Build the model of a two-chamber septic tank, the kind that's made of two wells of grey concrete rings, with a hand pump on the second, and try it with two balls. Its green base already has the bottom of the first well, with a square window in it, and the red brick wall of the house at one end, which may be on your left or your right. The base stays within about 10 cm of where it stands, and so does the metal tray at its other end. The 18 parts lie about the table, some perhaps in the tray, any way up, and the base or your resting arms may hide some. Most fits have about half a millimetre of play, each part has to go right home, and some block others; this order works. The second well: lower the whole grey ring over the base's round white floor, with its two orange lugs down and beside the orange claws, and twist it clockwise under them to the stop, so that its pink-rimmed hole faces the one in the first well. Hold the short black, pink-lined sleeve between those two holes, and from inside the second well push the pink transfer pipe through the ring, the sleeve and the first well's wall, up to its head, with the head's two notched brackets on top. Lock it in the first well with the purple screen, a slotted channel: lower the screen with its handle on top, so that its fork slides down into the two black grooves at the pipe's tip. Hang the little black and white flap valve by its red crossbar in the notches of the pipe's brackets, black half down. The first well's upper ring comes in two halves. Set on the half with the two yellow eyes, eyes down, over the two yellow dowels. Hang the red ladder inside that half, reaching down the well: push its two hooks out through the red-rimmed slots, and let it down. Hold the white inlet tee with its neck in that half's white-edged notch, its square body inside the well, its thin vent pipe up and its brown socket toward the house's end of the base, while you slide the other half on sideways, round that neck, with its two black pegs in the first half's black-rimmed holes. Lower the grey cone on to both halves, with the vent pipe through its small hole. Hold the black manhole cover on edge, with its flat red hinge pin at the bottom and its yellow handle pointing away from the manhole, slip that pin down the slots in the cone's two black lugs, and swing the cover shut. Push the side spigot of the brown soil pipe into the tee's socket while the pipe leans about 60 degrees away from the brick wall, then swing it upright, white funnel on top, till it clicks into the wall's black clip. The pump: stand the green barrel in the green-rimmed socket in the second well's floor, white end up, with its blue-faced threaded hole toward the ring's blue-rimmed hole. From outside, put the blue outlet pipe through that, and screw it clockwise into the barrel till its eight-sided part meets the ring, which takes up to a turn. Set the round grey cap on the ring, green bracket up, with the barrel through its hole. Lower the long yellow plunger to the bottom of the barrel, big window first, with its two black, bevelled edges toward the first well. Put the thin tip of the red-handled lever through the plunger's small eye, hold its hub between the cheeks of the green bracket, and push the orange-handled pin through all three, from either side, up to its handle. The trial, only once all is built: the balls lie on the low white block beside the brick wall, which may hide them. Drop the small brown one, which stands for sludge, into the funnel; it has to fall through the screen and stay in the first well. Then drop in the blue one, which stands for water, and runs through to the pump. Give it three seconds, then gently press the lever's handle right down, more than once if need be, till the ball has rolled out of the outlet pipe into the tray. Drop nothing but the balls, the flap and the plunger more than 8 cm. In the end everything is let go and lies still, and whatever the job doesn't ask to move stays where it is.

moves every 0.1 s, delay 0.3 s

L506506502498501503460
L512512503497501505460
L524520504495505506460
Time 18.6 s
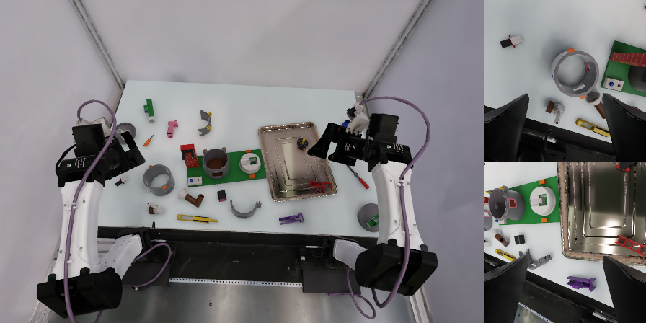C561 R568671354456568559587547511087 L416679346490580560590481540086

L529524505494507507482
L523520507496506506487
L522518508496505506495
L520516509497504506500
L521515509498505506500
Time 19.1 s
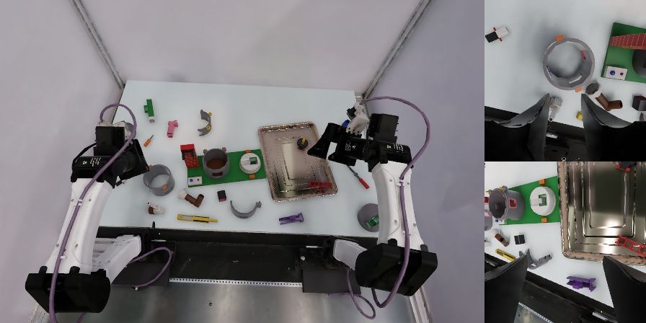C561 R568671354456568559587547511087 L427687345494584553595489529031

L515512508499503505500
L510509507500502504500
L508507507501501504500
L509507507500501504500
L509507506500501504500
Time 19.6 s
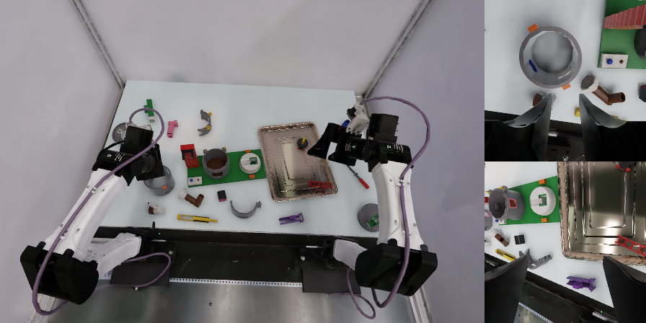C561 R568671354456568559587547511087 L435693345494587548598495520031

L507506506500501503500
L506505506501500503500
L505504506501500503500
L506505505501501503500
L505505505
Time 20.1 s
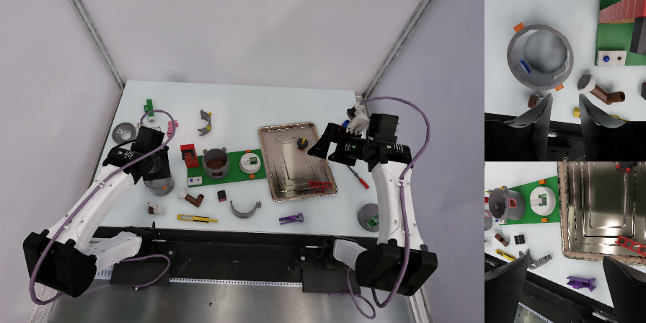C561 R568671354456568559587547511087 L438696345494589546599498516031

L502503505
L500501505502498502500
L499500505502498502500
L499499505502498502500
L499499505502498502500
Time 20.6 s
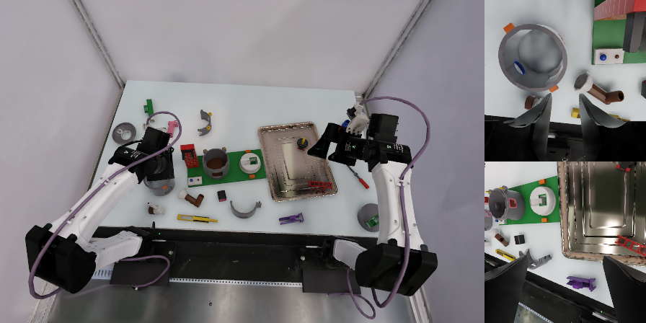C561 R568671354456568559587547511087 L440697345494589545599500513031

L499499504
L499499504
L499499502
hold
hold
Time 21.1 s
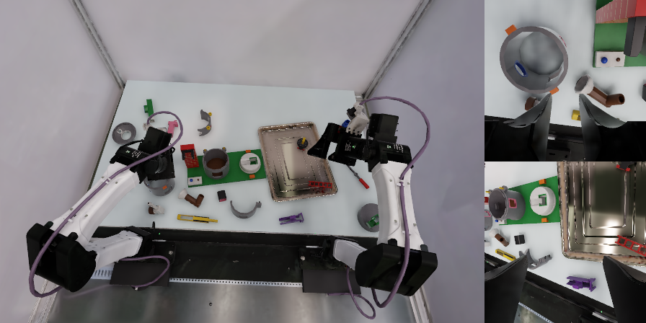C561 R568671354456568559587547511087 L440697346492588546599501515031

hold
hold
L502508509502501499500
L504517518504502498500
L503527518503502498500
L500530515
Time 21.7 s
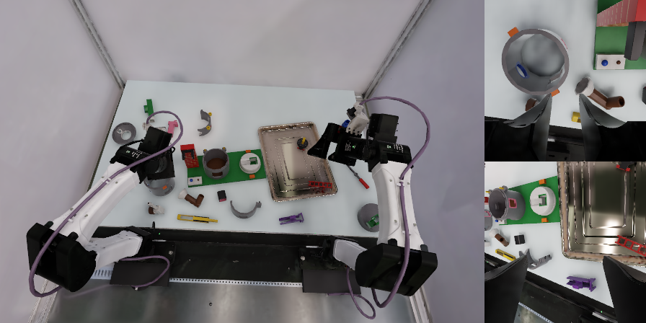C561 R568671354456568559587547511087 L440697347492588547599501516031

L499523512501502499500
L499517511
L500513509501502499500
L499513506
L498512504499502499500
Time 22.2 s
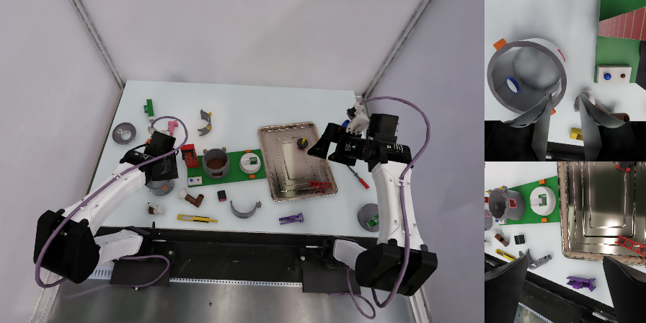C561 R568671354456568559587547511087 L441707351491587548599501516031

L497510504
L498510503498502499500
L498510503498502499500
L498512502498503499500
L498510501498503499500
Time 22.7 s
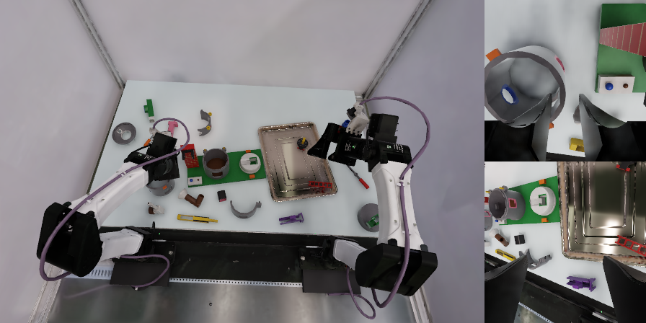C561 R568671354456568558587547511087 L440711353491587548599501517031

L499507500498503499500
L500504500499503499500
L500503500499502499500
L500502499499502499500
L499503498498502499500
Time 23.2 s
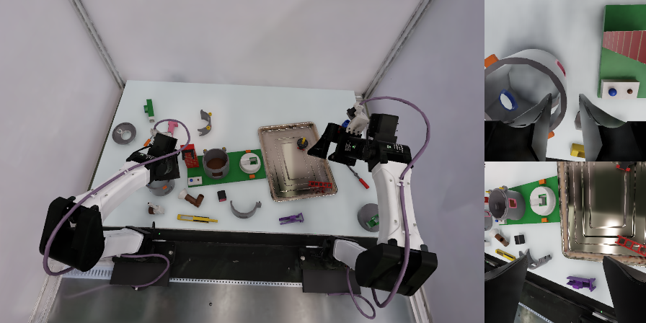C561 R568671354456568558587547511087 L440713354491587548599502516031

L499503498498502499500
L499503498
L500502499
hold
hold
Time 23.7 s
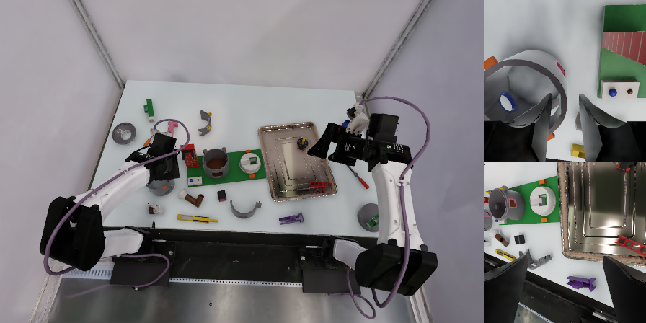C561 R568671354456568558587547511087 L440714354492588547599501515031

hold
L500499501500500500469
L500499501500500500469
L500499501500500500479
L500499500500500500493
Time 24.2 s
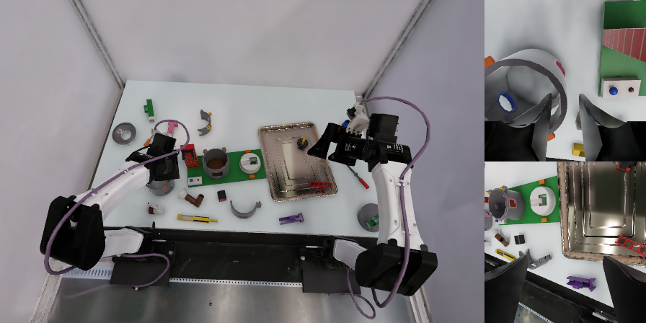C561 R568671354456568558587547511087 L440714353493588546599501514021

L500499500500500500493
L500499500500499500493
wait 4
R496500500497500503460 L503485497499502497493
R492499500495500505460 L506471494498505495493
R487498501492499508460 L504456497502505490493
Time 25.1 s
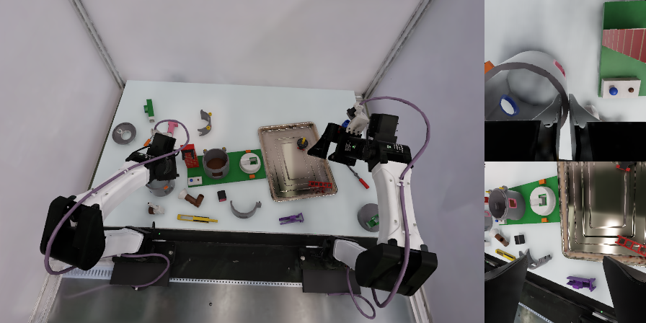C561 R568671354456568558587547511087 L440714353493588547599501514007

R483495502491499510475 L502444503509504486493
R482491503493498510479 L499448505512504486493
R479488504493498511489 L499449504513504485493
R476487505491497513500 L501450505513505485493
R476487505491497513500 L502453506512505486493
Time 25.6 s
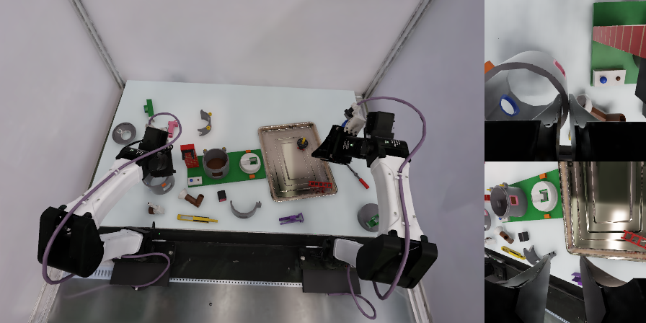C561 R566673355452571552585553506024 L439703353502587549598490514007

R474487506489497514500 L504447509515504485493
R472487506488497516500 L505444511517504484493
R474487505489497514500 L505450509516504486493
R471487506488496516500 L507448510517503485493
R468486507486496518500 L511445510519503484493
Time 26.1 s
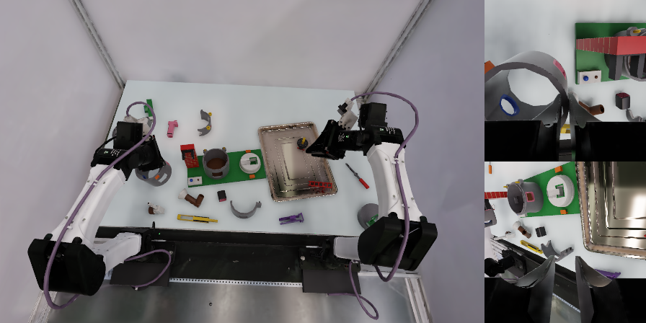C561 R559672358443570543578563500023 L437690355515580558595472513007

R464483509484496520500 L514441513521502482493
R462483510482496521500 L516436516523501480493
R463483509481496521500 L522432520526500479493
R463482508481496522500 L526429522528500478493
R472483504486497517500 L522439519524500483493
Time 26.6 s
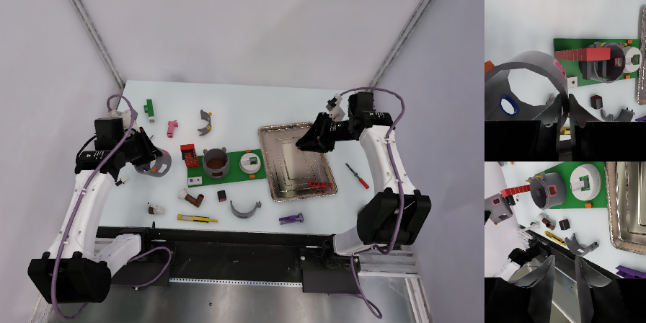C561 R550671363430565530566574491023 L438678357527568568589455511007

R473482503486497517500 L528441517525501483493
R472480504486496518500 L535444515525501483493
R476481504488497516500 L532452512522502485493
R473484505486496517500 L534457510521501485493
R472484506485496517500 L535460510520500484493
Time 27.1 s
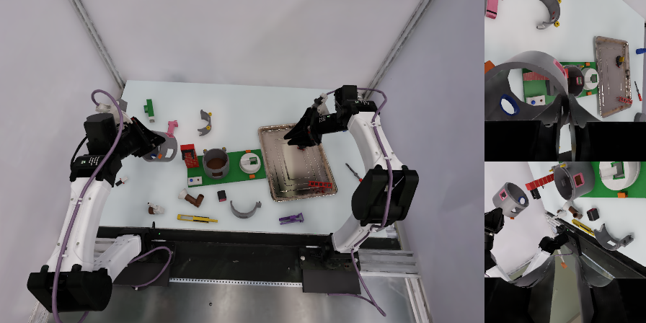C561 R542669368419556517552582478023 L445664363536548580578437503007

R476483505488496515500 L531466508518500487493
R475485506488496515500 L532465507518500486493
R475486506487496515500 L528461509520498486493
R475485508488496516500 L533459510521498485493
R474486509488496516500 L538457509522499483493
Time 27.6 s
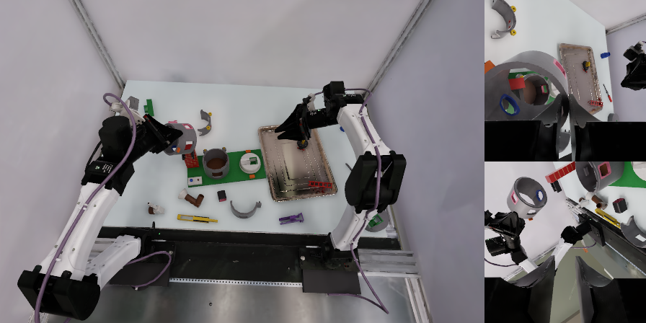C561 R534669371412546507542585467023 L458659364545534583568427494007

R478486506490496514500 L537457510522498482493
R481485505492497513500 L538459510521497482493
R486484504495497510500 L538461509520497481493
R491485502498498508500 L538460508520497481493
R494487500499498507500 L536460508519497480493
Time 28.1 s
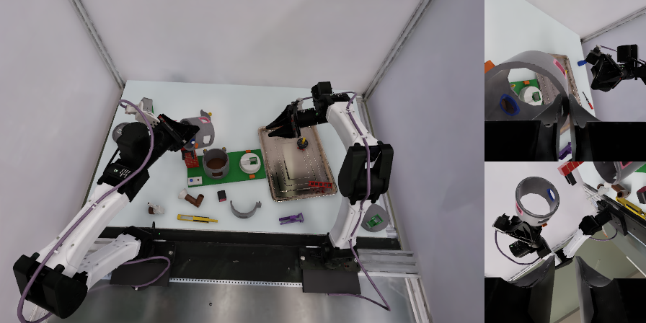C561 R527670375407536499532583455023 L473655365550518585558420483007

R495488499499498506500 L535461507519497480493
R495489499499498506500 L533465504517498482493
R496489498499498505500 L528468502515499484493
R496491499500498504500 L522469500513499485493
R497493499500498503500 L512469498511499487493
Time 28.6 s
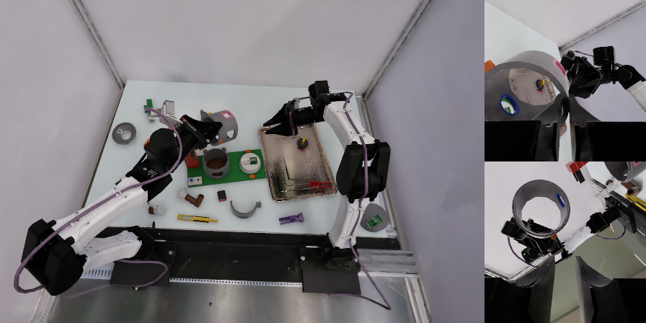C561 R526668376405532498529584454023 L490654368552503586548416474007

R498496500 L510470497511499488493
L509471497510500489493
R500502499 L511473497510500489493
R501502499 L512476496508501490493
R501501499 L509474495508500490493
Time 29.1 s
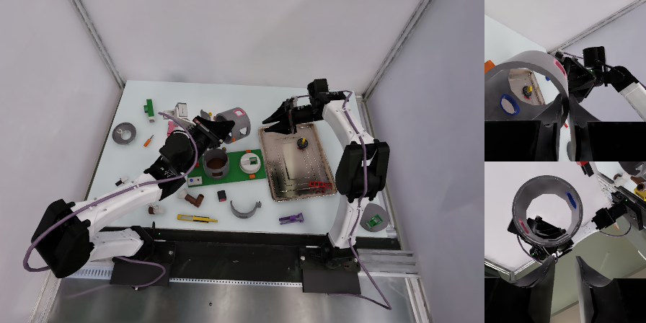C561 R524666376404528497526585454023 L497653369551496586543415470007

R500501499 L508472495508501490493
L508470496509500490493
L509471496509501490493
L508471496509501490493
L506469495509501490493
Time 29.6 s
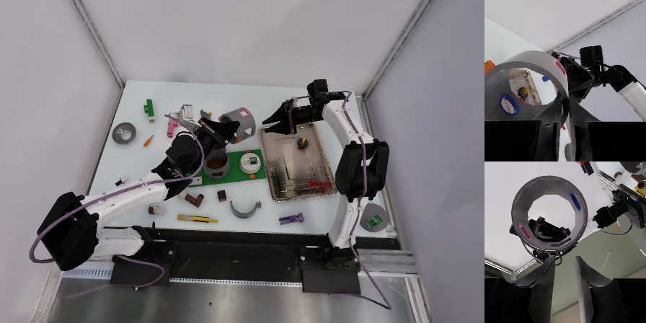C561 R524666375404528496526584453023 L500655370552495586542414470007

L503466495509500490493
L502466494509500490493
L502468494508501491493
L501469495508501491493
L501471495507501492493
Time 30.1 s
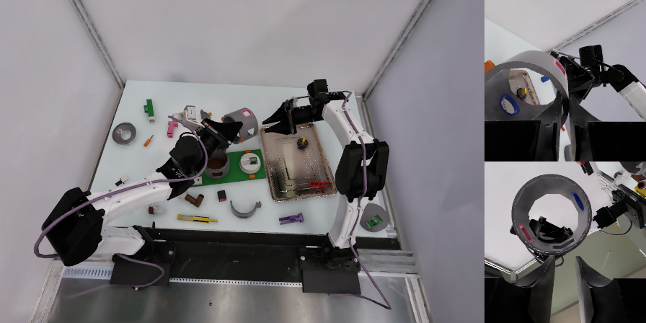C561 R524666375404528496527584453023 L502655370552493585541414469007

L500474496506500493493
L500478497505500494493
L499483498504500496493
L498489499502500498493
L498495499
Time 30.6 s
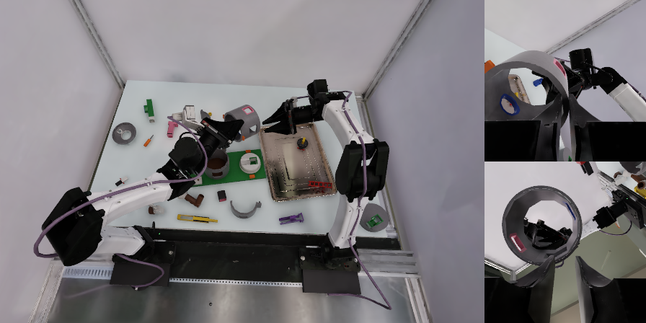C561 R524666375404528496527584453023 L503651369552487585536414465007

L498499499
hold
L499503500
L500505501
L500506501
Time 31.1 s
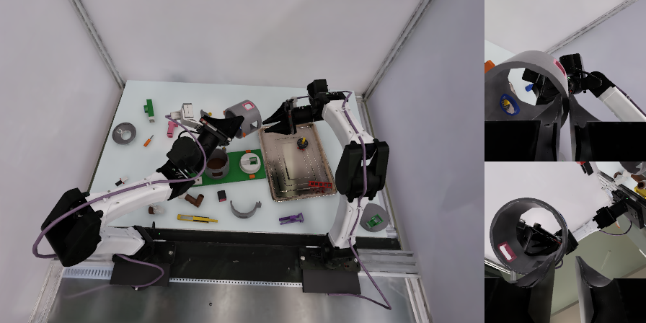C561 R524666375404528496527584453023 L503647368551483584533414462007

L500506501
L500505501
L500504501
L500502501
hold
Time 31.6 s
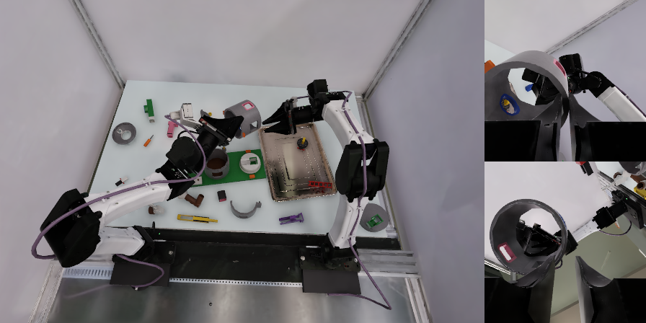C561 R524666375404528496527584453023 L503647368551484584534414463007

hold
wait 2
R496501503502501500500
R491502507503502500500
R486505505
R483507501
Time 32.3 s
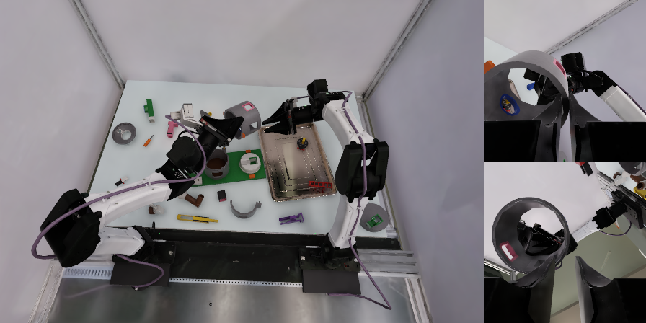C561 R524666376404528496527585454023 L503648368551485584534414463007

R488504498498502500500
R489498497
R492494497
R492493496
R492493495501501501500
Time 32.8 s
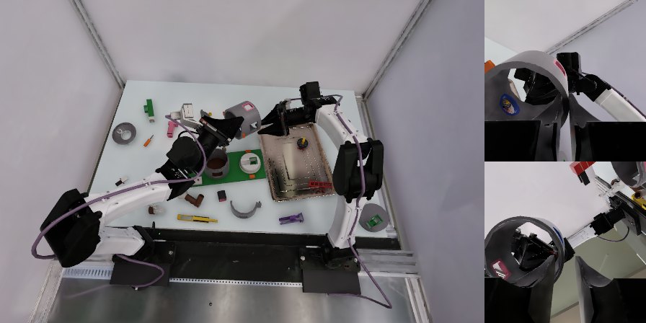C561 R519671377404529497527585454023 L503648368551485584534414463007

R492492495
R493493495
R493494495500501501500
R496493495
R498492495
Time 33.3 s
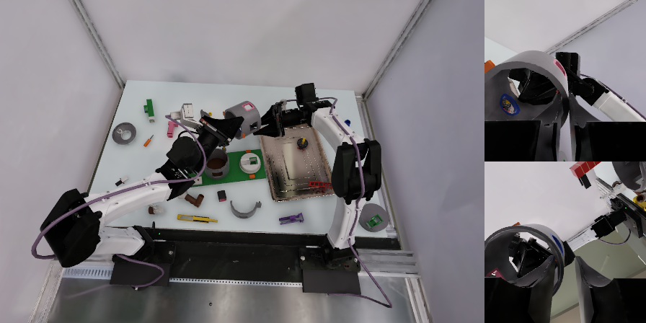C561 R515672377404529497527585454023 L503648368551485584534414463007

R500492495
R501492495
R501492495
R501492495
R501492496
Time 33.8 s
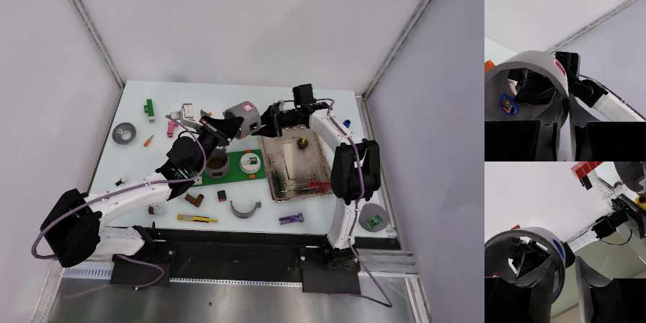C561 R514672377404528497527585454023 L503648368551485585535414463007

R501494497
R500498499
hold
R500503501
R500503501
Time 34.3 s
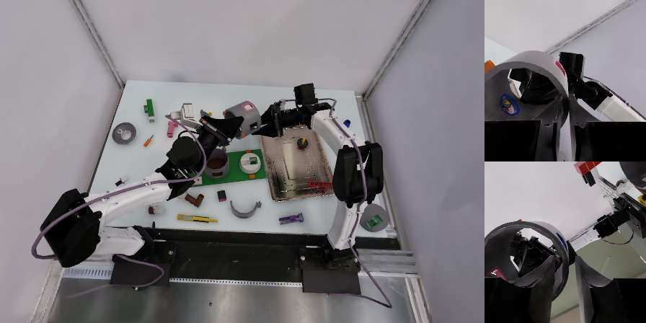C561 R514669375404528498526585455023 L503648368551485585535414463007

R500502501
R500502501
R500502501
R500502501
R500502501
R500502501
R500502500500499499477
R500502501500500499477
R500502501500500499486
R500501501501499500493
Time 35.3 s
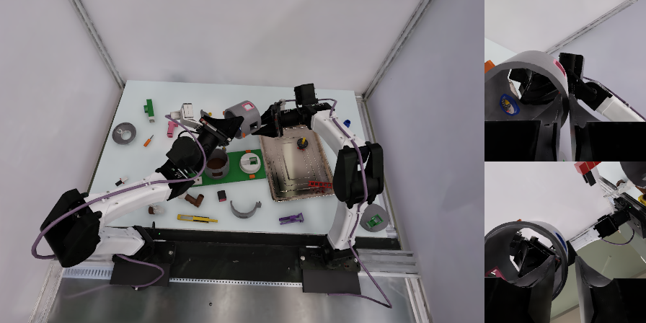C561 R514669375404528498526585454015 L503647368551484584534414463007

R500501501501499500493
R500501501501499500493
R500500501
hold
hold
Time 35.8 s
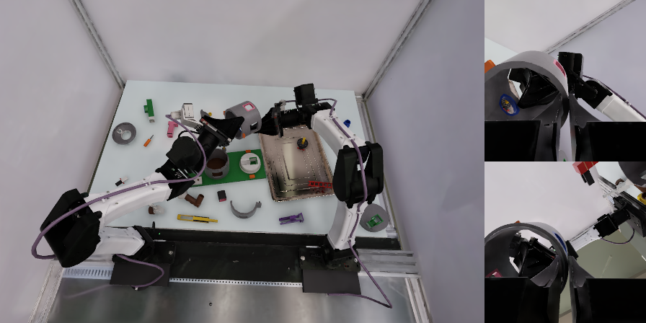C561 R514670375404529497527584453008 L503648368552484584534414463007

hold
L500501500500500499514
L500501500500500499511
L500500500500500499510
R500498501 L500505500
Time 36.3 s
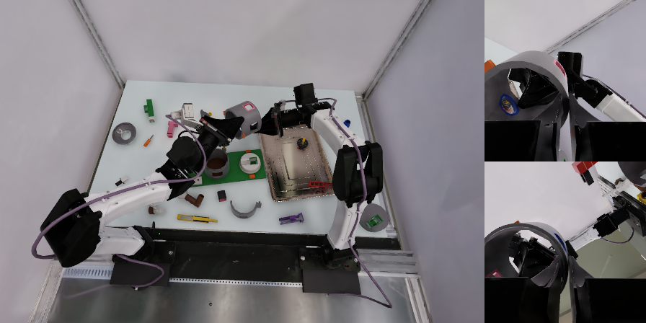C561 R514670375404529497527584453008 L503648368552484584534414463007

R500498500 L500505500
R500498500 L500505500
L500505500
L500505500
L500505500
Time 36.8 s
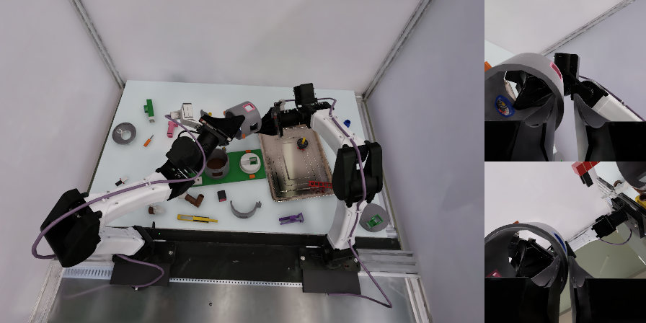C561 R514670375404529497527585455008 L503647368552483584533413462018

L500505500
L500505500
L500504500
L500505500
L500504500
L500504500
L501504500
L501504500
L501504500
L501505500
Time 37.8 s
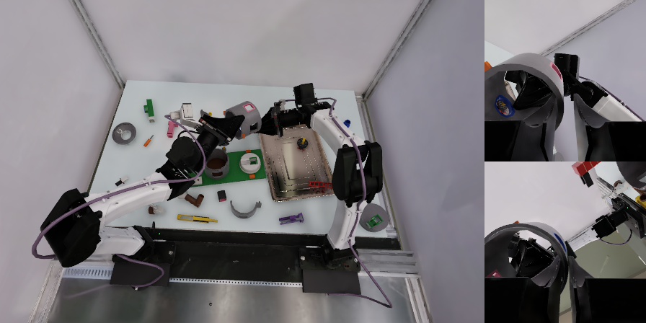C561 R514670375404529497527585454008 L503646368551482584532413462018

L497507494499499502500
L492509489498499502500
L489511480498499503500
L487507472499501502500
R500498499 L486510470497502504500
R500498499 L487514473496504506500
R500498499 L484516480494504509500
L483520484492505511500
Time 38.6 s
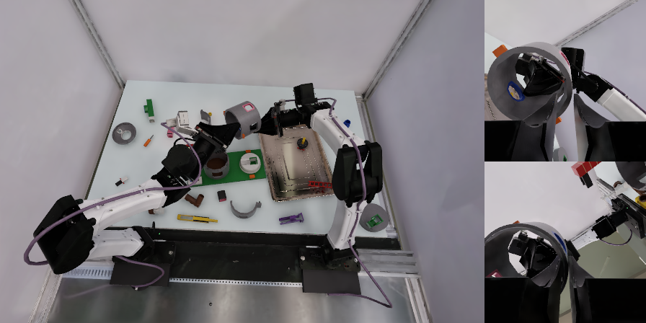C561 R514670376404529498527585454008 L499651362551485584534413464018

R500498499 L479522488490506512500
L474523490489506513500
L472524490488507514500
L473525488488508514500
L475525487487509514500
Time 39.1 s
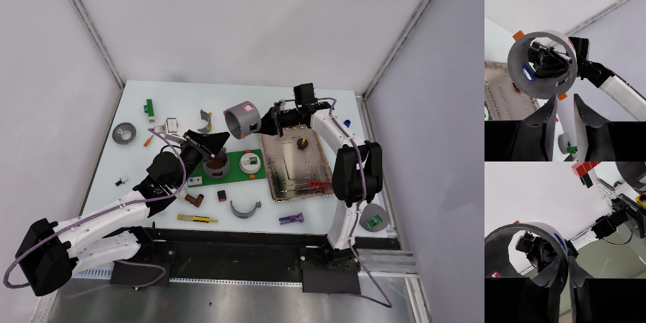C561 R514670376404529498527585454008 L488653358553494584540414469018

L475524486488510514500
L475521486488510514500
L474514485490510513500
L474508484491511512500
L473505484492511512500
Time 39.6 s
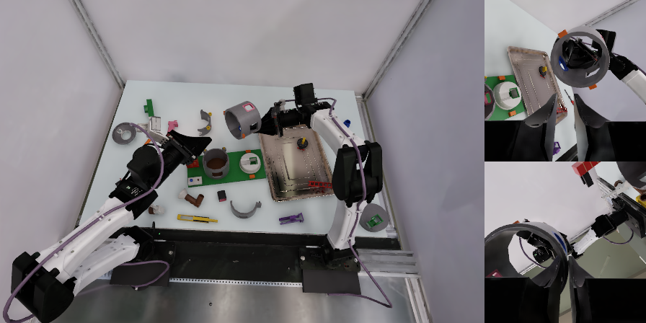C561 R514670375404529497527585454008 L476661357555511583550416479018

L473505483492511512500
L473506483492511512500
L474506482492511512500
L473507483492511511500
L474508483491511511500
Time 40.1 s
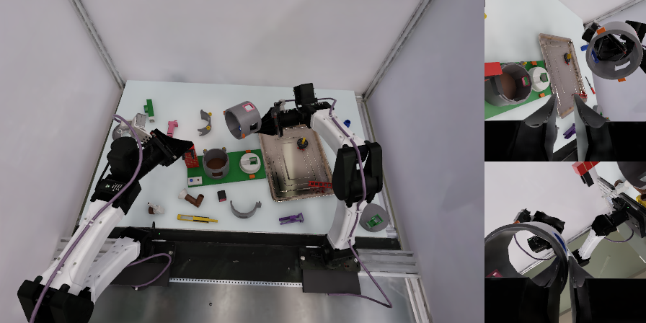C561 R514670375404529497527585454008 L461665356554528579560421487018

L474509483491511511500
L474509483491511511500
L473508482491511511500
L471507484491510511500
L470505485491510511500
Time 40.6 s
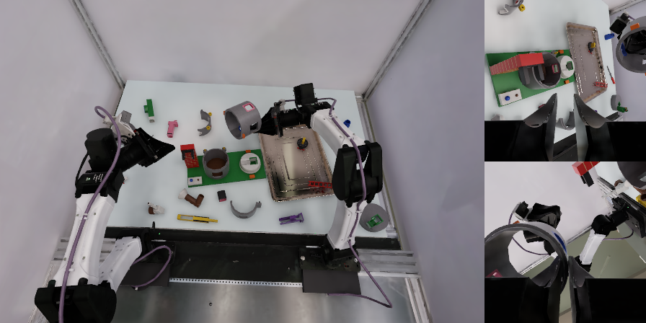C561 R514670375404529497527585454008 L445670355551545574570429494018

L468504487491509510500
L466504488490509510500
R501502499 L464505488490508509500
R501504498499500498493 L464505488490508509500
R501504497 L479501487493508505500
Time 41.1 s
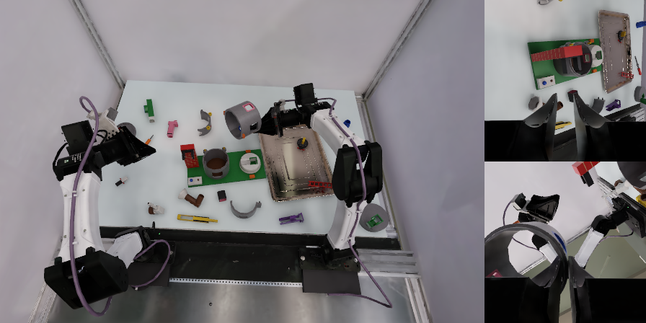C561 R514670375404529497527585454008 L430673355545559567579439501018

R502504497501501496493 L493498488496507503500
R503504499504501493493 L504495488498506501500
R504504500507501490493 L506493490500504500500
R505504502510501486493 L505491492500503499500
R507507503513501483493 L505491494
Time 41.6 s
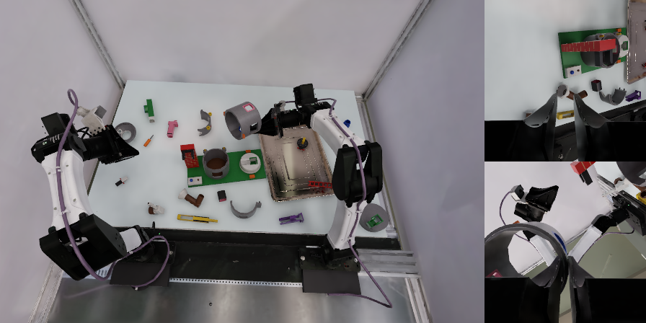C561 R514670375405530496528583452008 L420676354543568560584445502018

R508512502514501480493 L504491495
R509517502515501477493 L504493496
R510519502516501475493 L503496497
R510518502517501474493 L503497498
R511517503518501474493 L503497500
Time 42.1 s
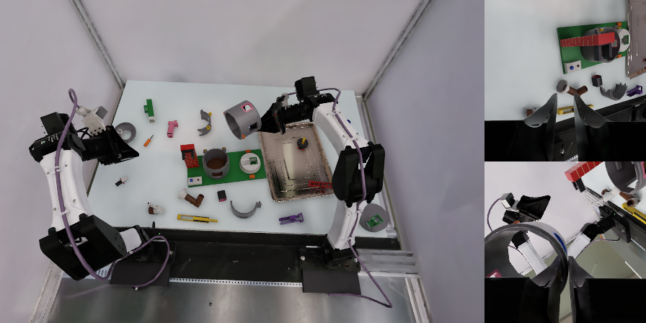C561 R516669376410543501539584462008 L420675352543569558584446501018

R513516503519501473493 L502497501
R514513503520501473493 L501498502
R515509504521501474493 L500499502
R515508505522501474493
R516508507522501474493
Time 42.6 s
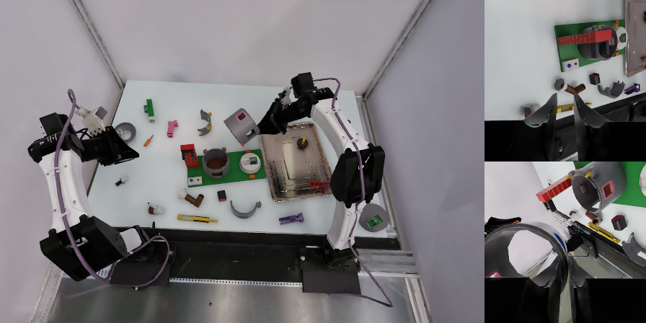C561 R517674376424564509561575475008 L421674352545568558583445500018

R516509508522501474493
R517511509521502473493
R518513510521502473493
R519515510521503473493
R520516511521503473493
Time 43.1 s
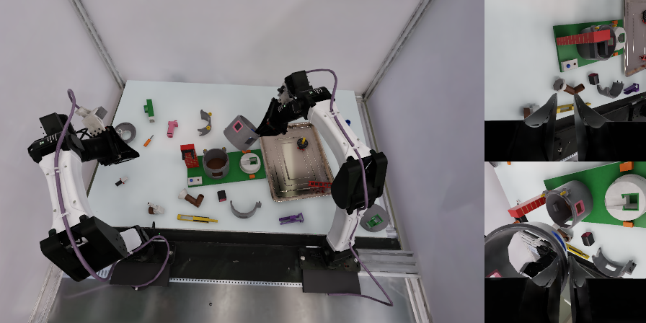C561 R519676376441578522578562489008 L421674352545568558583445500018

R520516513522503473493
R519514515523503474493
R519513516524504474493
R519512517525504474493
R518511517525504475493
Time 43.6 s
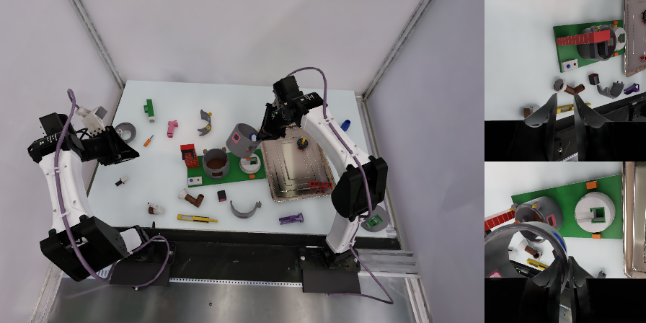C561 R521682375465586536593538500008 L421674352545568559583445500018

R518510517524504475493
R517509517523504477493
R515508517522504479493
R514508516520504483493
R513509514518504485493
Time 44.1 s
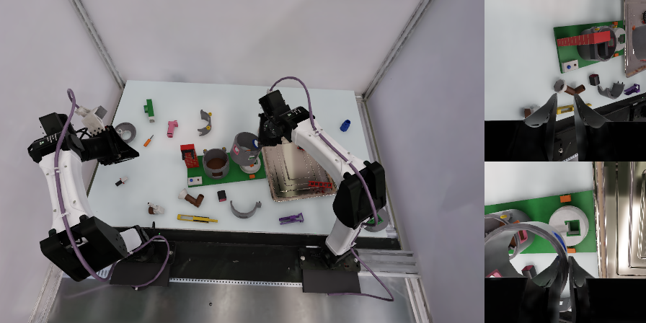C561 R522688374483586548598516506008 L421674352545567559583445500018

R513510514516504488493
R513510514514504490493
R512508513513504492493
R512505513512504493493
R511503512511504493493
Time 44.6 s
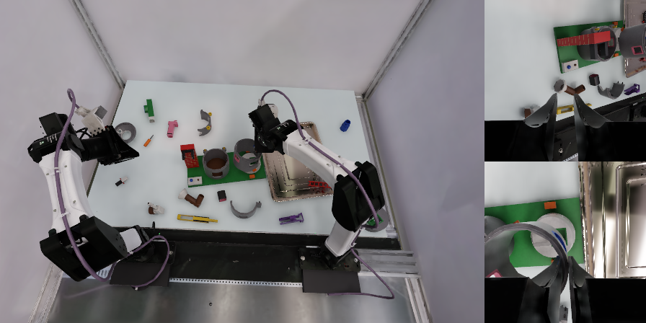C561 R523696373493583555600503509008 L421674352545567559583445500018

R510502512510503494493
R511503511509503494493
R511505510508503494493
R512506509508504493493
R512505510508504493493
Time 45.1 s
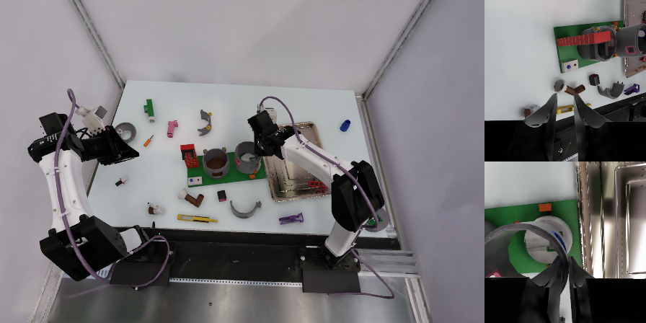C561 R523700374493581558600502509008 L421674352545567559583445500018

R511503510508504493493
R511501510508504493493
R511501510507504493493
R512501509507504493493
R512501509507504493493
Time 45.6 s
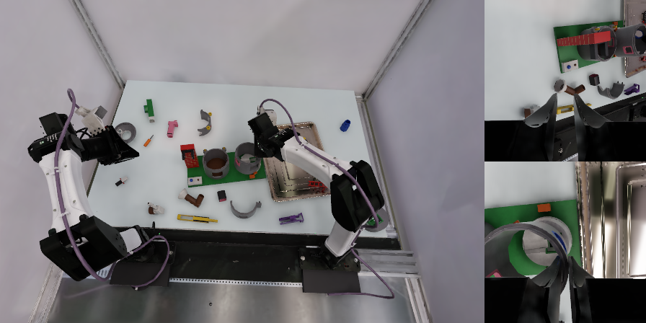C561 R523701374493581558600502509008 L421674352545567559583445500018

R511501508506504494493
R510500507505503495493
R508498506504503496493
R506498505503502497493
R504499503502502498493
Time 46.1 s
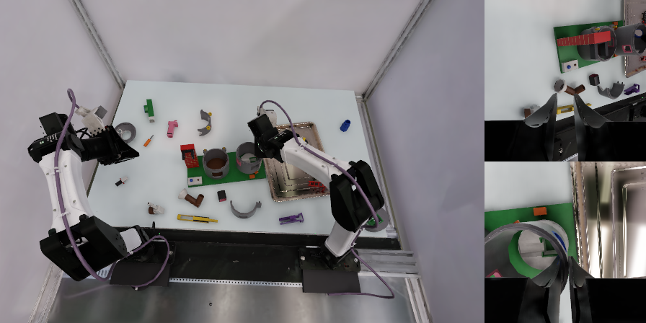C561 R525702375497579561600498507008 L421674352545567559583445500018

R502500501
hold
hold
R499501498
R499501498
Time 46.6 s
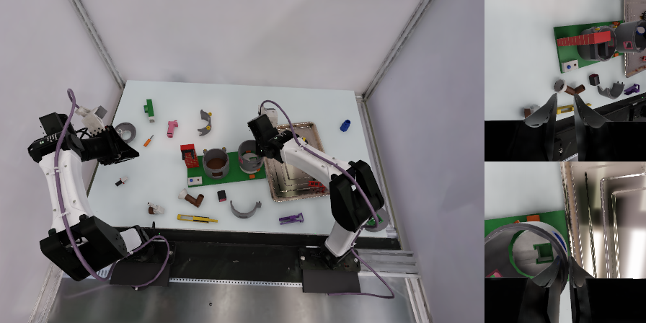C561 R526702376501577564600495505008 L421674352545567559583445500018

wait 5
R499499500499500501493
R497497500499499502493
R497500500
R497504501
R497508501
R497512501
R497515500
R497515501
R497513501
R497512502
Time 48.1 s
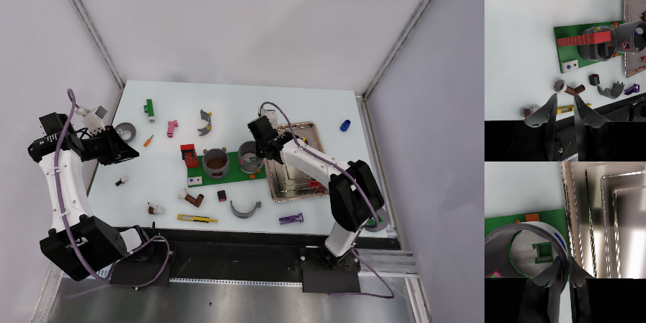C561 R526704375500577563600495506008 L421674352545567559583445500018

R497513501
R497513501
R497514501
R497515501
R498515501498500500493
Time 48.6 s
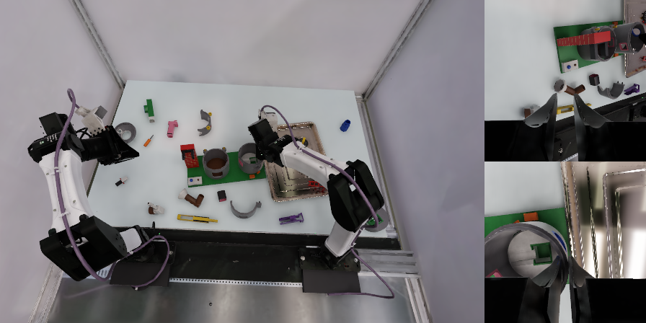C561 R526706375500577564600496506008 L421674352545567559583445500018

R498512501
R498510501
R499509501
R499509501
R499509501
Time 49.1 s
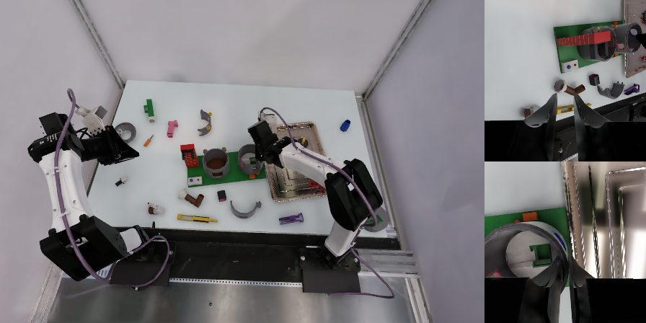C561 R526708375499577564600496506008 L421674352545567559583445500018

R499508501
R500504500
R499504500
R499503500
R499503500
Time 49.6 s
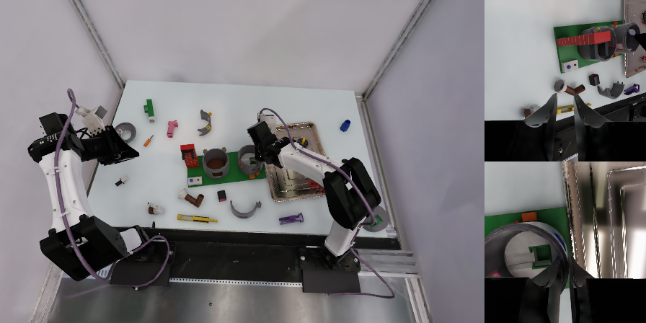C561 R526709376500577563600496506008 L421674352545567559583445500018

R500503500
R500503500
R500503500
R500503499
R500503499
R500503499
R502503497499505500493
R505503496499510500493
R505503494499513500493
R505503493499515500493
R505503492499516500493
R505503492499516500493
R505503492499516500493
R504503492499515500493
R504503492499515500493
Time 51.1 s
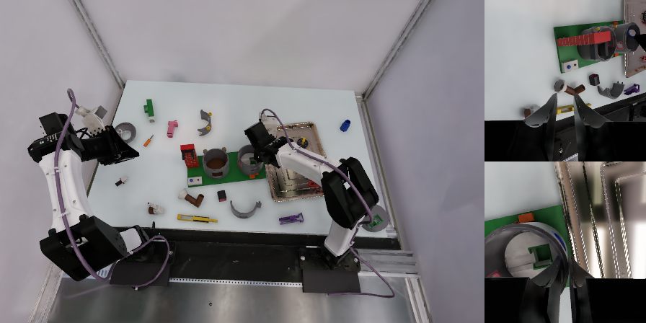C561 R526709374507577563600496494008 L421674352545567559583445500018

R504503492499514500493
R504503492499514500493
R503503492499514500493
R503503492499514500493
R503502492500513500493
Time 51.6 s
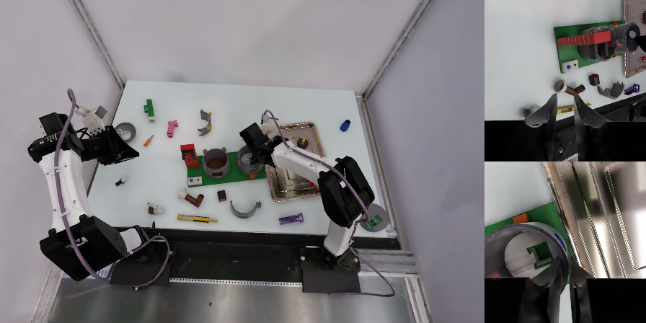C561 R526709373516578561598495480008 L421674352545567559583445500018

R503503492500513500493
R503502492500513500493
R502502493500512500493
R502502493500512501493
R501502494500511501493
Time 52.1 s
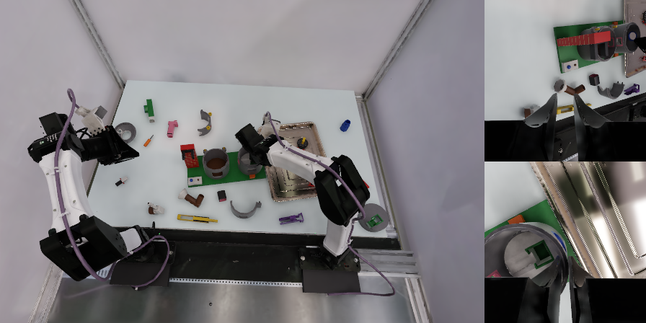C561 R526709371523578559595495469008 L421674352545567559583445500018

R500502494500511501493
R500502494500510501493
R499502495500510501493
R499502495500509501493
R499501495500507501493
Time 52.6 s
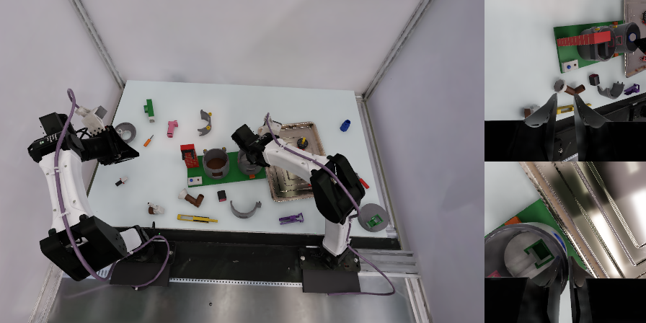C561 R525709370529577556592494460008 L421674352545567559583445500018

R499502495500505502493
R499501495500504502493
R499502495500504502492
R499501495500504502492
R499501495500503501492
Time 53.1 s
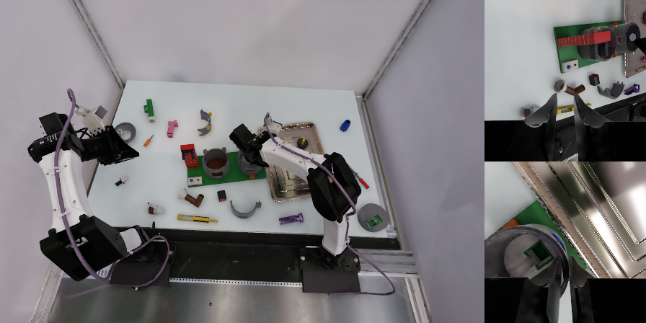C561 R525709370532577555590494456008 L421674352545567559583445500018

R499501496
R499501496
R499501496
R498501496
R499501496
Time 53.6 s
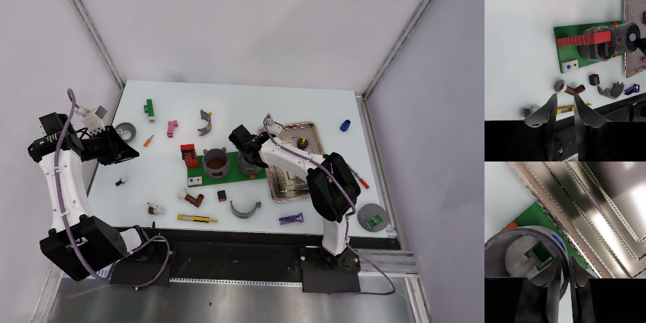C561 R525709370534576555588496453009 L421674352545567559583445500018

R499501497
R499501497
R499501497
R499501498
R498501498
R498501498
R498500498
R498501498
R498501498
R499501498
R499500498
R499500499
R500500500499499501514
R501499502500500501513
R501499502500500500512
R509494509504500496500
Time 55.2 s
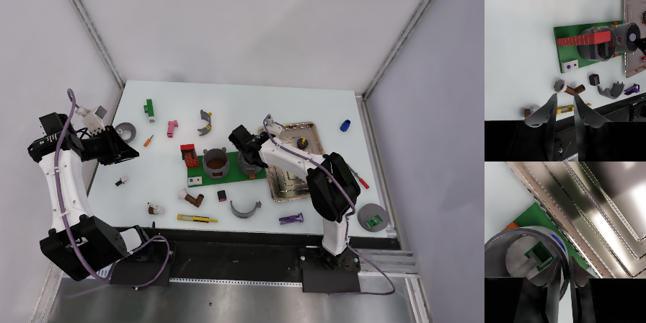C561 R525709370534576555588496452009 L421674352545568559583445500018

R515490513506501494500
R515490513506501494500
R515490513506501494500
R515490513505501494500
R515490513505500494500
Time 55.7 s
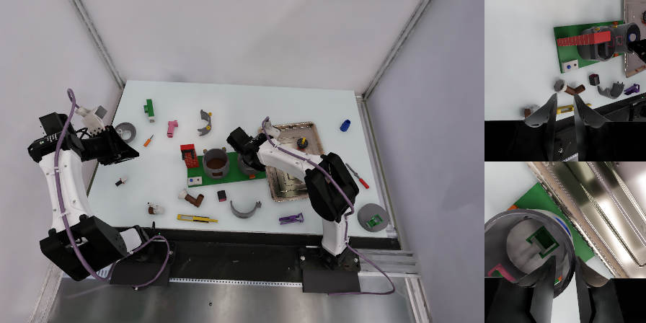C561 R522712367529581551588498453022 L421674352545568559583445500018

R514491512505500494500
R512491511505500495500
R510491511506501496500
R507492509505501497500
R504493506504501498500
R501495503
R500496501
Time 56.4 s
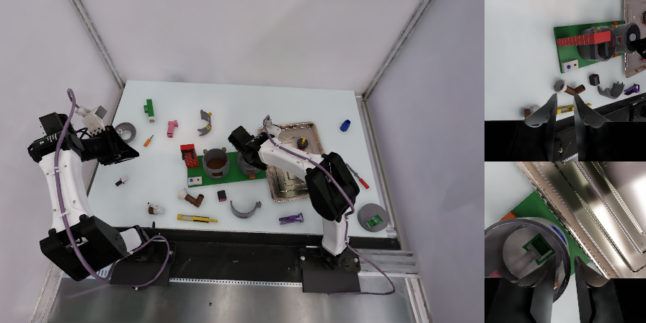C561 R525711369532579553588495454022 L421674352545568559583445500018

R498497500
R498497500
R498497500
R498498500
R498498500
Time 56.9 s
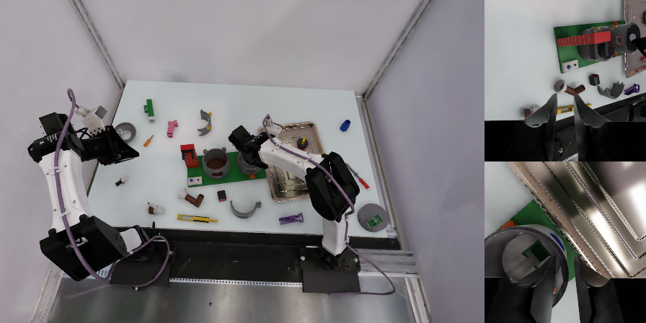C561 R526710370534577554588494453022 L421674352545568559583445500018

R498498500
R498498500
R498498500
R498498500
R498498500
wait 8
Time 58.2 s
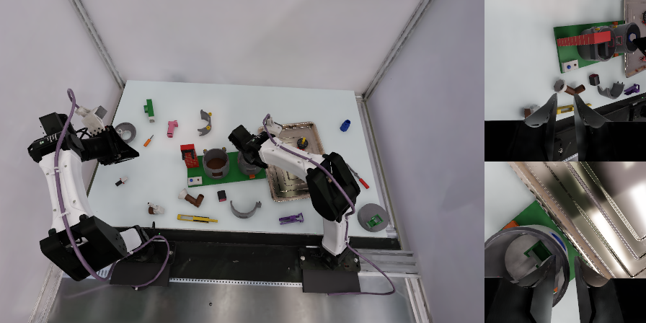C561 R525709370533577555588495453022 L421674352545568559583445500018

R498493492 L495506513501498506528
R496485485498500500500 L490512526501496511528
R496484484 L489512528502495512521
R495479482499497501500 L493519534501497513500
R496480482500495502500 L496524537500498513500
R498483483499495502500 L500526535499499512500
R506489484498494502500 L501531537498499512500
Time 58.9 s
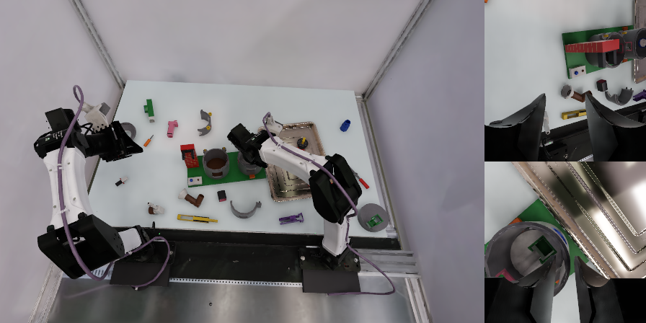C561 R524704368532577556588498452022 L419676358537571560588452502046

R514498484496493501500 L500531538498498513500
R517506485495493500500 L500527535499498512500
R519505488496492501500 L500528537499499512500
R521502492498492502500 L499527539500499513500
R519504494498492502500 L499520535501499512500
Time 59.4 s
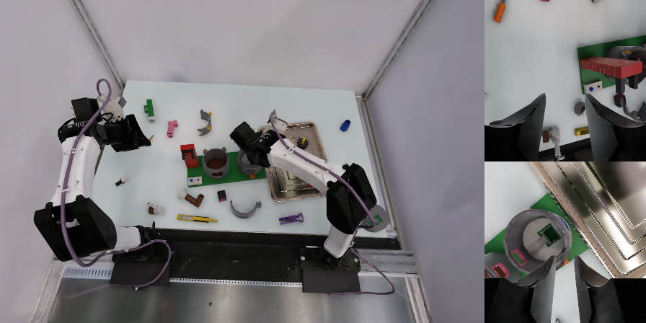C561 R525696363524577559590505457022 L422686370529578555593465501046

R520501493498491503500 L500518539502499513500
R520500493498489504500 L500515542503499514500
R517505493498490502500 L499508538505499512500
R520502492498489503500 L501514539503500512500
R520501492498488504500 L501516539502500512500
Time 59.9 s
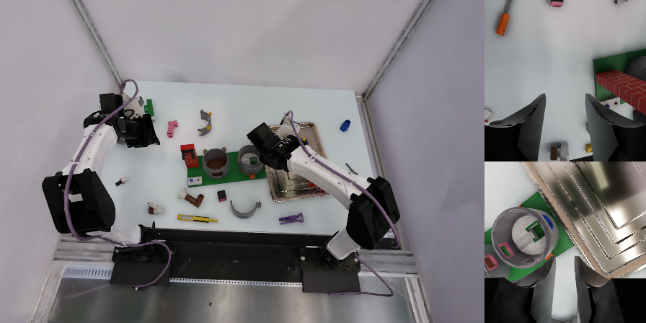C561 R533692361516578560592511462022 L424697379519585550597477501046

R526501489497486506500 L503518545502501513500
R530498488498485507500 L505521547502501513500
R529495486499482508500 L505521544502501513500
R527496485499480509500 L504518543503501513500
R528496486499479509500 L501509532504500510500
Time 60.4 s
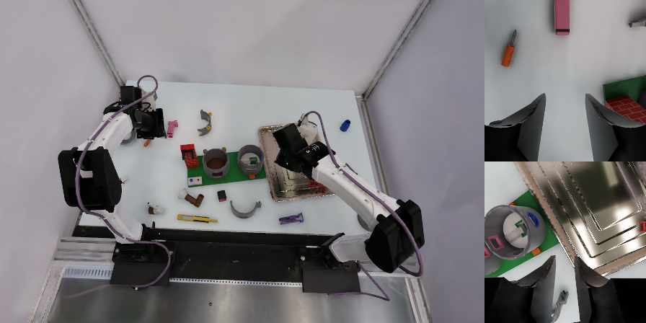C561 R545688357505579562593519468022 L427706392511588546599489499046

R528496486499479510500 L499502521504500507500
R516502489498482507500 L497495512504499505500
R515503488498482506500 L497493511505500503500
R517504487497483506500 L498494510504500503500
R522503486497483508500 L499495508504500502500
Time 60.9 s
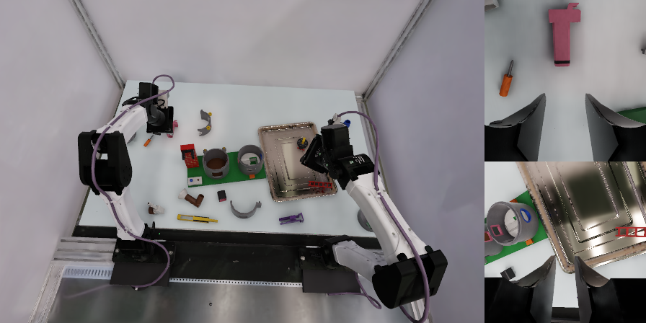C561 R562680353489575566592533478022 L429712400503589545600497498046

R524499485498484508500 L499496508504500502500
R518495486500482509500 L500497506503501502500
R517490488501481509500 L501498504
R509492493502484507500 L501499502
R508494496501486507500
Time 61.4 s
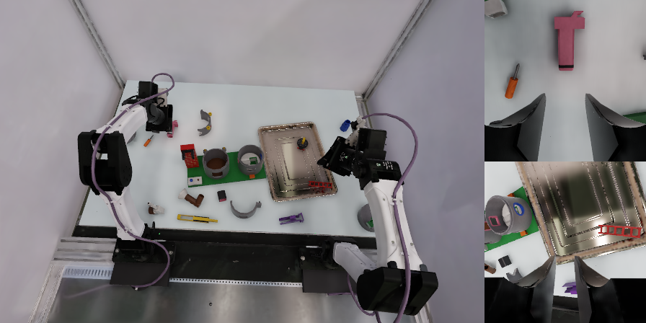C561 R573679349478574563590540485022 L428711402501588548600499499046

R506499498500488507500
R510497499500490507500
R512497501501492506500
R507498501501491506500
R504499501501491506500
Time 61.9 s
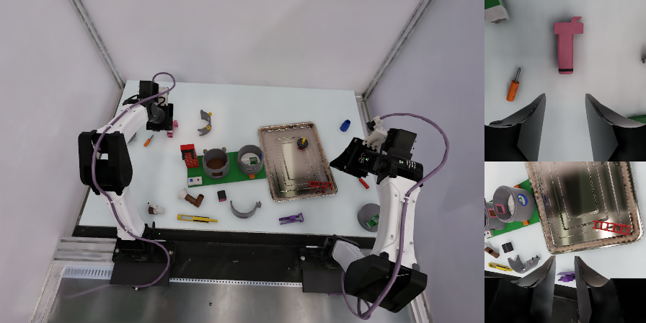C561 R582674347470571563589545491022 L428711403501587549600500498046

R503500502501492506500
R501501502501493506500
R500501502501493505500
R501501503501494505500
R503500503501494506500
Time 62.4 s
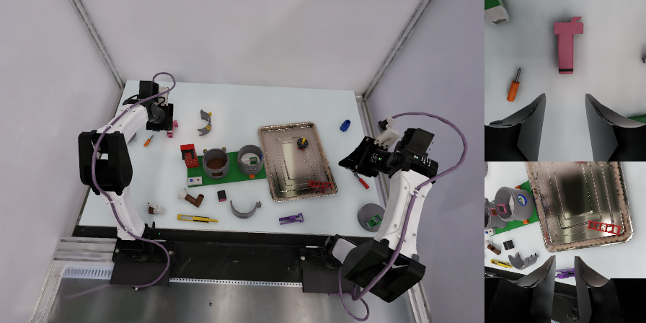C561 R586672346467570563588548494022 L428711403501587549600500498046

R503501503501494506500
R500502503501494505500
R496502503501494505500
R495502504501494505500
R495502504501495505500
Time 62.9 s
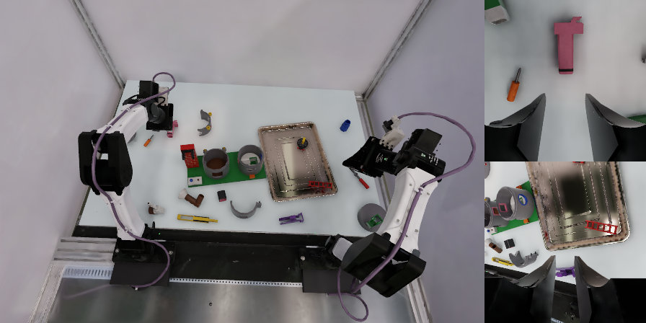C561 R589671346465569563587549495022 L428711403501587549600500498046

R496502505501495504500
R497503504500496504500
R498501502501497503500
R498500501
hold
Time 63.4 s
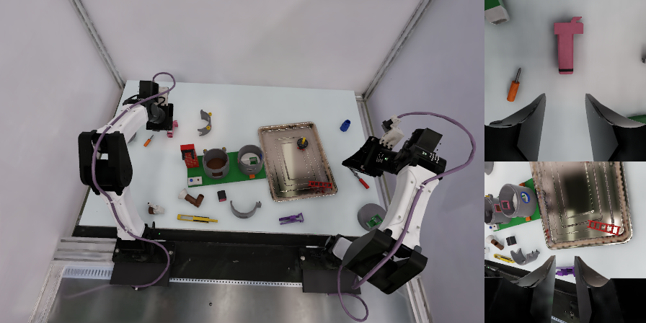C561 R588672346461568562586551498022 L428711403501587549600500498046

hold
hold
hold
hold
L501509506501499499500
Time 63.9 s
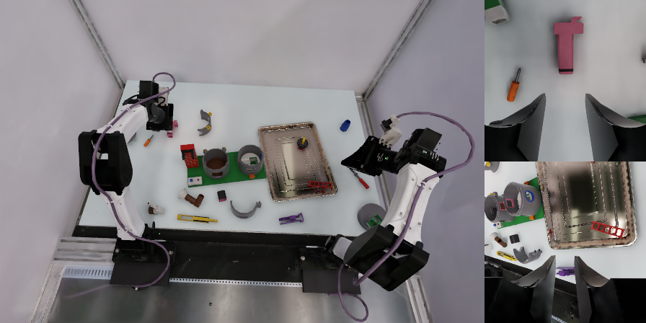C561 R587672347458567562585553500022 L428711403501587549600500498046

L501518513503499499500
L501527515502499499500
L501529515
L501523511
L501518509502499499500
L501515508
L501516506
L501515504
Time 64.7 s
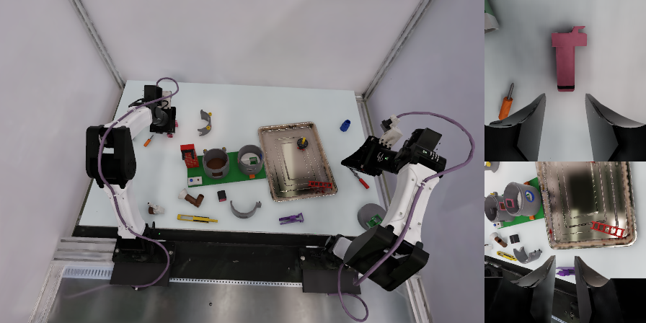C561 R587672347458566562585553500022 L428720407501587548600500498046

L501512504501499499500
L501510504
L501511504
L501511504
L501508504501499499500
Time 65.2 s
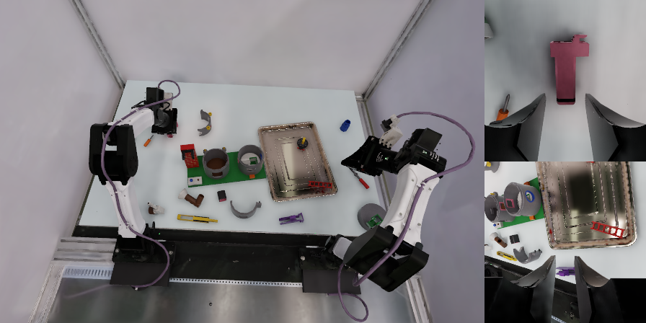C561 R587672347459566562585553500022 L428725408501587549600500498046

L501505504
L501502504
L501500504
L501499504
L501499504
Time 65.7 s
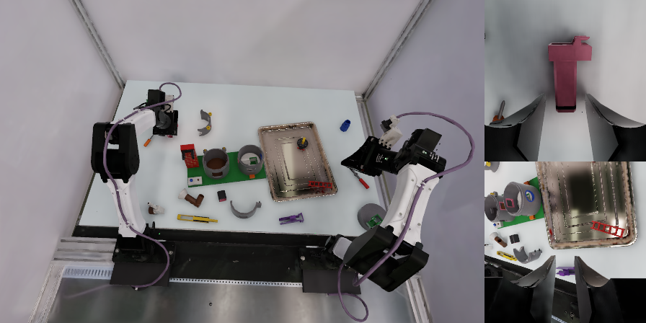C561 R587672347458566562585553500022 L428728408501588547600500498046

L501499503
hold
hold
hold
L500501498
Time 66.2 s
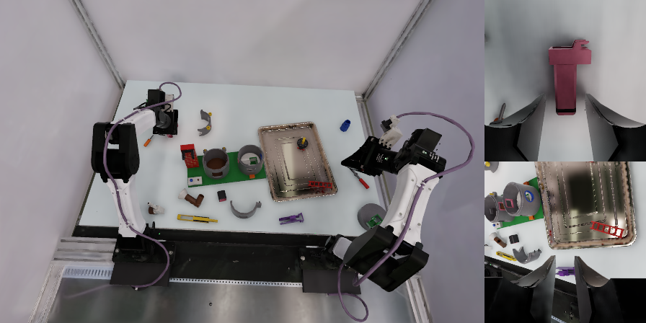C561 R587672347459567562585553500022 L429727410501587549600500498046

L500502498
L500502498
L500502498
L500502498
L500502498
L500502498499500501463
L500502498499500501463
L500501498499501500473
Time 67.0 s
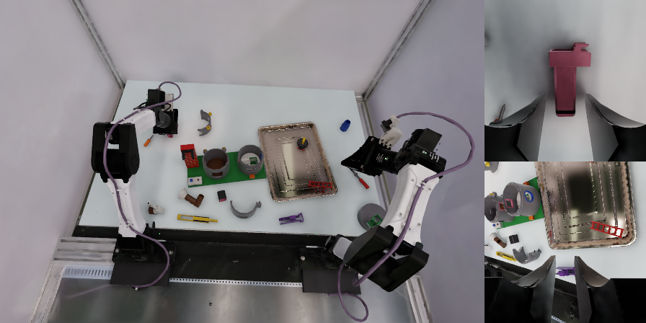C561 R587672347459567562585553500022 L429727410501587550600500499041

L500502498499501500489
L500501498499501500489
L500502498499500501488
L500501498
L500502498
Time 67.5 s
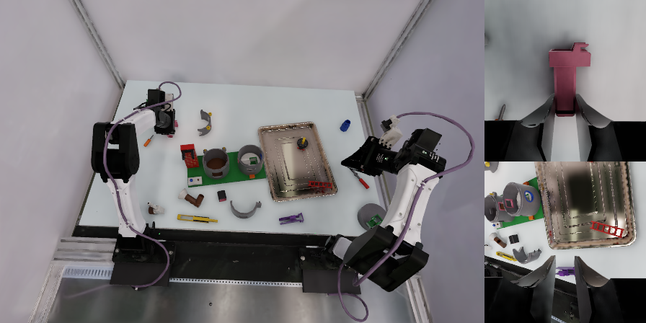C561 R587672347459567562585553500022 L429727410501587550600500499021

L500501498
L500501498
L500501498
L500501498
L500501498
L500501498
L500501498
L500501498
L500501498
L500501498
L500501498
R492496512499505502518 L506489496499503497490
R484493525499509504518 L512477495498505495490
R482492528500510504513 L514473494498506494490
R476491530501508505500 L523466494499509492490
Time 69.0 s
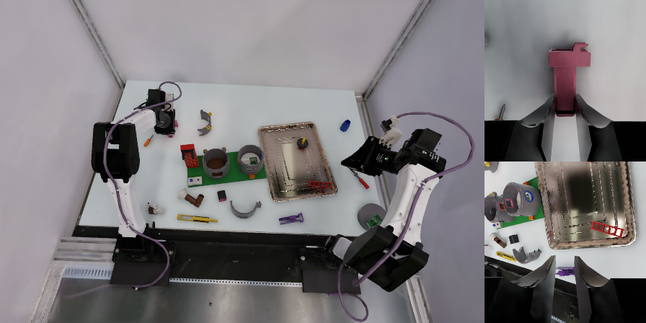C561 R587672347459567562585553499026 L429727410500587550600500499021

R474491529501508505500 L530461497503511490490
R467490530501506505500 L537455501506513488490
R475492524501505504500 L531456506508512489490
R475493525501505504500 L531452510510512489490
R475494527500505505500 L531449512512513488490
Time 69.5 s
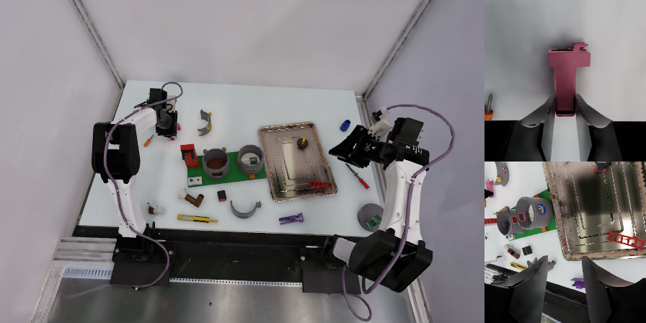C561 R577670356459566563582558494039 L434726404508591541600494494021

R466494531500503505500 L536445513513514487490
R474494526500502504500 L530448515513512489490
R475490528502504504500 L533445515514513488490
R474485531503504504500 L535445514514513487490
R467482534504503504500 L538444511513514486490
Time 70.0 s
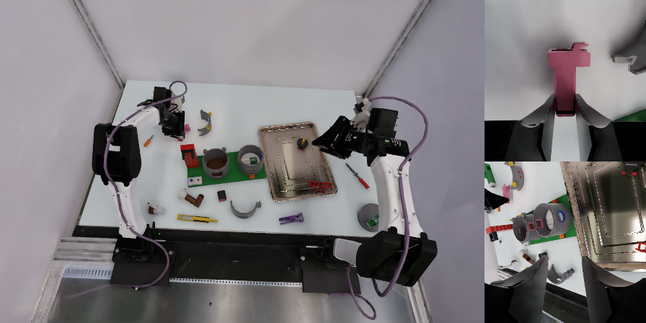C561 R564671363455565561578562491039 L444721402522589539597484483021

R462482536504502504500 L543440510514516485490
R463483537504504505500 L545437510514517484490
R467483534504504505500 L542438510514516484490
R466483535504504505500 L543438508514517483490
R465482536503504505500 L545437506514517483490
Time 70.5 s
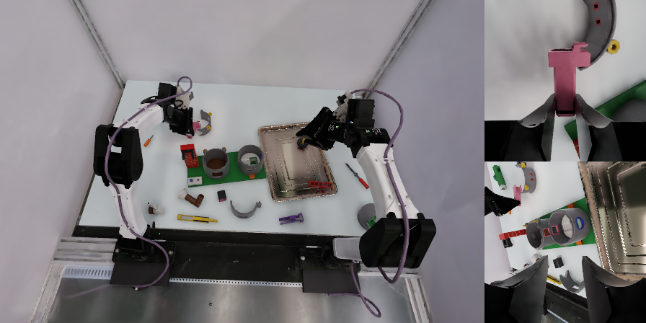C561 R552670371452564560575566489039 L455715402536585538592474471021

R468483533504504504500 L542440505514516484490
R467483533504503505500 L544437505514517483490
R466484532504503505500 L546436504514518482490
R470484530504503504500 L540438505513516483490
R466484531504502504500 L542440504513517483490
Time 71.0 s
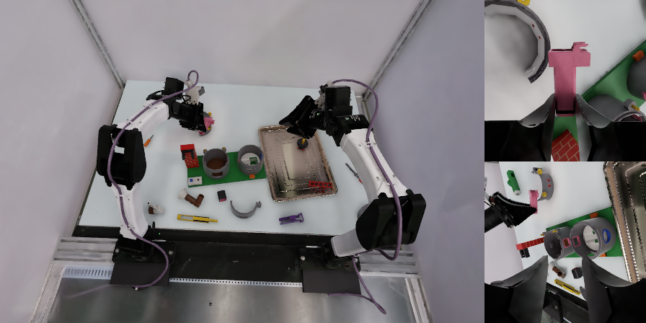C561 R538668381449562560570570487039 L470706401554577534581461456021

R465484530504502504500 L544443501512517483490
R470484528504502504500 L538450501511516485490
R471485527504502504500 L540454501510516485490
R474486524504502504500 L537459501509515485490
R475485524504502504500 L535463501508515486490
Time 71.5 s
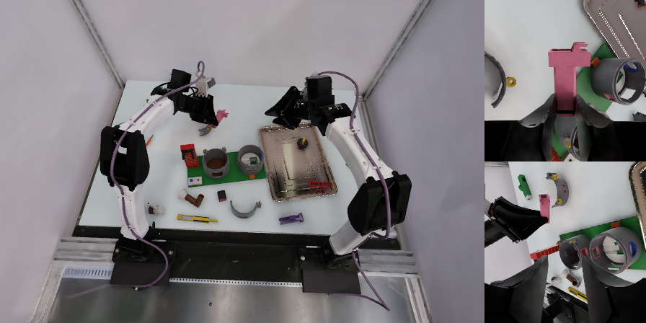C561 R528667389447561559568572486039 L482694401568567530569455444021

R479486519504502503500 L528469501507512488490
R486487514504502502500 L525469501507511489490
R493488511505502501500 L521470502507510489490
R496488509505502501500 L520469503507510490490
R496489509505501500500 L519471502507509490490
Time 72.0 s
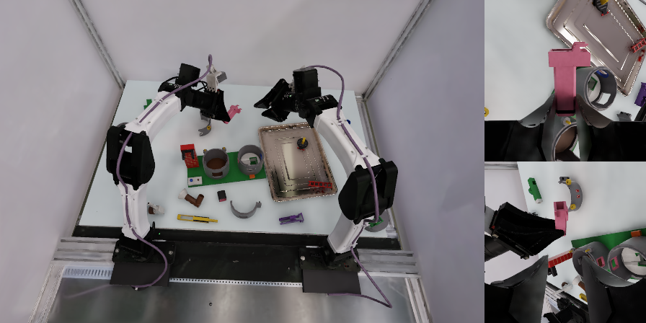C561 R520666394445560559565575485039 L492688400577559524558451435021

R496489509505501500500 L518473501507509491490
R496489509505501500500 L516474500506508491490
R496491507504501500500 L516473502507508491490
R496495505 L515473503507508491490
R498499502 L514474502507507491490
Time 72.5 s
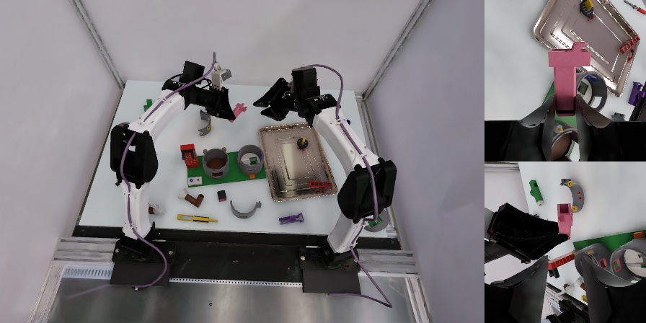C561 R520664396446558561565575486039 L497685400581555520552449431021

L511475502506506492490
L509477502506505493490
L508477503506505493490
L507477503506505493490
L507477503506505493490
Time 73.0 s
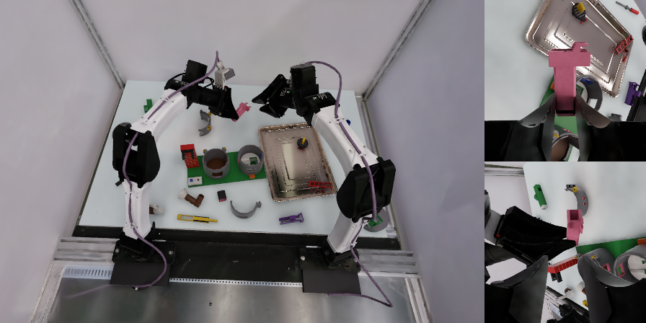C561 R519663396447557562565575487039 L499684400582554518549448430021

L507478503506505493490
L506480503506504494490
L504486502504503496490
L502493502503501498490
L500496502
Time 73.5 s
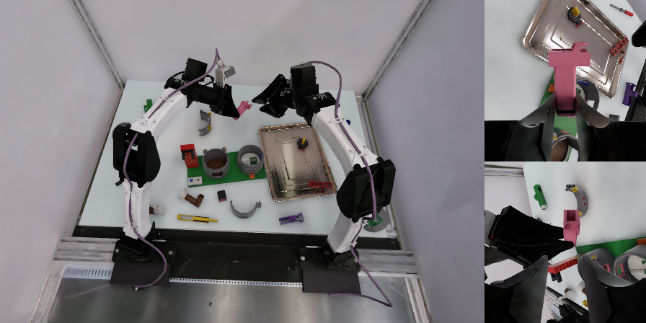C561 R519663396447557562565575487039 L501680400585549517544448427021

L499499502
L499501501
L498501501
L498501501
L498502500
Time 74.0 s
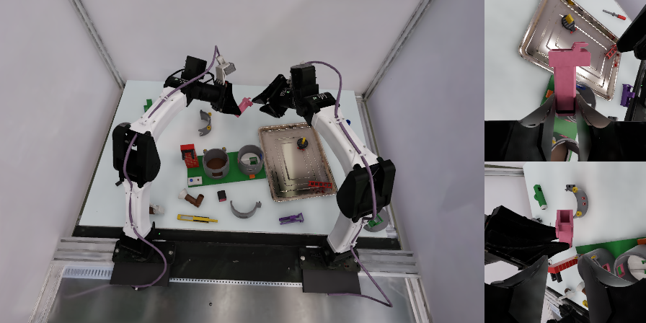C561 R519663396447557562565575487039 L501679401587547517543449425021

L498501500
L498501500
L498501500
L498501500
L499501500
R495503506 L498501500
R491506512 L499501500
R490507513
R489509513
R489508510
R490504510
R490502511
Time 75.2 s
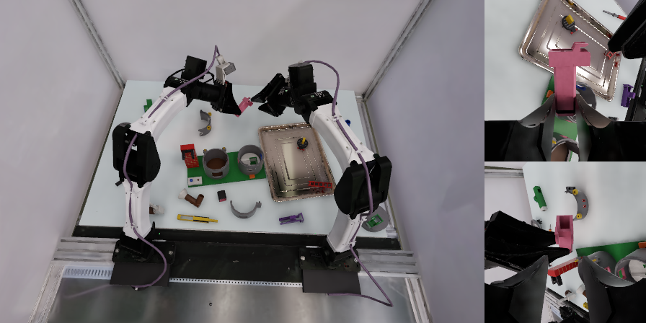C561 R518666399447558561565575485039 L501679401586547517543449425021

R492501509
R493501509
R493502509
R492502510
R493502508
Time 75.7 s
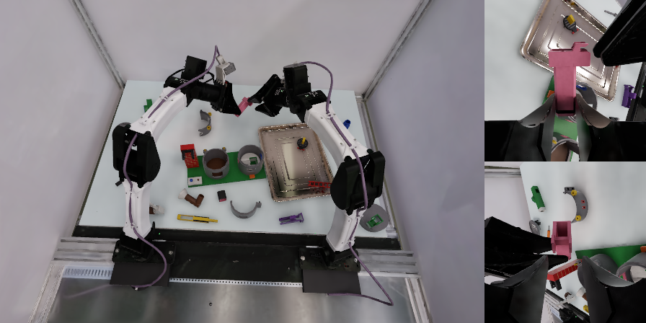C561 R516668401446558561565575485039 L501679401586548518543449425021

R494501506
R496499504
R496498504
R497499504
R497499504
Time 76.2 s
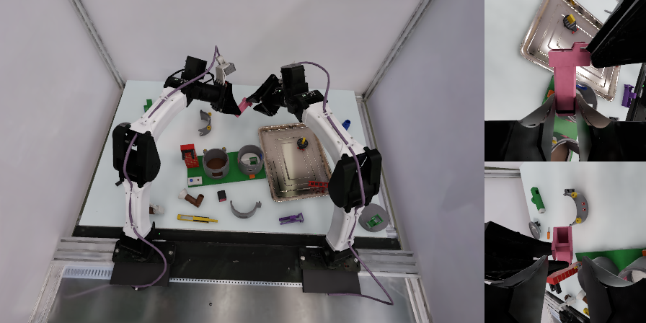C561 R514669403446558561565575486039 L501679401586548518543449426021

R497499504
R498499503
R499499502
hold
hold
hold
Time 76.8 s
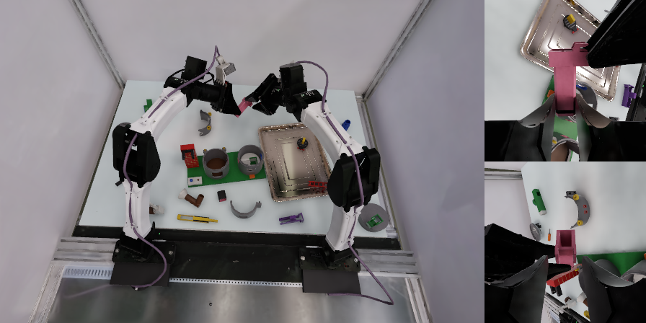C561 R514669404447557562565575486039 L501679401586548518543449426021

R500501499499499500471
R500501499499499500471
R500501499499499500479
R500499499500499501488
R500499499500499501488
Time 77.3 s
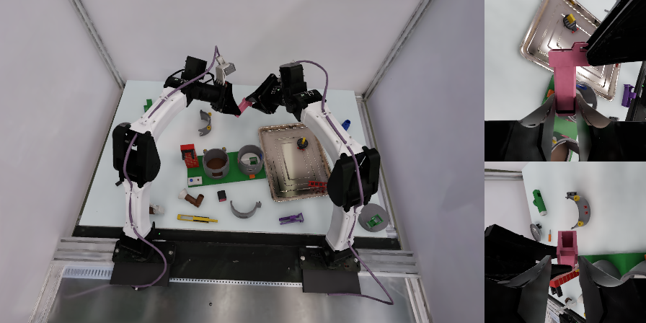C561 R514669404447558563565575486023 L501679401586548518544449426021

R500499499500499500488
hold
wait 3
L500500499500501499514
L500499499500501499512
L500499499500501499511
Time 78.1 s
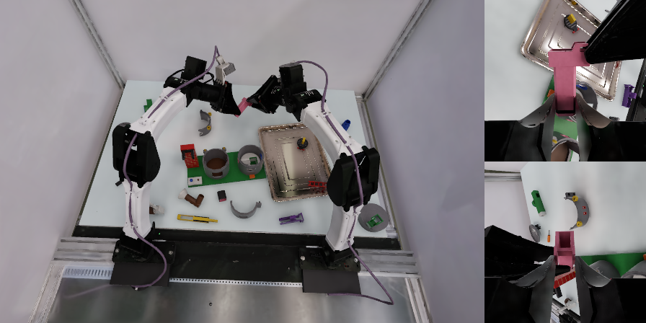C561 R514669404447558562565575486023 L501679401586548518544449426021

R501502500
R502503500
R502503500
R502503500
R502503500
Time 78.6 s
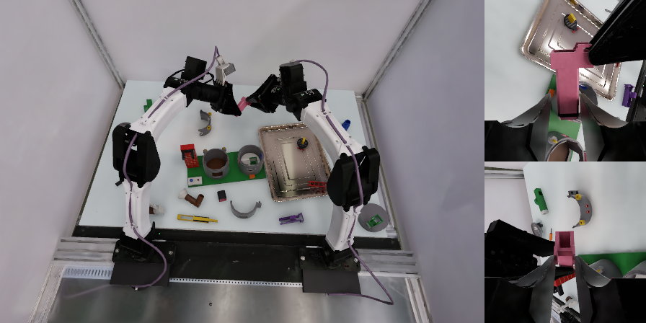C561 R513668404446557562564575487023 L501679401586548517543449426033

R502503500
R502503500
R502503500
R501503500
R501502500
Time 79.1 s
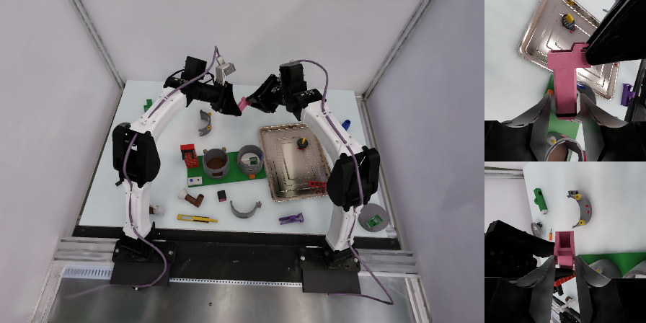C561 R513668404446557562565575487023 L501679400587547517542449425033

R501502500
R501502500
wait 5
L487495498500499501500
L475490494
L467484492500496502500
L461480492501493503500
L472485489500491504519
L484495486499490505519
L493508484497487507515
L496515485496485508500
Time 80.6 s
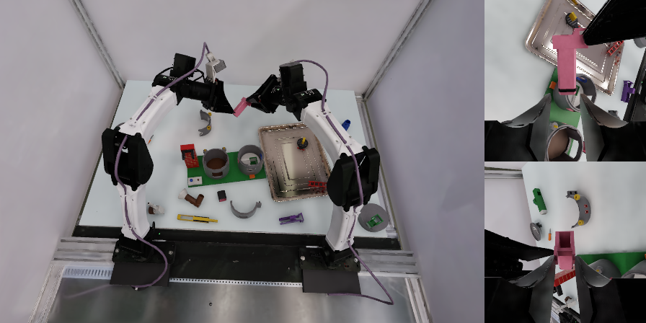C561 R513668404446557562565575487023 L492672399585547522546451426037

L500516486496483508500
L501513487497482508500
L499512488498481508500
L498512489499480508500
L497514488499478509500
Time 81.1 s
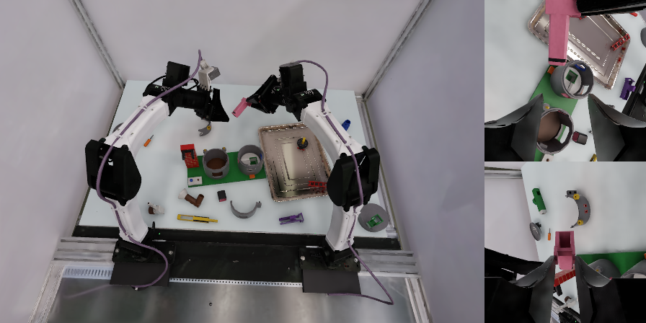C561 R513669404446558562565575487023 L489675389578555530558453434052

L496516487498477509500
L496517486498476509500
L494518487498475509500
L493520486499473510500
L493522484499472510500
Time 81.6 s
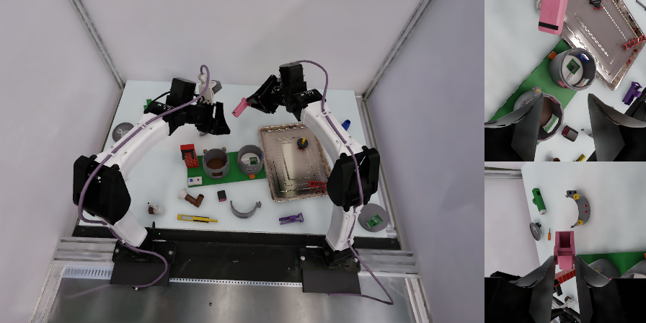C561 R513669404446558562565575487023 L489679379566563541573459446052

L492524481499471510500
L491524480499469510500
L489525479499468511500
L489526477499467511500
L488522485499472509500
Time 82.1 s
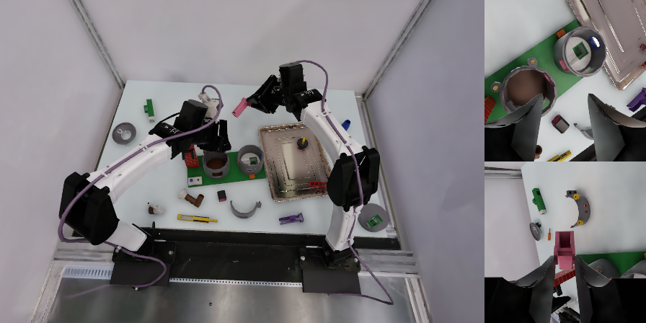C561 R513669404446558562565575487023 L488687366547572551588467465052

L485525482499472510500
L484527480499472511500
L485525481499475511500
L488527476499477511500
L486528477499476512500
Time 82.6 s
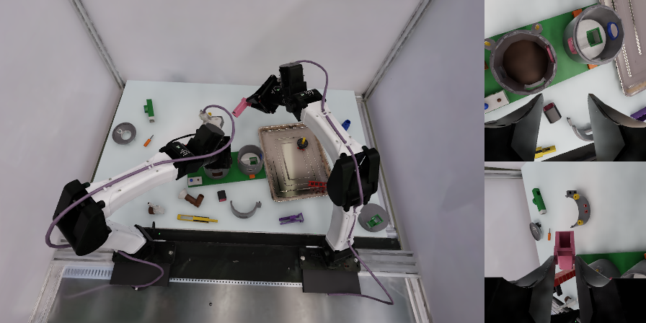C561 R513669404446558562565575487023 L489694354526576559597476489052

L486528480499479512500
L488533478499479514500
L486535481499479515500
L487535481500480515500
L487530484501483514500
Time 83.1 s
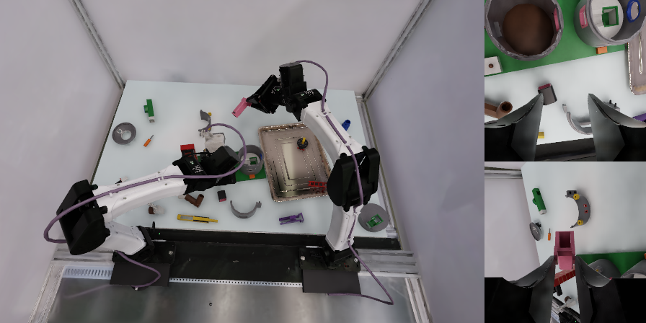C561 R513669404446558562565575487023 L490700343511579560598483504052

L487523491503484512500
L487518495504486511500
L488516498505488510500
L490513499505490510500
L491511501505491510500
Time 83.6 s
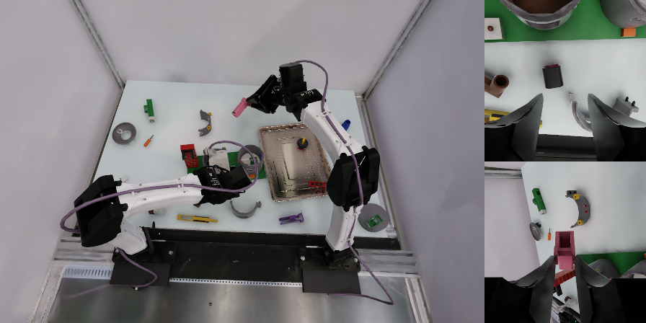C561 R513669404446558562565575487023 L490709336498582557598491516052

L490511501505492510500
L491509502505493510500
L493507502506493509500
L493505504506494509500
L493503506506495508500
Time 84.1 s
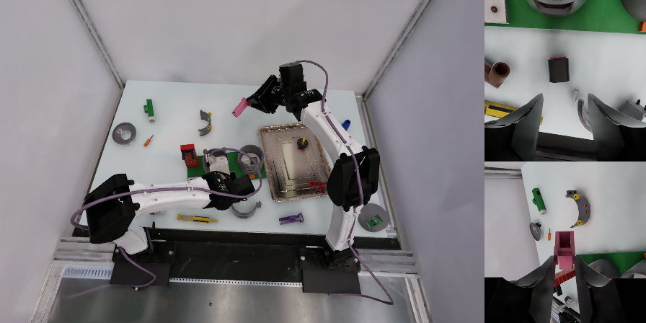C561 R513669404446558562565575487022 L489713333492583555597495522052

L492501508506496508500
L492500508506496507500
L492500508506497508500
L492500508506497508500
L493500508506497507500
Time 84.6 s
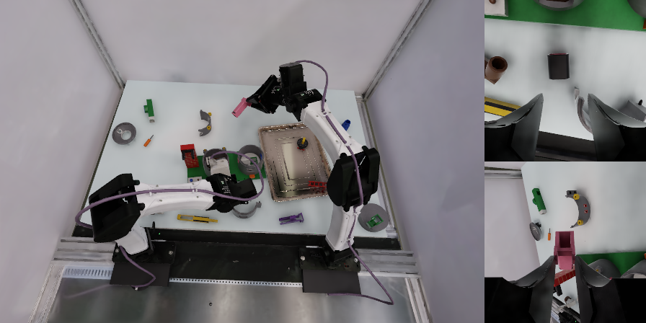C561 R513669404446558562565575487022 L490714332491583555597495524052

L494500506505498505500
L495499505504499503500
L497498503503499502500
L499499502
hold
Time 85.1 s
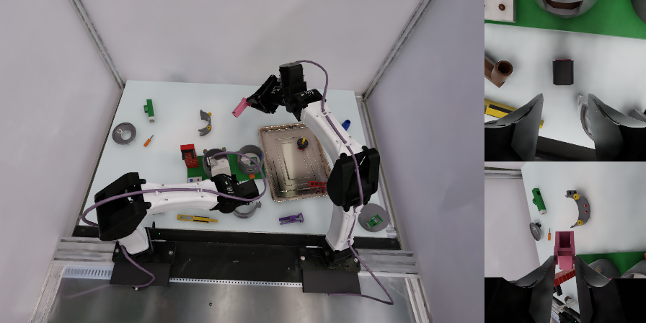C561 R513669404446558562565575487022 L488715333484580558596500526052

hold
hold
hold
L503510505500501498500
L504517510500502497500
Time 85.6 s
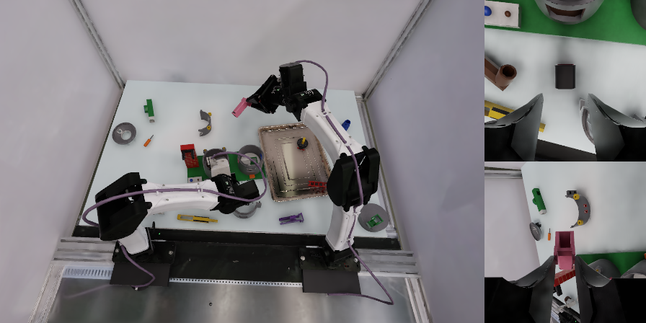C561 R513669404446558562565575487022 L488714334483578560596501527052

L504519512500502497500
L498523511
L494522510499501501500
L492521508
L493519507
L492516505
L493514505498501501500
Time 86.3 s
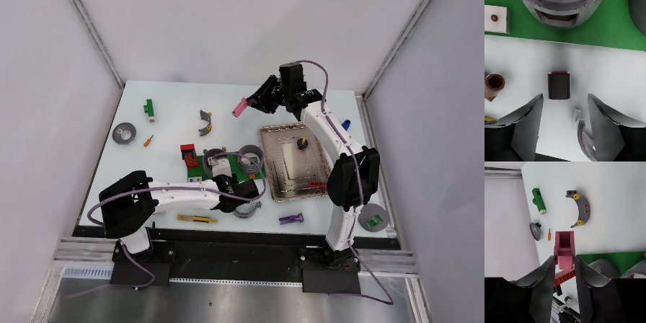C561 R513669404446558562565575487022 L489720338484578561596499526052

L492514505
L492515506498501502500
L491515505497501502500
L492512503497501501500
L493510501
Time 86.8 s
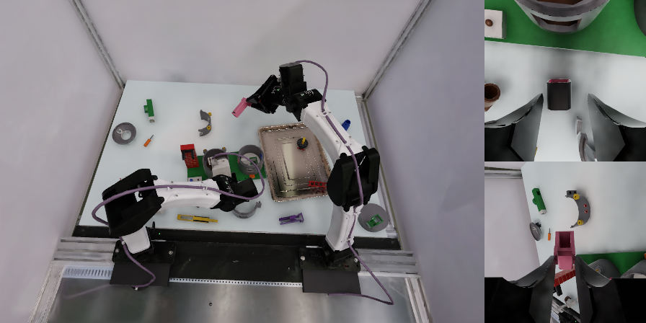C561 R513669404446558562565575487022 L488723339484578561596499527052

L494508499
L494508498
L495507498
L494507498
L495506498
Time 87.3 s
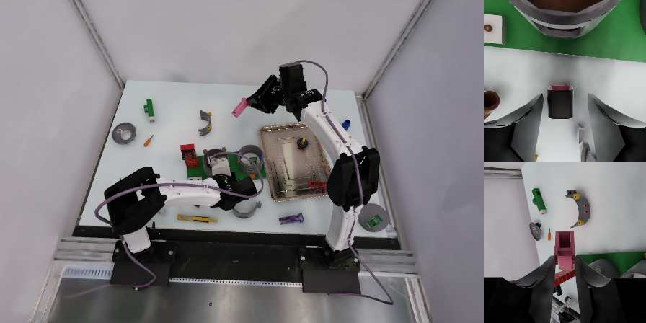C561 R513669404446558562565575487022 L487724341484578561596499527052

L498504499
L501501499
L503499499
L502499499
hold
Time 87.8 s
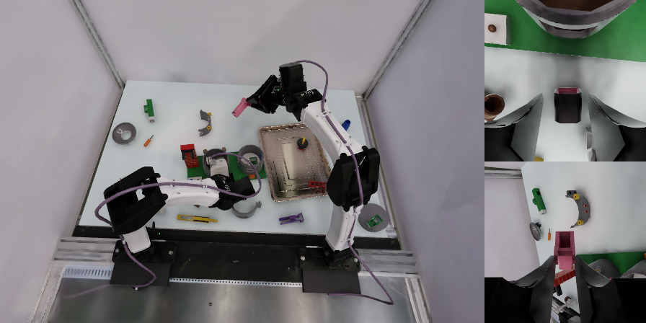C561 R513669404446558562565575487022 L485726340483579559597501526052

hold
hold
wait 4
L500498500501500500463
L500498500501499500463
L500498500501500500473
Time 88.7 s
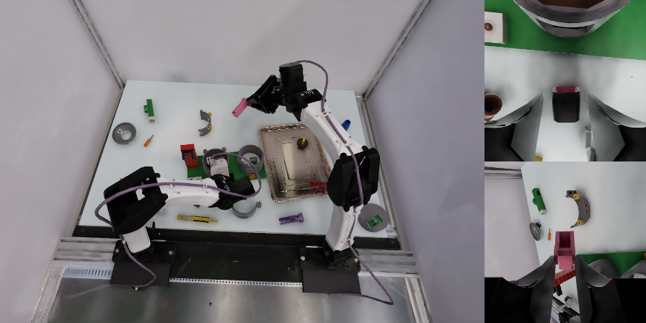C561 R513669404446558562565575487022 L486726340484579559597501526052

L500498501501499500487
L500498501501499500487
L500498501501499500487
hold
L499498501
L500498501
L500498502
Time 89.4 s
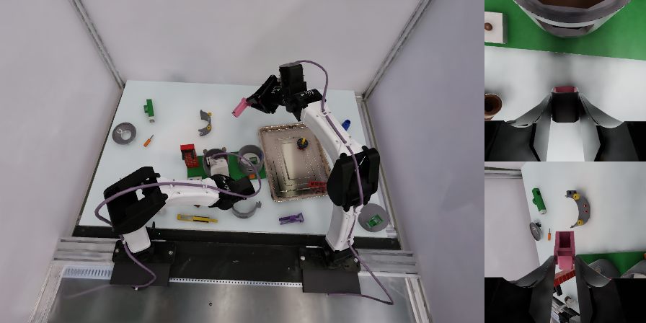C561 R513669404446558562565575487022 L486726340484579559597501526029

L500498502
L500498502
L501498502
L501499501
hold
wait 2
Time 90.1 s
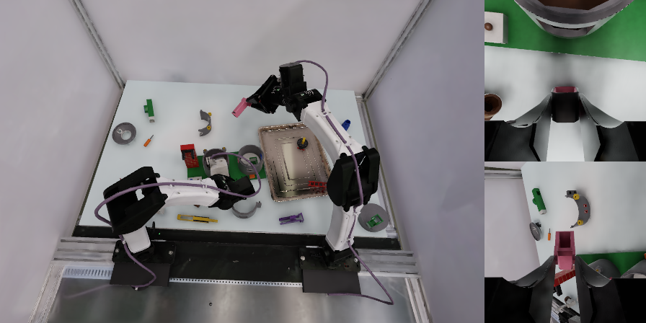C561 R513669404446558562565575487022 L486726340484579559596500527029

hold
L505485502499504501490
L509471504498508503490
L522467510499512502490
L530470515499516501490
L529483513498516502490
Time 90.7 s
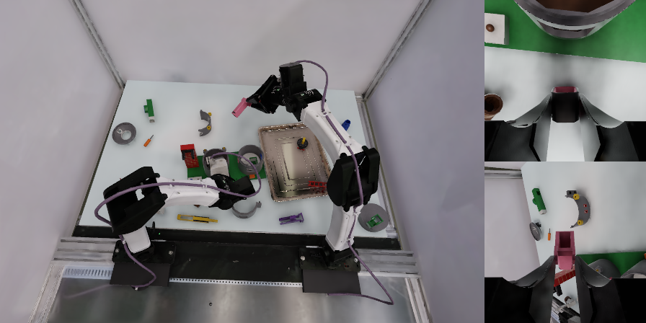C561 R513669404446558562565575487022 L486723341483579559597501526029

L527493510497519503490
L528501508496521504490
L531506507495525503490
L535507507496527502490
L537506506496529501490
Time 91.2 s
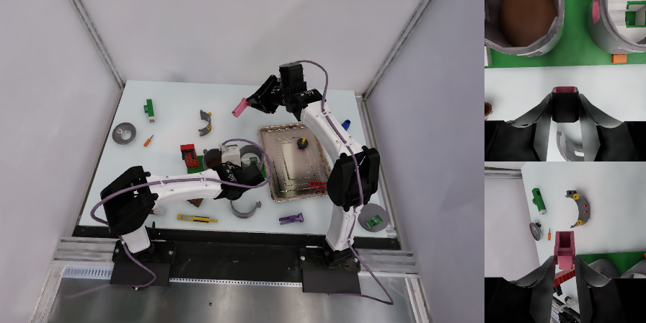C561 R513669404446558562565575487022 L497711346495576564599499510029

L537505506497530500490
L536506504497531499490
L533507502498532499490
L530509499498532498490
L526511496499533498490
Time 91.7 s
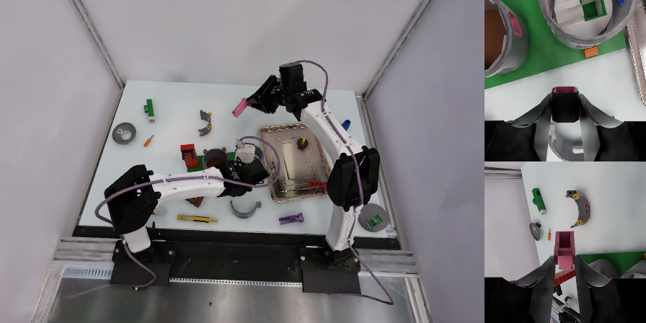C561 R513669404446558562565575487023 L506710348512577562598502479029

L519516492498532499490
L514517488499532499490
L510513487499529497490
L507510486500527496490
L505506486501522494490
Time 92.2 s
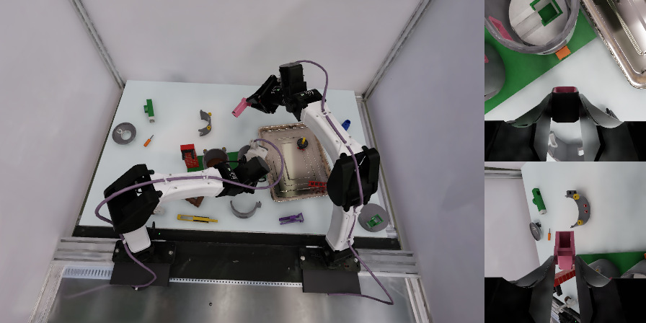C561 R513669404446558562565575487023 L510713347527579555588503453029

L505505487501519492490
L503510488501515493490
L502513489500513494490
L502514491500510495490
L504510494499509495490
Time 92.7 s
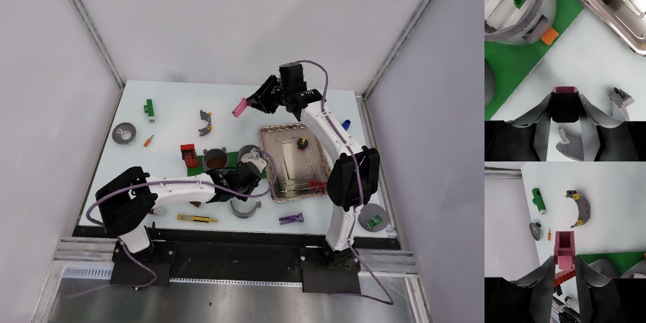C561 R513669404446558562565575487023 L507718342537579548577503436029

L507507496500507495490
L509506498500507495490
L507509498499506495490
L506512496499506496490
L505512496498505497490
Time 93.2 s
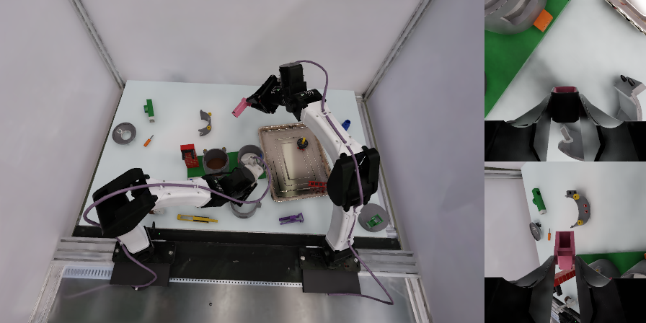C561 R513669404446558562565575487023 L506722340539579547574503433029

L505514496498505497490
L505515496498505498490
L504516496498505498490
L504516496497505499490
L504515496497505499490
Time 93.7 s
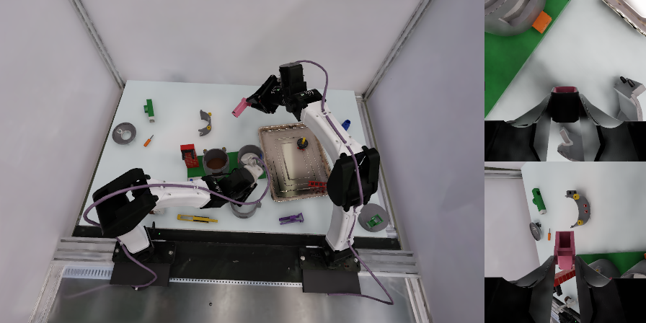C561 R513669404446558562565575487023 L506723340540578547574502433029

L504514496497505498490
L504513496498505498490
L504512496498505498490
L503511496498505499490
L503507498498504499490
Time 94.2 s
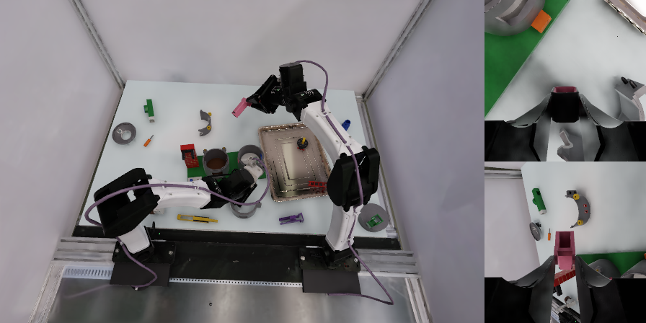C561 R513669404446558562565575487023 L506724340541578547574502432029

L503502500
L501502499
L499502498
L498502498
L498502499
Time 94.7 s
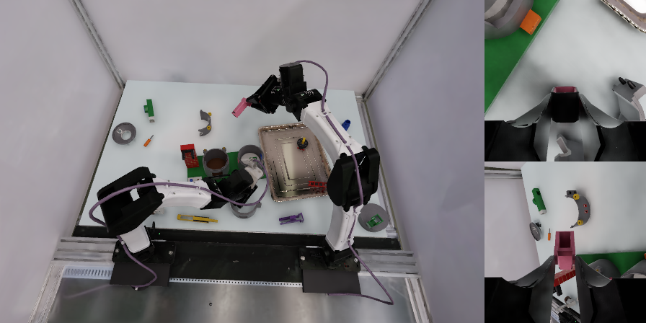C561 R513669404446558562565575487023 L507726339544578544571499429029

L498502499
L498502499
L498502499
L498502499
L498502498
L499501499500500501514
L500501499499500500514
L500501499499500500513
hold
L501496501
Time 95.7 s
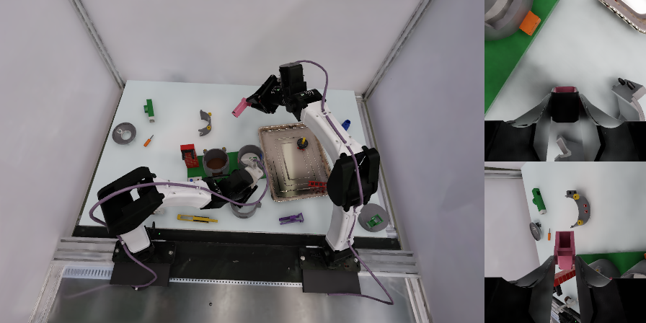C561 R513669404446558562565575487023 L507727339544579543571500429041

L501496501
L501496501
L502495501
L502495501
L502495502
L502495502
L503495502
L503495502
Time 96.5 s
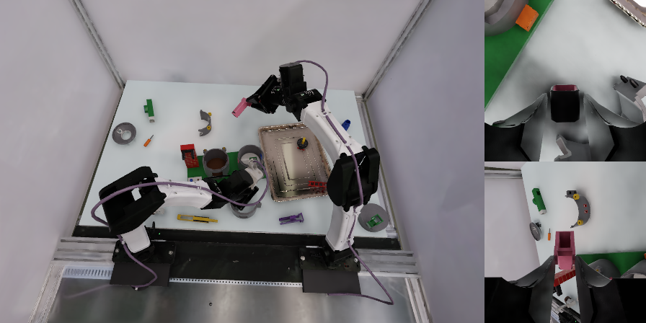C561 R513669404446558562565575487023 L507728339543580542570500429042

L503495502
L503495502
L496491497500500500500
L490487492500499501500
L485476487
L481470483
L482464482500500501510
L484463483500500502510
L487479486499500504508
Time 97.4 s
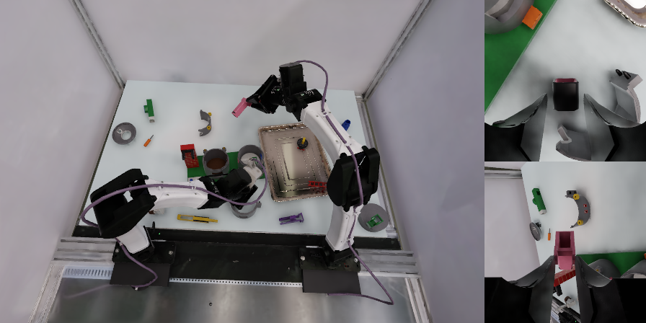C561 R513669404446558562565575487023 L505720338545578543571498429042

L493491491499500504500
L497500495500499504500
L498504496500499503500
L500502498
hold
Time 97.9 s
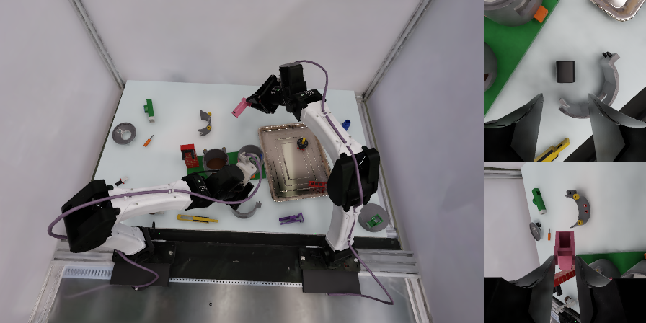C561 R513669404446558562565575487023 L501710334546578543570498429052

hold
hold
hold
hold
hold
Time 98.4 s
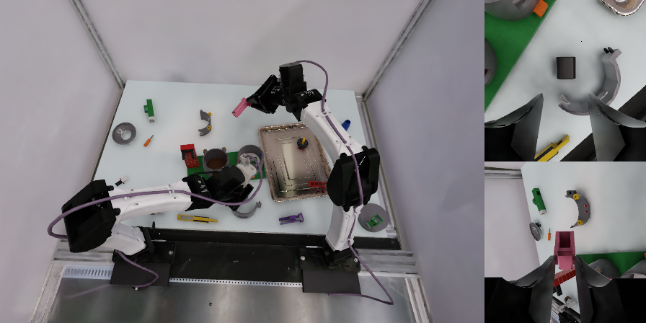C561 R513669404446558562565575487023 L501710333545578544571499429052

hold
hold
hold
hold
hold
hold
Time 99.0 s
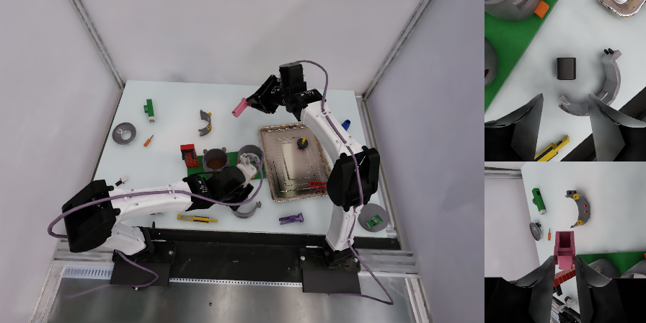C561 R513669404446558562565575487023 L501710334544578544571500429052

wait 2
L508507505501501499500
L515515511502501498500
L518523513502501498500
L517523513502501498500
L514516511503501498500
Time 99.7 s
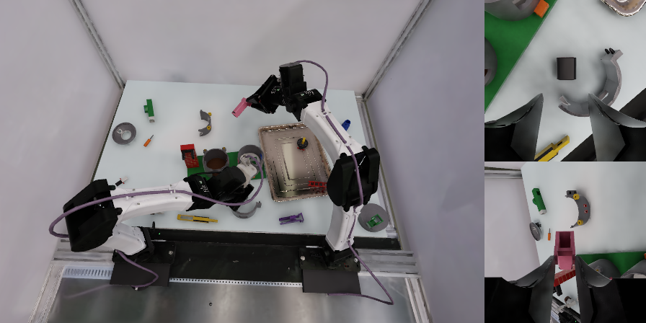C561 R513669404446558562565575487023 L501712334543579544571500429052

L511512511503501498500
L508510510503501498500
L506509509
L505507509
L504506508502501499500
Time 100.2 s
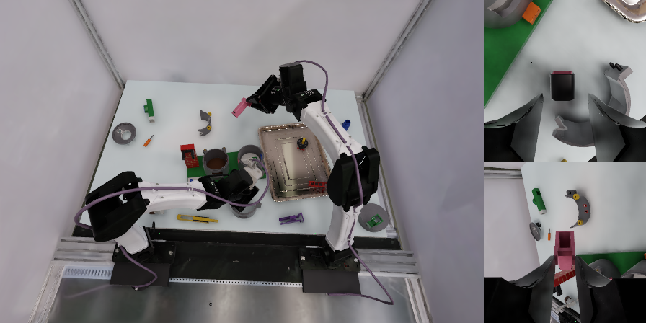C561 R513669404446558562565575487023 L506722337542580543571500430052

L503507508
L502508508
L503506509
L503502508
L502499508
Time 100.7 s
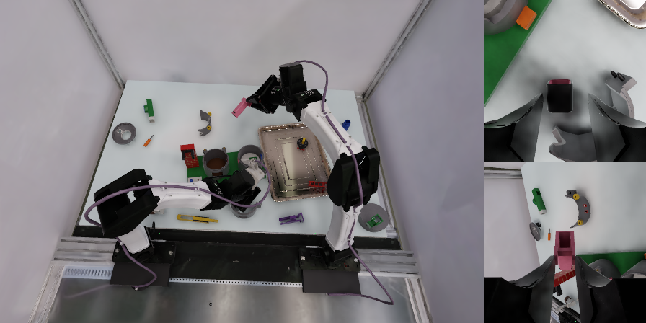C561 R513669404446558562565575487023 L507725337542580543571501429052

L502497507
L501497507
L501497507
L501497507
L501498506
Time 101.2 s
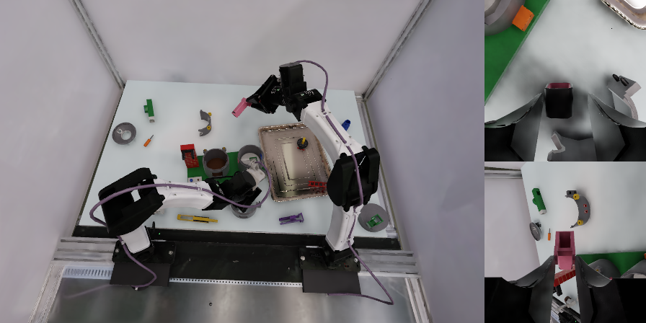C561 R513669404446558562565575487023 L508726338542580543571501429052

L501499503
hold
hold
hold
L499501498
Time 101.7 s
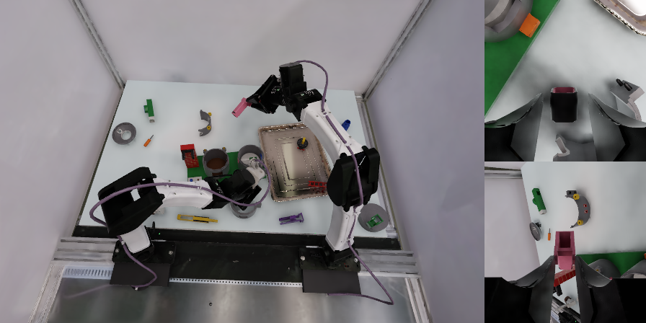C561 R513669404446558562565575487023 L508725340543578545570501429052

L499501499
hold
hold
hold
hold
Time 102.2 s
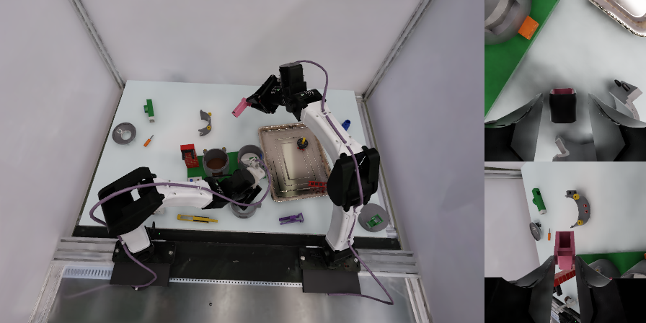C561 R513669404446558562565575487023 L508725339544578544570501429052

hold
L499501499499500501463
L499501499499500501463
L499501499499500501472
L499501499500500501487
L499501500500500501487
L499501499500500501487
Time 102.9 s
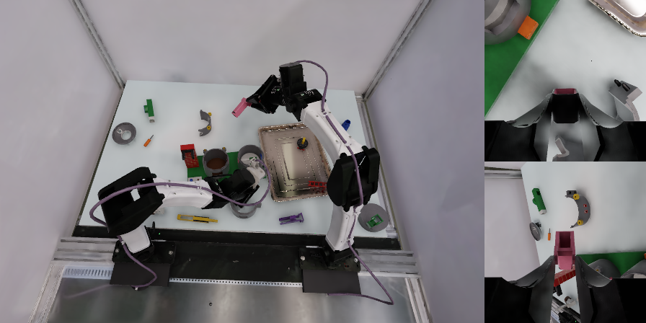C561 R513669404446558562565575487023 L508725339544578544570501429029

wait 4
R511501497500497500490 L495491497498502503490
R523501494500495500490 L492480495497504506490
R536501494500495500490 L492475496497506506490
R547497495501497500490 L494471500498507504490
R549487494503498500490 L496470502499507502490
R532482491505497500490 L497477501499506500490
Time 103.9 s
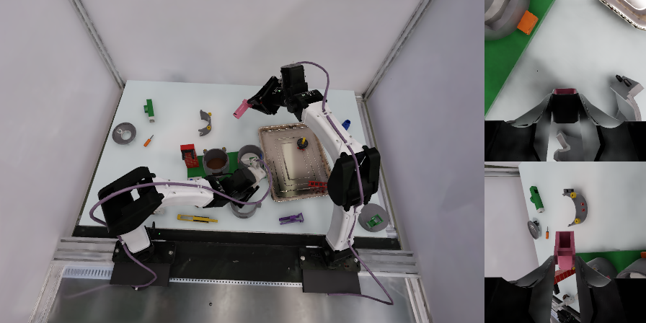C561 R518673403446560559565574485023 L507724339540582541568503427029

R529482490504496500490 L498477502499507500490
R531487490503496500490 L499475504499508500490
R539491490501496500490 L500469507499509499490
R535493490 L502471507500507498490
R537492491501498500490 L501471506500508498490
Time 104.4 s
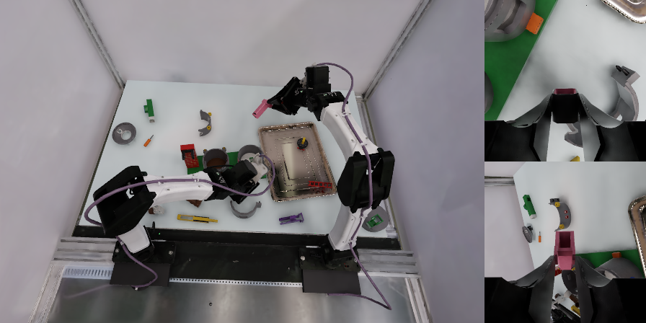C561 R533671404446558561565575486023 L505719340538585536563504423029

R534491489501497500490 L500471506499509499490
R537490488501497500490 L501466509499511498490
R528490489 L501461515499513497490
R516490489 L500461516499515498490
R501488488501496500490 L498464516498517498490
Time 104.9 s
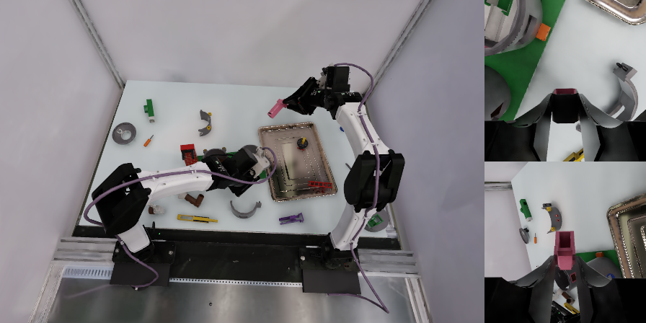C561 R549672405448558562565575485023 L506710345540586532557504418029

R494487488501495501490 L498469516497519499490
R494487488501496501490 L497478516497522499490
R494487489502496501490 L496484516497524498490
R495487491502497500490 L494490520498525496490
R496491494502498500490 L493491524499525494490
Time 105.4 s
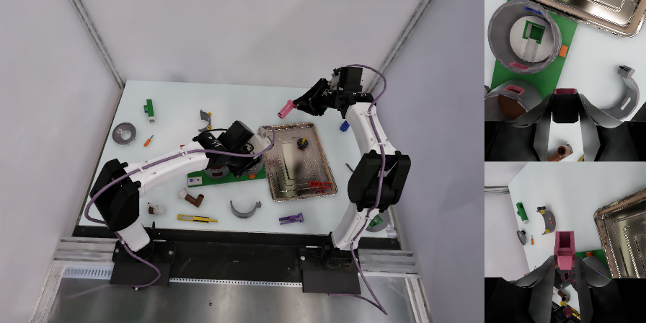C561 R555672405449559562565574483023 L506695355547584527544503410029

R497497497 L491497527500522492490
R498503500 L491501524501518492490
R499505501 L495503514501514493490
R500504501 L499505508500512494490
R501504501 L502505505501510494490
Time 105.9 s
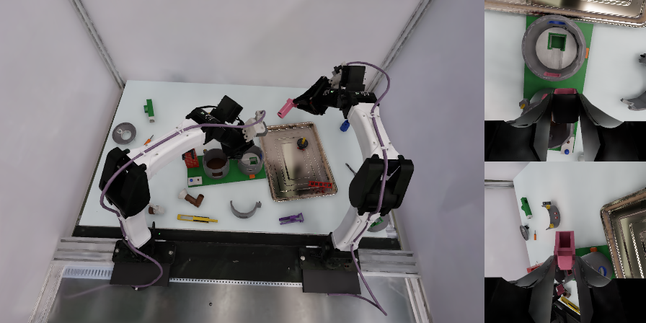C561 R553668402447557562565575487023 L501694369555582516525502403029

R501504501 L502506505500508494490
R501504501 L501507503500506494490
R501504501 L503508500500505495490
R501504501 L505509498499504495490
R501504501 L505513495498504496490
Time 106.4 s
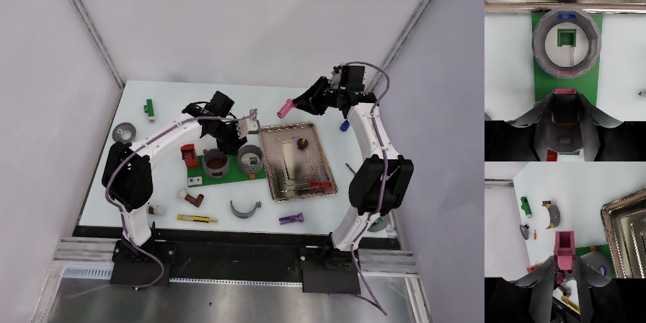C561 R553668402447557562565575487023 L499697372557581512518502402029

R501504501 L504514495498503497490
R501504501 L503515495498503497490
R501503501 L503512495498502497490
R501502501 L504508496499502497490
R501502502 L504506496499502496490
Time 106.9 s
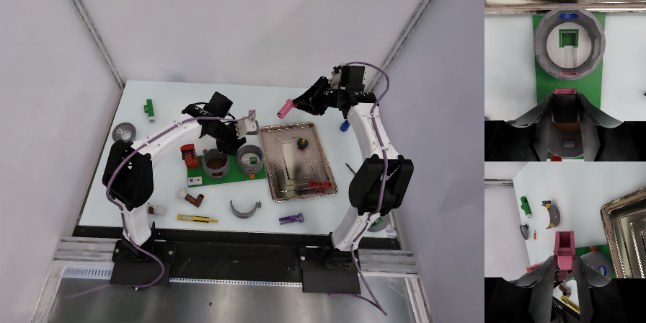C561 R553668402447557562565575487023 L499699373558581511516502401029

R500502502 L504505496499502496490
R500502502 L503505495498502497490
R501502502 L503504495498502497490
R501502501 L503503496498502497490
R501502501 L502502497
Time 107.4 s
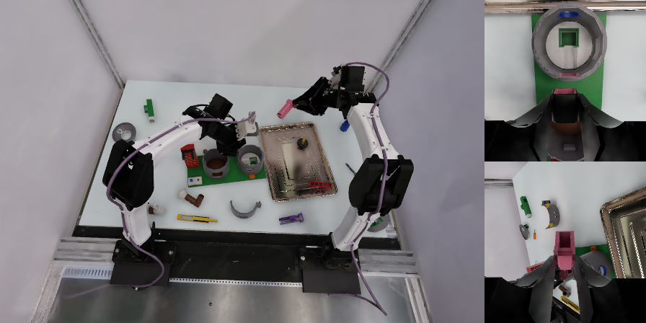C561 R553668402447557562565575487023 L499701373559580511516502401029

R500501501
hold
hold
hold
hold
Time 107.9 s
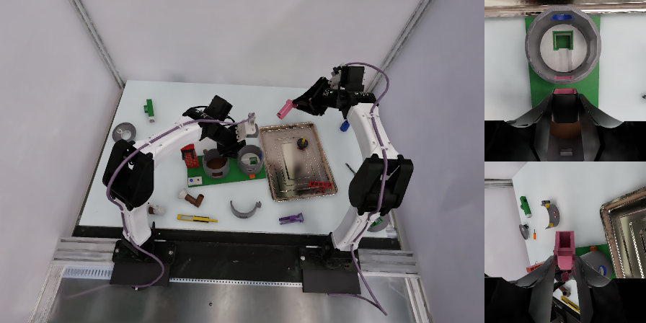C561 R553669402447557562565575487023 L500701372561579508514500401029

hold
L500500500501499500490
L500500501
hold
L500497502502499499490
L500498502
L500499502
L499499501
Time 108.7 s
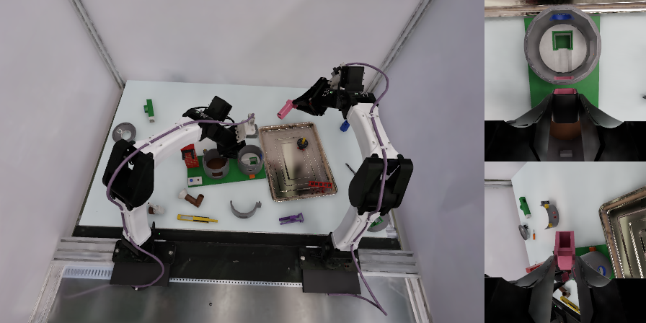C561 R553669402447558562565575486023 L500702372561579508514500401029

L500499502
L499501501
L499501501
L499502501
L499502501
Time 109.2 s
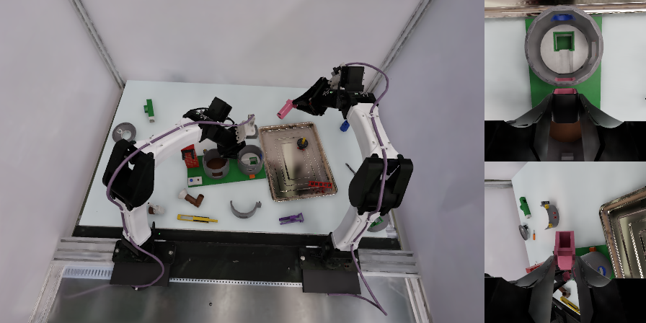C561 R553669403447557562565575486023 L500703372562578509514500401029

L499503501
L499504500
L499504500
L499504500
L499504501
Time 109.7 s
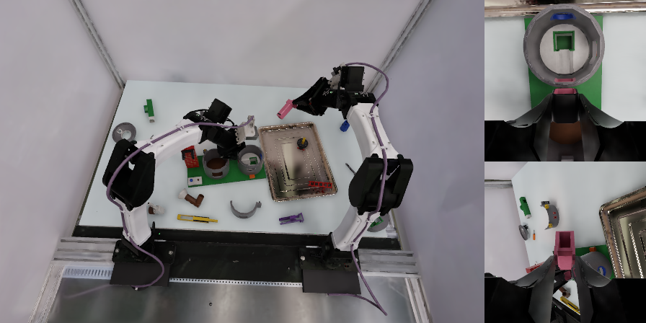C561 R553669403447557562565575486023 L500705372562578509514501401029

L499504501
L499502501
hold
hold
hold
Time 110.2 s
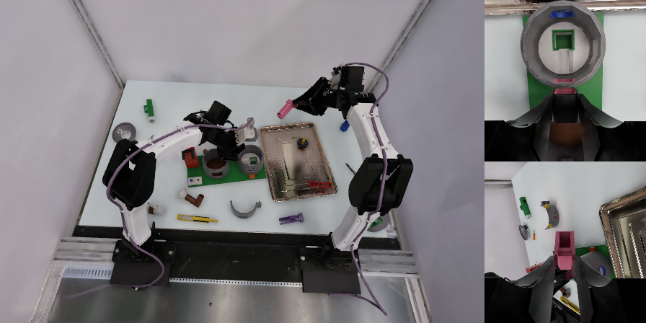C561 R553669403447557562565575486023 L500707372562578509514501401029

L499503501
L500505502501499499490
L500507502
L500508502
L501507503
L501507503
L500509502
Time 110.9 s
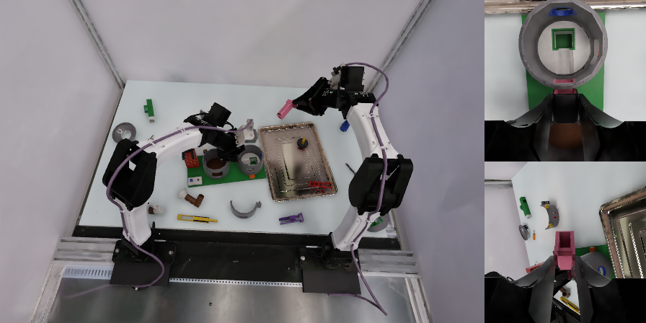C561 R553669403447558562565575486023 L500709372562578510514501401029

L500512500
L499513500
L500513500
L500510500
L500509501
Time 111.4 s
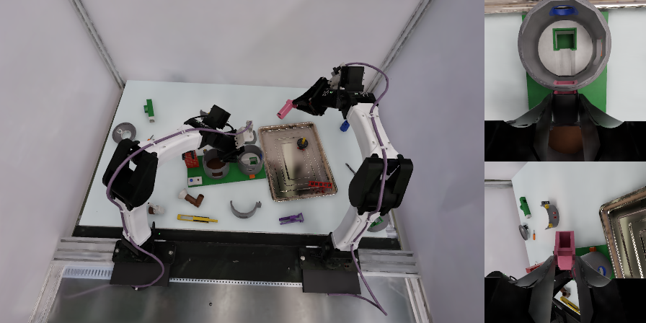C561 R553669403447558562565575486023 L500711372563577511514503401029

L500508500
L500507500
L500507500
L500507499
L500506499
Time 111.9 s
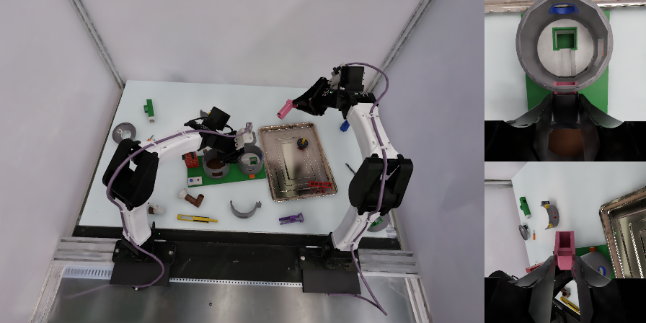C561 R553669403447558562565575486023 L500712372563576512514503401029

L500504500
hold
hold
hold
hold
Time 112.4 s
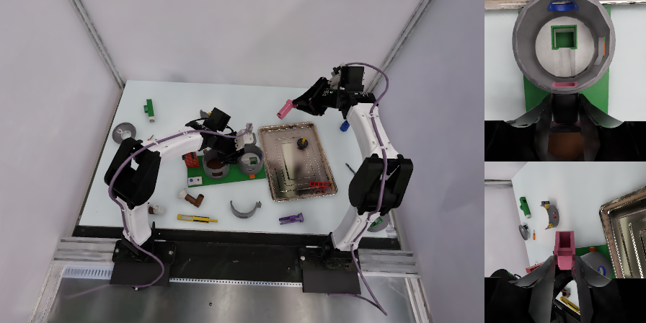C561 R553669402447558562565575486023 L500714372563577511514502401029

R500503498496503500490
R500507496493506500490
R497510493489509499490
R495514489486511499490
R493516484482513499490
R492517480480515498490
R490516477478517498490
R489516475477518498490
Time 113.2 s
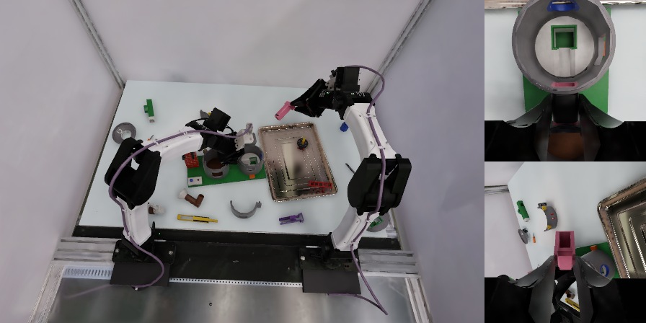C561 R551672401452563560564573475023 L500714372563577511515502401029

R488514473477518498490
R489513473477519497490
R490511474477519497490
R490510476478520497490
R489510477478520497490
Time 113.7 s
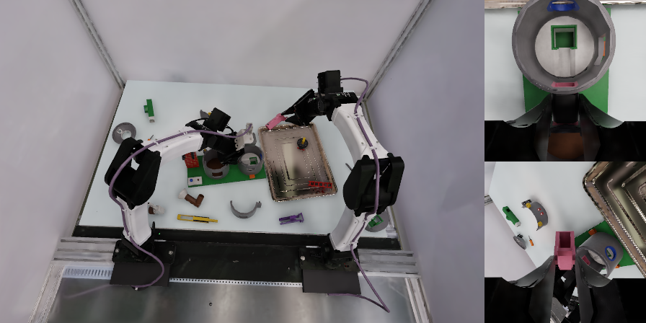C561 R543679394462578549559562447023 L500714372563577511515502401029

R489514478477520496490
R489518477475519496490
R489519477475519496490
R490519475475519496490
R490517474475519495490
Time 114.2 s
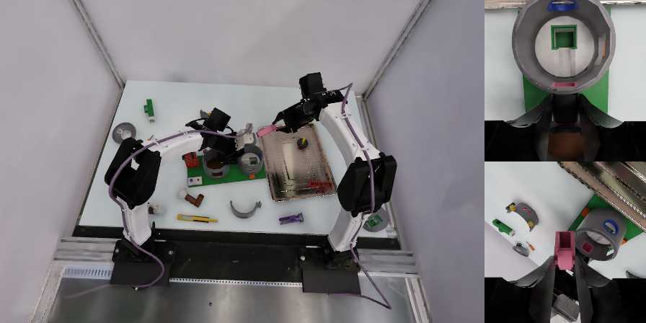C561 R535682386471589535548546425023 L500714372563577511515502401029

R489516475475518495490
R489516476476518495490
R491516477478516495490
R493515478480514495490
R494512483483512495490
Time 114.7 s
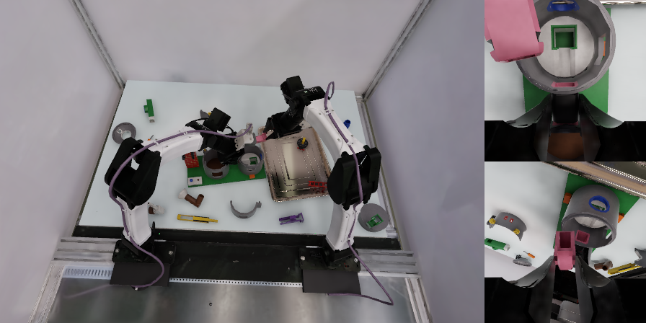C561 R526688380477596515532522408023 L500714372563577511515502401029

R495510486486510496490
R499507489489507497490
R502508488491505497490
R504508489492504497490
R504509489492503497490
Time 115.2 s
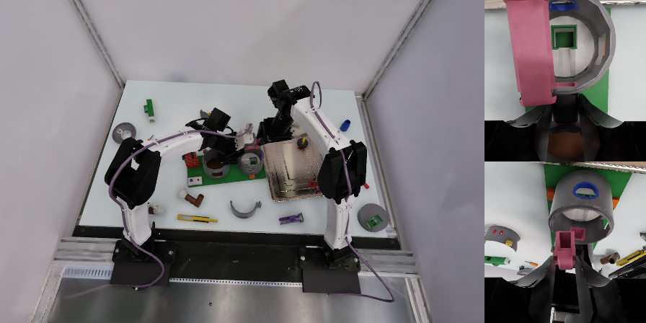C561 R522692377480598505522510403023 L500714372563577511515502401029

R503512488492502497490
R504515488492502497490
R504517487491502497490
R504515488492502497490
R503511490493501498490
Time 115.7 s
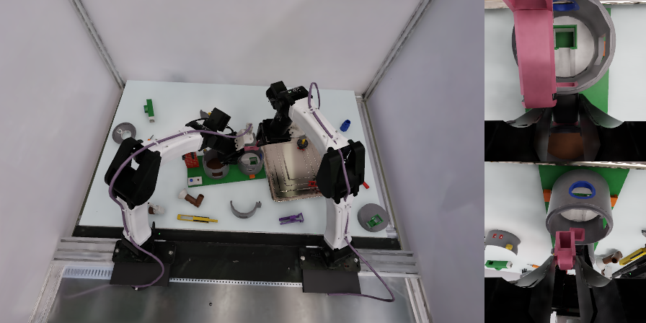C561 R521693377481598504520508402023 L500714372563577511515502401029

R503508491494501498490
R503507492494501498490
R504507492494501498490
R504507492494501498490
R504506493495500498490
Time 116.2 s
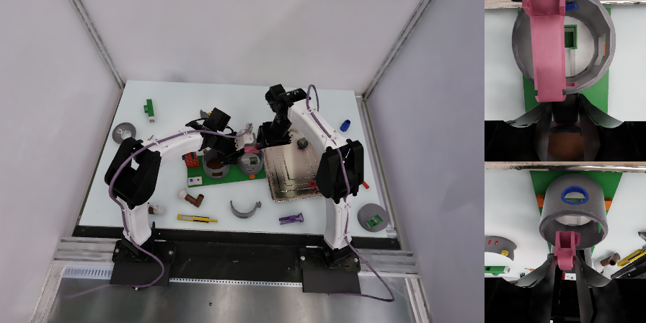C561 R522695376481598502519505402023 L500714372563577511515502401029

R503504493496500498490
R503501494497500499490
R502500496
R501499497
hold
hold
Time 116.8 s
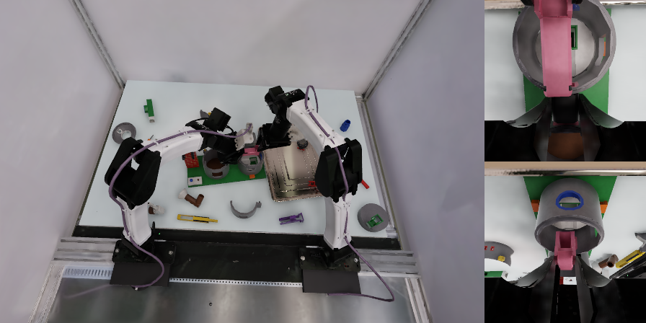C561 R522697375483599498519501402023 L500714372563577511515502401029

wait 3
R500501502
R500504503
R500508504502500500490
R500512504
R499515504
R499513506
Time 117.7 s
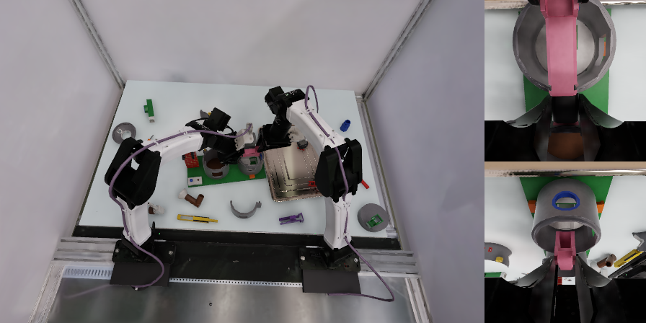C561 R522697374483599497519500402023 L500714372563577511515502401029

R498512507503500501490
R498510507503500501490
R498508507503500501490
R498509506
R499510505
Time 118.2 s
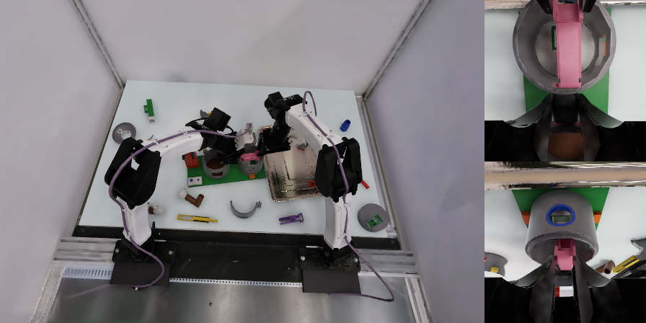C561 R523703373484599496519499402023 L500714372563577511515502401029

R499511505
R498508505
R498504506
R498502506
R498502506
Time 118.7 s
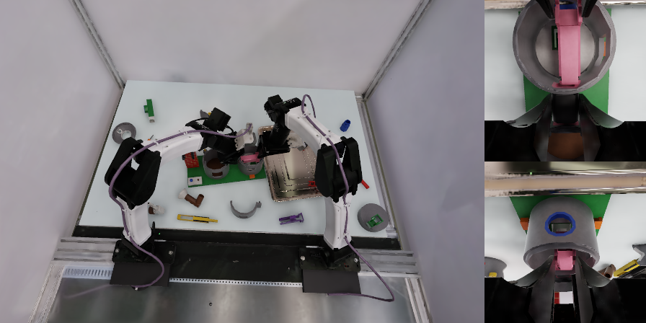C561 R523706373484599495519498402023 L500714372563577511515502401029

R499502505
R499501504
R499501503
hold
hold
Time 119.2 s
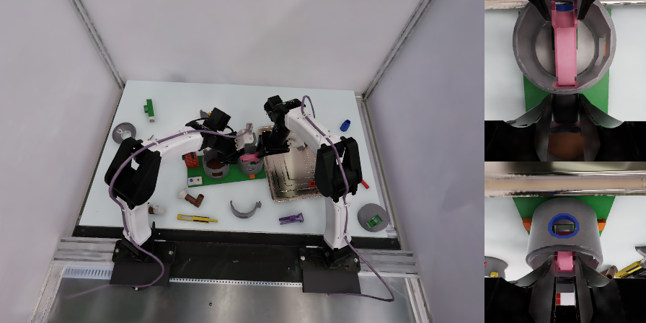C561 R522706374483599497519500402023 L500714372563577511515502401029

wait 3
R500501499499501500490
R499501499
R498501499
R497501499
R496500498
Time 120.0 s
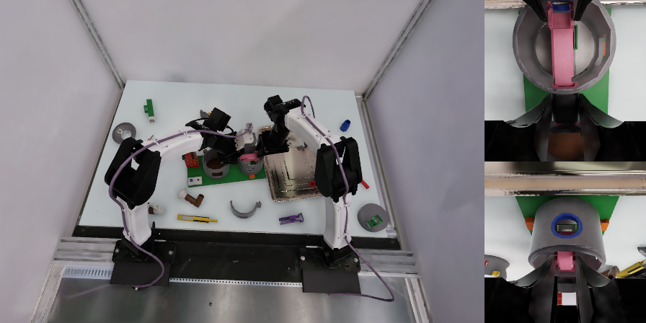C561 R522706374483598498518501402023 L500714372563577511515502401029

R495499498
R495498498
R495498499
R494498499
R493498498
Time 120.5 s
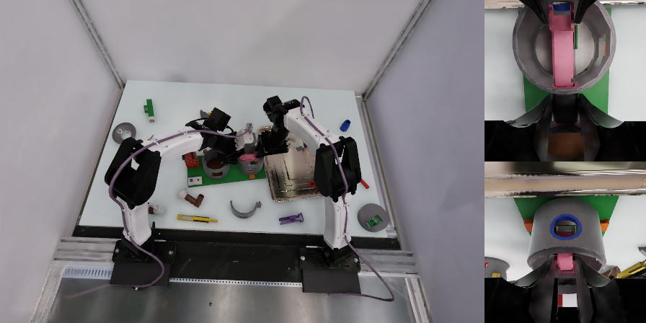C561 R522707374483599497518500402023 L500714372563577511515502401029

R492497498
R493497499
R493497499
R493497499
R493497499
R493498499
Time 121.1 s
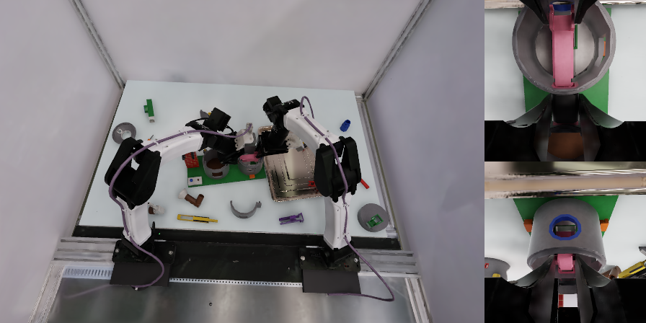C561 R522707374483599497517500401023 L500714372563577511515502401029

R494498499
R494499499
R494499500
R495499500
R495499499
R496499498
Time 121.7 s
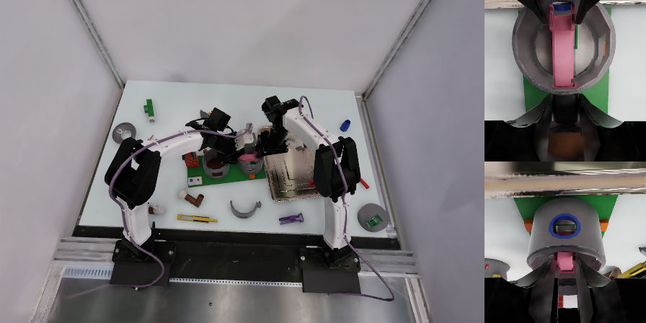C561 R522707374485599498517500401023 L500714372563577511515502401029

R496500498
R496500498
R496500498
R496500498
R496499498
R496500498
R496500498
R496500498
R496500499
R497500499
R499500500
R502500501
R504501502499498501490
R506501503
R506501502
R506501502
R506500501
R506499500
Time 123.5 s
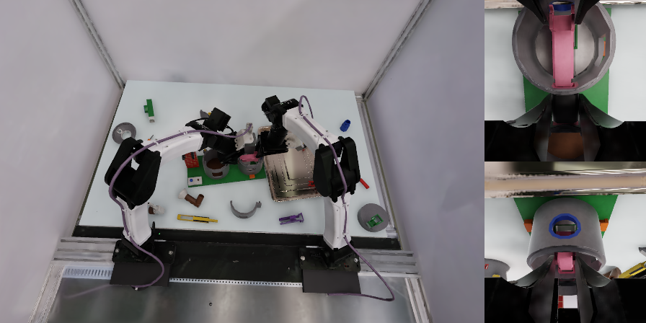C561 R522707374485599497517500402023 L500714372563577511515502401029

R506499500
R506499500
R506499500
R506499500
R506499500
R506499500
R505499501
R504499501
R506499502
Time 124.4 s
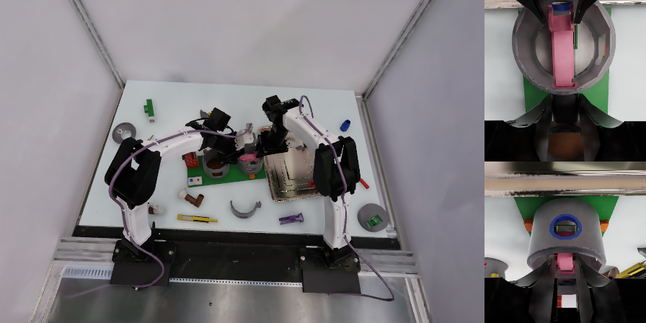C561 R522707374484599497519500402023 L500714372563577511515502401029

R508499503502502497490
R508499503502502497490
R507499503502502497490
R507499503502502497490
R506499502502502497490
R506500502502502497490
R505499502
R504498502
R504498502
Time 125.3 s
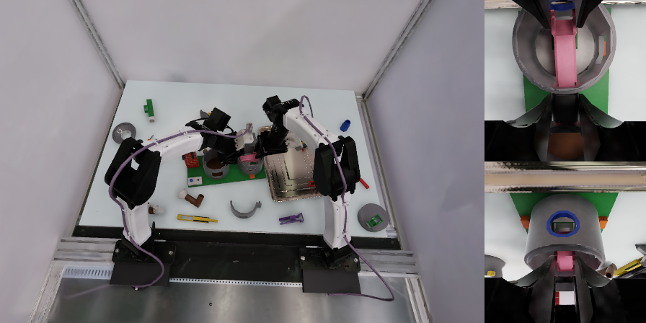C561 R521707374481598495520499402023 L500714372563577511515502401029

R504499502
R503499501
hold
hold
R498498501
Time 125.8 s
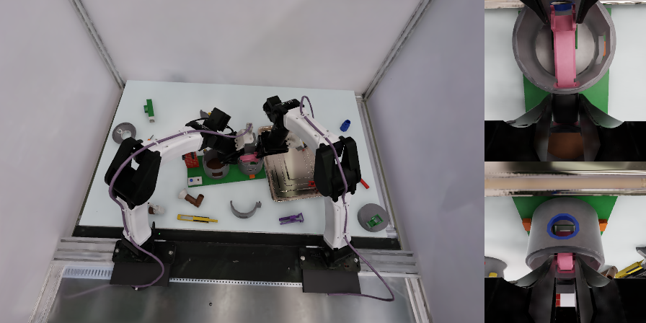C561 R522707374484599497519500402023 L500714372563577511515502401029

R498499501
R498499500
R498499500
R498499500
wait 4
R496499499
R494499499
R491499498
R493499499
R493498499
R494498499
R495498500
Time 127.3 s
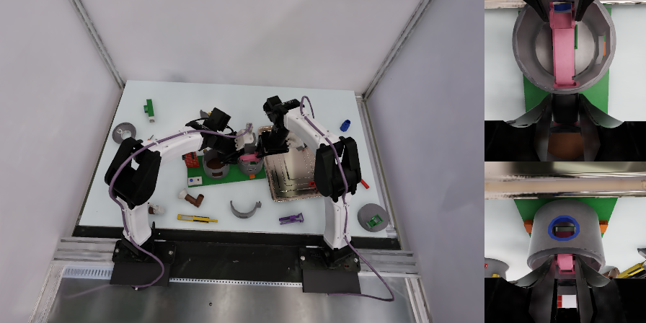C561 R522707374484599497518500402023 L500714372563577511515502401029

R495499500
R495498500
R495499500
R495499500
R496500499
R496500500
R496500500
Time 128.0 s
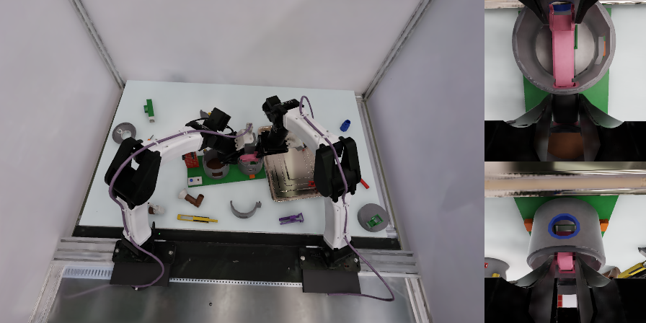C561 R522707374485599498518500402023 L500714372563577511515502401029

R496501500
R496501500
R497501500
R497501499
R497501499
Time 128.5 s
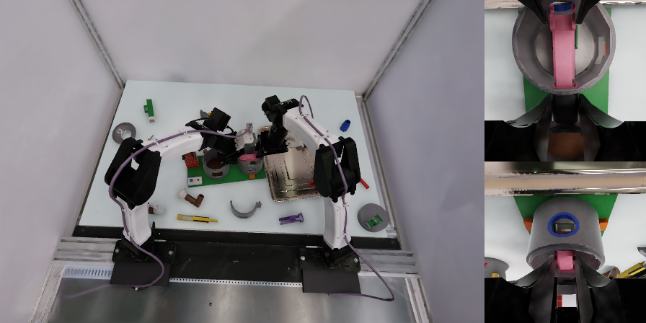C561 R522706374485599498518500402023 L500714372563577511515502401029

R498501499
R498501499
R498502499
R498502499
R500502500
R503502501
R505502502499499502490
R505502502
R505502502
R505502501
R505502501
R504502501
R504502500
R503502500
R503502500
R503502499
R502501499
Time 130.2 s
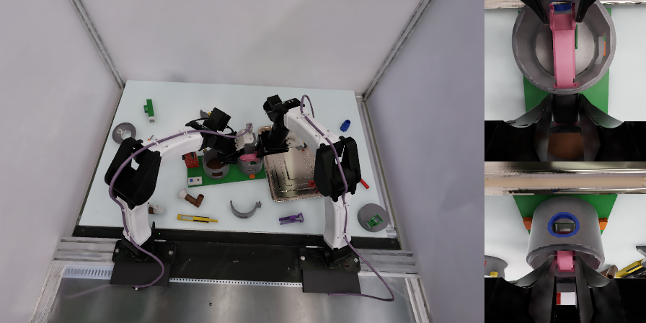C561 R522706374483598497519500402023 L500714372563577511515502401029

R502501499
R503500499
R504500500
R504500500
R504500500
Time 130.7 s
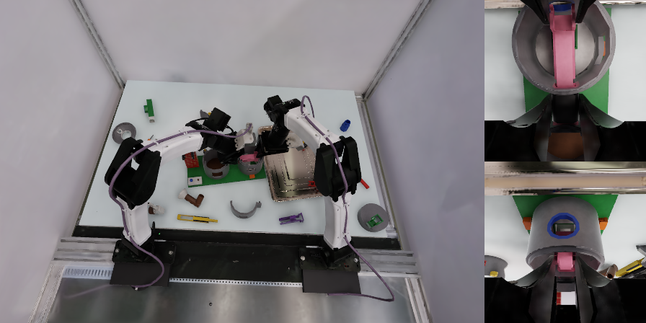C561 R522707374482598496519500402023 L500714372563577511515502401029

R503500500
R503500500
R503499500
R503500500
R503499500
R502499499501499498490
R501499501
R500499503
R499498502
R499498501
R499498499
R499498497
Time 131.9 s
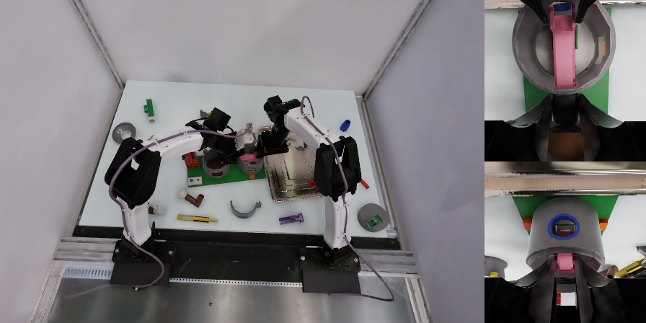C561 R522707374482598496520500402023 L500714372563577511515502401029

R498498497
R498498497
R497498499
R496498500
R496498500
R495498499
R495498499
R496498500
R496498500
R496498500
R496498500
R496498500
R498499500
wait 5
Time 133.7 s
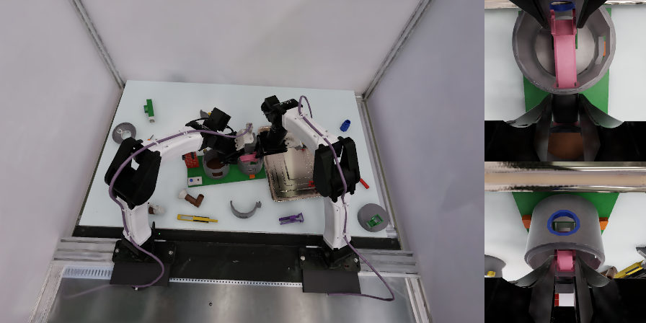C561 R520707373484599497521501402023 L500714372563577511515502401029

R498500500
R496500500
R493501500499501501490
R491501499
R489502498499500502490
R487502498
R486502498
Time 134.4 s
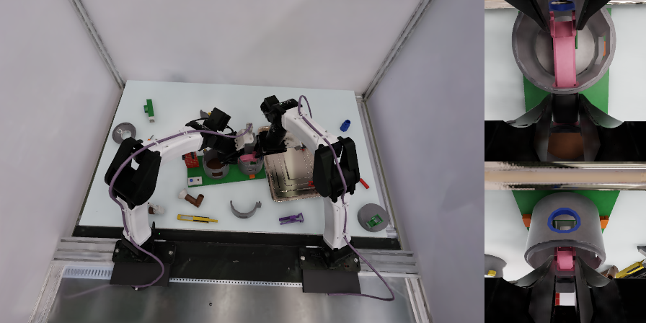C561 R520706374484599497520501402023 L500714372563577511515502401029

R484502498
R485502498500498503490
R487501498499498503490
R488501498499498503490
R490501499499498503490
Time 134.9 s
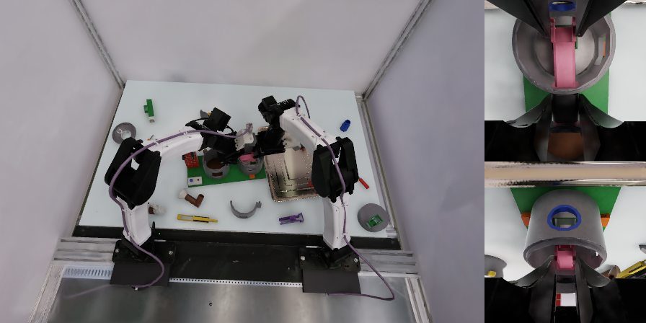C561 R518706373485599498519501402023 L500714372563577511515502401029

R491501498499498503490
R492502498499499503490
R492502498499499503490
R493501499
R495501498
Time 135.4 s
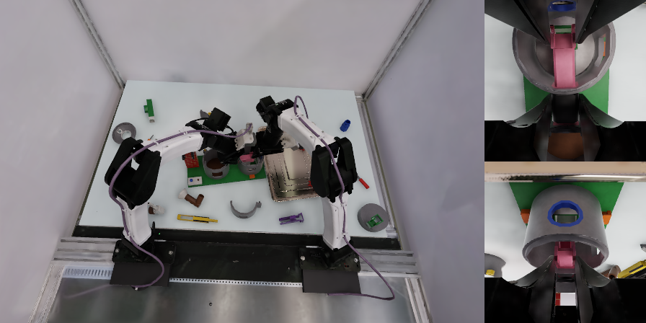C561 R517706373484599498519501402023 L500714372563577511515502401029

R497500499
hold
hold
L499500499500500500514
L500500499501500501505
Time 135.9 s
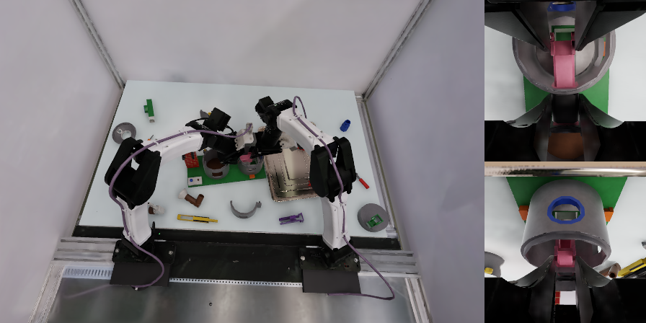C561 R516707373483598497520501402023 L500714372563577511515502401029

hold
R502501501 L499500499501500501495
R503501501
R503501501
R502501501
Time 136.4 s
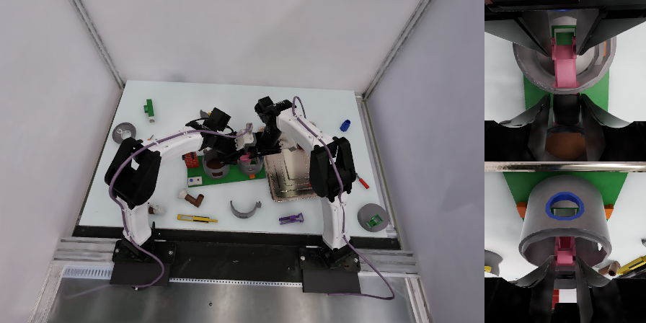C561 R515707373481598497520501402023 L500714372563577511515502401034

R503501501
R503501501
R502501501
R502501501
R502501501
R502501501 L501498500
R502501501 L501497500
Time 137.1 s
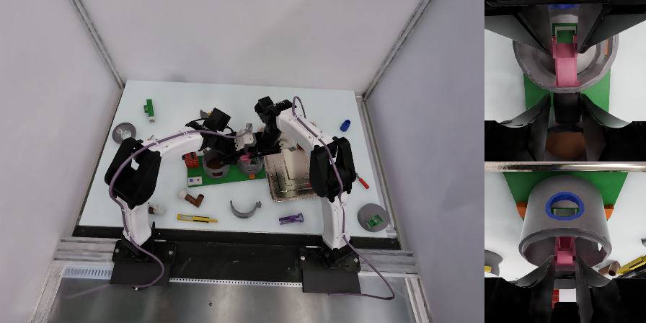C561 R515707373481598497520501402023 L499714372562578511515502401034

R502501501 L501497500
R502501501 L490489494498499500500
R502500501 L480480489495499501500
R502501501 L473468489494494500500
R502500501 L469461492493489499500
L473464493491484497500
L478470491488481496500
L481473489486479495500
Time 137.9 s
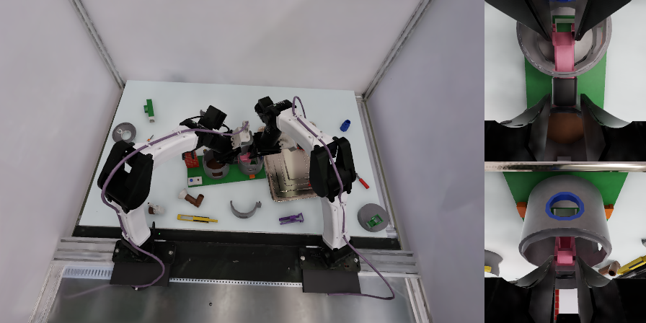C561 R515707373481598497520501402023 L494706371561578514519503402034

L480475488485477495500
L476475486485475495500
L473475485485474495500
L469478482484473495500
L467482481484474494500
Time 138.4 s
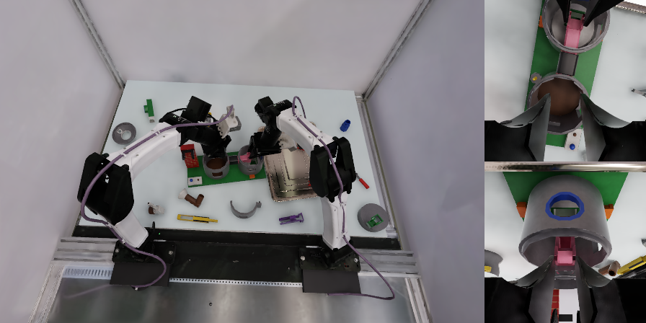C561 R515707373481598497520501402023 L487693369562575522541493409034

L464487480483474494500
L462489479483475494500
L460490479484475493500
L459491479484476493500
L458493479485477492500
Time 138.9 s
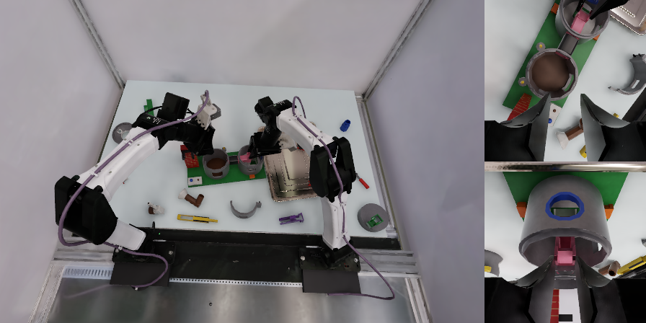C561 R515707373481598497520501402023 L475682364561572533564480426034

L458494479485479491500
L471500482487485492500
L472501482487487491500
L471501482488487491500
L474502484489489491500
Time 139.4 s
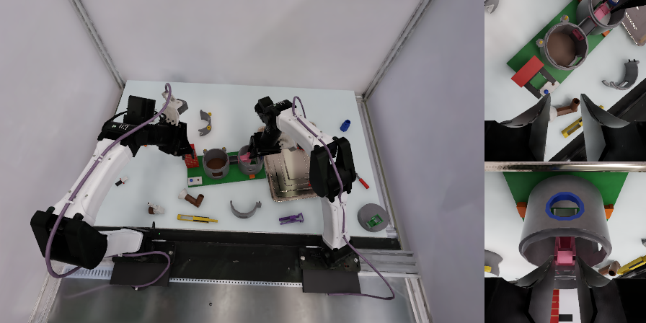C561 R515707373481598497520501402023 L457676359554571544581469450034

L469500486490487491500
L470500486491487490500
L472501488491488490500
L468502488491487490500
L471501489492488489500
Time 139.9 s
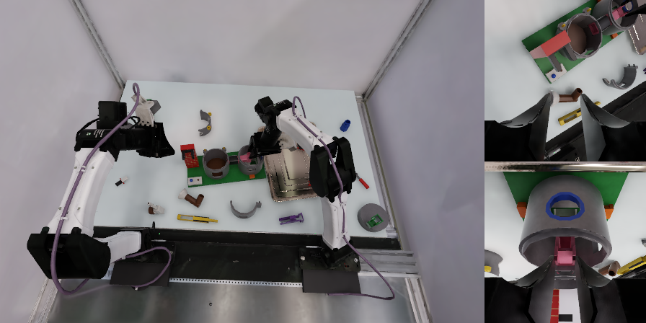C561 R515707373481598497520501402023 L442675356549570551587460470034

L471501490493489490500
L482501492494494491500
L488500493496496492500
L491500494496498493500
L488499496497497493500
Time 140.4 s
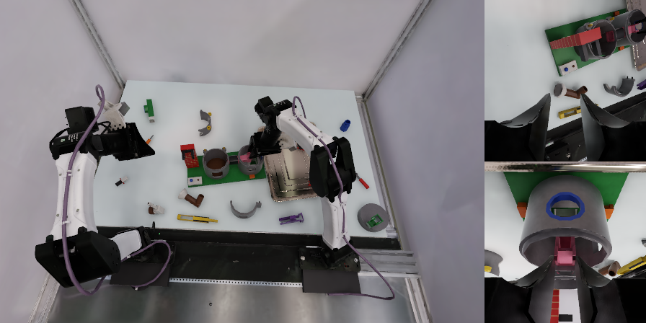C561 R515707373481598497520501402023 L429675354543570557588454490034

L489499497497497493500
L492499498497498493500
L494499499498499494500
L495499500498499494500
L495498500498499494500
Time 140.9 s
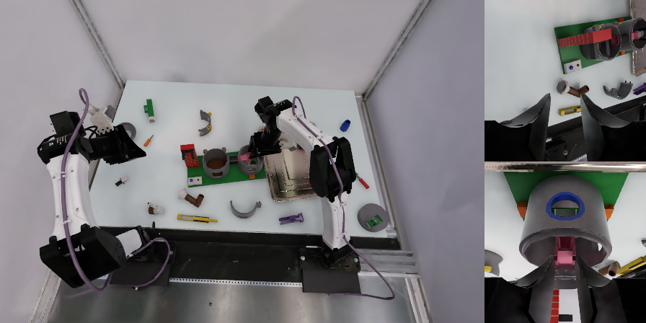C561 R515707373481598497520501402023 L424675352542569559587450497034

L494499500498499494500
L497499501498500494500
L499499502498502494500
L502498502498503495500
L502498502498503495500
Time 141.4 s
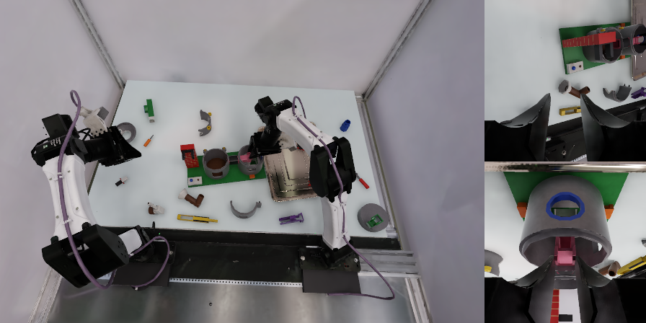C561 R515707373481598497520501402023 L420675352540569561586449502034

L502497502499502496500
L502496503499502496500
L502497503499502496500
L501498501499501497500
hold
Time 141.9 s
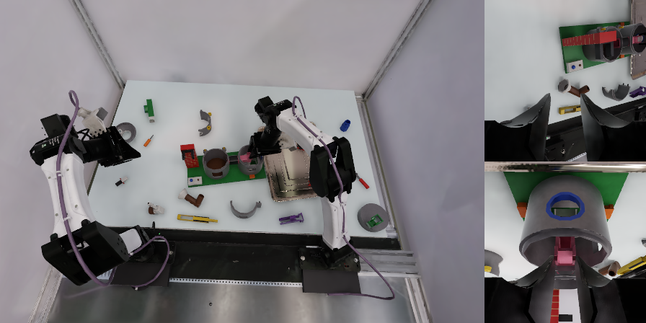C561 R515707373481598497520501402023 L421675352542569559585448501034

hold
hold
hold
hold
R498501499
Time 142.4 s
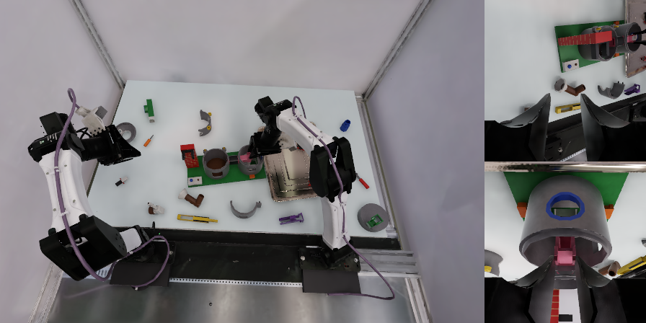C561 R515707373481598497520501402023 L421674352544568558583445501034

R496500499
R495501499
R494500499
R492501498
R490501498
R489501498
R489501498500501500490
R489501498
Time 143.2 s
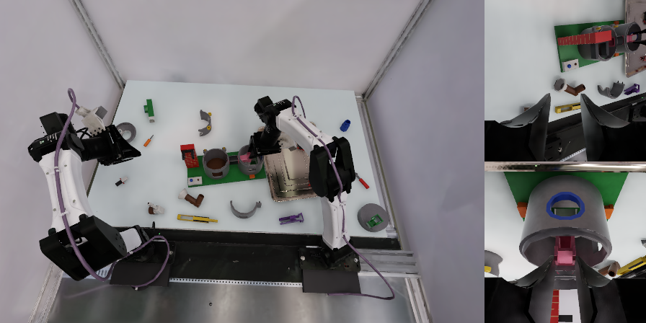C561 R515706373482598497521501402023 L421674352544568558583445501034

R489501498
R489501498
R489501498
R489501498
R489501498
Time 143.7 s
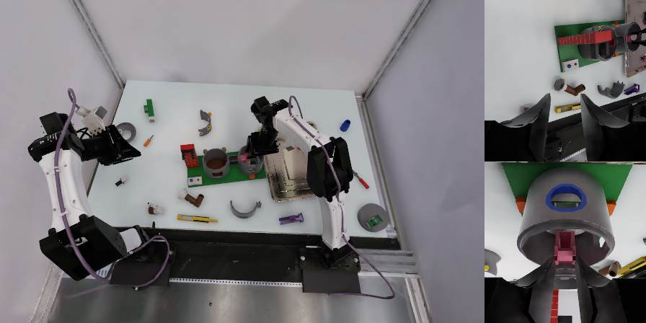C561 R512706373483598497521501402023 L421674352544568558583445501034

R491501498
R492501498
R492501498
R493501499
R493501498
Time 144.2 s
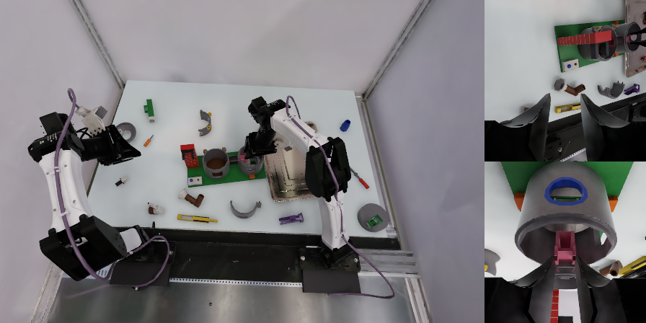C561 R511706372483599497521501402023 L421674352544568558584445501034

R493501499
R494501499
R495501499
R497501499
hold
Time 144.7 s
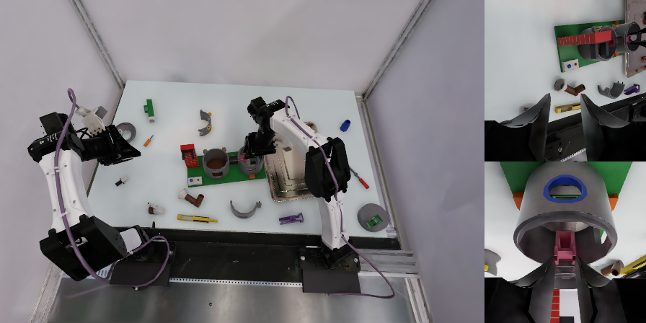C561 R510706372483599497520501402023 L421674352544568558584445501034

hold
hold
R500501500500499500514
R500500500500499499511
R500500500500499499510
R503501501
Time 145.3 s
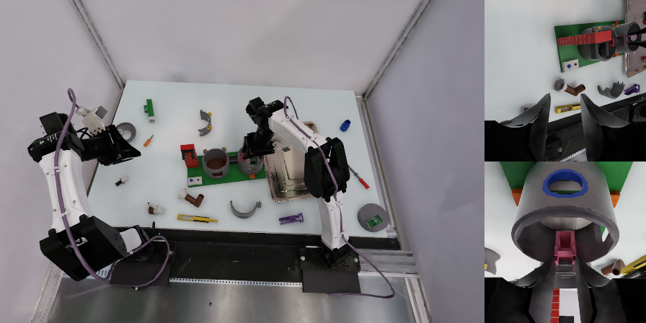C561 R509706372483599497520501402023 L421674352544568558584445501034

R505501503
R507502503
R506501503
R506501502
R506501502
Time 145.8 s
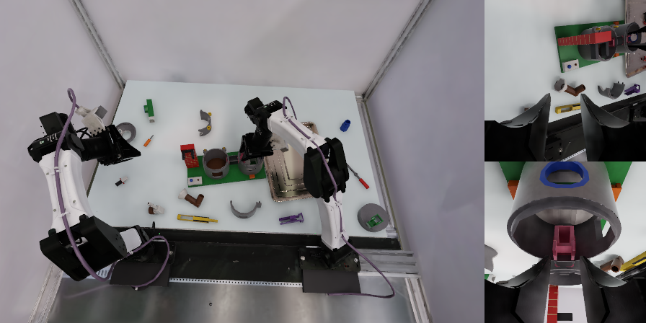C561 R507706372481598497521501402034 L421674352544568558584445501034

R505501502
R504501501
R503501500
R502501500
hold
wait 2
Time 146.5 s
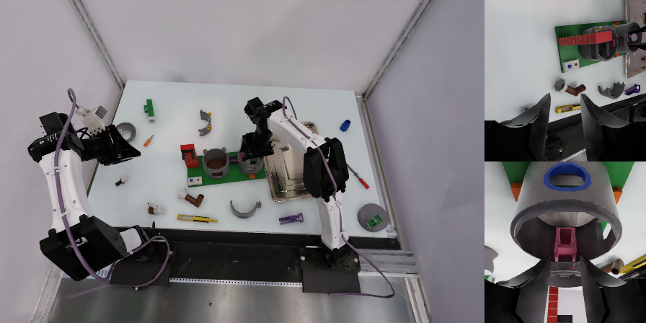C561 R508706372483599498521501402034 L421674352544568558584445501034

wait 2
R502502501
R504504502
R505505503
R507507503
R507510502500501500500
R507512501
R505510500
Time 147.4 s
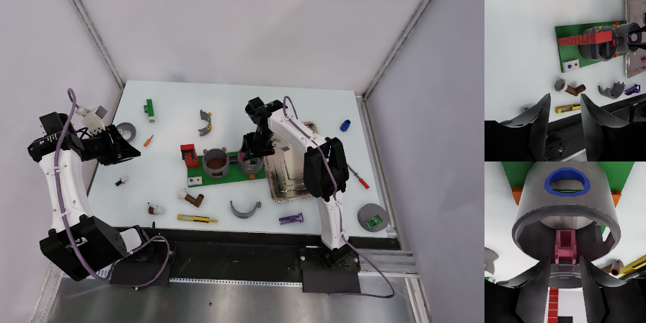C561 R509707373483599497521501402034 L421674352544568558584445501034

R502506500
R500503501
R500503500
R501503500
R501503500
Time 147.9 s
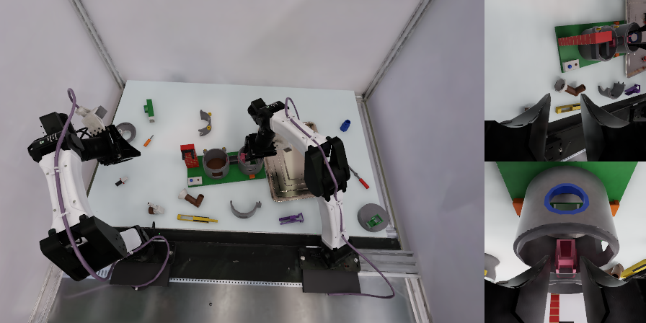C561 R511709373484599497520500402034 L421674352544568558584445501034

R501502500
R500500500
R500498501
R500497501
R500497500
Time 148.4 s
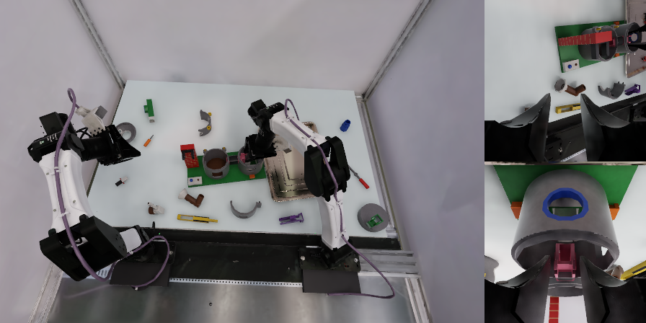C561 R511710372484599497520500402034 L421674352544568558584445501034

R500497500
R500497500
R500496500
R499496500500500501477
R500497500500500501477
R500497500500500500482
R499497500500500500488
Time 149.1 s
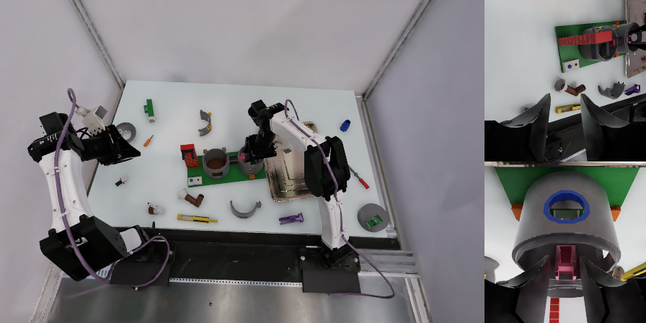C561 R511711373484599497520500402028 L421674352544568558584445501034

R499497500500500500488
R500497500500500501488
R500497500
R499497500
R499497500
R499497500
R500497500
R500497500
R499497500
R499497500
R499498500
R499498500
R499498500
R499498500
R500498500
R499499501
R498499501501500501490
R498500500
R498501500500501501490
R497501499
R496502499
R495502499
R494502498
R492502498
R492501499
R491502499
R489501498
R489501498
R490501499
R490502499
R490502499
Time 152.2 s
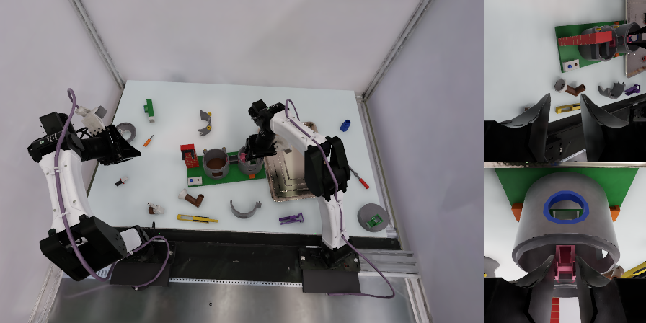C561 R511710373484599497520500402023 L421674352544568558584445501034

R490501499
R490501499
R491501499
R493502500
R495502500
R496502501
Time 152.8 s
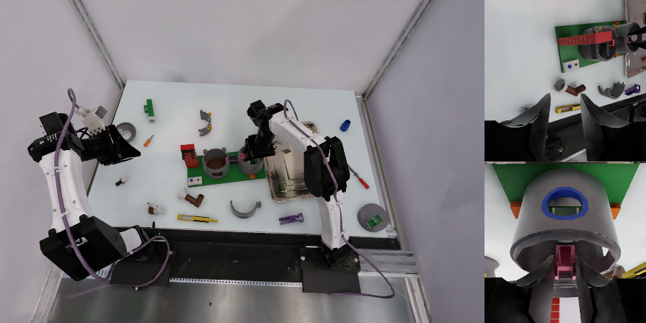C561 R510710372484599497519500402023 L421674352544568558584445501034

R497502500
R497502500
R498502499
R498502499
R498502500
R498502500
R498502500
R498502499
R498502499
R498502500
R498501500
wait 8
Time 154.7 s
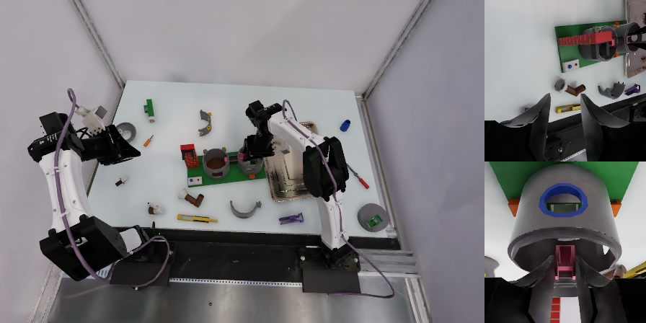C561 R510710372484599497519500402023 L421674352544568558584445501034

R500501500500499500514
R500501500500500499506
hold
R506503501501500496500
R507503501501500496500
R507504501501500496500
R506503501501500496500
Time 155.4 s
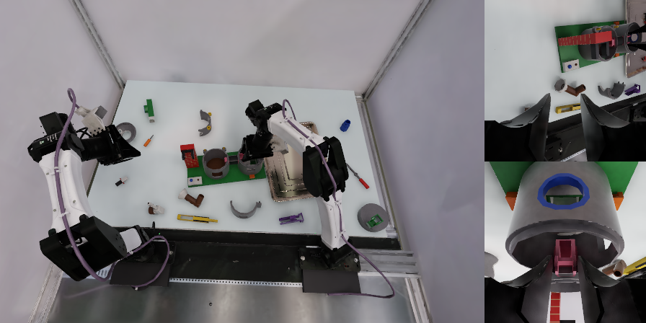C561 R508710372481598496519500402028 L421674352544568558584445501034

R506504501501500496500
R506503501501500496500
R506503500501500496500
R505503500501500497500
R505502500
R505502500
R504502500
R504501499
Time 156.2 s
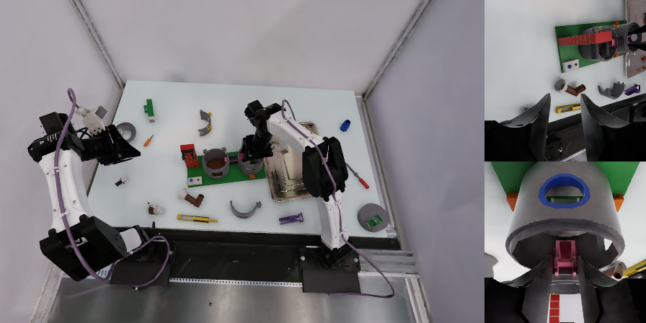C561 R508710372483598497519500402028 L421674352544568558584445501034

R504501499
R503501499
R502501499
R502501499
R502501499
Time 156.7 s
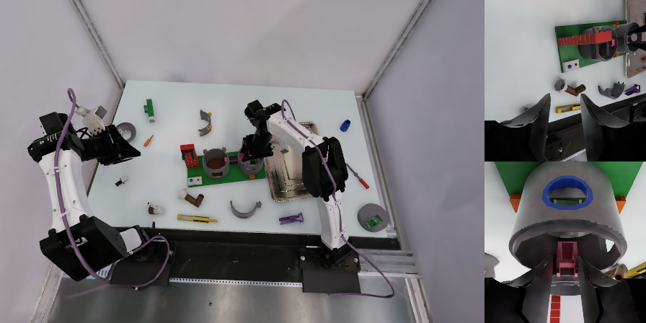C561 R508710372483599498519501402028 L421674352544568558584445501034

R502501499
R502500499
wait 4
R504486499500499499500 L511504500502503502510
R508473497499497498500 L522507500504505505510
R511465499503495499500 L534511496506509506508
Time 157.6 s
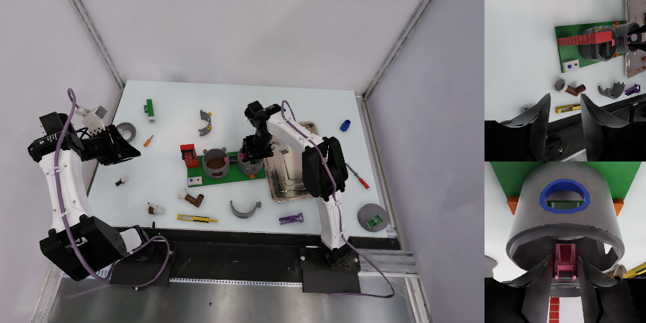C561 R509711372484599497520500402028 L421674352544568558584445501034

R513459503507494500500 L542514492506511507500
R516464503508494501500 L535513493505509506500
R520467501509493500500 L534515495504508506500
R523472498510491500500 L534516496504508506500
R522480495509492499500 L531516496503506505500
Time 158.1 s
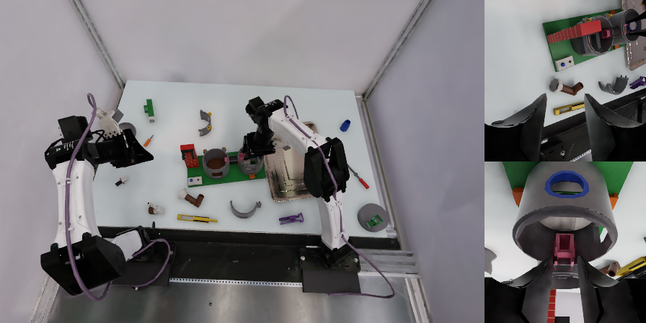C561 R511703372484599500526504403028 L434677349548567556586451485043

R524483494511490499500 L532515496504507506500
R525482496513489499500 L533514498506506506500
R523482499513489500500 L530514499505506506500
R524479501514489500500 L532514498506506505500
R524480502515488500500 L532513500506506505500
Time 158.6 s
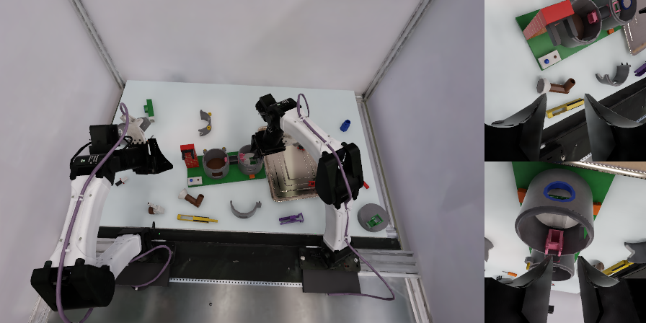C561 R519699368486599504535509407028 L447681345552568552585456472043

R524483499514488500500 L534513499507507505500
R526482498515487500500 L536513498507508505500
R526481499516487500500 L537513499507508505500
R526481499516486500500 L538513498507508505500
R526481499516486499500 L540515498507508505500
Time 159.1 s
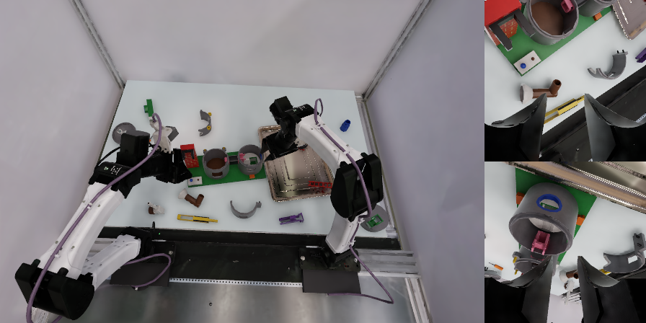C561 R529695365485598514547519414028 L462685341556568547582462456043

R526481500516485499500 L539517497506508505500
R526482499516485499500 L540518497506509505500
R519485501513488500500 L529513501505505503500
R519485499513488501500 L530513500506506503500
R519484498513486501500 L532514498506507504500
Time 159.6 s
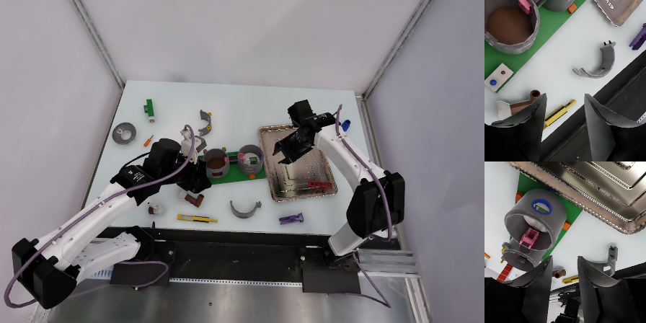C561 R541690360484595526560531426028 L480689335561569539573470438043

R523484496514485501500 L539516494506510505500
R525480495516483502500 L542518492506511505500
R525479495518482502500 L543514495507511505500
R522481495517482502500 L541506498509510503500
R523480495517481501500 L544503499510510502500
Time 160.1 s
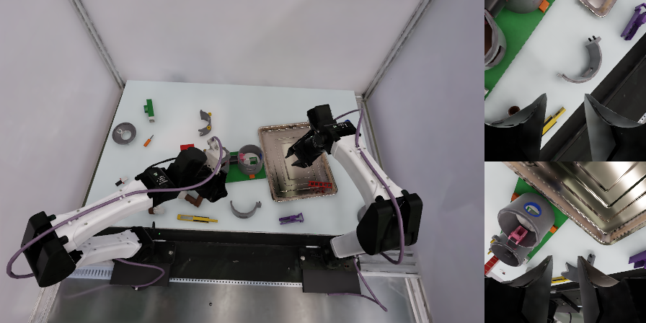C561 R550687357481592534569537437028 L491696330561572532566475429043

R523480494518479501500 L546502499511511502500
R520482495516481501500 L541502499510511501500
R522482493517480501500 L542504499510512502500
R522480493518478502500 L543505498510513502500
R519483493516480502500 L539503499509511502500
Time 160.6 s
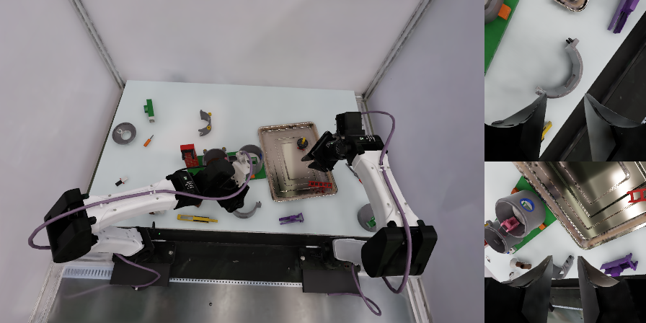C561 R563683352476586544578545456028 L506701325561575524555482419043

R523483492516482501500 L542504497509512502500
R524483491516482501500 L541505496509513503500
R519485492514485501500 L536504498509511502500
R523483493514486501500 L539506495509512503500
R521481495515486501500 L537508495509512503500
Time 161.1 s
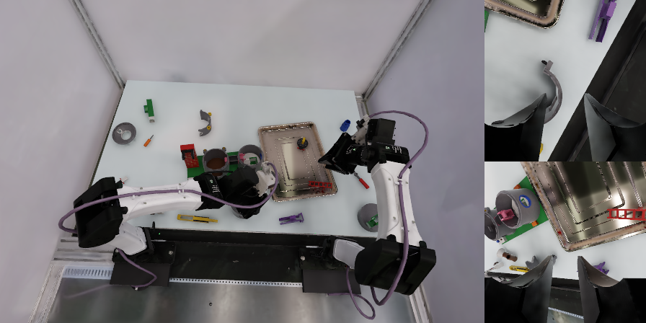C561 R575678350469578554583550476028 L519705322561577519544487411043

R515481497513488502500 L532505497508510502500
R514480500513490501500 L529506496507509503500
R507482503511489502500 L524506497507508503500
R505484503510490502500 L525504498507507502500
R503485505508493502500 L521505497506507502500
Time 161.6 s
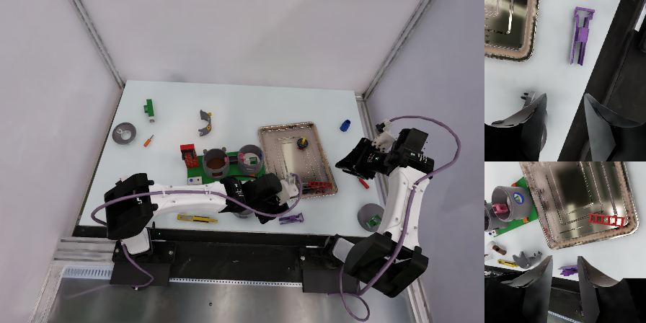C561 R586676346466573559585550487028 L531708318560578514532493405043

R499487505507494502500 L515506498505506503500
R496487506506495503500 L513505499505505503500
R497487506505497503500 L512504499505505503500
R497487507505497503500 L509505498504504503500
R498487507505498503500 L508505498504504503500
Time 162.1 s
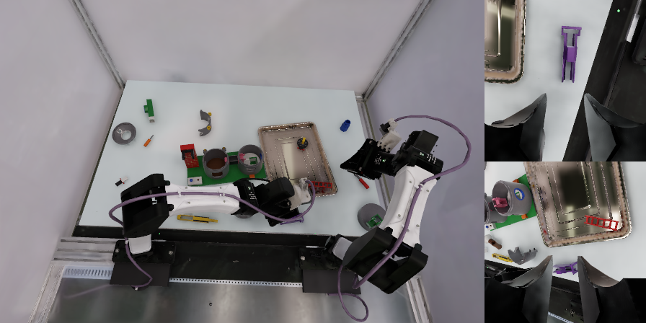C561 R588675345463571560586550494028 L539709317561578513525496403043

R498489506505498503500 L508505498504503503500
R498494504503499502500 L509505498504504502500
R499497502 L508505498504504502500
L505505499504503502500
L503504500504502502500
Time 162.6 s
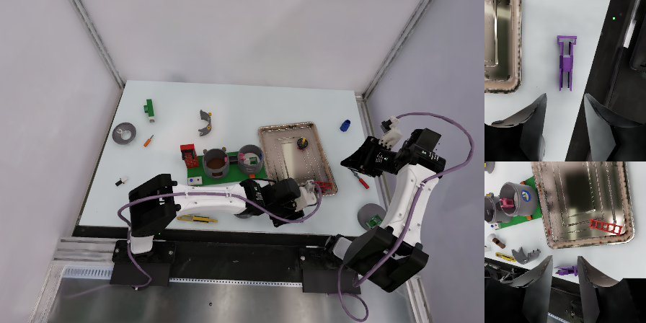C561 R587672346460568562585553498028 L543709316561579512522497403043

L502503500504502502500
L502503500503502502500
L502503500503502501500
L501502501503501501500
L500502501
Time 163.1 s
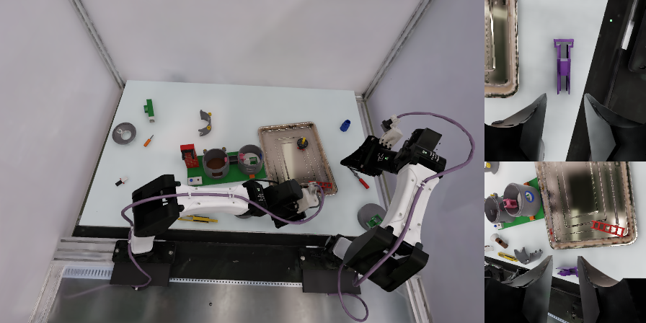C561 R587672347459567562585553498028 L543710316560579511521498402043

hold
hold
hold
hold
hold
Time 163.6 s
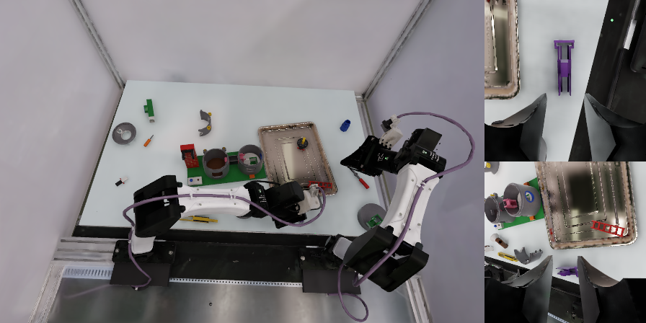C561 R587672347459567562585553498028 L544711316560579513520501402043

L507509502
L515517503500500498500
L518526504
L518526504500500498500
L516518503
L516509503501500497500
L517504503501500496500
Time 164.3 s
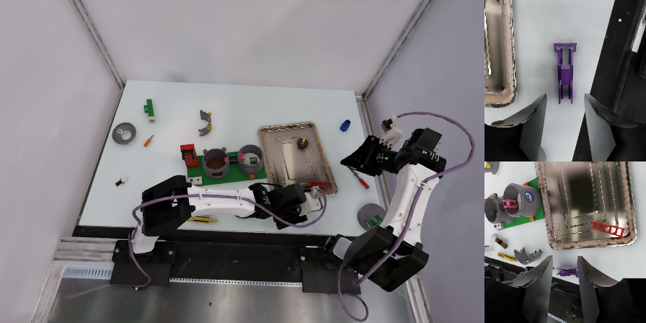C561 R587672347459567562585553499028 L546720317557581512520501402043

L516502503501500496500
L513503502500500496500
L510504502
L510503501
L512503502500500497500
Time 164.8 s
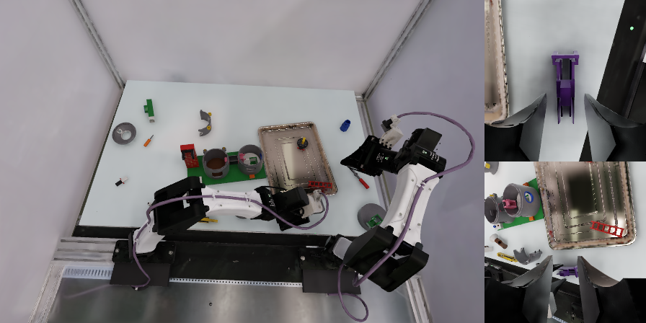C561 R588672347460567562585553498028 L549724317557581512520501402043

L512502502500500497500
L511499501500500497500
L508498501500500497500
L506496500500500497500
L506495500500500497500
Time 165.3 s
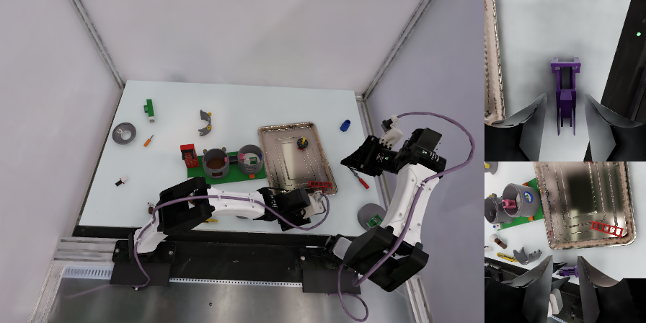C561 R588672347460567562585553498028 L551727318557581512520501402043

L506495500500500497500
L506495500500500497500
L506496500
L505496500
L503498499
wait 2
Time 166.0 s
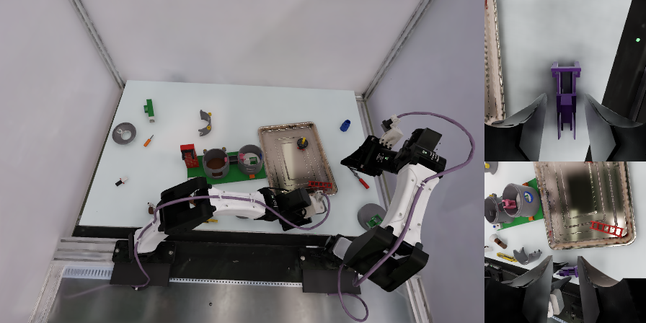C561 R588672347460567562585553498028 L552727318558580513520501402043

hold
hold
L499500500500500500465
L499500500500500500465
L499500500500500500474
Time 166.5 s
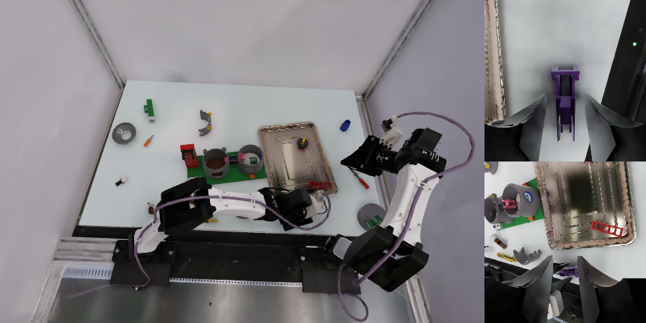C561 R588672347460567562585553498028 L553726318559580513519501402043

L499501500500500500489
L499500500500500500489
L499500500500500500489
hold
hold
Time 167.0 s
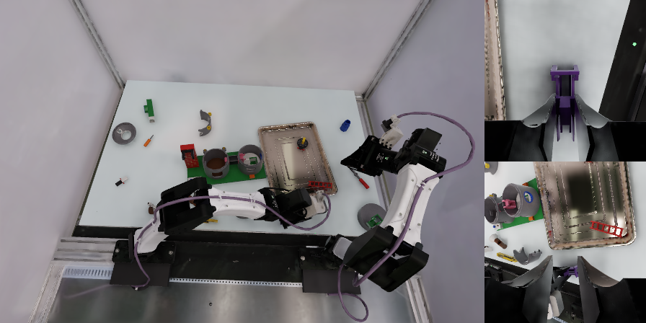C561 R588672347460567562585553498028 L553726318559580513519501402020

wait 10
L493487500500501502490
L488474500499503504490
L475463507499503504490
L465453516499504504490
L458444525499504502490
L450445533499503502490
L443454534499503504490
L440462530498505505490
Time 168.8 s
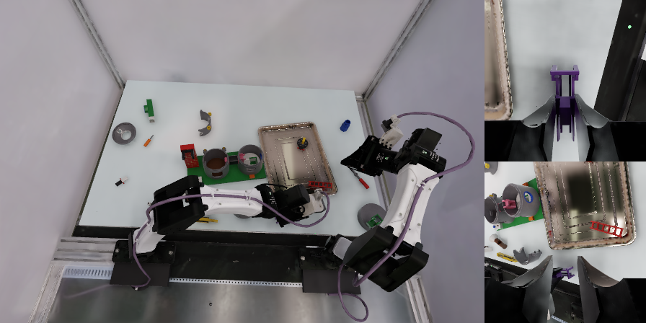C561 R588672347460567562585553498028 L547717320557581511517501402020

L444471525498506506490
L448476521498507505490
L454479518498507504490
L455482516498507504490
L455483517498506503490
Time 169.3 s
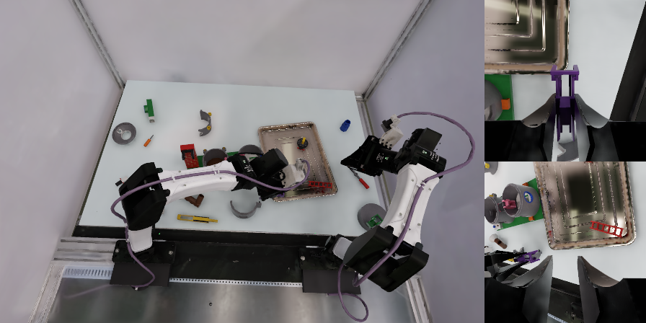C561 R588672347460567562585553498028 L529701336556582512518502402020

L456484518498506502490
L456486519498506502490
L456489519498506502490
L457491519498506502490
L457494519499506501490
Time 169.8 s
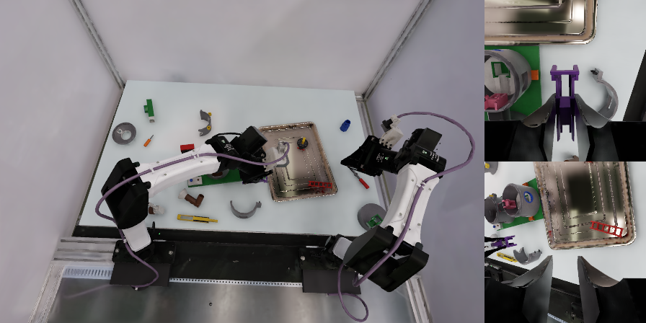C561 R588672347460567562585553498028 L515696347555583511517503401020

L457494519499506501490
L458495519499505500490
L458498518498504500490
L460500517498503500490
L464502515497503500490
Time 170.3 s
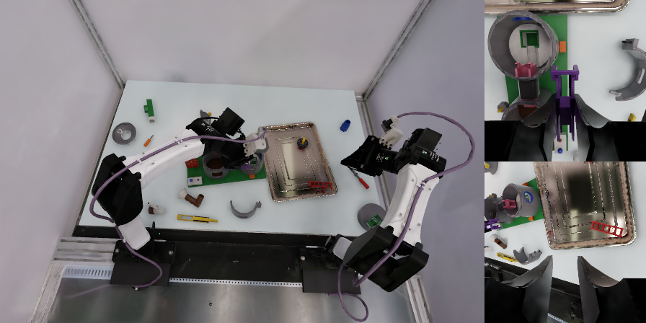C561 R588672347460567562585553498028 L500696358553584512516503401020

L475502508497503500490
L480504505496504500490
L484506503496504500490
L485507504496503500490
L486508504496502500490
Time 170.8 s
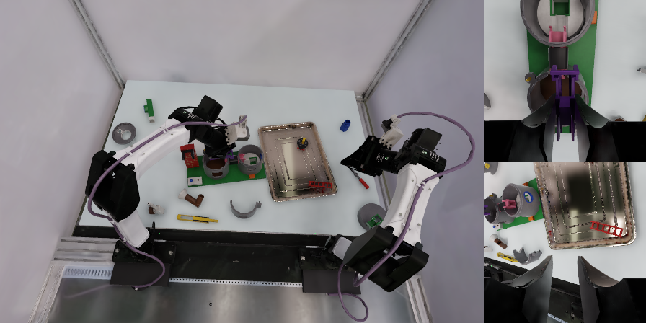C561 R588672347460567562585553498028 L488696367552584514518505402020

L490511500495502500490
L493512497494502500490
L494514496494502500490
L494517496494502500490
L494518496494502500490
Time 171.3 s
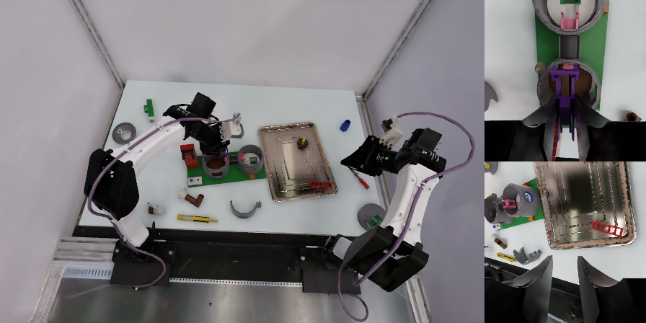C561 R588672347460567562585553498028 L484697370552584515517507402020

L495517497494502499490
L496513498495502499490
L498510498496502498490
L498507497496502498490
L499507497496502498490
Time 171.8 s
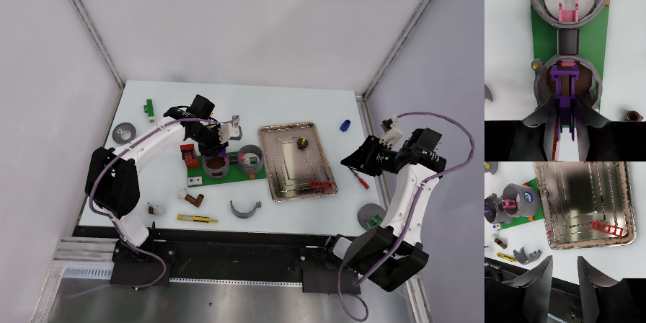C561 R588672347460567562585553498028 L482700370551585513517504402020

L499506497496502499490
L499505497496501499490
L498505497496501499490
L499504497497501499490
L499502497
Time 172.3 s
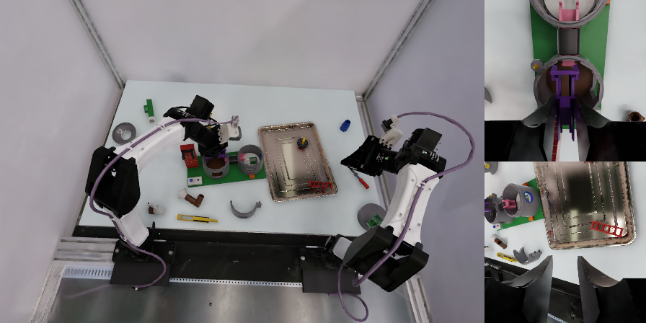C561 R588672347460567562585553498028 L482701370551585512516504401020

L499501496
L499500496
L499501497
L499501498
hold
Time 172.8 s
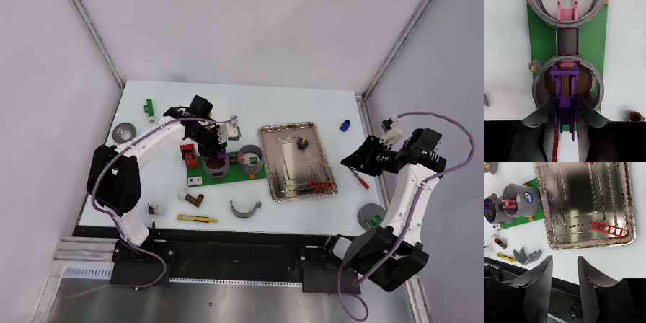C561 R588672347460567562585553498028 L482702370553584510515502401020

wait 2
L499500499500500502490
L498501499
L498501499500500503490
L498500501500500504490
L499500502501500504490
L500499505502500503490
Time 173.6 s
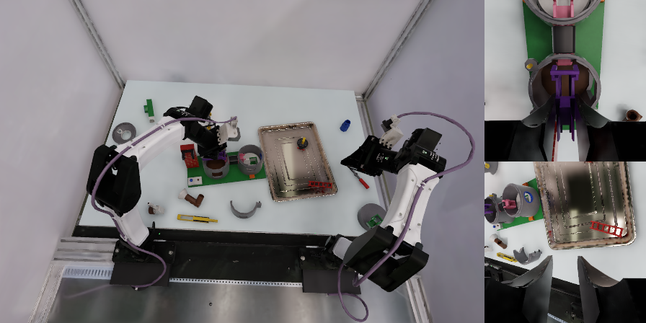C561 R588672347460567562585553498028 L482702369552585508515500401020

L501500507503500503490
L502500507504500502490
L502502506504500501490
L503503506504500501490
L503505505503500501490
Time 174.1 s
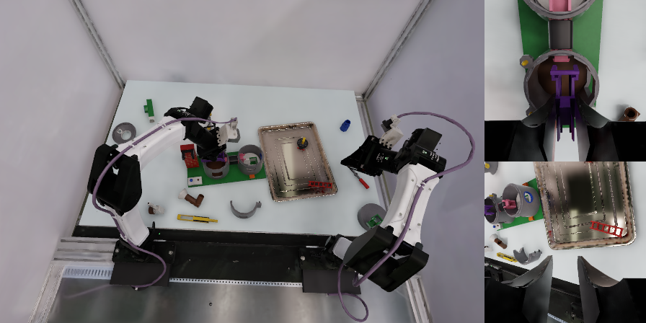C561 R588672347460567562585553498028 L481704368550586507516498401020

L503507504
L503506504
L503505504
L503503504
L503502504
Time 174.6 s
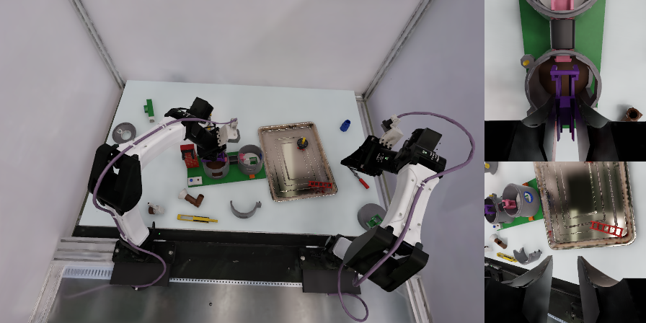C561 R588672347460567562585553498028 L481705368550587507516499401020

L503503504
L502502503
L502502502
hold
hold
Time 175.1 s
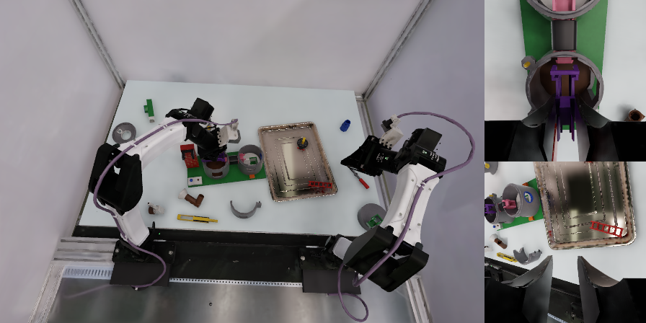C561 R588672347460567562585553498028 L481705369549587508516501401020

hold
hold
hold
hold
hold
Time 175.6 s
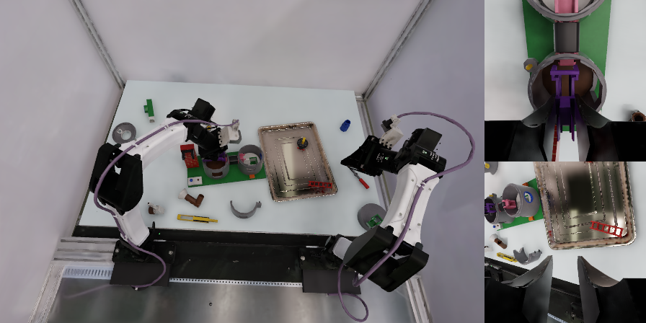C561 R588672347460567562585553498028 L482706370549587509515502401020

L501500499
L502500499
L502500500
L503500500
L502499501
L503498501
L503497501
L503497502
L503497502
L503497503500499501490
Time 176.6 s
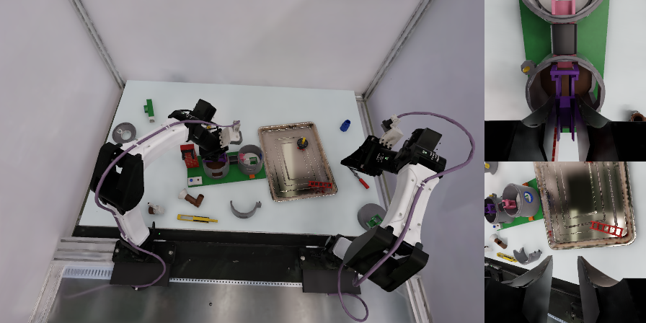C561 R588672347460567562585553498028 L482706369549587508515501401020

L503496503
L503495504
L502494504
L502494503
L502494503
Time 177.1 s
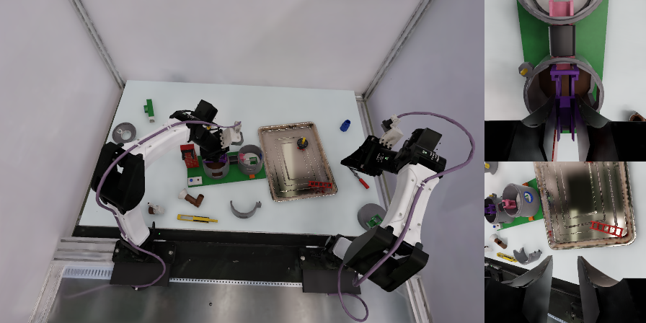C561 R588672347460567562585553498028 L483707369548588508515501401020

L502494503
L502494503
L502495502
L500496500
L500498500
hold
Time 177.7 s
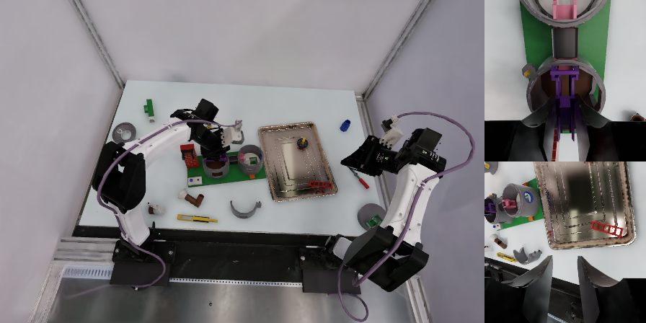C561 R588672347460567562585553498028 L483706370548588509515501401020

hold
L500500501
L500501501
L500502501
L500504501
L500505501
L500506500
L500508500
L500509500
L500510500
L500511500
L500511500
L500511500
L500511500
L500511500
L500509500
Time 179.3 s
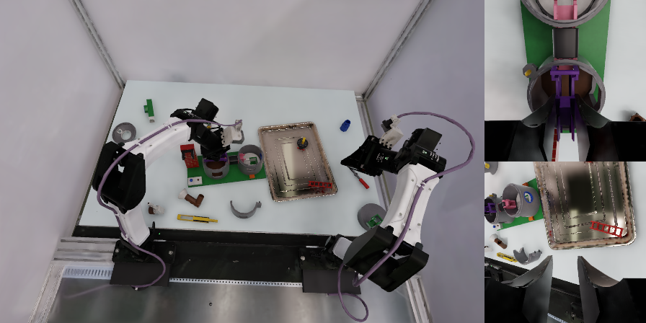C561 R588672347460567562585553498028 L483706370548588509516501401020

L500505500
hold
hold
hold
hold
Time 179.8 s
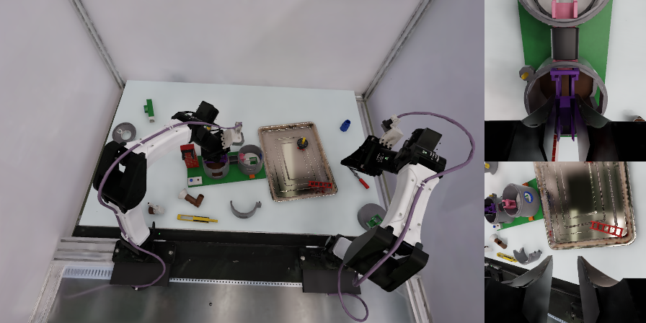C561 R588672347460567562585553498028 L483709370548587509516501401020

L500502501500500501490
L499504501
L500506501500500502490
L499508501
L499508501500500503490
L500509501
L500508500
L499508500500500503490
L499506500
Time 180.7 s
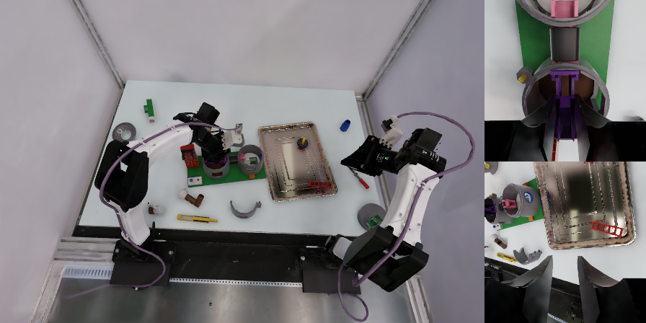C561 R588672347460567562585553498028 L483711370546588508516501401020

L499504500
L500504500
L499504500
L499504500
L499504500
L499503500
L499503500
L499504500
L499503500
L499503500
L499503500
L499503500
L499501500500500501515
L498500500500500500515
L499499500500500500513
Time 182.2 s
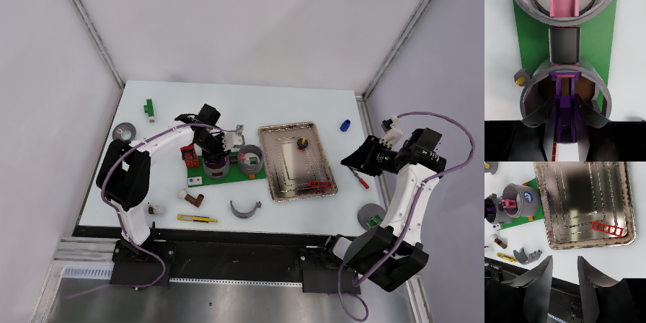C561 R588672347460567562585553498028 L483713370546589508515501401020

L498498500
L498497499
L497497499
L497497499
L497497498
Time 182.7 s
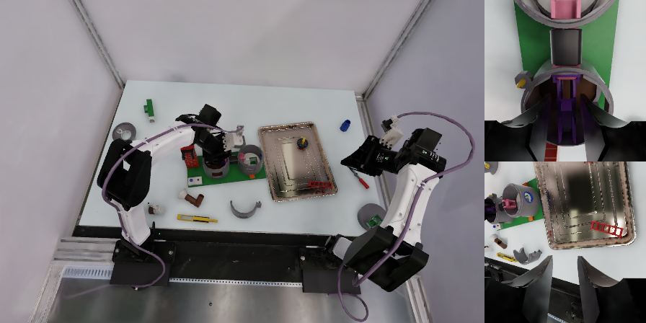C561 R588672347460567562585553498028 L483713370545589508515502401033

L497498498
L498498498
L498498498
L499498498
L499498498
L499497499
L500497499
L500497500
L501497501
L501497501
L489488493497500502500
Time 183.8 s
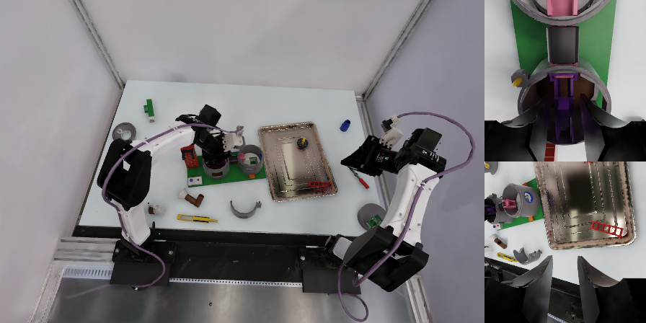C561 R588672347460567562585553498028 L483713369545589507515501401033

L477479484494499504500
L469460488495496506500
L468442498498493507500
L470433505500491509506
L469435506500490511506
L463444503499488514505
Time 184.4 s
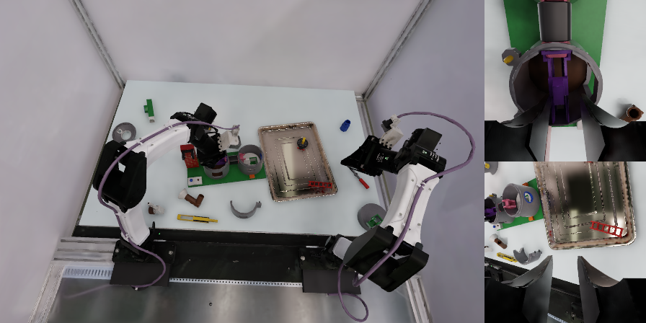C561 R588672347460567562585553498028 L476706367541591504519496402033

L457450500497486515500
L448459500497484516500
L441465501498484516500
L438484498496485515500
L439497495496487513500
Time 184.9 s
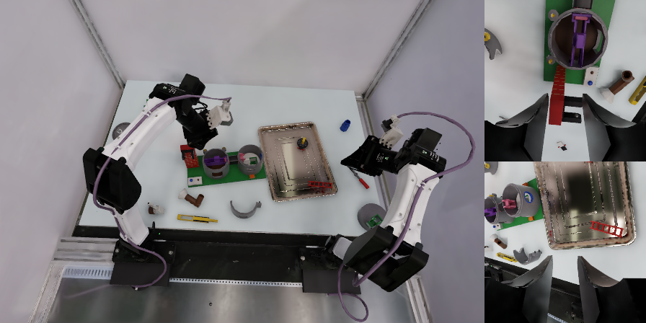C561 R588672347460567562585553498028 L467680372532594514530504405039

L444505493496489512500
L448509491497492510500
L449511490498494509500
L450513490498495509500
L462509495500498507500
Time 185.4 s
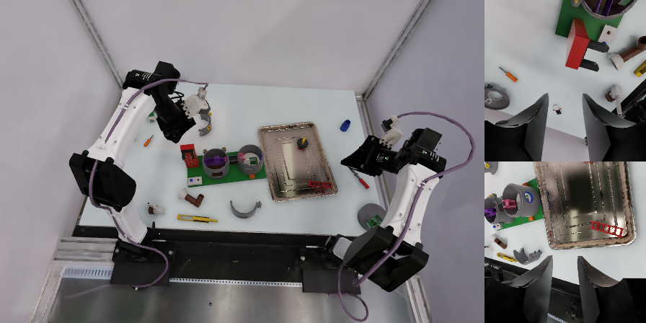C561 R588672347460567562585553498028 L446677371518597515546505411039

L464512497500498507500
L464515498501499507500
L457519495500498507500
L464514498501498507500
L464514499502499507500
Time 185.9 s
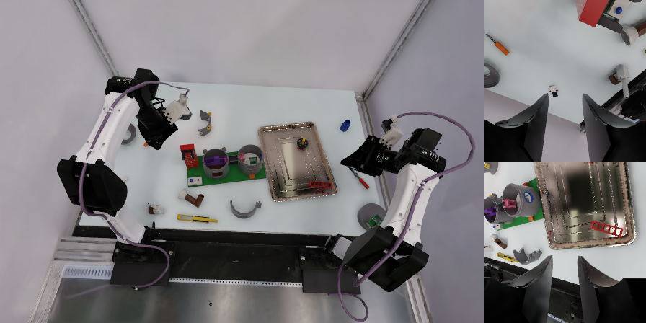C561 R588672347460567562585553498028 L431682367512599511552504414039

L464516499502499507500
L459521496500499507500
L463517498500499506500
L464518497500499506500
L465520495500499506500
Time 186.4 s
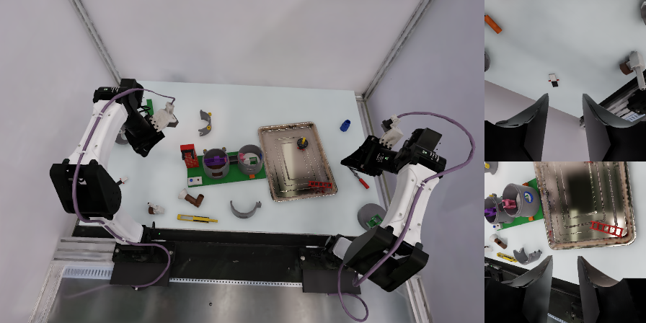C561 R588672347460567562585553498028 L418688363507599509556504417039

L460525491498498506500
L466519493499498506500
L466519494499499506500
L466521493498499505500
L463524490497498505500
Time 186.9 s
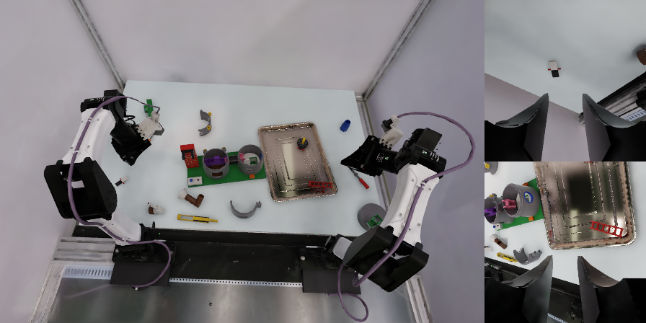C561 R588672347460567562585553498028 L405696359504600506561502421039

L466521491497498505500
L471521492497499505500
L476520494496500504500
L478521493496500503500
L480519493495500503500
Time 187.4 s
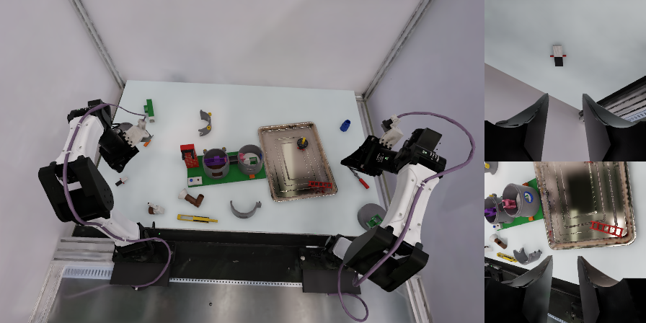C561 R588672347460567562585553498028 L395702355501600505565503424039

L483519494495501503500
L486517494495501502500
L487517495495501502500
L487516494495500502500
L488516494495500502500
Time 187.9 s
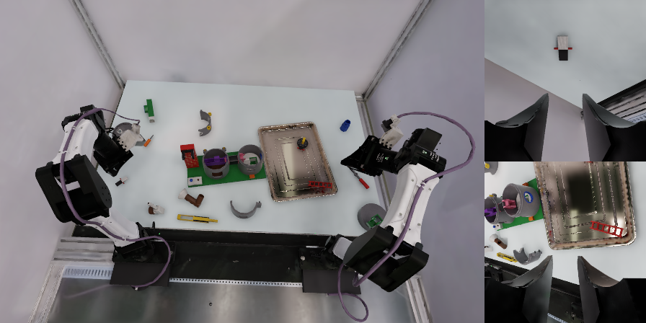C561 R588672347460567562585553498028 L390705354499600504566503425039

L488516493495500502500
L490514494495501502500
L492513496495501502500
L494511497495502501500
L495511497495501501500
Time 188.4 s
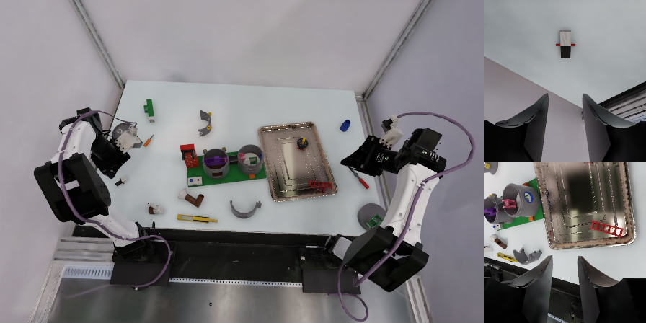C561 R588672347460567562585553498028 L387707352499600503567503426039

L495510497495501501500
L495510497496501501500
L496508497496501501500
L497504498
L498502498
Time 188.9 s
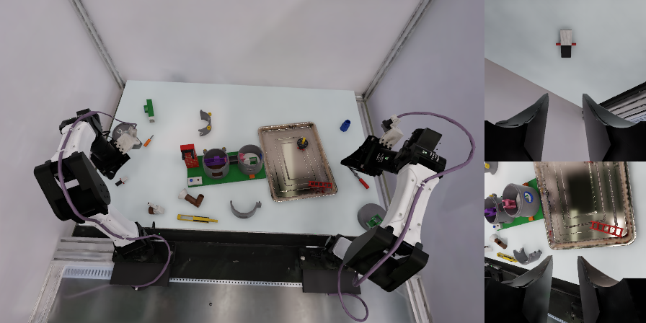C561 R588672347460567562585553498028 L386709352499600501567502426039

hold
hold
hold
hold
L500511505503500500500
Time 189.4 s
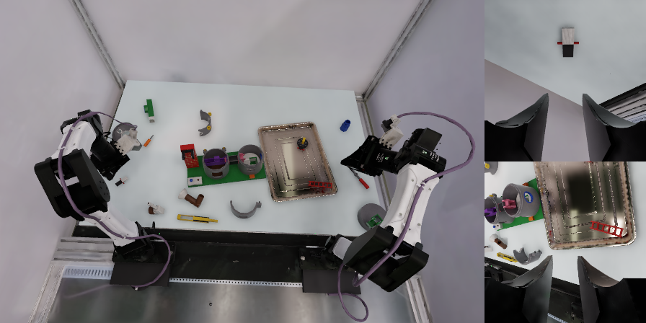C561 R588672347460567562585553498028 L385710352497600500566502425039

L498522510507500500500
L499531508506500499500
L499531506505500498500
L500523507505500497500
L501518508505500497500
L502515508505500498500
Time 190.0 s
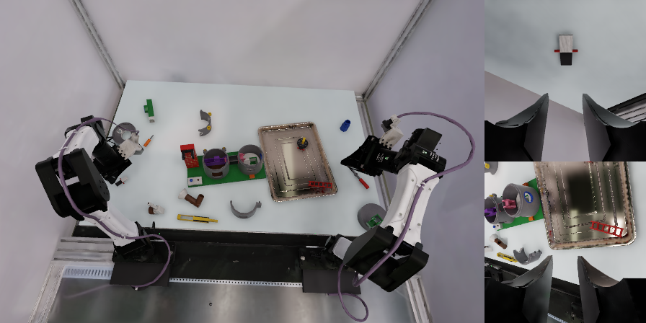C561 R588672347460567562585553498028 L385718351497600500566501425039

L504514506504500498500
L505513505502500497500
L504509505502500497500
L504508506502500497500
L504508505503500497500
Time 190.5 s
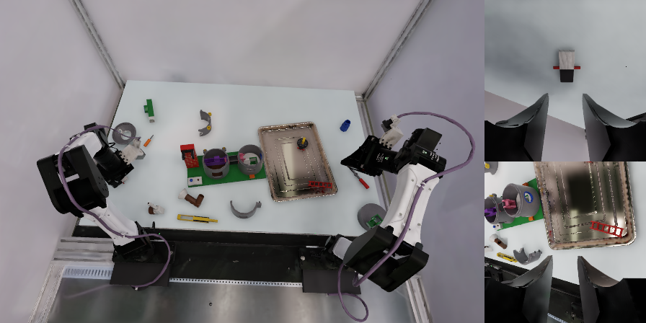C561 R588672347460567562585553498028 L385725351498600501567502426039

L505509504502500497500
L505509503502500497500
L505506504502501498500
L504503504502500498500
L504500505502500498500
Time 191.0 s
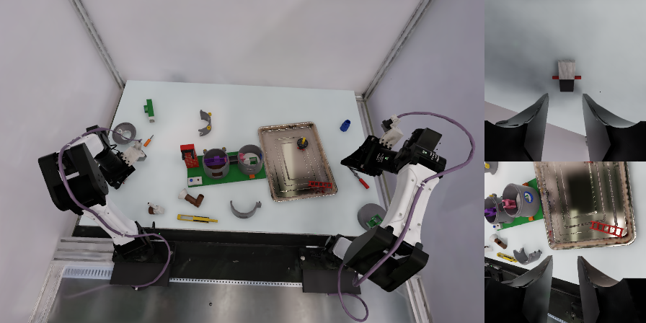C561 R588672347460567562585553498028 L385728351498600501567502426039

L504500505502500498500
L504500504502500498500
L504500505502500498500
L504499504
L504500503
L502499502
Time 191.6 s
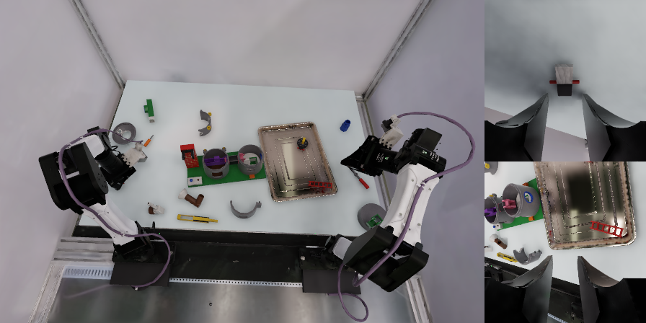C561 R588672347460567562585553498028 L385729351499600501567502425039

L501499502
hold
hold
L499499501500500500467
L499499501500500500467
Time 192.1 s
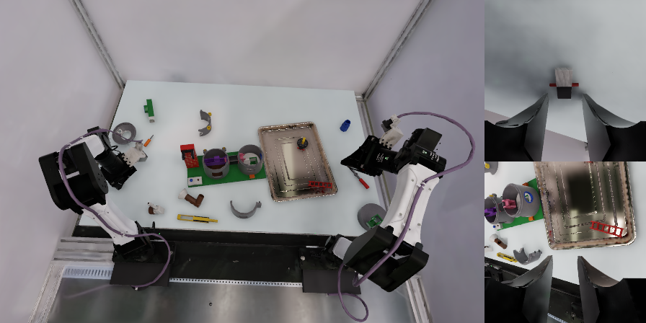C561 R588672347460567562585553498028 L386729351501600502567501425039

L499499501500500500476
L499499502501500500492
L499499502501500500492
L499499502501500500492
L499499502
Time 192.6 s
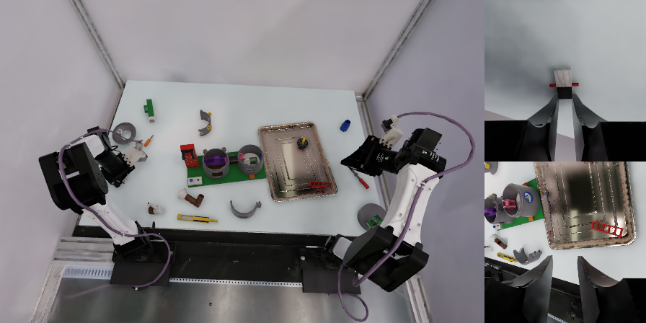C561 R588672347460567562585553498028 L386729351501600502567501425014

L499499501
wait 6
R487497501501500501492 L507486500501500498490
R474493503501500503492 L514473498501500495490
R472492503502500502493 L515470498501499495490
R465491502503499502500 L526466495503500493490
R465493502503499501500 L536467493505501492490
R459494502503497501500 L546468490506502491490
R472495503 L538477489504501492490
R473494504503499500500 L540482485503501491490
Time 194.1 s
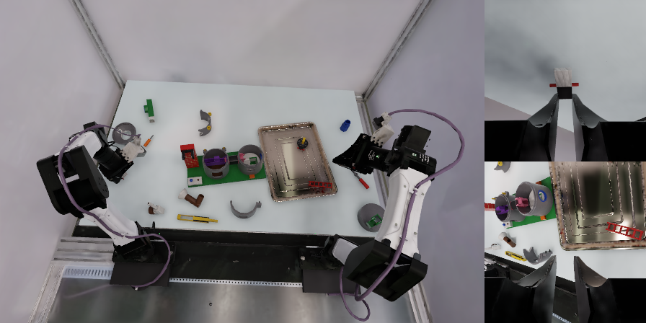C561 R576669347455564562583555503020 L389721353505600507566502425014

R471494505504500500500 L542486484502500490490
R461494504504497500500 L548484483502501490490
R470494504504498500500 L541485486502501492490
R472492506505500500500 L539483487503500491490
R471493507505500500500 L540485486503500491490
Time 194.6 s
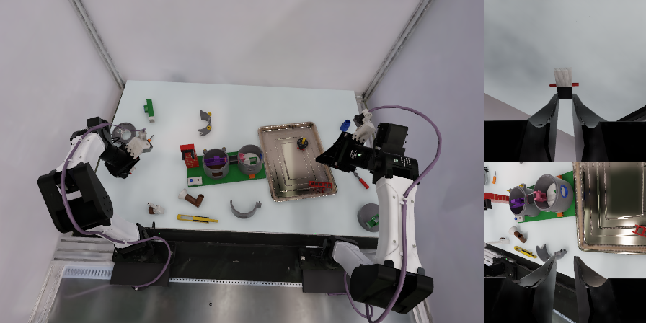C561 R561666346449562560582556512020 L402711353513598517563505422014

R461491505506497500500 L545483485504501490490
R469492505506498500500 L539486486503501491490
R471491507506499501500 L538485487503500491490
R469490508506499501500 L538486488503499491490
R460489506507497501500 L543484488504500491490
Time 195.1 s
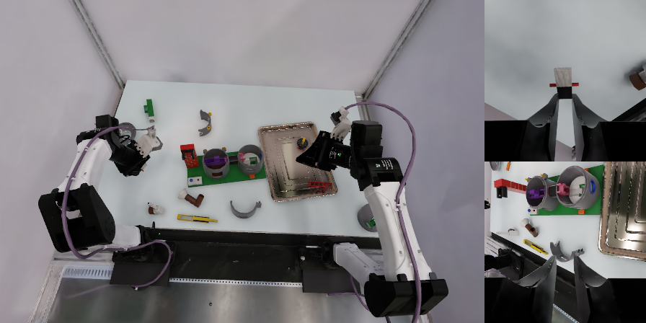C561 R547664345443559557580557521020 L415702352521594525560508420014

R467490507506498501500 L536487488503500492490
R468489509507499502500 L536486489503500491490
R466486511507499502500 L536487490503500491490
R458483508508496502500 L542484491505501490490
R466483509508497502500 L534486492504500492490
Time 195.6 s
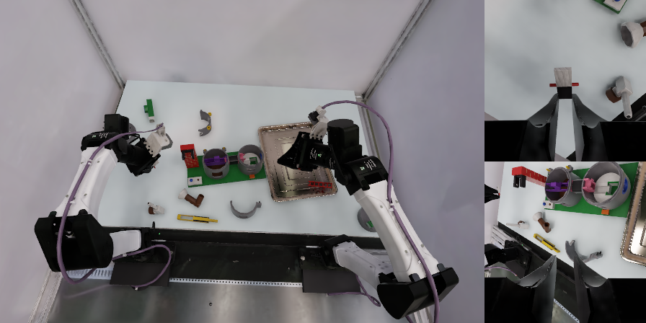C561 R534662343438557553577557528020 L427695351528590533558511419014

R467481510508498503500 L533483495506499492490
R466480509508498503500 L535482498507499492490
R458479507508496504500 L541478501509501491490
R466482508508497503500 L531480502509500492490
R468483508508498503500 L530478504510499492490
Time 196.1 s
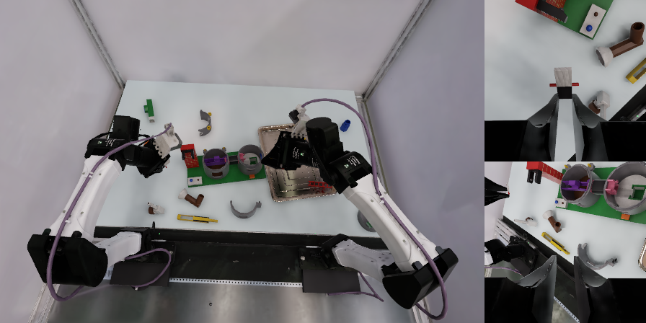C561 R521661342433556549574557536020 L439689349537586536556511418014

R467482508508499503500 L532476504510500492490
R459479506508497504500 L541471504512502492490
R466481507507498504500 L531474505511501493490
R468482508507498504500 L529471507512499493490
R468482508507499504500 L530470507512499492490
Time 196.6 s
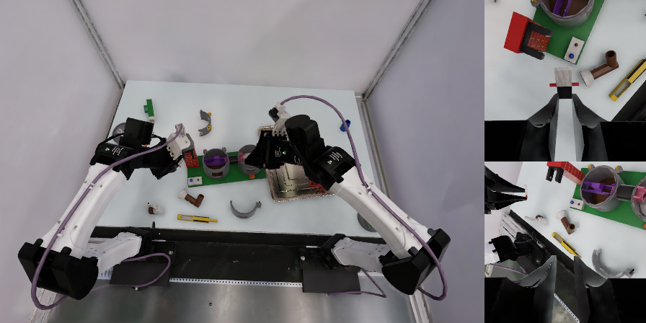C561 R508658341428554544570556545020 L453683346547579539551513415014

R464481507508498504500 L536469506513500492490
R468482506507498504500 L531471506512500493490
R480485508506500504500 L525472508511498493490
R489486510506502504500 L520474509510497493490
R493487509506503504500 L519476508510498493490
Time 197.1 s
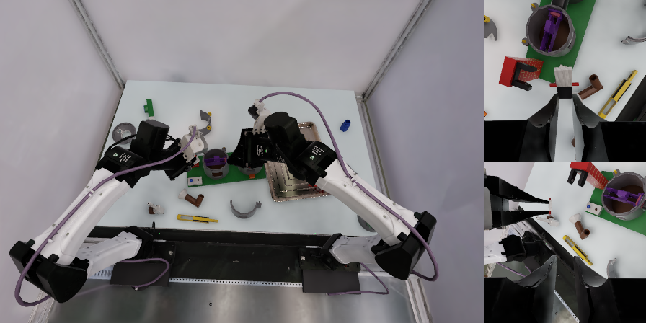C561 R496656340425553539566556551020 L466676345555572542545517412014

R494487509505503504500 L518478507509498494490
R494488508505503503500 L516480507509498494490
R494488508505502503500 L514480508508497495490
R495489507504502503500 L512482509508497495490
R496492505503501502500 L511482508507497495490
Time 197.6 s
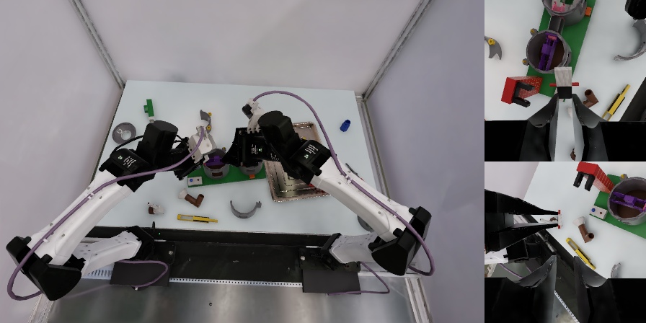C561 R495656341424551540565556551020 L472672344559568544544519412014

R498497503 L511483508507497495490
L511484508507498495490
L509485508506497495490
L507486509506497496490
L505488509505497496490
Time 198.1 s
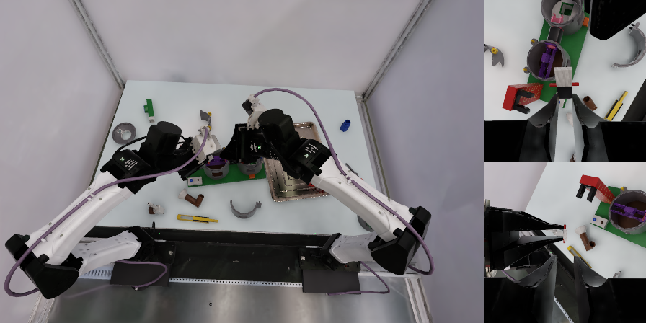C561 R494653343424548544565555553020 L476670344560565545543521412014

L505488508505497496490
L505489508505497497490
L504489508505497497490
L504490507504497497490
L502492506503498498490
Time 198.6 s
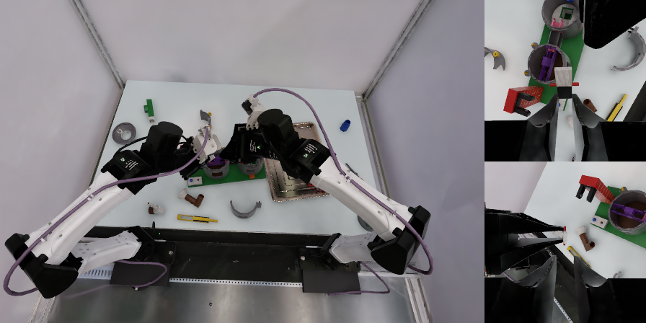C561 R494653343424548544565555552020 L477669344561564547544522413014

L501496503
hold
hold
hold
L500502499
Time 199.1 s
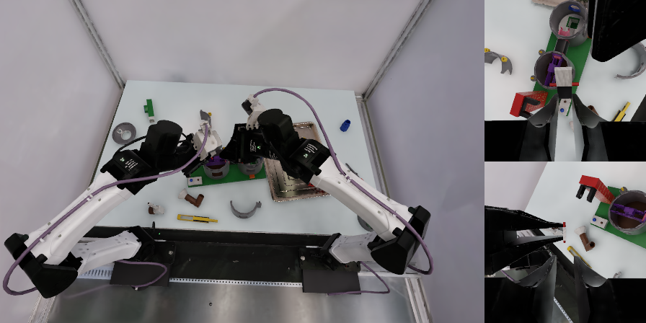C561 R494653343424548544565555552020 L478666346562560550546523415014

L500502499
L500502499
L500502499
L500502499
L499502499
L499502499
R493502504501501501500
R487503508502501502500 L499502499
R483504510502501503500
R483504512502501503500
R485502512502502503500
R487500510503502503500
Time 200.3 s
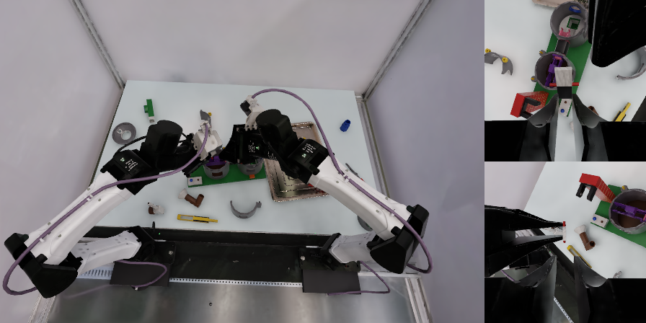C561 R492655343424549542565555553020 L478666346562560550546523415014

R488499509503502503500
R491496508503502503500
R492496509503502502500
R491497509503502502500
R490498509502502502500
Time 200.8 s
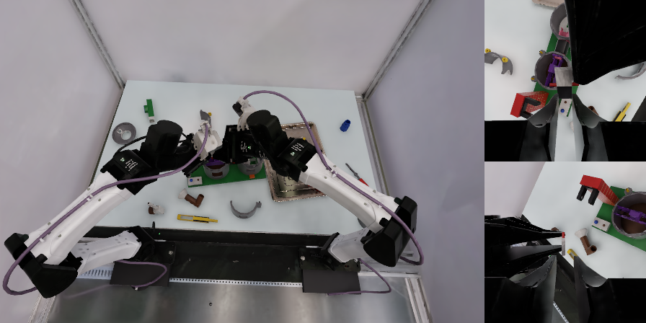C561 R488658345424549542564556553020 L478666346562561550546523415014

R492499508502501502500
R495498507502501502500
R496495506503502502500
R497494505503502503500
R497494505503502503500
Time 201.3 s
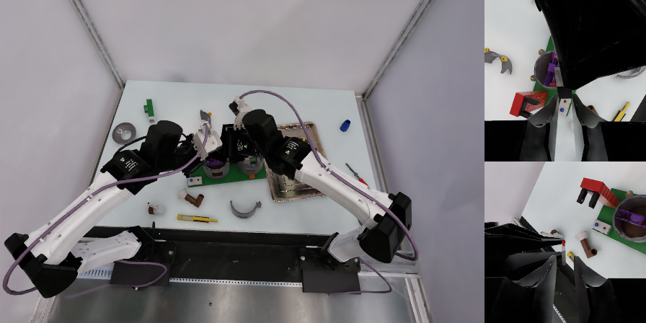C561 R486659346424550542565555552020 L478667346562561550546523414014

R497494505503501503500
R498496504502501502500
R499498502
hold
hold
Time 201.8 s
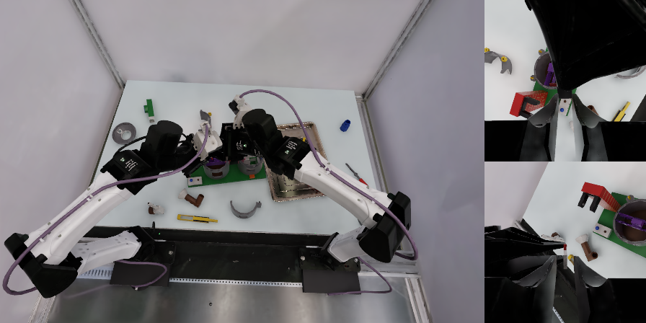C561 R485658347423547543564556553020 L478667346562561550546523414014

R501502500
R501503499
R501503499
R501503499
R501503499
R501502499
R501502499
R501502499499500499480
R501502499499500499480
R501502499499500499488
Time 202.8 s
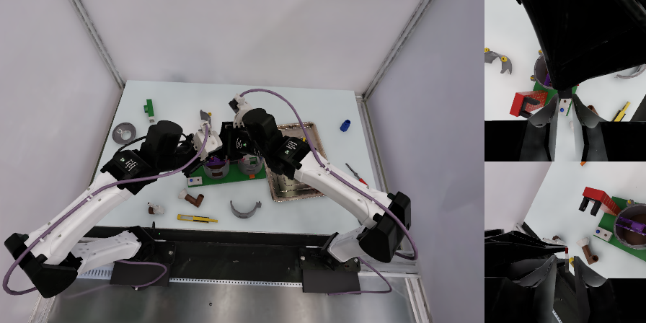C561 R485657348423546544564556553020 L478667346562561550546523414014

R500501499
R499501498
R500501498
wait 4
L500500500500500500514
L500500500500500500513
L500500500500500500511
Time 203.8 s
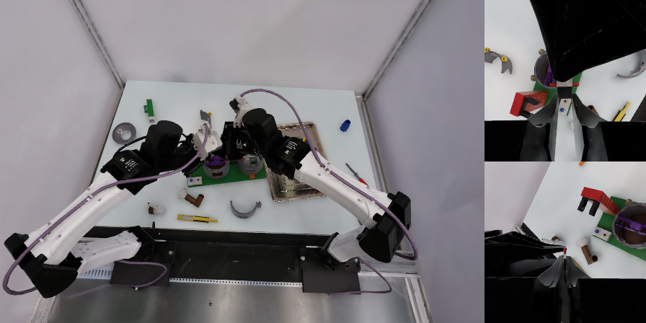C561 R485657348424546545565556552003 L477667346562561550546523414014

hold
R499498502
R498497502
R498497502
R498497502
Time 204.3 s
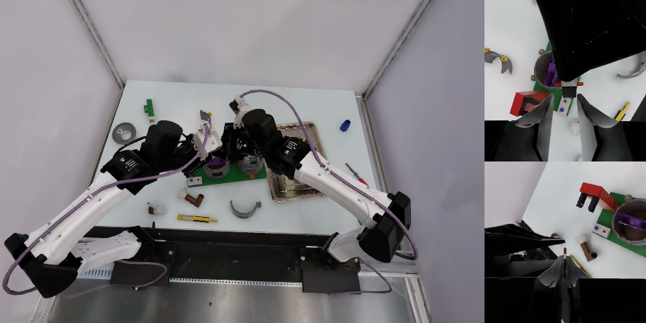C561 R486659347424548544565556552003 L477667346562561550546523414026

R498497502
R499497502
R499496502
R499496501
R499496501
R499496501
R499497501
R499498500
R500499500
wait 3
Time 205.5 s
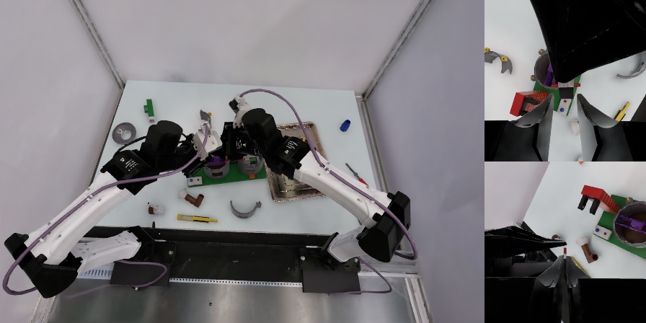C561 R485658348424547544565556552003 L477667346562561550546523414026

R509511507500504494498 L491496489498501500500
R518521514500508487498 L482492478495502501500
R525529523500512482498 L474483476495500498500
R532536529499515478498 L470472479496497494500
R535540532499517476498 L471474489496493490500
R539541534499518475498 L475484494493492489500
R541540534499518474498 L476497497489490488500
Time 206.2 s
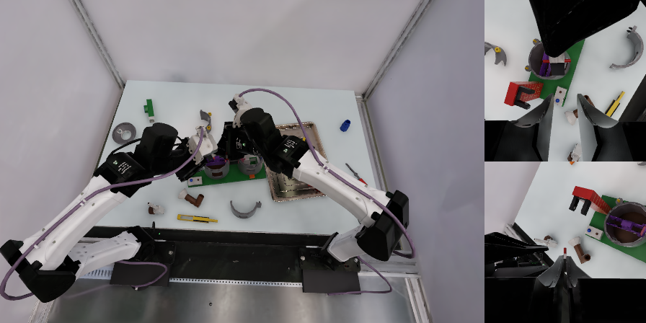C561 R487661351430553548572549550003 L471665341560563548548520414026

R542538534499518474498 L476504500486488488500
R543537533499518474498 L475506500485486487500
R543537532499518474498 L475508499485486486500
R541536530499517476498 L475510499485486485500
R539534529499517477498 L476510499485486485500
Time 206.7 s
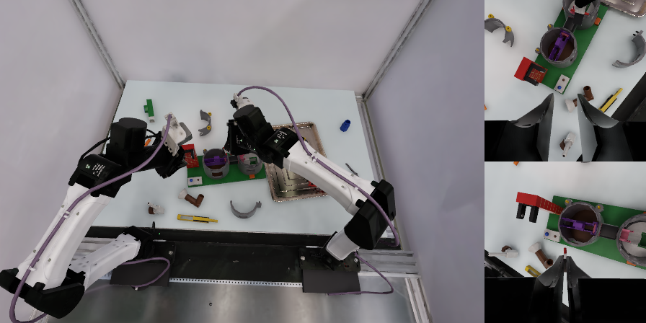C561 R495672362454567558589529537003 L459662343558561554564507424026

R534530526499515481498 L477509499485486484500
R529525523500513484498 L478509500485486484500
R526526516499510487498 L477511501484485484500
R524529510499508489498 L477512502483485484500
R522532505498506491498 L477511502484485483500
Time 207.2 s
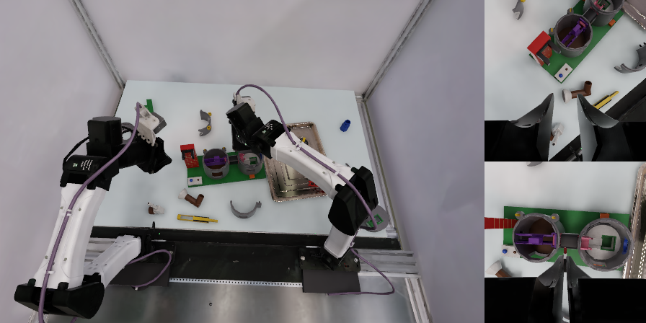C561 R502682371477574563597510524003 L446665346552562559580488442026

R521536503498506492498 L477510502484485483500
R520532502498505493498 L477508502485484483500
R518524503499505494498 L478506503486484483500
R516515503499505495498 L479503503488485484500
R516511504500505495498 L482500504491487486500
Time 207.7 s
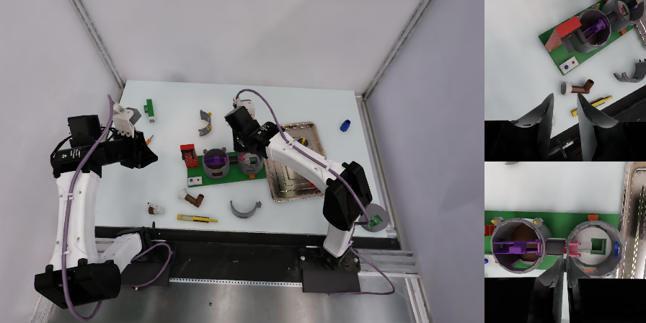C561 R504690372483576562598504521003 L434671349546566559589467467026

R517511503499505495498 L486496504494490488500
R517512502499505495498 L490493504496492489500
R515511501498504495498 L492491504497493490500
R511509500498503496498 L493491503498494491500
R505505499 L495491503498495492500
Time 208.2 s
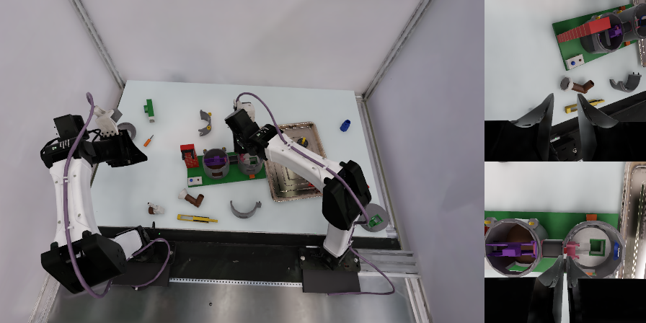C561 R505691373485576563598503520003 L425676351543569558588454489026

R503503498 L498490502499497493500
R502502497 L498490502499497493500
R501501497 L497491502499496493500
R500501498 L495492502499495492500
L497491502499496493500
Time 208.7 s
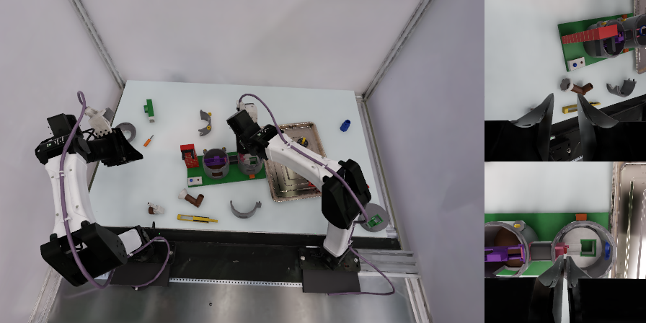C561 R508693374489577563599500517003 L422676352542570557587451496026

L499490502500498494500
L502489501501500495500
R498498500 L503489501501500495500
R498498500 L503490500501500495500
R498498500 L503490501501500495500
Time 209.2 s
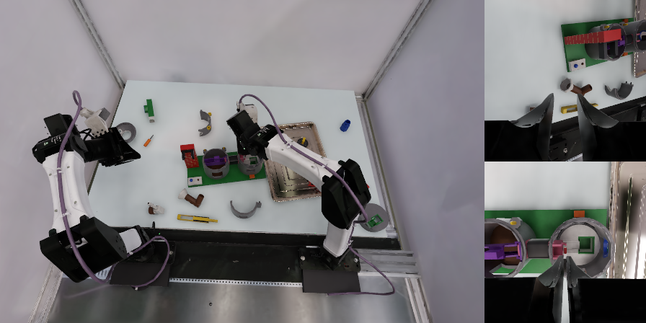C561 R508694373490578562599499517003 L420677352541571557586449501026

R498498501 L502491501502500496500
R498498500 L502494500501500497500
R498498500 L502497499
R498498500
R499498500
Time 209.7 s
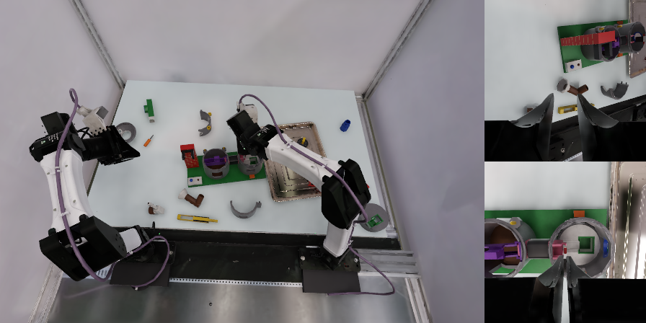C561 R508694373490578562599499517003 L421675352544569558584446501026

R499498500
R499498500
R499498500
R499498501501500502498
R498497503502500503498
R498498503502500502498
R499499502
R500501501
R500503501
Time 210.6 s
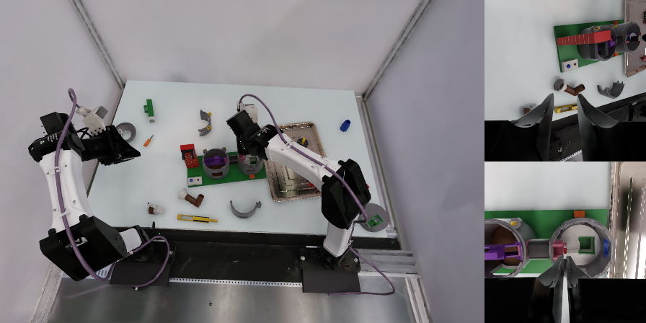C561 R508694373490577563599500517003 L421674352545568558583445500026

R501505500
R501506500
R502507499
R502507499
R502507499
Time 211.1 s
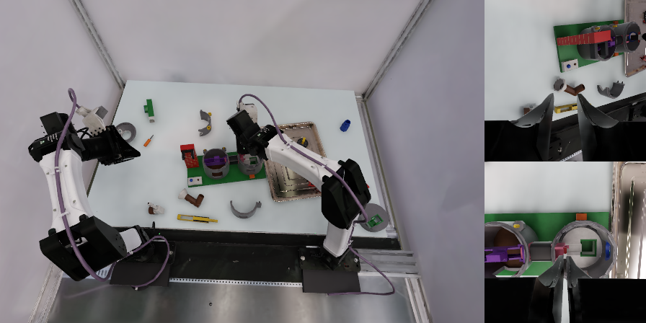C561 R508694374489577563599500517003 L421674352545568558583445500026

R502507499
R501504500
R501503500
R501502500
R501502500
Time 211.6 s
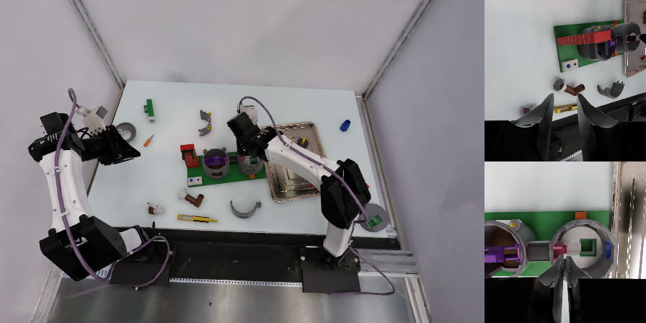C561 R508696374489577563599500517003 L421674352545568558583445500026

R501503499
R501502499
hold
R500497500
R500497500
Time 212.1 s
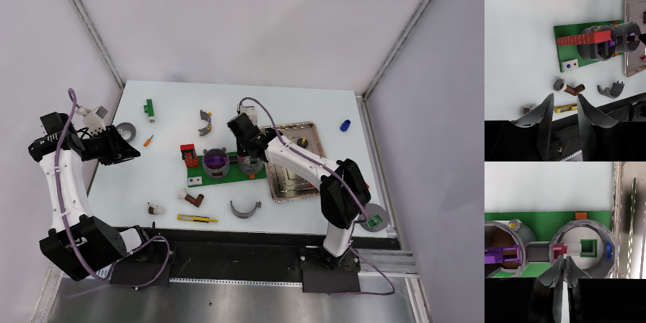C561 R508697373489577563599500517003 L421674352545568558583445500026

R500497500
R501497500
R501498500
R501497500
R500497500
R500497500
R500497500
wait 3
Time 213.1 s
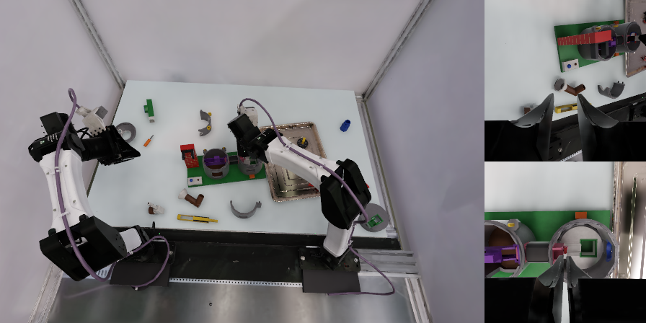C561 R508697373489577563599500517003 L421674352544568558584445501026

hold
R500501501
R499502502501500500498
R499504502
R499505502
R499507501501500500498
R499508501
R499509501
R498510500
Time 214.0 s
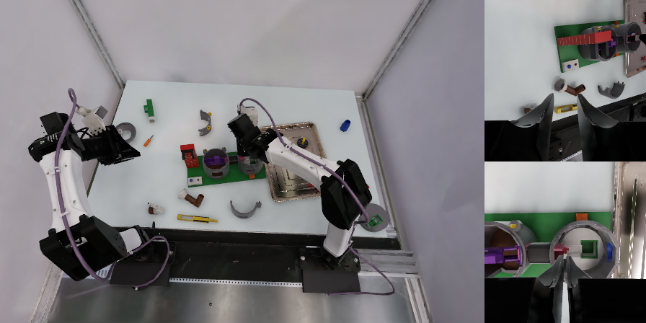C561 R508697374488576564599501517003 L421674352544568558584445501026

R498512499
R498514499
R498516499
R499517498
R499519498
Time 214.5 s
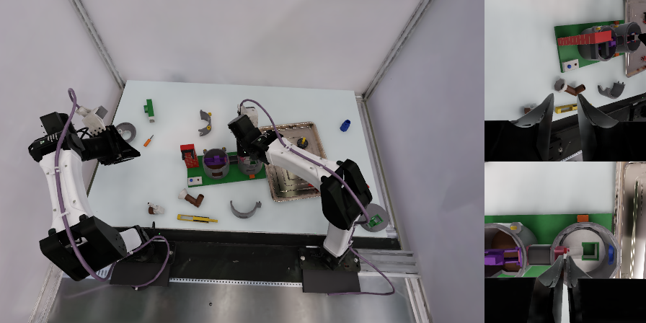C561 R508697374488575565599502517003 L421674352544568558584445501026

R500521497498499498498
R500523497498499497498
R500525496497499497498
R499525496497499497498
R500525496496499496498
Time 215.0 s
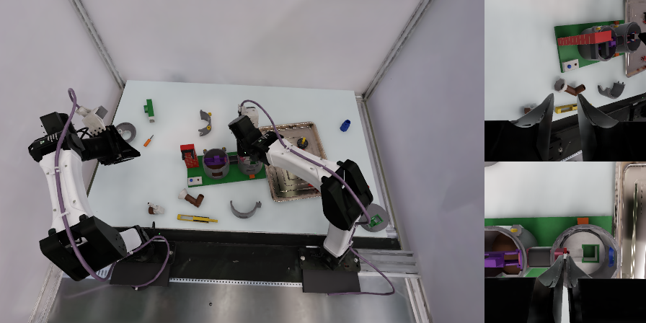C561 R508697375487573567599503516003 L421674352544568558584445501026

R500525496496499496498
R500525496496499496498
R500525496496499496498
R500525496496499496498
R500524495496499496498
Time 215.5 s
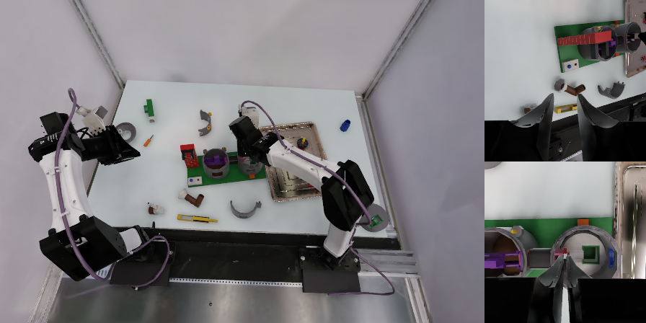C561 R508697375487573568599503516003 L421674352544568558584445501026

R500524495495499496498
R501525495495499496498
R501525495495499496498
R501525495495499496498
R500524495495499496498
R501524494495499496498
R500500500500500500498
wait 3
R500501499500500499498
R501501498501499498498
R501501498
R501502497
R501502496501499497498
R501502496500499497498
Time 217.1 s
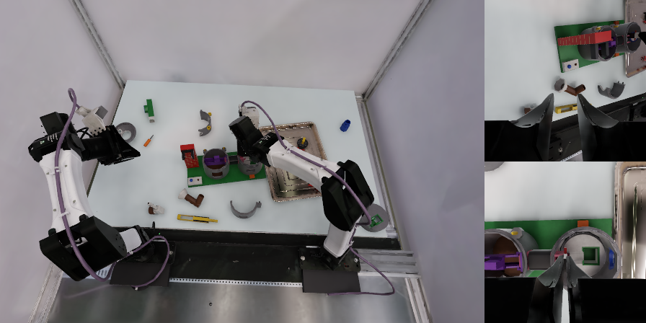C561 R508697375487572568599503516003 L421674352544568558584445501026

R501502495500499497498
R502502494500499497498
R502502493500499497498
R502502493500499497498
R502502492499499497498
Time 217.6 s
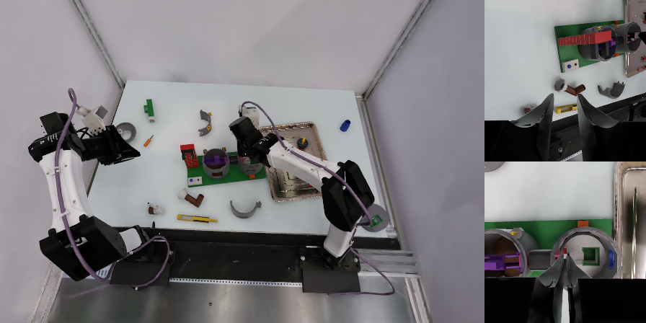C561 R508697375487571569599503516003 L421674352544568558584445501026

R502502492499499497498
R502503492499499497498
R502503491499499497498
R502503491499499497498
R502503491498499497498
R502503491498499497498
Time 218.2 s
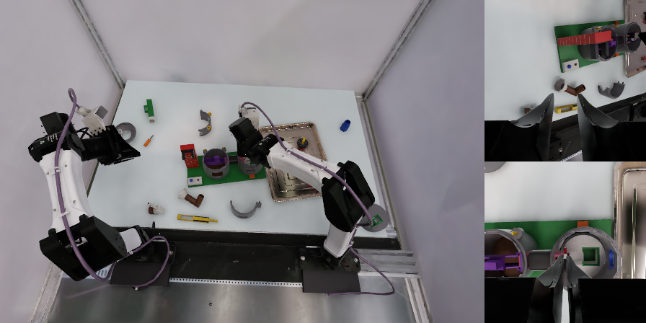C561 R508697375487570570599503516003 L421674352544568558584445501026

R502503491498499497498
R503504490498499497498
R503504490498499497498
R503504491497498498498
R503504492497499498498
R502504493497499498498
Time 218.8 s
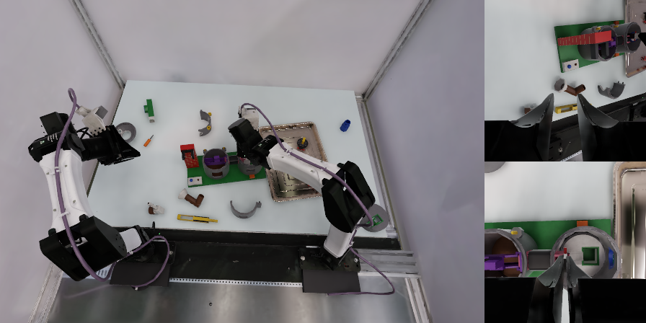C561 R508697374488570570599502516003 L421674352544568558584445501026

R502505493497499498498
R503505493497499498498
R503505493496499498498
R503505494496499498498
R502506495496499498498
R502505496497499499498
R501505496497499499498
R501505497497499499498
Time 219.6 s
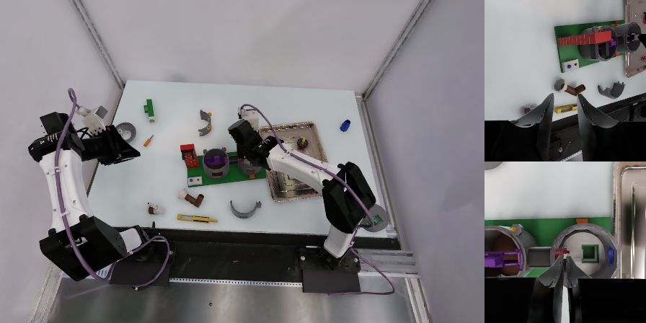C561 R508697374488570570599501516003 L421674352544568558584445501026

R502505497497499499498
R502505497497499499498
R502505498497499499498
R502505498
R501504499
R501504499
R501504499
R501504500
R501504500
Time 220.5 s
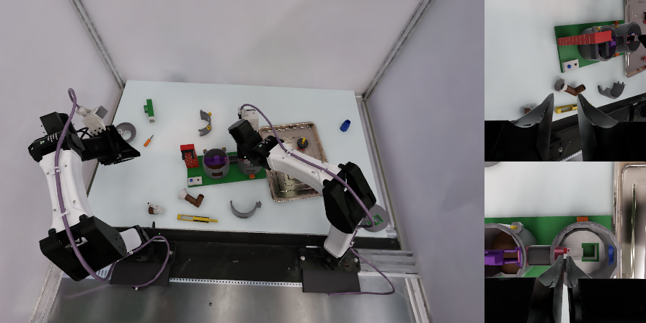C561 R508697373487571569599501517003 L421674352544568558584445501026

R501504500
R501504500
R501504500
R501504500
R501504500
R501503499
R501501499
R501501498
R501500498500500498498
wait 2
R500498501
R499497502
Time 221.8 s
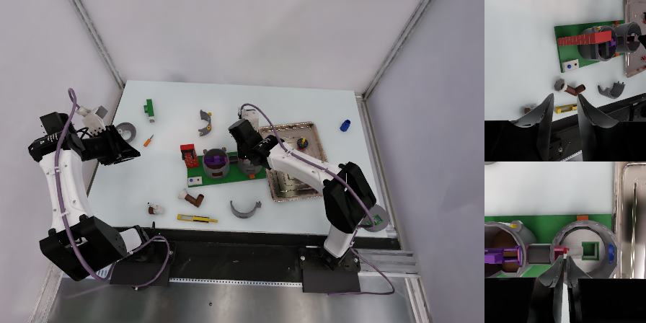C561 R508698372487573567598501517003 L421674352544568558584445501026

R499497502
R499497502
R499497502
R499497501
R499497501
R499497501
R499498501
R499498501
R499499501
R500500501
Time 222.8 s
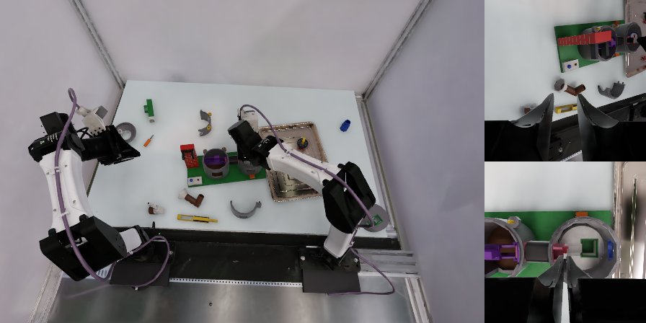C561 R508698372488573567599500517003 L421674352544568558584445501026

R500501501
R501502501
R501502501
R501502501
R501502501
R501502501
R501502501
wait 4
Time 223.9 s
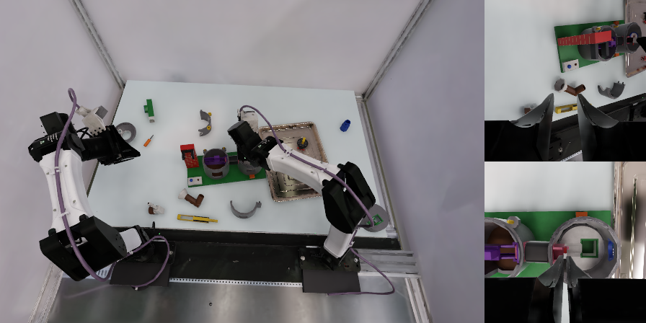C561 R508699372488573568599500517003 L421674352544568558584445501026

R501500500499500500498
R500501500
hold
R500501501498500500498
hold
R499502501
R498500502
R498500502498500500498
R498499502
R498499502
R498498502498500501498
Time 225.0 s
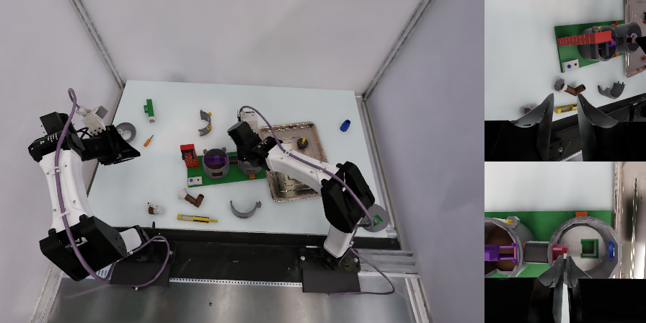C561 R508699372489573567599500517003 L421674352544568558584445501026

R498497502
R498497502
R497498501498500501498
R497498501
R497498502
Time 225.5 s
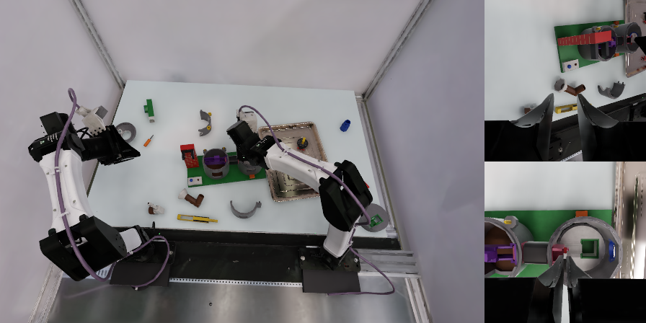C561 R508700372489575566599499517003 L421674352544568558584445501026

R499499502
R498499502500500501498
R498499502
R498499502499500501498
R498500502
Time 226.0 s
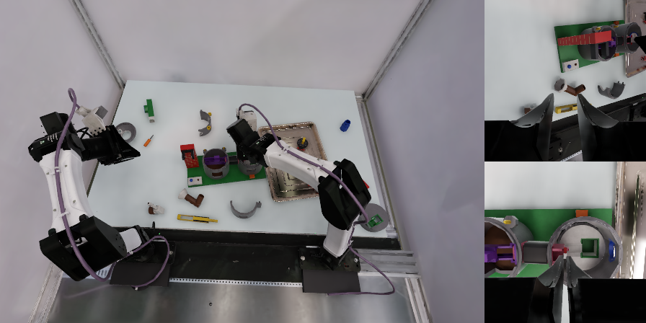C561 R508700372489576564598499517003 L421674352544568558584445501026

R498500502
R498501501
R498501502
R498501502499501501498
R498502502
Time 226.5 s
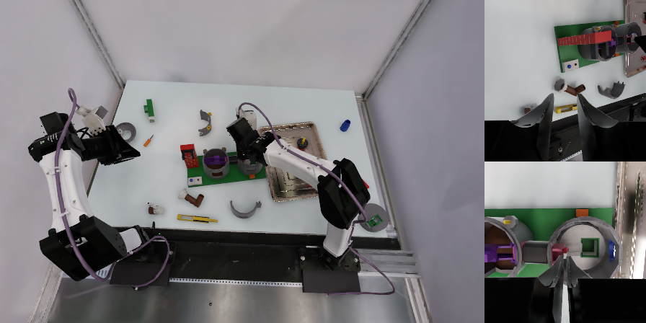C561 R508700373489577563598499518003 L421674352544568558584445501026

R499501502
R498501501
R498500502
R498500503
R498502503
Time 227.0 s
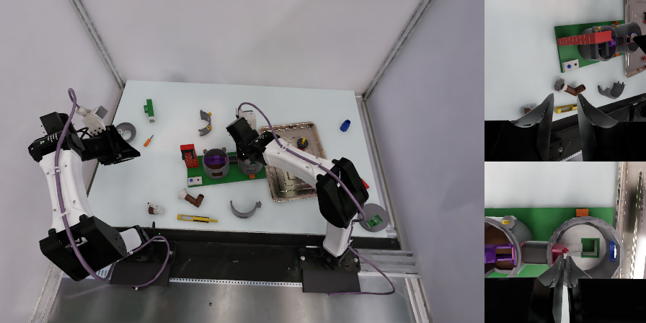C561 R508701373490578562598499518003 L421674352544568558584445501026

R498503503
R498503502
R498504502
R498505502500500502498
R498507502
R498507502
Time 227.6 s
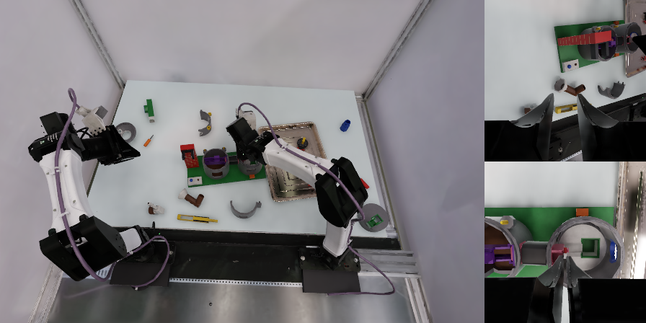C561 R508702373490578562598499518003 L421674352544568558584445501026

R498506501
R498506501
R498505501
R499506501
R499505502
R499505502
R499505501
R499504500
R499502501
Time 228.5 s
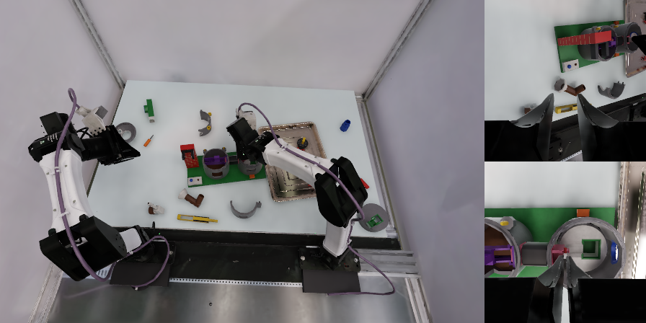C561 R508702373489578562598500518003 L421674352544568558584445501026

hold
hold
R500501500500500500515
R500501499500500500515
R500500499500500500514
R500493502
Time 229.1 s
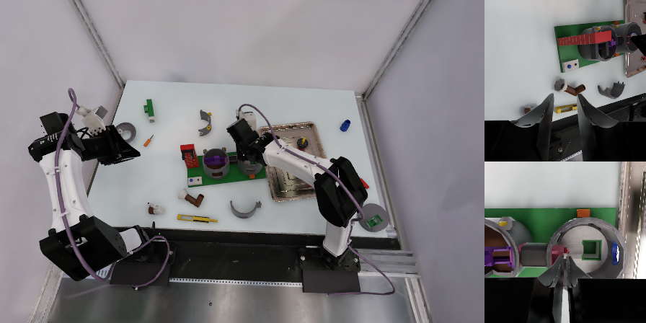C561 R508703373489578562598500518004 L421674352544568558584445501026

R501492502
R501492502
R501492502
R501492502
R501492502
R501492502
R500492502
R500492501
R500493501
R501493502
R501493502
R501493502
R500493501
R500494502
R499495503
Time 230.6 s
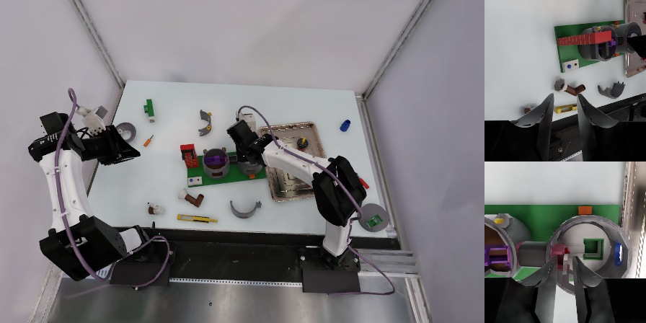C561 R508705372489579560598500518018 L421674352544568558584445501026

R498496503
R497497503
R497497503
R498497503
R498498502
R499499502
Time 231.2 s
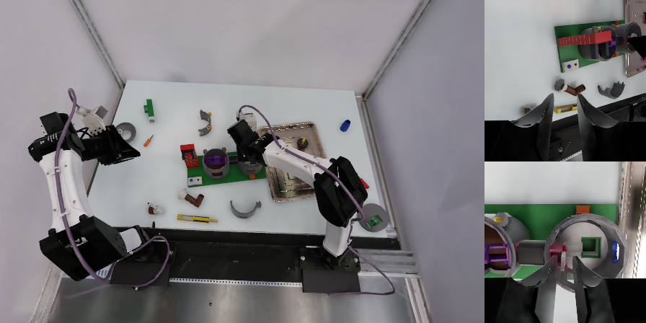C561 R508704372489579561598500518018 L421674352544568558584445501026

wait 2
R501491491500500500500 L501501505501502502504
R504482481499500500500 L502502510502503504500
R510473476499499502500 L506503516503507506500
R515468471499499504500 L509505521503510508500
R525479473497499504500 L512507527503513510500
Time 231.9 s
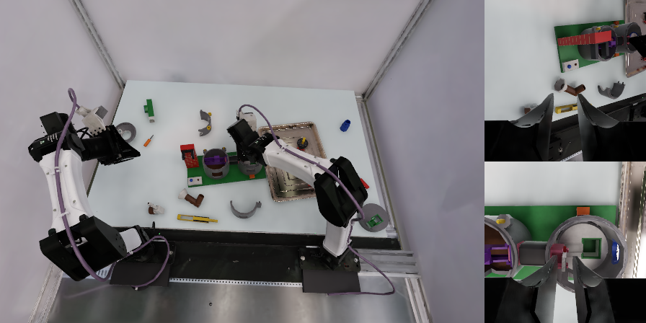C561 R508702372489578561598500517018 L421674352544568558584446500029

R533496474494499503500 L513507532504515512500
R540510476491499503500 L515505537506518515500
R545514478489499504500 L517505540507520516500
R533514482491498503500 L510504531506515513500
R530508481492496504500 L510506531506515513500
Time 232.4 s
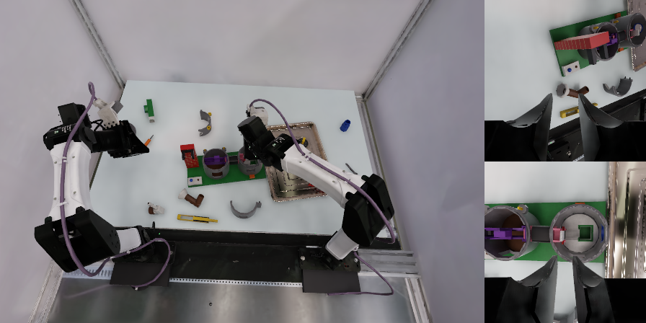C561 R517688365482574565598509516018 L429677361549571551587453483029

R530507480492495505500 L511508531507515513500
R527512480492494503500 L511506529507515512500
R533510481492495504500 L514509531507516512500
R532509479492494505500 L513510532507517513500
R526512479491494504500 L511508530506515512500
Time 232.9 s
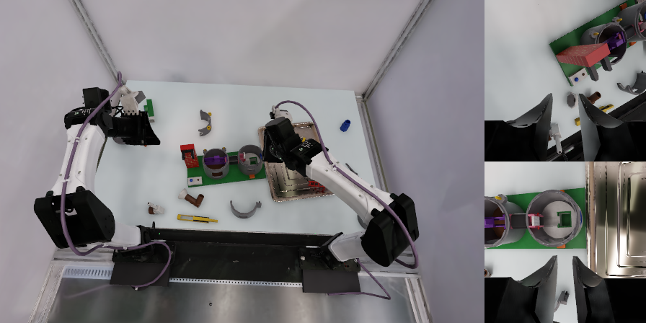C561 R530685362479574564598518512018 L435680370550574545586462466029

R530510478491494504500 L514510532507517512500
R529509476491493506500 L514513531506517513500
R526513476490492505500 L512511528506515512500
R530511476490493506500 L514514530506516512500
R528509476491492507500 L514516529506517512500
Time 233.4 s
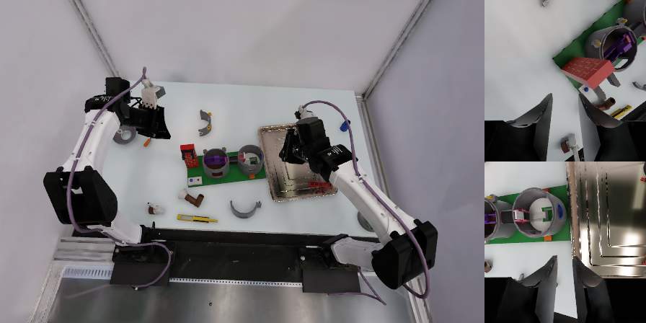C561 R543681358473572564596526511018 L440684379550578539582472451029

R525511477491492507500 L513514529506516511500
R529510477491493507500 L515517529506517512500
R527508477491492508500 L516519529505517512500
R523509478492492508500 L514517526505516511500
R525505480493493509500 L516519526504516511500
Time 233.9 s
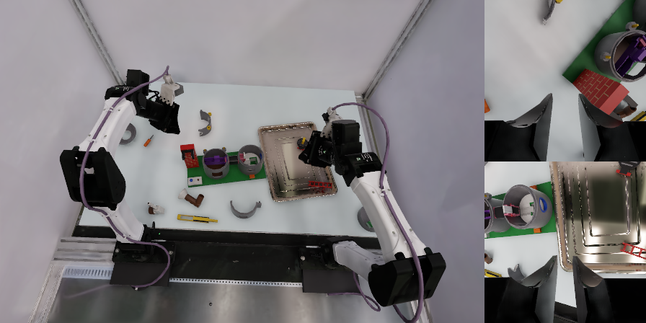C561 R558677354471570565594534506018 L447689388548581533574482436029

R524499482495493510500 L516522524504516511500
R518498485496493510500 L513518521503514510500
R519495489497495510500 L513518519502513509500
R514497491497494510500 L511516516502512508500
R512500492496494510500 L509514514502510507500
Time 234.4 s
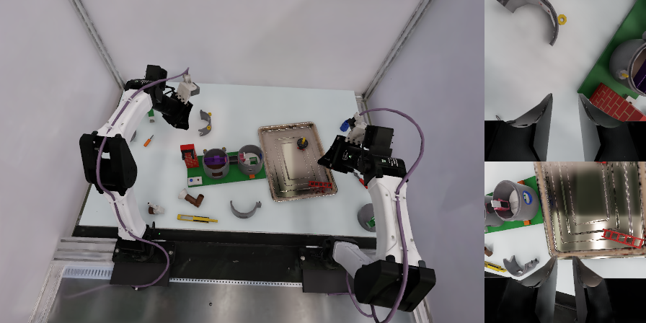C561 R574676350469571564592540500018 L453696398546584529563492423029

R511501493496495509500 L509514510501510507500
R505501494496494509500 L509513508500509506500
R503501495497494509500 L508511508500508506500
R502501496497494509500 L507510506500507505500
R498503496498494508500 L505509503500506505500
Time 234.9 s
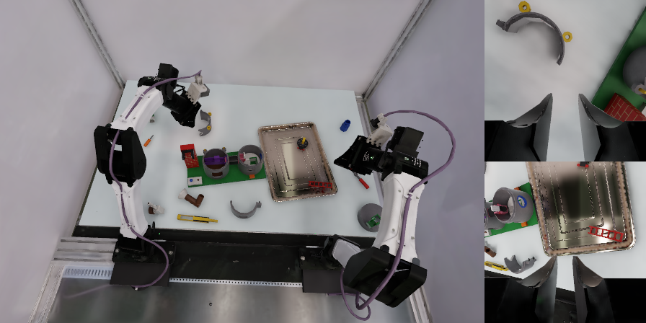C561 R583673348468569564590544497018 L457700404544586527556497417029

R497503497498494508500 L504508502500505505500
R497503497498495508500 L504507503500505505500
R499502498498495509500 L505508504500505504500
R500502498498496509500 L506509504500506504500
R498502498498495509500 L505509502499505504500
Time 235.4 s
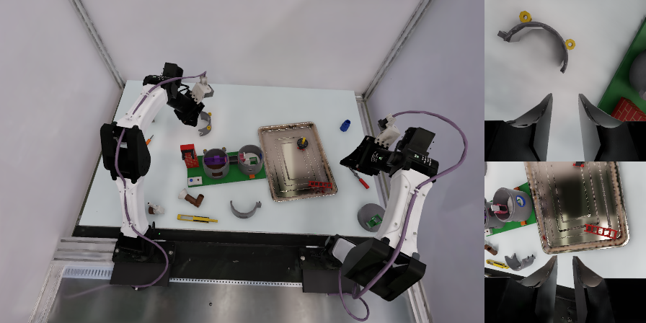C561 R587672347467569564589546496018 L458701406543586526553499415029

R494503498498495508500 L504508500499504504500
R491503499499494508500 L503506499499504504500
R490503499499494508500 L503505498499503503500
R491503499499495508500 L502505498499503503500
R491504499498495508500 L503505499499503503500
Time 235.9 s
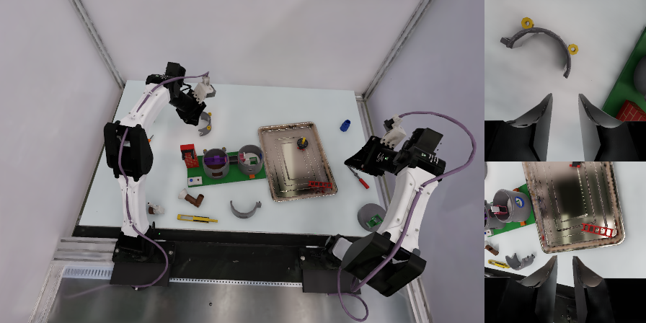C561 R589671347467569564588547495018 L459702408543587526551500414029

R492503500499496507500 L503505499499503503500
R494502500499497505500 L502504499
R495499500500498503500 L500503498
R497499499 L498500499
hold
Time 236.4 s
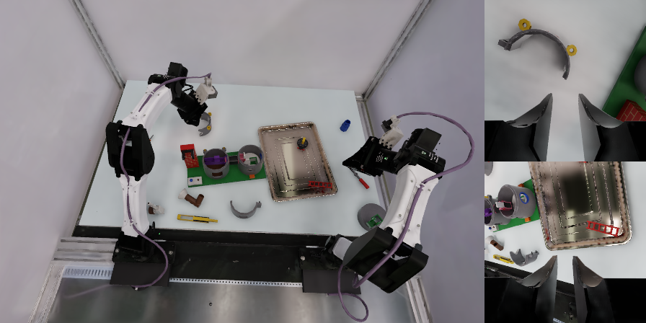C561 R588673347461568562586552498018 L460704408541588524548501413029

hold
hold
hold
hold
hold
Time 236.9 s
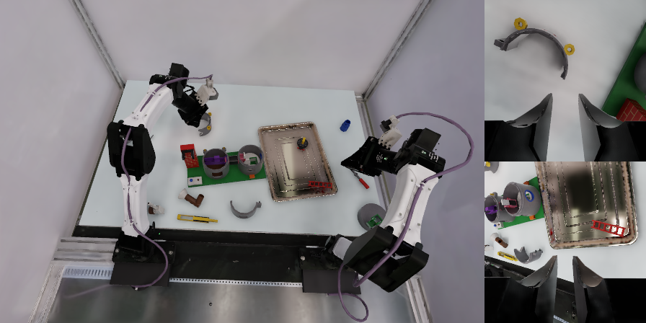C561 R587672347459567562585553499018 L460704407541588523548501412029

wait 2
L504508507502498499500
L508517513504497498500
L511527513503497498500
L512535508501497499500
L512535503498497500500
L513532501498498500500
L512526502
L509524501
L508522500
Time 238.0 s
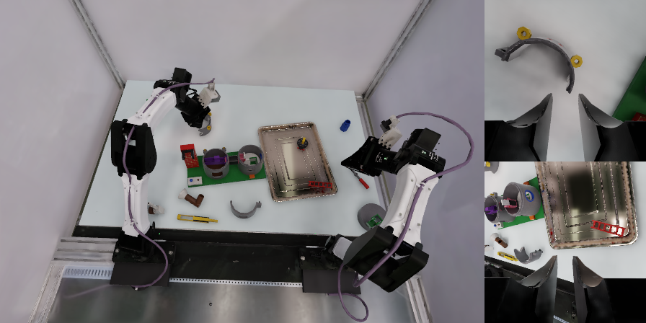C561 R587672347459567562585553499018 L462711410541587526549503413029

L507521499498498500500
L508520499497498500500
L508520498497498500500
L508520498497499500500
L508517499
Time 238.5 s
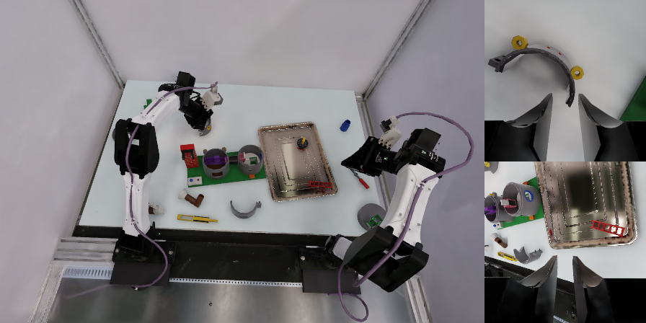C561 R587672347459567562585553498018 L464715411541587527549503413029

L507513499
L506511499
L505509499
L505509499
L505509499
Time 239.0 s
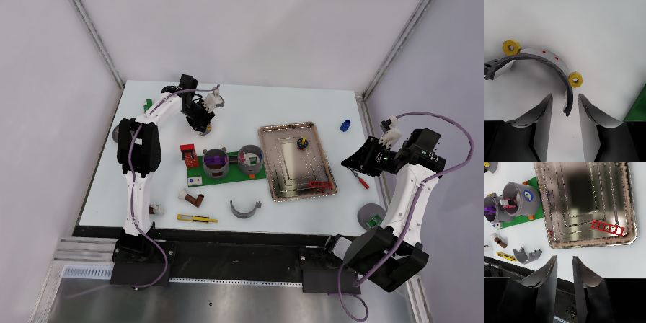C561 R587672346459567562585553498018 L465718411541588525549502413029

L505509498
L503508497
L501506497
L499503499
hold
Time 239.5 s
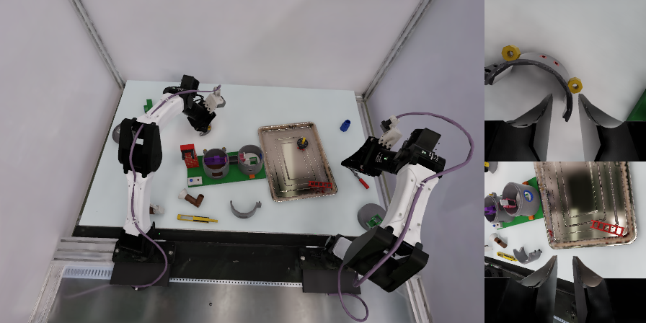C561 R587672346459567562585553498018 L466720411541588525550502413029

hold
hold
hold
L499499500500500500470
L499499500500500500470
L499499500500500500480
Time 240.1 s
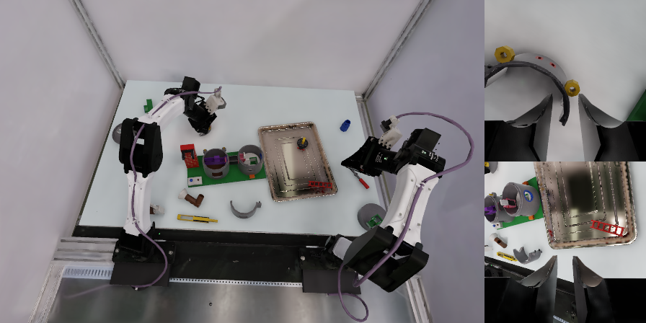C561 R587672346459567562585553498018 L466720411541588525550501413029

L499500500500500500494
L499500500500500500494
L499499500500500500494
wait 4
R490495508505501504506 L501486494497498499494
R480491516510501509505 L502472488493497497494
R480491515510501509500 L502472487493497497494
R470492513511499511500 L506468487491495494494
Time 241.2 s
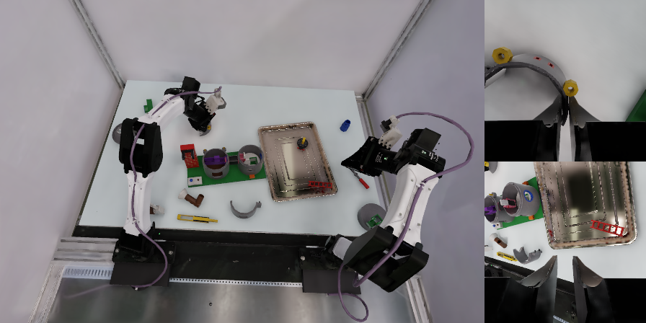C561 R587672347460567562585553498019 L467720411541588525550501413007

R467491512511498512500 L511469486490494491494
R460491512512498513500 L515465484486492488494
R458489513513498514500 L519463483484491485494
R458488513515498515500 L521463481482490484494
R458487514516498515500 L521465477479489483494
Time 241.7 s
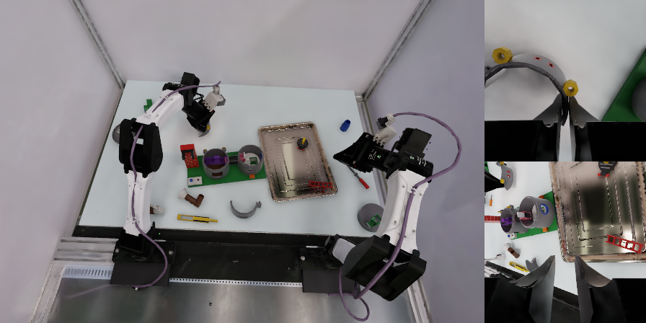C561 R579671352454556569579561503023 L467713407542589518555491417007

R458486514516498515500 L520465476478488482494
R458484514516498515500 L520463477478488481494
R460483514516499514500 L520461478478487481494
R463484514516500514500 L520460479478487481494
R464484514516501514500 L521459481478487480494
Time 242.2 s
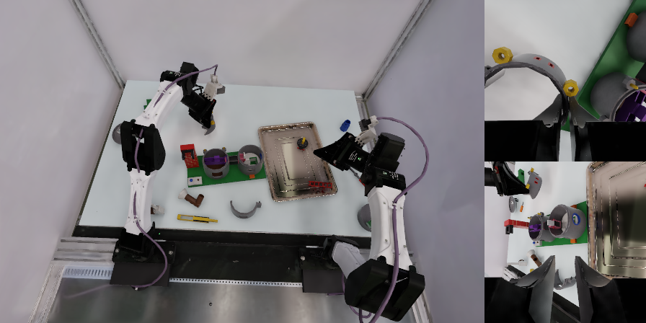C561 R563670355444538574568572515023 L473703402553584508562468428007

R466484514517501514500 L521459481478488480494
R467483513517502514500 L521458482479488480494
R468483513517502514500 L521458482479488480494
R470484513515502514500 L520457482479488479494
R471485512515502514500 L521454483480488479494
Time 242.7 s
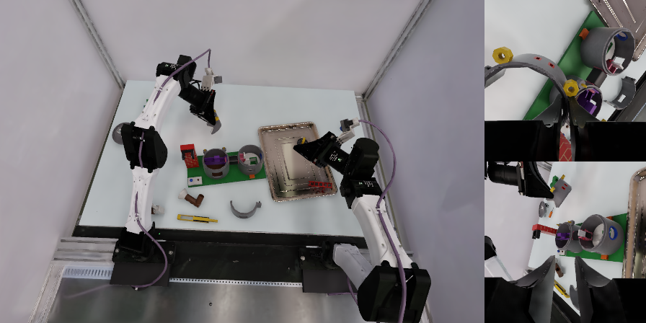C561 R546669358435516574554579529023 L480691398567574500564442449007

R473484511515503514500 L520450484481488478494
R473484509515503514500 L519447484482488478494
R474485507514503514500 L519437485485487478494
R474486507514502514500 L519429486488487477494
R476491506512502512500 L519426487490488477494
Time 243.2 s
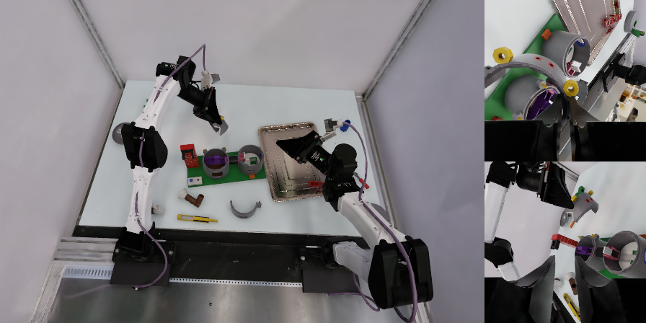C561 R534668362432501574543582538023 L486687393577564492561424477007

R477495505510502511500 L519429487490489477494
R480495503508502509500 L519434487490490478494
R483494501508502509500 L518438486489491479494
R488493501507502508500 L517439486490491479494
R491491502507502507500 L518438486491492479494
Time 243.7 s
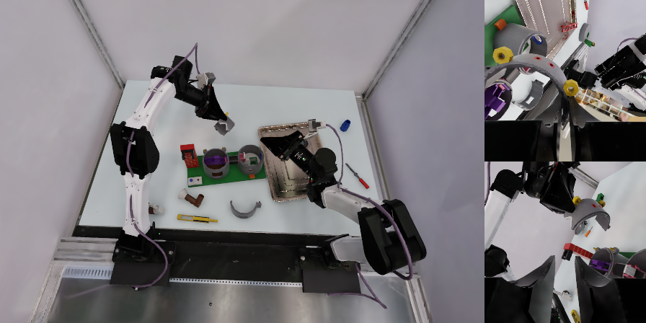C561 R522670365431489571533583545023 L491674388587549496549413504007

R496489501506503506500 L518438484492493480494
R499487500506503505500 L519437483493494480494
R501486499506503504500 L515445486497497484494
R501489499505502503500 L513450484497499485494
R501491499504502502500 L511455483498500487494
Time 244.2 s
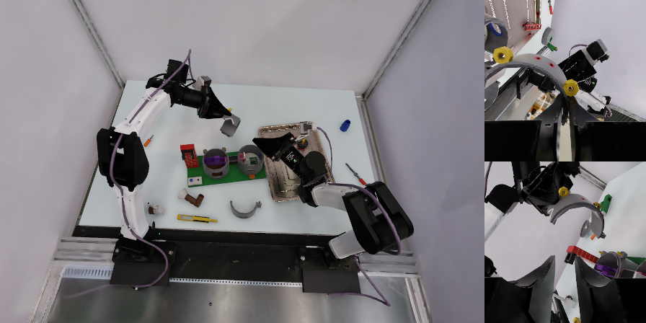C561 R518672366431484571529583547023 L495664385594535503533410528007

R501492499503502502500 L509461480498500488494
R501494499503502502500 L508462479499501489494
R501496499 L508461480501501490494
R501498499 L507461482502501490494
L506465482503502491494
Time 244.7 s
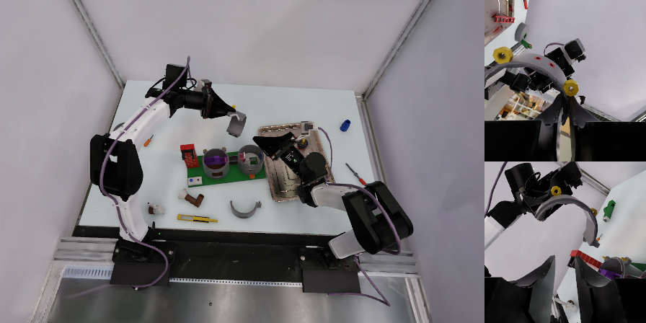C561 R518669366433480571528582549023 L498659383596527506522411541007

R500504499 L506466482503502492494
R500505499 L506467483502501492494
R500505499 L506468483503502493494
R500505499 L505470484504502494494
R500505500 L504472487506502495494
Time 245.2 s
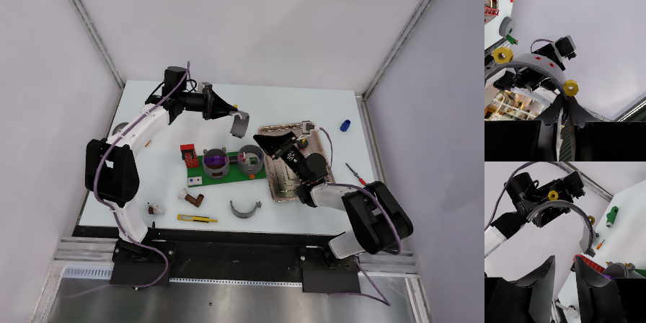C561 R518668366434477572528581551023 L500655381597522508516413546007

R500504500 L502475488507502496494
R499503500 L502477488507502497494
R499502500 L502477488507503497494
R500502500 L502477488507503497494
L501478489507502497494
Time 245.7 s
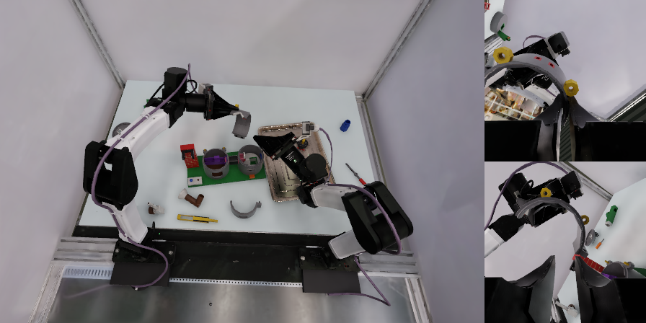C561 R518668366434478572528582551023 L501654380598520508514413548007

L501483492505502497494
L500491495503502498494
hold
L501506501
L500507502
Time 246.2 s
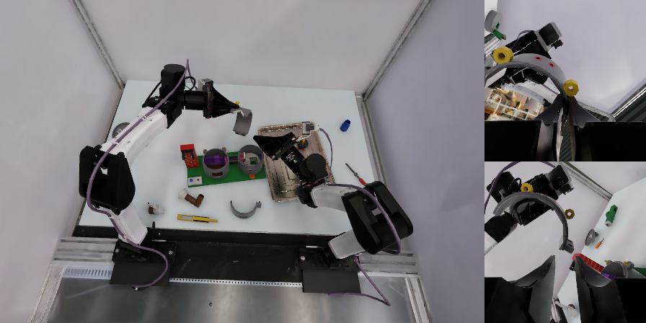C561 R518668366434478572528582551023 L501646376598516508511409541007

L500507503
L501507503
L501507503
L500507503
L500507503
L500506503
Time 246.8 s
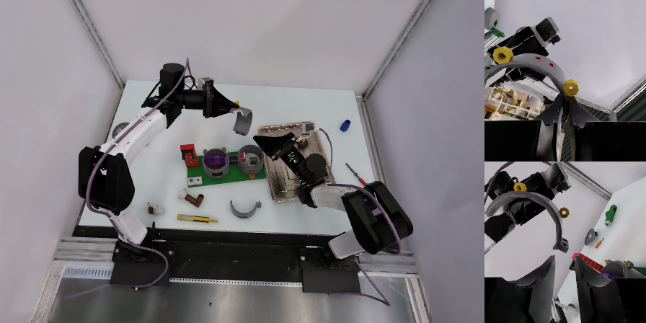C561 R518669366434478572528582550023 L501646376599515507511409541007

L500505502
L500503501
hold
hold
hold
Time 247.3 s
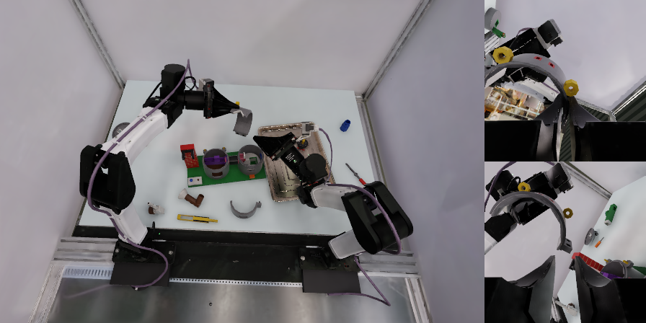C561 R518669366434479572528582550023 L501648377599516506512410542007

R495498507499500499500
R491496513
R491495513
R488489515
R488487512
R488486511
R489487511503500502500
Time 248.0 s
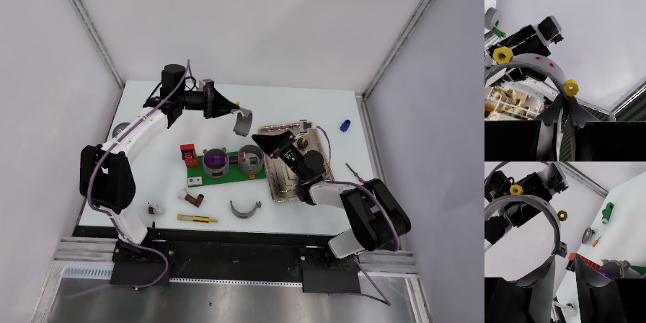C561 R517670368433482572529583548023 L501648377599516506512410542007

R491488511503500502500
R491487511503501502500
R491486509503501502500 L501499498
R491485509503501502500 L502498496
R490484510503501502500 L503498495
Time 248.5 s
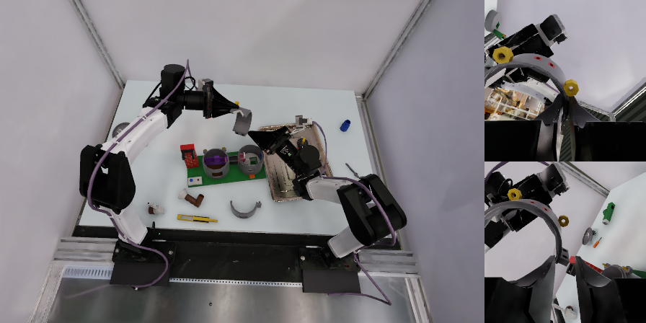C561 R514669371432482571529582548023 L500648378598516508512410542007

R490483509503501502500 L503498495
R491483507503501502500 L503498494
R492483505503500503500 L504498494
R492485504503500502500 L503498494
R496489504502501502500 L499498500
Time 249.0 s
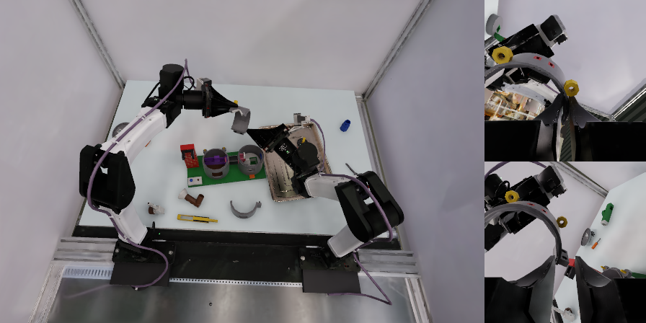C561 R513669373432482572530582548023 L500648378598517509511410542007

R497491504 L493499506
R498493504 L493499508500496501494
R499494503 L495499507500496501494
R500496502 L495499507500497501494
R500498501 L496499507501497500494
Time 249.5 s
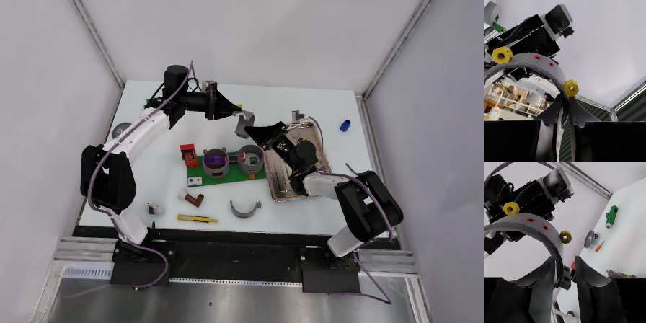C561 R511666374432480571528582550023 L503648374599516503513410542007

L497498505501497500494
L499498504
L501498503
L501498502
L501498501
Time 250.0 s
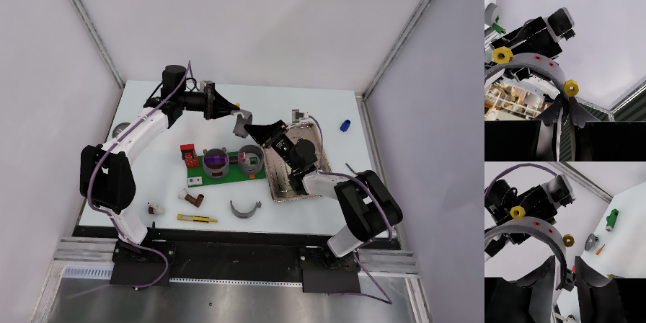C561 R511666374433480571529582550023 L501648376599516505513411544007

L501497500
L500498500
L500498499
L500499499
L500499499
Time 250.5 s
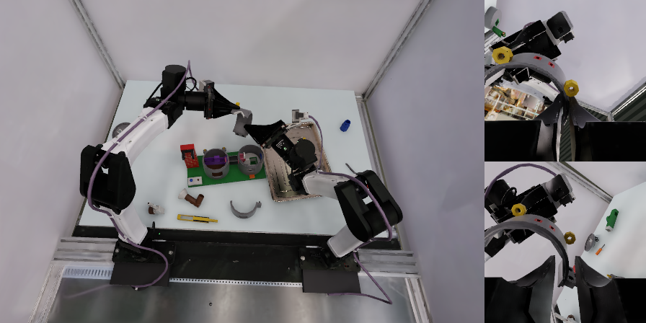C561 R511666374433480572529582550023 L501648377598516507512411543007

hold
hold
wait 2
R500499499501499500477
R500499499501499500477
R500499499501499500486
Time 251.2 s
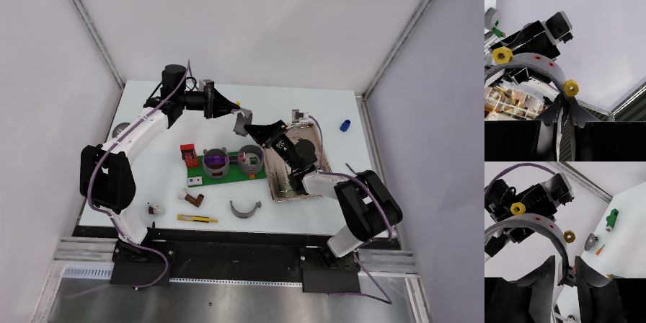C561 R511666374433480572529582550023 L501648377598516507512410543007

R501499499501500500493
R500499499501500500493
R500499499501500500493
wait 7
L500500499500500500514
L500500499500500500512
L500500499500500500510
hold
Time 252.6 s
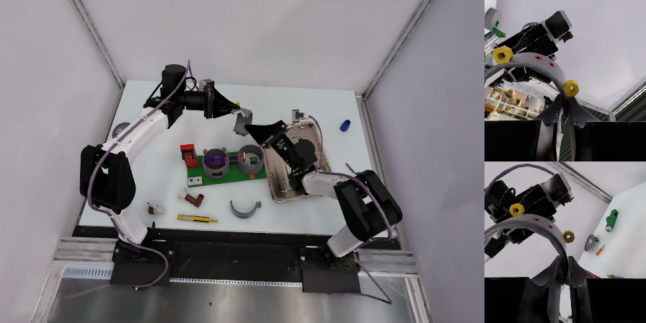C561 R511666375434479572528582550008 L501648376599516506512410542007

R500502499 L501502500
R500502500 L501502500
R500502500 L500502500
R500502500 L500502501
R500502500 L500502501
R500502500 L501502500
R500502500 L500502500
R500502499 L500502501
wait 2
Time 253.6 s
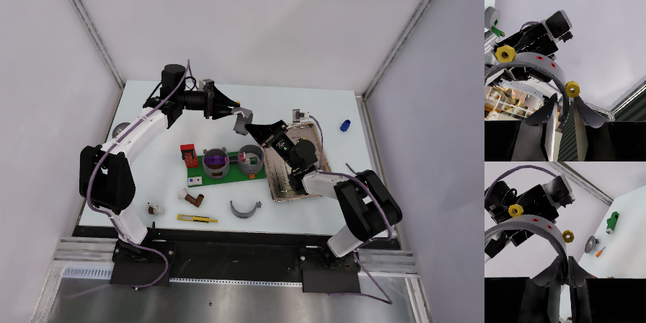C561 R511665375434478572529581551008 L501647376599516506512410543018

hold
R500509498497498495493 L488504494500502502500
R499517496494498490493 L474508488499504504500
R500516496495498490493 L475508488498504504500
R503513495496499488493 L466505486501503505500
R505511494497499486493 L463501484504502506500
R506510495498499486493 L463498484506502505500
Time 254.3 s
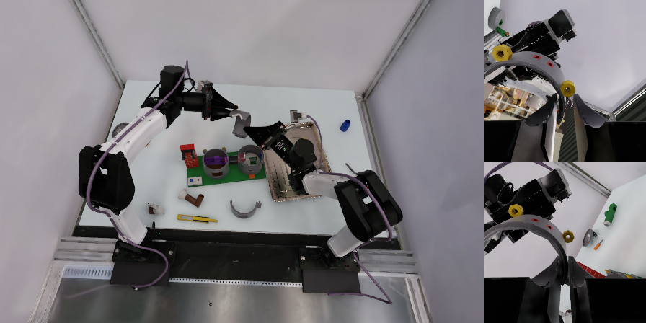C561 R510669373430486570531582548008 L497650376598519507515411544018

R508510492498499483493 L459497483510500509500
R508510490498498479493 L459498480513501512500
R508508494499499483493 L471497481511502510500
R509503494500499481493 L469502481512501512500
R508501494500498479493 L466507481513500515500
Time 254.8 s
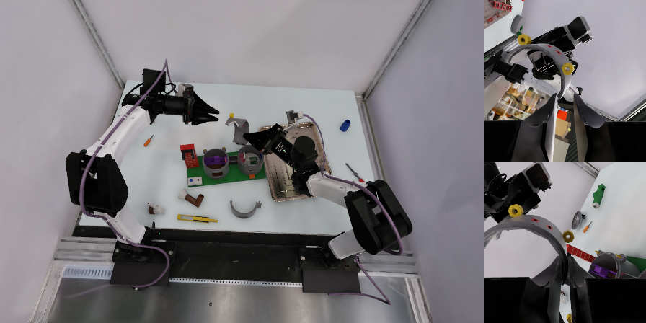C561 R511673368426503567543578545008 L481654373595530511524410538018

R508500497500499482493 L471506485510499512500
R507497495501498481493 L466507486511498514500
R507501495501498479493 L465508485513498515500
R506503496500498482493 L471508487510499513500
R504501496501498481493 L467510486510499514500
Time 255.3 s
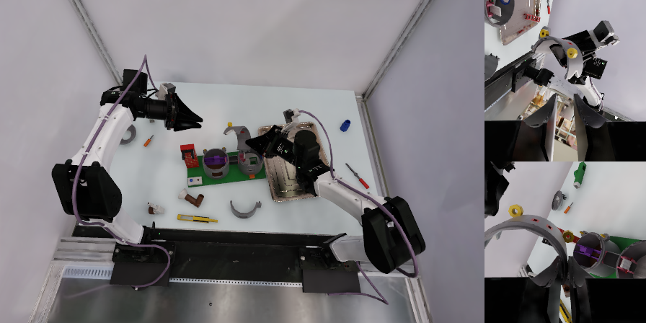C561 R512673365425517564555570546007 L471656369590540517535410528018

R502501495501497480493 L465515484509499516500
R501499497501498483493 L471516486507499513500
R500498500502498482493 L466517484508498514500
R501503502501498480493 L465517483509498515500
R501504503501499483494 L471515486507499513500
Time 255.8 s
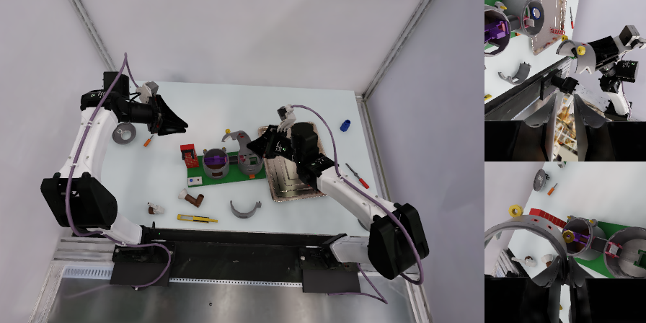C561 R512673363426533559565559548007 L458659366581551528549414516018

R499508505500499482493 L467515486508498514500
R499513505499499480493 L466517485508499515500
R500512506499500483493 L472516487506499513500
R498510507500499483493 L467515486507498514500
R498511508500499482494 L466515485508498514500
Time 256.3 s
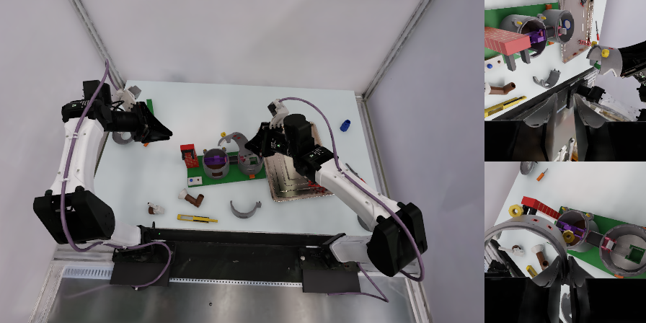C561 R510673362431548555573546551007 L445665362569560540563423507018

R498509508500500485493 L473514487506499511500
R496509509500499484493 L469514486506497512500
R497511508500499483494 L468515485507498513500
R498508509501500485493 L474514488505498510500
R496509510501499484494 L469514487507497512500
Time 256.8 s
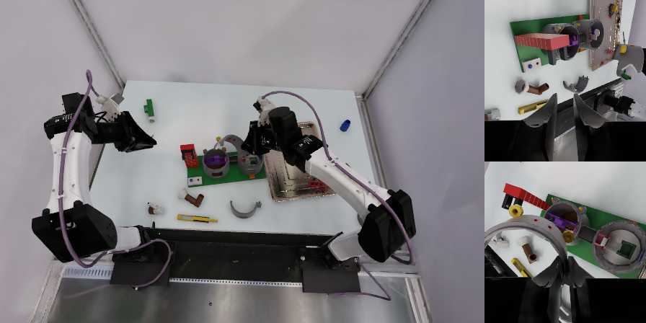C561 R507676363437558552577537553007 L434668358558565549573432503018

R497512509500499483494 L468515488508497513500
R494512513500499482494 L475513491506498510500
R492514513500498481494 L482508496504499507500
R494516511499498480493 L493502502503502504500
R495515511499498480493 L498502503501502501500
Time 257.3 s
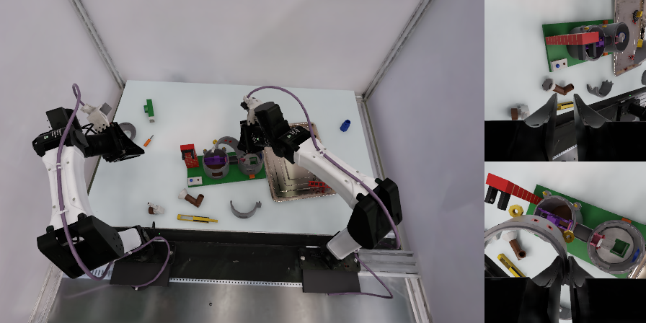C561 R503678366445568549580526555007 L423674352545568558582442504018

R496515511499499481494 L499502502
R497515511499499481494 L499502502
R497515511499499482494 L499502502
R497514511499498482494 L500502502
R497513510500498484494 L500502502
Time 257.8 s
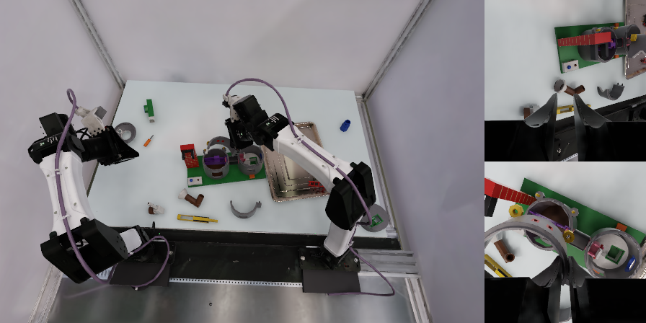C561 R496682370455578545581513558007 L421674352543568559584446502018

R498511509500499485494
R500510507500499487493
R500508507501499488493
R500507508501500490494
R500507509502500491493
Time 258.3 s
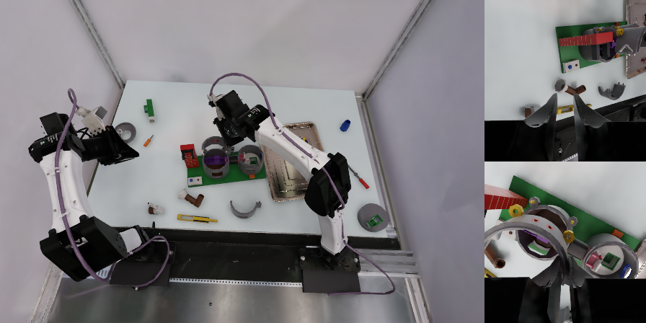C561 R491686374465584542579503561007 L421675352544569558584445502018

R501509507502500492493
R504512505501500492494
R506513503501500492494
R505513504501500493493
R505512504501500493494
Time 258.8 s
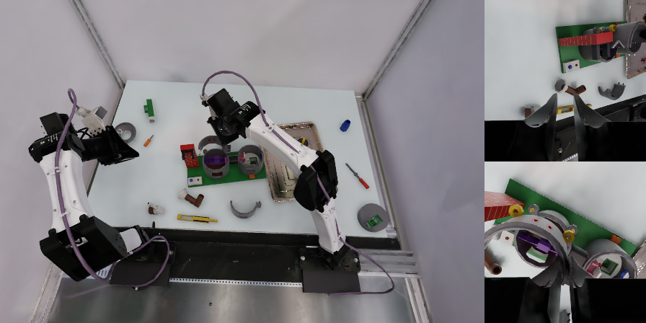C561 R489688376468585542579499562007 L421675352544569558584445502018

R504511504501500494494
R504510504501501494494
R504507504502501495493
R505504504502501495494
R505503504502501496494
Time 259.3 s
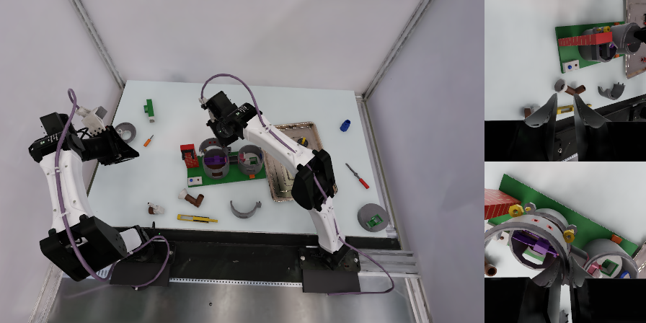C561 R489691376470586540578498562007 L421675352544568558584445501018

R505503504502501496494
R505503504502501496494
R504503503502501496494
R503503502501500497494
R502502501
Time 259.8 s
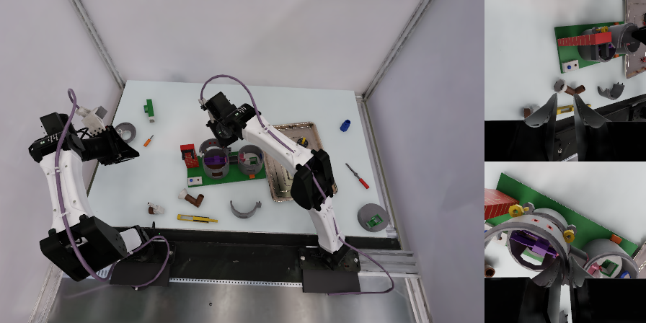C561 R489691376472587541579496562007 L421674352544568558583445501018

hold
R500498500
R500497500
hold
hold
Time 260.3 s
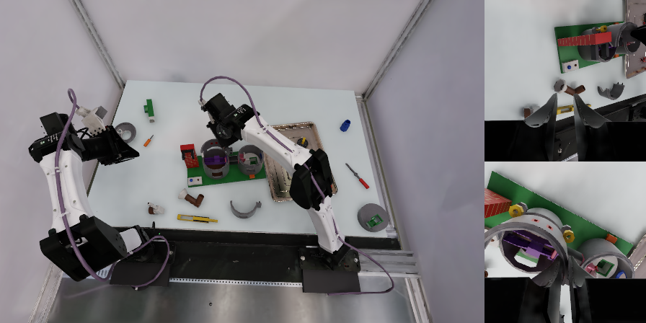C561 R490693377474587542579493562007 L421674352544568558583445501018

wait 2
R499501500
R498501500499501501494
R498502500
R498503500
R498505499
R498505499
R499506499
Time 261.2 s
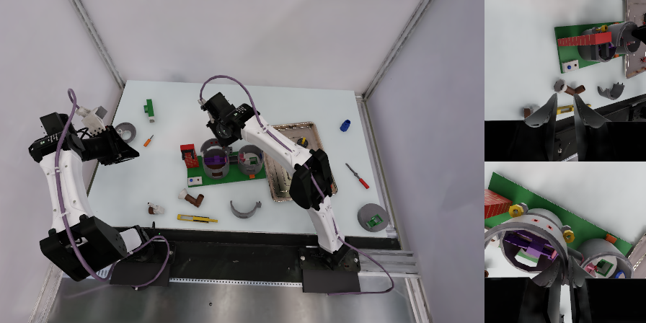C561 R490692377474587542579493562007 L421674352544568558583445501018

R499508499
R499509499
R499510499
R498509499
R498508500
R498506499
R499505499
R500504499
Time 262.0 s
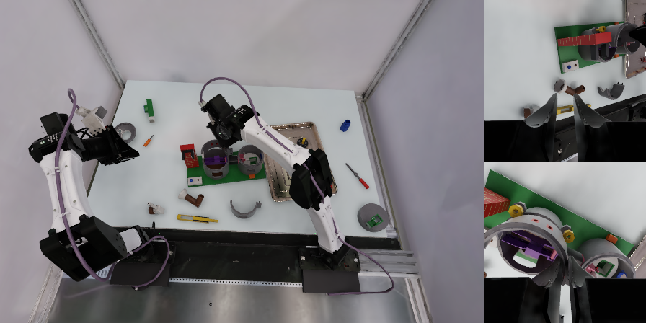C561 R489694377474587542578493562007 L421674352544568558583445501018

R500503499
R500503499
R500503499
hold
R500497499
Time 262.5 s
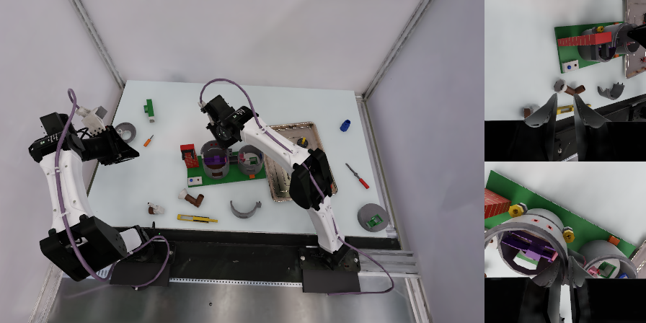C561 R489695377474587542579494561007 L421674352544568558583445501018

R500495499
R500495499
R500495499
R500495499
R500495500
R500497500
R500498500
R500501500
R500502500
R500504500
R500505500
R500505500
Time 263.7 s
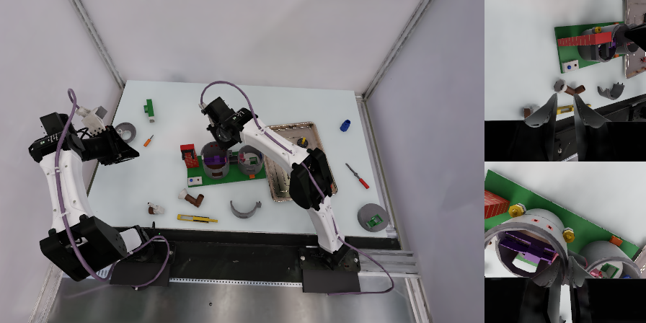C561 R489697377474587541579494561007 L421674352544568558583445501018

R500505500
R500505501
R500505501
R500505501
R500505500
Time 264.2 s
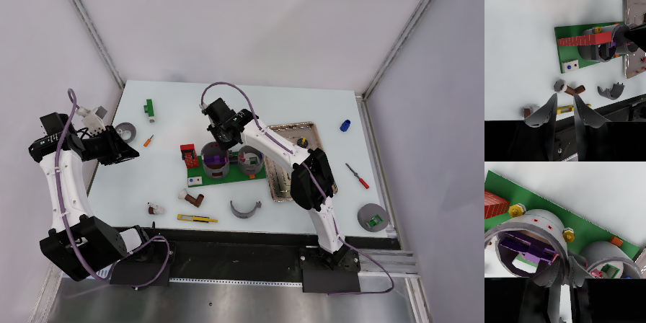C561 R489697377474587542579494561007 L421674352544568558583445501018

R500505500
R500505501
R500505500
R499504500
R500504501
R500504501
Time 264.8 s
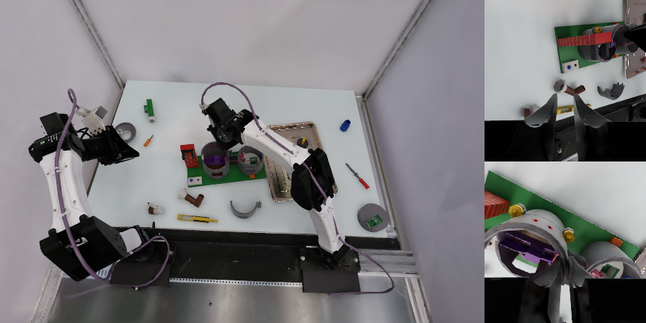C561 R489697377473587542579495561007 L421674352544568558583445501018

R499504500
R500502500499500499515
R500500500500500500515
R500500500500500500513
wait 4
R506488492498501499500
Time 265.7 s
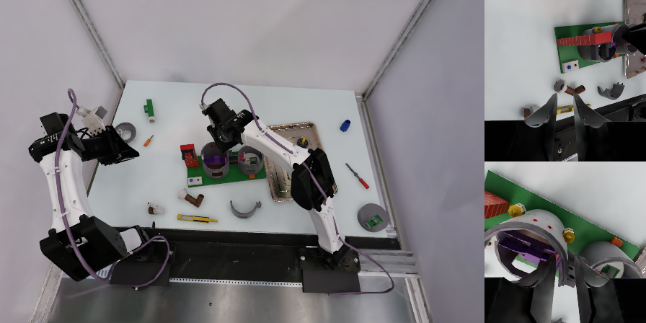C561 R490698376474587542579495561021 L421674352544568558583445501018

R513478484497503499500
R515470481496508501523
R514461480497512503523
R512460484497518506517
R510465488496521506500
R509472491496525507500
R510478492495526506500
R512482492494528506500
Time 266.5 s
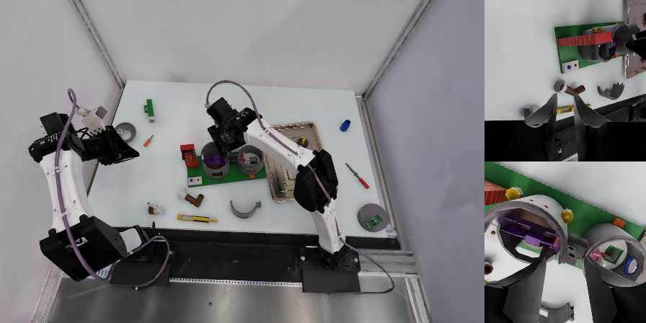C561 R493693372477589539586500551044 L421674352544568558583445501018

R513481493494528506500
R514480495495529506500
R515480496495529506500
R518481497495529506500
R521480498495529506500
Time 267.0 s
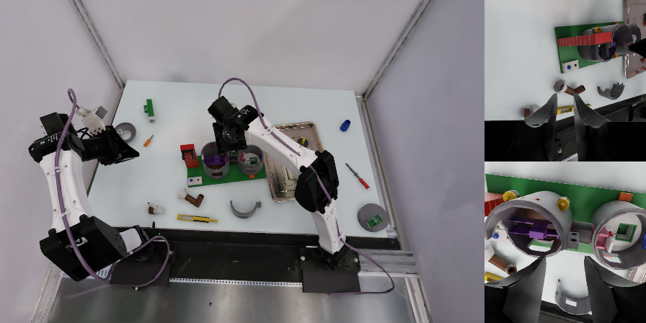C561 R494692369483592537597509524044 L421674352544568558583445501018

R525480498495530506500
R528481497495530506500
R531483494495529506500
R533487492494529505500
R534490491493528505500
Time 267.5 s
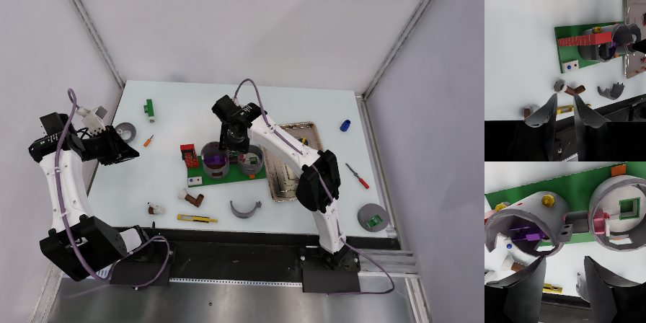C561 R497691368488593534598516492044 L421674352544568558583445501018

R534491492493528505500
R537493490492528505500
R538493489492527505500
R540494487492527506500
R542494487492526506500
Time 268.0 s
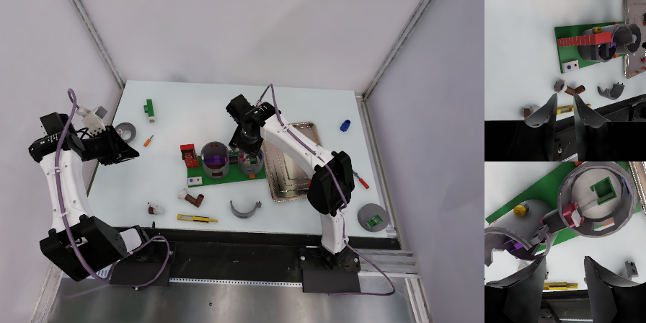C561 R507692366493595530590519460044 L421674352544568558583445501018

R544495486492526506500
R544496488492526507500
R545498488492525506500
R546499488492525506500
R532497490495518505500
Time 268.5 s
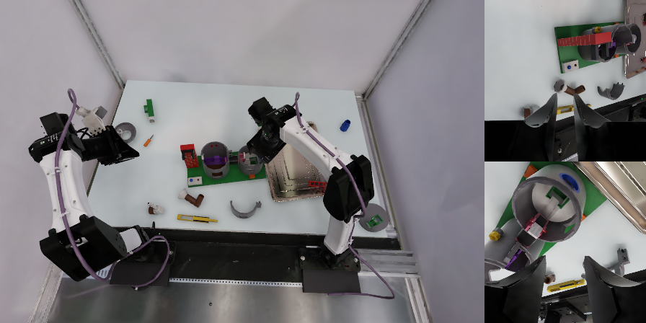C561 R524693362496598521569518430044 L421674352544568558583445501018

R532497489495517505500
R534498489495517505500
R531499489495515504500
R537500489495516504500
R538500488495516504500
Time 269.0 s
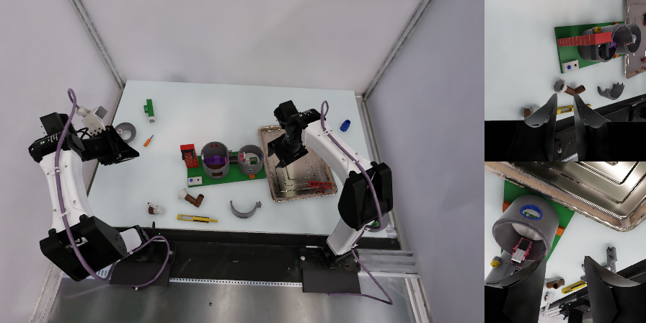C561 R536695359495599515552515416044 L421674352544568558583445501018

R534501487495514504500
R538500488494516504500
R539501488494516504500
R536502486494515504500
R540503485494516503500
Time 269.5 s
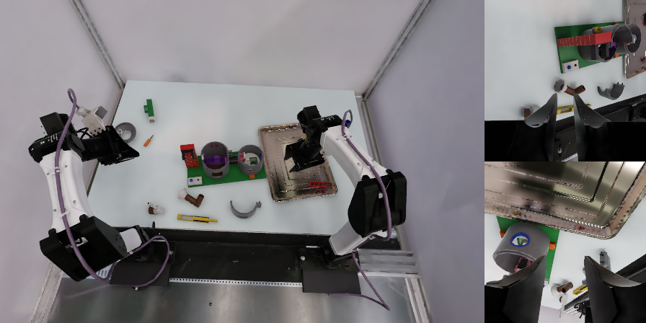C561 R551697357494599511533512406044 L421674352544568558583445501018

R540502484494515503500
R538502485494514503500
R540503484494515504500
R538503484494514504500
R535503483494513504500
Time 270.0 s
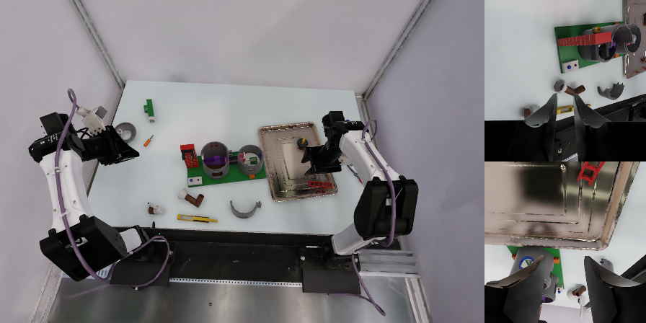C561 R567700355492599507511508401044 L421674352544568558583445501018

R525500486495508503500
R519500486495506503500
R515501486495504503500
R515502486494504503500
R514503485494504503500
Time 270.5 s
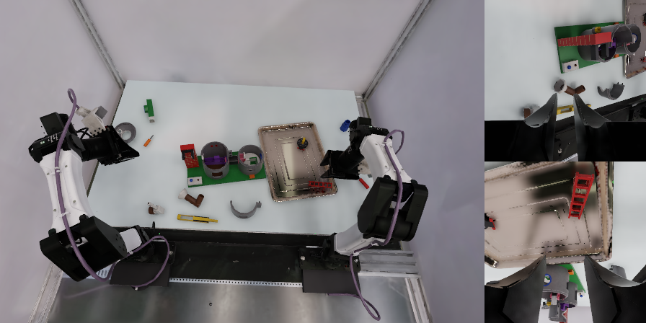C561 R580702354491599506492505400044 L421674352544568558583445501018

R510503485494503503500
R507504485493502503500
R506504485493502503500
R506505485493502503500
R506505485493502503500
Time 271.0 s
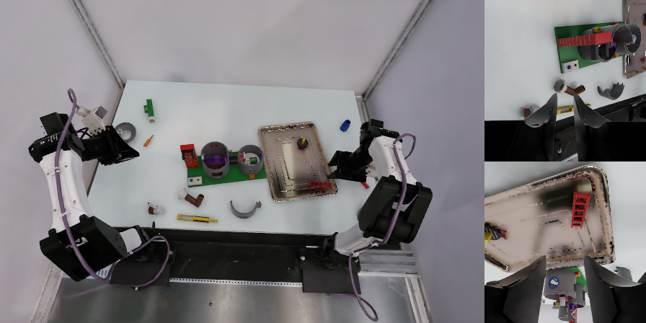C561 R586701353490599507485506401044 L421674352544568558583445501018

R504504485493502503500
R501504486493500503500
R498504486493499503500
R497503486493499503500
R497503487494499503500
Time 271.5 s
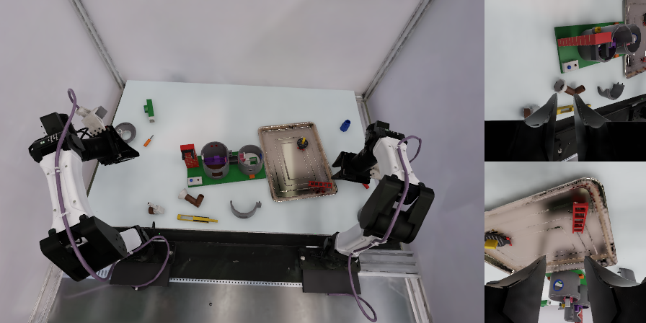C561 R589702353490599507481505402044 L421674352544568558583445501018

R497502487494499503500
R497502488494499503500
R497501490495499502500
R498501493497500501500
R499499497
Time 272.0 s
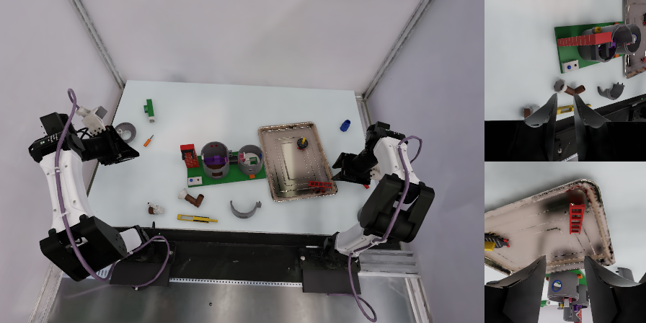C561 R589703351488599504481501402044 L421674352544568558583445501018

hold
hold
hold
hold
hold
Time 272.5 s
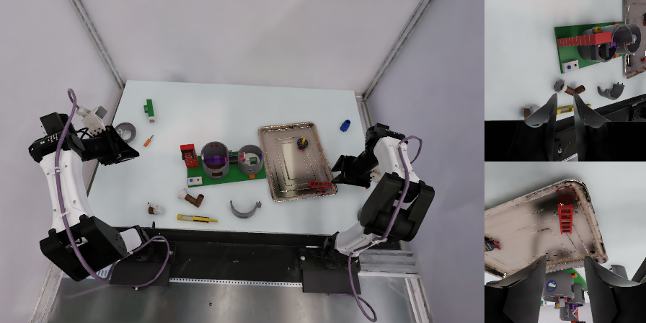C561 R588703349487599500482498402044 L421674352544568558583445501018

hold
R502511507503500498500
R503522512506501497500
R501531510505500497500
R501531510504501497500
R501525510504501497500
R501522510503501498500
R500520508
R500518507501500498500
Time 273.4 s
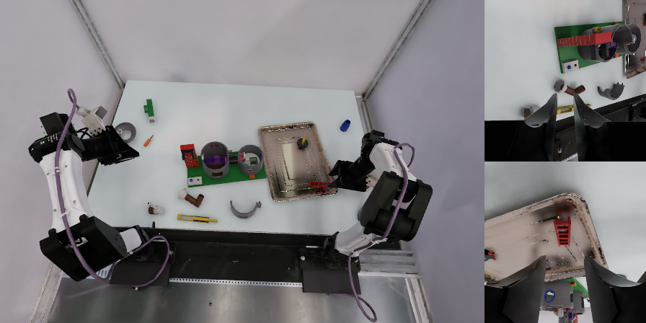C561 R588712348488599501481499402044 L421674352544568558583445501018

R499516506
R499513507
R499513506
R499513505
R499514504500500499500
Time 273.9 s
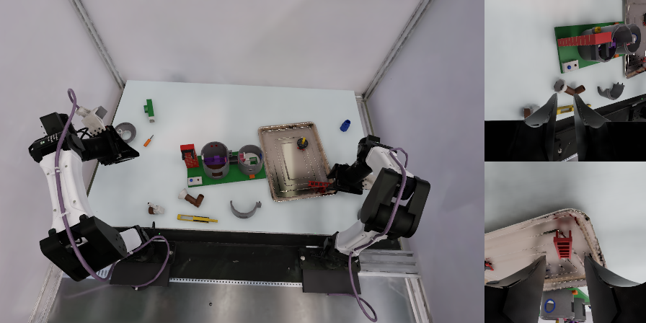C561 R588717348488599502481500402044 L421674352544568558583445501018

R499512504
R499509505
R500507505
R500505505
R499505505
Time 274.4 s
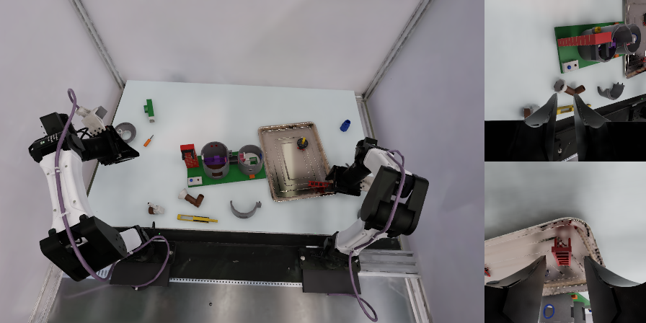C561 R587720348488599501481499402044 L421674352544568558583445501018

R499505504
R499505504
R499504503
R500503502
R501501501
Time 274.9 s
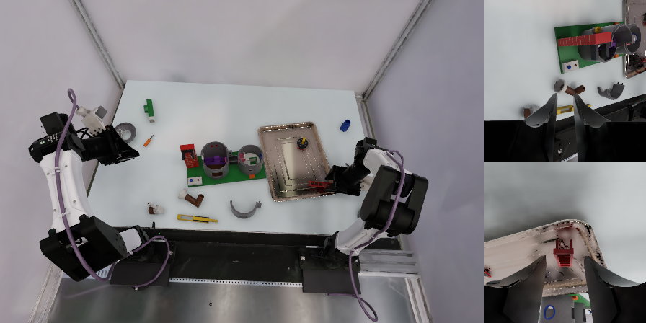C561 R587721349488599502482500402044 L421674352544568558583445501018

hold
hold
hold
R500500500499500499465
R500500500499500500465
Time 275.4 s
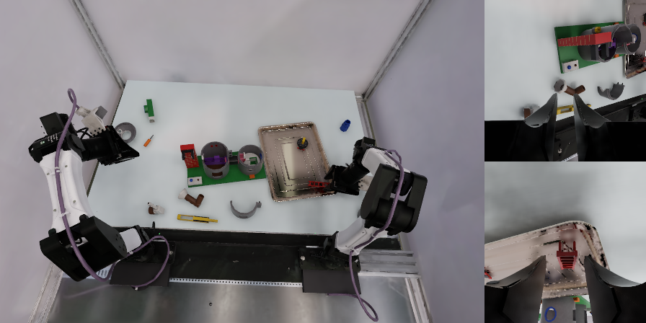C561 R587721349488599502481500402044 L421674352544568558583445501018

R500500500499500500474
R500499500499500500490
R500499500499500500490
R500499500499500500490
hold
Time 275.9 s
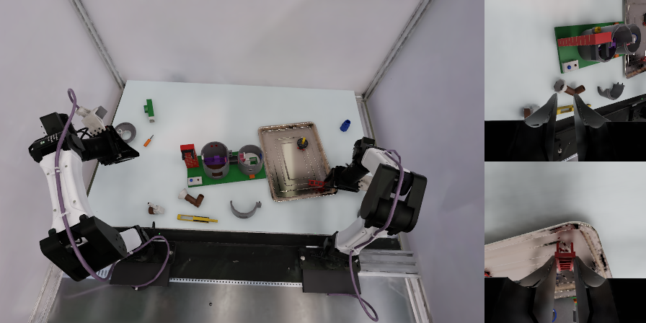C561 R587721349489599502481500402019 L421674352544568558583445501018

hold
hold
hold
hold
R501484498500501499490
R501470497499503498490
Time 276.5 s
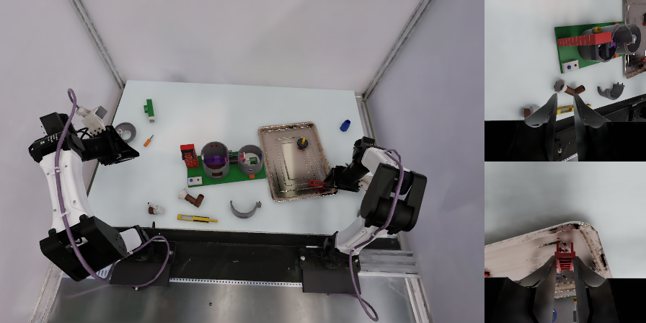C561 R587721350489599501481499402019 L421674352544568559583445501018

R486461498503499494490
R471456500509494491490
R458461498511490490490
R457469496511490490490
R464480494508493491490
R466485493508493491490
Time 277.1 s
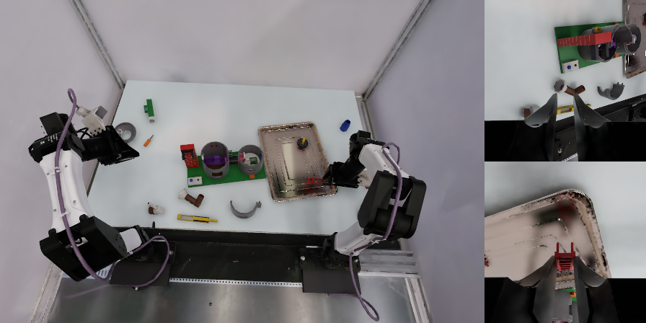C561 R579710350496600504489504401019 L421674352544568559583445501018

R466485493509493490490
R469485495509493491490
R468484496510492491490
R468482499511492491490
R470480503512492491490
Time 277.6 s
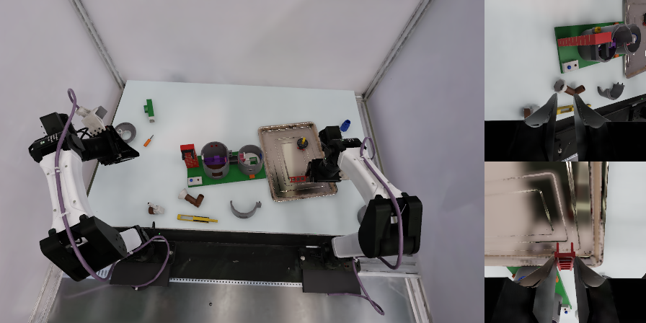C561 R562704347506599514507513401019 L421674352544568559583445501018

R467475507514491492490
R467474508515490492490
R471477507513491492490
R469479507512490491490
R469481508512490490490
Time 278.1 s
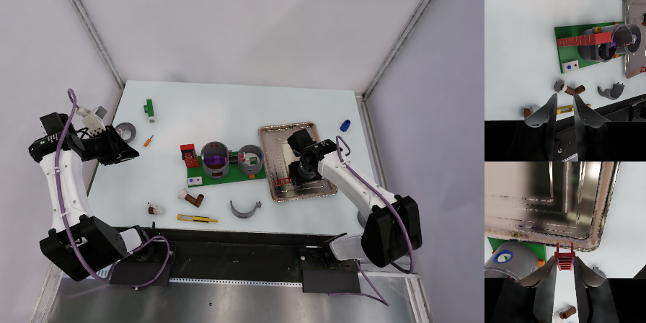C561 R547699345514596524525520405019 L421674352544568559583445501018

R473483508511491491490
R470482509512489491490
R470480510512489491490
R474482510511490492490
R471481510512489492490
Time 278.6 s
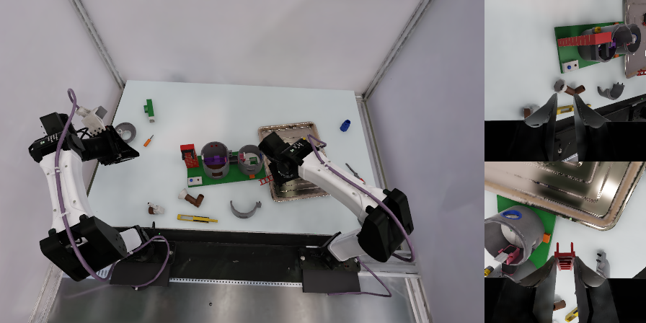C561 R533694345518591537544526414019 L421674352544568559583445501018

R471481510512488491490
R468479512513486489490
R468479513514484488490
R470479515515483487490
R470478516515482486490
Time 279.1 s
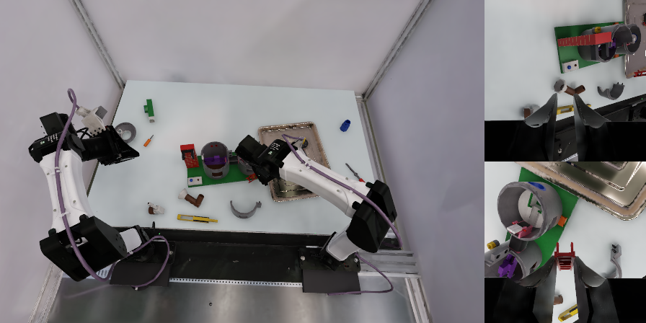C561 R519689347519585550560530426019 L421674352544568559583445501018

R467476519516480486490
R466476521517480486490
R467476522517479486490
R466475524518480487490
R466474526519479488490
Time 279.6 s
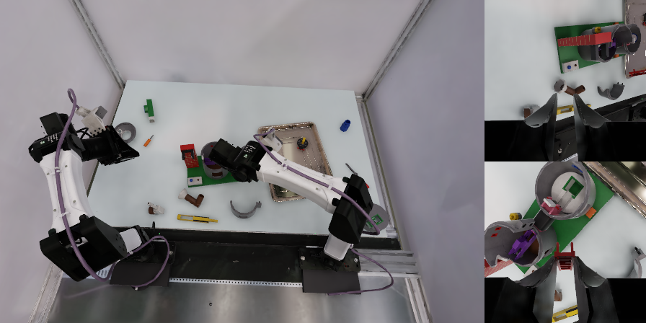C561 R506685350518574564579528445019 L421674352544568559583445501018

R466473527519480488490
R467472528519480488490
R466471529520480489490
R468471529520480490490
R469470529520480490490
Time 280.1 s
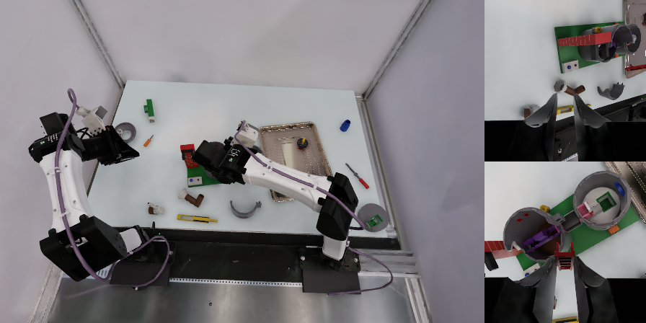C561 R495681355511562578594519471019 L421674352544568559583445501018

R473474529519480489490
R476479528519481488490
R479482527518483490490
R480481528517485492490
R483489525514488496490
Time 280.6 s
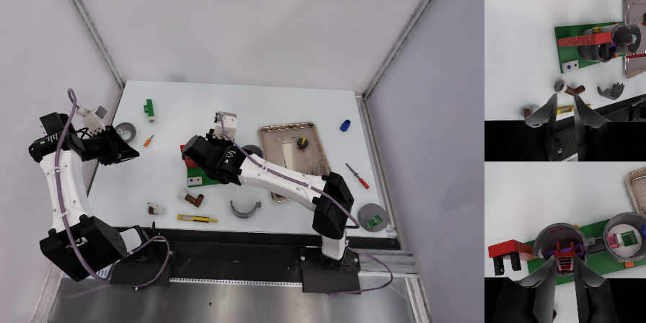C561 R485676363498548588600508498019 L421674352544568559583445501018

R487499523512491498490
R493514519508494499490
R495520515505496500490
R495518512504497502490
R495507511504498504490
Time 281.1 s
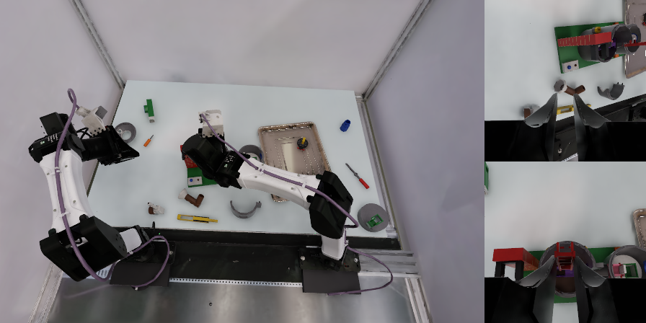C561 R481677368490538592599496513019 L421674352544568559583445501018

R496502510504499505490
R496501510504499506490
R497503509503499505490
R498505509503499504490
R498505509502499504490
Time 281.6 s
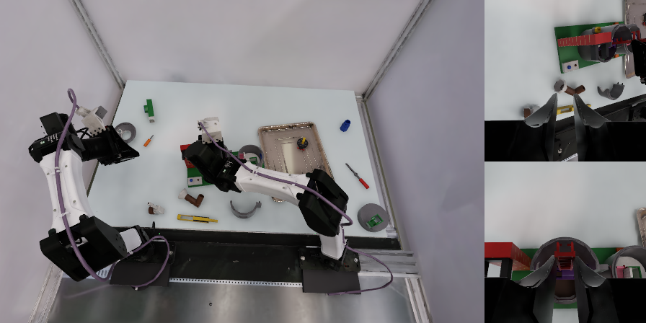C561 R480685368489538592599494514019 L421674352544568559583445501018

R499505509502499503490
R500508508502499503490
R500511508
R501510507
R500504508
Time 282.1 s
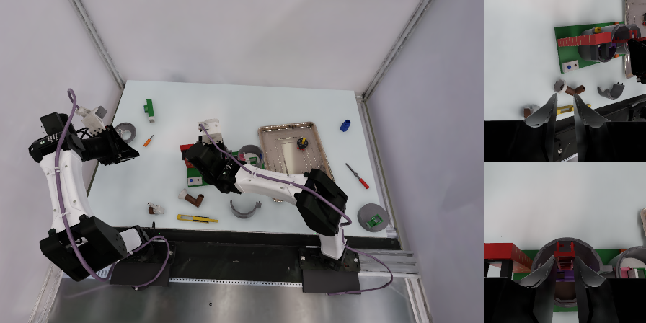C561 R480686369489536593599495514019 L421674352544568559583445501018

R499495508502499504490
R499494507502499504490
R499494507502499504490
R499494507502499504490
R499494505502499503490
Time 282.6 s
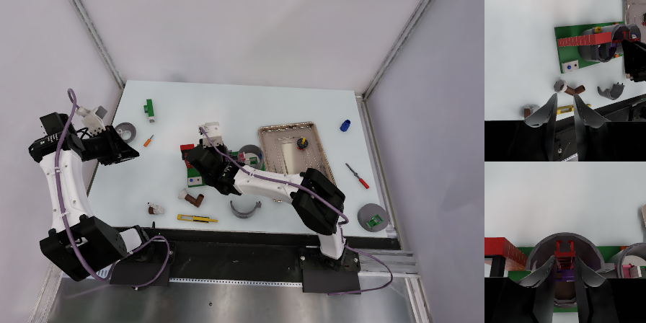C561 R481691369489537592599493514019 L421674352544568559583445501018

R499494503
R498494501
R498494500
R499495499
R500495499
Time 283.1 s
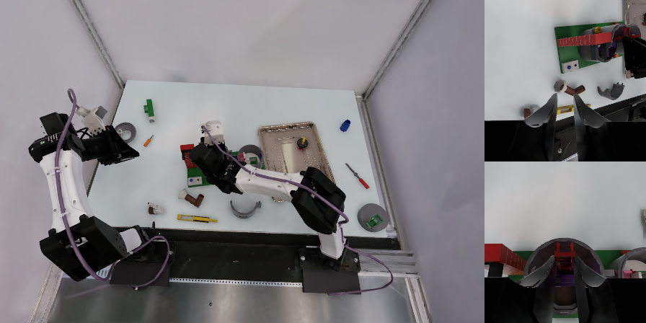C561 R481691371488536593599495515019 L421674352544568559583445501018

R500496499
R500496499
R500496499
R500496499
R500496499
R500496499
R500497500
R501496500
R501497500
R501497500
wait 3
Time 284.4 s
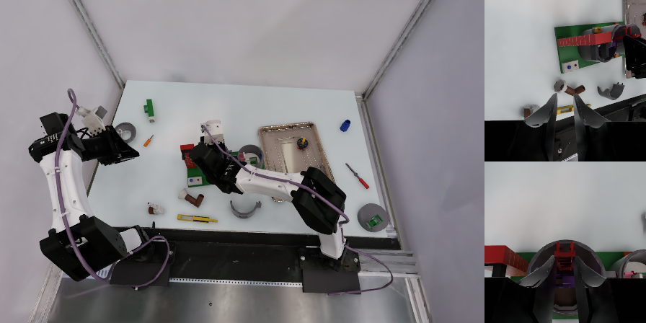C561 R480689371487535593599496515019 L421674352544568559583445501018

hold
R500500500500501501490
R500500500500501502490
R499503500
R500507501
R500511501
R500514501
R499518500
R499521500
R499522500
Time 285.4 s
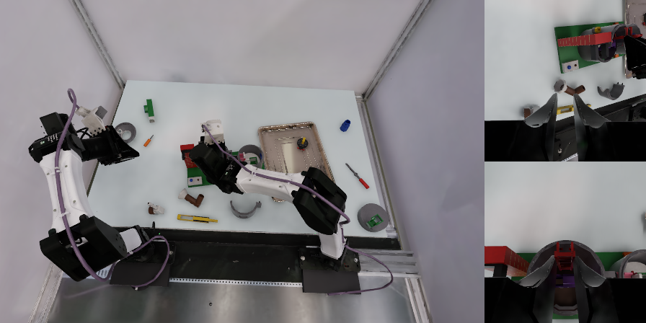C561 R481690371487535593599497515019 L421674352544568559583445501018

R499523501
R499523501
R499524501
R499527501499501499490
R500529501
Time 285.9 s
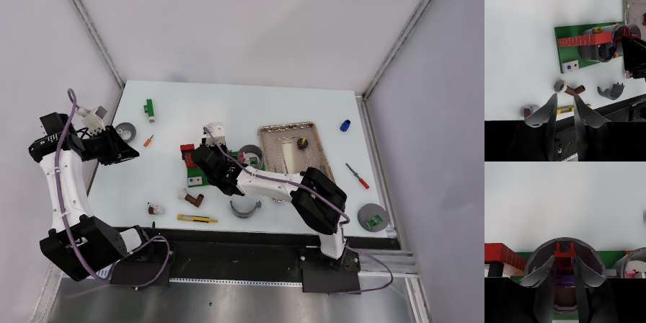C561 R481691371487534593599498515019 L421674352544568559583445501018

R500528501499501498490
R500526500498501498490
R500524501499501498490
R500522501
R500522501
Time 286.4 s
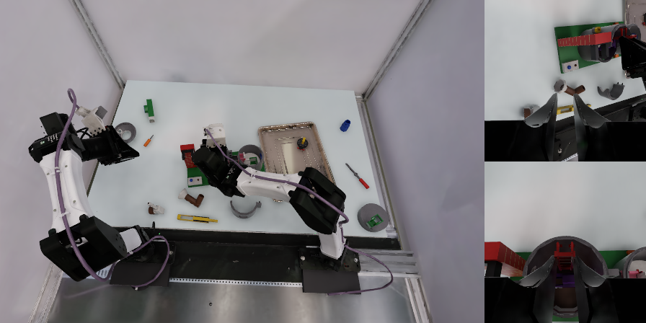C561 R481693371487534593599498515019 L421674352544568559583445501018

R500522501498501497490
R501521500498501497490
R501513500
R501504500
R500498500
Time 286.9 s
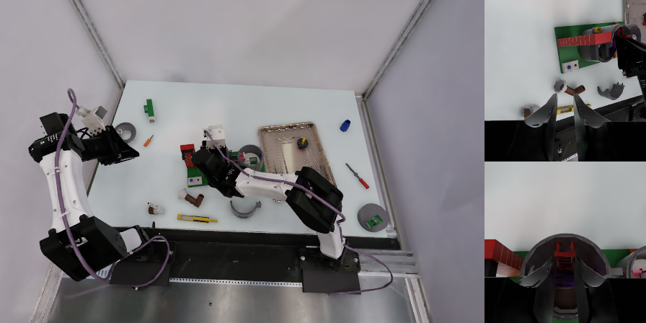C561 R481698371488535593599497514019 L421674352544568559583445501018

R499497500
R499497500
R499497500
R499497500
R499497500
R499497500
R499498500
R499498500
R499497500
R498497501
R498497501
R498497502
R498497503
R498497503
R498497502
R498497502
R498497503
R498497502
R498498501
hold
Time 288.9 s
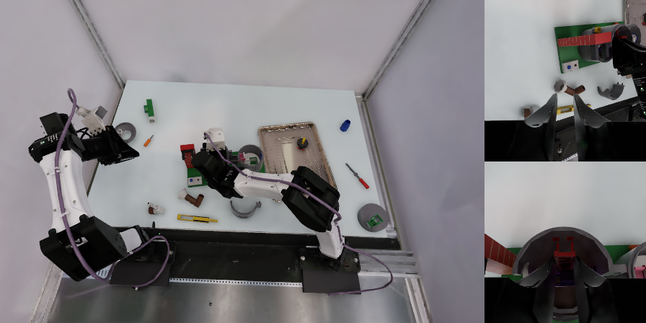C561 R481699371489535593599497514019 L421674352544568559583445501018

R500502500
R501503500
R500503500
R500503499
R500503499
R500503500
R500503500
R500502500
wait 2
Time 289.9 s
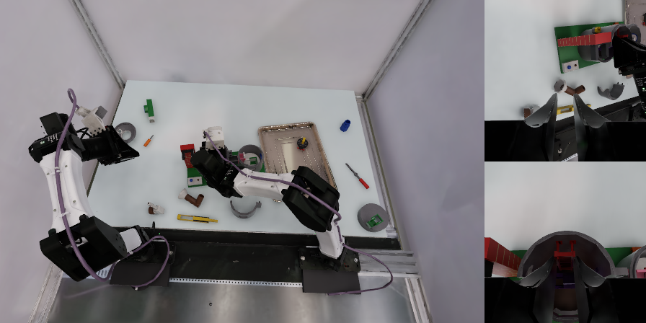C561 R480698371488535593599497513019 L421674352544568559583445501018

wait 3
R500500501
hold
R500500502
R500500503
R500500504
R500500504
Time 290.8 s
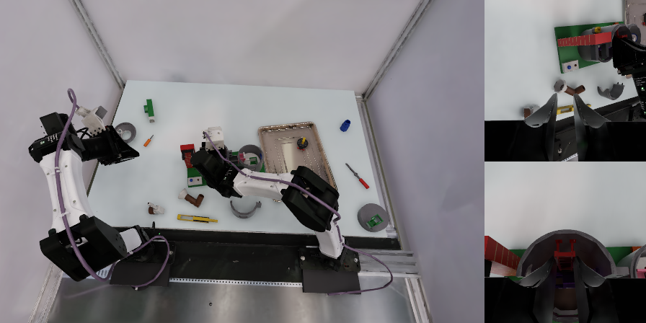C561 R480699371488535593599497514019 L421674352544568559583445501018

R501500505
R501501506
R501501506
R502501505
R502501504
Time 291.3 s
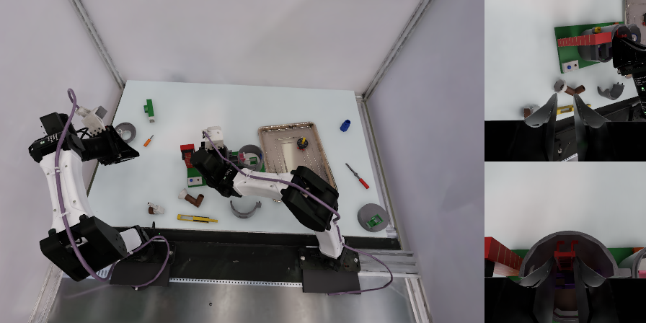C561 R480698372487535593599497514019 L421674352544568559583445501018

R502501504
R502501504
R502501504
R501501503
R501500503
R501500503
R501500503
R501500503
R501500503
R501500502
R501500502
R501500502
R500500502
R500500502
R501500502
R501500501
R501500500
R501500499
R501500498
R501500497
R501500496
R502501496
R502500497
R502501497
R503501497
R503501497
R503501497
R503501497
R503501497
R503501498
R503500498
R502499498
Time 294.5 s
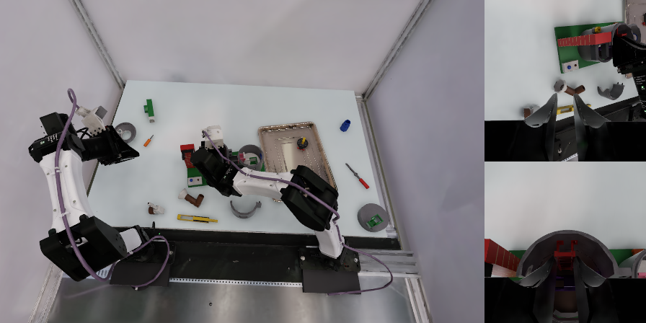C561 R480699372487535593599497515019 L421674352544568559583445501018

R501497498
R501497498
R500496498
R500497498
R500496498
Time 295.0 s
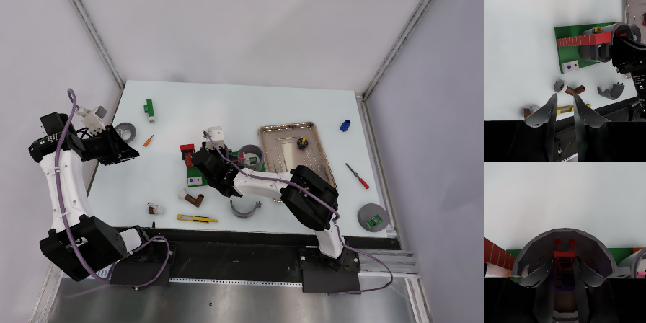C561 R481700372488536593599497514019 L421674352544568559583445501018

R500496499
R500496498
R500496499
R500496499
R500496499
R500496499
R500496499
R499497499
R499498500
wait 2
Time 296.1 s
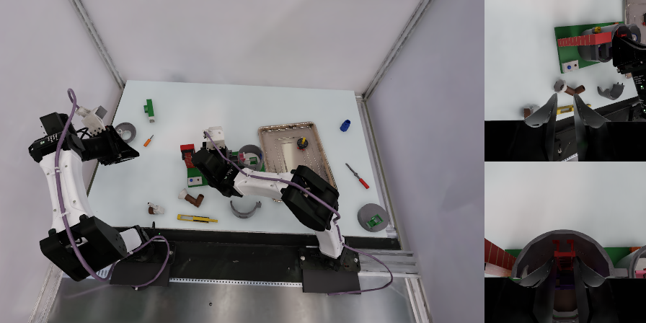C561 R481699372488536593599496514019 L421674352544568559583445501018

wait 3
R499499500
R498499500
R498498500
R498498500501499501490
R499498501
R499498501
R499498501
R498498500
hold
hold
R500501500
R500501500
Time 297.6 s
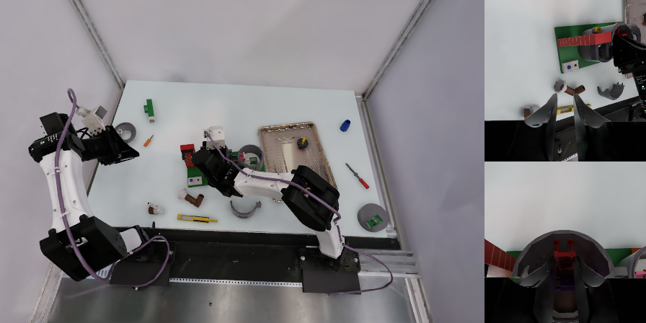C561 R481699372488535593599498514019 L421674352544568559583445501018

R499501500
hold
R499501501
hold
hold
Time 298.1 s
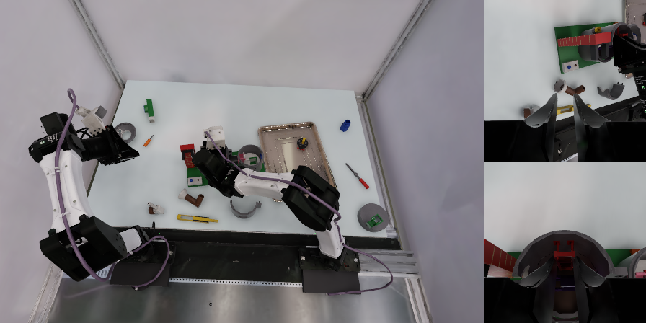C561 R481698372488534593599497514019 L421674352544568559583445501018

hold
hold
R498501501
R498501501
R499501501
R499500502
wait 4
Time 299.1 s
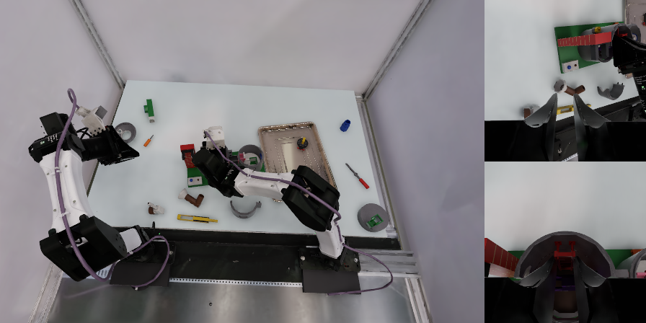C561 R480699372487535593599497515019 L421674352544568559583445501018

hold
hold
hold
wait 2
R500502500
hold
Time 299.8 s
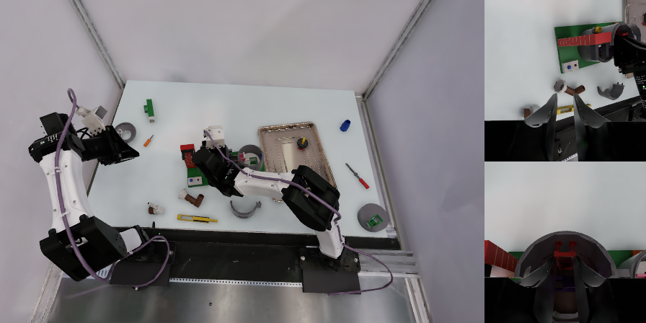C561 R480698373487535593599498515019 L421674352544568559583445501018

hold
R500502500
R501503500
R501503501
R502504501
R502504501
R502504502
R501504502
R499504502
R499504502
R499503502
R500503501
R501503501
R501503501
R500503501
R500503501
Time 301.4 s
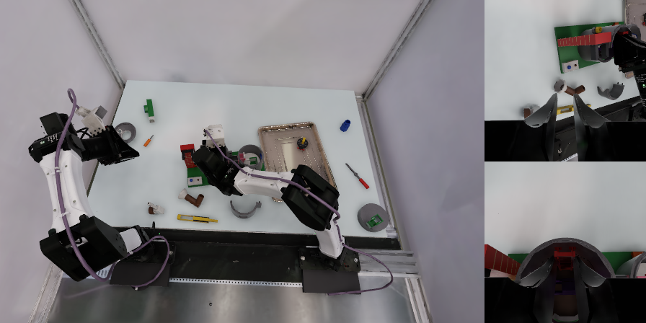C561 R480698374487535593599498514019 L421674352544568559583445501018

R500503500
R500503500
R500502499
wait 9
R500502500
R500502501
R500502502
R500502503
R500501503
R500501504
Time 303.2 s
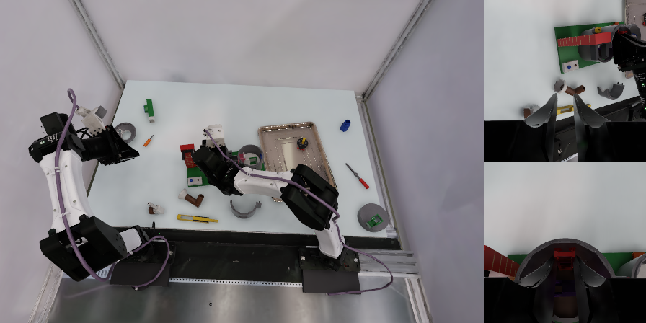C561 R480699374487534593599498515020 L421674352544568559583445501018

R500500503
R500500503
R500500502
R500500502
R500500502
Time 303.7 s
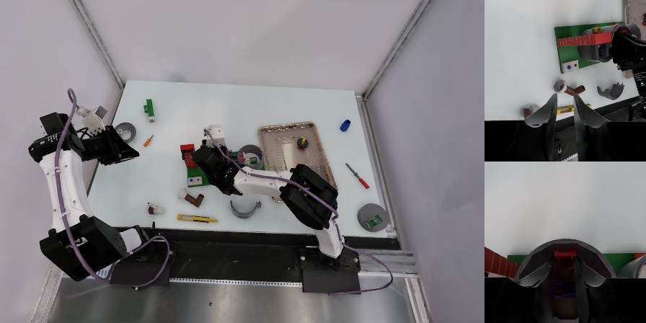C561 R480699374487534593599498515020 L421674352544568559583445501018

hold
hold
R500497501
R500497501
R500498501
R500498501
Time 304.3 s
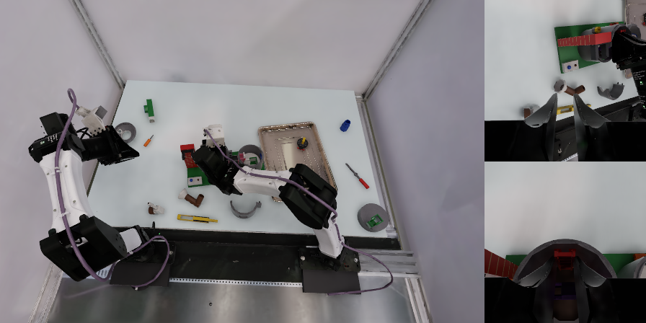C561 R480700375487535593599497515020 L421674352544568559583445501018

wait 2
R500497501
R500497501
R500497500
R500497500
R500497501
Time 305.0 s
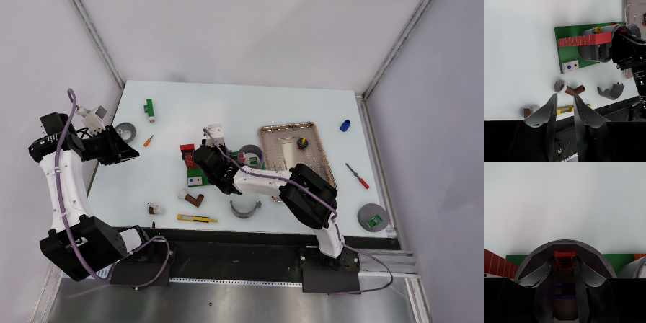C561 R480699375487535593599497515020 L421674352544568559583445501018

R500497501
R500497501
R500498500
R500498500
R500498500
R500498500
R500498500
R500498500
R500498500
R500498500
R500499500
R500500500
R499501500
R499502500
R500503500
R500505499
R500504499
R500504499
R500504499
R500505499
R500505499
R500504499
R500504499
R500504500
R500504500
R500503500
R500503500
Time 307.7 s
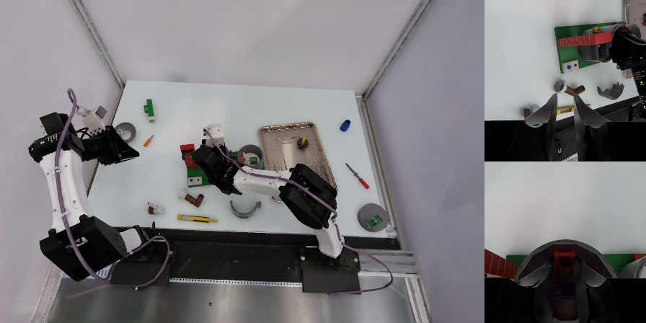C561 R480700375487535593599497515020 L421674352544568559583445501018

R500503500
R500503500
R500503500
R500503500
R500503500
R500502500
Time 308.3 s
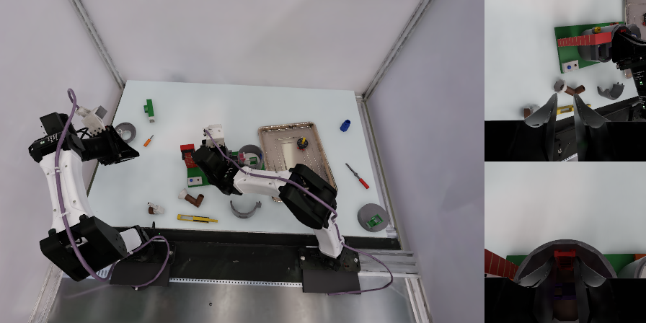C561 R480700375487534593599498515020 L421674352544568559583445501018

hold
hold
R500500500500500500514
R499499500500500500506
R499499500500500500505
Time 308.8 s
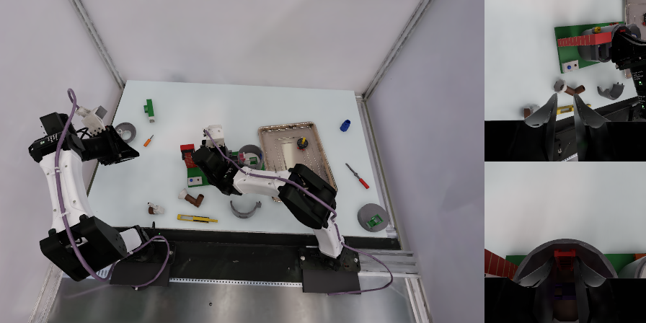C561 R480700375487534593599497515020 L421674352544568559583445501018

hold
R502499499
R502499499
R502499498
R502499498
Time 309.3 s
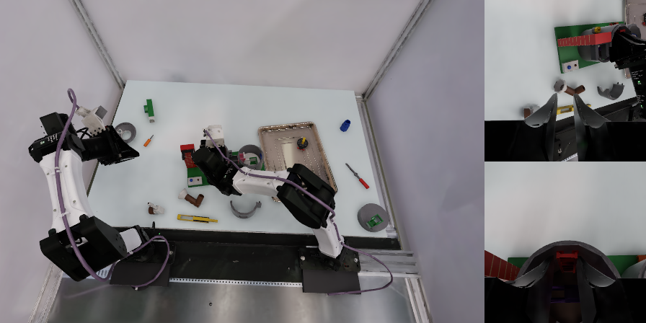C561 R479700375487533593599499514026 L421674352544568559583445501018

R502499498
R502499499
R502499499
R501497499
R500496500
R500495500
R499494500
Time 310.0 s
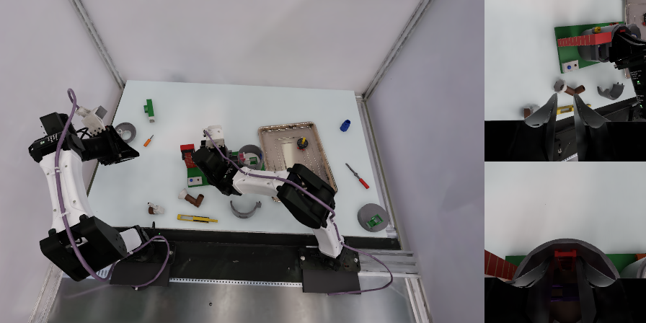C561 R480701375488534593599497514026 L421674352544568559583445501018

R498494501
R498494501
R503494493500501501500
R508495484499503500500
R514497471497504500500
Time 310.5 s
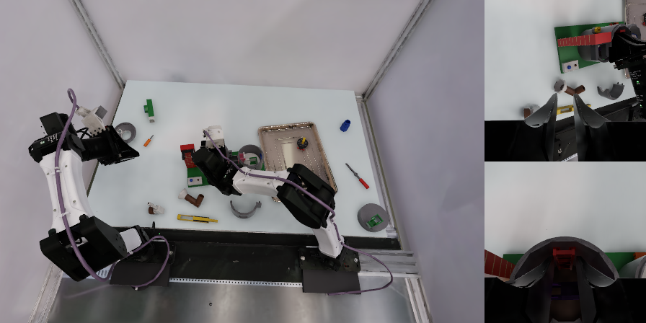C561 R480701375488535593599497514026 L421674352544568559583445501018

R521499460495506499500
R519504460495505498500
R524509459492508498506
R530513460490512498506
R532515465490512497505
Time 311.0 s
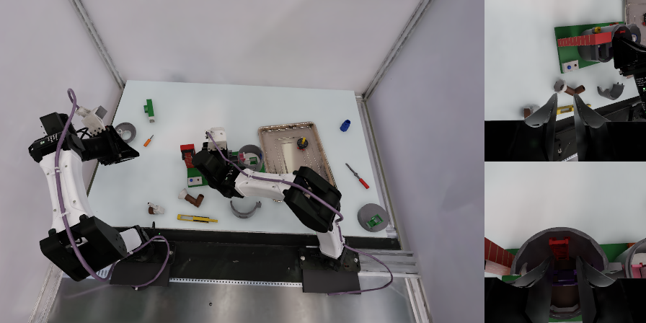C561 R482698367490537592599499511026 L421674352544568559583445501018

R536514461489514498500
R537511459488516499500
R533509466490514499500
R532504464490516500500
R533502462490517500500
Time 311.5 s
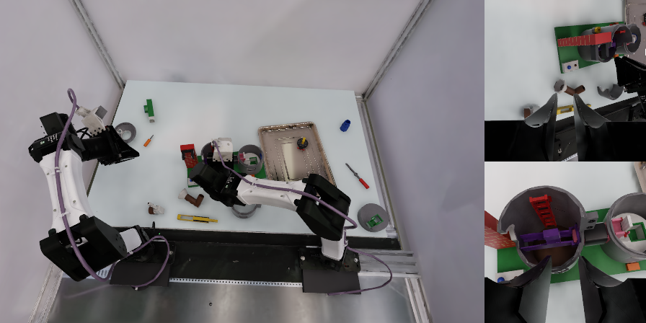C561 R490700355501548588600501499031 L421674352544568559583445501018

R529501468492514499500
R531502464491515499500
R534505460489516500500
R528504467490513500500
R528505462488513500500
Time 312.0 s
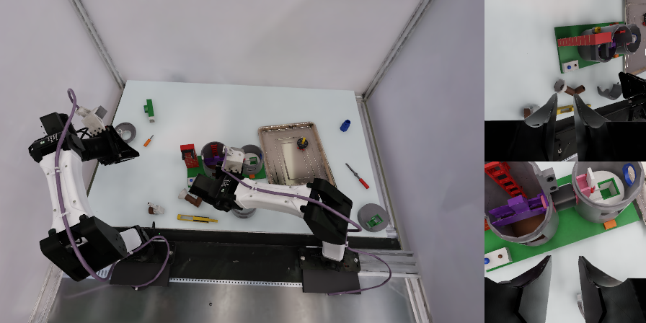C561 R496700344513557581598503482031 L421674352544568559583445501018

R529505460487513500500
R531505457486514500500
R530505458487513500500
R529504462488512499500
R525504472490509497500
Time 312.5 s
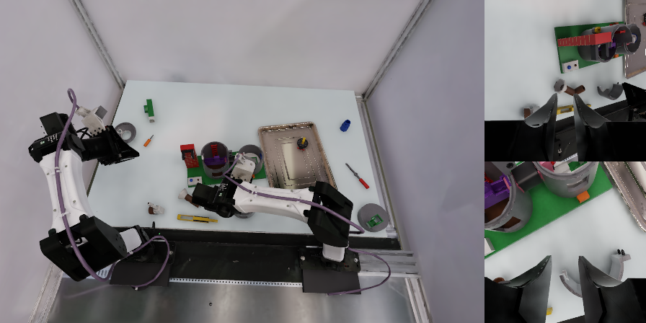C561 R503701333523567571594505466031 L421674352544568559583445501018

R524506475491507496500
R523507477492506495500
R523506478493505495500
R523506478493504494500
R523507480493504494500
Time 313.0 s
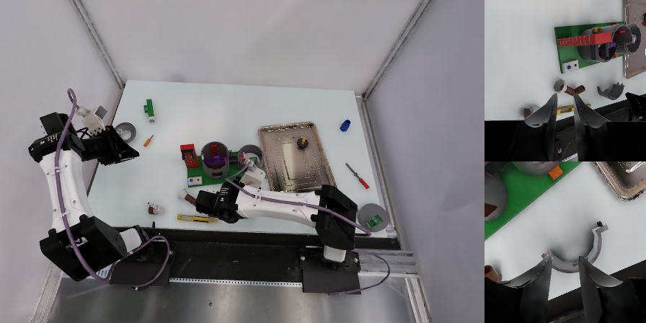C561 R507700326527574562589506455031 L421674352544568559583445501018

R523508481493503493500
R524508481494503493500
R523508481494502493500
R521507483495502493500
R519506486495501492500
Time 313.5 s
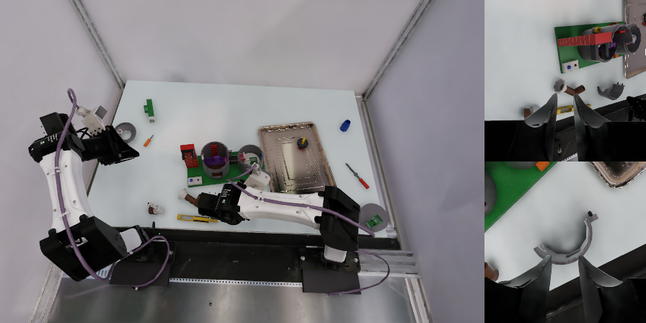C561 R509700322528577558586506450031 L421674352544568559583445501018

R518506489496500492500
R518506490496500492500
R517506490497499492500
R517506490497499492500
R515505491497499493500
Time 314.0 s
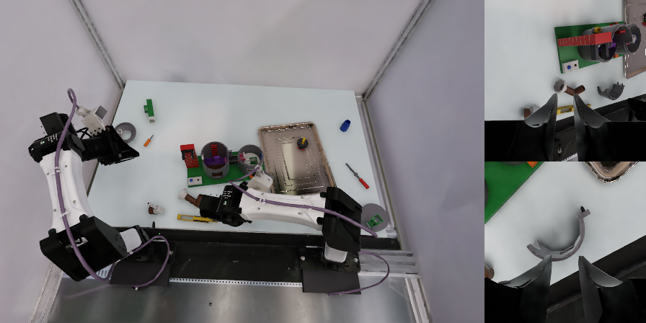C561 R510700321529578556585506448031 L421674352544568559583445501018

R510503494498500495500
R505501498
R502500499
hold
hold
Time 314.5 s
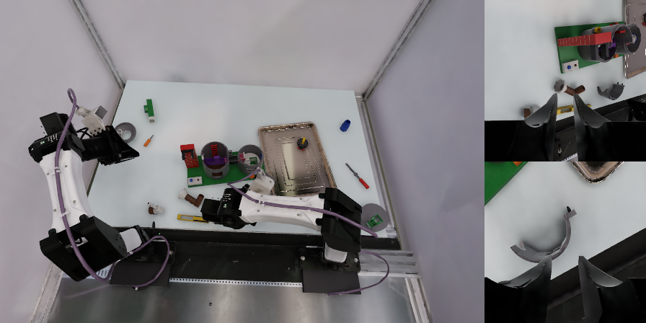C561 R514702318534577554586498449031 L421674352544568559583445501018

hold
hold
R496511507501499503500
R493522512501498505500
R497530516501498504500
R498528517501498503500
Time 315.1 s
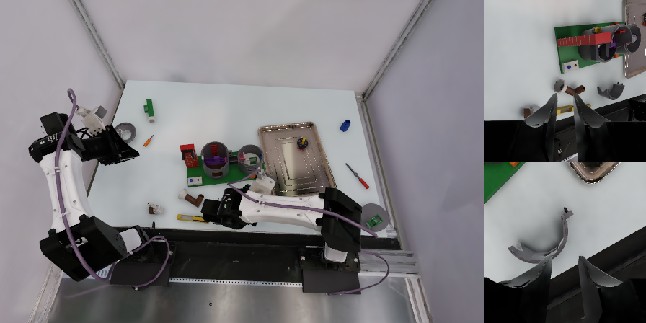C561 R514702318534577553586498448031 L421674352544568559583445501018

R498522517501499503500
R498517516
R498515515
R499513514501499501500
R499511513
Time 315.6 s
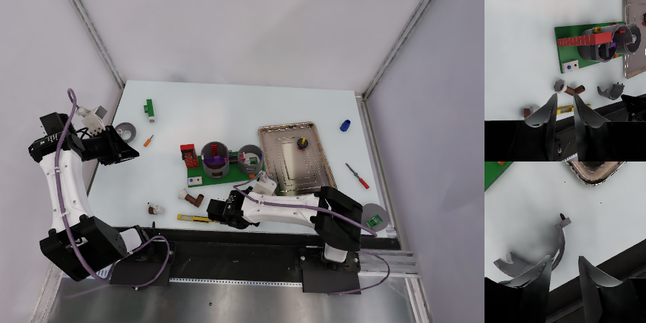C561 R517711320533578553586498449031 L421674352544568559583445501018

R498509512
R500510511
R501510512
R502510512501499499500
R501508512
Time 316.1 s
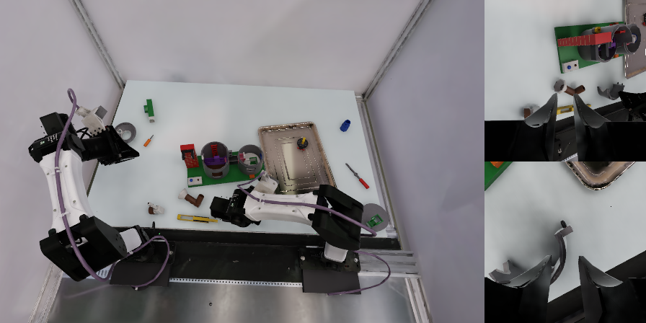C561 R518715322533579553586499449031 L421674352544568559583445501018

R499506510
R498505509
R499505508
R499505508
R499505508
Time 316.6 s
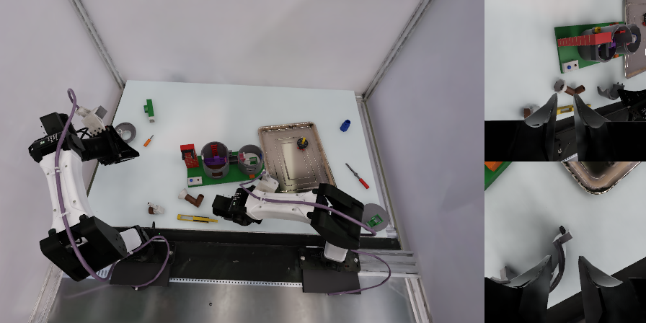C561 R518716323533579552586499449031 L421674352544568559583445501018

R500504507
R500504505
R501502504
R501501503
R501500502
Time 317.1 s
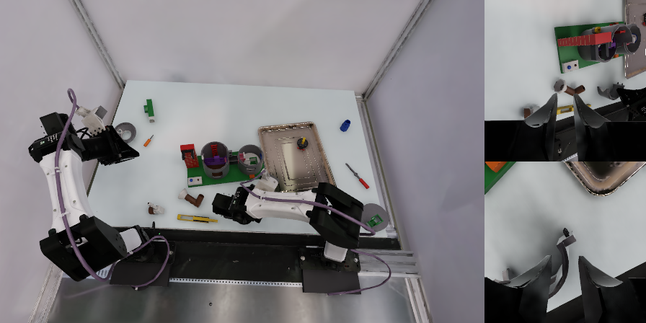C561 R518717325532579553586499449031 L421674352544568559583445501018

hold
hold
hold
R500500499500501500469
R500500499500501500469
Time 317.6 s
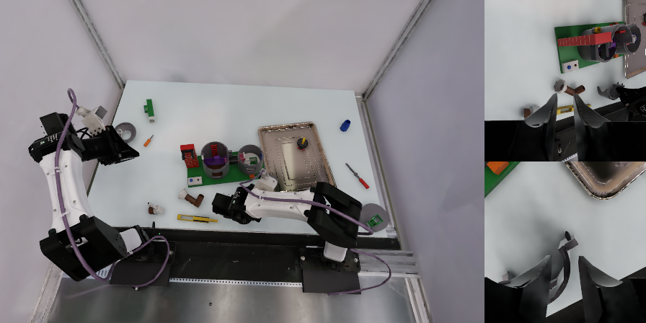C561 R518717325533578554586499450031 L421674352544568559583445501018

R500500499500501500479
R500500499500501500493
R500500499500500500493
R500500499500500500493
hold
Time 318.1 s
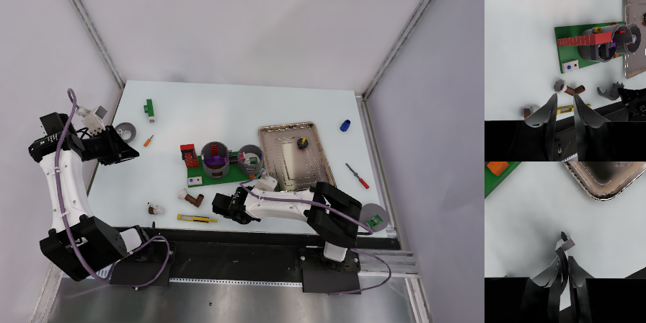C561 R518717326533578554586498450007 L421674352544568559583445501018

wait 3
L500503496497499500517
L500506493493497500517
L500510489489496500513
L500513485485494500500
L500516482481492500500
L501518480479492499500
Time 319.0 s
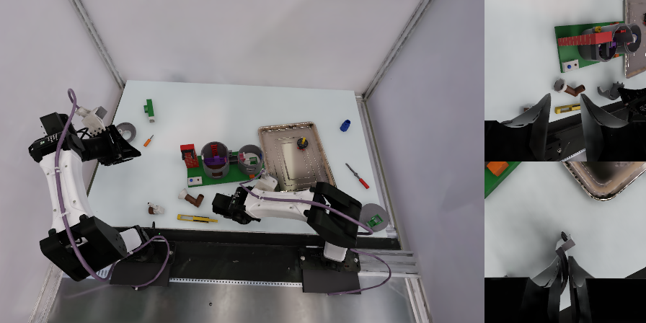C561 R518717326533578554586498449007 L421675351543569557583445503034

L502520478476491499500
L502521477474491499500
L503522475473491499500
L503522474473491500500
L502521474473490500500
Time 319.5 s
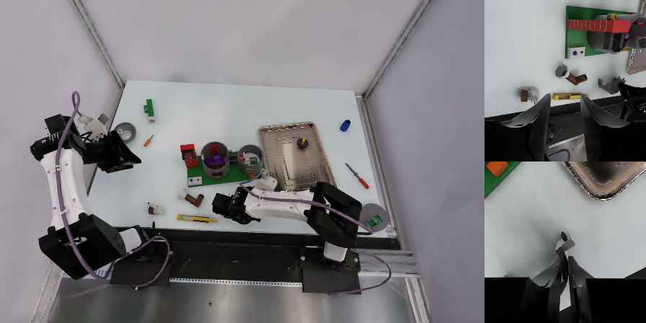C561 R518717326533578554586498449007 L421680346539580545582447521034

L502522473473490500500
L503523472472490500500
L504524471471490499500
L505525470470491499500
L504524469470491499500
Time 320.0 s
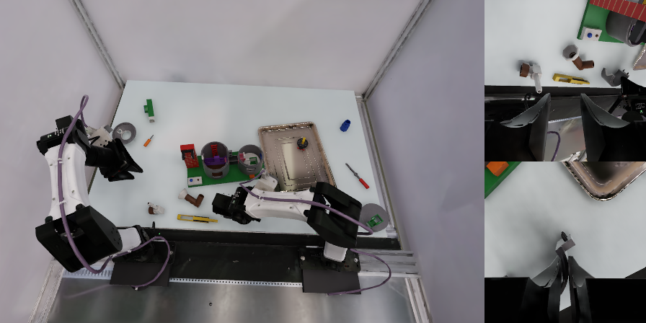C561 R518717326533578554586498449007 L421686339536590527579456542034

L503518475477493500500
L504515475479494500500
L504513477481495500500
L505513478481496499500
L505513479482497499500
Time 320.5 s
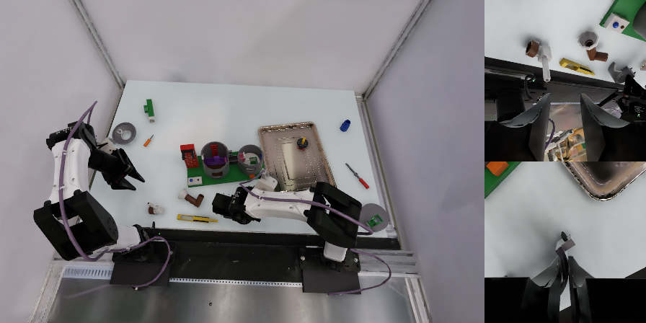C561 R518717326533578554586498449007 L421692334534594508574468559034

L505511480483497499500
L505510480484498499500
L504508481486498499500
L505508480485498499500
L505508480485498499500
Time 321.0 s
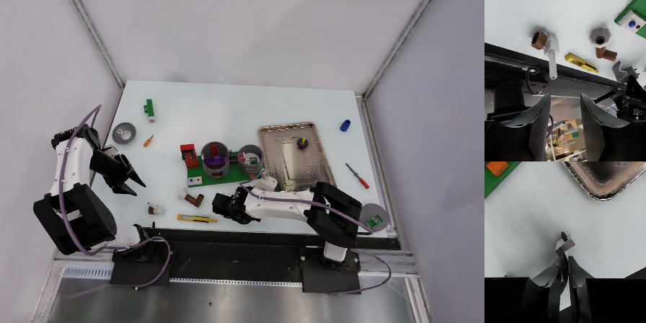C561 R518717326533578554586498449007 L422696330535594497571476566034

L504506481486498499500
L504505483488499499500
L504502485490500500500
L504502485491500500500
L504501486491500500500
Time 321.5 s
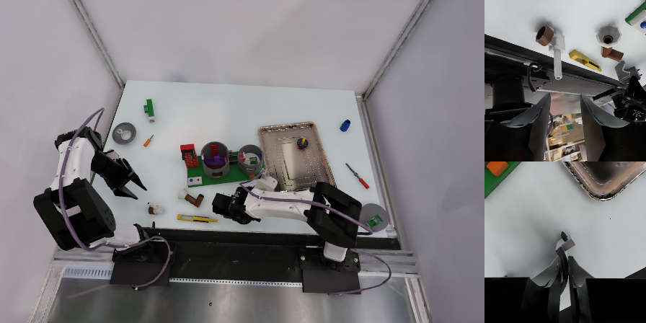C561 R518717326533578554586498449007 L422698329536593492569480569034

L504501486491500500500
L504501488492500499500
L503501491494500499500
L501500495497500499500
L500500498
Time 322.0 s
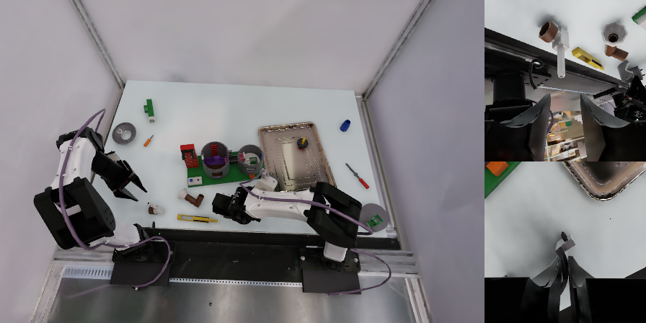C561 R518717326533578554586498449007 L423698326535593487569483570034

hold
hold
hold
L501512506503500501500
L503524510505499502500
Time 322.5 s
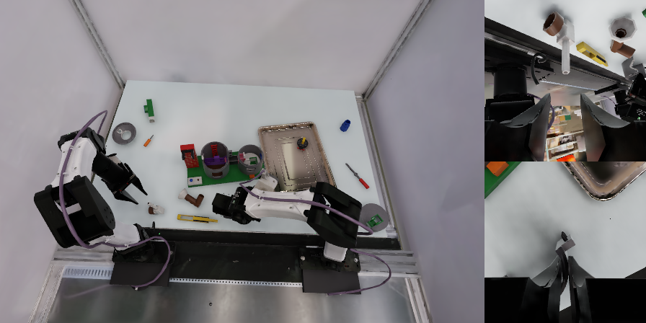C561 R518717326533578554586498449007 L423698325536592484569486571034

L502524510505499502500
L504526511505499502500
L503524511505499502500
L505523508504499501500
L505521507503499500500
L504518508504499500500
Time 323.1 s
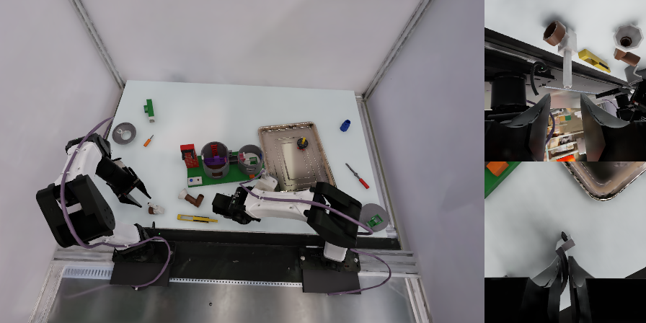C561 R518717326533578554586498449007 L425705324535592483569486571034

L504516508504499500500
L504514507504499500500
L503510508504499500500
L503509508504499500500
L504509508504500499500
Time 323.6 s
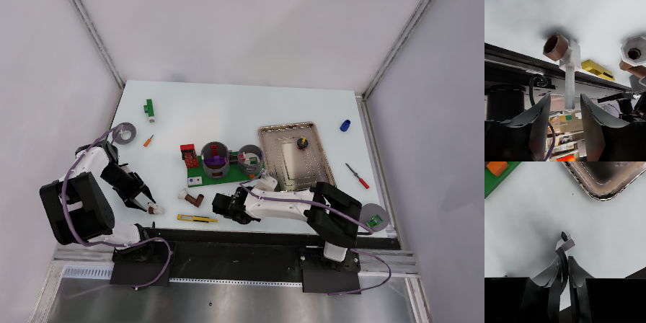C561 R518717326533578554586498449007 L427712322535592482570488571034

L505511506503500499500
L504509506503499499500
L503506508503499499500
L502503509504499499500
L502502509504499499500
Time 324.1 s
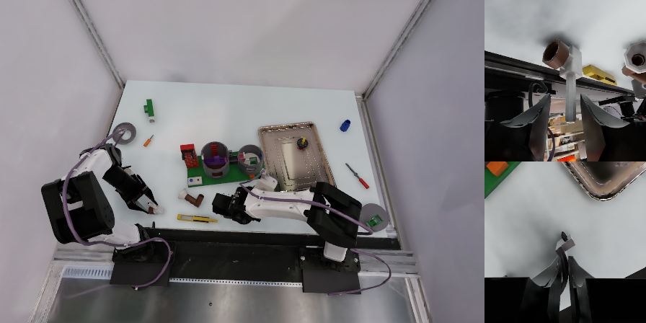C561 R518717326533578554586498449007 L428715322535592481570488570034

L502502509504499499500
L502502508504499499500
L502501507504499499500
L501501505
L501500503
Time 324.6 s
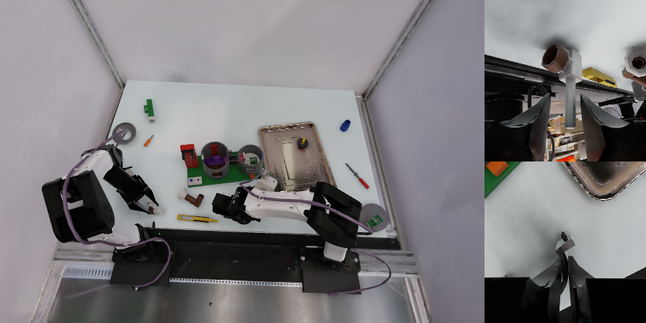C561 R518717326533578554586498449007 L428715323535592482570487571034

hold
hold
hold
hold
L500500499499500500465
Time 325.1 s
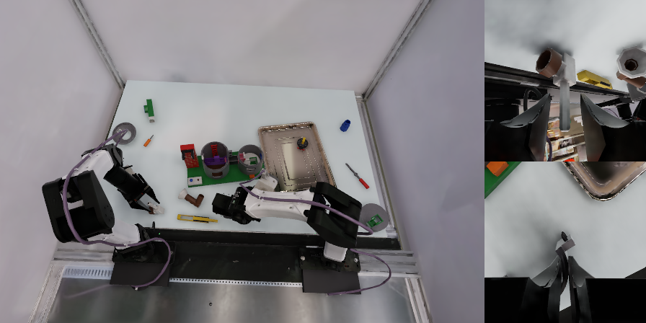C561 R518717326533578554586498449007 L429716324536592485569485571034

L500500499499500500465
L500500499500500500477
L500500499500500500491
L500500499499500500490
L499500499500500500490
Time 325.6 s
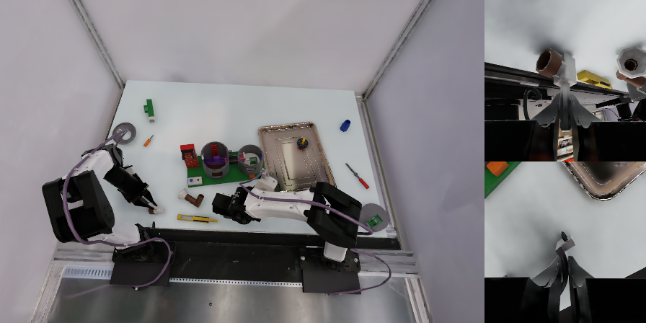C561 R518717326533578554586498449007 L429716324536592485569485571010

L499499499
L500500499
L499500500
L500500499
L504482498496496500490
L508464496492492500490
L518450506493491503490
L526442519497491507490
L537444527499493509490
L542448529498492509490
L544453530497491509490
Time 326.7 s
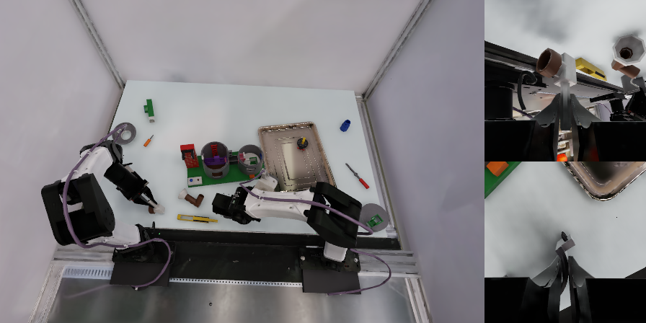C561 R518717326533578554586498449007 L432706326534592483566489574010

L544457532497490510490
L539466529496491510490
L534472527497491510490
L525479521497491510490
L524481521498492509490
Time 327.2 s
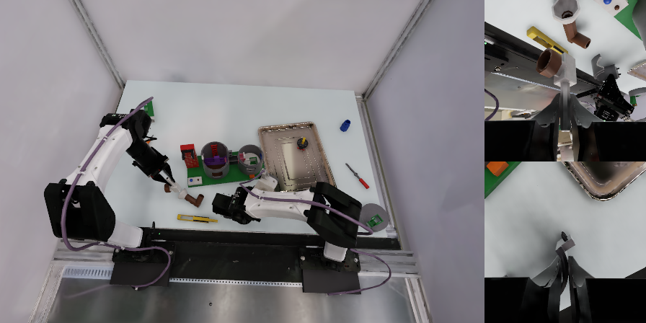C561 R518717326533578554586498449007 L453687339527595486566493575010

L525482523499494509490
L521485520500495508490
L522487523502496508490
L522489524503496507490
L526494530505497506490
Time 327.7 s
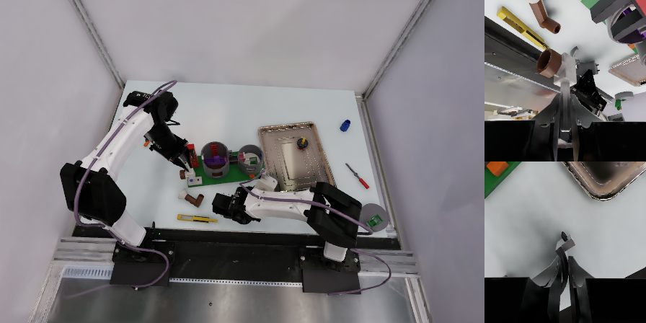C561 R518717326533578554586498449007 L464681346521597486563498578010

L529501534507498504490
L520504525505498504490
L510515519504498504490
L503521514503498503490
L500521512504499503490
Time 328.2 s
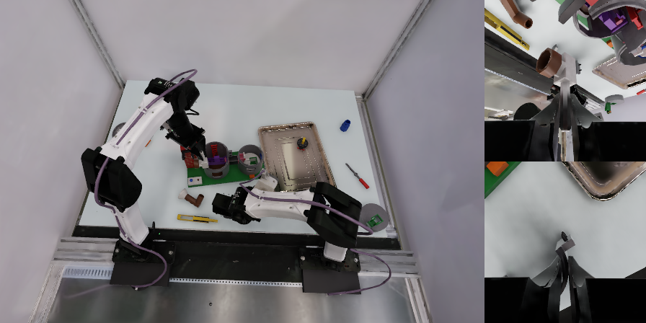C561 R518717326533578554586498449007 L475680354517598488562499578010

L498524509502499503490
L498521510503499503490
L498520509503500503490
L497518509503500503490
L497513512503499502490
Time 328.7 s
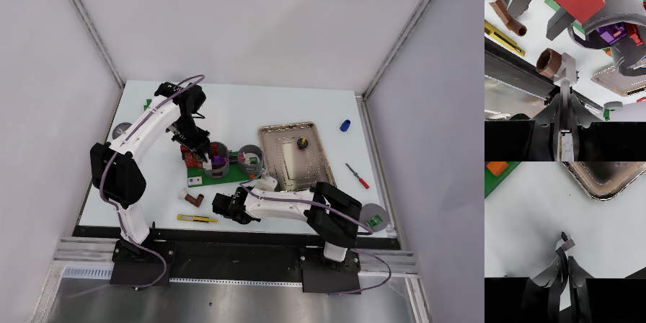C561 R518717326533578554586498449007 L475687355516598486561501579010

L497510515503499502490
L496508517503499502490
L496508518503500502490
L495507520503500502490
L495503519504499502490
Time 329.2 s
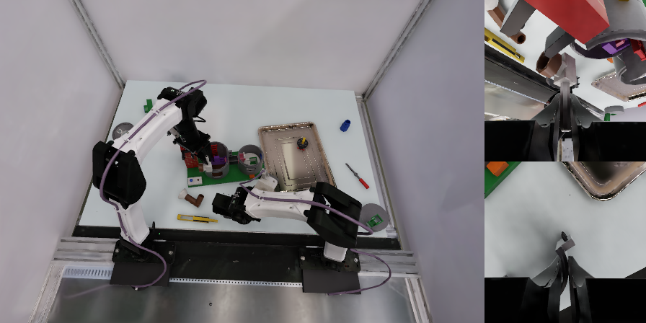C561 R518717326533578554586498449007 L475691355515598486561502579010

L496500518505500501490
L496498515505500501490
L497498514506501501490
L497498514506501501490
L497498514506501501490
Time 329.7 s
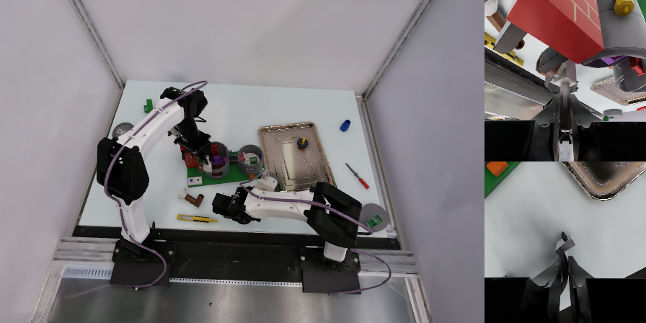C561 R518717326533578554586498449007 L475693357514598484560504580010

L497498512505501501490
L497499509503501501490
L498501504
L499502501
hold
hold
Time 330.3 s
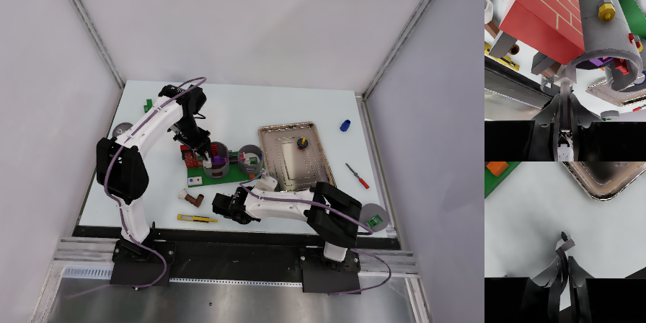C561 R518717326533578554586498449007 L474692360514598489561500579010

hold
L499500499
L497499499499502501490
L497501502
L496502505
L495504505
L495504505
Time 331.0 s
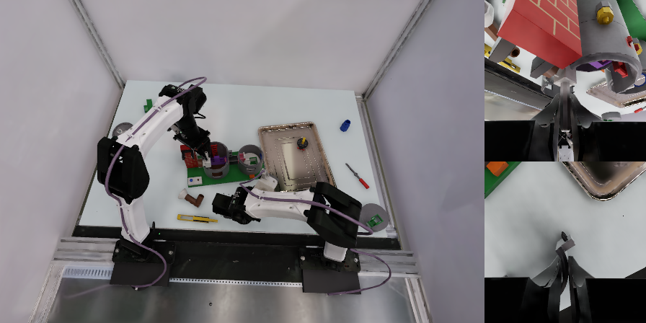C561 R518717326533578554586498449007 L474693361513599489562500578010

L496503504
L498501504
L498500503
L498499502
L498499502
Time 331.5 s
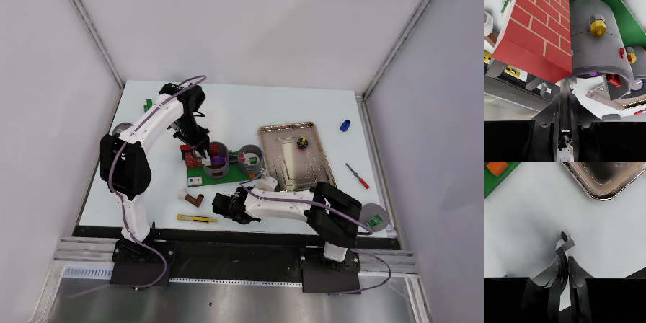C561 R518717326533578554586498449007 L473694364513599489563501578010

L498499502
L498499502
L498499502
L498499502
L499499501
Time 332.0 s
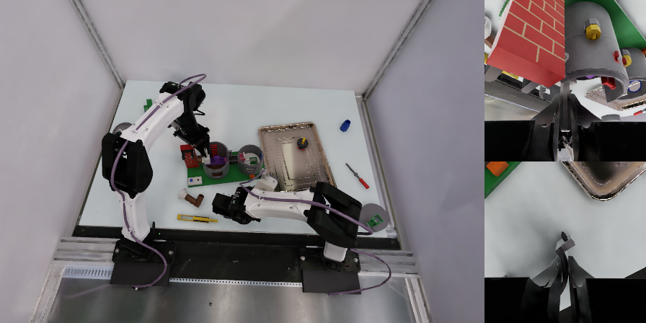C561 R518717326533578554586498449007 L473695365513598488563501578010

hold
hold
hold
hold
hold
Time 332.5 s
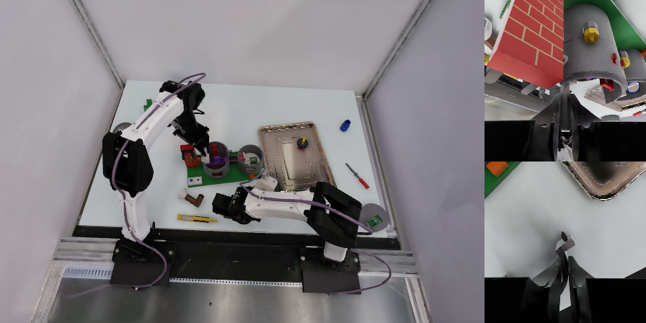C561 R518717326533578554586498449007 L473694366512599489563501578010

L500500499
L500500500
L500500501
L499500503
L499500504
L500500504
L500500504
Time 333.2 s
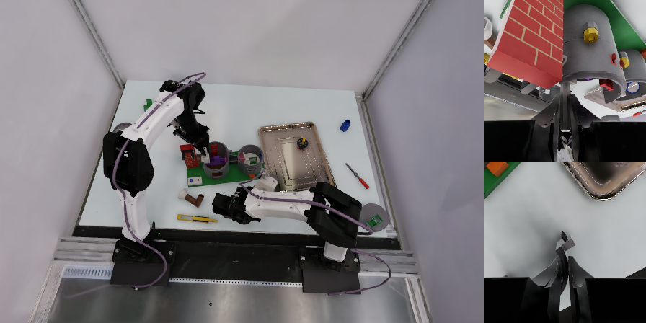C561 R518717326533578554586498449007 L473694366512599488563502578010

L500501504
L500501504
L500501504
L500501504
L500501504
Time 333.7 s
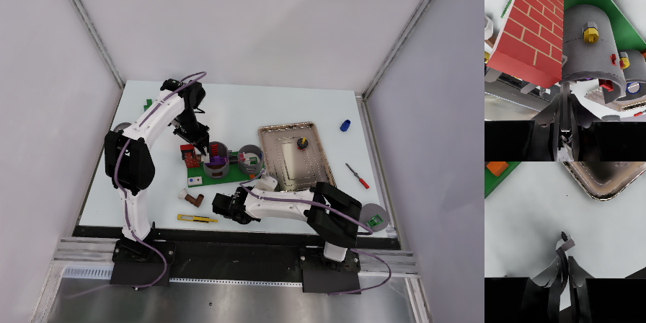C561 R518717326533578554586498449007 L472694366512598487563503578010

L500501504
L500500503
L500500503
L500500502
hold
L499500501
L499500501
L500500501
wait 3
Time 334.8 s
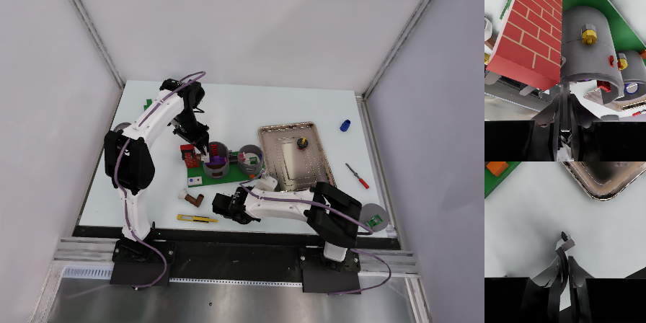C561 R518717326533578554586498449007 L472694367512598487563502578010

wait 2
R501484501499498497493
R502467503497496494493
R491456515497494495493
R473448529498493499493
R465450538499493500493
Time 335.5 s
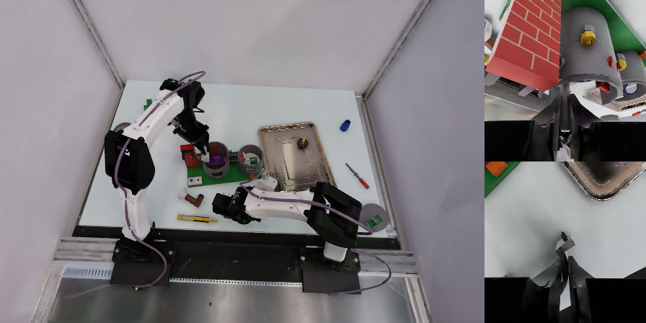C561 R520716325536577553586494450007 L472695367512598487563502578010

R466457540498493498493
R468465536498493497493
R471467534498493497493
R474469530499494498493
R476471527499494499493
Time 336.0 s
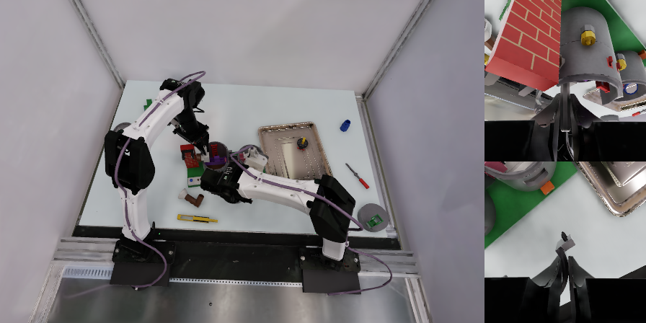C561 R508700338532578553589495455007 L472695367512598487563502578010

R480476523500495500493
R482478521500495500493
R483482519501496501493
R482484519501496503493
R481492521502497504493
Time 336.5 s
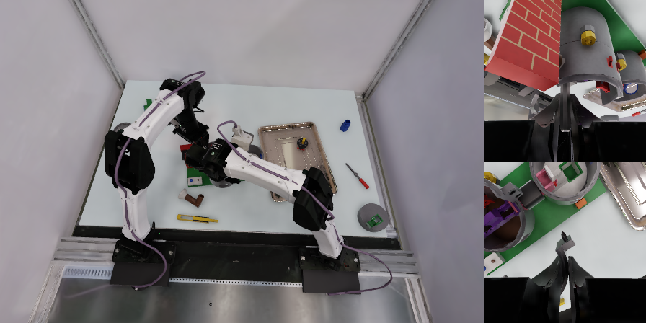C561 R499691348530578554591493459007 L472694367512598487563502578010

R479497523503498505493
R483506521502498505493
R487511518502499504493
R490510514502499504493
R490510513501499504493
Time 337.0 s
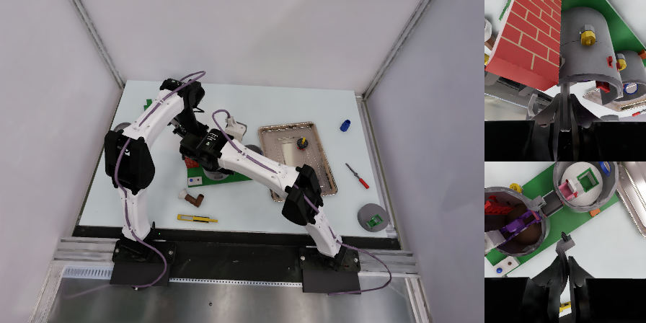C561 R495690354529578555592493461007 L472694367512598487563502578010

R490511512501499503493
R491511512501499503493
R491511511501499503493
R491508510501499504493
R489504512502499505493
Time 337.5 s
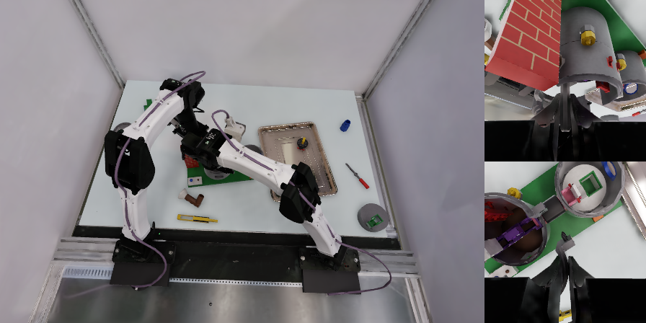C561 R495694356530578554592491461007 L472694367512598487563502578010

R489501514502499505493
R488500516502499505493
R489500514502499505493
R487498512502499505493
R487495512503500506493
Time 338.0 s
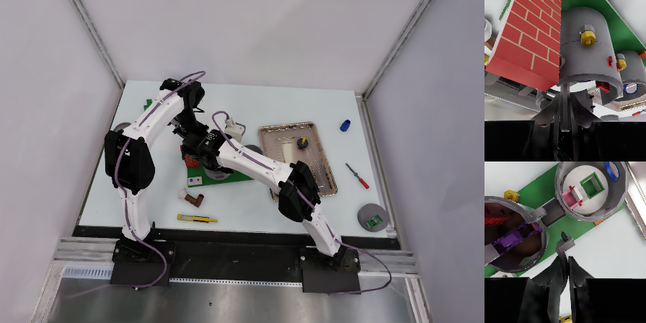C561 R496697357531578554592490461007 L472694367512598487563502578010

R487495511503500506493
R488495510503500506493
R489495510503500506493
R490495509503500505493
R492495507502500505493
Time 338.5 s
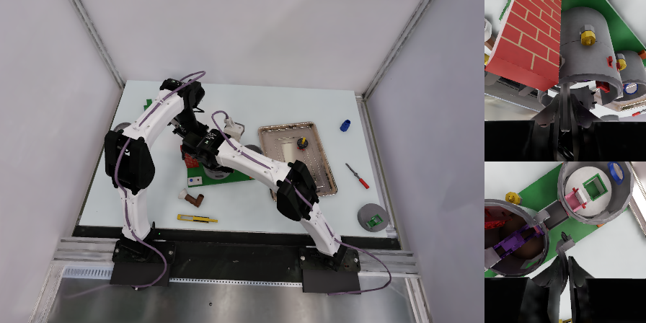C561 R495698358531579554592490462007 L472694367512598487563502578010

R495497504501500503493
R497499501
R498499499
R499500498
R500501497
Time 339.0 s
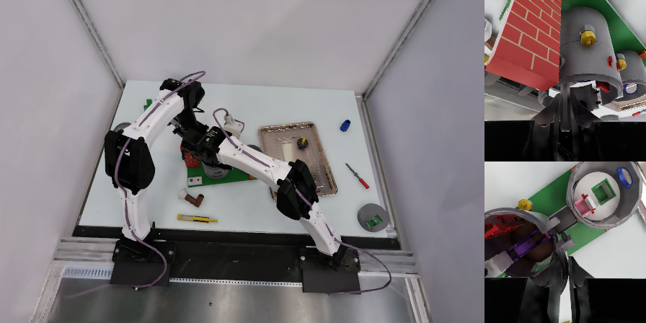C561 R493696361528578555592495461007 L472694367512598487563502578010

R500502497
R501502497
R500502497
R501502497
R501501498
R501501499
R501502500
R501502502500499499493
R500503503
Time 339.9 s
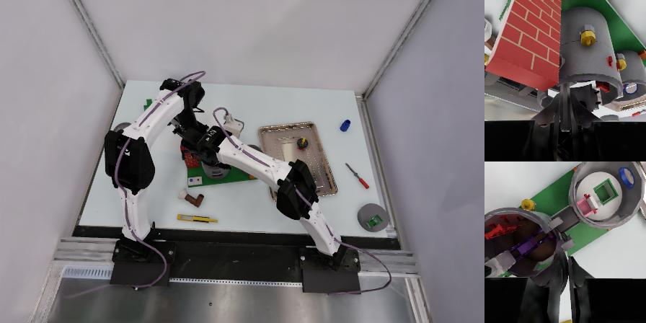C561 R493696361527579555592495461007 L472694367512598487563502578010

R500503503
R500503503
R500503504
R499503505
R499502506
R499501506
R499499506
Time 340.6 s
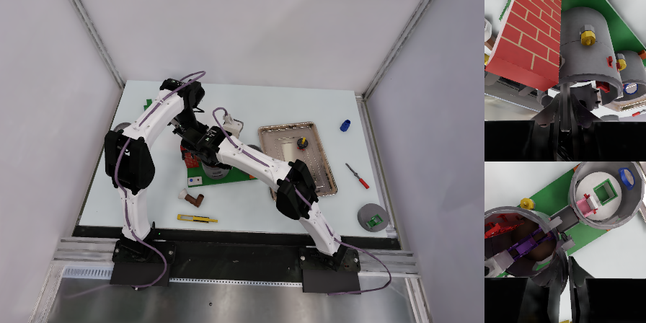C561 R493697361528579555593494463007 L472694367512598487563502578010

R499497506
R499497506
R498497505
R499497504
R499498503
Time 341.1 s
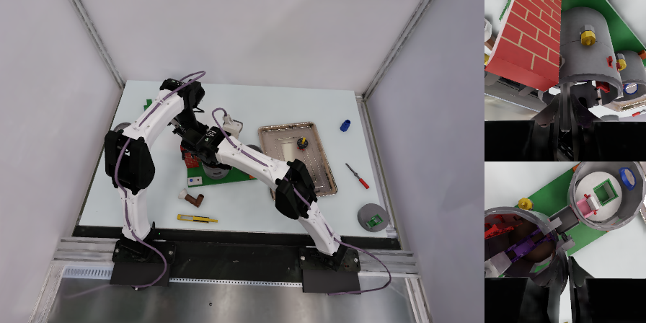C561 R493698361528579555593493463007 L472694367512598487563502578010

R499498503
R499498503
R499498503
R499498503
R499498503
R499498503
R499498503
R499498503
hold
R502502497
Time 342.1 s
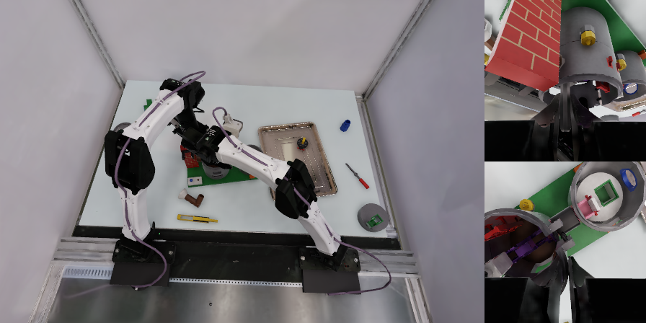C561 R493697362527579555593494463007 L472694367512598487563502578010

R501502496
R501502496
R502503496
R503504497
R504504497
R504504497
R503503497
R504501497
R503501498
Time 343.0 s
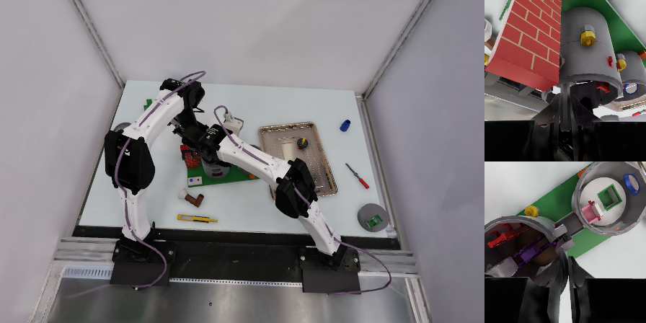C561 R493697363527579556592496462007 L472694367512598487563502578010

R503501499
R503501500
R503501501
R502501500
hold
hold
hold
R502501499
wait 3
R501501500
R501500501
R500500502
R500500503
R500500504
R500500504
R499500505
R499500506
R499500507
R499500507
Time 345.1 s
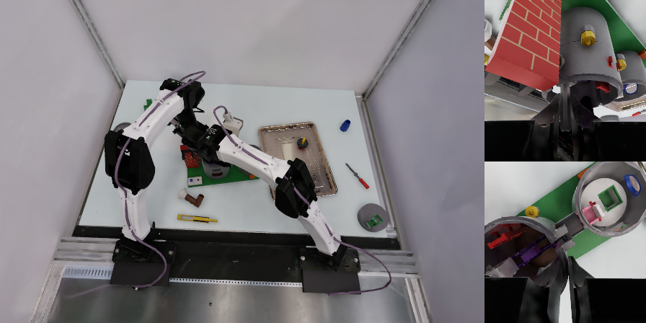C561 R492697364527578556593495462007 L472694367512598487563502578010

R500500506
R500501507
R500501507
R500501506
R500501506
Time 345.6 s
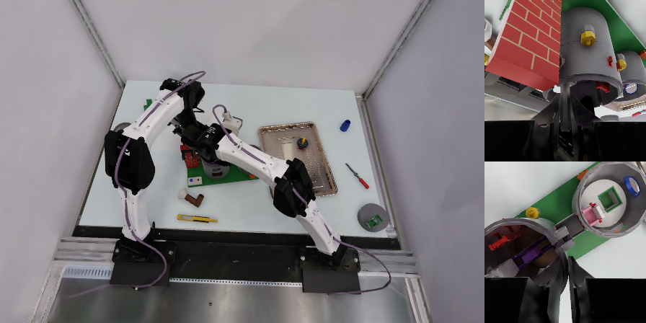C561 R492697364528578556593494462007 L472694367512598487563502578010

R500501506
R500501506
R500501506
R499501506
R499501505
R499501505
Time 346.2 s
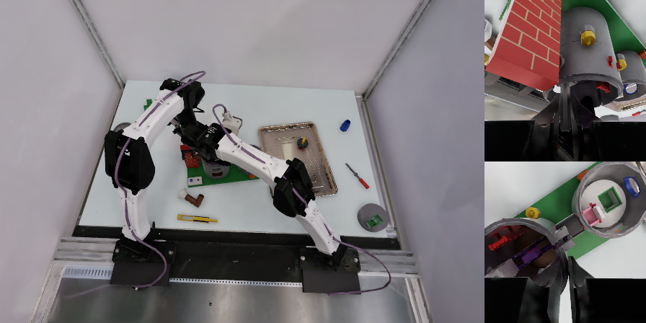C561 R492697364528579555593494463007 L472694367512598487563502578010

R499501505
R499501505
R499501505
R499501505
R499501505
R499501505
R499500505
R499500504
R499500505
R499499505
R500499505
R501499505
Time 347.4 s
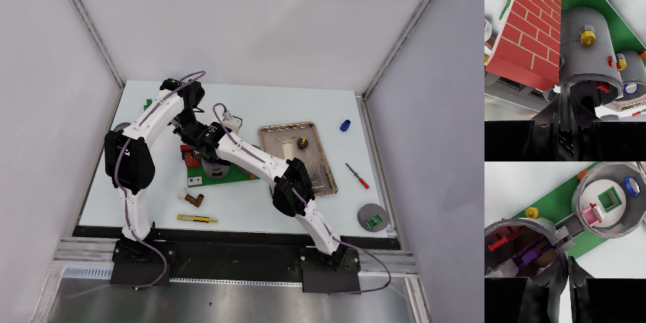C561 R492697364527579554593493463008 L472694367512598487563502578010

R499499506
R497499507
R498499507
R499499507
R499499507
R498500507502501502493
R498500507503501502493
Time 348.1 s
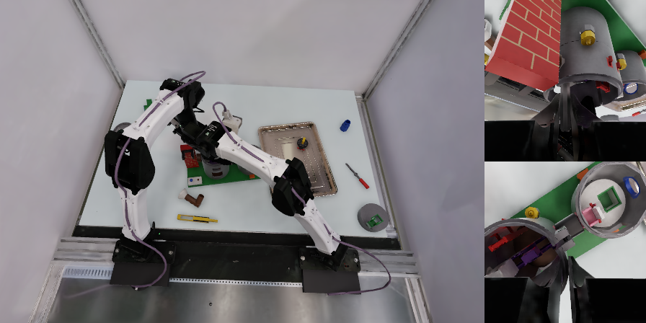C561 R492697364528580554593492464008 L472694367512598487563502578010

R498499507503501502493
R498500507503501501493
R498500507503501502493
R498500507503501502493
R498500507503501502493
R498500507503501502493
R498499507503501502493
R498500507503501502493
R498499507503501502493
R498500507503501502493
R498500507503501502493
R498499507503501502493
R499499506503501502493
R499498506503501502493
R500497505503501502493
R500497505503501502493
R500497505503501502493
R500497505503501502493
R500497505503501502493
R499498506503501502493
R499499506503501502493
R499499505503501502493
R499499505503501502493
R499500505503501502493
R499500505503501502493
R499500505503502502493
R499500505503502502493
R499500504503502502493
R499500504503502502493
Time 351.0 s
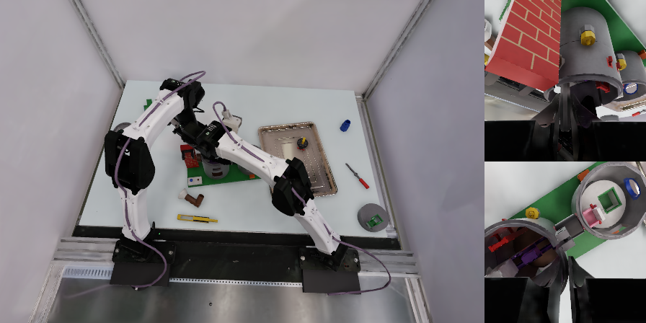C561 R492697365527580554593492465008 L472694367512598487563502578010

R499500504503502502493
R499499504503502502493
R499500504503502502493
R499500504503502502493
R499500504503502502493
R499500504503502502493
R499500504503502502493
R499500504503502502493
R498499504503503503493
R497499503504503505493
R499499501504503505493
R500499500504503505493
R500499499503503504493
R501499496501503503493
R501498497501503502493
R501498498501503502493
R501498499501503502493
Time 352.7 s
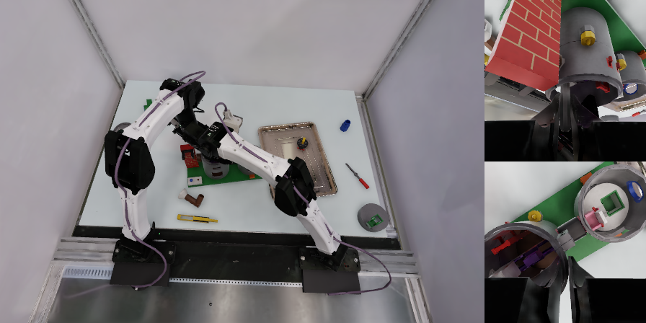C561 R492697366526579556593495464008 L472694367512598487563502578010

R501498500501503502493
R500498501502503501493
R500498501502503501493
R500499501502503501493
R499499501502503500493
R499499501502503500493
R500499501502503500493
R500499501502503501493
R500499501502503501493
R500499501502503501493
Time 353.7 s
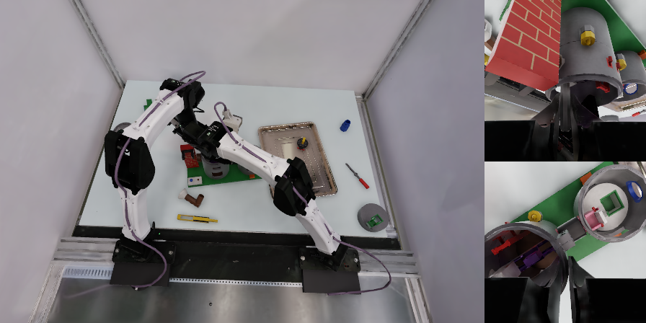C561 R492697366527579555593494464008 L472694367512598487563502578010

R500499501502503501493 L500500500500500500515
L500499500500500500515
L500499500500500500514
hold
L501499499
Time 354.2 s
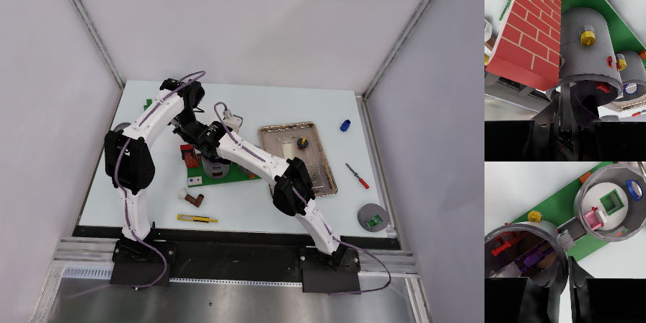C561 R492697366527579555593494463008 L472695368512599488563502578022

L501499499
L501499499
L502499499
L502499499
L501499499
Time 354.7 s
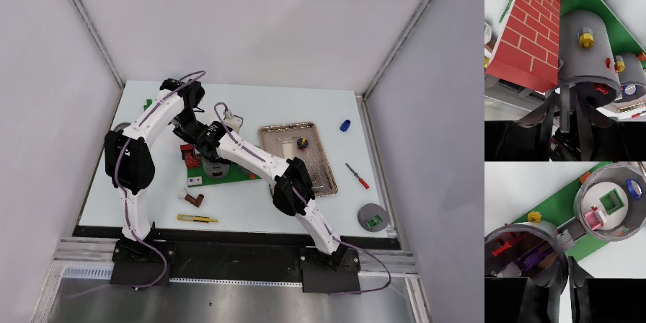C561 R492697366527579555592495462008 L472695368512599489563502578024

hold
hold
L501499499
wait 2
L500501498
hold
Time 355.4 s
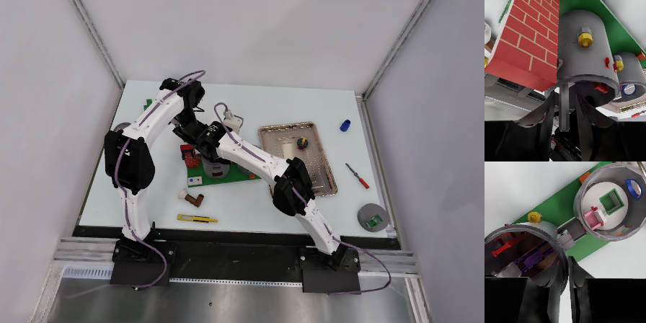C561 R492697366527579555592495461008 L472694368512599489563501578024

hold
R501499500500501500493
R500500501501502500493
R499500502
hold
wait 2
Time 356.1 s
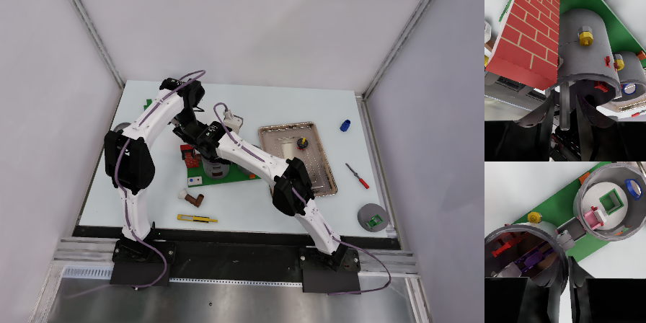C561 R492697366528578555592495461008 L472694368512599489563502578024

hold
hold
R499500502
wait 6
R499500502
hold
hold
R500500500500501500514
R501500499499500500514
R501500498499499500513
R501501489494496500500
R501500487493496499500
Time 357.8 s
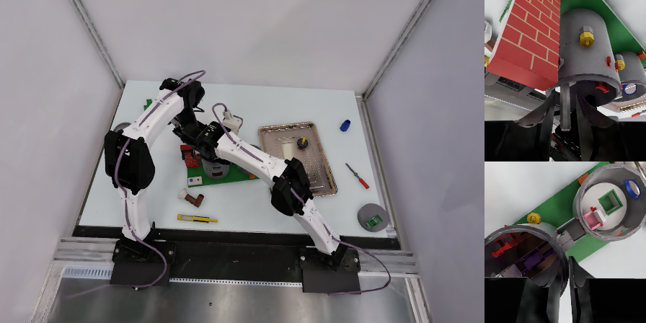C561 R492697368530575558591497458019 L472694368512599488563502578024

R501500487493496499500
R501500488493496499500
R501500488494496499500
R501500488494496500500
R501500488494496500500
R500498489494497500500
R499494491496498502500
R498492493497498502500
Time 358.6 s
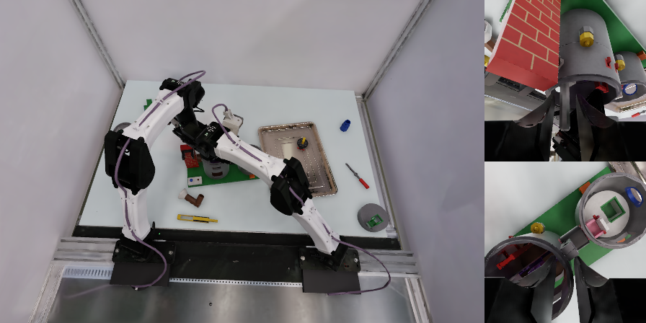C561 R493699368531576558591494458021 L472694368512599488563502578024

R498491495
R499492496
R500495497
R500498499
hold
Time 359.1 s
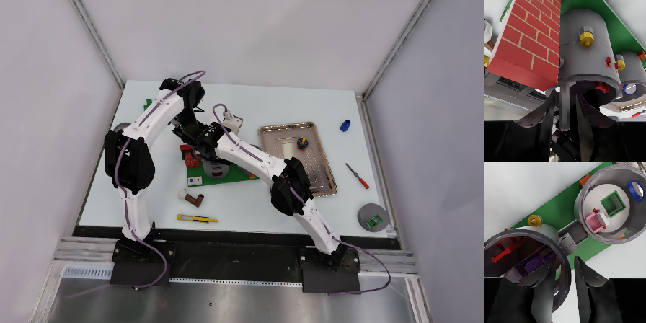C561 R492698366528578556592495460021 L472694368512599488563502578024

hold
hold
hold
hold
R501495493500501498500
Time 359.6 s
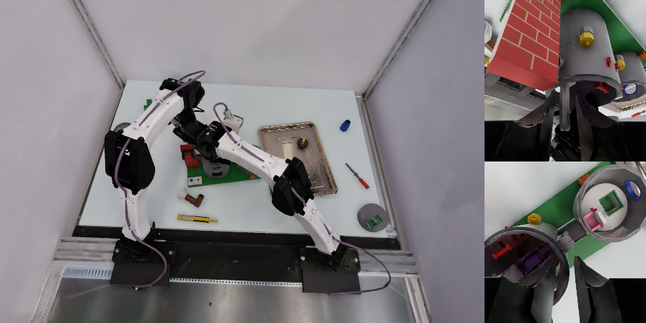C561 R492697366528578555592495461021 L472694368512599488563502578024

R503489486498501497500
R497485485499501499500 L498499495498501501500
R491486485500500500500 L496499489495501502500
R490491486501500501500 L493487492497504502500
R492495487501499502500 L490475498500508502500
R500505490 L478470500504511502506
R505506493500500501500 L466468500507512502506
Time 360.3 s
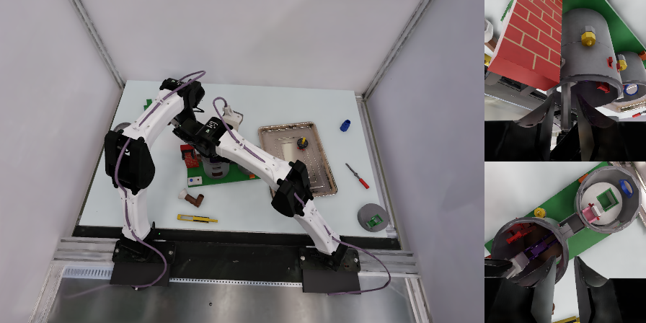C561 R490687363524578558592499462021 L471694366510598485563505577024

R507501496501499502500 L453473493506512503505
R502499499501499504500 L459476493506510503500
R501498501502499505500 L458476493508512504500
R503502502501499504500 L457479494508515506500
R508506500500498503500 L450483495508517507500
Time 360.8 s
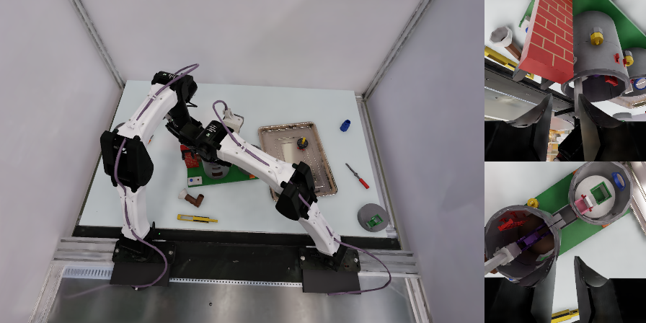C561 R493687359525578557593497463021 L462689367509599486570503571029

R506505502500498503500 L458485496507513506500
R508503503501498504500 L455486498507514507500
R509501504501498504500 L455486500508517508500
R511504502500498503500 L453487501509518508500
R513502503501498504500 L448488504509519509500
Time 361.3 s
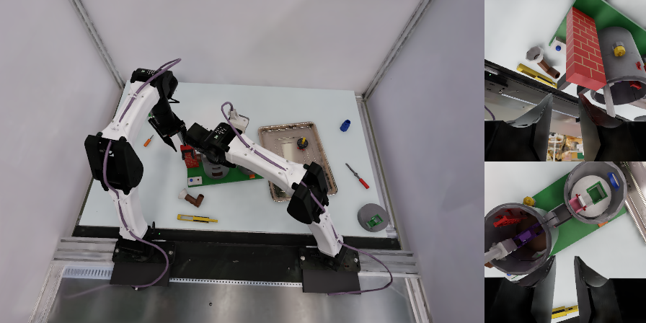C561 R496686358521579558594501465021 L449687367504599489579503562029

R515503503501497505500 L446489507509520510500
R514504502501497504500 L454489510510519510500
R515502502501497505500 L453491513509520511500
R515502503501496506500 L452493515509521512500
R512505502500496504500 L459492513508518510500
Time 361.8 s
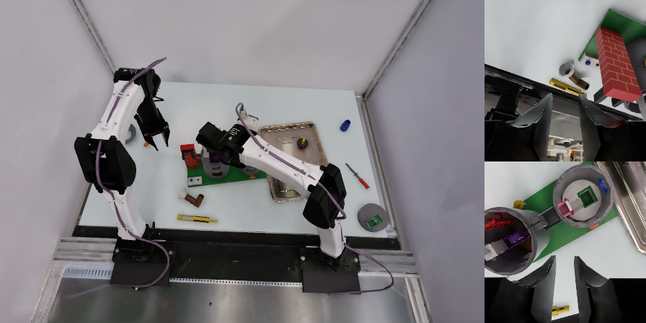C561 R504685357518579558594503467021 L433687368496600492589507546030

R515504502500496505500 L457495516507518511500
R517502502501495506500 L456498517506519512500
R524505499500494506500 L455500521506521514500
R527502500501494507500 L453502523505521515500
R526500501501493508500 L454506526502522516500
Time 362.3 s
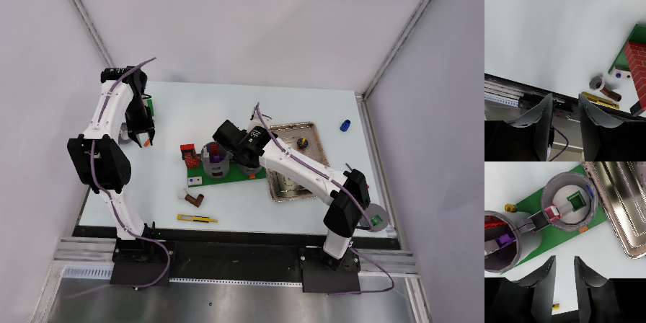C561 R511683356512579560595508470021 L420687371488599497595513527030

R525501501501492508500 L454510527500523517500
R526503500501491507500 L456512530499524518500
R526504499501491507500 L457510533500524518500
R527503498501490508500 L462509534499523518500
R527503498500489508500 L466510534498521517500
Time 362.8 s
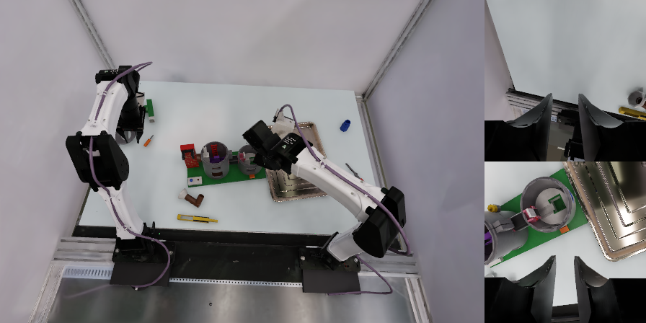C561 R526680353503579561595516475021 L406692377475597500597525503030

R528502498500488509500 L475514536497520517500
R528502497500486509500 L482515540497519516500
R526503497500485509500 L495514543499516515500
R523503496500485509500 L508513545501514513500
R515504498501485508500 L514508540503512511500
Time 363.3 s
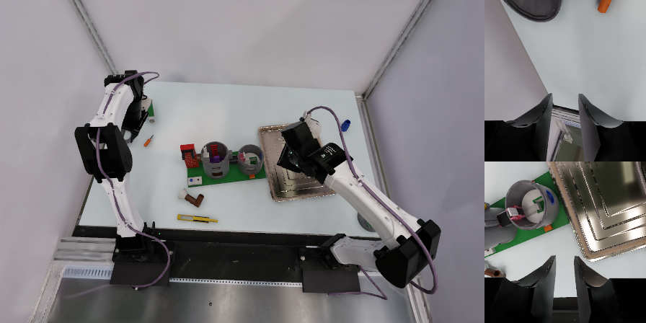C561 R543678350491579561595525481021 L397702385462593498590536476030

R517504498501485508500 L510498530504508508500
R523503498501485509500 L501490520506504507500
R519503500501487508500 L494484515507502506500
R522503499501489508500 L492484511506501505500
R522504498500489507500 L493485511506501505500
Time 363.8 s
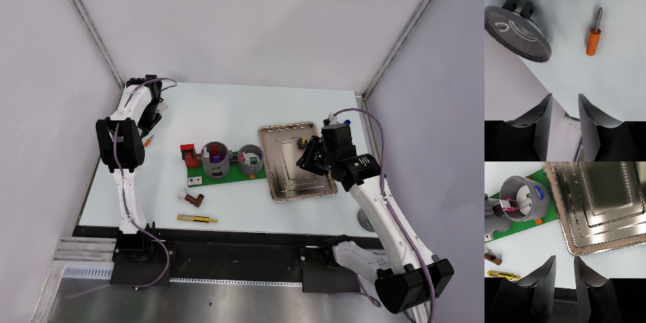C561 R556676348479576561593535489021 L402710395456590500583541463030

R522506498500490507500 L494485510506501504500
R525505498500491507500 L494486510506500504500
R521502497501489508500 L496488508505500503500
R523501499501490509500 L498490506504500502500
R523499503501491508500 L499493503
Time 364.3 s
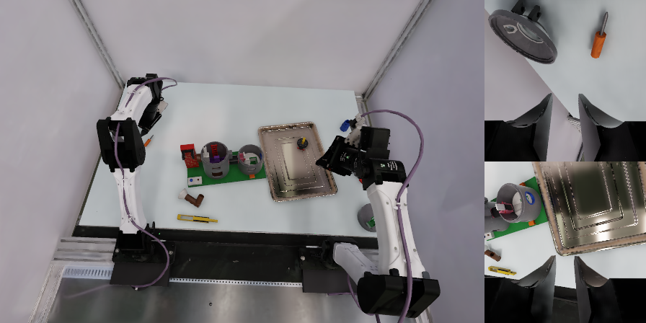C561 R571674347474573563591541491021 L401709396453588502582544463030

R517498505501492508500 L500495500
R512497506502492507500 L501496500
R509498505502493507500 L501496500
R508498506502494506500 L501496500
R507499506502494506500 L501496500
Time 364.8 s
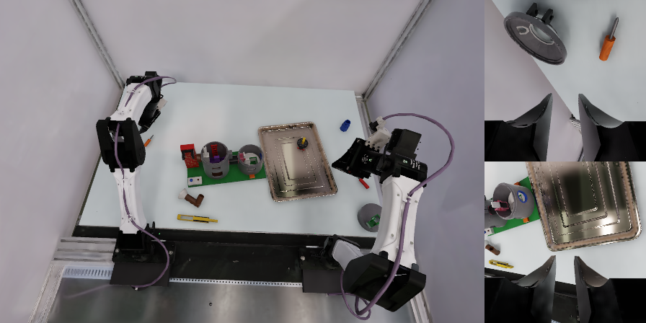C561 R581673345468571562589546493021 L400708398451587504581547464030

R504500507502495506500 L501496500
R504501507501495506500 L501497500
R504501507501496506500 L501498500
R505500508501496506500
R506500507502497506500
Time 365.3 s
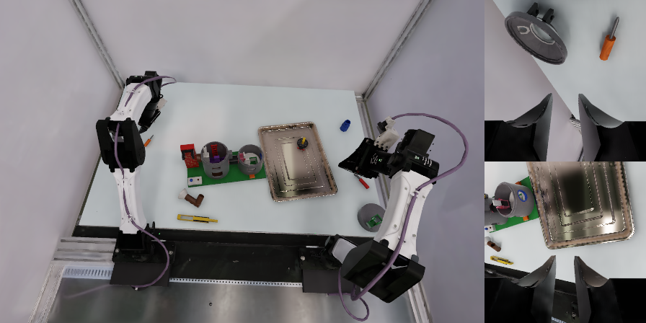C561 R585672345465570562588548495021 L400707398451587505581547464030

R503500507502496506500
R500501507502496505500
R498501508502496505500
R498501508502497505500
R498501508501497505500
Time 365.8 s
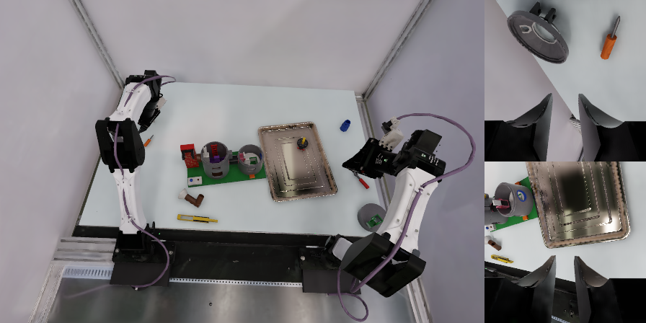C561 R588672345464570562587549495021 L400706398451587505581547464030

R498501508501497505500
R498501507501498505500
R499501505501499503500
R500499503
R501499502
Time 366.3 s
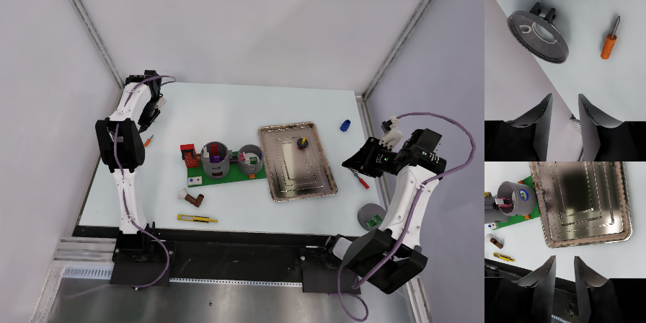C561 R588673346461569561586552497021 L400706398451587505581547464030

R501500502
R501500502
R501501501
hold
hold
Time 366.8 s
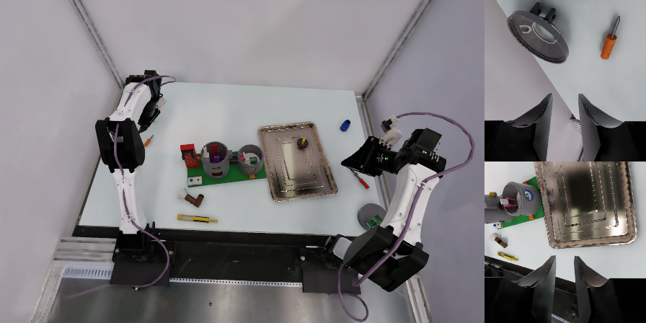C561 R587672347459567562585553499021 L400706398451587505581547464030

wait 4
L495511505501500500500
L490521510503500501500
L486530509
L484536506500499501500
L484535502
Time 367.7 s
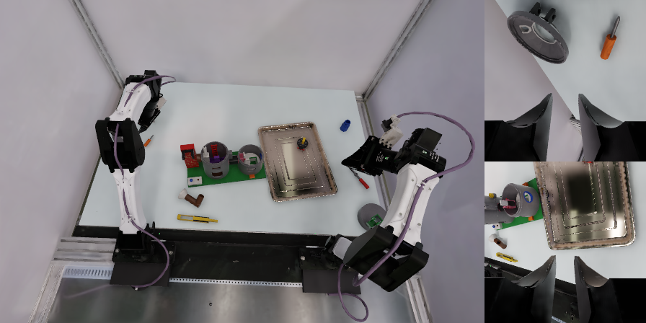C561 R588672347460567562585552499021 L400707399451587507581548465030

L483531502
L484534500497499501500
L486536497495499501500
L488535496494499501500
L489532495495499501500
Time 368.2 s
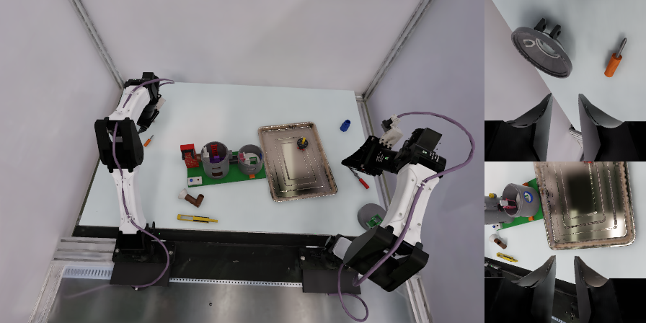C561 R588672347460567562585553499021 L398711401451587510581549467030

L489530494495499501500
L488529494495499501500
L487528495495499501500
L488528495495499501500
L489527494495500501500
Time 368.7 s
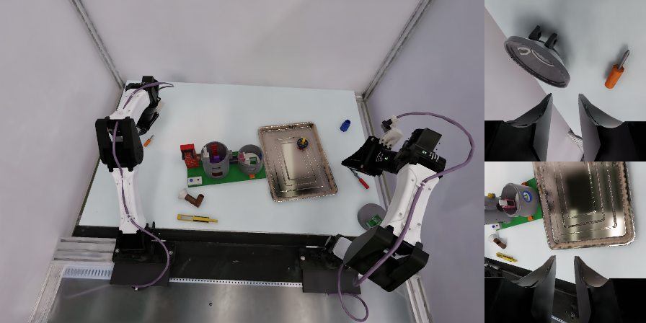C561 R588672347460567562585552498021 L396716401451587509581549467030

L491525494495500501500
L492523493495500501500
L492520494496499501500
L492520494496499501500
L492520494495499501500
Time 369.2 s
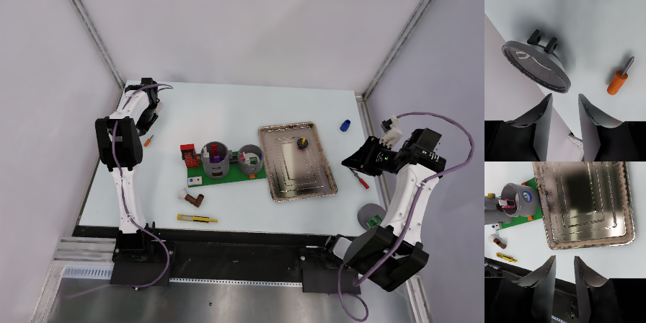C561 R588672347460567562585552498021 L395718401451587508581549467030

L493519494495499501500
L495514495496500501500
L497506497
L499498500
L499494503
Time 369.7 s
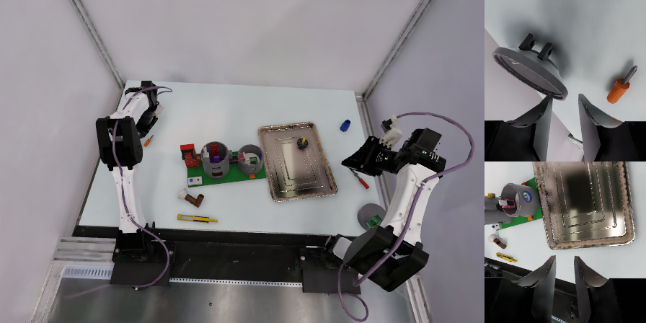C561 R588672347460567562585552498021 L393723400451587504581547465030

L499494502
L500494502
L500494502
L500495502
L501495502
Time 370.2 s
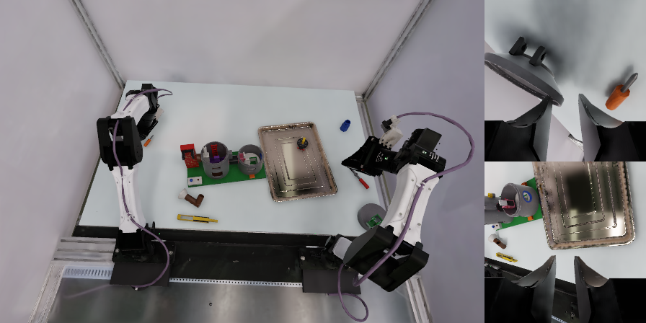C561 R588672347460567562585552498021 L393724399450587504580547464030

L501495502
L501495502
L500495502
L500496501501500500470
L500496501501500500470
L500496501501500500480
L500497501501500500493
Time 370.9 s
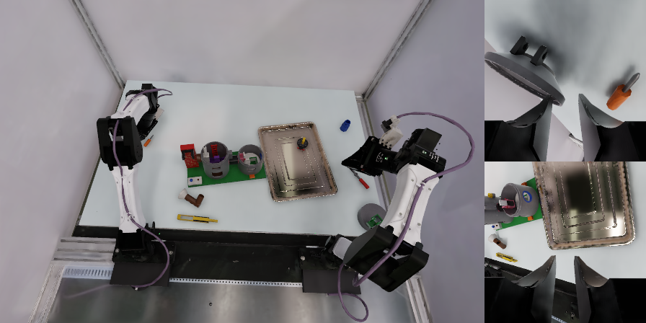C561 R588672347460567562585552498021 L393724400450587504580548465020

L500497501501500500493
L500497501501500500493
L500497501
L500497500
L500497500
L500497501
L500497500
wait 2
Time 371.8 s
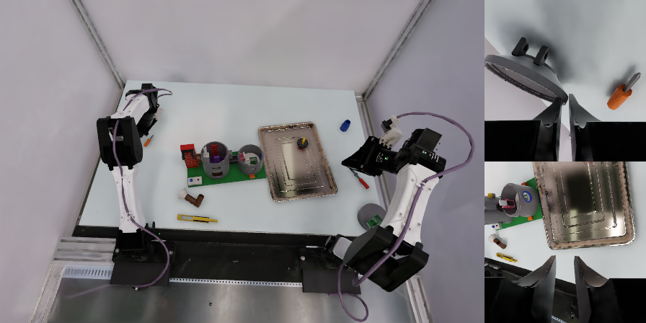C561 R588672347460567562585552498021 L393724400450586504580548465007

hold
L500502499
L501503499
L500503499
L500503499
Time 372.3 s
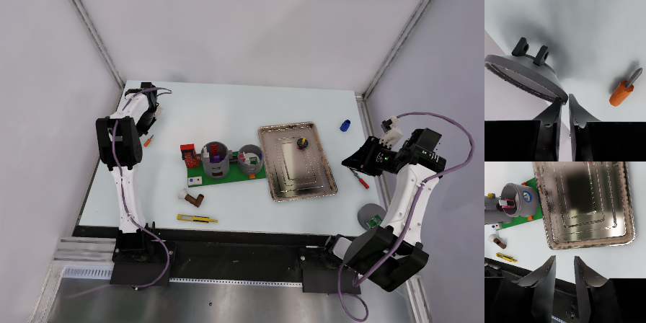C561 R588672347460567562585552498021 L393722400450586505580549465007

L500503499
L501503499
R489498499494503503524 L504490499501500498493
R477496498488505505524 L506476499502501497493
R464493497482507507518 L511472497504501496493
R457488498479508507500 L515471494505502494493
R469487500483509505500 L515479495505502494493
R470487501482511505500 L520487491504504493493
R469490501479512506500 L525493490504505492493
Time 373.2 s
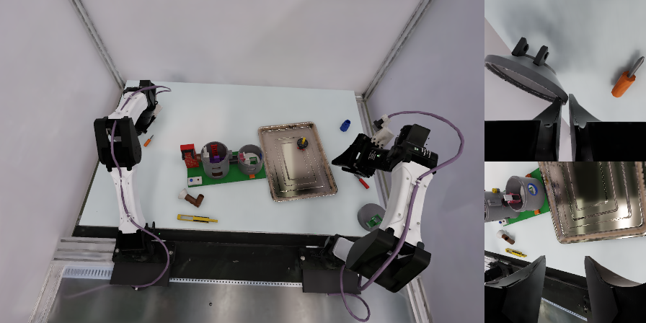C561 R578672346456573553582557490045 L393716400451587508581549467007

R471492501481510506500 L525498492503505492493
R467491502480509506500 L528491493506505492493
R466490501479510506500 L529487495509505491493
R469491502482508505500 L526489494507505492493
R466490502482508505500 L529486492508505491493
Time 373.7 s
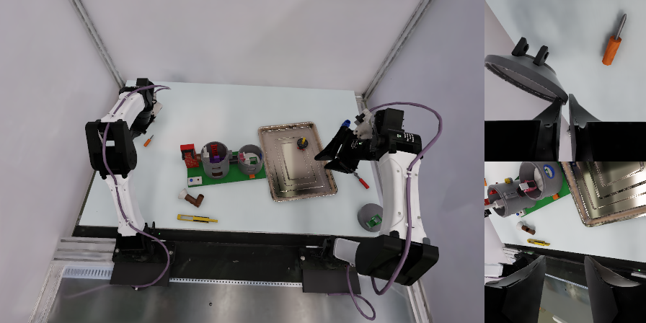C561 R565668346454579541576558472045 L398711394456589513582545466007

R465490501481508505500 L532486493509506490493
R469490502483507504500 L529492492507505490493
R466489502482506505500 L533488490508506489493
R465489501481507505500 L535486491510506488493
R468490501484506505500 L532490491509505490493
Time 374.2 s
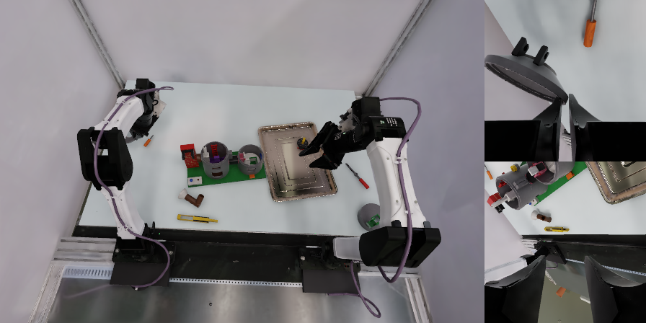C561 R551664346450583526570556457045 L406705388464591522584542464007

R464489501483506505500 L537487489510505488493
R462488500481506506500 L539485490511505487493
R465488501483505506500 L535490490509504488493
R462488500482505507500 L538487488510505487493
R462488499481505507500 L540486488511505487493
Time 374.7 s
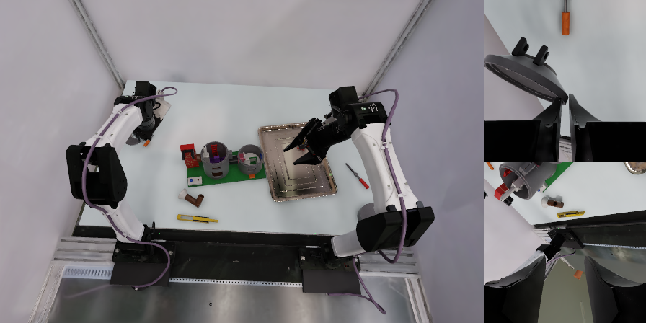C561 R540660347447584513565550442045 L414698382474590534585538463007

R463487499482505507500 L538489488510505487493
R461486499482504507500 L541486487510505486493
R461487498481505507500 L542484488511505485493
R463487499482504507500 L541487488511505486493
R461488499481504507500 L543486486511505486493
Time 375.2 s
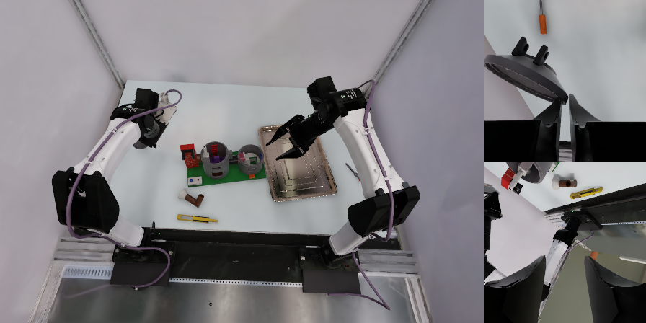C561 R526657348441581500559543431045 L425690374486588546586534461007

R461488499481504506500 L544485486512505485493
R462489499482503506500 L542486488511505485493
R461488498482503506500 L543485487512505485493
R460488497482503506500 L544484487512505485493
R463489498483503506500 L542486489511505486493
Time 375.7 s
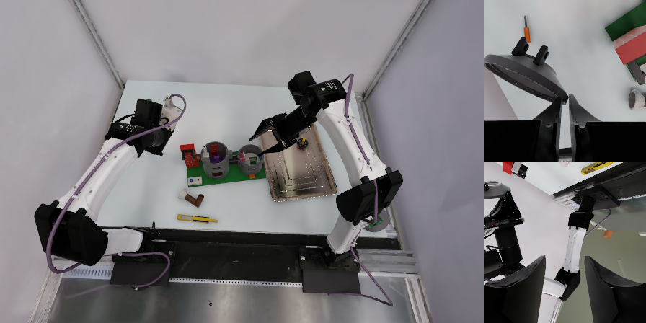C561 R513653349436576489553534422045 L436683365500581558587529460007

R462489497483502506500 L543485488512505485493
R462490497482502506500 L543484488513505485493
R465490498484502505500 L540486490511504486493
R475493497487501504500 L540483490512504486493
R486495497491501503500 L540482491513503486493
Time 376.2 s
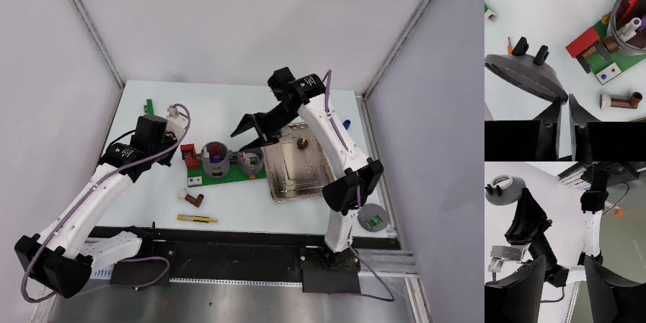C561 R500650350430569479549524416045 L449677356516571569586523455007

R493496498494501502500 L536486493511502488493
R495497498496500501500 L538486490511503488493
R496498498496500501500 L538484490512503487493
R496498498497499501500 L535487492510503488493
R496499498497499501500 L536487490510504488493
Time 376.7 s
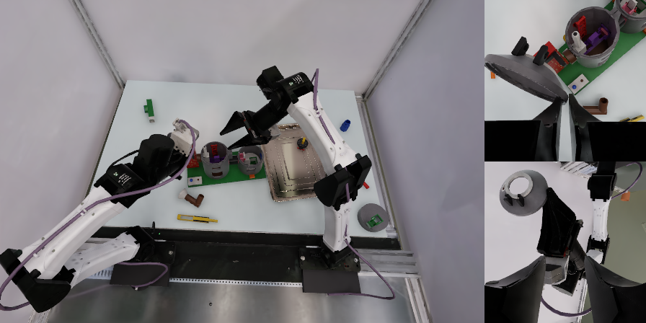C561 R495649350428565475547519414045 L461672348531558575585519450007

R496500498 L534486492509503488493
R498501498 L535488490509503489493
L528490494506502491493
L523490497505500491493
L521492499504500492493
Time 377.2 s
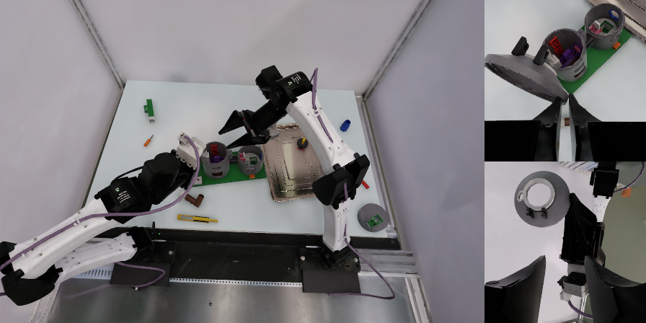C561 R494649350428564473547517413045 L473669339545545577581517443007

L522494497504501492493
L521495496503501493493
L519495497503501494493
L518494498503501494493
L518495498502501494493
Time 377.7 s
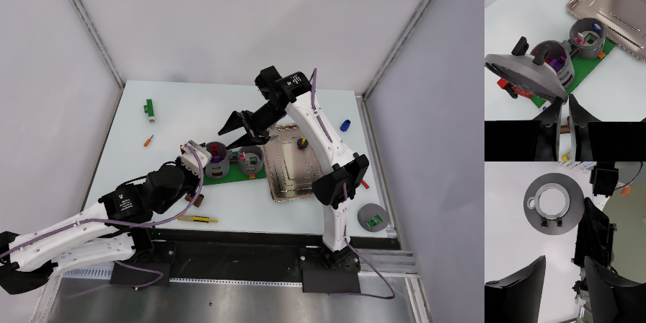C561 R494648350428563473547517413045 L477667337548540578580516442007

L518496498502501494493
L517496498502501494493
L515498499501500495493
L513498501501500496493
L512498502500500496493
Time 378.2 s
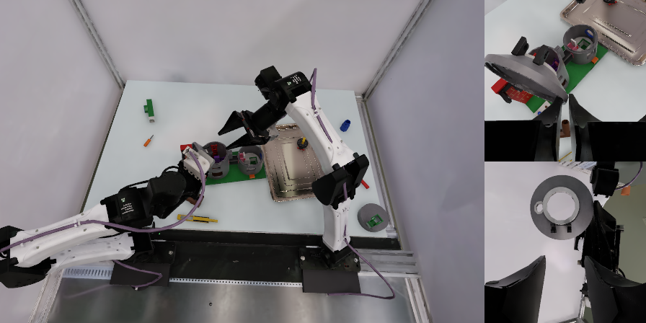C561 R494648350428563473547517413045 L480666335551536578579516441007

L511498502500500496493
L511499502500500496493
L511499502500500497493
L510500502
L508501501
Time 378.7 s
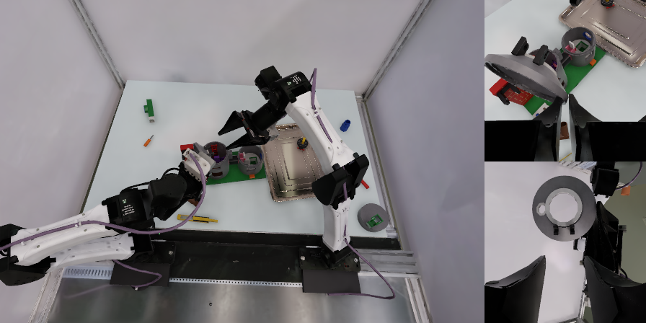C561 R494648350428563473547517413045 L480666334552535578579515441007

L505500500
L502499500
hold
hold
hold
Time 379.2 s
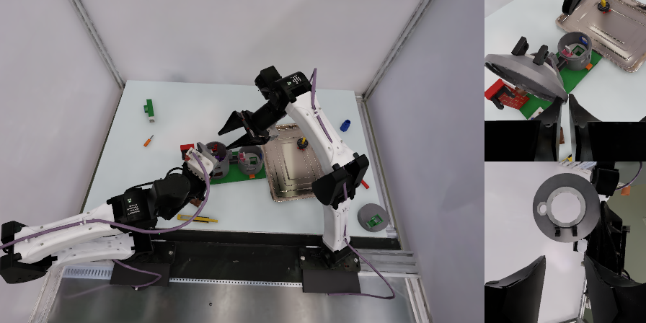C561 R494648350428563473547517413045 L483666335553533578580513441007

R493505501501499502500
R486509501502498504500
R487509500502498504500
R486511496501498503500
R487507494501499503500
R489504494500499503500
R490500493501499503500
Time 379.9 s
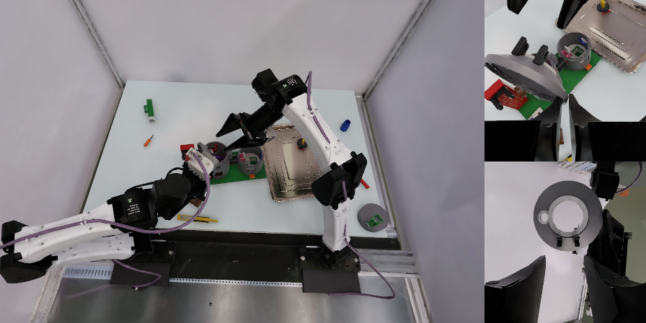C561 R492652350428563472549517414045 L483666335553533578580513441007

R492495493502500504500
R493497492501500503500
R494496491
R494492491502500503500
R495491491502500503500
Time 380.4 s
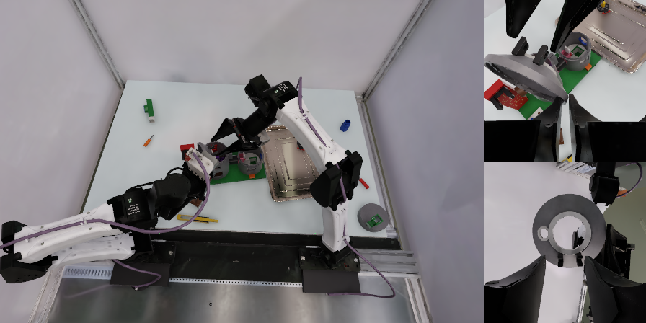C561 R488658349429563470550515415045 L483666335553533578580513441007

R496491491502500503500
R498489492502500503500
R499488493502500503500
R500487493502500503500
R500487493502500503500
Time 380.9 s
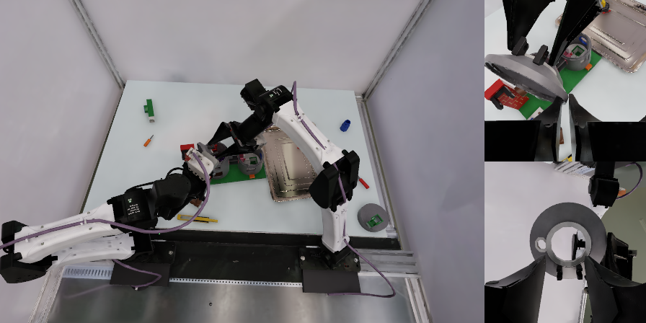C561 R486660348429563469550515415045 L483666335552534578580513441007

R500487493502500503500
R500488493502500503500
R500492495
R500497498
hold
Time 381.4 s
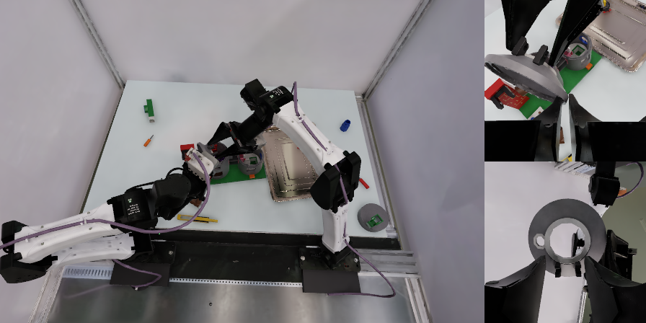C561 R486657347428562470550517415045 L483666335552534578580513441007

R500504502
R500504502
R500504501
R500504502
R500504502
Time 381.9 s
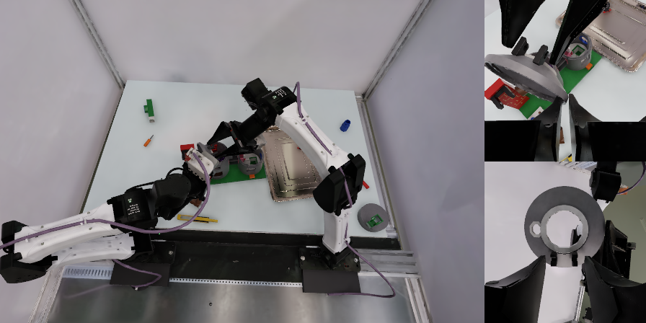C561 R486656346427561471549518415045 L483666335552534578580513441007

R500503502
R500503502
R500503502
R500503501500500499471
R500502501500500499471
R500502502500500499478
R500502501499500499488
R500502501500500499488
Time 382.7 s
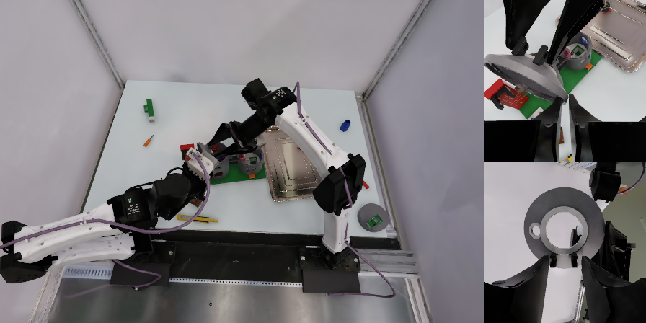C561 R486656346427561471549518415029 L483666335553534578579513441007

R500502501500500499488
hold
hold
hold
hold
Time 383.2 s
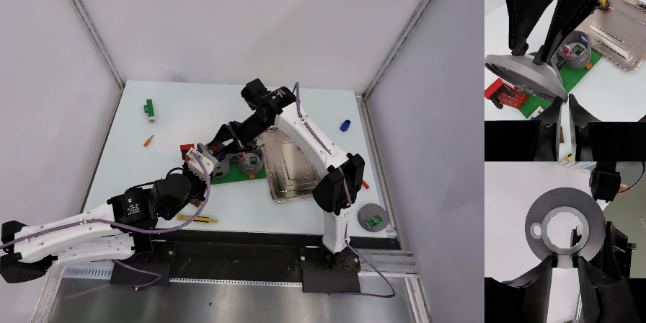C561 R486656346427561470549518415029 L483666335552534578580513441007

hold
L500499500500500499514
L500499500500500499511
L500499500500500499509
R500498500
R500496499
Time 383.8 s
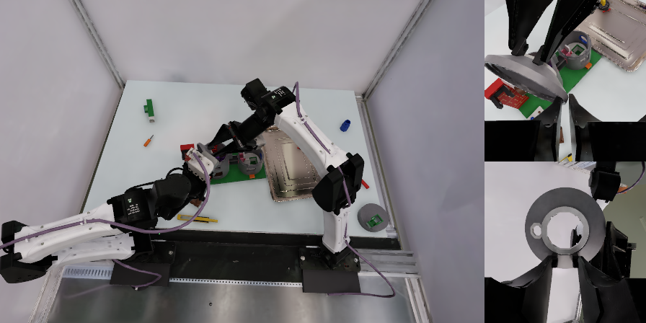C561 R486657347427562470550517415029 L483666335553534578580513441018

R500495498
R500495498
R500495498
R500496498
R500496498
R500496499 L500502499
R500496499 L500502500
R500496499 L500503500
R500496499 L500503500
R500496499 L500503500
R500496499 L500502500
R500496499 L500502500
R500496499 L500502500
R500496499 L500502500
R500497499 L500502500
R500497499 L500502500
R500497499 L500502500
R500498499 L500502500
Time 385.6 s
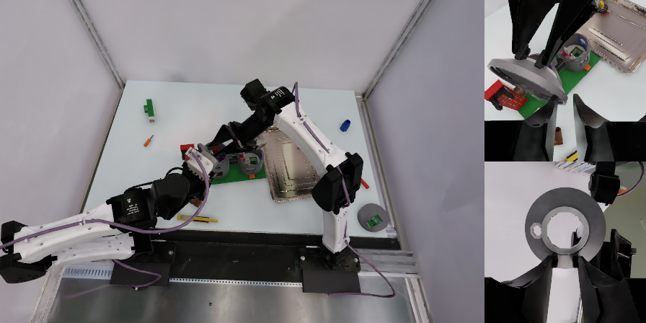C561 R486657347428562470550517415029 L483665334553533578580512441017

L500502500
L500502500
L499502500
hold
hold
hold
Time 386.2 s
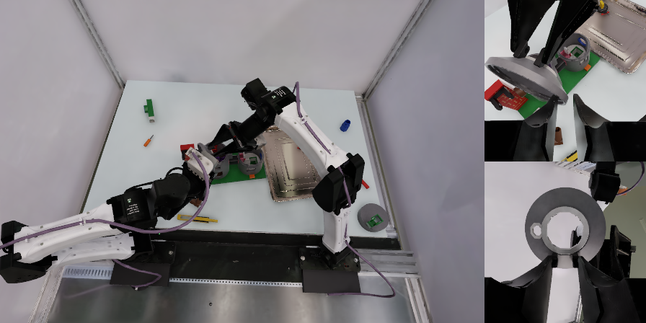C561 R486656346427562471549518415029 L483665335553533578580512441017

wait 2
R504505499502498497490 L489502494499497502500
R508508497505497495490 L479504489498494505500
R511510496508495493490 L480501475497499503500
R514512496512493490490 L484495464495505500500
R517512497516491488490 L478490474492503494500
R519512497519490487490 L468488489489498490500
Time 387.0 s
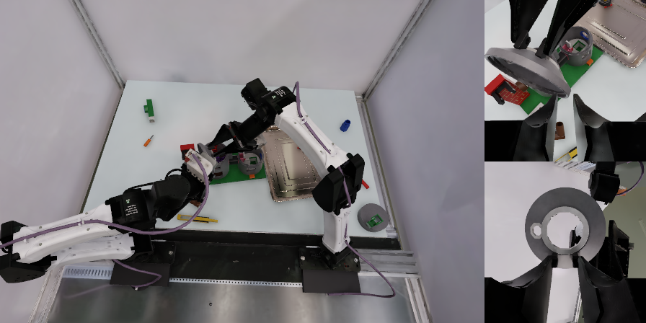C561 R486657346428563471551519416029 L480668332551537578579515441017

R519516497520489484490 L464493503487494489500
R520520497521488482490 L468500506485495490500
R520519498522488482490 L476503505485498490500
R520521500523488482490 L481504503485501490500
R520522502522488481490 L481502504485501490500
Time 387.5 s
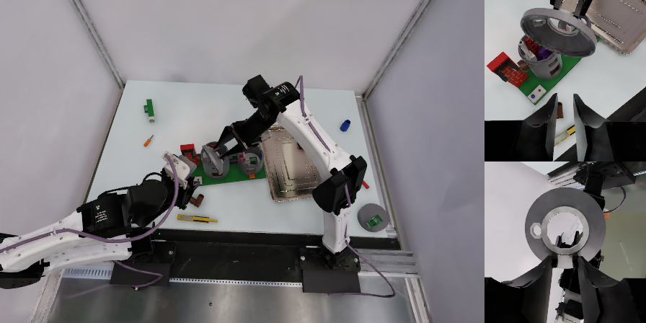C561 R491656345437575478561530427029 L468665328552540575582501443017

R519518504524488481490 L481500504487501489500
R517514505525487482490 L481498504488502490500
R516514507525488482490 L482498505489503490500
R515515509524488481490 L483498506489503491500
R514513512525488481490 L483500507489503491500
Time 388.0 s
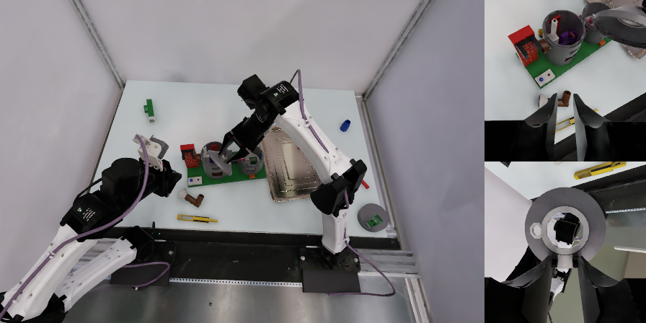C561 R494659344451587491575536444029 L455669335545549575589482458017

R512510515526488482490 L482501508489503491500
R509513517525489481490 L478500509489501490500
R507516519524489480490 L475499512489500490500
R505516522524490481490 L474499514489498490500
R505518522519492483490 L483498510493501492500
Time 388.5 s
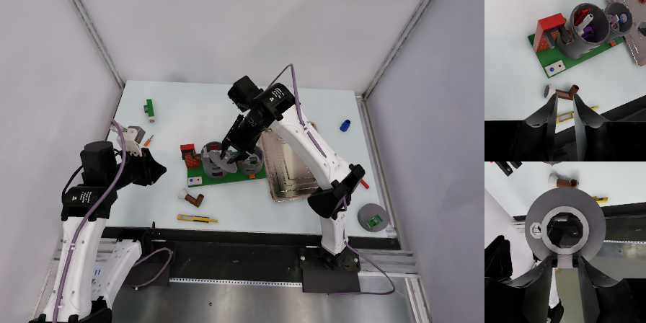C561 R495660344464593508586537466029 L442672340542558570591466475017

R503521524518493482490 L482498510493500492500
R499519528520493482490 L479498511492499491500
R497517526518494484490 L481494510494498493500
R495516527520493484490 L477497514493498492500
R494515529522492484490 L477499513491498491500
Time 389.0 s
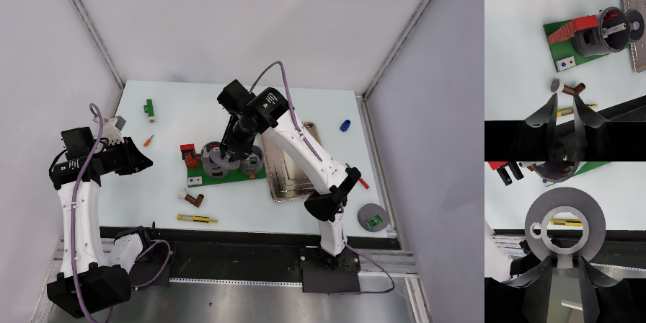C561 R495660346473593524593531483029 L430675347541565563588453491017

R496513529520494486490 L481496511494499493500
R491513531521493485490 L490495506497500495500
R488512534523493485490 L504494499501503497500
R485512536525492484490 L508491497503504498500
R483513535526492483490 L507491498503504498500
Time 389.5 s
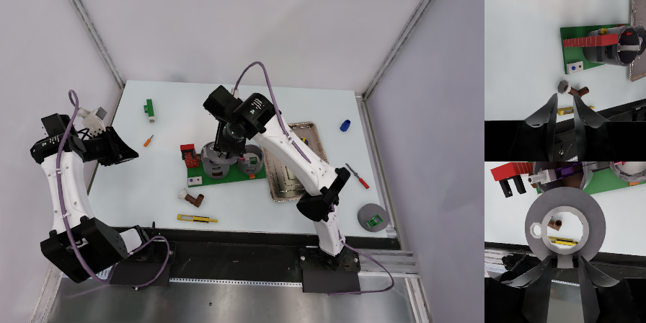C561 R492662349479591536597523497029 L419677353541570558584446505017

R483511534525493485490 L507491498503504498500
R483508534524494487490 L507491499503504499500
R487509531521496489490 L505491499503503499500
R490512529518498489490 L504493500503502500500
R494518525514500490490 L503495500
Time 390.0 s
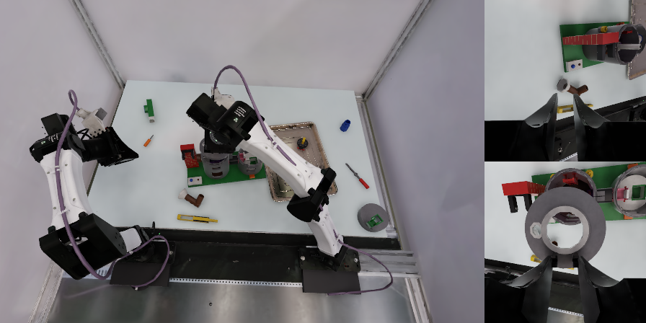C561 R484664354483584552598512514029 L420676352543570557583445504017

R497521521511501490490 L502498500
R500524518509502491490
R503519516509502493490
R504515514509502494490
R505506513509502496490
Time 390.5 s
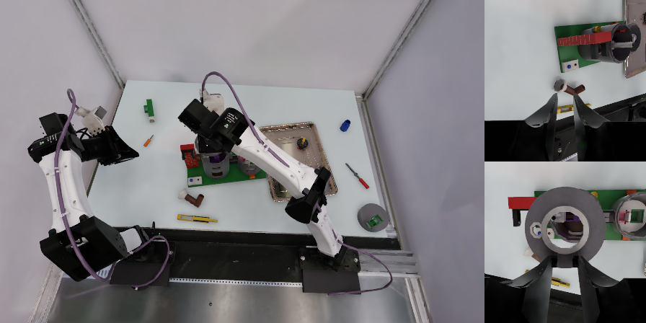C561 R481669358485580558598505519029 L421674352544568559583445501017

R505496513510502498490
R505493513510502498490
R507496512510502497490
R507500512509503496490
R508502511509503496490
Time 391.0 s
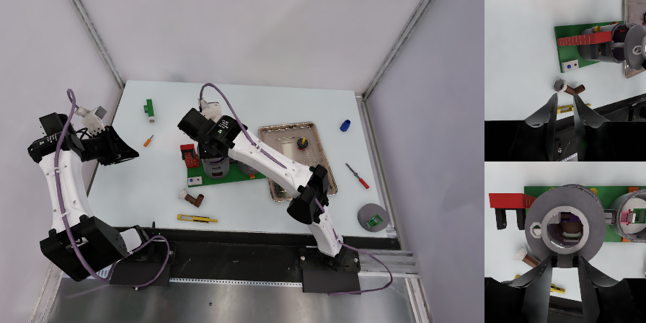C561 R481676358487581557598503519029 L421674352544568559583445501017

R507499512509503496490
R507496512509503497490
R506492512509503497490
R507492511509503497490
R507492511508503496490
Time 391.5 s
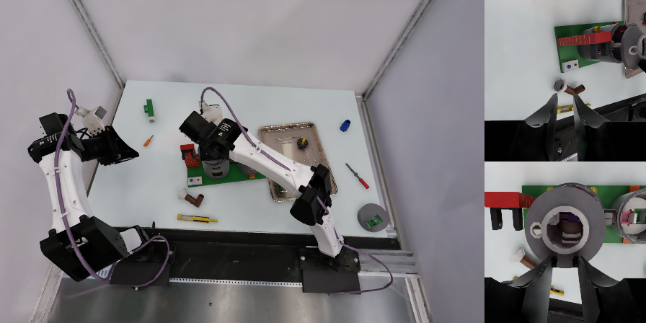C561 R481679358487581557598502519029 L421674352544568559583445501017

R507492511508503496490
R507493510508502496490
R506494509507502497490
R504494507505502498490
R503497504503501499490
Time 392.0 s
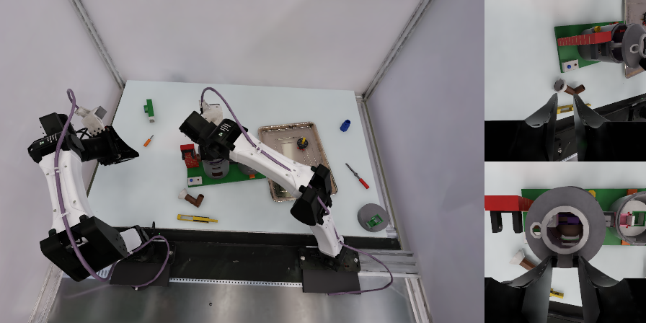C561 R482678359489580559598500519029 L421674352544568559583445501017

R502500502
hold
hold
R500502499
R500502499
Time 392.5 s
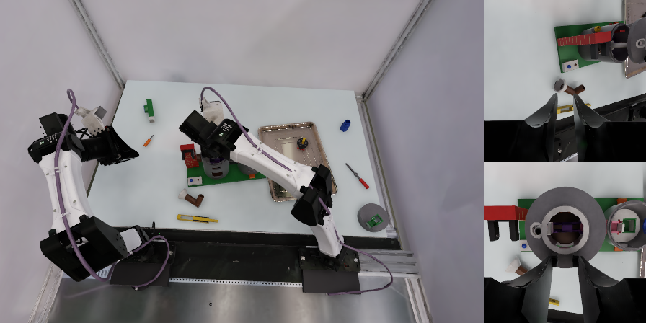C561 R483676361490576564598498517029 L421674352544568559583445501017

R500502499
hold
hold
hold
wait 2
R499500499
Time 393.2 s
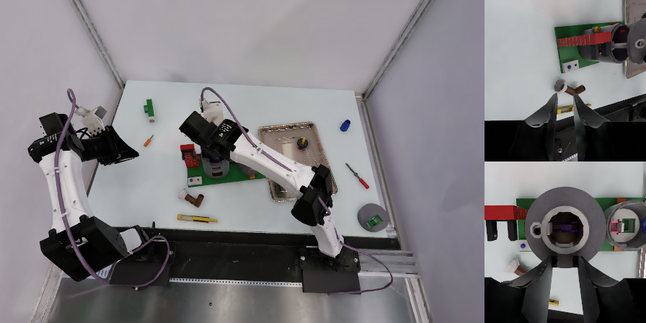C561 R483677360491577564598497518029 L421674352544568559584445501017

R498500498
R498500498
R497501497
R498500497
R497500497
R498500498
R498500498
R498500498
R498500498
R498501498
R498500498
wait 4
R499501500
R499503501
R499504501
R499505501
R499507501
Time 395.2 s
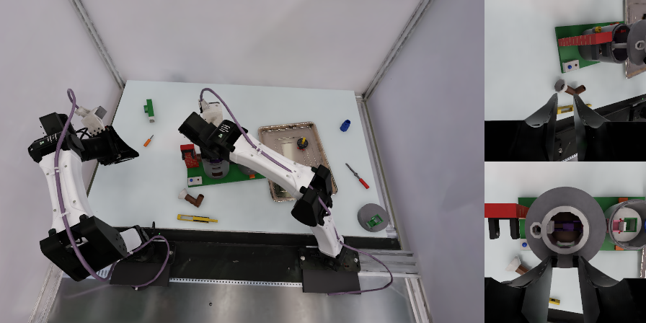C561 R483677360490577563598498518029 L421674352544568559584445501017

R500508501
R500510501
R500511500
R500510500
R500507501
R500505501
R500502500
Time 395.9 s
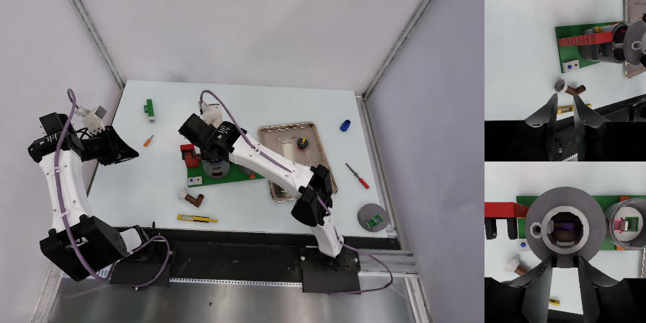C561 R483679360491577563598497518029 L421674352544568559584445501017

hold
hold
hold
hold
hold
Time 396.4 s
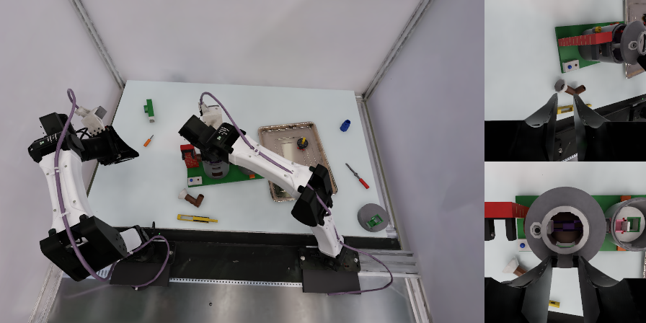C561 R482681360491577563598497518029 L421674352544568559584445501017

hold
hold
hold
hold
R500502501
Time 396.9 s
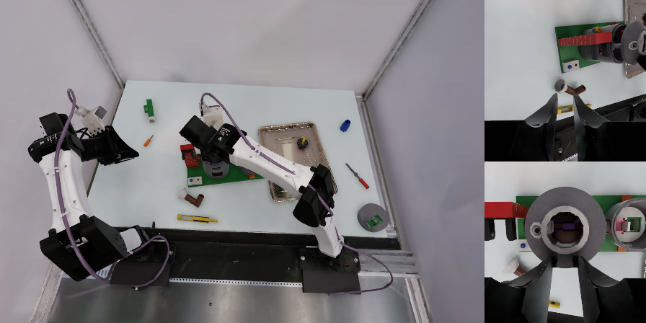C561 R482681360490577563598498518029 L421674352544568559584445501017

R499504501
R499505501
R499507501
R499508501
R499508501
R499507501
R498507501
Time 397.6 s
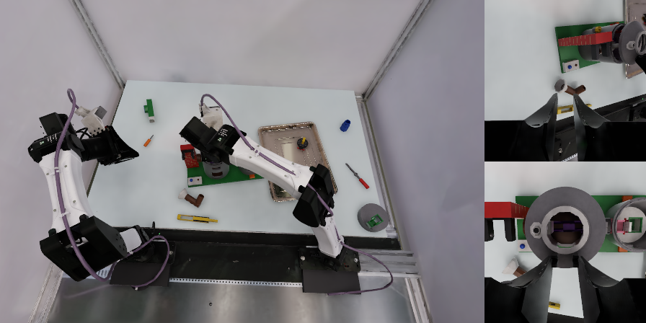C561 R482682360490577563598498518029 L421674352544568559584445501017

R499506501
R499506501
R499505501
R499503501
R499503501
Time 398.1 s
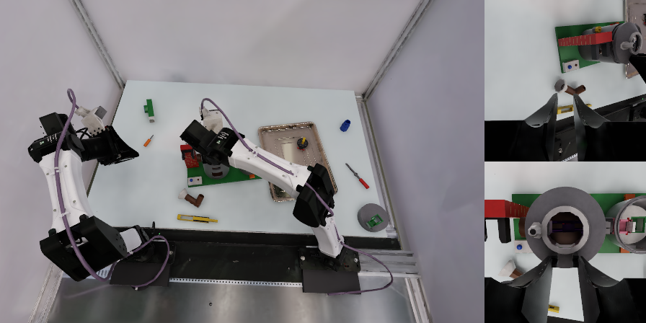C561 R483686360491577563598497518029 L421674352544568559584445501017

R499503500
R500503500
R500503500
R500504500
R500505500
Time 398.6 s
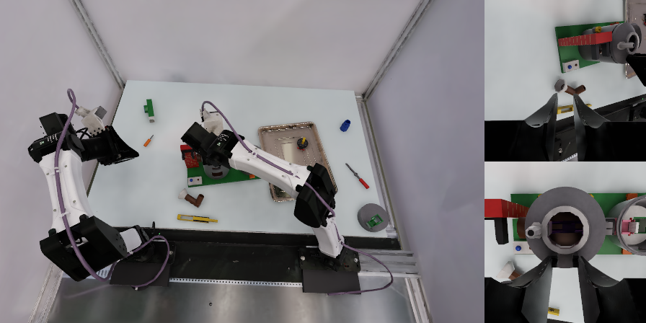C561 R482688360490577563598498518029 L421674352544568559584445501017

R500505500
R500504500
R500504500
R500504500
R500504500
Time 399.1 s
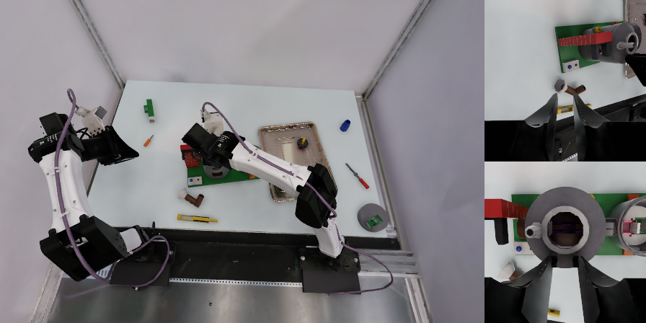C561 R482688360490577564598498518029 L421674352544568559584445501017

R500504500
R500504500
R500504500
R500504500
R500504500
R500504500
R500504500
R501503500
R501502500500500500515
R501500500500500500515
R501500500500500500513
R500496500
R500495500
R500496500
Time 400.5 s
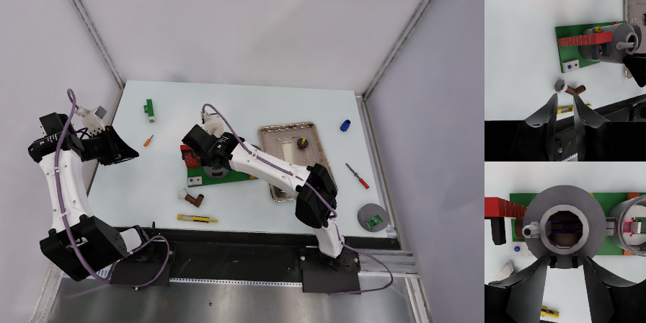C561 R483689360490577564598498518043 L421674352544568559584445501017

R500496500
R500496500
R500496500
R500496500
R500496500
R500496500
R500496500
R500496500
R500496500
R502487492
R505479483499499500500
R507473479500497501500
R509469480501495502500
R515479488501494502500
R521494494500493500500
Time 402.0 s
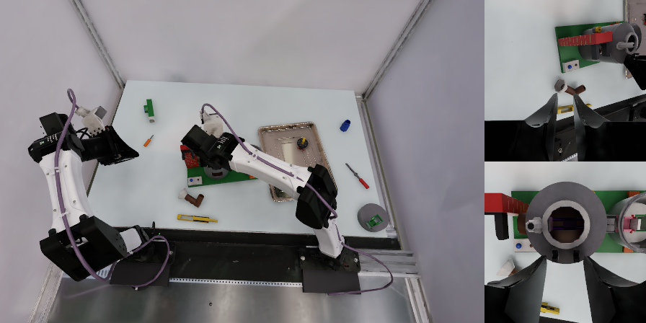C561 R482686357489577563598498519043 L421674352544568559584445501017

R526512498499491497500
R526519502499490497500
R527518507500489498500
R527513509501489499500
R525510509501488500500
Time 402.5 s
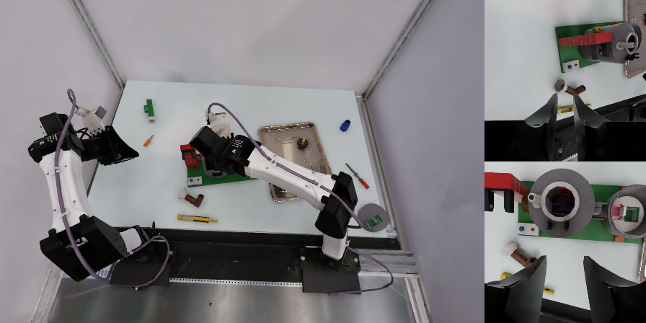C561 R491681352483576562596500527043 L421674352544568559584445501017

R525510509502487501500
R526513509501486500500
R528515508501485500500
R528514509501483500500
R528515509502482500500
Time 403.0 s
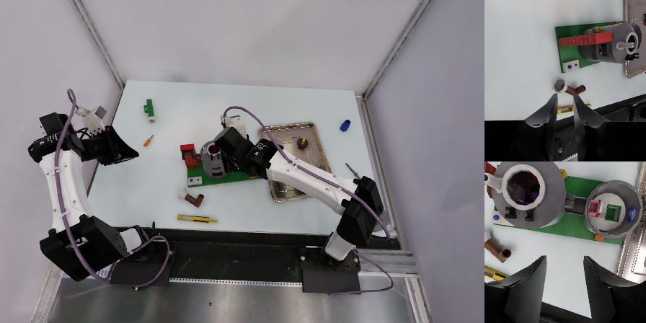C561 R502684353478577560594499535043 L421674352544568559584445501017

R529516510502481500500
R530516510502480500500
R531518511502478499500
R533518512502475499500
R534519513502475500500
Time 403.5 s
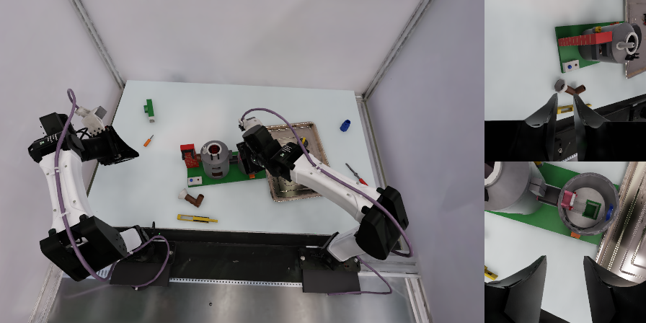C561 R516688355470577556587499548043 L421674352544568559584445501017

R534520514502475500500
R530519513503477500500
R528519514502479500500
R528519516502480500500
R530520519501482501500
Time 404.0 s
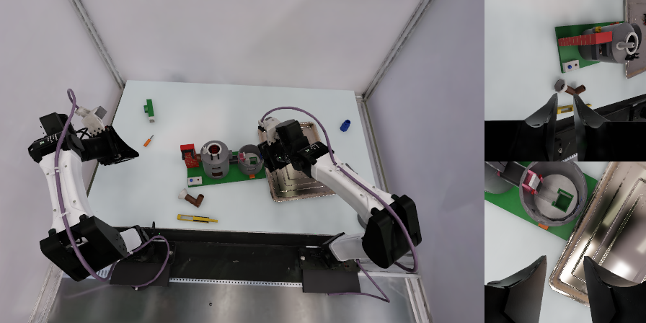C561 R533693361461578550577498563043 L421674352544568559584445501017

R531525521500483500500
R530528522498483500500
R520522517499485501500
R516516517500484502500
R513513514500484502500
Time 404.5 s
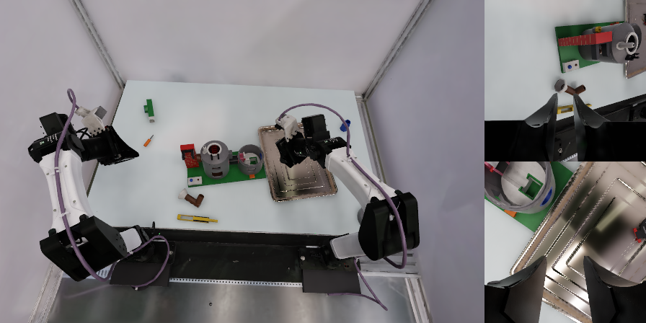C561 R549699369456578544568497573043 L421674352544568559584445501017

R517515518499483502500
R522520520497484502500
R523522520496484502500
R522522518496484503500
R519520516496483503500
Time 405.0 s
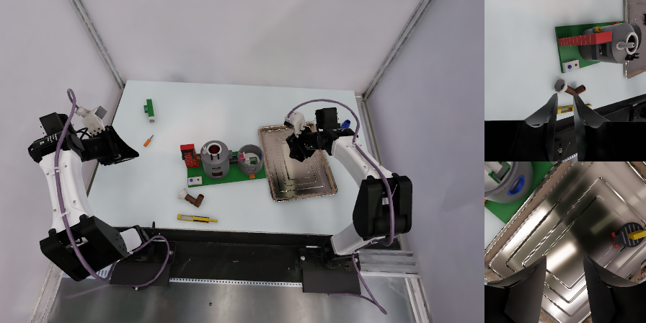C561 R556701377452578540559495580043 L421674352544568559584445501017

R518520515496484504500
R517519515496484504500
R516520513496485505500
R515520513496486505500
R514520512495487505500
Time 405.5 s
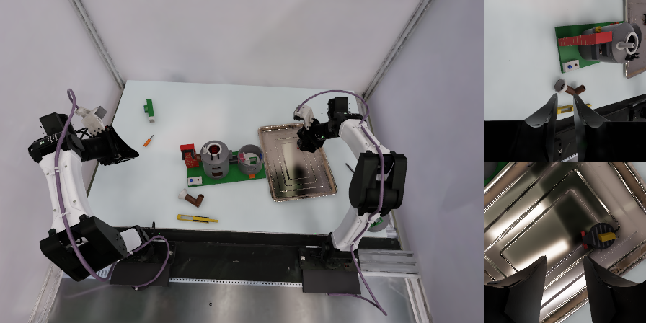C561 R566705387448579533548495587043 L421674352544568559584445501017

R507517505495490505500
R505516503495491506500
R504516500495493506500
R505515504496494506500
R504516501496495506500
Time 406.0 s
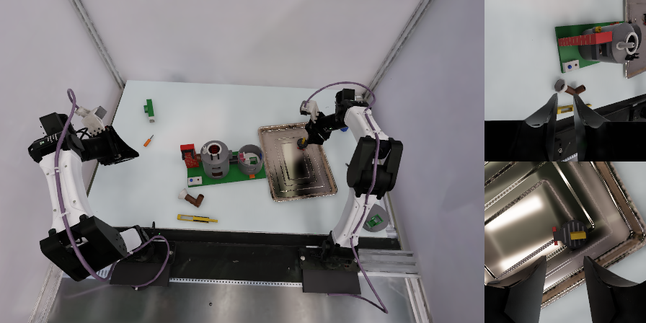C561 R573708395446580527539495592043 L421674352544568558584445501017

R503516498495496506500
R501515498495496507500
R501514500496496507500
R502515500496496507500
R502515499496496507500
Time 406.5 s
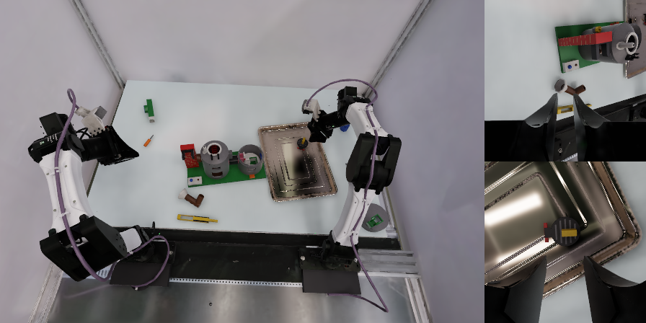C561 R575708399445580525535494594043 L421674352544568558584445501017

R502515500496496507500
R501515499496497507500
R499515496495497507500
R498514493495498507500
R497513493495498507500
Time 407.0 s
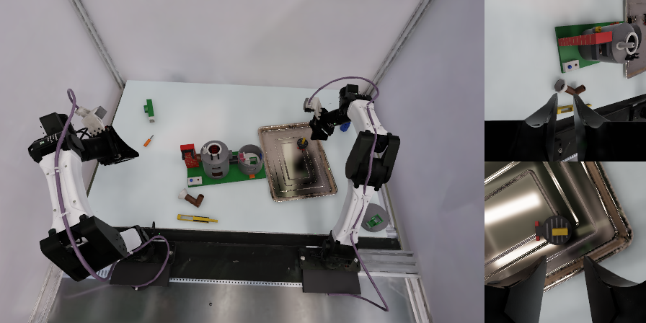C561 R577709402445580525533493594043 L421675352544568558584445501017

R497513493495498507500
R497513494496498507500
R498512495496499506500
R498508496497499504500
R497502497
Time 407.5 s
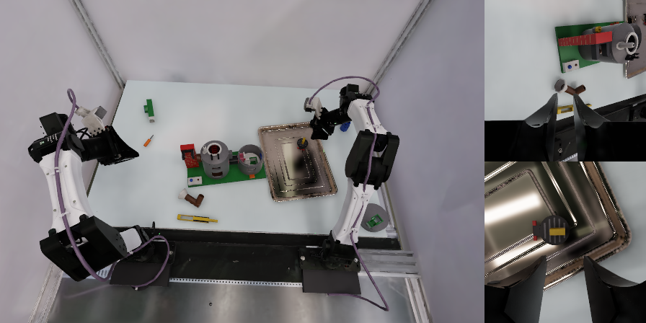C561 R577710402443579523532495595043 L421674352544568558584445501017

R497499498
R498499500
hold
hold
hold
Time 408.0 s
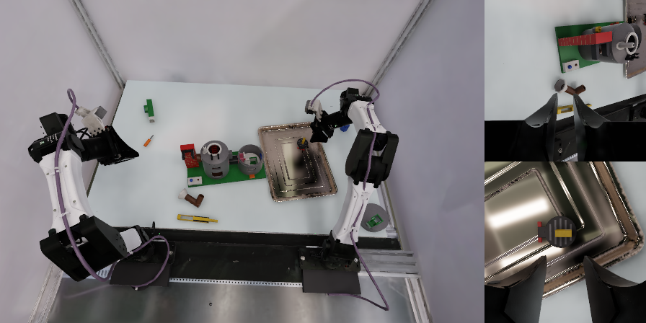C561 R577712401439577520531499595043 L421675352544568558584445501017

R495508505502501499500
R492515508503502499500
R491517508503502499500
R488519505
R488517505501501500500
R489517503
R491516502
R492516500498502500500
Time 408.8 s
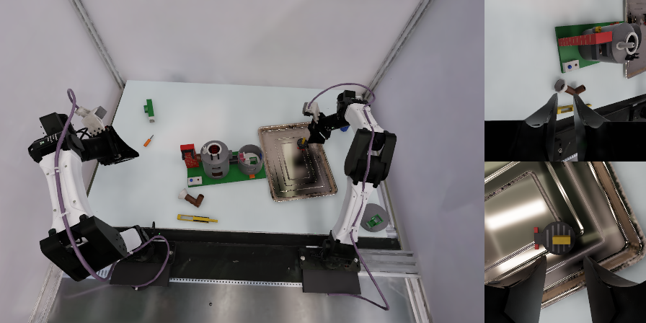C561 R575717402439576522531497595043 L421675352544568558584445501017

R491516499497501500500
R490516499
R490516499
R491515499
R493513499
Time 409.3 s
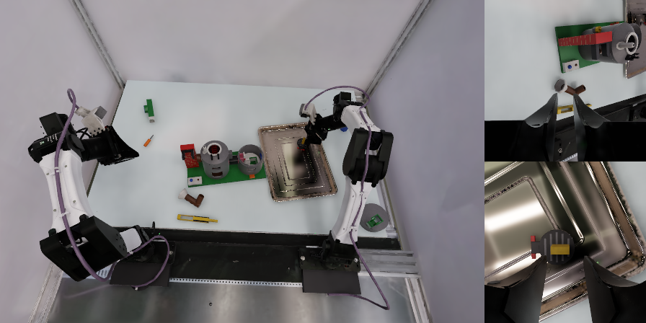C561 R573719403439576522531497595043 L421675352544568558584445501017

R495512498
R496511498
R496510498
R496510497
R496510497
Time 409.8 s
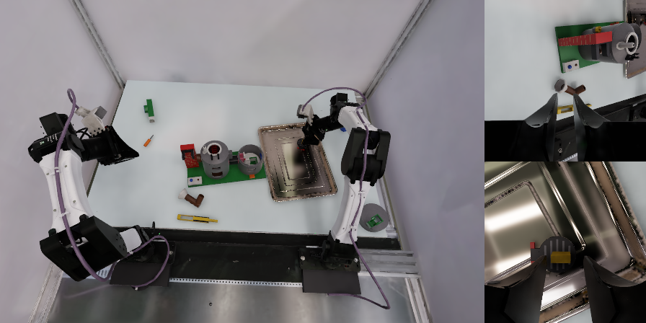C561 R571721403439576522531497595043 L421675352544568558584445501017

R497509497
R499506499
R501502500
R502500501
R502499501
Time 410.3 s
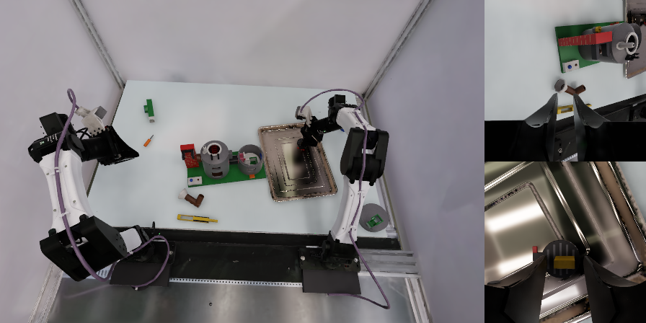C561 R570723402439576521531499595043 L421675352544568558584445501017

R502499500
R502499500
hold
hold
hold
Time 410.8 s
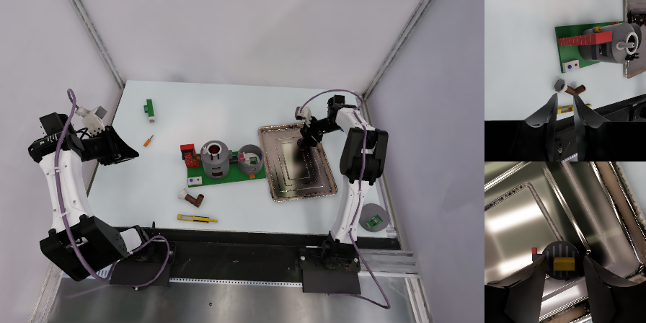C561 R570724402439577521532499595043 L421675352544568558584445501017

hold
hold
R500499500500500500467
R500499500500500500467
R501499500500500500475
R501500499500500499489
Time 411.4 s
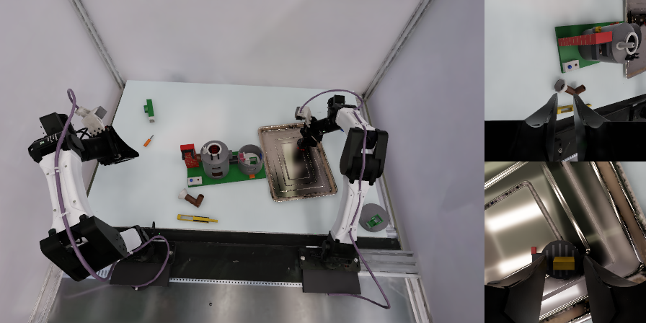C561 R570724402439577521532499595035 L421675352544568558584445501017

R501500499500500499489
R501500499500500499489
hold
hold
hold
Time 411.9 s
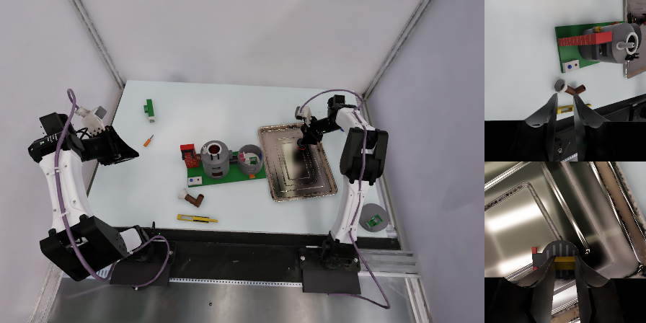C561 R570723403439577522532499595022 L421675352544568558584445501017

hold
R501484501
R500468502502501499490
R496458502506500499490
R490450505511499500490
R483447504515498501490
R477454501516498501490
R474463498516498502490
R474469499517498502490
R474468501518498502490
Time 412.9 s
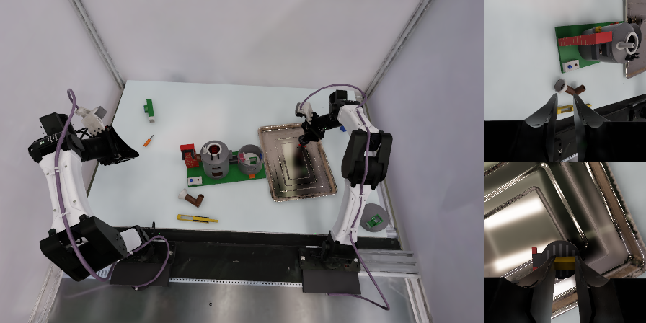C561 R568713400442577525531492595022 L421675352544568558584445501017

R474465503520498501490
R473462504522497501490
R472462503522497501490
R471462502522497502490
R471463502522498502490
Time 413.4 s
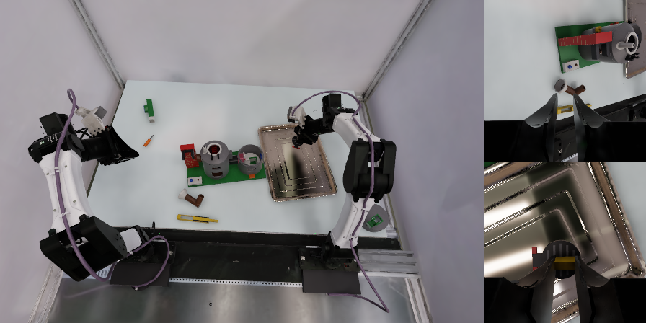C561 R559708394442575533527479594022 L421675352544568558583445501017

R470463502523498502490
R470463502523498502490
R469461502524498502490
R469460502524498502490
R468460500525498502490
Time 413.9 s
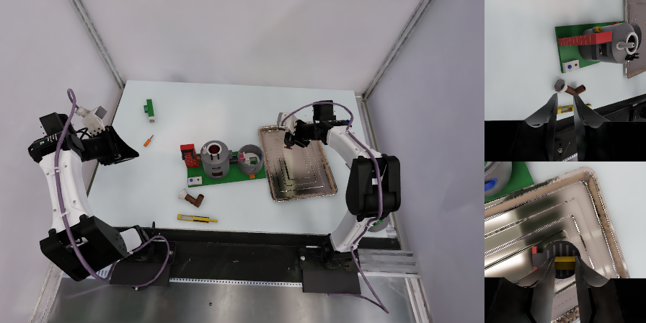C561 R549701389442570543521462590022 L421675352544568558583445501017

R468459500525498502490
R467458499526498503490
R466457499527498503490
R465455498528498503490
R464454497529498503490
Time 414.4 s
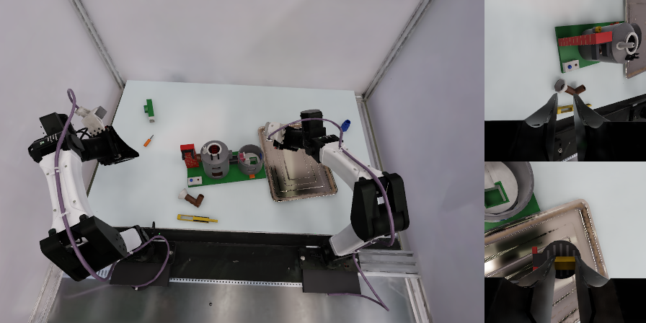C561 R538694383442562553515444581022 L421675352544568558583445501017

R463451496530498504490
R462449496531498504490
R473455501526499504490
R473454500526499504490
R472453498527499504490
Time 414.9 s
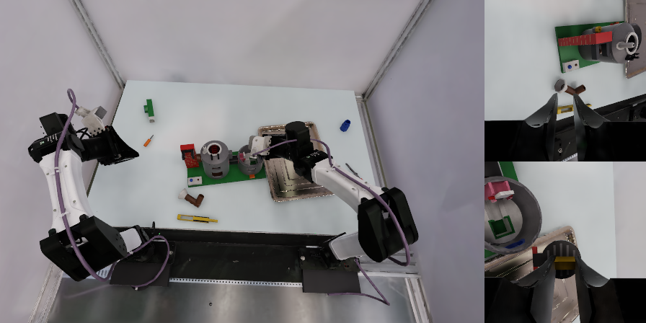C561 R525688376440549563508426566022 L421675352544568558583445501017

R474457497525499504490
R468454492527497504490
R468452492528498505490
R472454492526498505490
R468454489527497506490
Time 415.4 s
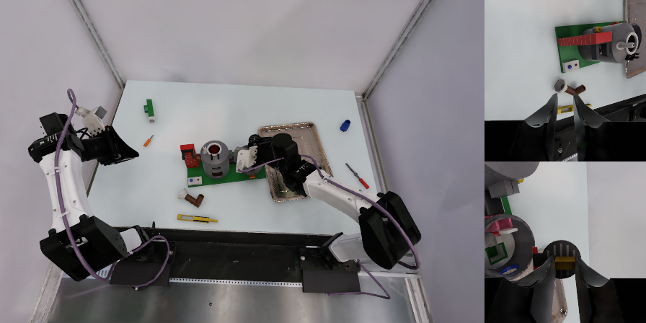C561 R514682372437537568503414551021 L421675352544568558583445501017

R468455489527497506490
R472459491525498505490
R467464488524497504490
R466467487524498504490
R471471489521498504490
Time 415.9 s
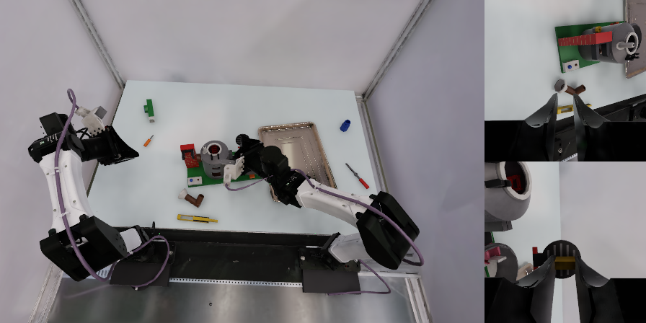C561 R502674365432521570500404529022 L421675352544568558583445501017

R469473487521497505490
R470473487520497505490
R477474491517498506490
R479476491515498506490
R484474495514499508490
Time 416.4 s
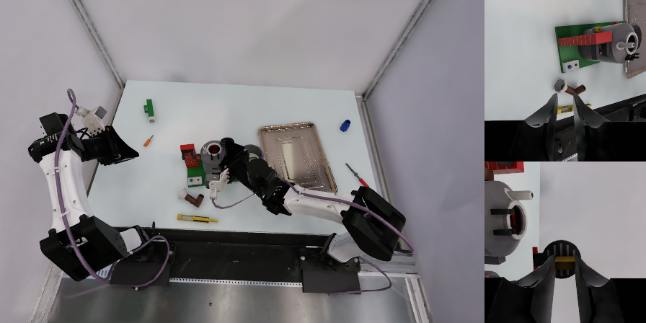C561 R490672359429510569495401510022 L421675352544568558583445501017

R485479496513499509490
R485487496511499508490
R489492497508499507490
R493494499507500507490
R496493499506500507490
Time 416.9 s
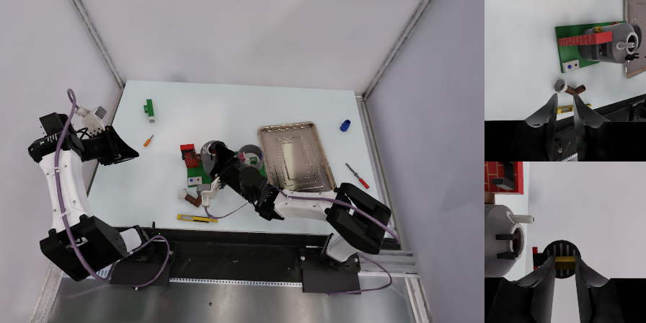C561 R484674356426505567493400500022 L421675352544568558583445501017

R497494500505500507490
R497494499504500506490
R497493499504500506490
R497493499504499506490
R497495499504499506490
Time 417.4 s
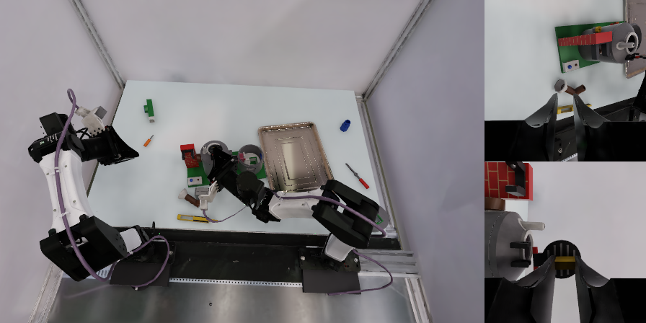C561 R483678356426504568493400498022 L421675352544568558583445501017

R497493499504499506490
R497492499504499506490
R496492499503499505490
R496492500503499504490
R496492499503499504490
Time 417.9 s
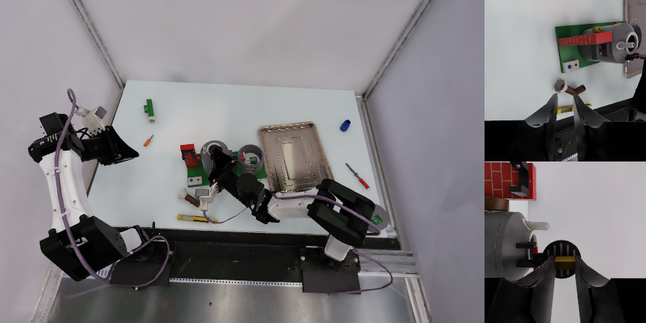C561 R483679356426502568494400497022 L421675352544568558583445501017

R496492500503499504490
R497492499503499504490
R497492500502499504490
R498492500502500503490
R498493499
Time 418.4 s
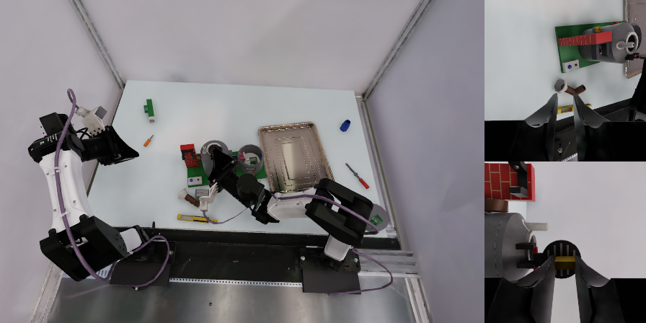C561 R483679356426500568496400496022 L421675352544568558583445501017

R499494499
R499495500
R499497501
R500498501
R500498501
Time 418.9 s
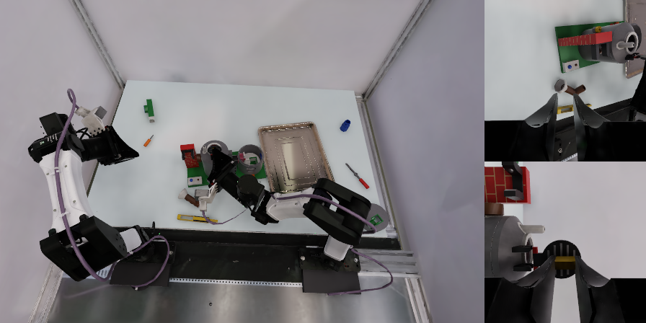C561 R482677355426498567498400495022 L421675352544568558583445501017

R499498501
R500498501
R500498501
hold
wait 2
R500500500499500500490
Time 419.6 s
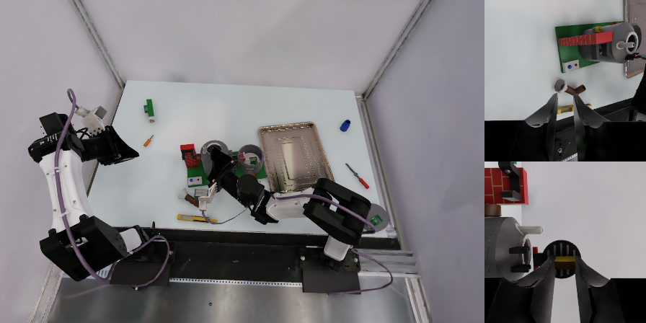C561 R482677356426497567499400494022 L421675352544568558583445501017

R499500500
hold
R500502500
R500504500
R500506500
R500507500
R500509500498500499490
R500510500
R500510500
R500510499
R501510499
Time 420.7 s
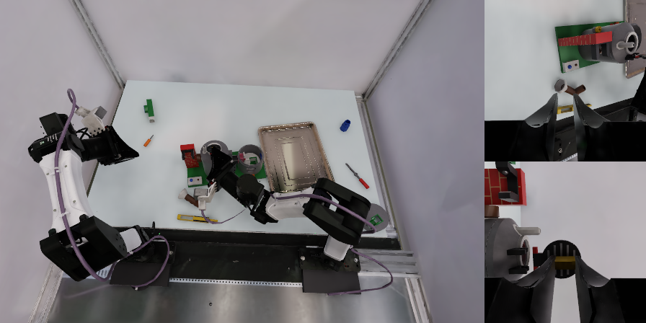C561 R482677356426497567499400494022 L421675352544568558583445501017

R501508499
R501506499
R501506499
R501506499
R501506499
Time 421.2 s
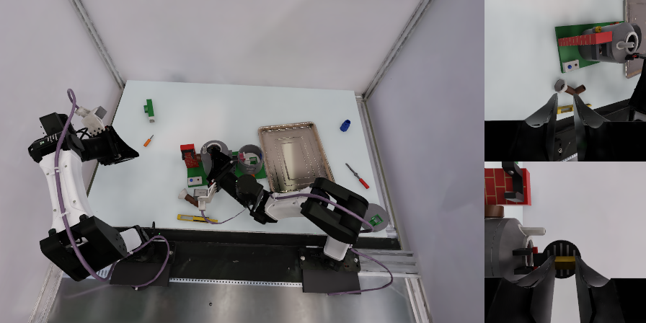C561 R481678356426498567498400494022 L421675352544568558583445501017

R501506499
R501506499
R502506499
R502506499
R502506499
R501506499
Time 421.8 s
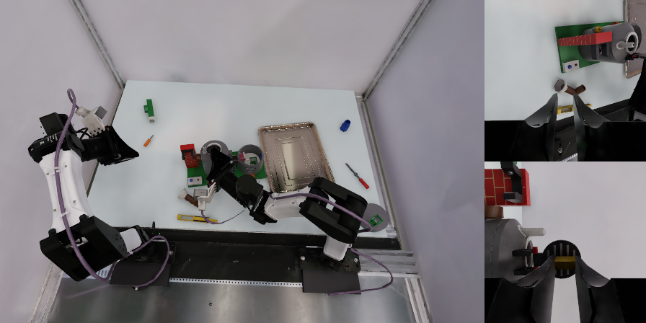C561 R481678356426497567499400494022 L421675352544568558583445501017

R500505499
R500504500
R500502501
hold
hold
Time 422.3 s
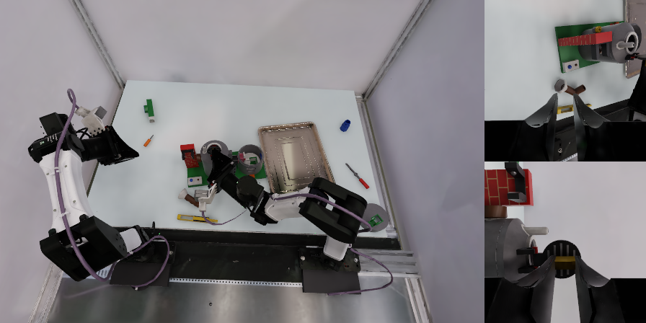C561 R482679355426497567499400495022 L421675352544568558583445501017

hold
hold
R500498500
R500498500
R500498500
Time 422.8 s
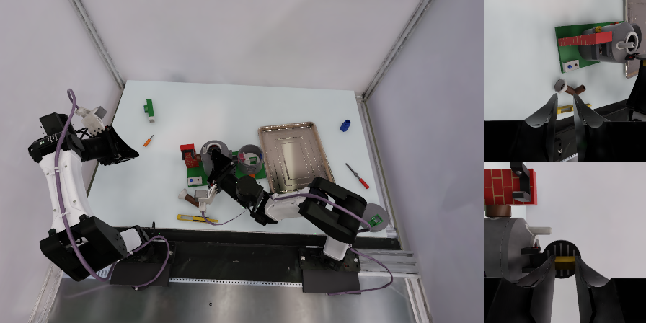C561 R482680355426499567498400496022 L421675352544568558583445501017

R500498500
R500498500
R500498500
R500499500
R500502500500500500490
R500506500499500499490
R500508501497500499490
R500511501495499498490
R500510501493499498490
R500509502492499497490
R499509502489499497490
R499509502488499496490
R498509502487499496490
R499509502487499496490
R499509502487499496490
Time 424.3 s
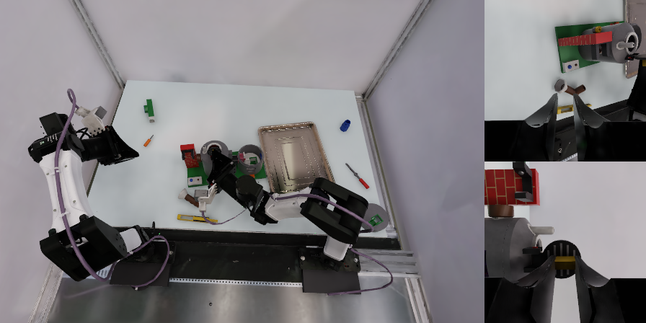C561 R482680356426502568498400500022 L421675352544568558583445501017

R500509502487499496490
R500509502486498496490
R500509502486498496490
R500509502486498496490
R500509502487498496490
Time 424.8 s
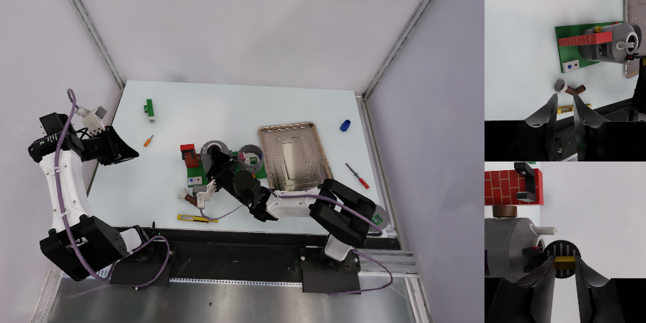C561 R481680357427509568496401510022 L421675352544568558583445501017

R500509502487498496490
R500509501487498496490
R500509501486498496490
R501509501486498496490
R501509501486498496490
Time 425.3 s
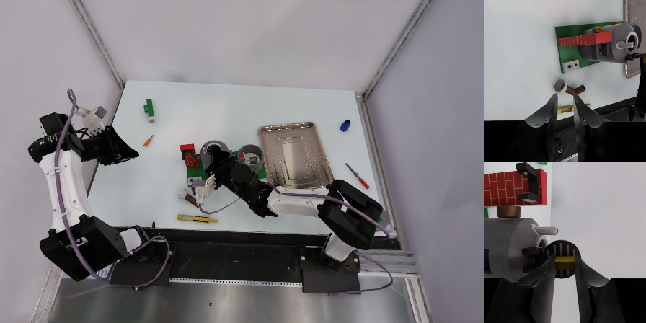C561 R481680358427517566495402520022 L421675352544568558583445501017

R501509500486498496490
R501509500486498496490
R501509500486498497490
R501509500486498497490
R501509500486498497490
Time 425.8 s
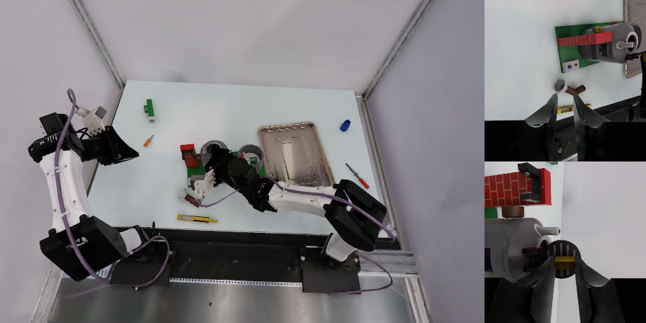C561 R481679359428525564493405530022 L421675352544568558583445501017

R501509500487498497490
R501509500487497497490
R501509500487497497490
R501508500486497497490
R501508499487498497490
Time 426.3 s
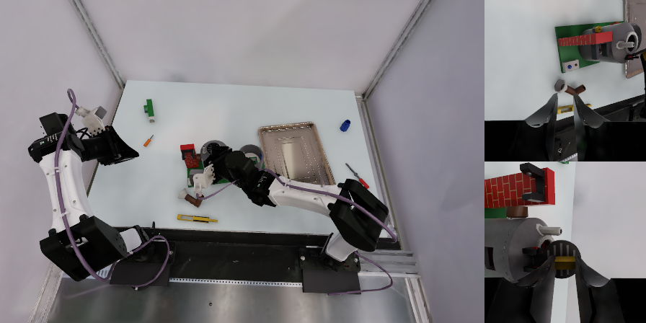C561 R481679360428532562492408539022 L421675352544568558583445501017

R501508500487498497490
R501508499488499497490
R501508500488498497490
R500508500488499497490
R500508501488499498490
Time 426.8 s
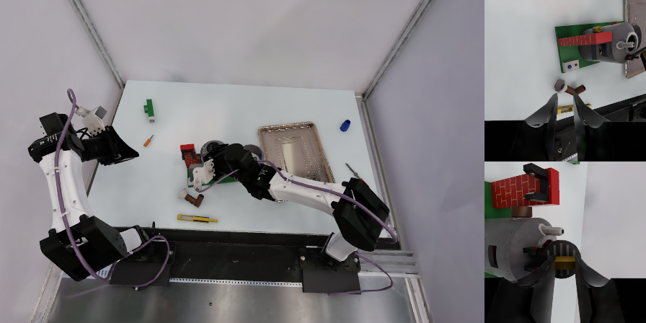C561 R481679361428540557490413548022 L421675352544568558583445501017

R500508501488499498490
R500508500488499498490
R500508500488498498490
R500507500488499498490
R500507500488498498490
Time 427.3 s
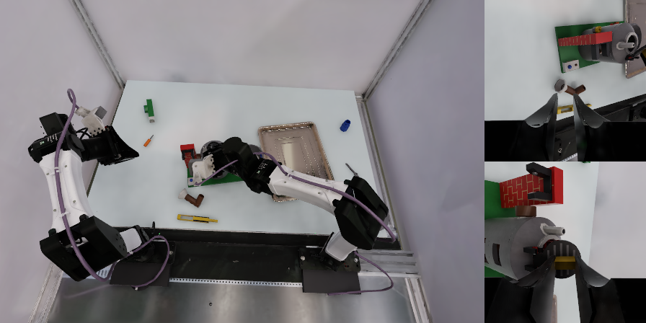C561 R481679362429546553489418556022 L421675352544568558583445501017

R500507500488499498490
R500507500489499498490
R500507499489499498490
R500507499489499498490
R500507500489498498490
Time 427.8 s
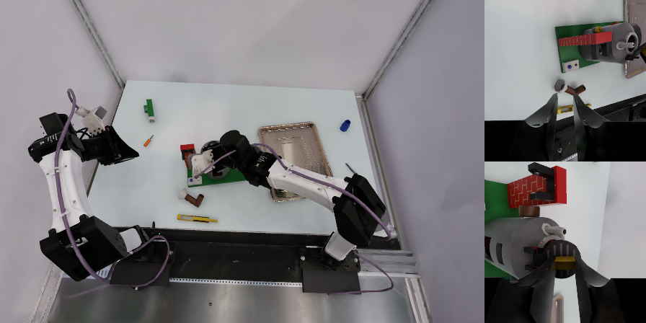C561 R481680363429551549488423563022 L421675352544568558583445501017

R500507499490498498490
R501506498492498499490
R501506498494499499490
R501506498495499499490
R501506498495499499490
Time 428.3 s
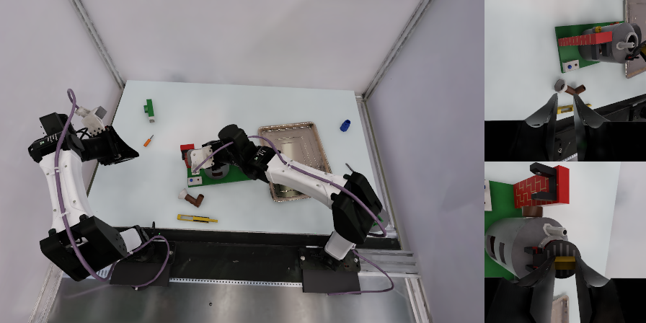C561 R481680364430555545487428568022 L421675352544568558583445501017

R501506498495499499490
R501505497496499499490
R501505497
R501505497
R501505497
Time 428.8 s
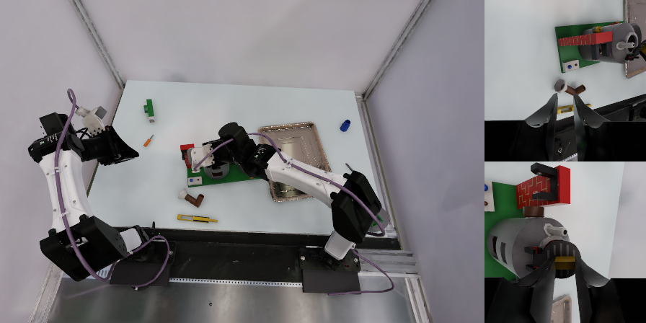C561 R481680364429556543487430570022 L421675352544568558583445501017

R500505497
R501505497
R501505497
R501504498
R501504498
R501504498
R501504498
R501504499
R502504499
R501504499
R501504499
R501503499
R501503500
R501503500
R501502500
R500502500
R500502499
R500502500
R501502500
R501502500
R501502500
R500502500
R500502500498500499490
R500502501496500499490
R500503501495500499490
R500503500494500499490
R499503500494500499490
R500503500493500498490
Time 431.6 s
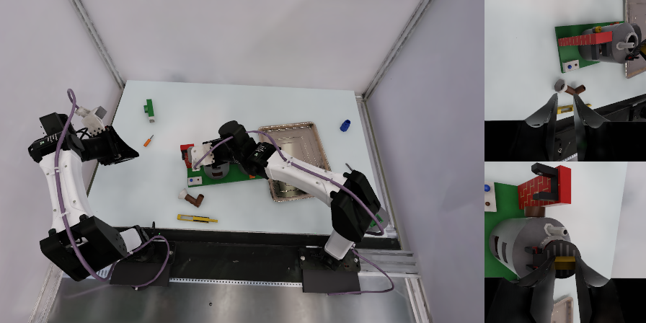C561 R481680364430558542487432572022 L421675352544568558583445501017

R500503500493500498490
R499503500493500499490
R499503500494499499490
R500502500494499499490
R500502500494499499490
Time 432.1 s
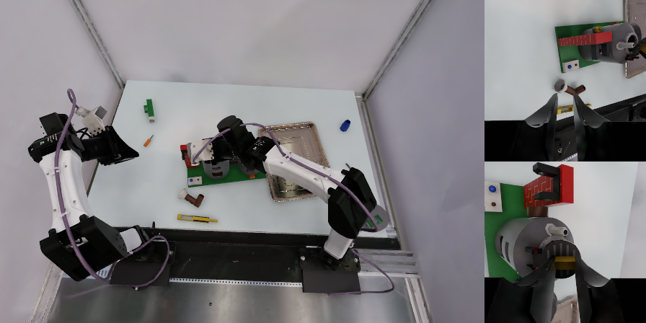C561 R480680365430561537486438577022 L421675352544568558583445501017

R499502500493500499490
R499502499493500498490
R499502499494500498490
R500502500494500499490
R501502501494500499490
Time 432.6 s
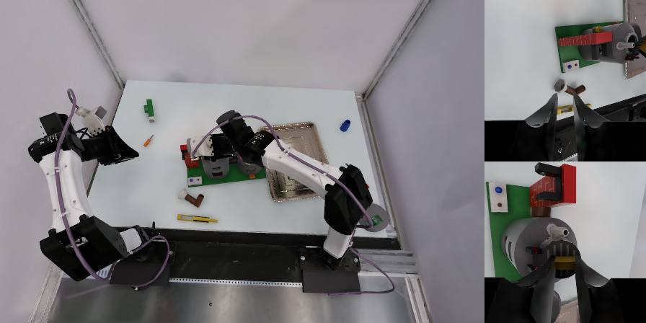C561 R480681366431565532485444582022 L421675352544568558583445501017

R500502501494500499490
R499502499494499499490
R499502499494499499490
R500502500494500499490
R500502500494500498490
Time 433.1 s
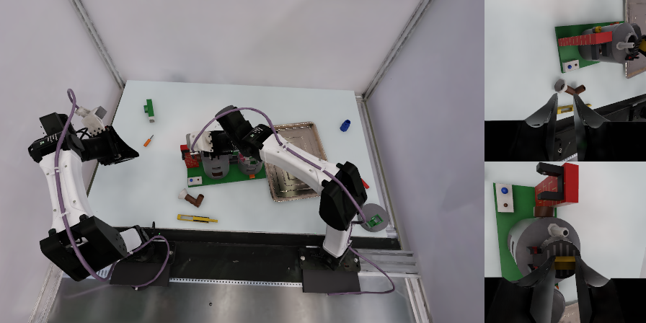C561 R480681366432568527485450585022 L421675352544568558583445501017

R500502500494500498490
R500502500495500499490
R501502500495500499490
R501502500495500499490
R500502500494500498490
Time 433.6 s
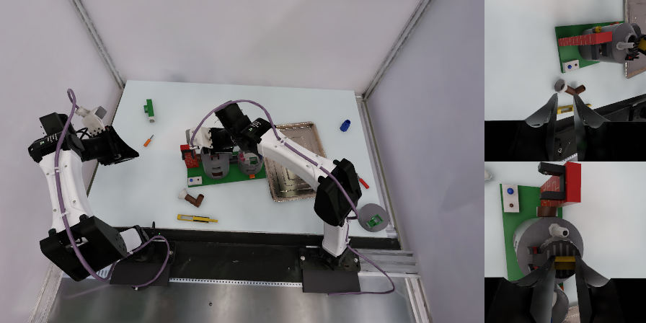C561 R480682367432570522484457589022 L421675352544568558583445501017

R500502500494500498490
R500502500494500499490
R501502500495500499490
R500502500495499499490
R500501500495499498490
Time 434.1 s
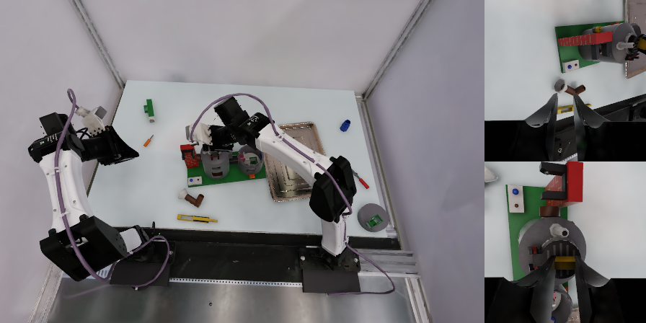C561 R480682368433572517484464592022 L421675352544568558583445501017

R500502500495500498490
R500502500495500499490
R501501500496500499490
R501501500496500499490
R500501500496500498490
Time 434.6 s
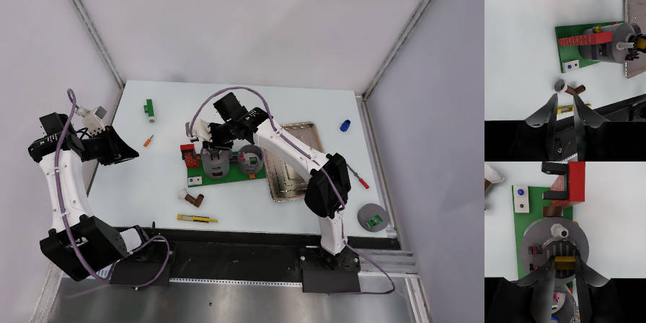C561 R480683368434574512484470594022 L421675352544568558583445501017

R501501500495499498490
R501501500495499498490
R501501500496499499490
R500501499496499499490
R501501501497500499490
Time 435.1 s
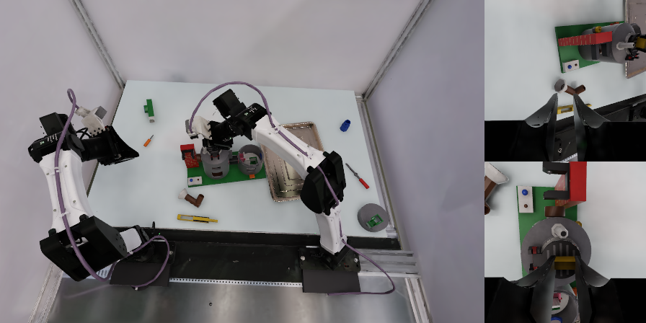C561 R480683369435575507483477596022 L421675352544568558583445501017

R500501501496500499490
R500500502497500499490
R499500502497500499490
R499500503
R499499503499500499490
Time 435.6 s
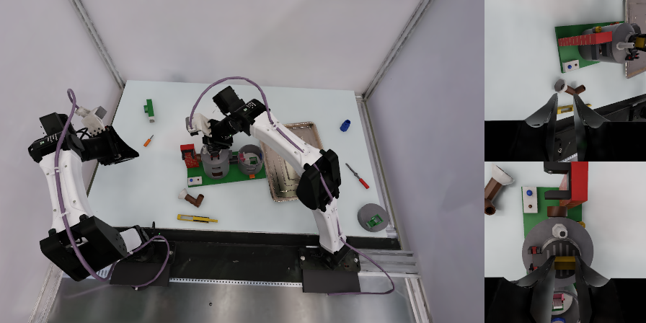C561 R480684369435576502483483597022 L421675352544568558583445501017

R499499503
R499499503
R499498503
R499498503
R499498503
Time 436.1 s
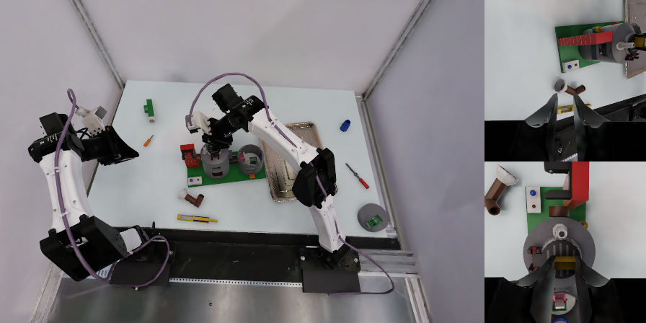C561 R480684369436577499483487598022 L421675352544568558583445501017

R499498503
R499498503
R499498503
R499498503
R499498503
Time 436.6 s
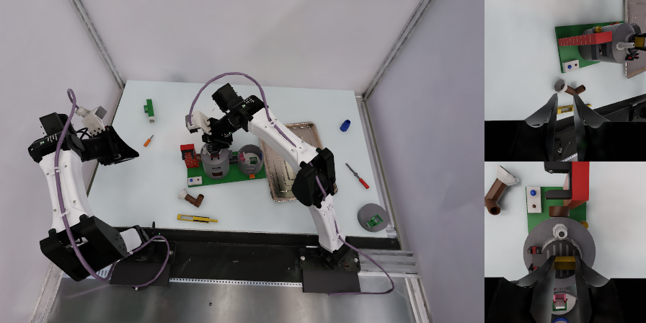C561 R480684369436577499483487598022 L421675352544568558583445501017

R499498503
R499498503
R499498503
R500499502501500500515
R500499502500500500515
R500499502500500500513
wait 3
R499498500
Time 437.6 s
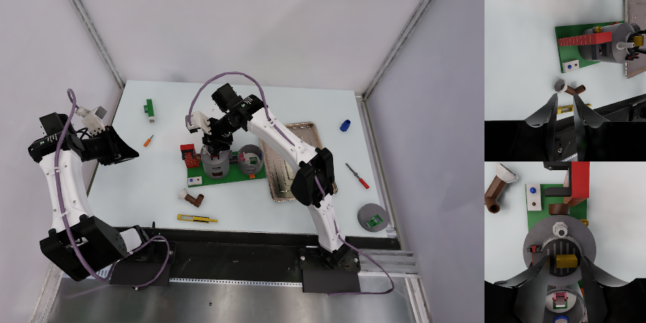C561 R480685369437578499484488598036 L421675352544568558583445501017

R499498500
R499498500
hold
R499498500
R499498500
R498498499
R498498499
R498499499
hold
R510492497500498500500
R521485495500496498500
R528474488503492497510
R534464482506489496510
R529464469508485497507
R523463455510481497500
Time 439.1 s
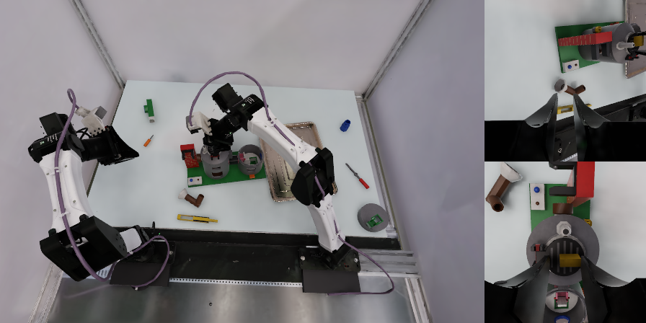C561 R483685368439579496480490597038 L421675352544568558583445501017

R515468455512479498500
R508477456512478498500
R502491463512478497500
R501502469512479496500
R496510473512478496500
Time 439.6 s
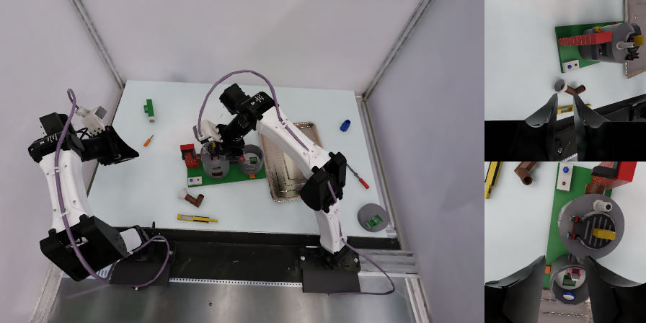C561 R489677356444582488461487591045 L421675352544568558583445501017

R491513474513477497500
R485515477513478498500
R481520481512479498500
R482517490511483500500
R479524495509484499500
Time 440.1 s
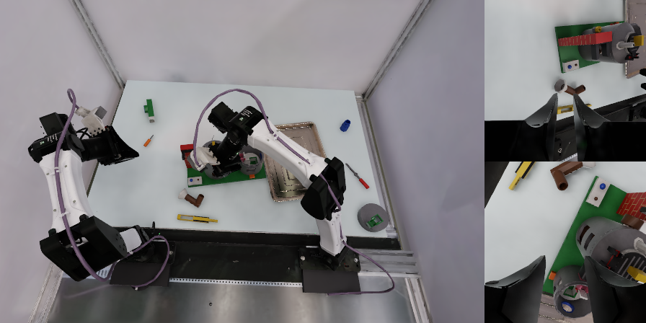C561 R486685343455587478437487577045 L421675352544568558583445501017

R479533497508485498500
R479537497507486497500
R482526498507489499500
R484518500507490500500
R485513502507492501500
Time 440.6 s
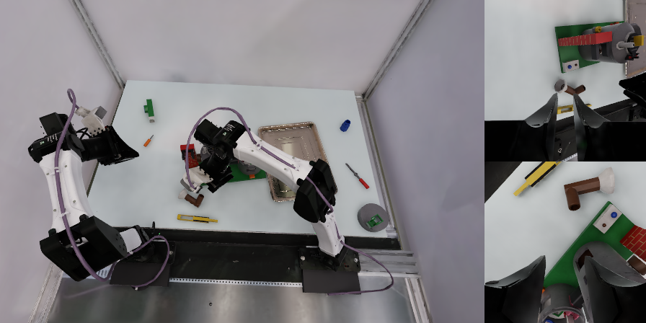C561 R479696338463589474423486562045 L421675352544568558583445501017

R486513503506492501500
R485511502506493501500
R486506503506494502500
R487502503506495502500
R487501503506495502500
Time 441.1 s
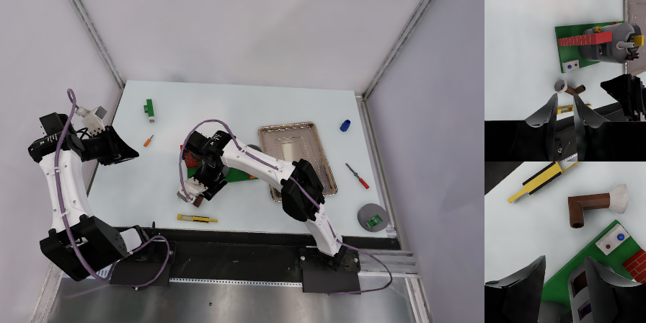C561 R475704336468590471417488555045 L421675352544568558583445501017

R488502503506495502500
R489503503506495501500
R491502502505496501500
R492499503505497502500
R494497503505497502500
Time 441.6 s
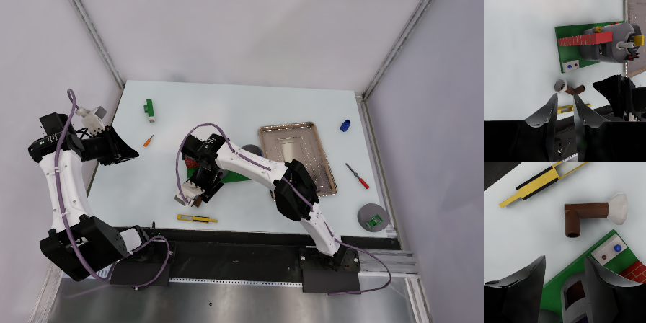C561 R473707336470591471415488551045 L421675352544568558583445501017

R495495504505498502500
R495495503505498502500
R495495504505498502500
R495495503505498502500
R495495503504498502500
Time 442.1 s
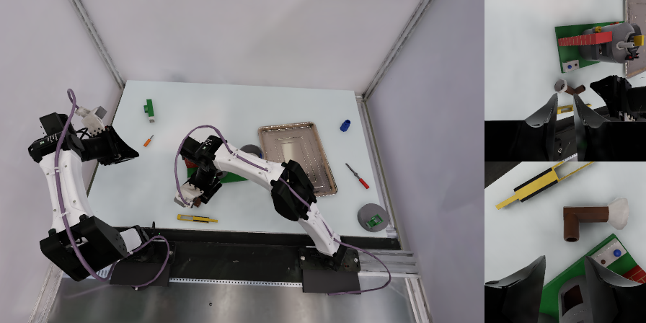C561 R472708336470591471414488549045 L421675352544568558583445501017

R496495502503499502500
R498496502
R499496502
R499496501
R500496500
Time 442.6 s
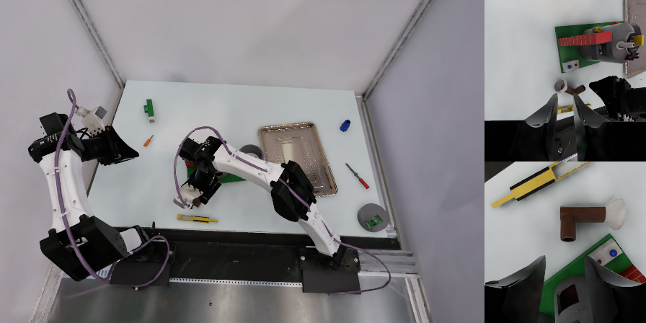C561 R471708337470592473413485547045 L421675352544568558583445501017

R501496500
R501496500
R501496500
R501497500
R501497500
R501497499
R501497499
R501497499
R501497499
R501499500
hold
R501503499
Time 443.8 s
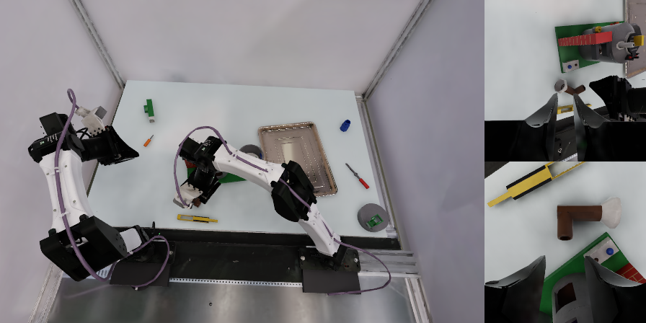C561 R470707337469591474413484547045 L421675352544568558583445501017

R501503499
R496512498
R492520497500501500500
R490523497
R491528494
R491527494
R493529494
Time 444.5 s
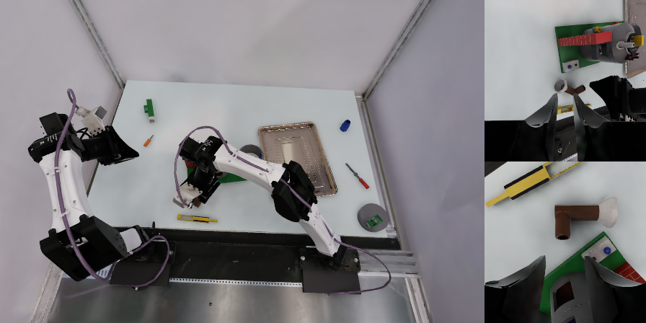C561 R470709337468591475413483547045 L421675352544568558583445501017

R495526495
R495524496499501498500
R496524496499501497500
R496524495499501497500
R497527494498501496500
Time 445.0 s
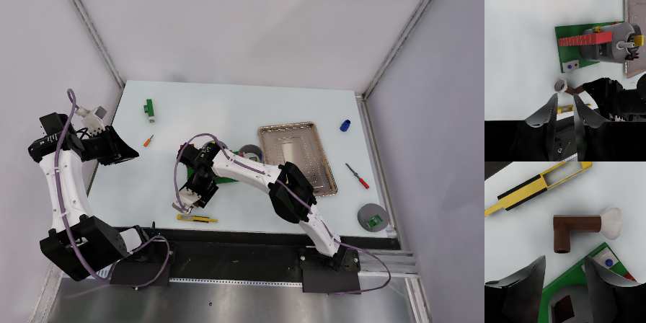C561 R468713335467591475413481546045 L421675352544568558583445501017

R498529494498501495500
R500528495498501495500
R501527496498501495500
R501524497498502495500
R501523497498502495500
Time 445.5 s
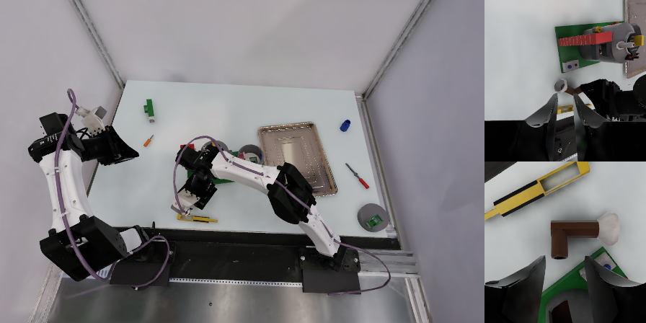C561 R466714334466591475413480546045 L421675352544568558583445501017

R501523497498502495500
R501523497498501495500
R501521498499501496500
R501513499
R500503501
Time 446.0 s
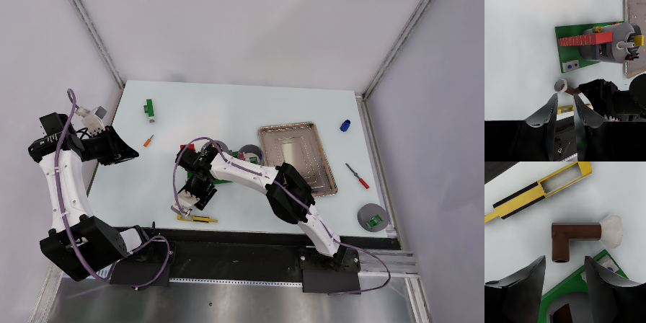C561 R466717334468591474413482547045 L421675352544568558583445501017

R499497501
R500497501
R500497500
R500497500
R500497500
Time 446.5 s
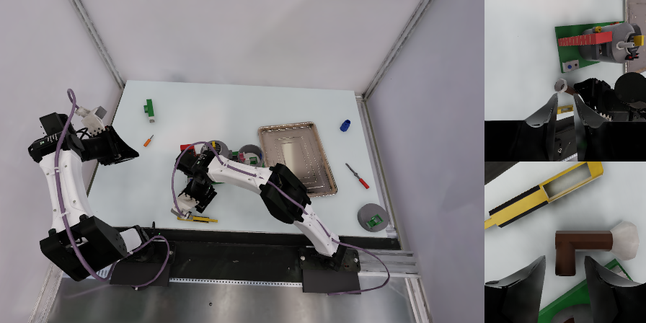C561 R467721334470592474413485547045 L421675352544568558583445501017

R500497500
R500497500
R500497500
R500498500
R500498500500500500464
R500498500500500500464
R500498500500500500473
R500498500500500500488
R500498500500500500488
R500498500500500501488
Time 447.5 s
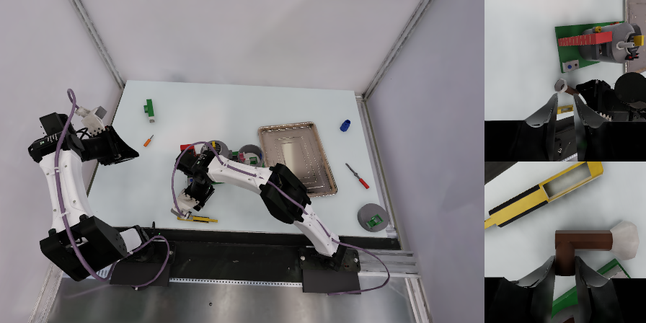C561 R467721334470592474413485547022 L421675352544568558583445501017

R499497500
R499498500
R500498500
R500498500
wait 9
R499485503502500501490 L505500498500503500540
R498471505504501503490 L509500497500506501540
R500468506507502504490 L517499496501510501531
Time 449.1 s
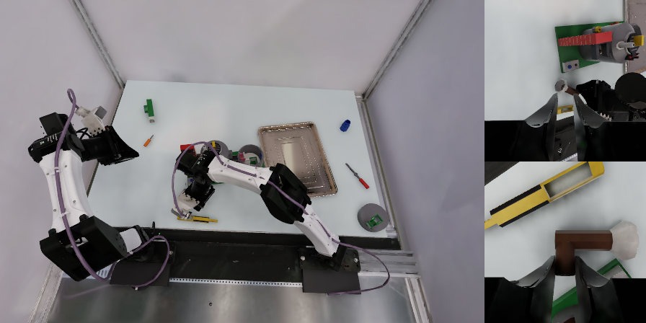C561 R467721334470592474413485547022 L421675352544568558583445501017

R501469508509503505490 L524499494501513502500
R506477508511504504490 L531498493502517503500
R512489506511504503490 L536497492503520504500
R513496506512505503490 L541495491504523505500
R511495506514505504490 L543494490505524505500
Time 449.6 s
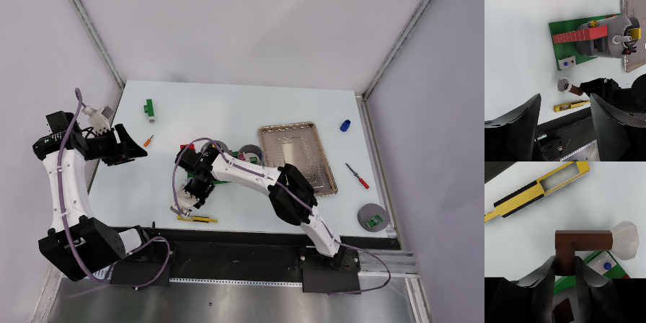C561 R468710334464591480415477547022 L426675352549569554583445494057

R508490508515505506490 L544494489505525506500
R506486509517505507490 L543493490506525506500
R507485510517506507490 L542492491506525506500
R508486511518506507490 L540492492507525507500
R510487511518507507490 L540494493506524507500
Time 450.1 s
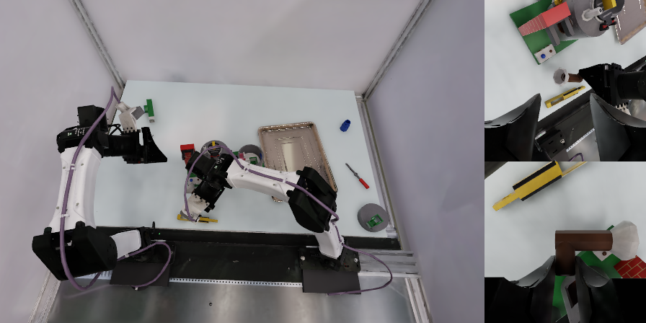C561 R476708333462592493417469547022 L444674348562569538579448467057

R511487511518507507490 L540497494505524507500
R511485511519508508490 L540498494504524507500
R510483512519508508490 L539498495505525506500
R511482512520508509490 L539497495505525506500
R511482513520508509490 L539497494505525506500
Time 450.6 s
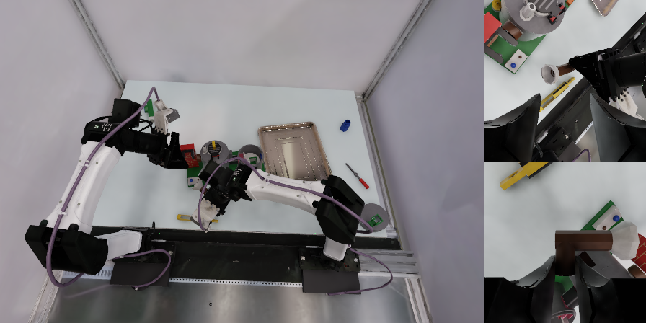C561 R484703332457589511422457544022 L462672344568570519565453440057

R513482513521508509490 L539497494505524506500
R514480513521509509490 L538497494505524506500
R514478512522509510490 L534497495505521505500
R515477513523510510490 L530498497505519504500
R516476512523510510490 L524499498505516504500
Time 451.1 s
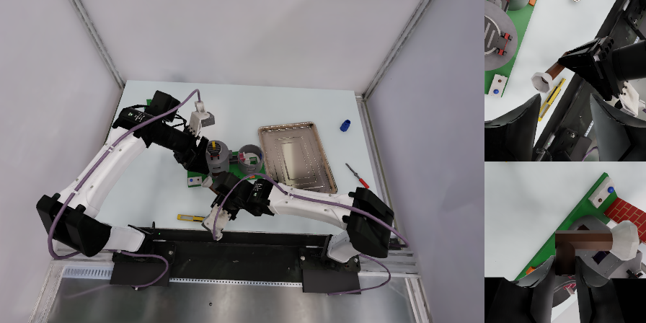C561 R493698332451582530427443538022 L479671341568573500544458421057

R518475513524510510490 L520499498504514504500
R518476511522509510490 L511499499504509503500
R516479510520508509490 L504500500503506502500
R511481509517507507490 L498500500502503502500
R507484509515506506490 L497500501502502502500
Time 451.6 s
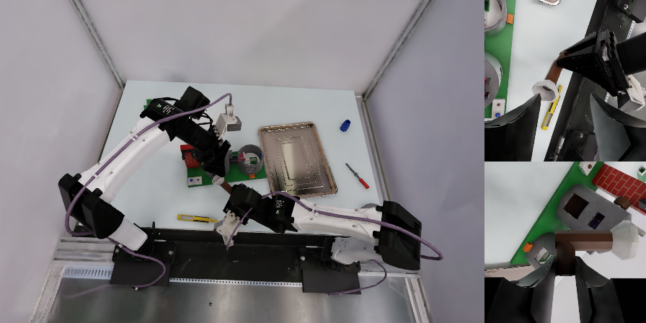C561 R502693331447568550436429529022 L491670339565575489529462412057

R506487509514506504490 L497500502502502502500
R506488508512505504490 L498500502503502502500
R505489507511505503490 L498500502502501501500
R504488507511505504490 L499501501
R504489506511505503490
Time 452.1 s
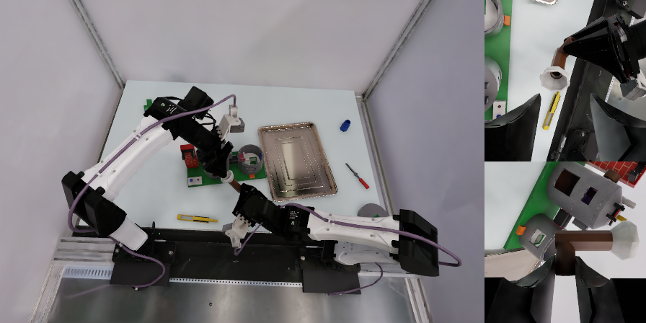C561 R508690330445558560441422521022 L490670339565575488527463411057

R505490506510505503490
R502491507509504503490
R500491507507504502490
R497492507506503502490
R497493506505503501490
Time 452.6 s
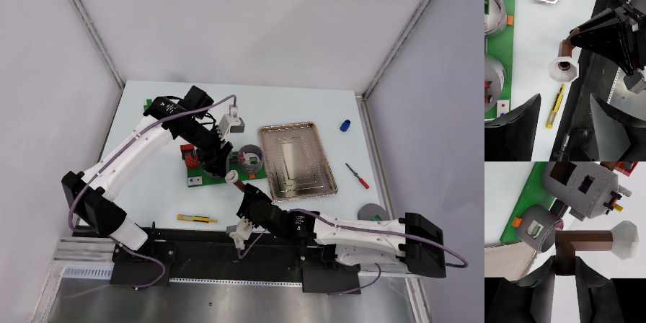C561 R511689330445553565443420517022 L490670340564576489527464411057

R497494506505503501490
R497494506505503501490
R497495505504503501490
R497498504503502500490
R498501502
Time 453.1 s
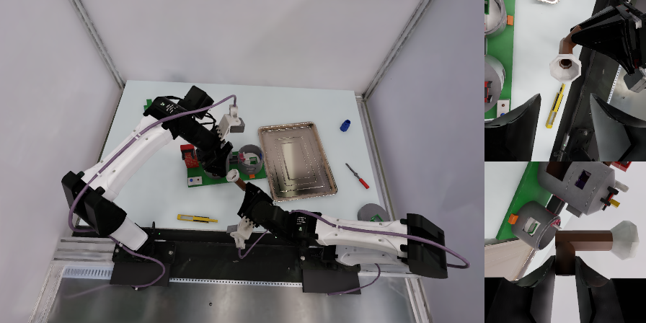C561 R511687331445550567444418515022 L490670340564576489527464411057

hold
hold
hold
hold
hold
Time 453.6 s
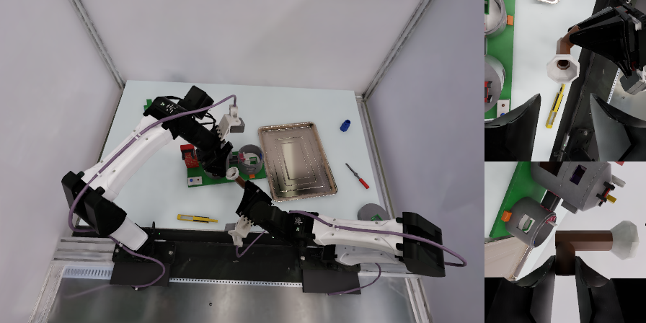C561 R510687332446548569445418513022 L490670340564576489527464411057

L508506502501500500500
L514511504501500499500
L517514505502500499500
L515517504
L512516504
L510513503
L509511502500498500500
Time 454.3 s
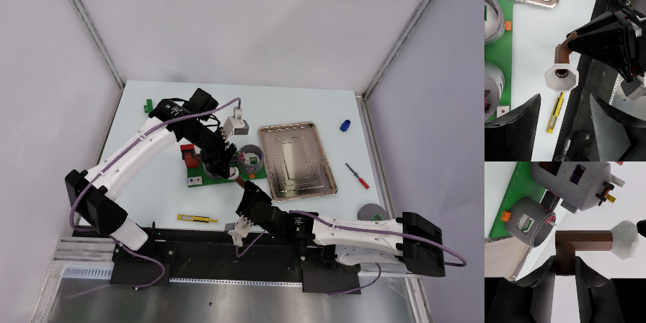C561 R510687332446548569445418513022 L494673339564576488525465410057

L506508502
L506508502
L505510501
L506511500
L505510501
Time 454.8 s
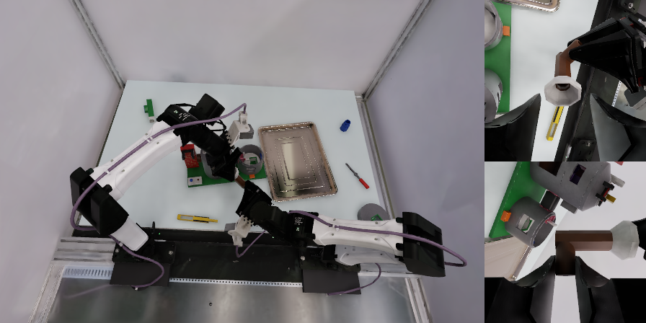C561 R510687332446548569445418513022 L497676339565576488525464410057

L503507502
L502505503
L501504502
L501504502
L500504502
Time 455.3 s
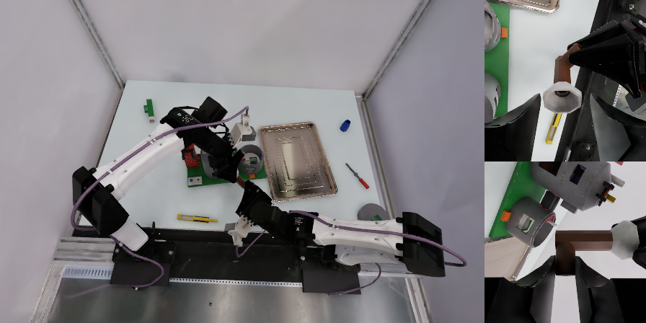C561 R510687332446548569445418513022 L498677339564576488526464410057

L500504501
L500503501
hold
hold
hold
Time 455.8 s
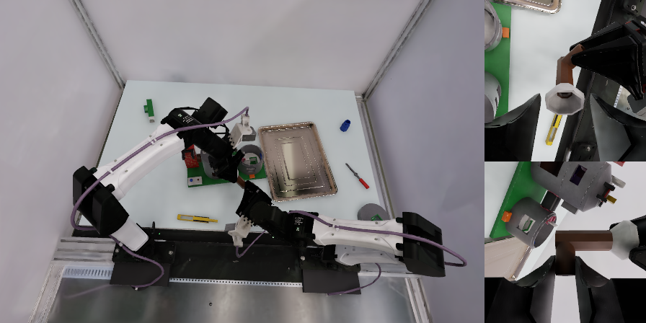C561 R510687332446548569444418514022 L498679339564576489527464410057

L500499500500501500471
L500499499500501500471
L500499499500501500478
L500499500500501500488
L500499500500501500488
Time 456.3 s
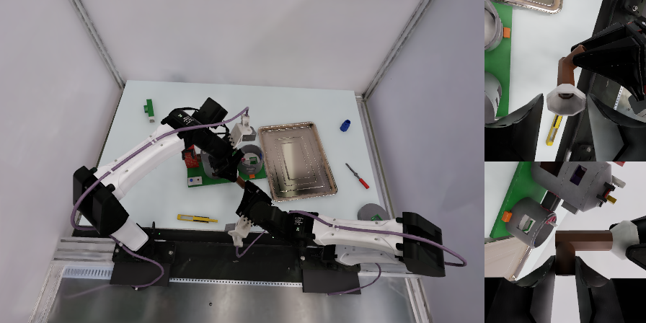C561 R510687332446548569444418514022 L498679339564576489527464411042

L500499500500501500488
hold
hold
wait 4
R499498501
hold
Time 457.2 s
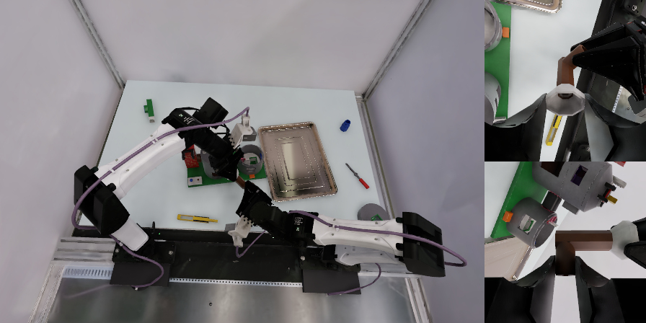C561 R510687331446549569444418514022 L498679339564576489527464411042

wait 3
R500499500500500500514
R500499500500500500511
R500499500500500500510
hold
R502503500
R502503500
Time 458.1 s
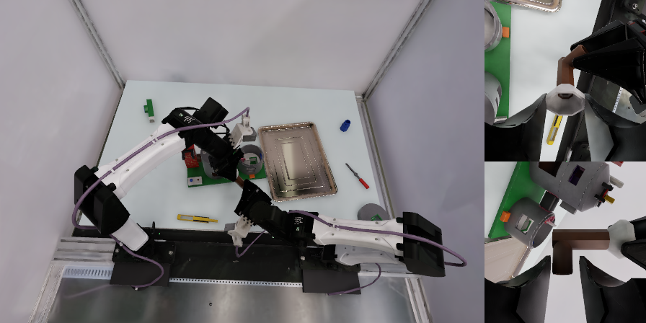C561 R510686332446548569445418513033 L498679339564576488526465410042

R502503500
R502503500
R502503500
R502503500
R502503500
R502503500
R502503500
R502503500
R502503500
R502503500
R502503499
R501503499
R501502499
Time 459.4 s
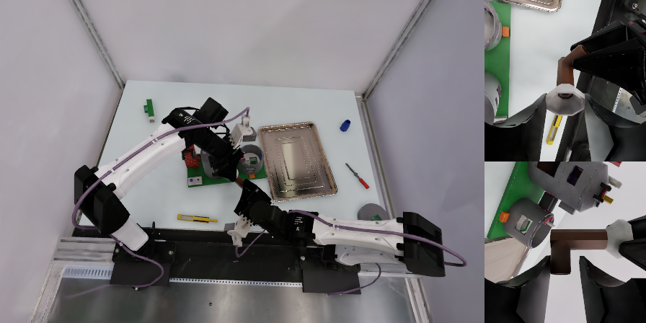C561 R510686332445548569445418513033 L498679339564576488526464410042

hold
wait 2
R513501495499503498500 L497501501502498501490
R525501489498506495500 L494501502504496502490
R528491480498505499500 L488503500507494503490
R525480474498503504500 L481505498509492505490
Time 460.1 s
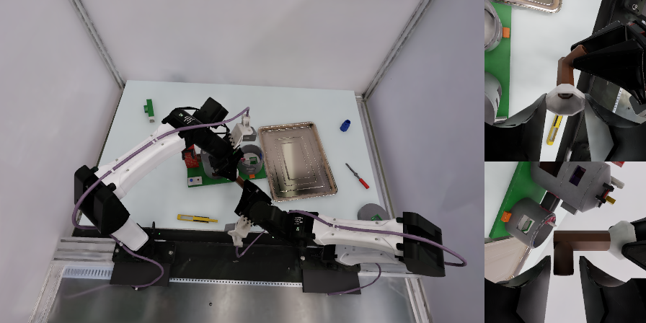C561 R510687331446549569444418514033 L498679339564576489526465410042

R525484482495506506500 L472507496512489507490
R524489492492510509500 L469507495513488508490
R524494503490514510500 L465510493515486510490
R522493506489515513500 L462511492516485511490
R522490509488516516500 L459513492517483512490
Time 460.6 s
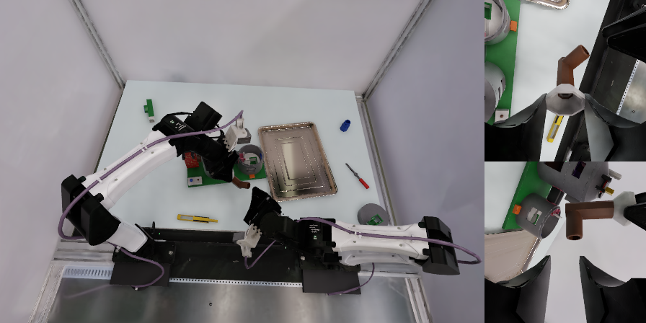C561 R518683323445550567449416520033 L492678337563578500534473410042

R521488510487517518500 L456512494518481512490
R520489508486516518500 L456512497519480513490
R517489506486515519500 L457512499520479513490
R516489506486514519500 L459512502521478513490
R516488506486514520500 L460512505521477512490
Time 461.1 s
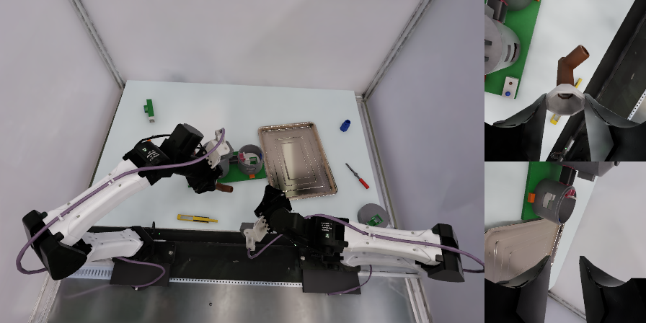C561 R527683326451551570468414540033 L478679331554580525549494413042

R516488506485514520500 L462510509522477512490
R515488505485514520500 L464508512522476511490
R514488505485513520500 L468507515523477511490
R514489504485512519500 L471506516523477510490
R514489504486512519500 L474505519524477510490
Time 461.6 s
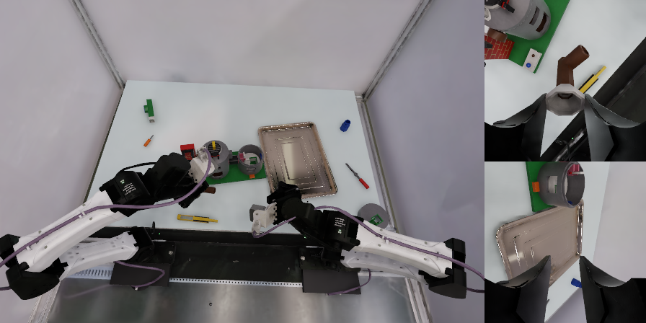C561 R535682329454552572496418557033 L467682327541576551563517424042

R513488503486511520500 L476503520524477509490
R512487503486511520500 L479502523525477509490
R511487504486511520500 L480502523525477509490
R511486504486510520500 L482502523524478509490
R510486503487510520500 L484503522523480510490
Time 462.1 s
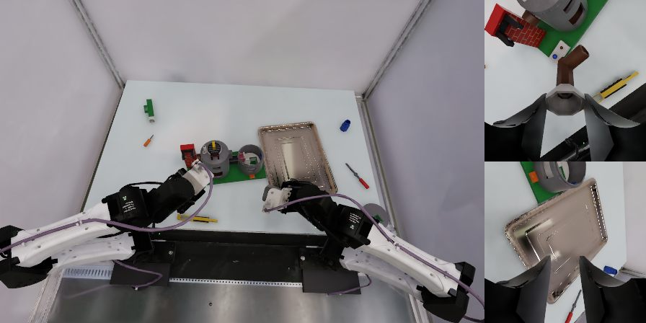C561 R544681331457555572525431568033 L461684329525565572572538441042

R510487503487510520500 L485502521521482509490
R510486503488509520500 L486501519520484509490
R510485504488509520500 L487501516517486509490
R510485505488509520500 L487500513515488508490
R509486504488509519500 L491499510512491507490
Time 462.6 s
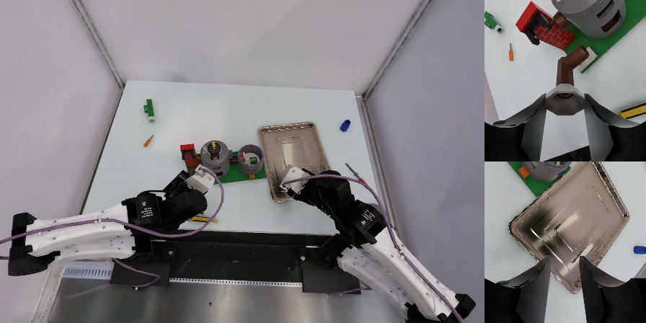C561 R553680334460557572552450569033 L459687334507552585576553461042

R509487505488509519500 L494498508510494506490
R510488505488509519500 L495499510509496504490
R510487506488509519500 L494502513508496504490
R510487506488509519500 L491505516507496506490
R510487506488509519500 L488507518507496507490
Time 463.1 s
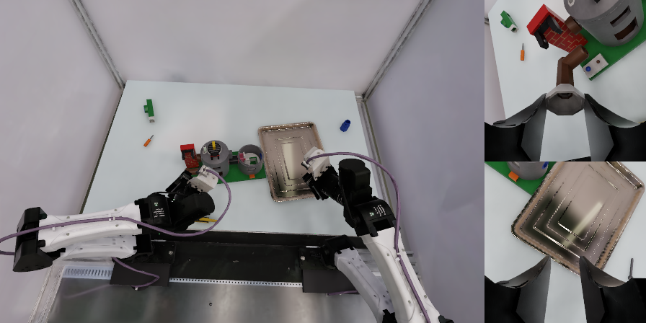C561 R561678337463560571575474561033 L460687336503546589577555469042

R511487506489510519500 L488508519506496506490
R511487506489510519500 L490510518505498506490
R511487506489510520500 L490510517503498506490
R511486507489510520500 L490511516503498506490
R512487507489511520500 L489511515502498506490
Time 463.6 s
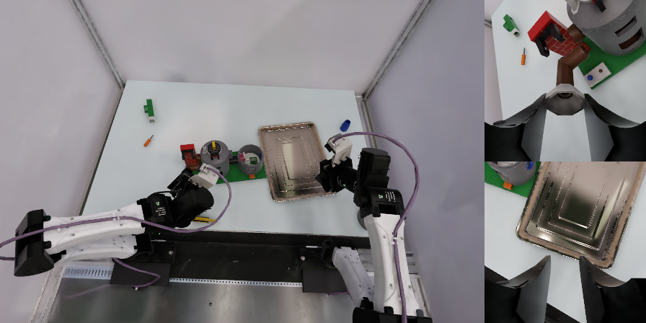C561 R570677339464564568589500546033 L459690341501542591578557473042

R512487507490511519500 L489511515502498507490
R512487507490511519500 L489511514501497507490
R512486507490511519500 L490510514501497507490
R512485508491510518500 L491509510501497507490
R511487507493509516500 L491510508501497506490
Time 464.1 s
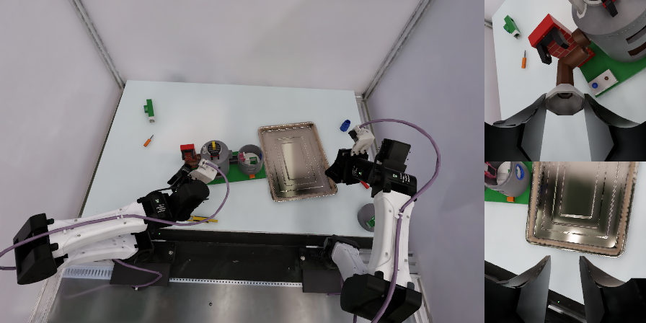C561 R578677342464567564593526525033 L458693346500541591578557474042

R508488505495506513500 L491510505501497506490
R505488504496505511500 L491510503501497505490
R504488505498503509500 L491510503500497505490
R504488506498503508500 L491510503500497505490
R503489505499502507500 L490510503500497505490
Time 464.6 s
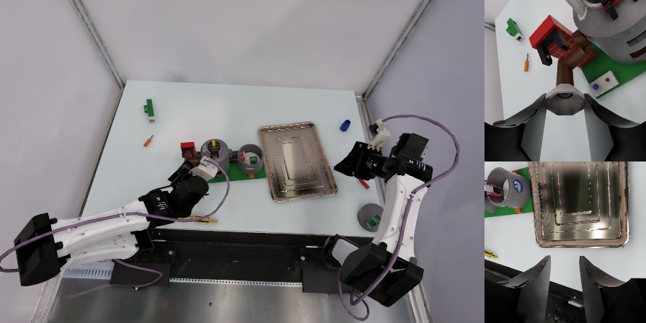C561 R584675345463569562590543507033 L458693348500541591577559474042

R503489505499502507500 L491510503500497505490
R504489505499503508500 L491510503500497505490
R503489505500502507500 L491510502500497505490
R501490504501501506500 L491510502500497505490
R498490503502499504500 L491509502500497504490
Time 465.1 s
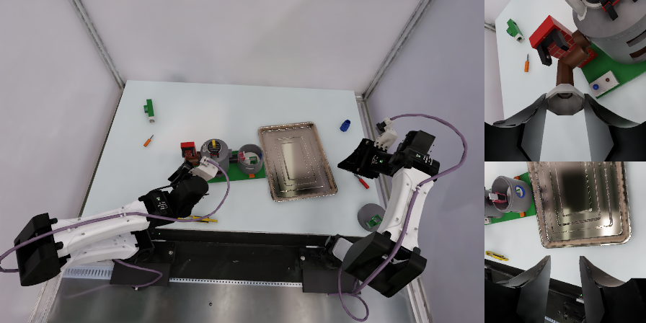C561 R587675346462569561587548499033 L458693348500541591577559474042

R497490503502498503500 L491508501500497504490
R497490503503498503500 L491508501500497505490
R497490503503498503500 L491508501500497505490
R498491503503498502500 L491508501499497505490
R498494501 L491508501499497505490
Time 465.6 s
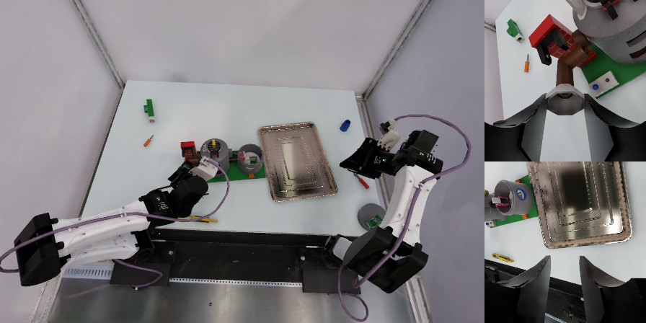C561 R588674346461569561586551496033 L458693349500540592577559475041

R499498501 L491508501499497505490
L491508501499497505490
L491508501499497505490
L491508501499497505490
L491508501499497505490
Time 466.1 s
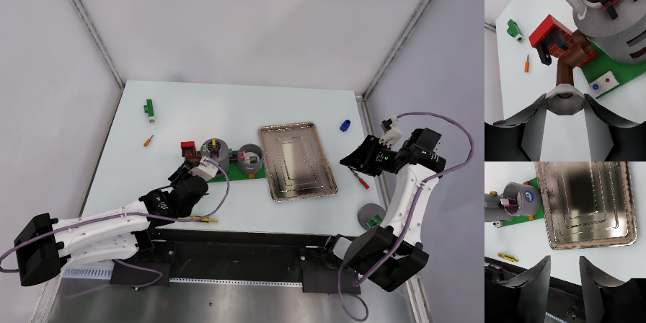C561 R587672347459567562585553498033 L458693349500540592577559475041

L491508501499497505490
L491507498498498506490
L490506495497499507490
L493501494498500506490
L496496493498501505490
L495495495499501504490
L493494498
L494494500
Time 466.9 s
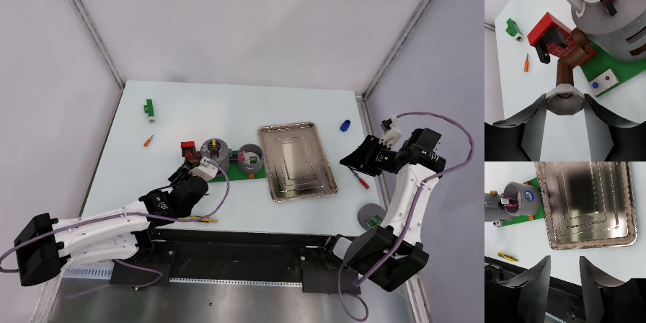C561 R587672347459567562585553499033 L457694348499542591575560473041

L492496502
L492498503502499503490
L492499505502498503490
L493500505502498503490
L493502506502498503490
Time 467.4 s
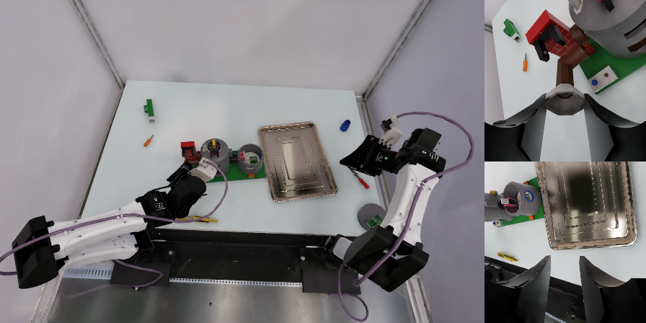C561 R587672347459567562585553499033 L457693348501543590575559471041

L493504506501499504490
L494505506501499504490
L493506507501498503490
L493507507500498503490
L494507507500498503490
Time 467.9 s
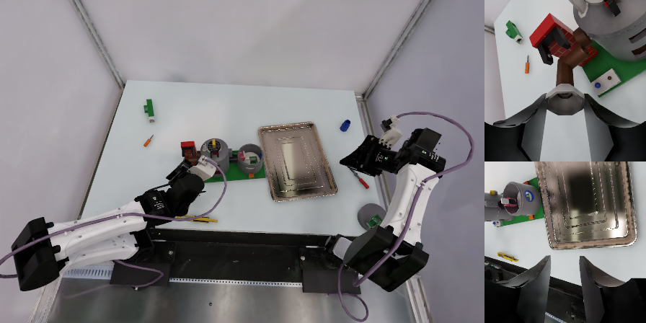C561 R587672347459567562585553499033 L457693349502542591575559471041

L494507507500498504490
L495508507500498504490
L495508506500498504490
L495508506500498504490
L495509505499498504490
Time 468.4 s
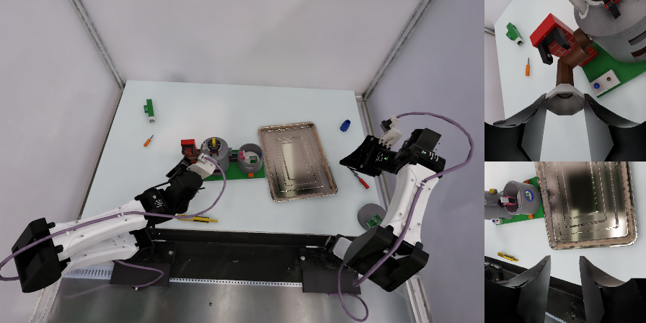C561 R587672347459567562585553499033 L457693351502541591575559472041

L495509506499498504490
L495509506499498504490
L495509504499498504490
L495509502498499504490
L495509501498499504490
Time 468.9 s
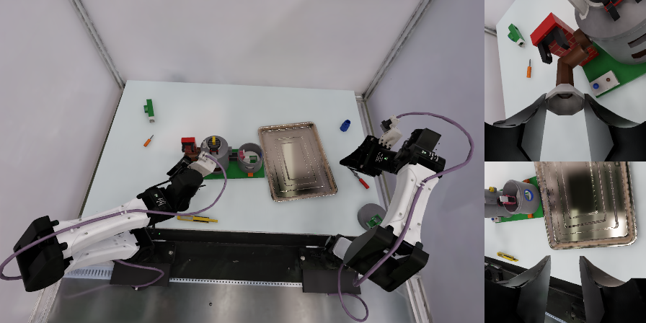C561 R587672347459567562585553499033 L457693353501540592576560473041

L495509501498499504490
L494508501498499504490
L494508501498499504490
L494508501498499504490
L495508500498498504490
L494508500498498504490
L494508500498498504490
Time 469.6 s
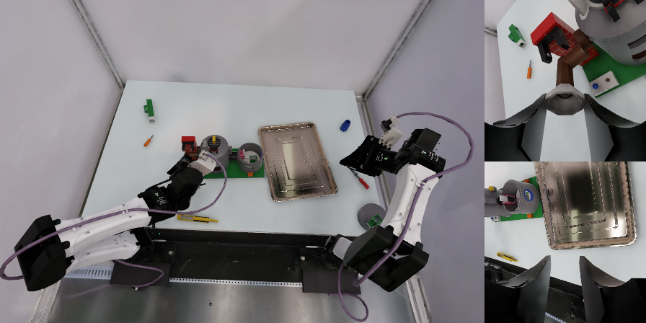C561 R587672347459567562585553499033 L457693354501540592576560473041

L495508500498499504490
L495509500498499504490
L495509500498499504490
L495507498498501505490
L494505496497504506490
L494502496498505505490
L492498495499505503490
L490500496500503504490
L489503496499501505490
L488508497499499506490
L488510498498499506490
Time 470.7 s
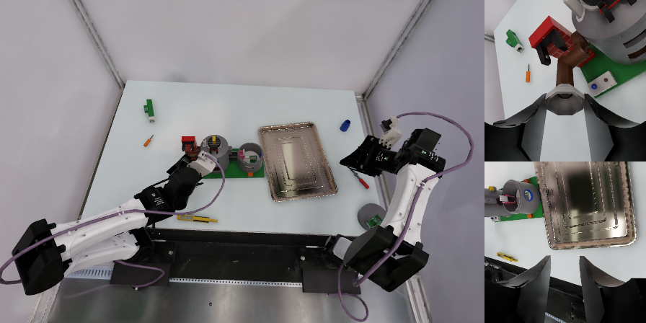C561 R587672347459567562585553499033 L457691354507540591575558469041

L487510498499498506490
L488508498499498505490
L490505498500498504490
L492503499500498503490
L492502499500498503490
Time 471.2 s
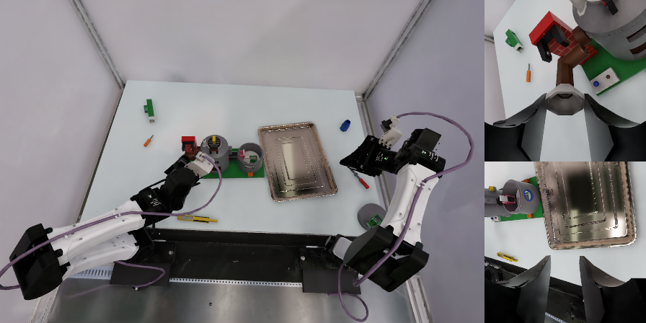C561 R587672347459567562585553499033 L455693353506541591573560468041

L492502499500498503490
L492502499501498503490
L493502499501498503490
L494502499500499503490
L496499500
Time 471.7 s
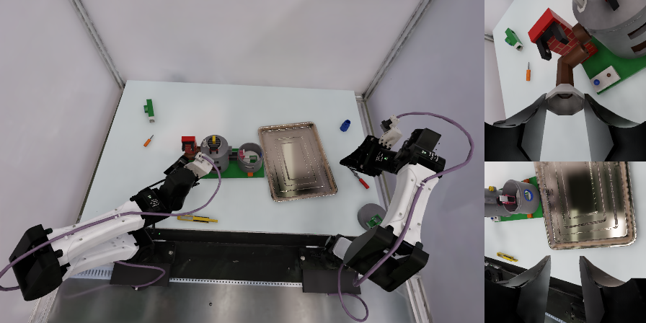C561 R587672347459567562585553499033 L454694353506542591573560468041

L497498500
L497498500
L498499500
hold
hold
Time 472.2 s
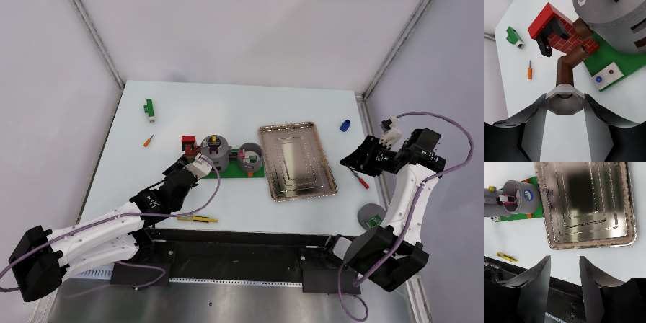C561 R587672347459567562585553499033 L453694353505542591572561468041

hold
hold
hold
hold
L502499503
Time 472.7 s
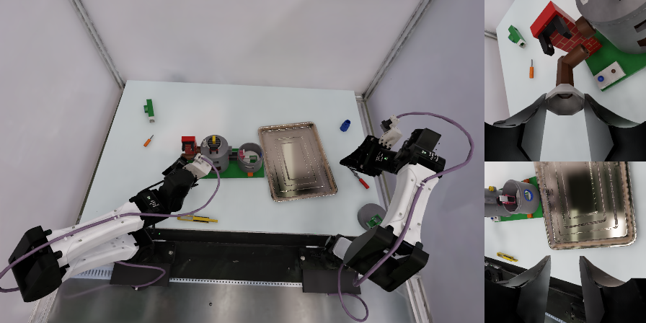C561 R587672347459567562585553499033 L453694353504542591572562468041

L503499505501501499490
L503499507
L504499509
L506500509
L507500510500503498490
L509500509501504497490
L509499510501504497490
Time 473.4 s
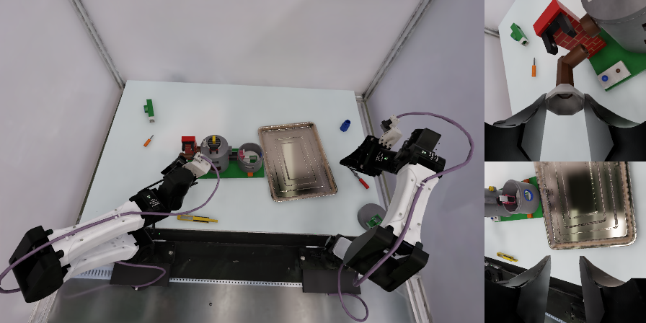C561 R587672347459567562585553499033 L451694354501542591571563470041

L510498510501504497490
L509500510500503497490
L510499509500503497490
L511497509501503497490
L513495508502504496490
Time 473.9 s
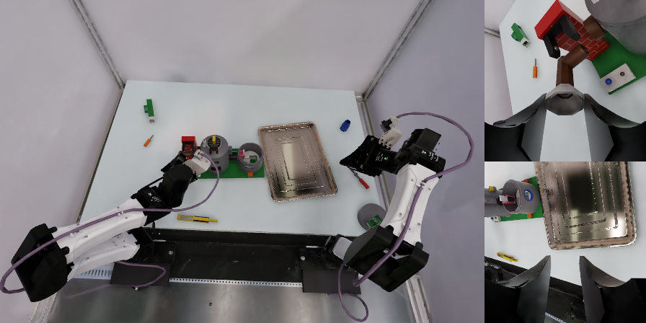C561 R587672347459567562585553499033 L451695357501542591571564470041

L513494509502504496490
L513493509502504496490
L512493509502503496490
L513493509502503496490
L513492510503503495490
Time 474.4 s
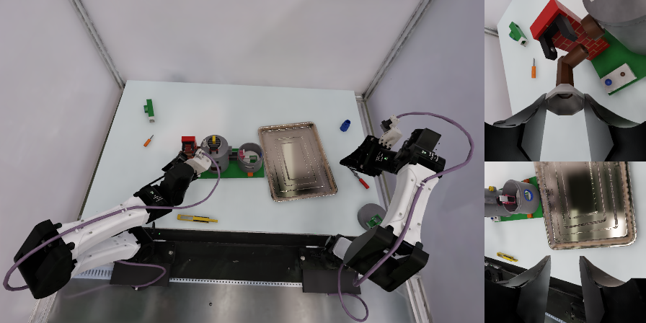C561 R587672347459567562585553499033 L451697358500543590570564469041

L513491510503503495490
L512490509503503495490
L512489508503503495490
L512490507503503495490
L512490507503503495490
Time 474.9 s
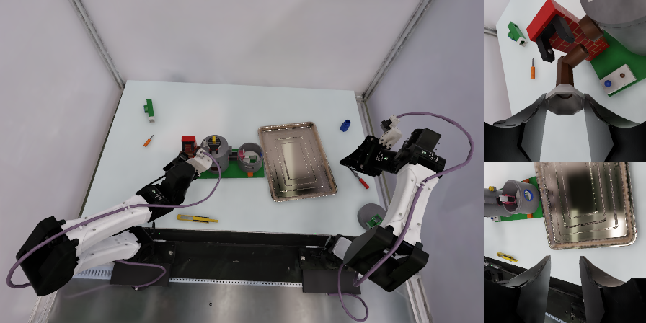C561 R587672347459567562585553499033 L451698358500544590570564469041

L512490507503503495490
L511491506502503496490
L508493504501502497490
L504497502
hold
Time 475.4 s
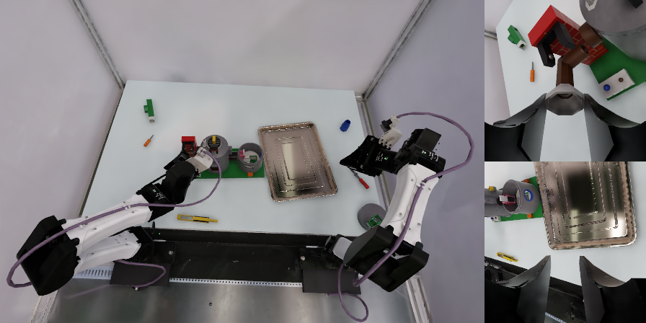C561 R587672347459567562585553499033 L453696360503542591571563469041

hold
hold
hold
hold
L499499501
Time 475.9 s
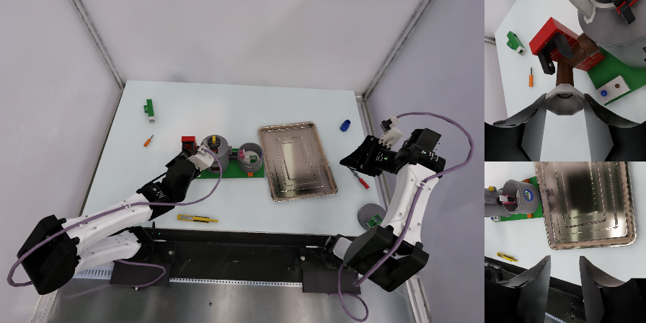C561 R587672347459567562585553499033 L454695360505542591572562468041

L499498501
L500498501
L501498501
L502499501
L503499501
L504499501
L506498501
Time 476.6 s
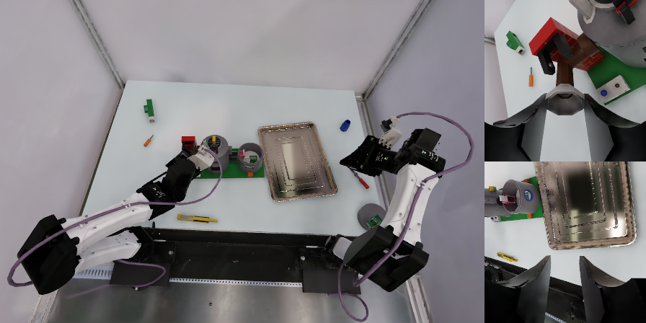C561 R587672347459567562585553499033 L454695360504543590571562467041

L507498501
L507497501
L506497500
L505496500503499498490
L505496500502500497490
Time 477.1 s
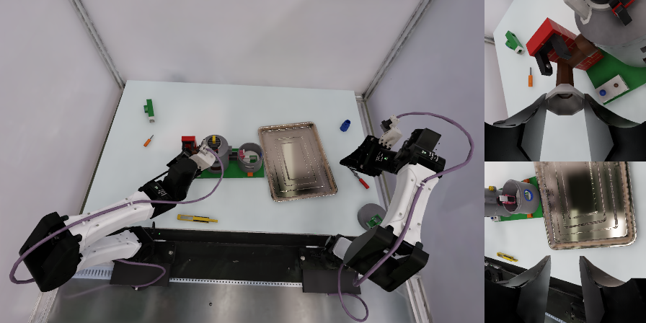C561 R587672347459567562585553499033 L455696361504544590570563467041

L505496500502500497490
L505496500502500497490
L505496500502500497490
L504496500502500497490
L504497500
L504498500
L504498500
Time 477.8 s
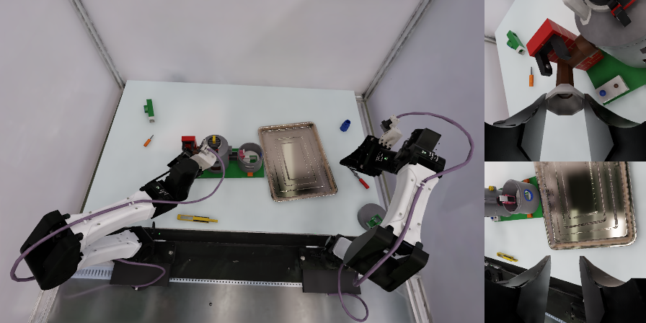C561 R587672347459567562585553499033 L455696361503543590571563468041

L504499500
L503499500
hold
L498501500
L497501500
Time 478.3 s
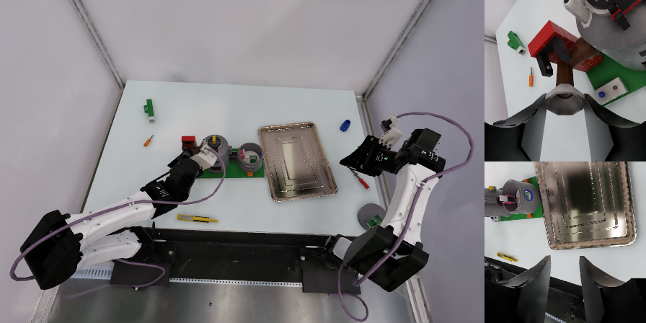C561 R587672347459567562585553499033 L457695361504542591572562468041

L496501500
L496501500
L496501500
L497502499499499502490
L498501499
L499501499
L499501499498499502490
L499501499498498502490
L499501499497498502490
L500501499497498502490
L500502499497498501490
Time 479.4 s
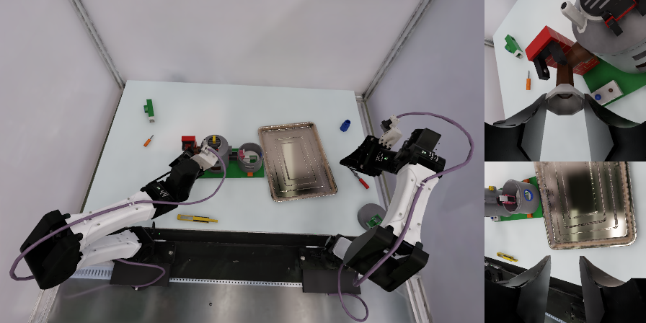C561 R587672347459567562585553499033 L457695361505542591572561468041

L500502499497498501490
L501504499497498501490
L501505498496499502490
L501506498495499502490
L500505498494499502490
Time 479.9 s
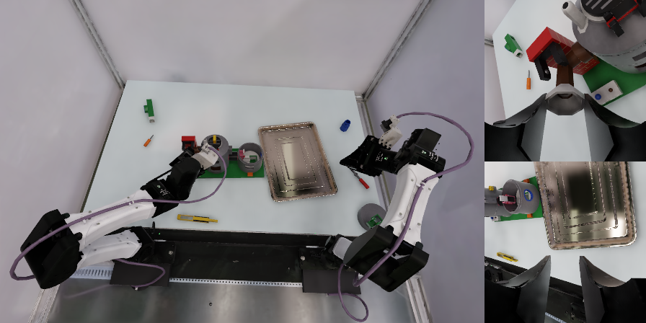C561 R587672347459567562585553499033 L458694361505543590572561467041

L500505498493499502490
L500505498492500501490
L500506498492500501490
L500506499491500500490
L500506499491500500490
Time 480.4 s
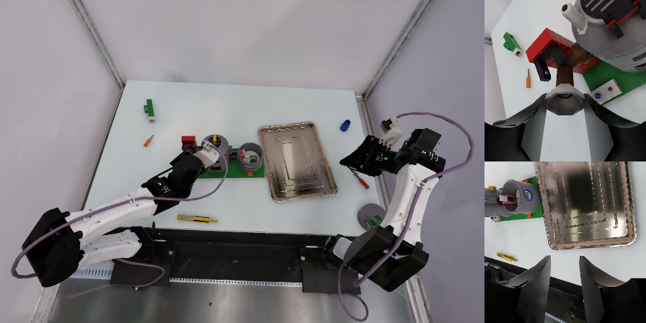C561 R587672347459567562585553499033 L458694361504546589572560466041

L500505499491500500490
L500506499491500500490
L500505499491500500490
L500505499491500500490
L500505499491500500490
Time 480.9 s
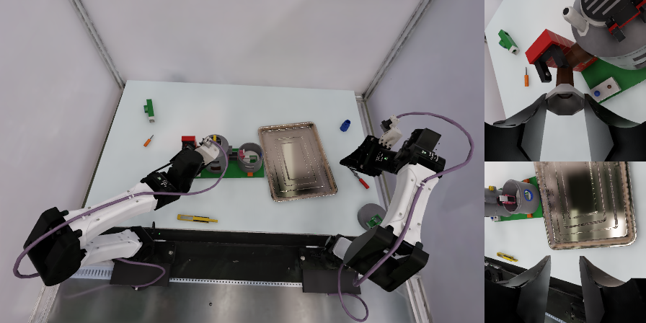C561 R587672347459567562585553499033 L458693362504551586572558462042

L500505499491500500490
L500505499491500500490
L500505499491500500490
L500505499491500500490
L500505499491500500490
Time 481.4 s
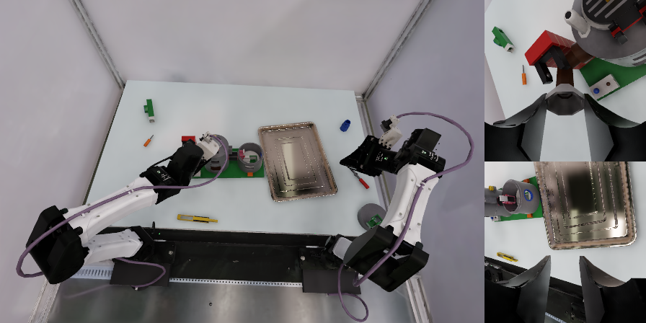C561 R587672347459567562585553499033 L458692362504557582572555458042

L500505499491500500490
L500505499491499500490
L500505499491499499490
L500505499491499499490
L500505499491500499490
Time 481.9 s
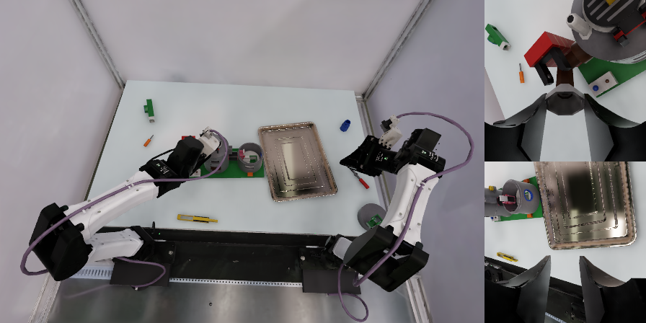C561 R587672347459567562585553499033 L458691363504562578572552454041

L500505499491500500490
L500505499491500500490
L500505499491500500490
L500505499491500500490
L500505499491499499490
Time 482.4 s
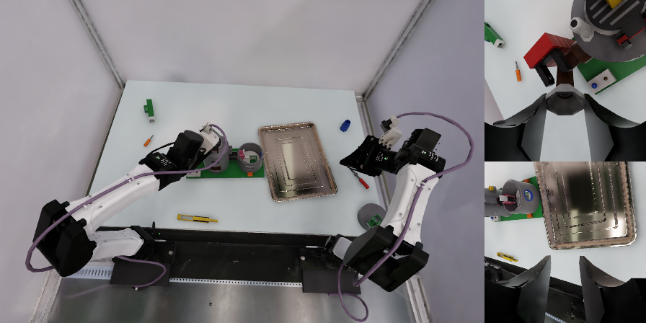C561 R587672347459567562585553499033 L458690364504567574572549451042

L500505498491499499490
L500505499492499499490
L500504499492499499490
L501503500492500500490
L501503501492499499490
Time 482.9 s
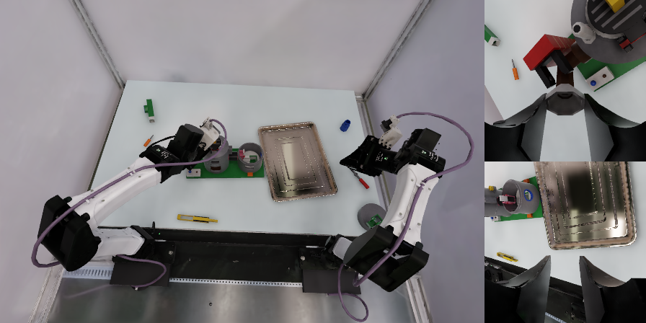C561 R587672347459567562585553499033 L458690365504572569572545448042

L501502501493499499490
L501502501494499499490
L501501500495499499490
L501502500496499499490
L501502500497499499490
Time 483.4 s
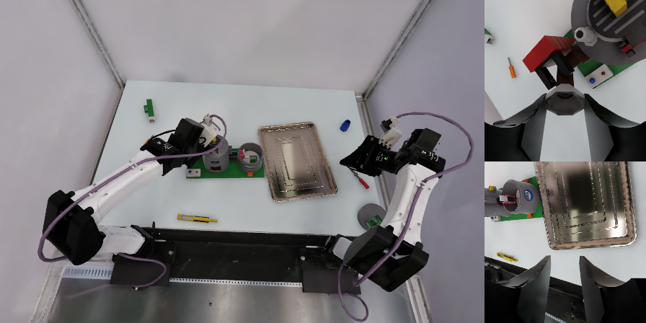C561 R587672347459567562585553499033 L458690365504576565573542446042

L501502500
L501502500
L501502500
hold
hold
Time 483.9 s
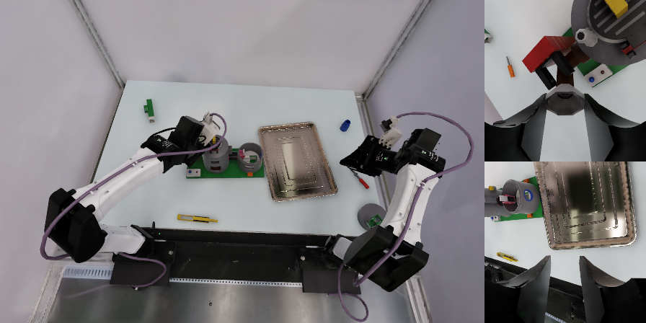C561 R587672347459567562585553499033 L458690366504578563573541445042

hold
hold
L500502499497502500490
L500503498496503500490
L500502499494503500490
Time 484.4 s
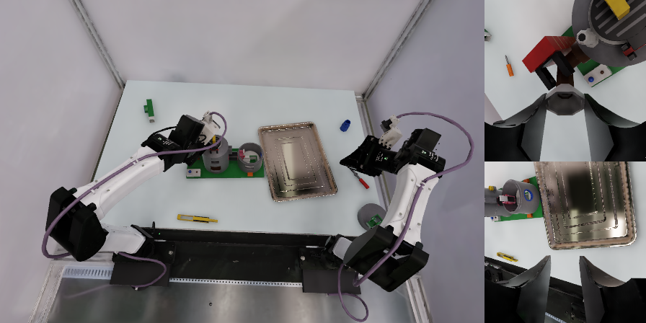C561 R587672347459567562585553499033 L458690366503578562574540446042

L500502499494503500490
L500502499494503501490
L500502499494503501490
L500502499494503501490
L500501500494503501490
L500501499494503501490
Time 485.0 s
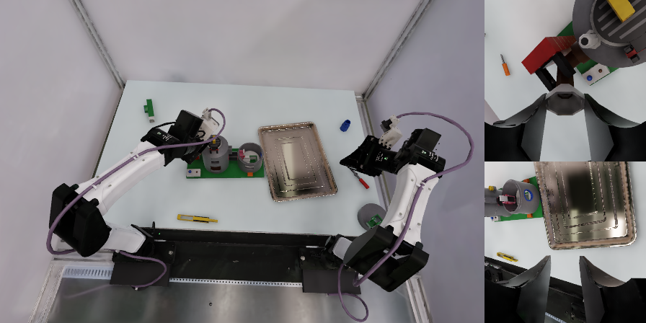C561 R587672347459567562585553499033 L458690367504582558574536444042

L500501499494504501490
L500501500494504501490
L501501500494504501490
L501501500495504501490
L500501500496504501490
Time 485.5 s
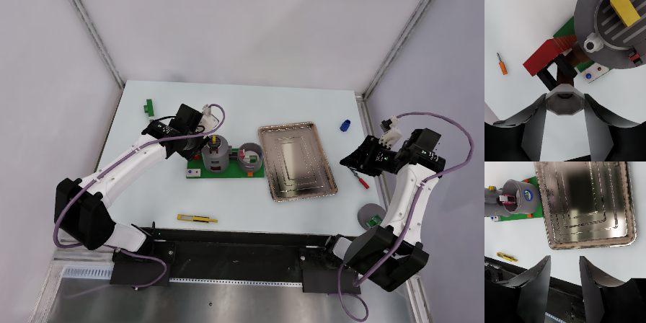C561 R587672347459567562585553499033 L457689368505585553575532442042

L500501500496504501490
L500501501496504501490
L500501501496504501490
L500501501497504501490
L500501501497504501490
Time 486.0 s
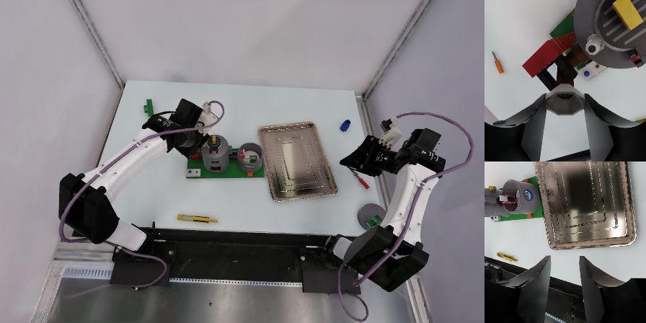C561 R587672347459567562585553499033 L457689368505588548575528441042

L500502501497504502490
L500501501497504502490
L500501501497504502490
L500502502496504501490
L500501502496505501490
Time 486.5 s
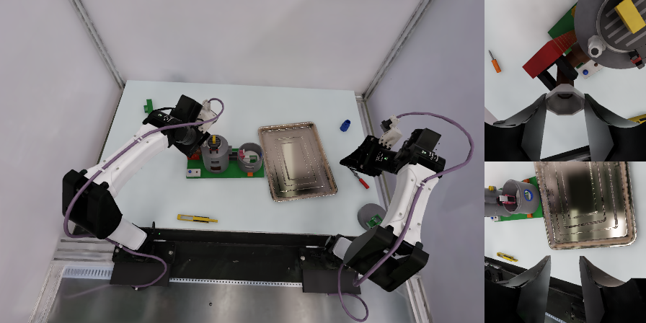C561 R587672347459567562585553499033 L457689369505589545576526440042

L500501501496504501490
L501502500496503501490
L500502500496503501490
L500502500496502501490
L500502500496502500490
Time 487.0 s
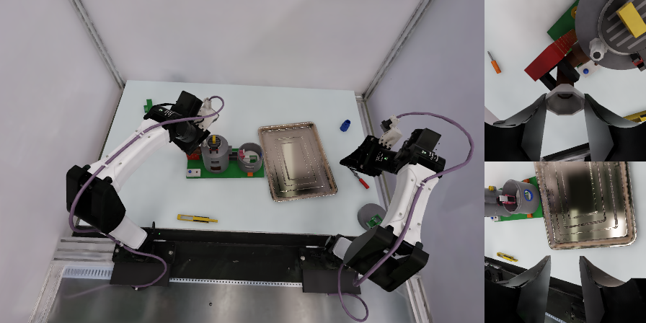C561 R587672347459567562585553499033 L457689370505591541574524438042

L500502499496502500490
L501502499496502500490
L501502500496503500490
L500502500496503501490
L500502500496502500490
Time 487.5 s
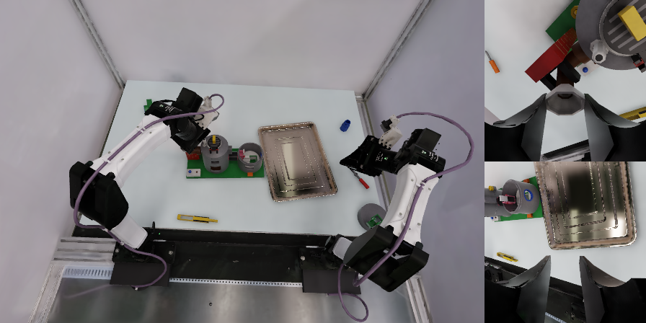C561 R587672347459567562585553499033 L457688370506592538575521437042

L500502499496502500490
L500502499496502500490
L500501499496502500490
L501501499496501500490
L500501499495501500490
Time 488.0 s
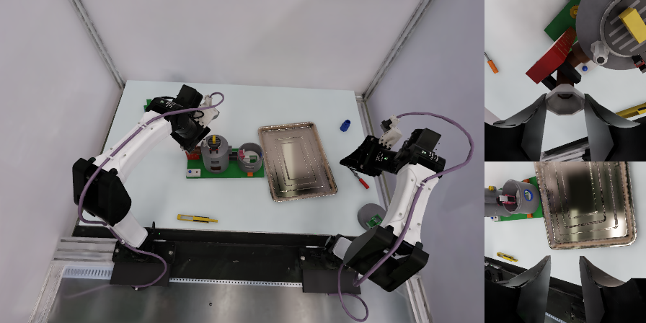C561 R587672347459567562585553499033 L457688371506594534574519435042

L500501499495501500490
L500501499495501500490
L500501499496501500490
L500501499496501500490
L500501499496500500490
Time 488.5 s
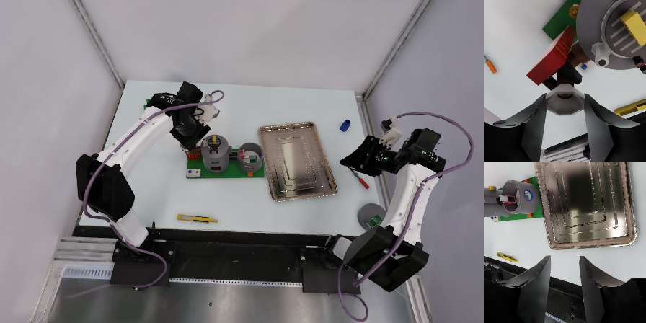C561 R587672347459567562585553499033 L457688372506595530573516434042

L500502499496500500490
L500501499496500500490
L500501499496500500490
L500501499496501500490
L500501499496501499490
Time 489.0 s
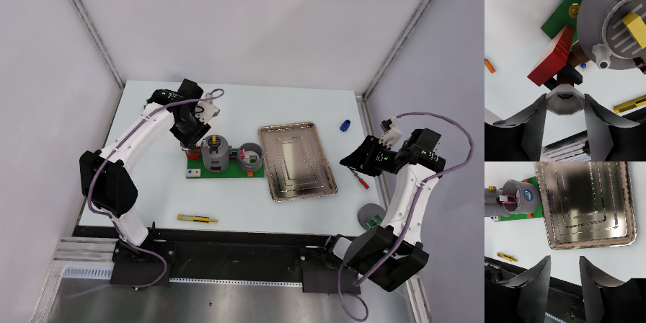C561 R587672347459567562585553499033 L457688372506596527573514434042

L500501499496501499490
L500501499495500499490
L500501499495500500490
L500501499496500500490
L500501499496501500490
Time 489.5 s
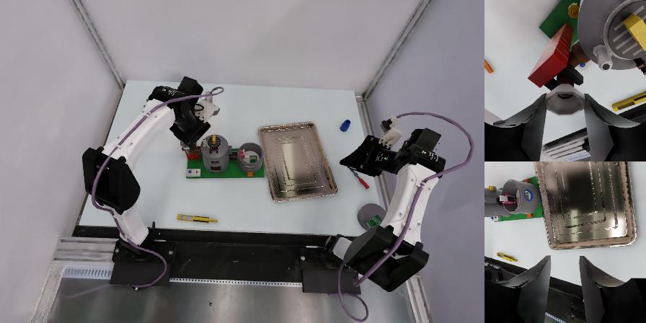C561 R587672347459567562585553499033 L457688373506597523573511433042

L500501499496501500490
L500501499496500500490
L501501499496500500490
L500501499496500500490
L500501499496500499490
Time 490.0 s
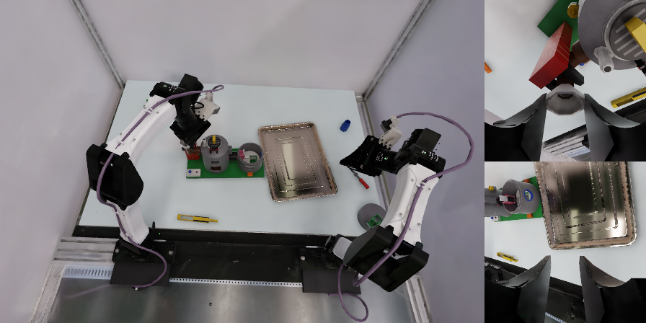C561 R587672347459567562585553499033 L457688373506598520573509432042

L500501499495500499490
L500501498495500499490
L500502498495500500490
L500502498496500500490
L500501498496500500490
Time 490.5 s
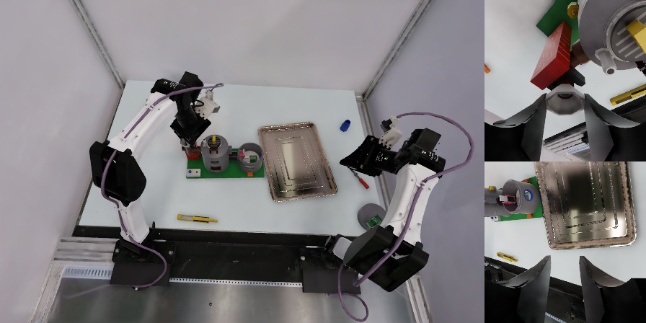C561 R587672347459567562585553499033 L457688374506599516573506432042

L500501499496500500490
L500501499496500499490
L501501499496500499490
L501501500496500499490
L501501500496500499490
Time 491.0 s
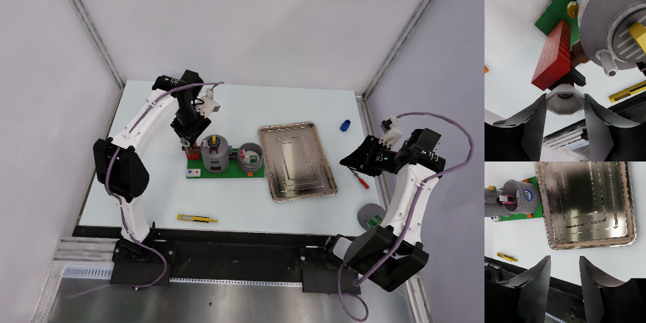C561 R587672347459567562585553499033 L457688375506599513573504432042

L501501501497500499490
hold
hold
hold
hold
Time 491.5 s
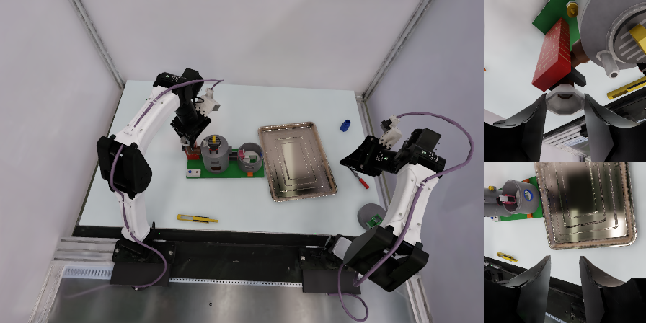C561 R587672347459567562585553499033 L457688375506599509573502432042

L501501500499500500515
L500501500500500500515
L500501499500500500513
L497501495
L495501493498500503500
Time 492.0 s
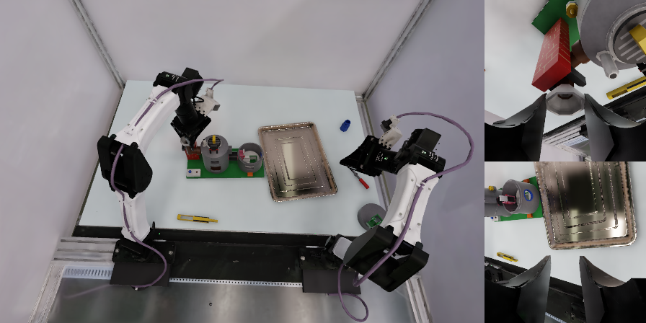C561 R587672347459567562585553499033 L458688376508599510573501432054

L494501492498500503500
L495501493498500503500
L494501493498500503500
L495500494498500503500
L495499495
L497498496
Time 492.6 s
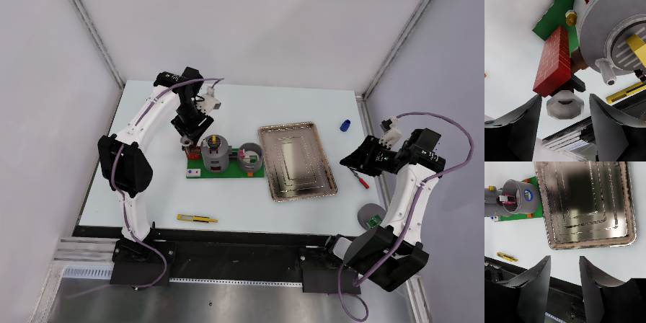C561 R587672347459567562585553499033 L458688376509599510573500432055

L498498498
L499498499
hold
hold
hold
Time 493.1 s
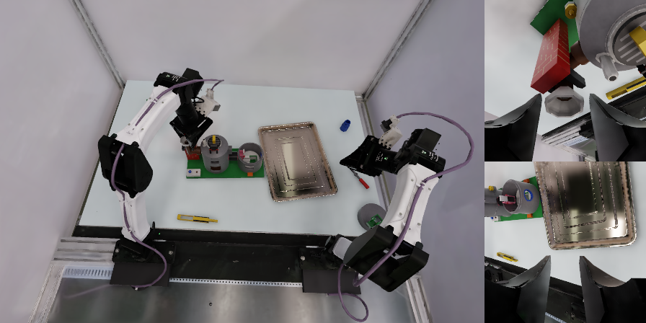C561 R587672347459567562585553499033 L457689375507599508573501432055

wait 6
L497487495499499501500
L494475490497499502500
L489464504503494501491
L485458521510490500491
L477473533512485500493
L469490538510481501500
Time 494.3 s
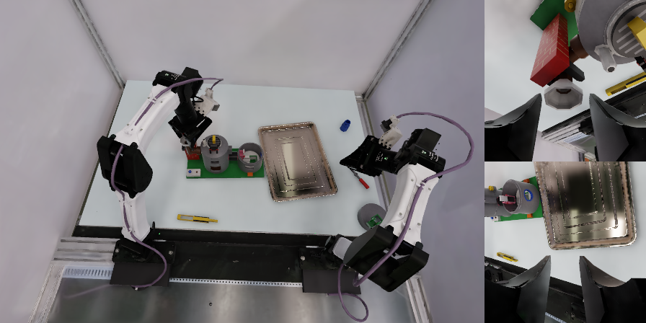C561 R587672347459567562585553499033 L456683374506599509573501432054

L473505533506482501500
L475511538507481501500
L477511544510481500500
L481509544511482500500
L477511549513481500500
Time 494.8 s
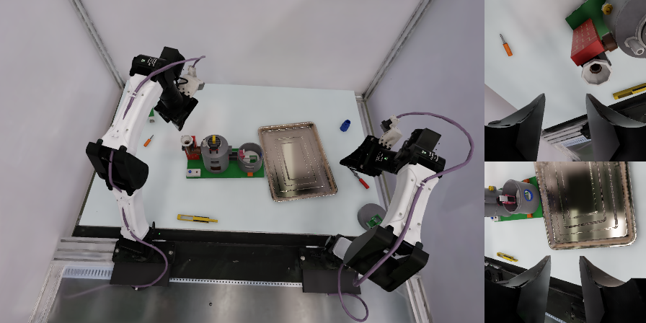C561 R587672347459567562585553499033 L447673382504597523583510445047

L475512552515480499500
L478512549514482499500
L475518550514481499500
L473524549513480500500
L476528546512482499500
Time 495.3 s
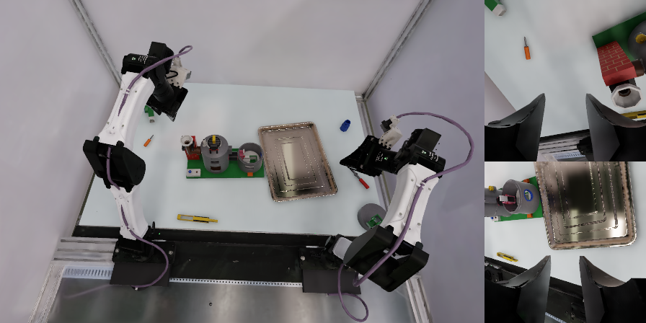C561 R587672347459567562585553499033 L437673395498593538592516466047

L474530548513481499500
L473531549514481499500
L474530548514481499500
L472535547513481500500
L472540545511481500500
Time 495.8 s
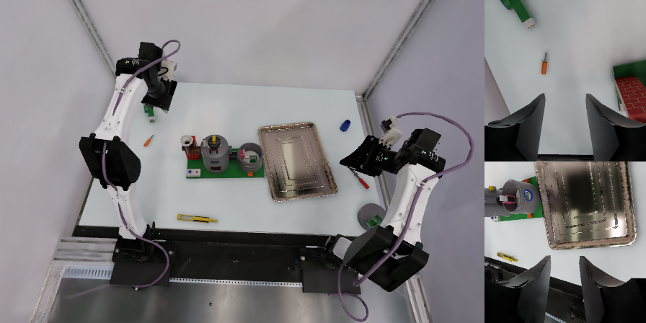C561 R587672347459567562585553499033 L430679404491588546597519483047

L472543542510482500500
L472546540510482499500
L472547538510483499500
L473545536510483500500
L479536532509486500500
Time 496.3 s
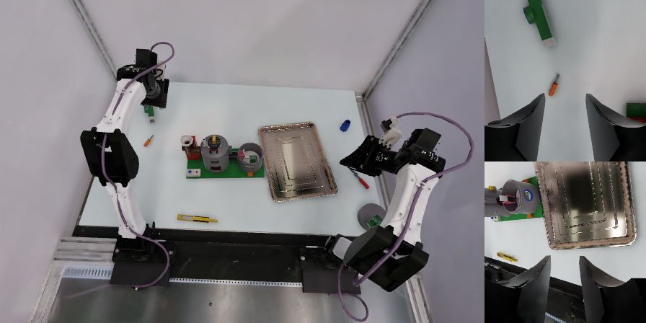C561 R587672347459567562585553499033 L421690414482584552598520502047

L482533529508487500500
L484529525508489500500
L484529523507490500500
L484529520506490500500
L486528519505491500500
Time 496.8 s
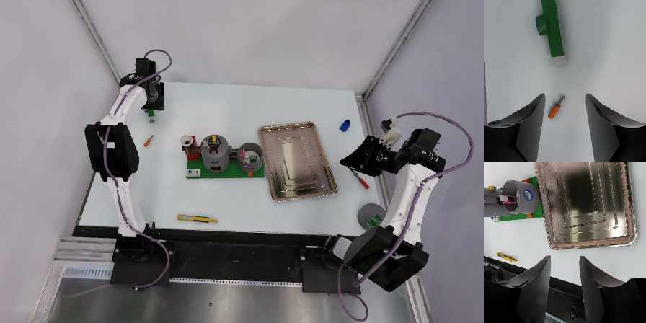C561 R587672347459567562585553499033 L415700421475580554597520515047

L488526517504492500500
L489525515503493499500
L489524514503493499500
L489524514503493500500
L489523514504493500500
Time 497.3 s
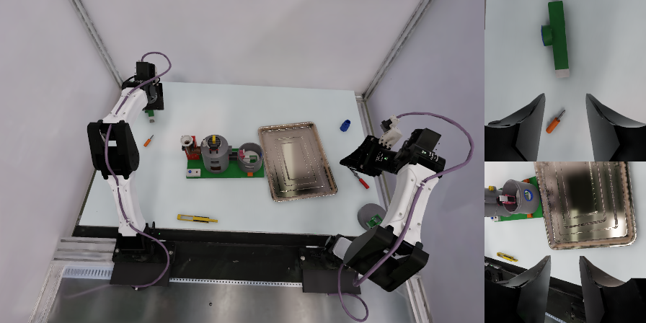C561 R587672347459567562585553499033 L412705424472579555596519520047

L491520513503494500500
L492518511503494500500
L493517510502495500500
L493517510502495500500
L494517510502495499500
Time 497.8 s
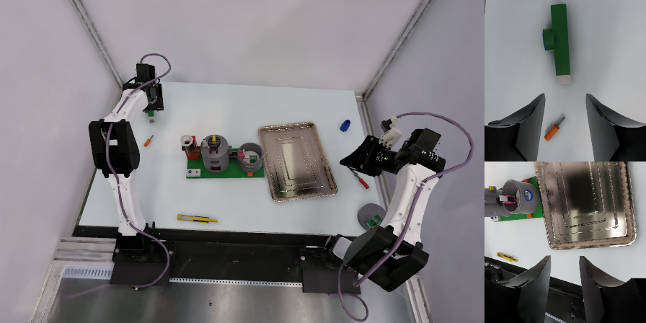C561 R587672347459567562585553499033 L411707425471578555595519523047

L494516510502495499500
L494514508502496499500
L496506507502497500500
L498496506503498500500
L500492505503499501500
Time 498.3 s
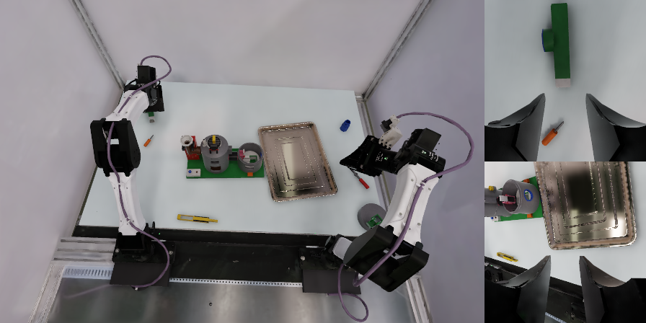C561 R587672347459567562585553499033 L410713426470579554595519526047

L501493503
L501494502
L502495502
L502495501
L502496500
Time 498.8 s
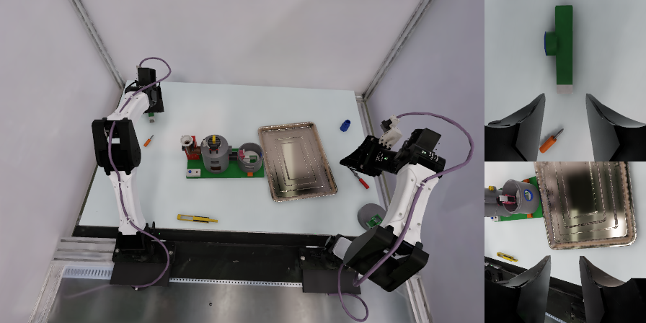C561 R587672347459567562585553499033 L409713427468577555594519529047

L500498499
L500499498
L500500498
L501499498
L500499498
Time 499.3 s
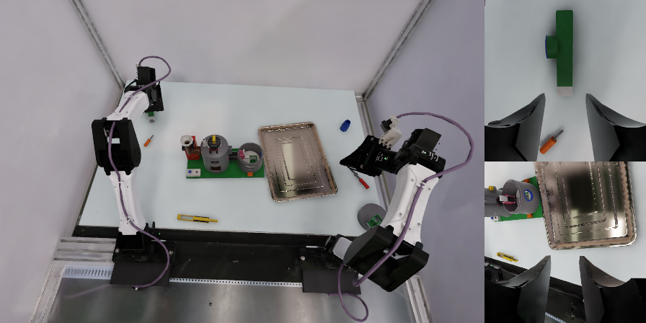C561 R587672347459567562585553499033 L409712428468577556594518529047

L500500498
L500500498
L500500498
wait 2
L497510505501501499500
L493519510
L494520511
L493528513
L493533512
L493532513
L495525512500502498500
L496520513501502498500
L497517514501502498500
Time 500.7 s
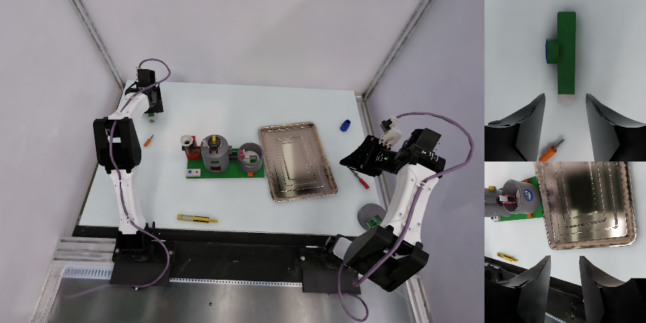C561 R587672347459567562585553499033 L407718430467577555594519530047

L498517514501502498500
L497518512501503498500
L498518509500503498500
L498517509
L498517511
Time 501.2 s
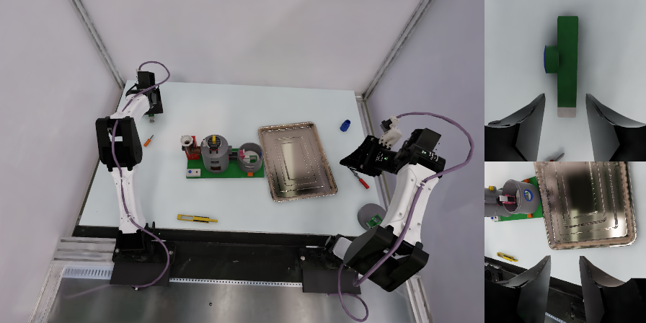C561 R587672347459567562585553499033 L405721432467577555594518530047

L499516511
L499515509
L500514506
L500512506
L500511506
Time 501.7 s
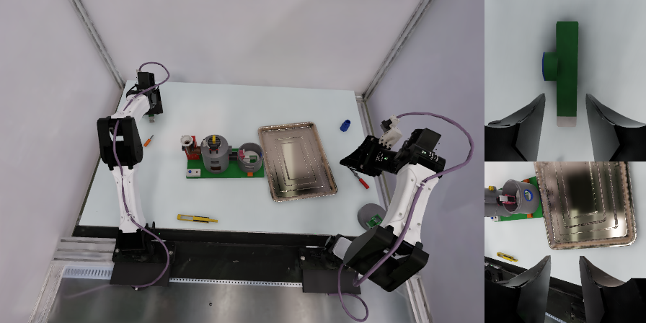C561 R587672347459567562585553499033 L405724433468577555594518529047

L500511507
L500511506
L500507504
L500503502
L501498501
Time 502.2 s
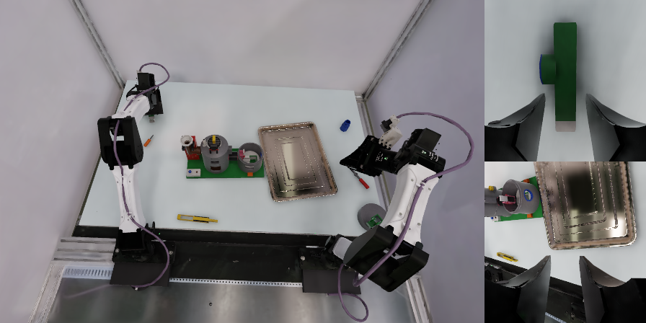C561 R587672347459567562585553499033 L404726434469578555594517528047

hold
hold
hold
L500499499500499501463
L500499499500499501463
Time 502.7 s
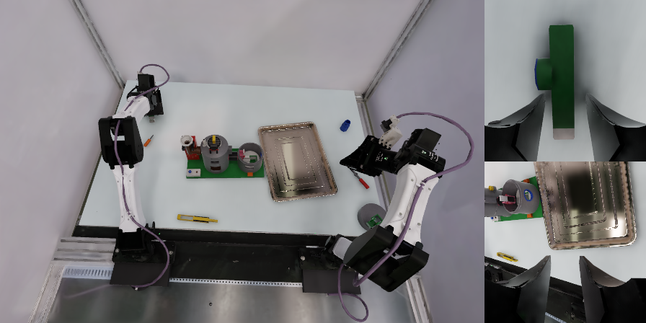C561 R587672347459567562585553499033 L404727435470578556595517527047

L500499499500499501472
L500499499500499501488
L500499499500499501488
L499499499500499501488
hold
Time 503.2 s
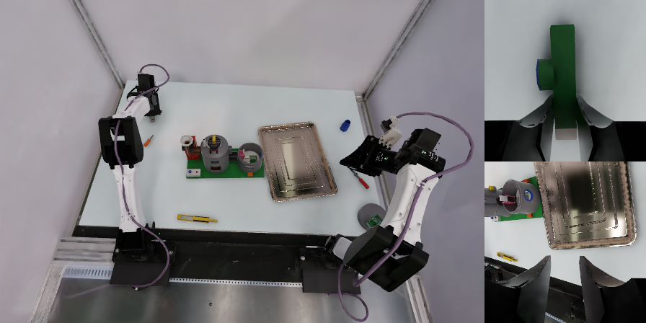C561 R587672347459567562585553499033 L404727435470578556595517527023

hold
hold
hold
hold
hold
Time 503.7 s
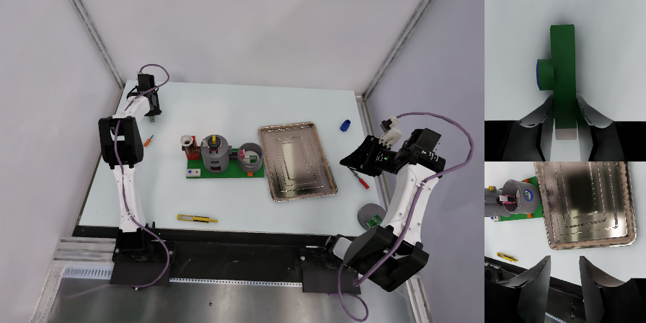C561 R587672347459567562585553499033 L404727435469577555594517528023

hold
L501487499501501499490
L501474498501502500490
L502471493502503500490
L503468489502505500490
L503467482503506500490
L504467480503508500490
L504471478504509499490
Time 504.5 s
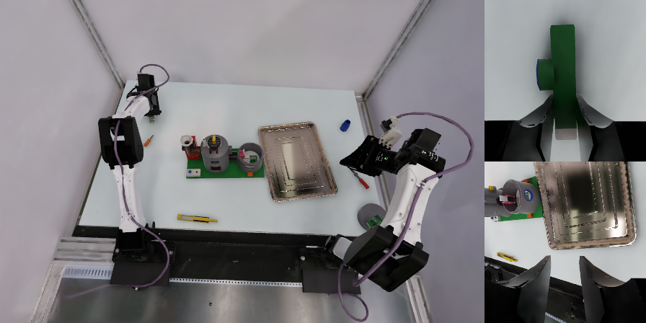C561 R587672347459567562585553499033 L404726433469578554594518528023

L504474478504510499490
L503476476504510499490
L502477476504510499490
L504476474505511499490
L505476473505512499490
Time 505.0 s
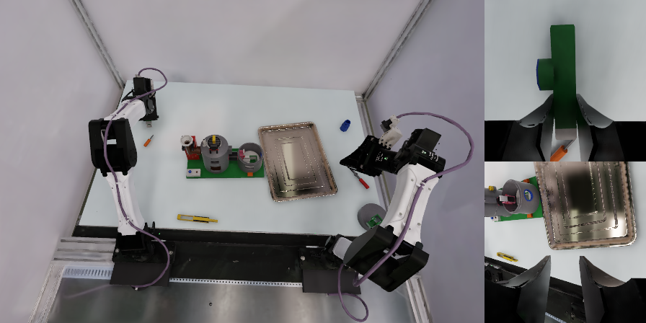C561 R587672347459567562585553499033 L404721421472579555596519521023

L506476471505512499490
L506476470504513499490
L507477468504513499490
L508480465503514499490
L511482462503514499490
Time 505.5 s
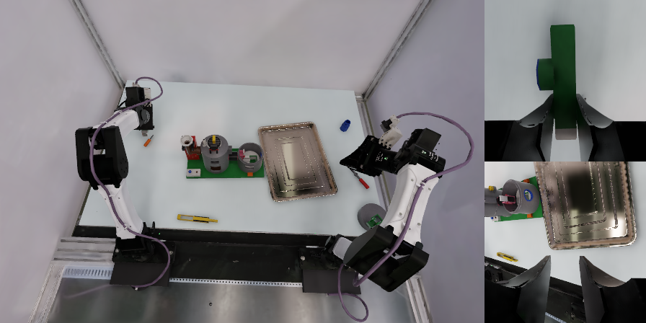C561 R587672347459567562585553499033 L405717408477579557597519512023

L512483461502515499490
L511486472503513499490
L512487472502513499490
L513490468501513498490
L513494469500512498490
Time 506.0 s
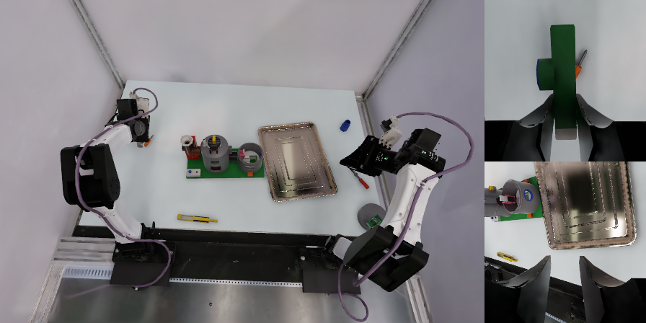C561 R587672347459567562585553499033 L406712392484579560598520501023

L515492465500512498490
L517493463500513498490
L518497462498512498490
L522498458497513497490
L524499459497513497490
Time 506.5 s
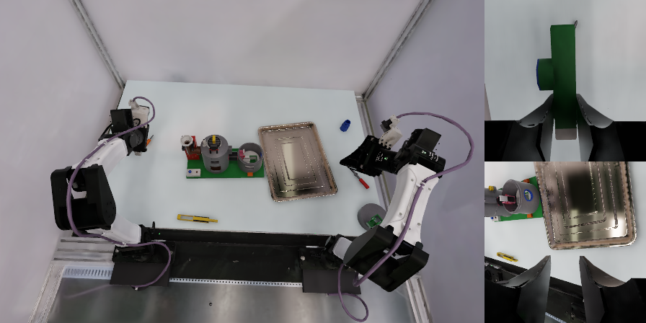C561 R587672347459567562585553499033 L408709381489577563598520492023

L525502460496513497490
L528503458496513497490
L533503459496514497490
L534505461496513497490
L538506461496513497490
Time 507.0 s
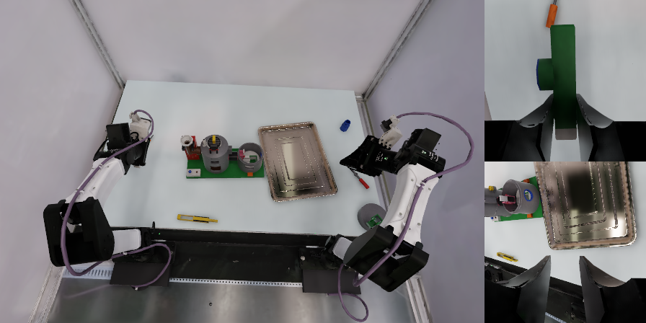C561 R587672347459567562585553499033 L412706367494577564597521484023

L540507462496512498490
L537509465495511498490
L538509467496509498490
L538509470497507498490
L538510472497506498490
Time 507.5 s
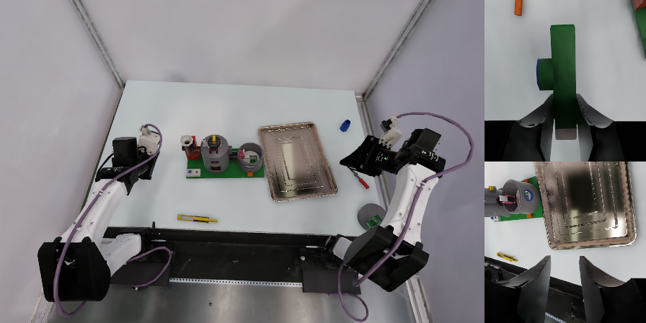C561 R587672347459567562585553499033 L425705355504576565593522469023

L540510475497507497490
L539510478497506497490
L542511479498506497490
L532511483498504498490
L528511484497504499490
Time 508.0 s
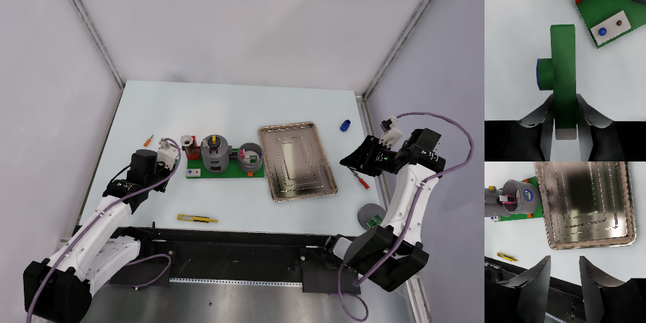C561 R587672347459567562585553499033 L440705347514574566588521458023

L527510486497505500490
L533512484496509501490
L538514482496511501490
L540512487498508499490
L543508492500505497490
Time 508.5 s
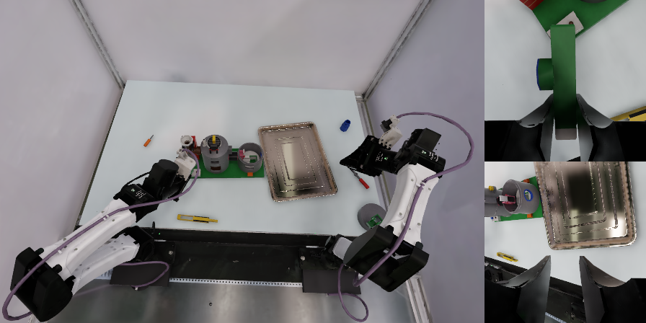C561 R587672347459567562585553499033 L453708340522575562582521446023

L547505496502503496490
L538502499502501495490
L541499500503502495490
L545496500503504494490
L552498498502507495490
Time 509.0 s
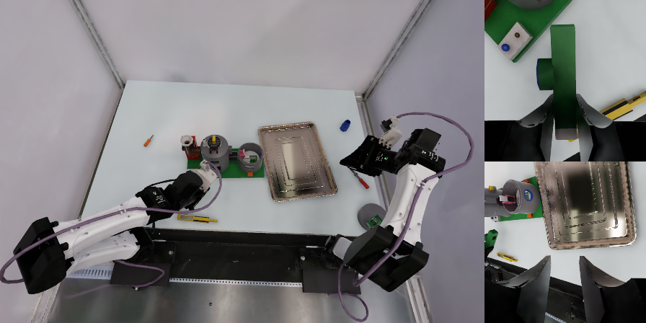C561 R587672347459567562585553499033 L467714334527578557574521436023

L555500496501508496490
L555501496501507497490
L553501496501507497490
L554501496502507496490
L552500497502506495490
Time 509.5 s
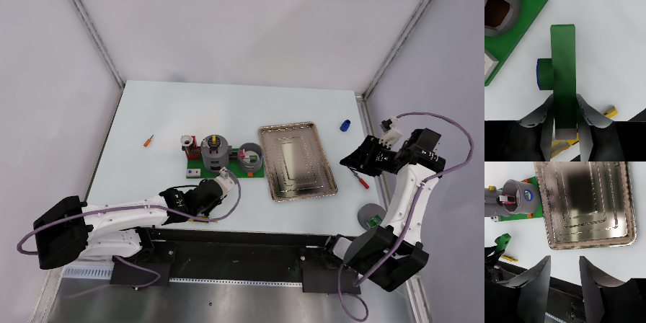C561 R587672347459567562585553499033 L482717331533578554567521429023

L548499498502505495490
L541503499501504496490
L532506499501503497490
L525509498500502498490
L519506498
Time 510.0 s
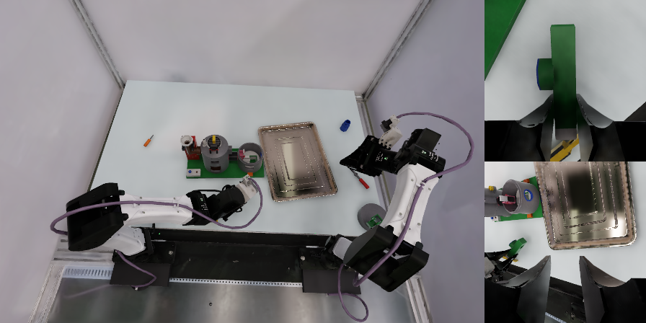C561 R587672347459567562585553499033 L497720329538577551560521423023

L516505499
L513503500
L511505499
L509507498500500499490
L506507498
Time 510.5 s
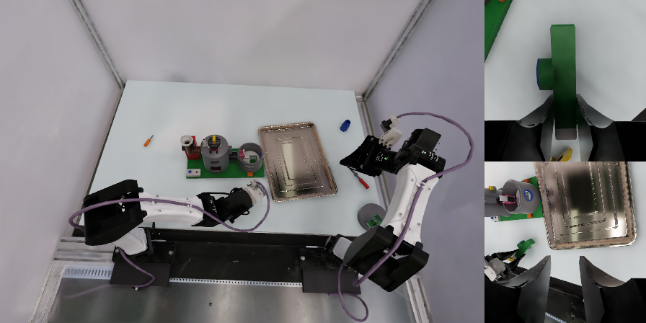C561 R587672347459567562585553499033 L501724329539577550559521422023

L503510497
L503510497
L503509497
L501509496
L500508496
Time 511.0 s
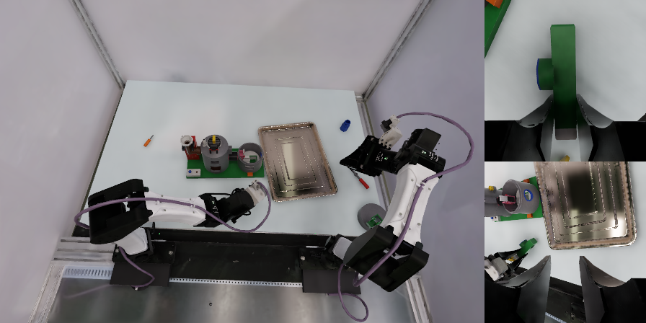C561 R587672347459567562585553499033 L503725329540576551559521422023

L499508496
L498508495
L498508495
L498507496
L498505497
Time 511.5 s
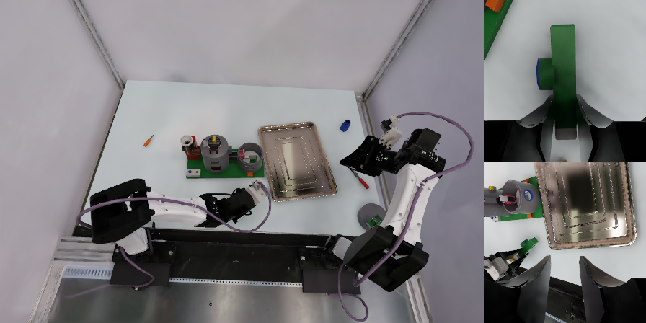C561 R587672347459567562585553499033 L504726329541576551559520422023

L499502499
L499502499
L499502499
L499502499
L499502499
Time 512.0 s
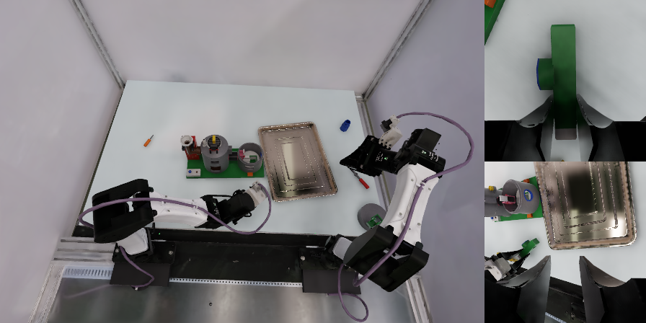C561 R587672347459567562585553499033 L503727329540576551559521422023

L499502499
L499502499
L499502499
L499502499
L499502499
L499501499499500501514
L500500499500500500510
L500500499500500500509
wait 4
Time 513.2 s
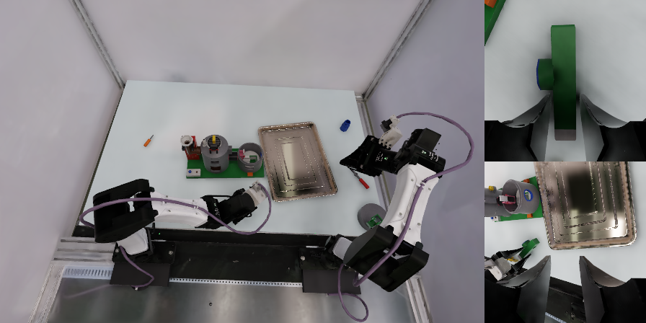C561 R587672347459567562585553499033 L503727329540576551560521423033

hold
R498502499500498497514 L490495491498500503500
R496504498500495495514 L480490484497499505500
R493507496500493492511 L473478480495498502500
R489509495501490490500 L470466481495498498500
R490508495501491491500 L479465489497497495500
R488509493501490489500 L476468498496494493500
R487510493502488487500 L468478504494492494500
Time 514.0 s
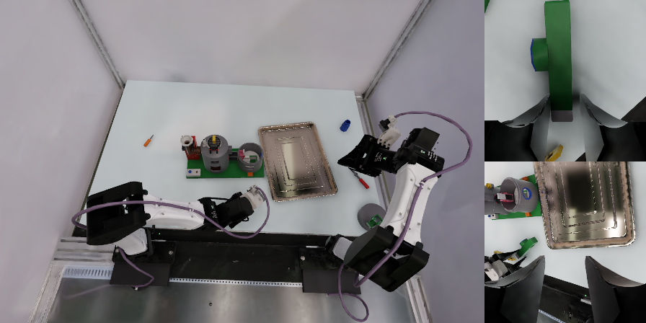C561 R586673347459568560587550502046 L497724324537579549559520422033

R487511494501489488500 L466486506493492496500
R485512494502487487500 L463481510493490493500
R485513494502487486500 L465477510492490491500
R487512495502488487500 L469481507493492492500
R486511495503487486500 L468479508493492491500
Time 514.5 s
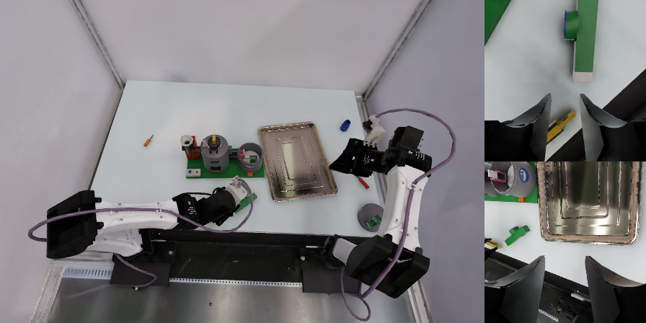C561 R580676345458572555590541514046 L488715324540578548567511427033

R486511496504487486500 L467479506492492490500
R487511496503488487500 L469482506493493491500
R485512495503486486500 L467478508493493490500
R485511496504486485500 L468478506493494490500
R488511497504488487500 L473482505494496492500
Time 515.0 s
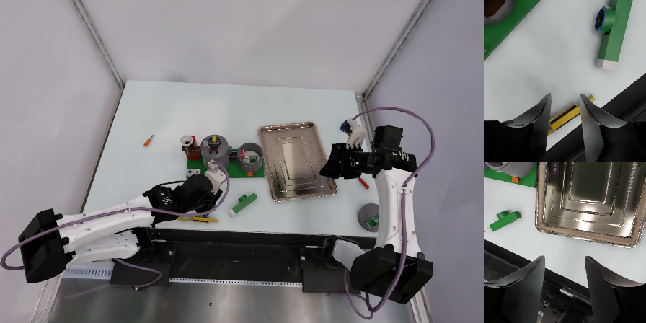C561 R572679342458577547590530531046 L475707329542577549579497438033

R487511497504487486500 L473477506496496491500
R487511497504487485500 L475472507497497490500
R488509498504488487500 L480472508498498490500
R486511497504487487500 L478466512500497489500
R487511498505487486500 L478464511500497489500
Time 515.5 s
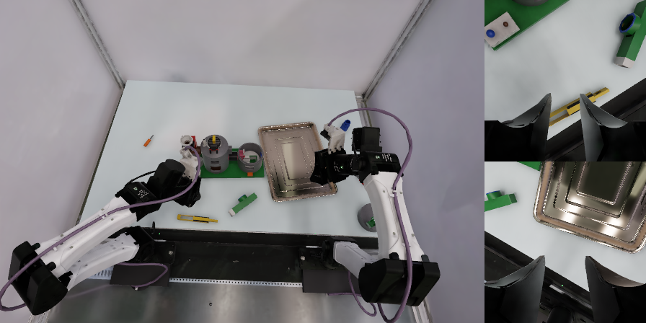C561 R565683340461582541586518548046 L463704332542577547586483451033

R488510499505489487500 L481467510501498490500
R485510498505487487500 L478465511502497490500
R485511499505487486500 L477466510501497490500
R488510500504489488500 L482470508501499491500
R485513499504487487500 L478469511501497491500
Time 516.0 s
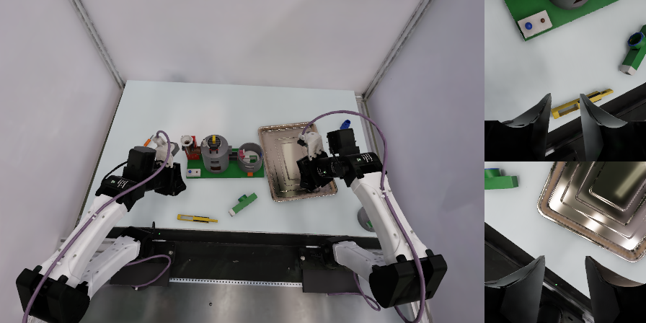C561 R557686338464586536578506563046 L453697337543575550589472465033

R485515499504486485500 L478469510500497490500
R487513500504488487500 L482471508501498492500
R485512499504487487500 L478469511502497492500
R487512500504488487500 L478469510502497492500
R488510501504489488500 L478471510502497492500
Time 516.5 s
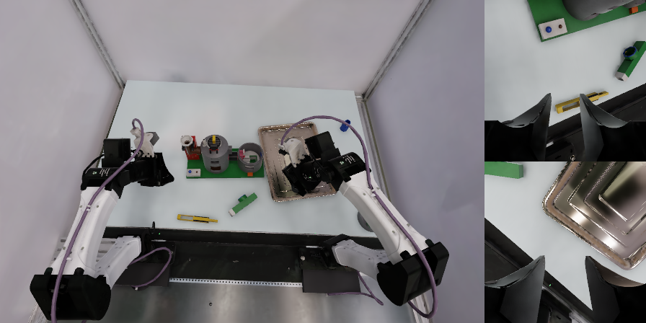C561 R548689335468590530563496578046 L441690343543574552590461481032

R484511500504487488500 L474470513502495492500
R484509501505487487500 L474469512502495492500
R485507502506488489500 L477470511502496492500
R482506502506486488500 L473468512503495493500
R481503504507486489500 L473468512503495492500
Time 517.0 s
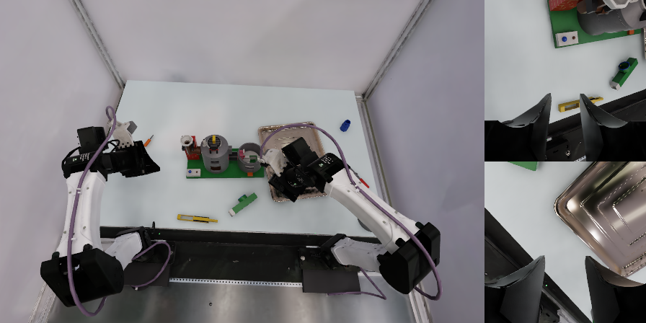C561 R542694333476594525549489587046 L432684347543573553588453493032

R482502505507487490500 L476470510503496493500
R480503503507485489500 L486476507504498495500
R478505502507483487500 L498482501504502497500
R473506501507480486500 L503484498505504498500
R472507499507479484500 L502484500506503499500
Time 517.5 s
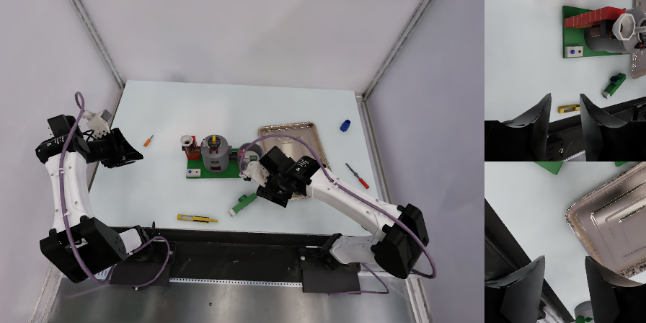C561 R535698330483596522530484594046 L420678352541572556584447506032

R474507499507479484500 L501484501506503499500
R475506499507479484500 L500484502507503499500
R476507498507479483500 L500485502506503500500
R478508498507479482500 L501490501504502500500
R479508497507478481500 L502495499
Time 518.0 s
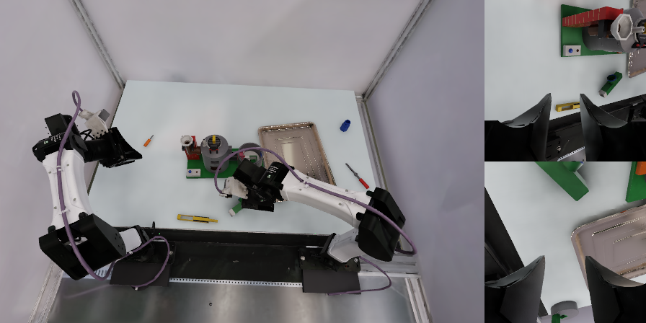C561 R523702328493597522501478598046 L421677352543570556583445504032

R479507497506478481500 L501499499
R479506497506478481500
R480506497506478481500
R481506496506479482500
R484505496506481483500
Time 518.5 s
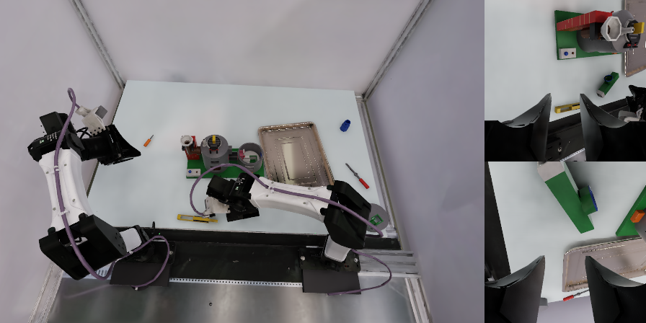C561 R510708325503597524471478593047 L421674352545568558583445501032

R488502498506485486500
R492500500506487488500
R495499501505489489500
R496498501505490490500
R496499501505491491500
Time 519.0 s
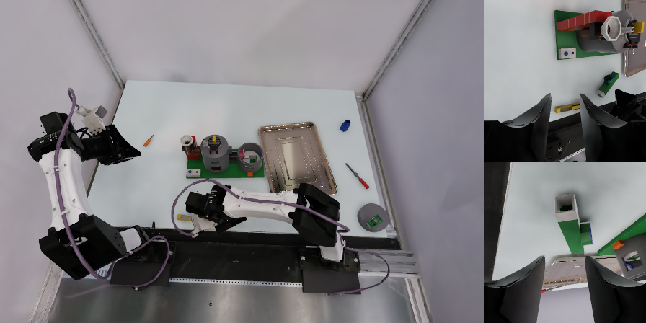C561 R501712322511595528450481585047 L421674352545568558583445501032

R500498501504493492500
R500498501504494492500
R499498501504494492500
R497498500505493492500
R499498500504494492500
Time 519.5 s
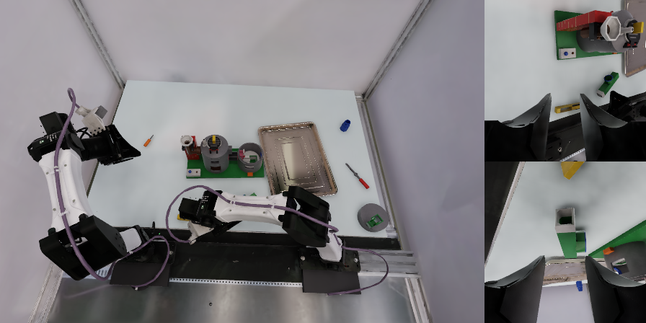C561 R498713321514595529443483580047 L421674352545568558583445501032

R502497501504495493500
R504495503504496494500
R506495503504497494500
R506495503504497495500
R505495503504497495500
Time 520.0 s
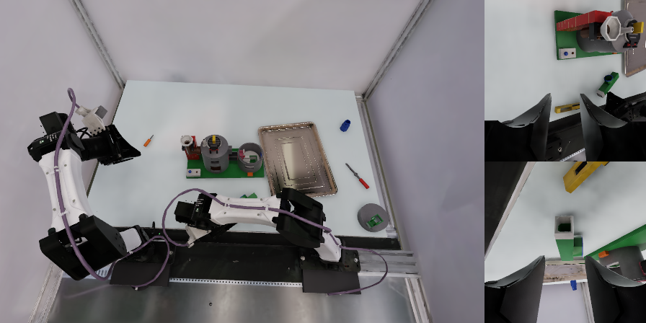C561 R496714320515594530439485578047 L421674352545568558583445501032

R504496502504498495500
R503497502503498497500
R502499501
hold
hold
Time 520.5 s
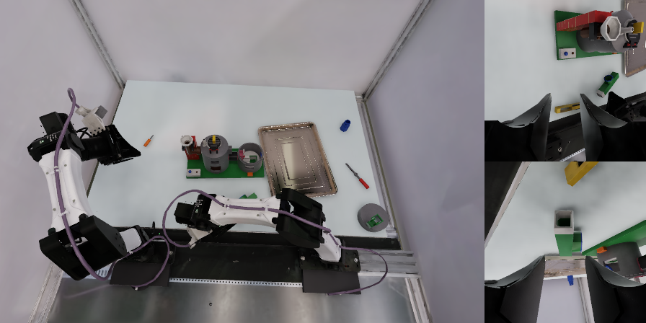C561 R496713321518593534437485576047 L421674352545568558583445501032

hold
hold
hold
hold
hold
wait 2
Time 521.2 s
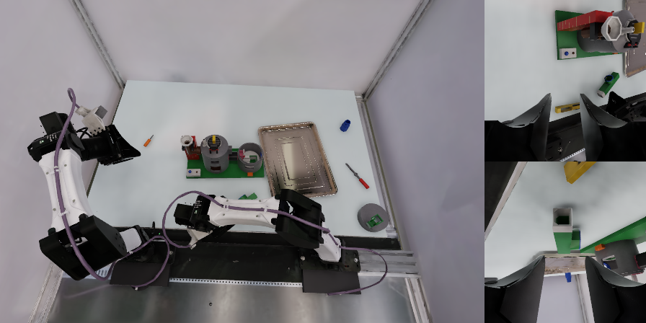C561 R497713321519592535436485575047 L421674352545568558583445501032

R498499500
R498499500
R497509503500500502500
R496517506500500504500
R495521507500500504500
R496521508500500503500
R496519508
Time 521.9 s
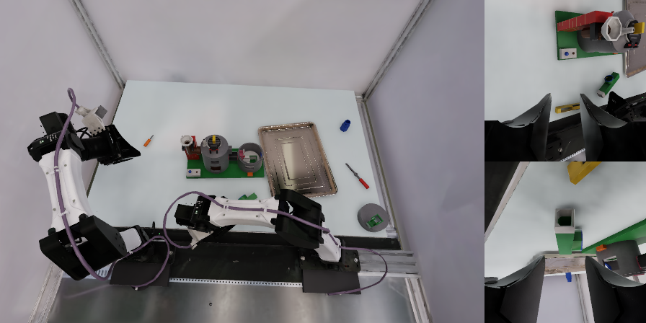C561 R497715321519592535436485575047 L421674352544568558584445501032

R499519508
R502519508499501500500
R501517507
R501516506
R502517506
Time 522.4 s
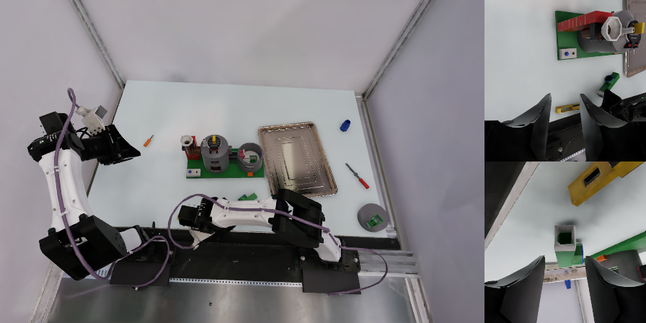C561 R497720322516592535436483575047 L421674352544568558584445501032

R503517505499501498500
R503517506
R502514505
R502511504
R501508503
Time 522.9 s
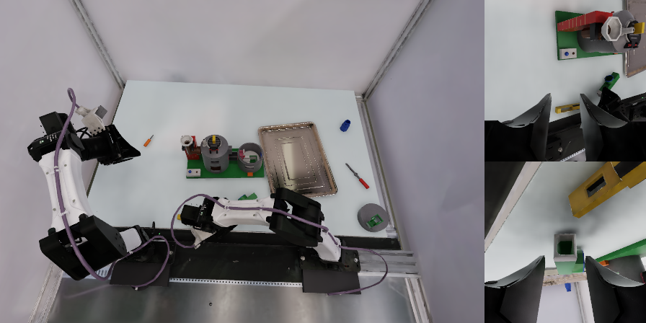C561 R498723323516592535436483575047 L421674352544568558584445501032

R501508503
R502508503
R501508503
R502507503
R501505502
hold
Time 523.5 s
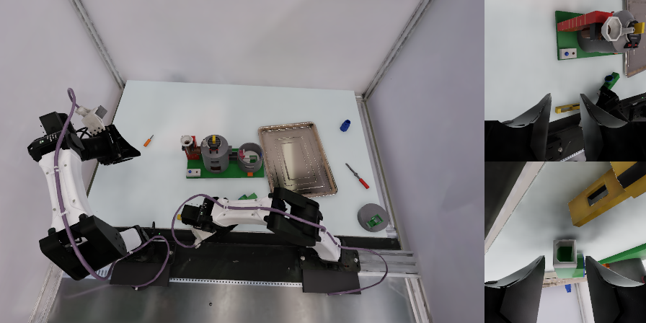C561 R498724324517592535436483575047 L421674352544568558584445501032

hold
hold
R499499499499500500463
R499500499499500500463
R500500499499500500473
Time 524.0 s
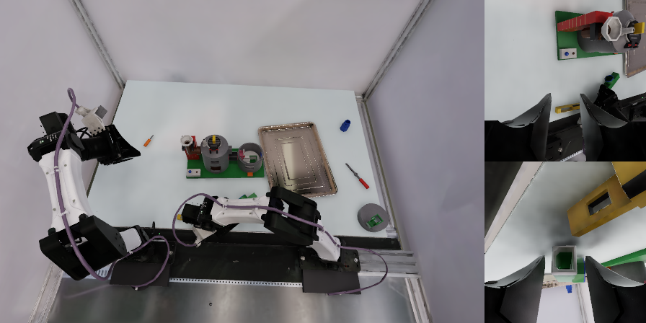C561 R498726325518592534436484575047 L421674352544568558584445501032

R500499499500500500488
R500499499500500500488
R500499499500500500488
R500499500
R500499499
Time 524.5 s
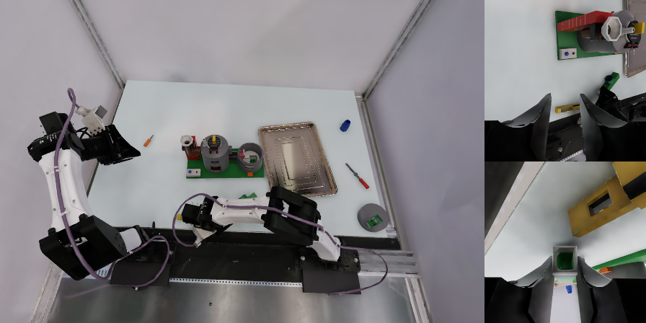C561 R498726325518592534436484575023 L421674352544568558584445501032

R500499500
R500499500
R499484501501502502490
R499468502501504504490
R500462506503507508490
R500458511504510512490
R501456515506514517490
R503457518507516518490
R505458519508518520490
R506460519508519520490
R506461520509520522490
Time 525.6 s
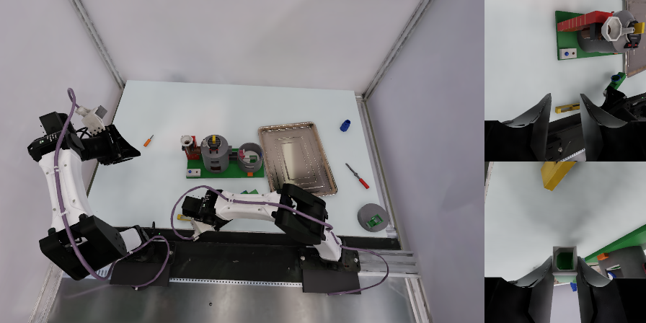C561 R499716328512593535445477580023 L421674352544568558584445501032

R504460522510520523490
R503461523510520523490
R502461524511520524490
R502461525511521524490
R503462525512521524490
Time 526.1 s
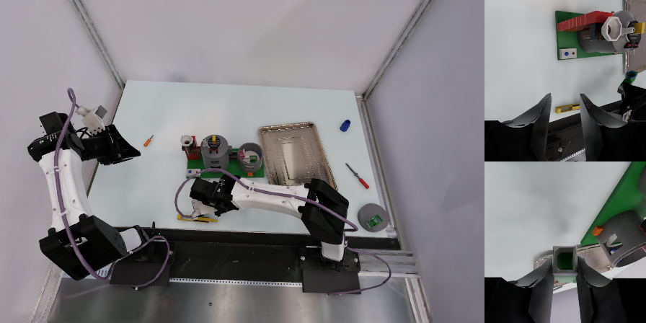C561 R502703334500592540471462588023 L421674352544568558584445501032

R502462526512521524490
R502463526512521525490
R502463527512522525490
R502464527513522525490
R502464528513522526490
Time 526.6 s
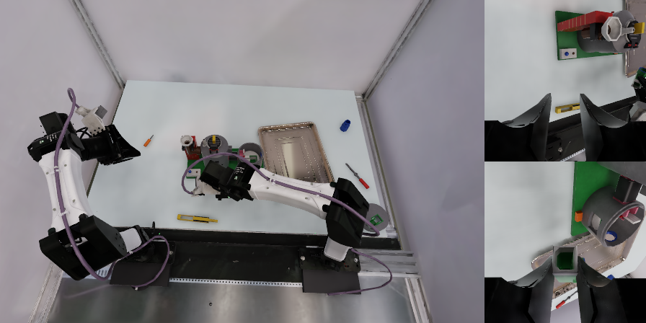C561 R505695340490588547497452588023 L421674352544568558584445501032

R502465528513522526490
R502465528513522527490
R502465529514522527490
R501466528514522527490
R502466528514523527490
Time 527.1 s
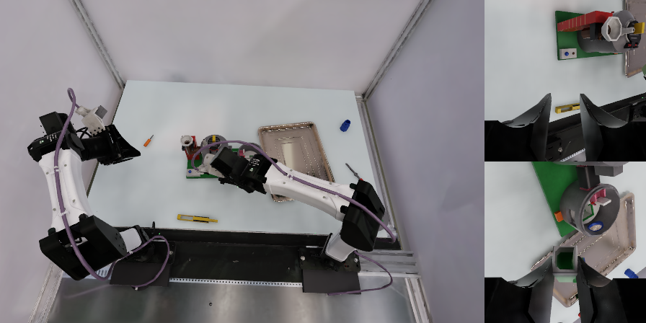C561 R507687348483580557527448581023 L421674352544568558584445501032

R502467529514523528490
R503467529514523528490
R504468529514523528490
R503467529515523529490
R503468529515523529490
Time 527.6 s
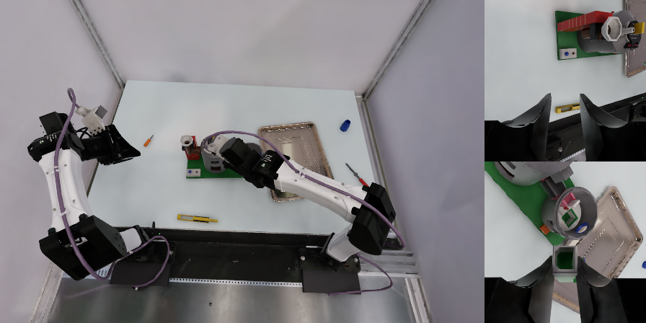C561 R510683354481571568554450568023 L421674352544568558584445501032

R504469529515523529490
R504469529515523529490
R505469529516523530490
R505469528516523530490
R506469528516523530490
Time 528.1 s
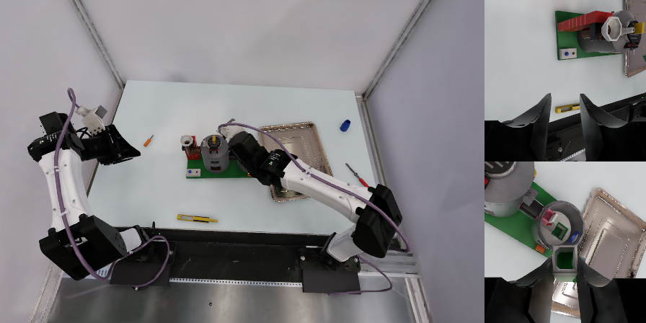C561 R512681362483561578577460549023 L421674352544568558584445501032

R506469527516523529490
R507470527515523529490
R507472526515521527490
R507474525514520526490
R505479523514517523490
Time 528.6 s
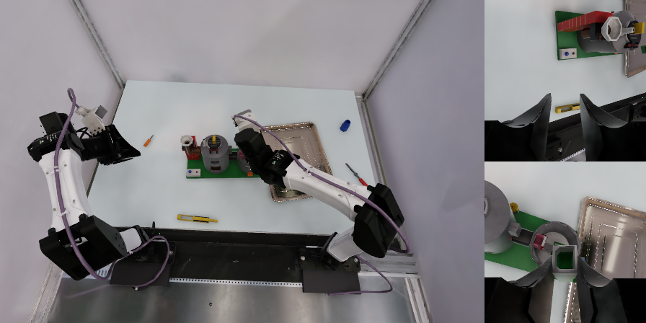C561 R514679368488550586593475527023 L421674352544568558584445501032

R504483521513515521490
R502497516511512516490
R502509513509510512490
R502508510507508509490
R502509509506506508490
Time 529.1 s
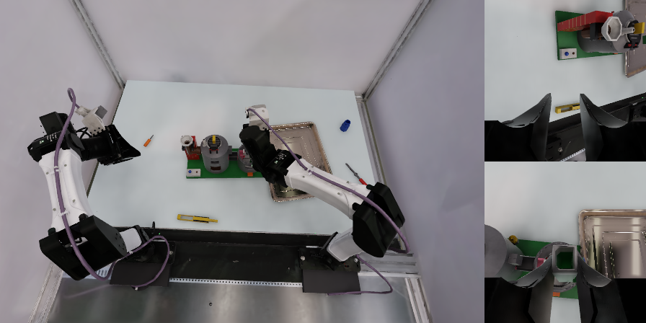C561 R516678374493540591599491511023 L421674352544568558584445501032

R501504508507505508490
R501504508507505508490
R501501508507505507490
R500499508507505506490
R501497508507505507490
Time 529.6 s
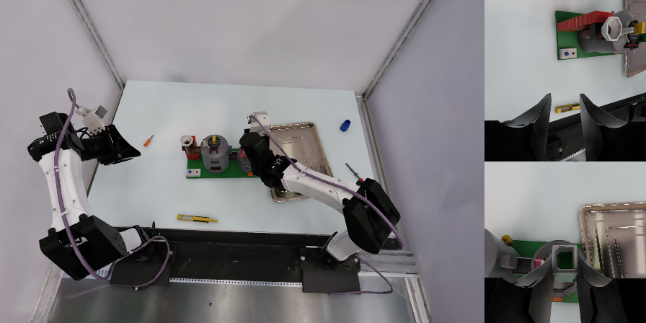C561 R516687374495541591599492509023 L421674352544568558584445501032

R501497507507505506490
R502498507506505506490
R502498507506505506490
R501497506506505506490
R502498506506505506490
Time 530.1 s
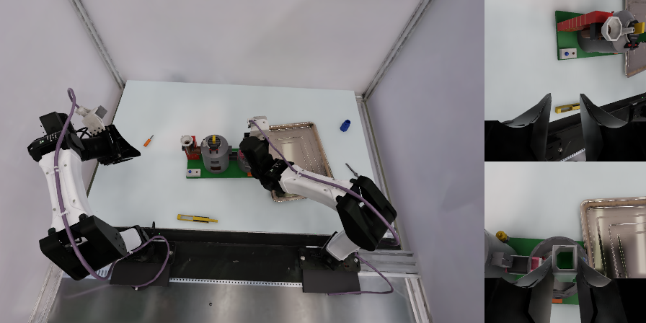C561 R516691374495541591599492509023 L421674352544568558584445501032

R501495506506505506490
R502493506506505505490
R502492506506505505490
R502491506506505505490
R502491506506505505490
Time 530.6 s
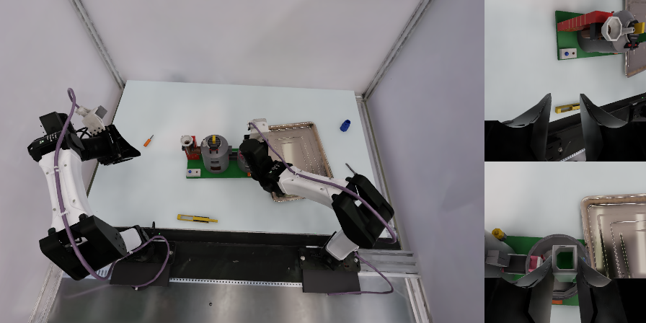C561 R516694374495540591599493509023 L421674352544568558584445501032

R502490506506505505490
R501491505505504505490
R500492504504503504490
R500495503502502503490
R500497501
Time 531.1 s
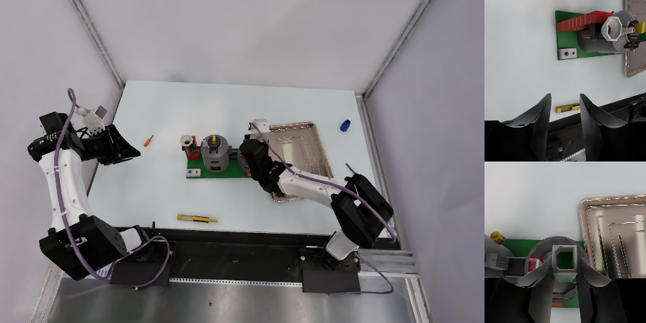C561 R517693375497538593600494506023 L421674352544568558584445501032

hold
hold
hold
R500501500
R499503501500499500490
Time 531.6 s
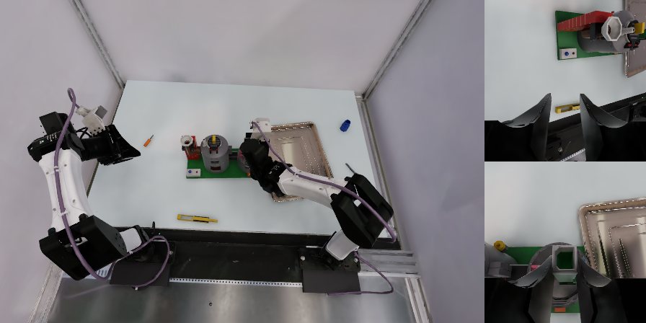C561 R517692376498535594600497503023 L421674352544568558584445501032

R500505501
R500507501
R501509500
R501509500
R501507500
R500506501
R499506501
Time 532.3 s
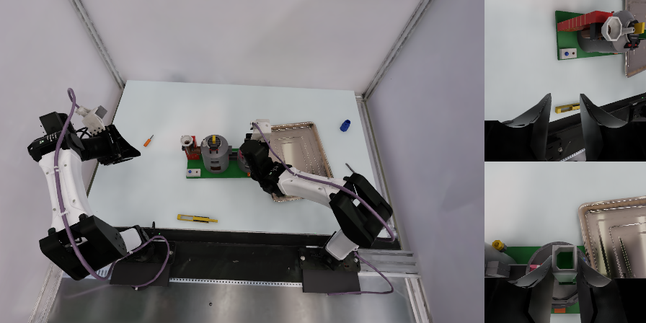C561 R517693375498535594600497503023 L421674352544568558584445501032

R499506501
R499507501
R499507500
R499506501
R500506500
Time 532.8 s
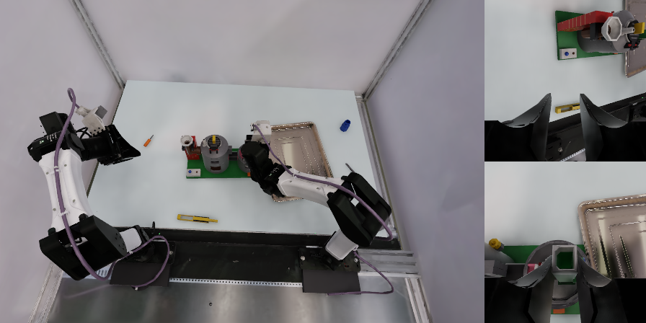C561 R517695376498535594600497503023 L421674352544568558584445501032

R500506500
R500507500
R499507500
R499507501
R499505501
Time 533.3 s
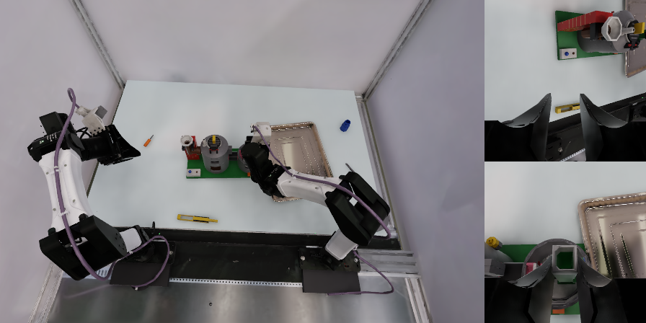C561 R517696375498535594600497503023 L421674352544568558584445501032

R499504500
R499503500
R499503500
R499502500
hold
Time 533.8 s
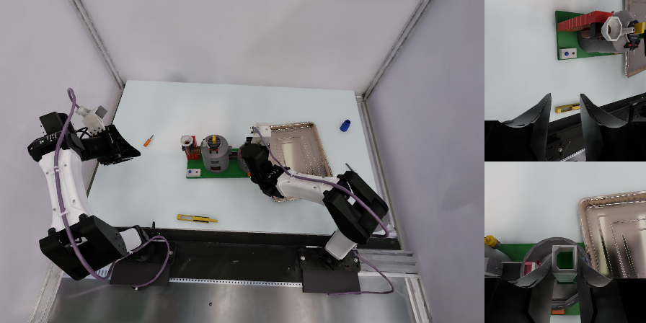C561 R517698376498535594600497503023 L421674352544568558584445501032

hold
hold
hold
R499503500
R498505501
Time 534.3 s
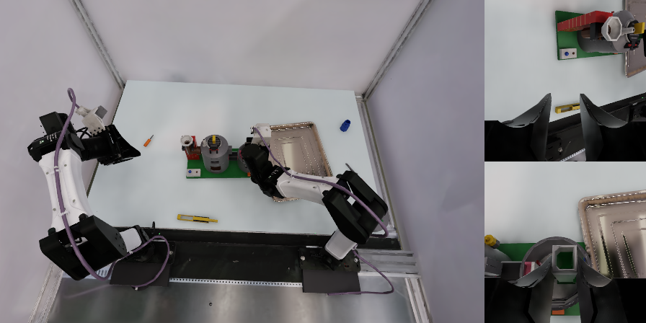C561 R517698376498535594600498503023 L421674352544568558584445501032

R498508501
R498510501
R499509500
R499508500
R499504500
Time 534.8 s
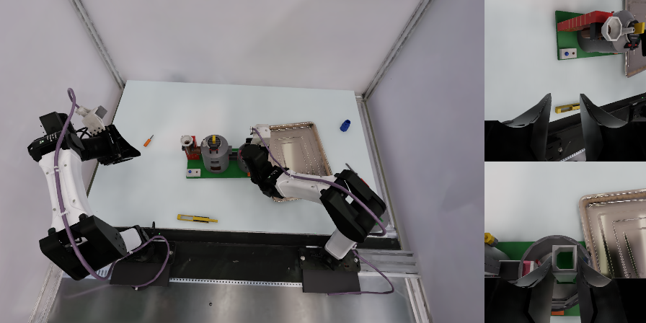C561 R517701376497536593600497504023 L421674352544568558584445501032

R499503500
R499503500
R499505500
R499506499500501499490
R499506499
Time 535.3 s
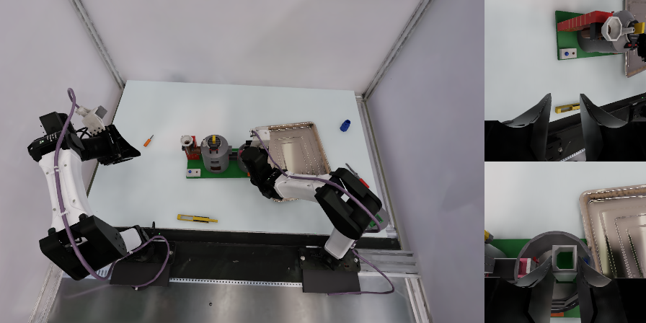C561 R517703376497536593600497504023 L421674352544568558584445501032

R499506500
R500506499
R499506499
R499506499
R499506499
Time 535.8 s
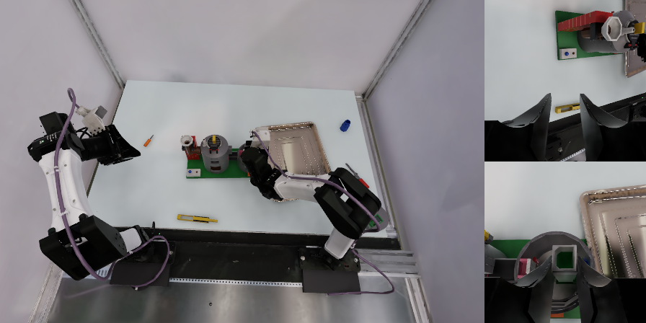C561 R517703376497535594600497504023 L421674352544568558584445501032

R500506499
R500506499
R500506499
R500506499
R500506499
R500506499
R500506499
R500503499499500500514
R500501500500500501514
R500501500500500501513
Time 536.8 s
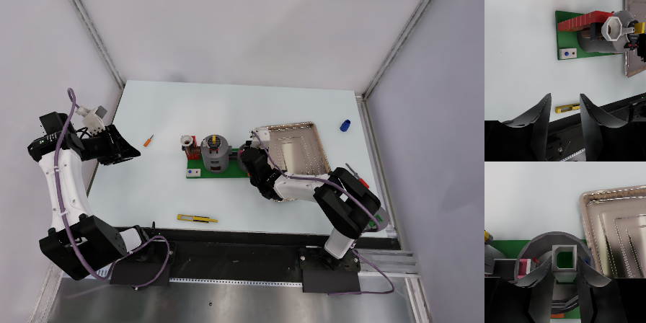C561 R517703376498535594600497503023 L421674352544568558584445501032

hold
hold
hold
hold
hold
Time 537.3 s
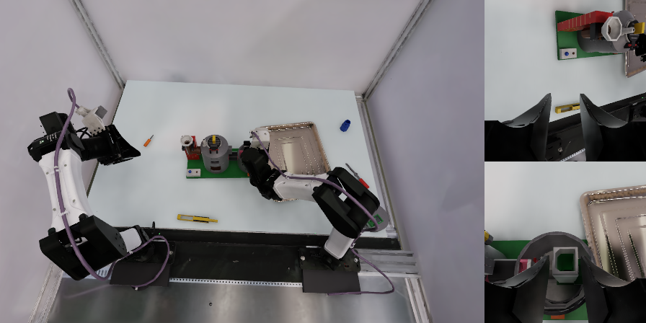C561 R517703376498534594600497503036 L421674352544568558584445501032

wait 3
R504498491499501499500
R507498482498503498500
R511494470498504497500
R513486462499505497500
R523474463501508498519
R536466469503512499519
R548469485504516499514
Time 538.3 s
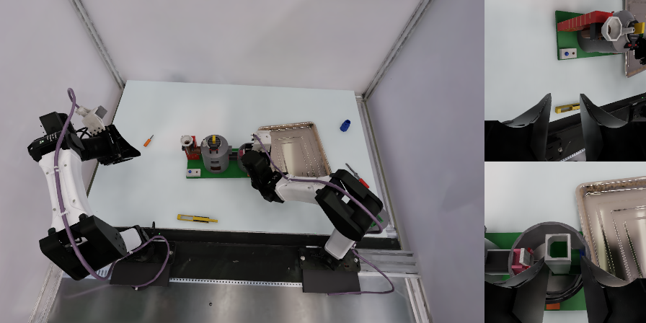C561 R519704370499537593600496503036 L421674352544568558584445501032

R553476495505518498500
R553486503504518497500
R555494509502519496500
R554494512503519497500
R551491513504518498500
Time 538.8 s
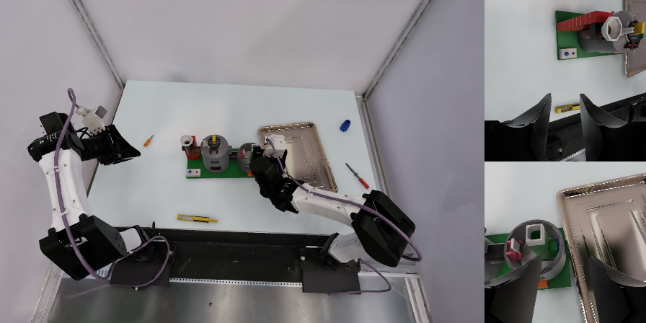C561 R533693364512532594599498488055 L421674352544568558584445501032

R550493514504518498500
R548492516505517498500
R547491518506517499500
R534492513505513498500
R533496514504512497500
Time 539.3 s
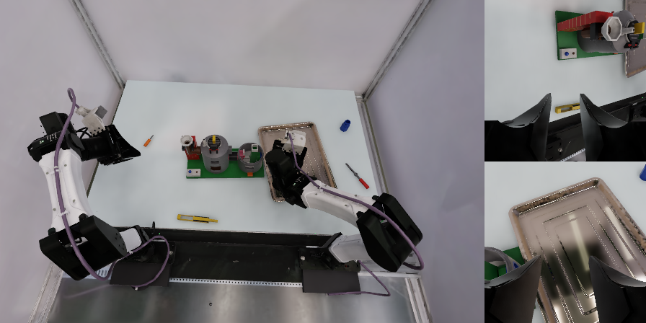C561 R549693369530531590595497469055 L421674352544568558584445501032

R533501516503513496500
R540504520503515496500
R534503516502513496500
R531501517503512496500
R531499519503512496500
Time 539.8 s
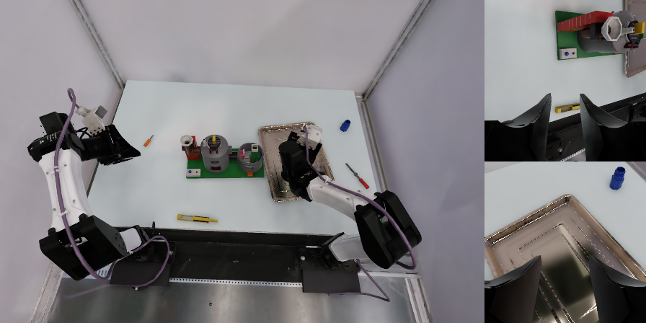C561 R563693375545527585589499454055 L421674352544568558584445501032

R536501524503514496500
R541502528503516496500
R538498530505516497500
R531496528505513497500
R531497528505513497500
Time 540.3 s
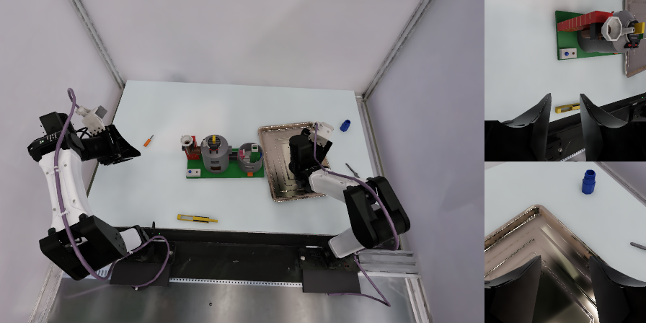C561 R577699381559527577580496440055 L421674352544568558584445501032

R531499528504513497500
R527499525504512497500
R528502526503512497500
R528504527503513497500
R523501523503511497500
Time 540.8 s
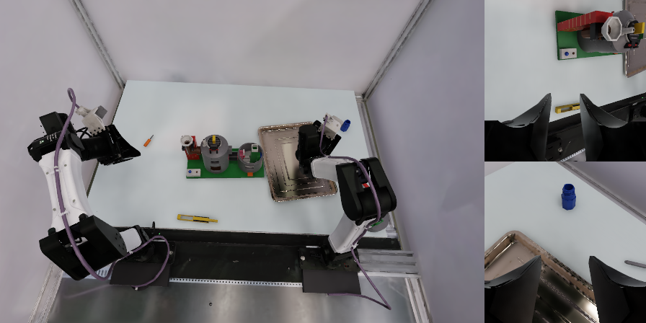C561 R589703391570524567570496429055 L421674352544568558584445501032

R525504525502511497500
R525506525502512497500
R520502523503510497500
R519506522502509497500
R515506518502508497500
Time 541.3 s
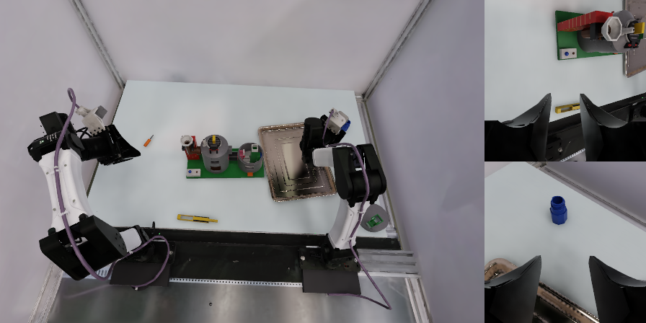C561 R597707400577523559561496421055 L421674352544568558584445501032

R513504522502507498500
R511502517502506498500
R510501513501506498500
R508501511501506498500
R507502512501505498500
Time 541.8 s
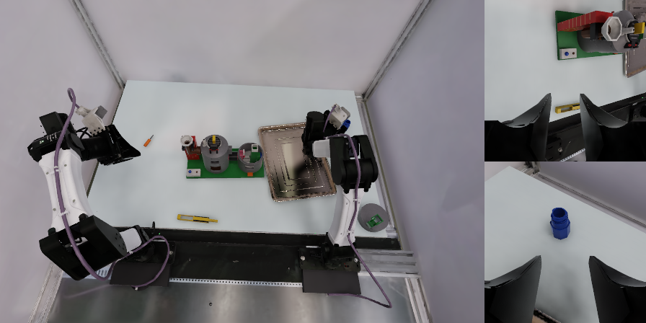C561 R603712408582521554556497417055 L421674352544568558584445501032

R506504510500505498500
R506503506499504498500
R506501506500505498500
R506501507500505498500
R506502508500505498500
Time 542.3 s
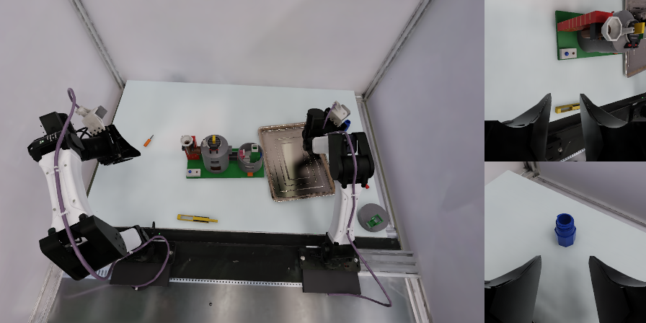C561 R605714412583520552553498415055 L421674352544568558584445501032

R506503506499504498500
R505502503499504498500
R504500501499503498500
R503498501499503498500
R503497501499503498500
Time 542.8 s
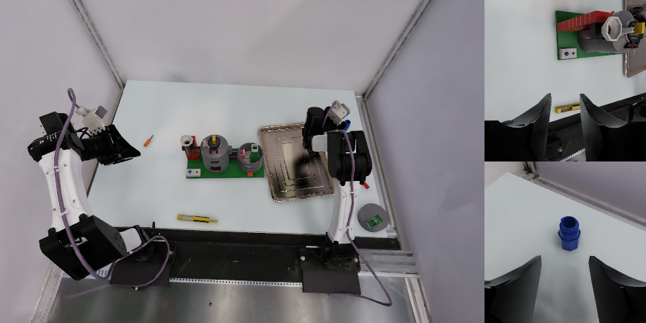C561 R606716414584520551552498415055 L421674352544568558584445501032

R503497501499503498500
R502498501499503499500
R502501499
R501503498
R500503498
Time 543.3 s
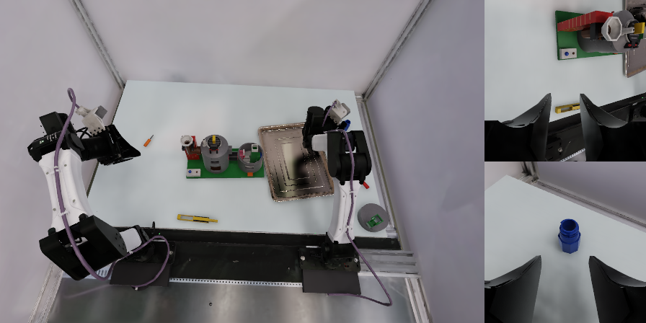C561 R606714415585518549550499414055 L421674352544568558584445501032

R500502499
hold
hold
hold
R500503498499502501500
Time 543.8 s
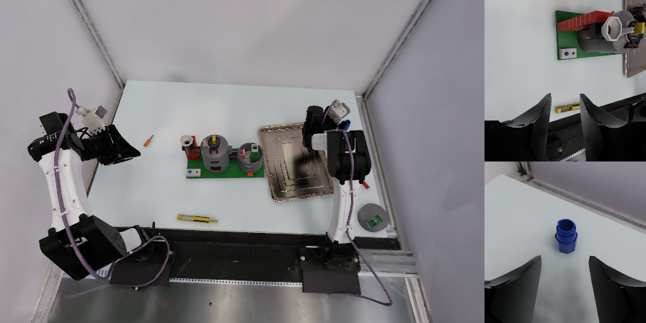C561 R607715414586519548549496413055 L421674352544568558584445501032

R501508494497505503500
R502509494496507504500
R502510494495509505500
R502509494495510506500
R502508494495511506500
R502507493495512506500
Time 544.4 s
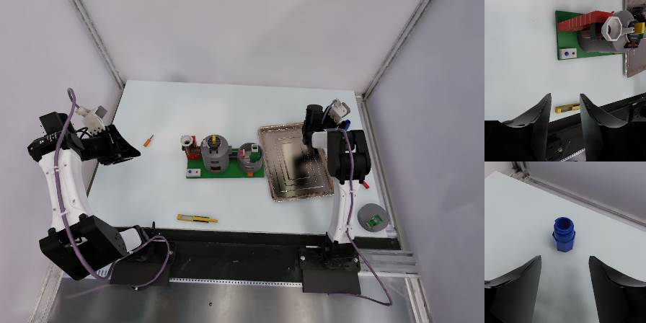C561 R607716414587522543545495411055 L421674352544568558584445501032

R503507492495512506500
R504507492495512505500
R504507491495511505500
R505506492496510503500
R504504493496509503500
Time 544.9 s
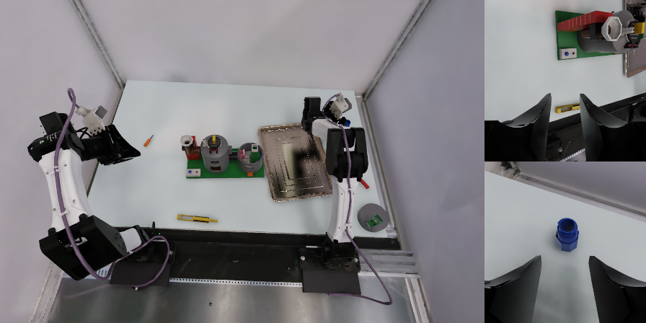C561 R607715417589530533535497406055 L421674352544568558584445501032

R504503493497507501500
R504502495498507501500
R504501494498506501500
R504500496499506500500
R504500495498505500500
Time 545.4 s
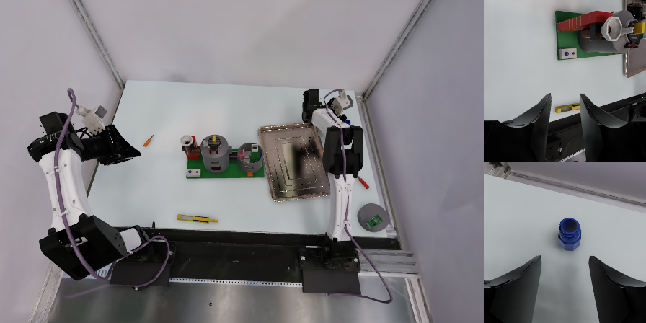C561 R607715418590535525528497404055 L421674352544568558584445501032

R503501494498504500500
R503502494498503499500
R503502493498502499500
R503501494
R503501495
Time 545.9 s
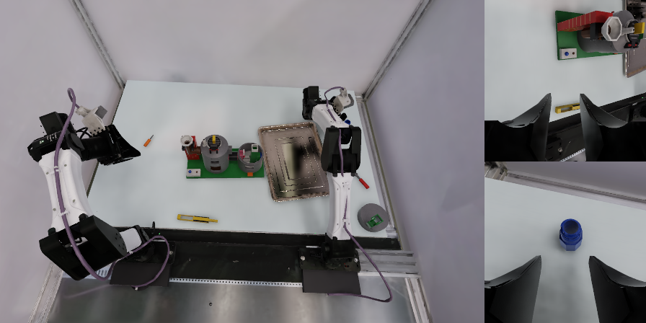C561 R607715419590537521524498403055 L421674352544568558584445501032

R503501495
R503501496
R502500496
R502500497
R501500498
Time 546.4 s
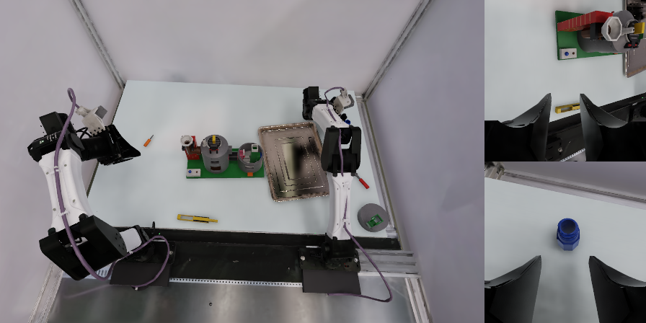C561 R607715419590537521523497403055 L421674352544568558584445501032

hold
hold
hold
hold
hold
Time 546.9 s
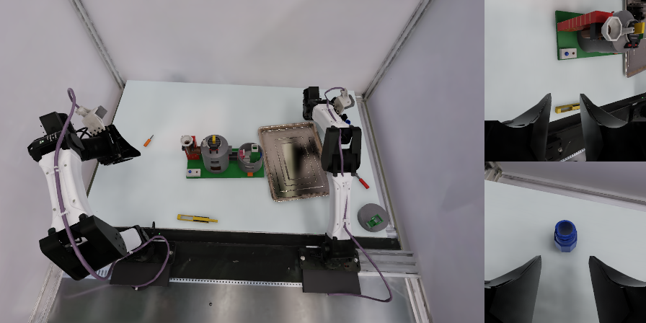C561 R608715418591536520522496403055 L421674352544568558583445501032

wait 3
R500499503501499499500
R501498507503498497500
R503498508503497496500
R504495510504495495500
R505490512504495495500
R506485513505494495500
R506476516508494494500
R506473515508494494500
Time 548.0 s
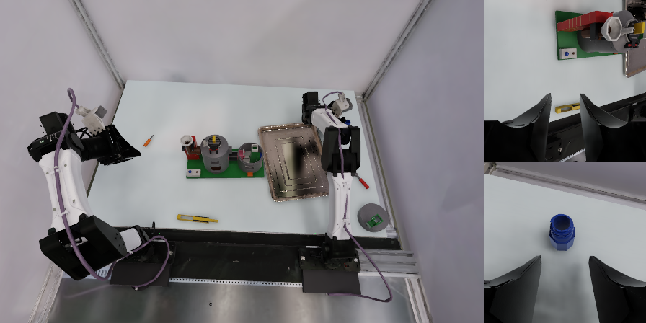C561 R609722416592534521525491404055 L421674352544568558583445501032

R506470516509493493500
R506468518509493494500
R508472514508493494500
R508477512507493494500
R510480511506494496500
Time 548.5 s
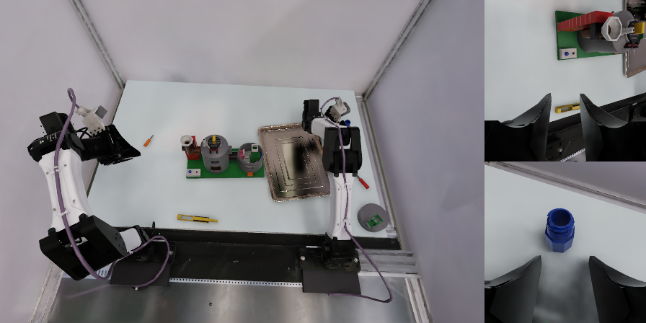C561 R612725417592527527531488406055 L421674352544568558583445501032

R510482513505495497500
R510484513504496499500
R508486514504495500500
R503489513504495500500
R502491514504495501500
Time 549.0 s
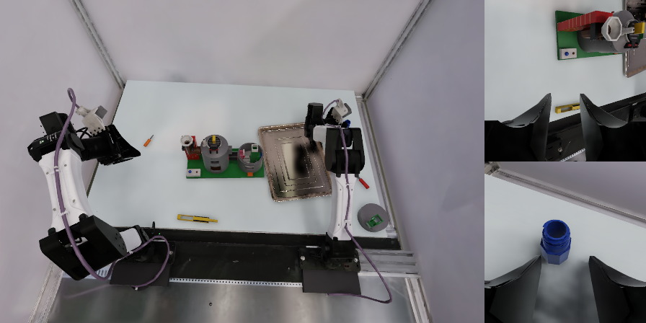C561 R616724417593522529532487406055 L421674352544568558583445501032

R502493514504495501500
R504495515503495502500
R504495515503495502500
R501496515503495502500
R499496515503494502500
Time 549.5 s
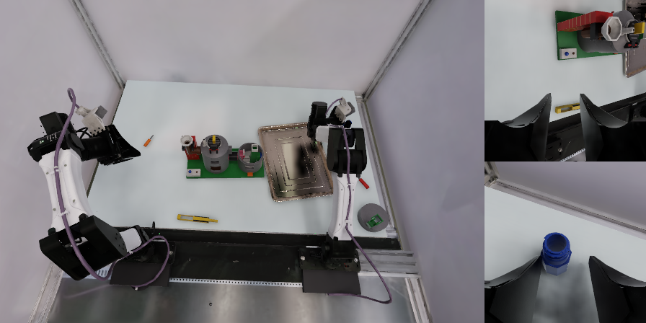C561 R618723417594520528531488406055 L421674352544568558583445501032

R496496516504494502500
R496496516504494502500
R496496515504494502500
R496496514503495501500
R497496511503497501500
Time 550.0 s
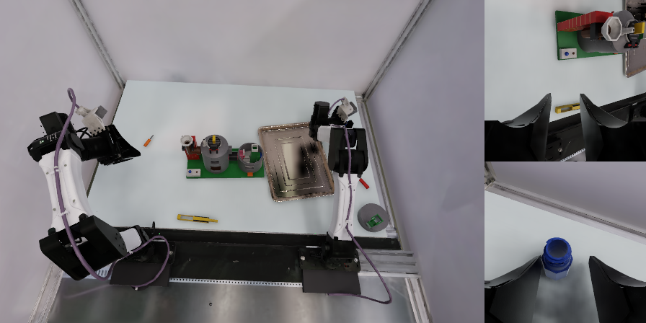C561 R620723417594521529532488406055 L421674352544568558583445501032

R498496507
R499498503
hold
hold
hold
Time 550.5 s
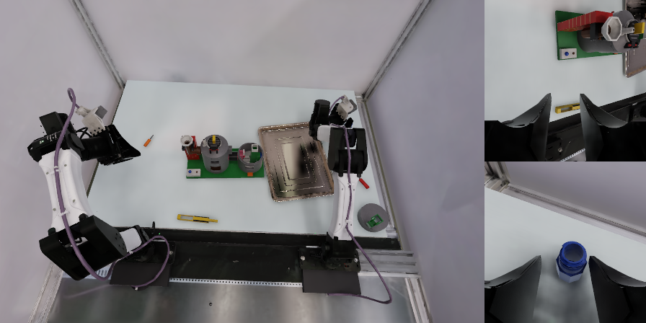C561 R619722421592521533536491407055 L421674352544568558583445501032

R500500499500500500463
R500499499500500500463
R500500499500500500472
R500500499500500500485
R500500499500500500485
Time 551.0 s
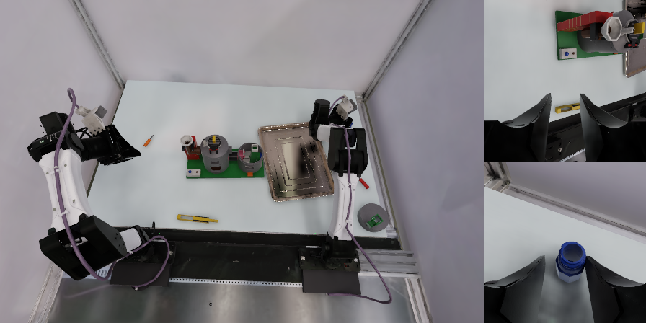C561 R619722421592521533536491407033 L421674352544568558583445501032

R500500499500500500485
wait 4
R499490496497499501490
R497479493494497502490
R495478487490495503490
R493477481487493505490
R492475475485491506490
R490476470483489508490
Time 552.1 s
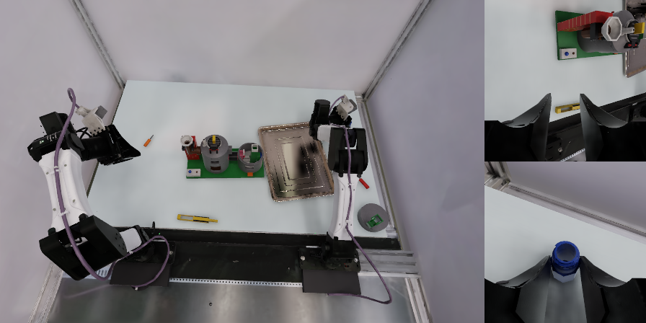C561 R619722419591524534538487408033 L421674352544568558583445501032

R489477464481488509490
R489478460479487509490
R489479457478486510490
R490481454477486510490
R489483452476486510490
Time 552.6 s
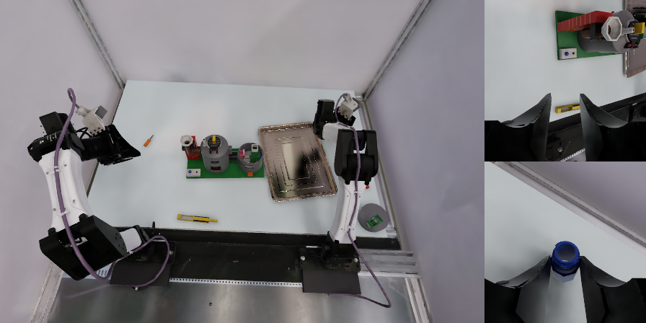C561 R615715409584538539550475417033 L421674352544568558583445501032

R488485451476485510490
R487488450475485510490
R487489449475485510490
R488490449475485510490
R488492447475485510490
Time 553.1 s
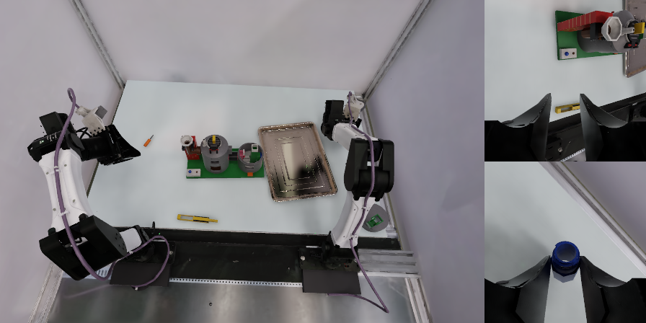C561 R611708394571558540566464434033 L421674352544568558583445501032

R487494447475485510490
R487495446475485511490
R487497447475485511490
R487498446475485511490
R487500445476485510490
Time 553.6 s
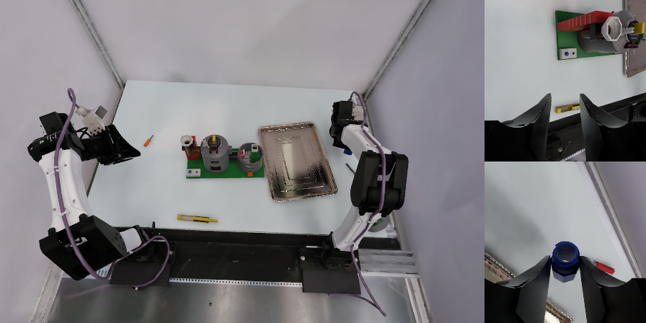C561 R608705380557575534580459456033 L421674352544568558583445501032

R486501445476484510490
R486502445476484511490
R487502447476484511490
R487505447476485511490
R487506446476485511490
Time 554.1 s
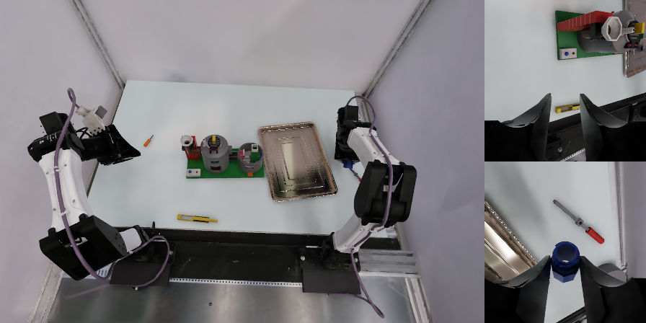C561 R604705365542588522590462480033 L421674352544568558583445501032

R486508445476485511490
R487508445476485511490
R487508446477485511490
R487509446477485511490
R487510447477485511490
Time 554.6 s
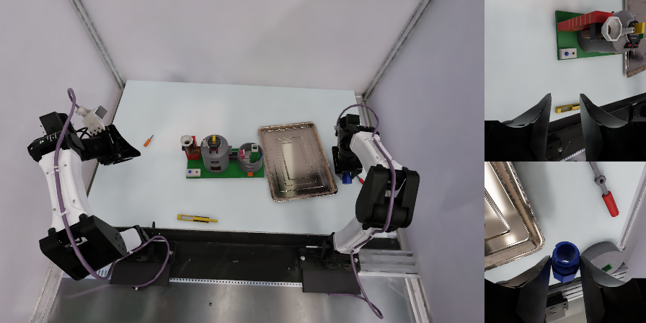C561 R600708350529596504596471504033 L421674352544568558583445501032

R487510447477486511490
R488510451478487510490
R488510454480488510490
R489512460482490508490
R490512465484492507490
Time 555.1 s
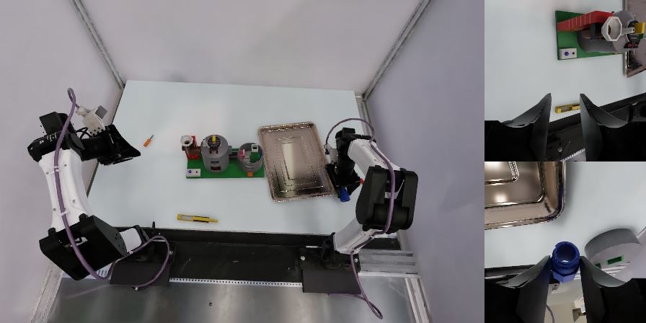C561 R597714336519597486596485525033 L421674352544568558583445501032

R492510472487494506490
R493510478489495505490
R494510483491496504490
R495510485492497503490
R495510486492498502490
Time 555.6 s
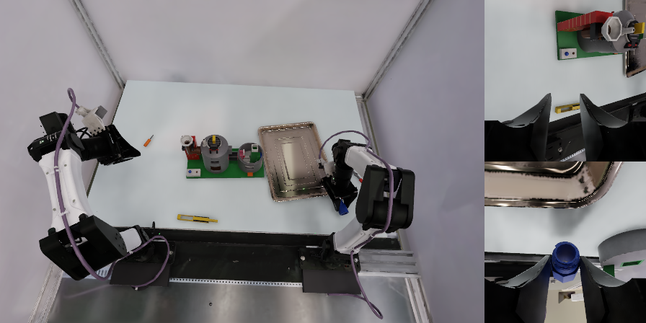C561 R595719327514596476594495533033 L421674352544568558583445501032

R495508486493498502490
R495508487493498502490
R495508487493498502490
R495506488493498502490
R495503488493498502490
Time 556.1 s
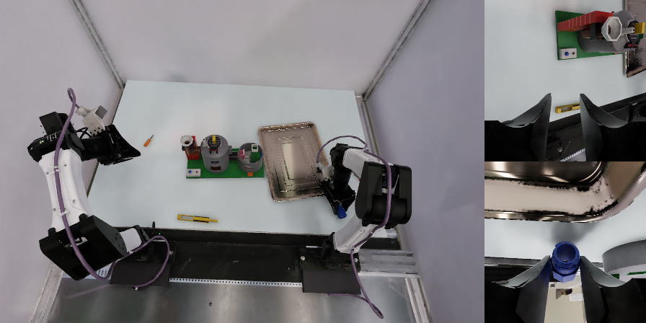C561 R595723326514595474594496535033 L421674352544568558583445501032

R495500489494499502490
R495499489494499502490
R495499488494499502490
R495499488494499502490
R495498488494499502490
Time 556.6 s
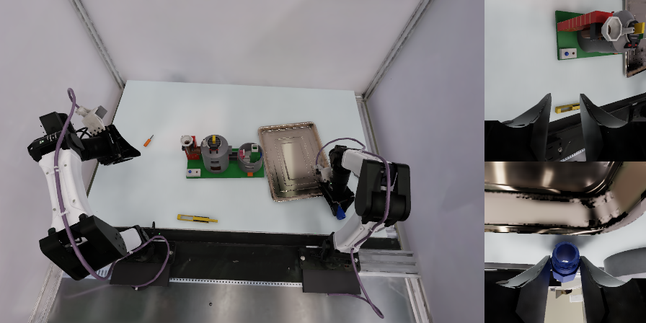C561 R594725326514595473594497535033 L421674352544568558583445501032

R496498489494499502490
R497498490495499502490
R499499493497500501490
R500499496
hold
R501498501
R501499502
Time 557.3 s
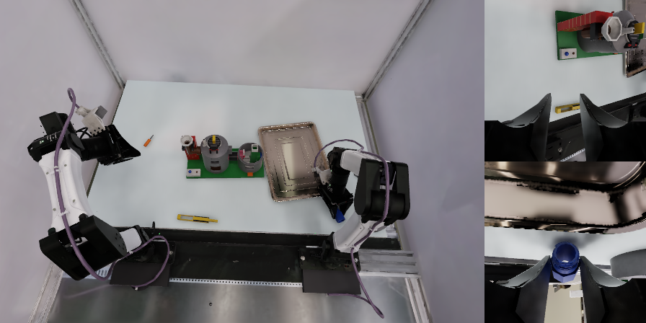C561 R593725323512594468593501536033 L421674352544568558583445501032

R501499502
R501499502
R501499502
R501499502
R501499502
R501499502
R501499502
R500500501500500500514
R500500500500500500513
R500500500500500500511
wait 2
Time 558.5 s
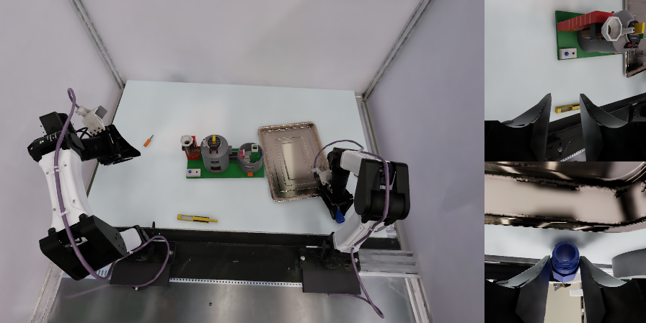C561 R593725323512594468593501536045 L421674352544568558583445501032

hold
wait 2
R497487501499500501500
R495474502497500502500
R495467510503499503510
R495465518511498505510
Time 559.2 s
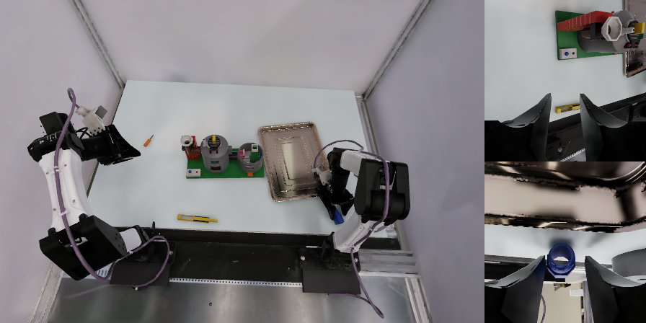C561 R593725322512594467593501536046 L421674352544568558583445501032

R496473509516498507508
R497480500518497509500
R499487493519498511500
R500492488519498512500
R500494491521497512500
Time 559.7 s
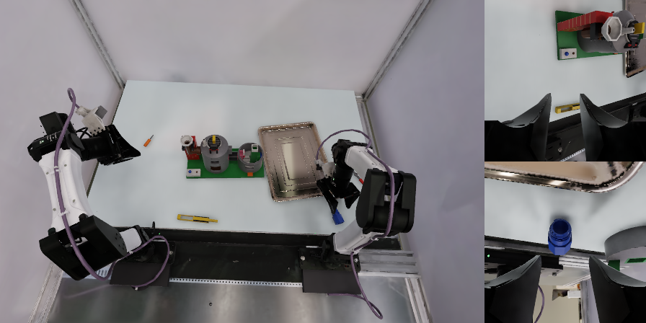C561 R592713326509598480592499538055 L421674352544568558583445501032

R499494496524496512500
R500495498524497510500
R501496500522498509500
R501498502517498507500
R501499504514498506500
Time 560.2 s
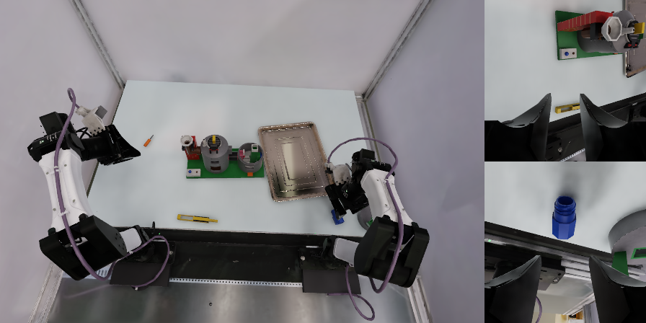C561 R594709318498600504593500537055 L421674352544568558583445501032

R501499505513498506500
R501499504513498505500
R501498503513499505500
R501498503512499505500
R499500504509498505500
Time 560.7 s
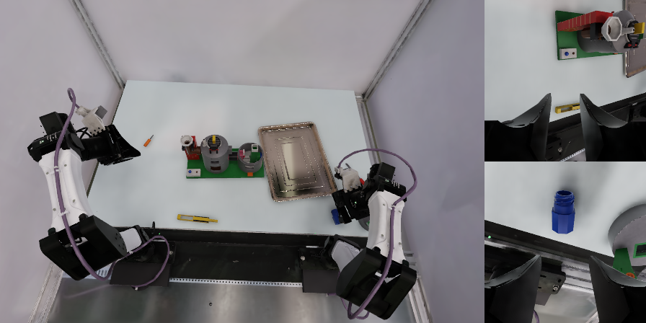C561 R596707315494598521594498535055 L421674352544568558583445501032

R498501505506498504500
R496503506504497503500
R497502507503498503500
R497502507503498503500
R498502507503499503500
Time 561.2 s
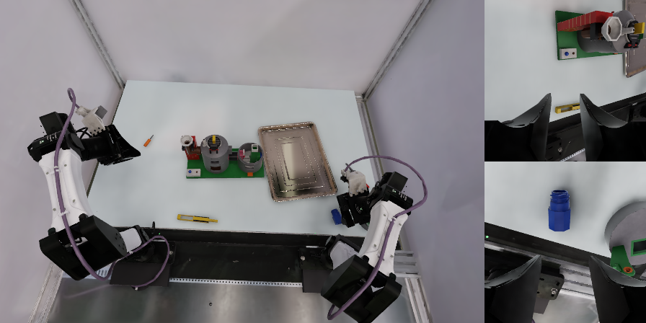C561 R597706314492595529594497534055 L421674352544568558583445501032

R498502506503499502500
R499502505
R501501505
R502500504
R502499503
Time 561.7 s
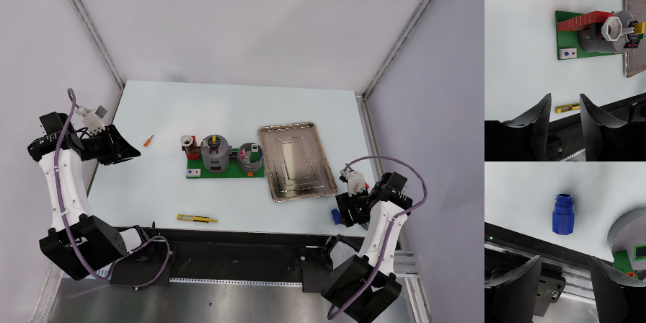C561 R595707314489595530593499536055 L421674352544568558583445501032

R502499501
hold
hold
hold
R500503498499502500500
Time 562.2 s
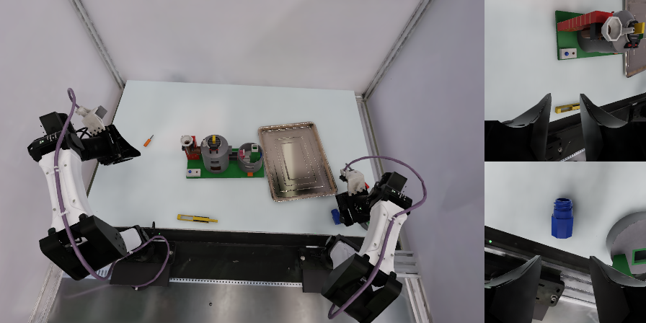C561 R596707315489594532593498536055 L421674352544568558583445501032

R499507497499503500500
R498509497499504500500
R498511496498505500500
R499509497499506499500
R499508497499506499500
R500507497499505498500
R500505497499504498500
R501503498499503498500
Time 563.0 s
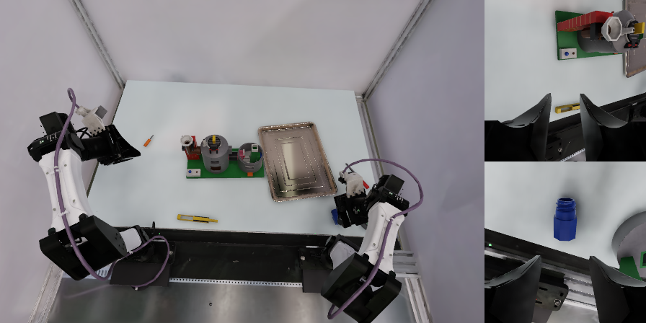C561 R595711314489594531594500533055 L421674352544568558583445501032

R501501498499503498500
R501501499499502498500
R501501498498502498500
R501501498
R501501498
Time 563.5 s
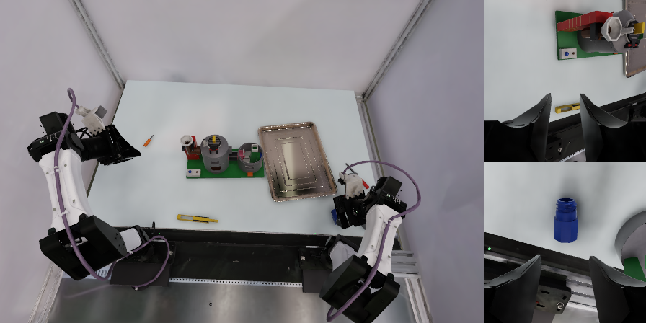C561 R595711314490594532595499531055 L421674352544568558583445501032

hold
hold
hold
hold
hold
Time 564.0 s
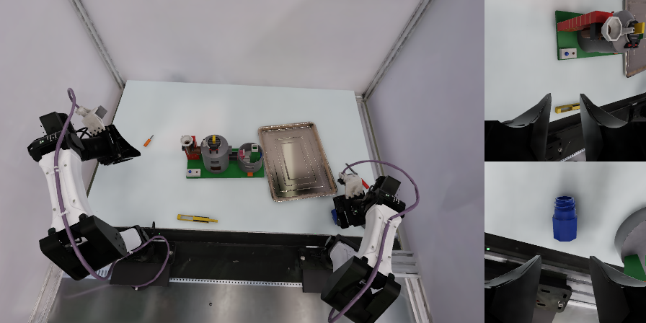C561 R595712313492595530596499529055 L421674352544568558583445501032

R501508507503500499500
R503515513504501498500
R503515513504501498500
R502515512503501499500
R502514510
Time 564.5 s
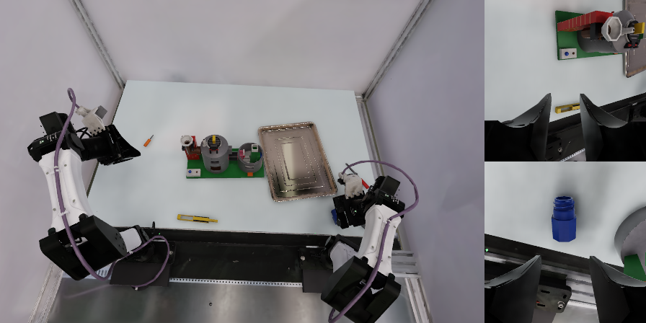C561 R595714314493595530596498529055 L421674352544568558583445501032

R500515506501500500500
R499514504
R500511505500500500500
R500510505
R500509504499500501500
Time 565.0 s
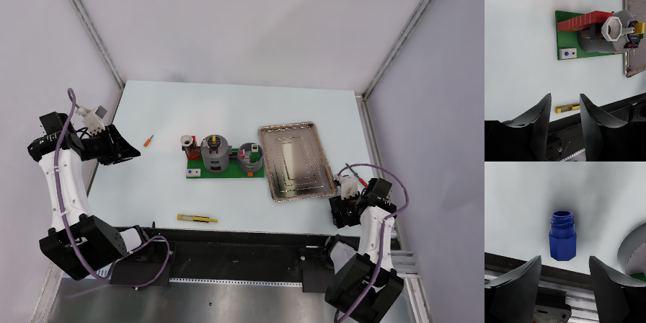C561 R594720316493594532596497529055 L421674352544568558583445501032

R500509503
R500509503
R499508502
R500504503
R500502502
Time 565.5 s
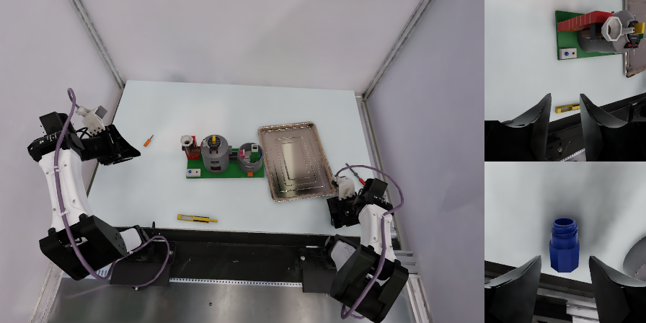C561 R594724317492595530596498529055 L421674352544568558583445501032

R501501502
hold
hold
R500501500499500500463
R500501500499500500463
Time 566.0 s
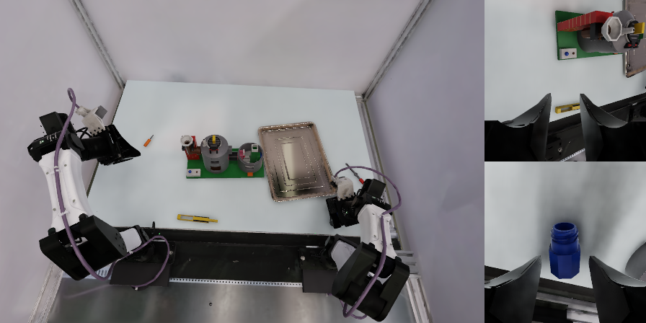C561 R594724317493595531596498529055 L421674352544568558583445501032

R500500500500500500472
R500500500500500500488
R500500500500500500488
R500500500500500500488
hold
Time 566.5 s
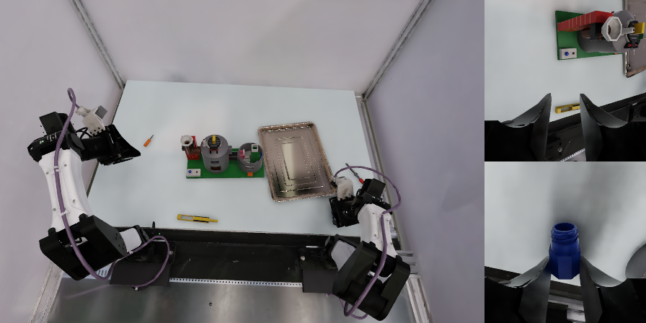C561 R594725317492595531596498529031 L421674352544568558583445501032

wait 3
R500486502501500499490
R499472504
R495469511505497496490
R493469519508494494490
R486477522510491493490
R484481524511489492490
R483479530514488491490
R482476537518486490490
R481475541520486489490
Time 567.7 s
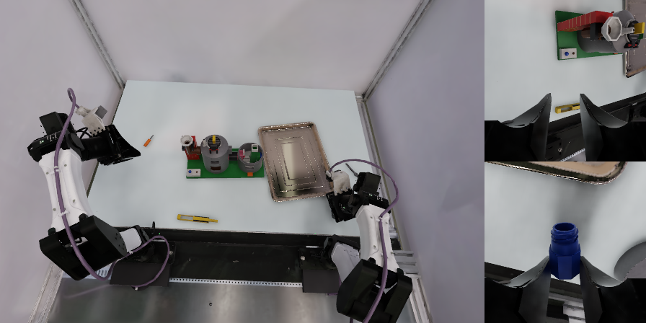C561 R589718322494593536591490540031 L421674352544568558583445501032

R480475544520485489490
R479475545521485490490
R479475545522485490490
R478475546523485490490
R477476546523484490490
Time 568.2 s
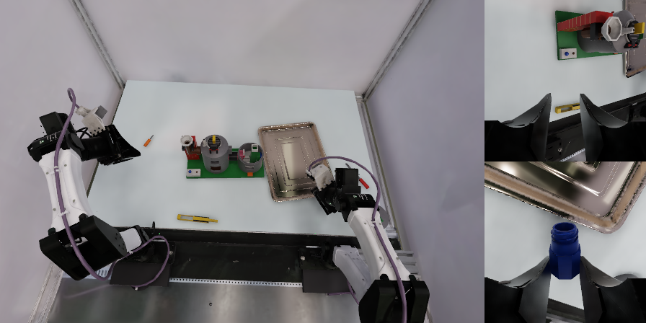C561 R579713332494587549576472558031 L421674352544568558583445501032

R477478546523483489490
R476480545522483489490
R476481544523482489490
R474480544523482489490
R474480543524482489490
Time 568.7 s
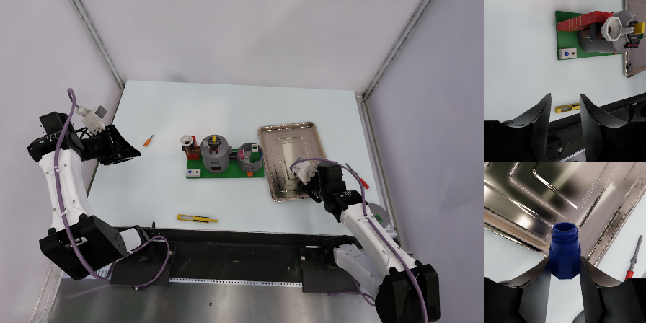C561 R570709345489577563558453566031 L421674352544568558583445501032

R473479544525481490490
R472480543525481490490
R472480543525481490490
R470480542525481490490
R470481541525480491490
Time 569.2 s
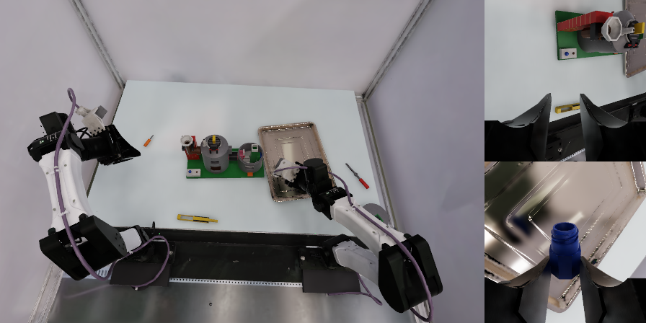C561 R560710356482566572536436568031 L421674352544568558583445501032

R471483538524481491490
R471485536522481492490
R473485532520483493490
R475485530518485495490
R478482527517488497490
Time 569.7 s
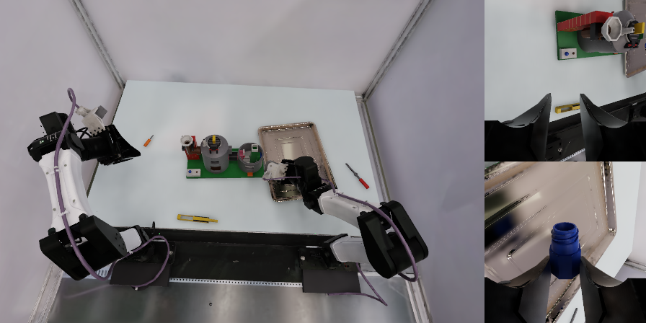C561 R552713367474557578512422562031 L421674352544568558583445501032

R479481526516490498490
R477480523515492499490
R476481520513493500490
R479479518512495502490
R482479517510496502490
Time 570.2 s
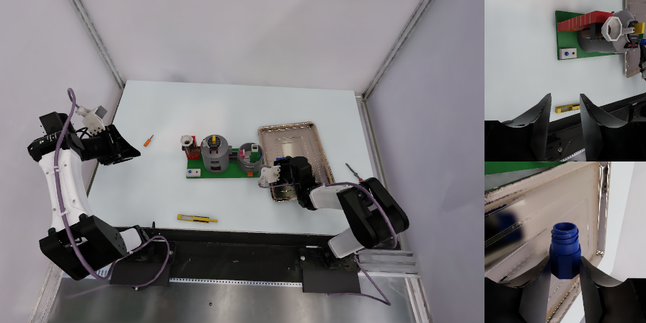C561 R548717372469554578498418557031 L421674352544568558583445501032

R484480516510498503490
R483481514509498502490
R483483513508498502490
R485484513508499502490
R487483514508500502490
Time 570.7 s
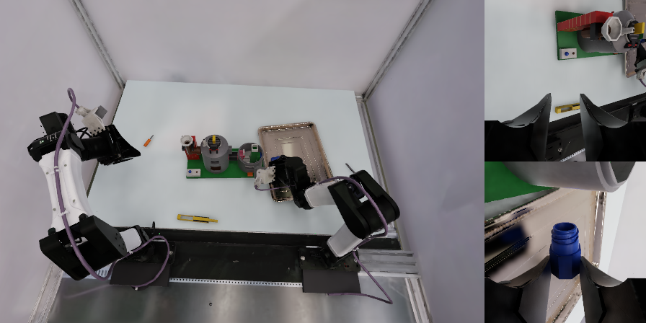C561 R542718373465552578495416554031 L421674352544568558583445501032

R488483513508500503490
R490482513508501503490
R492480514508501503490
R494480514508501503490
R494480514507501503490
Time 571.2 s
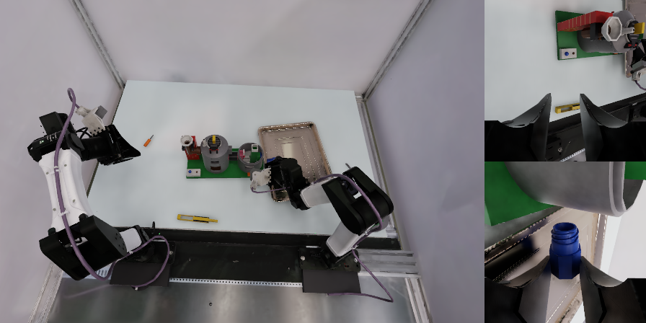C561 R539720372464553577492416554031 L421674352544568558583445501032

R494480514507501503490
R495480514507501503490
R495483512506501503490
R498488507504501502490
R500494503
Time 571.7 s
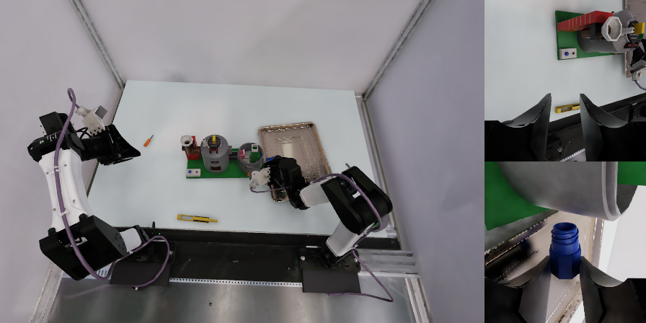C561 R538718374464550578493415552031 L421674352544568558583445501032

R500497501
R500498500
hold
R499498499
R498497498
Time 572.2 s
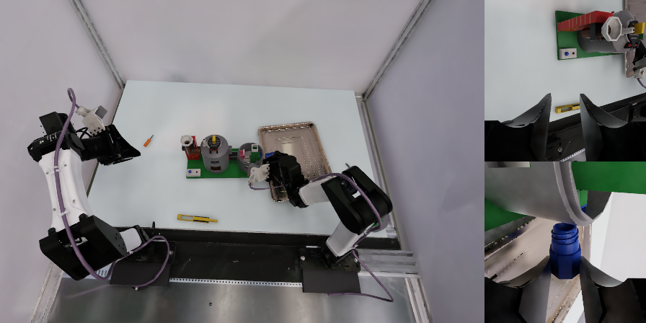C561 R538715376464547580495413549031 L421674352544568558583445501032

R496497498
R494498498
R493498499
R493498499
R494500499
R494502498
R494503498
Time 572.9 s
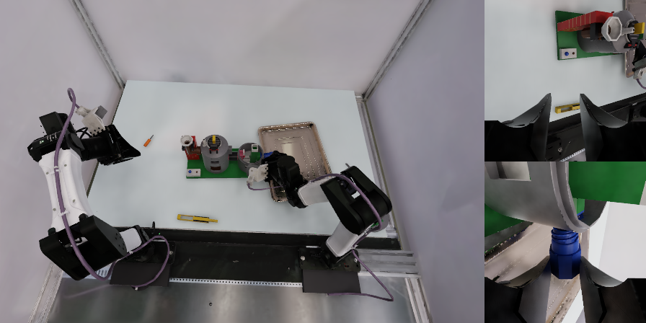C561 R536714376463546581495412548031 L421674352544568558583445501032

R492504497
R493504497
R494505497
R493505497498498501490
R493505497498498501490
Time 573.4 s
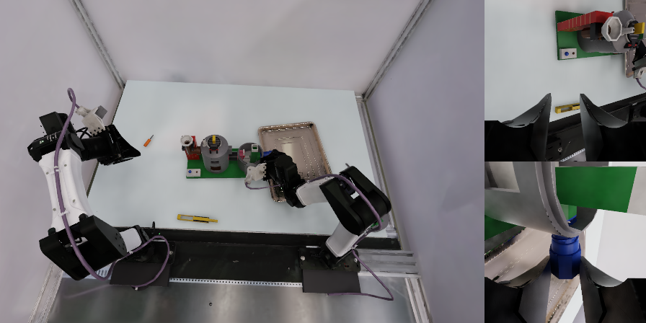C561 R535713376466545582495412546031 L421674352544568558583445501032

R493505497498498501490
R494505497498497501490
R494505497498497501490
R494504497498497501490
R494504497498497501490
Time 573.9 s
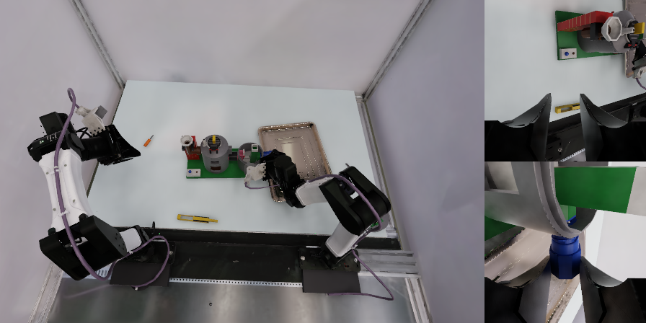C561 R535713376467545583496412547031 L421674352544568558583445501032

R494503497498497500490
R495503497499497500490
R495502498499497500490
R495502498499497500490
R495501498499497500490
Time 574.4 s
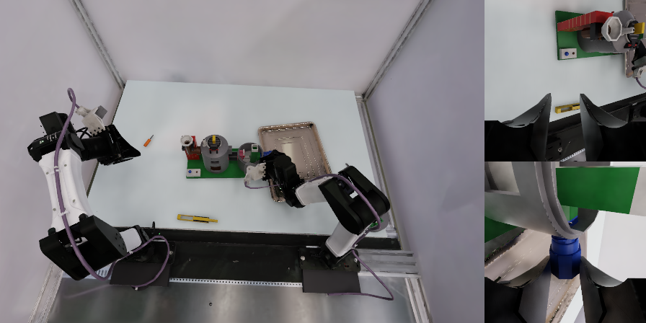C561 R535714376467546583497412547031 L421674352544568558583445501032

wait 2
R500500499
R501500498
R500500498
R499501498
R497500498
R496500498
R494500498
R493500498
R491500498
R490500498
R490500498
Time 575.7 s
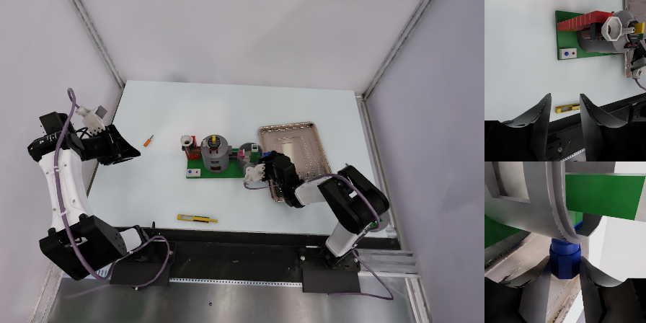C561 R534715376466547581496413548031 L421674352544568558583445501032

R491501498
R491501498
R491501498
R491501498500498502490
R491501498500498502490
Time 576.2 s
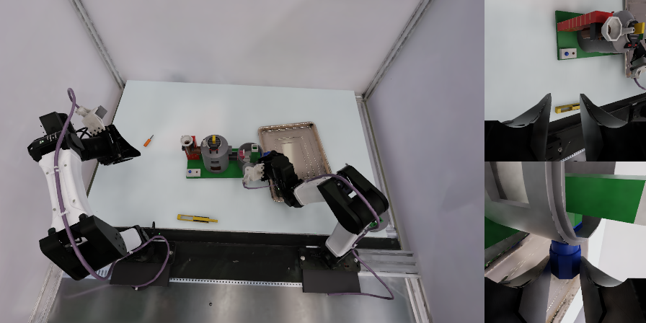C561 R534714376467547582495412548031 L421674352544568558583445501032

R491500498500498502490
R491500498500497502490
R491500498500497502490
R491500498500497502490
R491500498500497502490
R491500498500497502490
R491499498500497502490
R494499498500497502490
R497499497500497502490
R500499497500497502490
R502500497500497502490
R504500497500497502490
R504500497500497502490
R504500497
R504500497
R504500497
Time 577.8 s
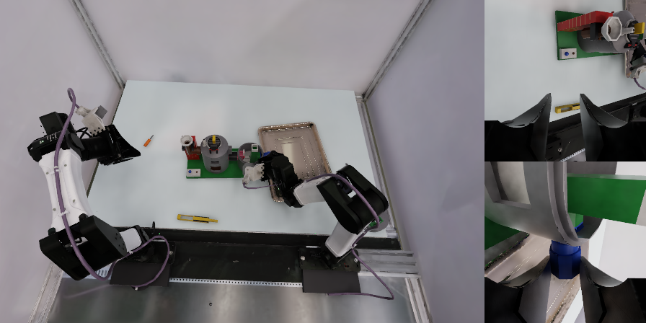C561 R534715376467547582495413548031 L421674352544568558583445501032

R504500497
R504500497
R505499498
R512499500501504498490
R512499501501505498490
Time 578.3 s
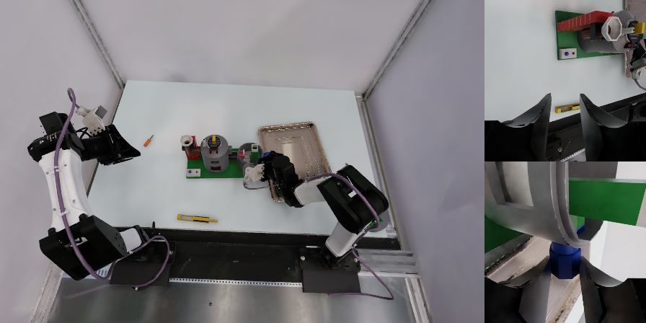C561 R532715375461547579495413549031 L421674352544568558583445501032

R512499501501505498490
R511499501501505498490
R510500502501505498490
R509500502501504498490
R508500502501504498490
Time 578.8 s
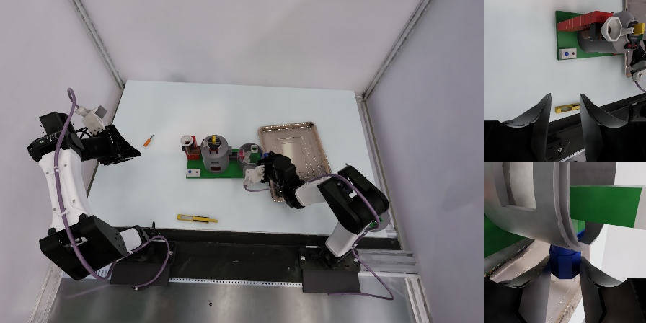C561 R532715374460546579495413549031 L421674352544568558583445501032

R507500502501504498490
R504500501500505498490
R502500500500505498490
R501500500500505499490
R500500501500505499490
R499500501500504500490
R499500501499503500490
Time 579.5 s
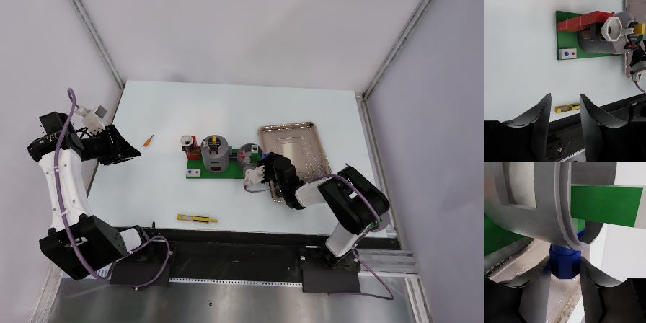C561 R532715374462546580495412548031 L421674352544568558583445501032

R497501501
R492500501
R489500501
R488500501499499503490
R488499501499499503490
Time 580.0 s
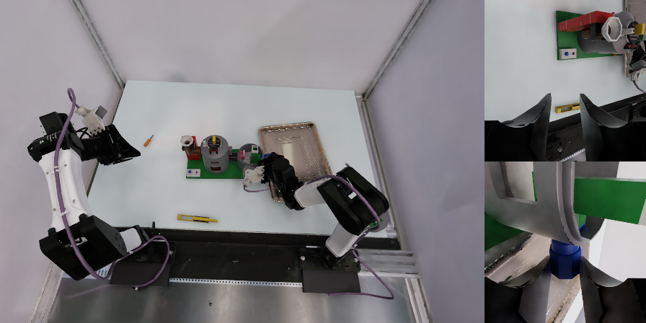C561 R534715374466547582494412548031 L421674352544568558583445501032

R487499501499499503490
R488499502499499503490
R488500502499499504490
R488500502498498504490
R488500502498498504490
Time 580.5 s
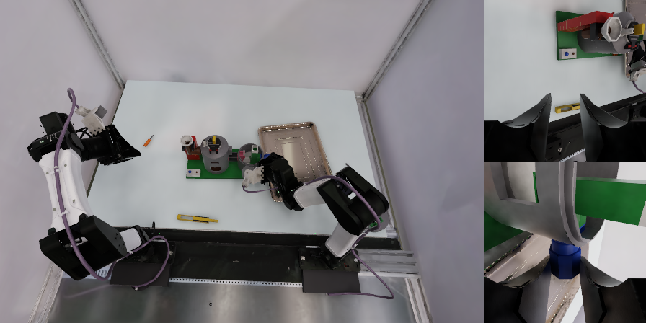C561 R534715374467546582494412547031 L421674352544568558583445501032

R488500502499498503490
R490500502499498502490
R493501501
R495501501
R497500501
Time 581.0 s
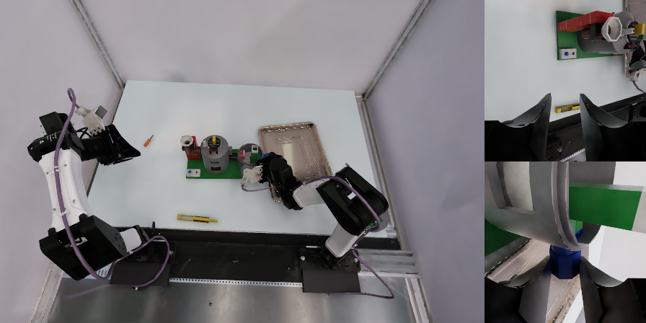C561 R532715374466546582496412548031 L421674352544568558583445501032

R498500501
R498499501
R498499501
R498500501
R498500501
R498499501
R498499501
R498499501
R498499501
R499503499498499500490
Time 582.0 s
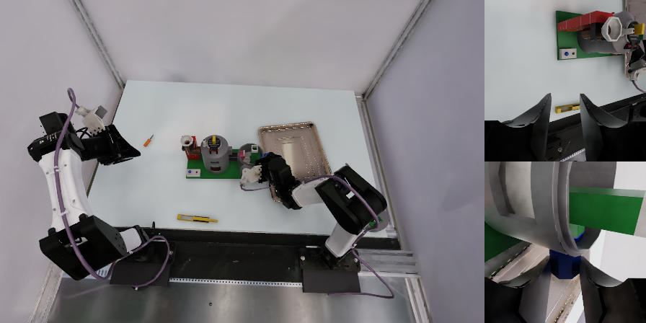C561 R532715374466547582496413548031 L421674352544568558583445501032

R499506497495499499490
R500508496493499499490
R501509495490499499490
R501510493488498499490
R502510492486498498490
R502510490484498498490
R502510490483498498490
R502510489483498499490
R502510489483498499490
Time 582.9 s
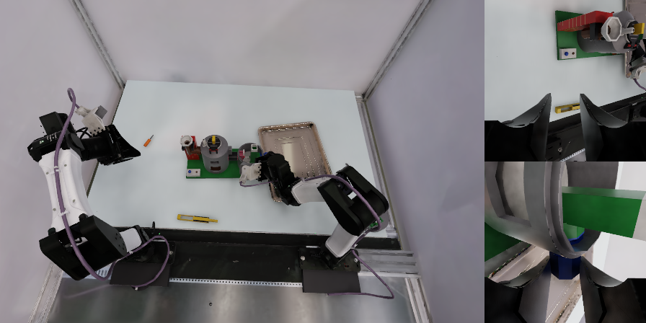C561 R531715375467554578496417556031 L421674352544568558583445501032

R503510488483498499490
R503509488482498499490
R503508488482498499490
R503508488482498499490
R503508487483498500490
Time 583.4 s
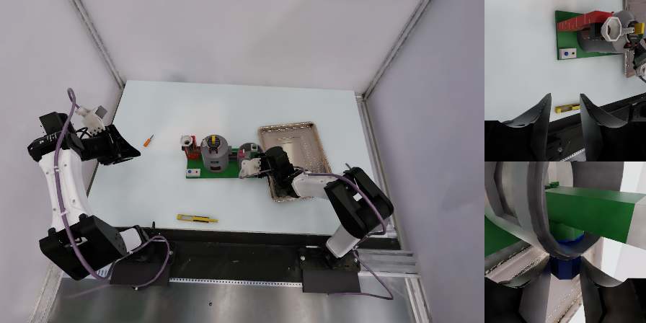C561 R531715376468564570496426567031 L421674352544568558583445501032

R503507487484498500490
R503507488484498500490
R503506488485499499490
R503506488485499499490
R503506488485499499490
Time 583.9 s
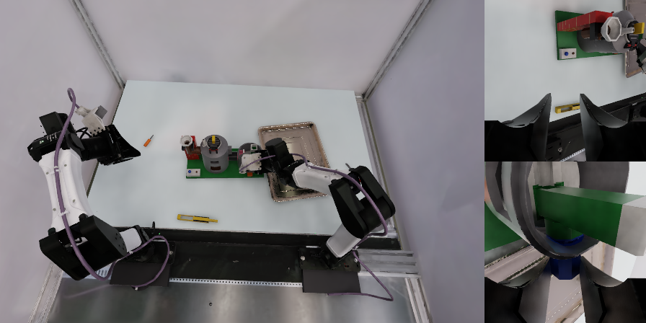C561 R531715376467573560495435576031 L421674352544568558583445501032

R503506489485499500490
R503505488485499500490
R503505488485499500490
R503504488485499500490
R503504488485499500490
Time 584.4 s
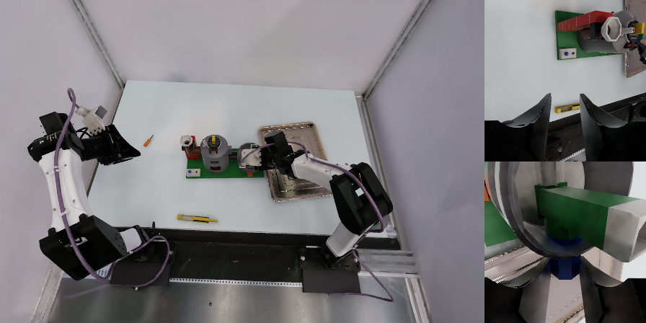C561 R531715376467580550495445584031 L421674352544568558583445501032

R503504488485499500490
R503504488486499500490
R503504488486499500490
R502503489487499500490
R502502491487500500490
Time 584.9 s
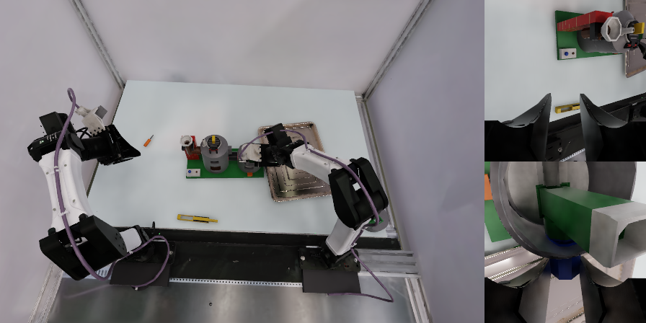C561 R531715376467586540495456590031 L421674352544568558583445501032

R501501492489500500490
R501500493490500501490
R501500494492500501490
R501500494492500502490
R501500494494500501490
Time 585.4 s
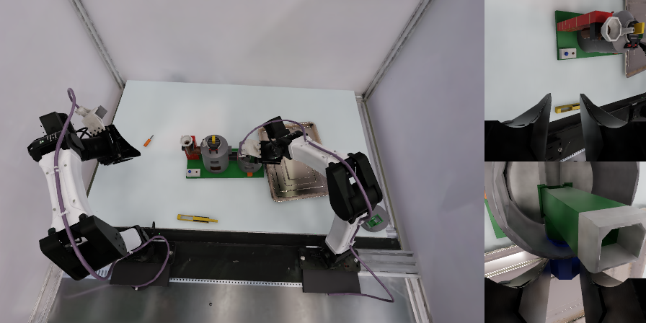C561 R531715376468590531495466594031 L421674352544568558583445501032

R501500494496500502490
R501500494497500501490
R501500495497500501490
R501500495497500501490
R501500495
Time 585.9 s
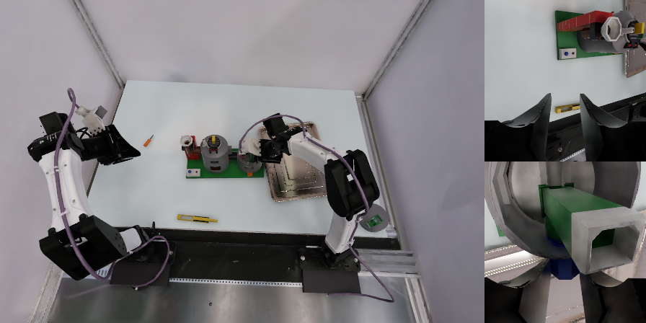C561 R531715376468591527495470595031 L421674352544568558583445501032

R501500495
R501500495
R501500496
R501500496
R501500496
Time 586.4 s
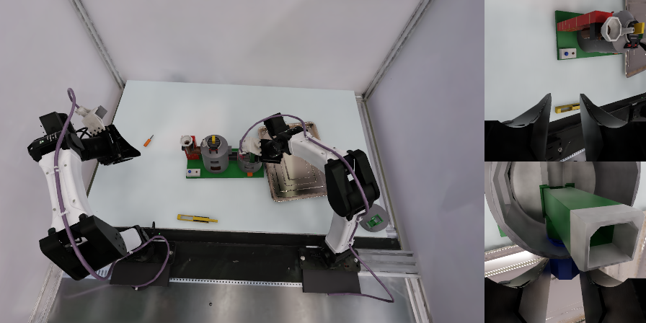C561 R531715376467591526496471596031 L421674352544568558583445501032

R501500497
R501500497
R501500497
R501500497
R501500497
R501500497
R501500498
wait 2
R500500499500500500515
R501500500500500500515
R501500500500500500513
R502499505
R503499506503501499500
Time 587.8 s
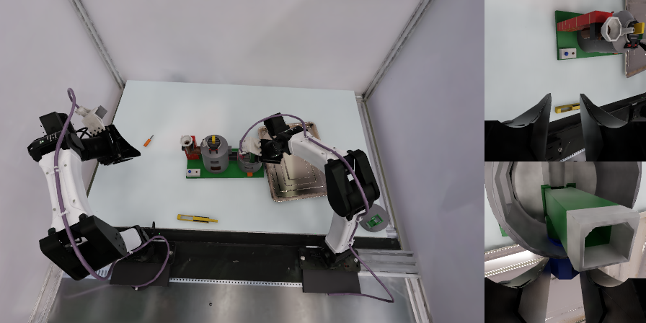C561 R531715374466591523495474596044 L421674352544568558583445501032

R503499506503501499500
R503499506503501499500
R503499506503501499500
R503499505503501499500
R502499505503501499500
R502499504
R502500502
R502500501
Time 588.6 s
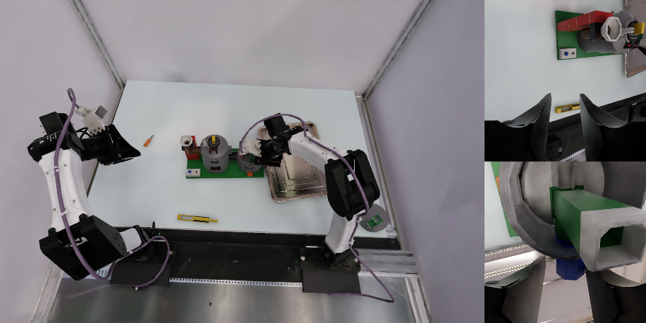C561 R531715375466591523495473596045 L421674352544568558583445501032

hold
R501502498
R501502497
R501502497
hold
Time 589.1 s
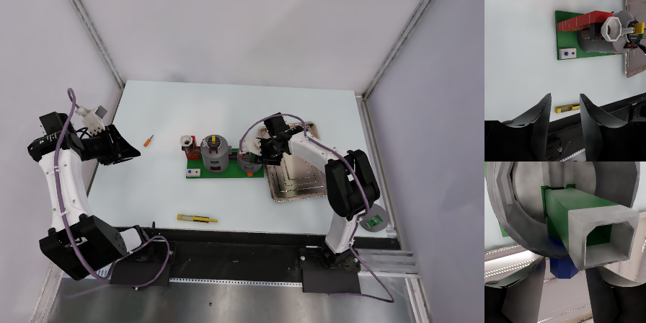C561 R531714376466591526496471596045 L421674352544568558583445501032

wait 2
R503489495499499500500
R507477491499497501500
R508467492502496504500
R506462495505495508500
R505472496507494511510
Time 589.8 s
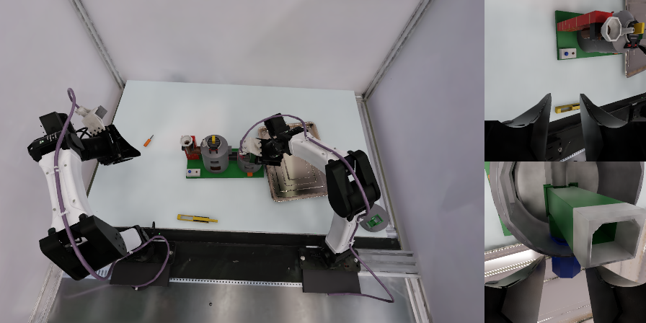C561 R531713375466591525495472596045 L421674352544568558583445501032

R503487493506493513510
R502498491506491514508
R500498494508490515500
R498492498512489516500
R496487501515489517500
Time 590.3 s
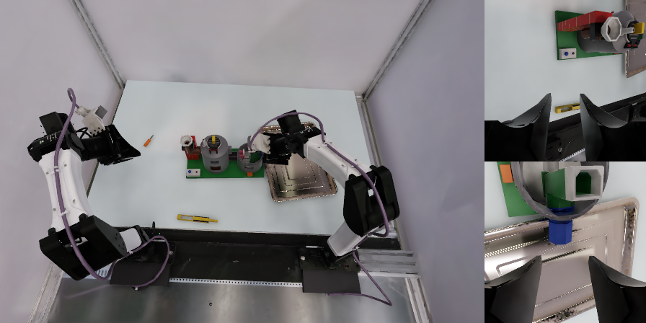C561 R536703372456584532496463593055 L421674352544568558583445501032

R495485503517488517500
R495485503518487517500
R495486505520487517500
R495486505521486517500
R495488507523486516500
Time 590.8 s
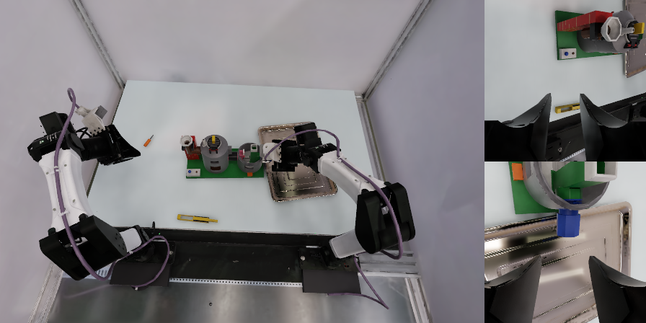C561 R539702368441571538497451587055 L421674352544568558583445501032

R495488508524486515500
R494490508525486514500
R493491508526486513500
R492493508526486512500
R492497509525486510500
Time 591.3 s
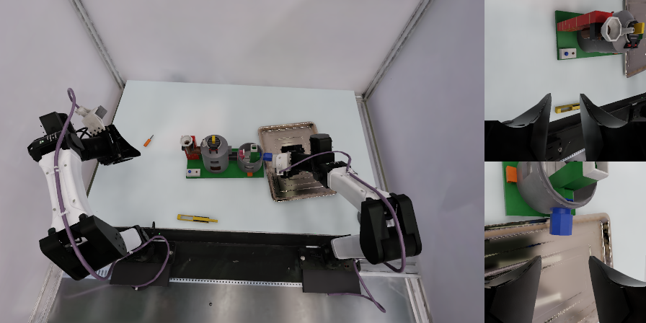C561 R542703368426550546498431573055 L421674352544568558583445501032

R492505506521488508500
R493508504517489507500
R494506502514491505500
R495505501511492504500
R496504500510493504500
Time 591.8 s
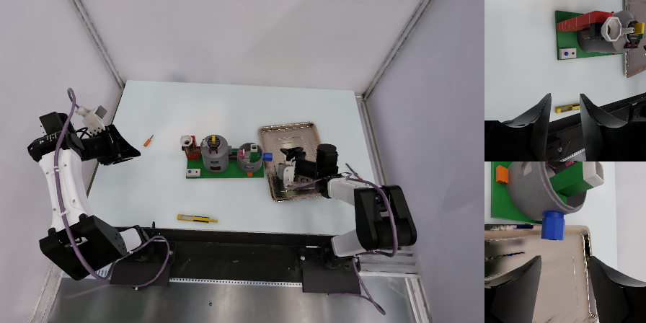C561 R541706369418534547499418557055 L421674352544568558583445501032

R496507499507494503500
R497510498505495503500
R497510498505495502500
R497511498505495502500
R498511497504495502500
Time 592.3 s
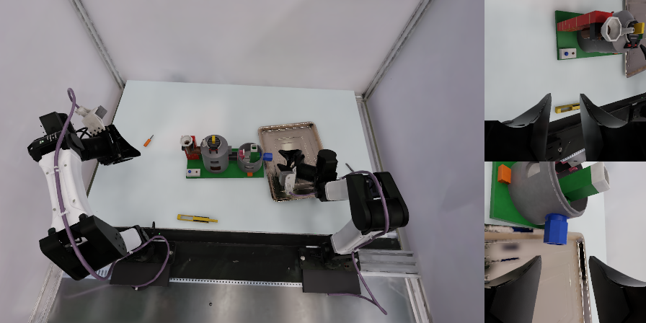C561 R541708369415527545499413549055 L421674352544568558583445501032

R498508498502496501500
R498505498502497501500
R498504499
R498505498
R499507497
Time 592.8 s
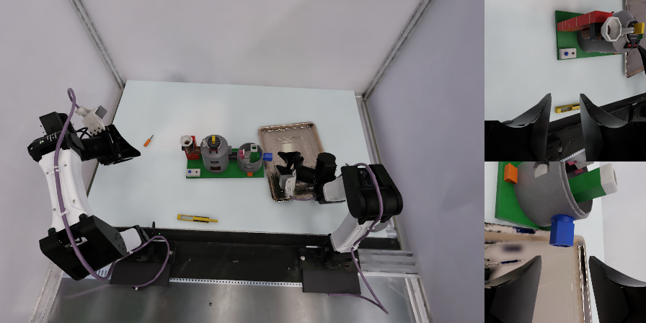C561 R540710369414524544499411546055 L421674352544568558583445501032

R499508497
R500505498
R500502499
hold
hold
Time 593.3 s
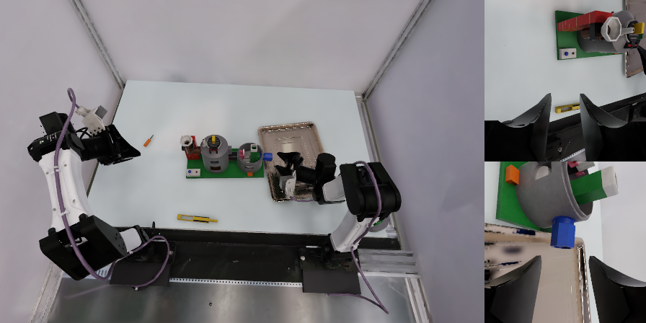C561 R540711368413523543499411545055 L421674352544568558583445501032

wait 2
R498497504501501502500
R496494507502502504500
R493496509501502506500
R490498510500502507500
R488502511498502506500
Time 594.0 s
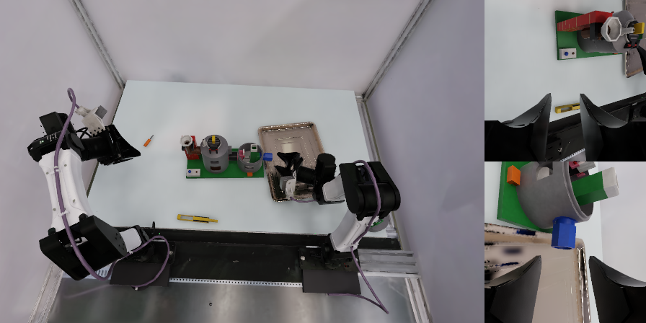C561 R540711369412522543499410544055 L421674352544568558583445501032

R485503511498502506500
R488498512500502504500
R489495514501502503500
R489493514502502503500
R487495514501502502500
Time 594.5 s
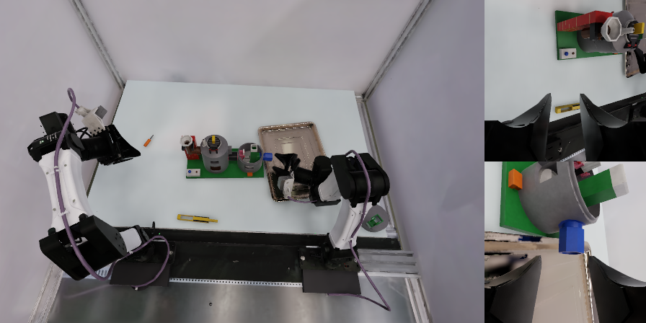C561 R537716370411518542504412547055 L421674352544568558583445501032

R487498512
R488497511
R489496511
R489497512
R491497510500502501500
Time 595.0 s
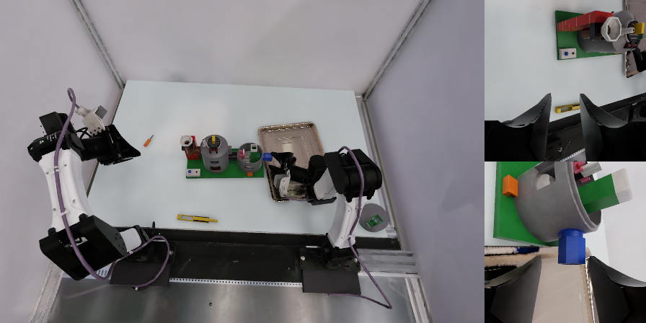C561 R534716372411517542505412546055 L421674352544568558583445501032

R493496510
R495495509
R496495508
R496496507
R496496507
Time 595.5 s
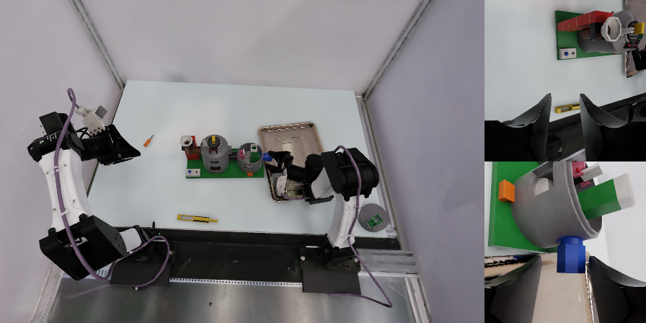C561 R532716373411517542505412546055 L421674352544568558583445501032

R497496506
R498498504
R500499502
hold
hold
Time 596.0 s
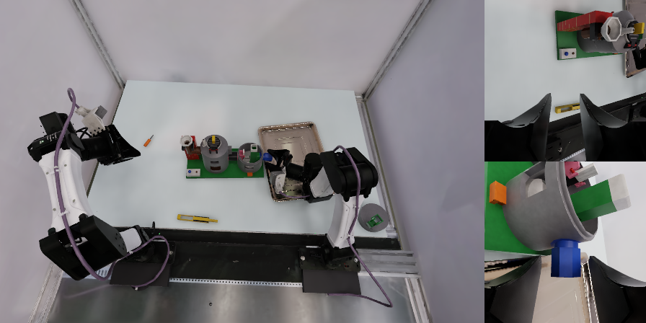C561 R531715375411516543506412546055 L421674352544568558583445501032

R500499500501500500463
R500499500501499500463
R500499500501499500472
R499500500501499500488
R499500500501499500488
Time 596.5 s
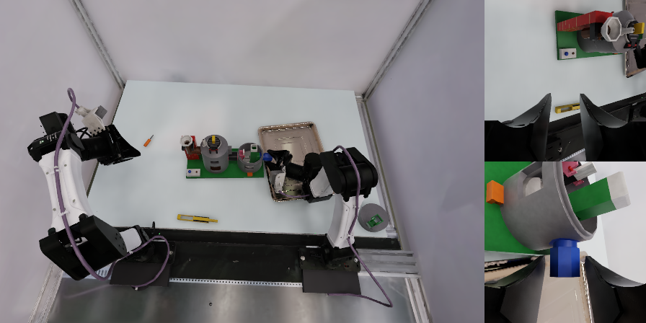C561 R531715375412516544507412546031 L421674352544568558583445501032

R499500500501499500488
R500499500
R500499499
R499500499
R499499500
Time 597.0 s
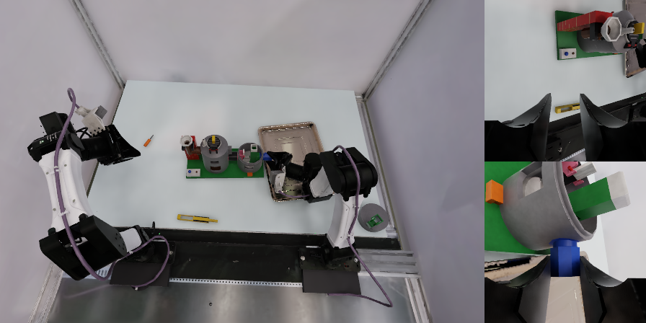C561 R531715375412516544507412546031 L421674352544568558583445501032

R500503499498499499490
R500507498496499497490
R500509497494499496490
R500510497492499495490
R501511496490500494490
R501511496488500493490
R500511495486500493490
R500511494484500493490
R500511494482500494490
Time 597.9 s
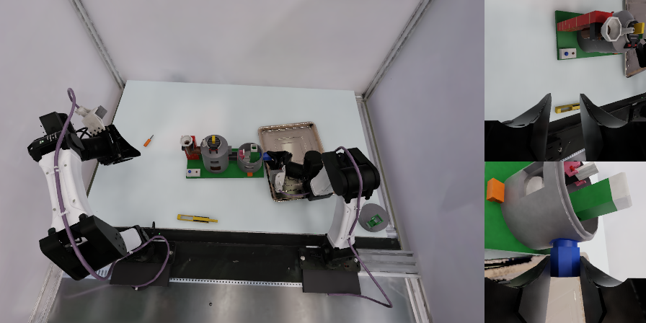C561 R531715375411520542503412548031 L421674352544568558583445501032

R500511493480500495490
R500511492478500496490
R500511491477500496490
R501511490476500497490
R501510489475500497490
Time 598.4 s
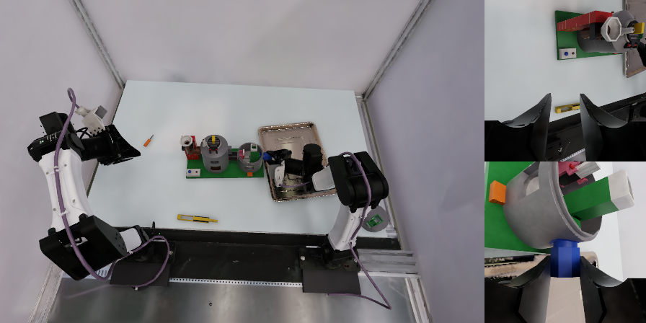C561 R531715376412529538499420560031 L421674352544568558583445501032

R501510489475501497490
R501509488474501497490
R501508489474502497490
R501508489475501497490
R501507489476501497490
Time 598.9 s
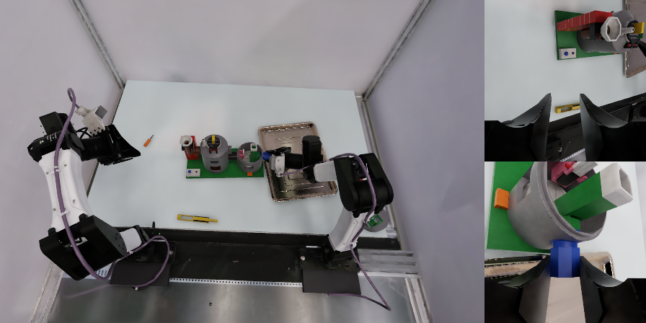C561 R531715376412536530497433574031 L421674352544568558583445501032

R501506489477501497490
R501506489477501497490
R501506489477501498490
R501505489478501498490
R501505489479501499490
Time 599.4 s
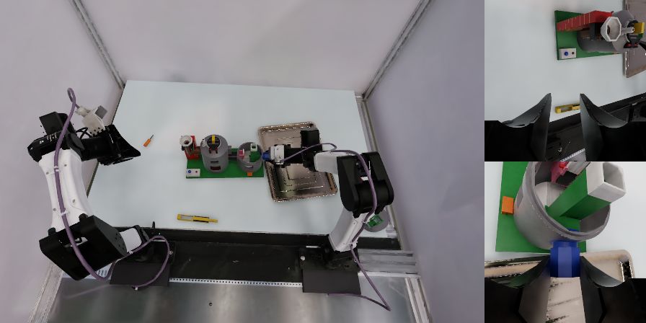C561 R530714377413544522497451587031 L421674352544568558583445501032

R501504489479500499490
R501504489479500500490
R501504489479500500490
R501503489479500500490
R501503489480501500490
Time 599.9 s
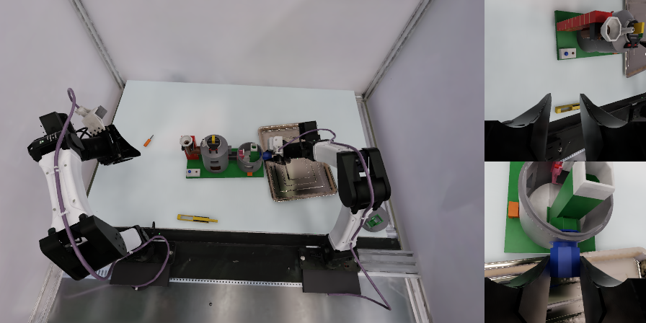C561 R530714377414549513496468595031 L421674352544568558583445501032

R501503489480501500490
R501502489480501500490
R501502489480500500490
R501502489480500500490
R501501489480500500490
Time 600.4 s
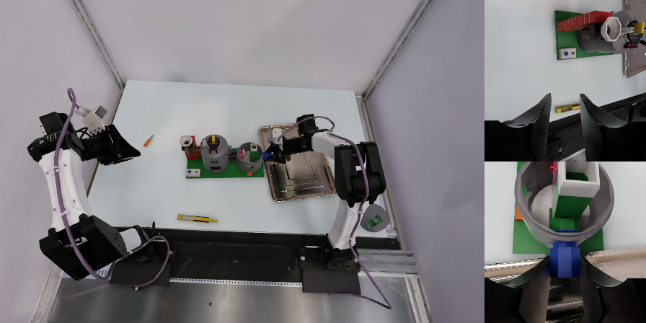C561 R530714377414551505496485599031 L421674352544568558583445501032

R501501489481500500490
R501501489481501500490
R501500489481501500490
R501500489481501500490
R501500489481500500490
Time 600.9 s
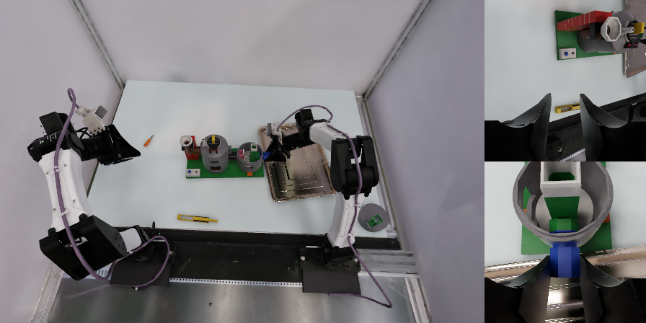C561 R530714377415552496497503600031 L421674352544568558583445501032

R500500489481500501490
R500499489481501501490
R501499489482501501490
R501499489482500501490
R500498489482500501490
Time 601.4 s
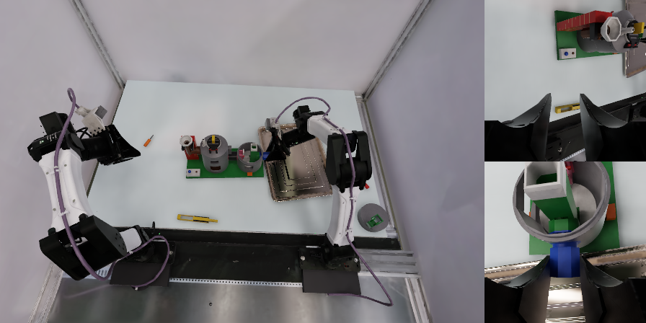C561 R530715378415551487497520598031 L421674352544568558583445501032

R500498489482500501490
R500498489482500501490
R500498491484501501490
R500499493485501502490
R500499494486501502490
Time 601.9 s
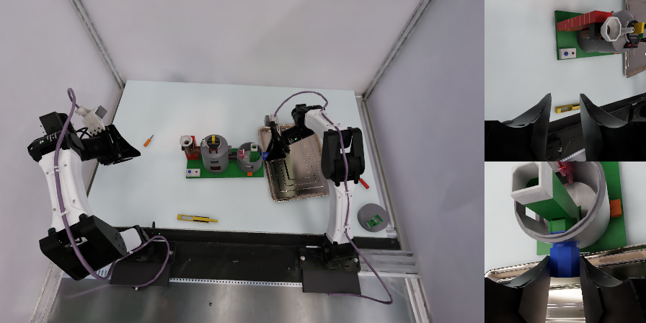C561 R530715378416550480498535594031 L421674352544568558583445501032

R500499496487501502490
R499499495489500502490
R499500496491500503490
R499500496494500503490
R499499496495501503490
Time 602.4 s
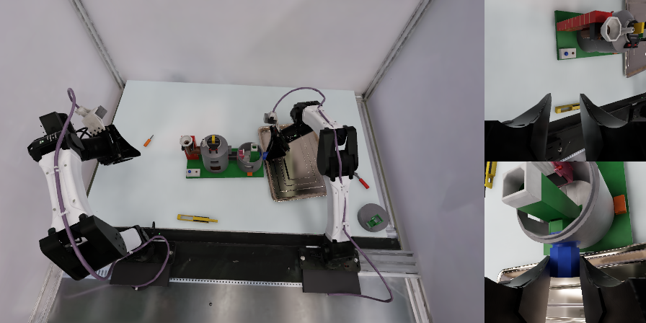C561 R530715378416547473498547588031 L421674352544568558583445501032

R499499496497501503490
R499500497498501503490
R499500498498501503490
R499500497498501503490
R498500497498500503490
R498500497498500502490
R498500497
R499499498
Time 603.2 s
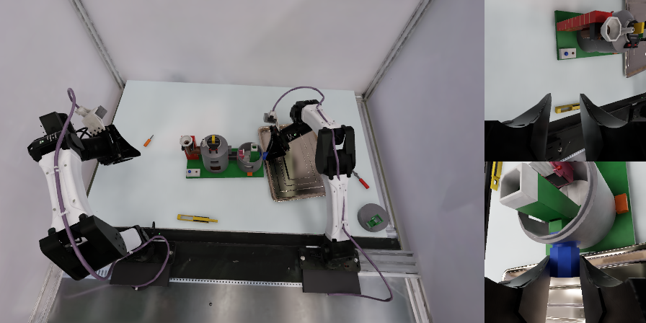C561 R530715378416546472498549587031 L421674352544568558583445501032

R500499498
R499499498
hold
R500500499499500500515
R500500500500500500515
R500500500500500500513
hold
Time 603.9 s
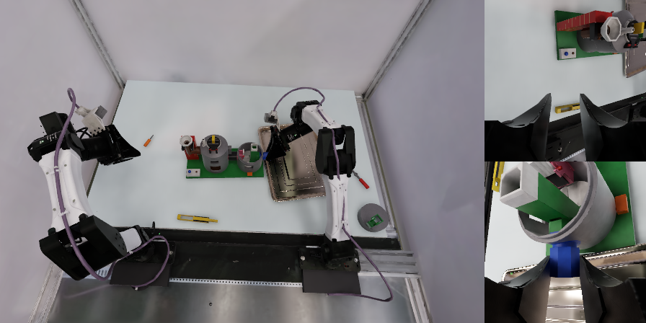C561 R530715378415544472497550587031 L421674352544568558583445501032

R503500499
R503500499500499497500
R503500499500499497500
R503501499500499497500
R503500499500499497500
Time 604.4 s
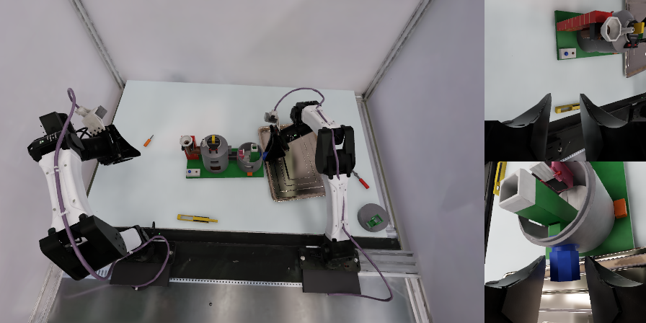C561 R529715378414542473497550587045 L421674352544568558583445501032

R503500499
R503500499
R502499499
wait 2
R500498501
R500498501
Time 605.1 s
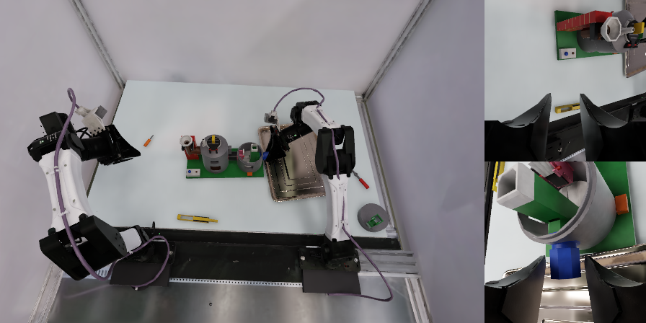C561 R530716378415544472497550586045 L421674352544568558583445501032

hold
hold
hold
R507496504502500501500
R514494507504499501500
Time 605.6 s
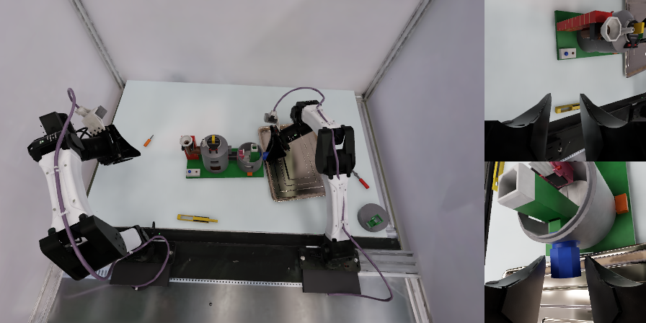C561 R530715378415544472497550586045 L421674352544568558583445501032

R520494513510500502510
R525498516513501503510
R523504511516502503508
R518504506519501503500
R512501502523500504500
R509492506530500505500
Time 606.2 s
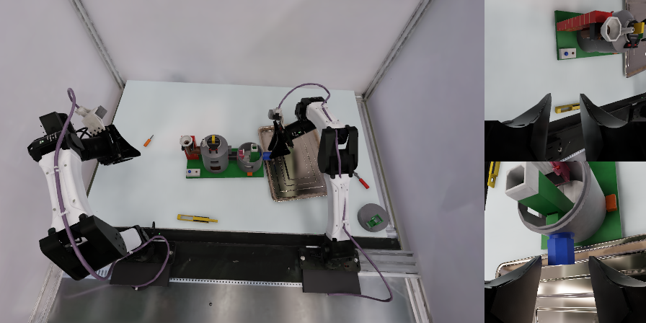C561 R536713382414545476497542591055 L421674352544568558583445501032

R509487509533501506500
R510487510534501507500
R511488513535502507500
R509489512534502508500
R507488511534501508500
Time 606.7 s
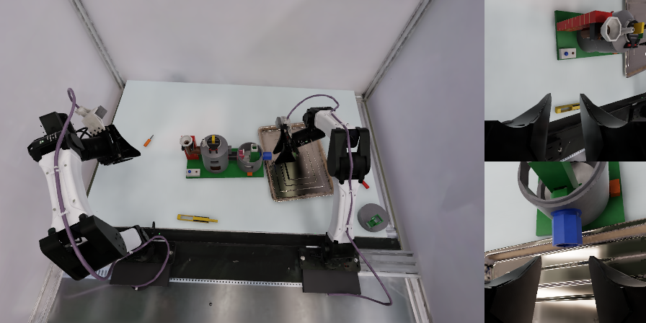C561 R540715377413547486496522598055 L421674352544568558583445501032

R505485512535500509500
R504483514536500509500
R503483513536500509500
R502483513536500509500
R500482513536499509500
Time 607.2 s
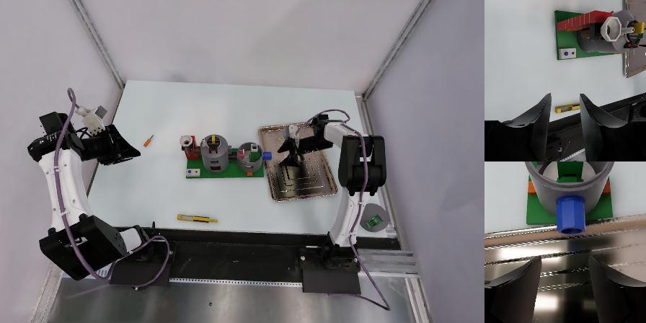C561 R543715376411546501496490599055 L421674352544568558583445501032

R499481513536499509500
R499480513537499508500
R498479512537499508500
R498478512537499507500
R497477510537498507500
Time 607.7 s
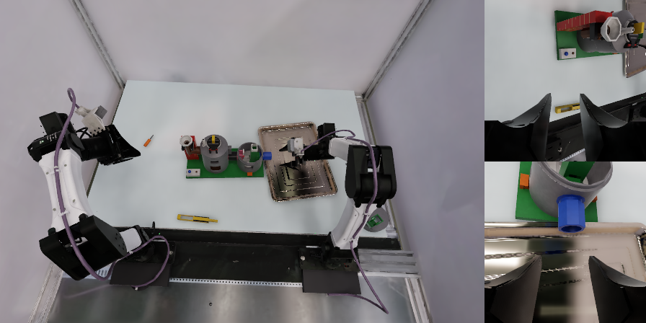C561 R544715375409539515497459591055 L421674352544568558583445501032

R496477508536498507500
R495480503532498506500
R495482499528498506500
R495483498522498505500
R495484497518498505500
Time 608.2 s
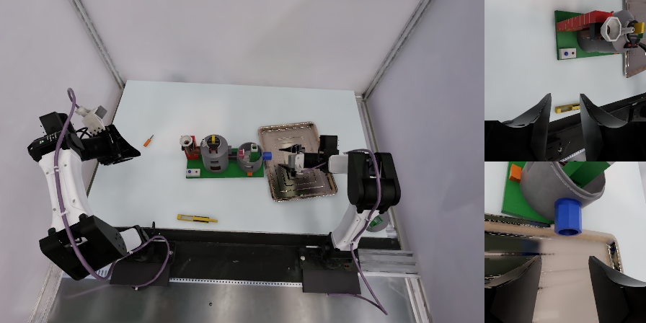C561 R543715375408528526498429570055 L421674352544568558583445501032

R495488496515498504500
R494492493513498504500
R495496492509498503500
R494498491508497503500
R493499490508497503500
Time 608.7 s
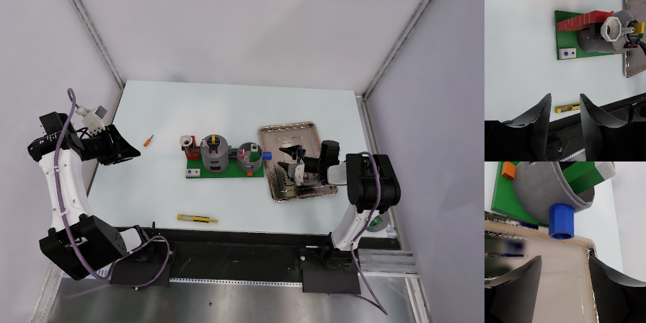C561 R543712374407521531500418557055 L421674352544568558583445501032

R494499490506497503500
R494500490504497503500
R495497494503498502500
R496497494502498502500
R496499493
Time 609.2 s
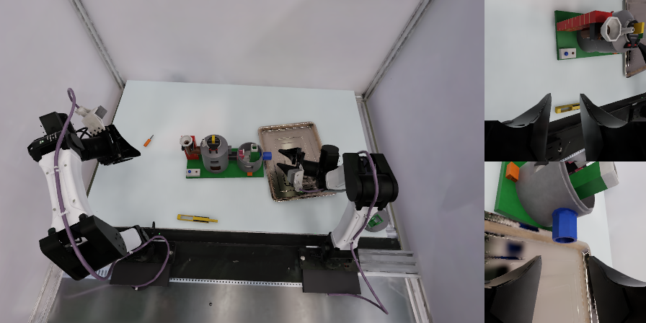C561 R542713373407518531500414551055 L421674352544568558583445501032

R497500493
R497500494
R498499497
R499499499
hold
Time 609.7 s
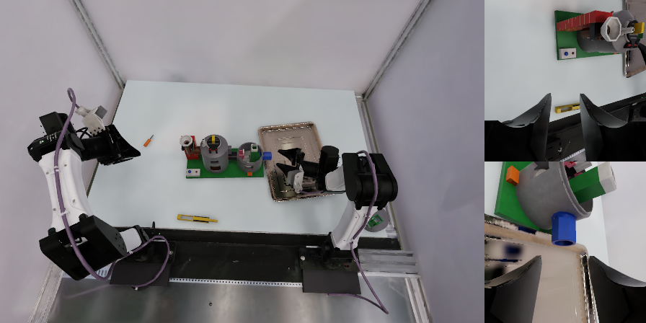C561 R541712372406517530500413549055 L421674352544568558583445501032

hold
hold
hold
R496500503500501500500
R493499506501501501500
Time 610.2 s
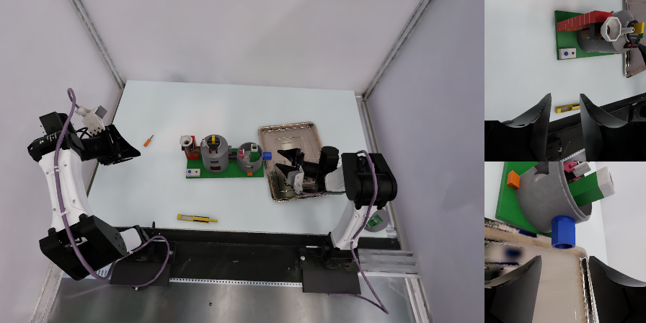C561 R541712371406516530501413549055 L421674352544568558583445501032

R487502509501500501500
R485504511501500501500
R489502513
R491497516503502500500
R493494517504503500500
R492495517504503500500
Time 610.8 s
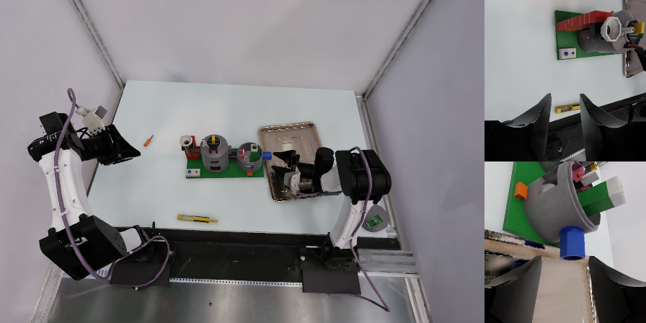C561 R536715370404515525500415552055 L421674352544568558583445501032

R492497515503503500500
R495497514503504499500
R496495515503504499500
R495495515504504499500
R494495515504503499500
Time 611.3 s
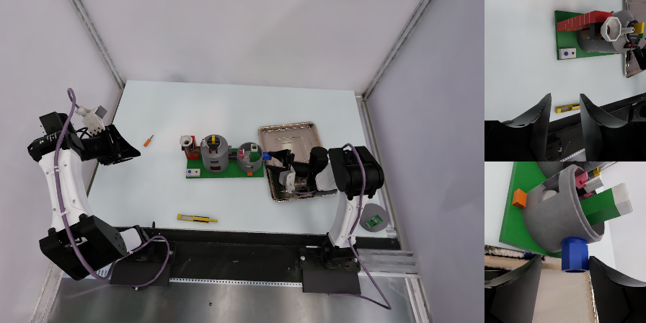C561 R532716372404514524500414552055 L421674352544568558583445501032

R496496514503503500500
R499496513503504500500
R501496513503504500500
R502496512503504499500
R502496512503504499500
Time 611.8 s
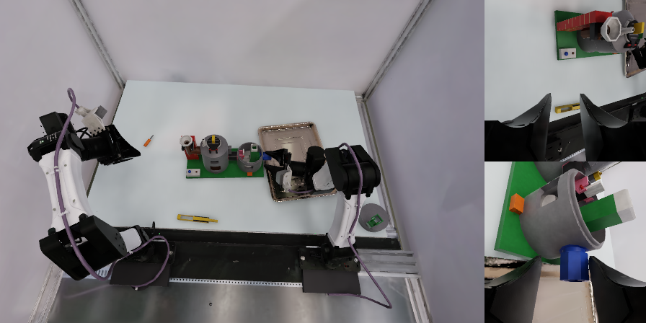C561 R530716373404514524500414551055 L421674352544568558583445501032

R502496511503504499500
R501496510502503499500
R501497507
R500497504
hold
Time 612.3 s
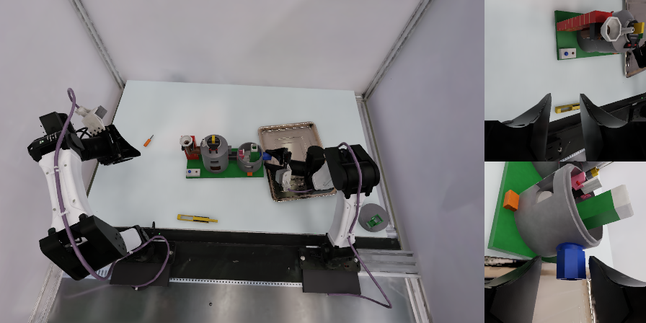C561 R530716375405514526501413550055 L421674352544568558583445501032

hold
hold
R500498499501500500463
R500498499501500500463
R500497500501500500472
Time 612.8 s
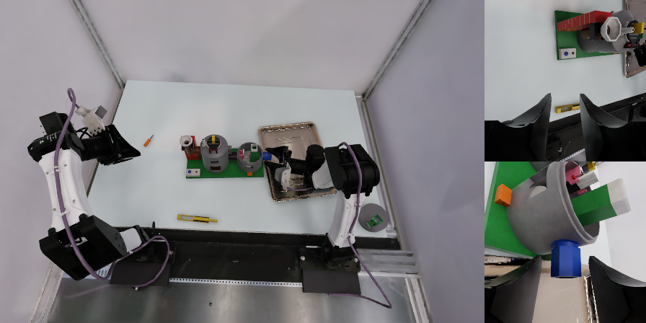C561 R530715376405515528501413550055 L421674352544568558583445501032

R500499498500499500488
R500499498501499500488
R499499498501499500488
R499499498
R500499498
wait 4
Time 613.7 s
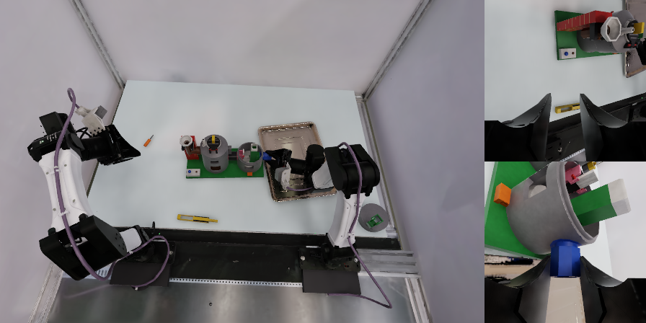C561 R530715376405515528501413549031 L421674352544568558583445501032

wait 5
R500503499498500499490
R501506498496501498490
R501508498494501496490
R501509498492502495490
R501510497490502494490
R500511496488502494490
R500511495485501494490
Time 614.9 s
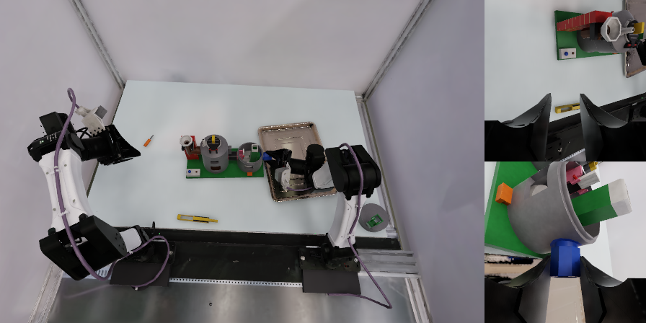C561 R530715376406517528499413550031 L421674352544568558583445501032

R500511494482500495490
R500512493478500496490
R500512493475500497490
R500511492474500497490
R500510492472500497490
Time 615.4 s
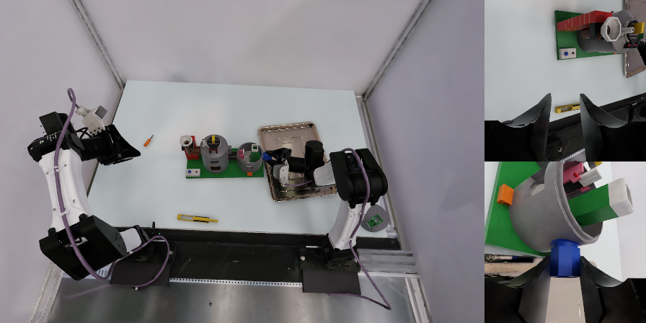C561 R530715376407525527495419559031 L421674352544568558583445501032

R500509492471500498490
R500509492471500498490
R500508492471500499490
R500507492472500499490
R500507492472500499490
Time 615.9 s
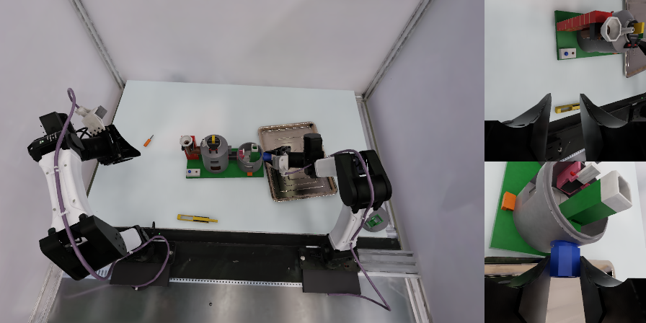C561 R530715376408533521493434575031 L421674352544568558583445501032

R500506492473500500490
R500507492473500500490
R500506492473500501490
R500506492473500501490
R499505492473500502490
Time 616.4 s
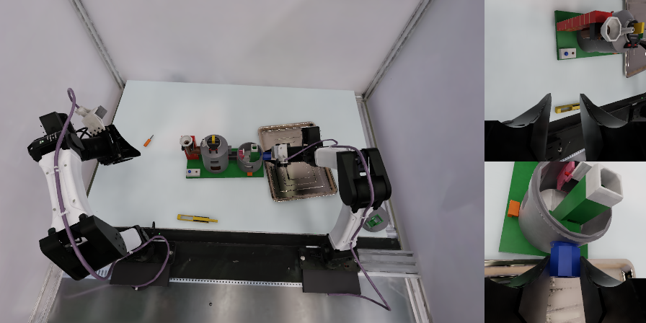C561 R530714376409539513492452587031 L421674352544568558583445501032

R499505491474500502490
R499504491474500502490
R499504491474500502490
R499503491474500503490
R499503491474500503490
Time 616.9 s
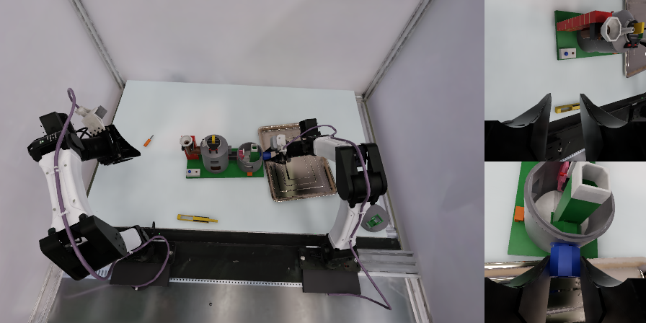C561 R530714377410543505492471595031 L421674352544568558583445501032

R499503491475501503490
R499502492475501503490
R499502492476501503490
R499502492475501503490
R499501492475501503490
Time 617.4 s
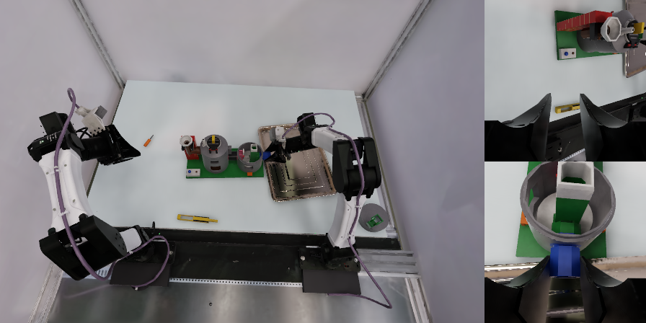C561 R530714377410544497491489599031 L421674352544568558583445501032

R499501492475501502490
R499501492475501502490
R499500492476501502490
R499500492476502503490
R499500492477502503490
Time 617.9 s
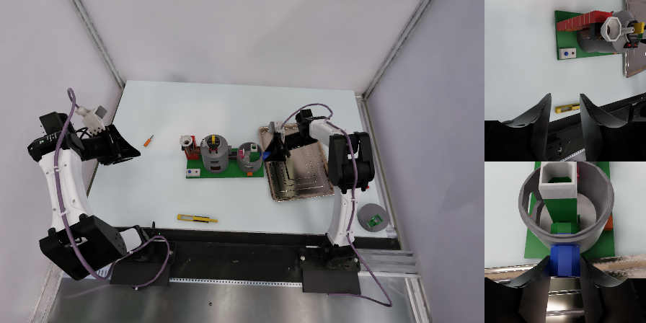C561 R529714377411543489492508599031 L421674352544568558583445501032

R499500492477502503490
R499500494477502503490
R499500496478502502490
R499501497480502503490
R499501497482501503490
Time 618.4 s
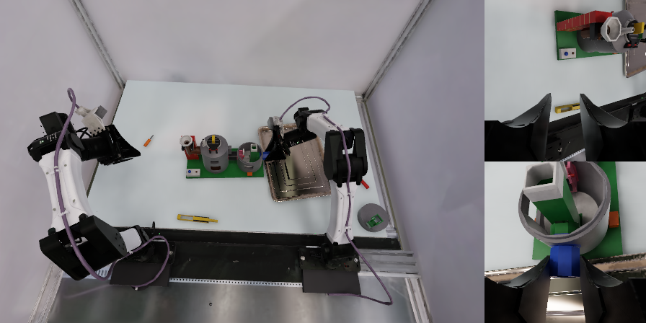C561 R529714378411541482493527596031 L421674352544568558583445501032

R498502498485501503490
R498502498486501503490
R498501498490502503490
R499502499492502503490
R499502499493502503490
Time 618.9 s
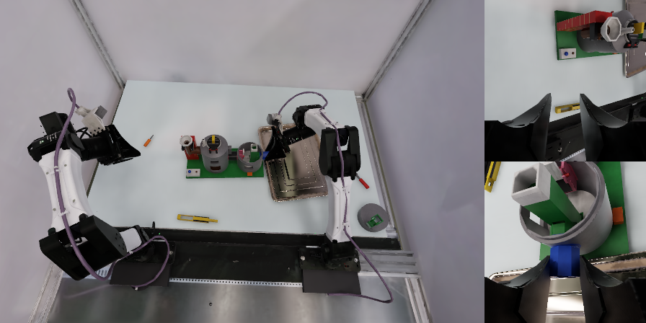C561 R529715378411539477493539592031 L421674352544568558583445501032

R499502499493502503490
R499502499493502503490
R499501498494502503490
R499501499496501502490
hold
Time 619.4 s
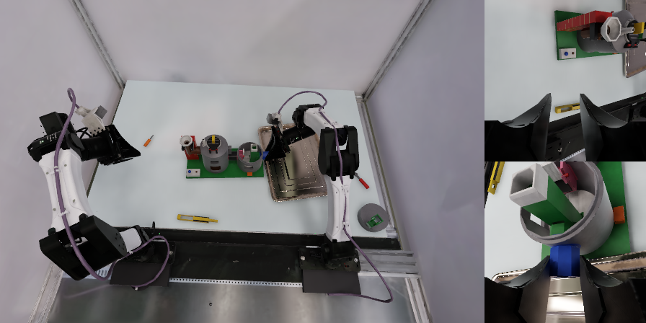C561 R529715378410537476493542591031 L421674352544568558583445501032

hold
hold
hold
hold
R500501500500500500515
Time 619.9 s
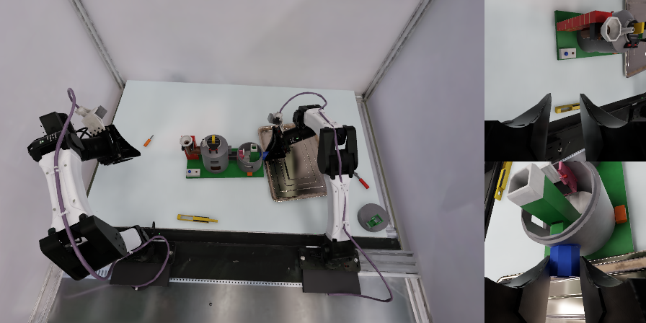C561 R529715378409535476494545589031 L421674352544568558583445501032

R500501500500500500515
R500501500500500500513
R501502500
R501502500
R501502500
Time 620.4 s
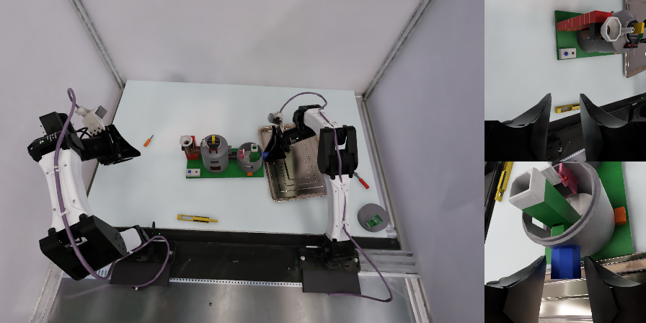C561 R529715378409533476493545589045 L421674352544568558583445501032

R501502500
R501503499
R501503499
R501502499
R501502499
R501502499
R501502499
R501502499
R501502499
R506499498499498499500
R511496497
R517494505504499501500
R521493512507500502500
R520493514508501502500
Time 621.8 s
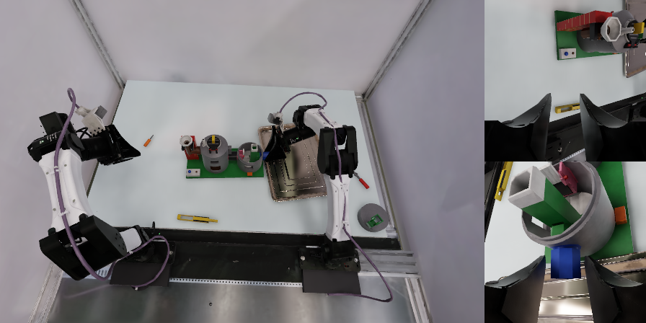C561 R529715378409534475492545589045 L421674352544568558583445501032

R515495512511502504510
R510496505513501505510
R506495501517501507508
R504489502523502510500
R505479506529504512500
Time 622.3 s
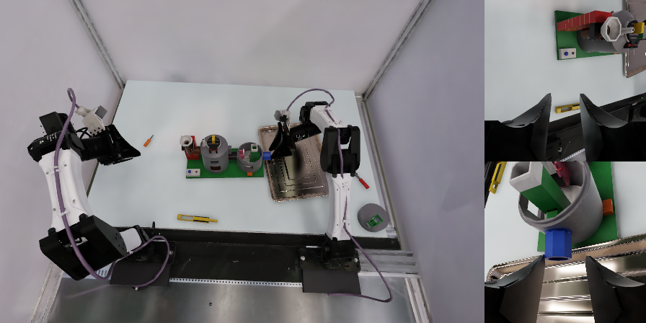C561 R535716380409534478492538592054 L421674352544568558583445501032

R504472511532505514500
R504471514534505515500
R503475514533504515500
R503478510532504515500
R503478509531504514500
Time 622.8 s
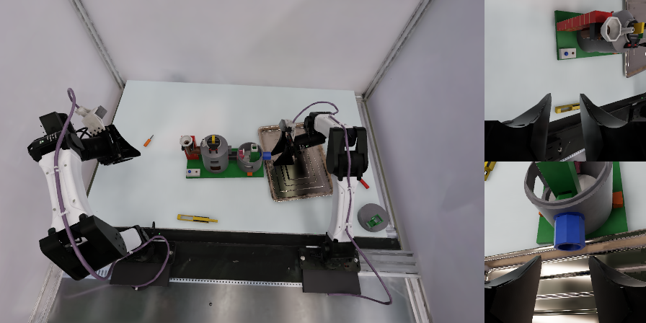C561 R537716377406531486491519598055 L421674352544568558583445501032

R503477507529504513500
R503475507527504513500
R502476508522503511500
R503478507520503510500
R503479506519503510500
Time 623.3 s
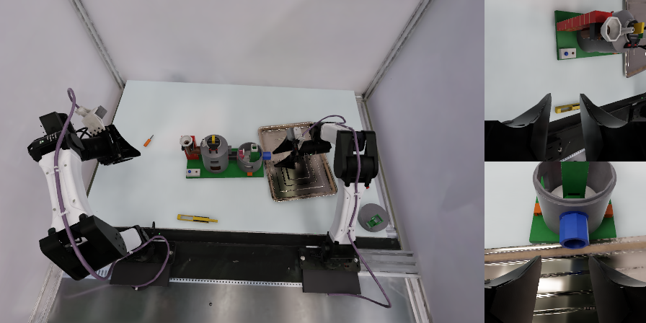C561 R539716375403524496494492600055 L421674352544568558583445501032

R503479503517503510500
R503478504517503509500
R502478506514502508500
R501478506511502507500
R501478507509501506500
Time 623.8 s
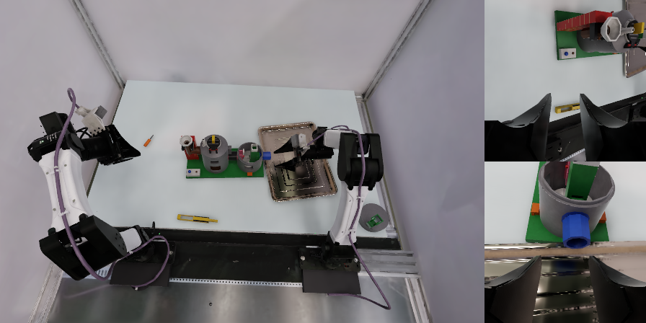C561 R540716374402518500496479598055 L421674352544568558583445501032

R501480506507501505500
R501480505506501505500
R501482505505502504500
R501484505503501503500
R500490503
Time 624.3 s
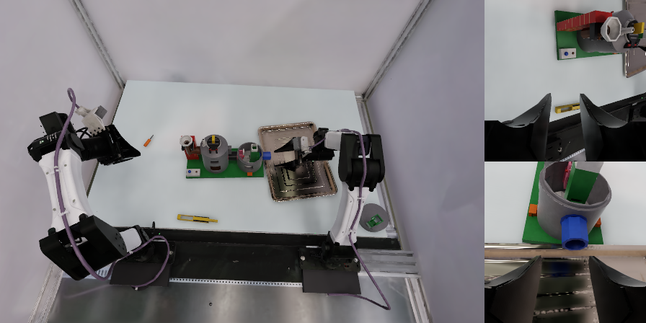C561 R540714375401515502497472596055 L421674352544568558583445501032

hold
R500505498
R500507498
R500507498
R500506499
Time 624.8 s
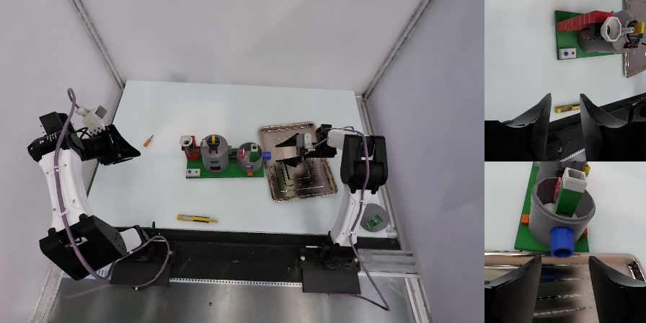C561 R540709376401512503499467594055 L421674352544568558583445501032

R500506499
R500506499
R500506500
R500504500
R500502500
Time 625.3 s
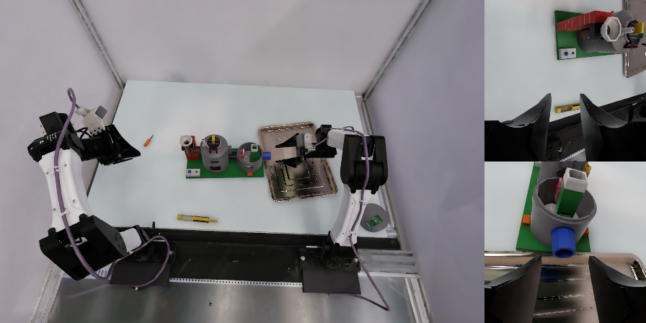C561 R540709376401512503499468595055 L421674352544568558583445501032

hold
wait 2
R496502505502500499500
R491505509503499498500
R485506509503498498500
R481506505502497498500
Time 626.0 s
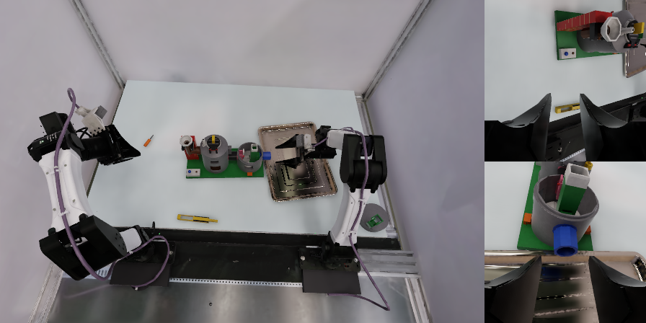C561 R540710376401512503499469595055 L421674352544568558583445501032

R479506501501497498500
R481505499
R488502500
R490498500
R491493501503500498500
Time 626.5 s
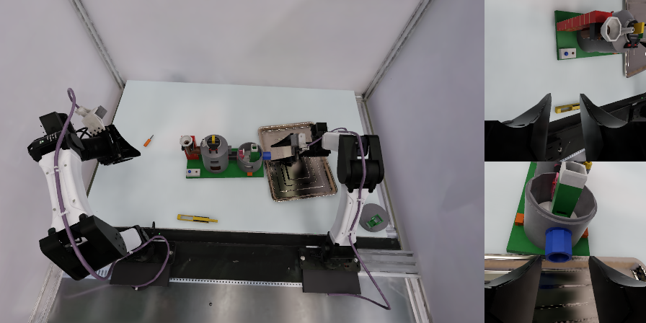C561 R535714378401512501497469595055 L421674352544568558583445501032

R491493499503499498500
R490492499503499499500
R491492498503499499500
R491493498503500499500
R490493497503500499500
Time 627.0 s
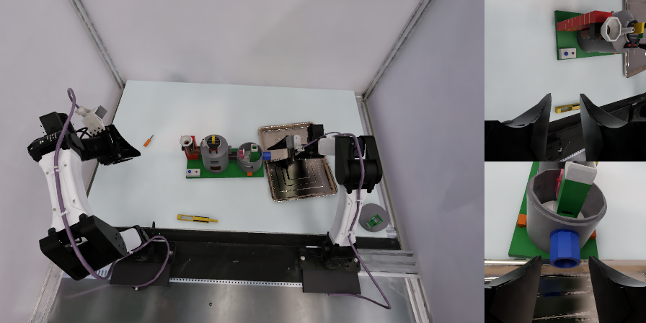C561 R533716377401513500496471596055 L421674352544568558583445501032

R492492498503500499500
R493490501504500499500
R496489502504500499500
R496490501504500499500
R497490500504500499500
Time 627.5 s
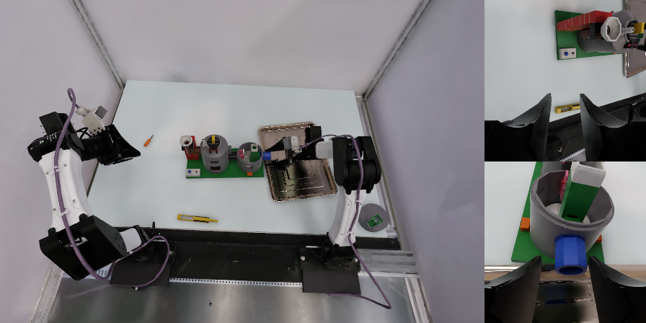C561 R531717376401513500496472596055 L421674352544568558583445501032

R497490500504500499500
R497491500504500499500
R498495500
hold
R500504499
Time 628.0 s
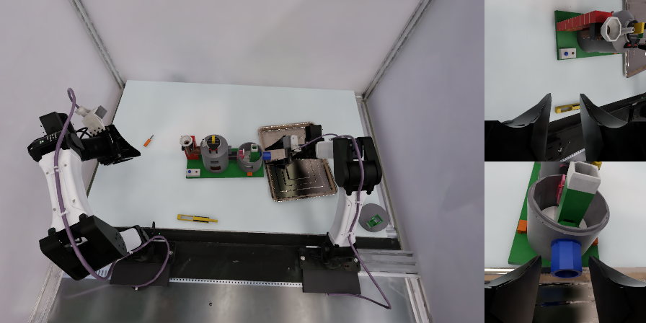C561 R530714377401513500496469595055 L421674352544568558583445501032

R500504499
R500503499
hold
hold
R500502500499500500463
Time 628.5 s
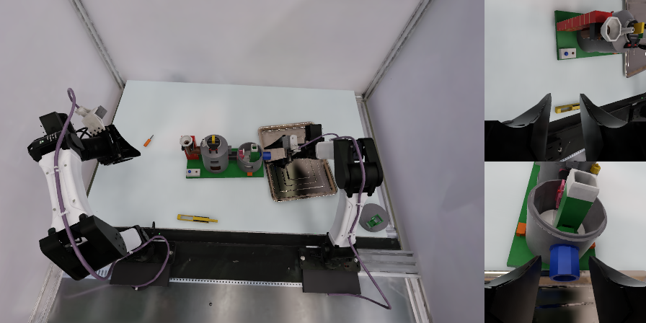C561 R530714377401514501496468595055 L421674352544568558583445501032

R500502499499500500463
R500501499499500500473
R500501500499500500488
R500501500499500500488
R500501500499500500488
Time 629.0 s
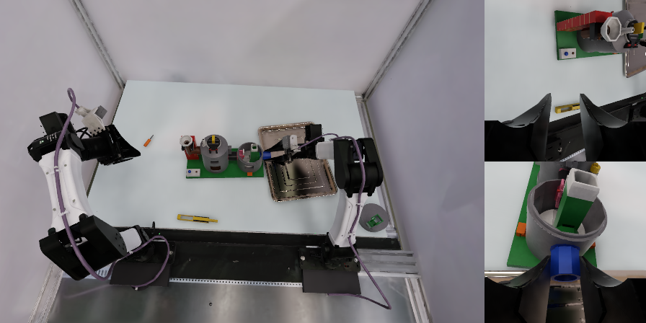C561 R530714377401514501496468595031 L421674352544568558583445501032

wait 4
R500503498495501497490
R501505496490503494490
R501504494486503493490
R501503492482503492490
R500503492479502493490
R501503493476501493490
R501502493475501495490
R500502494474500496490
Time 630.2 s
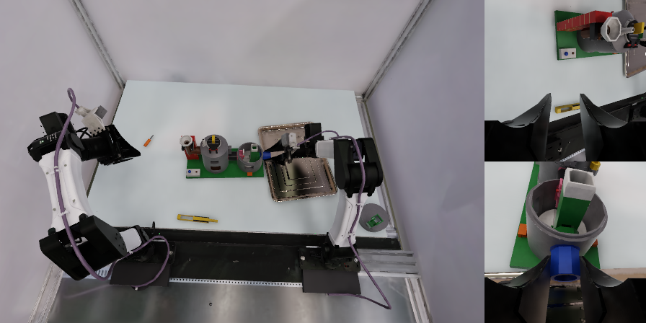C561 R530714377401517500496478597031 L421674352544568558583445501032

R501502493475500498490
R501501494475500498490
R501501494476500499490
R500501494476500499490
R500501494476500499490
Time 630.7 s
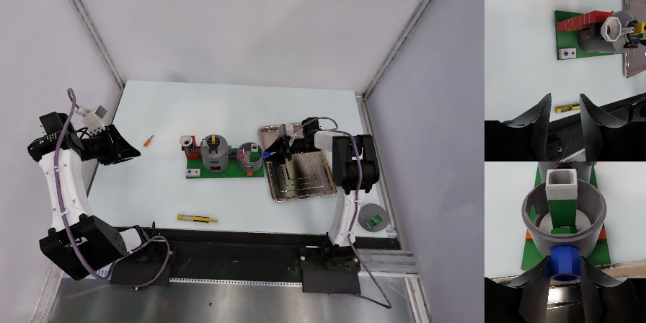C561 R530713377402521496497503600031 L421674352544568558583445501032

R500500493476500499490
R500500495478500499490
R500501497479500500490
R500501498482500500490
R500501499484500500490
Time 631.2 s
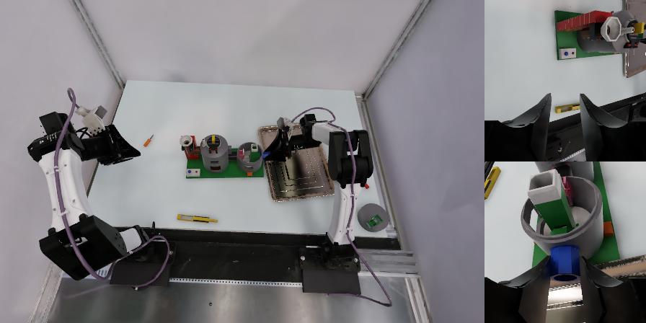C561 R529714378403522491497525597031 L421674352544568558583445501032

R500501499487500500490
R500501500490500501490
R500501500493500501490
R501501500496500501490
hold
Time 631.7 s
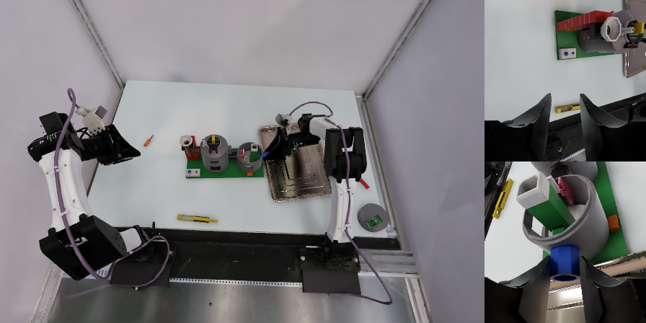C561 R529714378403520488498544590031 L421674352544568558583445501032

hold
hold
hold
hold
hold
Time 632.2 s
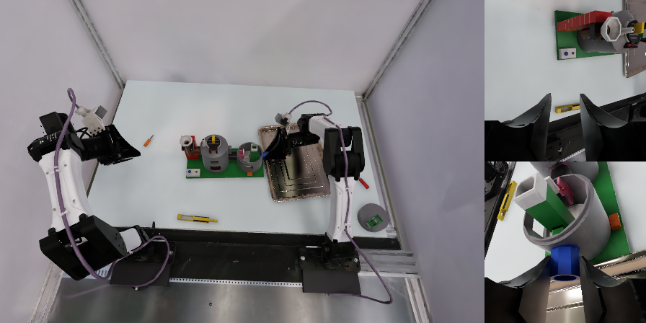C561 R529714378403520487497546589031 L421674352544568558583445501032

hold
hold
hold
hold
R500500500500500500515
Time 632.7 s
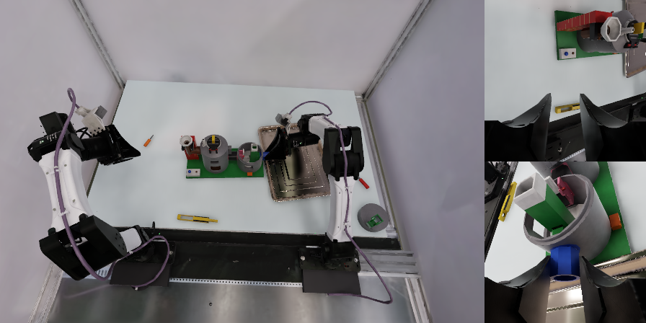C561 R529714378403519487497546589031 L421674352544568558583445501032

R500500500500500500515
R500500500500500500513
hold
R500498501
R500498501
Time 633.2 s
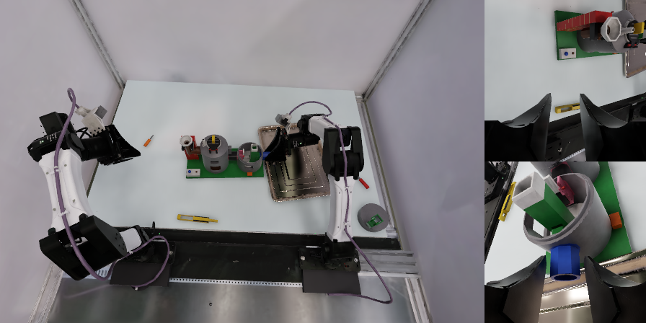C561 R529715378403519487497547588045 L421674352544568558583445501032

R500498501
R500498501
R500498501
hold
R500498501
R500498501
R500498501
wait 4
R504497497500499500500
R508496494499498499500
R514498500500499499500
R519505505500501498500
R525511506498505497500
R527512503496507496500
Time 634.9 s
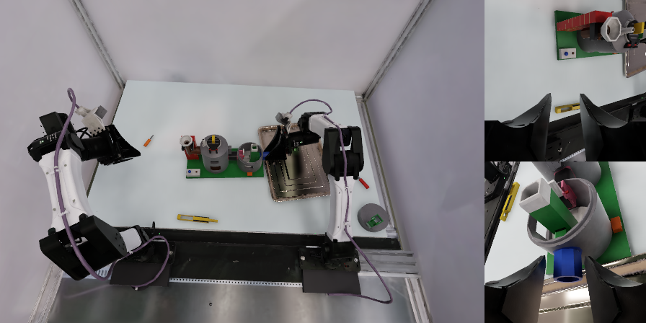C561 R530711379403519486495544590045 L421674352544568558583445501032

R522509497496508496500
R517506493496508495500
R514498492498509494500
R513491496500510494500
R515491497500512494500
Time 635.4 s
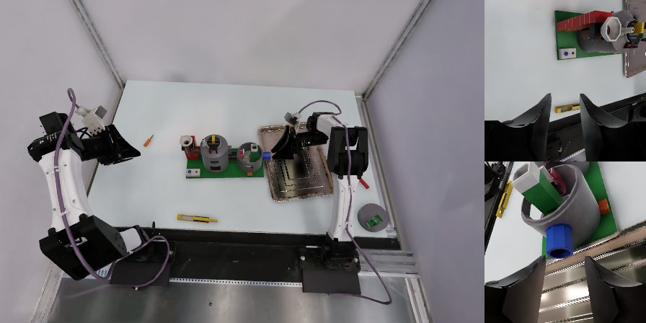C561 R538716378402520493503549587045 L421674352544568558583445501032

R516495498499513494500
R518499496498515493500
R518499496497515493500
R519498494497517492500
R521497495497518492500
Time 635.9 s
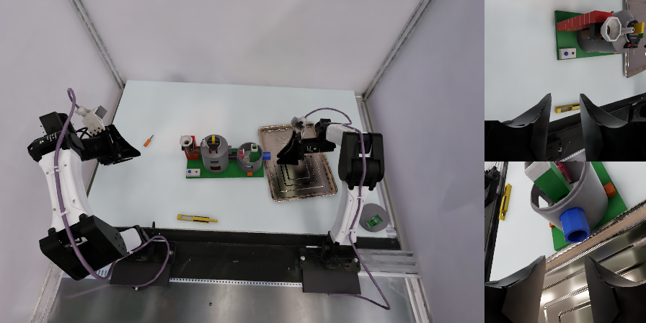C561 R543712373403525504517551584045 L421674352544568558583445501032

R523499492496520491500
R525499491496521491500
R527500488495523490500
R528500486494524490500
R529500484493526490500
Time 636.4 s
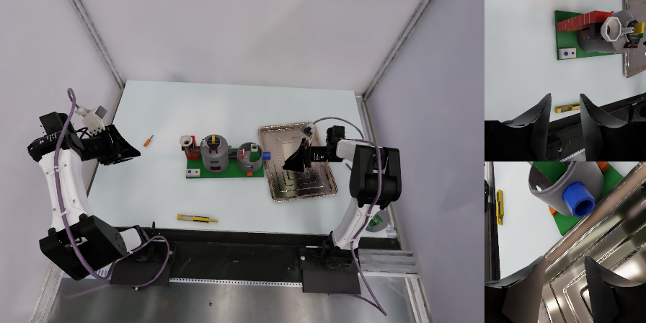C561 R549711365408534520537555575045 L421674352544568558583445501032

R530501483492527490500
R531503481492527489500
R532503481491527489500
R532504480491528489500
R532506477490528490500
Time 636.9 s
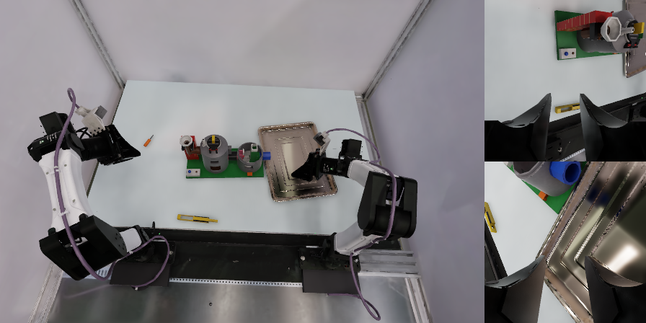C561 R558709355421546540561555557045 L421674352544568558583445501032

R532508474488528490500
R532509473488528491500
R532509473487528491500
R531510471487529491500
R531510471487529491500
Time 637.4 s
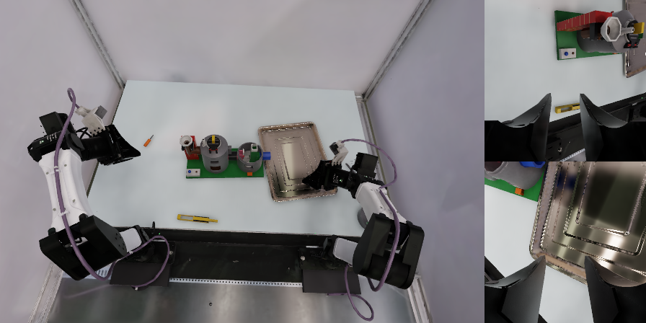C561 R569706347442558558581549533045 L421674352544568558583445501032

R532511470488529491500
R533511471488529492500
R534511471488529492500
R533511471488529492500
R533510471488529492500
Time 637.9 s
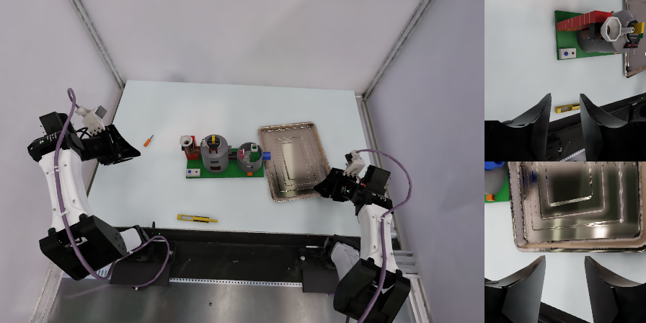C561 R578704337469567567592540503045 L421674352544568558583445501032

R534508471489529491500
R536506472489530491500
R537503473490530490500
R538500475491530490500
R539497476493530489500
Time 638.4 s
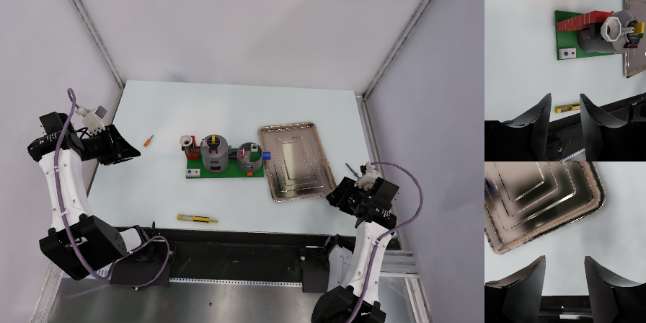C561 R587704327496576565592529472045 L421674352544568558583445501032

R540494476494530488500
R540492476495530487500
R539491477495529487500
R532493484496523490500
R530493485497521491500
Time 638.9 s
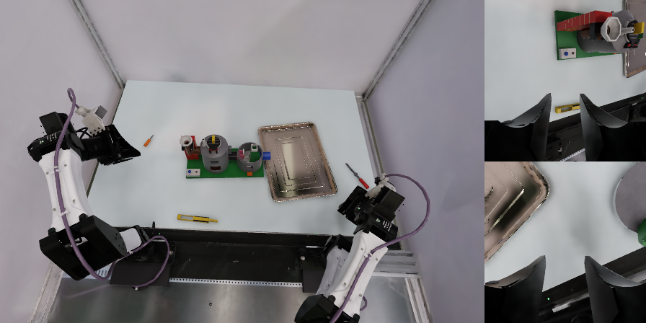C561 R596703317523580555581516444045 L421674352544568558583445501032

R529492487498520491500
R527491488499519491500
R526491490499517491500
R524491491500516492500
R523492492500515492500
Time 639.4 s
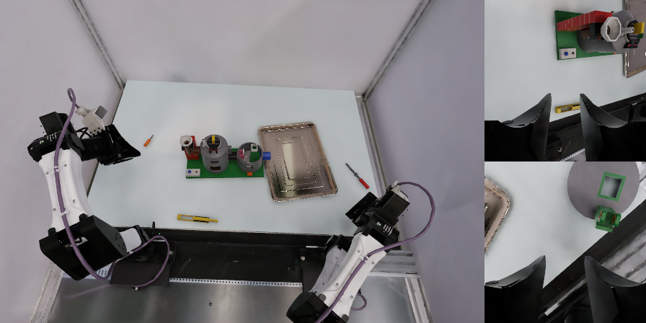C561 R603703311539581544569506428045 L421674352544568558583445501032

R521492493500514493500
R520492494500513493500
R520491494500513493500
R520492494500513493500
R518493496501511494500
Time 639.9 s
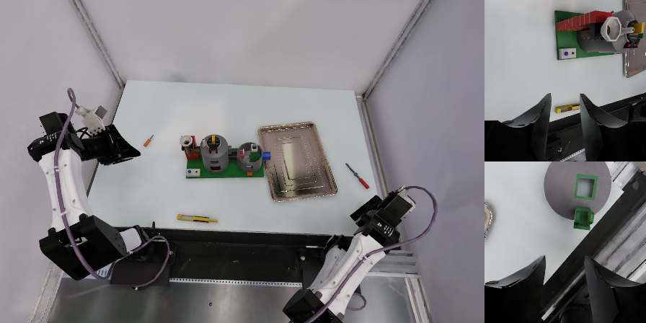C561 R606702308546581537561501421045 L421674352544568558583445501032

R516494498501510494500
R514494499501508495500
R513494500502507495500
R513494501502506495500
R512494501502506495500
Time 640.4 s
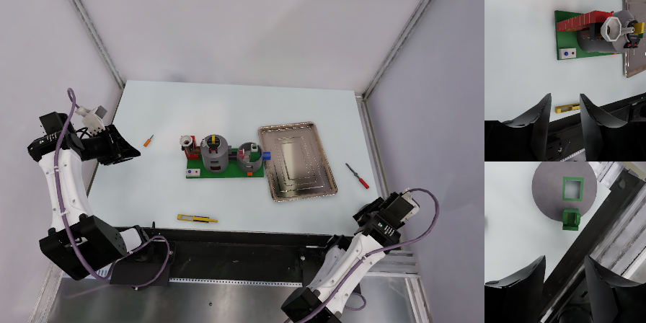C561 R608701306550580533556499417045 L421674352544568558583445501032

R512494502502505495500
R510494503502504496500
R507495503502503497500
R504497502
R502499502
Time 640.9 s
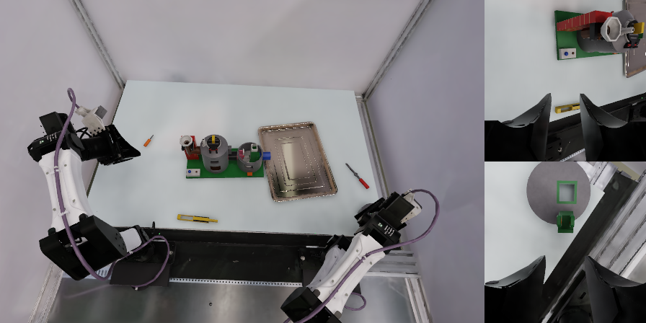C561 R610701306553578532553498415045 L421674352544568558583445501032

hold
hold
hold
hold
hold
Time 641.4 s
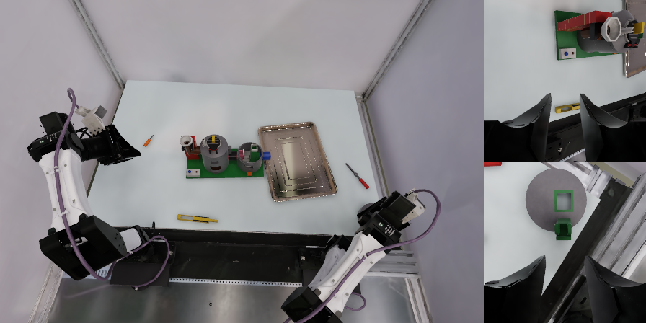C561 R611700306556577531551498414045 L421674352544568558583445501032

R507508507501498498500
R516514514503498496500
R515515514503498496500
R511525510500497499500
R507526507499497500500
R506528505498496501500
R504528504497496502500
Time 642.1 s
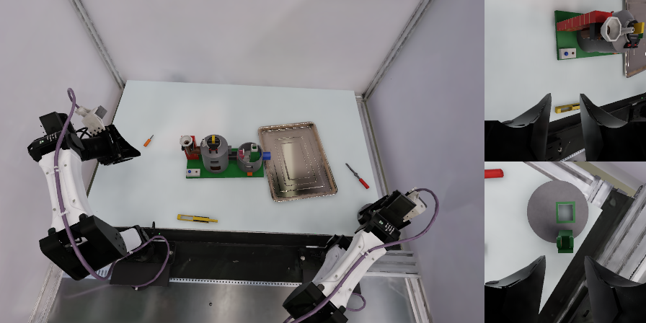C561 R615702309558575533550499414045 L421674352544568558583445501032

R503524503498496501500
R502520503499497501500
R501518502499497501500
R499516501498497501500
R499517501498497502500
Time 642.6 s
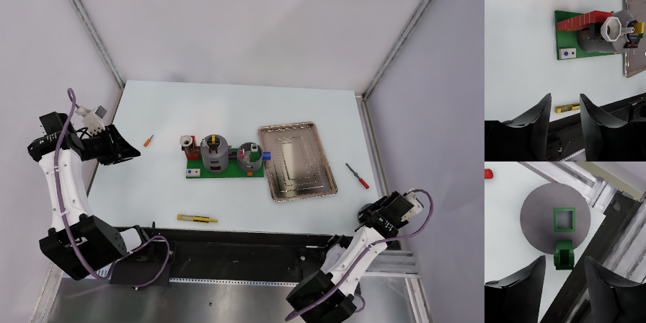C561 R617710310557576531550497414045 L421674352544568558583445501032

R499518500498497502500
R499518500498497502500
R497515499498497502500
R496512499498496502500
R496510499499496502500
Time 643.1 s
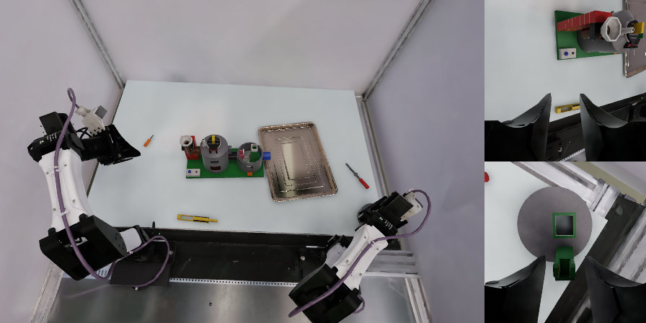C561 R619712311557576530550497413045 L421674352544568558583445501032

R495510498499496502500
R495510498498497502500
R494510498498497502500
R494509499498497502500
R496507499
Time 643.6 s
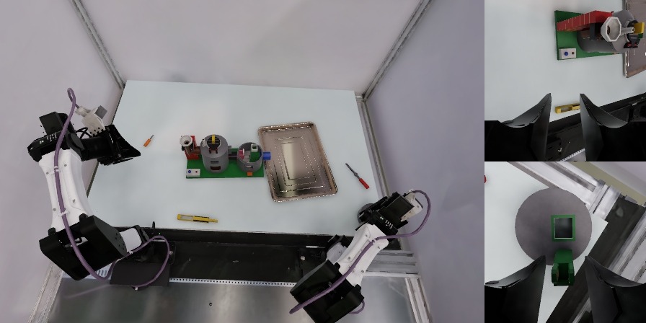C561 R620713311557576531550497414045 L421674352544568558583445501032

R498503500
hold
hold
hold
R500500500500500500464
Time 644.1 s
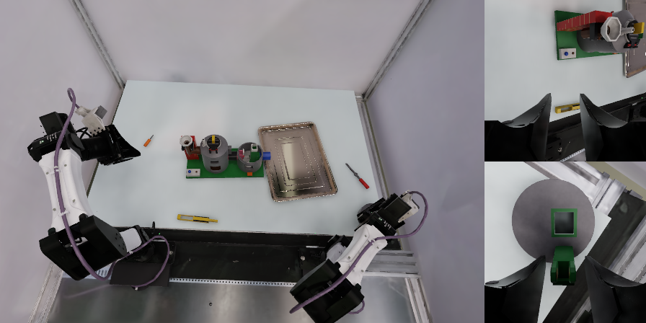C561 R618715311555578531553497415045 L421674352544568558583445501032

R500500500500500500464
R500500500500501500474
R500500499500501500489
R500500500500501500488
R500500499500501500488
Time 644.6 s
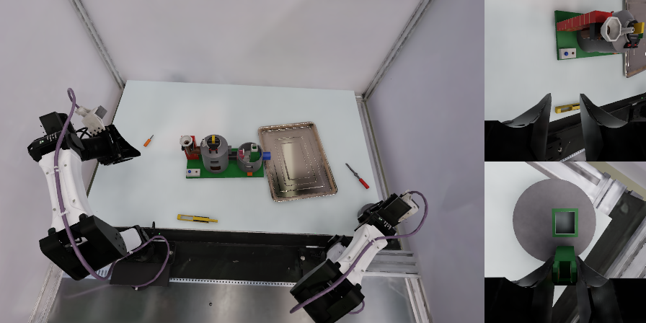C561 R618715311555578531553497415021 L421674352544568558583445501032

hold
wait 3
R495490495498502502490
R491480491497505504490
R482471495497503503490
R476465502498500502490
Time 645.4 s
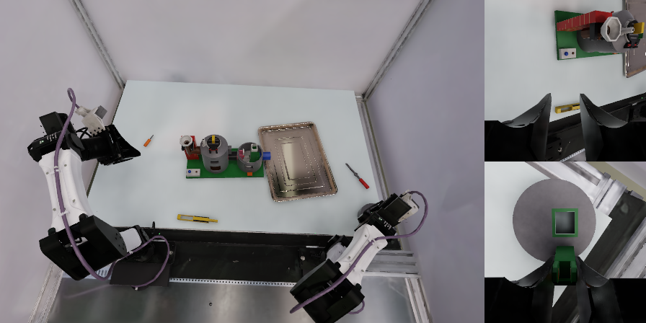C561 R618715311555578531552497415021 L421674352544568558583445501032

R470461512500496499490
R467461515501495499490
R465462515501494499490
R466463515501495499490
R465465515501495499490
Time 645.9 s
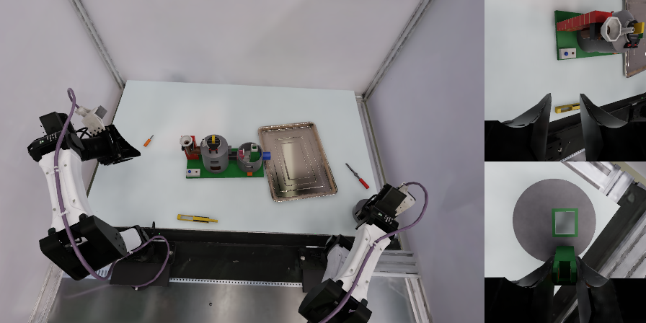C561 R609705315550579534560496420021 L421674352544568558583445501032

R465466516501495499490
R467468516501496499490
R470469515502496499490
R475471514502497498490
R475473515502496498490
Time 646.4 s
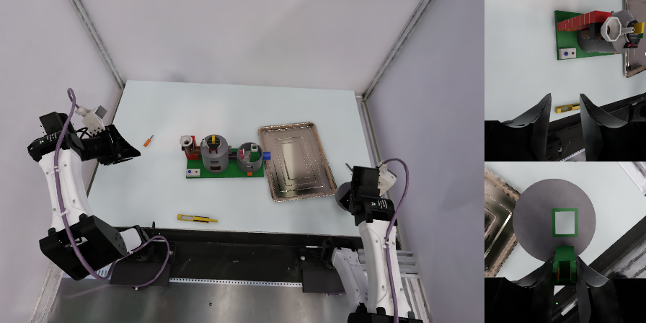C561 R592694324542580544575498434021 L421674352544568558583445501032

R473473516502495498490
R471473518503493498490
R479477514503496498490
R479478514503495498490
R477478515503494498490
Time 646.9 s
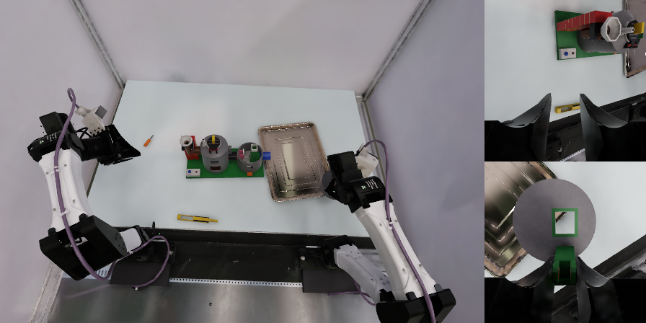C561 R579686331535580549583498444021 L421674352544568558583445501032

R470476519503491498490
R476479517503493498490
R476481517504494498490
R474481518504493499490
R466479522504490499490
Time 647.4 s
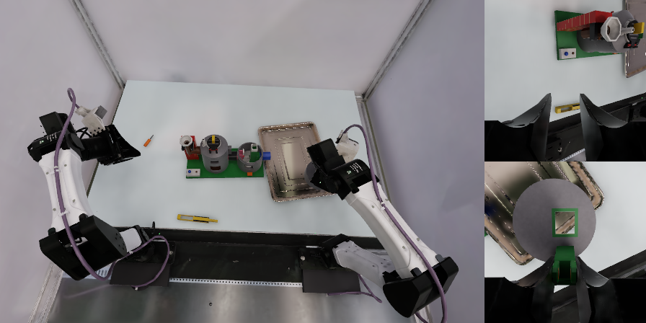C561 R566682338527581552590498457021 L421674352544568558583445501032

R473481520504493499490
R471482521505492500490
R469483521505490500490
R462482524505488500490
R468484521505489500490
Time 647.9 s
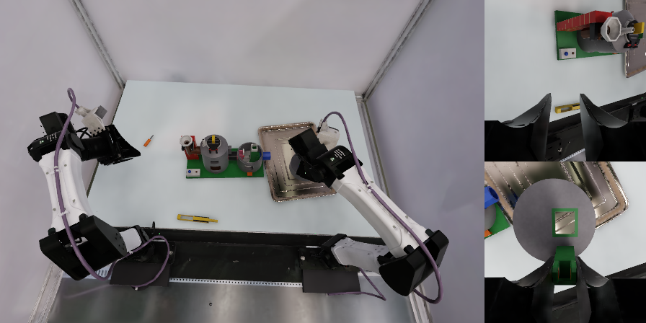C561 R556679343523581555594497465021 L421674352544568558583445501032

R466486521504489501490
R465487520504488501490
R457486523503485501490
R465487519503488501490
R464489519503488502490
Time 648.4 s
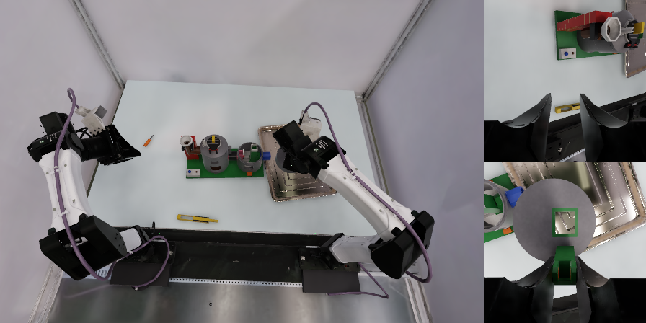C561 R545677350517580558597497477021 L421674352544568558583445501032

R463489520503488502490
R457489522503486502490
R451490525504485503490
R451490526505485503490
R462488521505488503490
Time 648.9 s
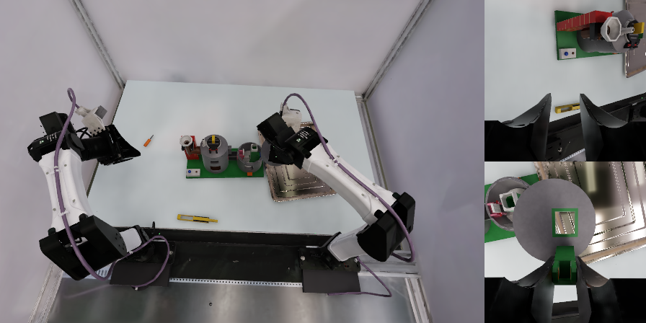C561 R532678357509580559599497490021 L421674352544568558583445501032

R467492519505490503490
R472497516505492503490
R478497512504494503490
R483502508503495503490
R489503505503496503490
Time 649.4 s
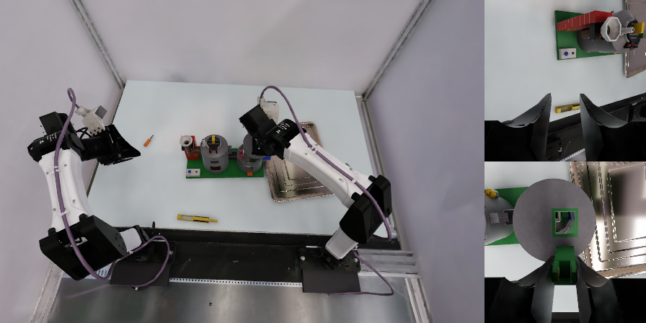C561 R520680364501579561600497502021 L421674352544568558583445501032

R492505504503497502490
R495509501502497501490
R496507501502498501490
R495504501502498501490
R495502501502498501490
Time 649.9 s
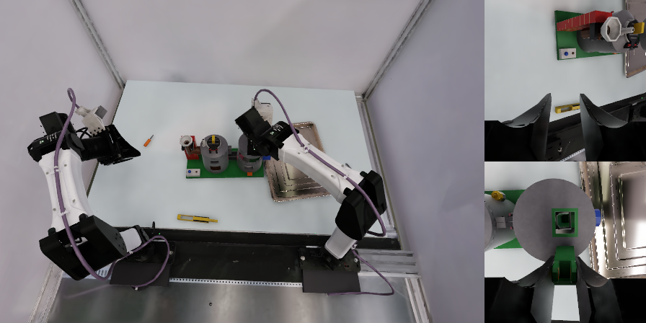C561 R518685365499579561600498504021 L421674352544568558583445501032

R495501501502498501490
R496504501502498501490
R496503501502498501490
R496500501502498501490
R495496502502498501490
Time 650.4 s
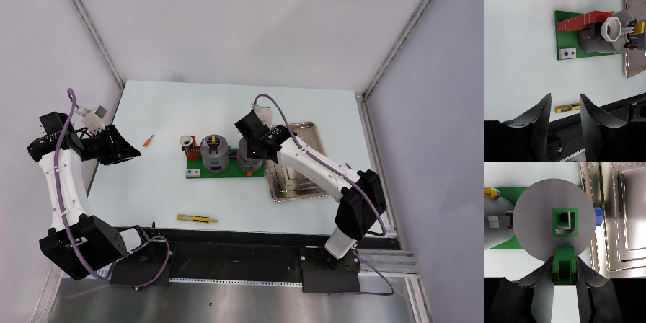C561 R518688365500580561600498504021 L421674352544568558583445501032

R496496501502498501490
R496496501
R496495501
R497495500
R498496500
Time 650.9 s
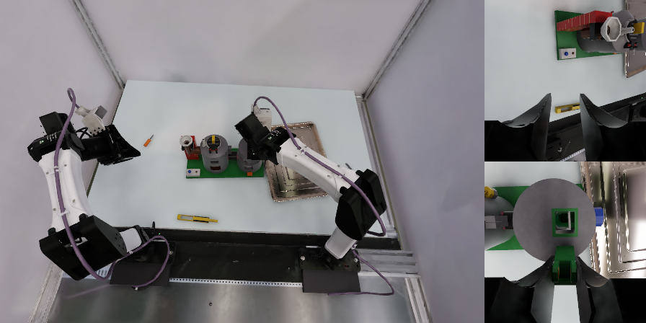C561 R518689365499579561600498504021 L421674352544568558583445501032

R499496500
R500496500
R500497500
R500497500
R500497500
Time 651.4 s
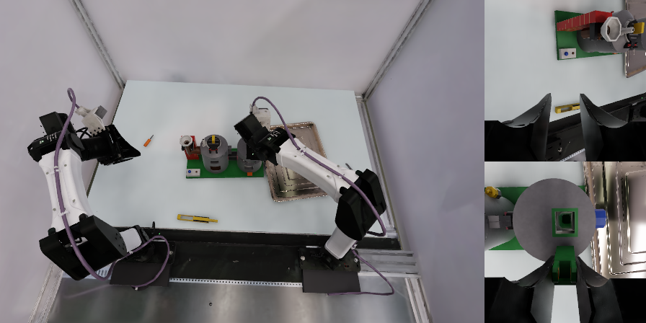C561 R517689365498579562600498506021 L421674352544568558583445501032

R500497500
R500497500
R500497500
R500497500
R500497500
R500498500
R500498500
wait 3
R500500501
R500500503
R500501503
R499501503
R500503503
R500506503
R500508503
R501510502
R502512501
R502512501
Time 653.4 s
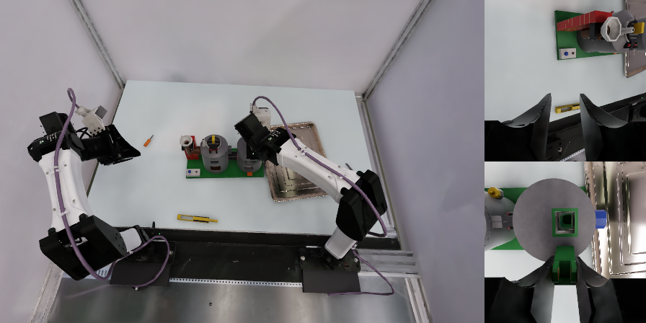C561 R517688366497578562600499506021 L421674352544568558583445501032

R502509501
R502509501
R503509500
R503509500
R503509500
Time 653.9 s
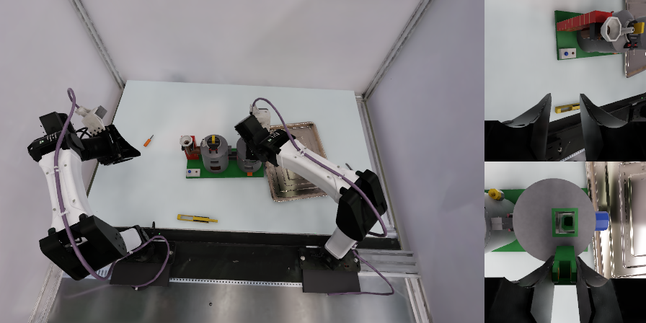C561 R517690366497578563600500506021 L421674352544568558583445501032

R503509499
R503508499
R504508499498500498490
R504508499498500498490
R503508498498500498490
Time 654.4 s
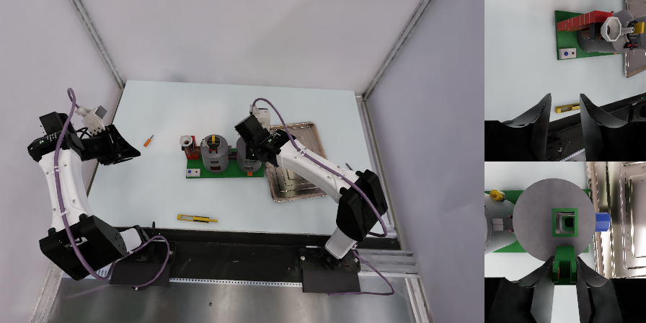C561 R516690366496577564600500506021 L421674352544568558583445501032

R502508498498500498490
R502508498497500498490
R502508498497500498490
R502507498497500498490
R502507498497500498490
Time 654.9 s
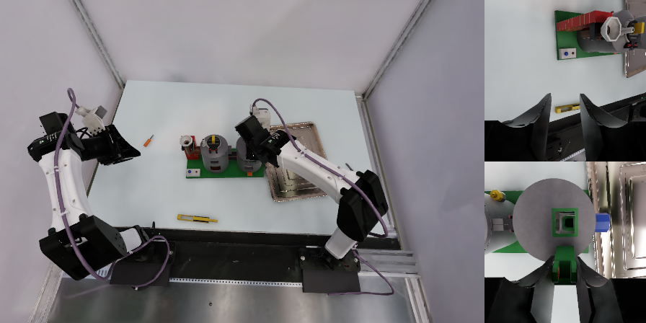C561 R516690366496577564600500506021 L421674352544568558583445501032

R502507498498500498490
R502507498498500498490
R502507498498500498490
R502507498498500498490
R502507498498500498490
R502506498498500498490
R502506498498500498490
R502507498498500498490
R503503497498500498490
R503499497497500498490
R503497497497500498490
R503496497
R503496497
R503496497
R503496497
R502496497
R502495498
R502495499
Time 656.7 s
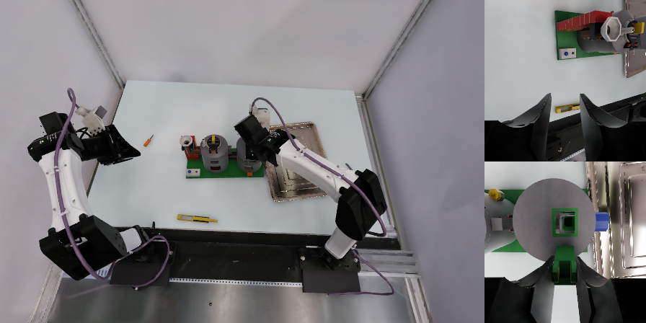C561 R516690366497578563600499506021 L421674352544568558583445501032

R501496499
R500496500
R499496500
R499496500
R499496501
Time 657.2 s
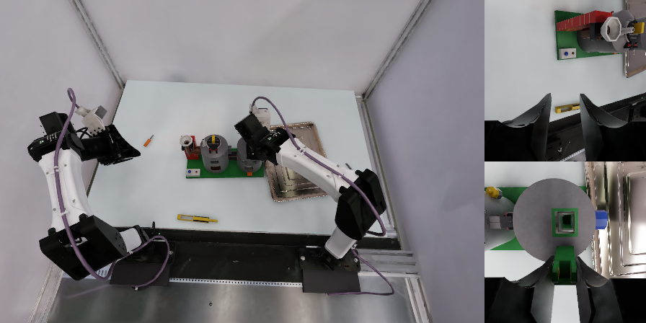C561 R517689366498579561600498506021 L421674352544568558583445501032

R499496501
R498496501
R498496501
R498496501
R497499501
R497501502
R497503502
R497505503502500501490
R497507503
R498510503
R498512503
R498512502
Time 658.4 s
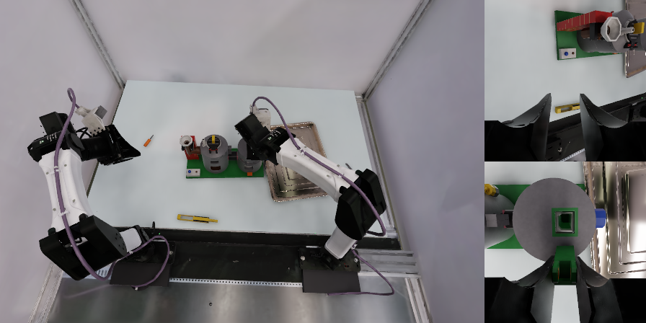C561 R518690365498579561600498506021 L421674352544568558583445501032

R498511502
R498511502
R498510501
R498510501
R499510501
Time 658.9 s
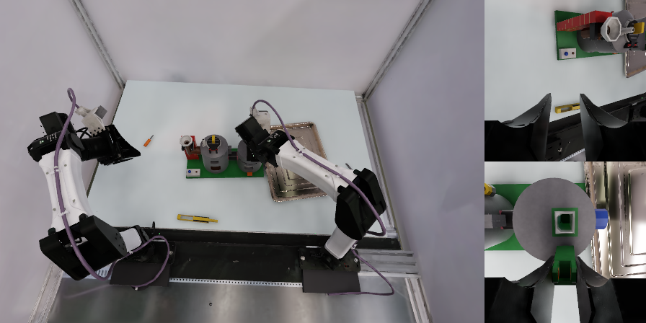C561 R518693365498579561600498506021 L421674352544568558583445501032

R499510501
R499509501
R499507500
R500506500
R500506500
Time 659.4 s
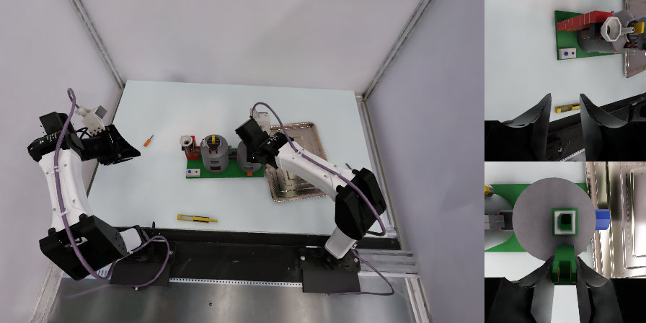C561 R517695366497579562600498506021 L421674352544568558583445501032

R500505500
R500504500
R500504500
R500504500
R500504500
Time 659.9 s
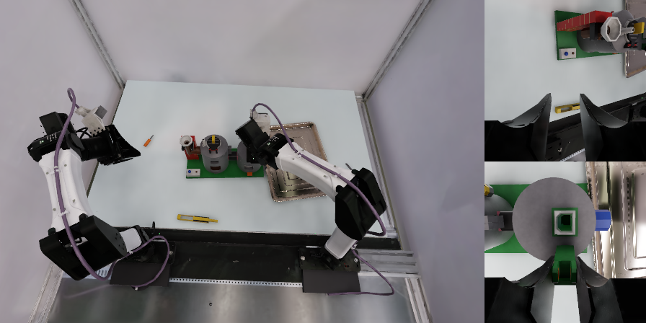C561 R517695366497578562600499506021 L421674352544568558583445501032

R500504500
R500504500
R500504500
R500504500
R500504500
R500502500499500500514
R500500500499500500514
R500500499499499500513
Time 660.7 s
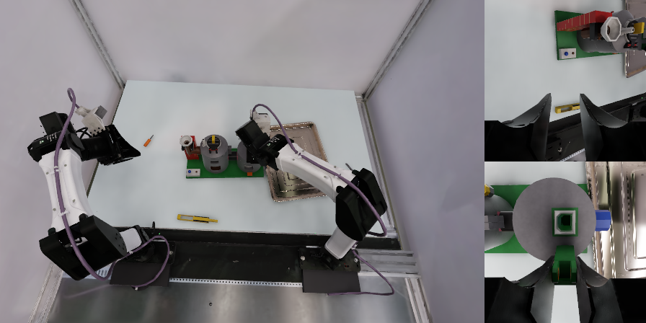C561 R517695366497578563600499506021 L421674352544568558583445501032

R498496501
R498495502
R498495503
R498494503
R498494503
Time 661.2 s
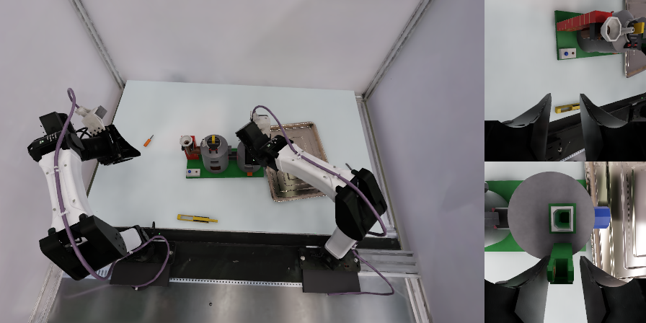C561 R518697365498579561600498506034 L421674352544568558583445501032

R498494503
R498494503
R498494503
R498494503
R497495503
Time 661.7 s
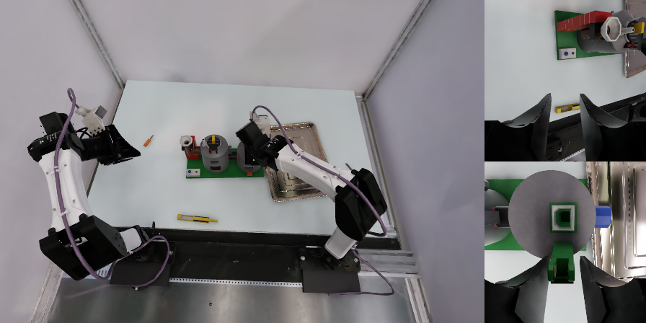C561 R518697364497579561600498507034 L421674352544568558583445501032

R498497502
hold
hold
hold
hold
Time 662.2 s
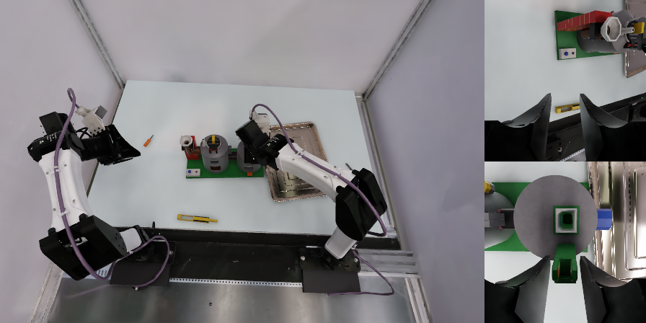C561 R517695365496579562600499508034 L421674352544568558583445501032

R502492489 L502503498500502502500
R503483479498500500500 L504506495499504505500
R510473475499500503500 L507509493498507507500
R514462474501499507500 L510512490497510510500
R522463479502499511500 L515515487496513512500
R528475482500499511500 L518518484496515514500
R538492483497499510500 L521520482495517515500
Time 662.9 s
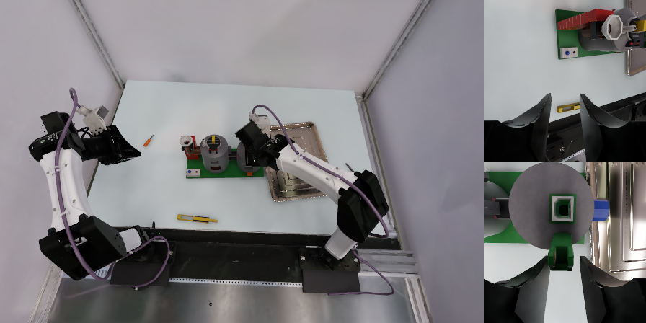C561 R519691361496580560600498509034 L422675352544570556585448498032

R543501485495499509500 L521521480495518517500
R544500484495497510500 L521521480495518517500
R542494485497496512500 L520521481495518517500
R527494487498495509500 L512517485496512514500
R526496486498494509500 L511516485496512514500
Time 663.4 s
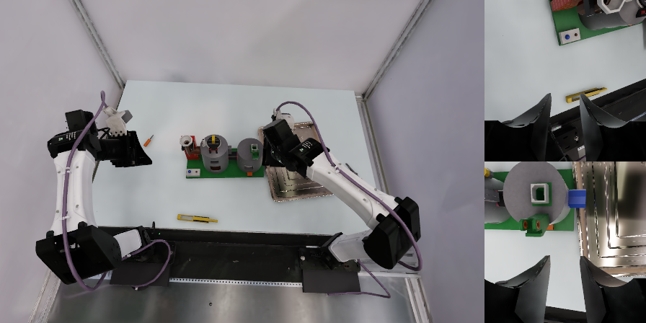C561 R533684356486579560599512507034 L431680348544578544590461480032

R527499484497493509500 L511517485496512515500
R524504485497494508500 L510515486496511513500
R530500485498495509500 L511515486496512513500
R529497484498493510500 L510515486497512513500
R524499484498493509500 L510515487497512512500
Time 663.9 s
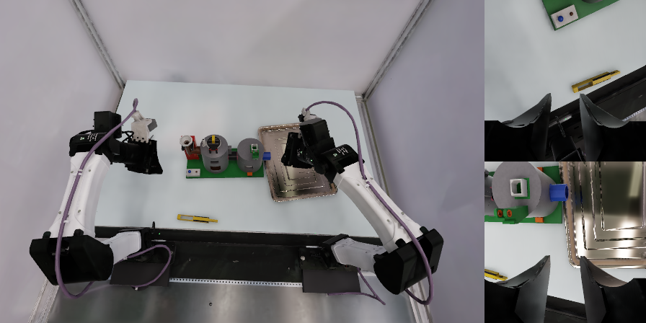C561 R548680353477577560597524506034 L439685343540586533589473463032

R529499485498495509500 L511516486496512513500
R527499485498494510500 L509516488497512513500
R526500485498495510500 L509516488497511513500
R531498487498497510500 L511518487496513514500
R528495488500496510500 L513520487495513515500
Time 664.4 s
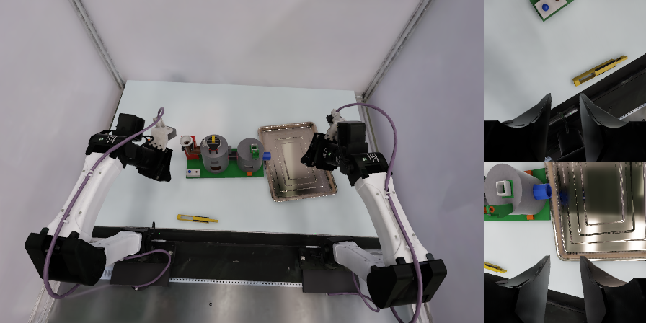C561 R561676351470574560594534505034 L444688339535590526584482450032

R518494490501495509500 L510517490496511513500
R519492493501496509500 L511518489496511514500
R518491495501496509500 L511519488496512515500
R522491496501497509500 L517521485496516517500
R525491497501499509500 L518522484495517518500
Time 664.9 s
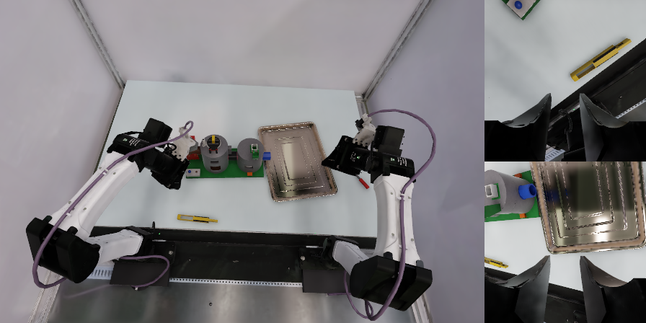C561 R576676348467572561591542499034 L451692335527595517575490434032

R518492496502497508500 L517521485496516518500
R512493496502497508500 L516519487497515518500
R503495496502496506500 L517517488498516518500
R496495497502496505500 L518514489499516518500
R493496498502495505500 L519512490499517517500
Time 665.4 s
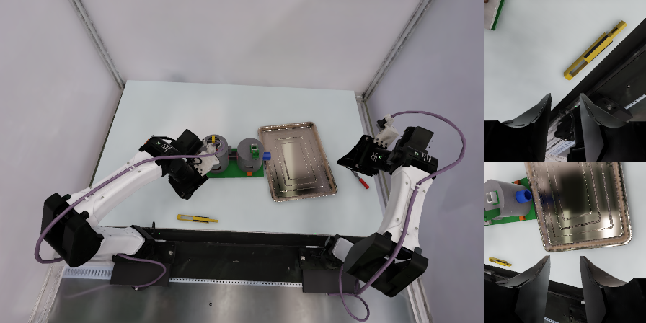C561 R588673347465570562587548495034 L461700329513599505556497417032

R493496499502496504500 L519510490499517517500
R494496500502497504500 L518510490499517517500
R494497500502498504500 L517510490499518518500
R495497500501498503500 L516511489499519518500
R497498500 L515510489499520518500
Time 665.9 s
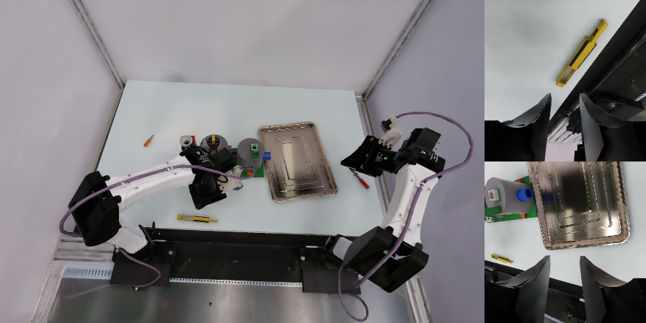C561 R588673347462569562587550497034 L471706324497600500533501406032

L514509490499519517500
L512507492500518516500
L508504495500514514500
L504503497501512512500
L501501498501511511500
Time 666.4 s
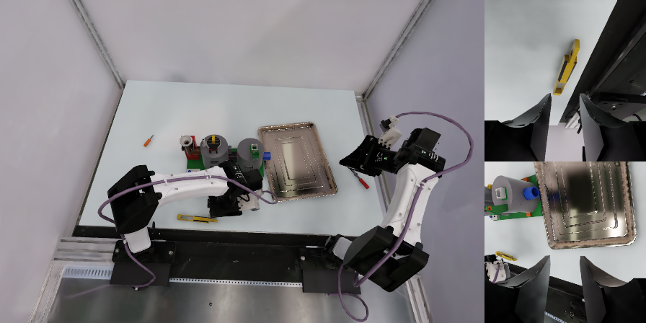C561 R587672347459567562585552500034 L482713318479598500509501400032

L500500498501510510500
L500499498501509510500
L498498500501507509500
L497498500501507508500
L497498500501507509500
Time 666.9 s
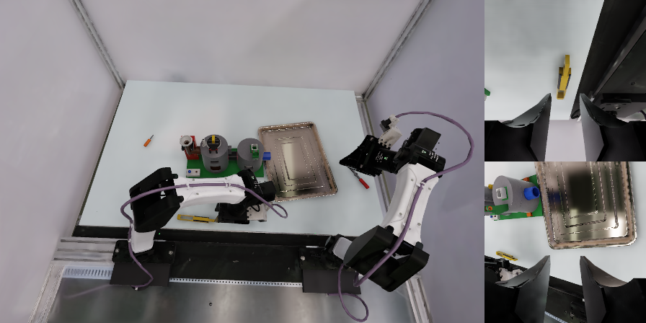C561 R587672347459567562585552500034 L486715316474596501500501400032

L498498498501508509500
L498498499501507509500
L495497500501506508500
L492495501502504507500
L492494502502504506500
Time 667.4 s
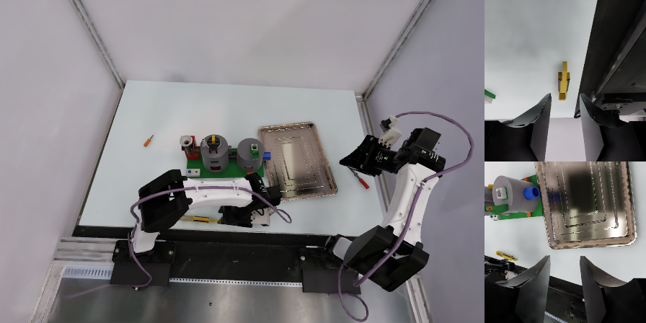C561 R587672347459567562585552500034 L488716315471596502495500400032

L492494502502503506500
L492495502502503506500
L493495501501503505500
L495497501501502504500
L497499501
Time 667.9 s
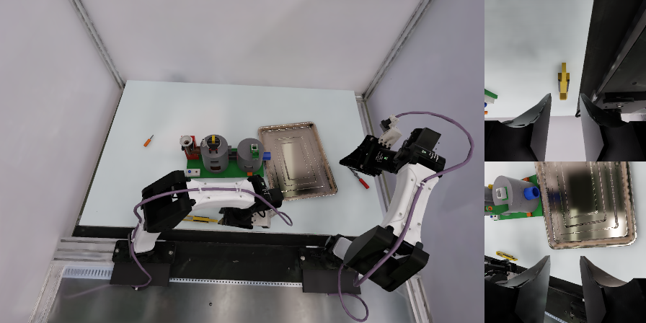C561 R587672347459567562585552500034 L487716315468595503493501400032

hold
hold
hold
hold
hold
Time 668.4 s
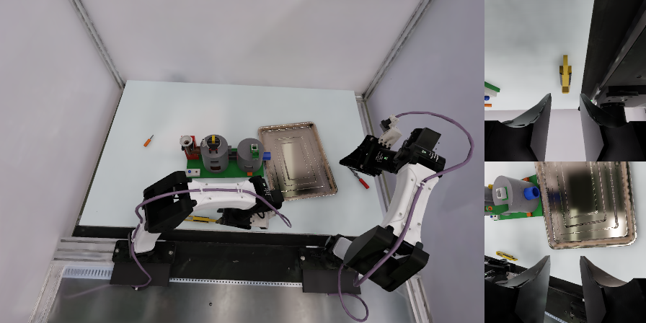C561 R587672347459567562585552500034 L486715316465593504491501400032

L501512500501500499500
L501521501501500498500
L501526501
L497529500
L495526500501500500500
L494523500
L495519500
L495516500
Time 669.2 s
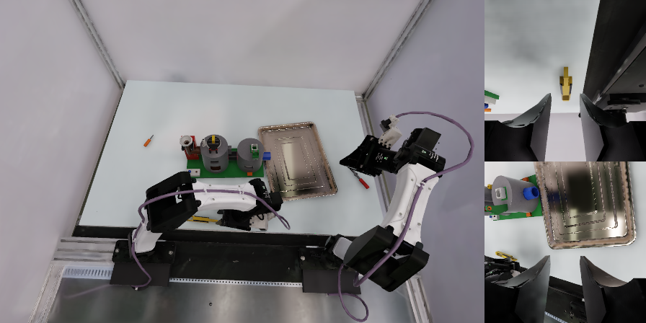C561 R587672347459567562585552499034 L486721316465593505491502400032

L495515500500500500500
L494515500
L493516500
L493515500
L494512500
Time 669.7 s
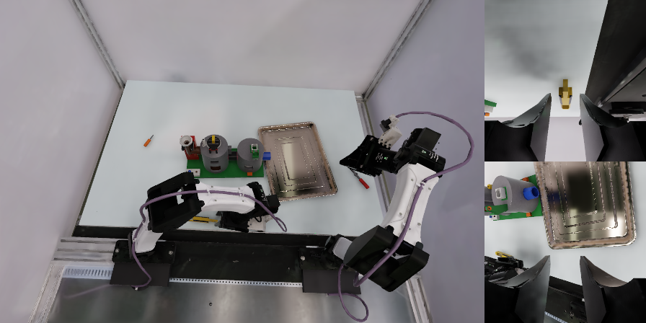C561 R587672347459567562585552499034 L485725316465593505491502400032

L496509501
L496508501
L495507501
L495507500
L495505500
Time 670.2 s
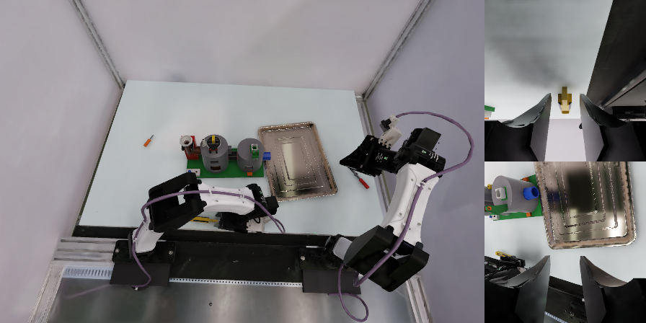C561 R587672347459567562585552499034 L484727316465593505490502400032

L498503501
L500502501
hold
hold
hold
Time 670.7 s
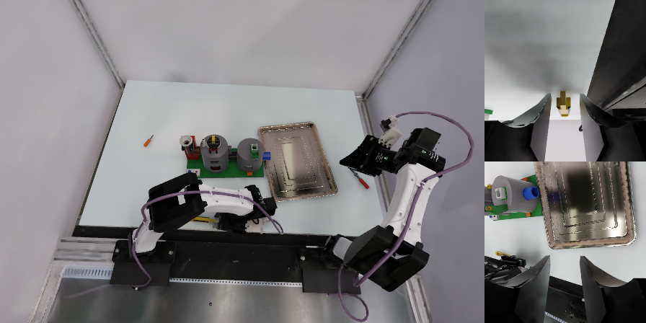C561 R587672347459567562585552499034 L483729315465593505490502401032

hold
L499499500500500501467
L499499500500500501467
L499499500500500501478
L499499500500500501495
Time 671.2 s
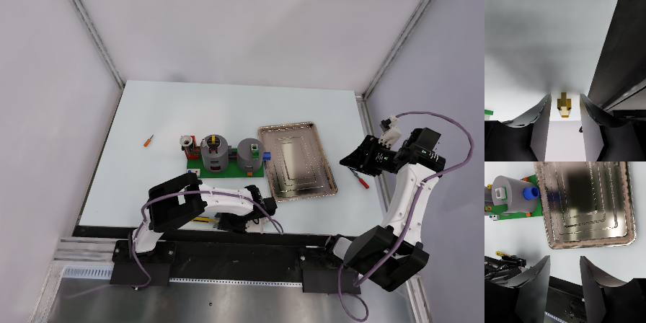C561 R587672347459567562585552499034 L483729315465593505490502401022

L499499500500500501495
L499499500500500501495
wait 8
L498480499499500501495
L493461498497501503495
L499443503497501497495
L505430509497501490495
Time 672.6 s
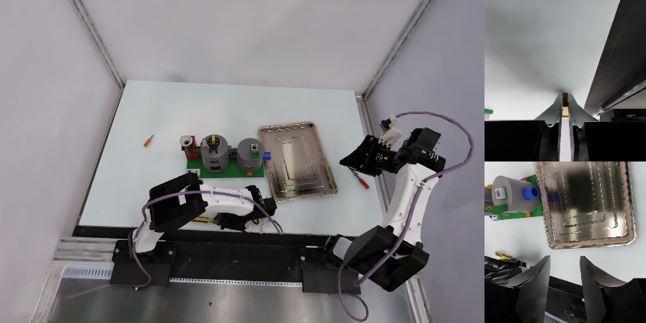C561 R587672347459567562585552499034 L482729315463593505490502401005

L512422517497500481495
L515420521497500476495
L516424523497500474495
L517429522496500474495
L519433522496501473495
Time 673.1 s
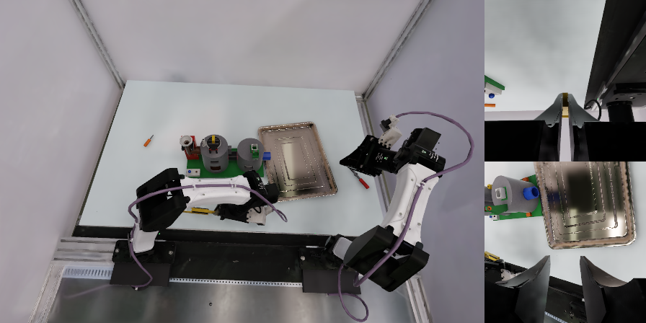C561 R587672347459567562585552499034 L486708321473596505491502400005

L521435523496501471495
L522438523496501470495
L523438523497501468495
L525440523498502467495
L527444522498502467495
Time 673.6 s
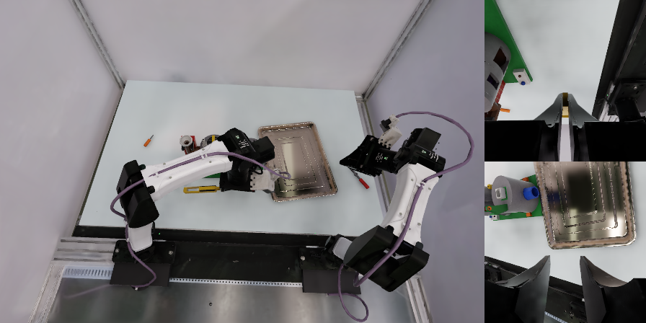C561 R587672347459567562585552499034 L492685334502600502495502400005

L529448523498503467495
L532452525498503467495
L533457529498503468495
L533460530499502469495
L533461528500503469495
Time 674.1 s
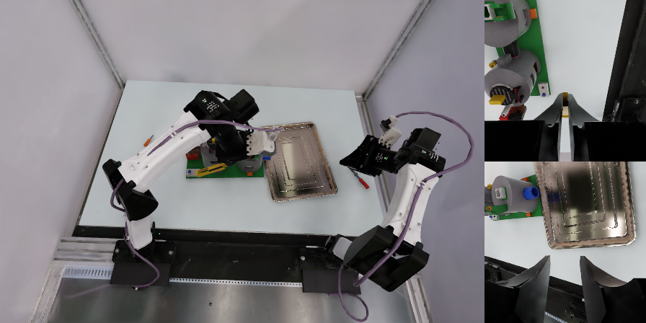C561 R587672347459567562585552499034 L498665345536593503500503400005

L533461525501504469495
L536458528503504466495
L539454534505504464495
L538455537506503463495
L537455539506502463495
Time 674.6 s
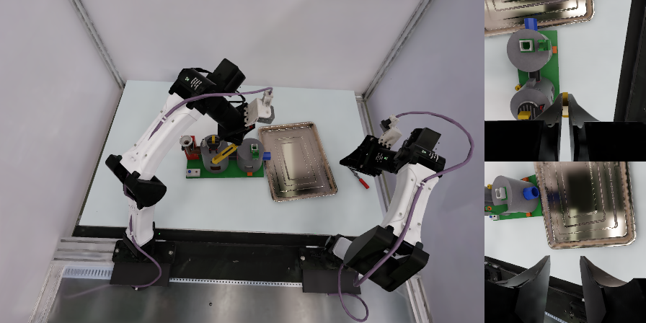C561 R587672347459567562585552499034 L505656356560580501503499400005

L532462534505502466495
L528468529504503469495
L523472522504503473495
L519470516506503475495
L516467509508503478495
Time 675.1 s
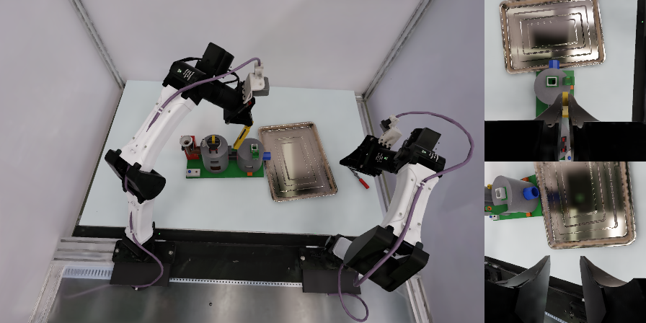C561 R587672347459567562585552499034 L512652370580560503506498400005

L513463504509503480495
L511460501510504481495
L509462500510504482495
L508467500509504484495
L507470500509503485495
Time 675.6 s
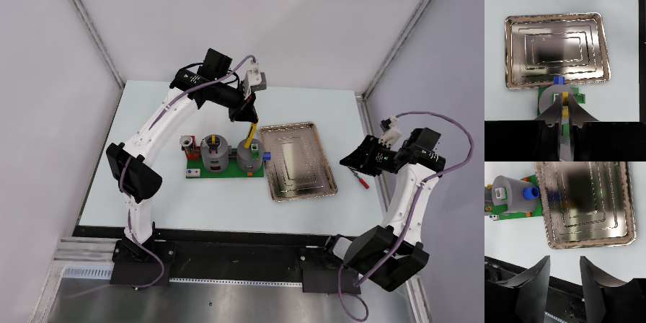C561 R587672347459567562585552499034 L516656376586550503507494400005

L507472500509503486495
L506473499509503486495
L505473498509504487495
L504474498509504487495
L504476497509504488495
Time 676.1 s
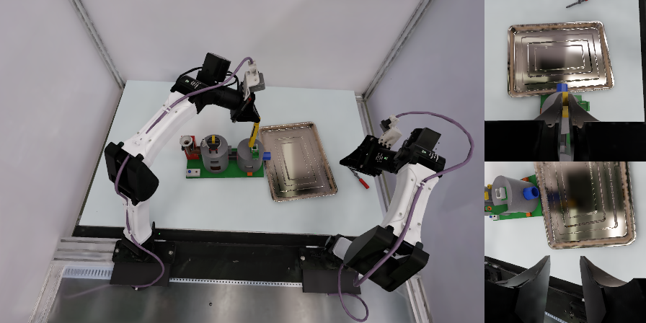C561 R587672347459567562585552499034 L518659377589546504508494400005

L503479495508504489495
L503479494508503489495
L503478494508503489495
L503480494507503490495
L504483496506503491495
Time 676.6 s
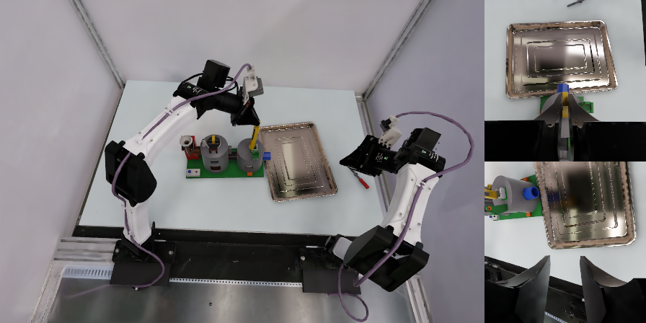C561 R587672347459567562585552499034 L518664378590544504507494400005

L504485496505503492495
L503488496504503493495
L502491495504503494495
L501492496503503494495
L501492496503502495495
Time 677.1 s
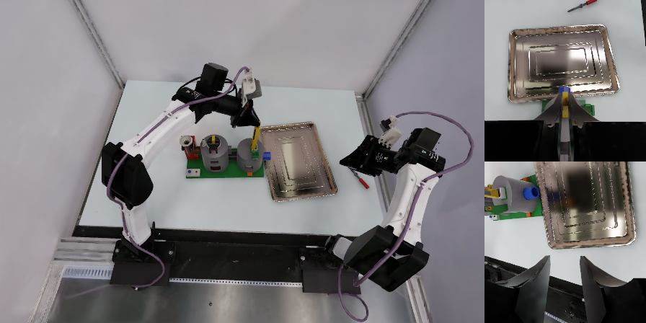C561 R587672347459567562585552499034 L518664377591541504507496400005

L502492496503502495495
L502493496503502496495
L502493496502502496495
L502492496502502496495
L502493496502502496495
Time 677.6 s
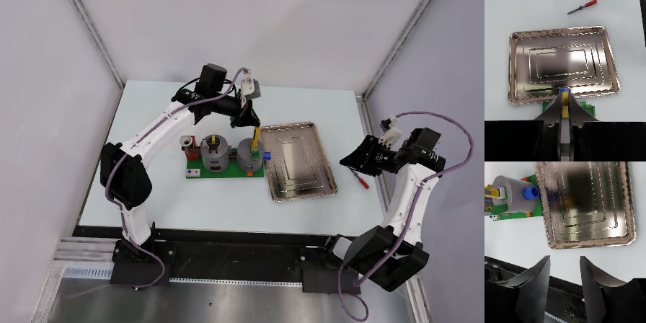C561 R587672347459567562585552499034 L518664377592539504506497400005

L501493497501502497495
L501493498
L501492498
L501492498
L501492498
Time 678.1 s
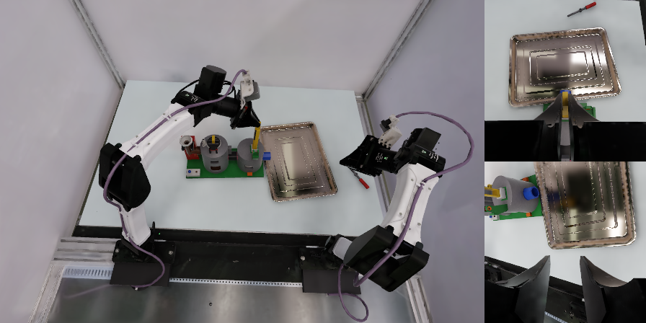C561 R587672347459567562585552499034 L518664377593538504505498400005

L501492498
L501492498
L501493498
L501493499
L500495501
L500495502
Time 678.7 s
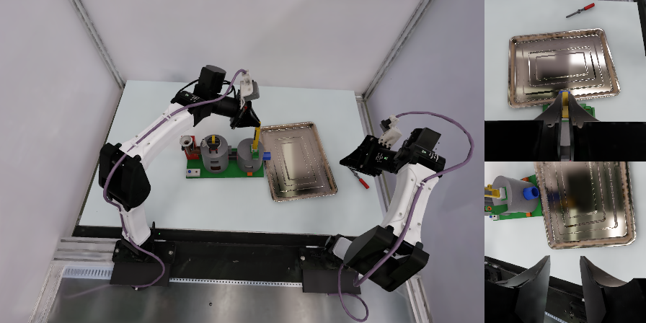C561 R587672347459567562585552499034 L518663376593536502503497400005

L500498502
hold
hold
hold
L498500502502499500495
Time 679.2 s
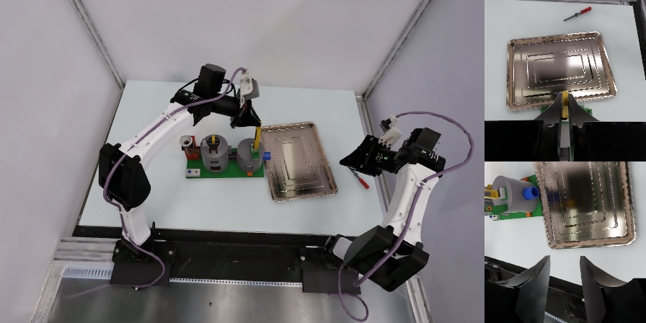C561 R587672347459567562585552499034 L518662376593536502503497400005

L497500503503499500495
L496500503503499500495
L496500503504499500495
L496500503503499500495
L496502503503499500495
L497503504503499501495
L497504504
L497505504
L497505504
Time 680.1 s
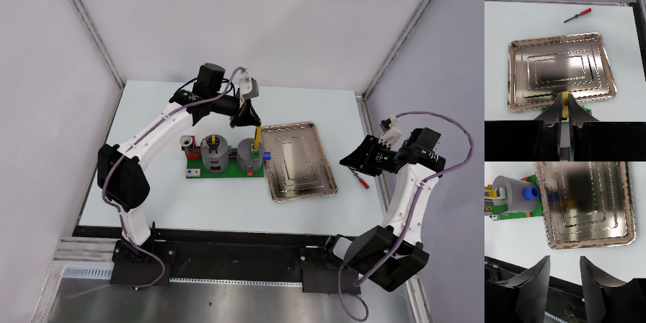C561 R587672347459567562585552499034 L518661376594535502503498400005

L497504503
L498504502
L499503501
hold
hold
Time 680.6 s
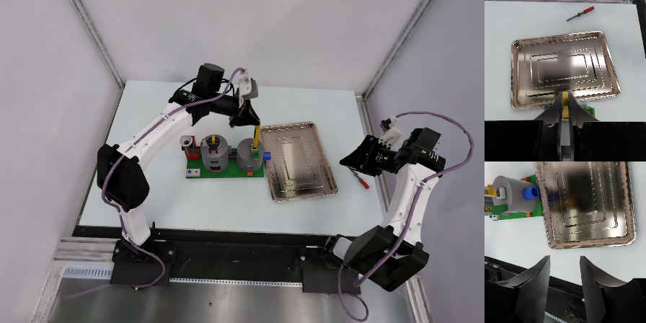C561 R587672347459567562585552499034 L517661377593536504504500400005

hold
hold
hold
hold
hold
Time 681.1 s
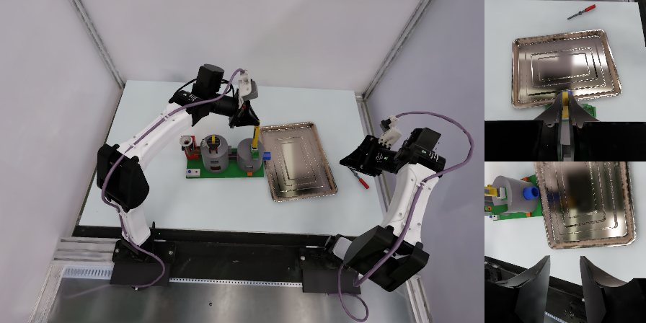C561 R587672347459567562585552499034 L517662377593536504504501400005

L500500499
L501500498
L501502498
L501503498500500499495
L501504499
L501505499
L502504500
L502505500
L501506499
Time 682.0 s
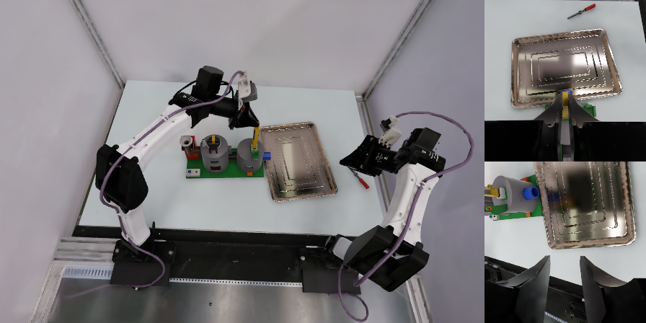C561 R587672347459567562585552499034 L517663376593536504504501400005

L501509499
L501509499
L502508500
L502508501497500501495
L502507501497500501495
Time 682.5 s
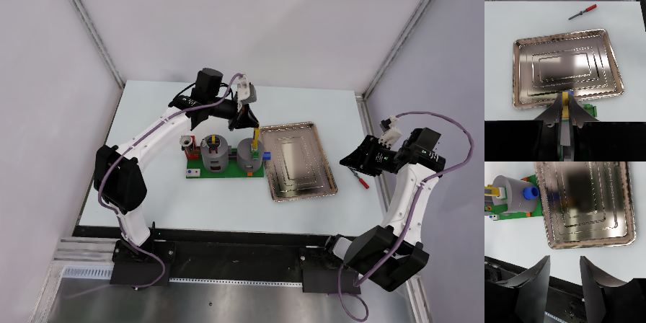C561 R587672347459567562585552499034 L517664376594534505504503400005

L502506501497500501495
L502506501497500501495
L502506501
L502506501
L502506501
L502506501
L502505501
L501502500
hold
L500497499
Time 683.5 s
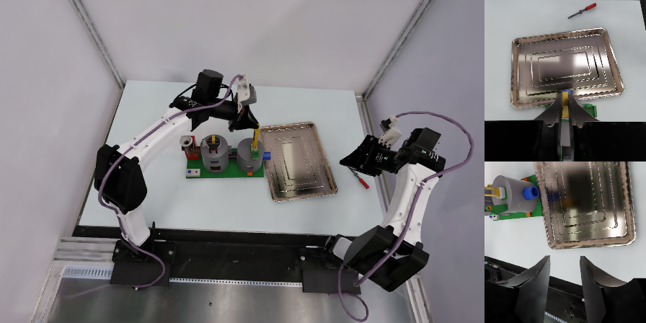C561 R587672347459567562585552499034 L517666376594535504504501400005

L500497499
L500498499
hold
hold
L501503500501500499495
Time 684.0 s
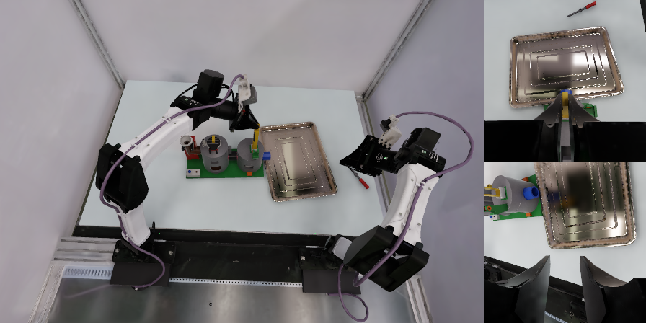C561 R587672347459567562585552499034 L517666377593536504504501400005

L501507502502500499495
L501513502
L501518502
L501523502
L501523502
L501523502
L501524502
L501525503
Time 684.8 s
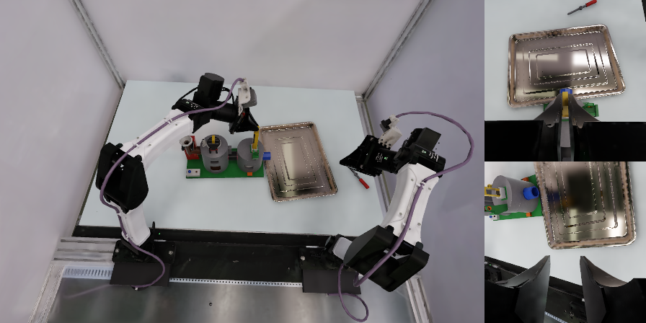C561 R587672347459567562585552499034 L517670377593535504504501400005

L501525503
L501527503
L501528502
L501528502
L501527502
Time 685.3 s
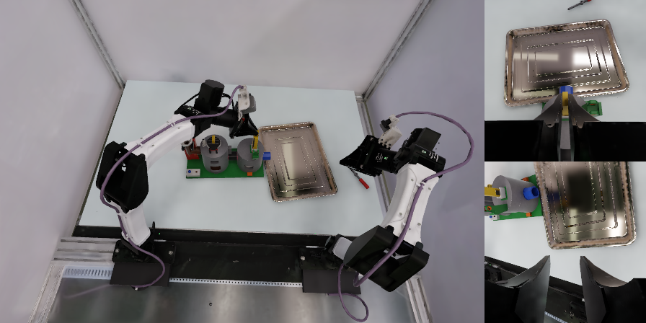C561 R587672347459567562585552499034 L517677377594535504504501400006

L501526502
L500525501
L500522501
L500520501
L500518501501500499495
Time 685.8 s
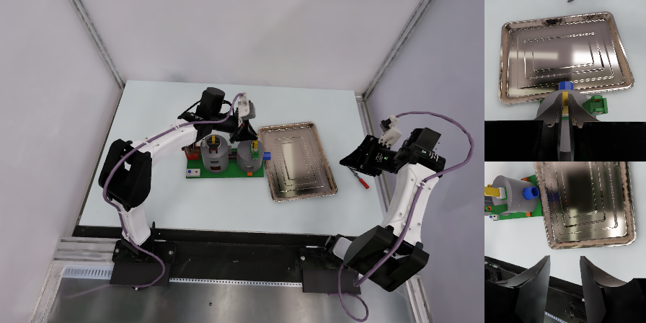C561 R587672347459567562585552499034 L517684377593535504504500400006

L500518500
L500516500
L500516500
L500516500
L500515500
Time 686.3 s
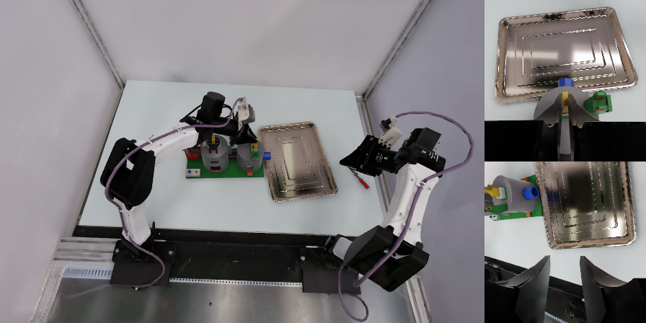C561 R587672347459567562585552499034 L517688377594535504504500400006

L499513499
L499511499
L499509499
L499509499
L499509499
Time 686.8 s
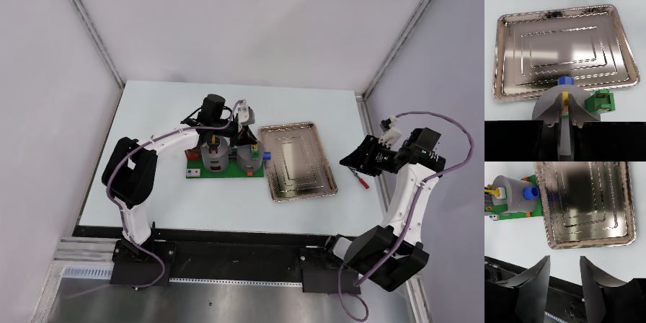C561 R587672347459567562585552499034 L517690377594535504504500400006

L500508500
L500505500
L500502500
hold
hold
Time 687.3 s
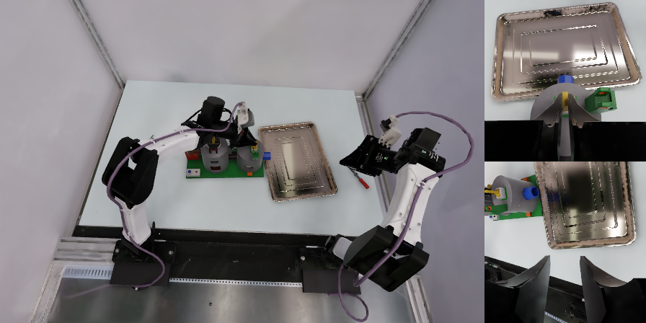C561 R587672347459567562585552499034 L517692377594535504505501400006

hold
L500500500500500500514
L500500500501499500514
L500500500501499500513
hold
hold
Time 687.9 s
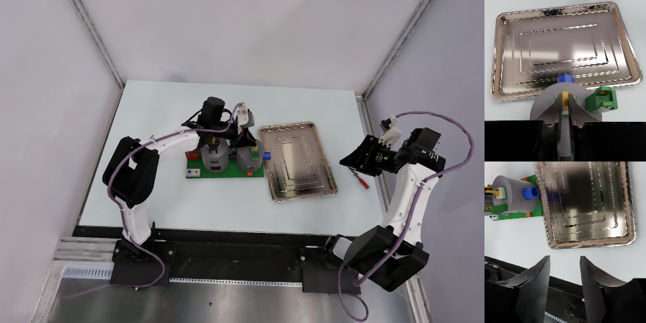C561 R587672347459567562585552499034 L517692377594534505505502400018

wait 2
R509509500501495495500 L491498496498500501500
R519518501501490489500 L481497493497501502500
R530527503501485484500 L468492492494498502500
R536532504501482480500 L457483493493495501500
R531525503501484482500 L462477494495495500500
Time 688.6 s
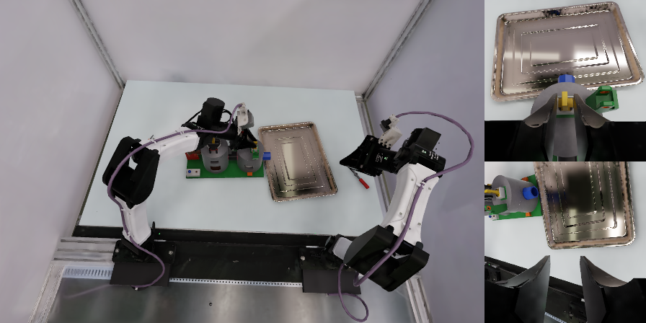C561 R590675347459569560587549503034 L516694377593536505505499400018

R532524503502484481500 L465471489494493499500
R533523503502483480500 L467472483490491499500
R531521503502485482500 L471479480489492499500
R534524504501485481500 L467477482487488499500
R536525506501484480500 L464477484486486499500
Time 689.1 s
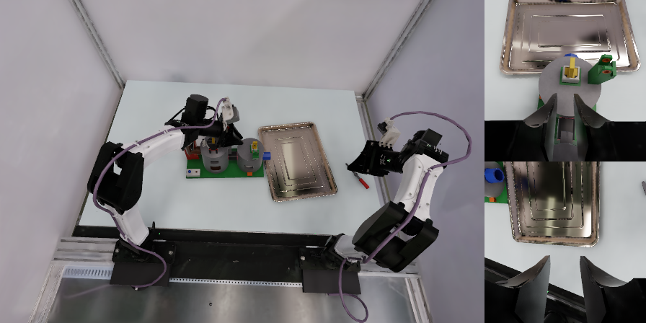C561 R601685349462576553592534518034 L502688376592537513516494401018

R532520506502487482500 L469483485486487500500
R534522506501487483500 L466482486486486500500
R536524506501486483500 L464483485485484501500
R530520505500488486500 L469489486486486501500
R532524505500487485500 L465488485485485501500
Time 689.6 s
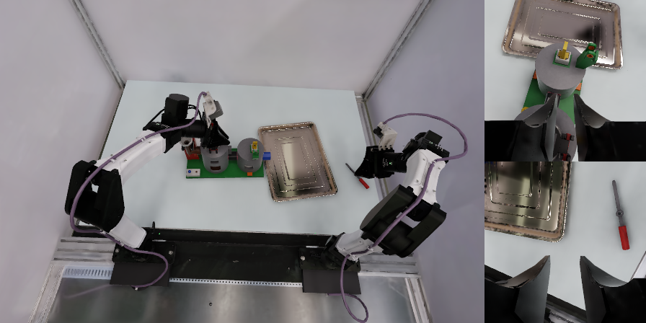C561 R609693350467581548593520530034 L491679372591537521528484405018

R534524505500487484500 L464487484484484500500
R529518505501489486500 L470493486485486501500
R531522504499488486500 L466492484485485501500
R532524504499487485500 L464492482484484501500
R527518503499489487500 L470496485486487500500
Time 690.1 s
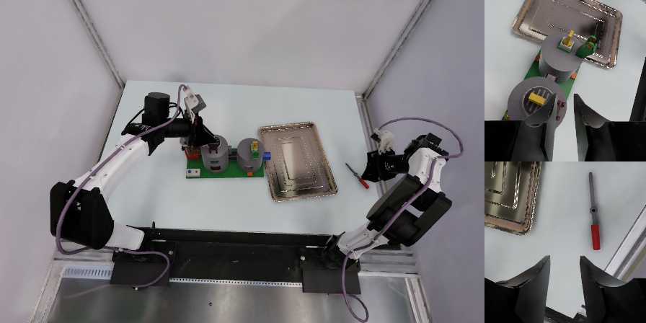C561 R619702351472586542590509542034 L479673369586540532545473415018

R519512502500493490500 L466494485486485500500
R512503501500496493500 L466494484486484500500
R507499501501497495500 L458495482484481500500
R504499499500498497500 L453494482484480500500
R503499499 L454495480484480500500
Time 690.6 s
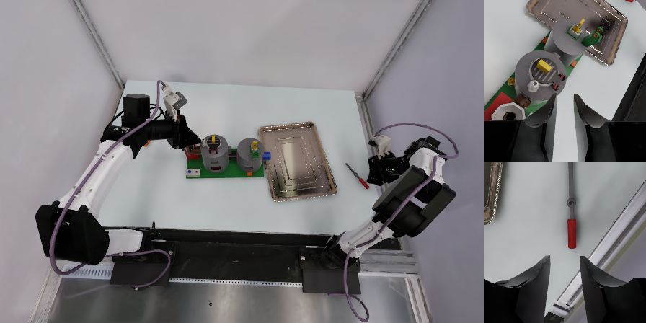C561 R626708352477589539586500551034 L467670365580545540558463427018

R503499499 L456497480484480500500
R502499499 L457498481484480500500
L457498481485480500500
L456499483486480500500
L456501483486480500500
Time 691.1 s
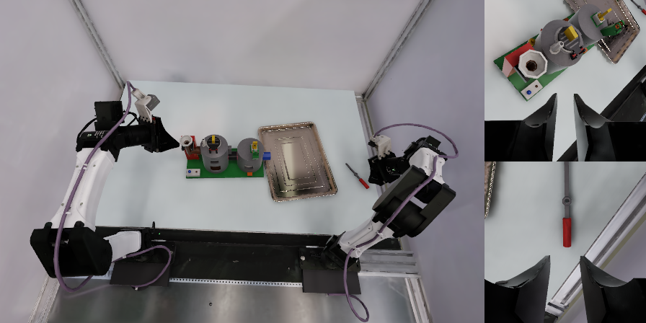C561 R627709352478590539585498553034 L449671360567554551574452452018

L470499487490487500500
L474500487491488500500
L477500489492490500500
L475501490493490500500
L479499492495492501500
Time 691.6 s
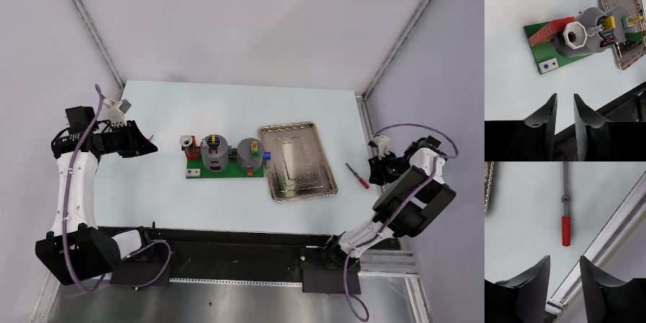C561 R627708352479590539585497553034 L434672356555561557582447478018

L484499493495494501500
L486499494496496501500
L485499495496496501500
L486500496496496501500
L488499497496497501500
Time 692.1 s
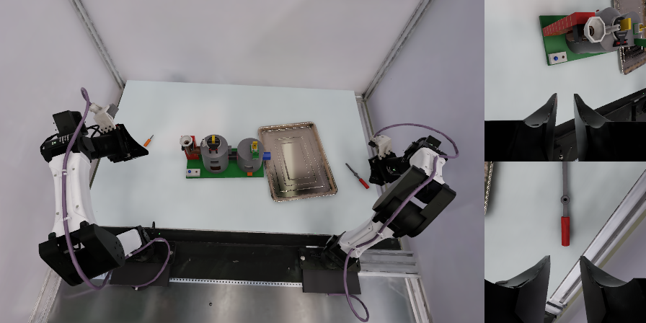C561 R627708352479590539585497553034 L427674354549565558583445492018

L489499497497497501500
L489498497497497501500
L489499496497497501500
L492498497498498501500
L495497498
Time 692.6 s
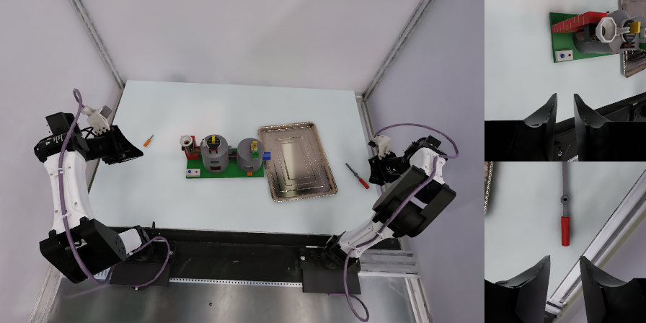C561 R627708352479590539585497553034 L423675353545567559583445499018

L497496498
L498496498
L498496498
L498496498
L498496499
L498498499
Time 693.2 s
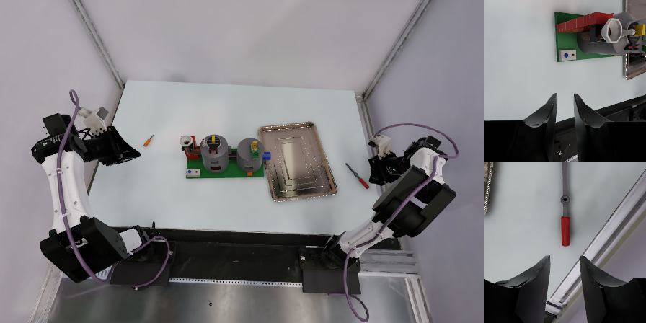C561 R627708352479590539585497553034 L421675352544568559583445502018

hold
hold
hold
hold
hold
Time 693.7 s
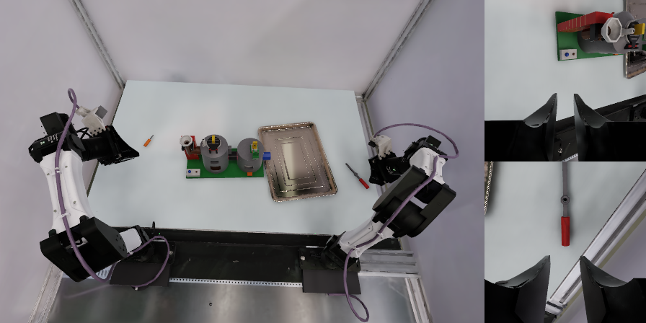C561 R627708352479590539585497553034 L421674352544569558584445502018

R501509508503500499500
R503519516505500497500
R499529516505500498500
R494536512502500500500
R490535509
R489533508499499503500
R490529507499499503500
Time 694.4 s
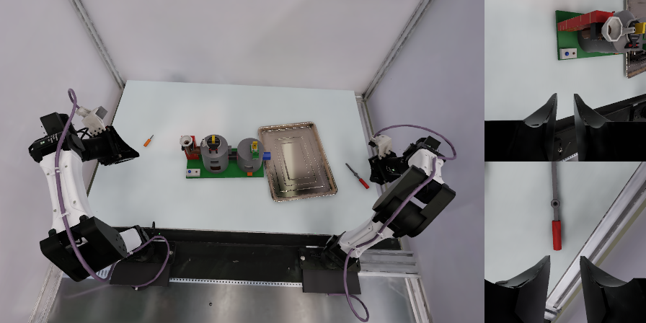C561 R629712354482589543585492552034 L421675352544569558584445501018

R490528505499499503500
R489526504499499503500
R488524503498499503500
R488522503498499503500
R488522503498499503500
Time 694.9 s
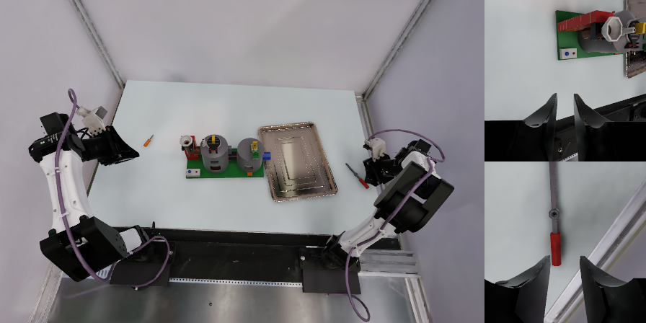C561 R628718357482589542585493552034 L421675352544569558584445501018

R487523502498499503500
R487523501498499504500
R488520500498499503500
R490517500498499503500
R490515499498499503500
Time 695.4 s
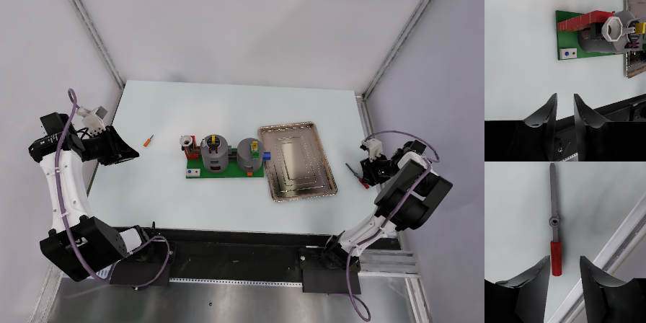C561 R627721358481589543585493552034 L421675352544569558584445501018

R490515499498499503500
R490515499498499503500
R490513498498499503500
R493508499
R498502501
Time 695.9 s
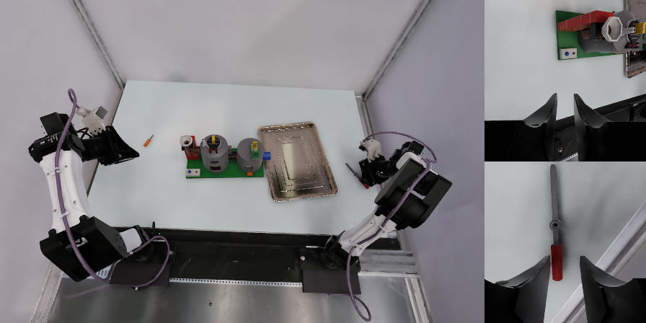C561 R626723358481589542585494552034 L421675352544569558584445501018

hold
hold
hold
R500500500500500500466
R501499500500500500466
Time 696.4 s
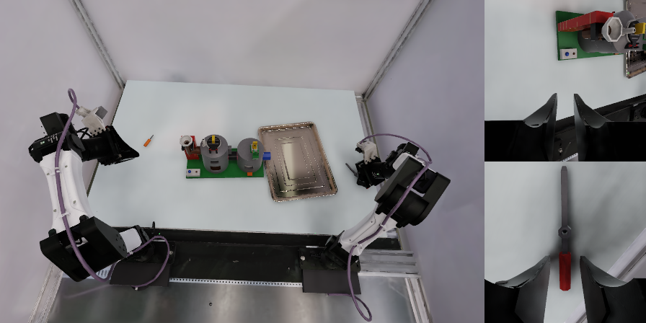C561 R624726358479589541585496553034 L421674352544569558584446501018

R500500500500500500477
R501500500500500500489
R501500500500500500489
R500500500500500500489
hold
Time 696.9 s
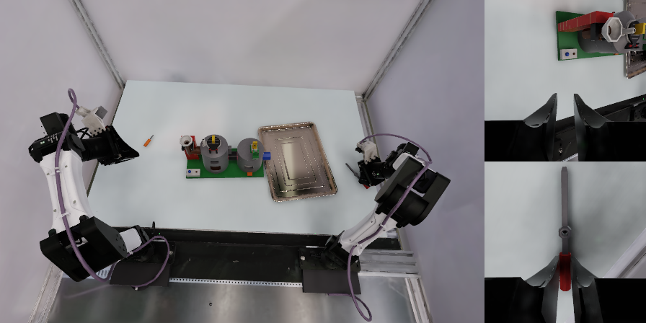C561 R624726358478589541585496553012 L421674352544568558584446501018

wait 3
L494508511502503505517
L487516522505506511517
L485519525506506513513
L484525529506508515500
L486530530506510517500
L485534532506511518500
L484538534506512519500
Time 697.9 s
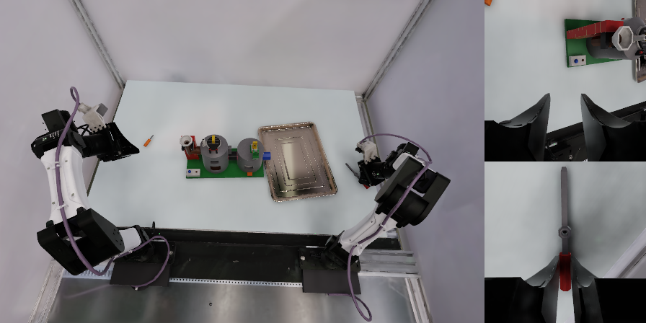C561 R624726358478589541585496553012 L416679359539569560588453496035

L483537534507512519500
L482534535507512520500
L484536534506512519500
L486538533505512518500
L488536529504511516500
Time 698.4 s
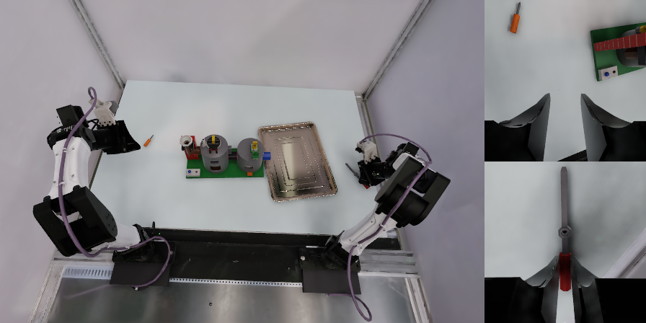C561 R624726358478589541585496553013 L411690370535572560593468484035

L489537528504511515500
L490535527503511515500
L491533526503511514500
L494524520503509512500
L494517518504508511500
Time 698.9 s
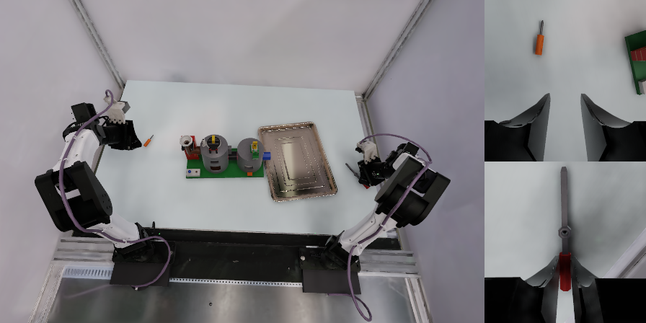C561 R624726358478589541585496553013 L406703381530575559595484473035

L494511518504507510500
L495511517504506509500
L497512516502506508500
L497508515503505507500
L498504514503505507500
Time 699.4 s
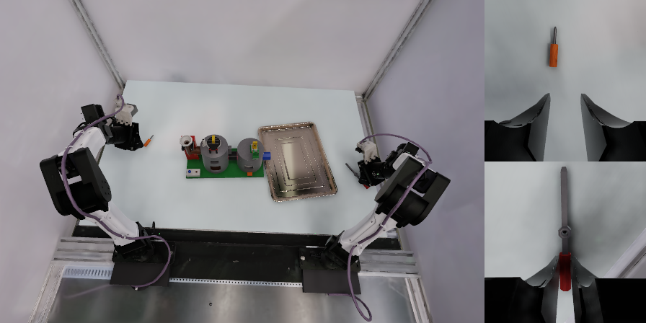C561 R624726358478589541585496553013 L404713386527578557594492466035

L498502514504505506500
L498502514503505506500
L498503514503505506500
L499502512502504505500
L500500510502503504500
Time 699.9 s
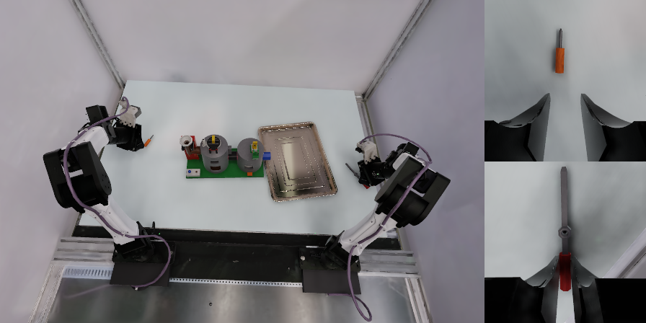C561 R624726358478589541585496553013 L403716389526578557593496463035

L501497508502503504500
L501496508503503504500
L501496507503503503500
L501496507502503503500
L501497505502502503500
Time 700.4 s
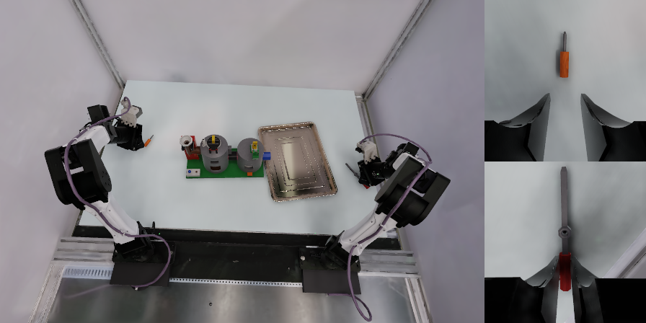C561 R624726358478589541585496553013 L402718390525579556592498462035

L501498504
hold
hold
L500501498
L500501498
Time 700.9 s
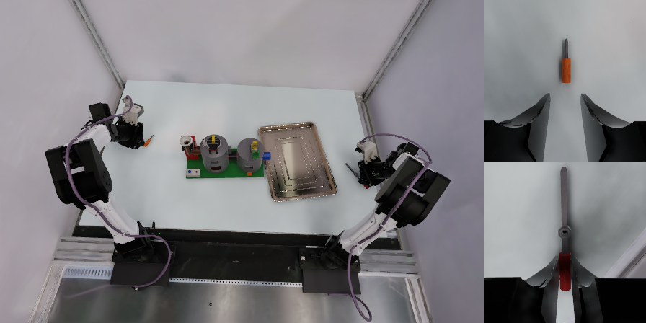C561 R624726358478589541585496553013 L403717392524578558591502459035

L500501498
L500501498
L500501498
L500501498
hold
L500501498
L502509505
L504516511500499499500
L504519513
L506522512
L506517510499499498500
L505512509
L505511508
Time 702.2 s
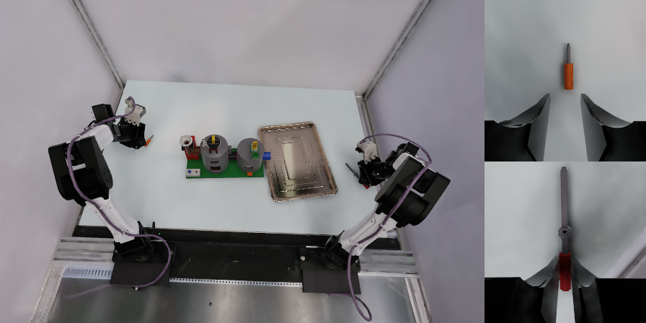C561 R624726358478589541585496553013 L403722395525578557591502459035

L505510507
L505509507
L506510507
L506510507
L505509506
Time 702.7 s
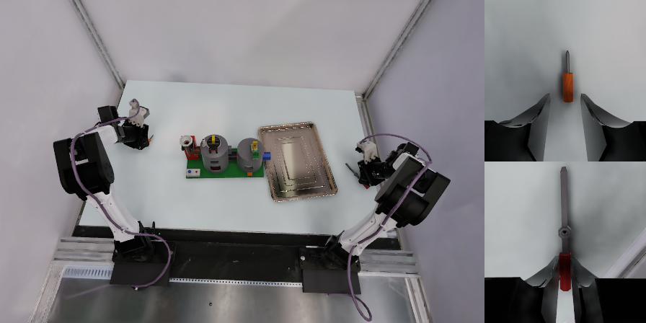C561 R624726358478589541585496553013 L404725397525578558591502458035

L504506504
L502503503
L502501502
L502501502
L502501502
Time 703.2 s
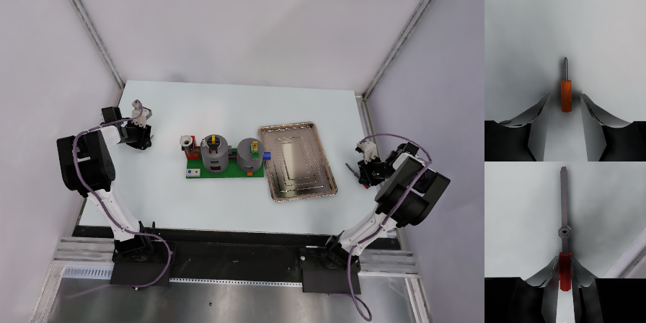C561 R624726358478589541585496553013 L405728398525578558591502458035

L502502502
L502501502
hold
hold
hold
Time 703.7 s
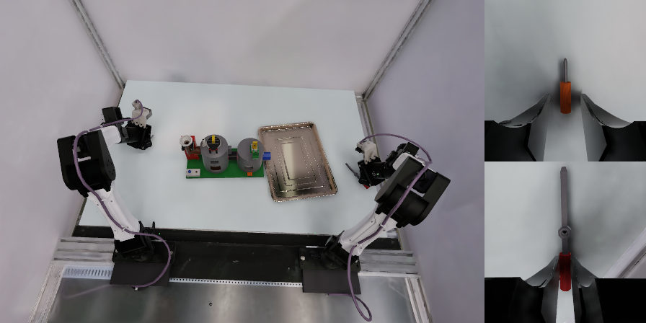C561 R624726358478589541585496553013 L406728398525578557591500459035

hold
L499499501500501500464
L499499500499501500464
L500499499499501500476
L500500498499501500490
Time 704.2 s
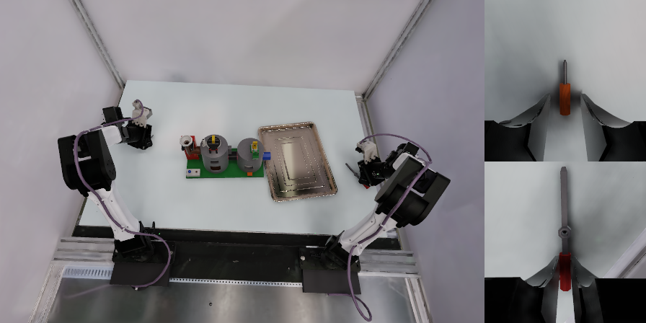C561 R624726358478589541585496553013 L406728399525578558592500460024

L501501497499501499490
L500501497499500499490
L500500498
hold
hold
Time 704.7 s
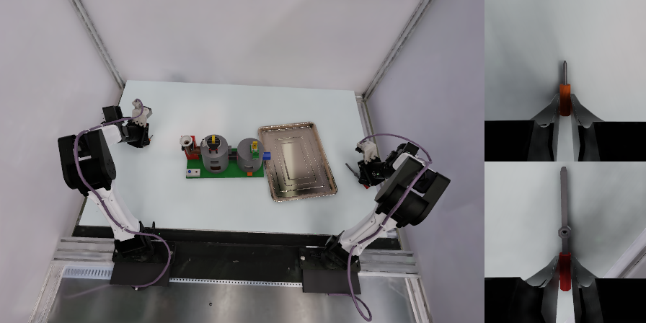C561 R624726358478589541585496553013 L406728399525578557592500460011

hold
R491484495496504505490
R482469490493507510490
R470463491491510514490
R460459495491510516490
R463465498494508514490
R459467498493509515490
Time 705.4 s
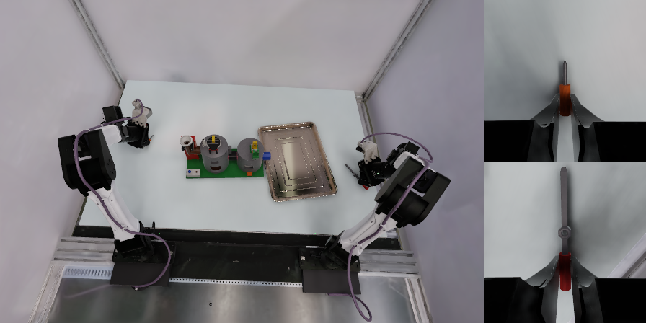C561 R622723356474589536587505549013 L406728399525578557592500460011

R459468497493511516490
R464469499494510514490
R462466501495510514490
R460464502495510515490
R465467501496509513490
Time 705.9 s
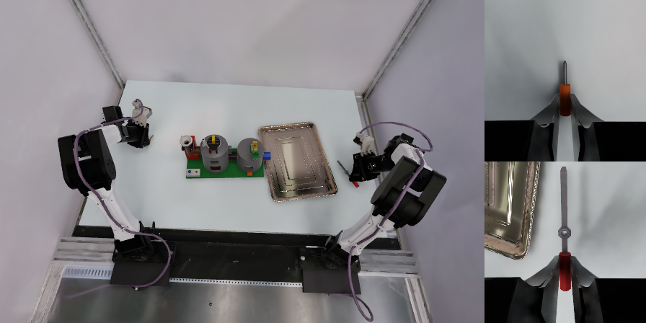C561 R608716356462587530589525539013 L406728399525578557592500460011

R462466501495509515490
R460465501494510516490
R465467502495509514490
R461466502495510515490
R459464502495511516490
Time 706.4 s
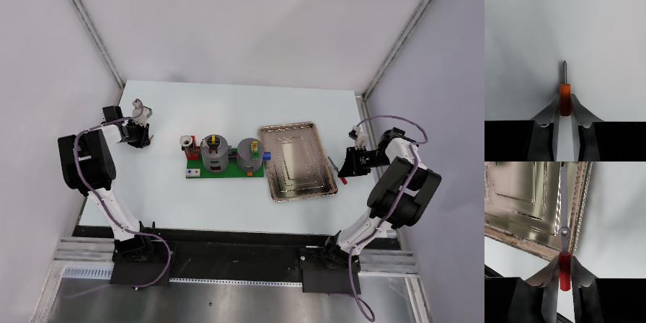C561 R596710357451583527587542527013 L406728399526578557591499459011

R465466502496510514490
R461465502495510516490
R459466501494510517490
R464469501495509515490
R461467500495509516490
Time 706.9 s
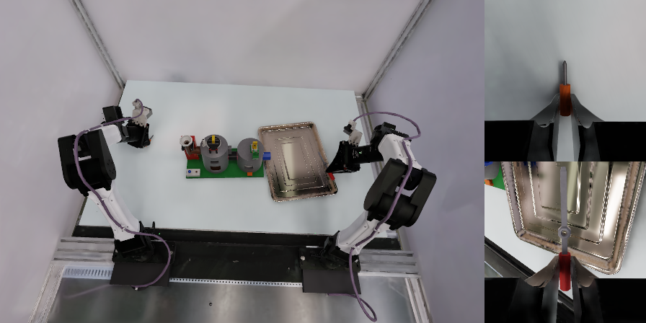C561 R584703358441576527581558513013 L406728399526578557591499459011

R459467500494510517490
R464471499495509515490
R461471500494509517490
R460469503494510518490
R465472503496509516490
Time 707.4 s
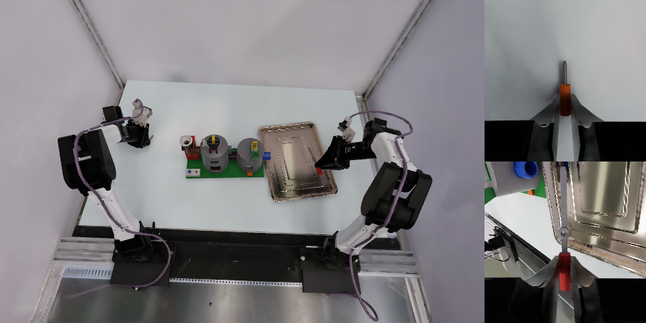C561 R570696358431568526570572499013 L406728399526578557591499459011

R462470504496510516490
R461467505496510517490
R467470505498509515490
R464468504498509516490
R463467504497509517490
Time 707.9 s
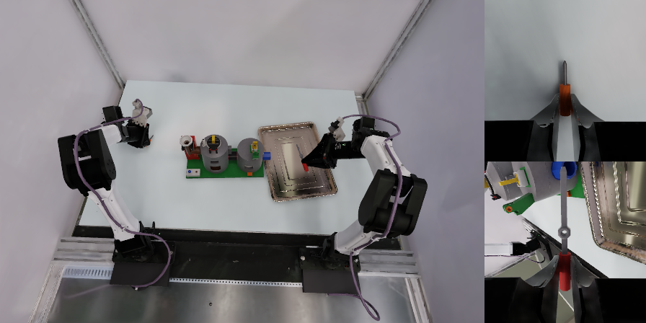C561 R558690358423558528556581484013 L406728399526578557591499459011

R468470503498508515490
R465468502498507516490
R465468501498508516490
R463467502498509517490
R464463505498510518490
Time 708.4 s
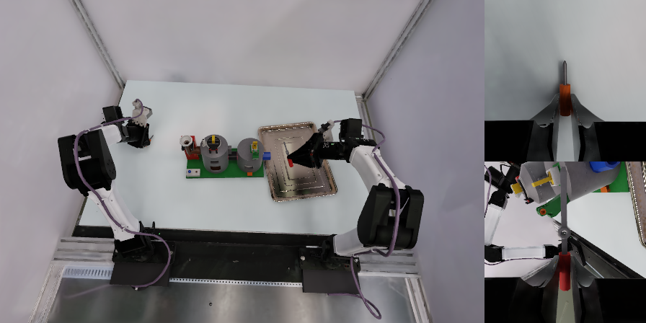C561 R545684358418548531540587472013 L406728399526578557591499459011

R464462507499511518490
R464463506498511518490
R464467503499510516490
R467468502500509515490
R479472505503508511490
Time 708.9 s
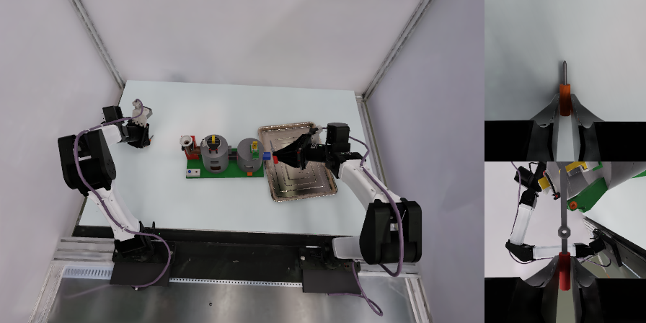C561 R530678356412535533520589459013 L406728399526578557591499459011

R487479506505507508490
R491484505507507506490
R494494503507506504490
R495500501506504503490
R498501502507504503490
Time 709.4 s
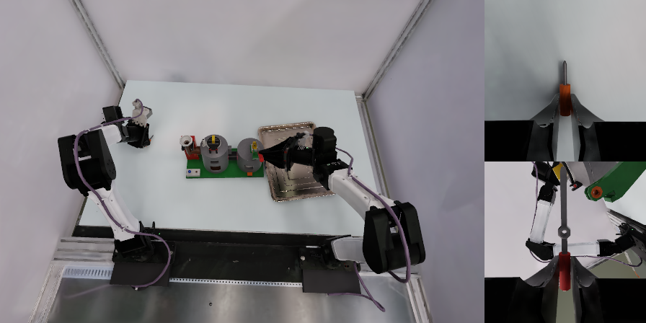C561 R521675355411527535508588453013 L406728399526578557591499459011

R499500504507504502490
R499502504506503501490
R499502505506503501490
R500502505506503501490
R500503504505503500490
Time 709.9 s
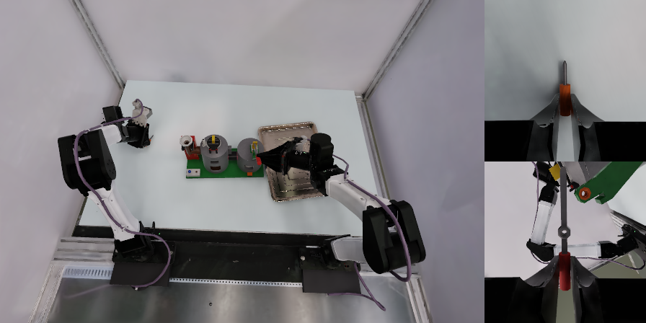C561 R520678353410525536506588452013 L406728399526578557591499459011

R500502504505503500490
R499498504506503500490
R499497504506503500490
R499496504506503500490
R500495505506503501490
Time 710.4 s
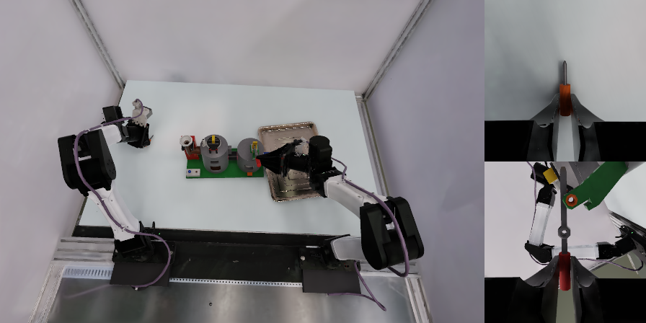C561 R520681353410526536506588452013 L406728399526578557591499459011

R500496505506503501490
R500496505505503500490
R500496504505502500490
R500496503503501500490
R500496502
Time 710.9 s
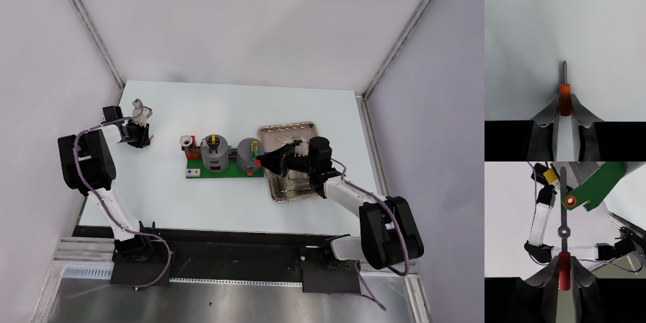C561 R520681353411525538505589454013 L406728399526578557591499459011

R500497501
hold
hold
hold
hold
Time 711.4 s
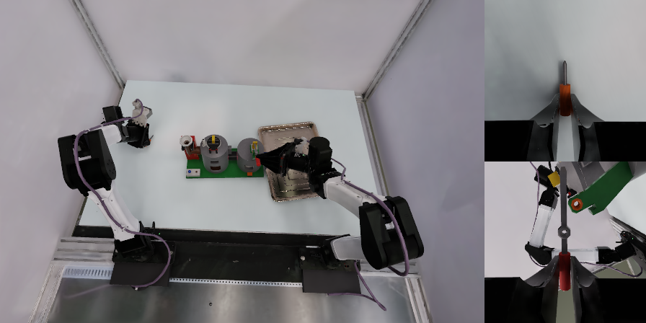C561 R520681354411524540504590456013 L406728399526578557591499459011

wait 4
R500499500501500500490
R500499501502501500490
R500502500
R500504500
R500506499
R500509498
R500512497
R500515496
R501516497
R501516499497500499490
R501515500497500499490
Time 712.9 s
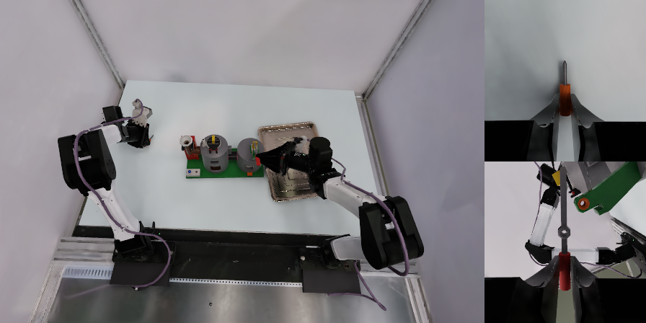C561 R520680354411522540504591459013 L406728399526578557591499459011

R501514501
R501512501
R501511502
R501509502
R501508501
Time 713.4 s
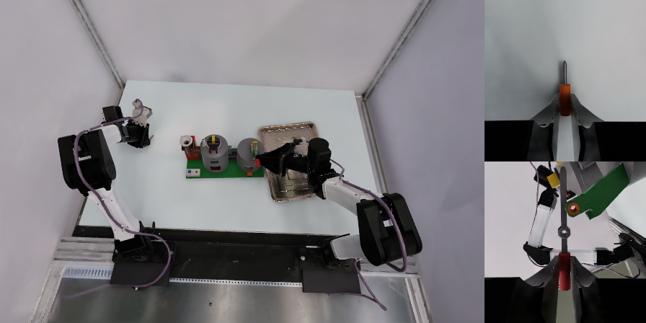C561 R519682354411523540504590457013 L406728399526578557591499459011

R501507500
R501506500
R501506500
R501506500
R502506499
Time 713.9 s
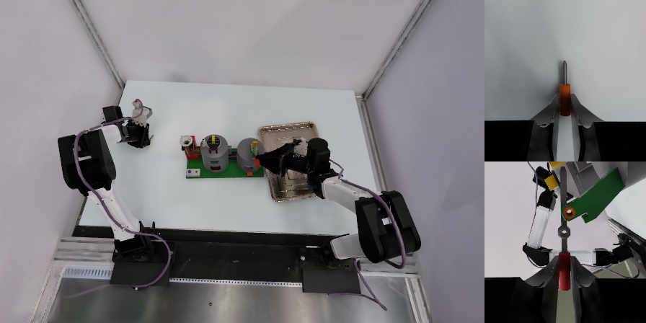C561 R519683354411523540504590457013 L406728399526578557591499459011

R502505499
R502505499
R501503500
hold
hold
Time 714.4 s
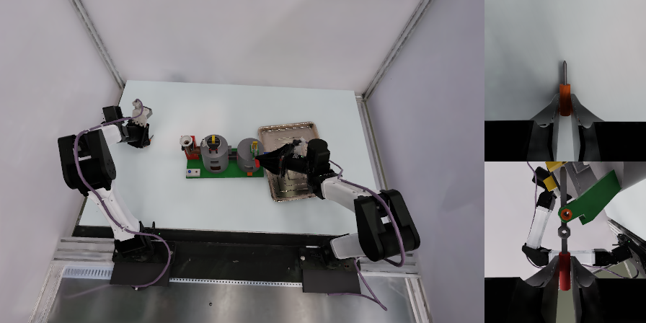C561 R519684354411524540504590457013 L406728399526578557591499459011

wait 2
R501499500
R502499500
R502499500
R502499501
R501500502
R501500503
R501501504
R500501505
R500500506
R499499506
R499497505
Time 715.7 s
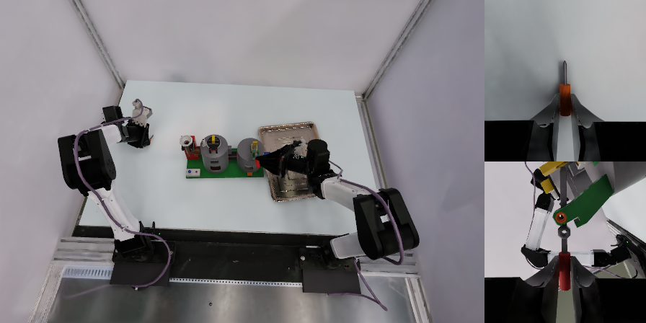C561 R520686355412525540505589455013 L406728399526578557591499459011

R499496504
R500496504
R500496504
R500495504
R499495503
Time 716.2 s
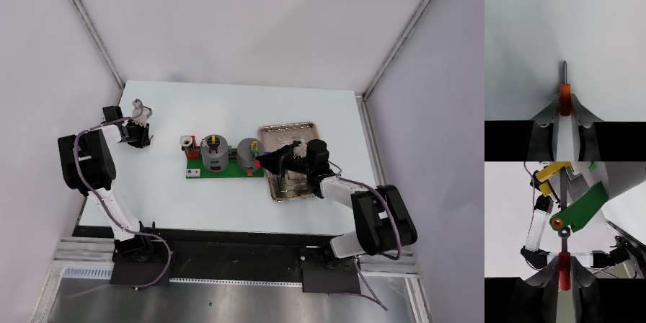C561 R520687355412524540505590456013 L406728399526578557591499459011

R499496503
R500498502
hold
hold
hold
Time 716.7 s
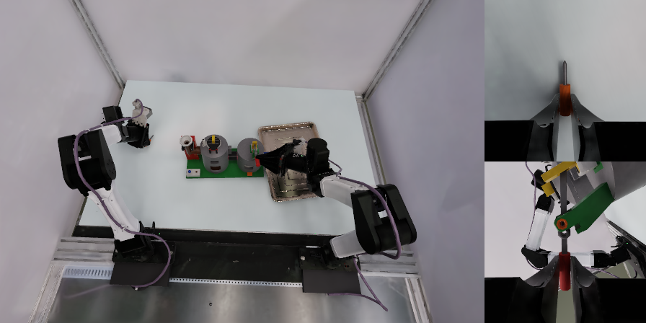C561 R520686356411523540505590457013 L406728399526578557591499459011

hold
R500501501
R499501502
R499502504
R499502505
R500502504
R500501503
hold
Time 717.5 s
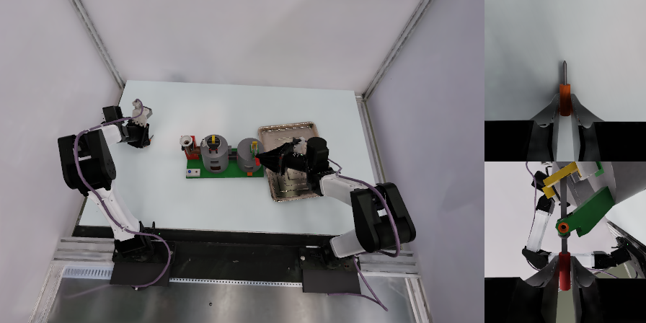C561 R520686358411524540505590456013 L406728399526578557591499459011

hold
hold
hold
L504487492497501499490
L509473483493502498490
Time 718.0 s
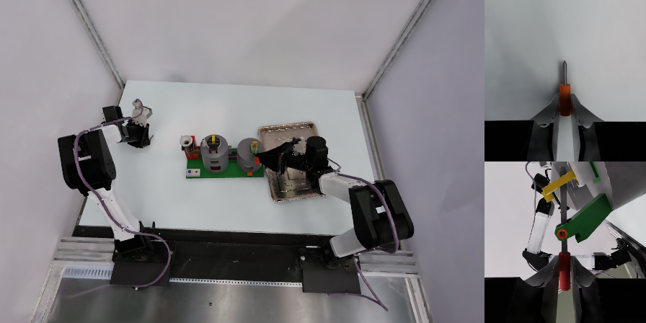C561 R520687358412524540505589455013 L406728399526578557591499459011

L515453481493505498490
L519434485496507499490
L528423490500511500490
L538424488500515500490
L549433481498518499490
L554441477497520498490
L558447474496521498490
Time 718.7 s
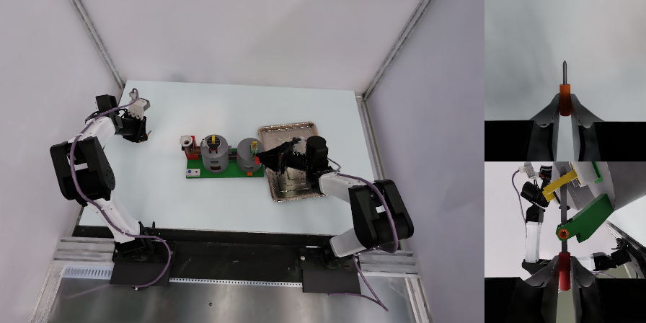C561 R520686358411524540505590456013 L411707394528580553589499454011

L560448473497522498490
L563449473498523498490
L565451473499523498490
L560459474499522498490
L554467476499520498490
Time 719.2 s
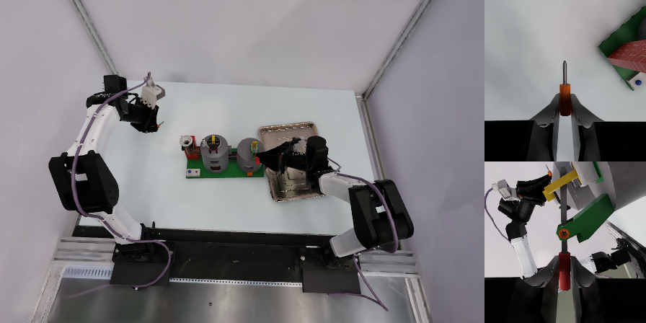C561 R520686358411524540505590456013 L431687389539580545576500435011

L548473478499518498490
L534481483499513498490
L536482484500514497490
L540483485500515497490
L548481484501518497490
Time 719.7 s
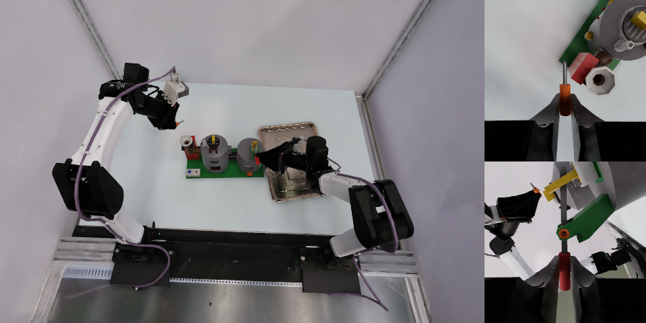C561 R520686358411524540505590456013 L450676382548580535559500419011

L541483488501515497490
L540490488500515497490
L540498488499515498490
L548500487500517498490
L542501490499515498490
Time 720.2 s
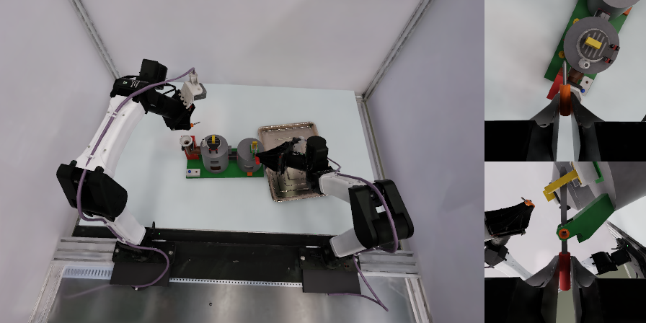C561 R520686358411524540505590456013 L462670378554579530546502411011

L541505492500515498490
L541508495500514498490
L548511493501516498490
L543509495501515497490
L540516495501514497490
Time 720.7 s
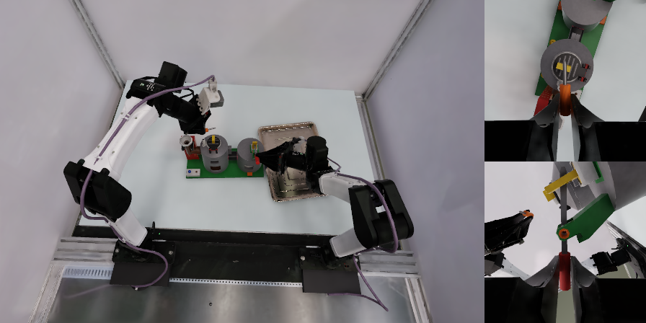C561 R520686358411524540505590456013 L475671373558579521532502405011

L536522494500512498490
L539530491499513499490
L533528491497511499490
L525530493496509500490
L518530496496507500490
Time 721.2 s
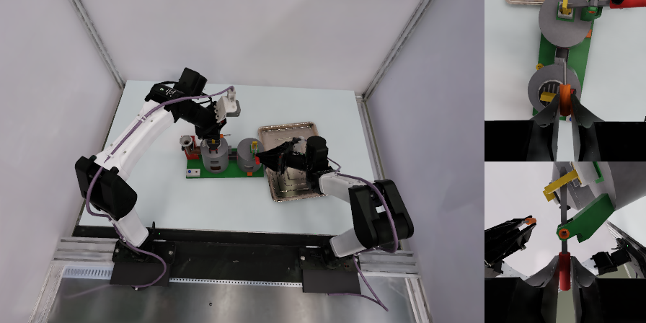C561 R520686358411524540505590456013 L488675369561578514517504402011

L514526496497506499490
L515524495497506499490
L516520496497505499490
L517518497498505499490
L518519496497505499490
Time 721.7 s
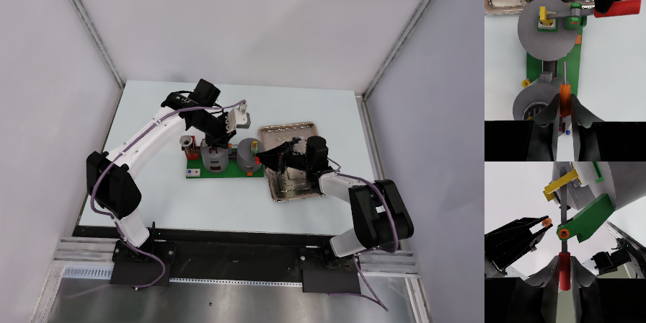C561 R520686358411524540505590456013 L493683367561579508511502401011

L518520495496504499490
L517519496496504500490
L515517496496503499490
L515514496496503499490
L515512497496502499490
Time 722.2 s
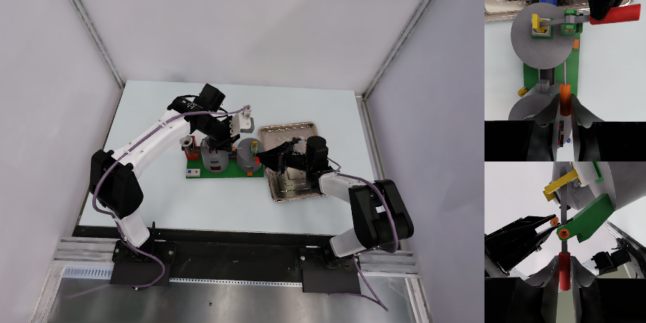C561 R520686358411524540505590456013 L496686366561579507508502400011

L514512497496502500490
L516511497496502500490
L516509498496501499490
L514506499497501499490
L512504500
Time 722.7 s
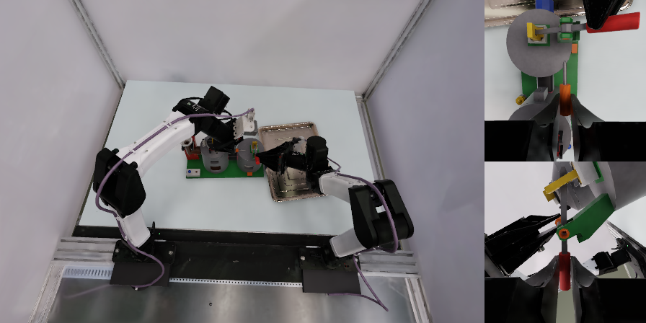C561 R520686358411524540505590456013 L499688366561579505506502400011

L511503501
L510503501
L510503501
L510503501
L509502501
L507500500
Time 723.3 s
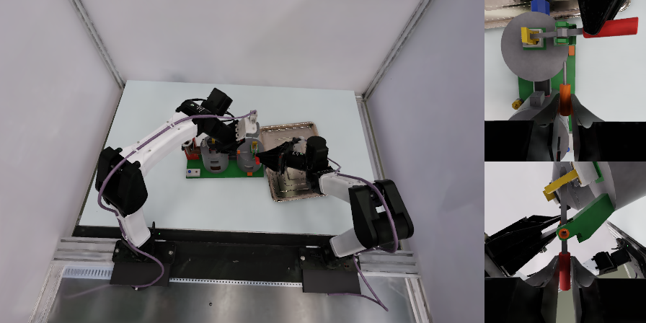C561 R520686358411524540505590456013 L500689365561579504506501400011

L504498500
L502497499
L501498499
hold
hold
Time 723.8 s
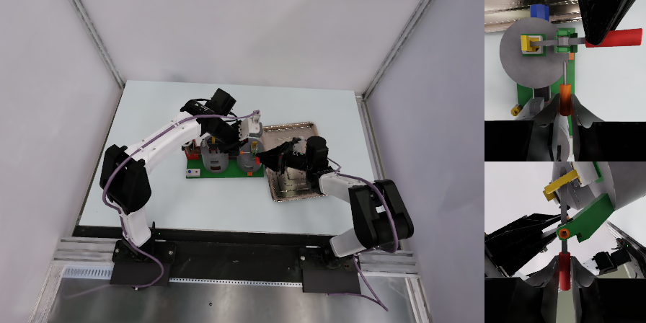C561 R520686358411524540505590456013 L502690365561579503505499400011

hold
R500501501 L500499502
L500499503
L501499503
L501502502
L502504500
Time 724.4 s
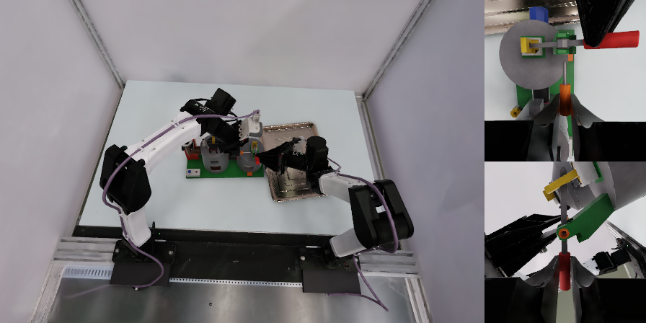C561 R520686358411524540505590456013 L503689365562578503505499400011

L503505500
L504504500
L504503500
L503503500
L503503500
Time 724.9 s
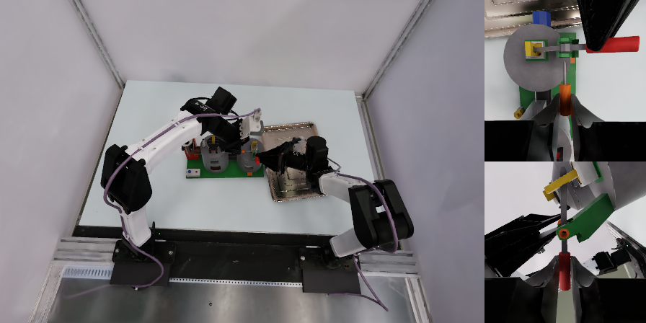C561 R520687358411524540505590456013 L504689366562578503505500400011

L503503500
L502503500
L502503500
L502503500
L502503500
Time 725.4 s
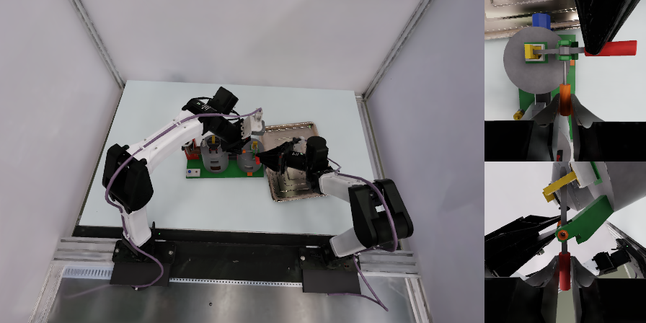C561 R520687359411524540504590456013 L504689366562578503505499400011

L502503500
L502503500
hold
L498500501
L497500501
L497500501
L497500501
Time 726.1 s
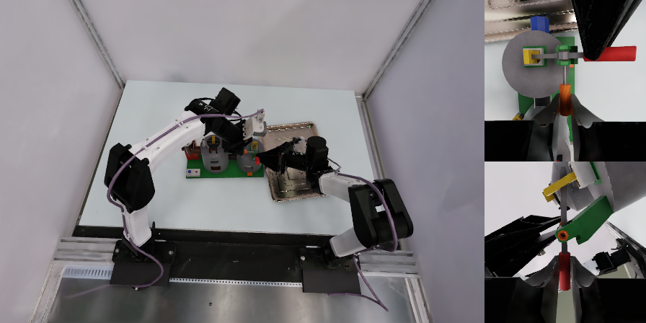C561 R520687359411524540505590456013 L505690366562579502505499400011

L497500501
L497500501
L498500501
L498500501
L498500500
R500499500
R500498500 L499500501
L500500501
L502500501
L504500501
L506501501
L508501501
L510501501
L511501501
L511501501
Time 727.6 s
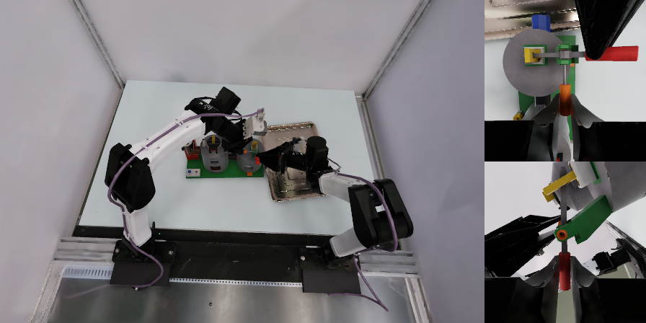C561 R520687359411524540505590456013 L506689366561579502506499400011

L511500501
L512500501
L513500501
L514500501
L511500501
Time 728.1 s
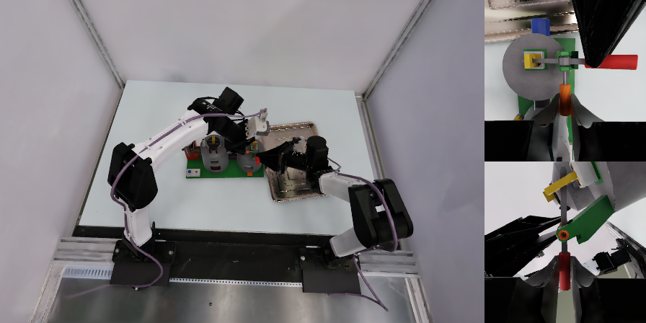C561 R520687359411524540504590456013 L508689366561579502506498400011

L509500501
L506500501
L506500501
L506500501
L505500501
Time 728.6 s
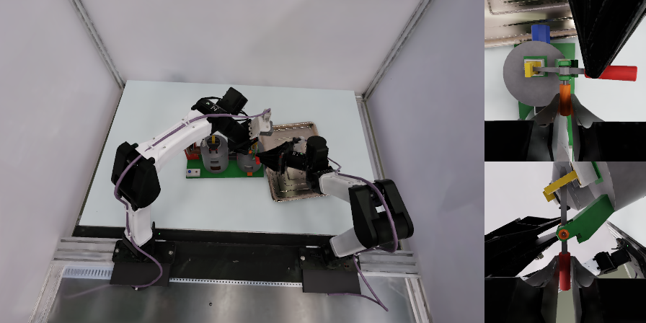C561 R520687359411524540505590456013 L510689366561579502506498400011

L503500501
hold
hold
hold
R500500500500500500515 L500500500500500500515
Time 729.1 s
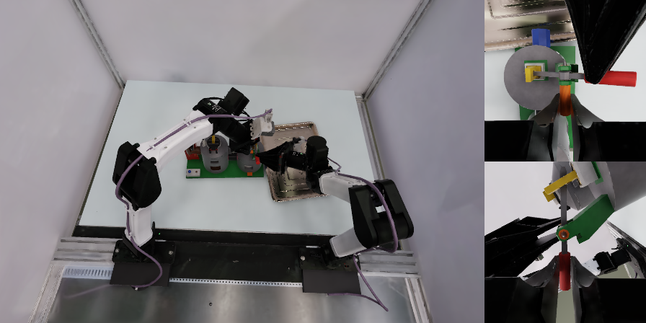C561 R520687359411524540505590456013 L511689366561579502505499400011

R500500500500500500515 L500500500500500500515
R500500500500500500515 L500500500500500500515
hold
L498501498
L498501498
L498501498
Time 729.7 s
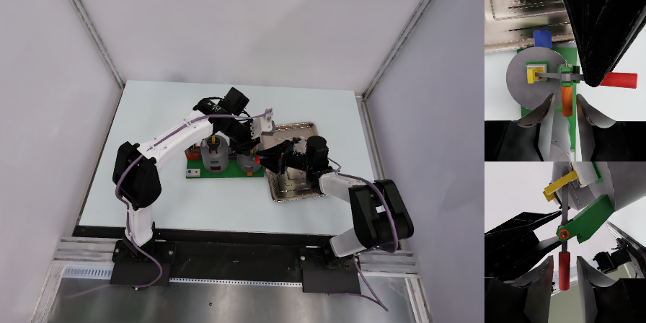C561 R520686359411524540505590456027 L511689367562579503505500400025

L498501498
L498501498
L498501498
L498501498
L498501498
L498501499
L499501499
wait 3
R507502492498498499500 L487494496499502502500
R514504483496495498500 L474487492499504505500
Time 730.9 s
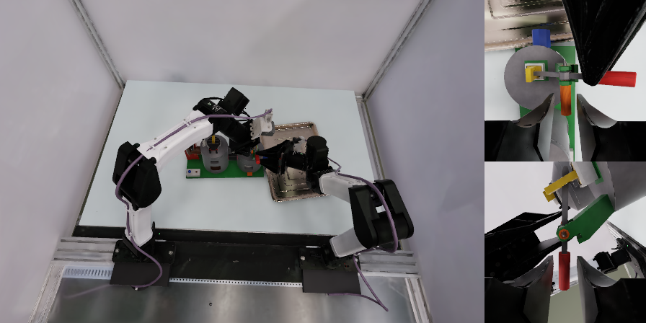C561 R520686359411524540505590456027 L511689366561579502505499400025

R513504483496495499500 L476487492499504505500
R519506483497496498500 L469478492503505505496
R522510482496497496500 L463473492507506505500
R525513482495499496500 L461470490509507505500
R525513480497498493500 L455469484511509508500
R523516479497496491500 L452475480512512510500
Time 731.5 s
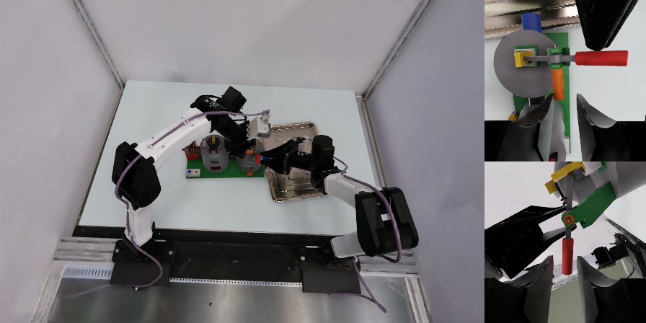C561 R525684356411525538507590457027 L505689364556583498502496400023

R518518480496496491500 L456485480510511511500
R523513483500495488500 L453494478509512514500
R527506485504495485500 L450499478510513516500
R536499488508495482500 L450503481511513517500
R540498487510495480500 L451503484512514517500
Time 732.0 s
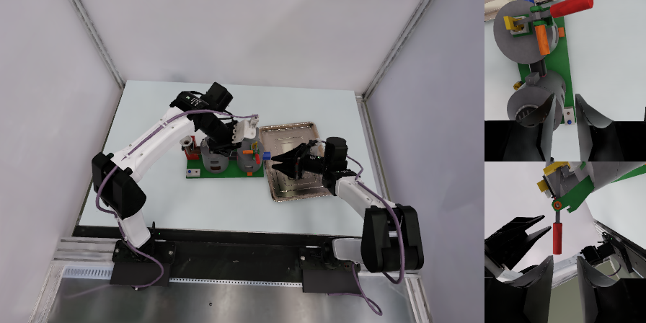C561 R534686352414533539515590458027 L492679358549587502491507401022

R541501485509495479500 L455505491513514517500
R541504483507495478500 L458510495514515517500
R542505484507495477500 L460519500514515518500
R543504485507495476500 L463524504515516519500
R543504486508495476500 L469528513516516518500
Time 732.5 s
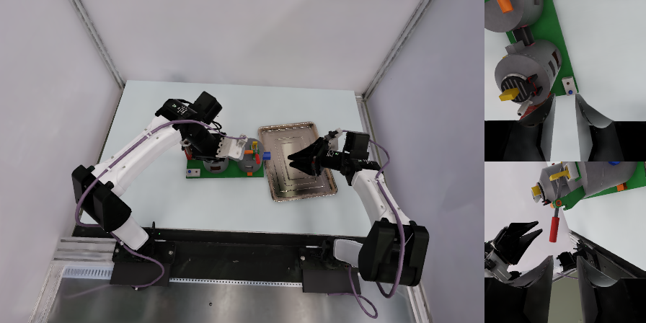C561 R549679352423545545537589474027 L478680353534594506474516405022

R543504486508496476500 L474531519518517518500
R542505486507496477500 L478535523517516517500
R540504487507496478500 L481537524516516517500
R529504489504496483500 L488525521514513512500
R529501491505497484500 L490528519512512511500
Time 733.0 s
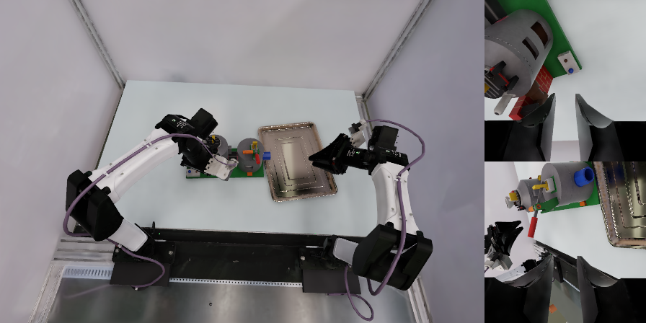C561 R566676350437558553562578488027 L467693354515598513454518413022

R529500492504498485500 L492531516509511511500
R525500494504499488500 L493529511506509510500
R523500495503500490500 L494529509504507509500
R518501494502499492500 L496525508504506507500
R518501495501500493500 L495525507503505506500
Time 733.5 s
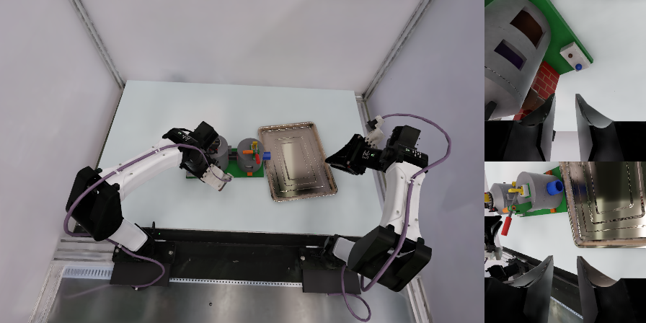C561 R579673349450564559577564496027 L464704359505598521442520421022

R514501496501500494500 L495521504502504506500
R509502496500499496500 L495518503502504505500
R507503496499499497500 L495516502502503504500
R507502496499500498500 L495516501501503504500
R506502497499500498500 L495516500500502504500
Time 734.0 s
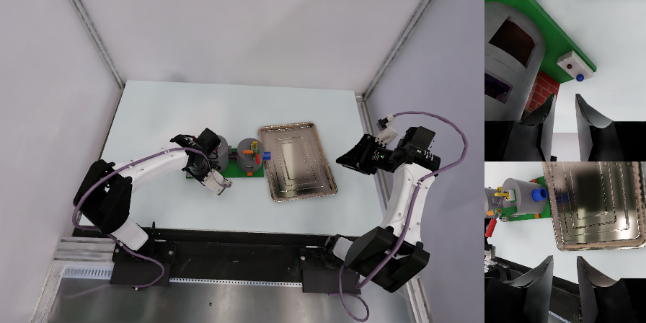C561 R584672348456566562583556499027 L463711361502597523438519424022

R506503497 L494516500500502504500
R505502497499500499500 L493516499500502504500
R505502497 L493514499500502504500
R503503497 L493512499500502504500
R501504497 L493509499500502504500
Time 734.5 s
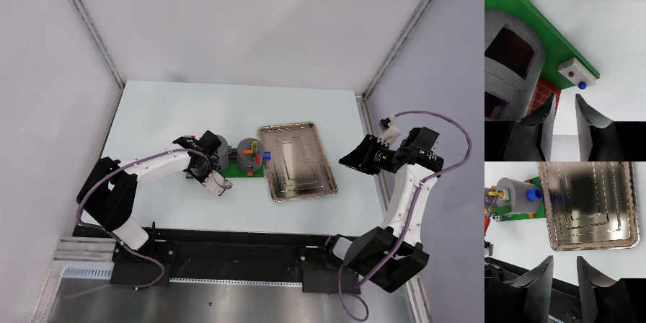C561 R587672348459566563585553501027 L464715362502597523438519424022

R501503498 L493507498500501504500
R500503498 L492507498500501504500
R500503498 L492507497500501504500
R500503499 L493506497499501504500
R500503500 L495504499
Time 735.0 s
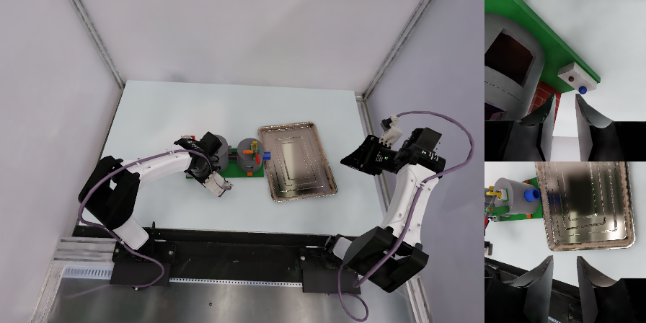C561 R587672347459566563585552501027 L464716362502597523437519425022

R500503500 L498501501
R500502501
hold
hold
hold
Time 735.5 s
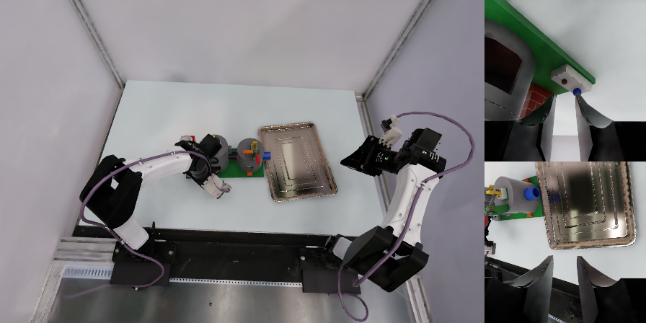C561 R587672347459567562585553500027 L462718361499597523436517425022

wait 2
L501503501501500499500
L502506502
L502509503
L502509502
L501511501
L500511500
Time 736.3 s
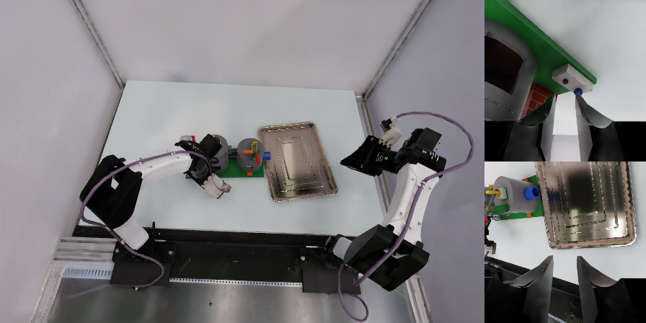C561 R587672347459567562585553500027 L462718362499597524436518425022

L500510500
L499510500
L500509501
L500508501
L499506500
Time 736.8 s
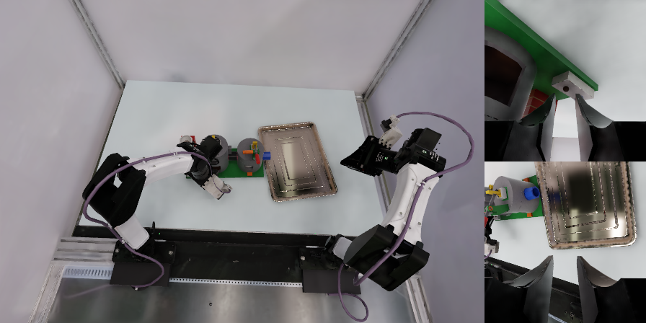C561 R587672347459567562585553500027 L463721362499597523436517425022

L499505500
L499504499
L499504500
L499504499
L499503499
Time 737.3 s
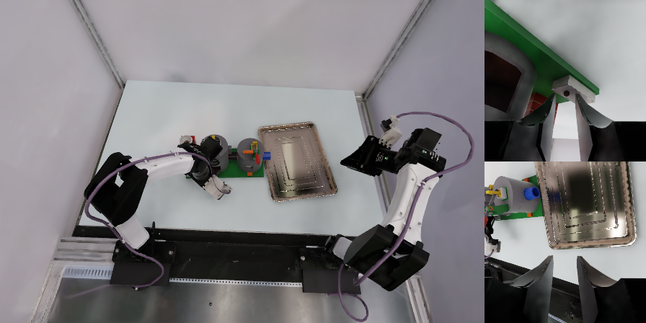C561 R587672347459567562585553500027 L463722362499597524435518426022

L499502500
hold
hold
L499501500499500500483
L500500500499500500483
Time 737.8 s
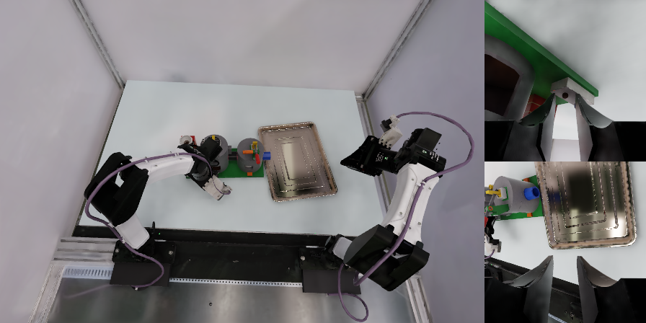C561 R587672347459567562585553500027 L463723362499597524435518426022

L500500499499500500489
hold
hold
hold
L500499500500500500506
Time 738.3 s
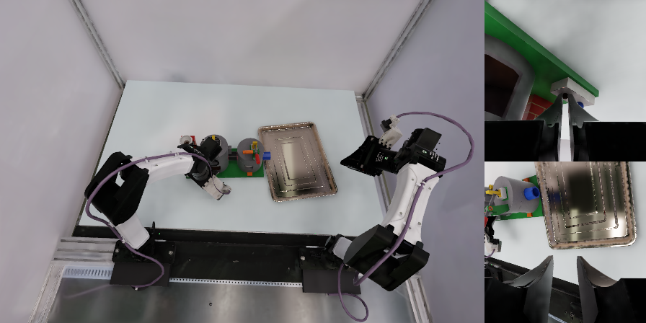C561 R587672347459567562585553500027 L462723362499597524435517426005

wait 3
L496490493498500502500
L492480486496499503500
L491467482495499503500
L490454479496498503500
L488441474498496501500
L484435468499494500500
L483430472500492499500
L485426479500490498500
L490428497501489497500
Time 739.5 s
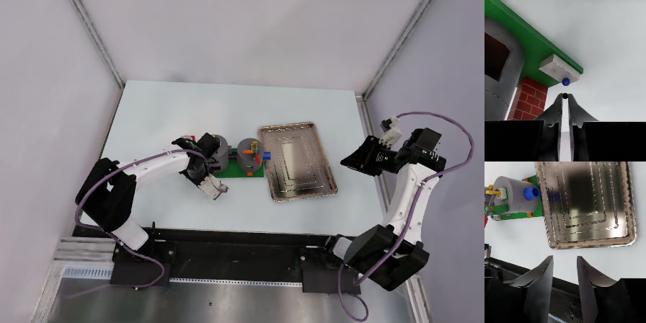C561 R587672347459567562585553500027 L458710357496598519436512424005

L491434507501487497500
L491446517500487497500
L493458523499487497500
L498473528498489498500
L502482527499491497500
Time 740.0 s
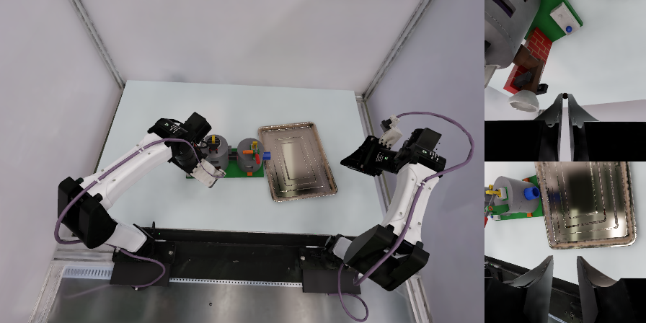C561 R587672347459567562585553500027 L456682358499597525445520419005

L504488521499493497500
L505494517500494497500
L506497514500495497500
L507500514500496497500
L506500512501496497500
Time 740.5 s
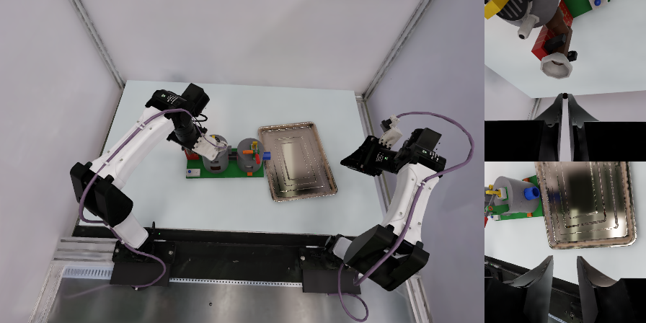C561 R587672347459567562585553500027 L456675370497597525453520414005

L505501509501497497500
L503502505501497497500
L503504503501497497500
L503506503501497497500
L503509503500497497500
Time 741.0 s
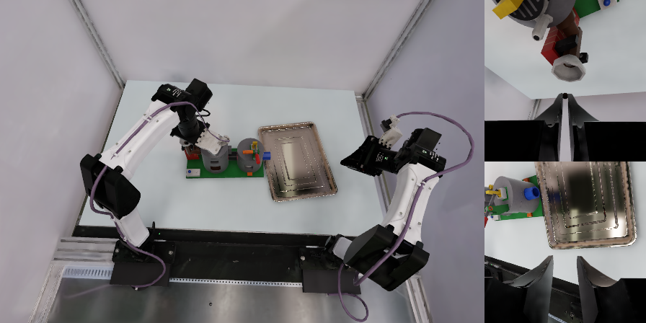C561 R587672347459567562585553500027 L457677374496597523454519413005

L503510502500497497500
L503508502500497497500
L504506502500498497500
L504504502501498497500
L504504502501498497500
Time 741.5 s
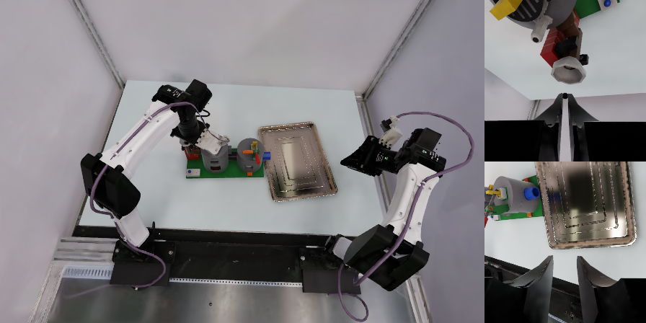C561 R587672347459567562585553500027 L456679374496597523455519413005

L503504502500497498500
L503502501500498498500
L502501501
hold
hold
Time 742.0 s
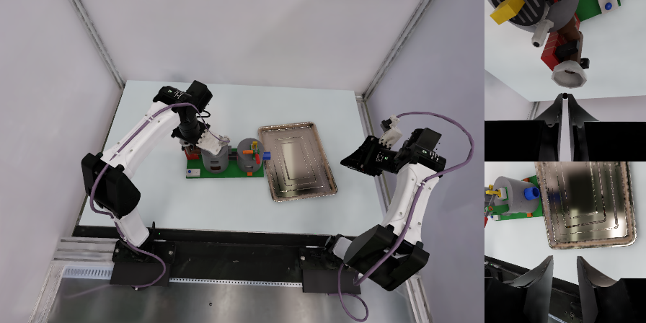C561 R587672347459567562585553500027 L457680374497597523456519412005

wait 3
L500502500
L500505501501500500500
L500506501
L500508500
L500505499501500500500
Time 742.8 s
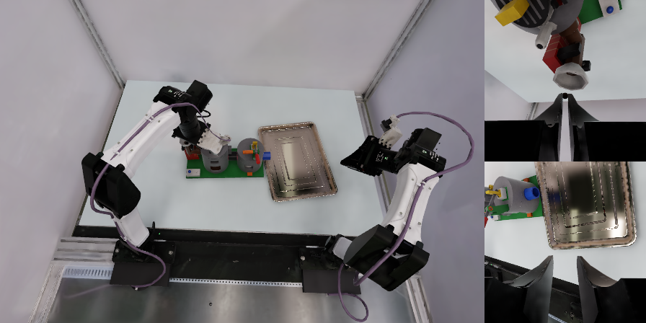C561 R587672347459567562585553500027 L458680375498597523457520412005

L499504499
hold
L499498499
L500496499
L499495499
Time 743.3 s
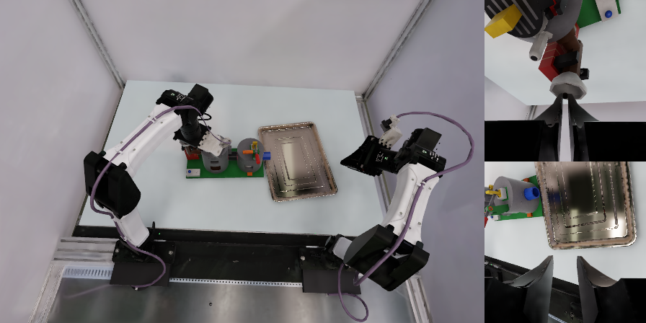C561 R587672347459567562585553500027 L457684374498598522457519412005

L499495498
L499495498
L499495498
L499494499
L500493499
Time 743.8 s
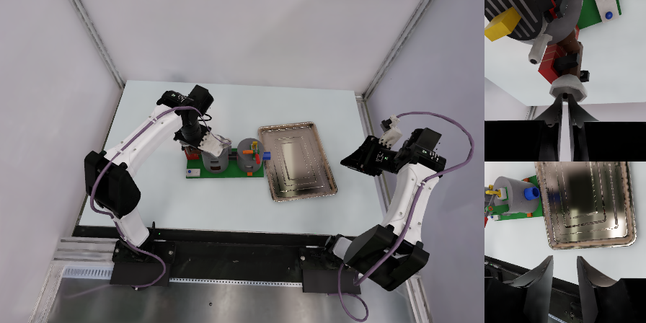C561 R587672347459567562585553500027 L457685375498598522457519412005

L500495500
L500497500
hold
hold
L500500500499500500514
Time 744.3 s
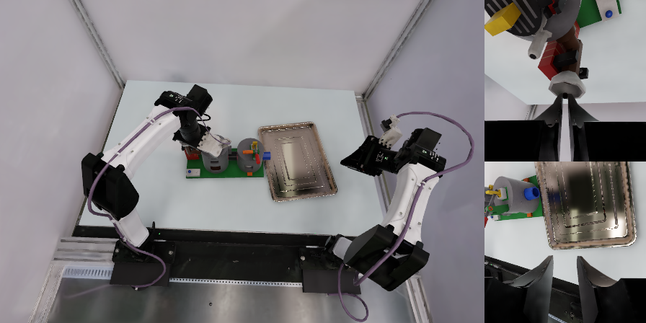C561 R587672347459567562585553500027 L457683374499597523457521412005

L500500500499500500511
L500500501499500500509
hold
hold
hold
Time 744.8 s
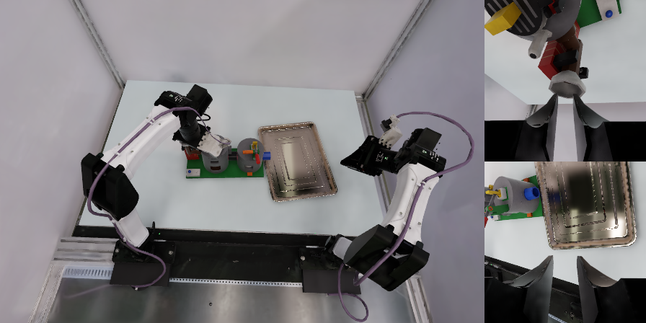C561 R587672347459567562585553500027 L457683374499597523457521412017

hold
hold
L500503500
L500504500
L500504500
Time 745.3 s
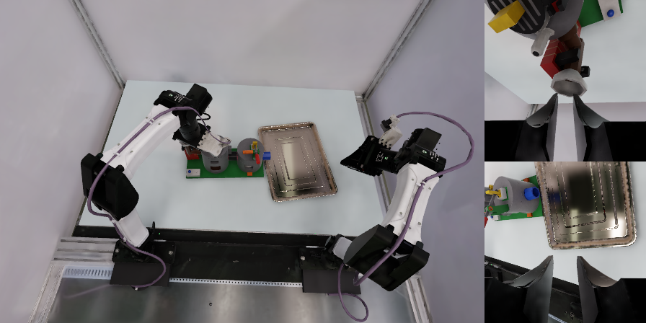C561 R587672347459567562585553500027 L457682375499597524457522412017

L500503500
L500502500
hold
hold
hold
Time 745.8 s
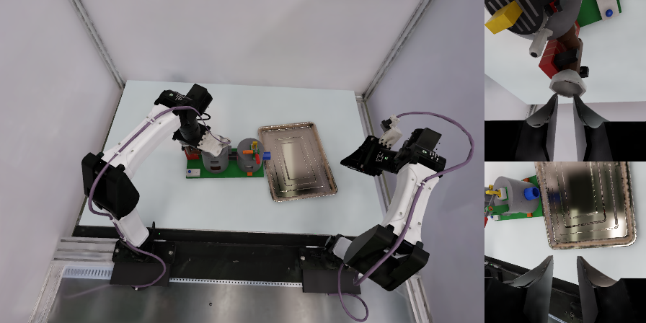C561 R587672347459567562585553500027 L457683374498597523457520412017

hold
hold
hold
hold
hold
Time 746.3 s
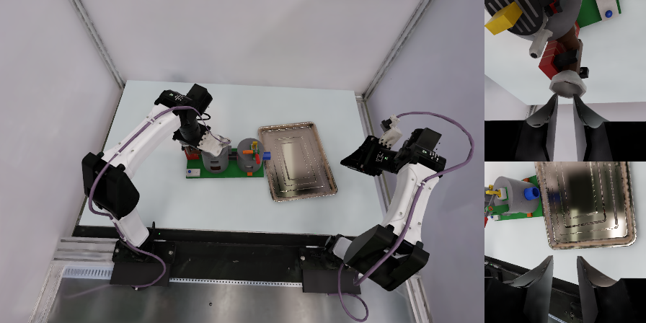C561 R587672347459567562585553500027 L457683374499597523458520412017

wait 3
L499487498
L498473497500500501500
L495470485502501501509
L493474472503503502509
L490497459501506504507
L491508455502509505500
L497521463504511506500
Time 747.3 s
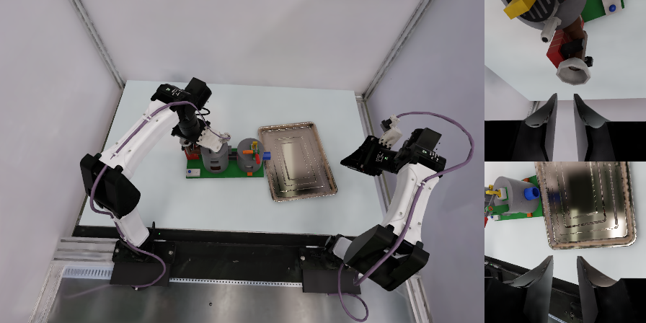C561 R587672347459567562585553500027 L457677374500597524458522412024

L502530475506513506500
L505526491507511504500
L506529499507510504500
L507529504507510503500
L507536502506511505500
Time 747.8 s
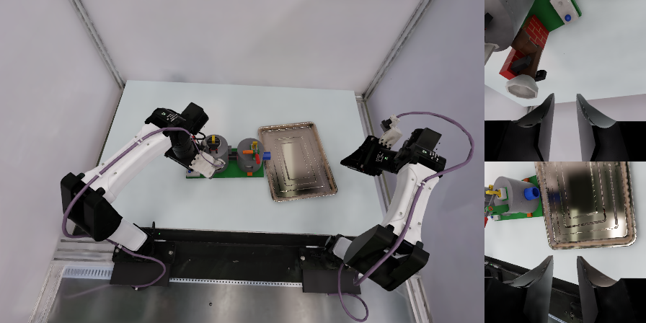C561 R587672347459567562585553500027 L454687357495598519447514416025

L506526503505510504500
L507525510505509504500
L508527515504507504500
L506532514502507505500
L504534513501506505500
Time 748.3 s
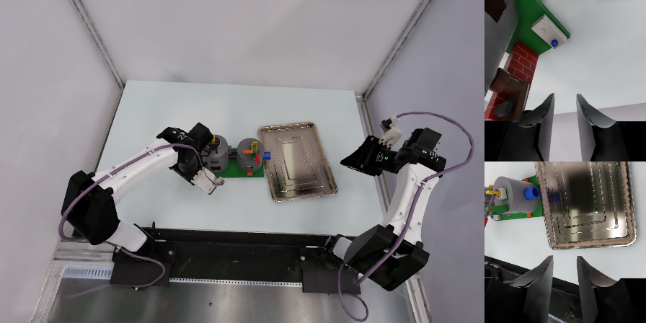C561 R587672347459567562585553500027 L455699356493598520440513421025

L503528513502505504500
L503522513503504503500
L502516511503503503500
L499515507502503503500
L497513504502502503500
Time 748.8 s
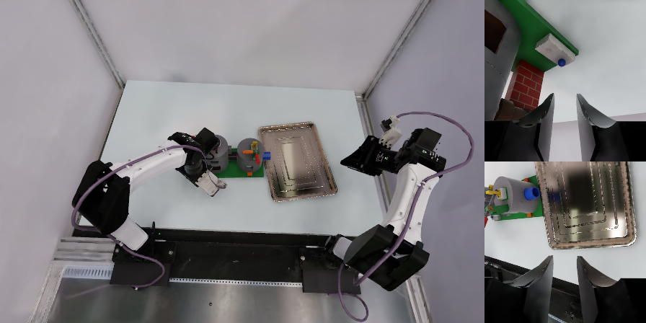C561 R587672347459567562585553500027 L457710359492598519437510423025

L495513502502502503500
L494514501501502503500
L494513502501502503500
L494513502501502504500
L495512502501502503500
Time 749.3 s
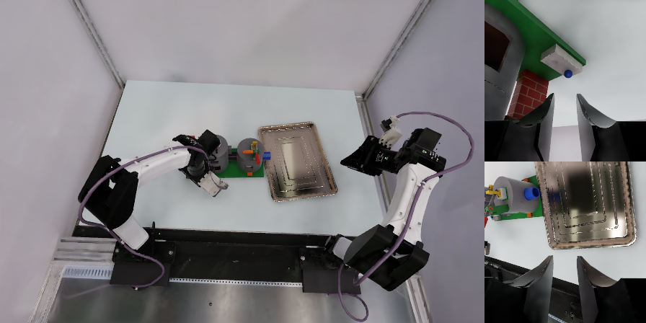C561 R587672347459567562585553500027 L458714361492598520436510424025

L495509501501502503500
L495506501501501503500
L495504501502501503500
L495504501501501503500
L495504500501501503500
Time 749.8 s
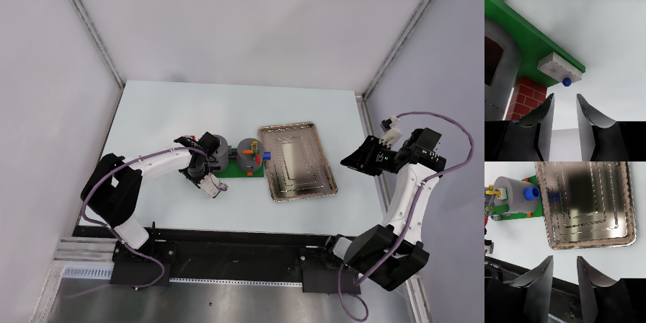C561 R587672347459567562585553500027 L458717361491598519435509424025

L495504500501501503500
L495503500501501503500
L496502500
hold
hold
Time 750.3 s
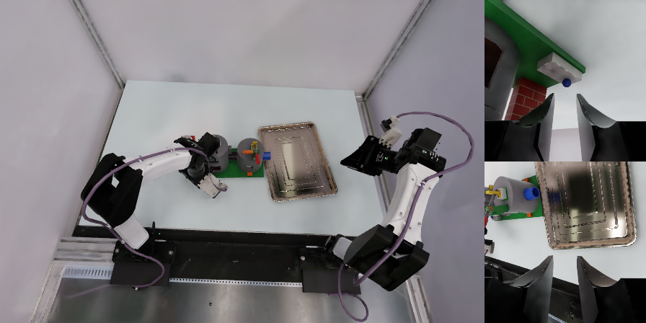C561 R587672347459567562585553500027 L457718361490597520435509424025

hold
hold
hold
hold
L501504501
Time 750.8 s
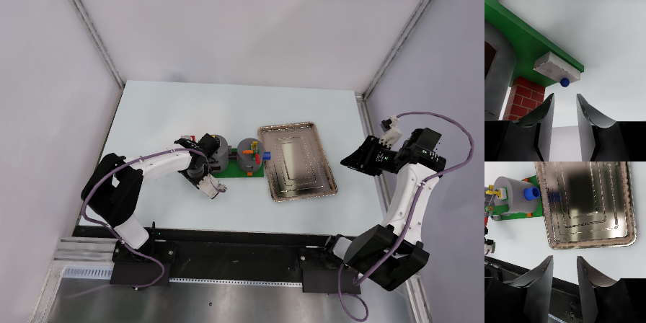C561 R587672347459567562585553500027 L456718361489597521434509425025

L501508502
L501510503
L501508502
L500507502
L500506502
L499506502
L499507502
L500507502
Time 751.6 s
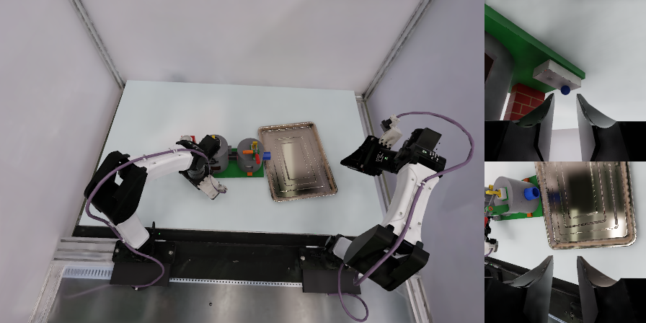C561 R587672347459567562585553500027 L456721362489597521434508425025

L500505501
L500503501
hold
hold
hold
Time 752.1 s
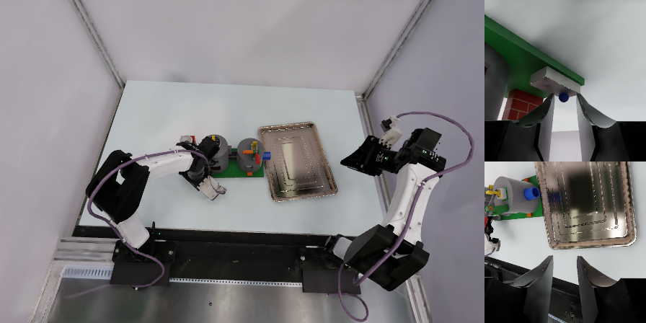C561 R587672347459567562585553500027 L456723362488597521434508425025

hold
L500500500500500500483
L500501500500500500483
L501500500500500500487
hold
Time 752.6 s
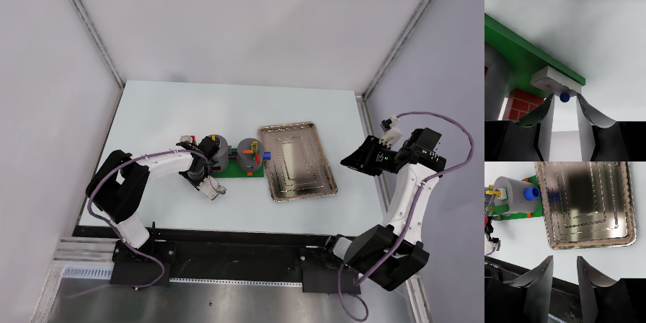C561 R587672347459567562585553500027 L456723362489597521434509425021

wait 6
L498491493498500501500
L495481487496499503500
L496469485496499503500
L495457482496498502500
L495444476498496500500
L493436468500495498500
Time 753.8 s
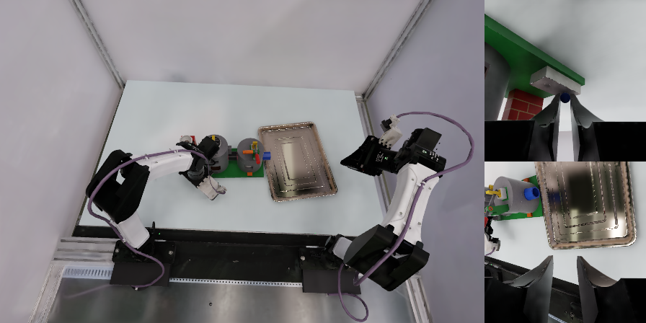C561 R587672347459567562585553500027 L455722361487597518434505425010

L492429470501492496500
L492426476501490494500
L497426493502488492500
L499431504502487491500
L501442514501487490500
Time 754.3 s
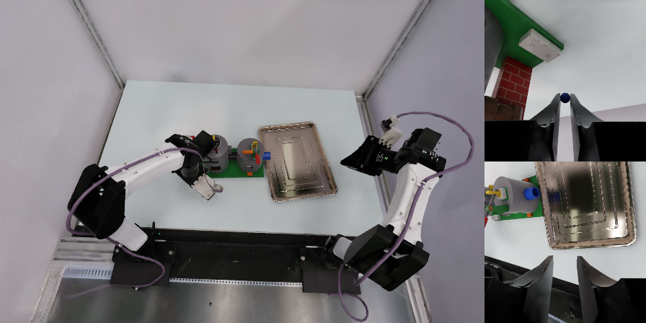C561 R587672347459567562585553500027 L453701355487597519438507422010

L501451521500487491500
L504468526499489493500
L507480526498491494500
L507487522499493494500
L506492519499494495500
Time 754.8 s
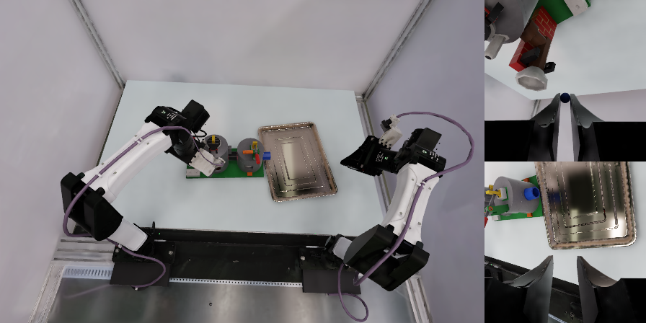C561 R587672347459567562585553500027 L454678364495597525449519416010

L506495515500495495500
L506497513500496495500
L506498510501496495500
L504499507501497496500
L504500504501497496500
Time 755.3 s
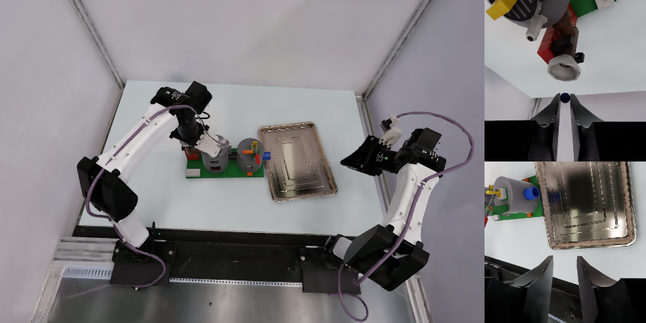C561 R587672347459567562585553500027 L457678373496597524454519413010

L503501503501497496500
L503504503501497496500
L503507503500497496500
L502508502500497496500
L502506501500497497500
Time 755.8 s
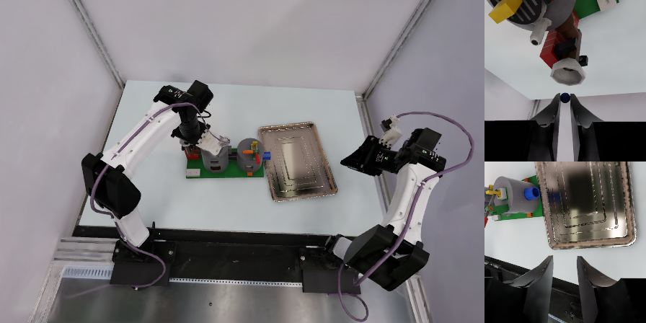C561 R587672347459567562585553500027 L457679374496597523454519413010

L503503501500498497500
L503501501500498497500
L503501501500498497500
L503501501500498497500
L502500501500498497500
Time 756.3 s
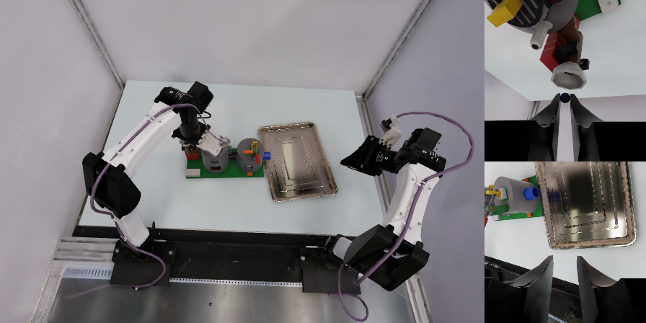C561 R587672347459567562585553500027 L457681374496597523455519413010

L502500500500498497500
hold
hold
hold
hold
hold
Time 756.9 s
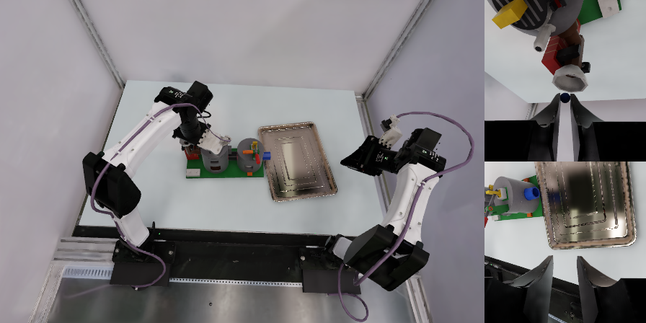C561 R587672347459567562585553500027 L458681375498597523457520412010

hold
L499502501
L500505501501500500500
L500505501
L499506499
L499504499
L498504498
hold
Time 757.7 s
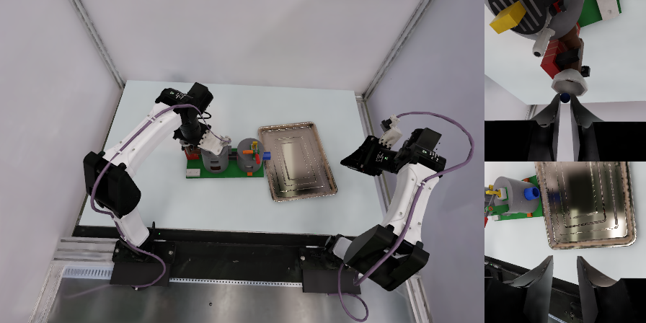C561 R587672347459567562585553500027 L458683375498598522458519411010

L499496500
L499493500
L499492500
L499493499
L499493498
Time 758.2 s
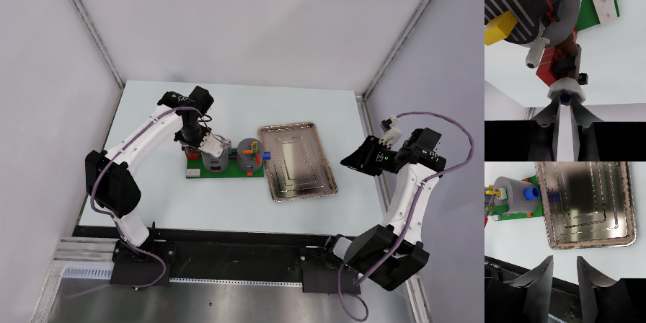C561 R587672347459567562585553500027 L458686375498598521458518411010

L499493499
L499493499
L499496499
hold
hold
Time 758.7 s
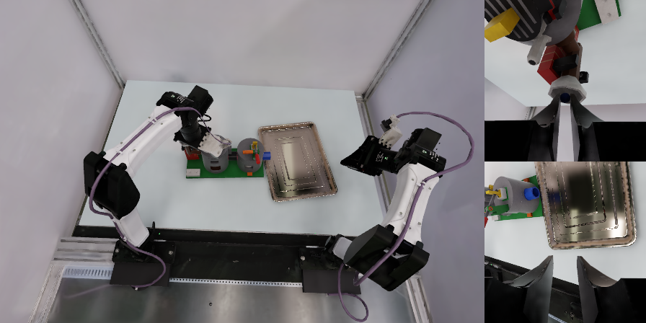C561 R587672347459567562585553500027 L457684374499597523458520412010

hold
L500501500499500501511
L500501500499500501510
L500501500499500501509
hold
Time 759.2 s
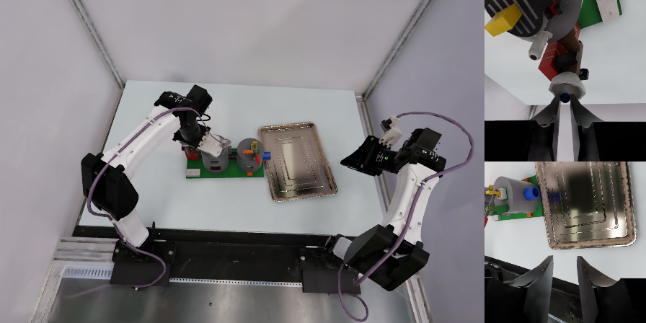C561 R587672347459567562585553500027 L457684374499597523458521412011

hold
hold
hold
hold
hold
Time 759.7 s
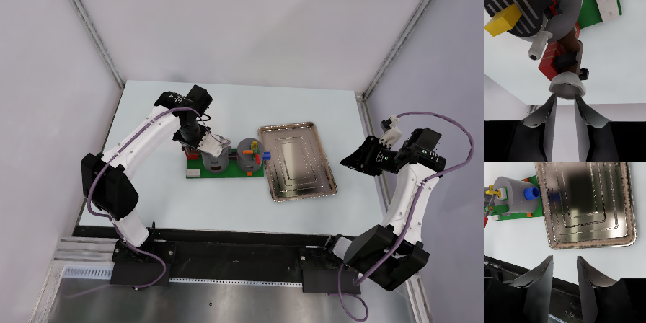C561 R587672347459567562585553500027 L457684374499597523458521412020

hold
L501500502
hold
hold
hold
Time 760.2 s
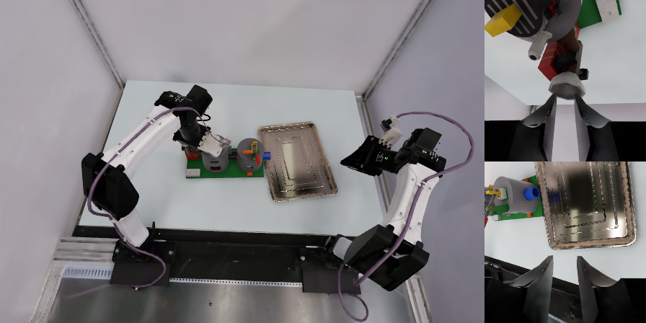C561 R587672347459567562585553500027 L457684374499597523458520412020

hold
hold
hold
hold
L498487499500501501500
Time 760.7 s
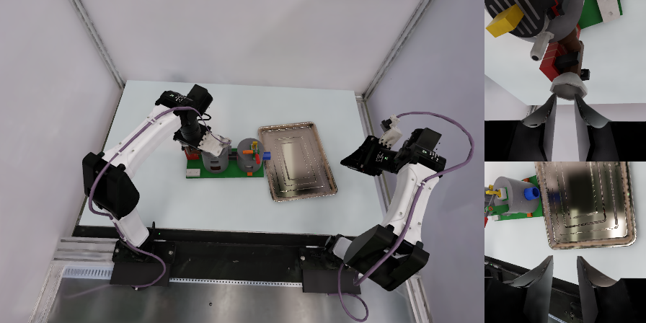C561 R587672347459567562585553500027 L458684375499597523458520412020

L496474497499501502500
L509470496501507504488
L521474492503513506488
L532488485502519509491
L541496481501523510500
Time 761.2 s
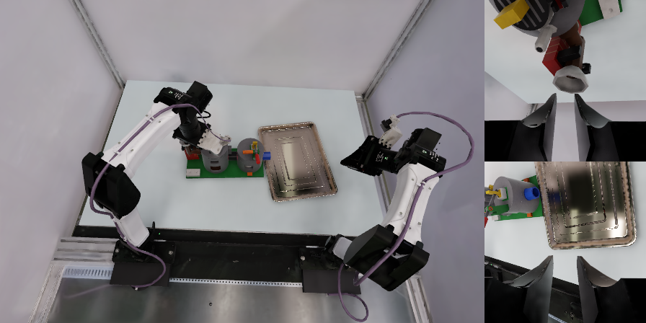C561 R587672347459567562585553500027 L458677375499597525458522412017

L530499487501518509500
L528498490503518508500
L530497491504519509500
L525497493504516507500
L533497490504519508500
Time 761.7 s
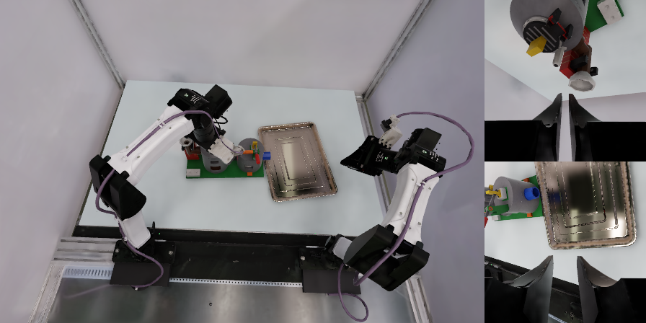C561 R587672347459567562585553500027 L471674370498596527439520423007

L533497490504520508500
L526496494504516507500
L531496491504519508500
L533496490504520509500
L526497493504517508500
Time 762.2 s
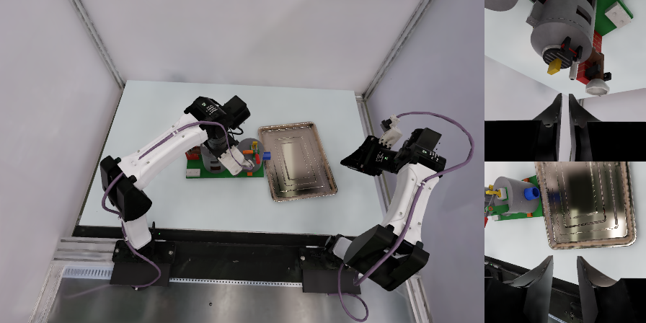C561 R587672347459567562585553500027 L484673365498595532423519439007

L531497489504519509500
L532497489504520510500
L525496493504517508500
L531497489504519508500
L531498488504520509500
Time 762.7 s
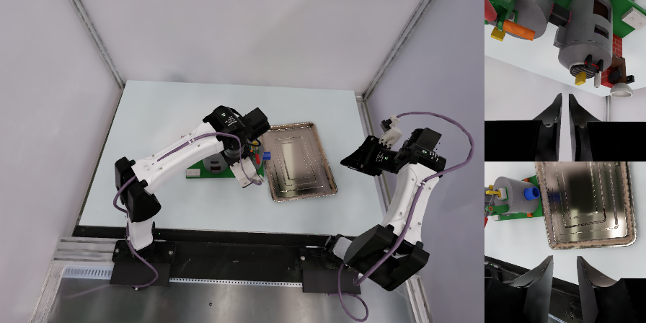C561 R587672347459567562585553500027 L496672362498593536412515455007

L526496492504517508500
L530497491504517507500
L526498493504515506500
L526496494505514505500
L520497495504511504500
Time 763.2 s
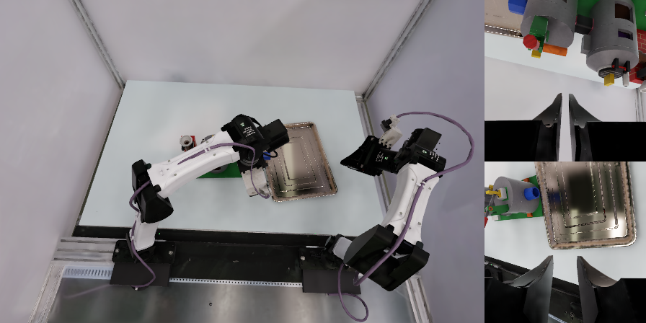C561 R587672347459567562585553500027 L509671357501592539404512474007

L516501494503510504500
L512505496503509504500
L512506496503508505500
L511507496503507505500
L508510497502506504500
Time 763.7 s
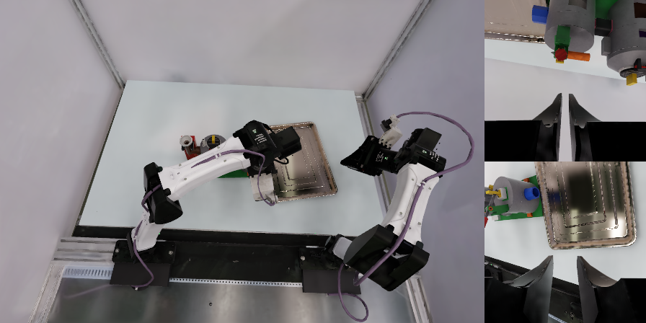C561 R587672347459567562585553500027 L516671355504591542402511485007

L505510498502505503500
L502509499502504503500
L501510499502504503500
L501507499502503502500
L501504499503503501500
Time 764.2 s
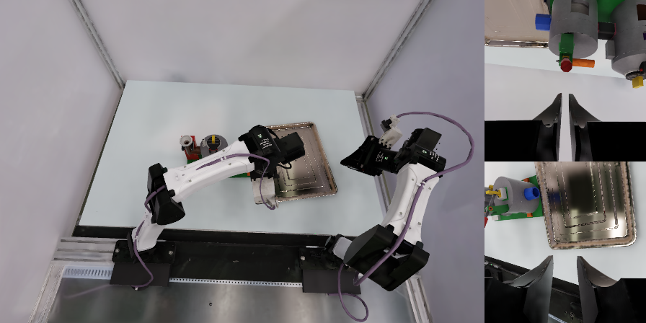C561 R587672347459567562585553500027 L518675354502591541401507489007

L501500499503503500500
L501498499503503500500
L501495498503503500500
L500494498503503500500
L500494498503503500500
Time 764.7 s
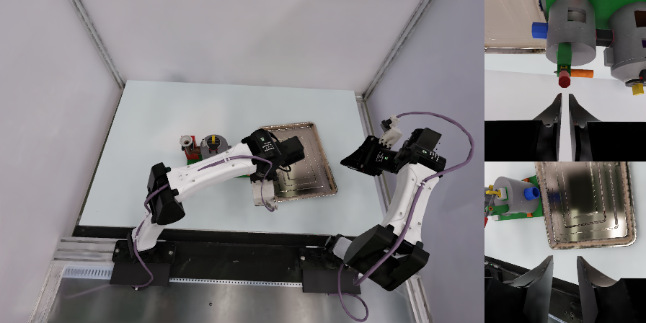C561 R587672347459567562585553500027 L518678354500591541401505489007

L500494498502503500500
L500492499502502499500
L499491500
L499493500
L499498499
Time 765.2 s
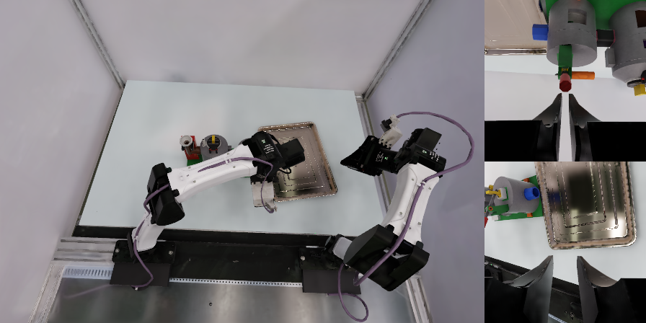C561 R587672347459567562585553500027 L519678354500591542400505491007

L500502500
L500504500
L500503500
L500503500
L500503500
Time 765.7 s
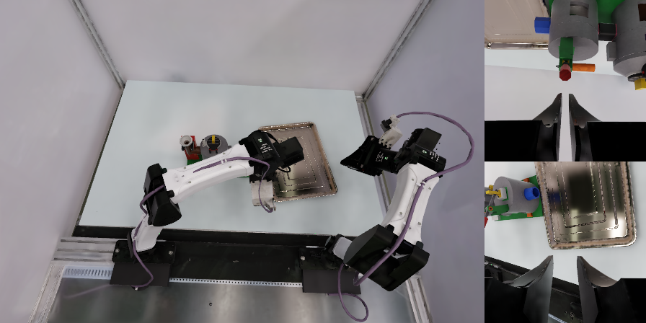C561 R587672347459567562585553500027 L518676354502590543401507492007

L500503500
L500503500
L500503500
L500503500
L502506500
L503509500500500500500
L503513500
L503515500
L504511500
L504506500
L504503501501500497500
L503502501501500497500
L503501500501500497500
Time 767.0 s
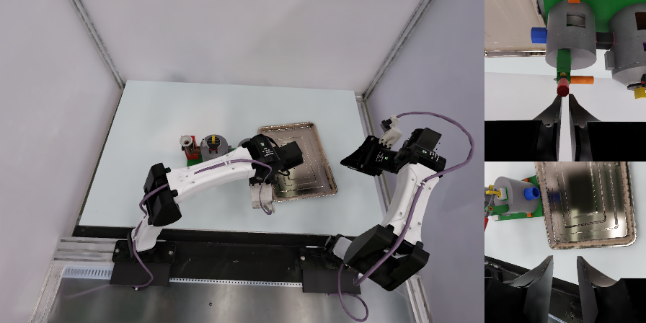C561 R587672347459567562585553500027 L518682353500591542400504492007

L502502500
L501502500501500497500
L502501500501500497500
L502500500502500497500
L502498500502500496500
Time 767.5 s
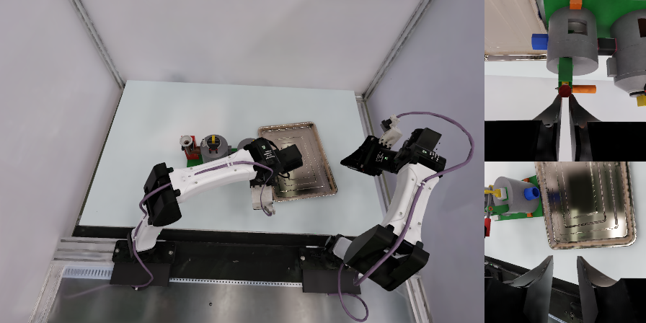C561 R587672347459567562585553500027 L519686354500591542400503492007

L502499500502500496500
L502499500502500496500
L502498500502500496500
L502499500501500496500
L501499500501500497500
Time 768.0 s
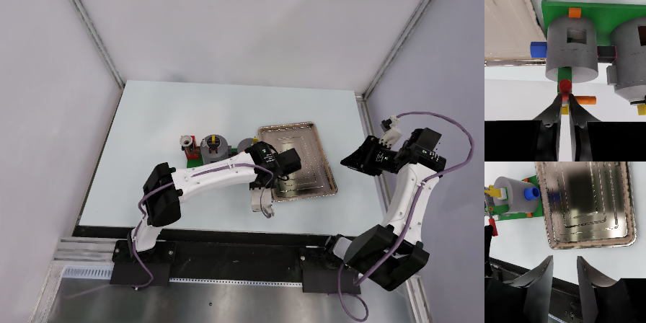C561 R587672347459567562585553500027 L519690353500591542400503492007

L501500500
L500498499
L500498499
L500498499
L500500499
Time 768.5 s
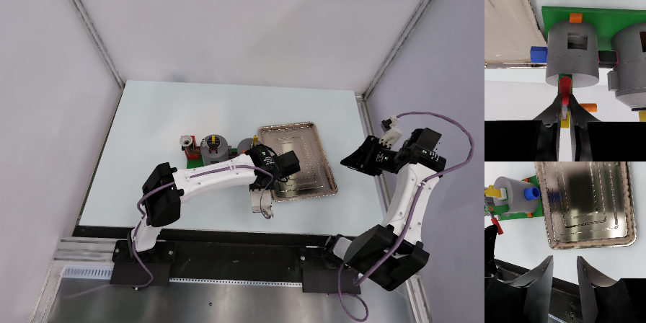C561 R587672347459567562585553500027 L519692354500590543400504492007

L499501499
hold
hold
hold
hold
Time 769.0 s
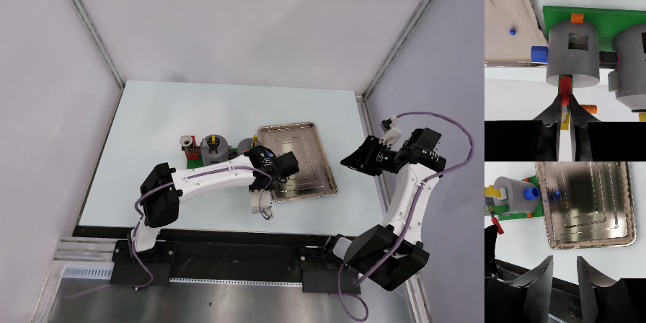C561 R587672347459567562585553500027 L519692354502590544400505492007

hold
hold
hold
hold
L497495498498500502500
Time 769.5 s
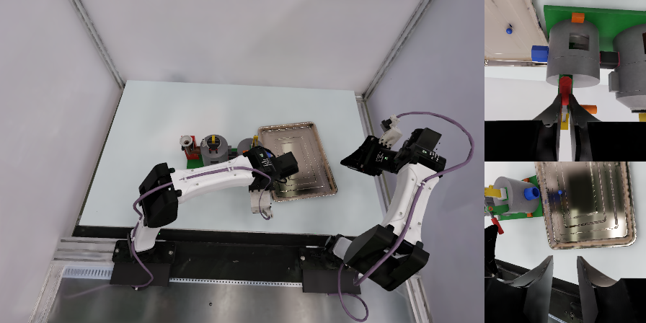C561 R587672347459567562585553500027 L519692354502590544400506492007

L495489497498500503500
L496483498498500503500
L497477499
L500475500
L501477501500500500500
L500480501
L500482501
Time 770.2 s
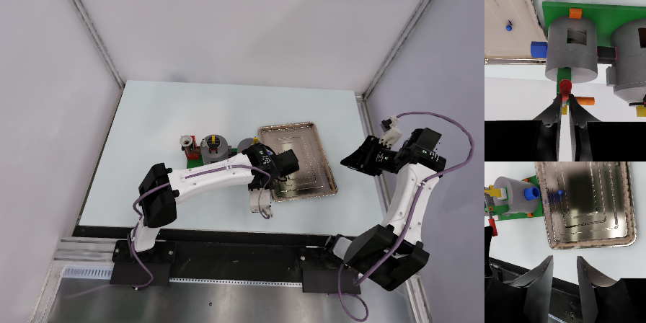C561 R587672347459567562585553500027 L518687353502590543400506492007

L502480502
L503478502500500500500
L503486502
L501497502
L501504502499500503500
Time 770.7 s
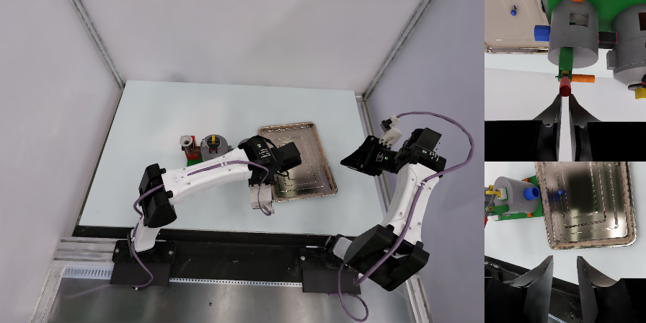C561 R587672347459567562585553500027 L519677353504590544401509492007

L502504502
L504504503
L504503503
L504503503
L502501502
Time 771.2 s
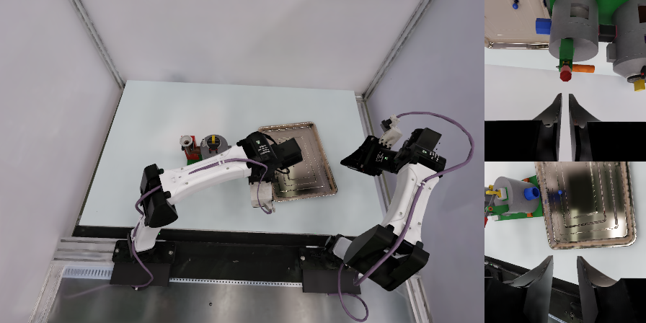C561 R587672347459567562585553500027 L518676353504590544401508492007

hold
L500498500
L500498500
hold
hold
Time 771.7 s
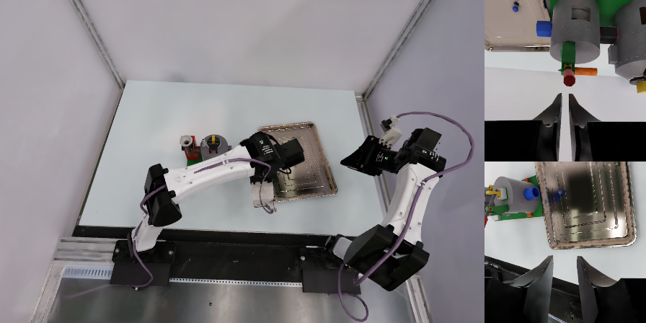C561 R587672347459567562585553500027 L519677353503590543400506493007

hold
L497491499499499501500
L493484497498499502500
L494478500498496499500
L494480502498493496500
L485492505496488495533
L476501508494484494533
L465507510492479492525
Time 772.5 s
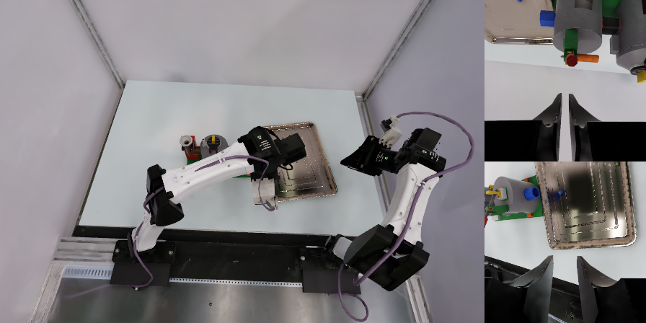C561 R587672347459567562585553500027 L520669353506590544401510493007

L459506509491476490500
L456499507492475487500
L458491506494474484500
L459491504495474483500
L460495503495473483500
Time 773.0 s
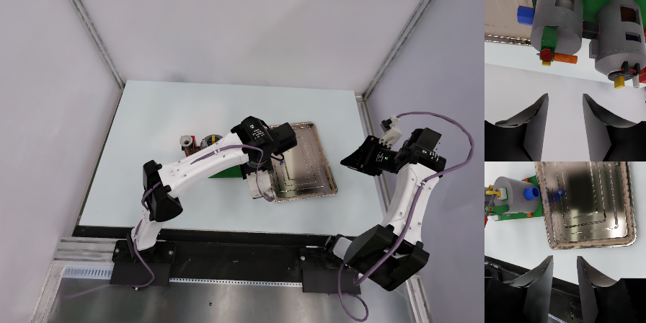C561 R587672347459567562585553500027 L508673358499593536405510471039

L461499502495473483500
L463499502495473483500
L464499501495473483500
L465499500495473483500
L466500498495474483500
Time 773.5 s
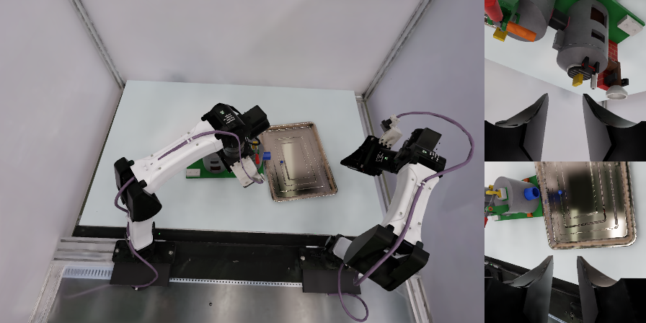C561 R587672347459567562585553500027 L489672361502595530421520441039

L466501497495474484500
L468500497495474483500
L469501496495474483500
L470501495495474483500
L471502494495474484500
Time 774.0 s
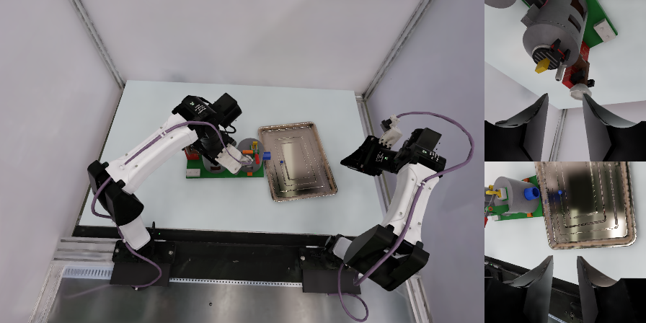C561 R587672347459567562585553500027 L475672362506597525443524421039

L472501494496474484500
L473502493496474483500
L474503493496474483500
L476502493496474483500
L478501493496475483500
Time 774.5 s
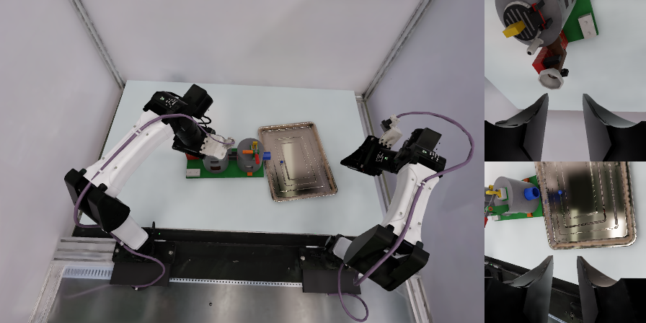C561 R587672347459567562585553500027 L460673361511597522472524407039

L480502493496475483500
L481503493496475483500
L482503493496475482500
L483502493497475482500
L484502493497475482500
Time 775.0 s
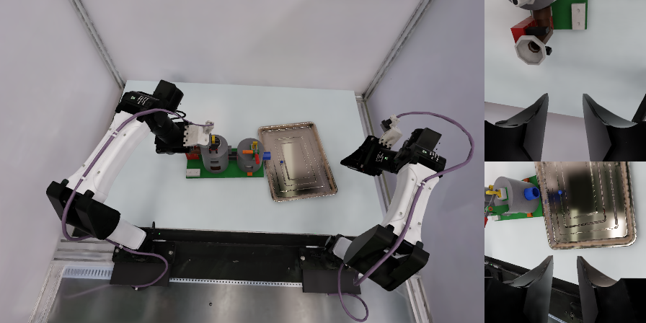C561 R587672347459567562585553500027 L447674359519596521508519402039

L486501494497475482500
L488501494497475482500
L489501495497475482500
L490501495498475482500
L491500496498475481500
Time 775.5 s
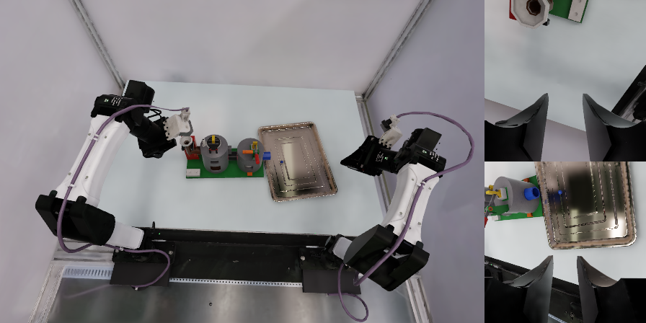C561 R587672347459567562585553500027 L437674357526594522536512408039

L492500497499475481500
L493499498499476481500
L495499498499476481500
L496498499499476481500
L497498499499476480500
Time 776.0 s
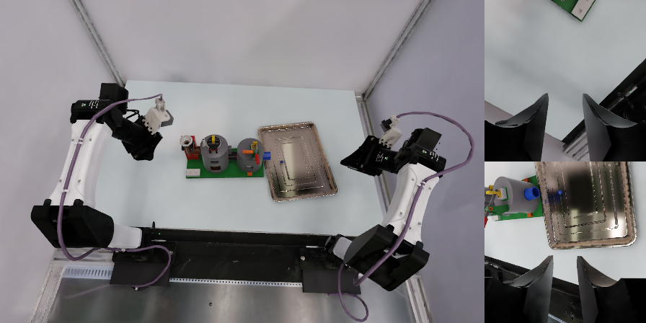C561 R587672347459567562585553500027 L430675354532591527564500423039

L497498500500476480500
L498498501500476480500
L499497502500476480500
L500496503501476480500
L500496504501476480500
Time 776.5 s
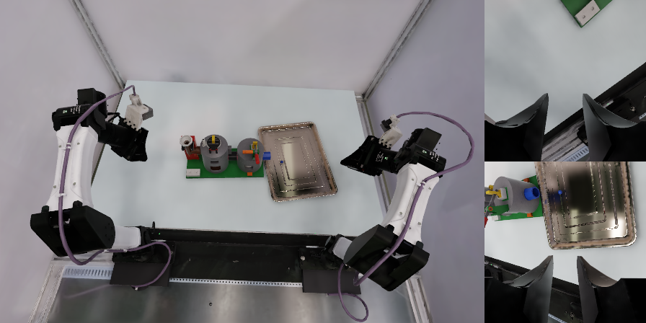C561 R587672347459567562585553500027 L425676352538586533582485445039

L500496504502476480500
L500494505502476480500
L500494506503477480500
L501494506503478480500
L501496505503480481500
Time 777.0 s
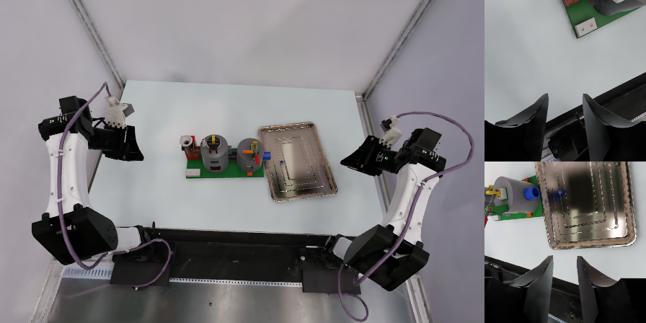C561 R587672347459567562585553500027 L422676352541581542590469471039

L502496504503482483500
L502496505504484485500
L503495505504487487500
L503495505504489488500
L503495505504492490500
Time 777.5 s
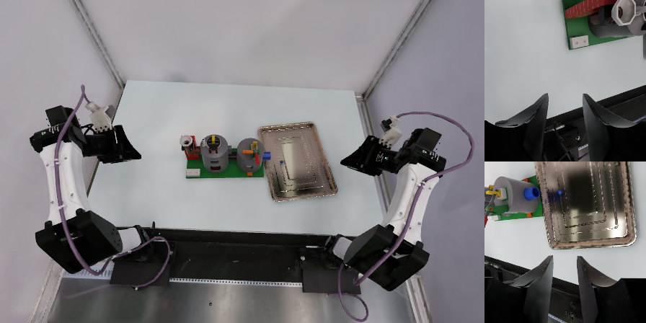C561 R587672347459567562585553500027 L420676351542575551589454494039

L504496505504495492500
L504497505504497494500
L504497504505498496500
L504497504505499496500
L504497503505499496500
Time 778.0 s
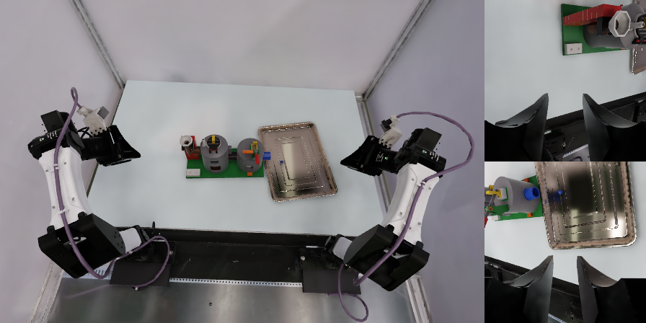C561 R587672347459567562585553500027 L420675351542572555585448502039

L503497503504500497500
L502498503503500498500
L501499502
hold
hold
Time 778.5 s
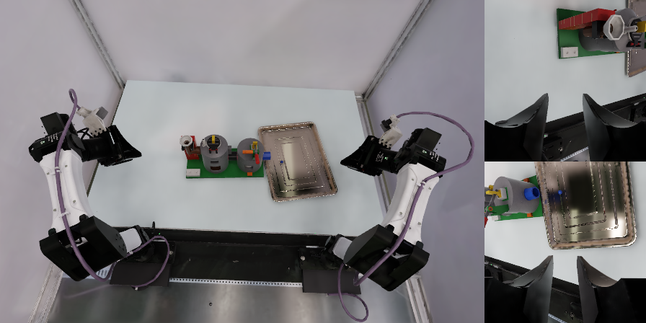C561 R587672347459567562585553500027 L421675352544568558584445501039

hold
hold
hold
hold
hold
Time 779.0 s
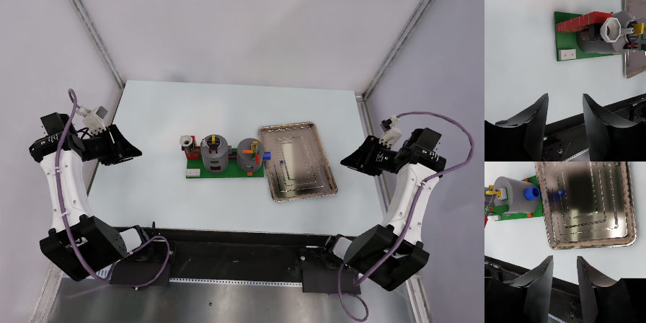C561 R587672347459567562585553500027 L421675352545568559583445500039

hold
hold
hold
hold
hold
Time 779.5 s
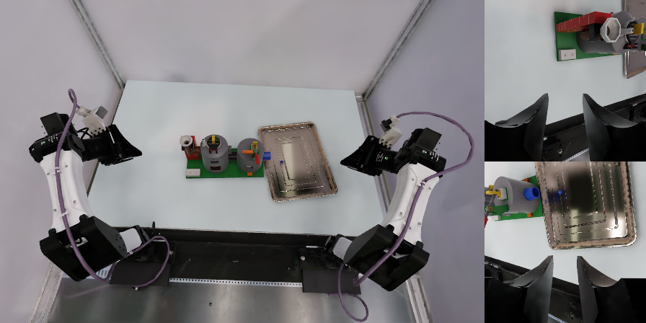C561 R587672347459567562585553500027 L421675352545568559583445500039

hold
hold
hold
hold
hold
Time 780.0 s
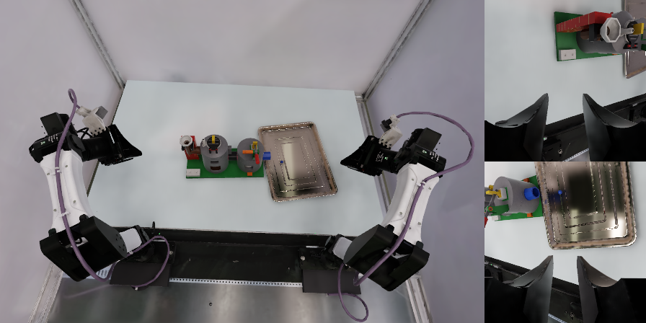C561 R587672347459567562585553500027 L421675352545568559583445500039

done
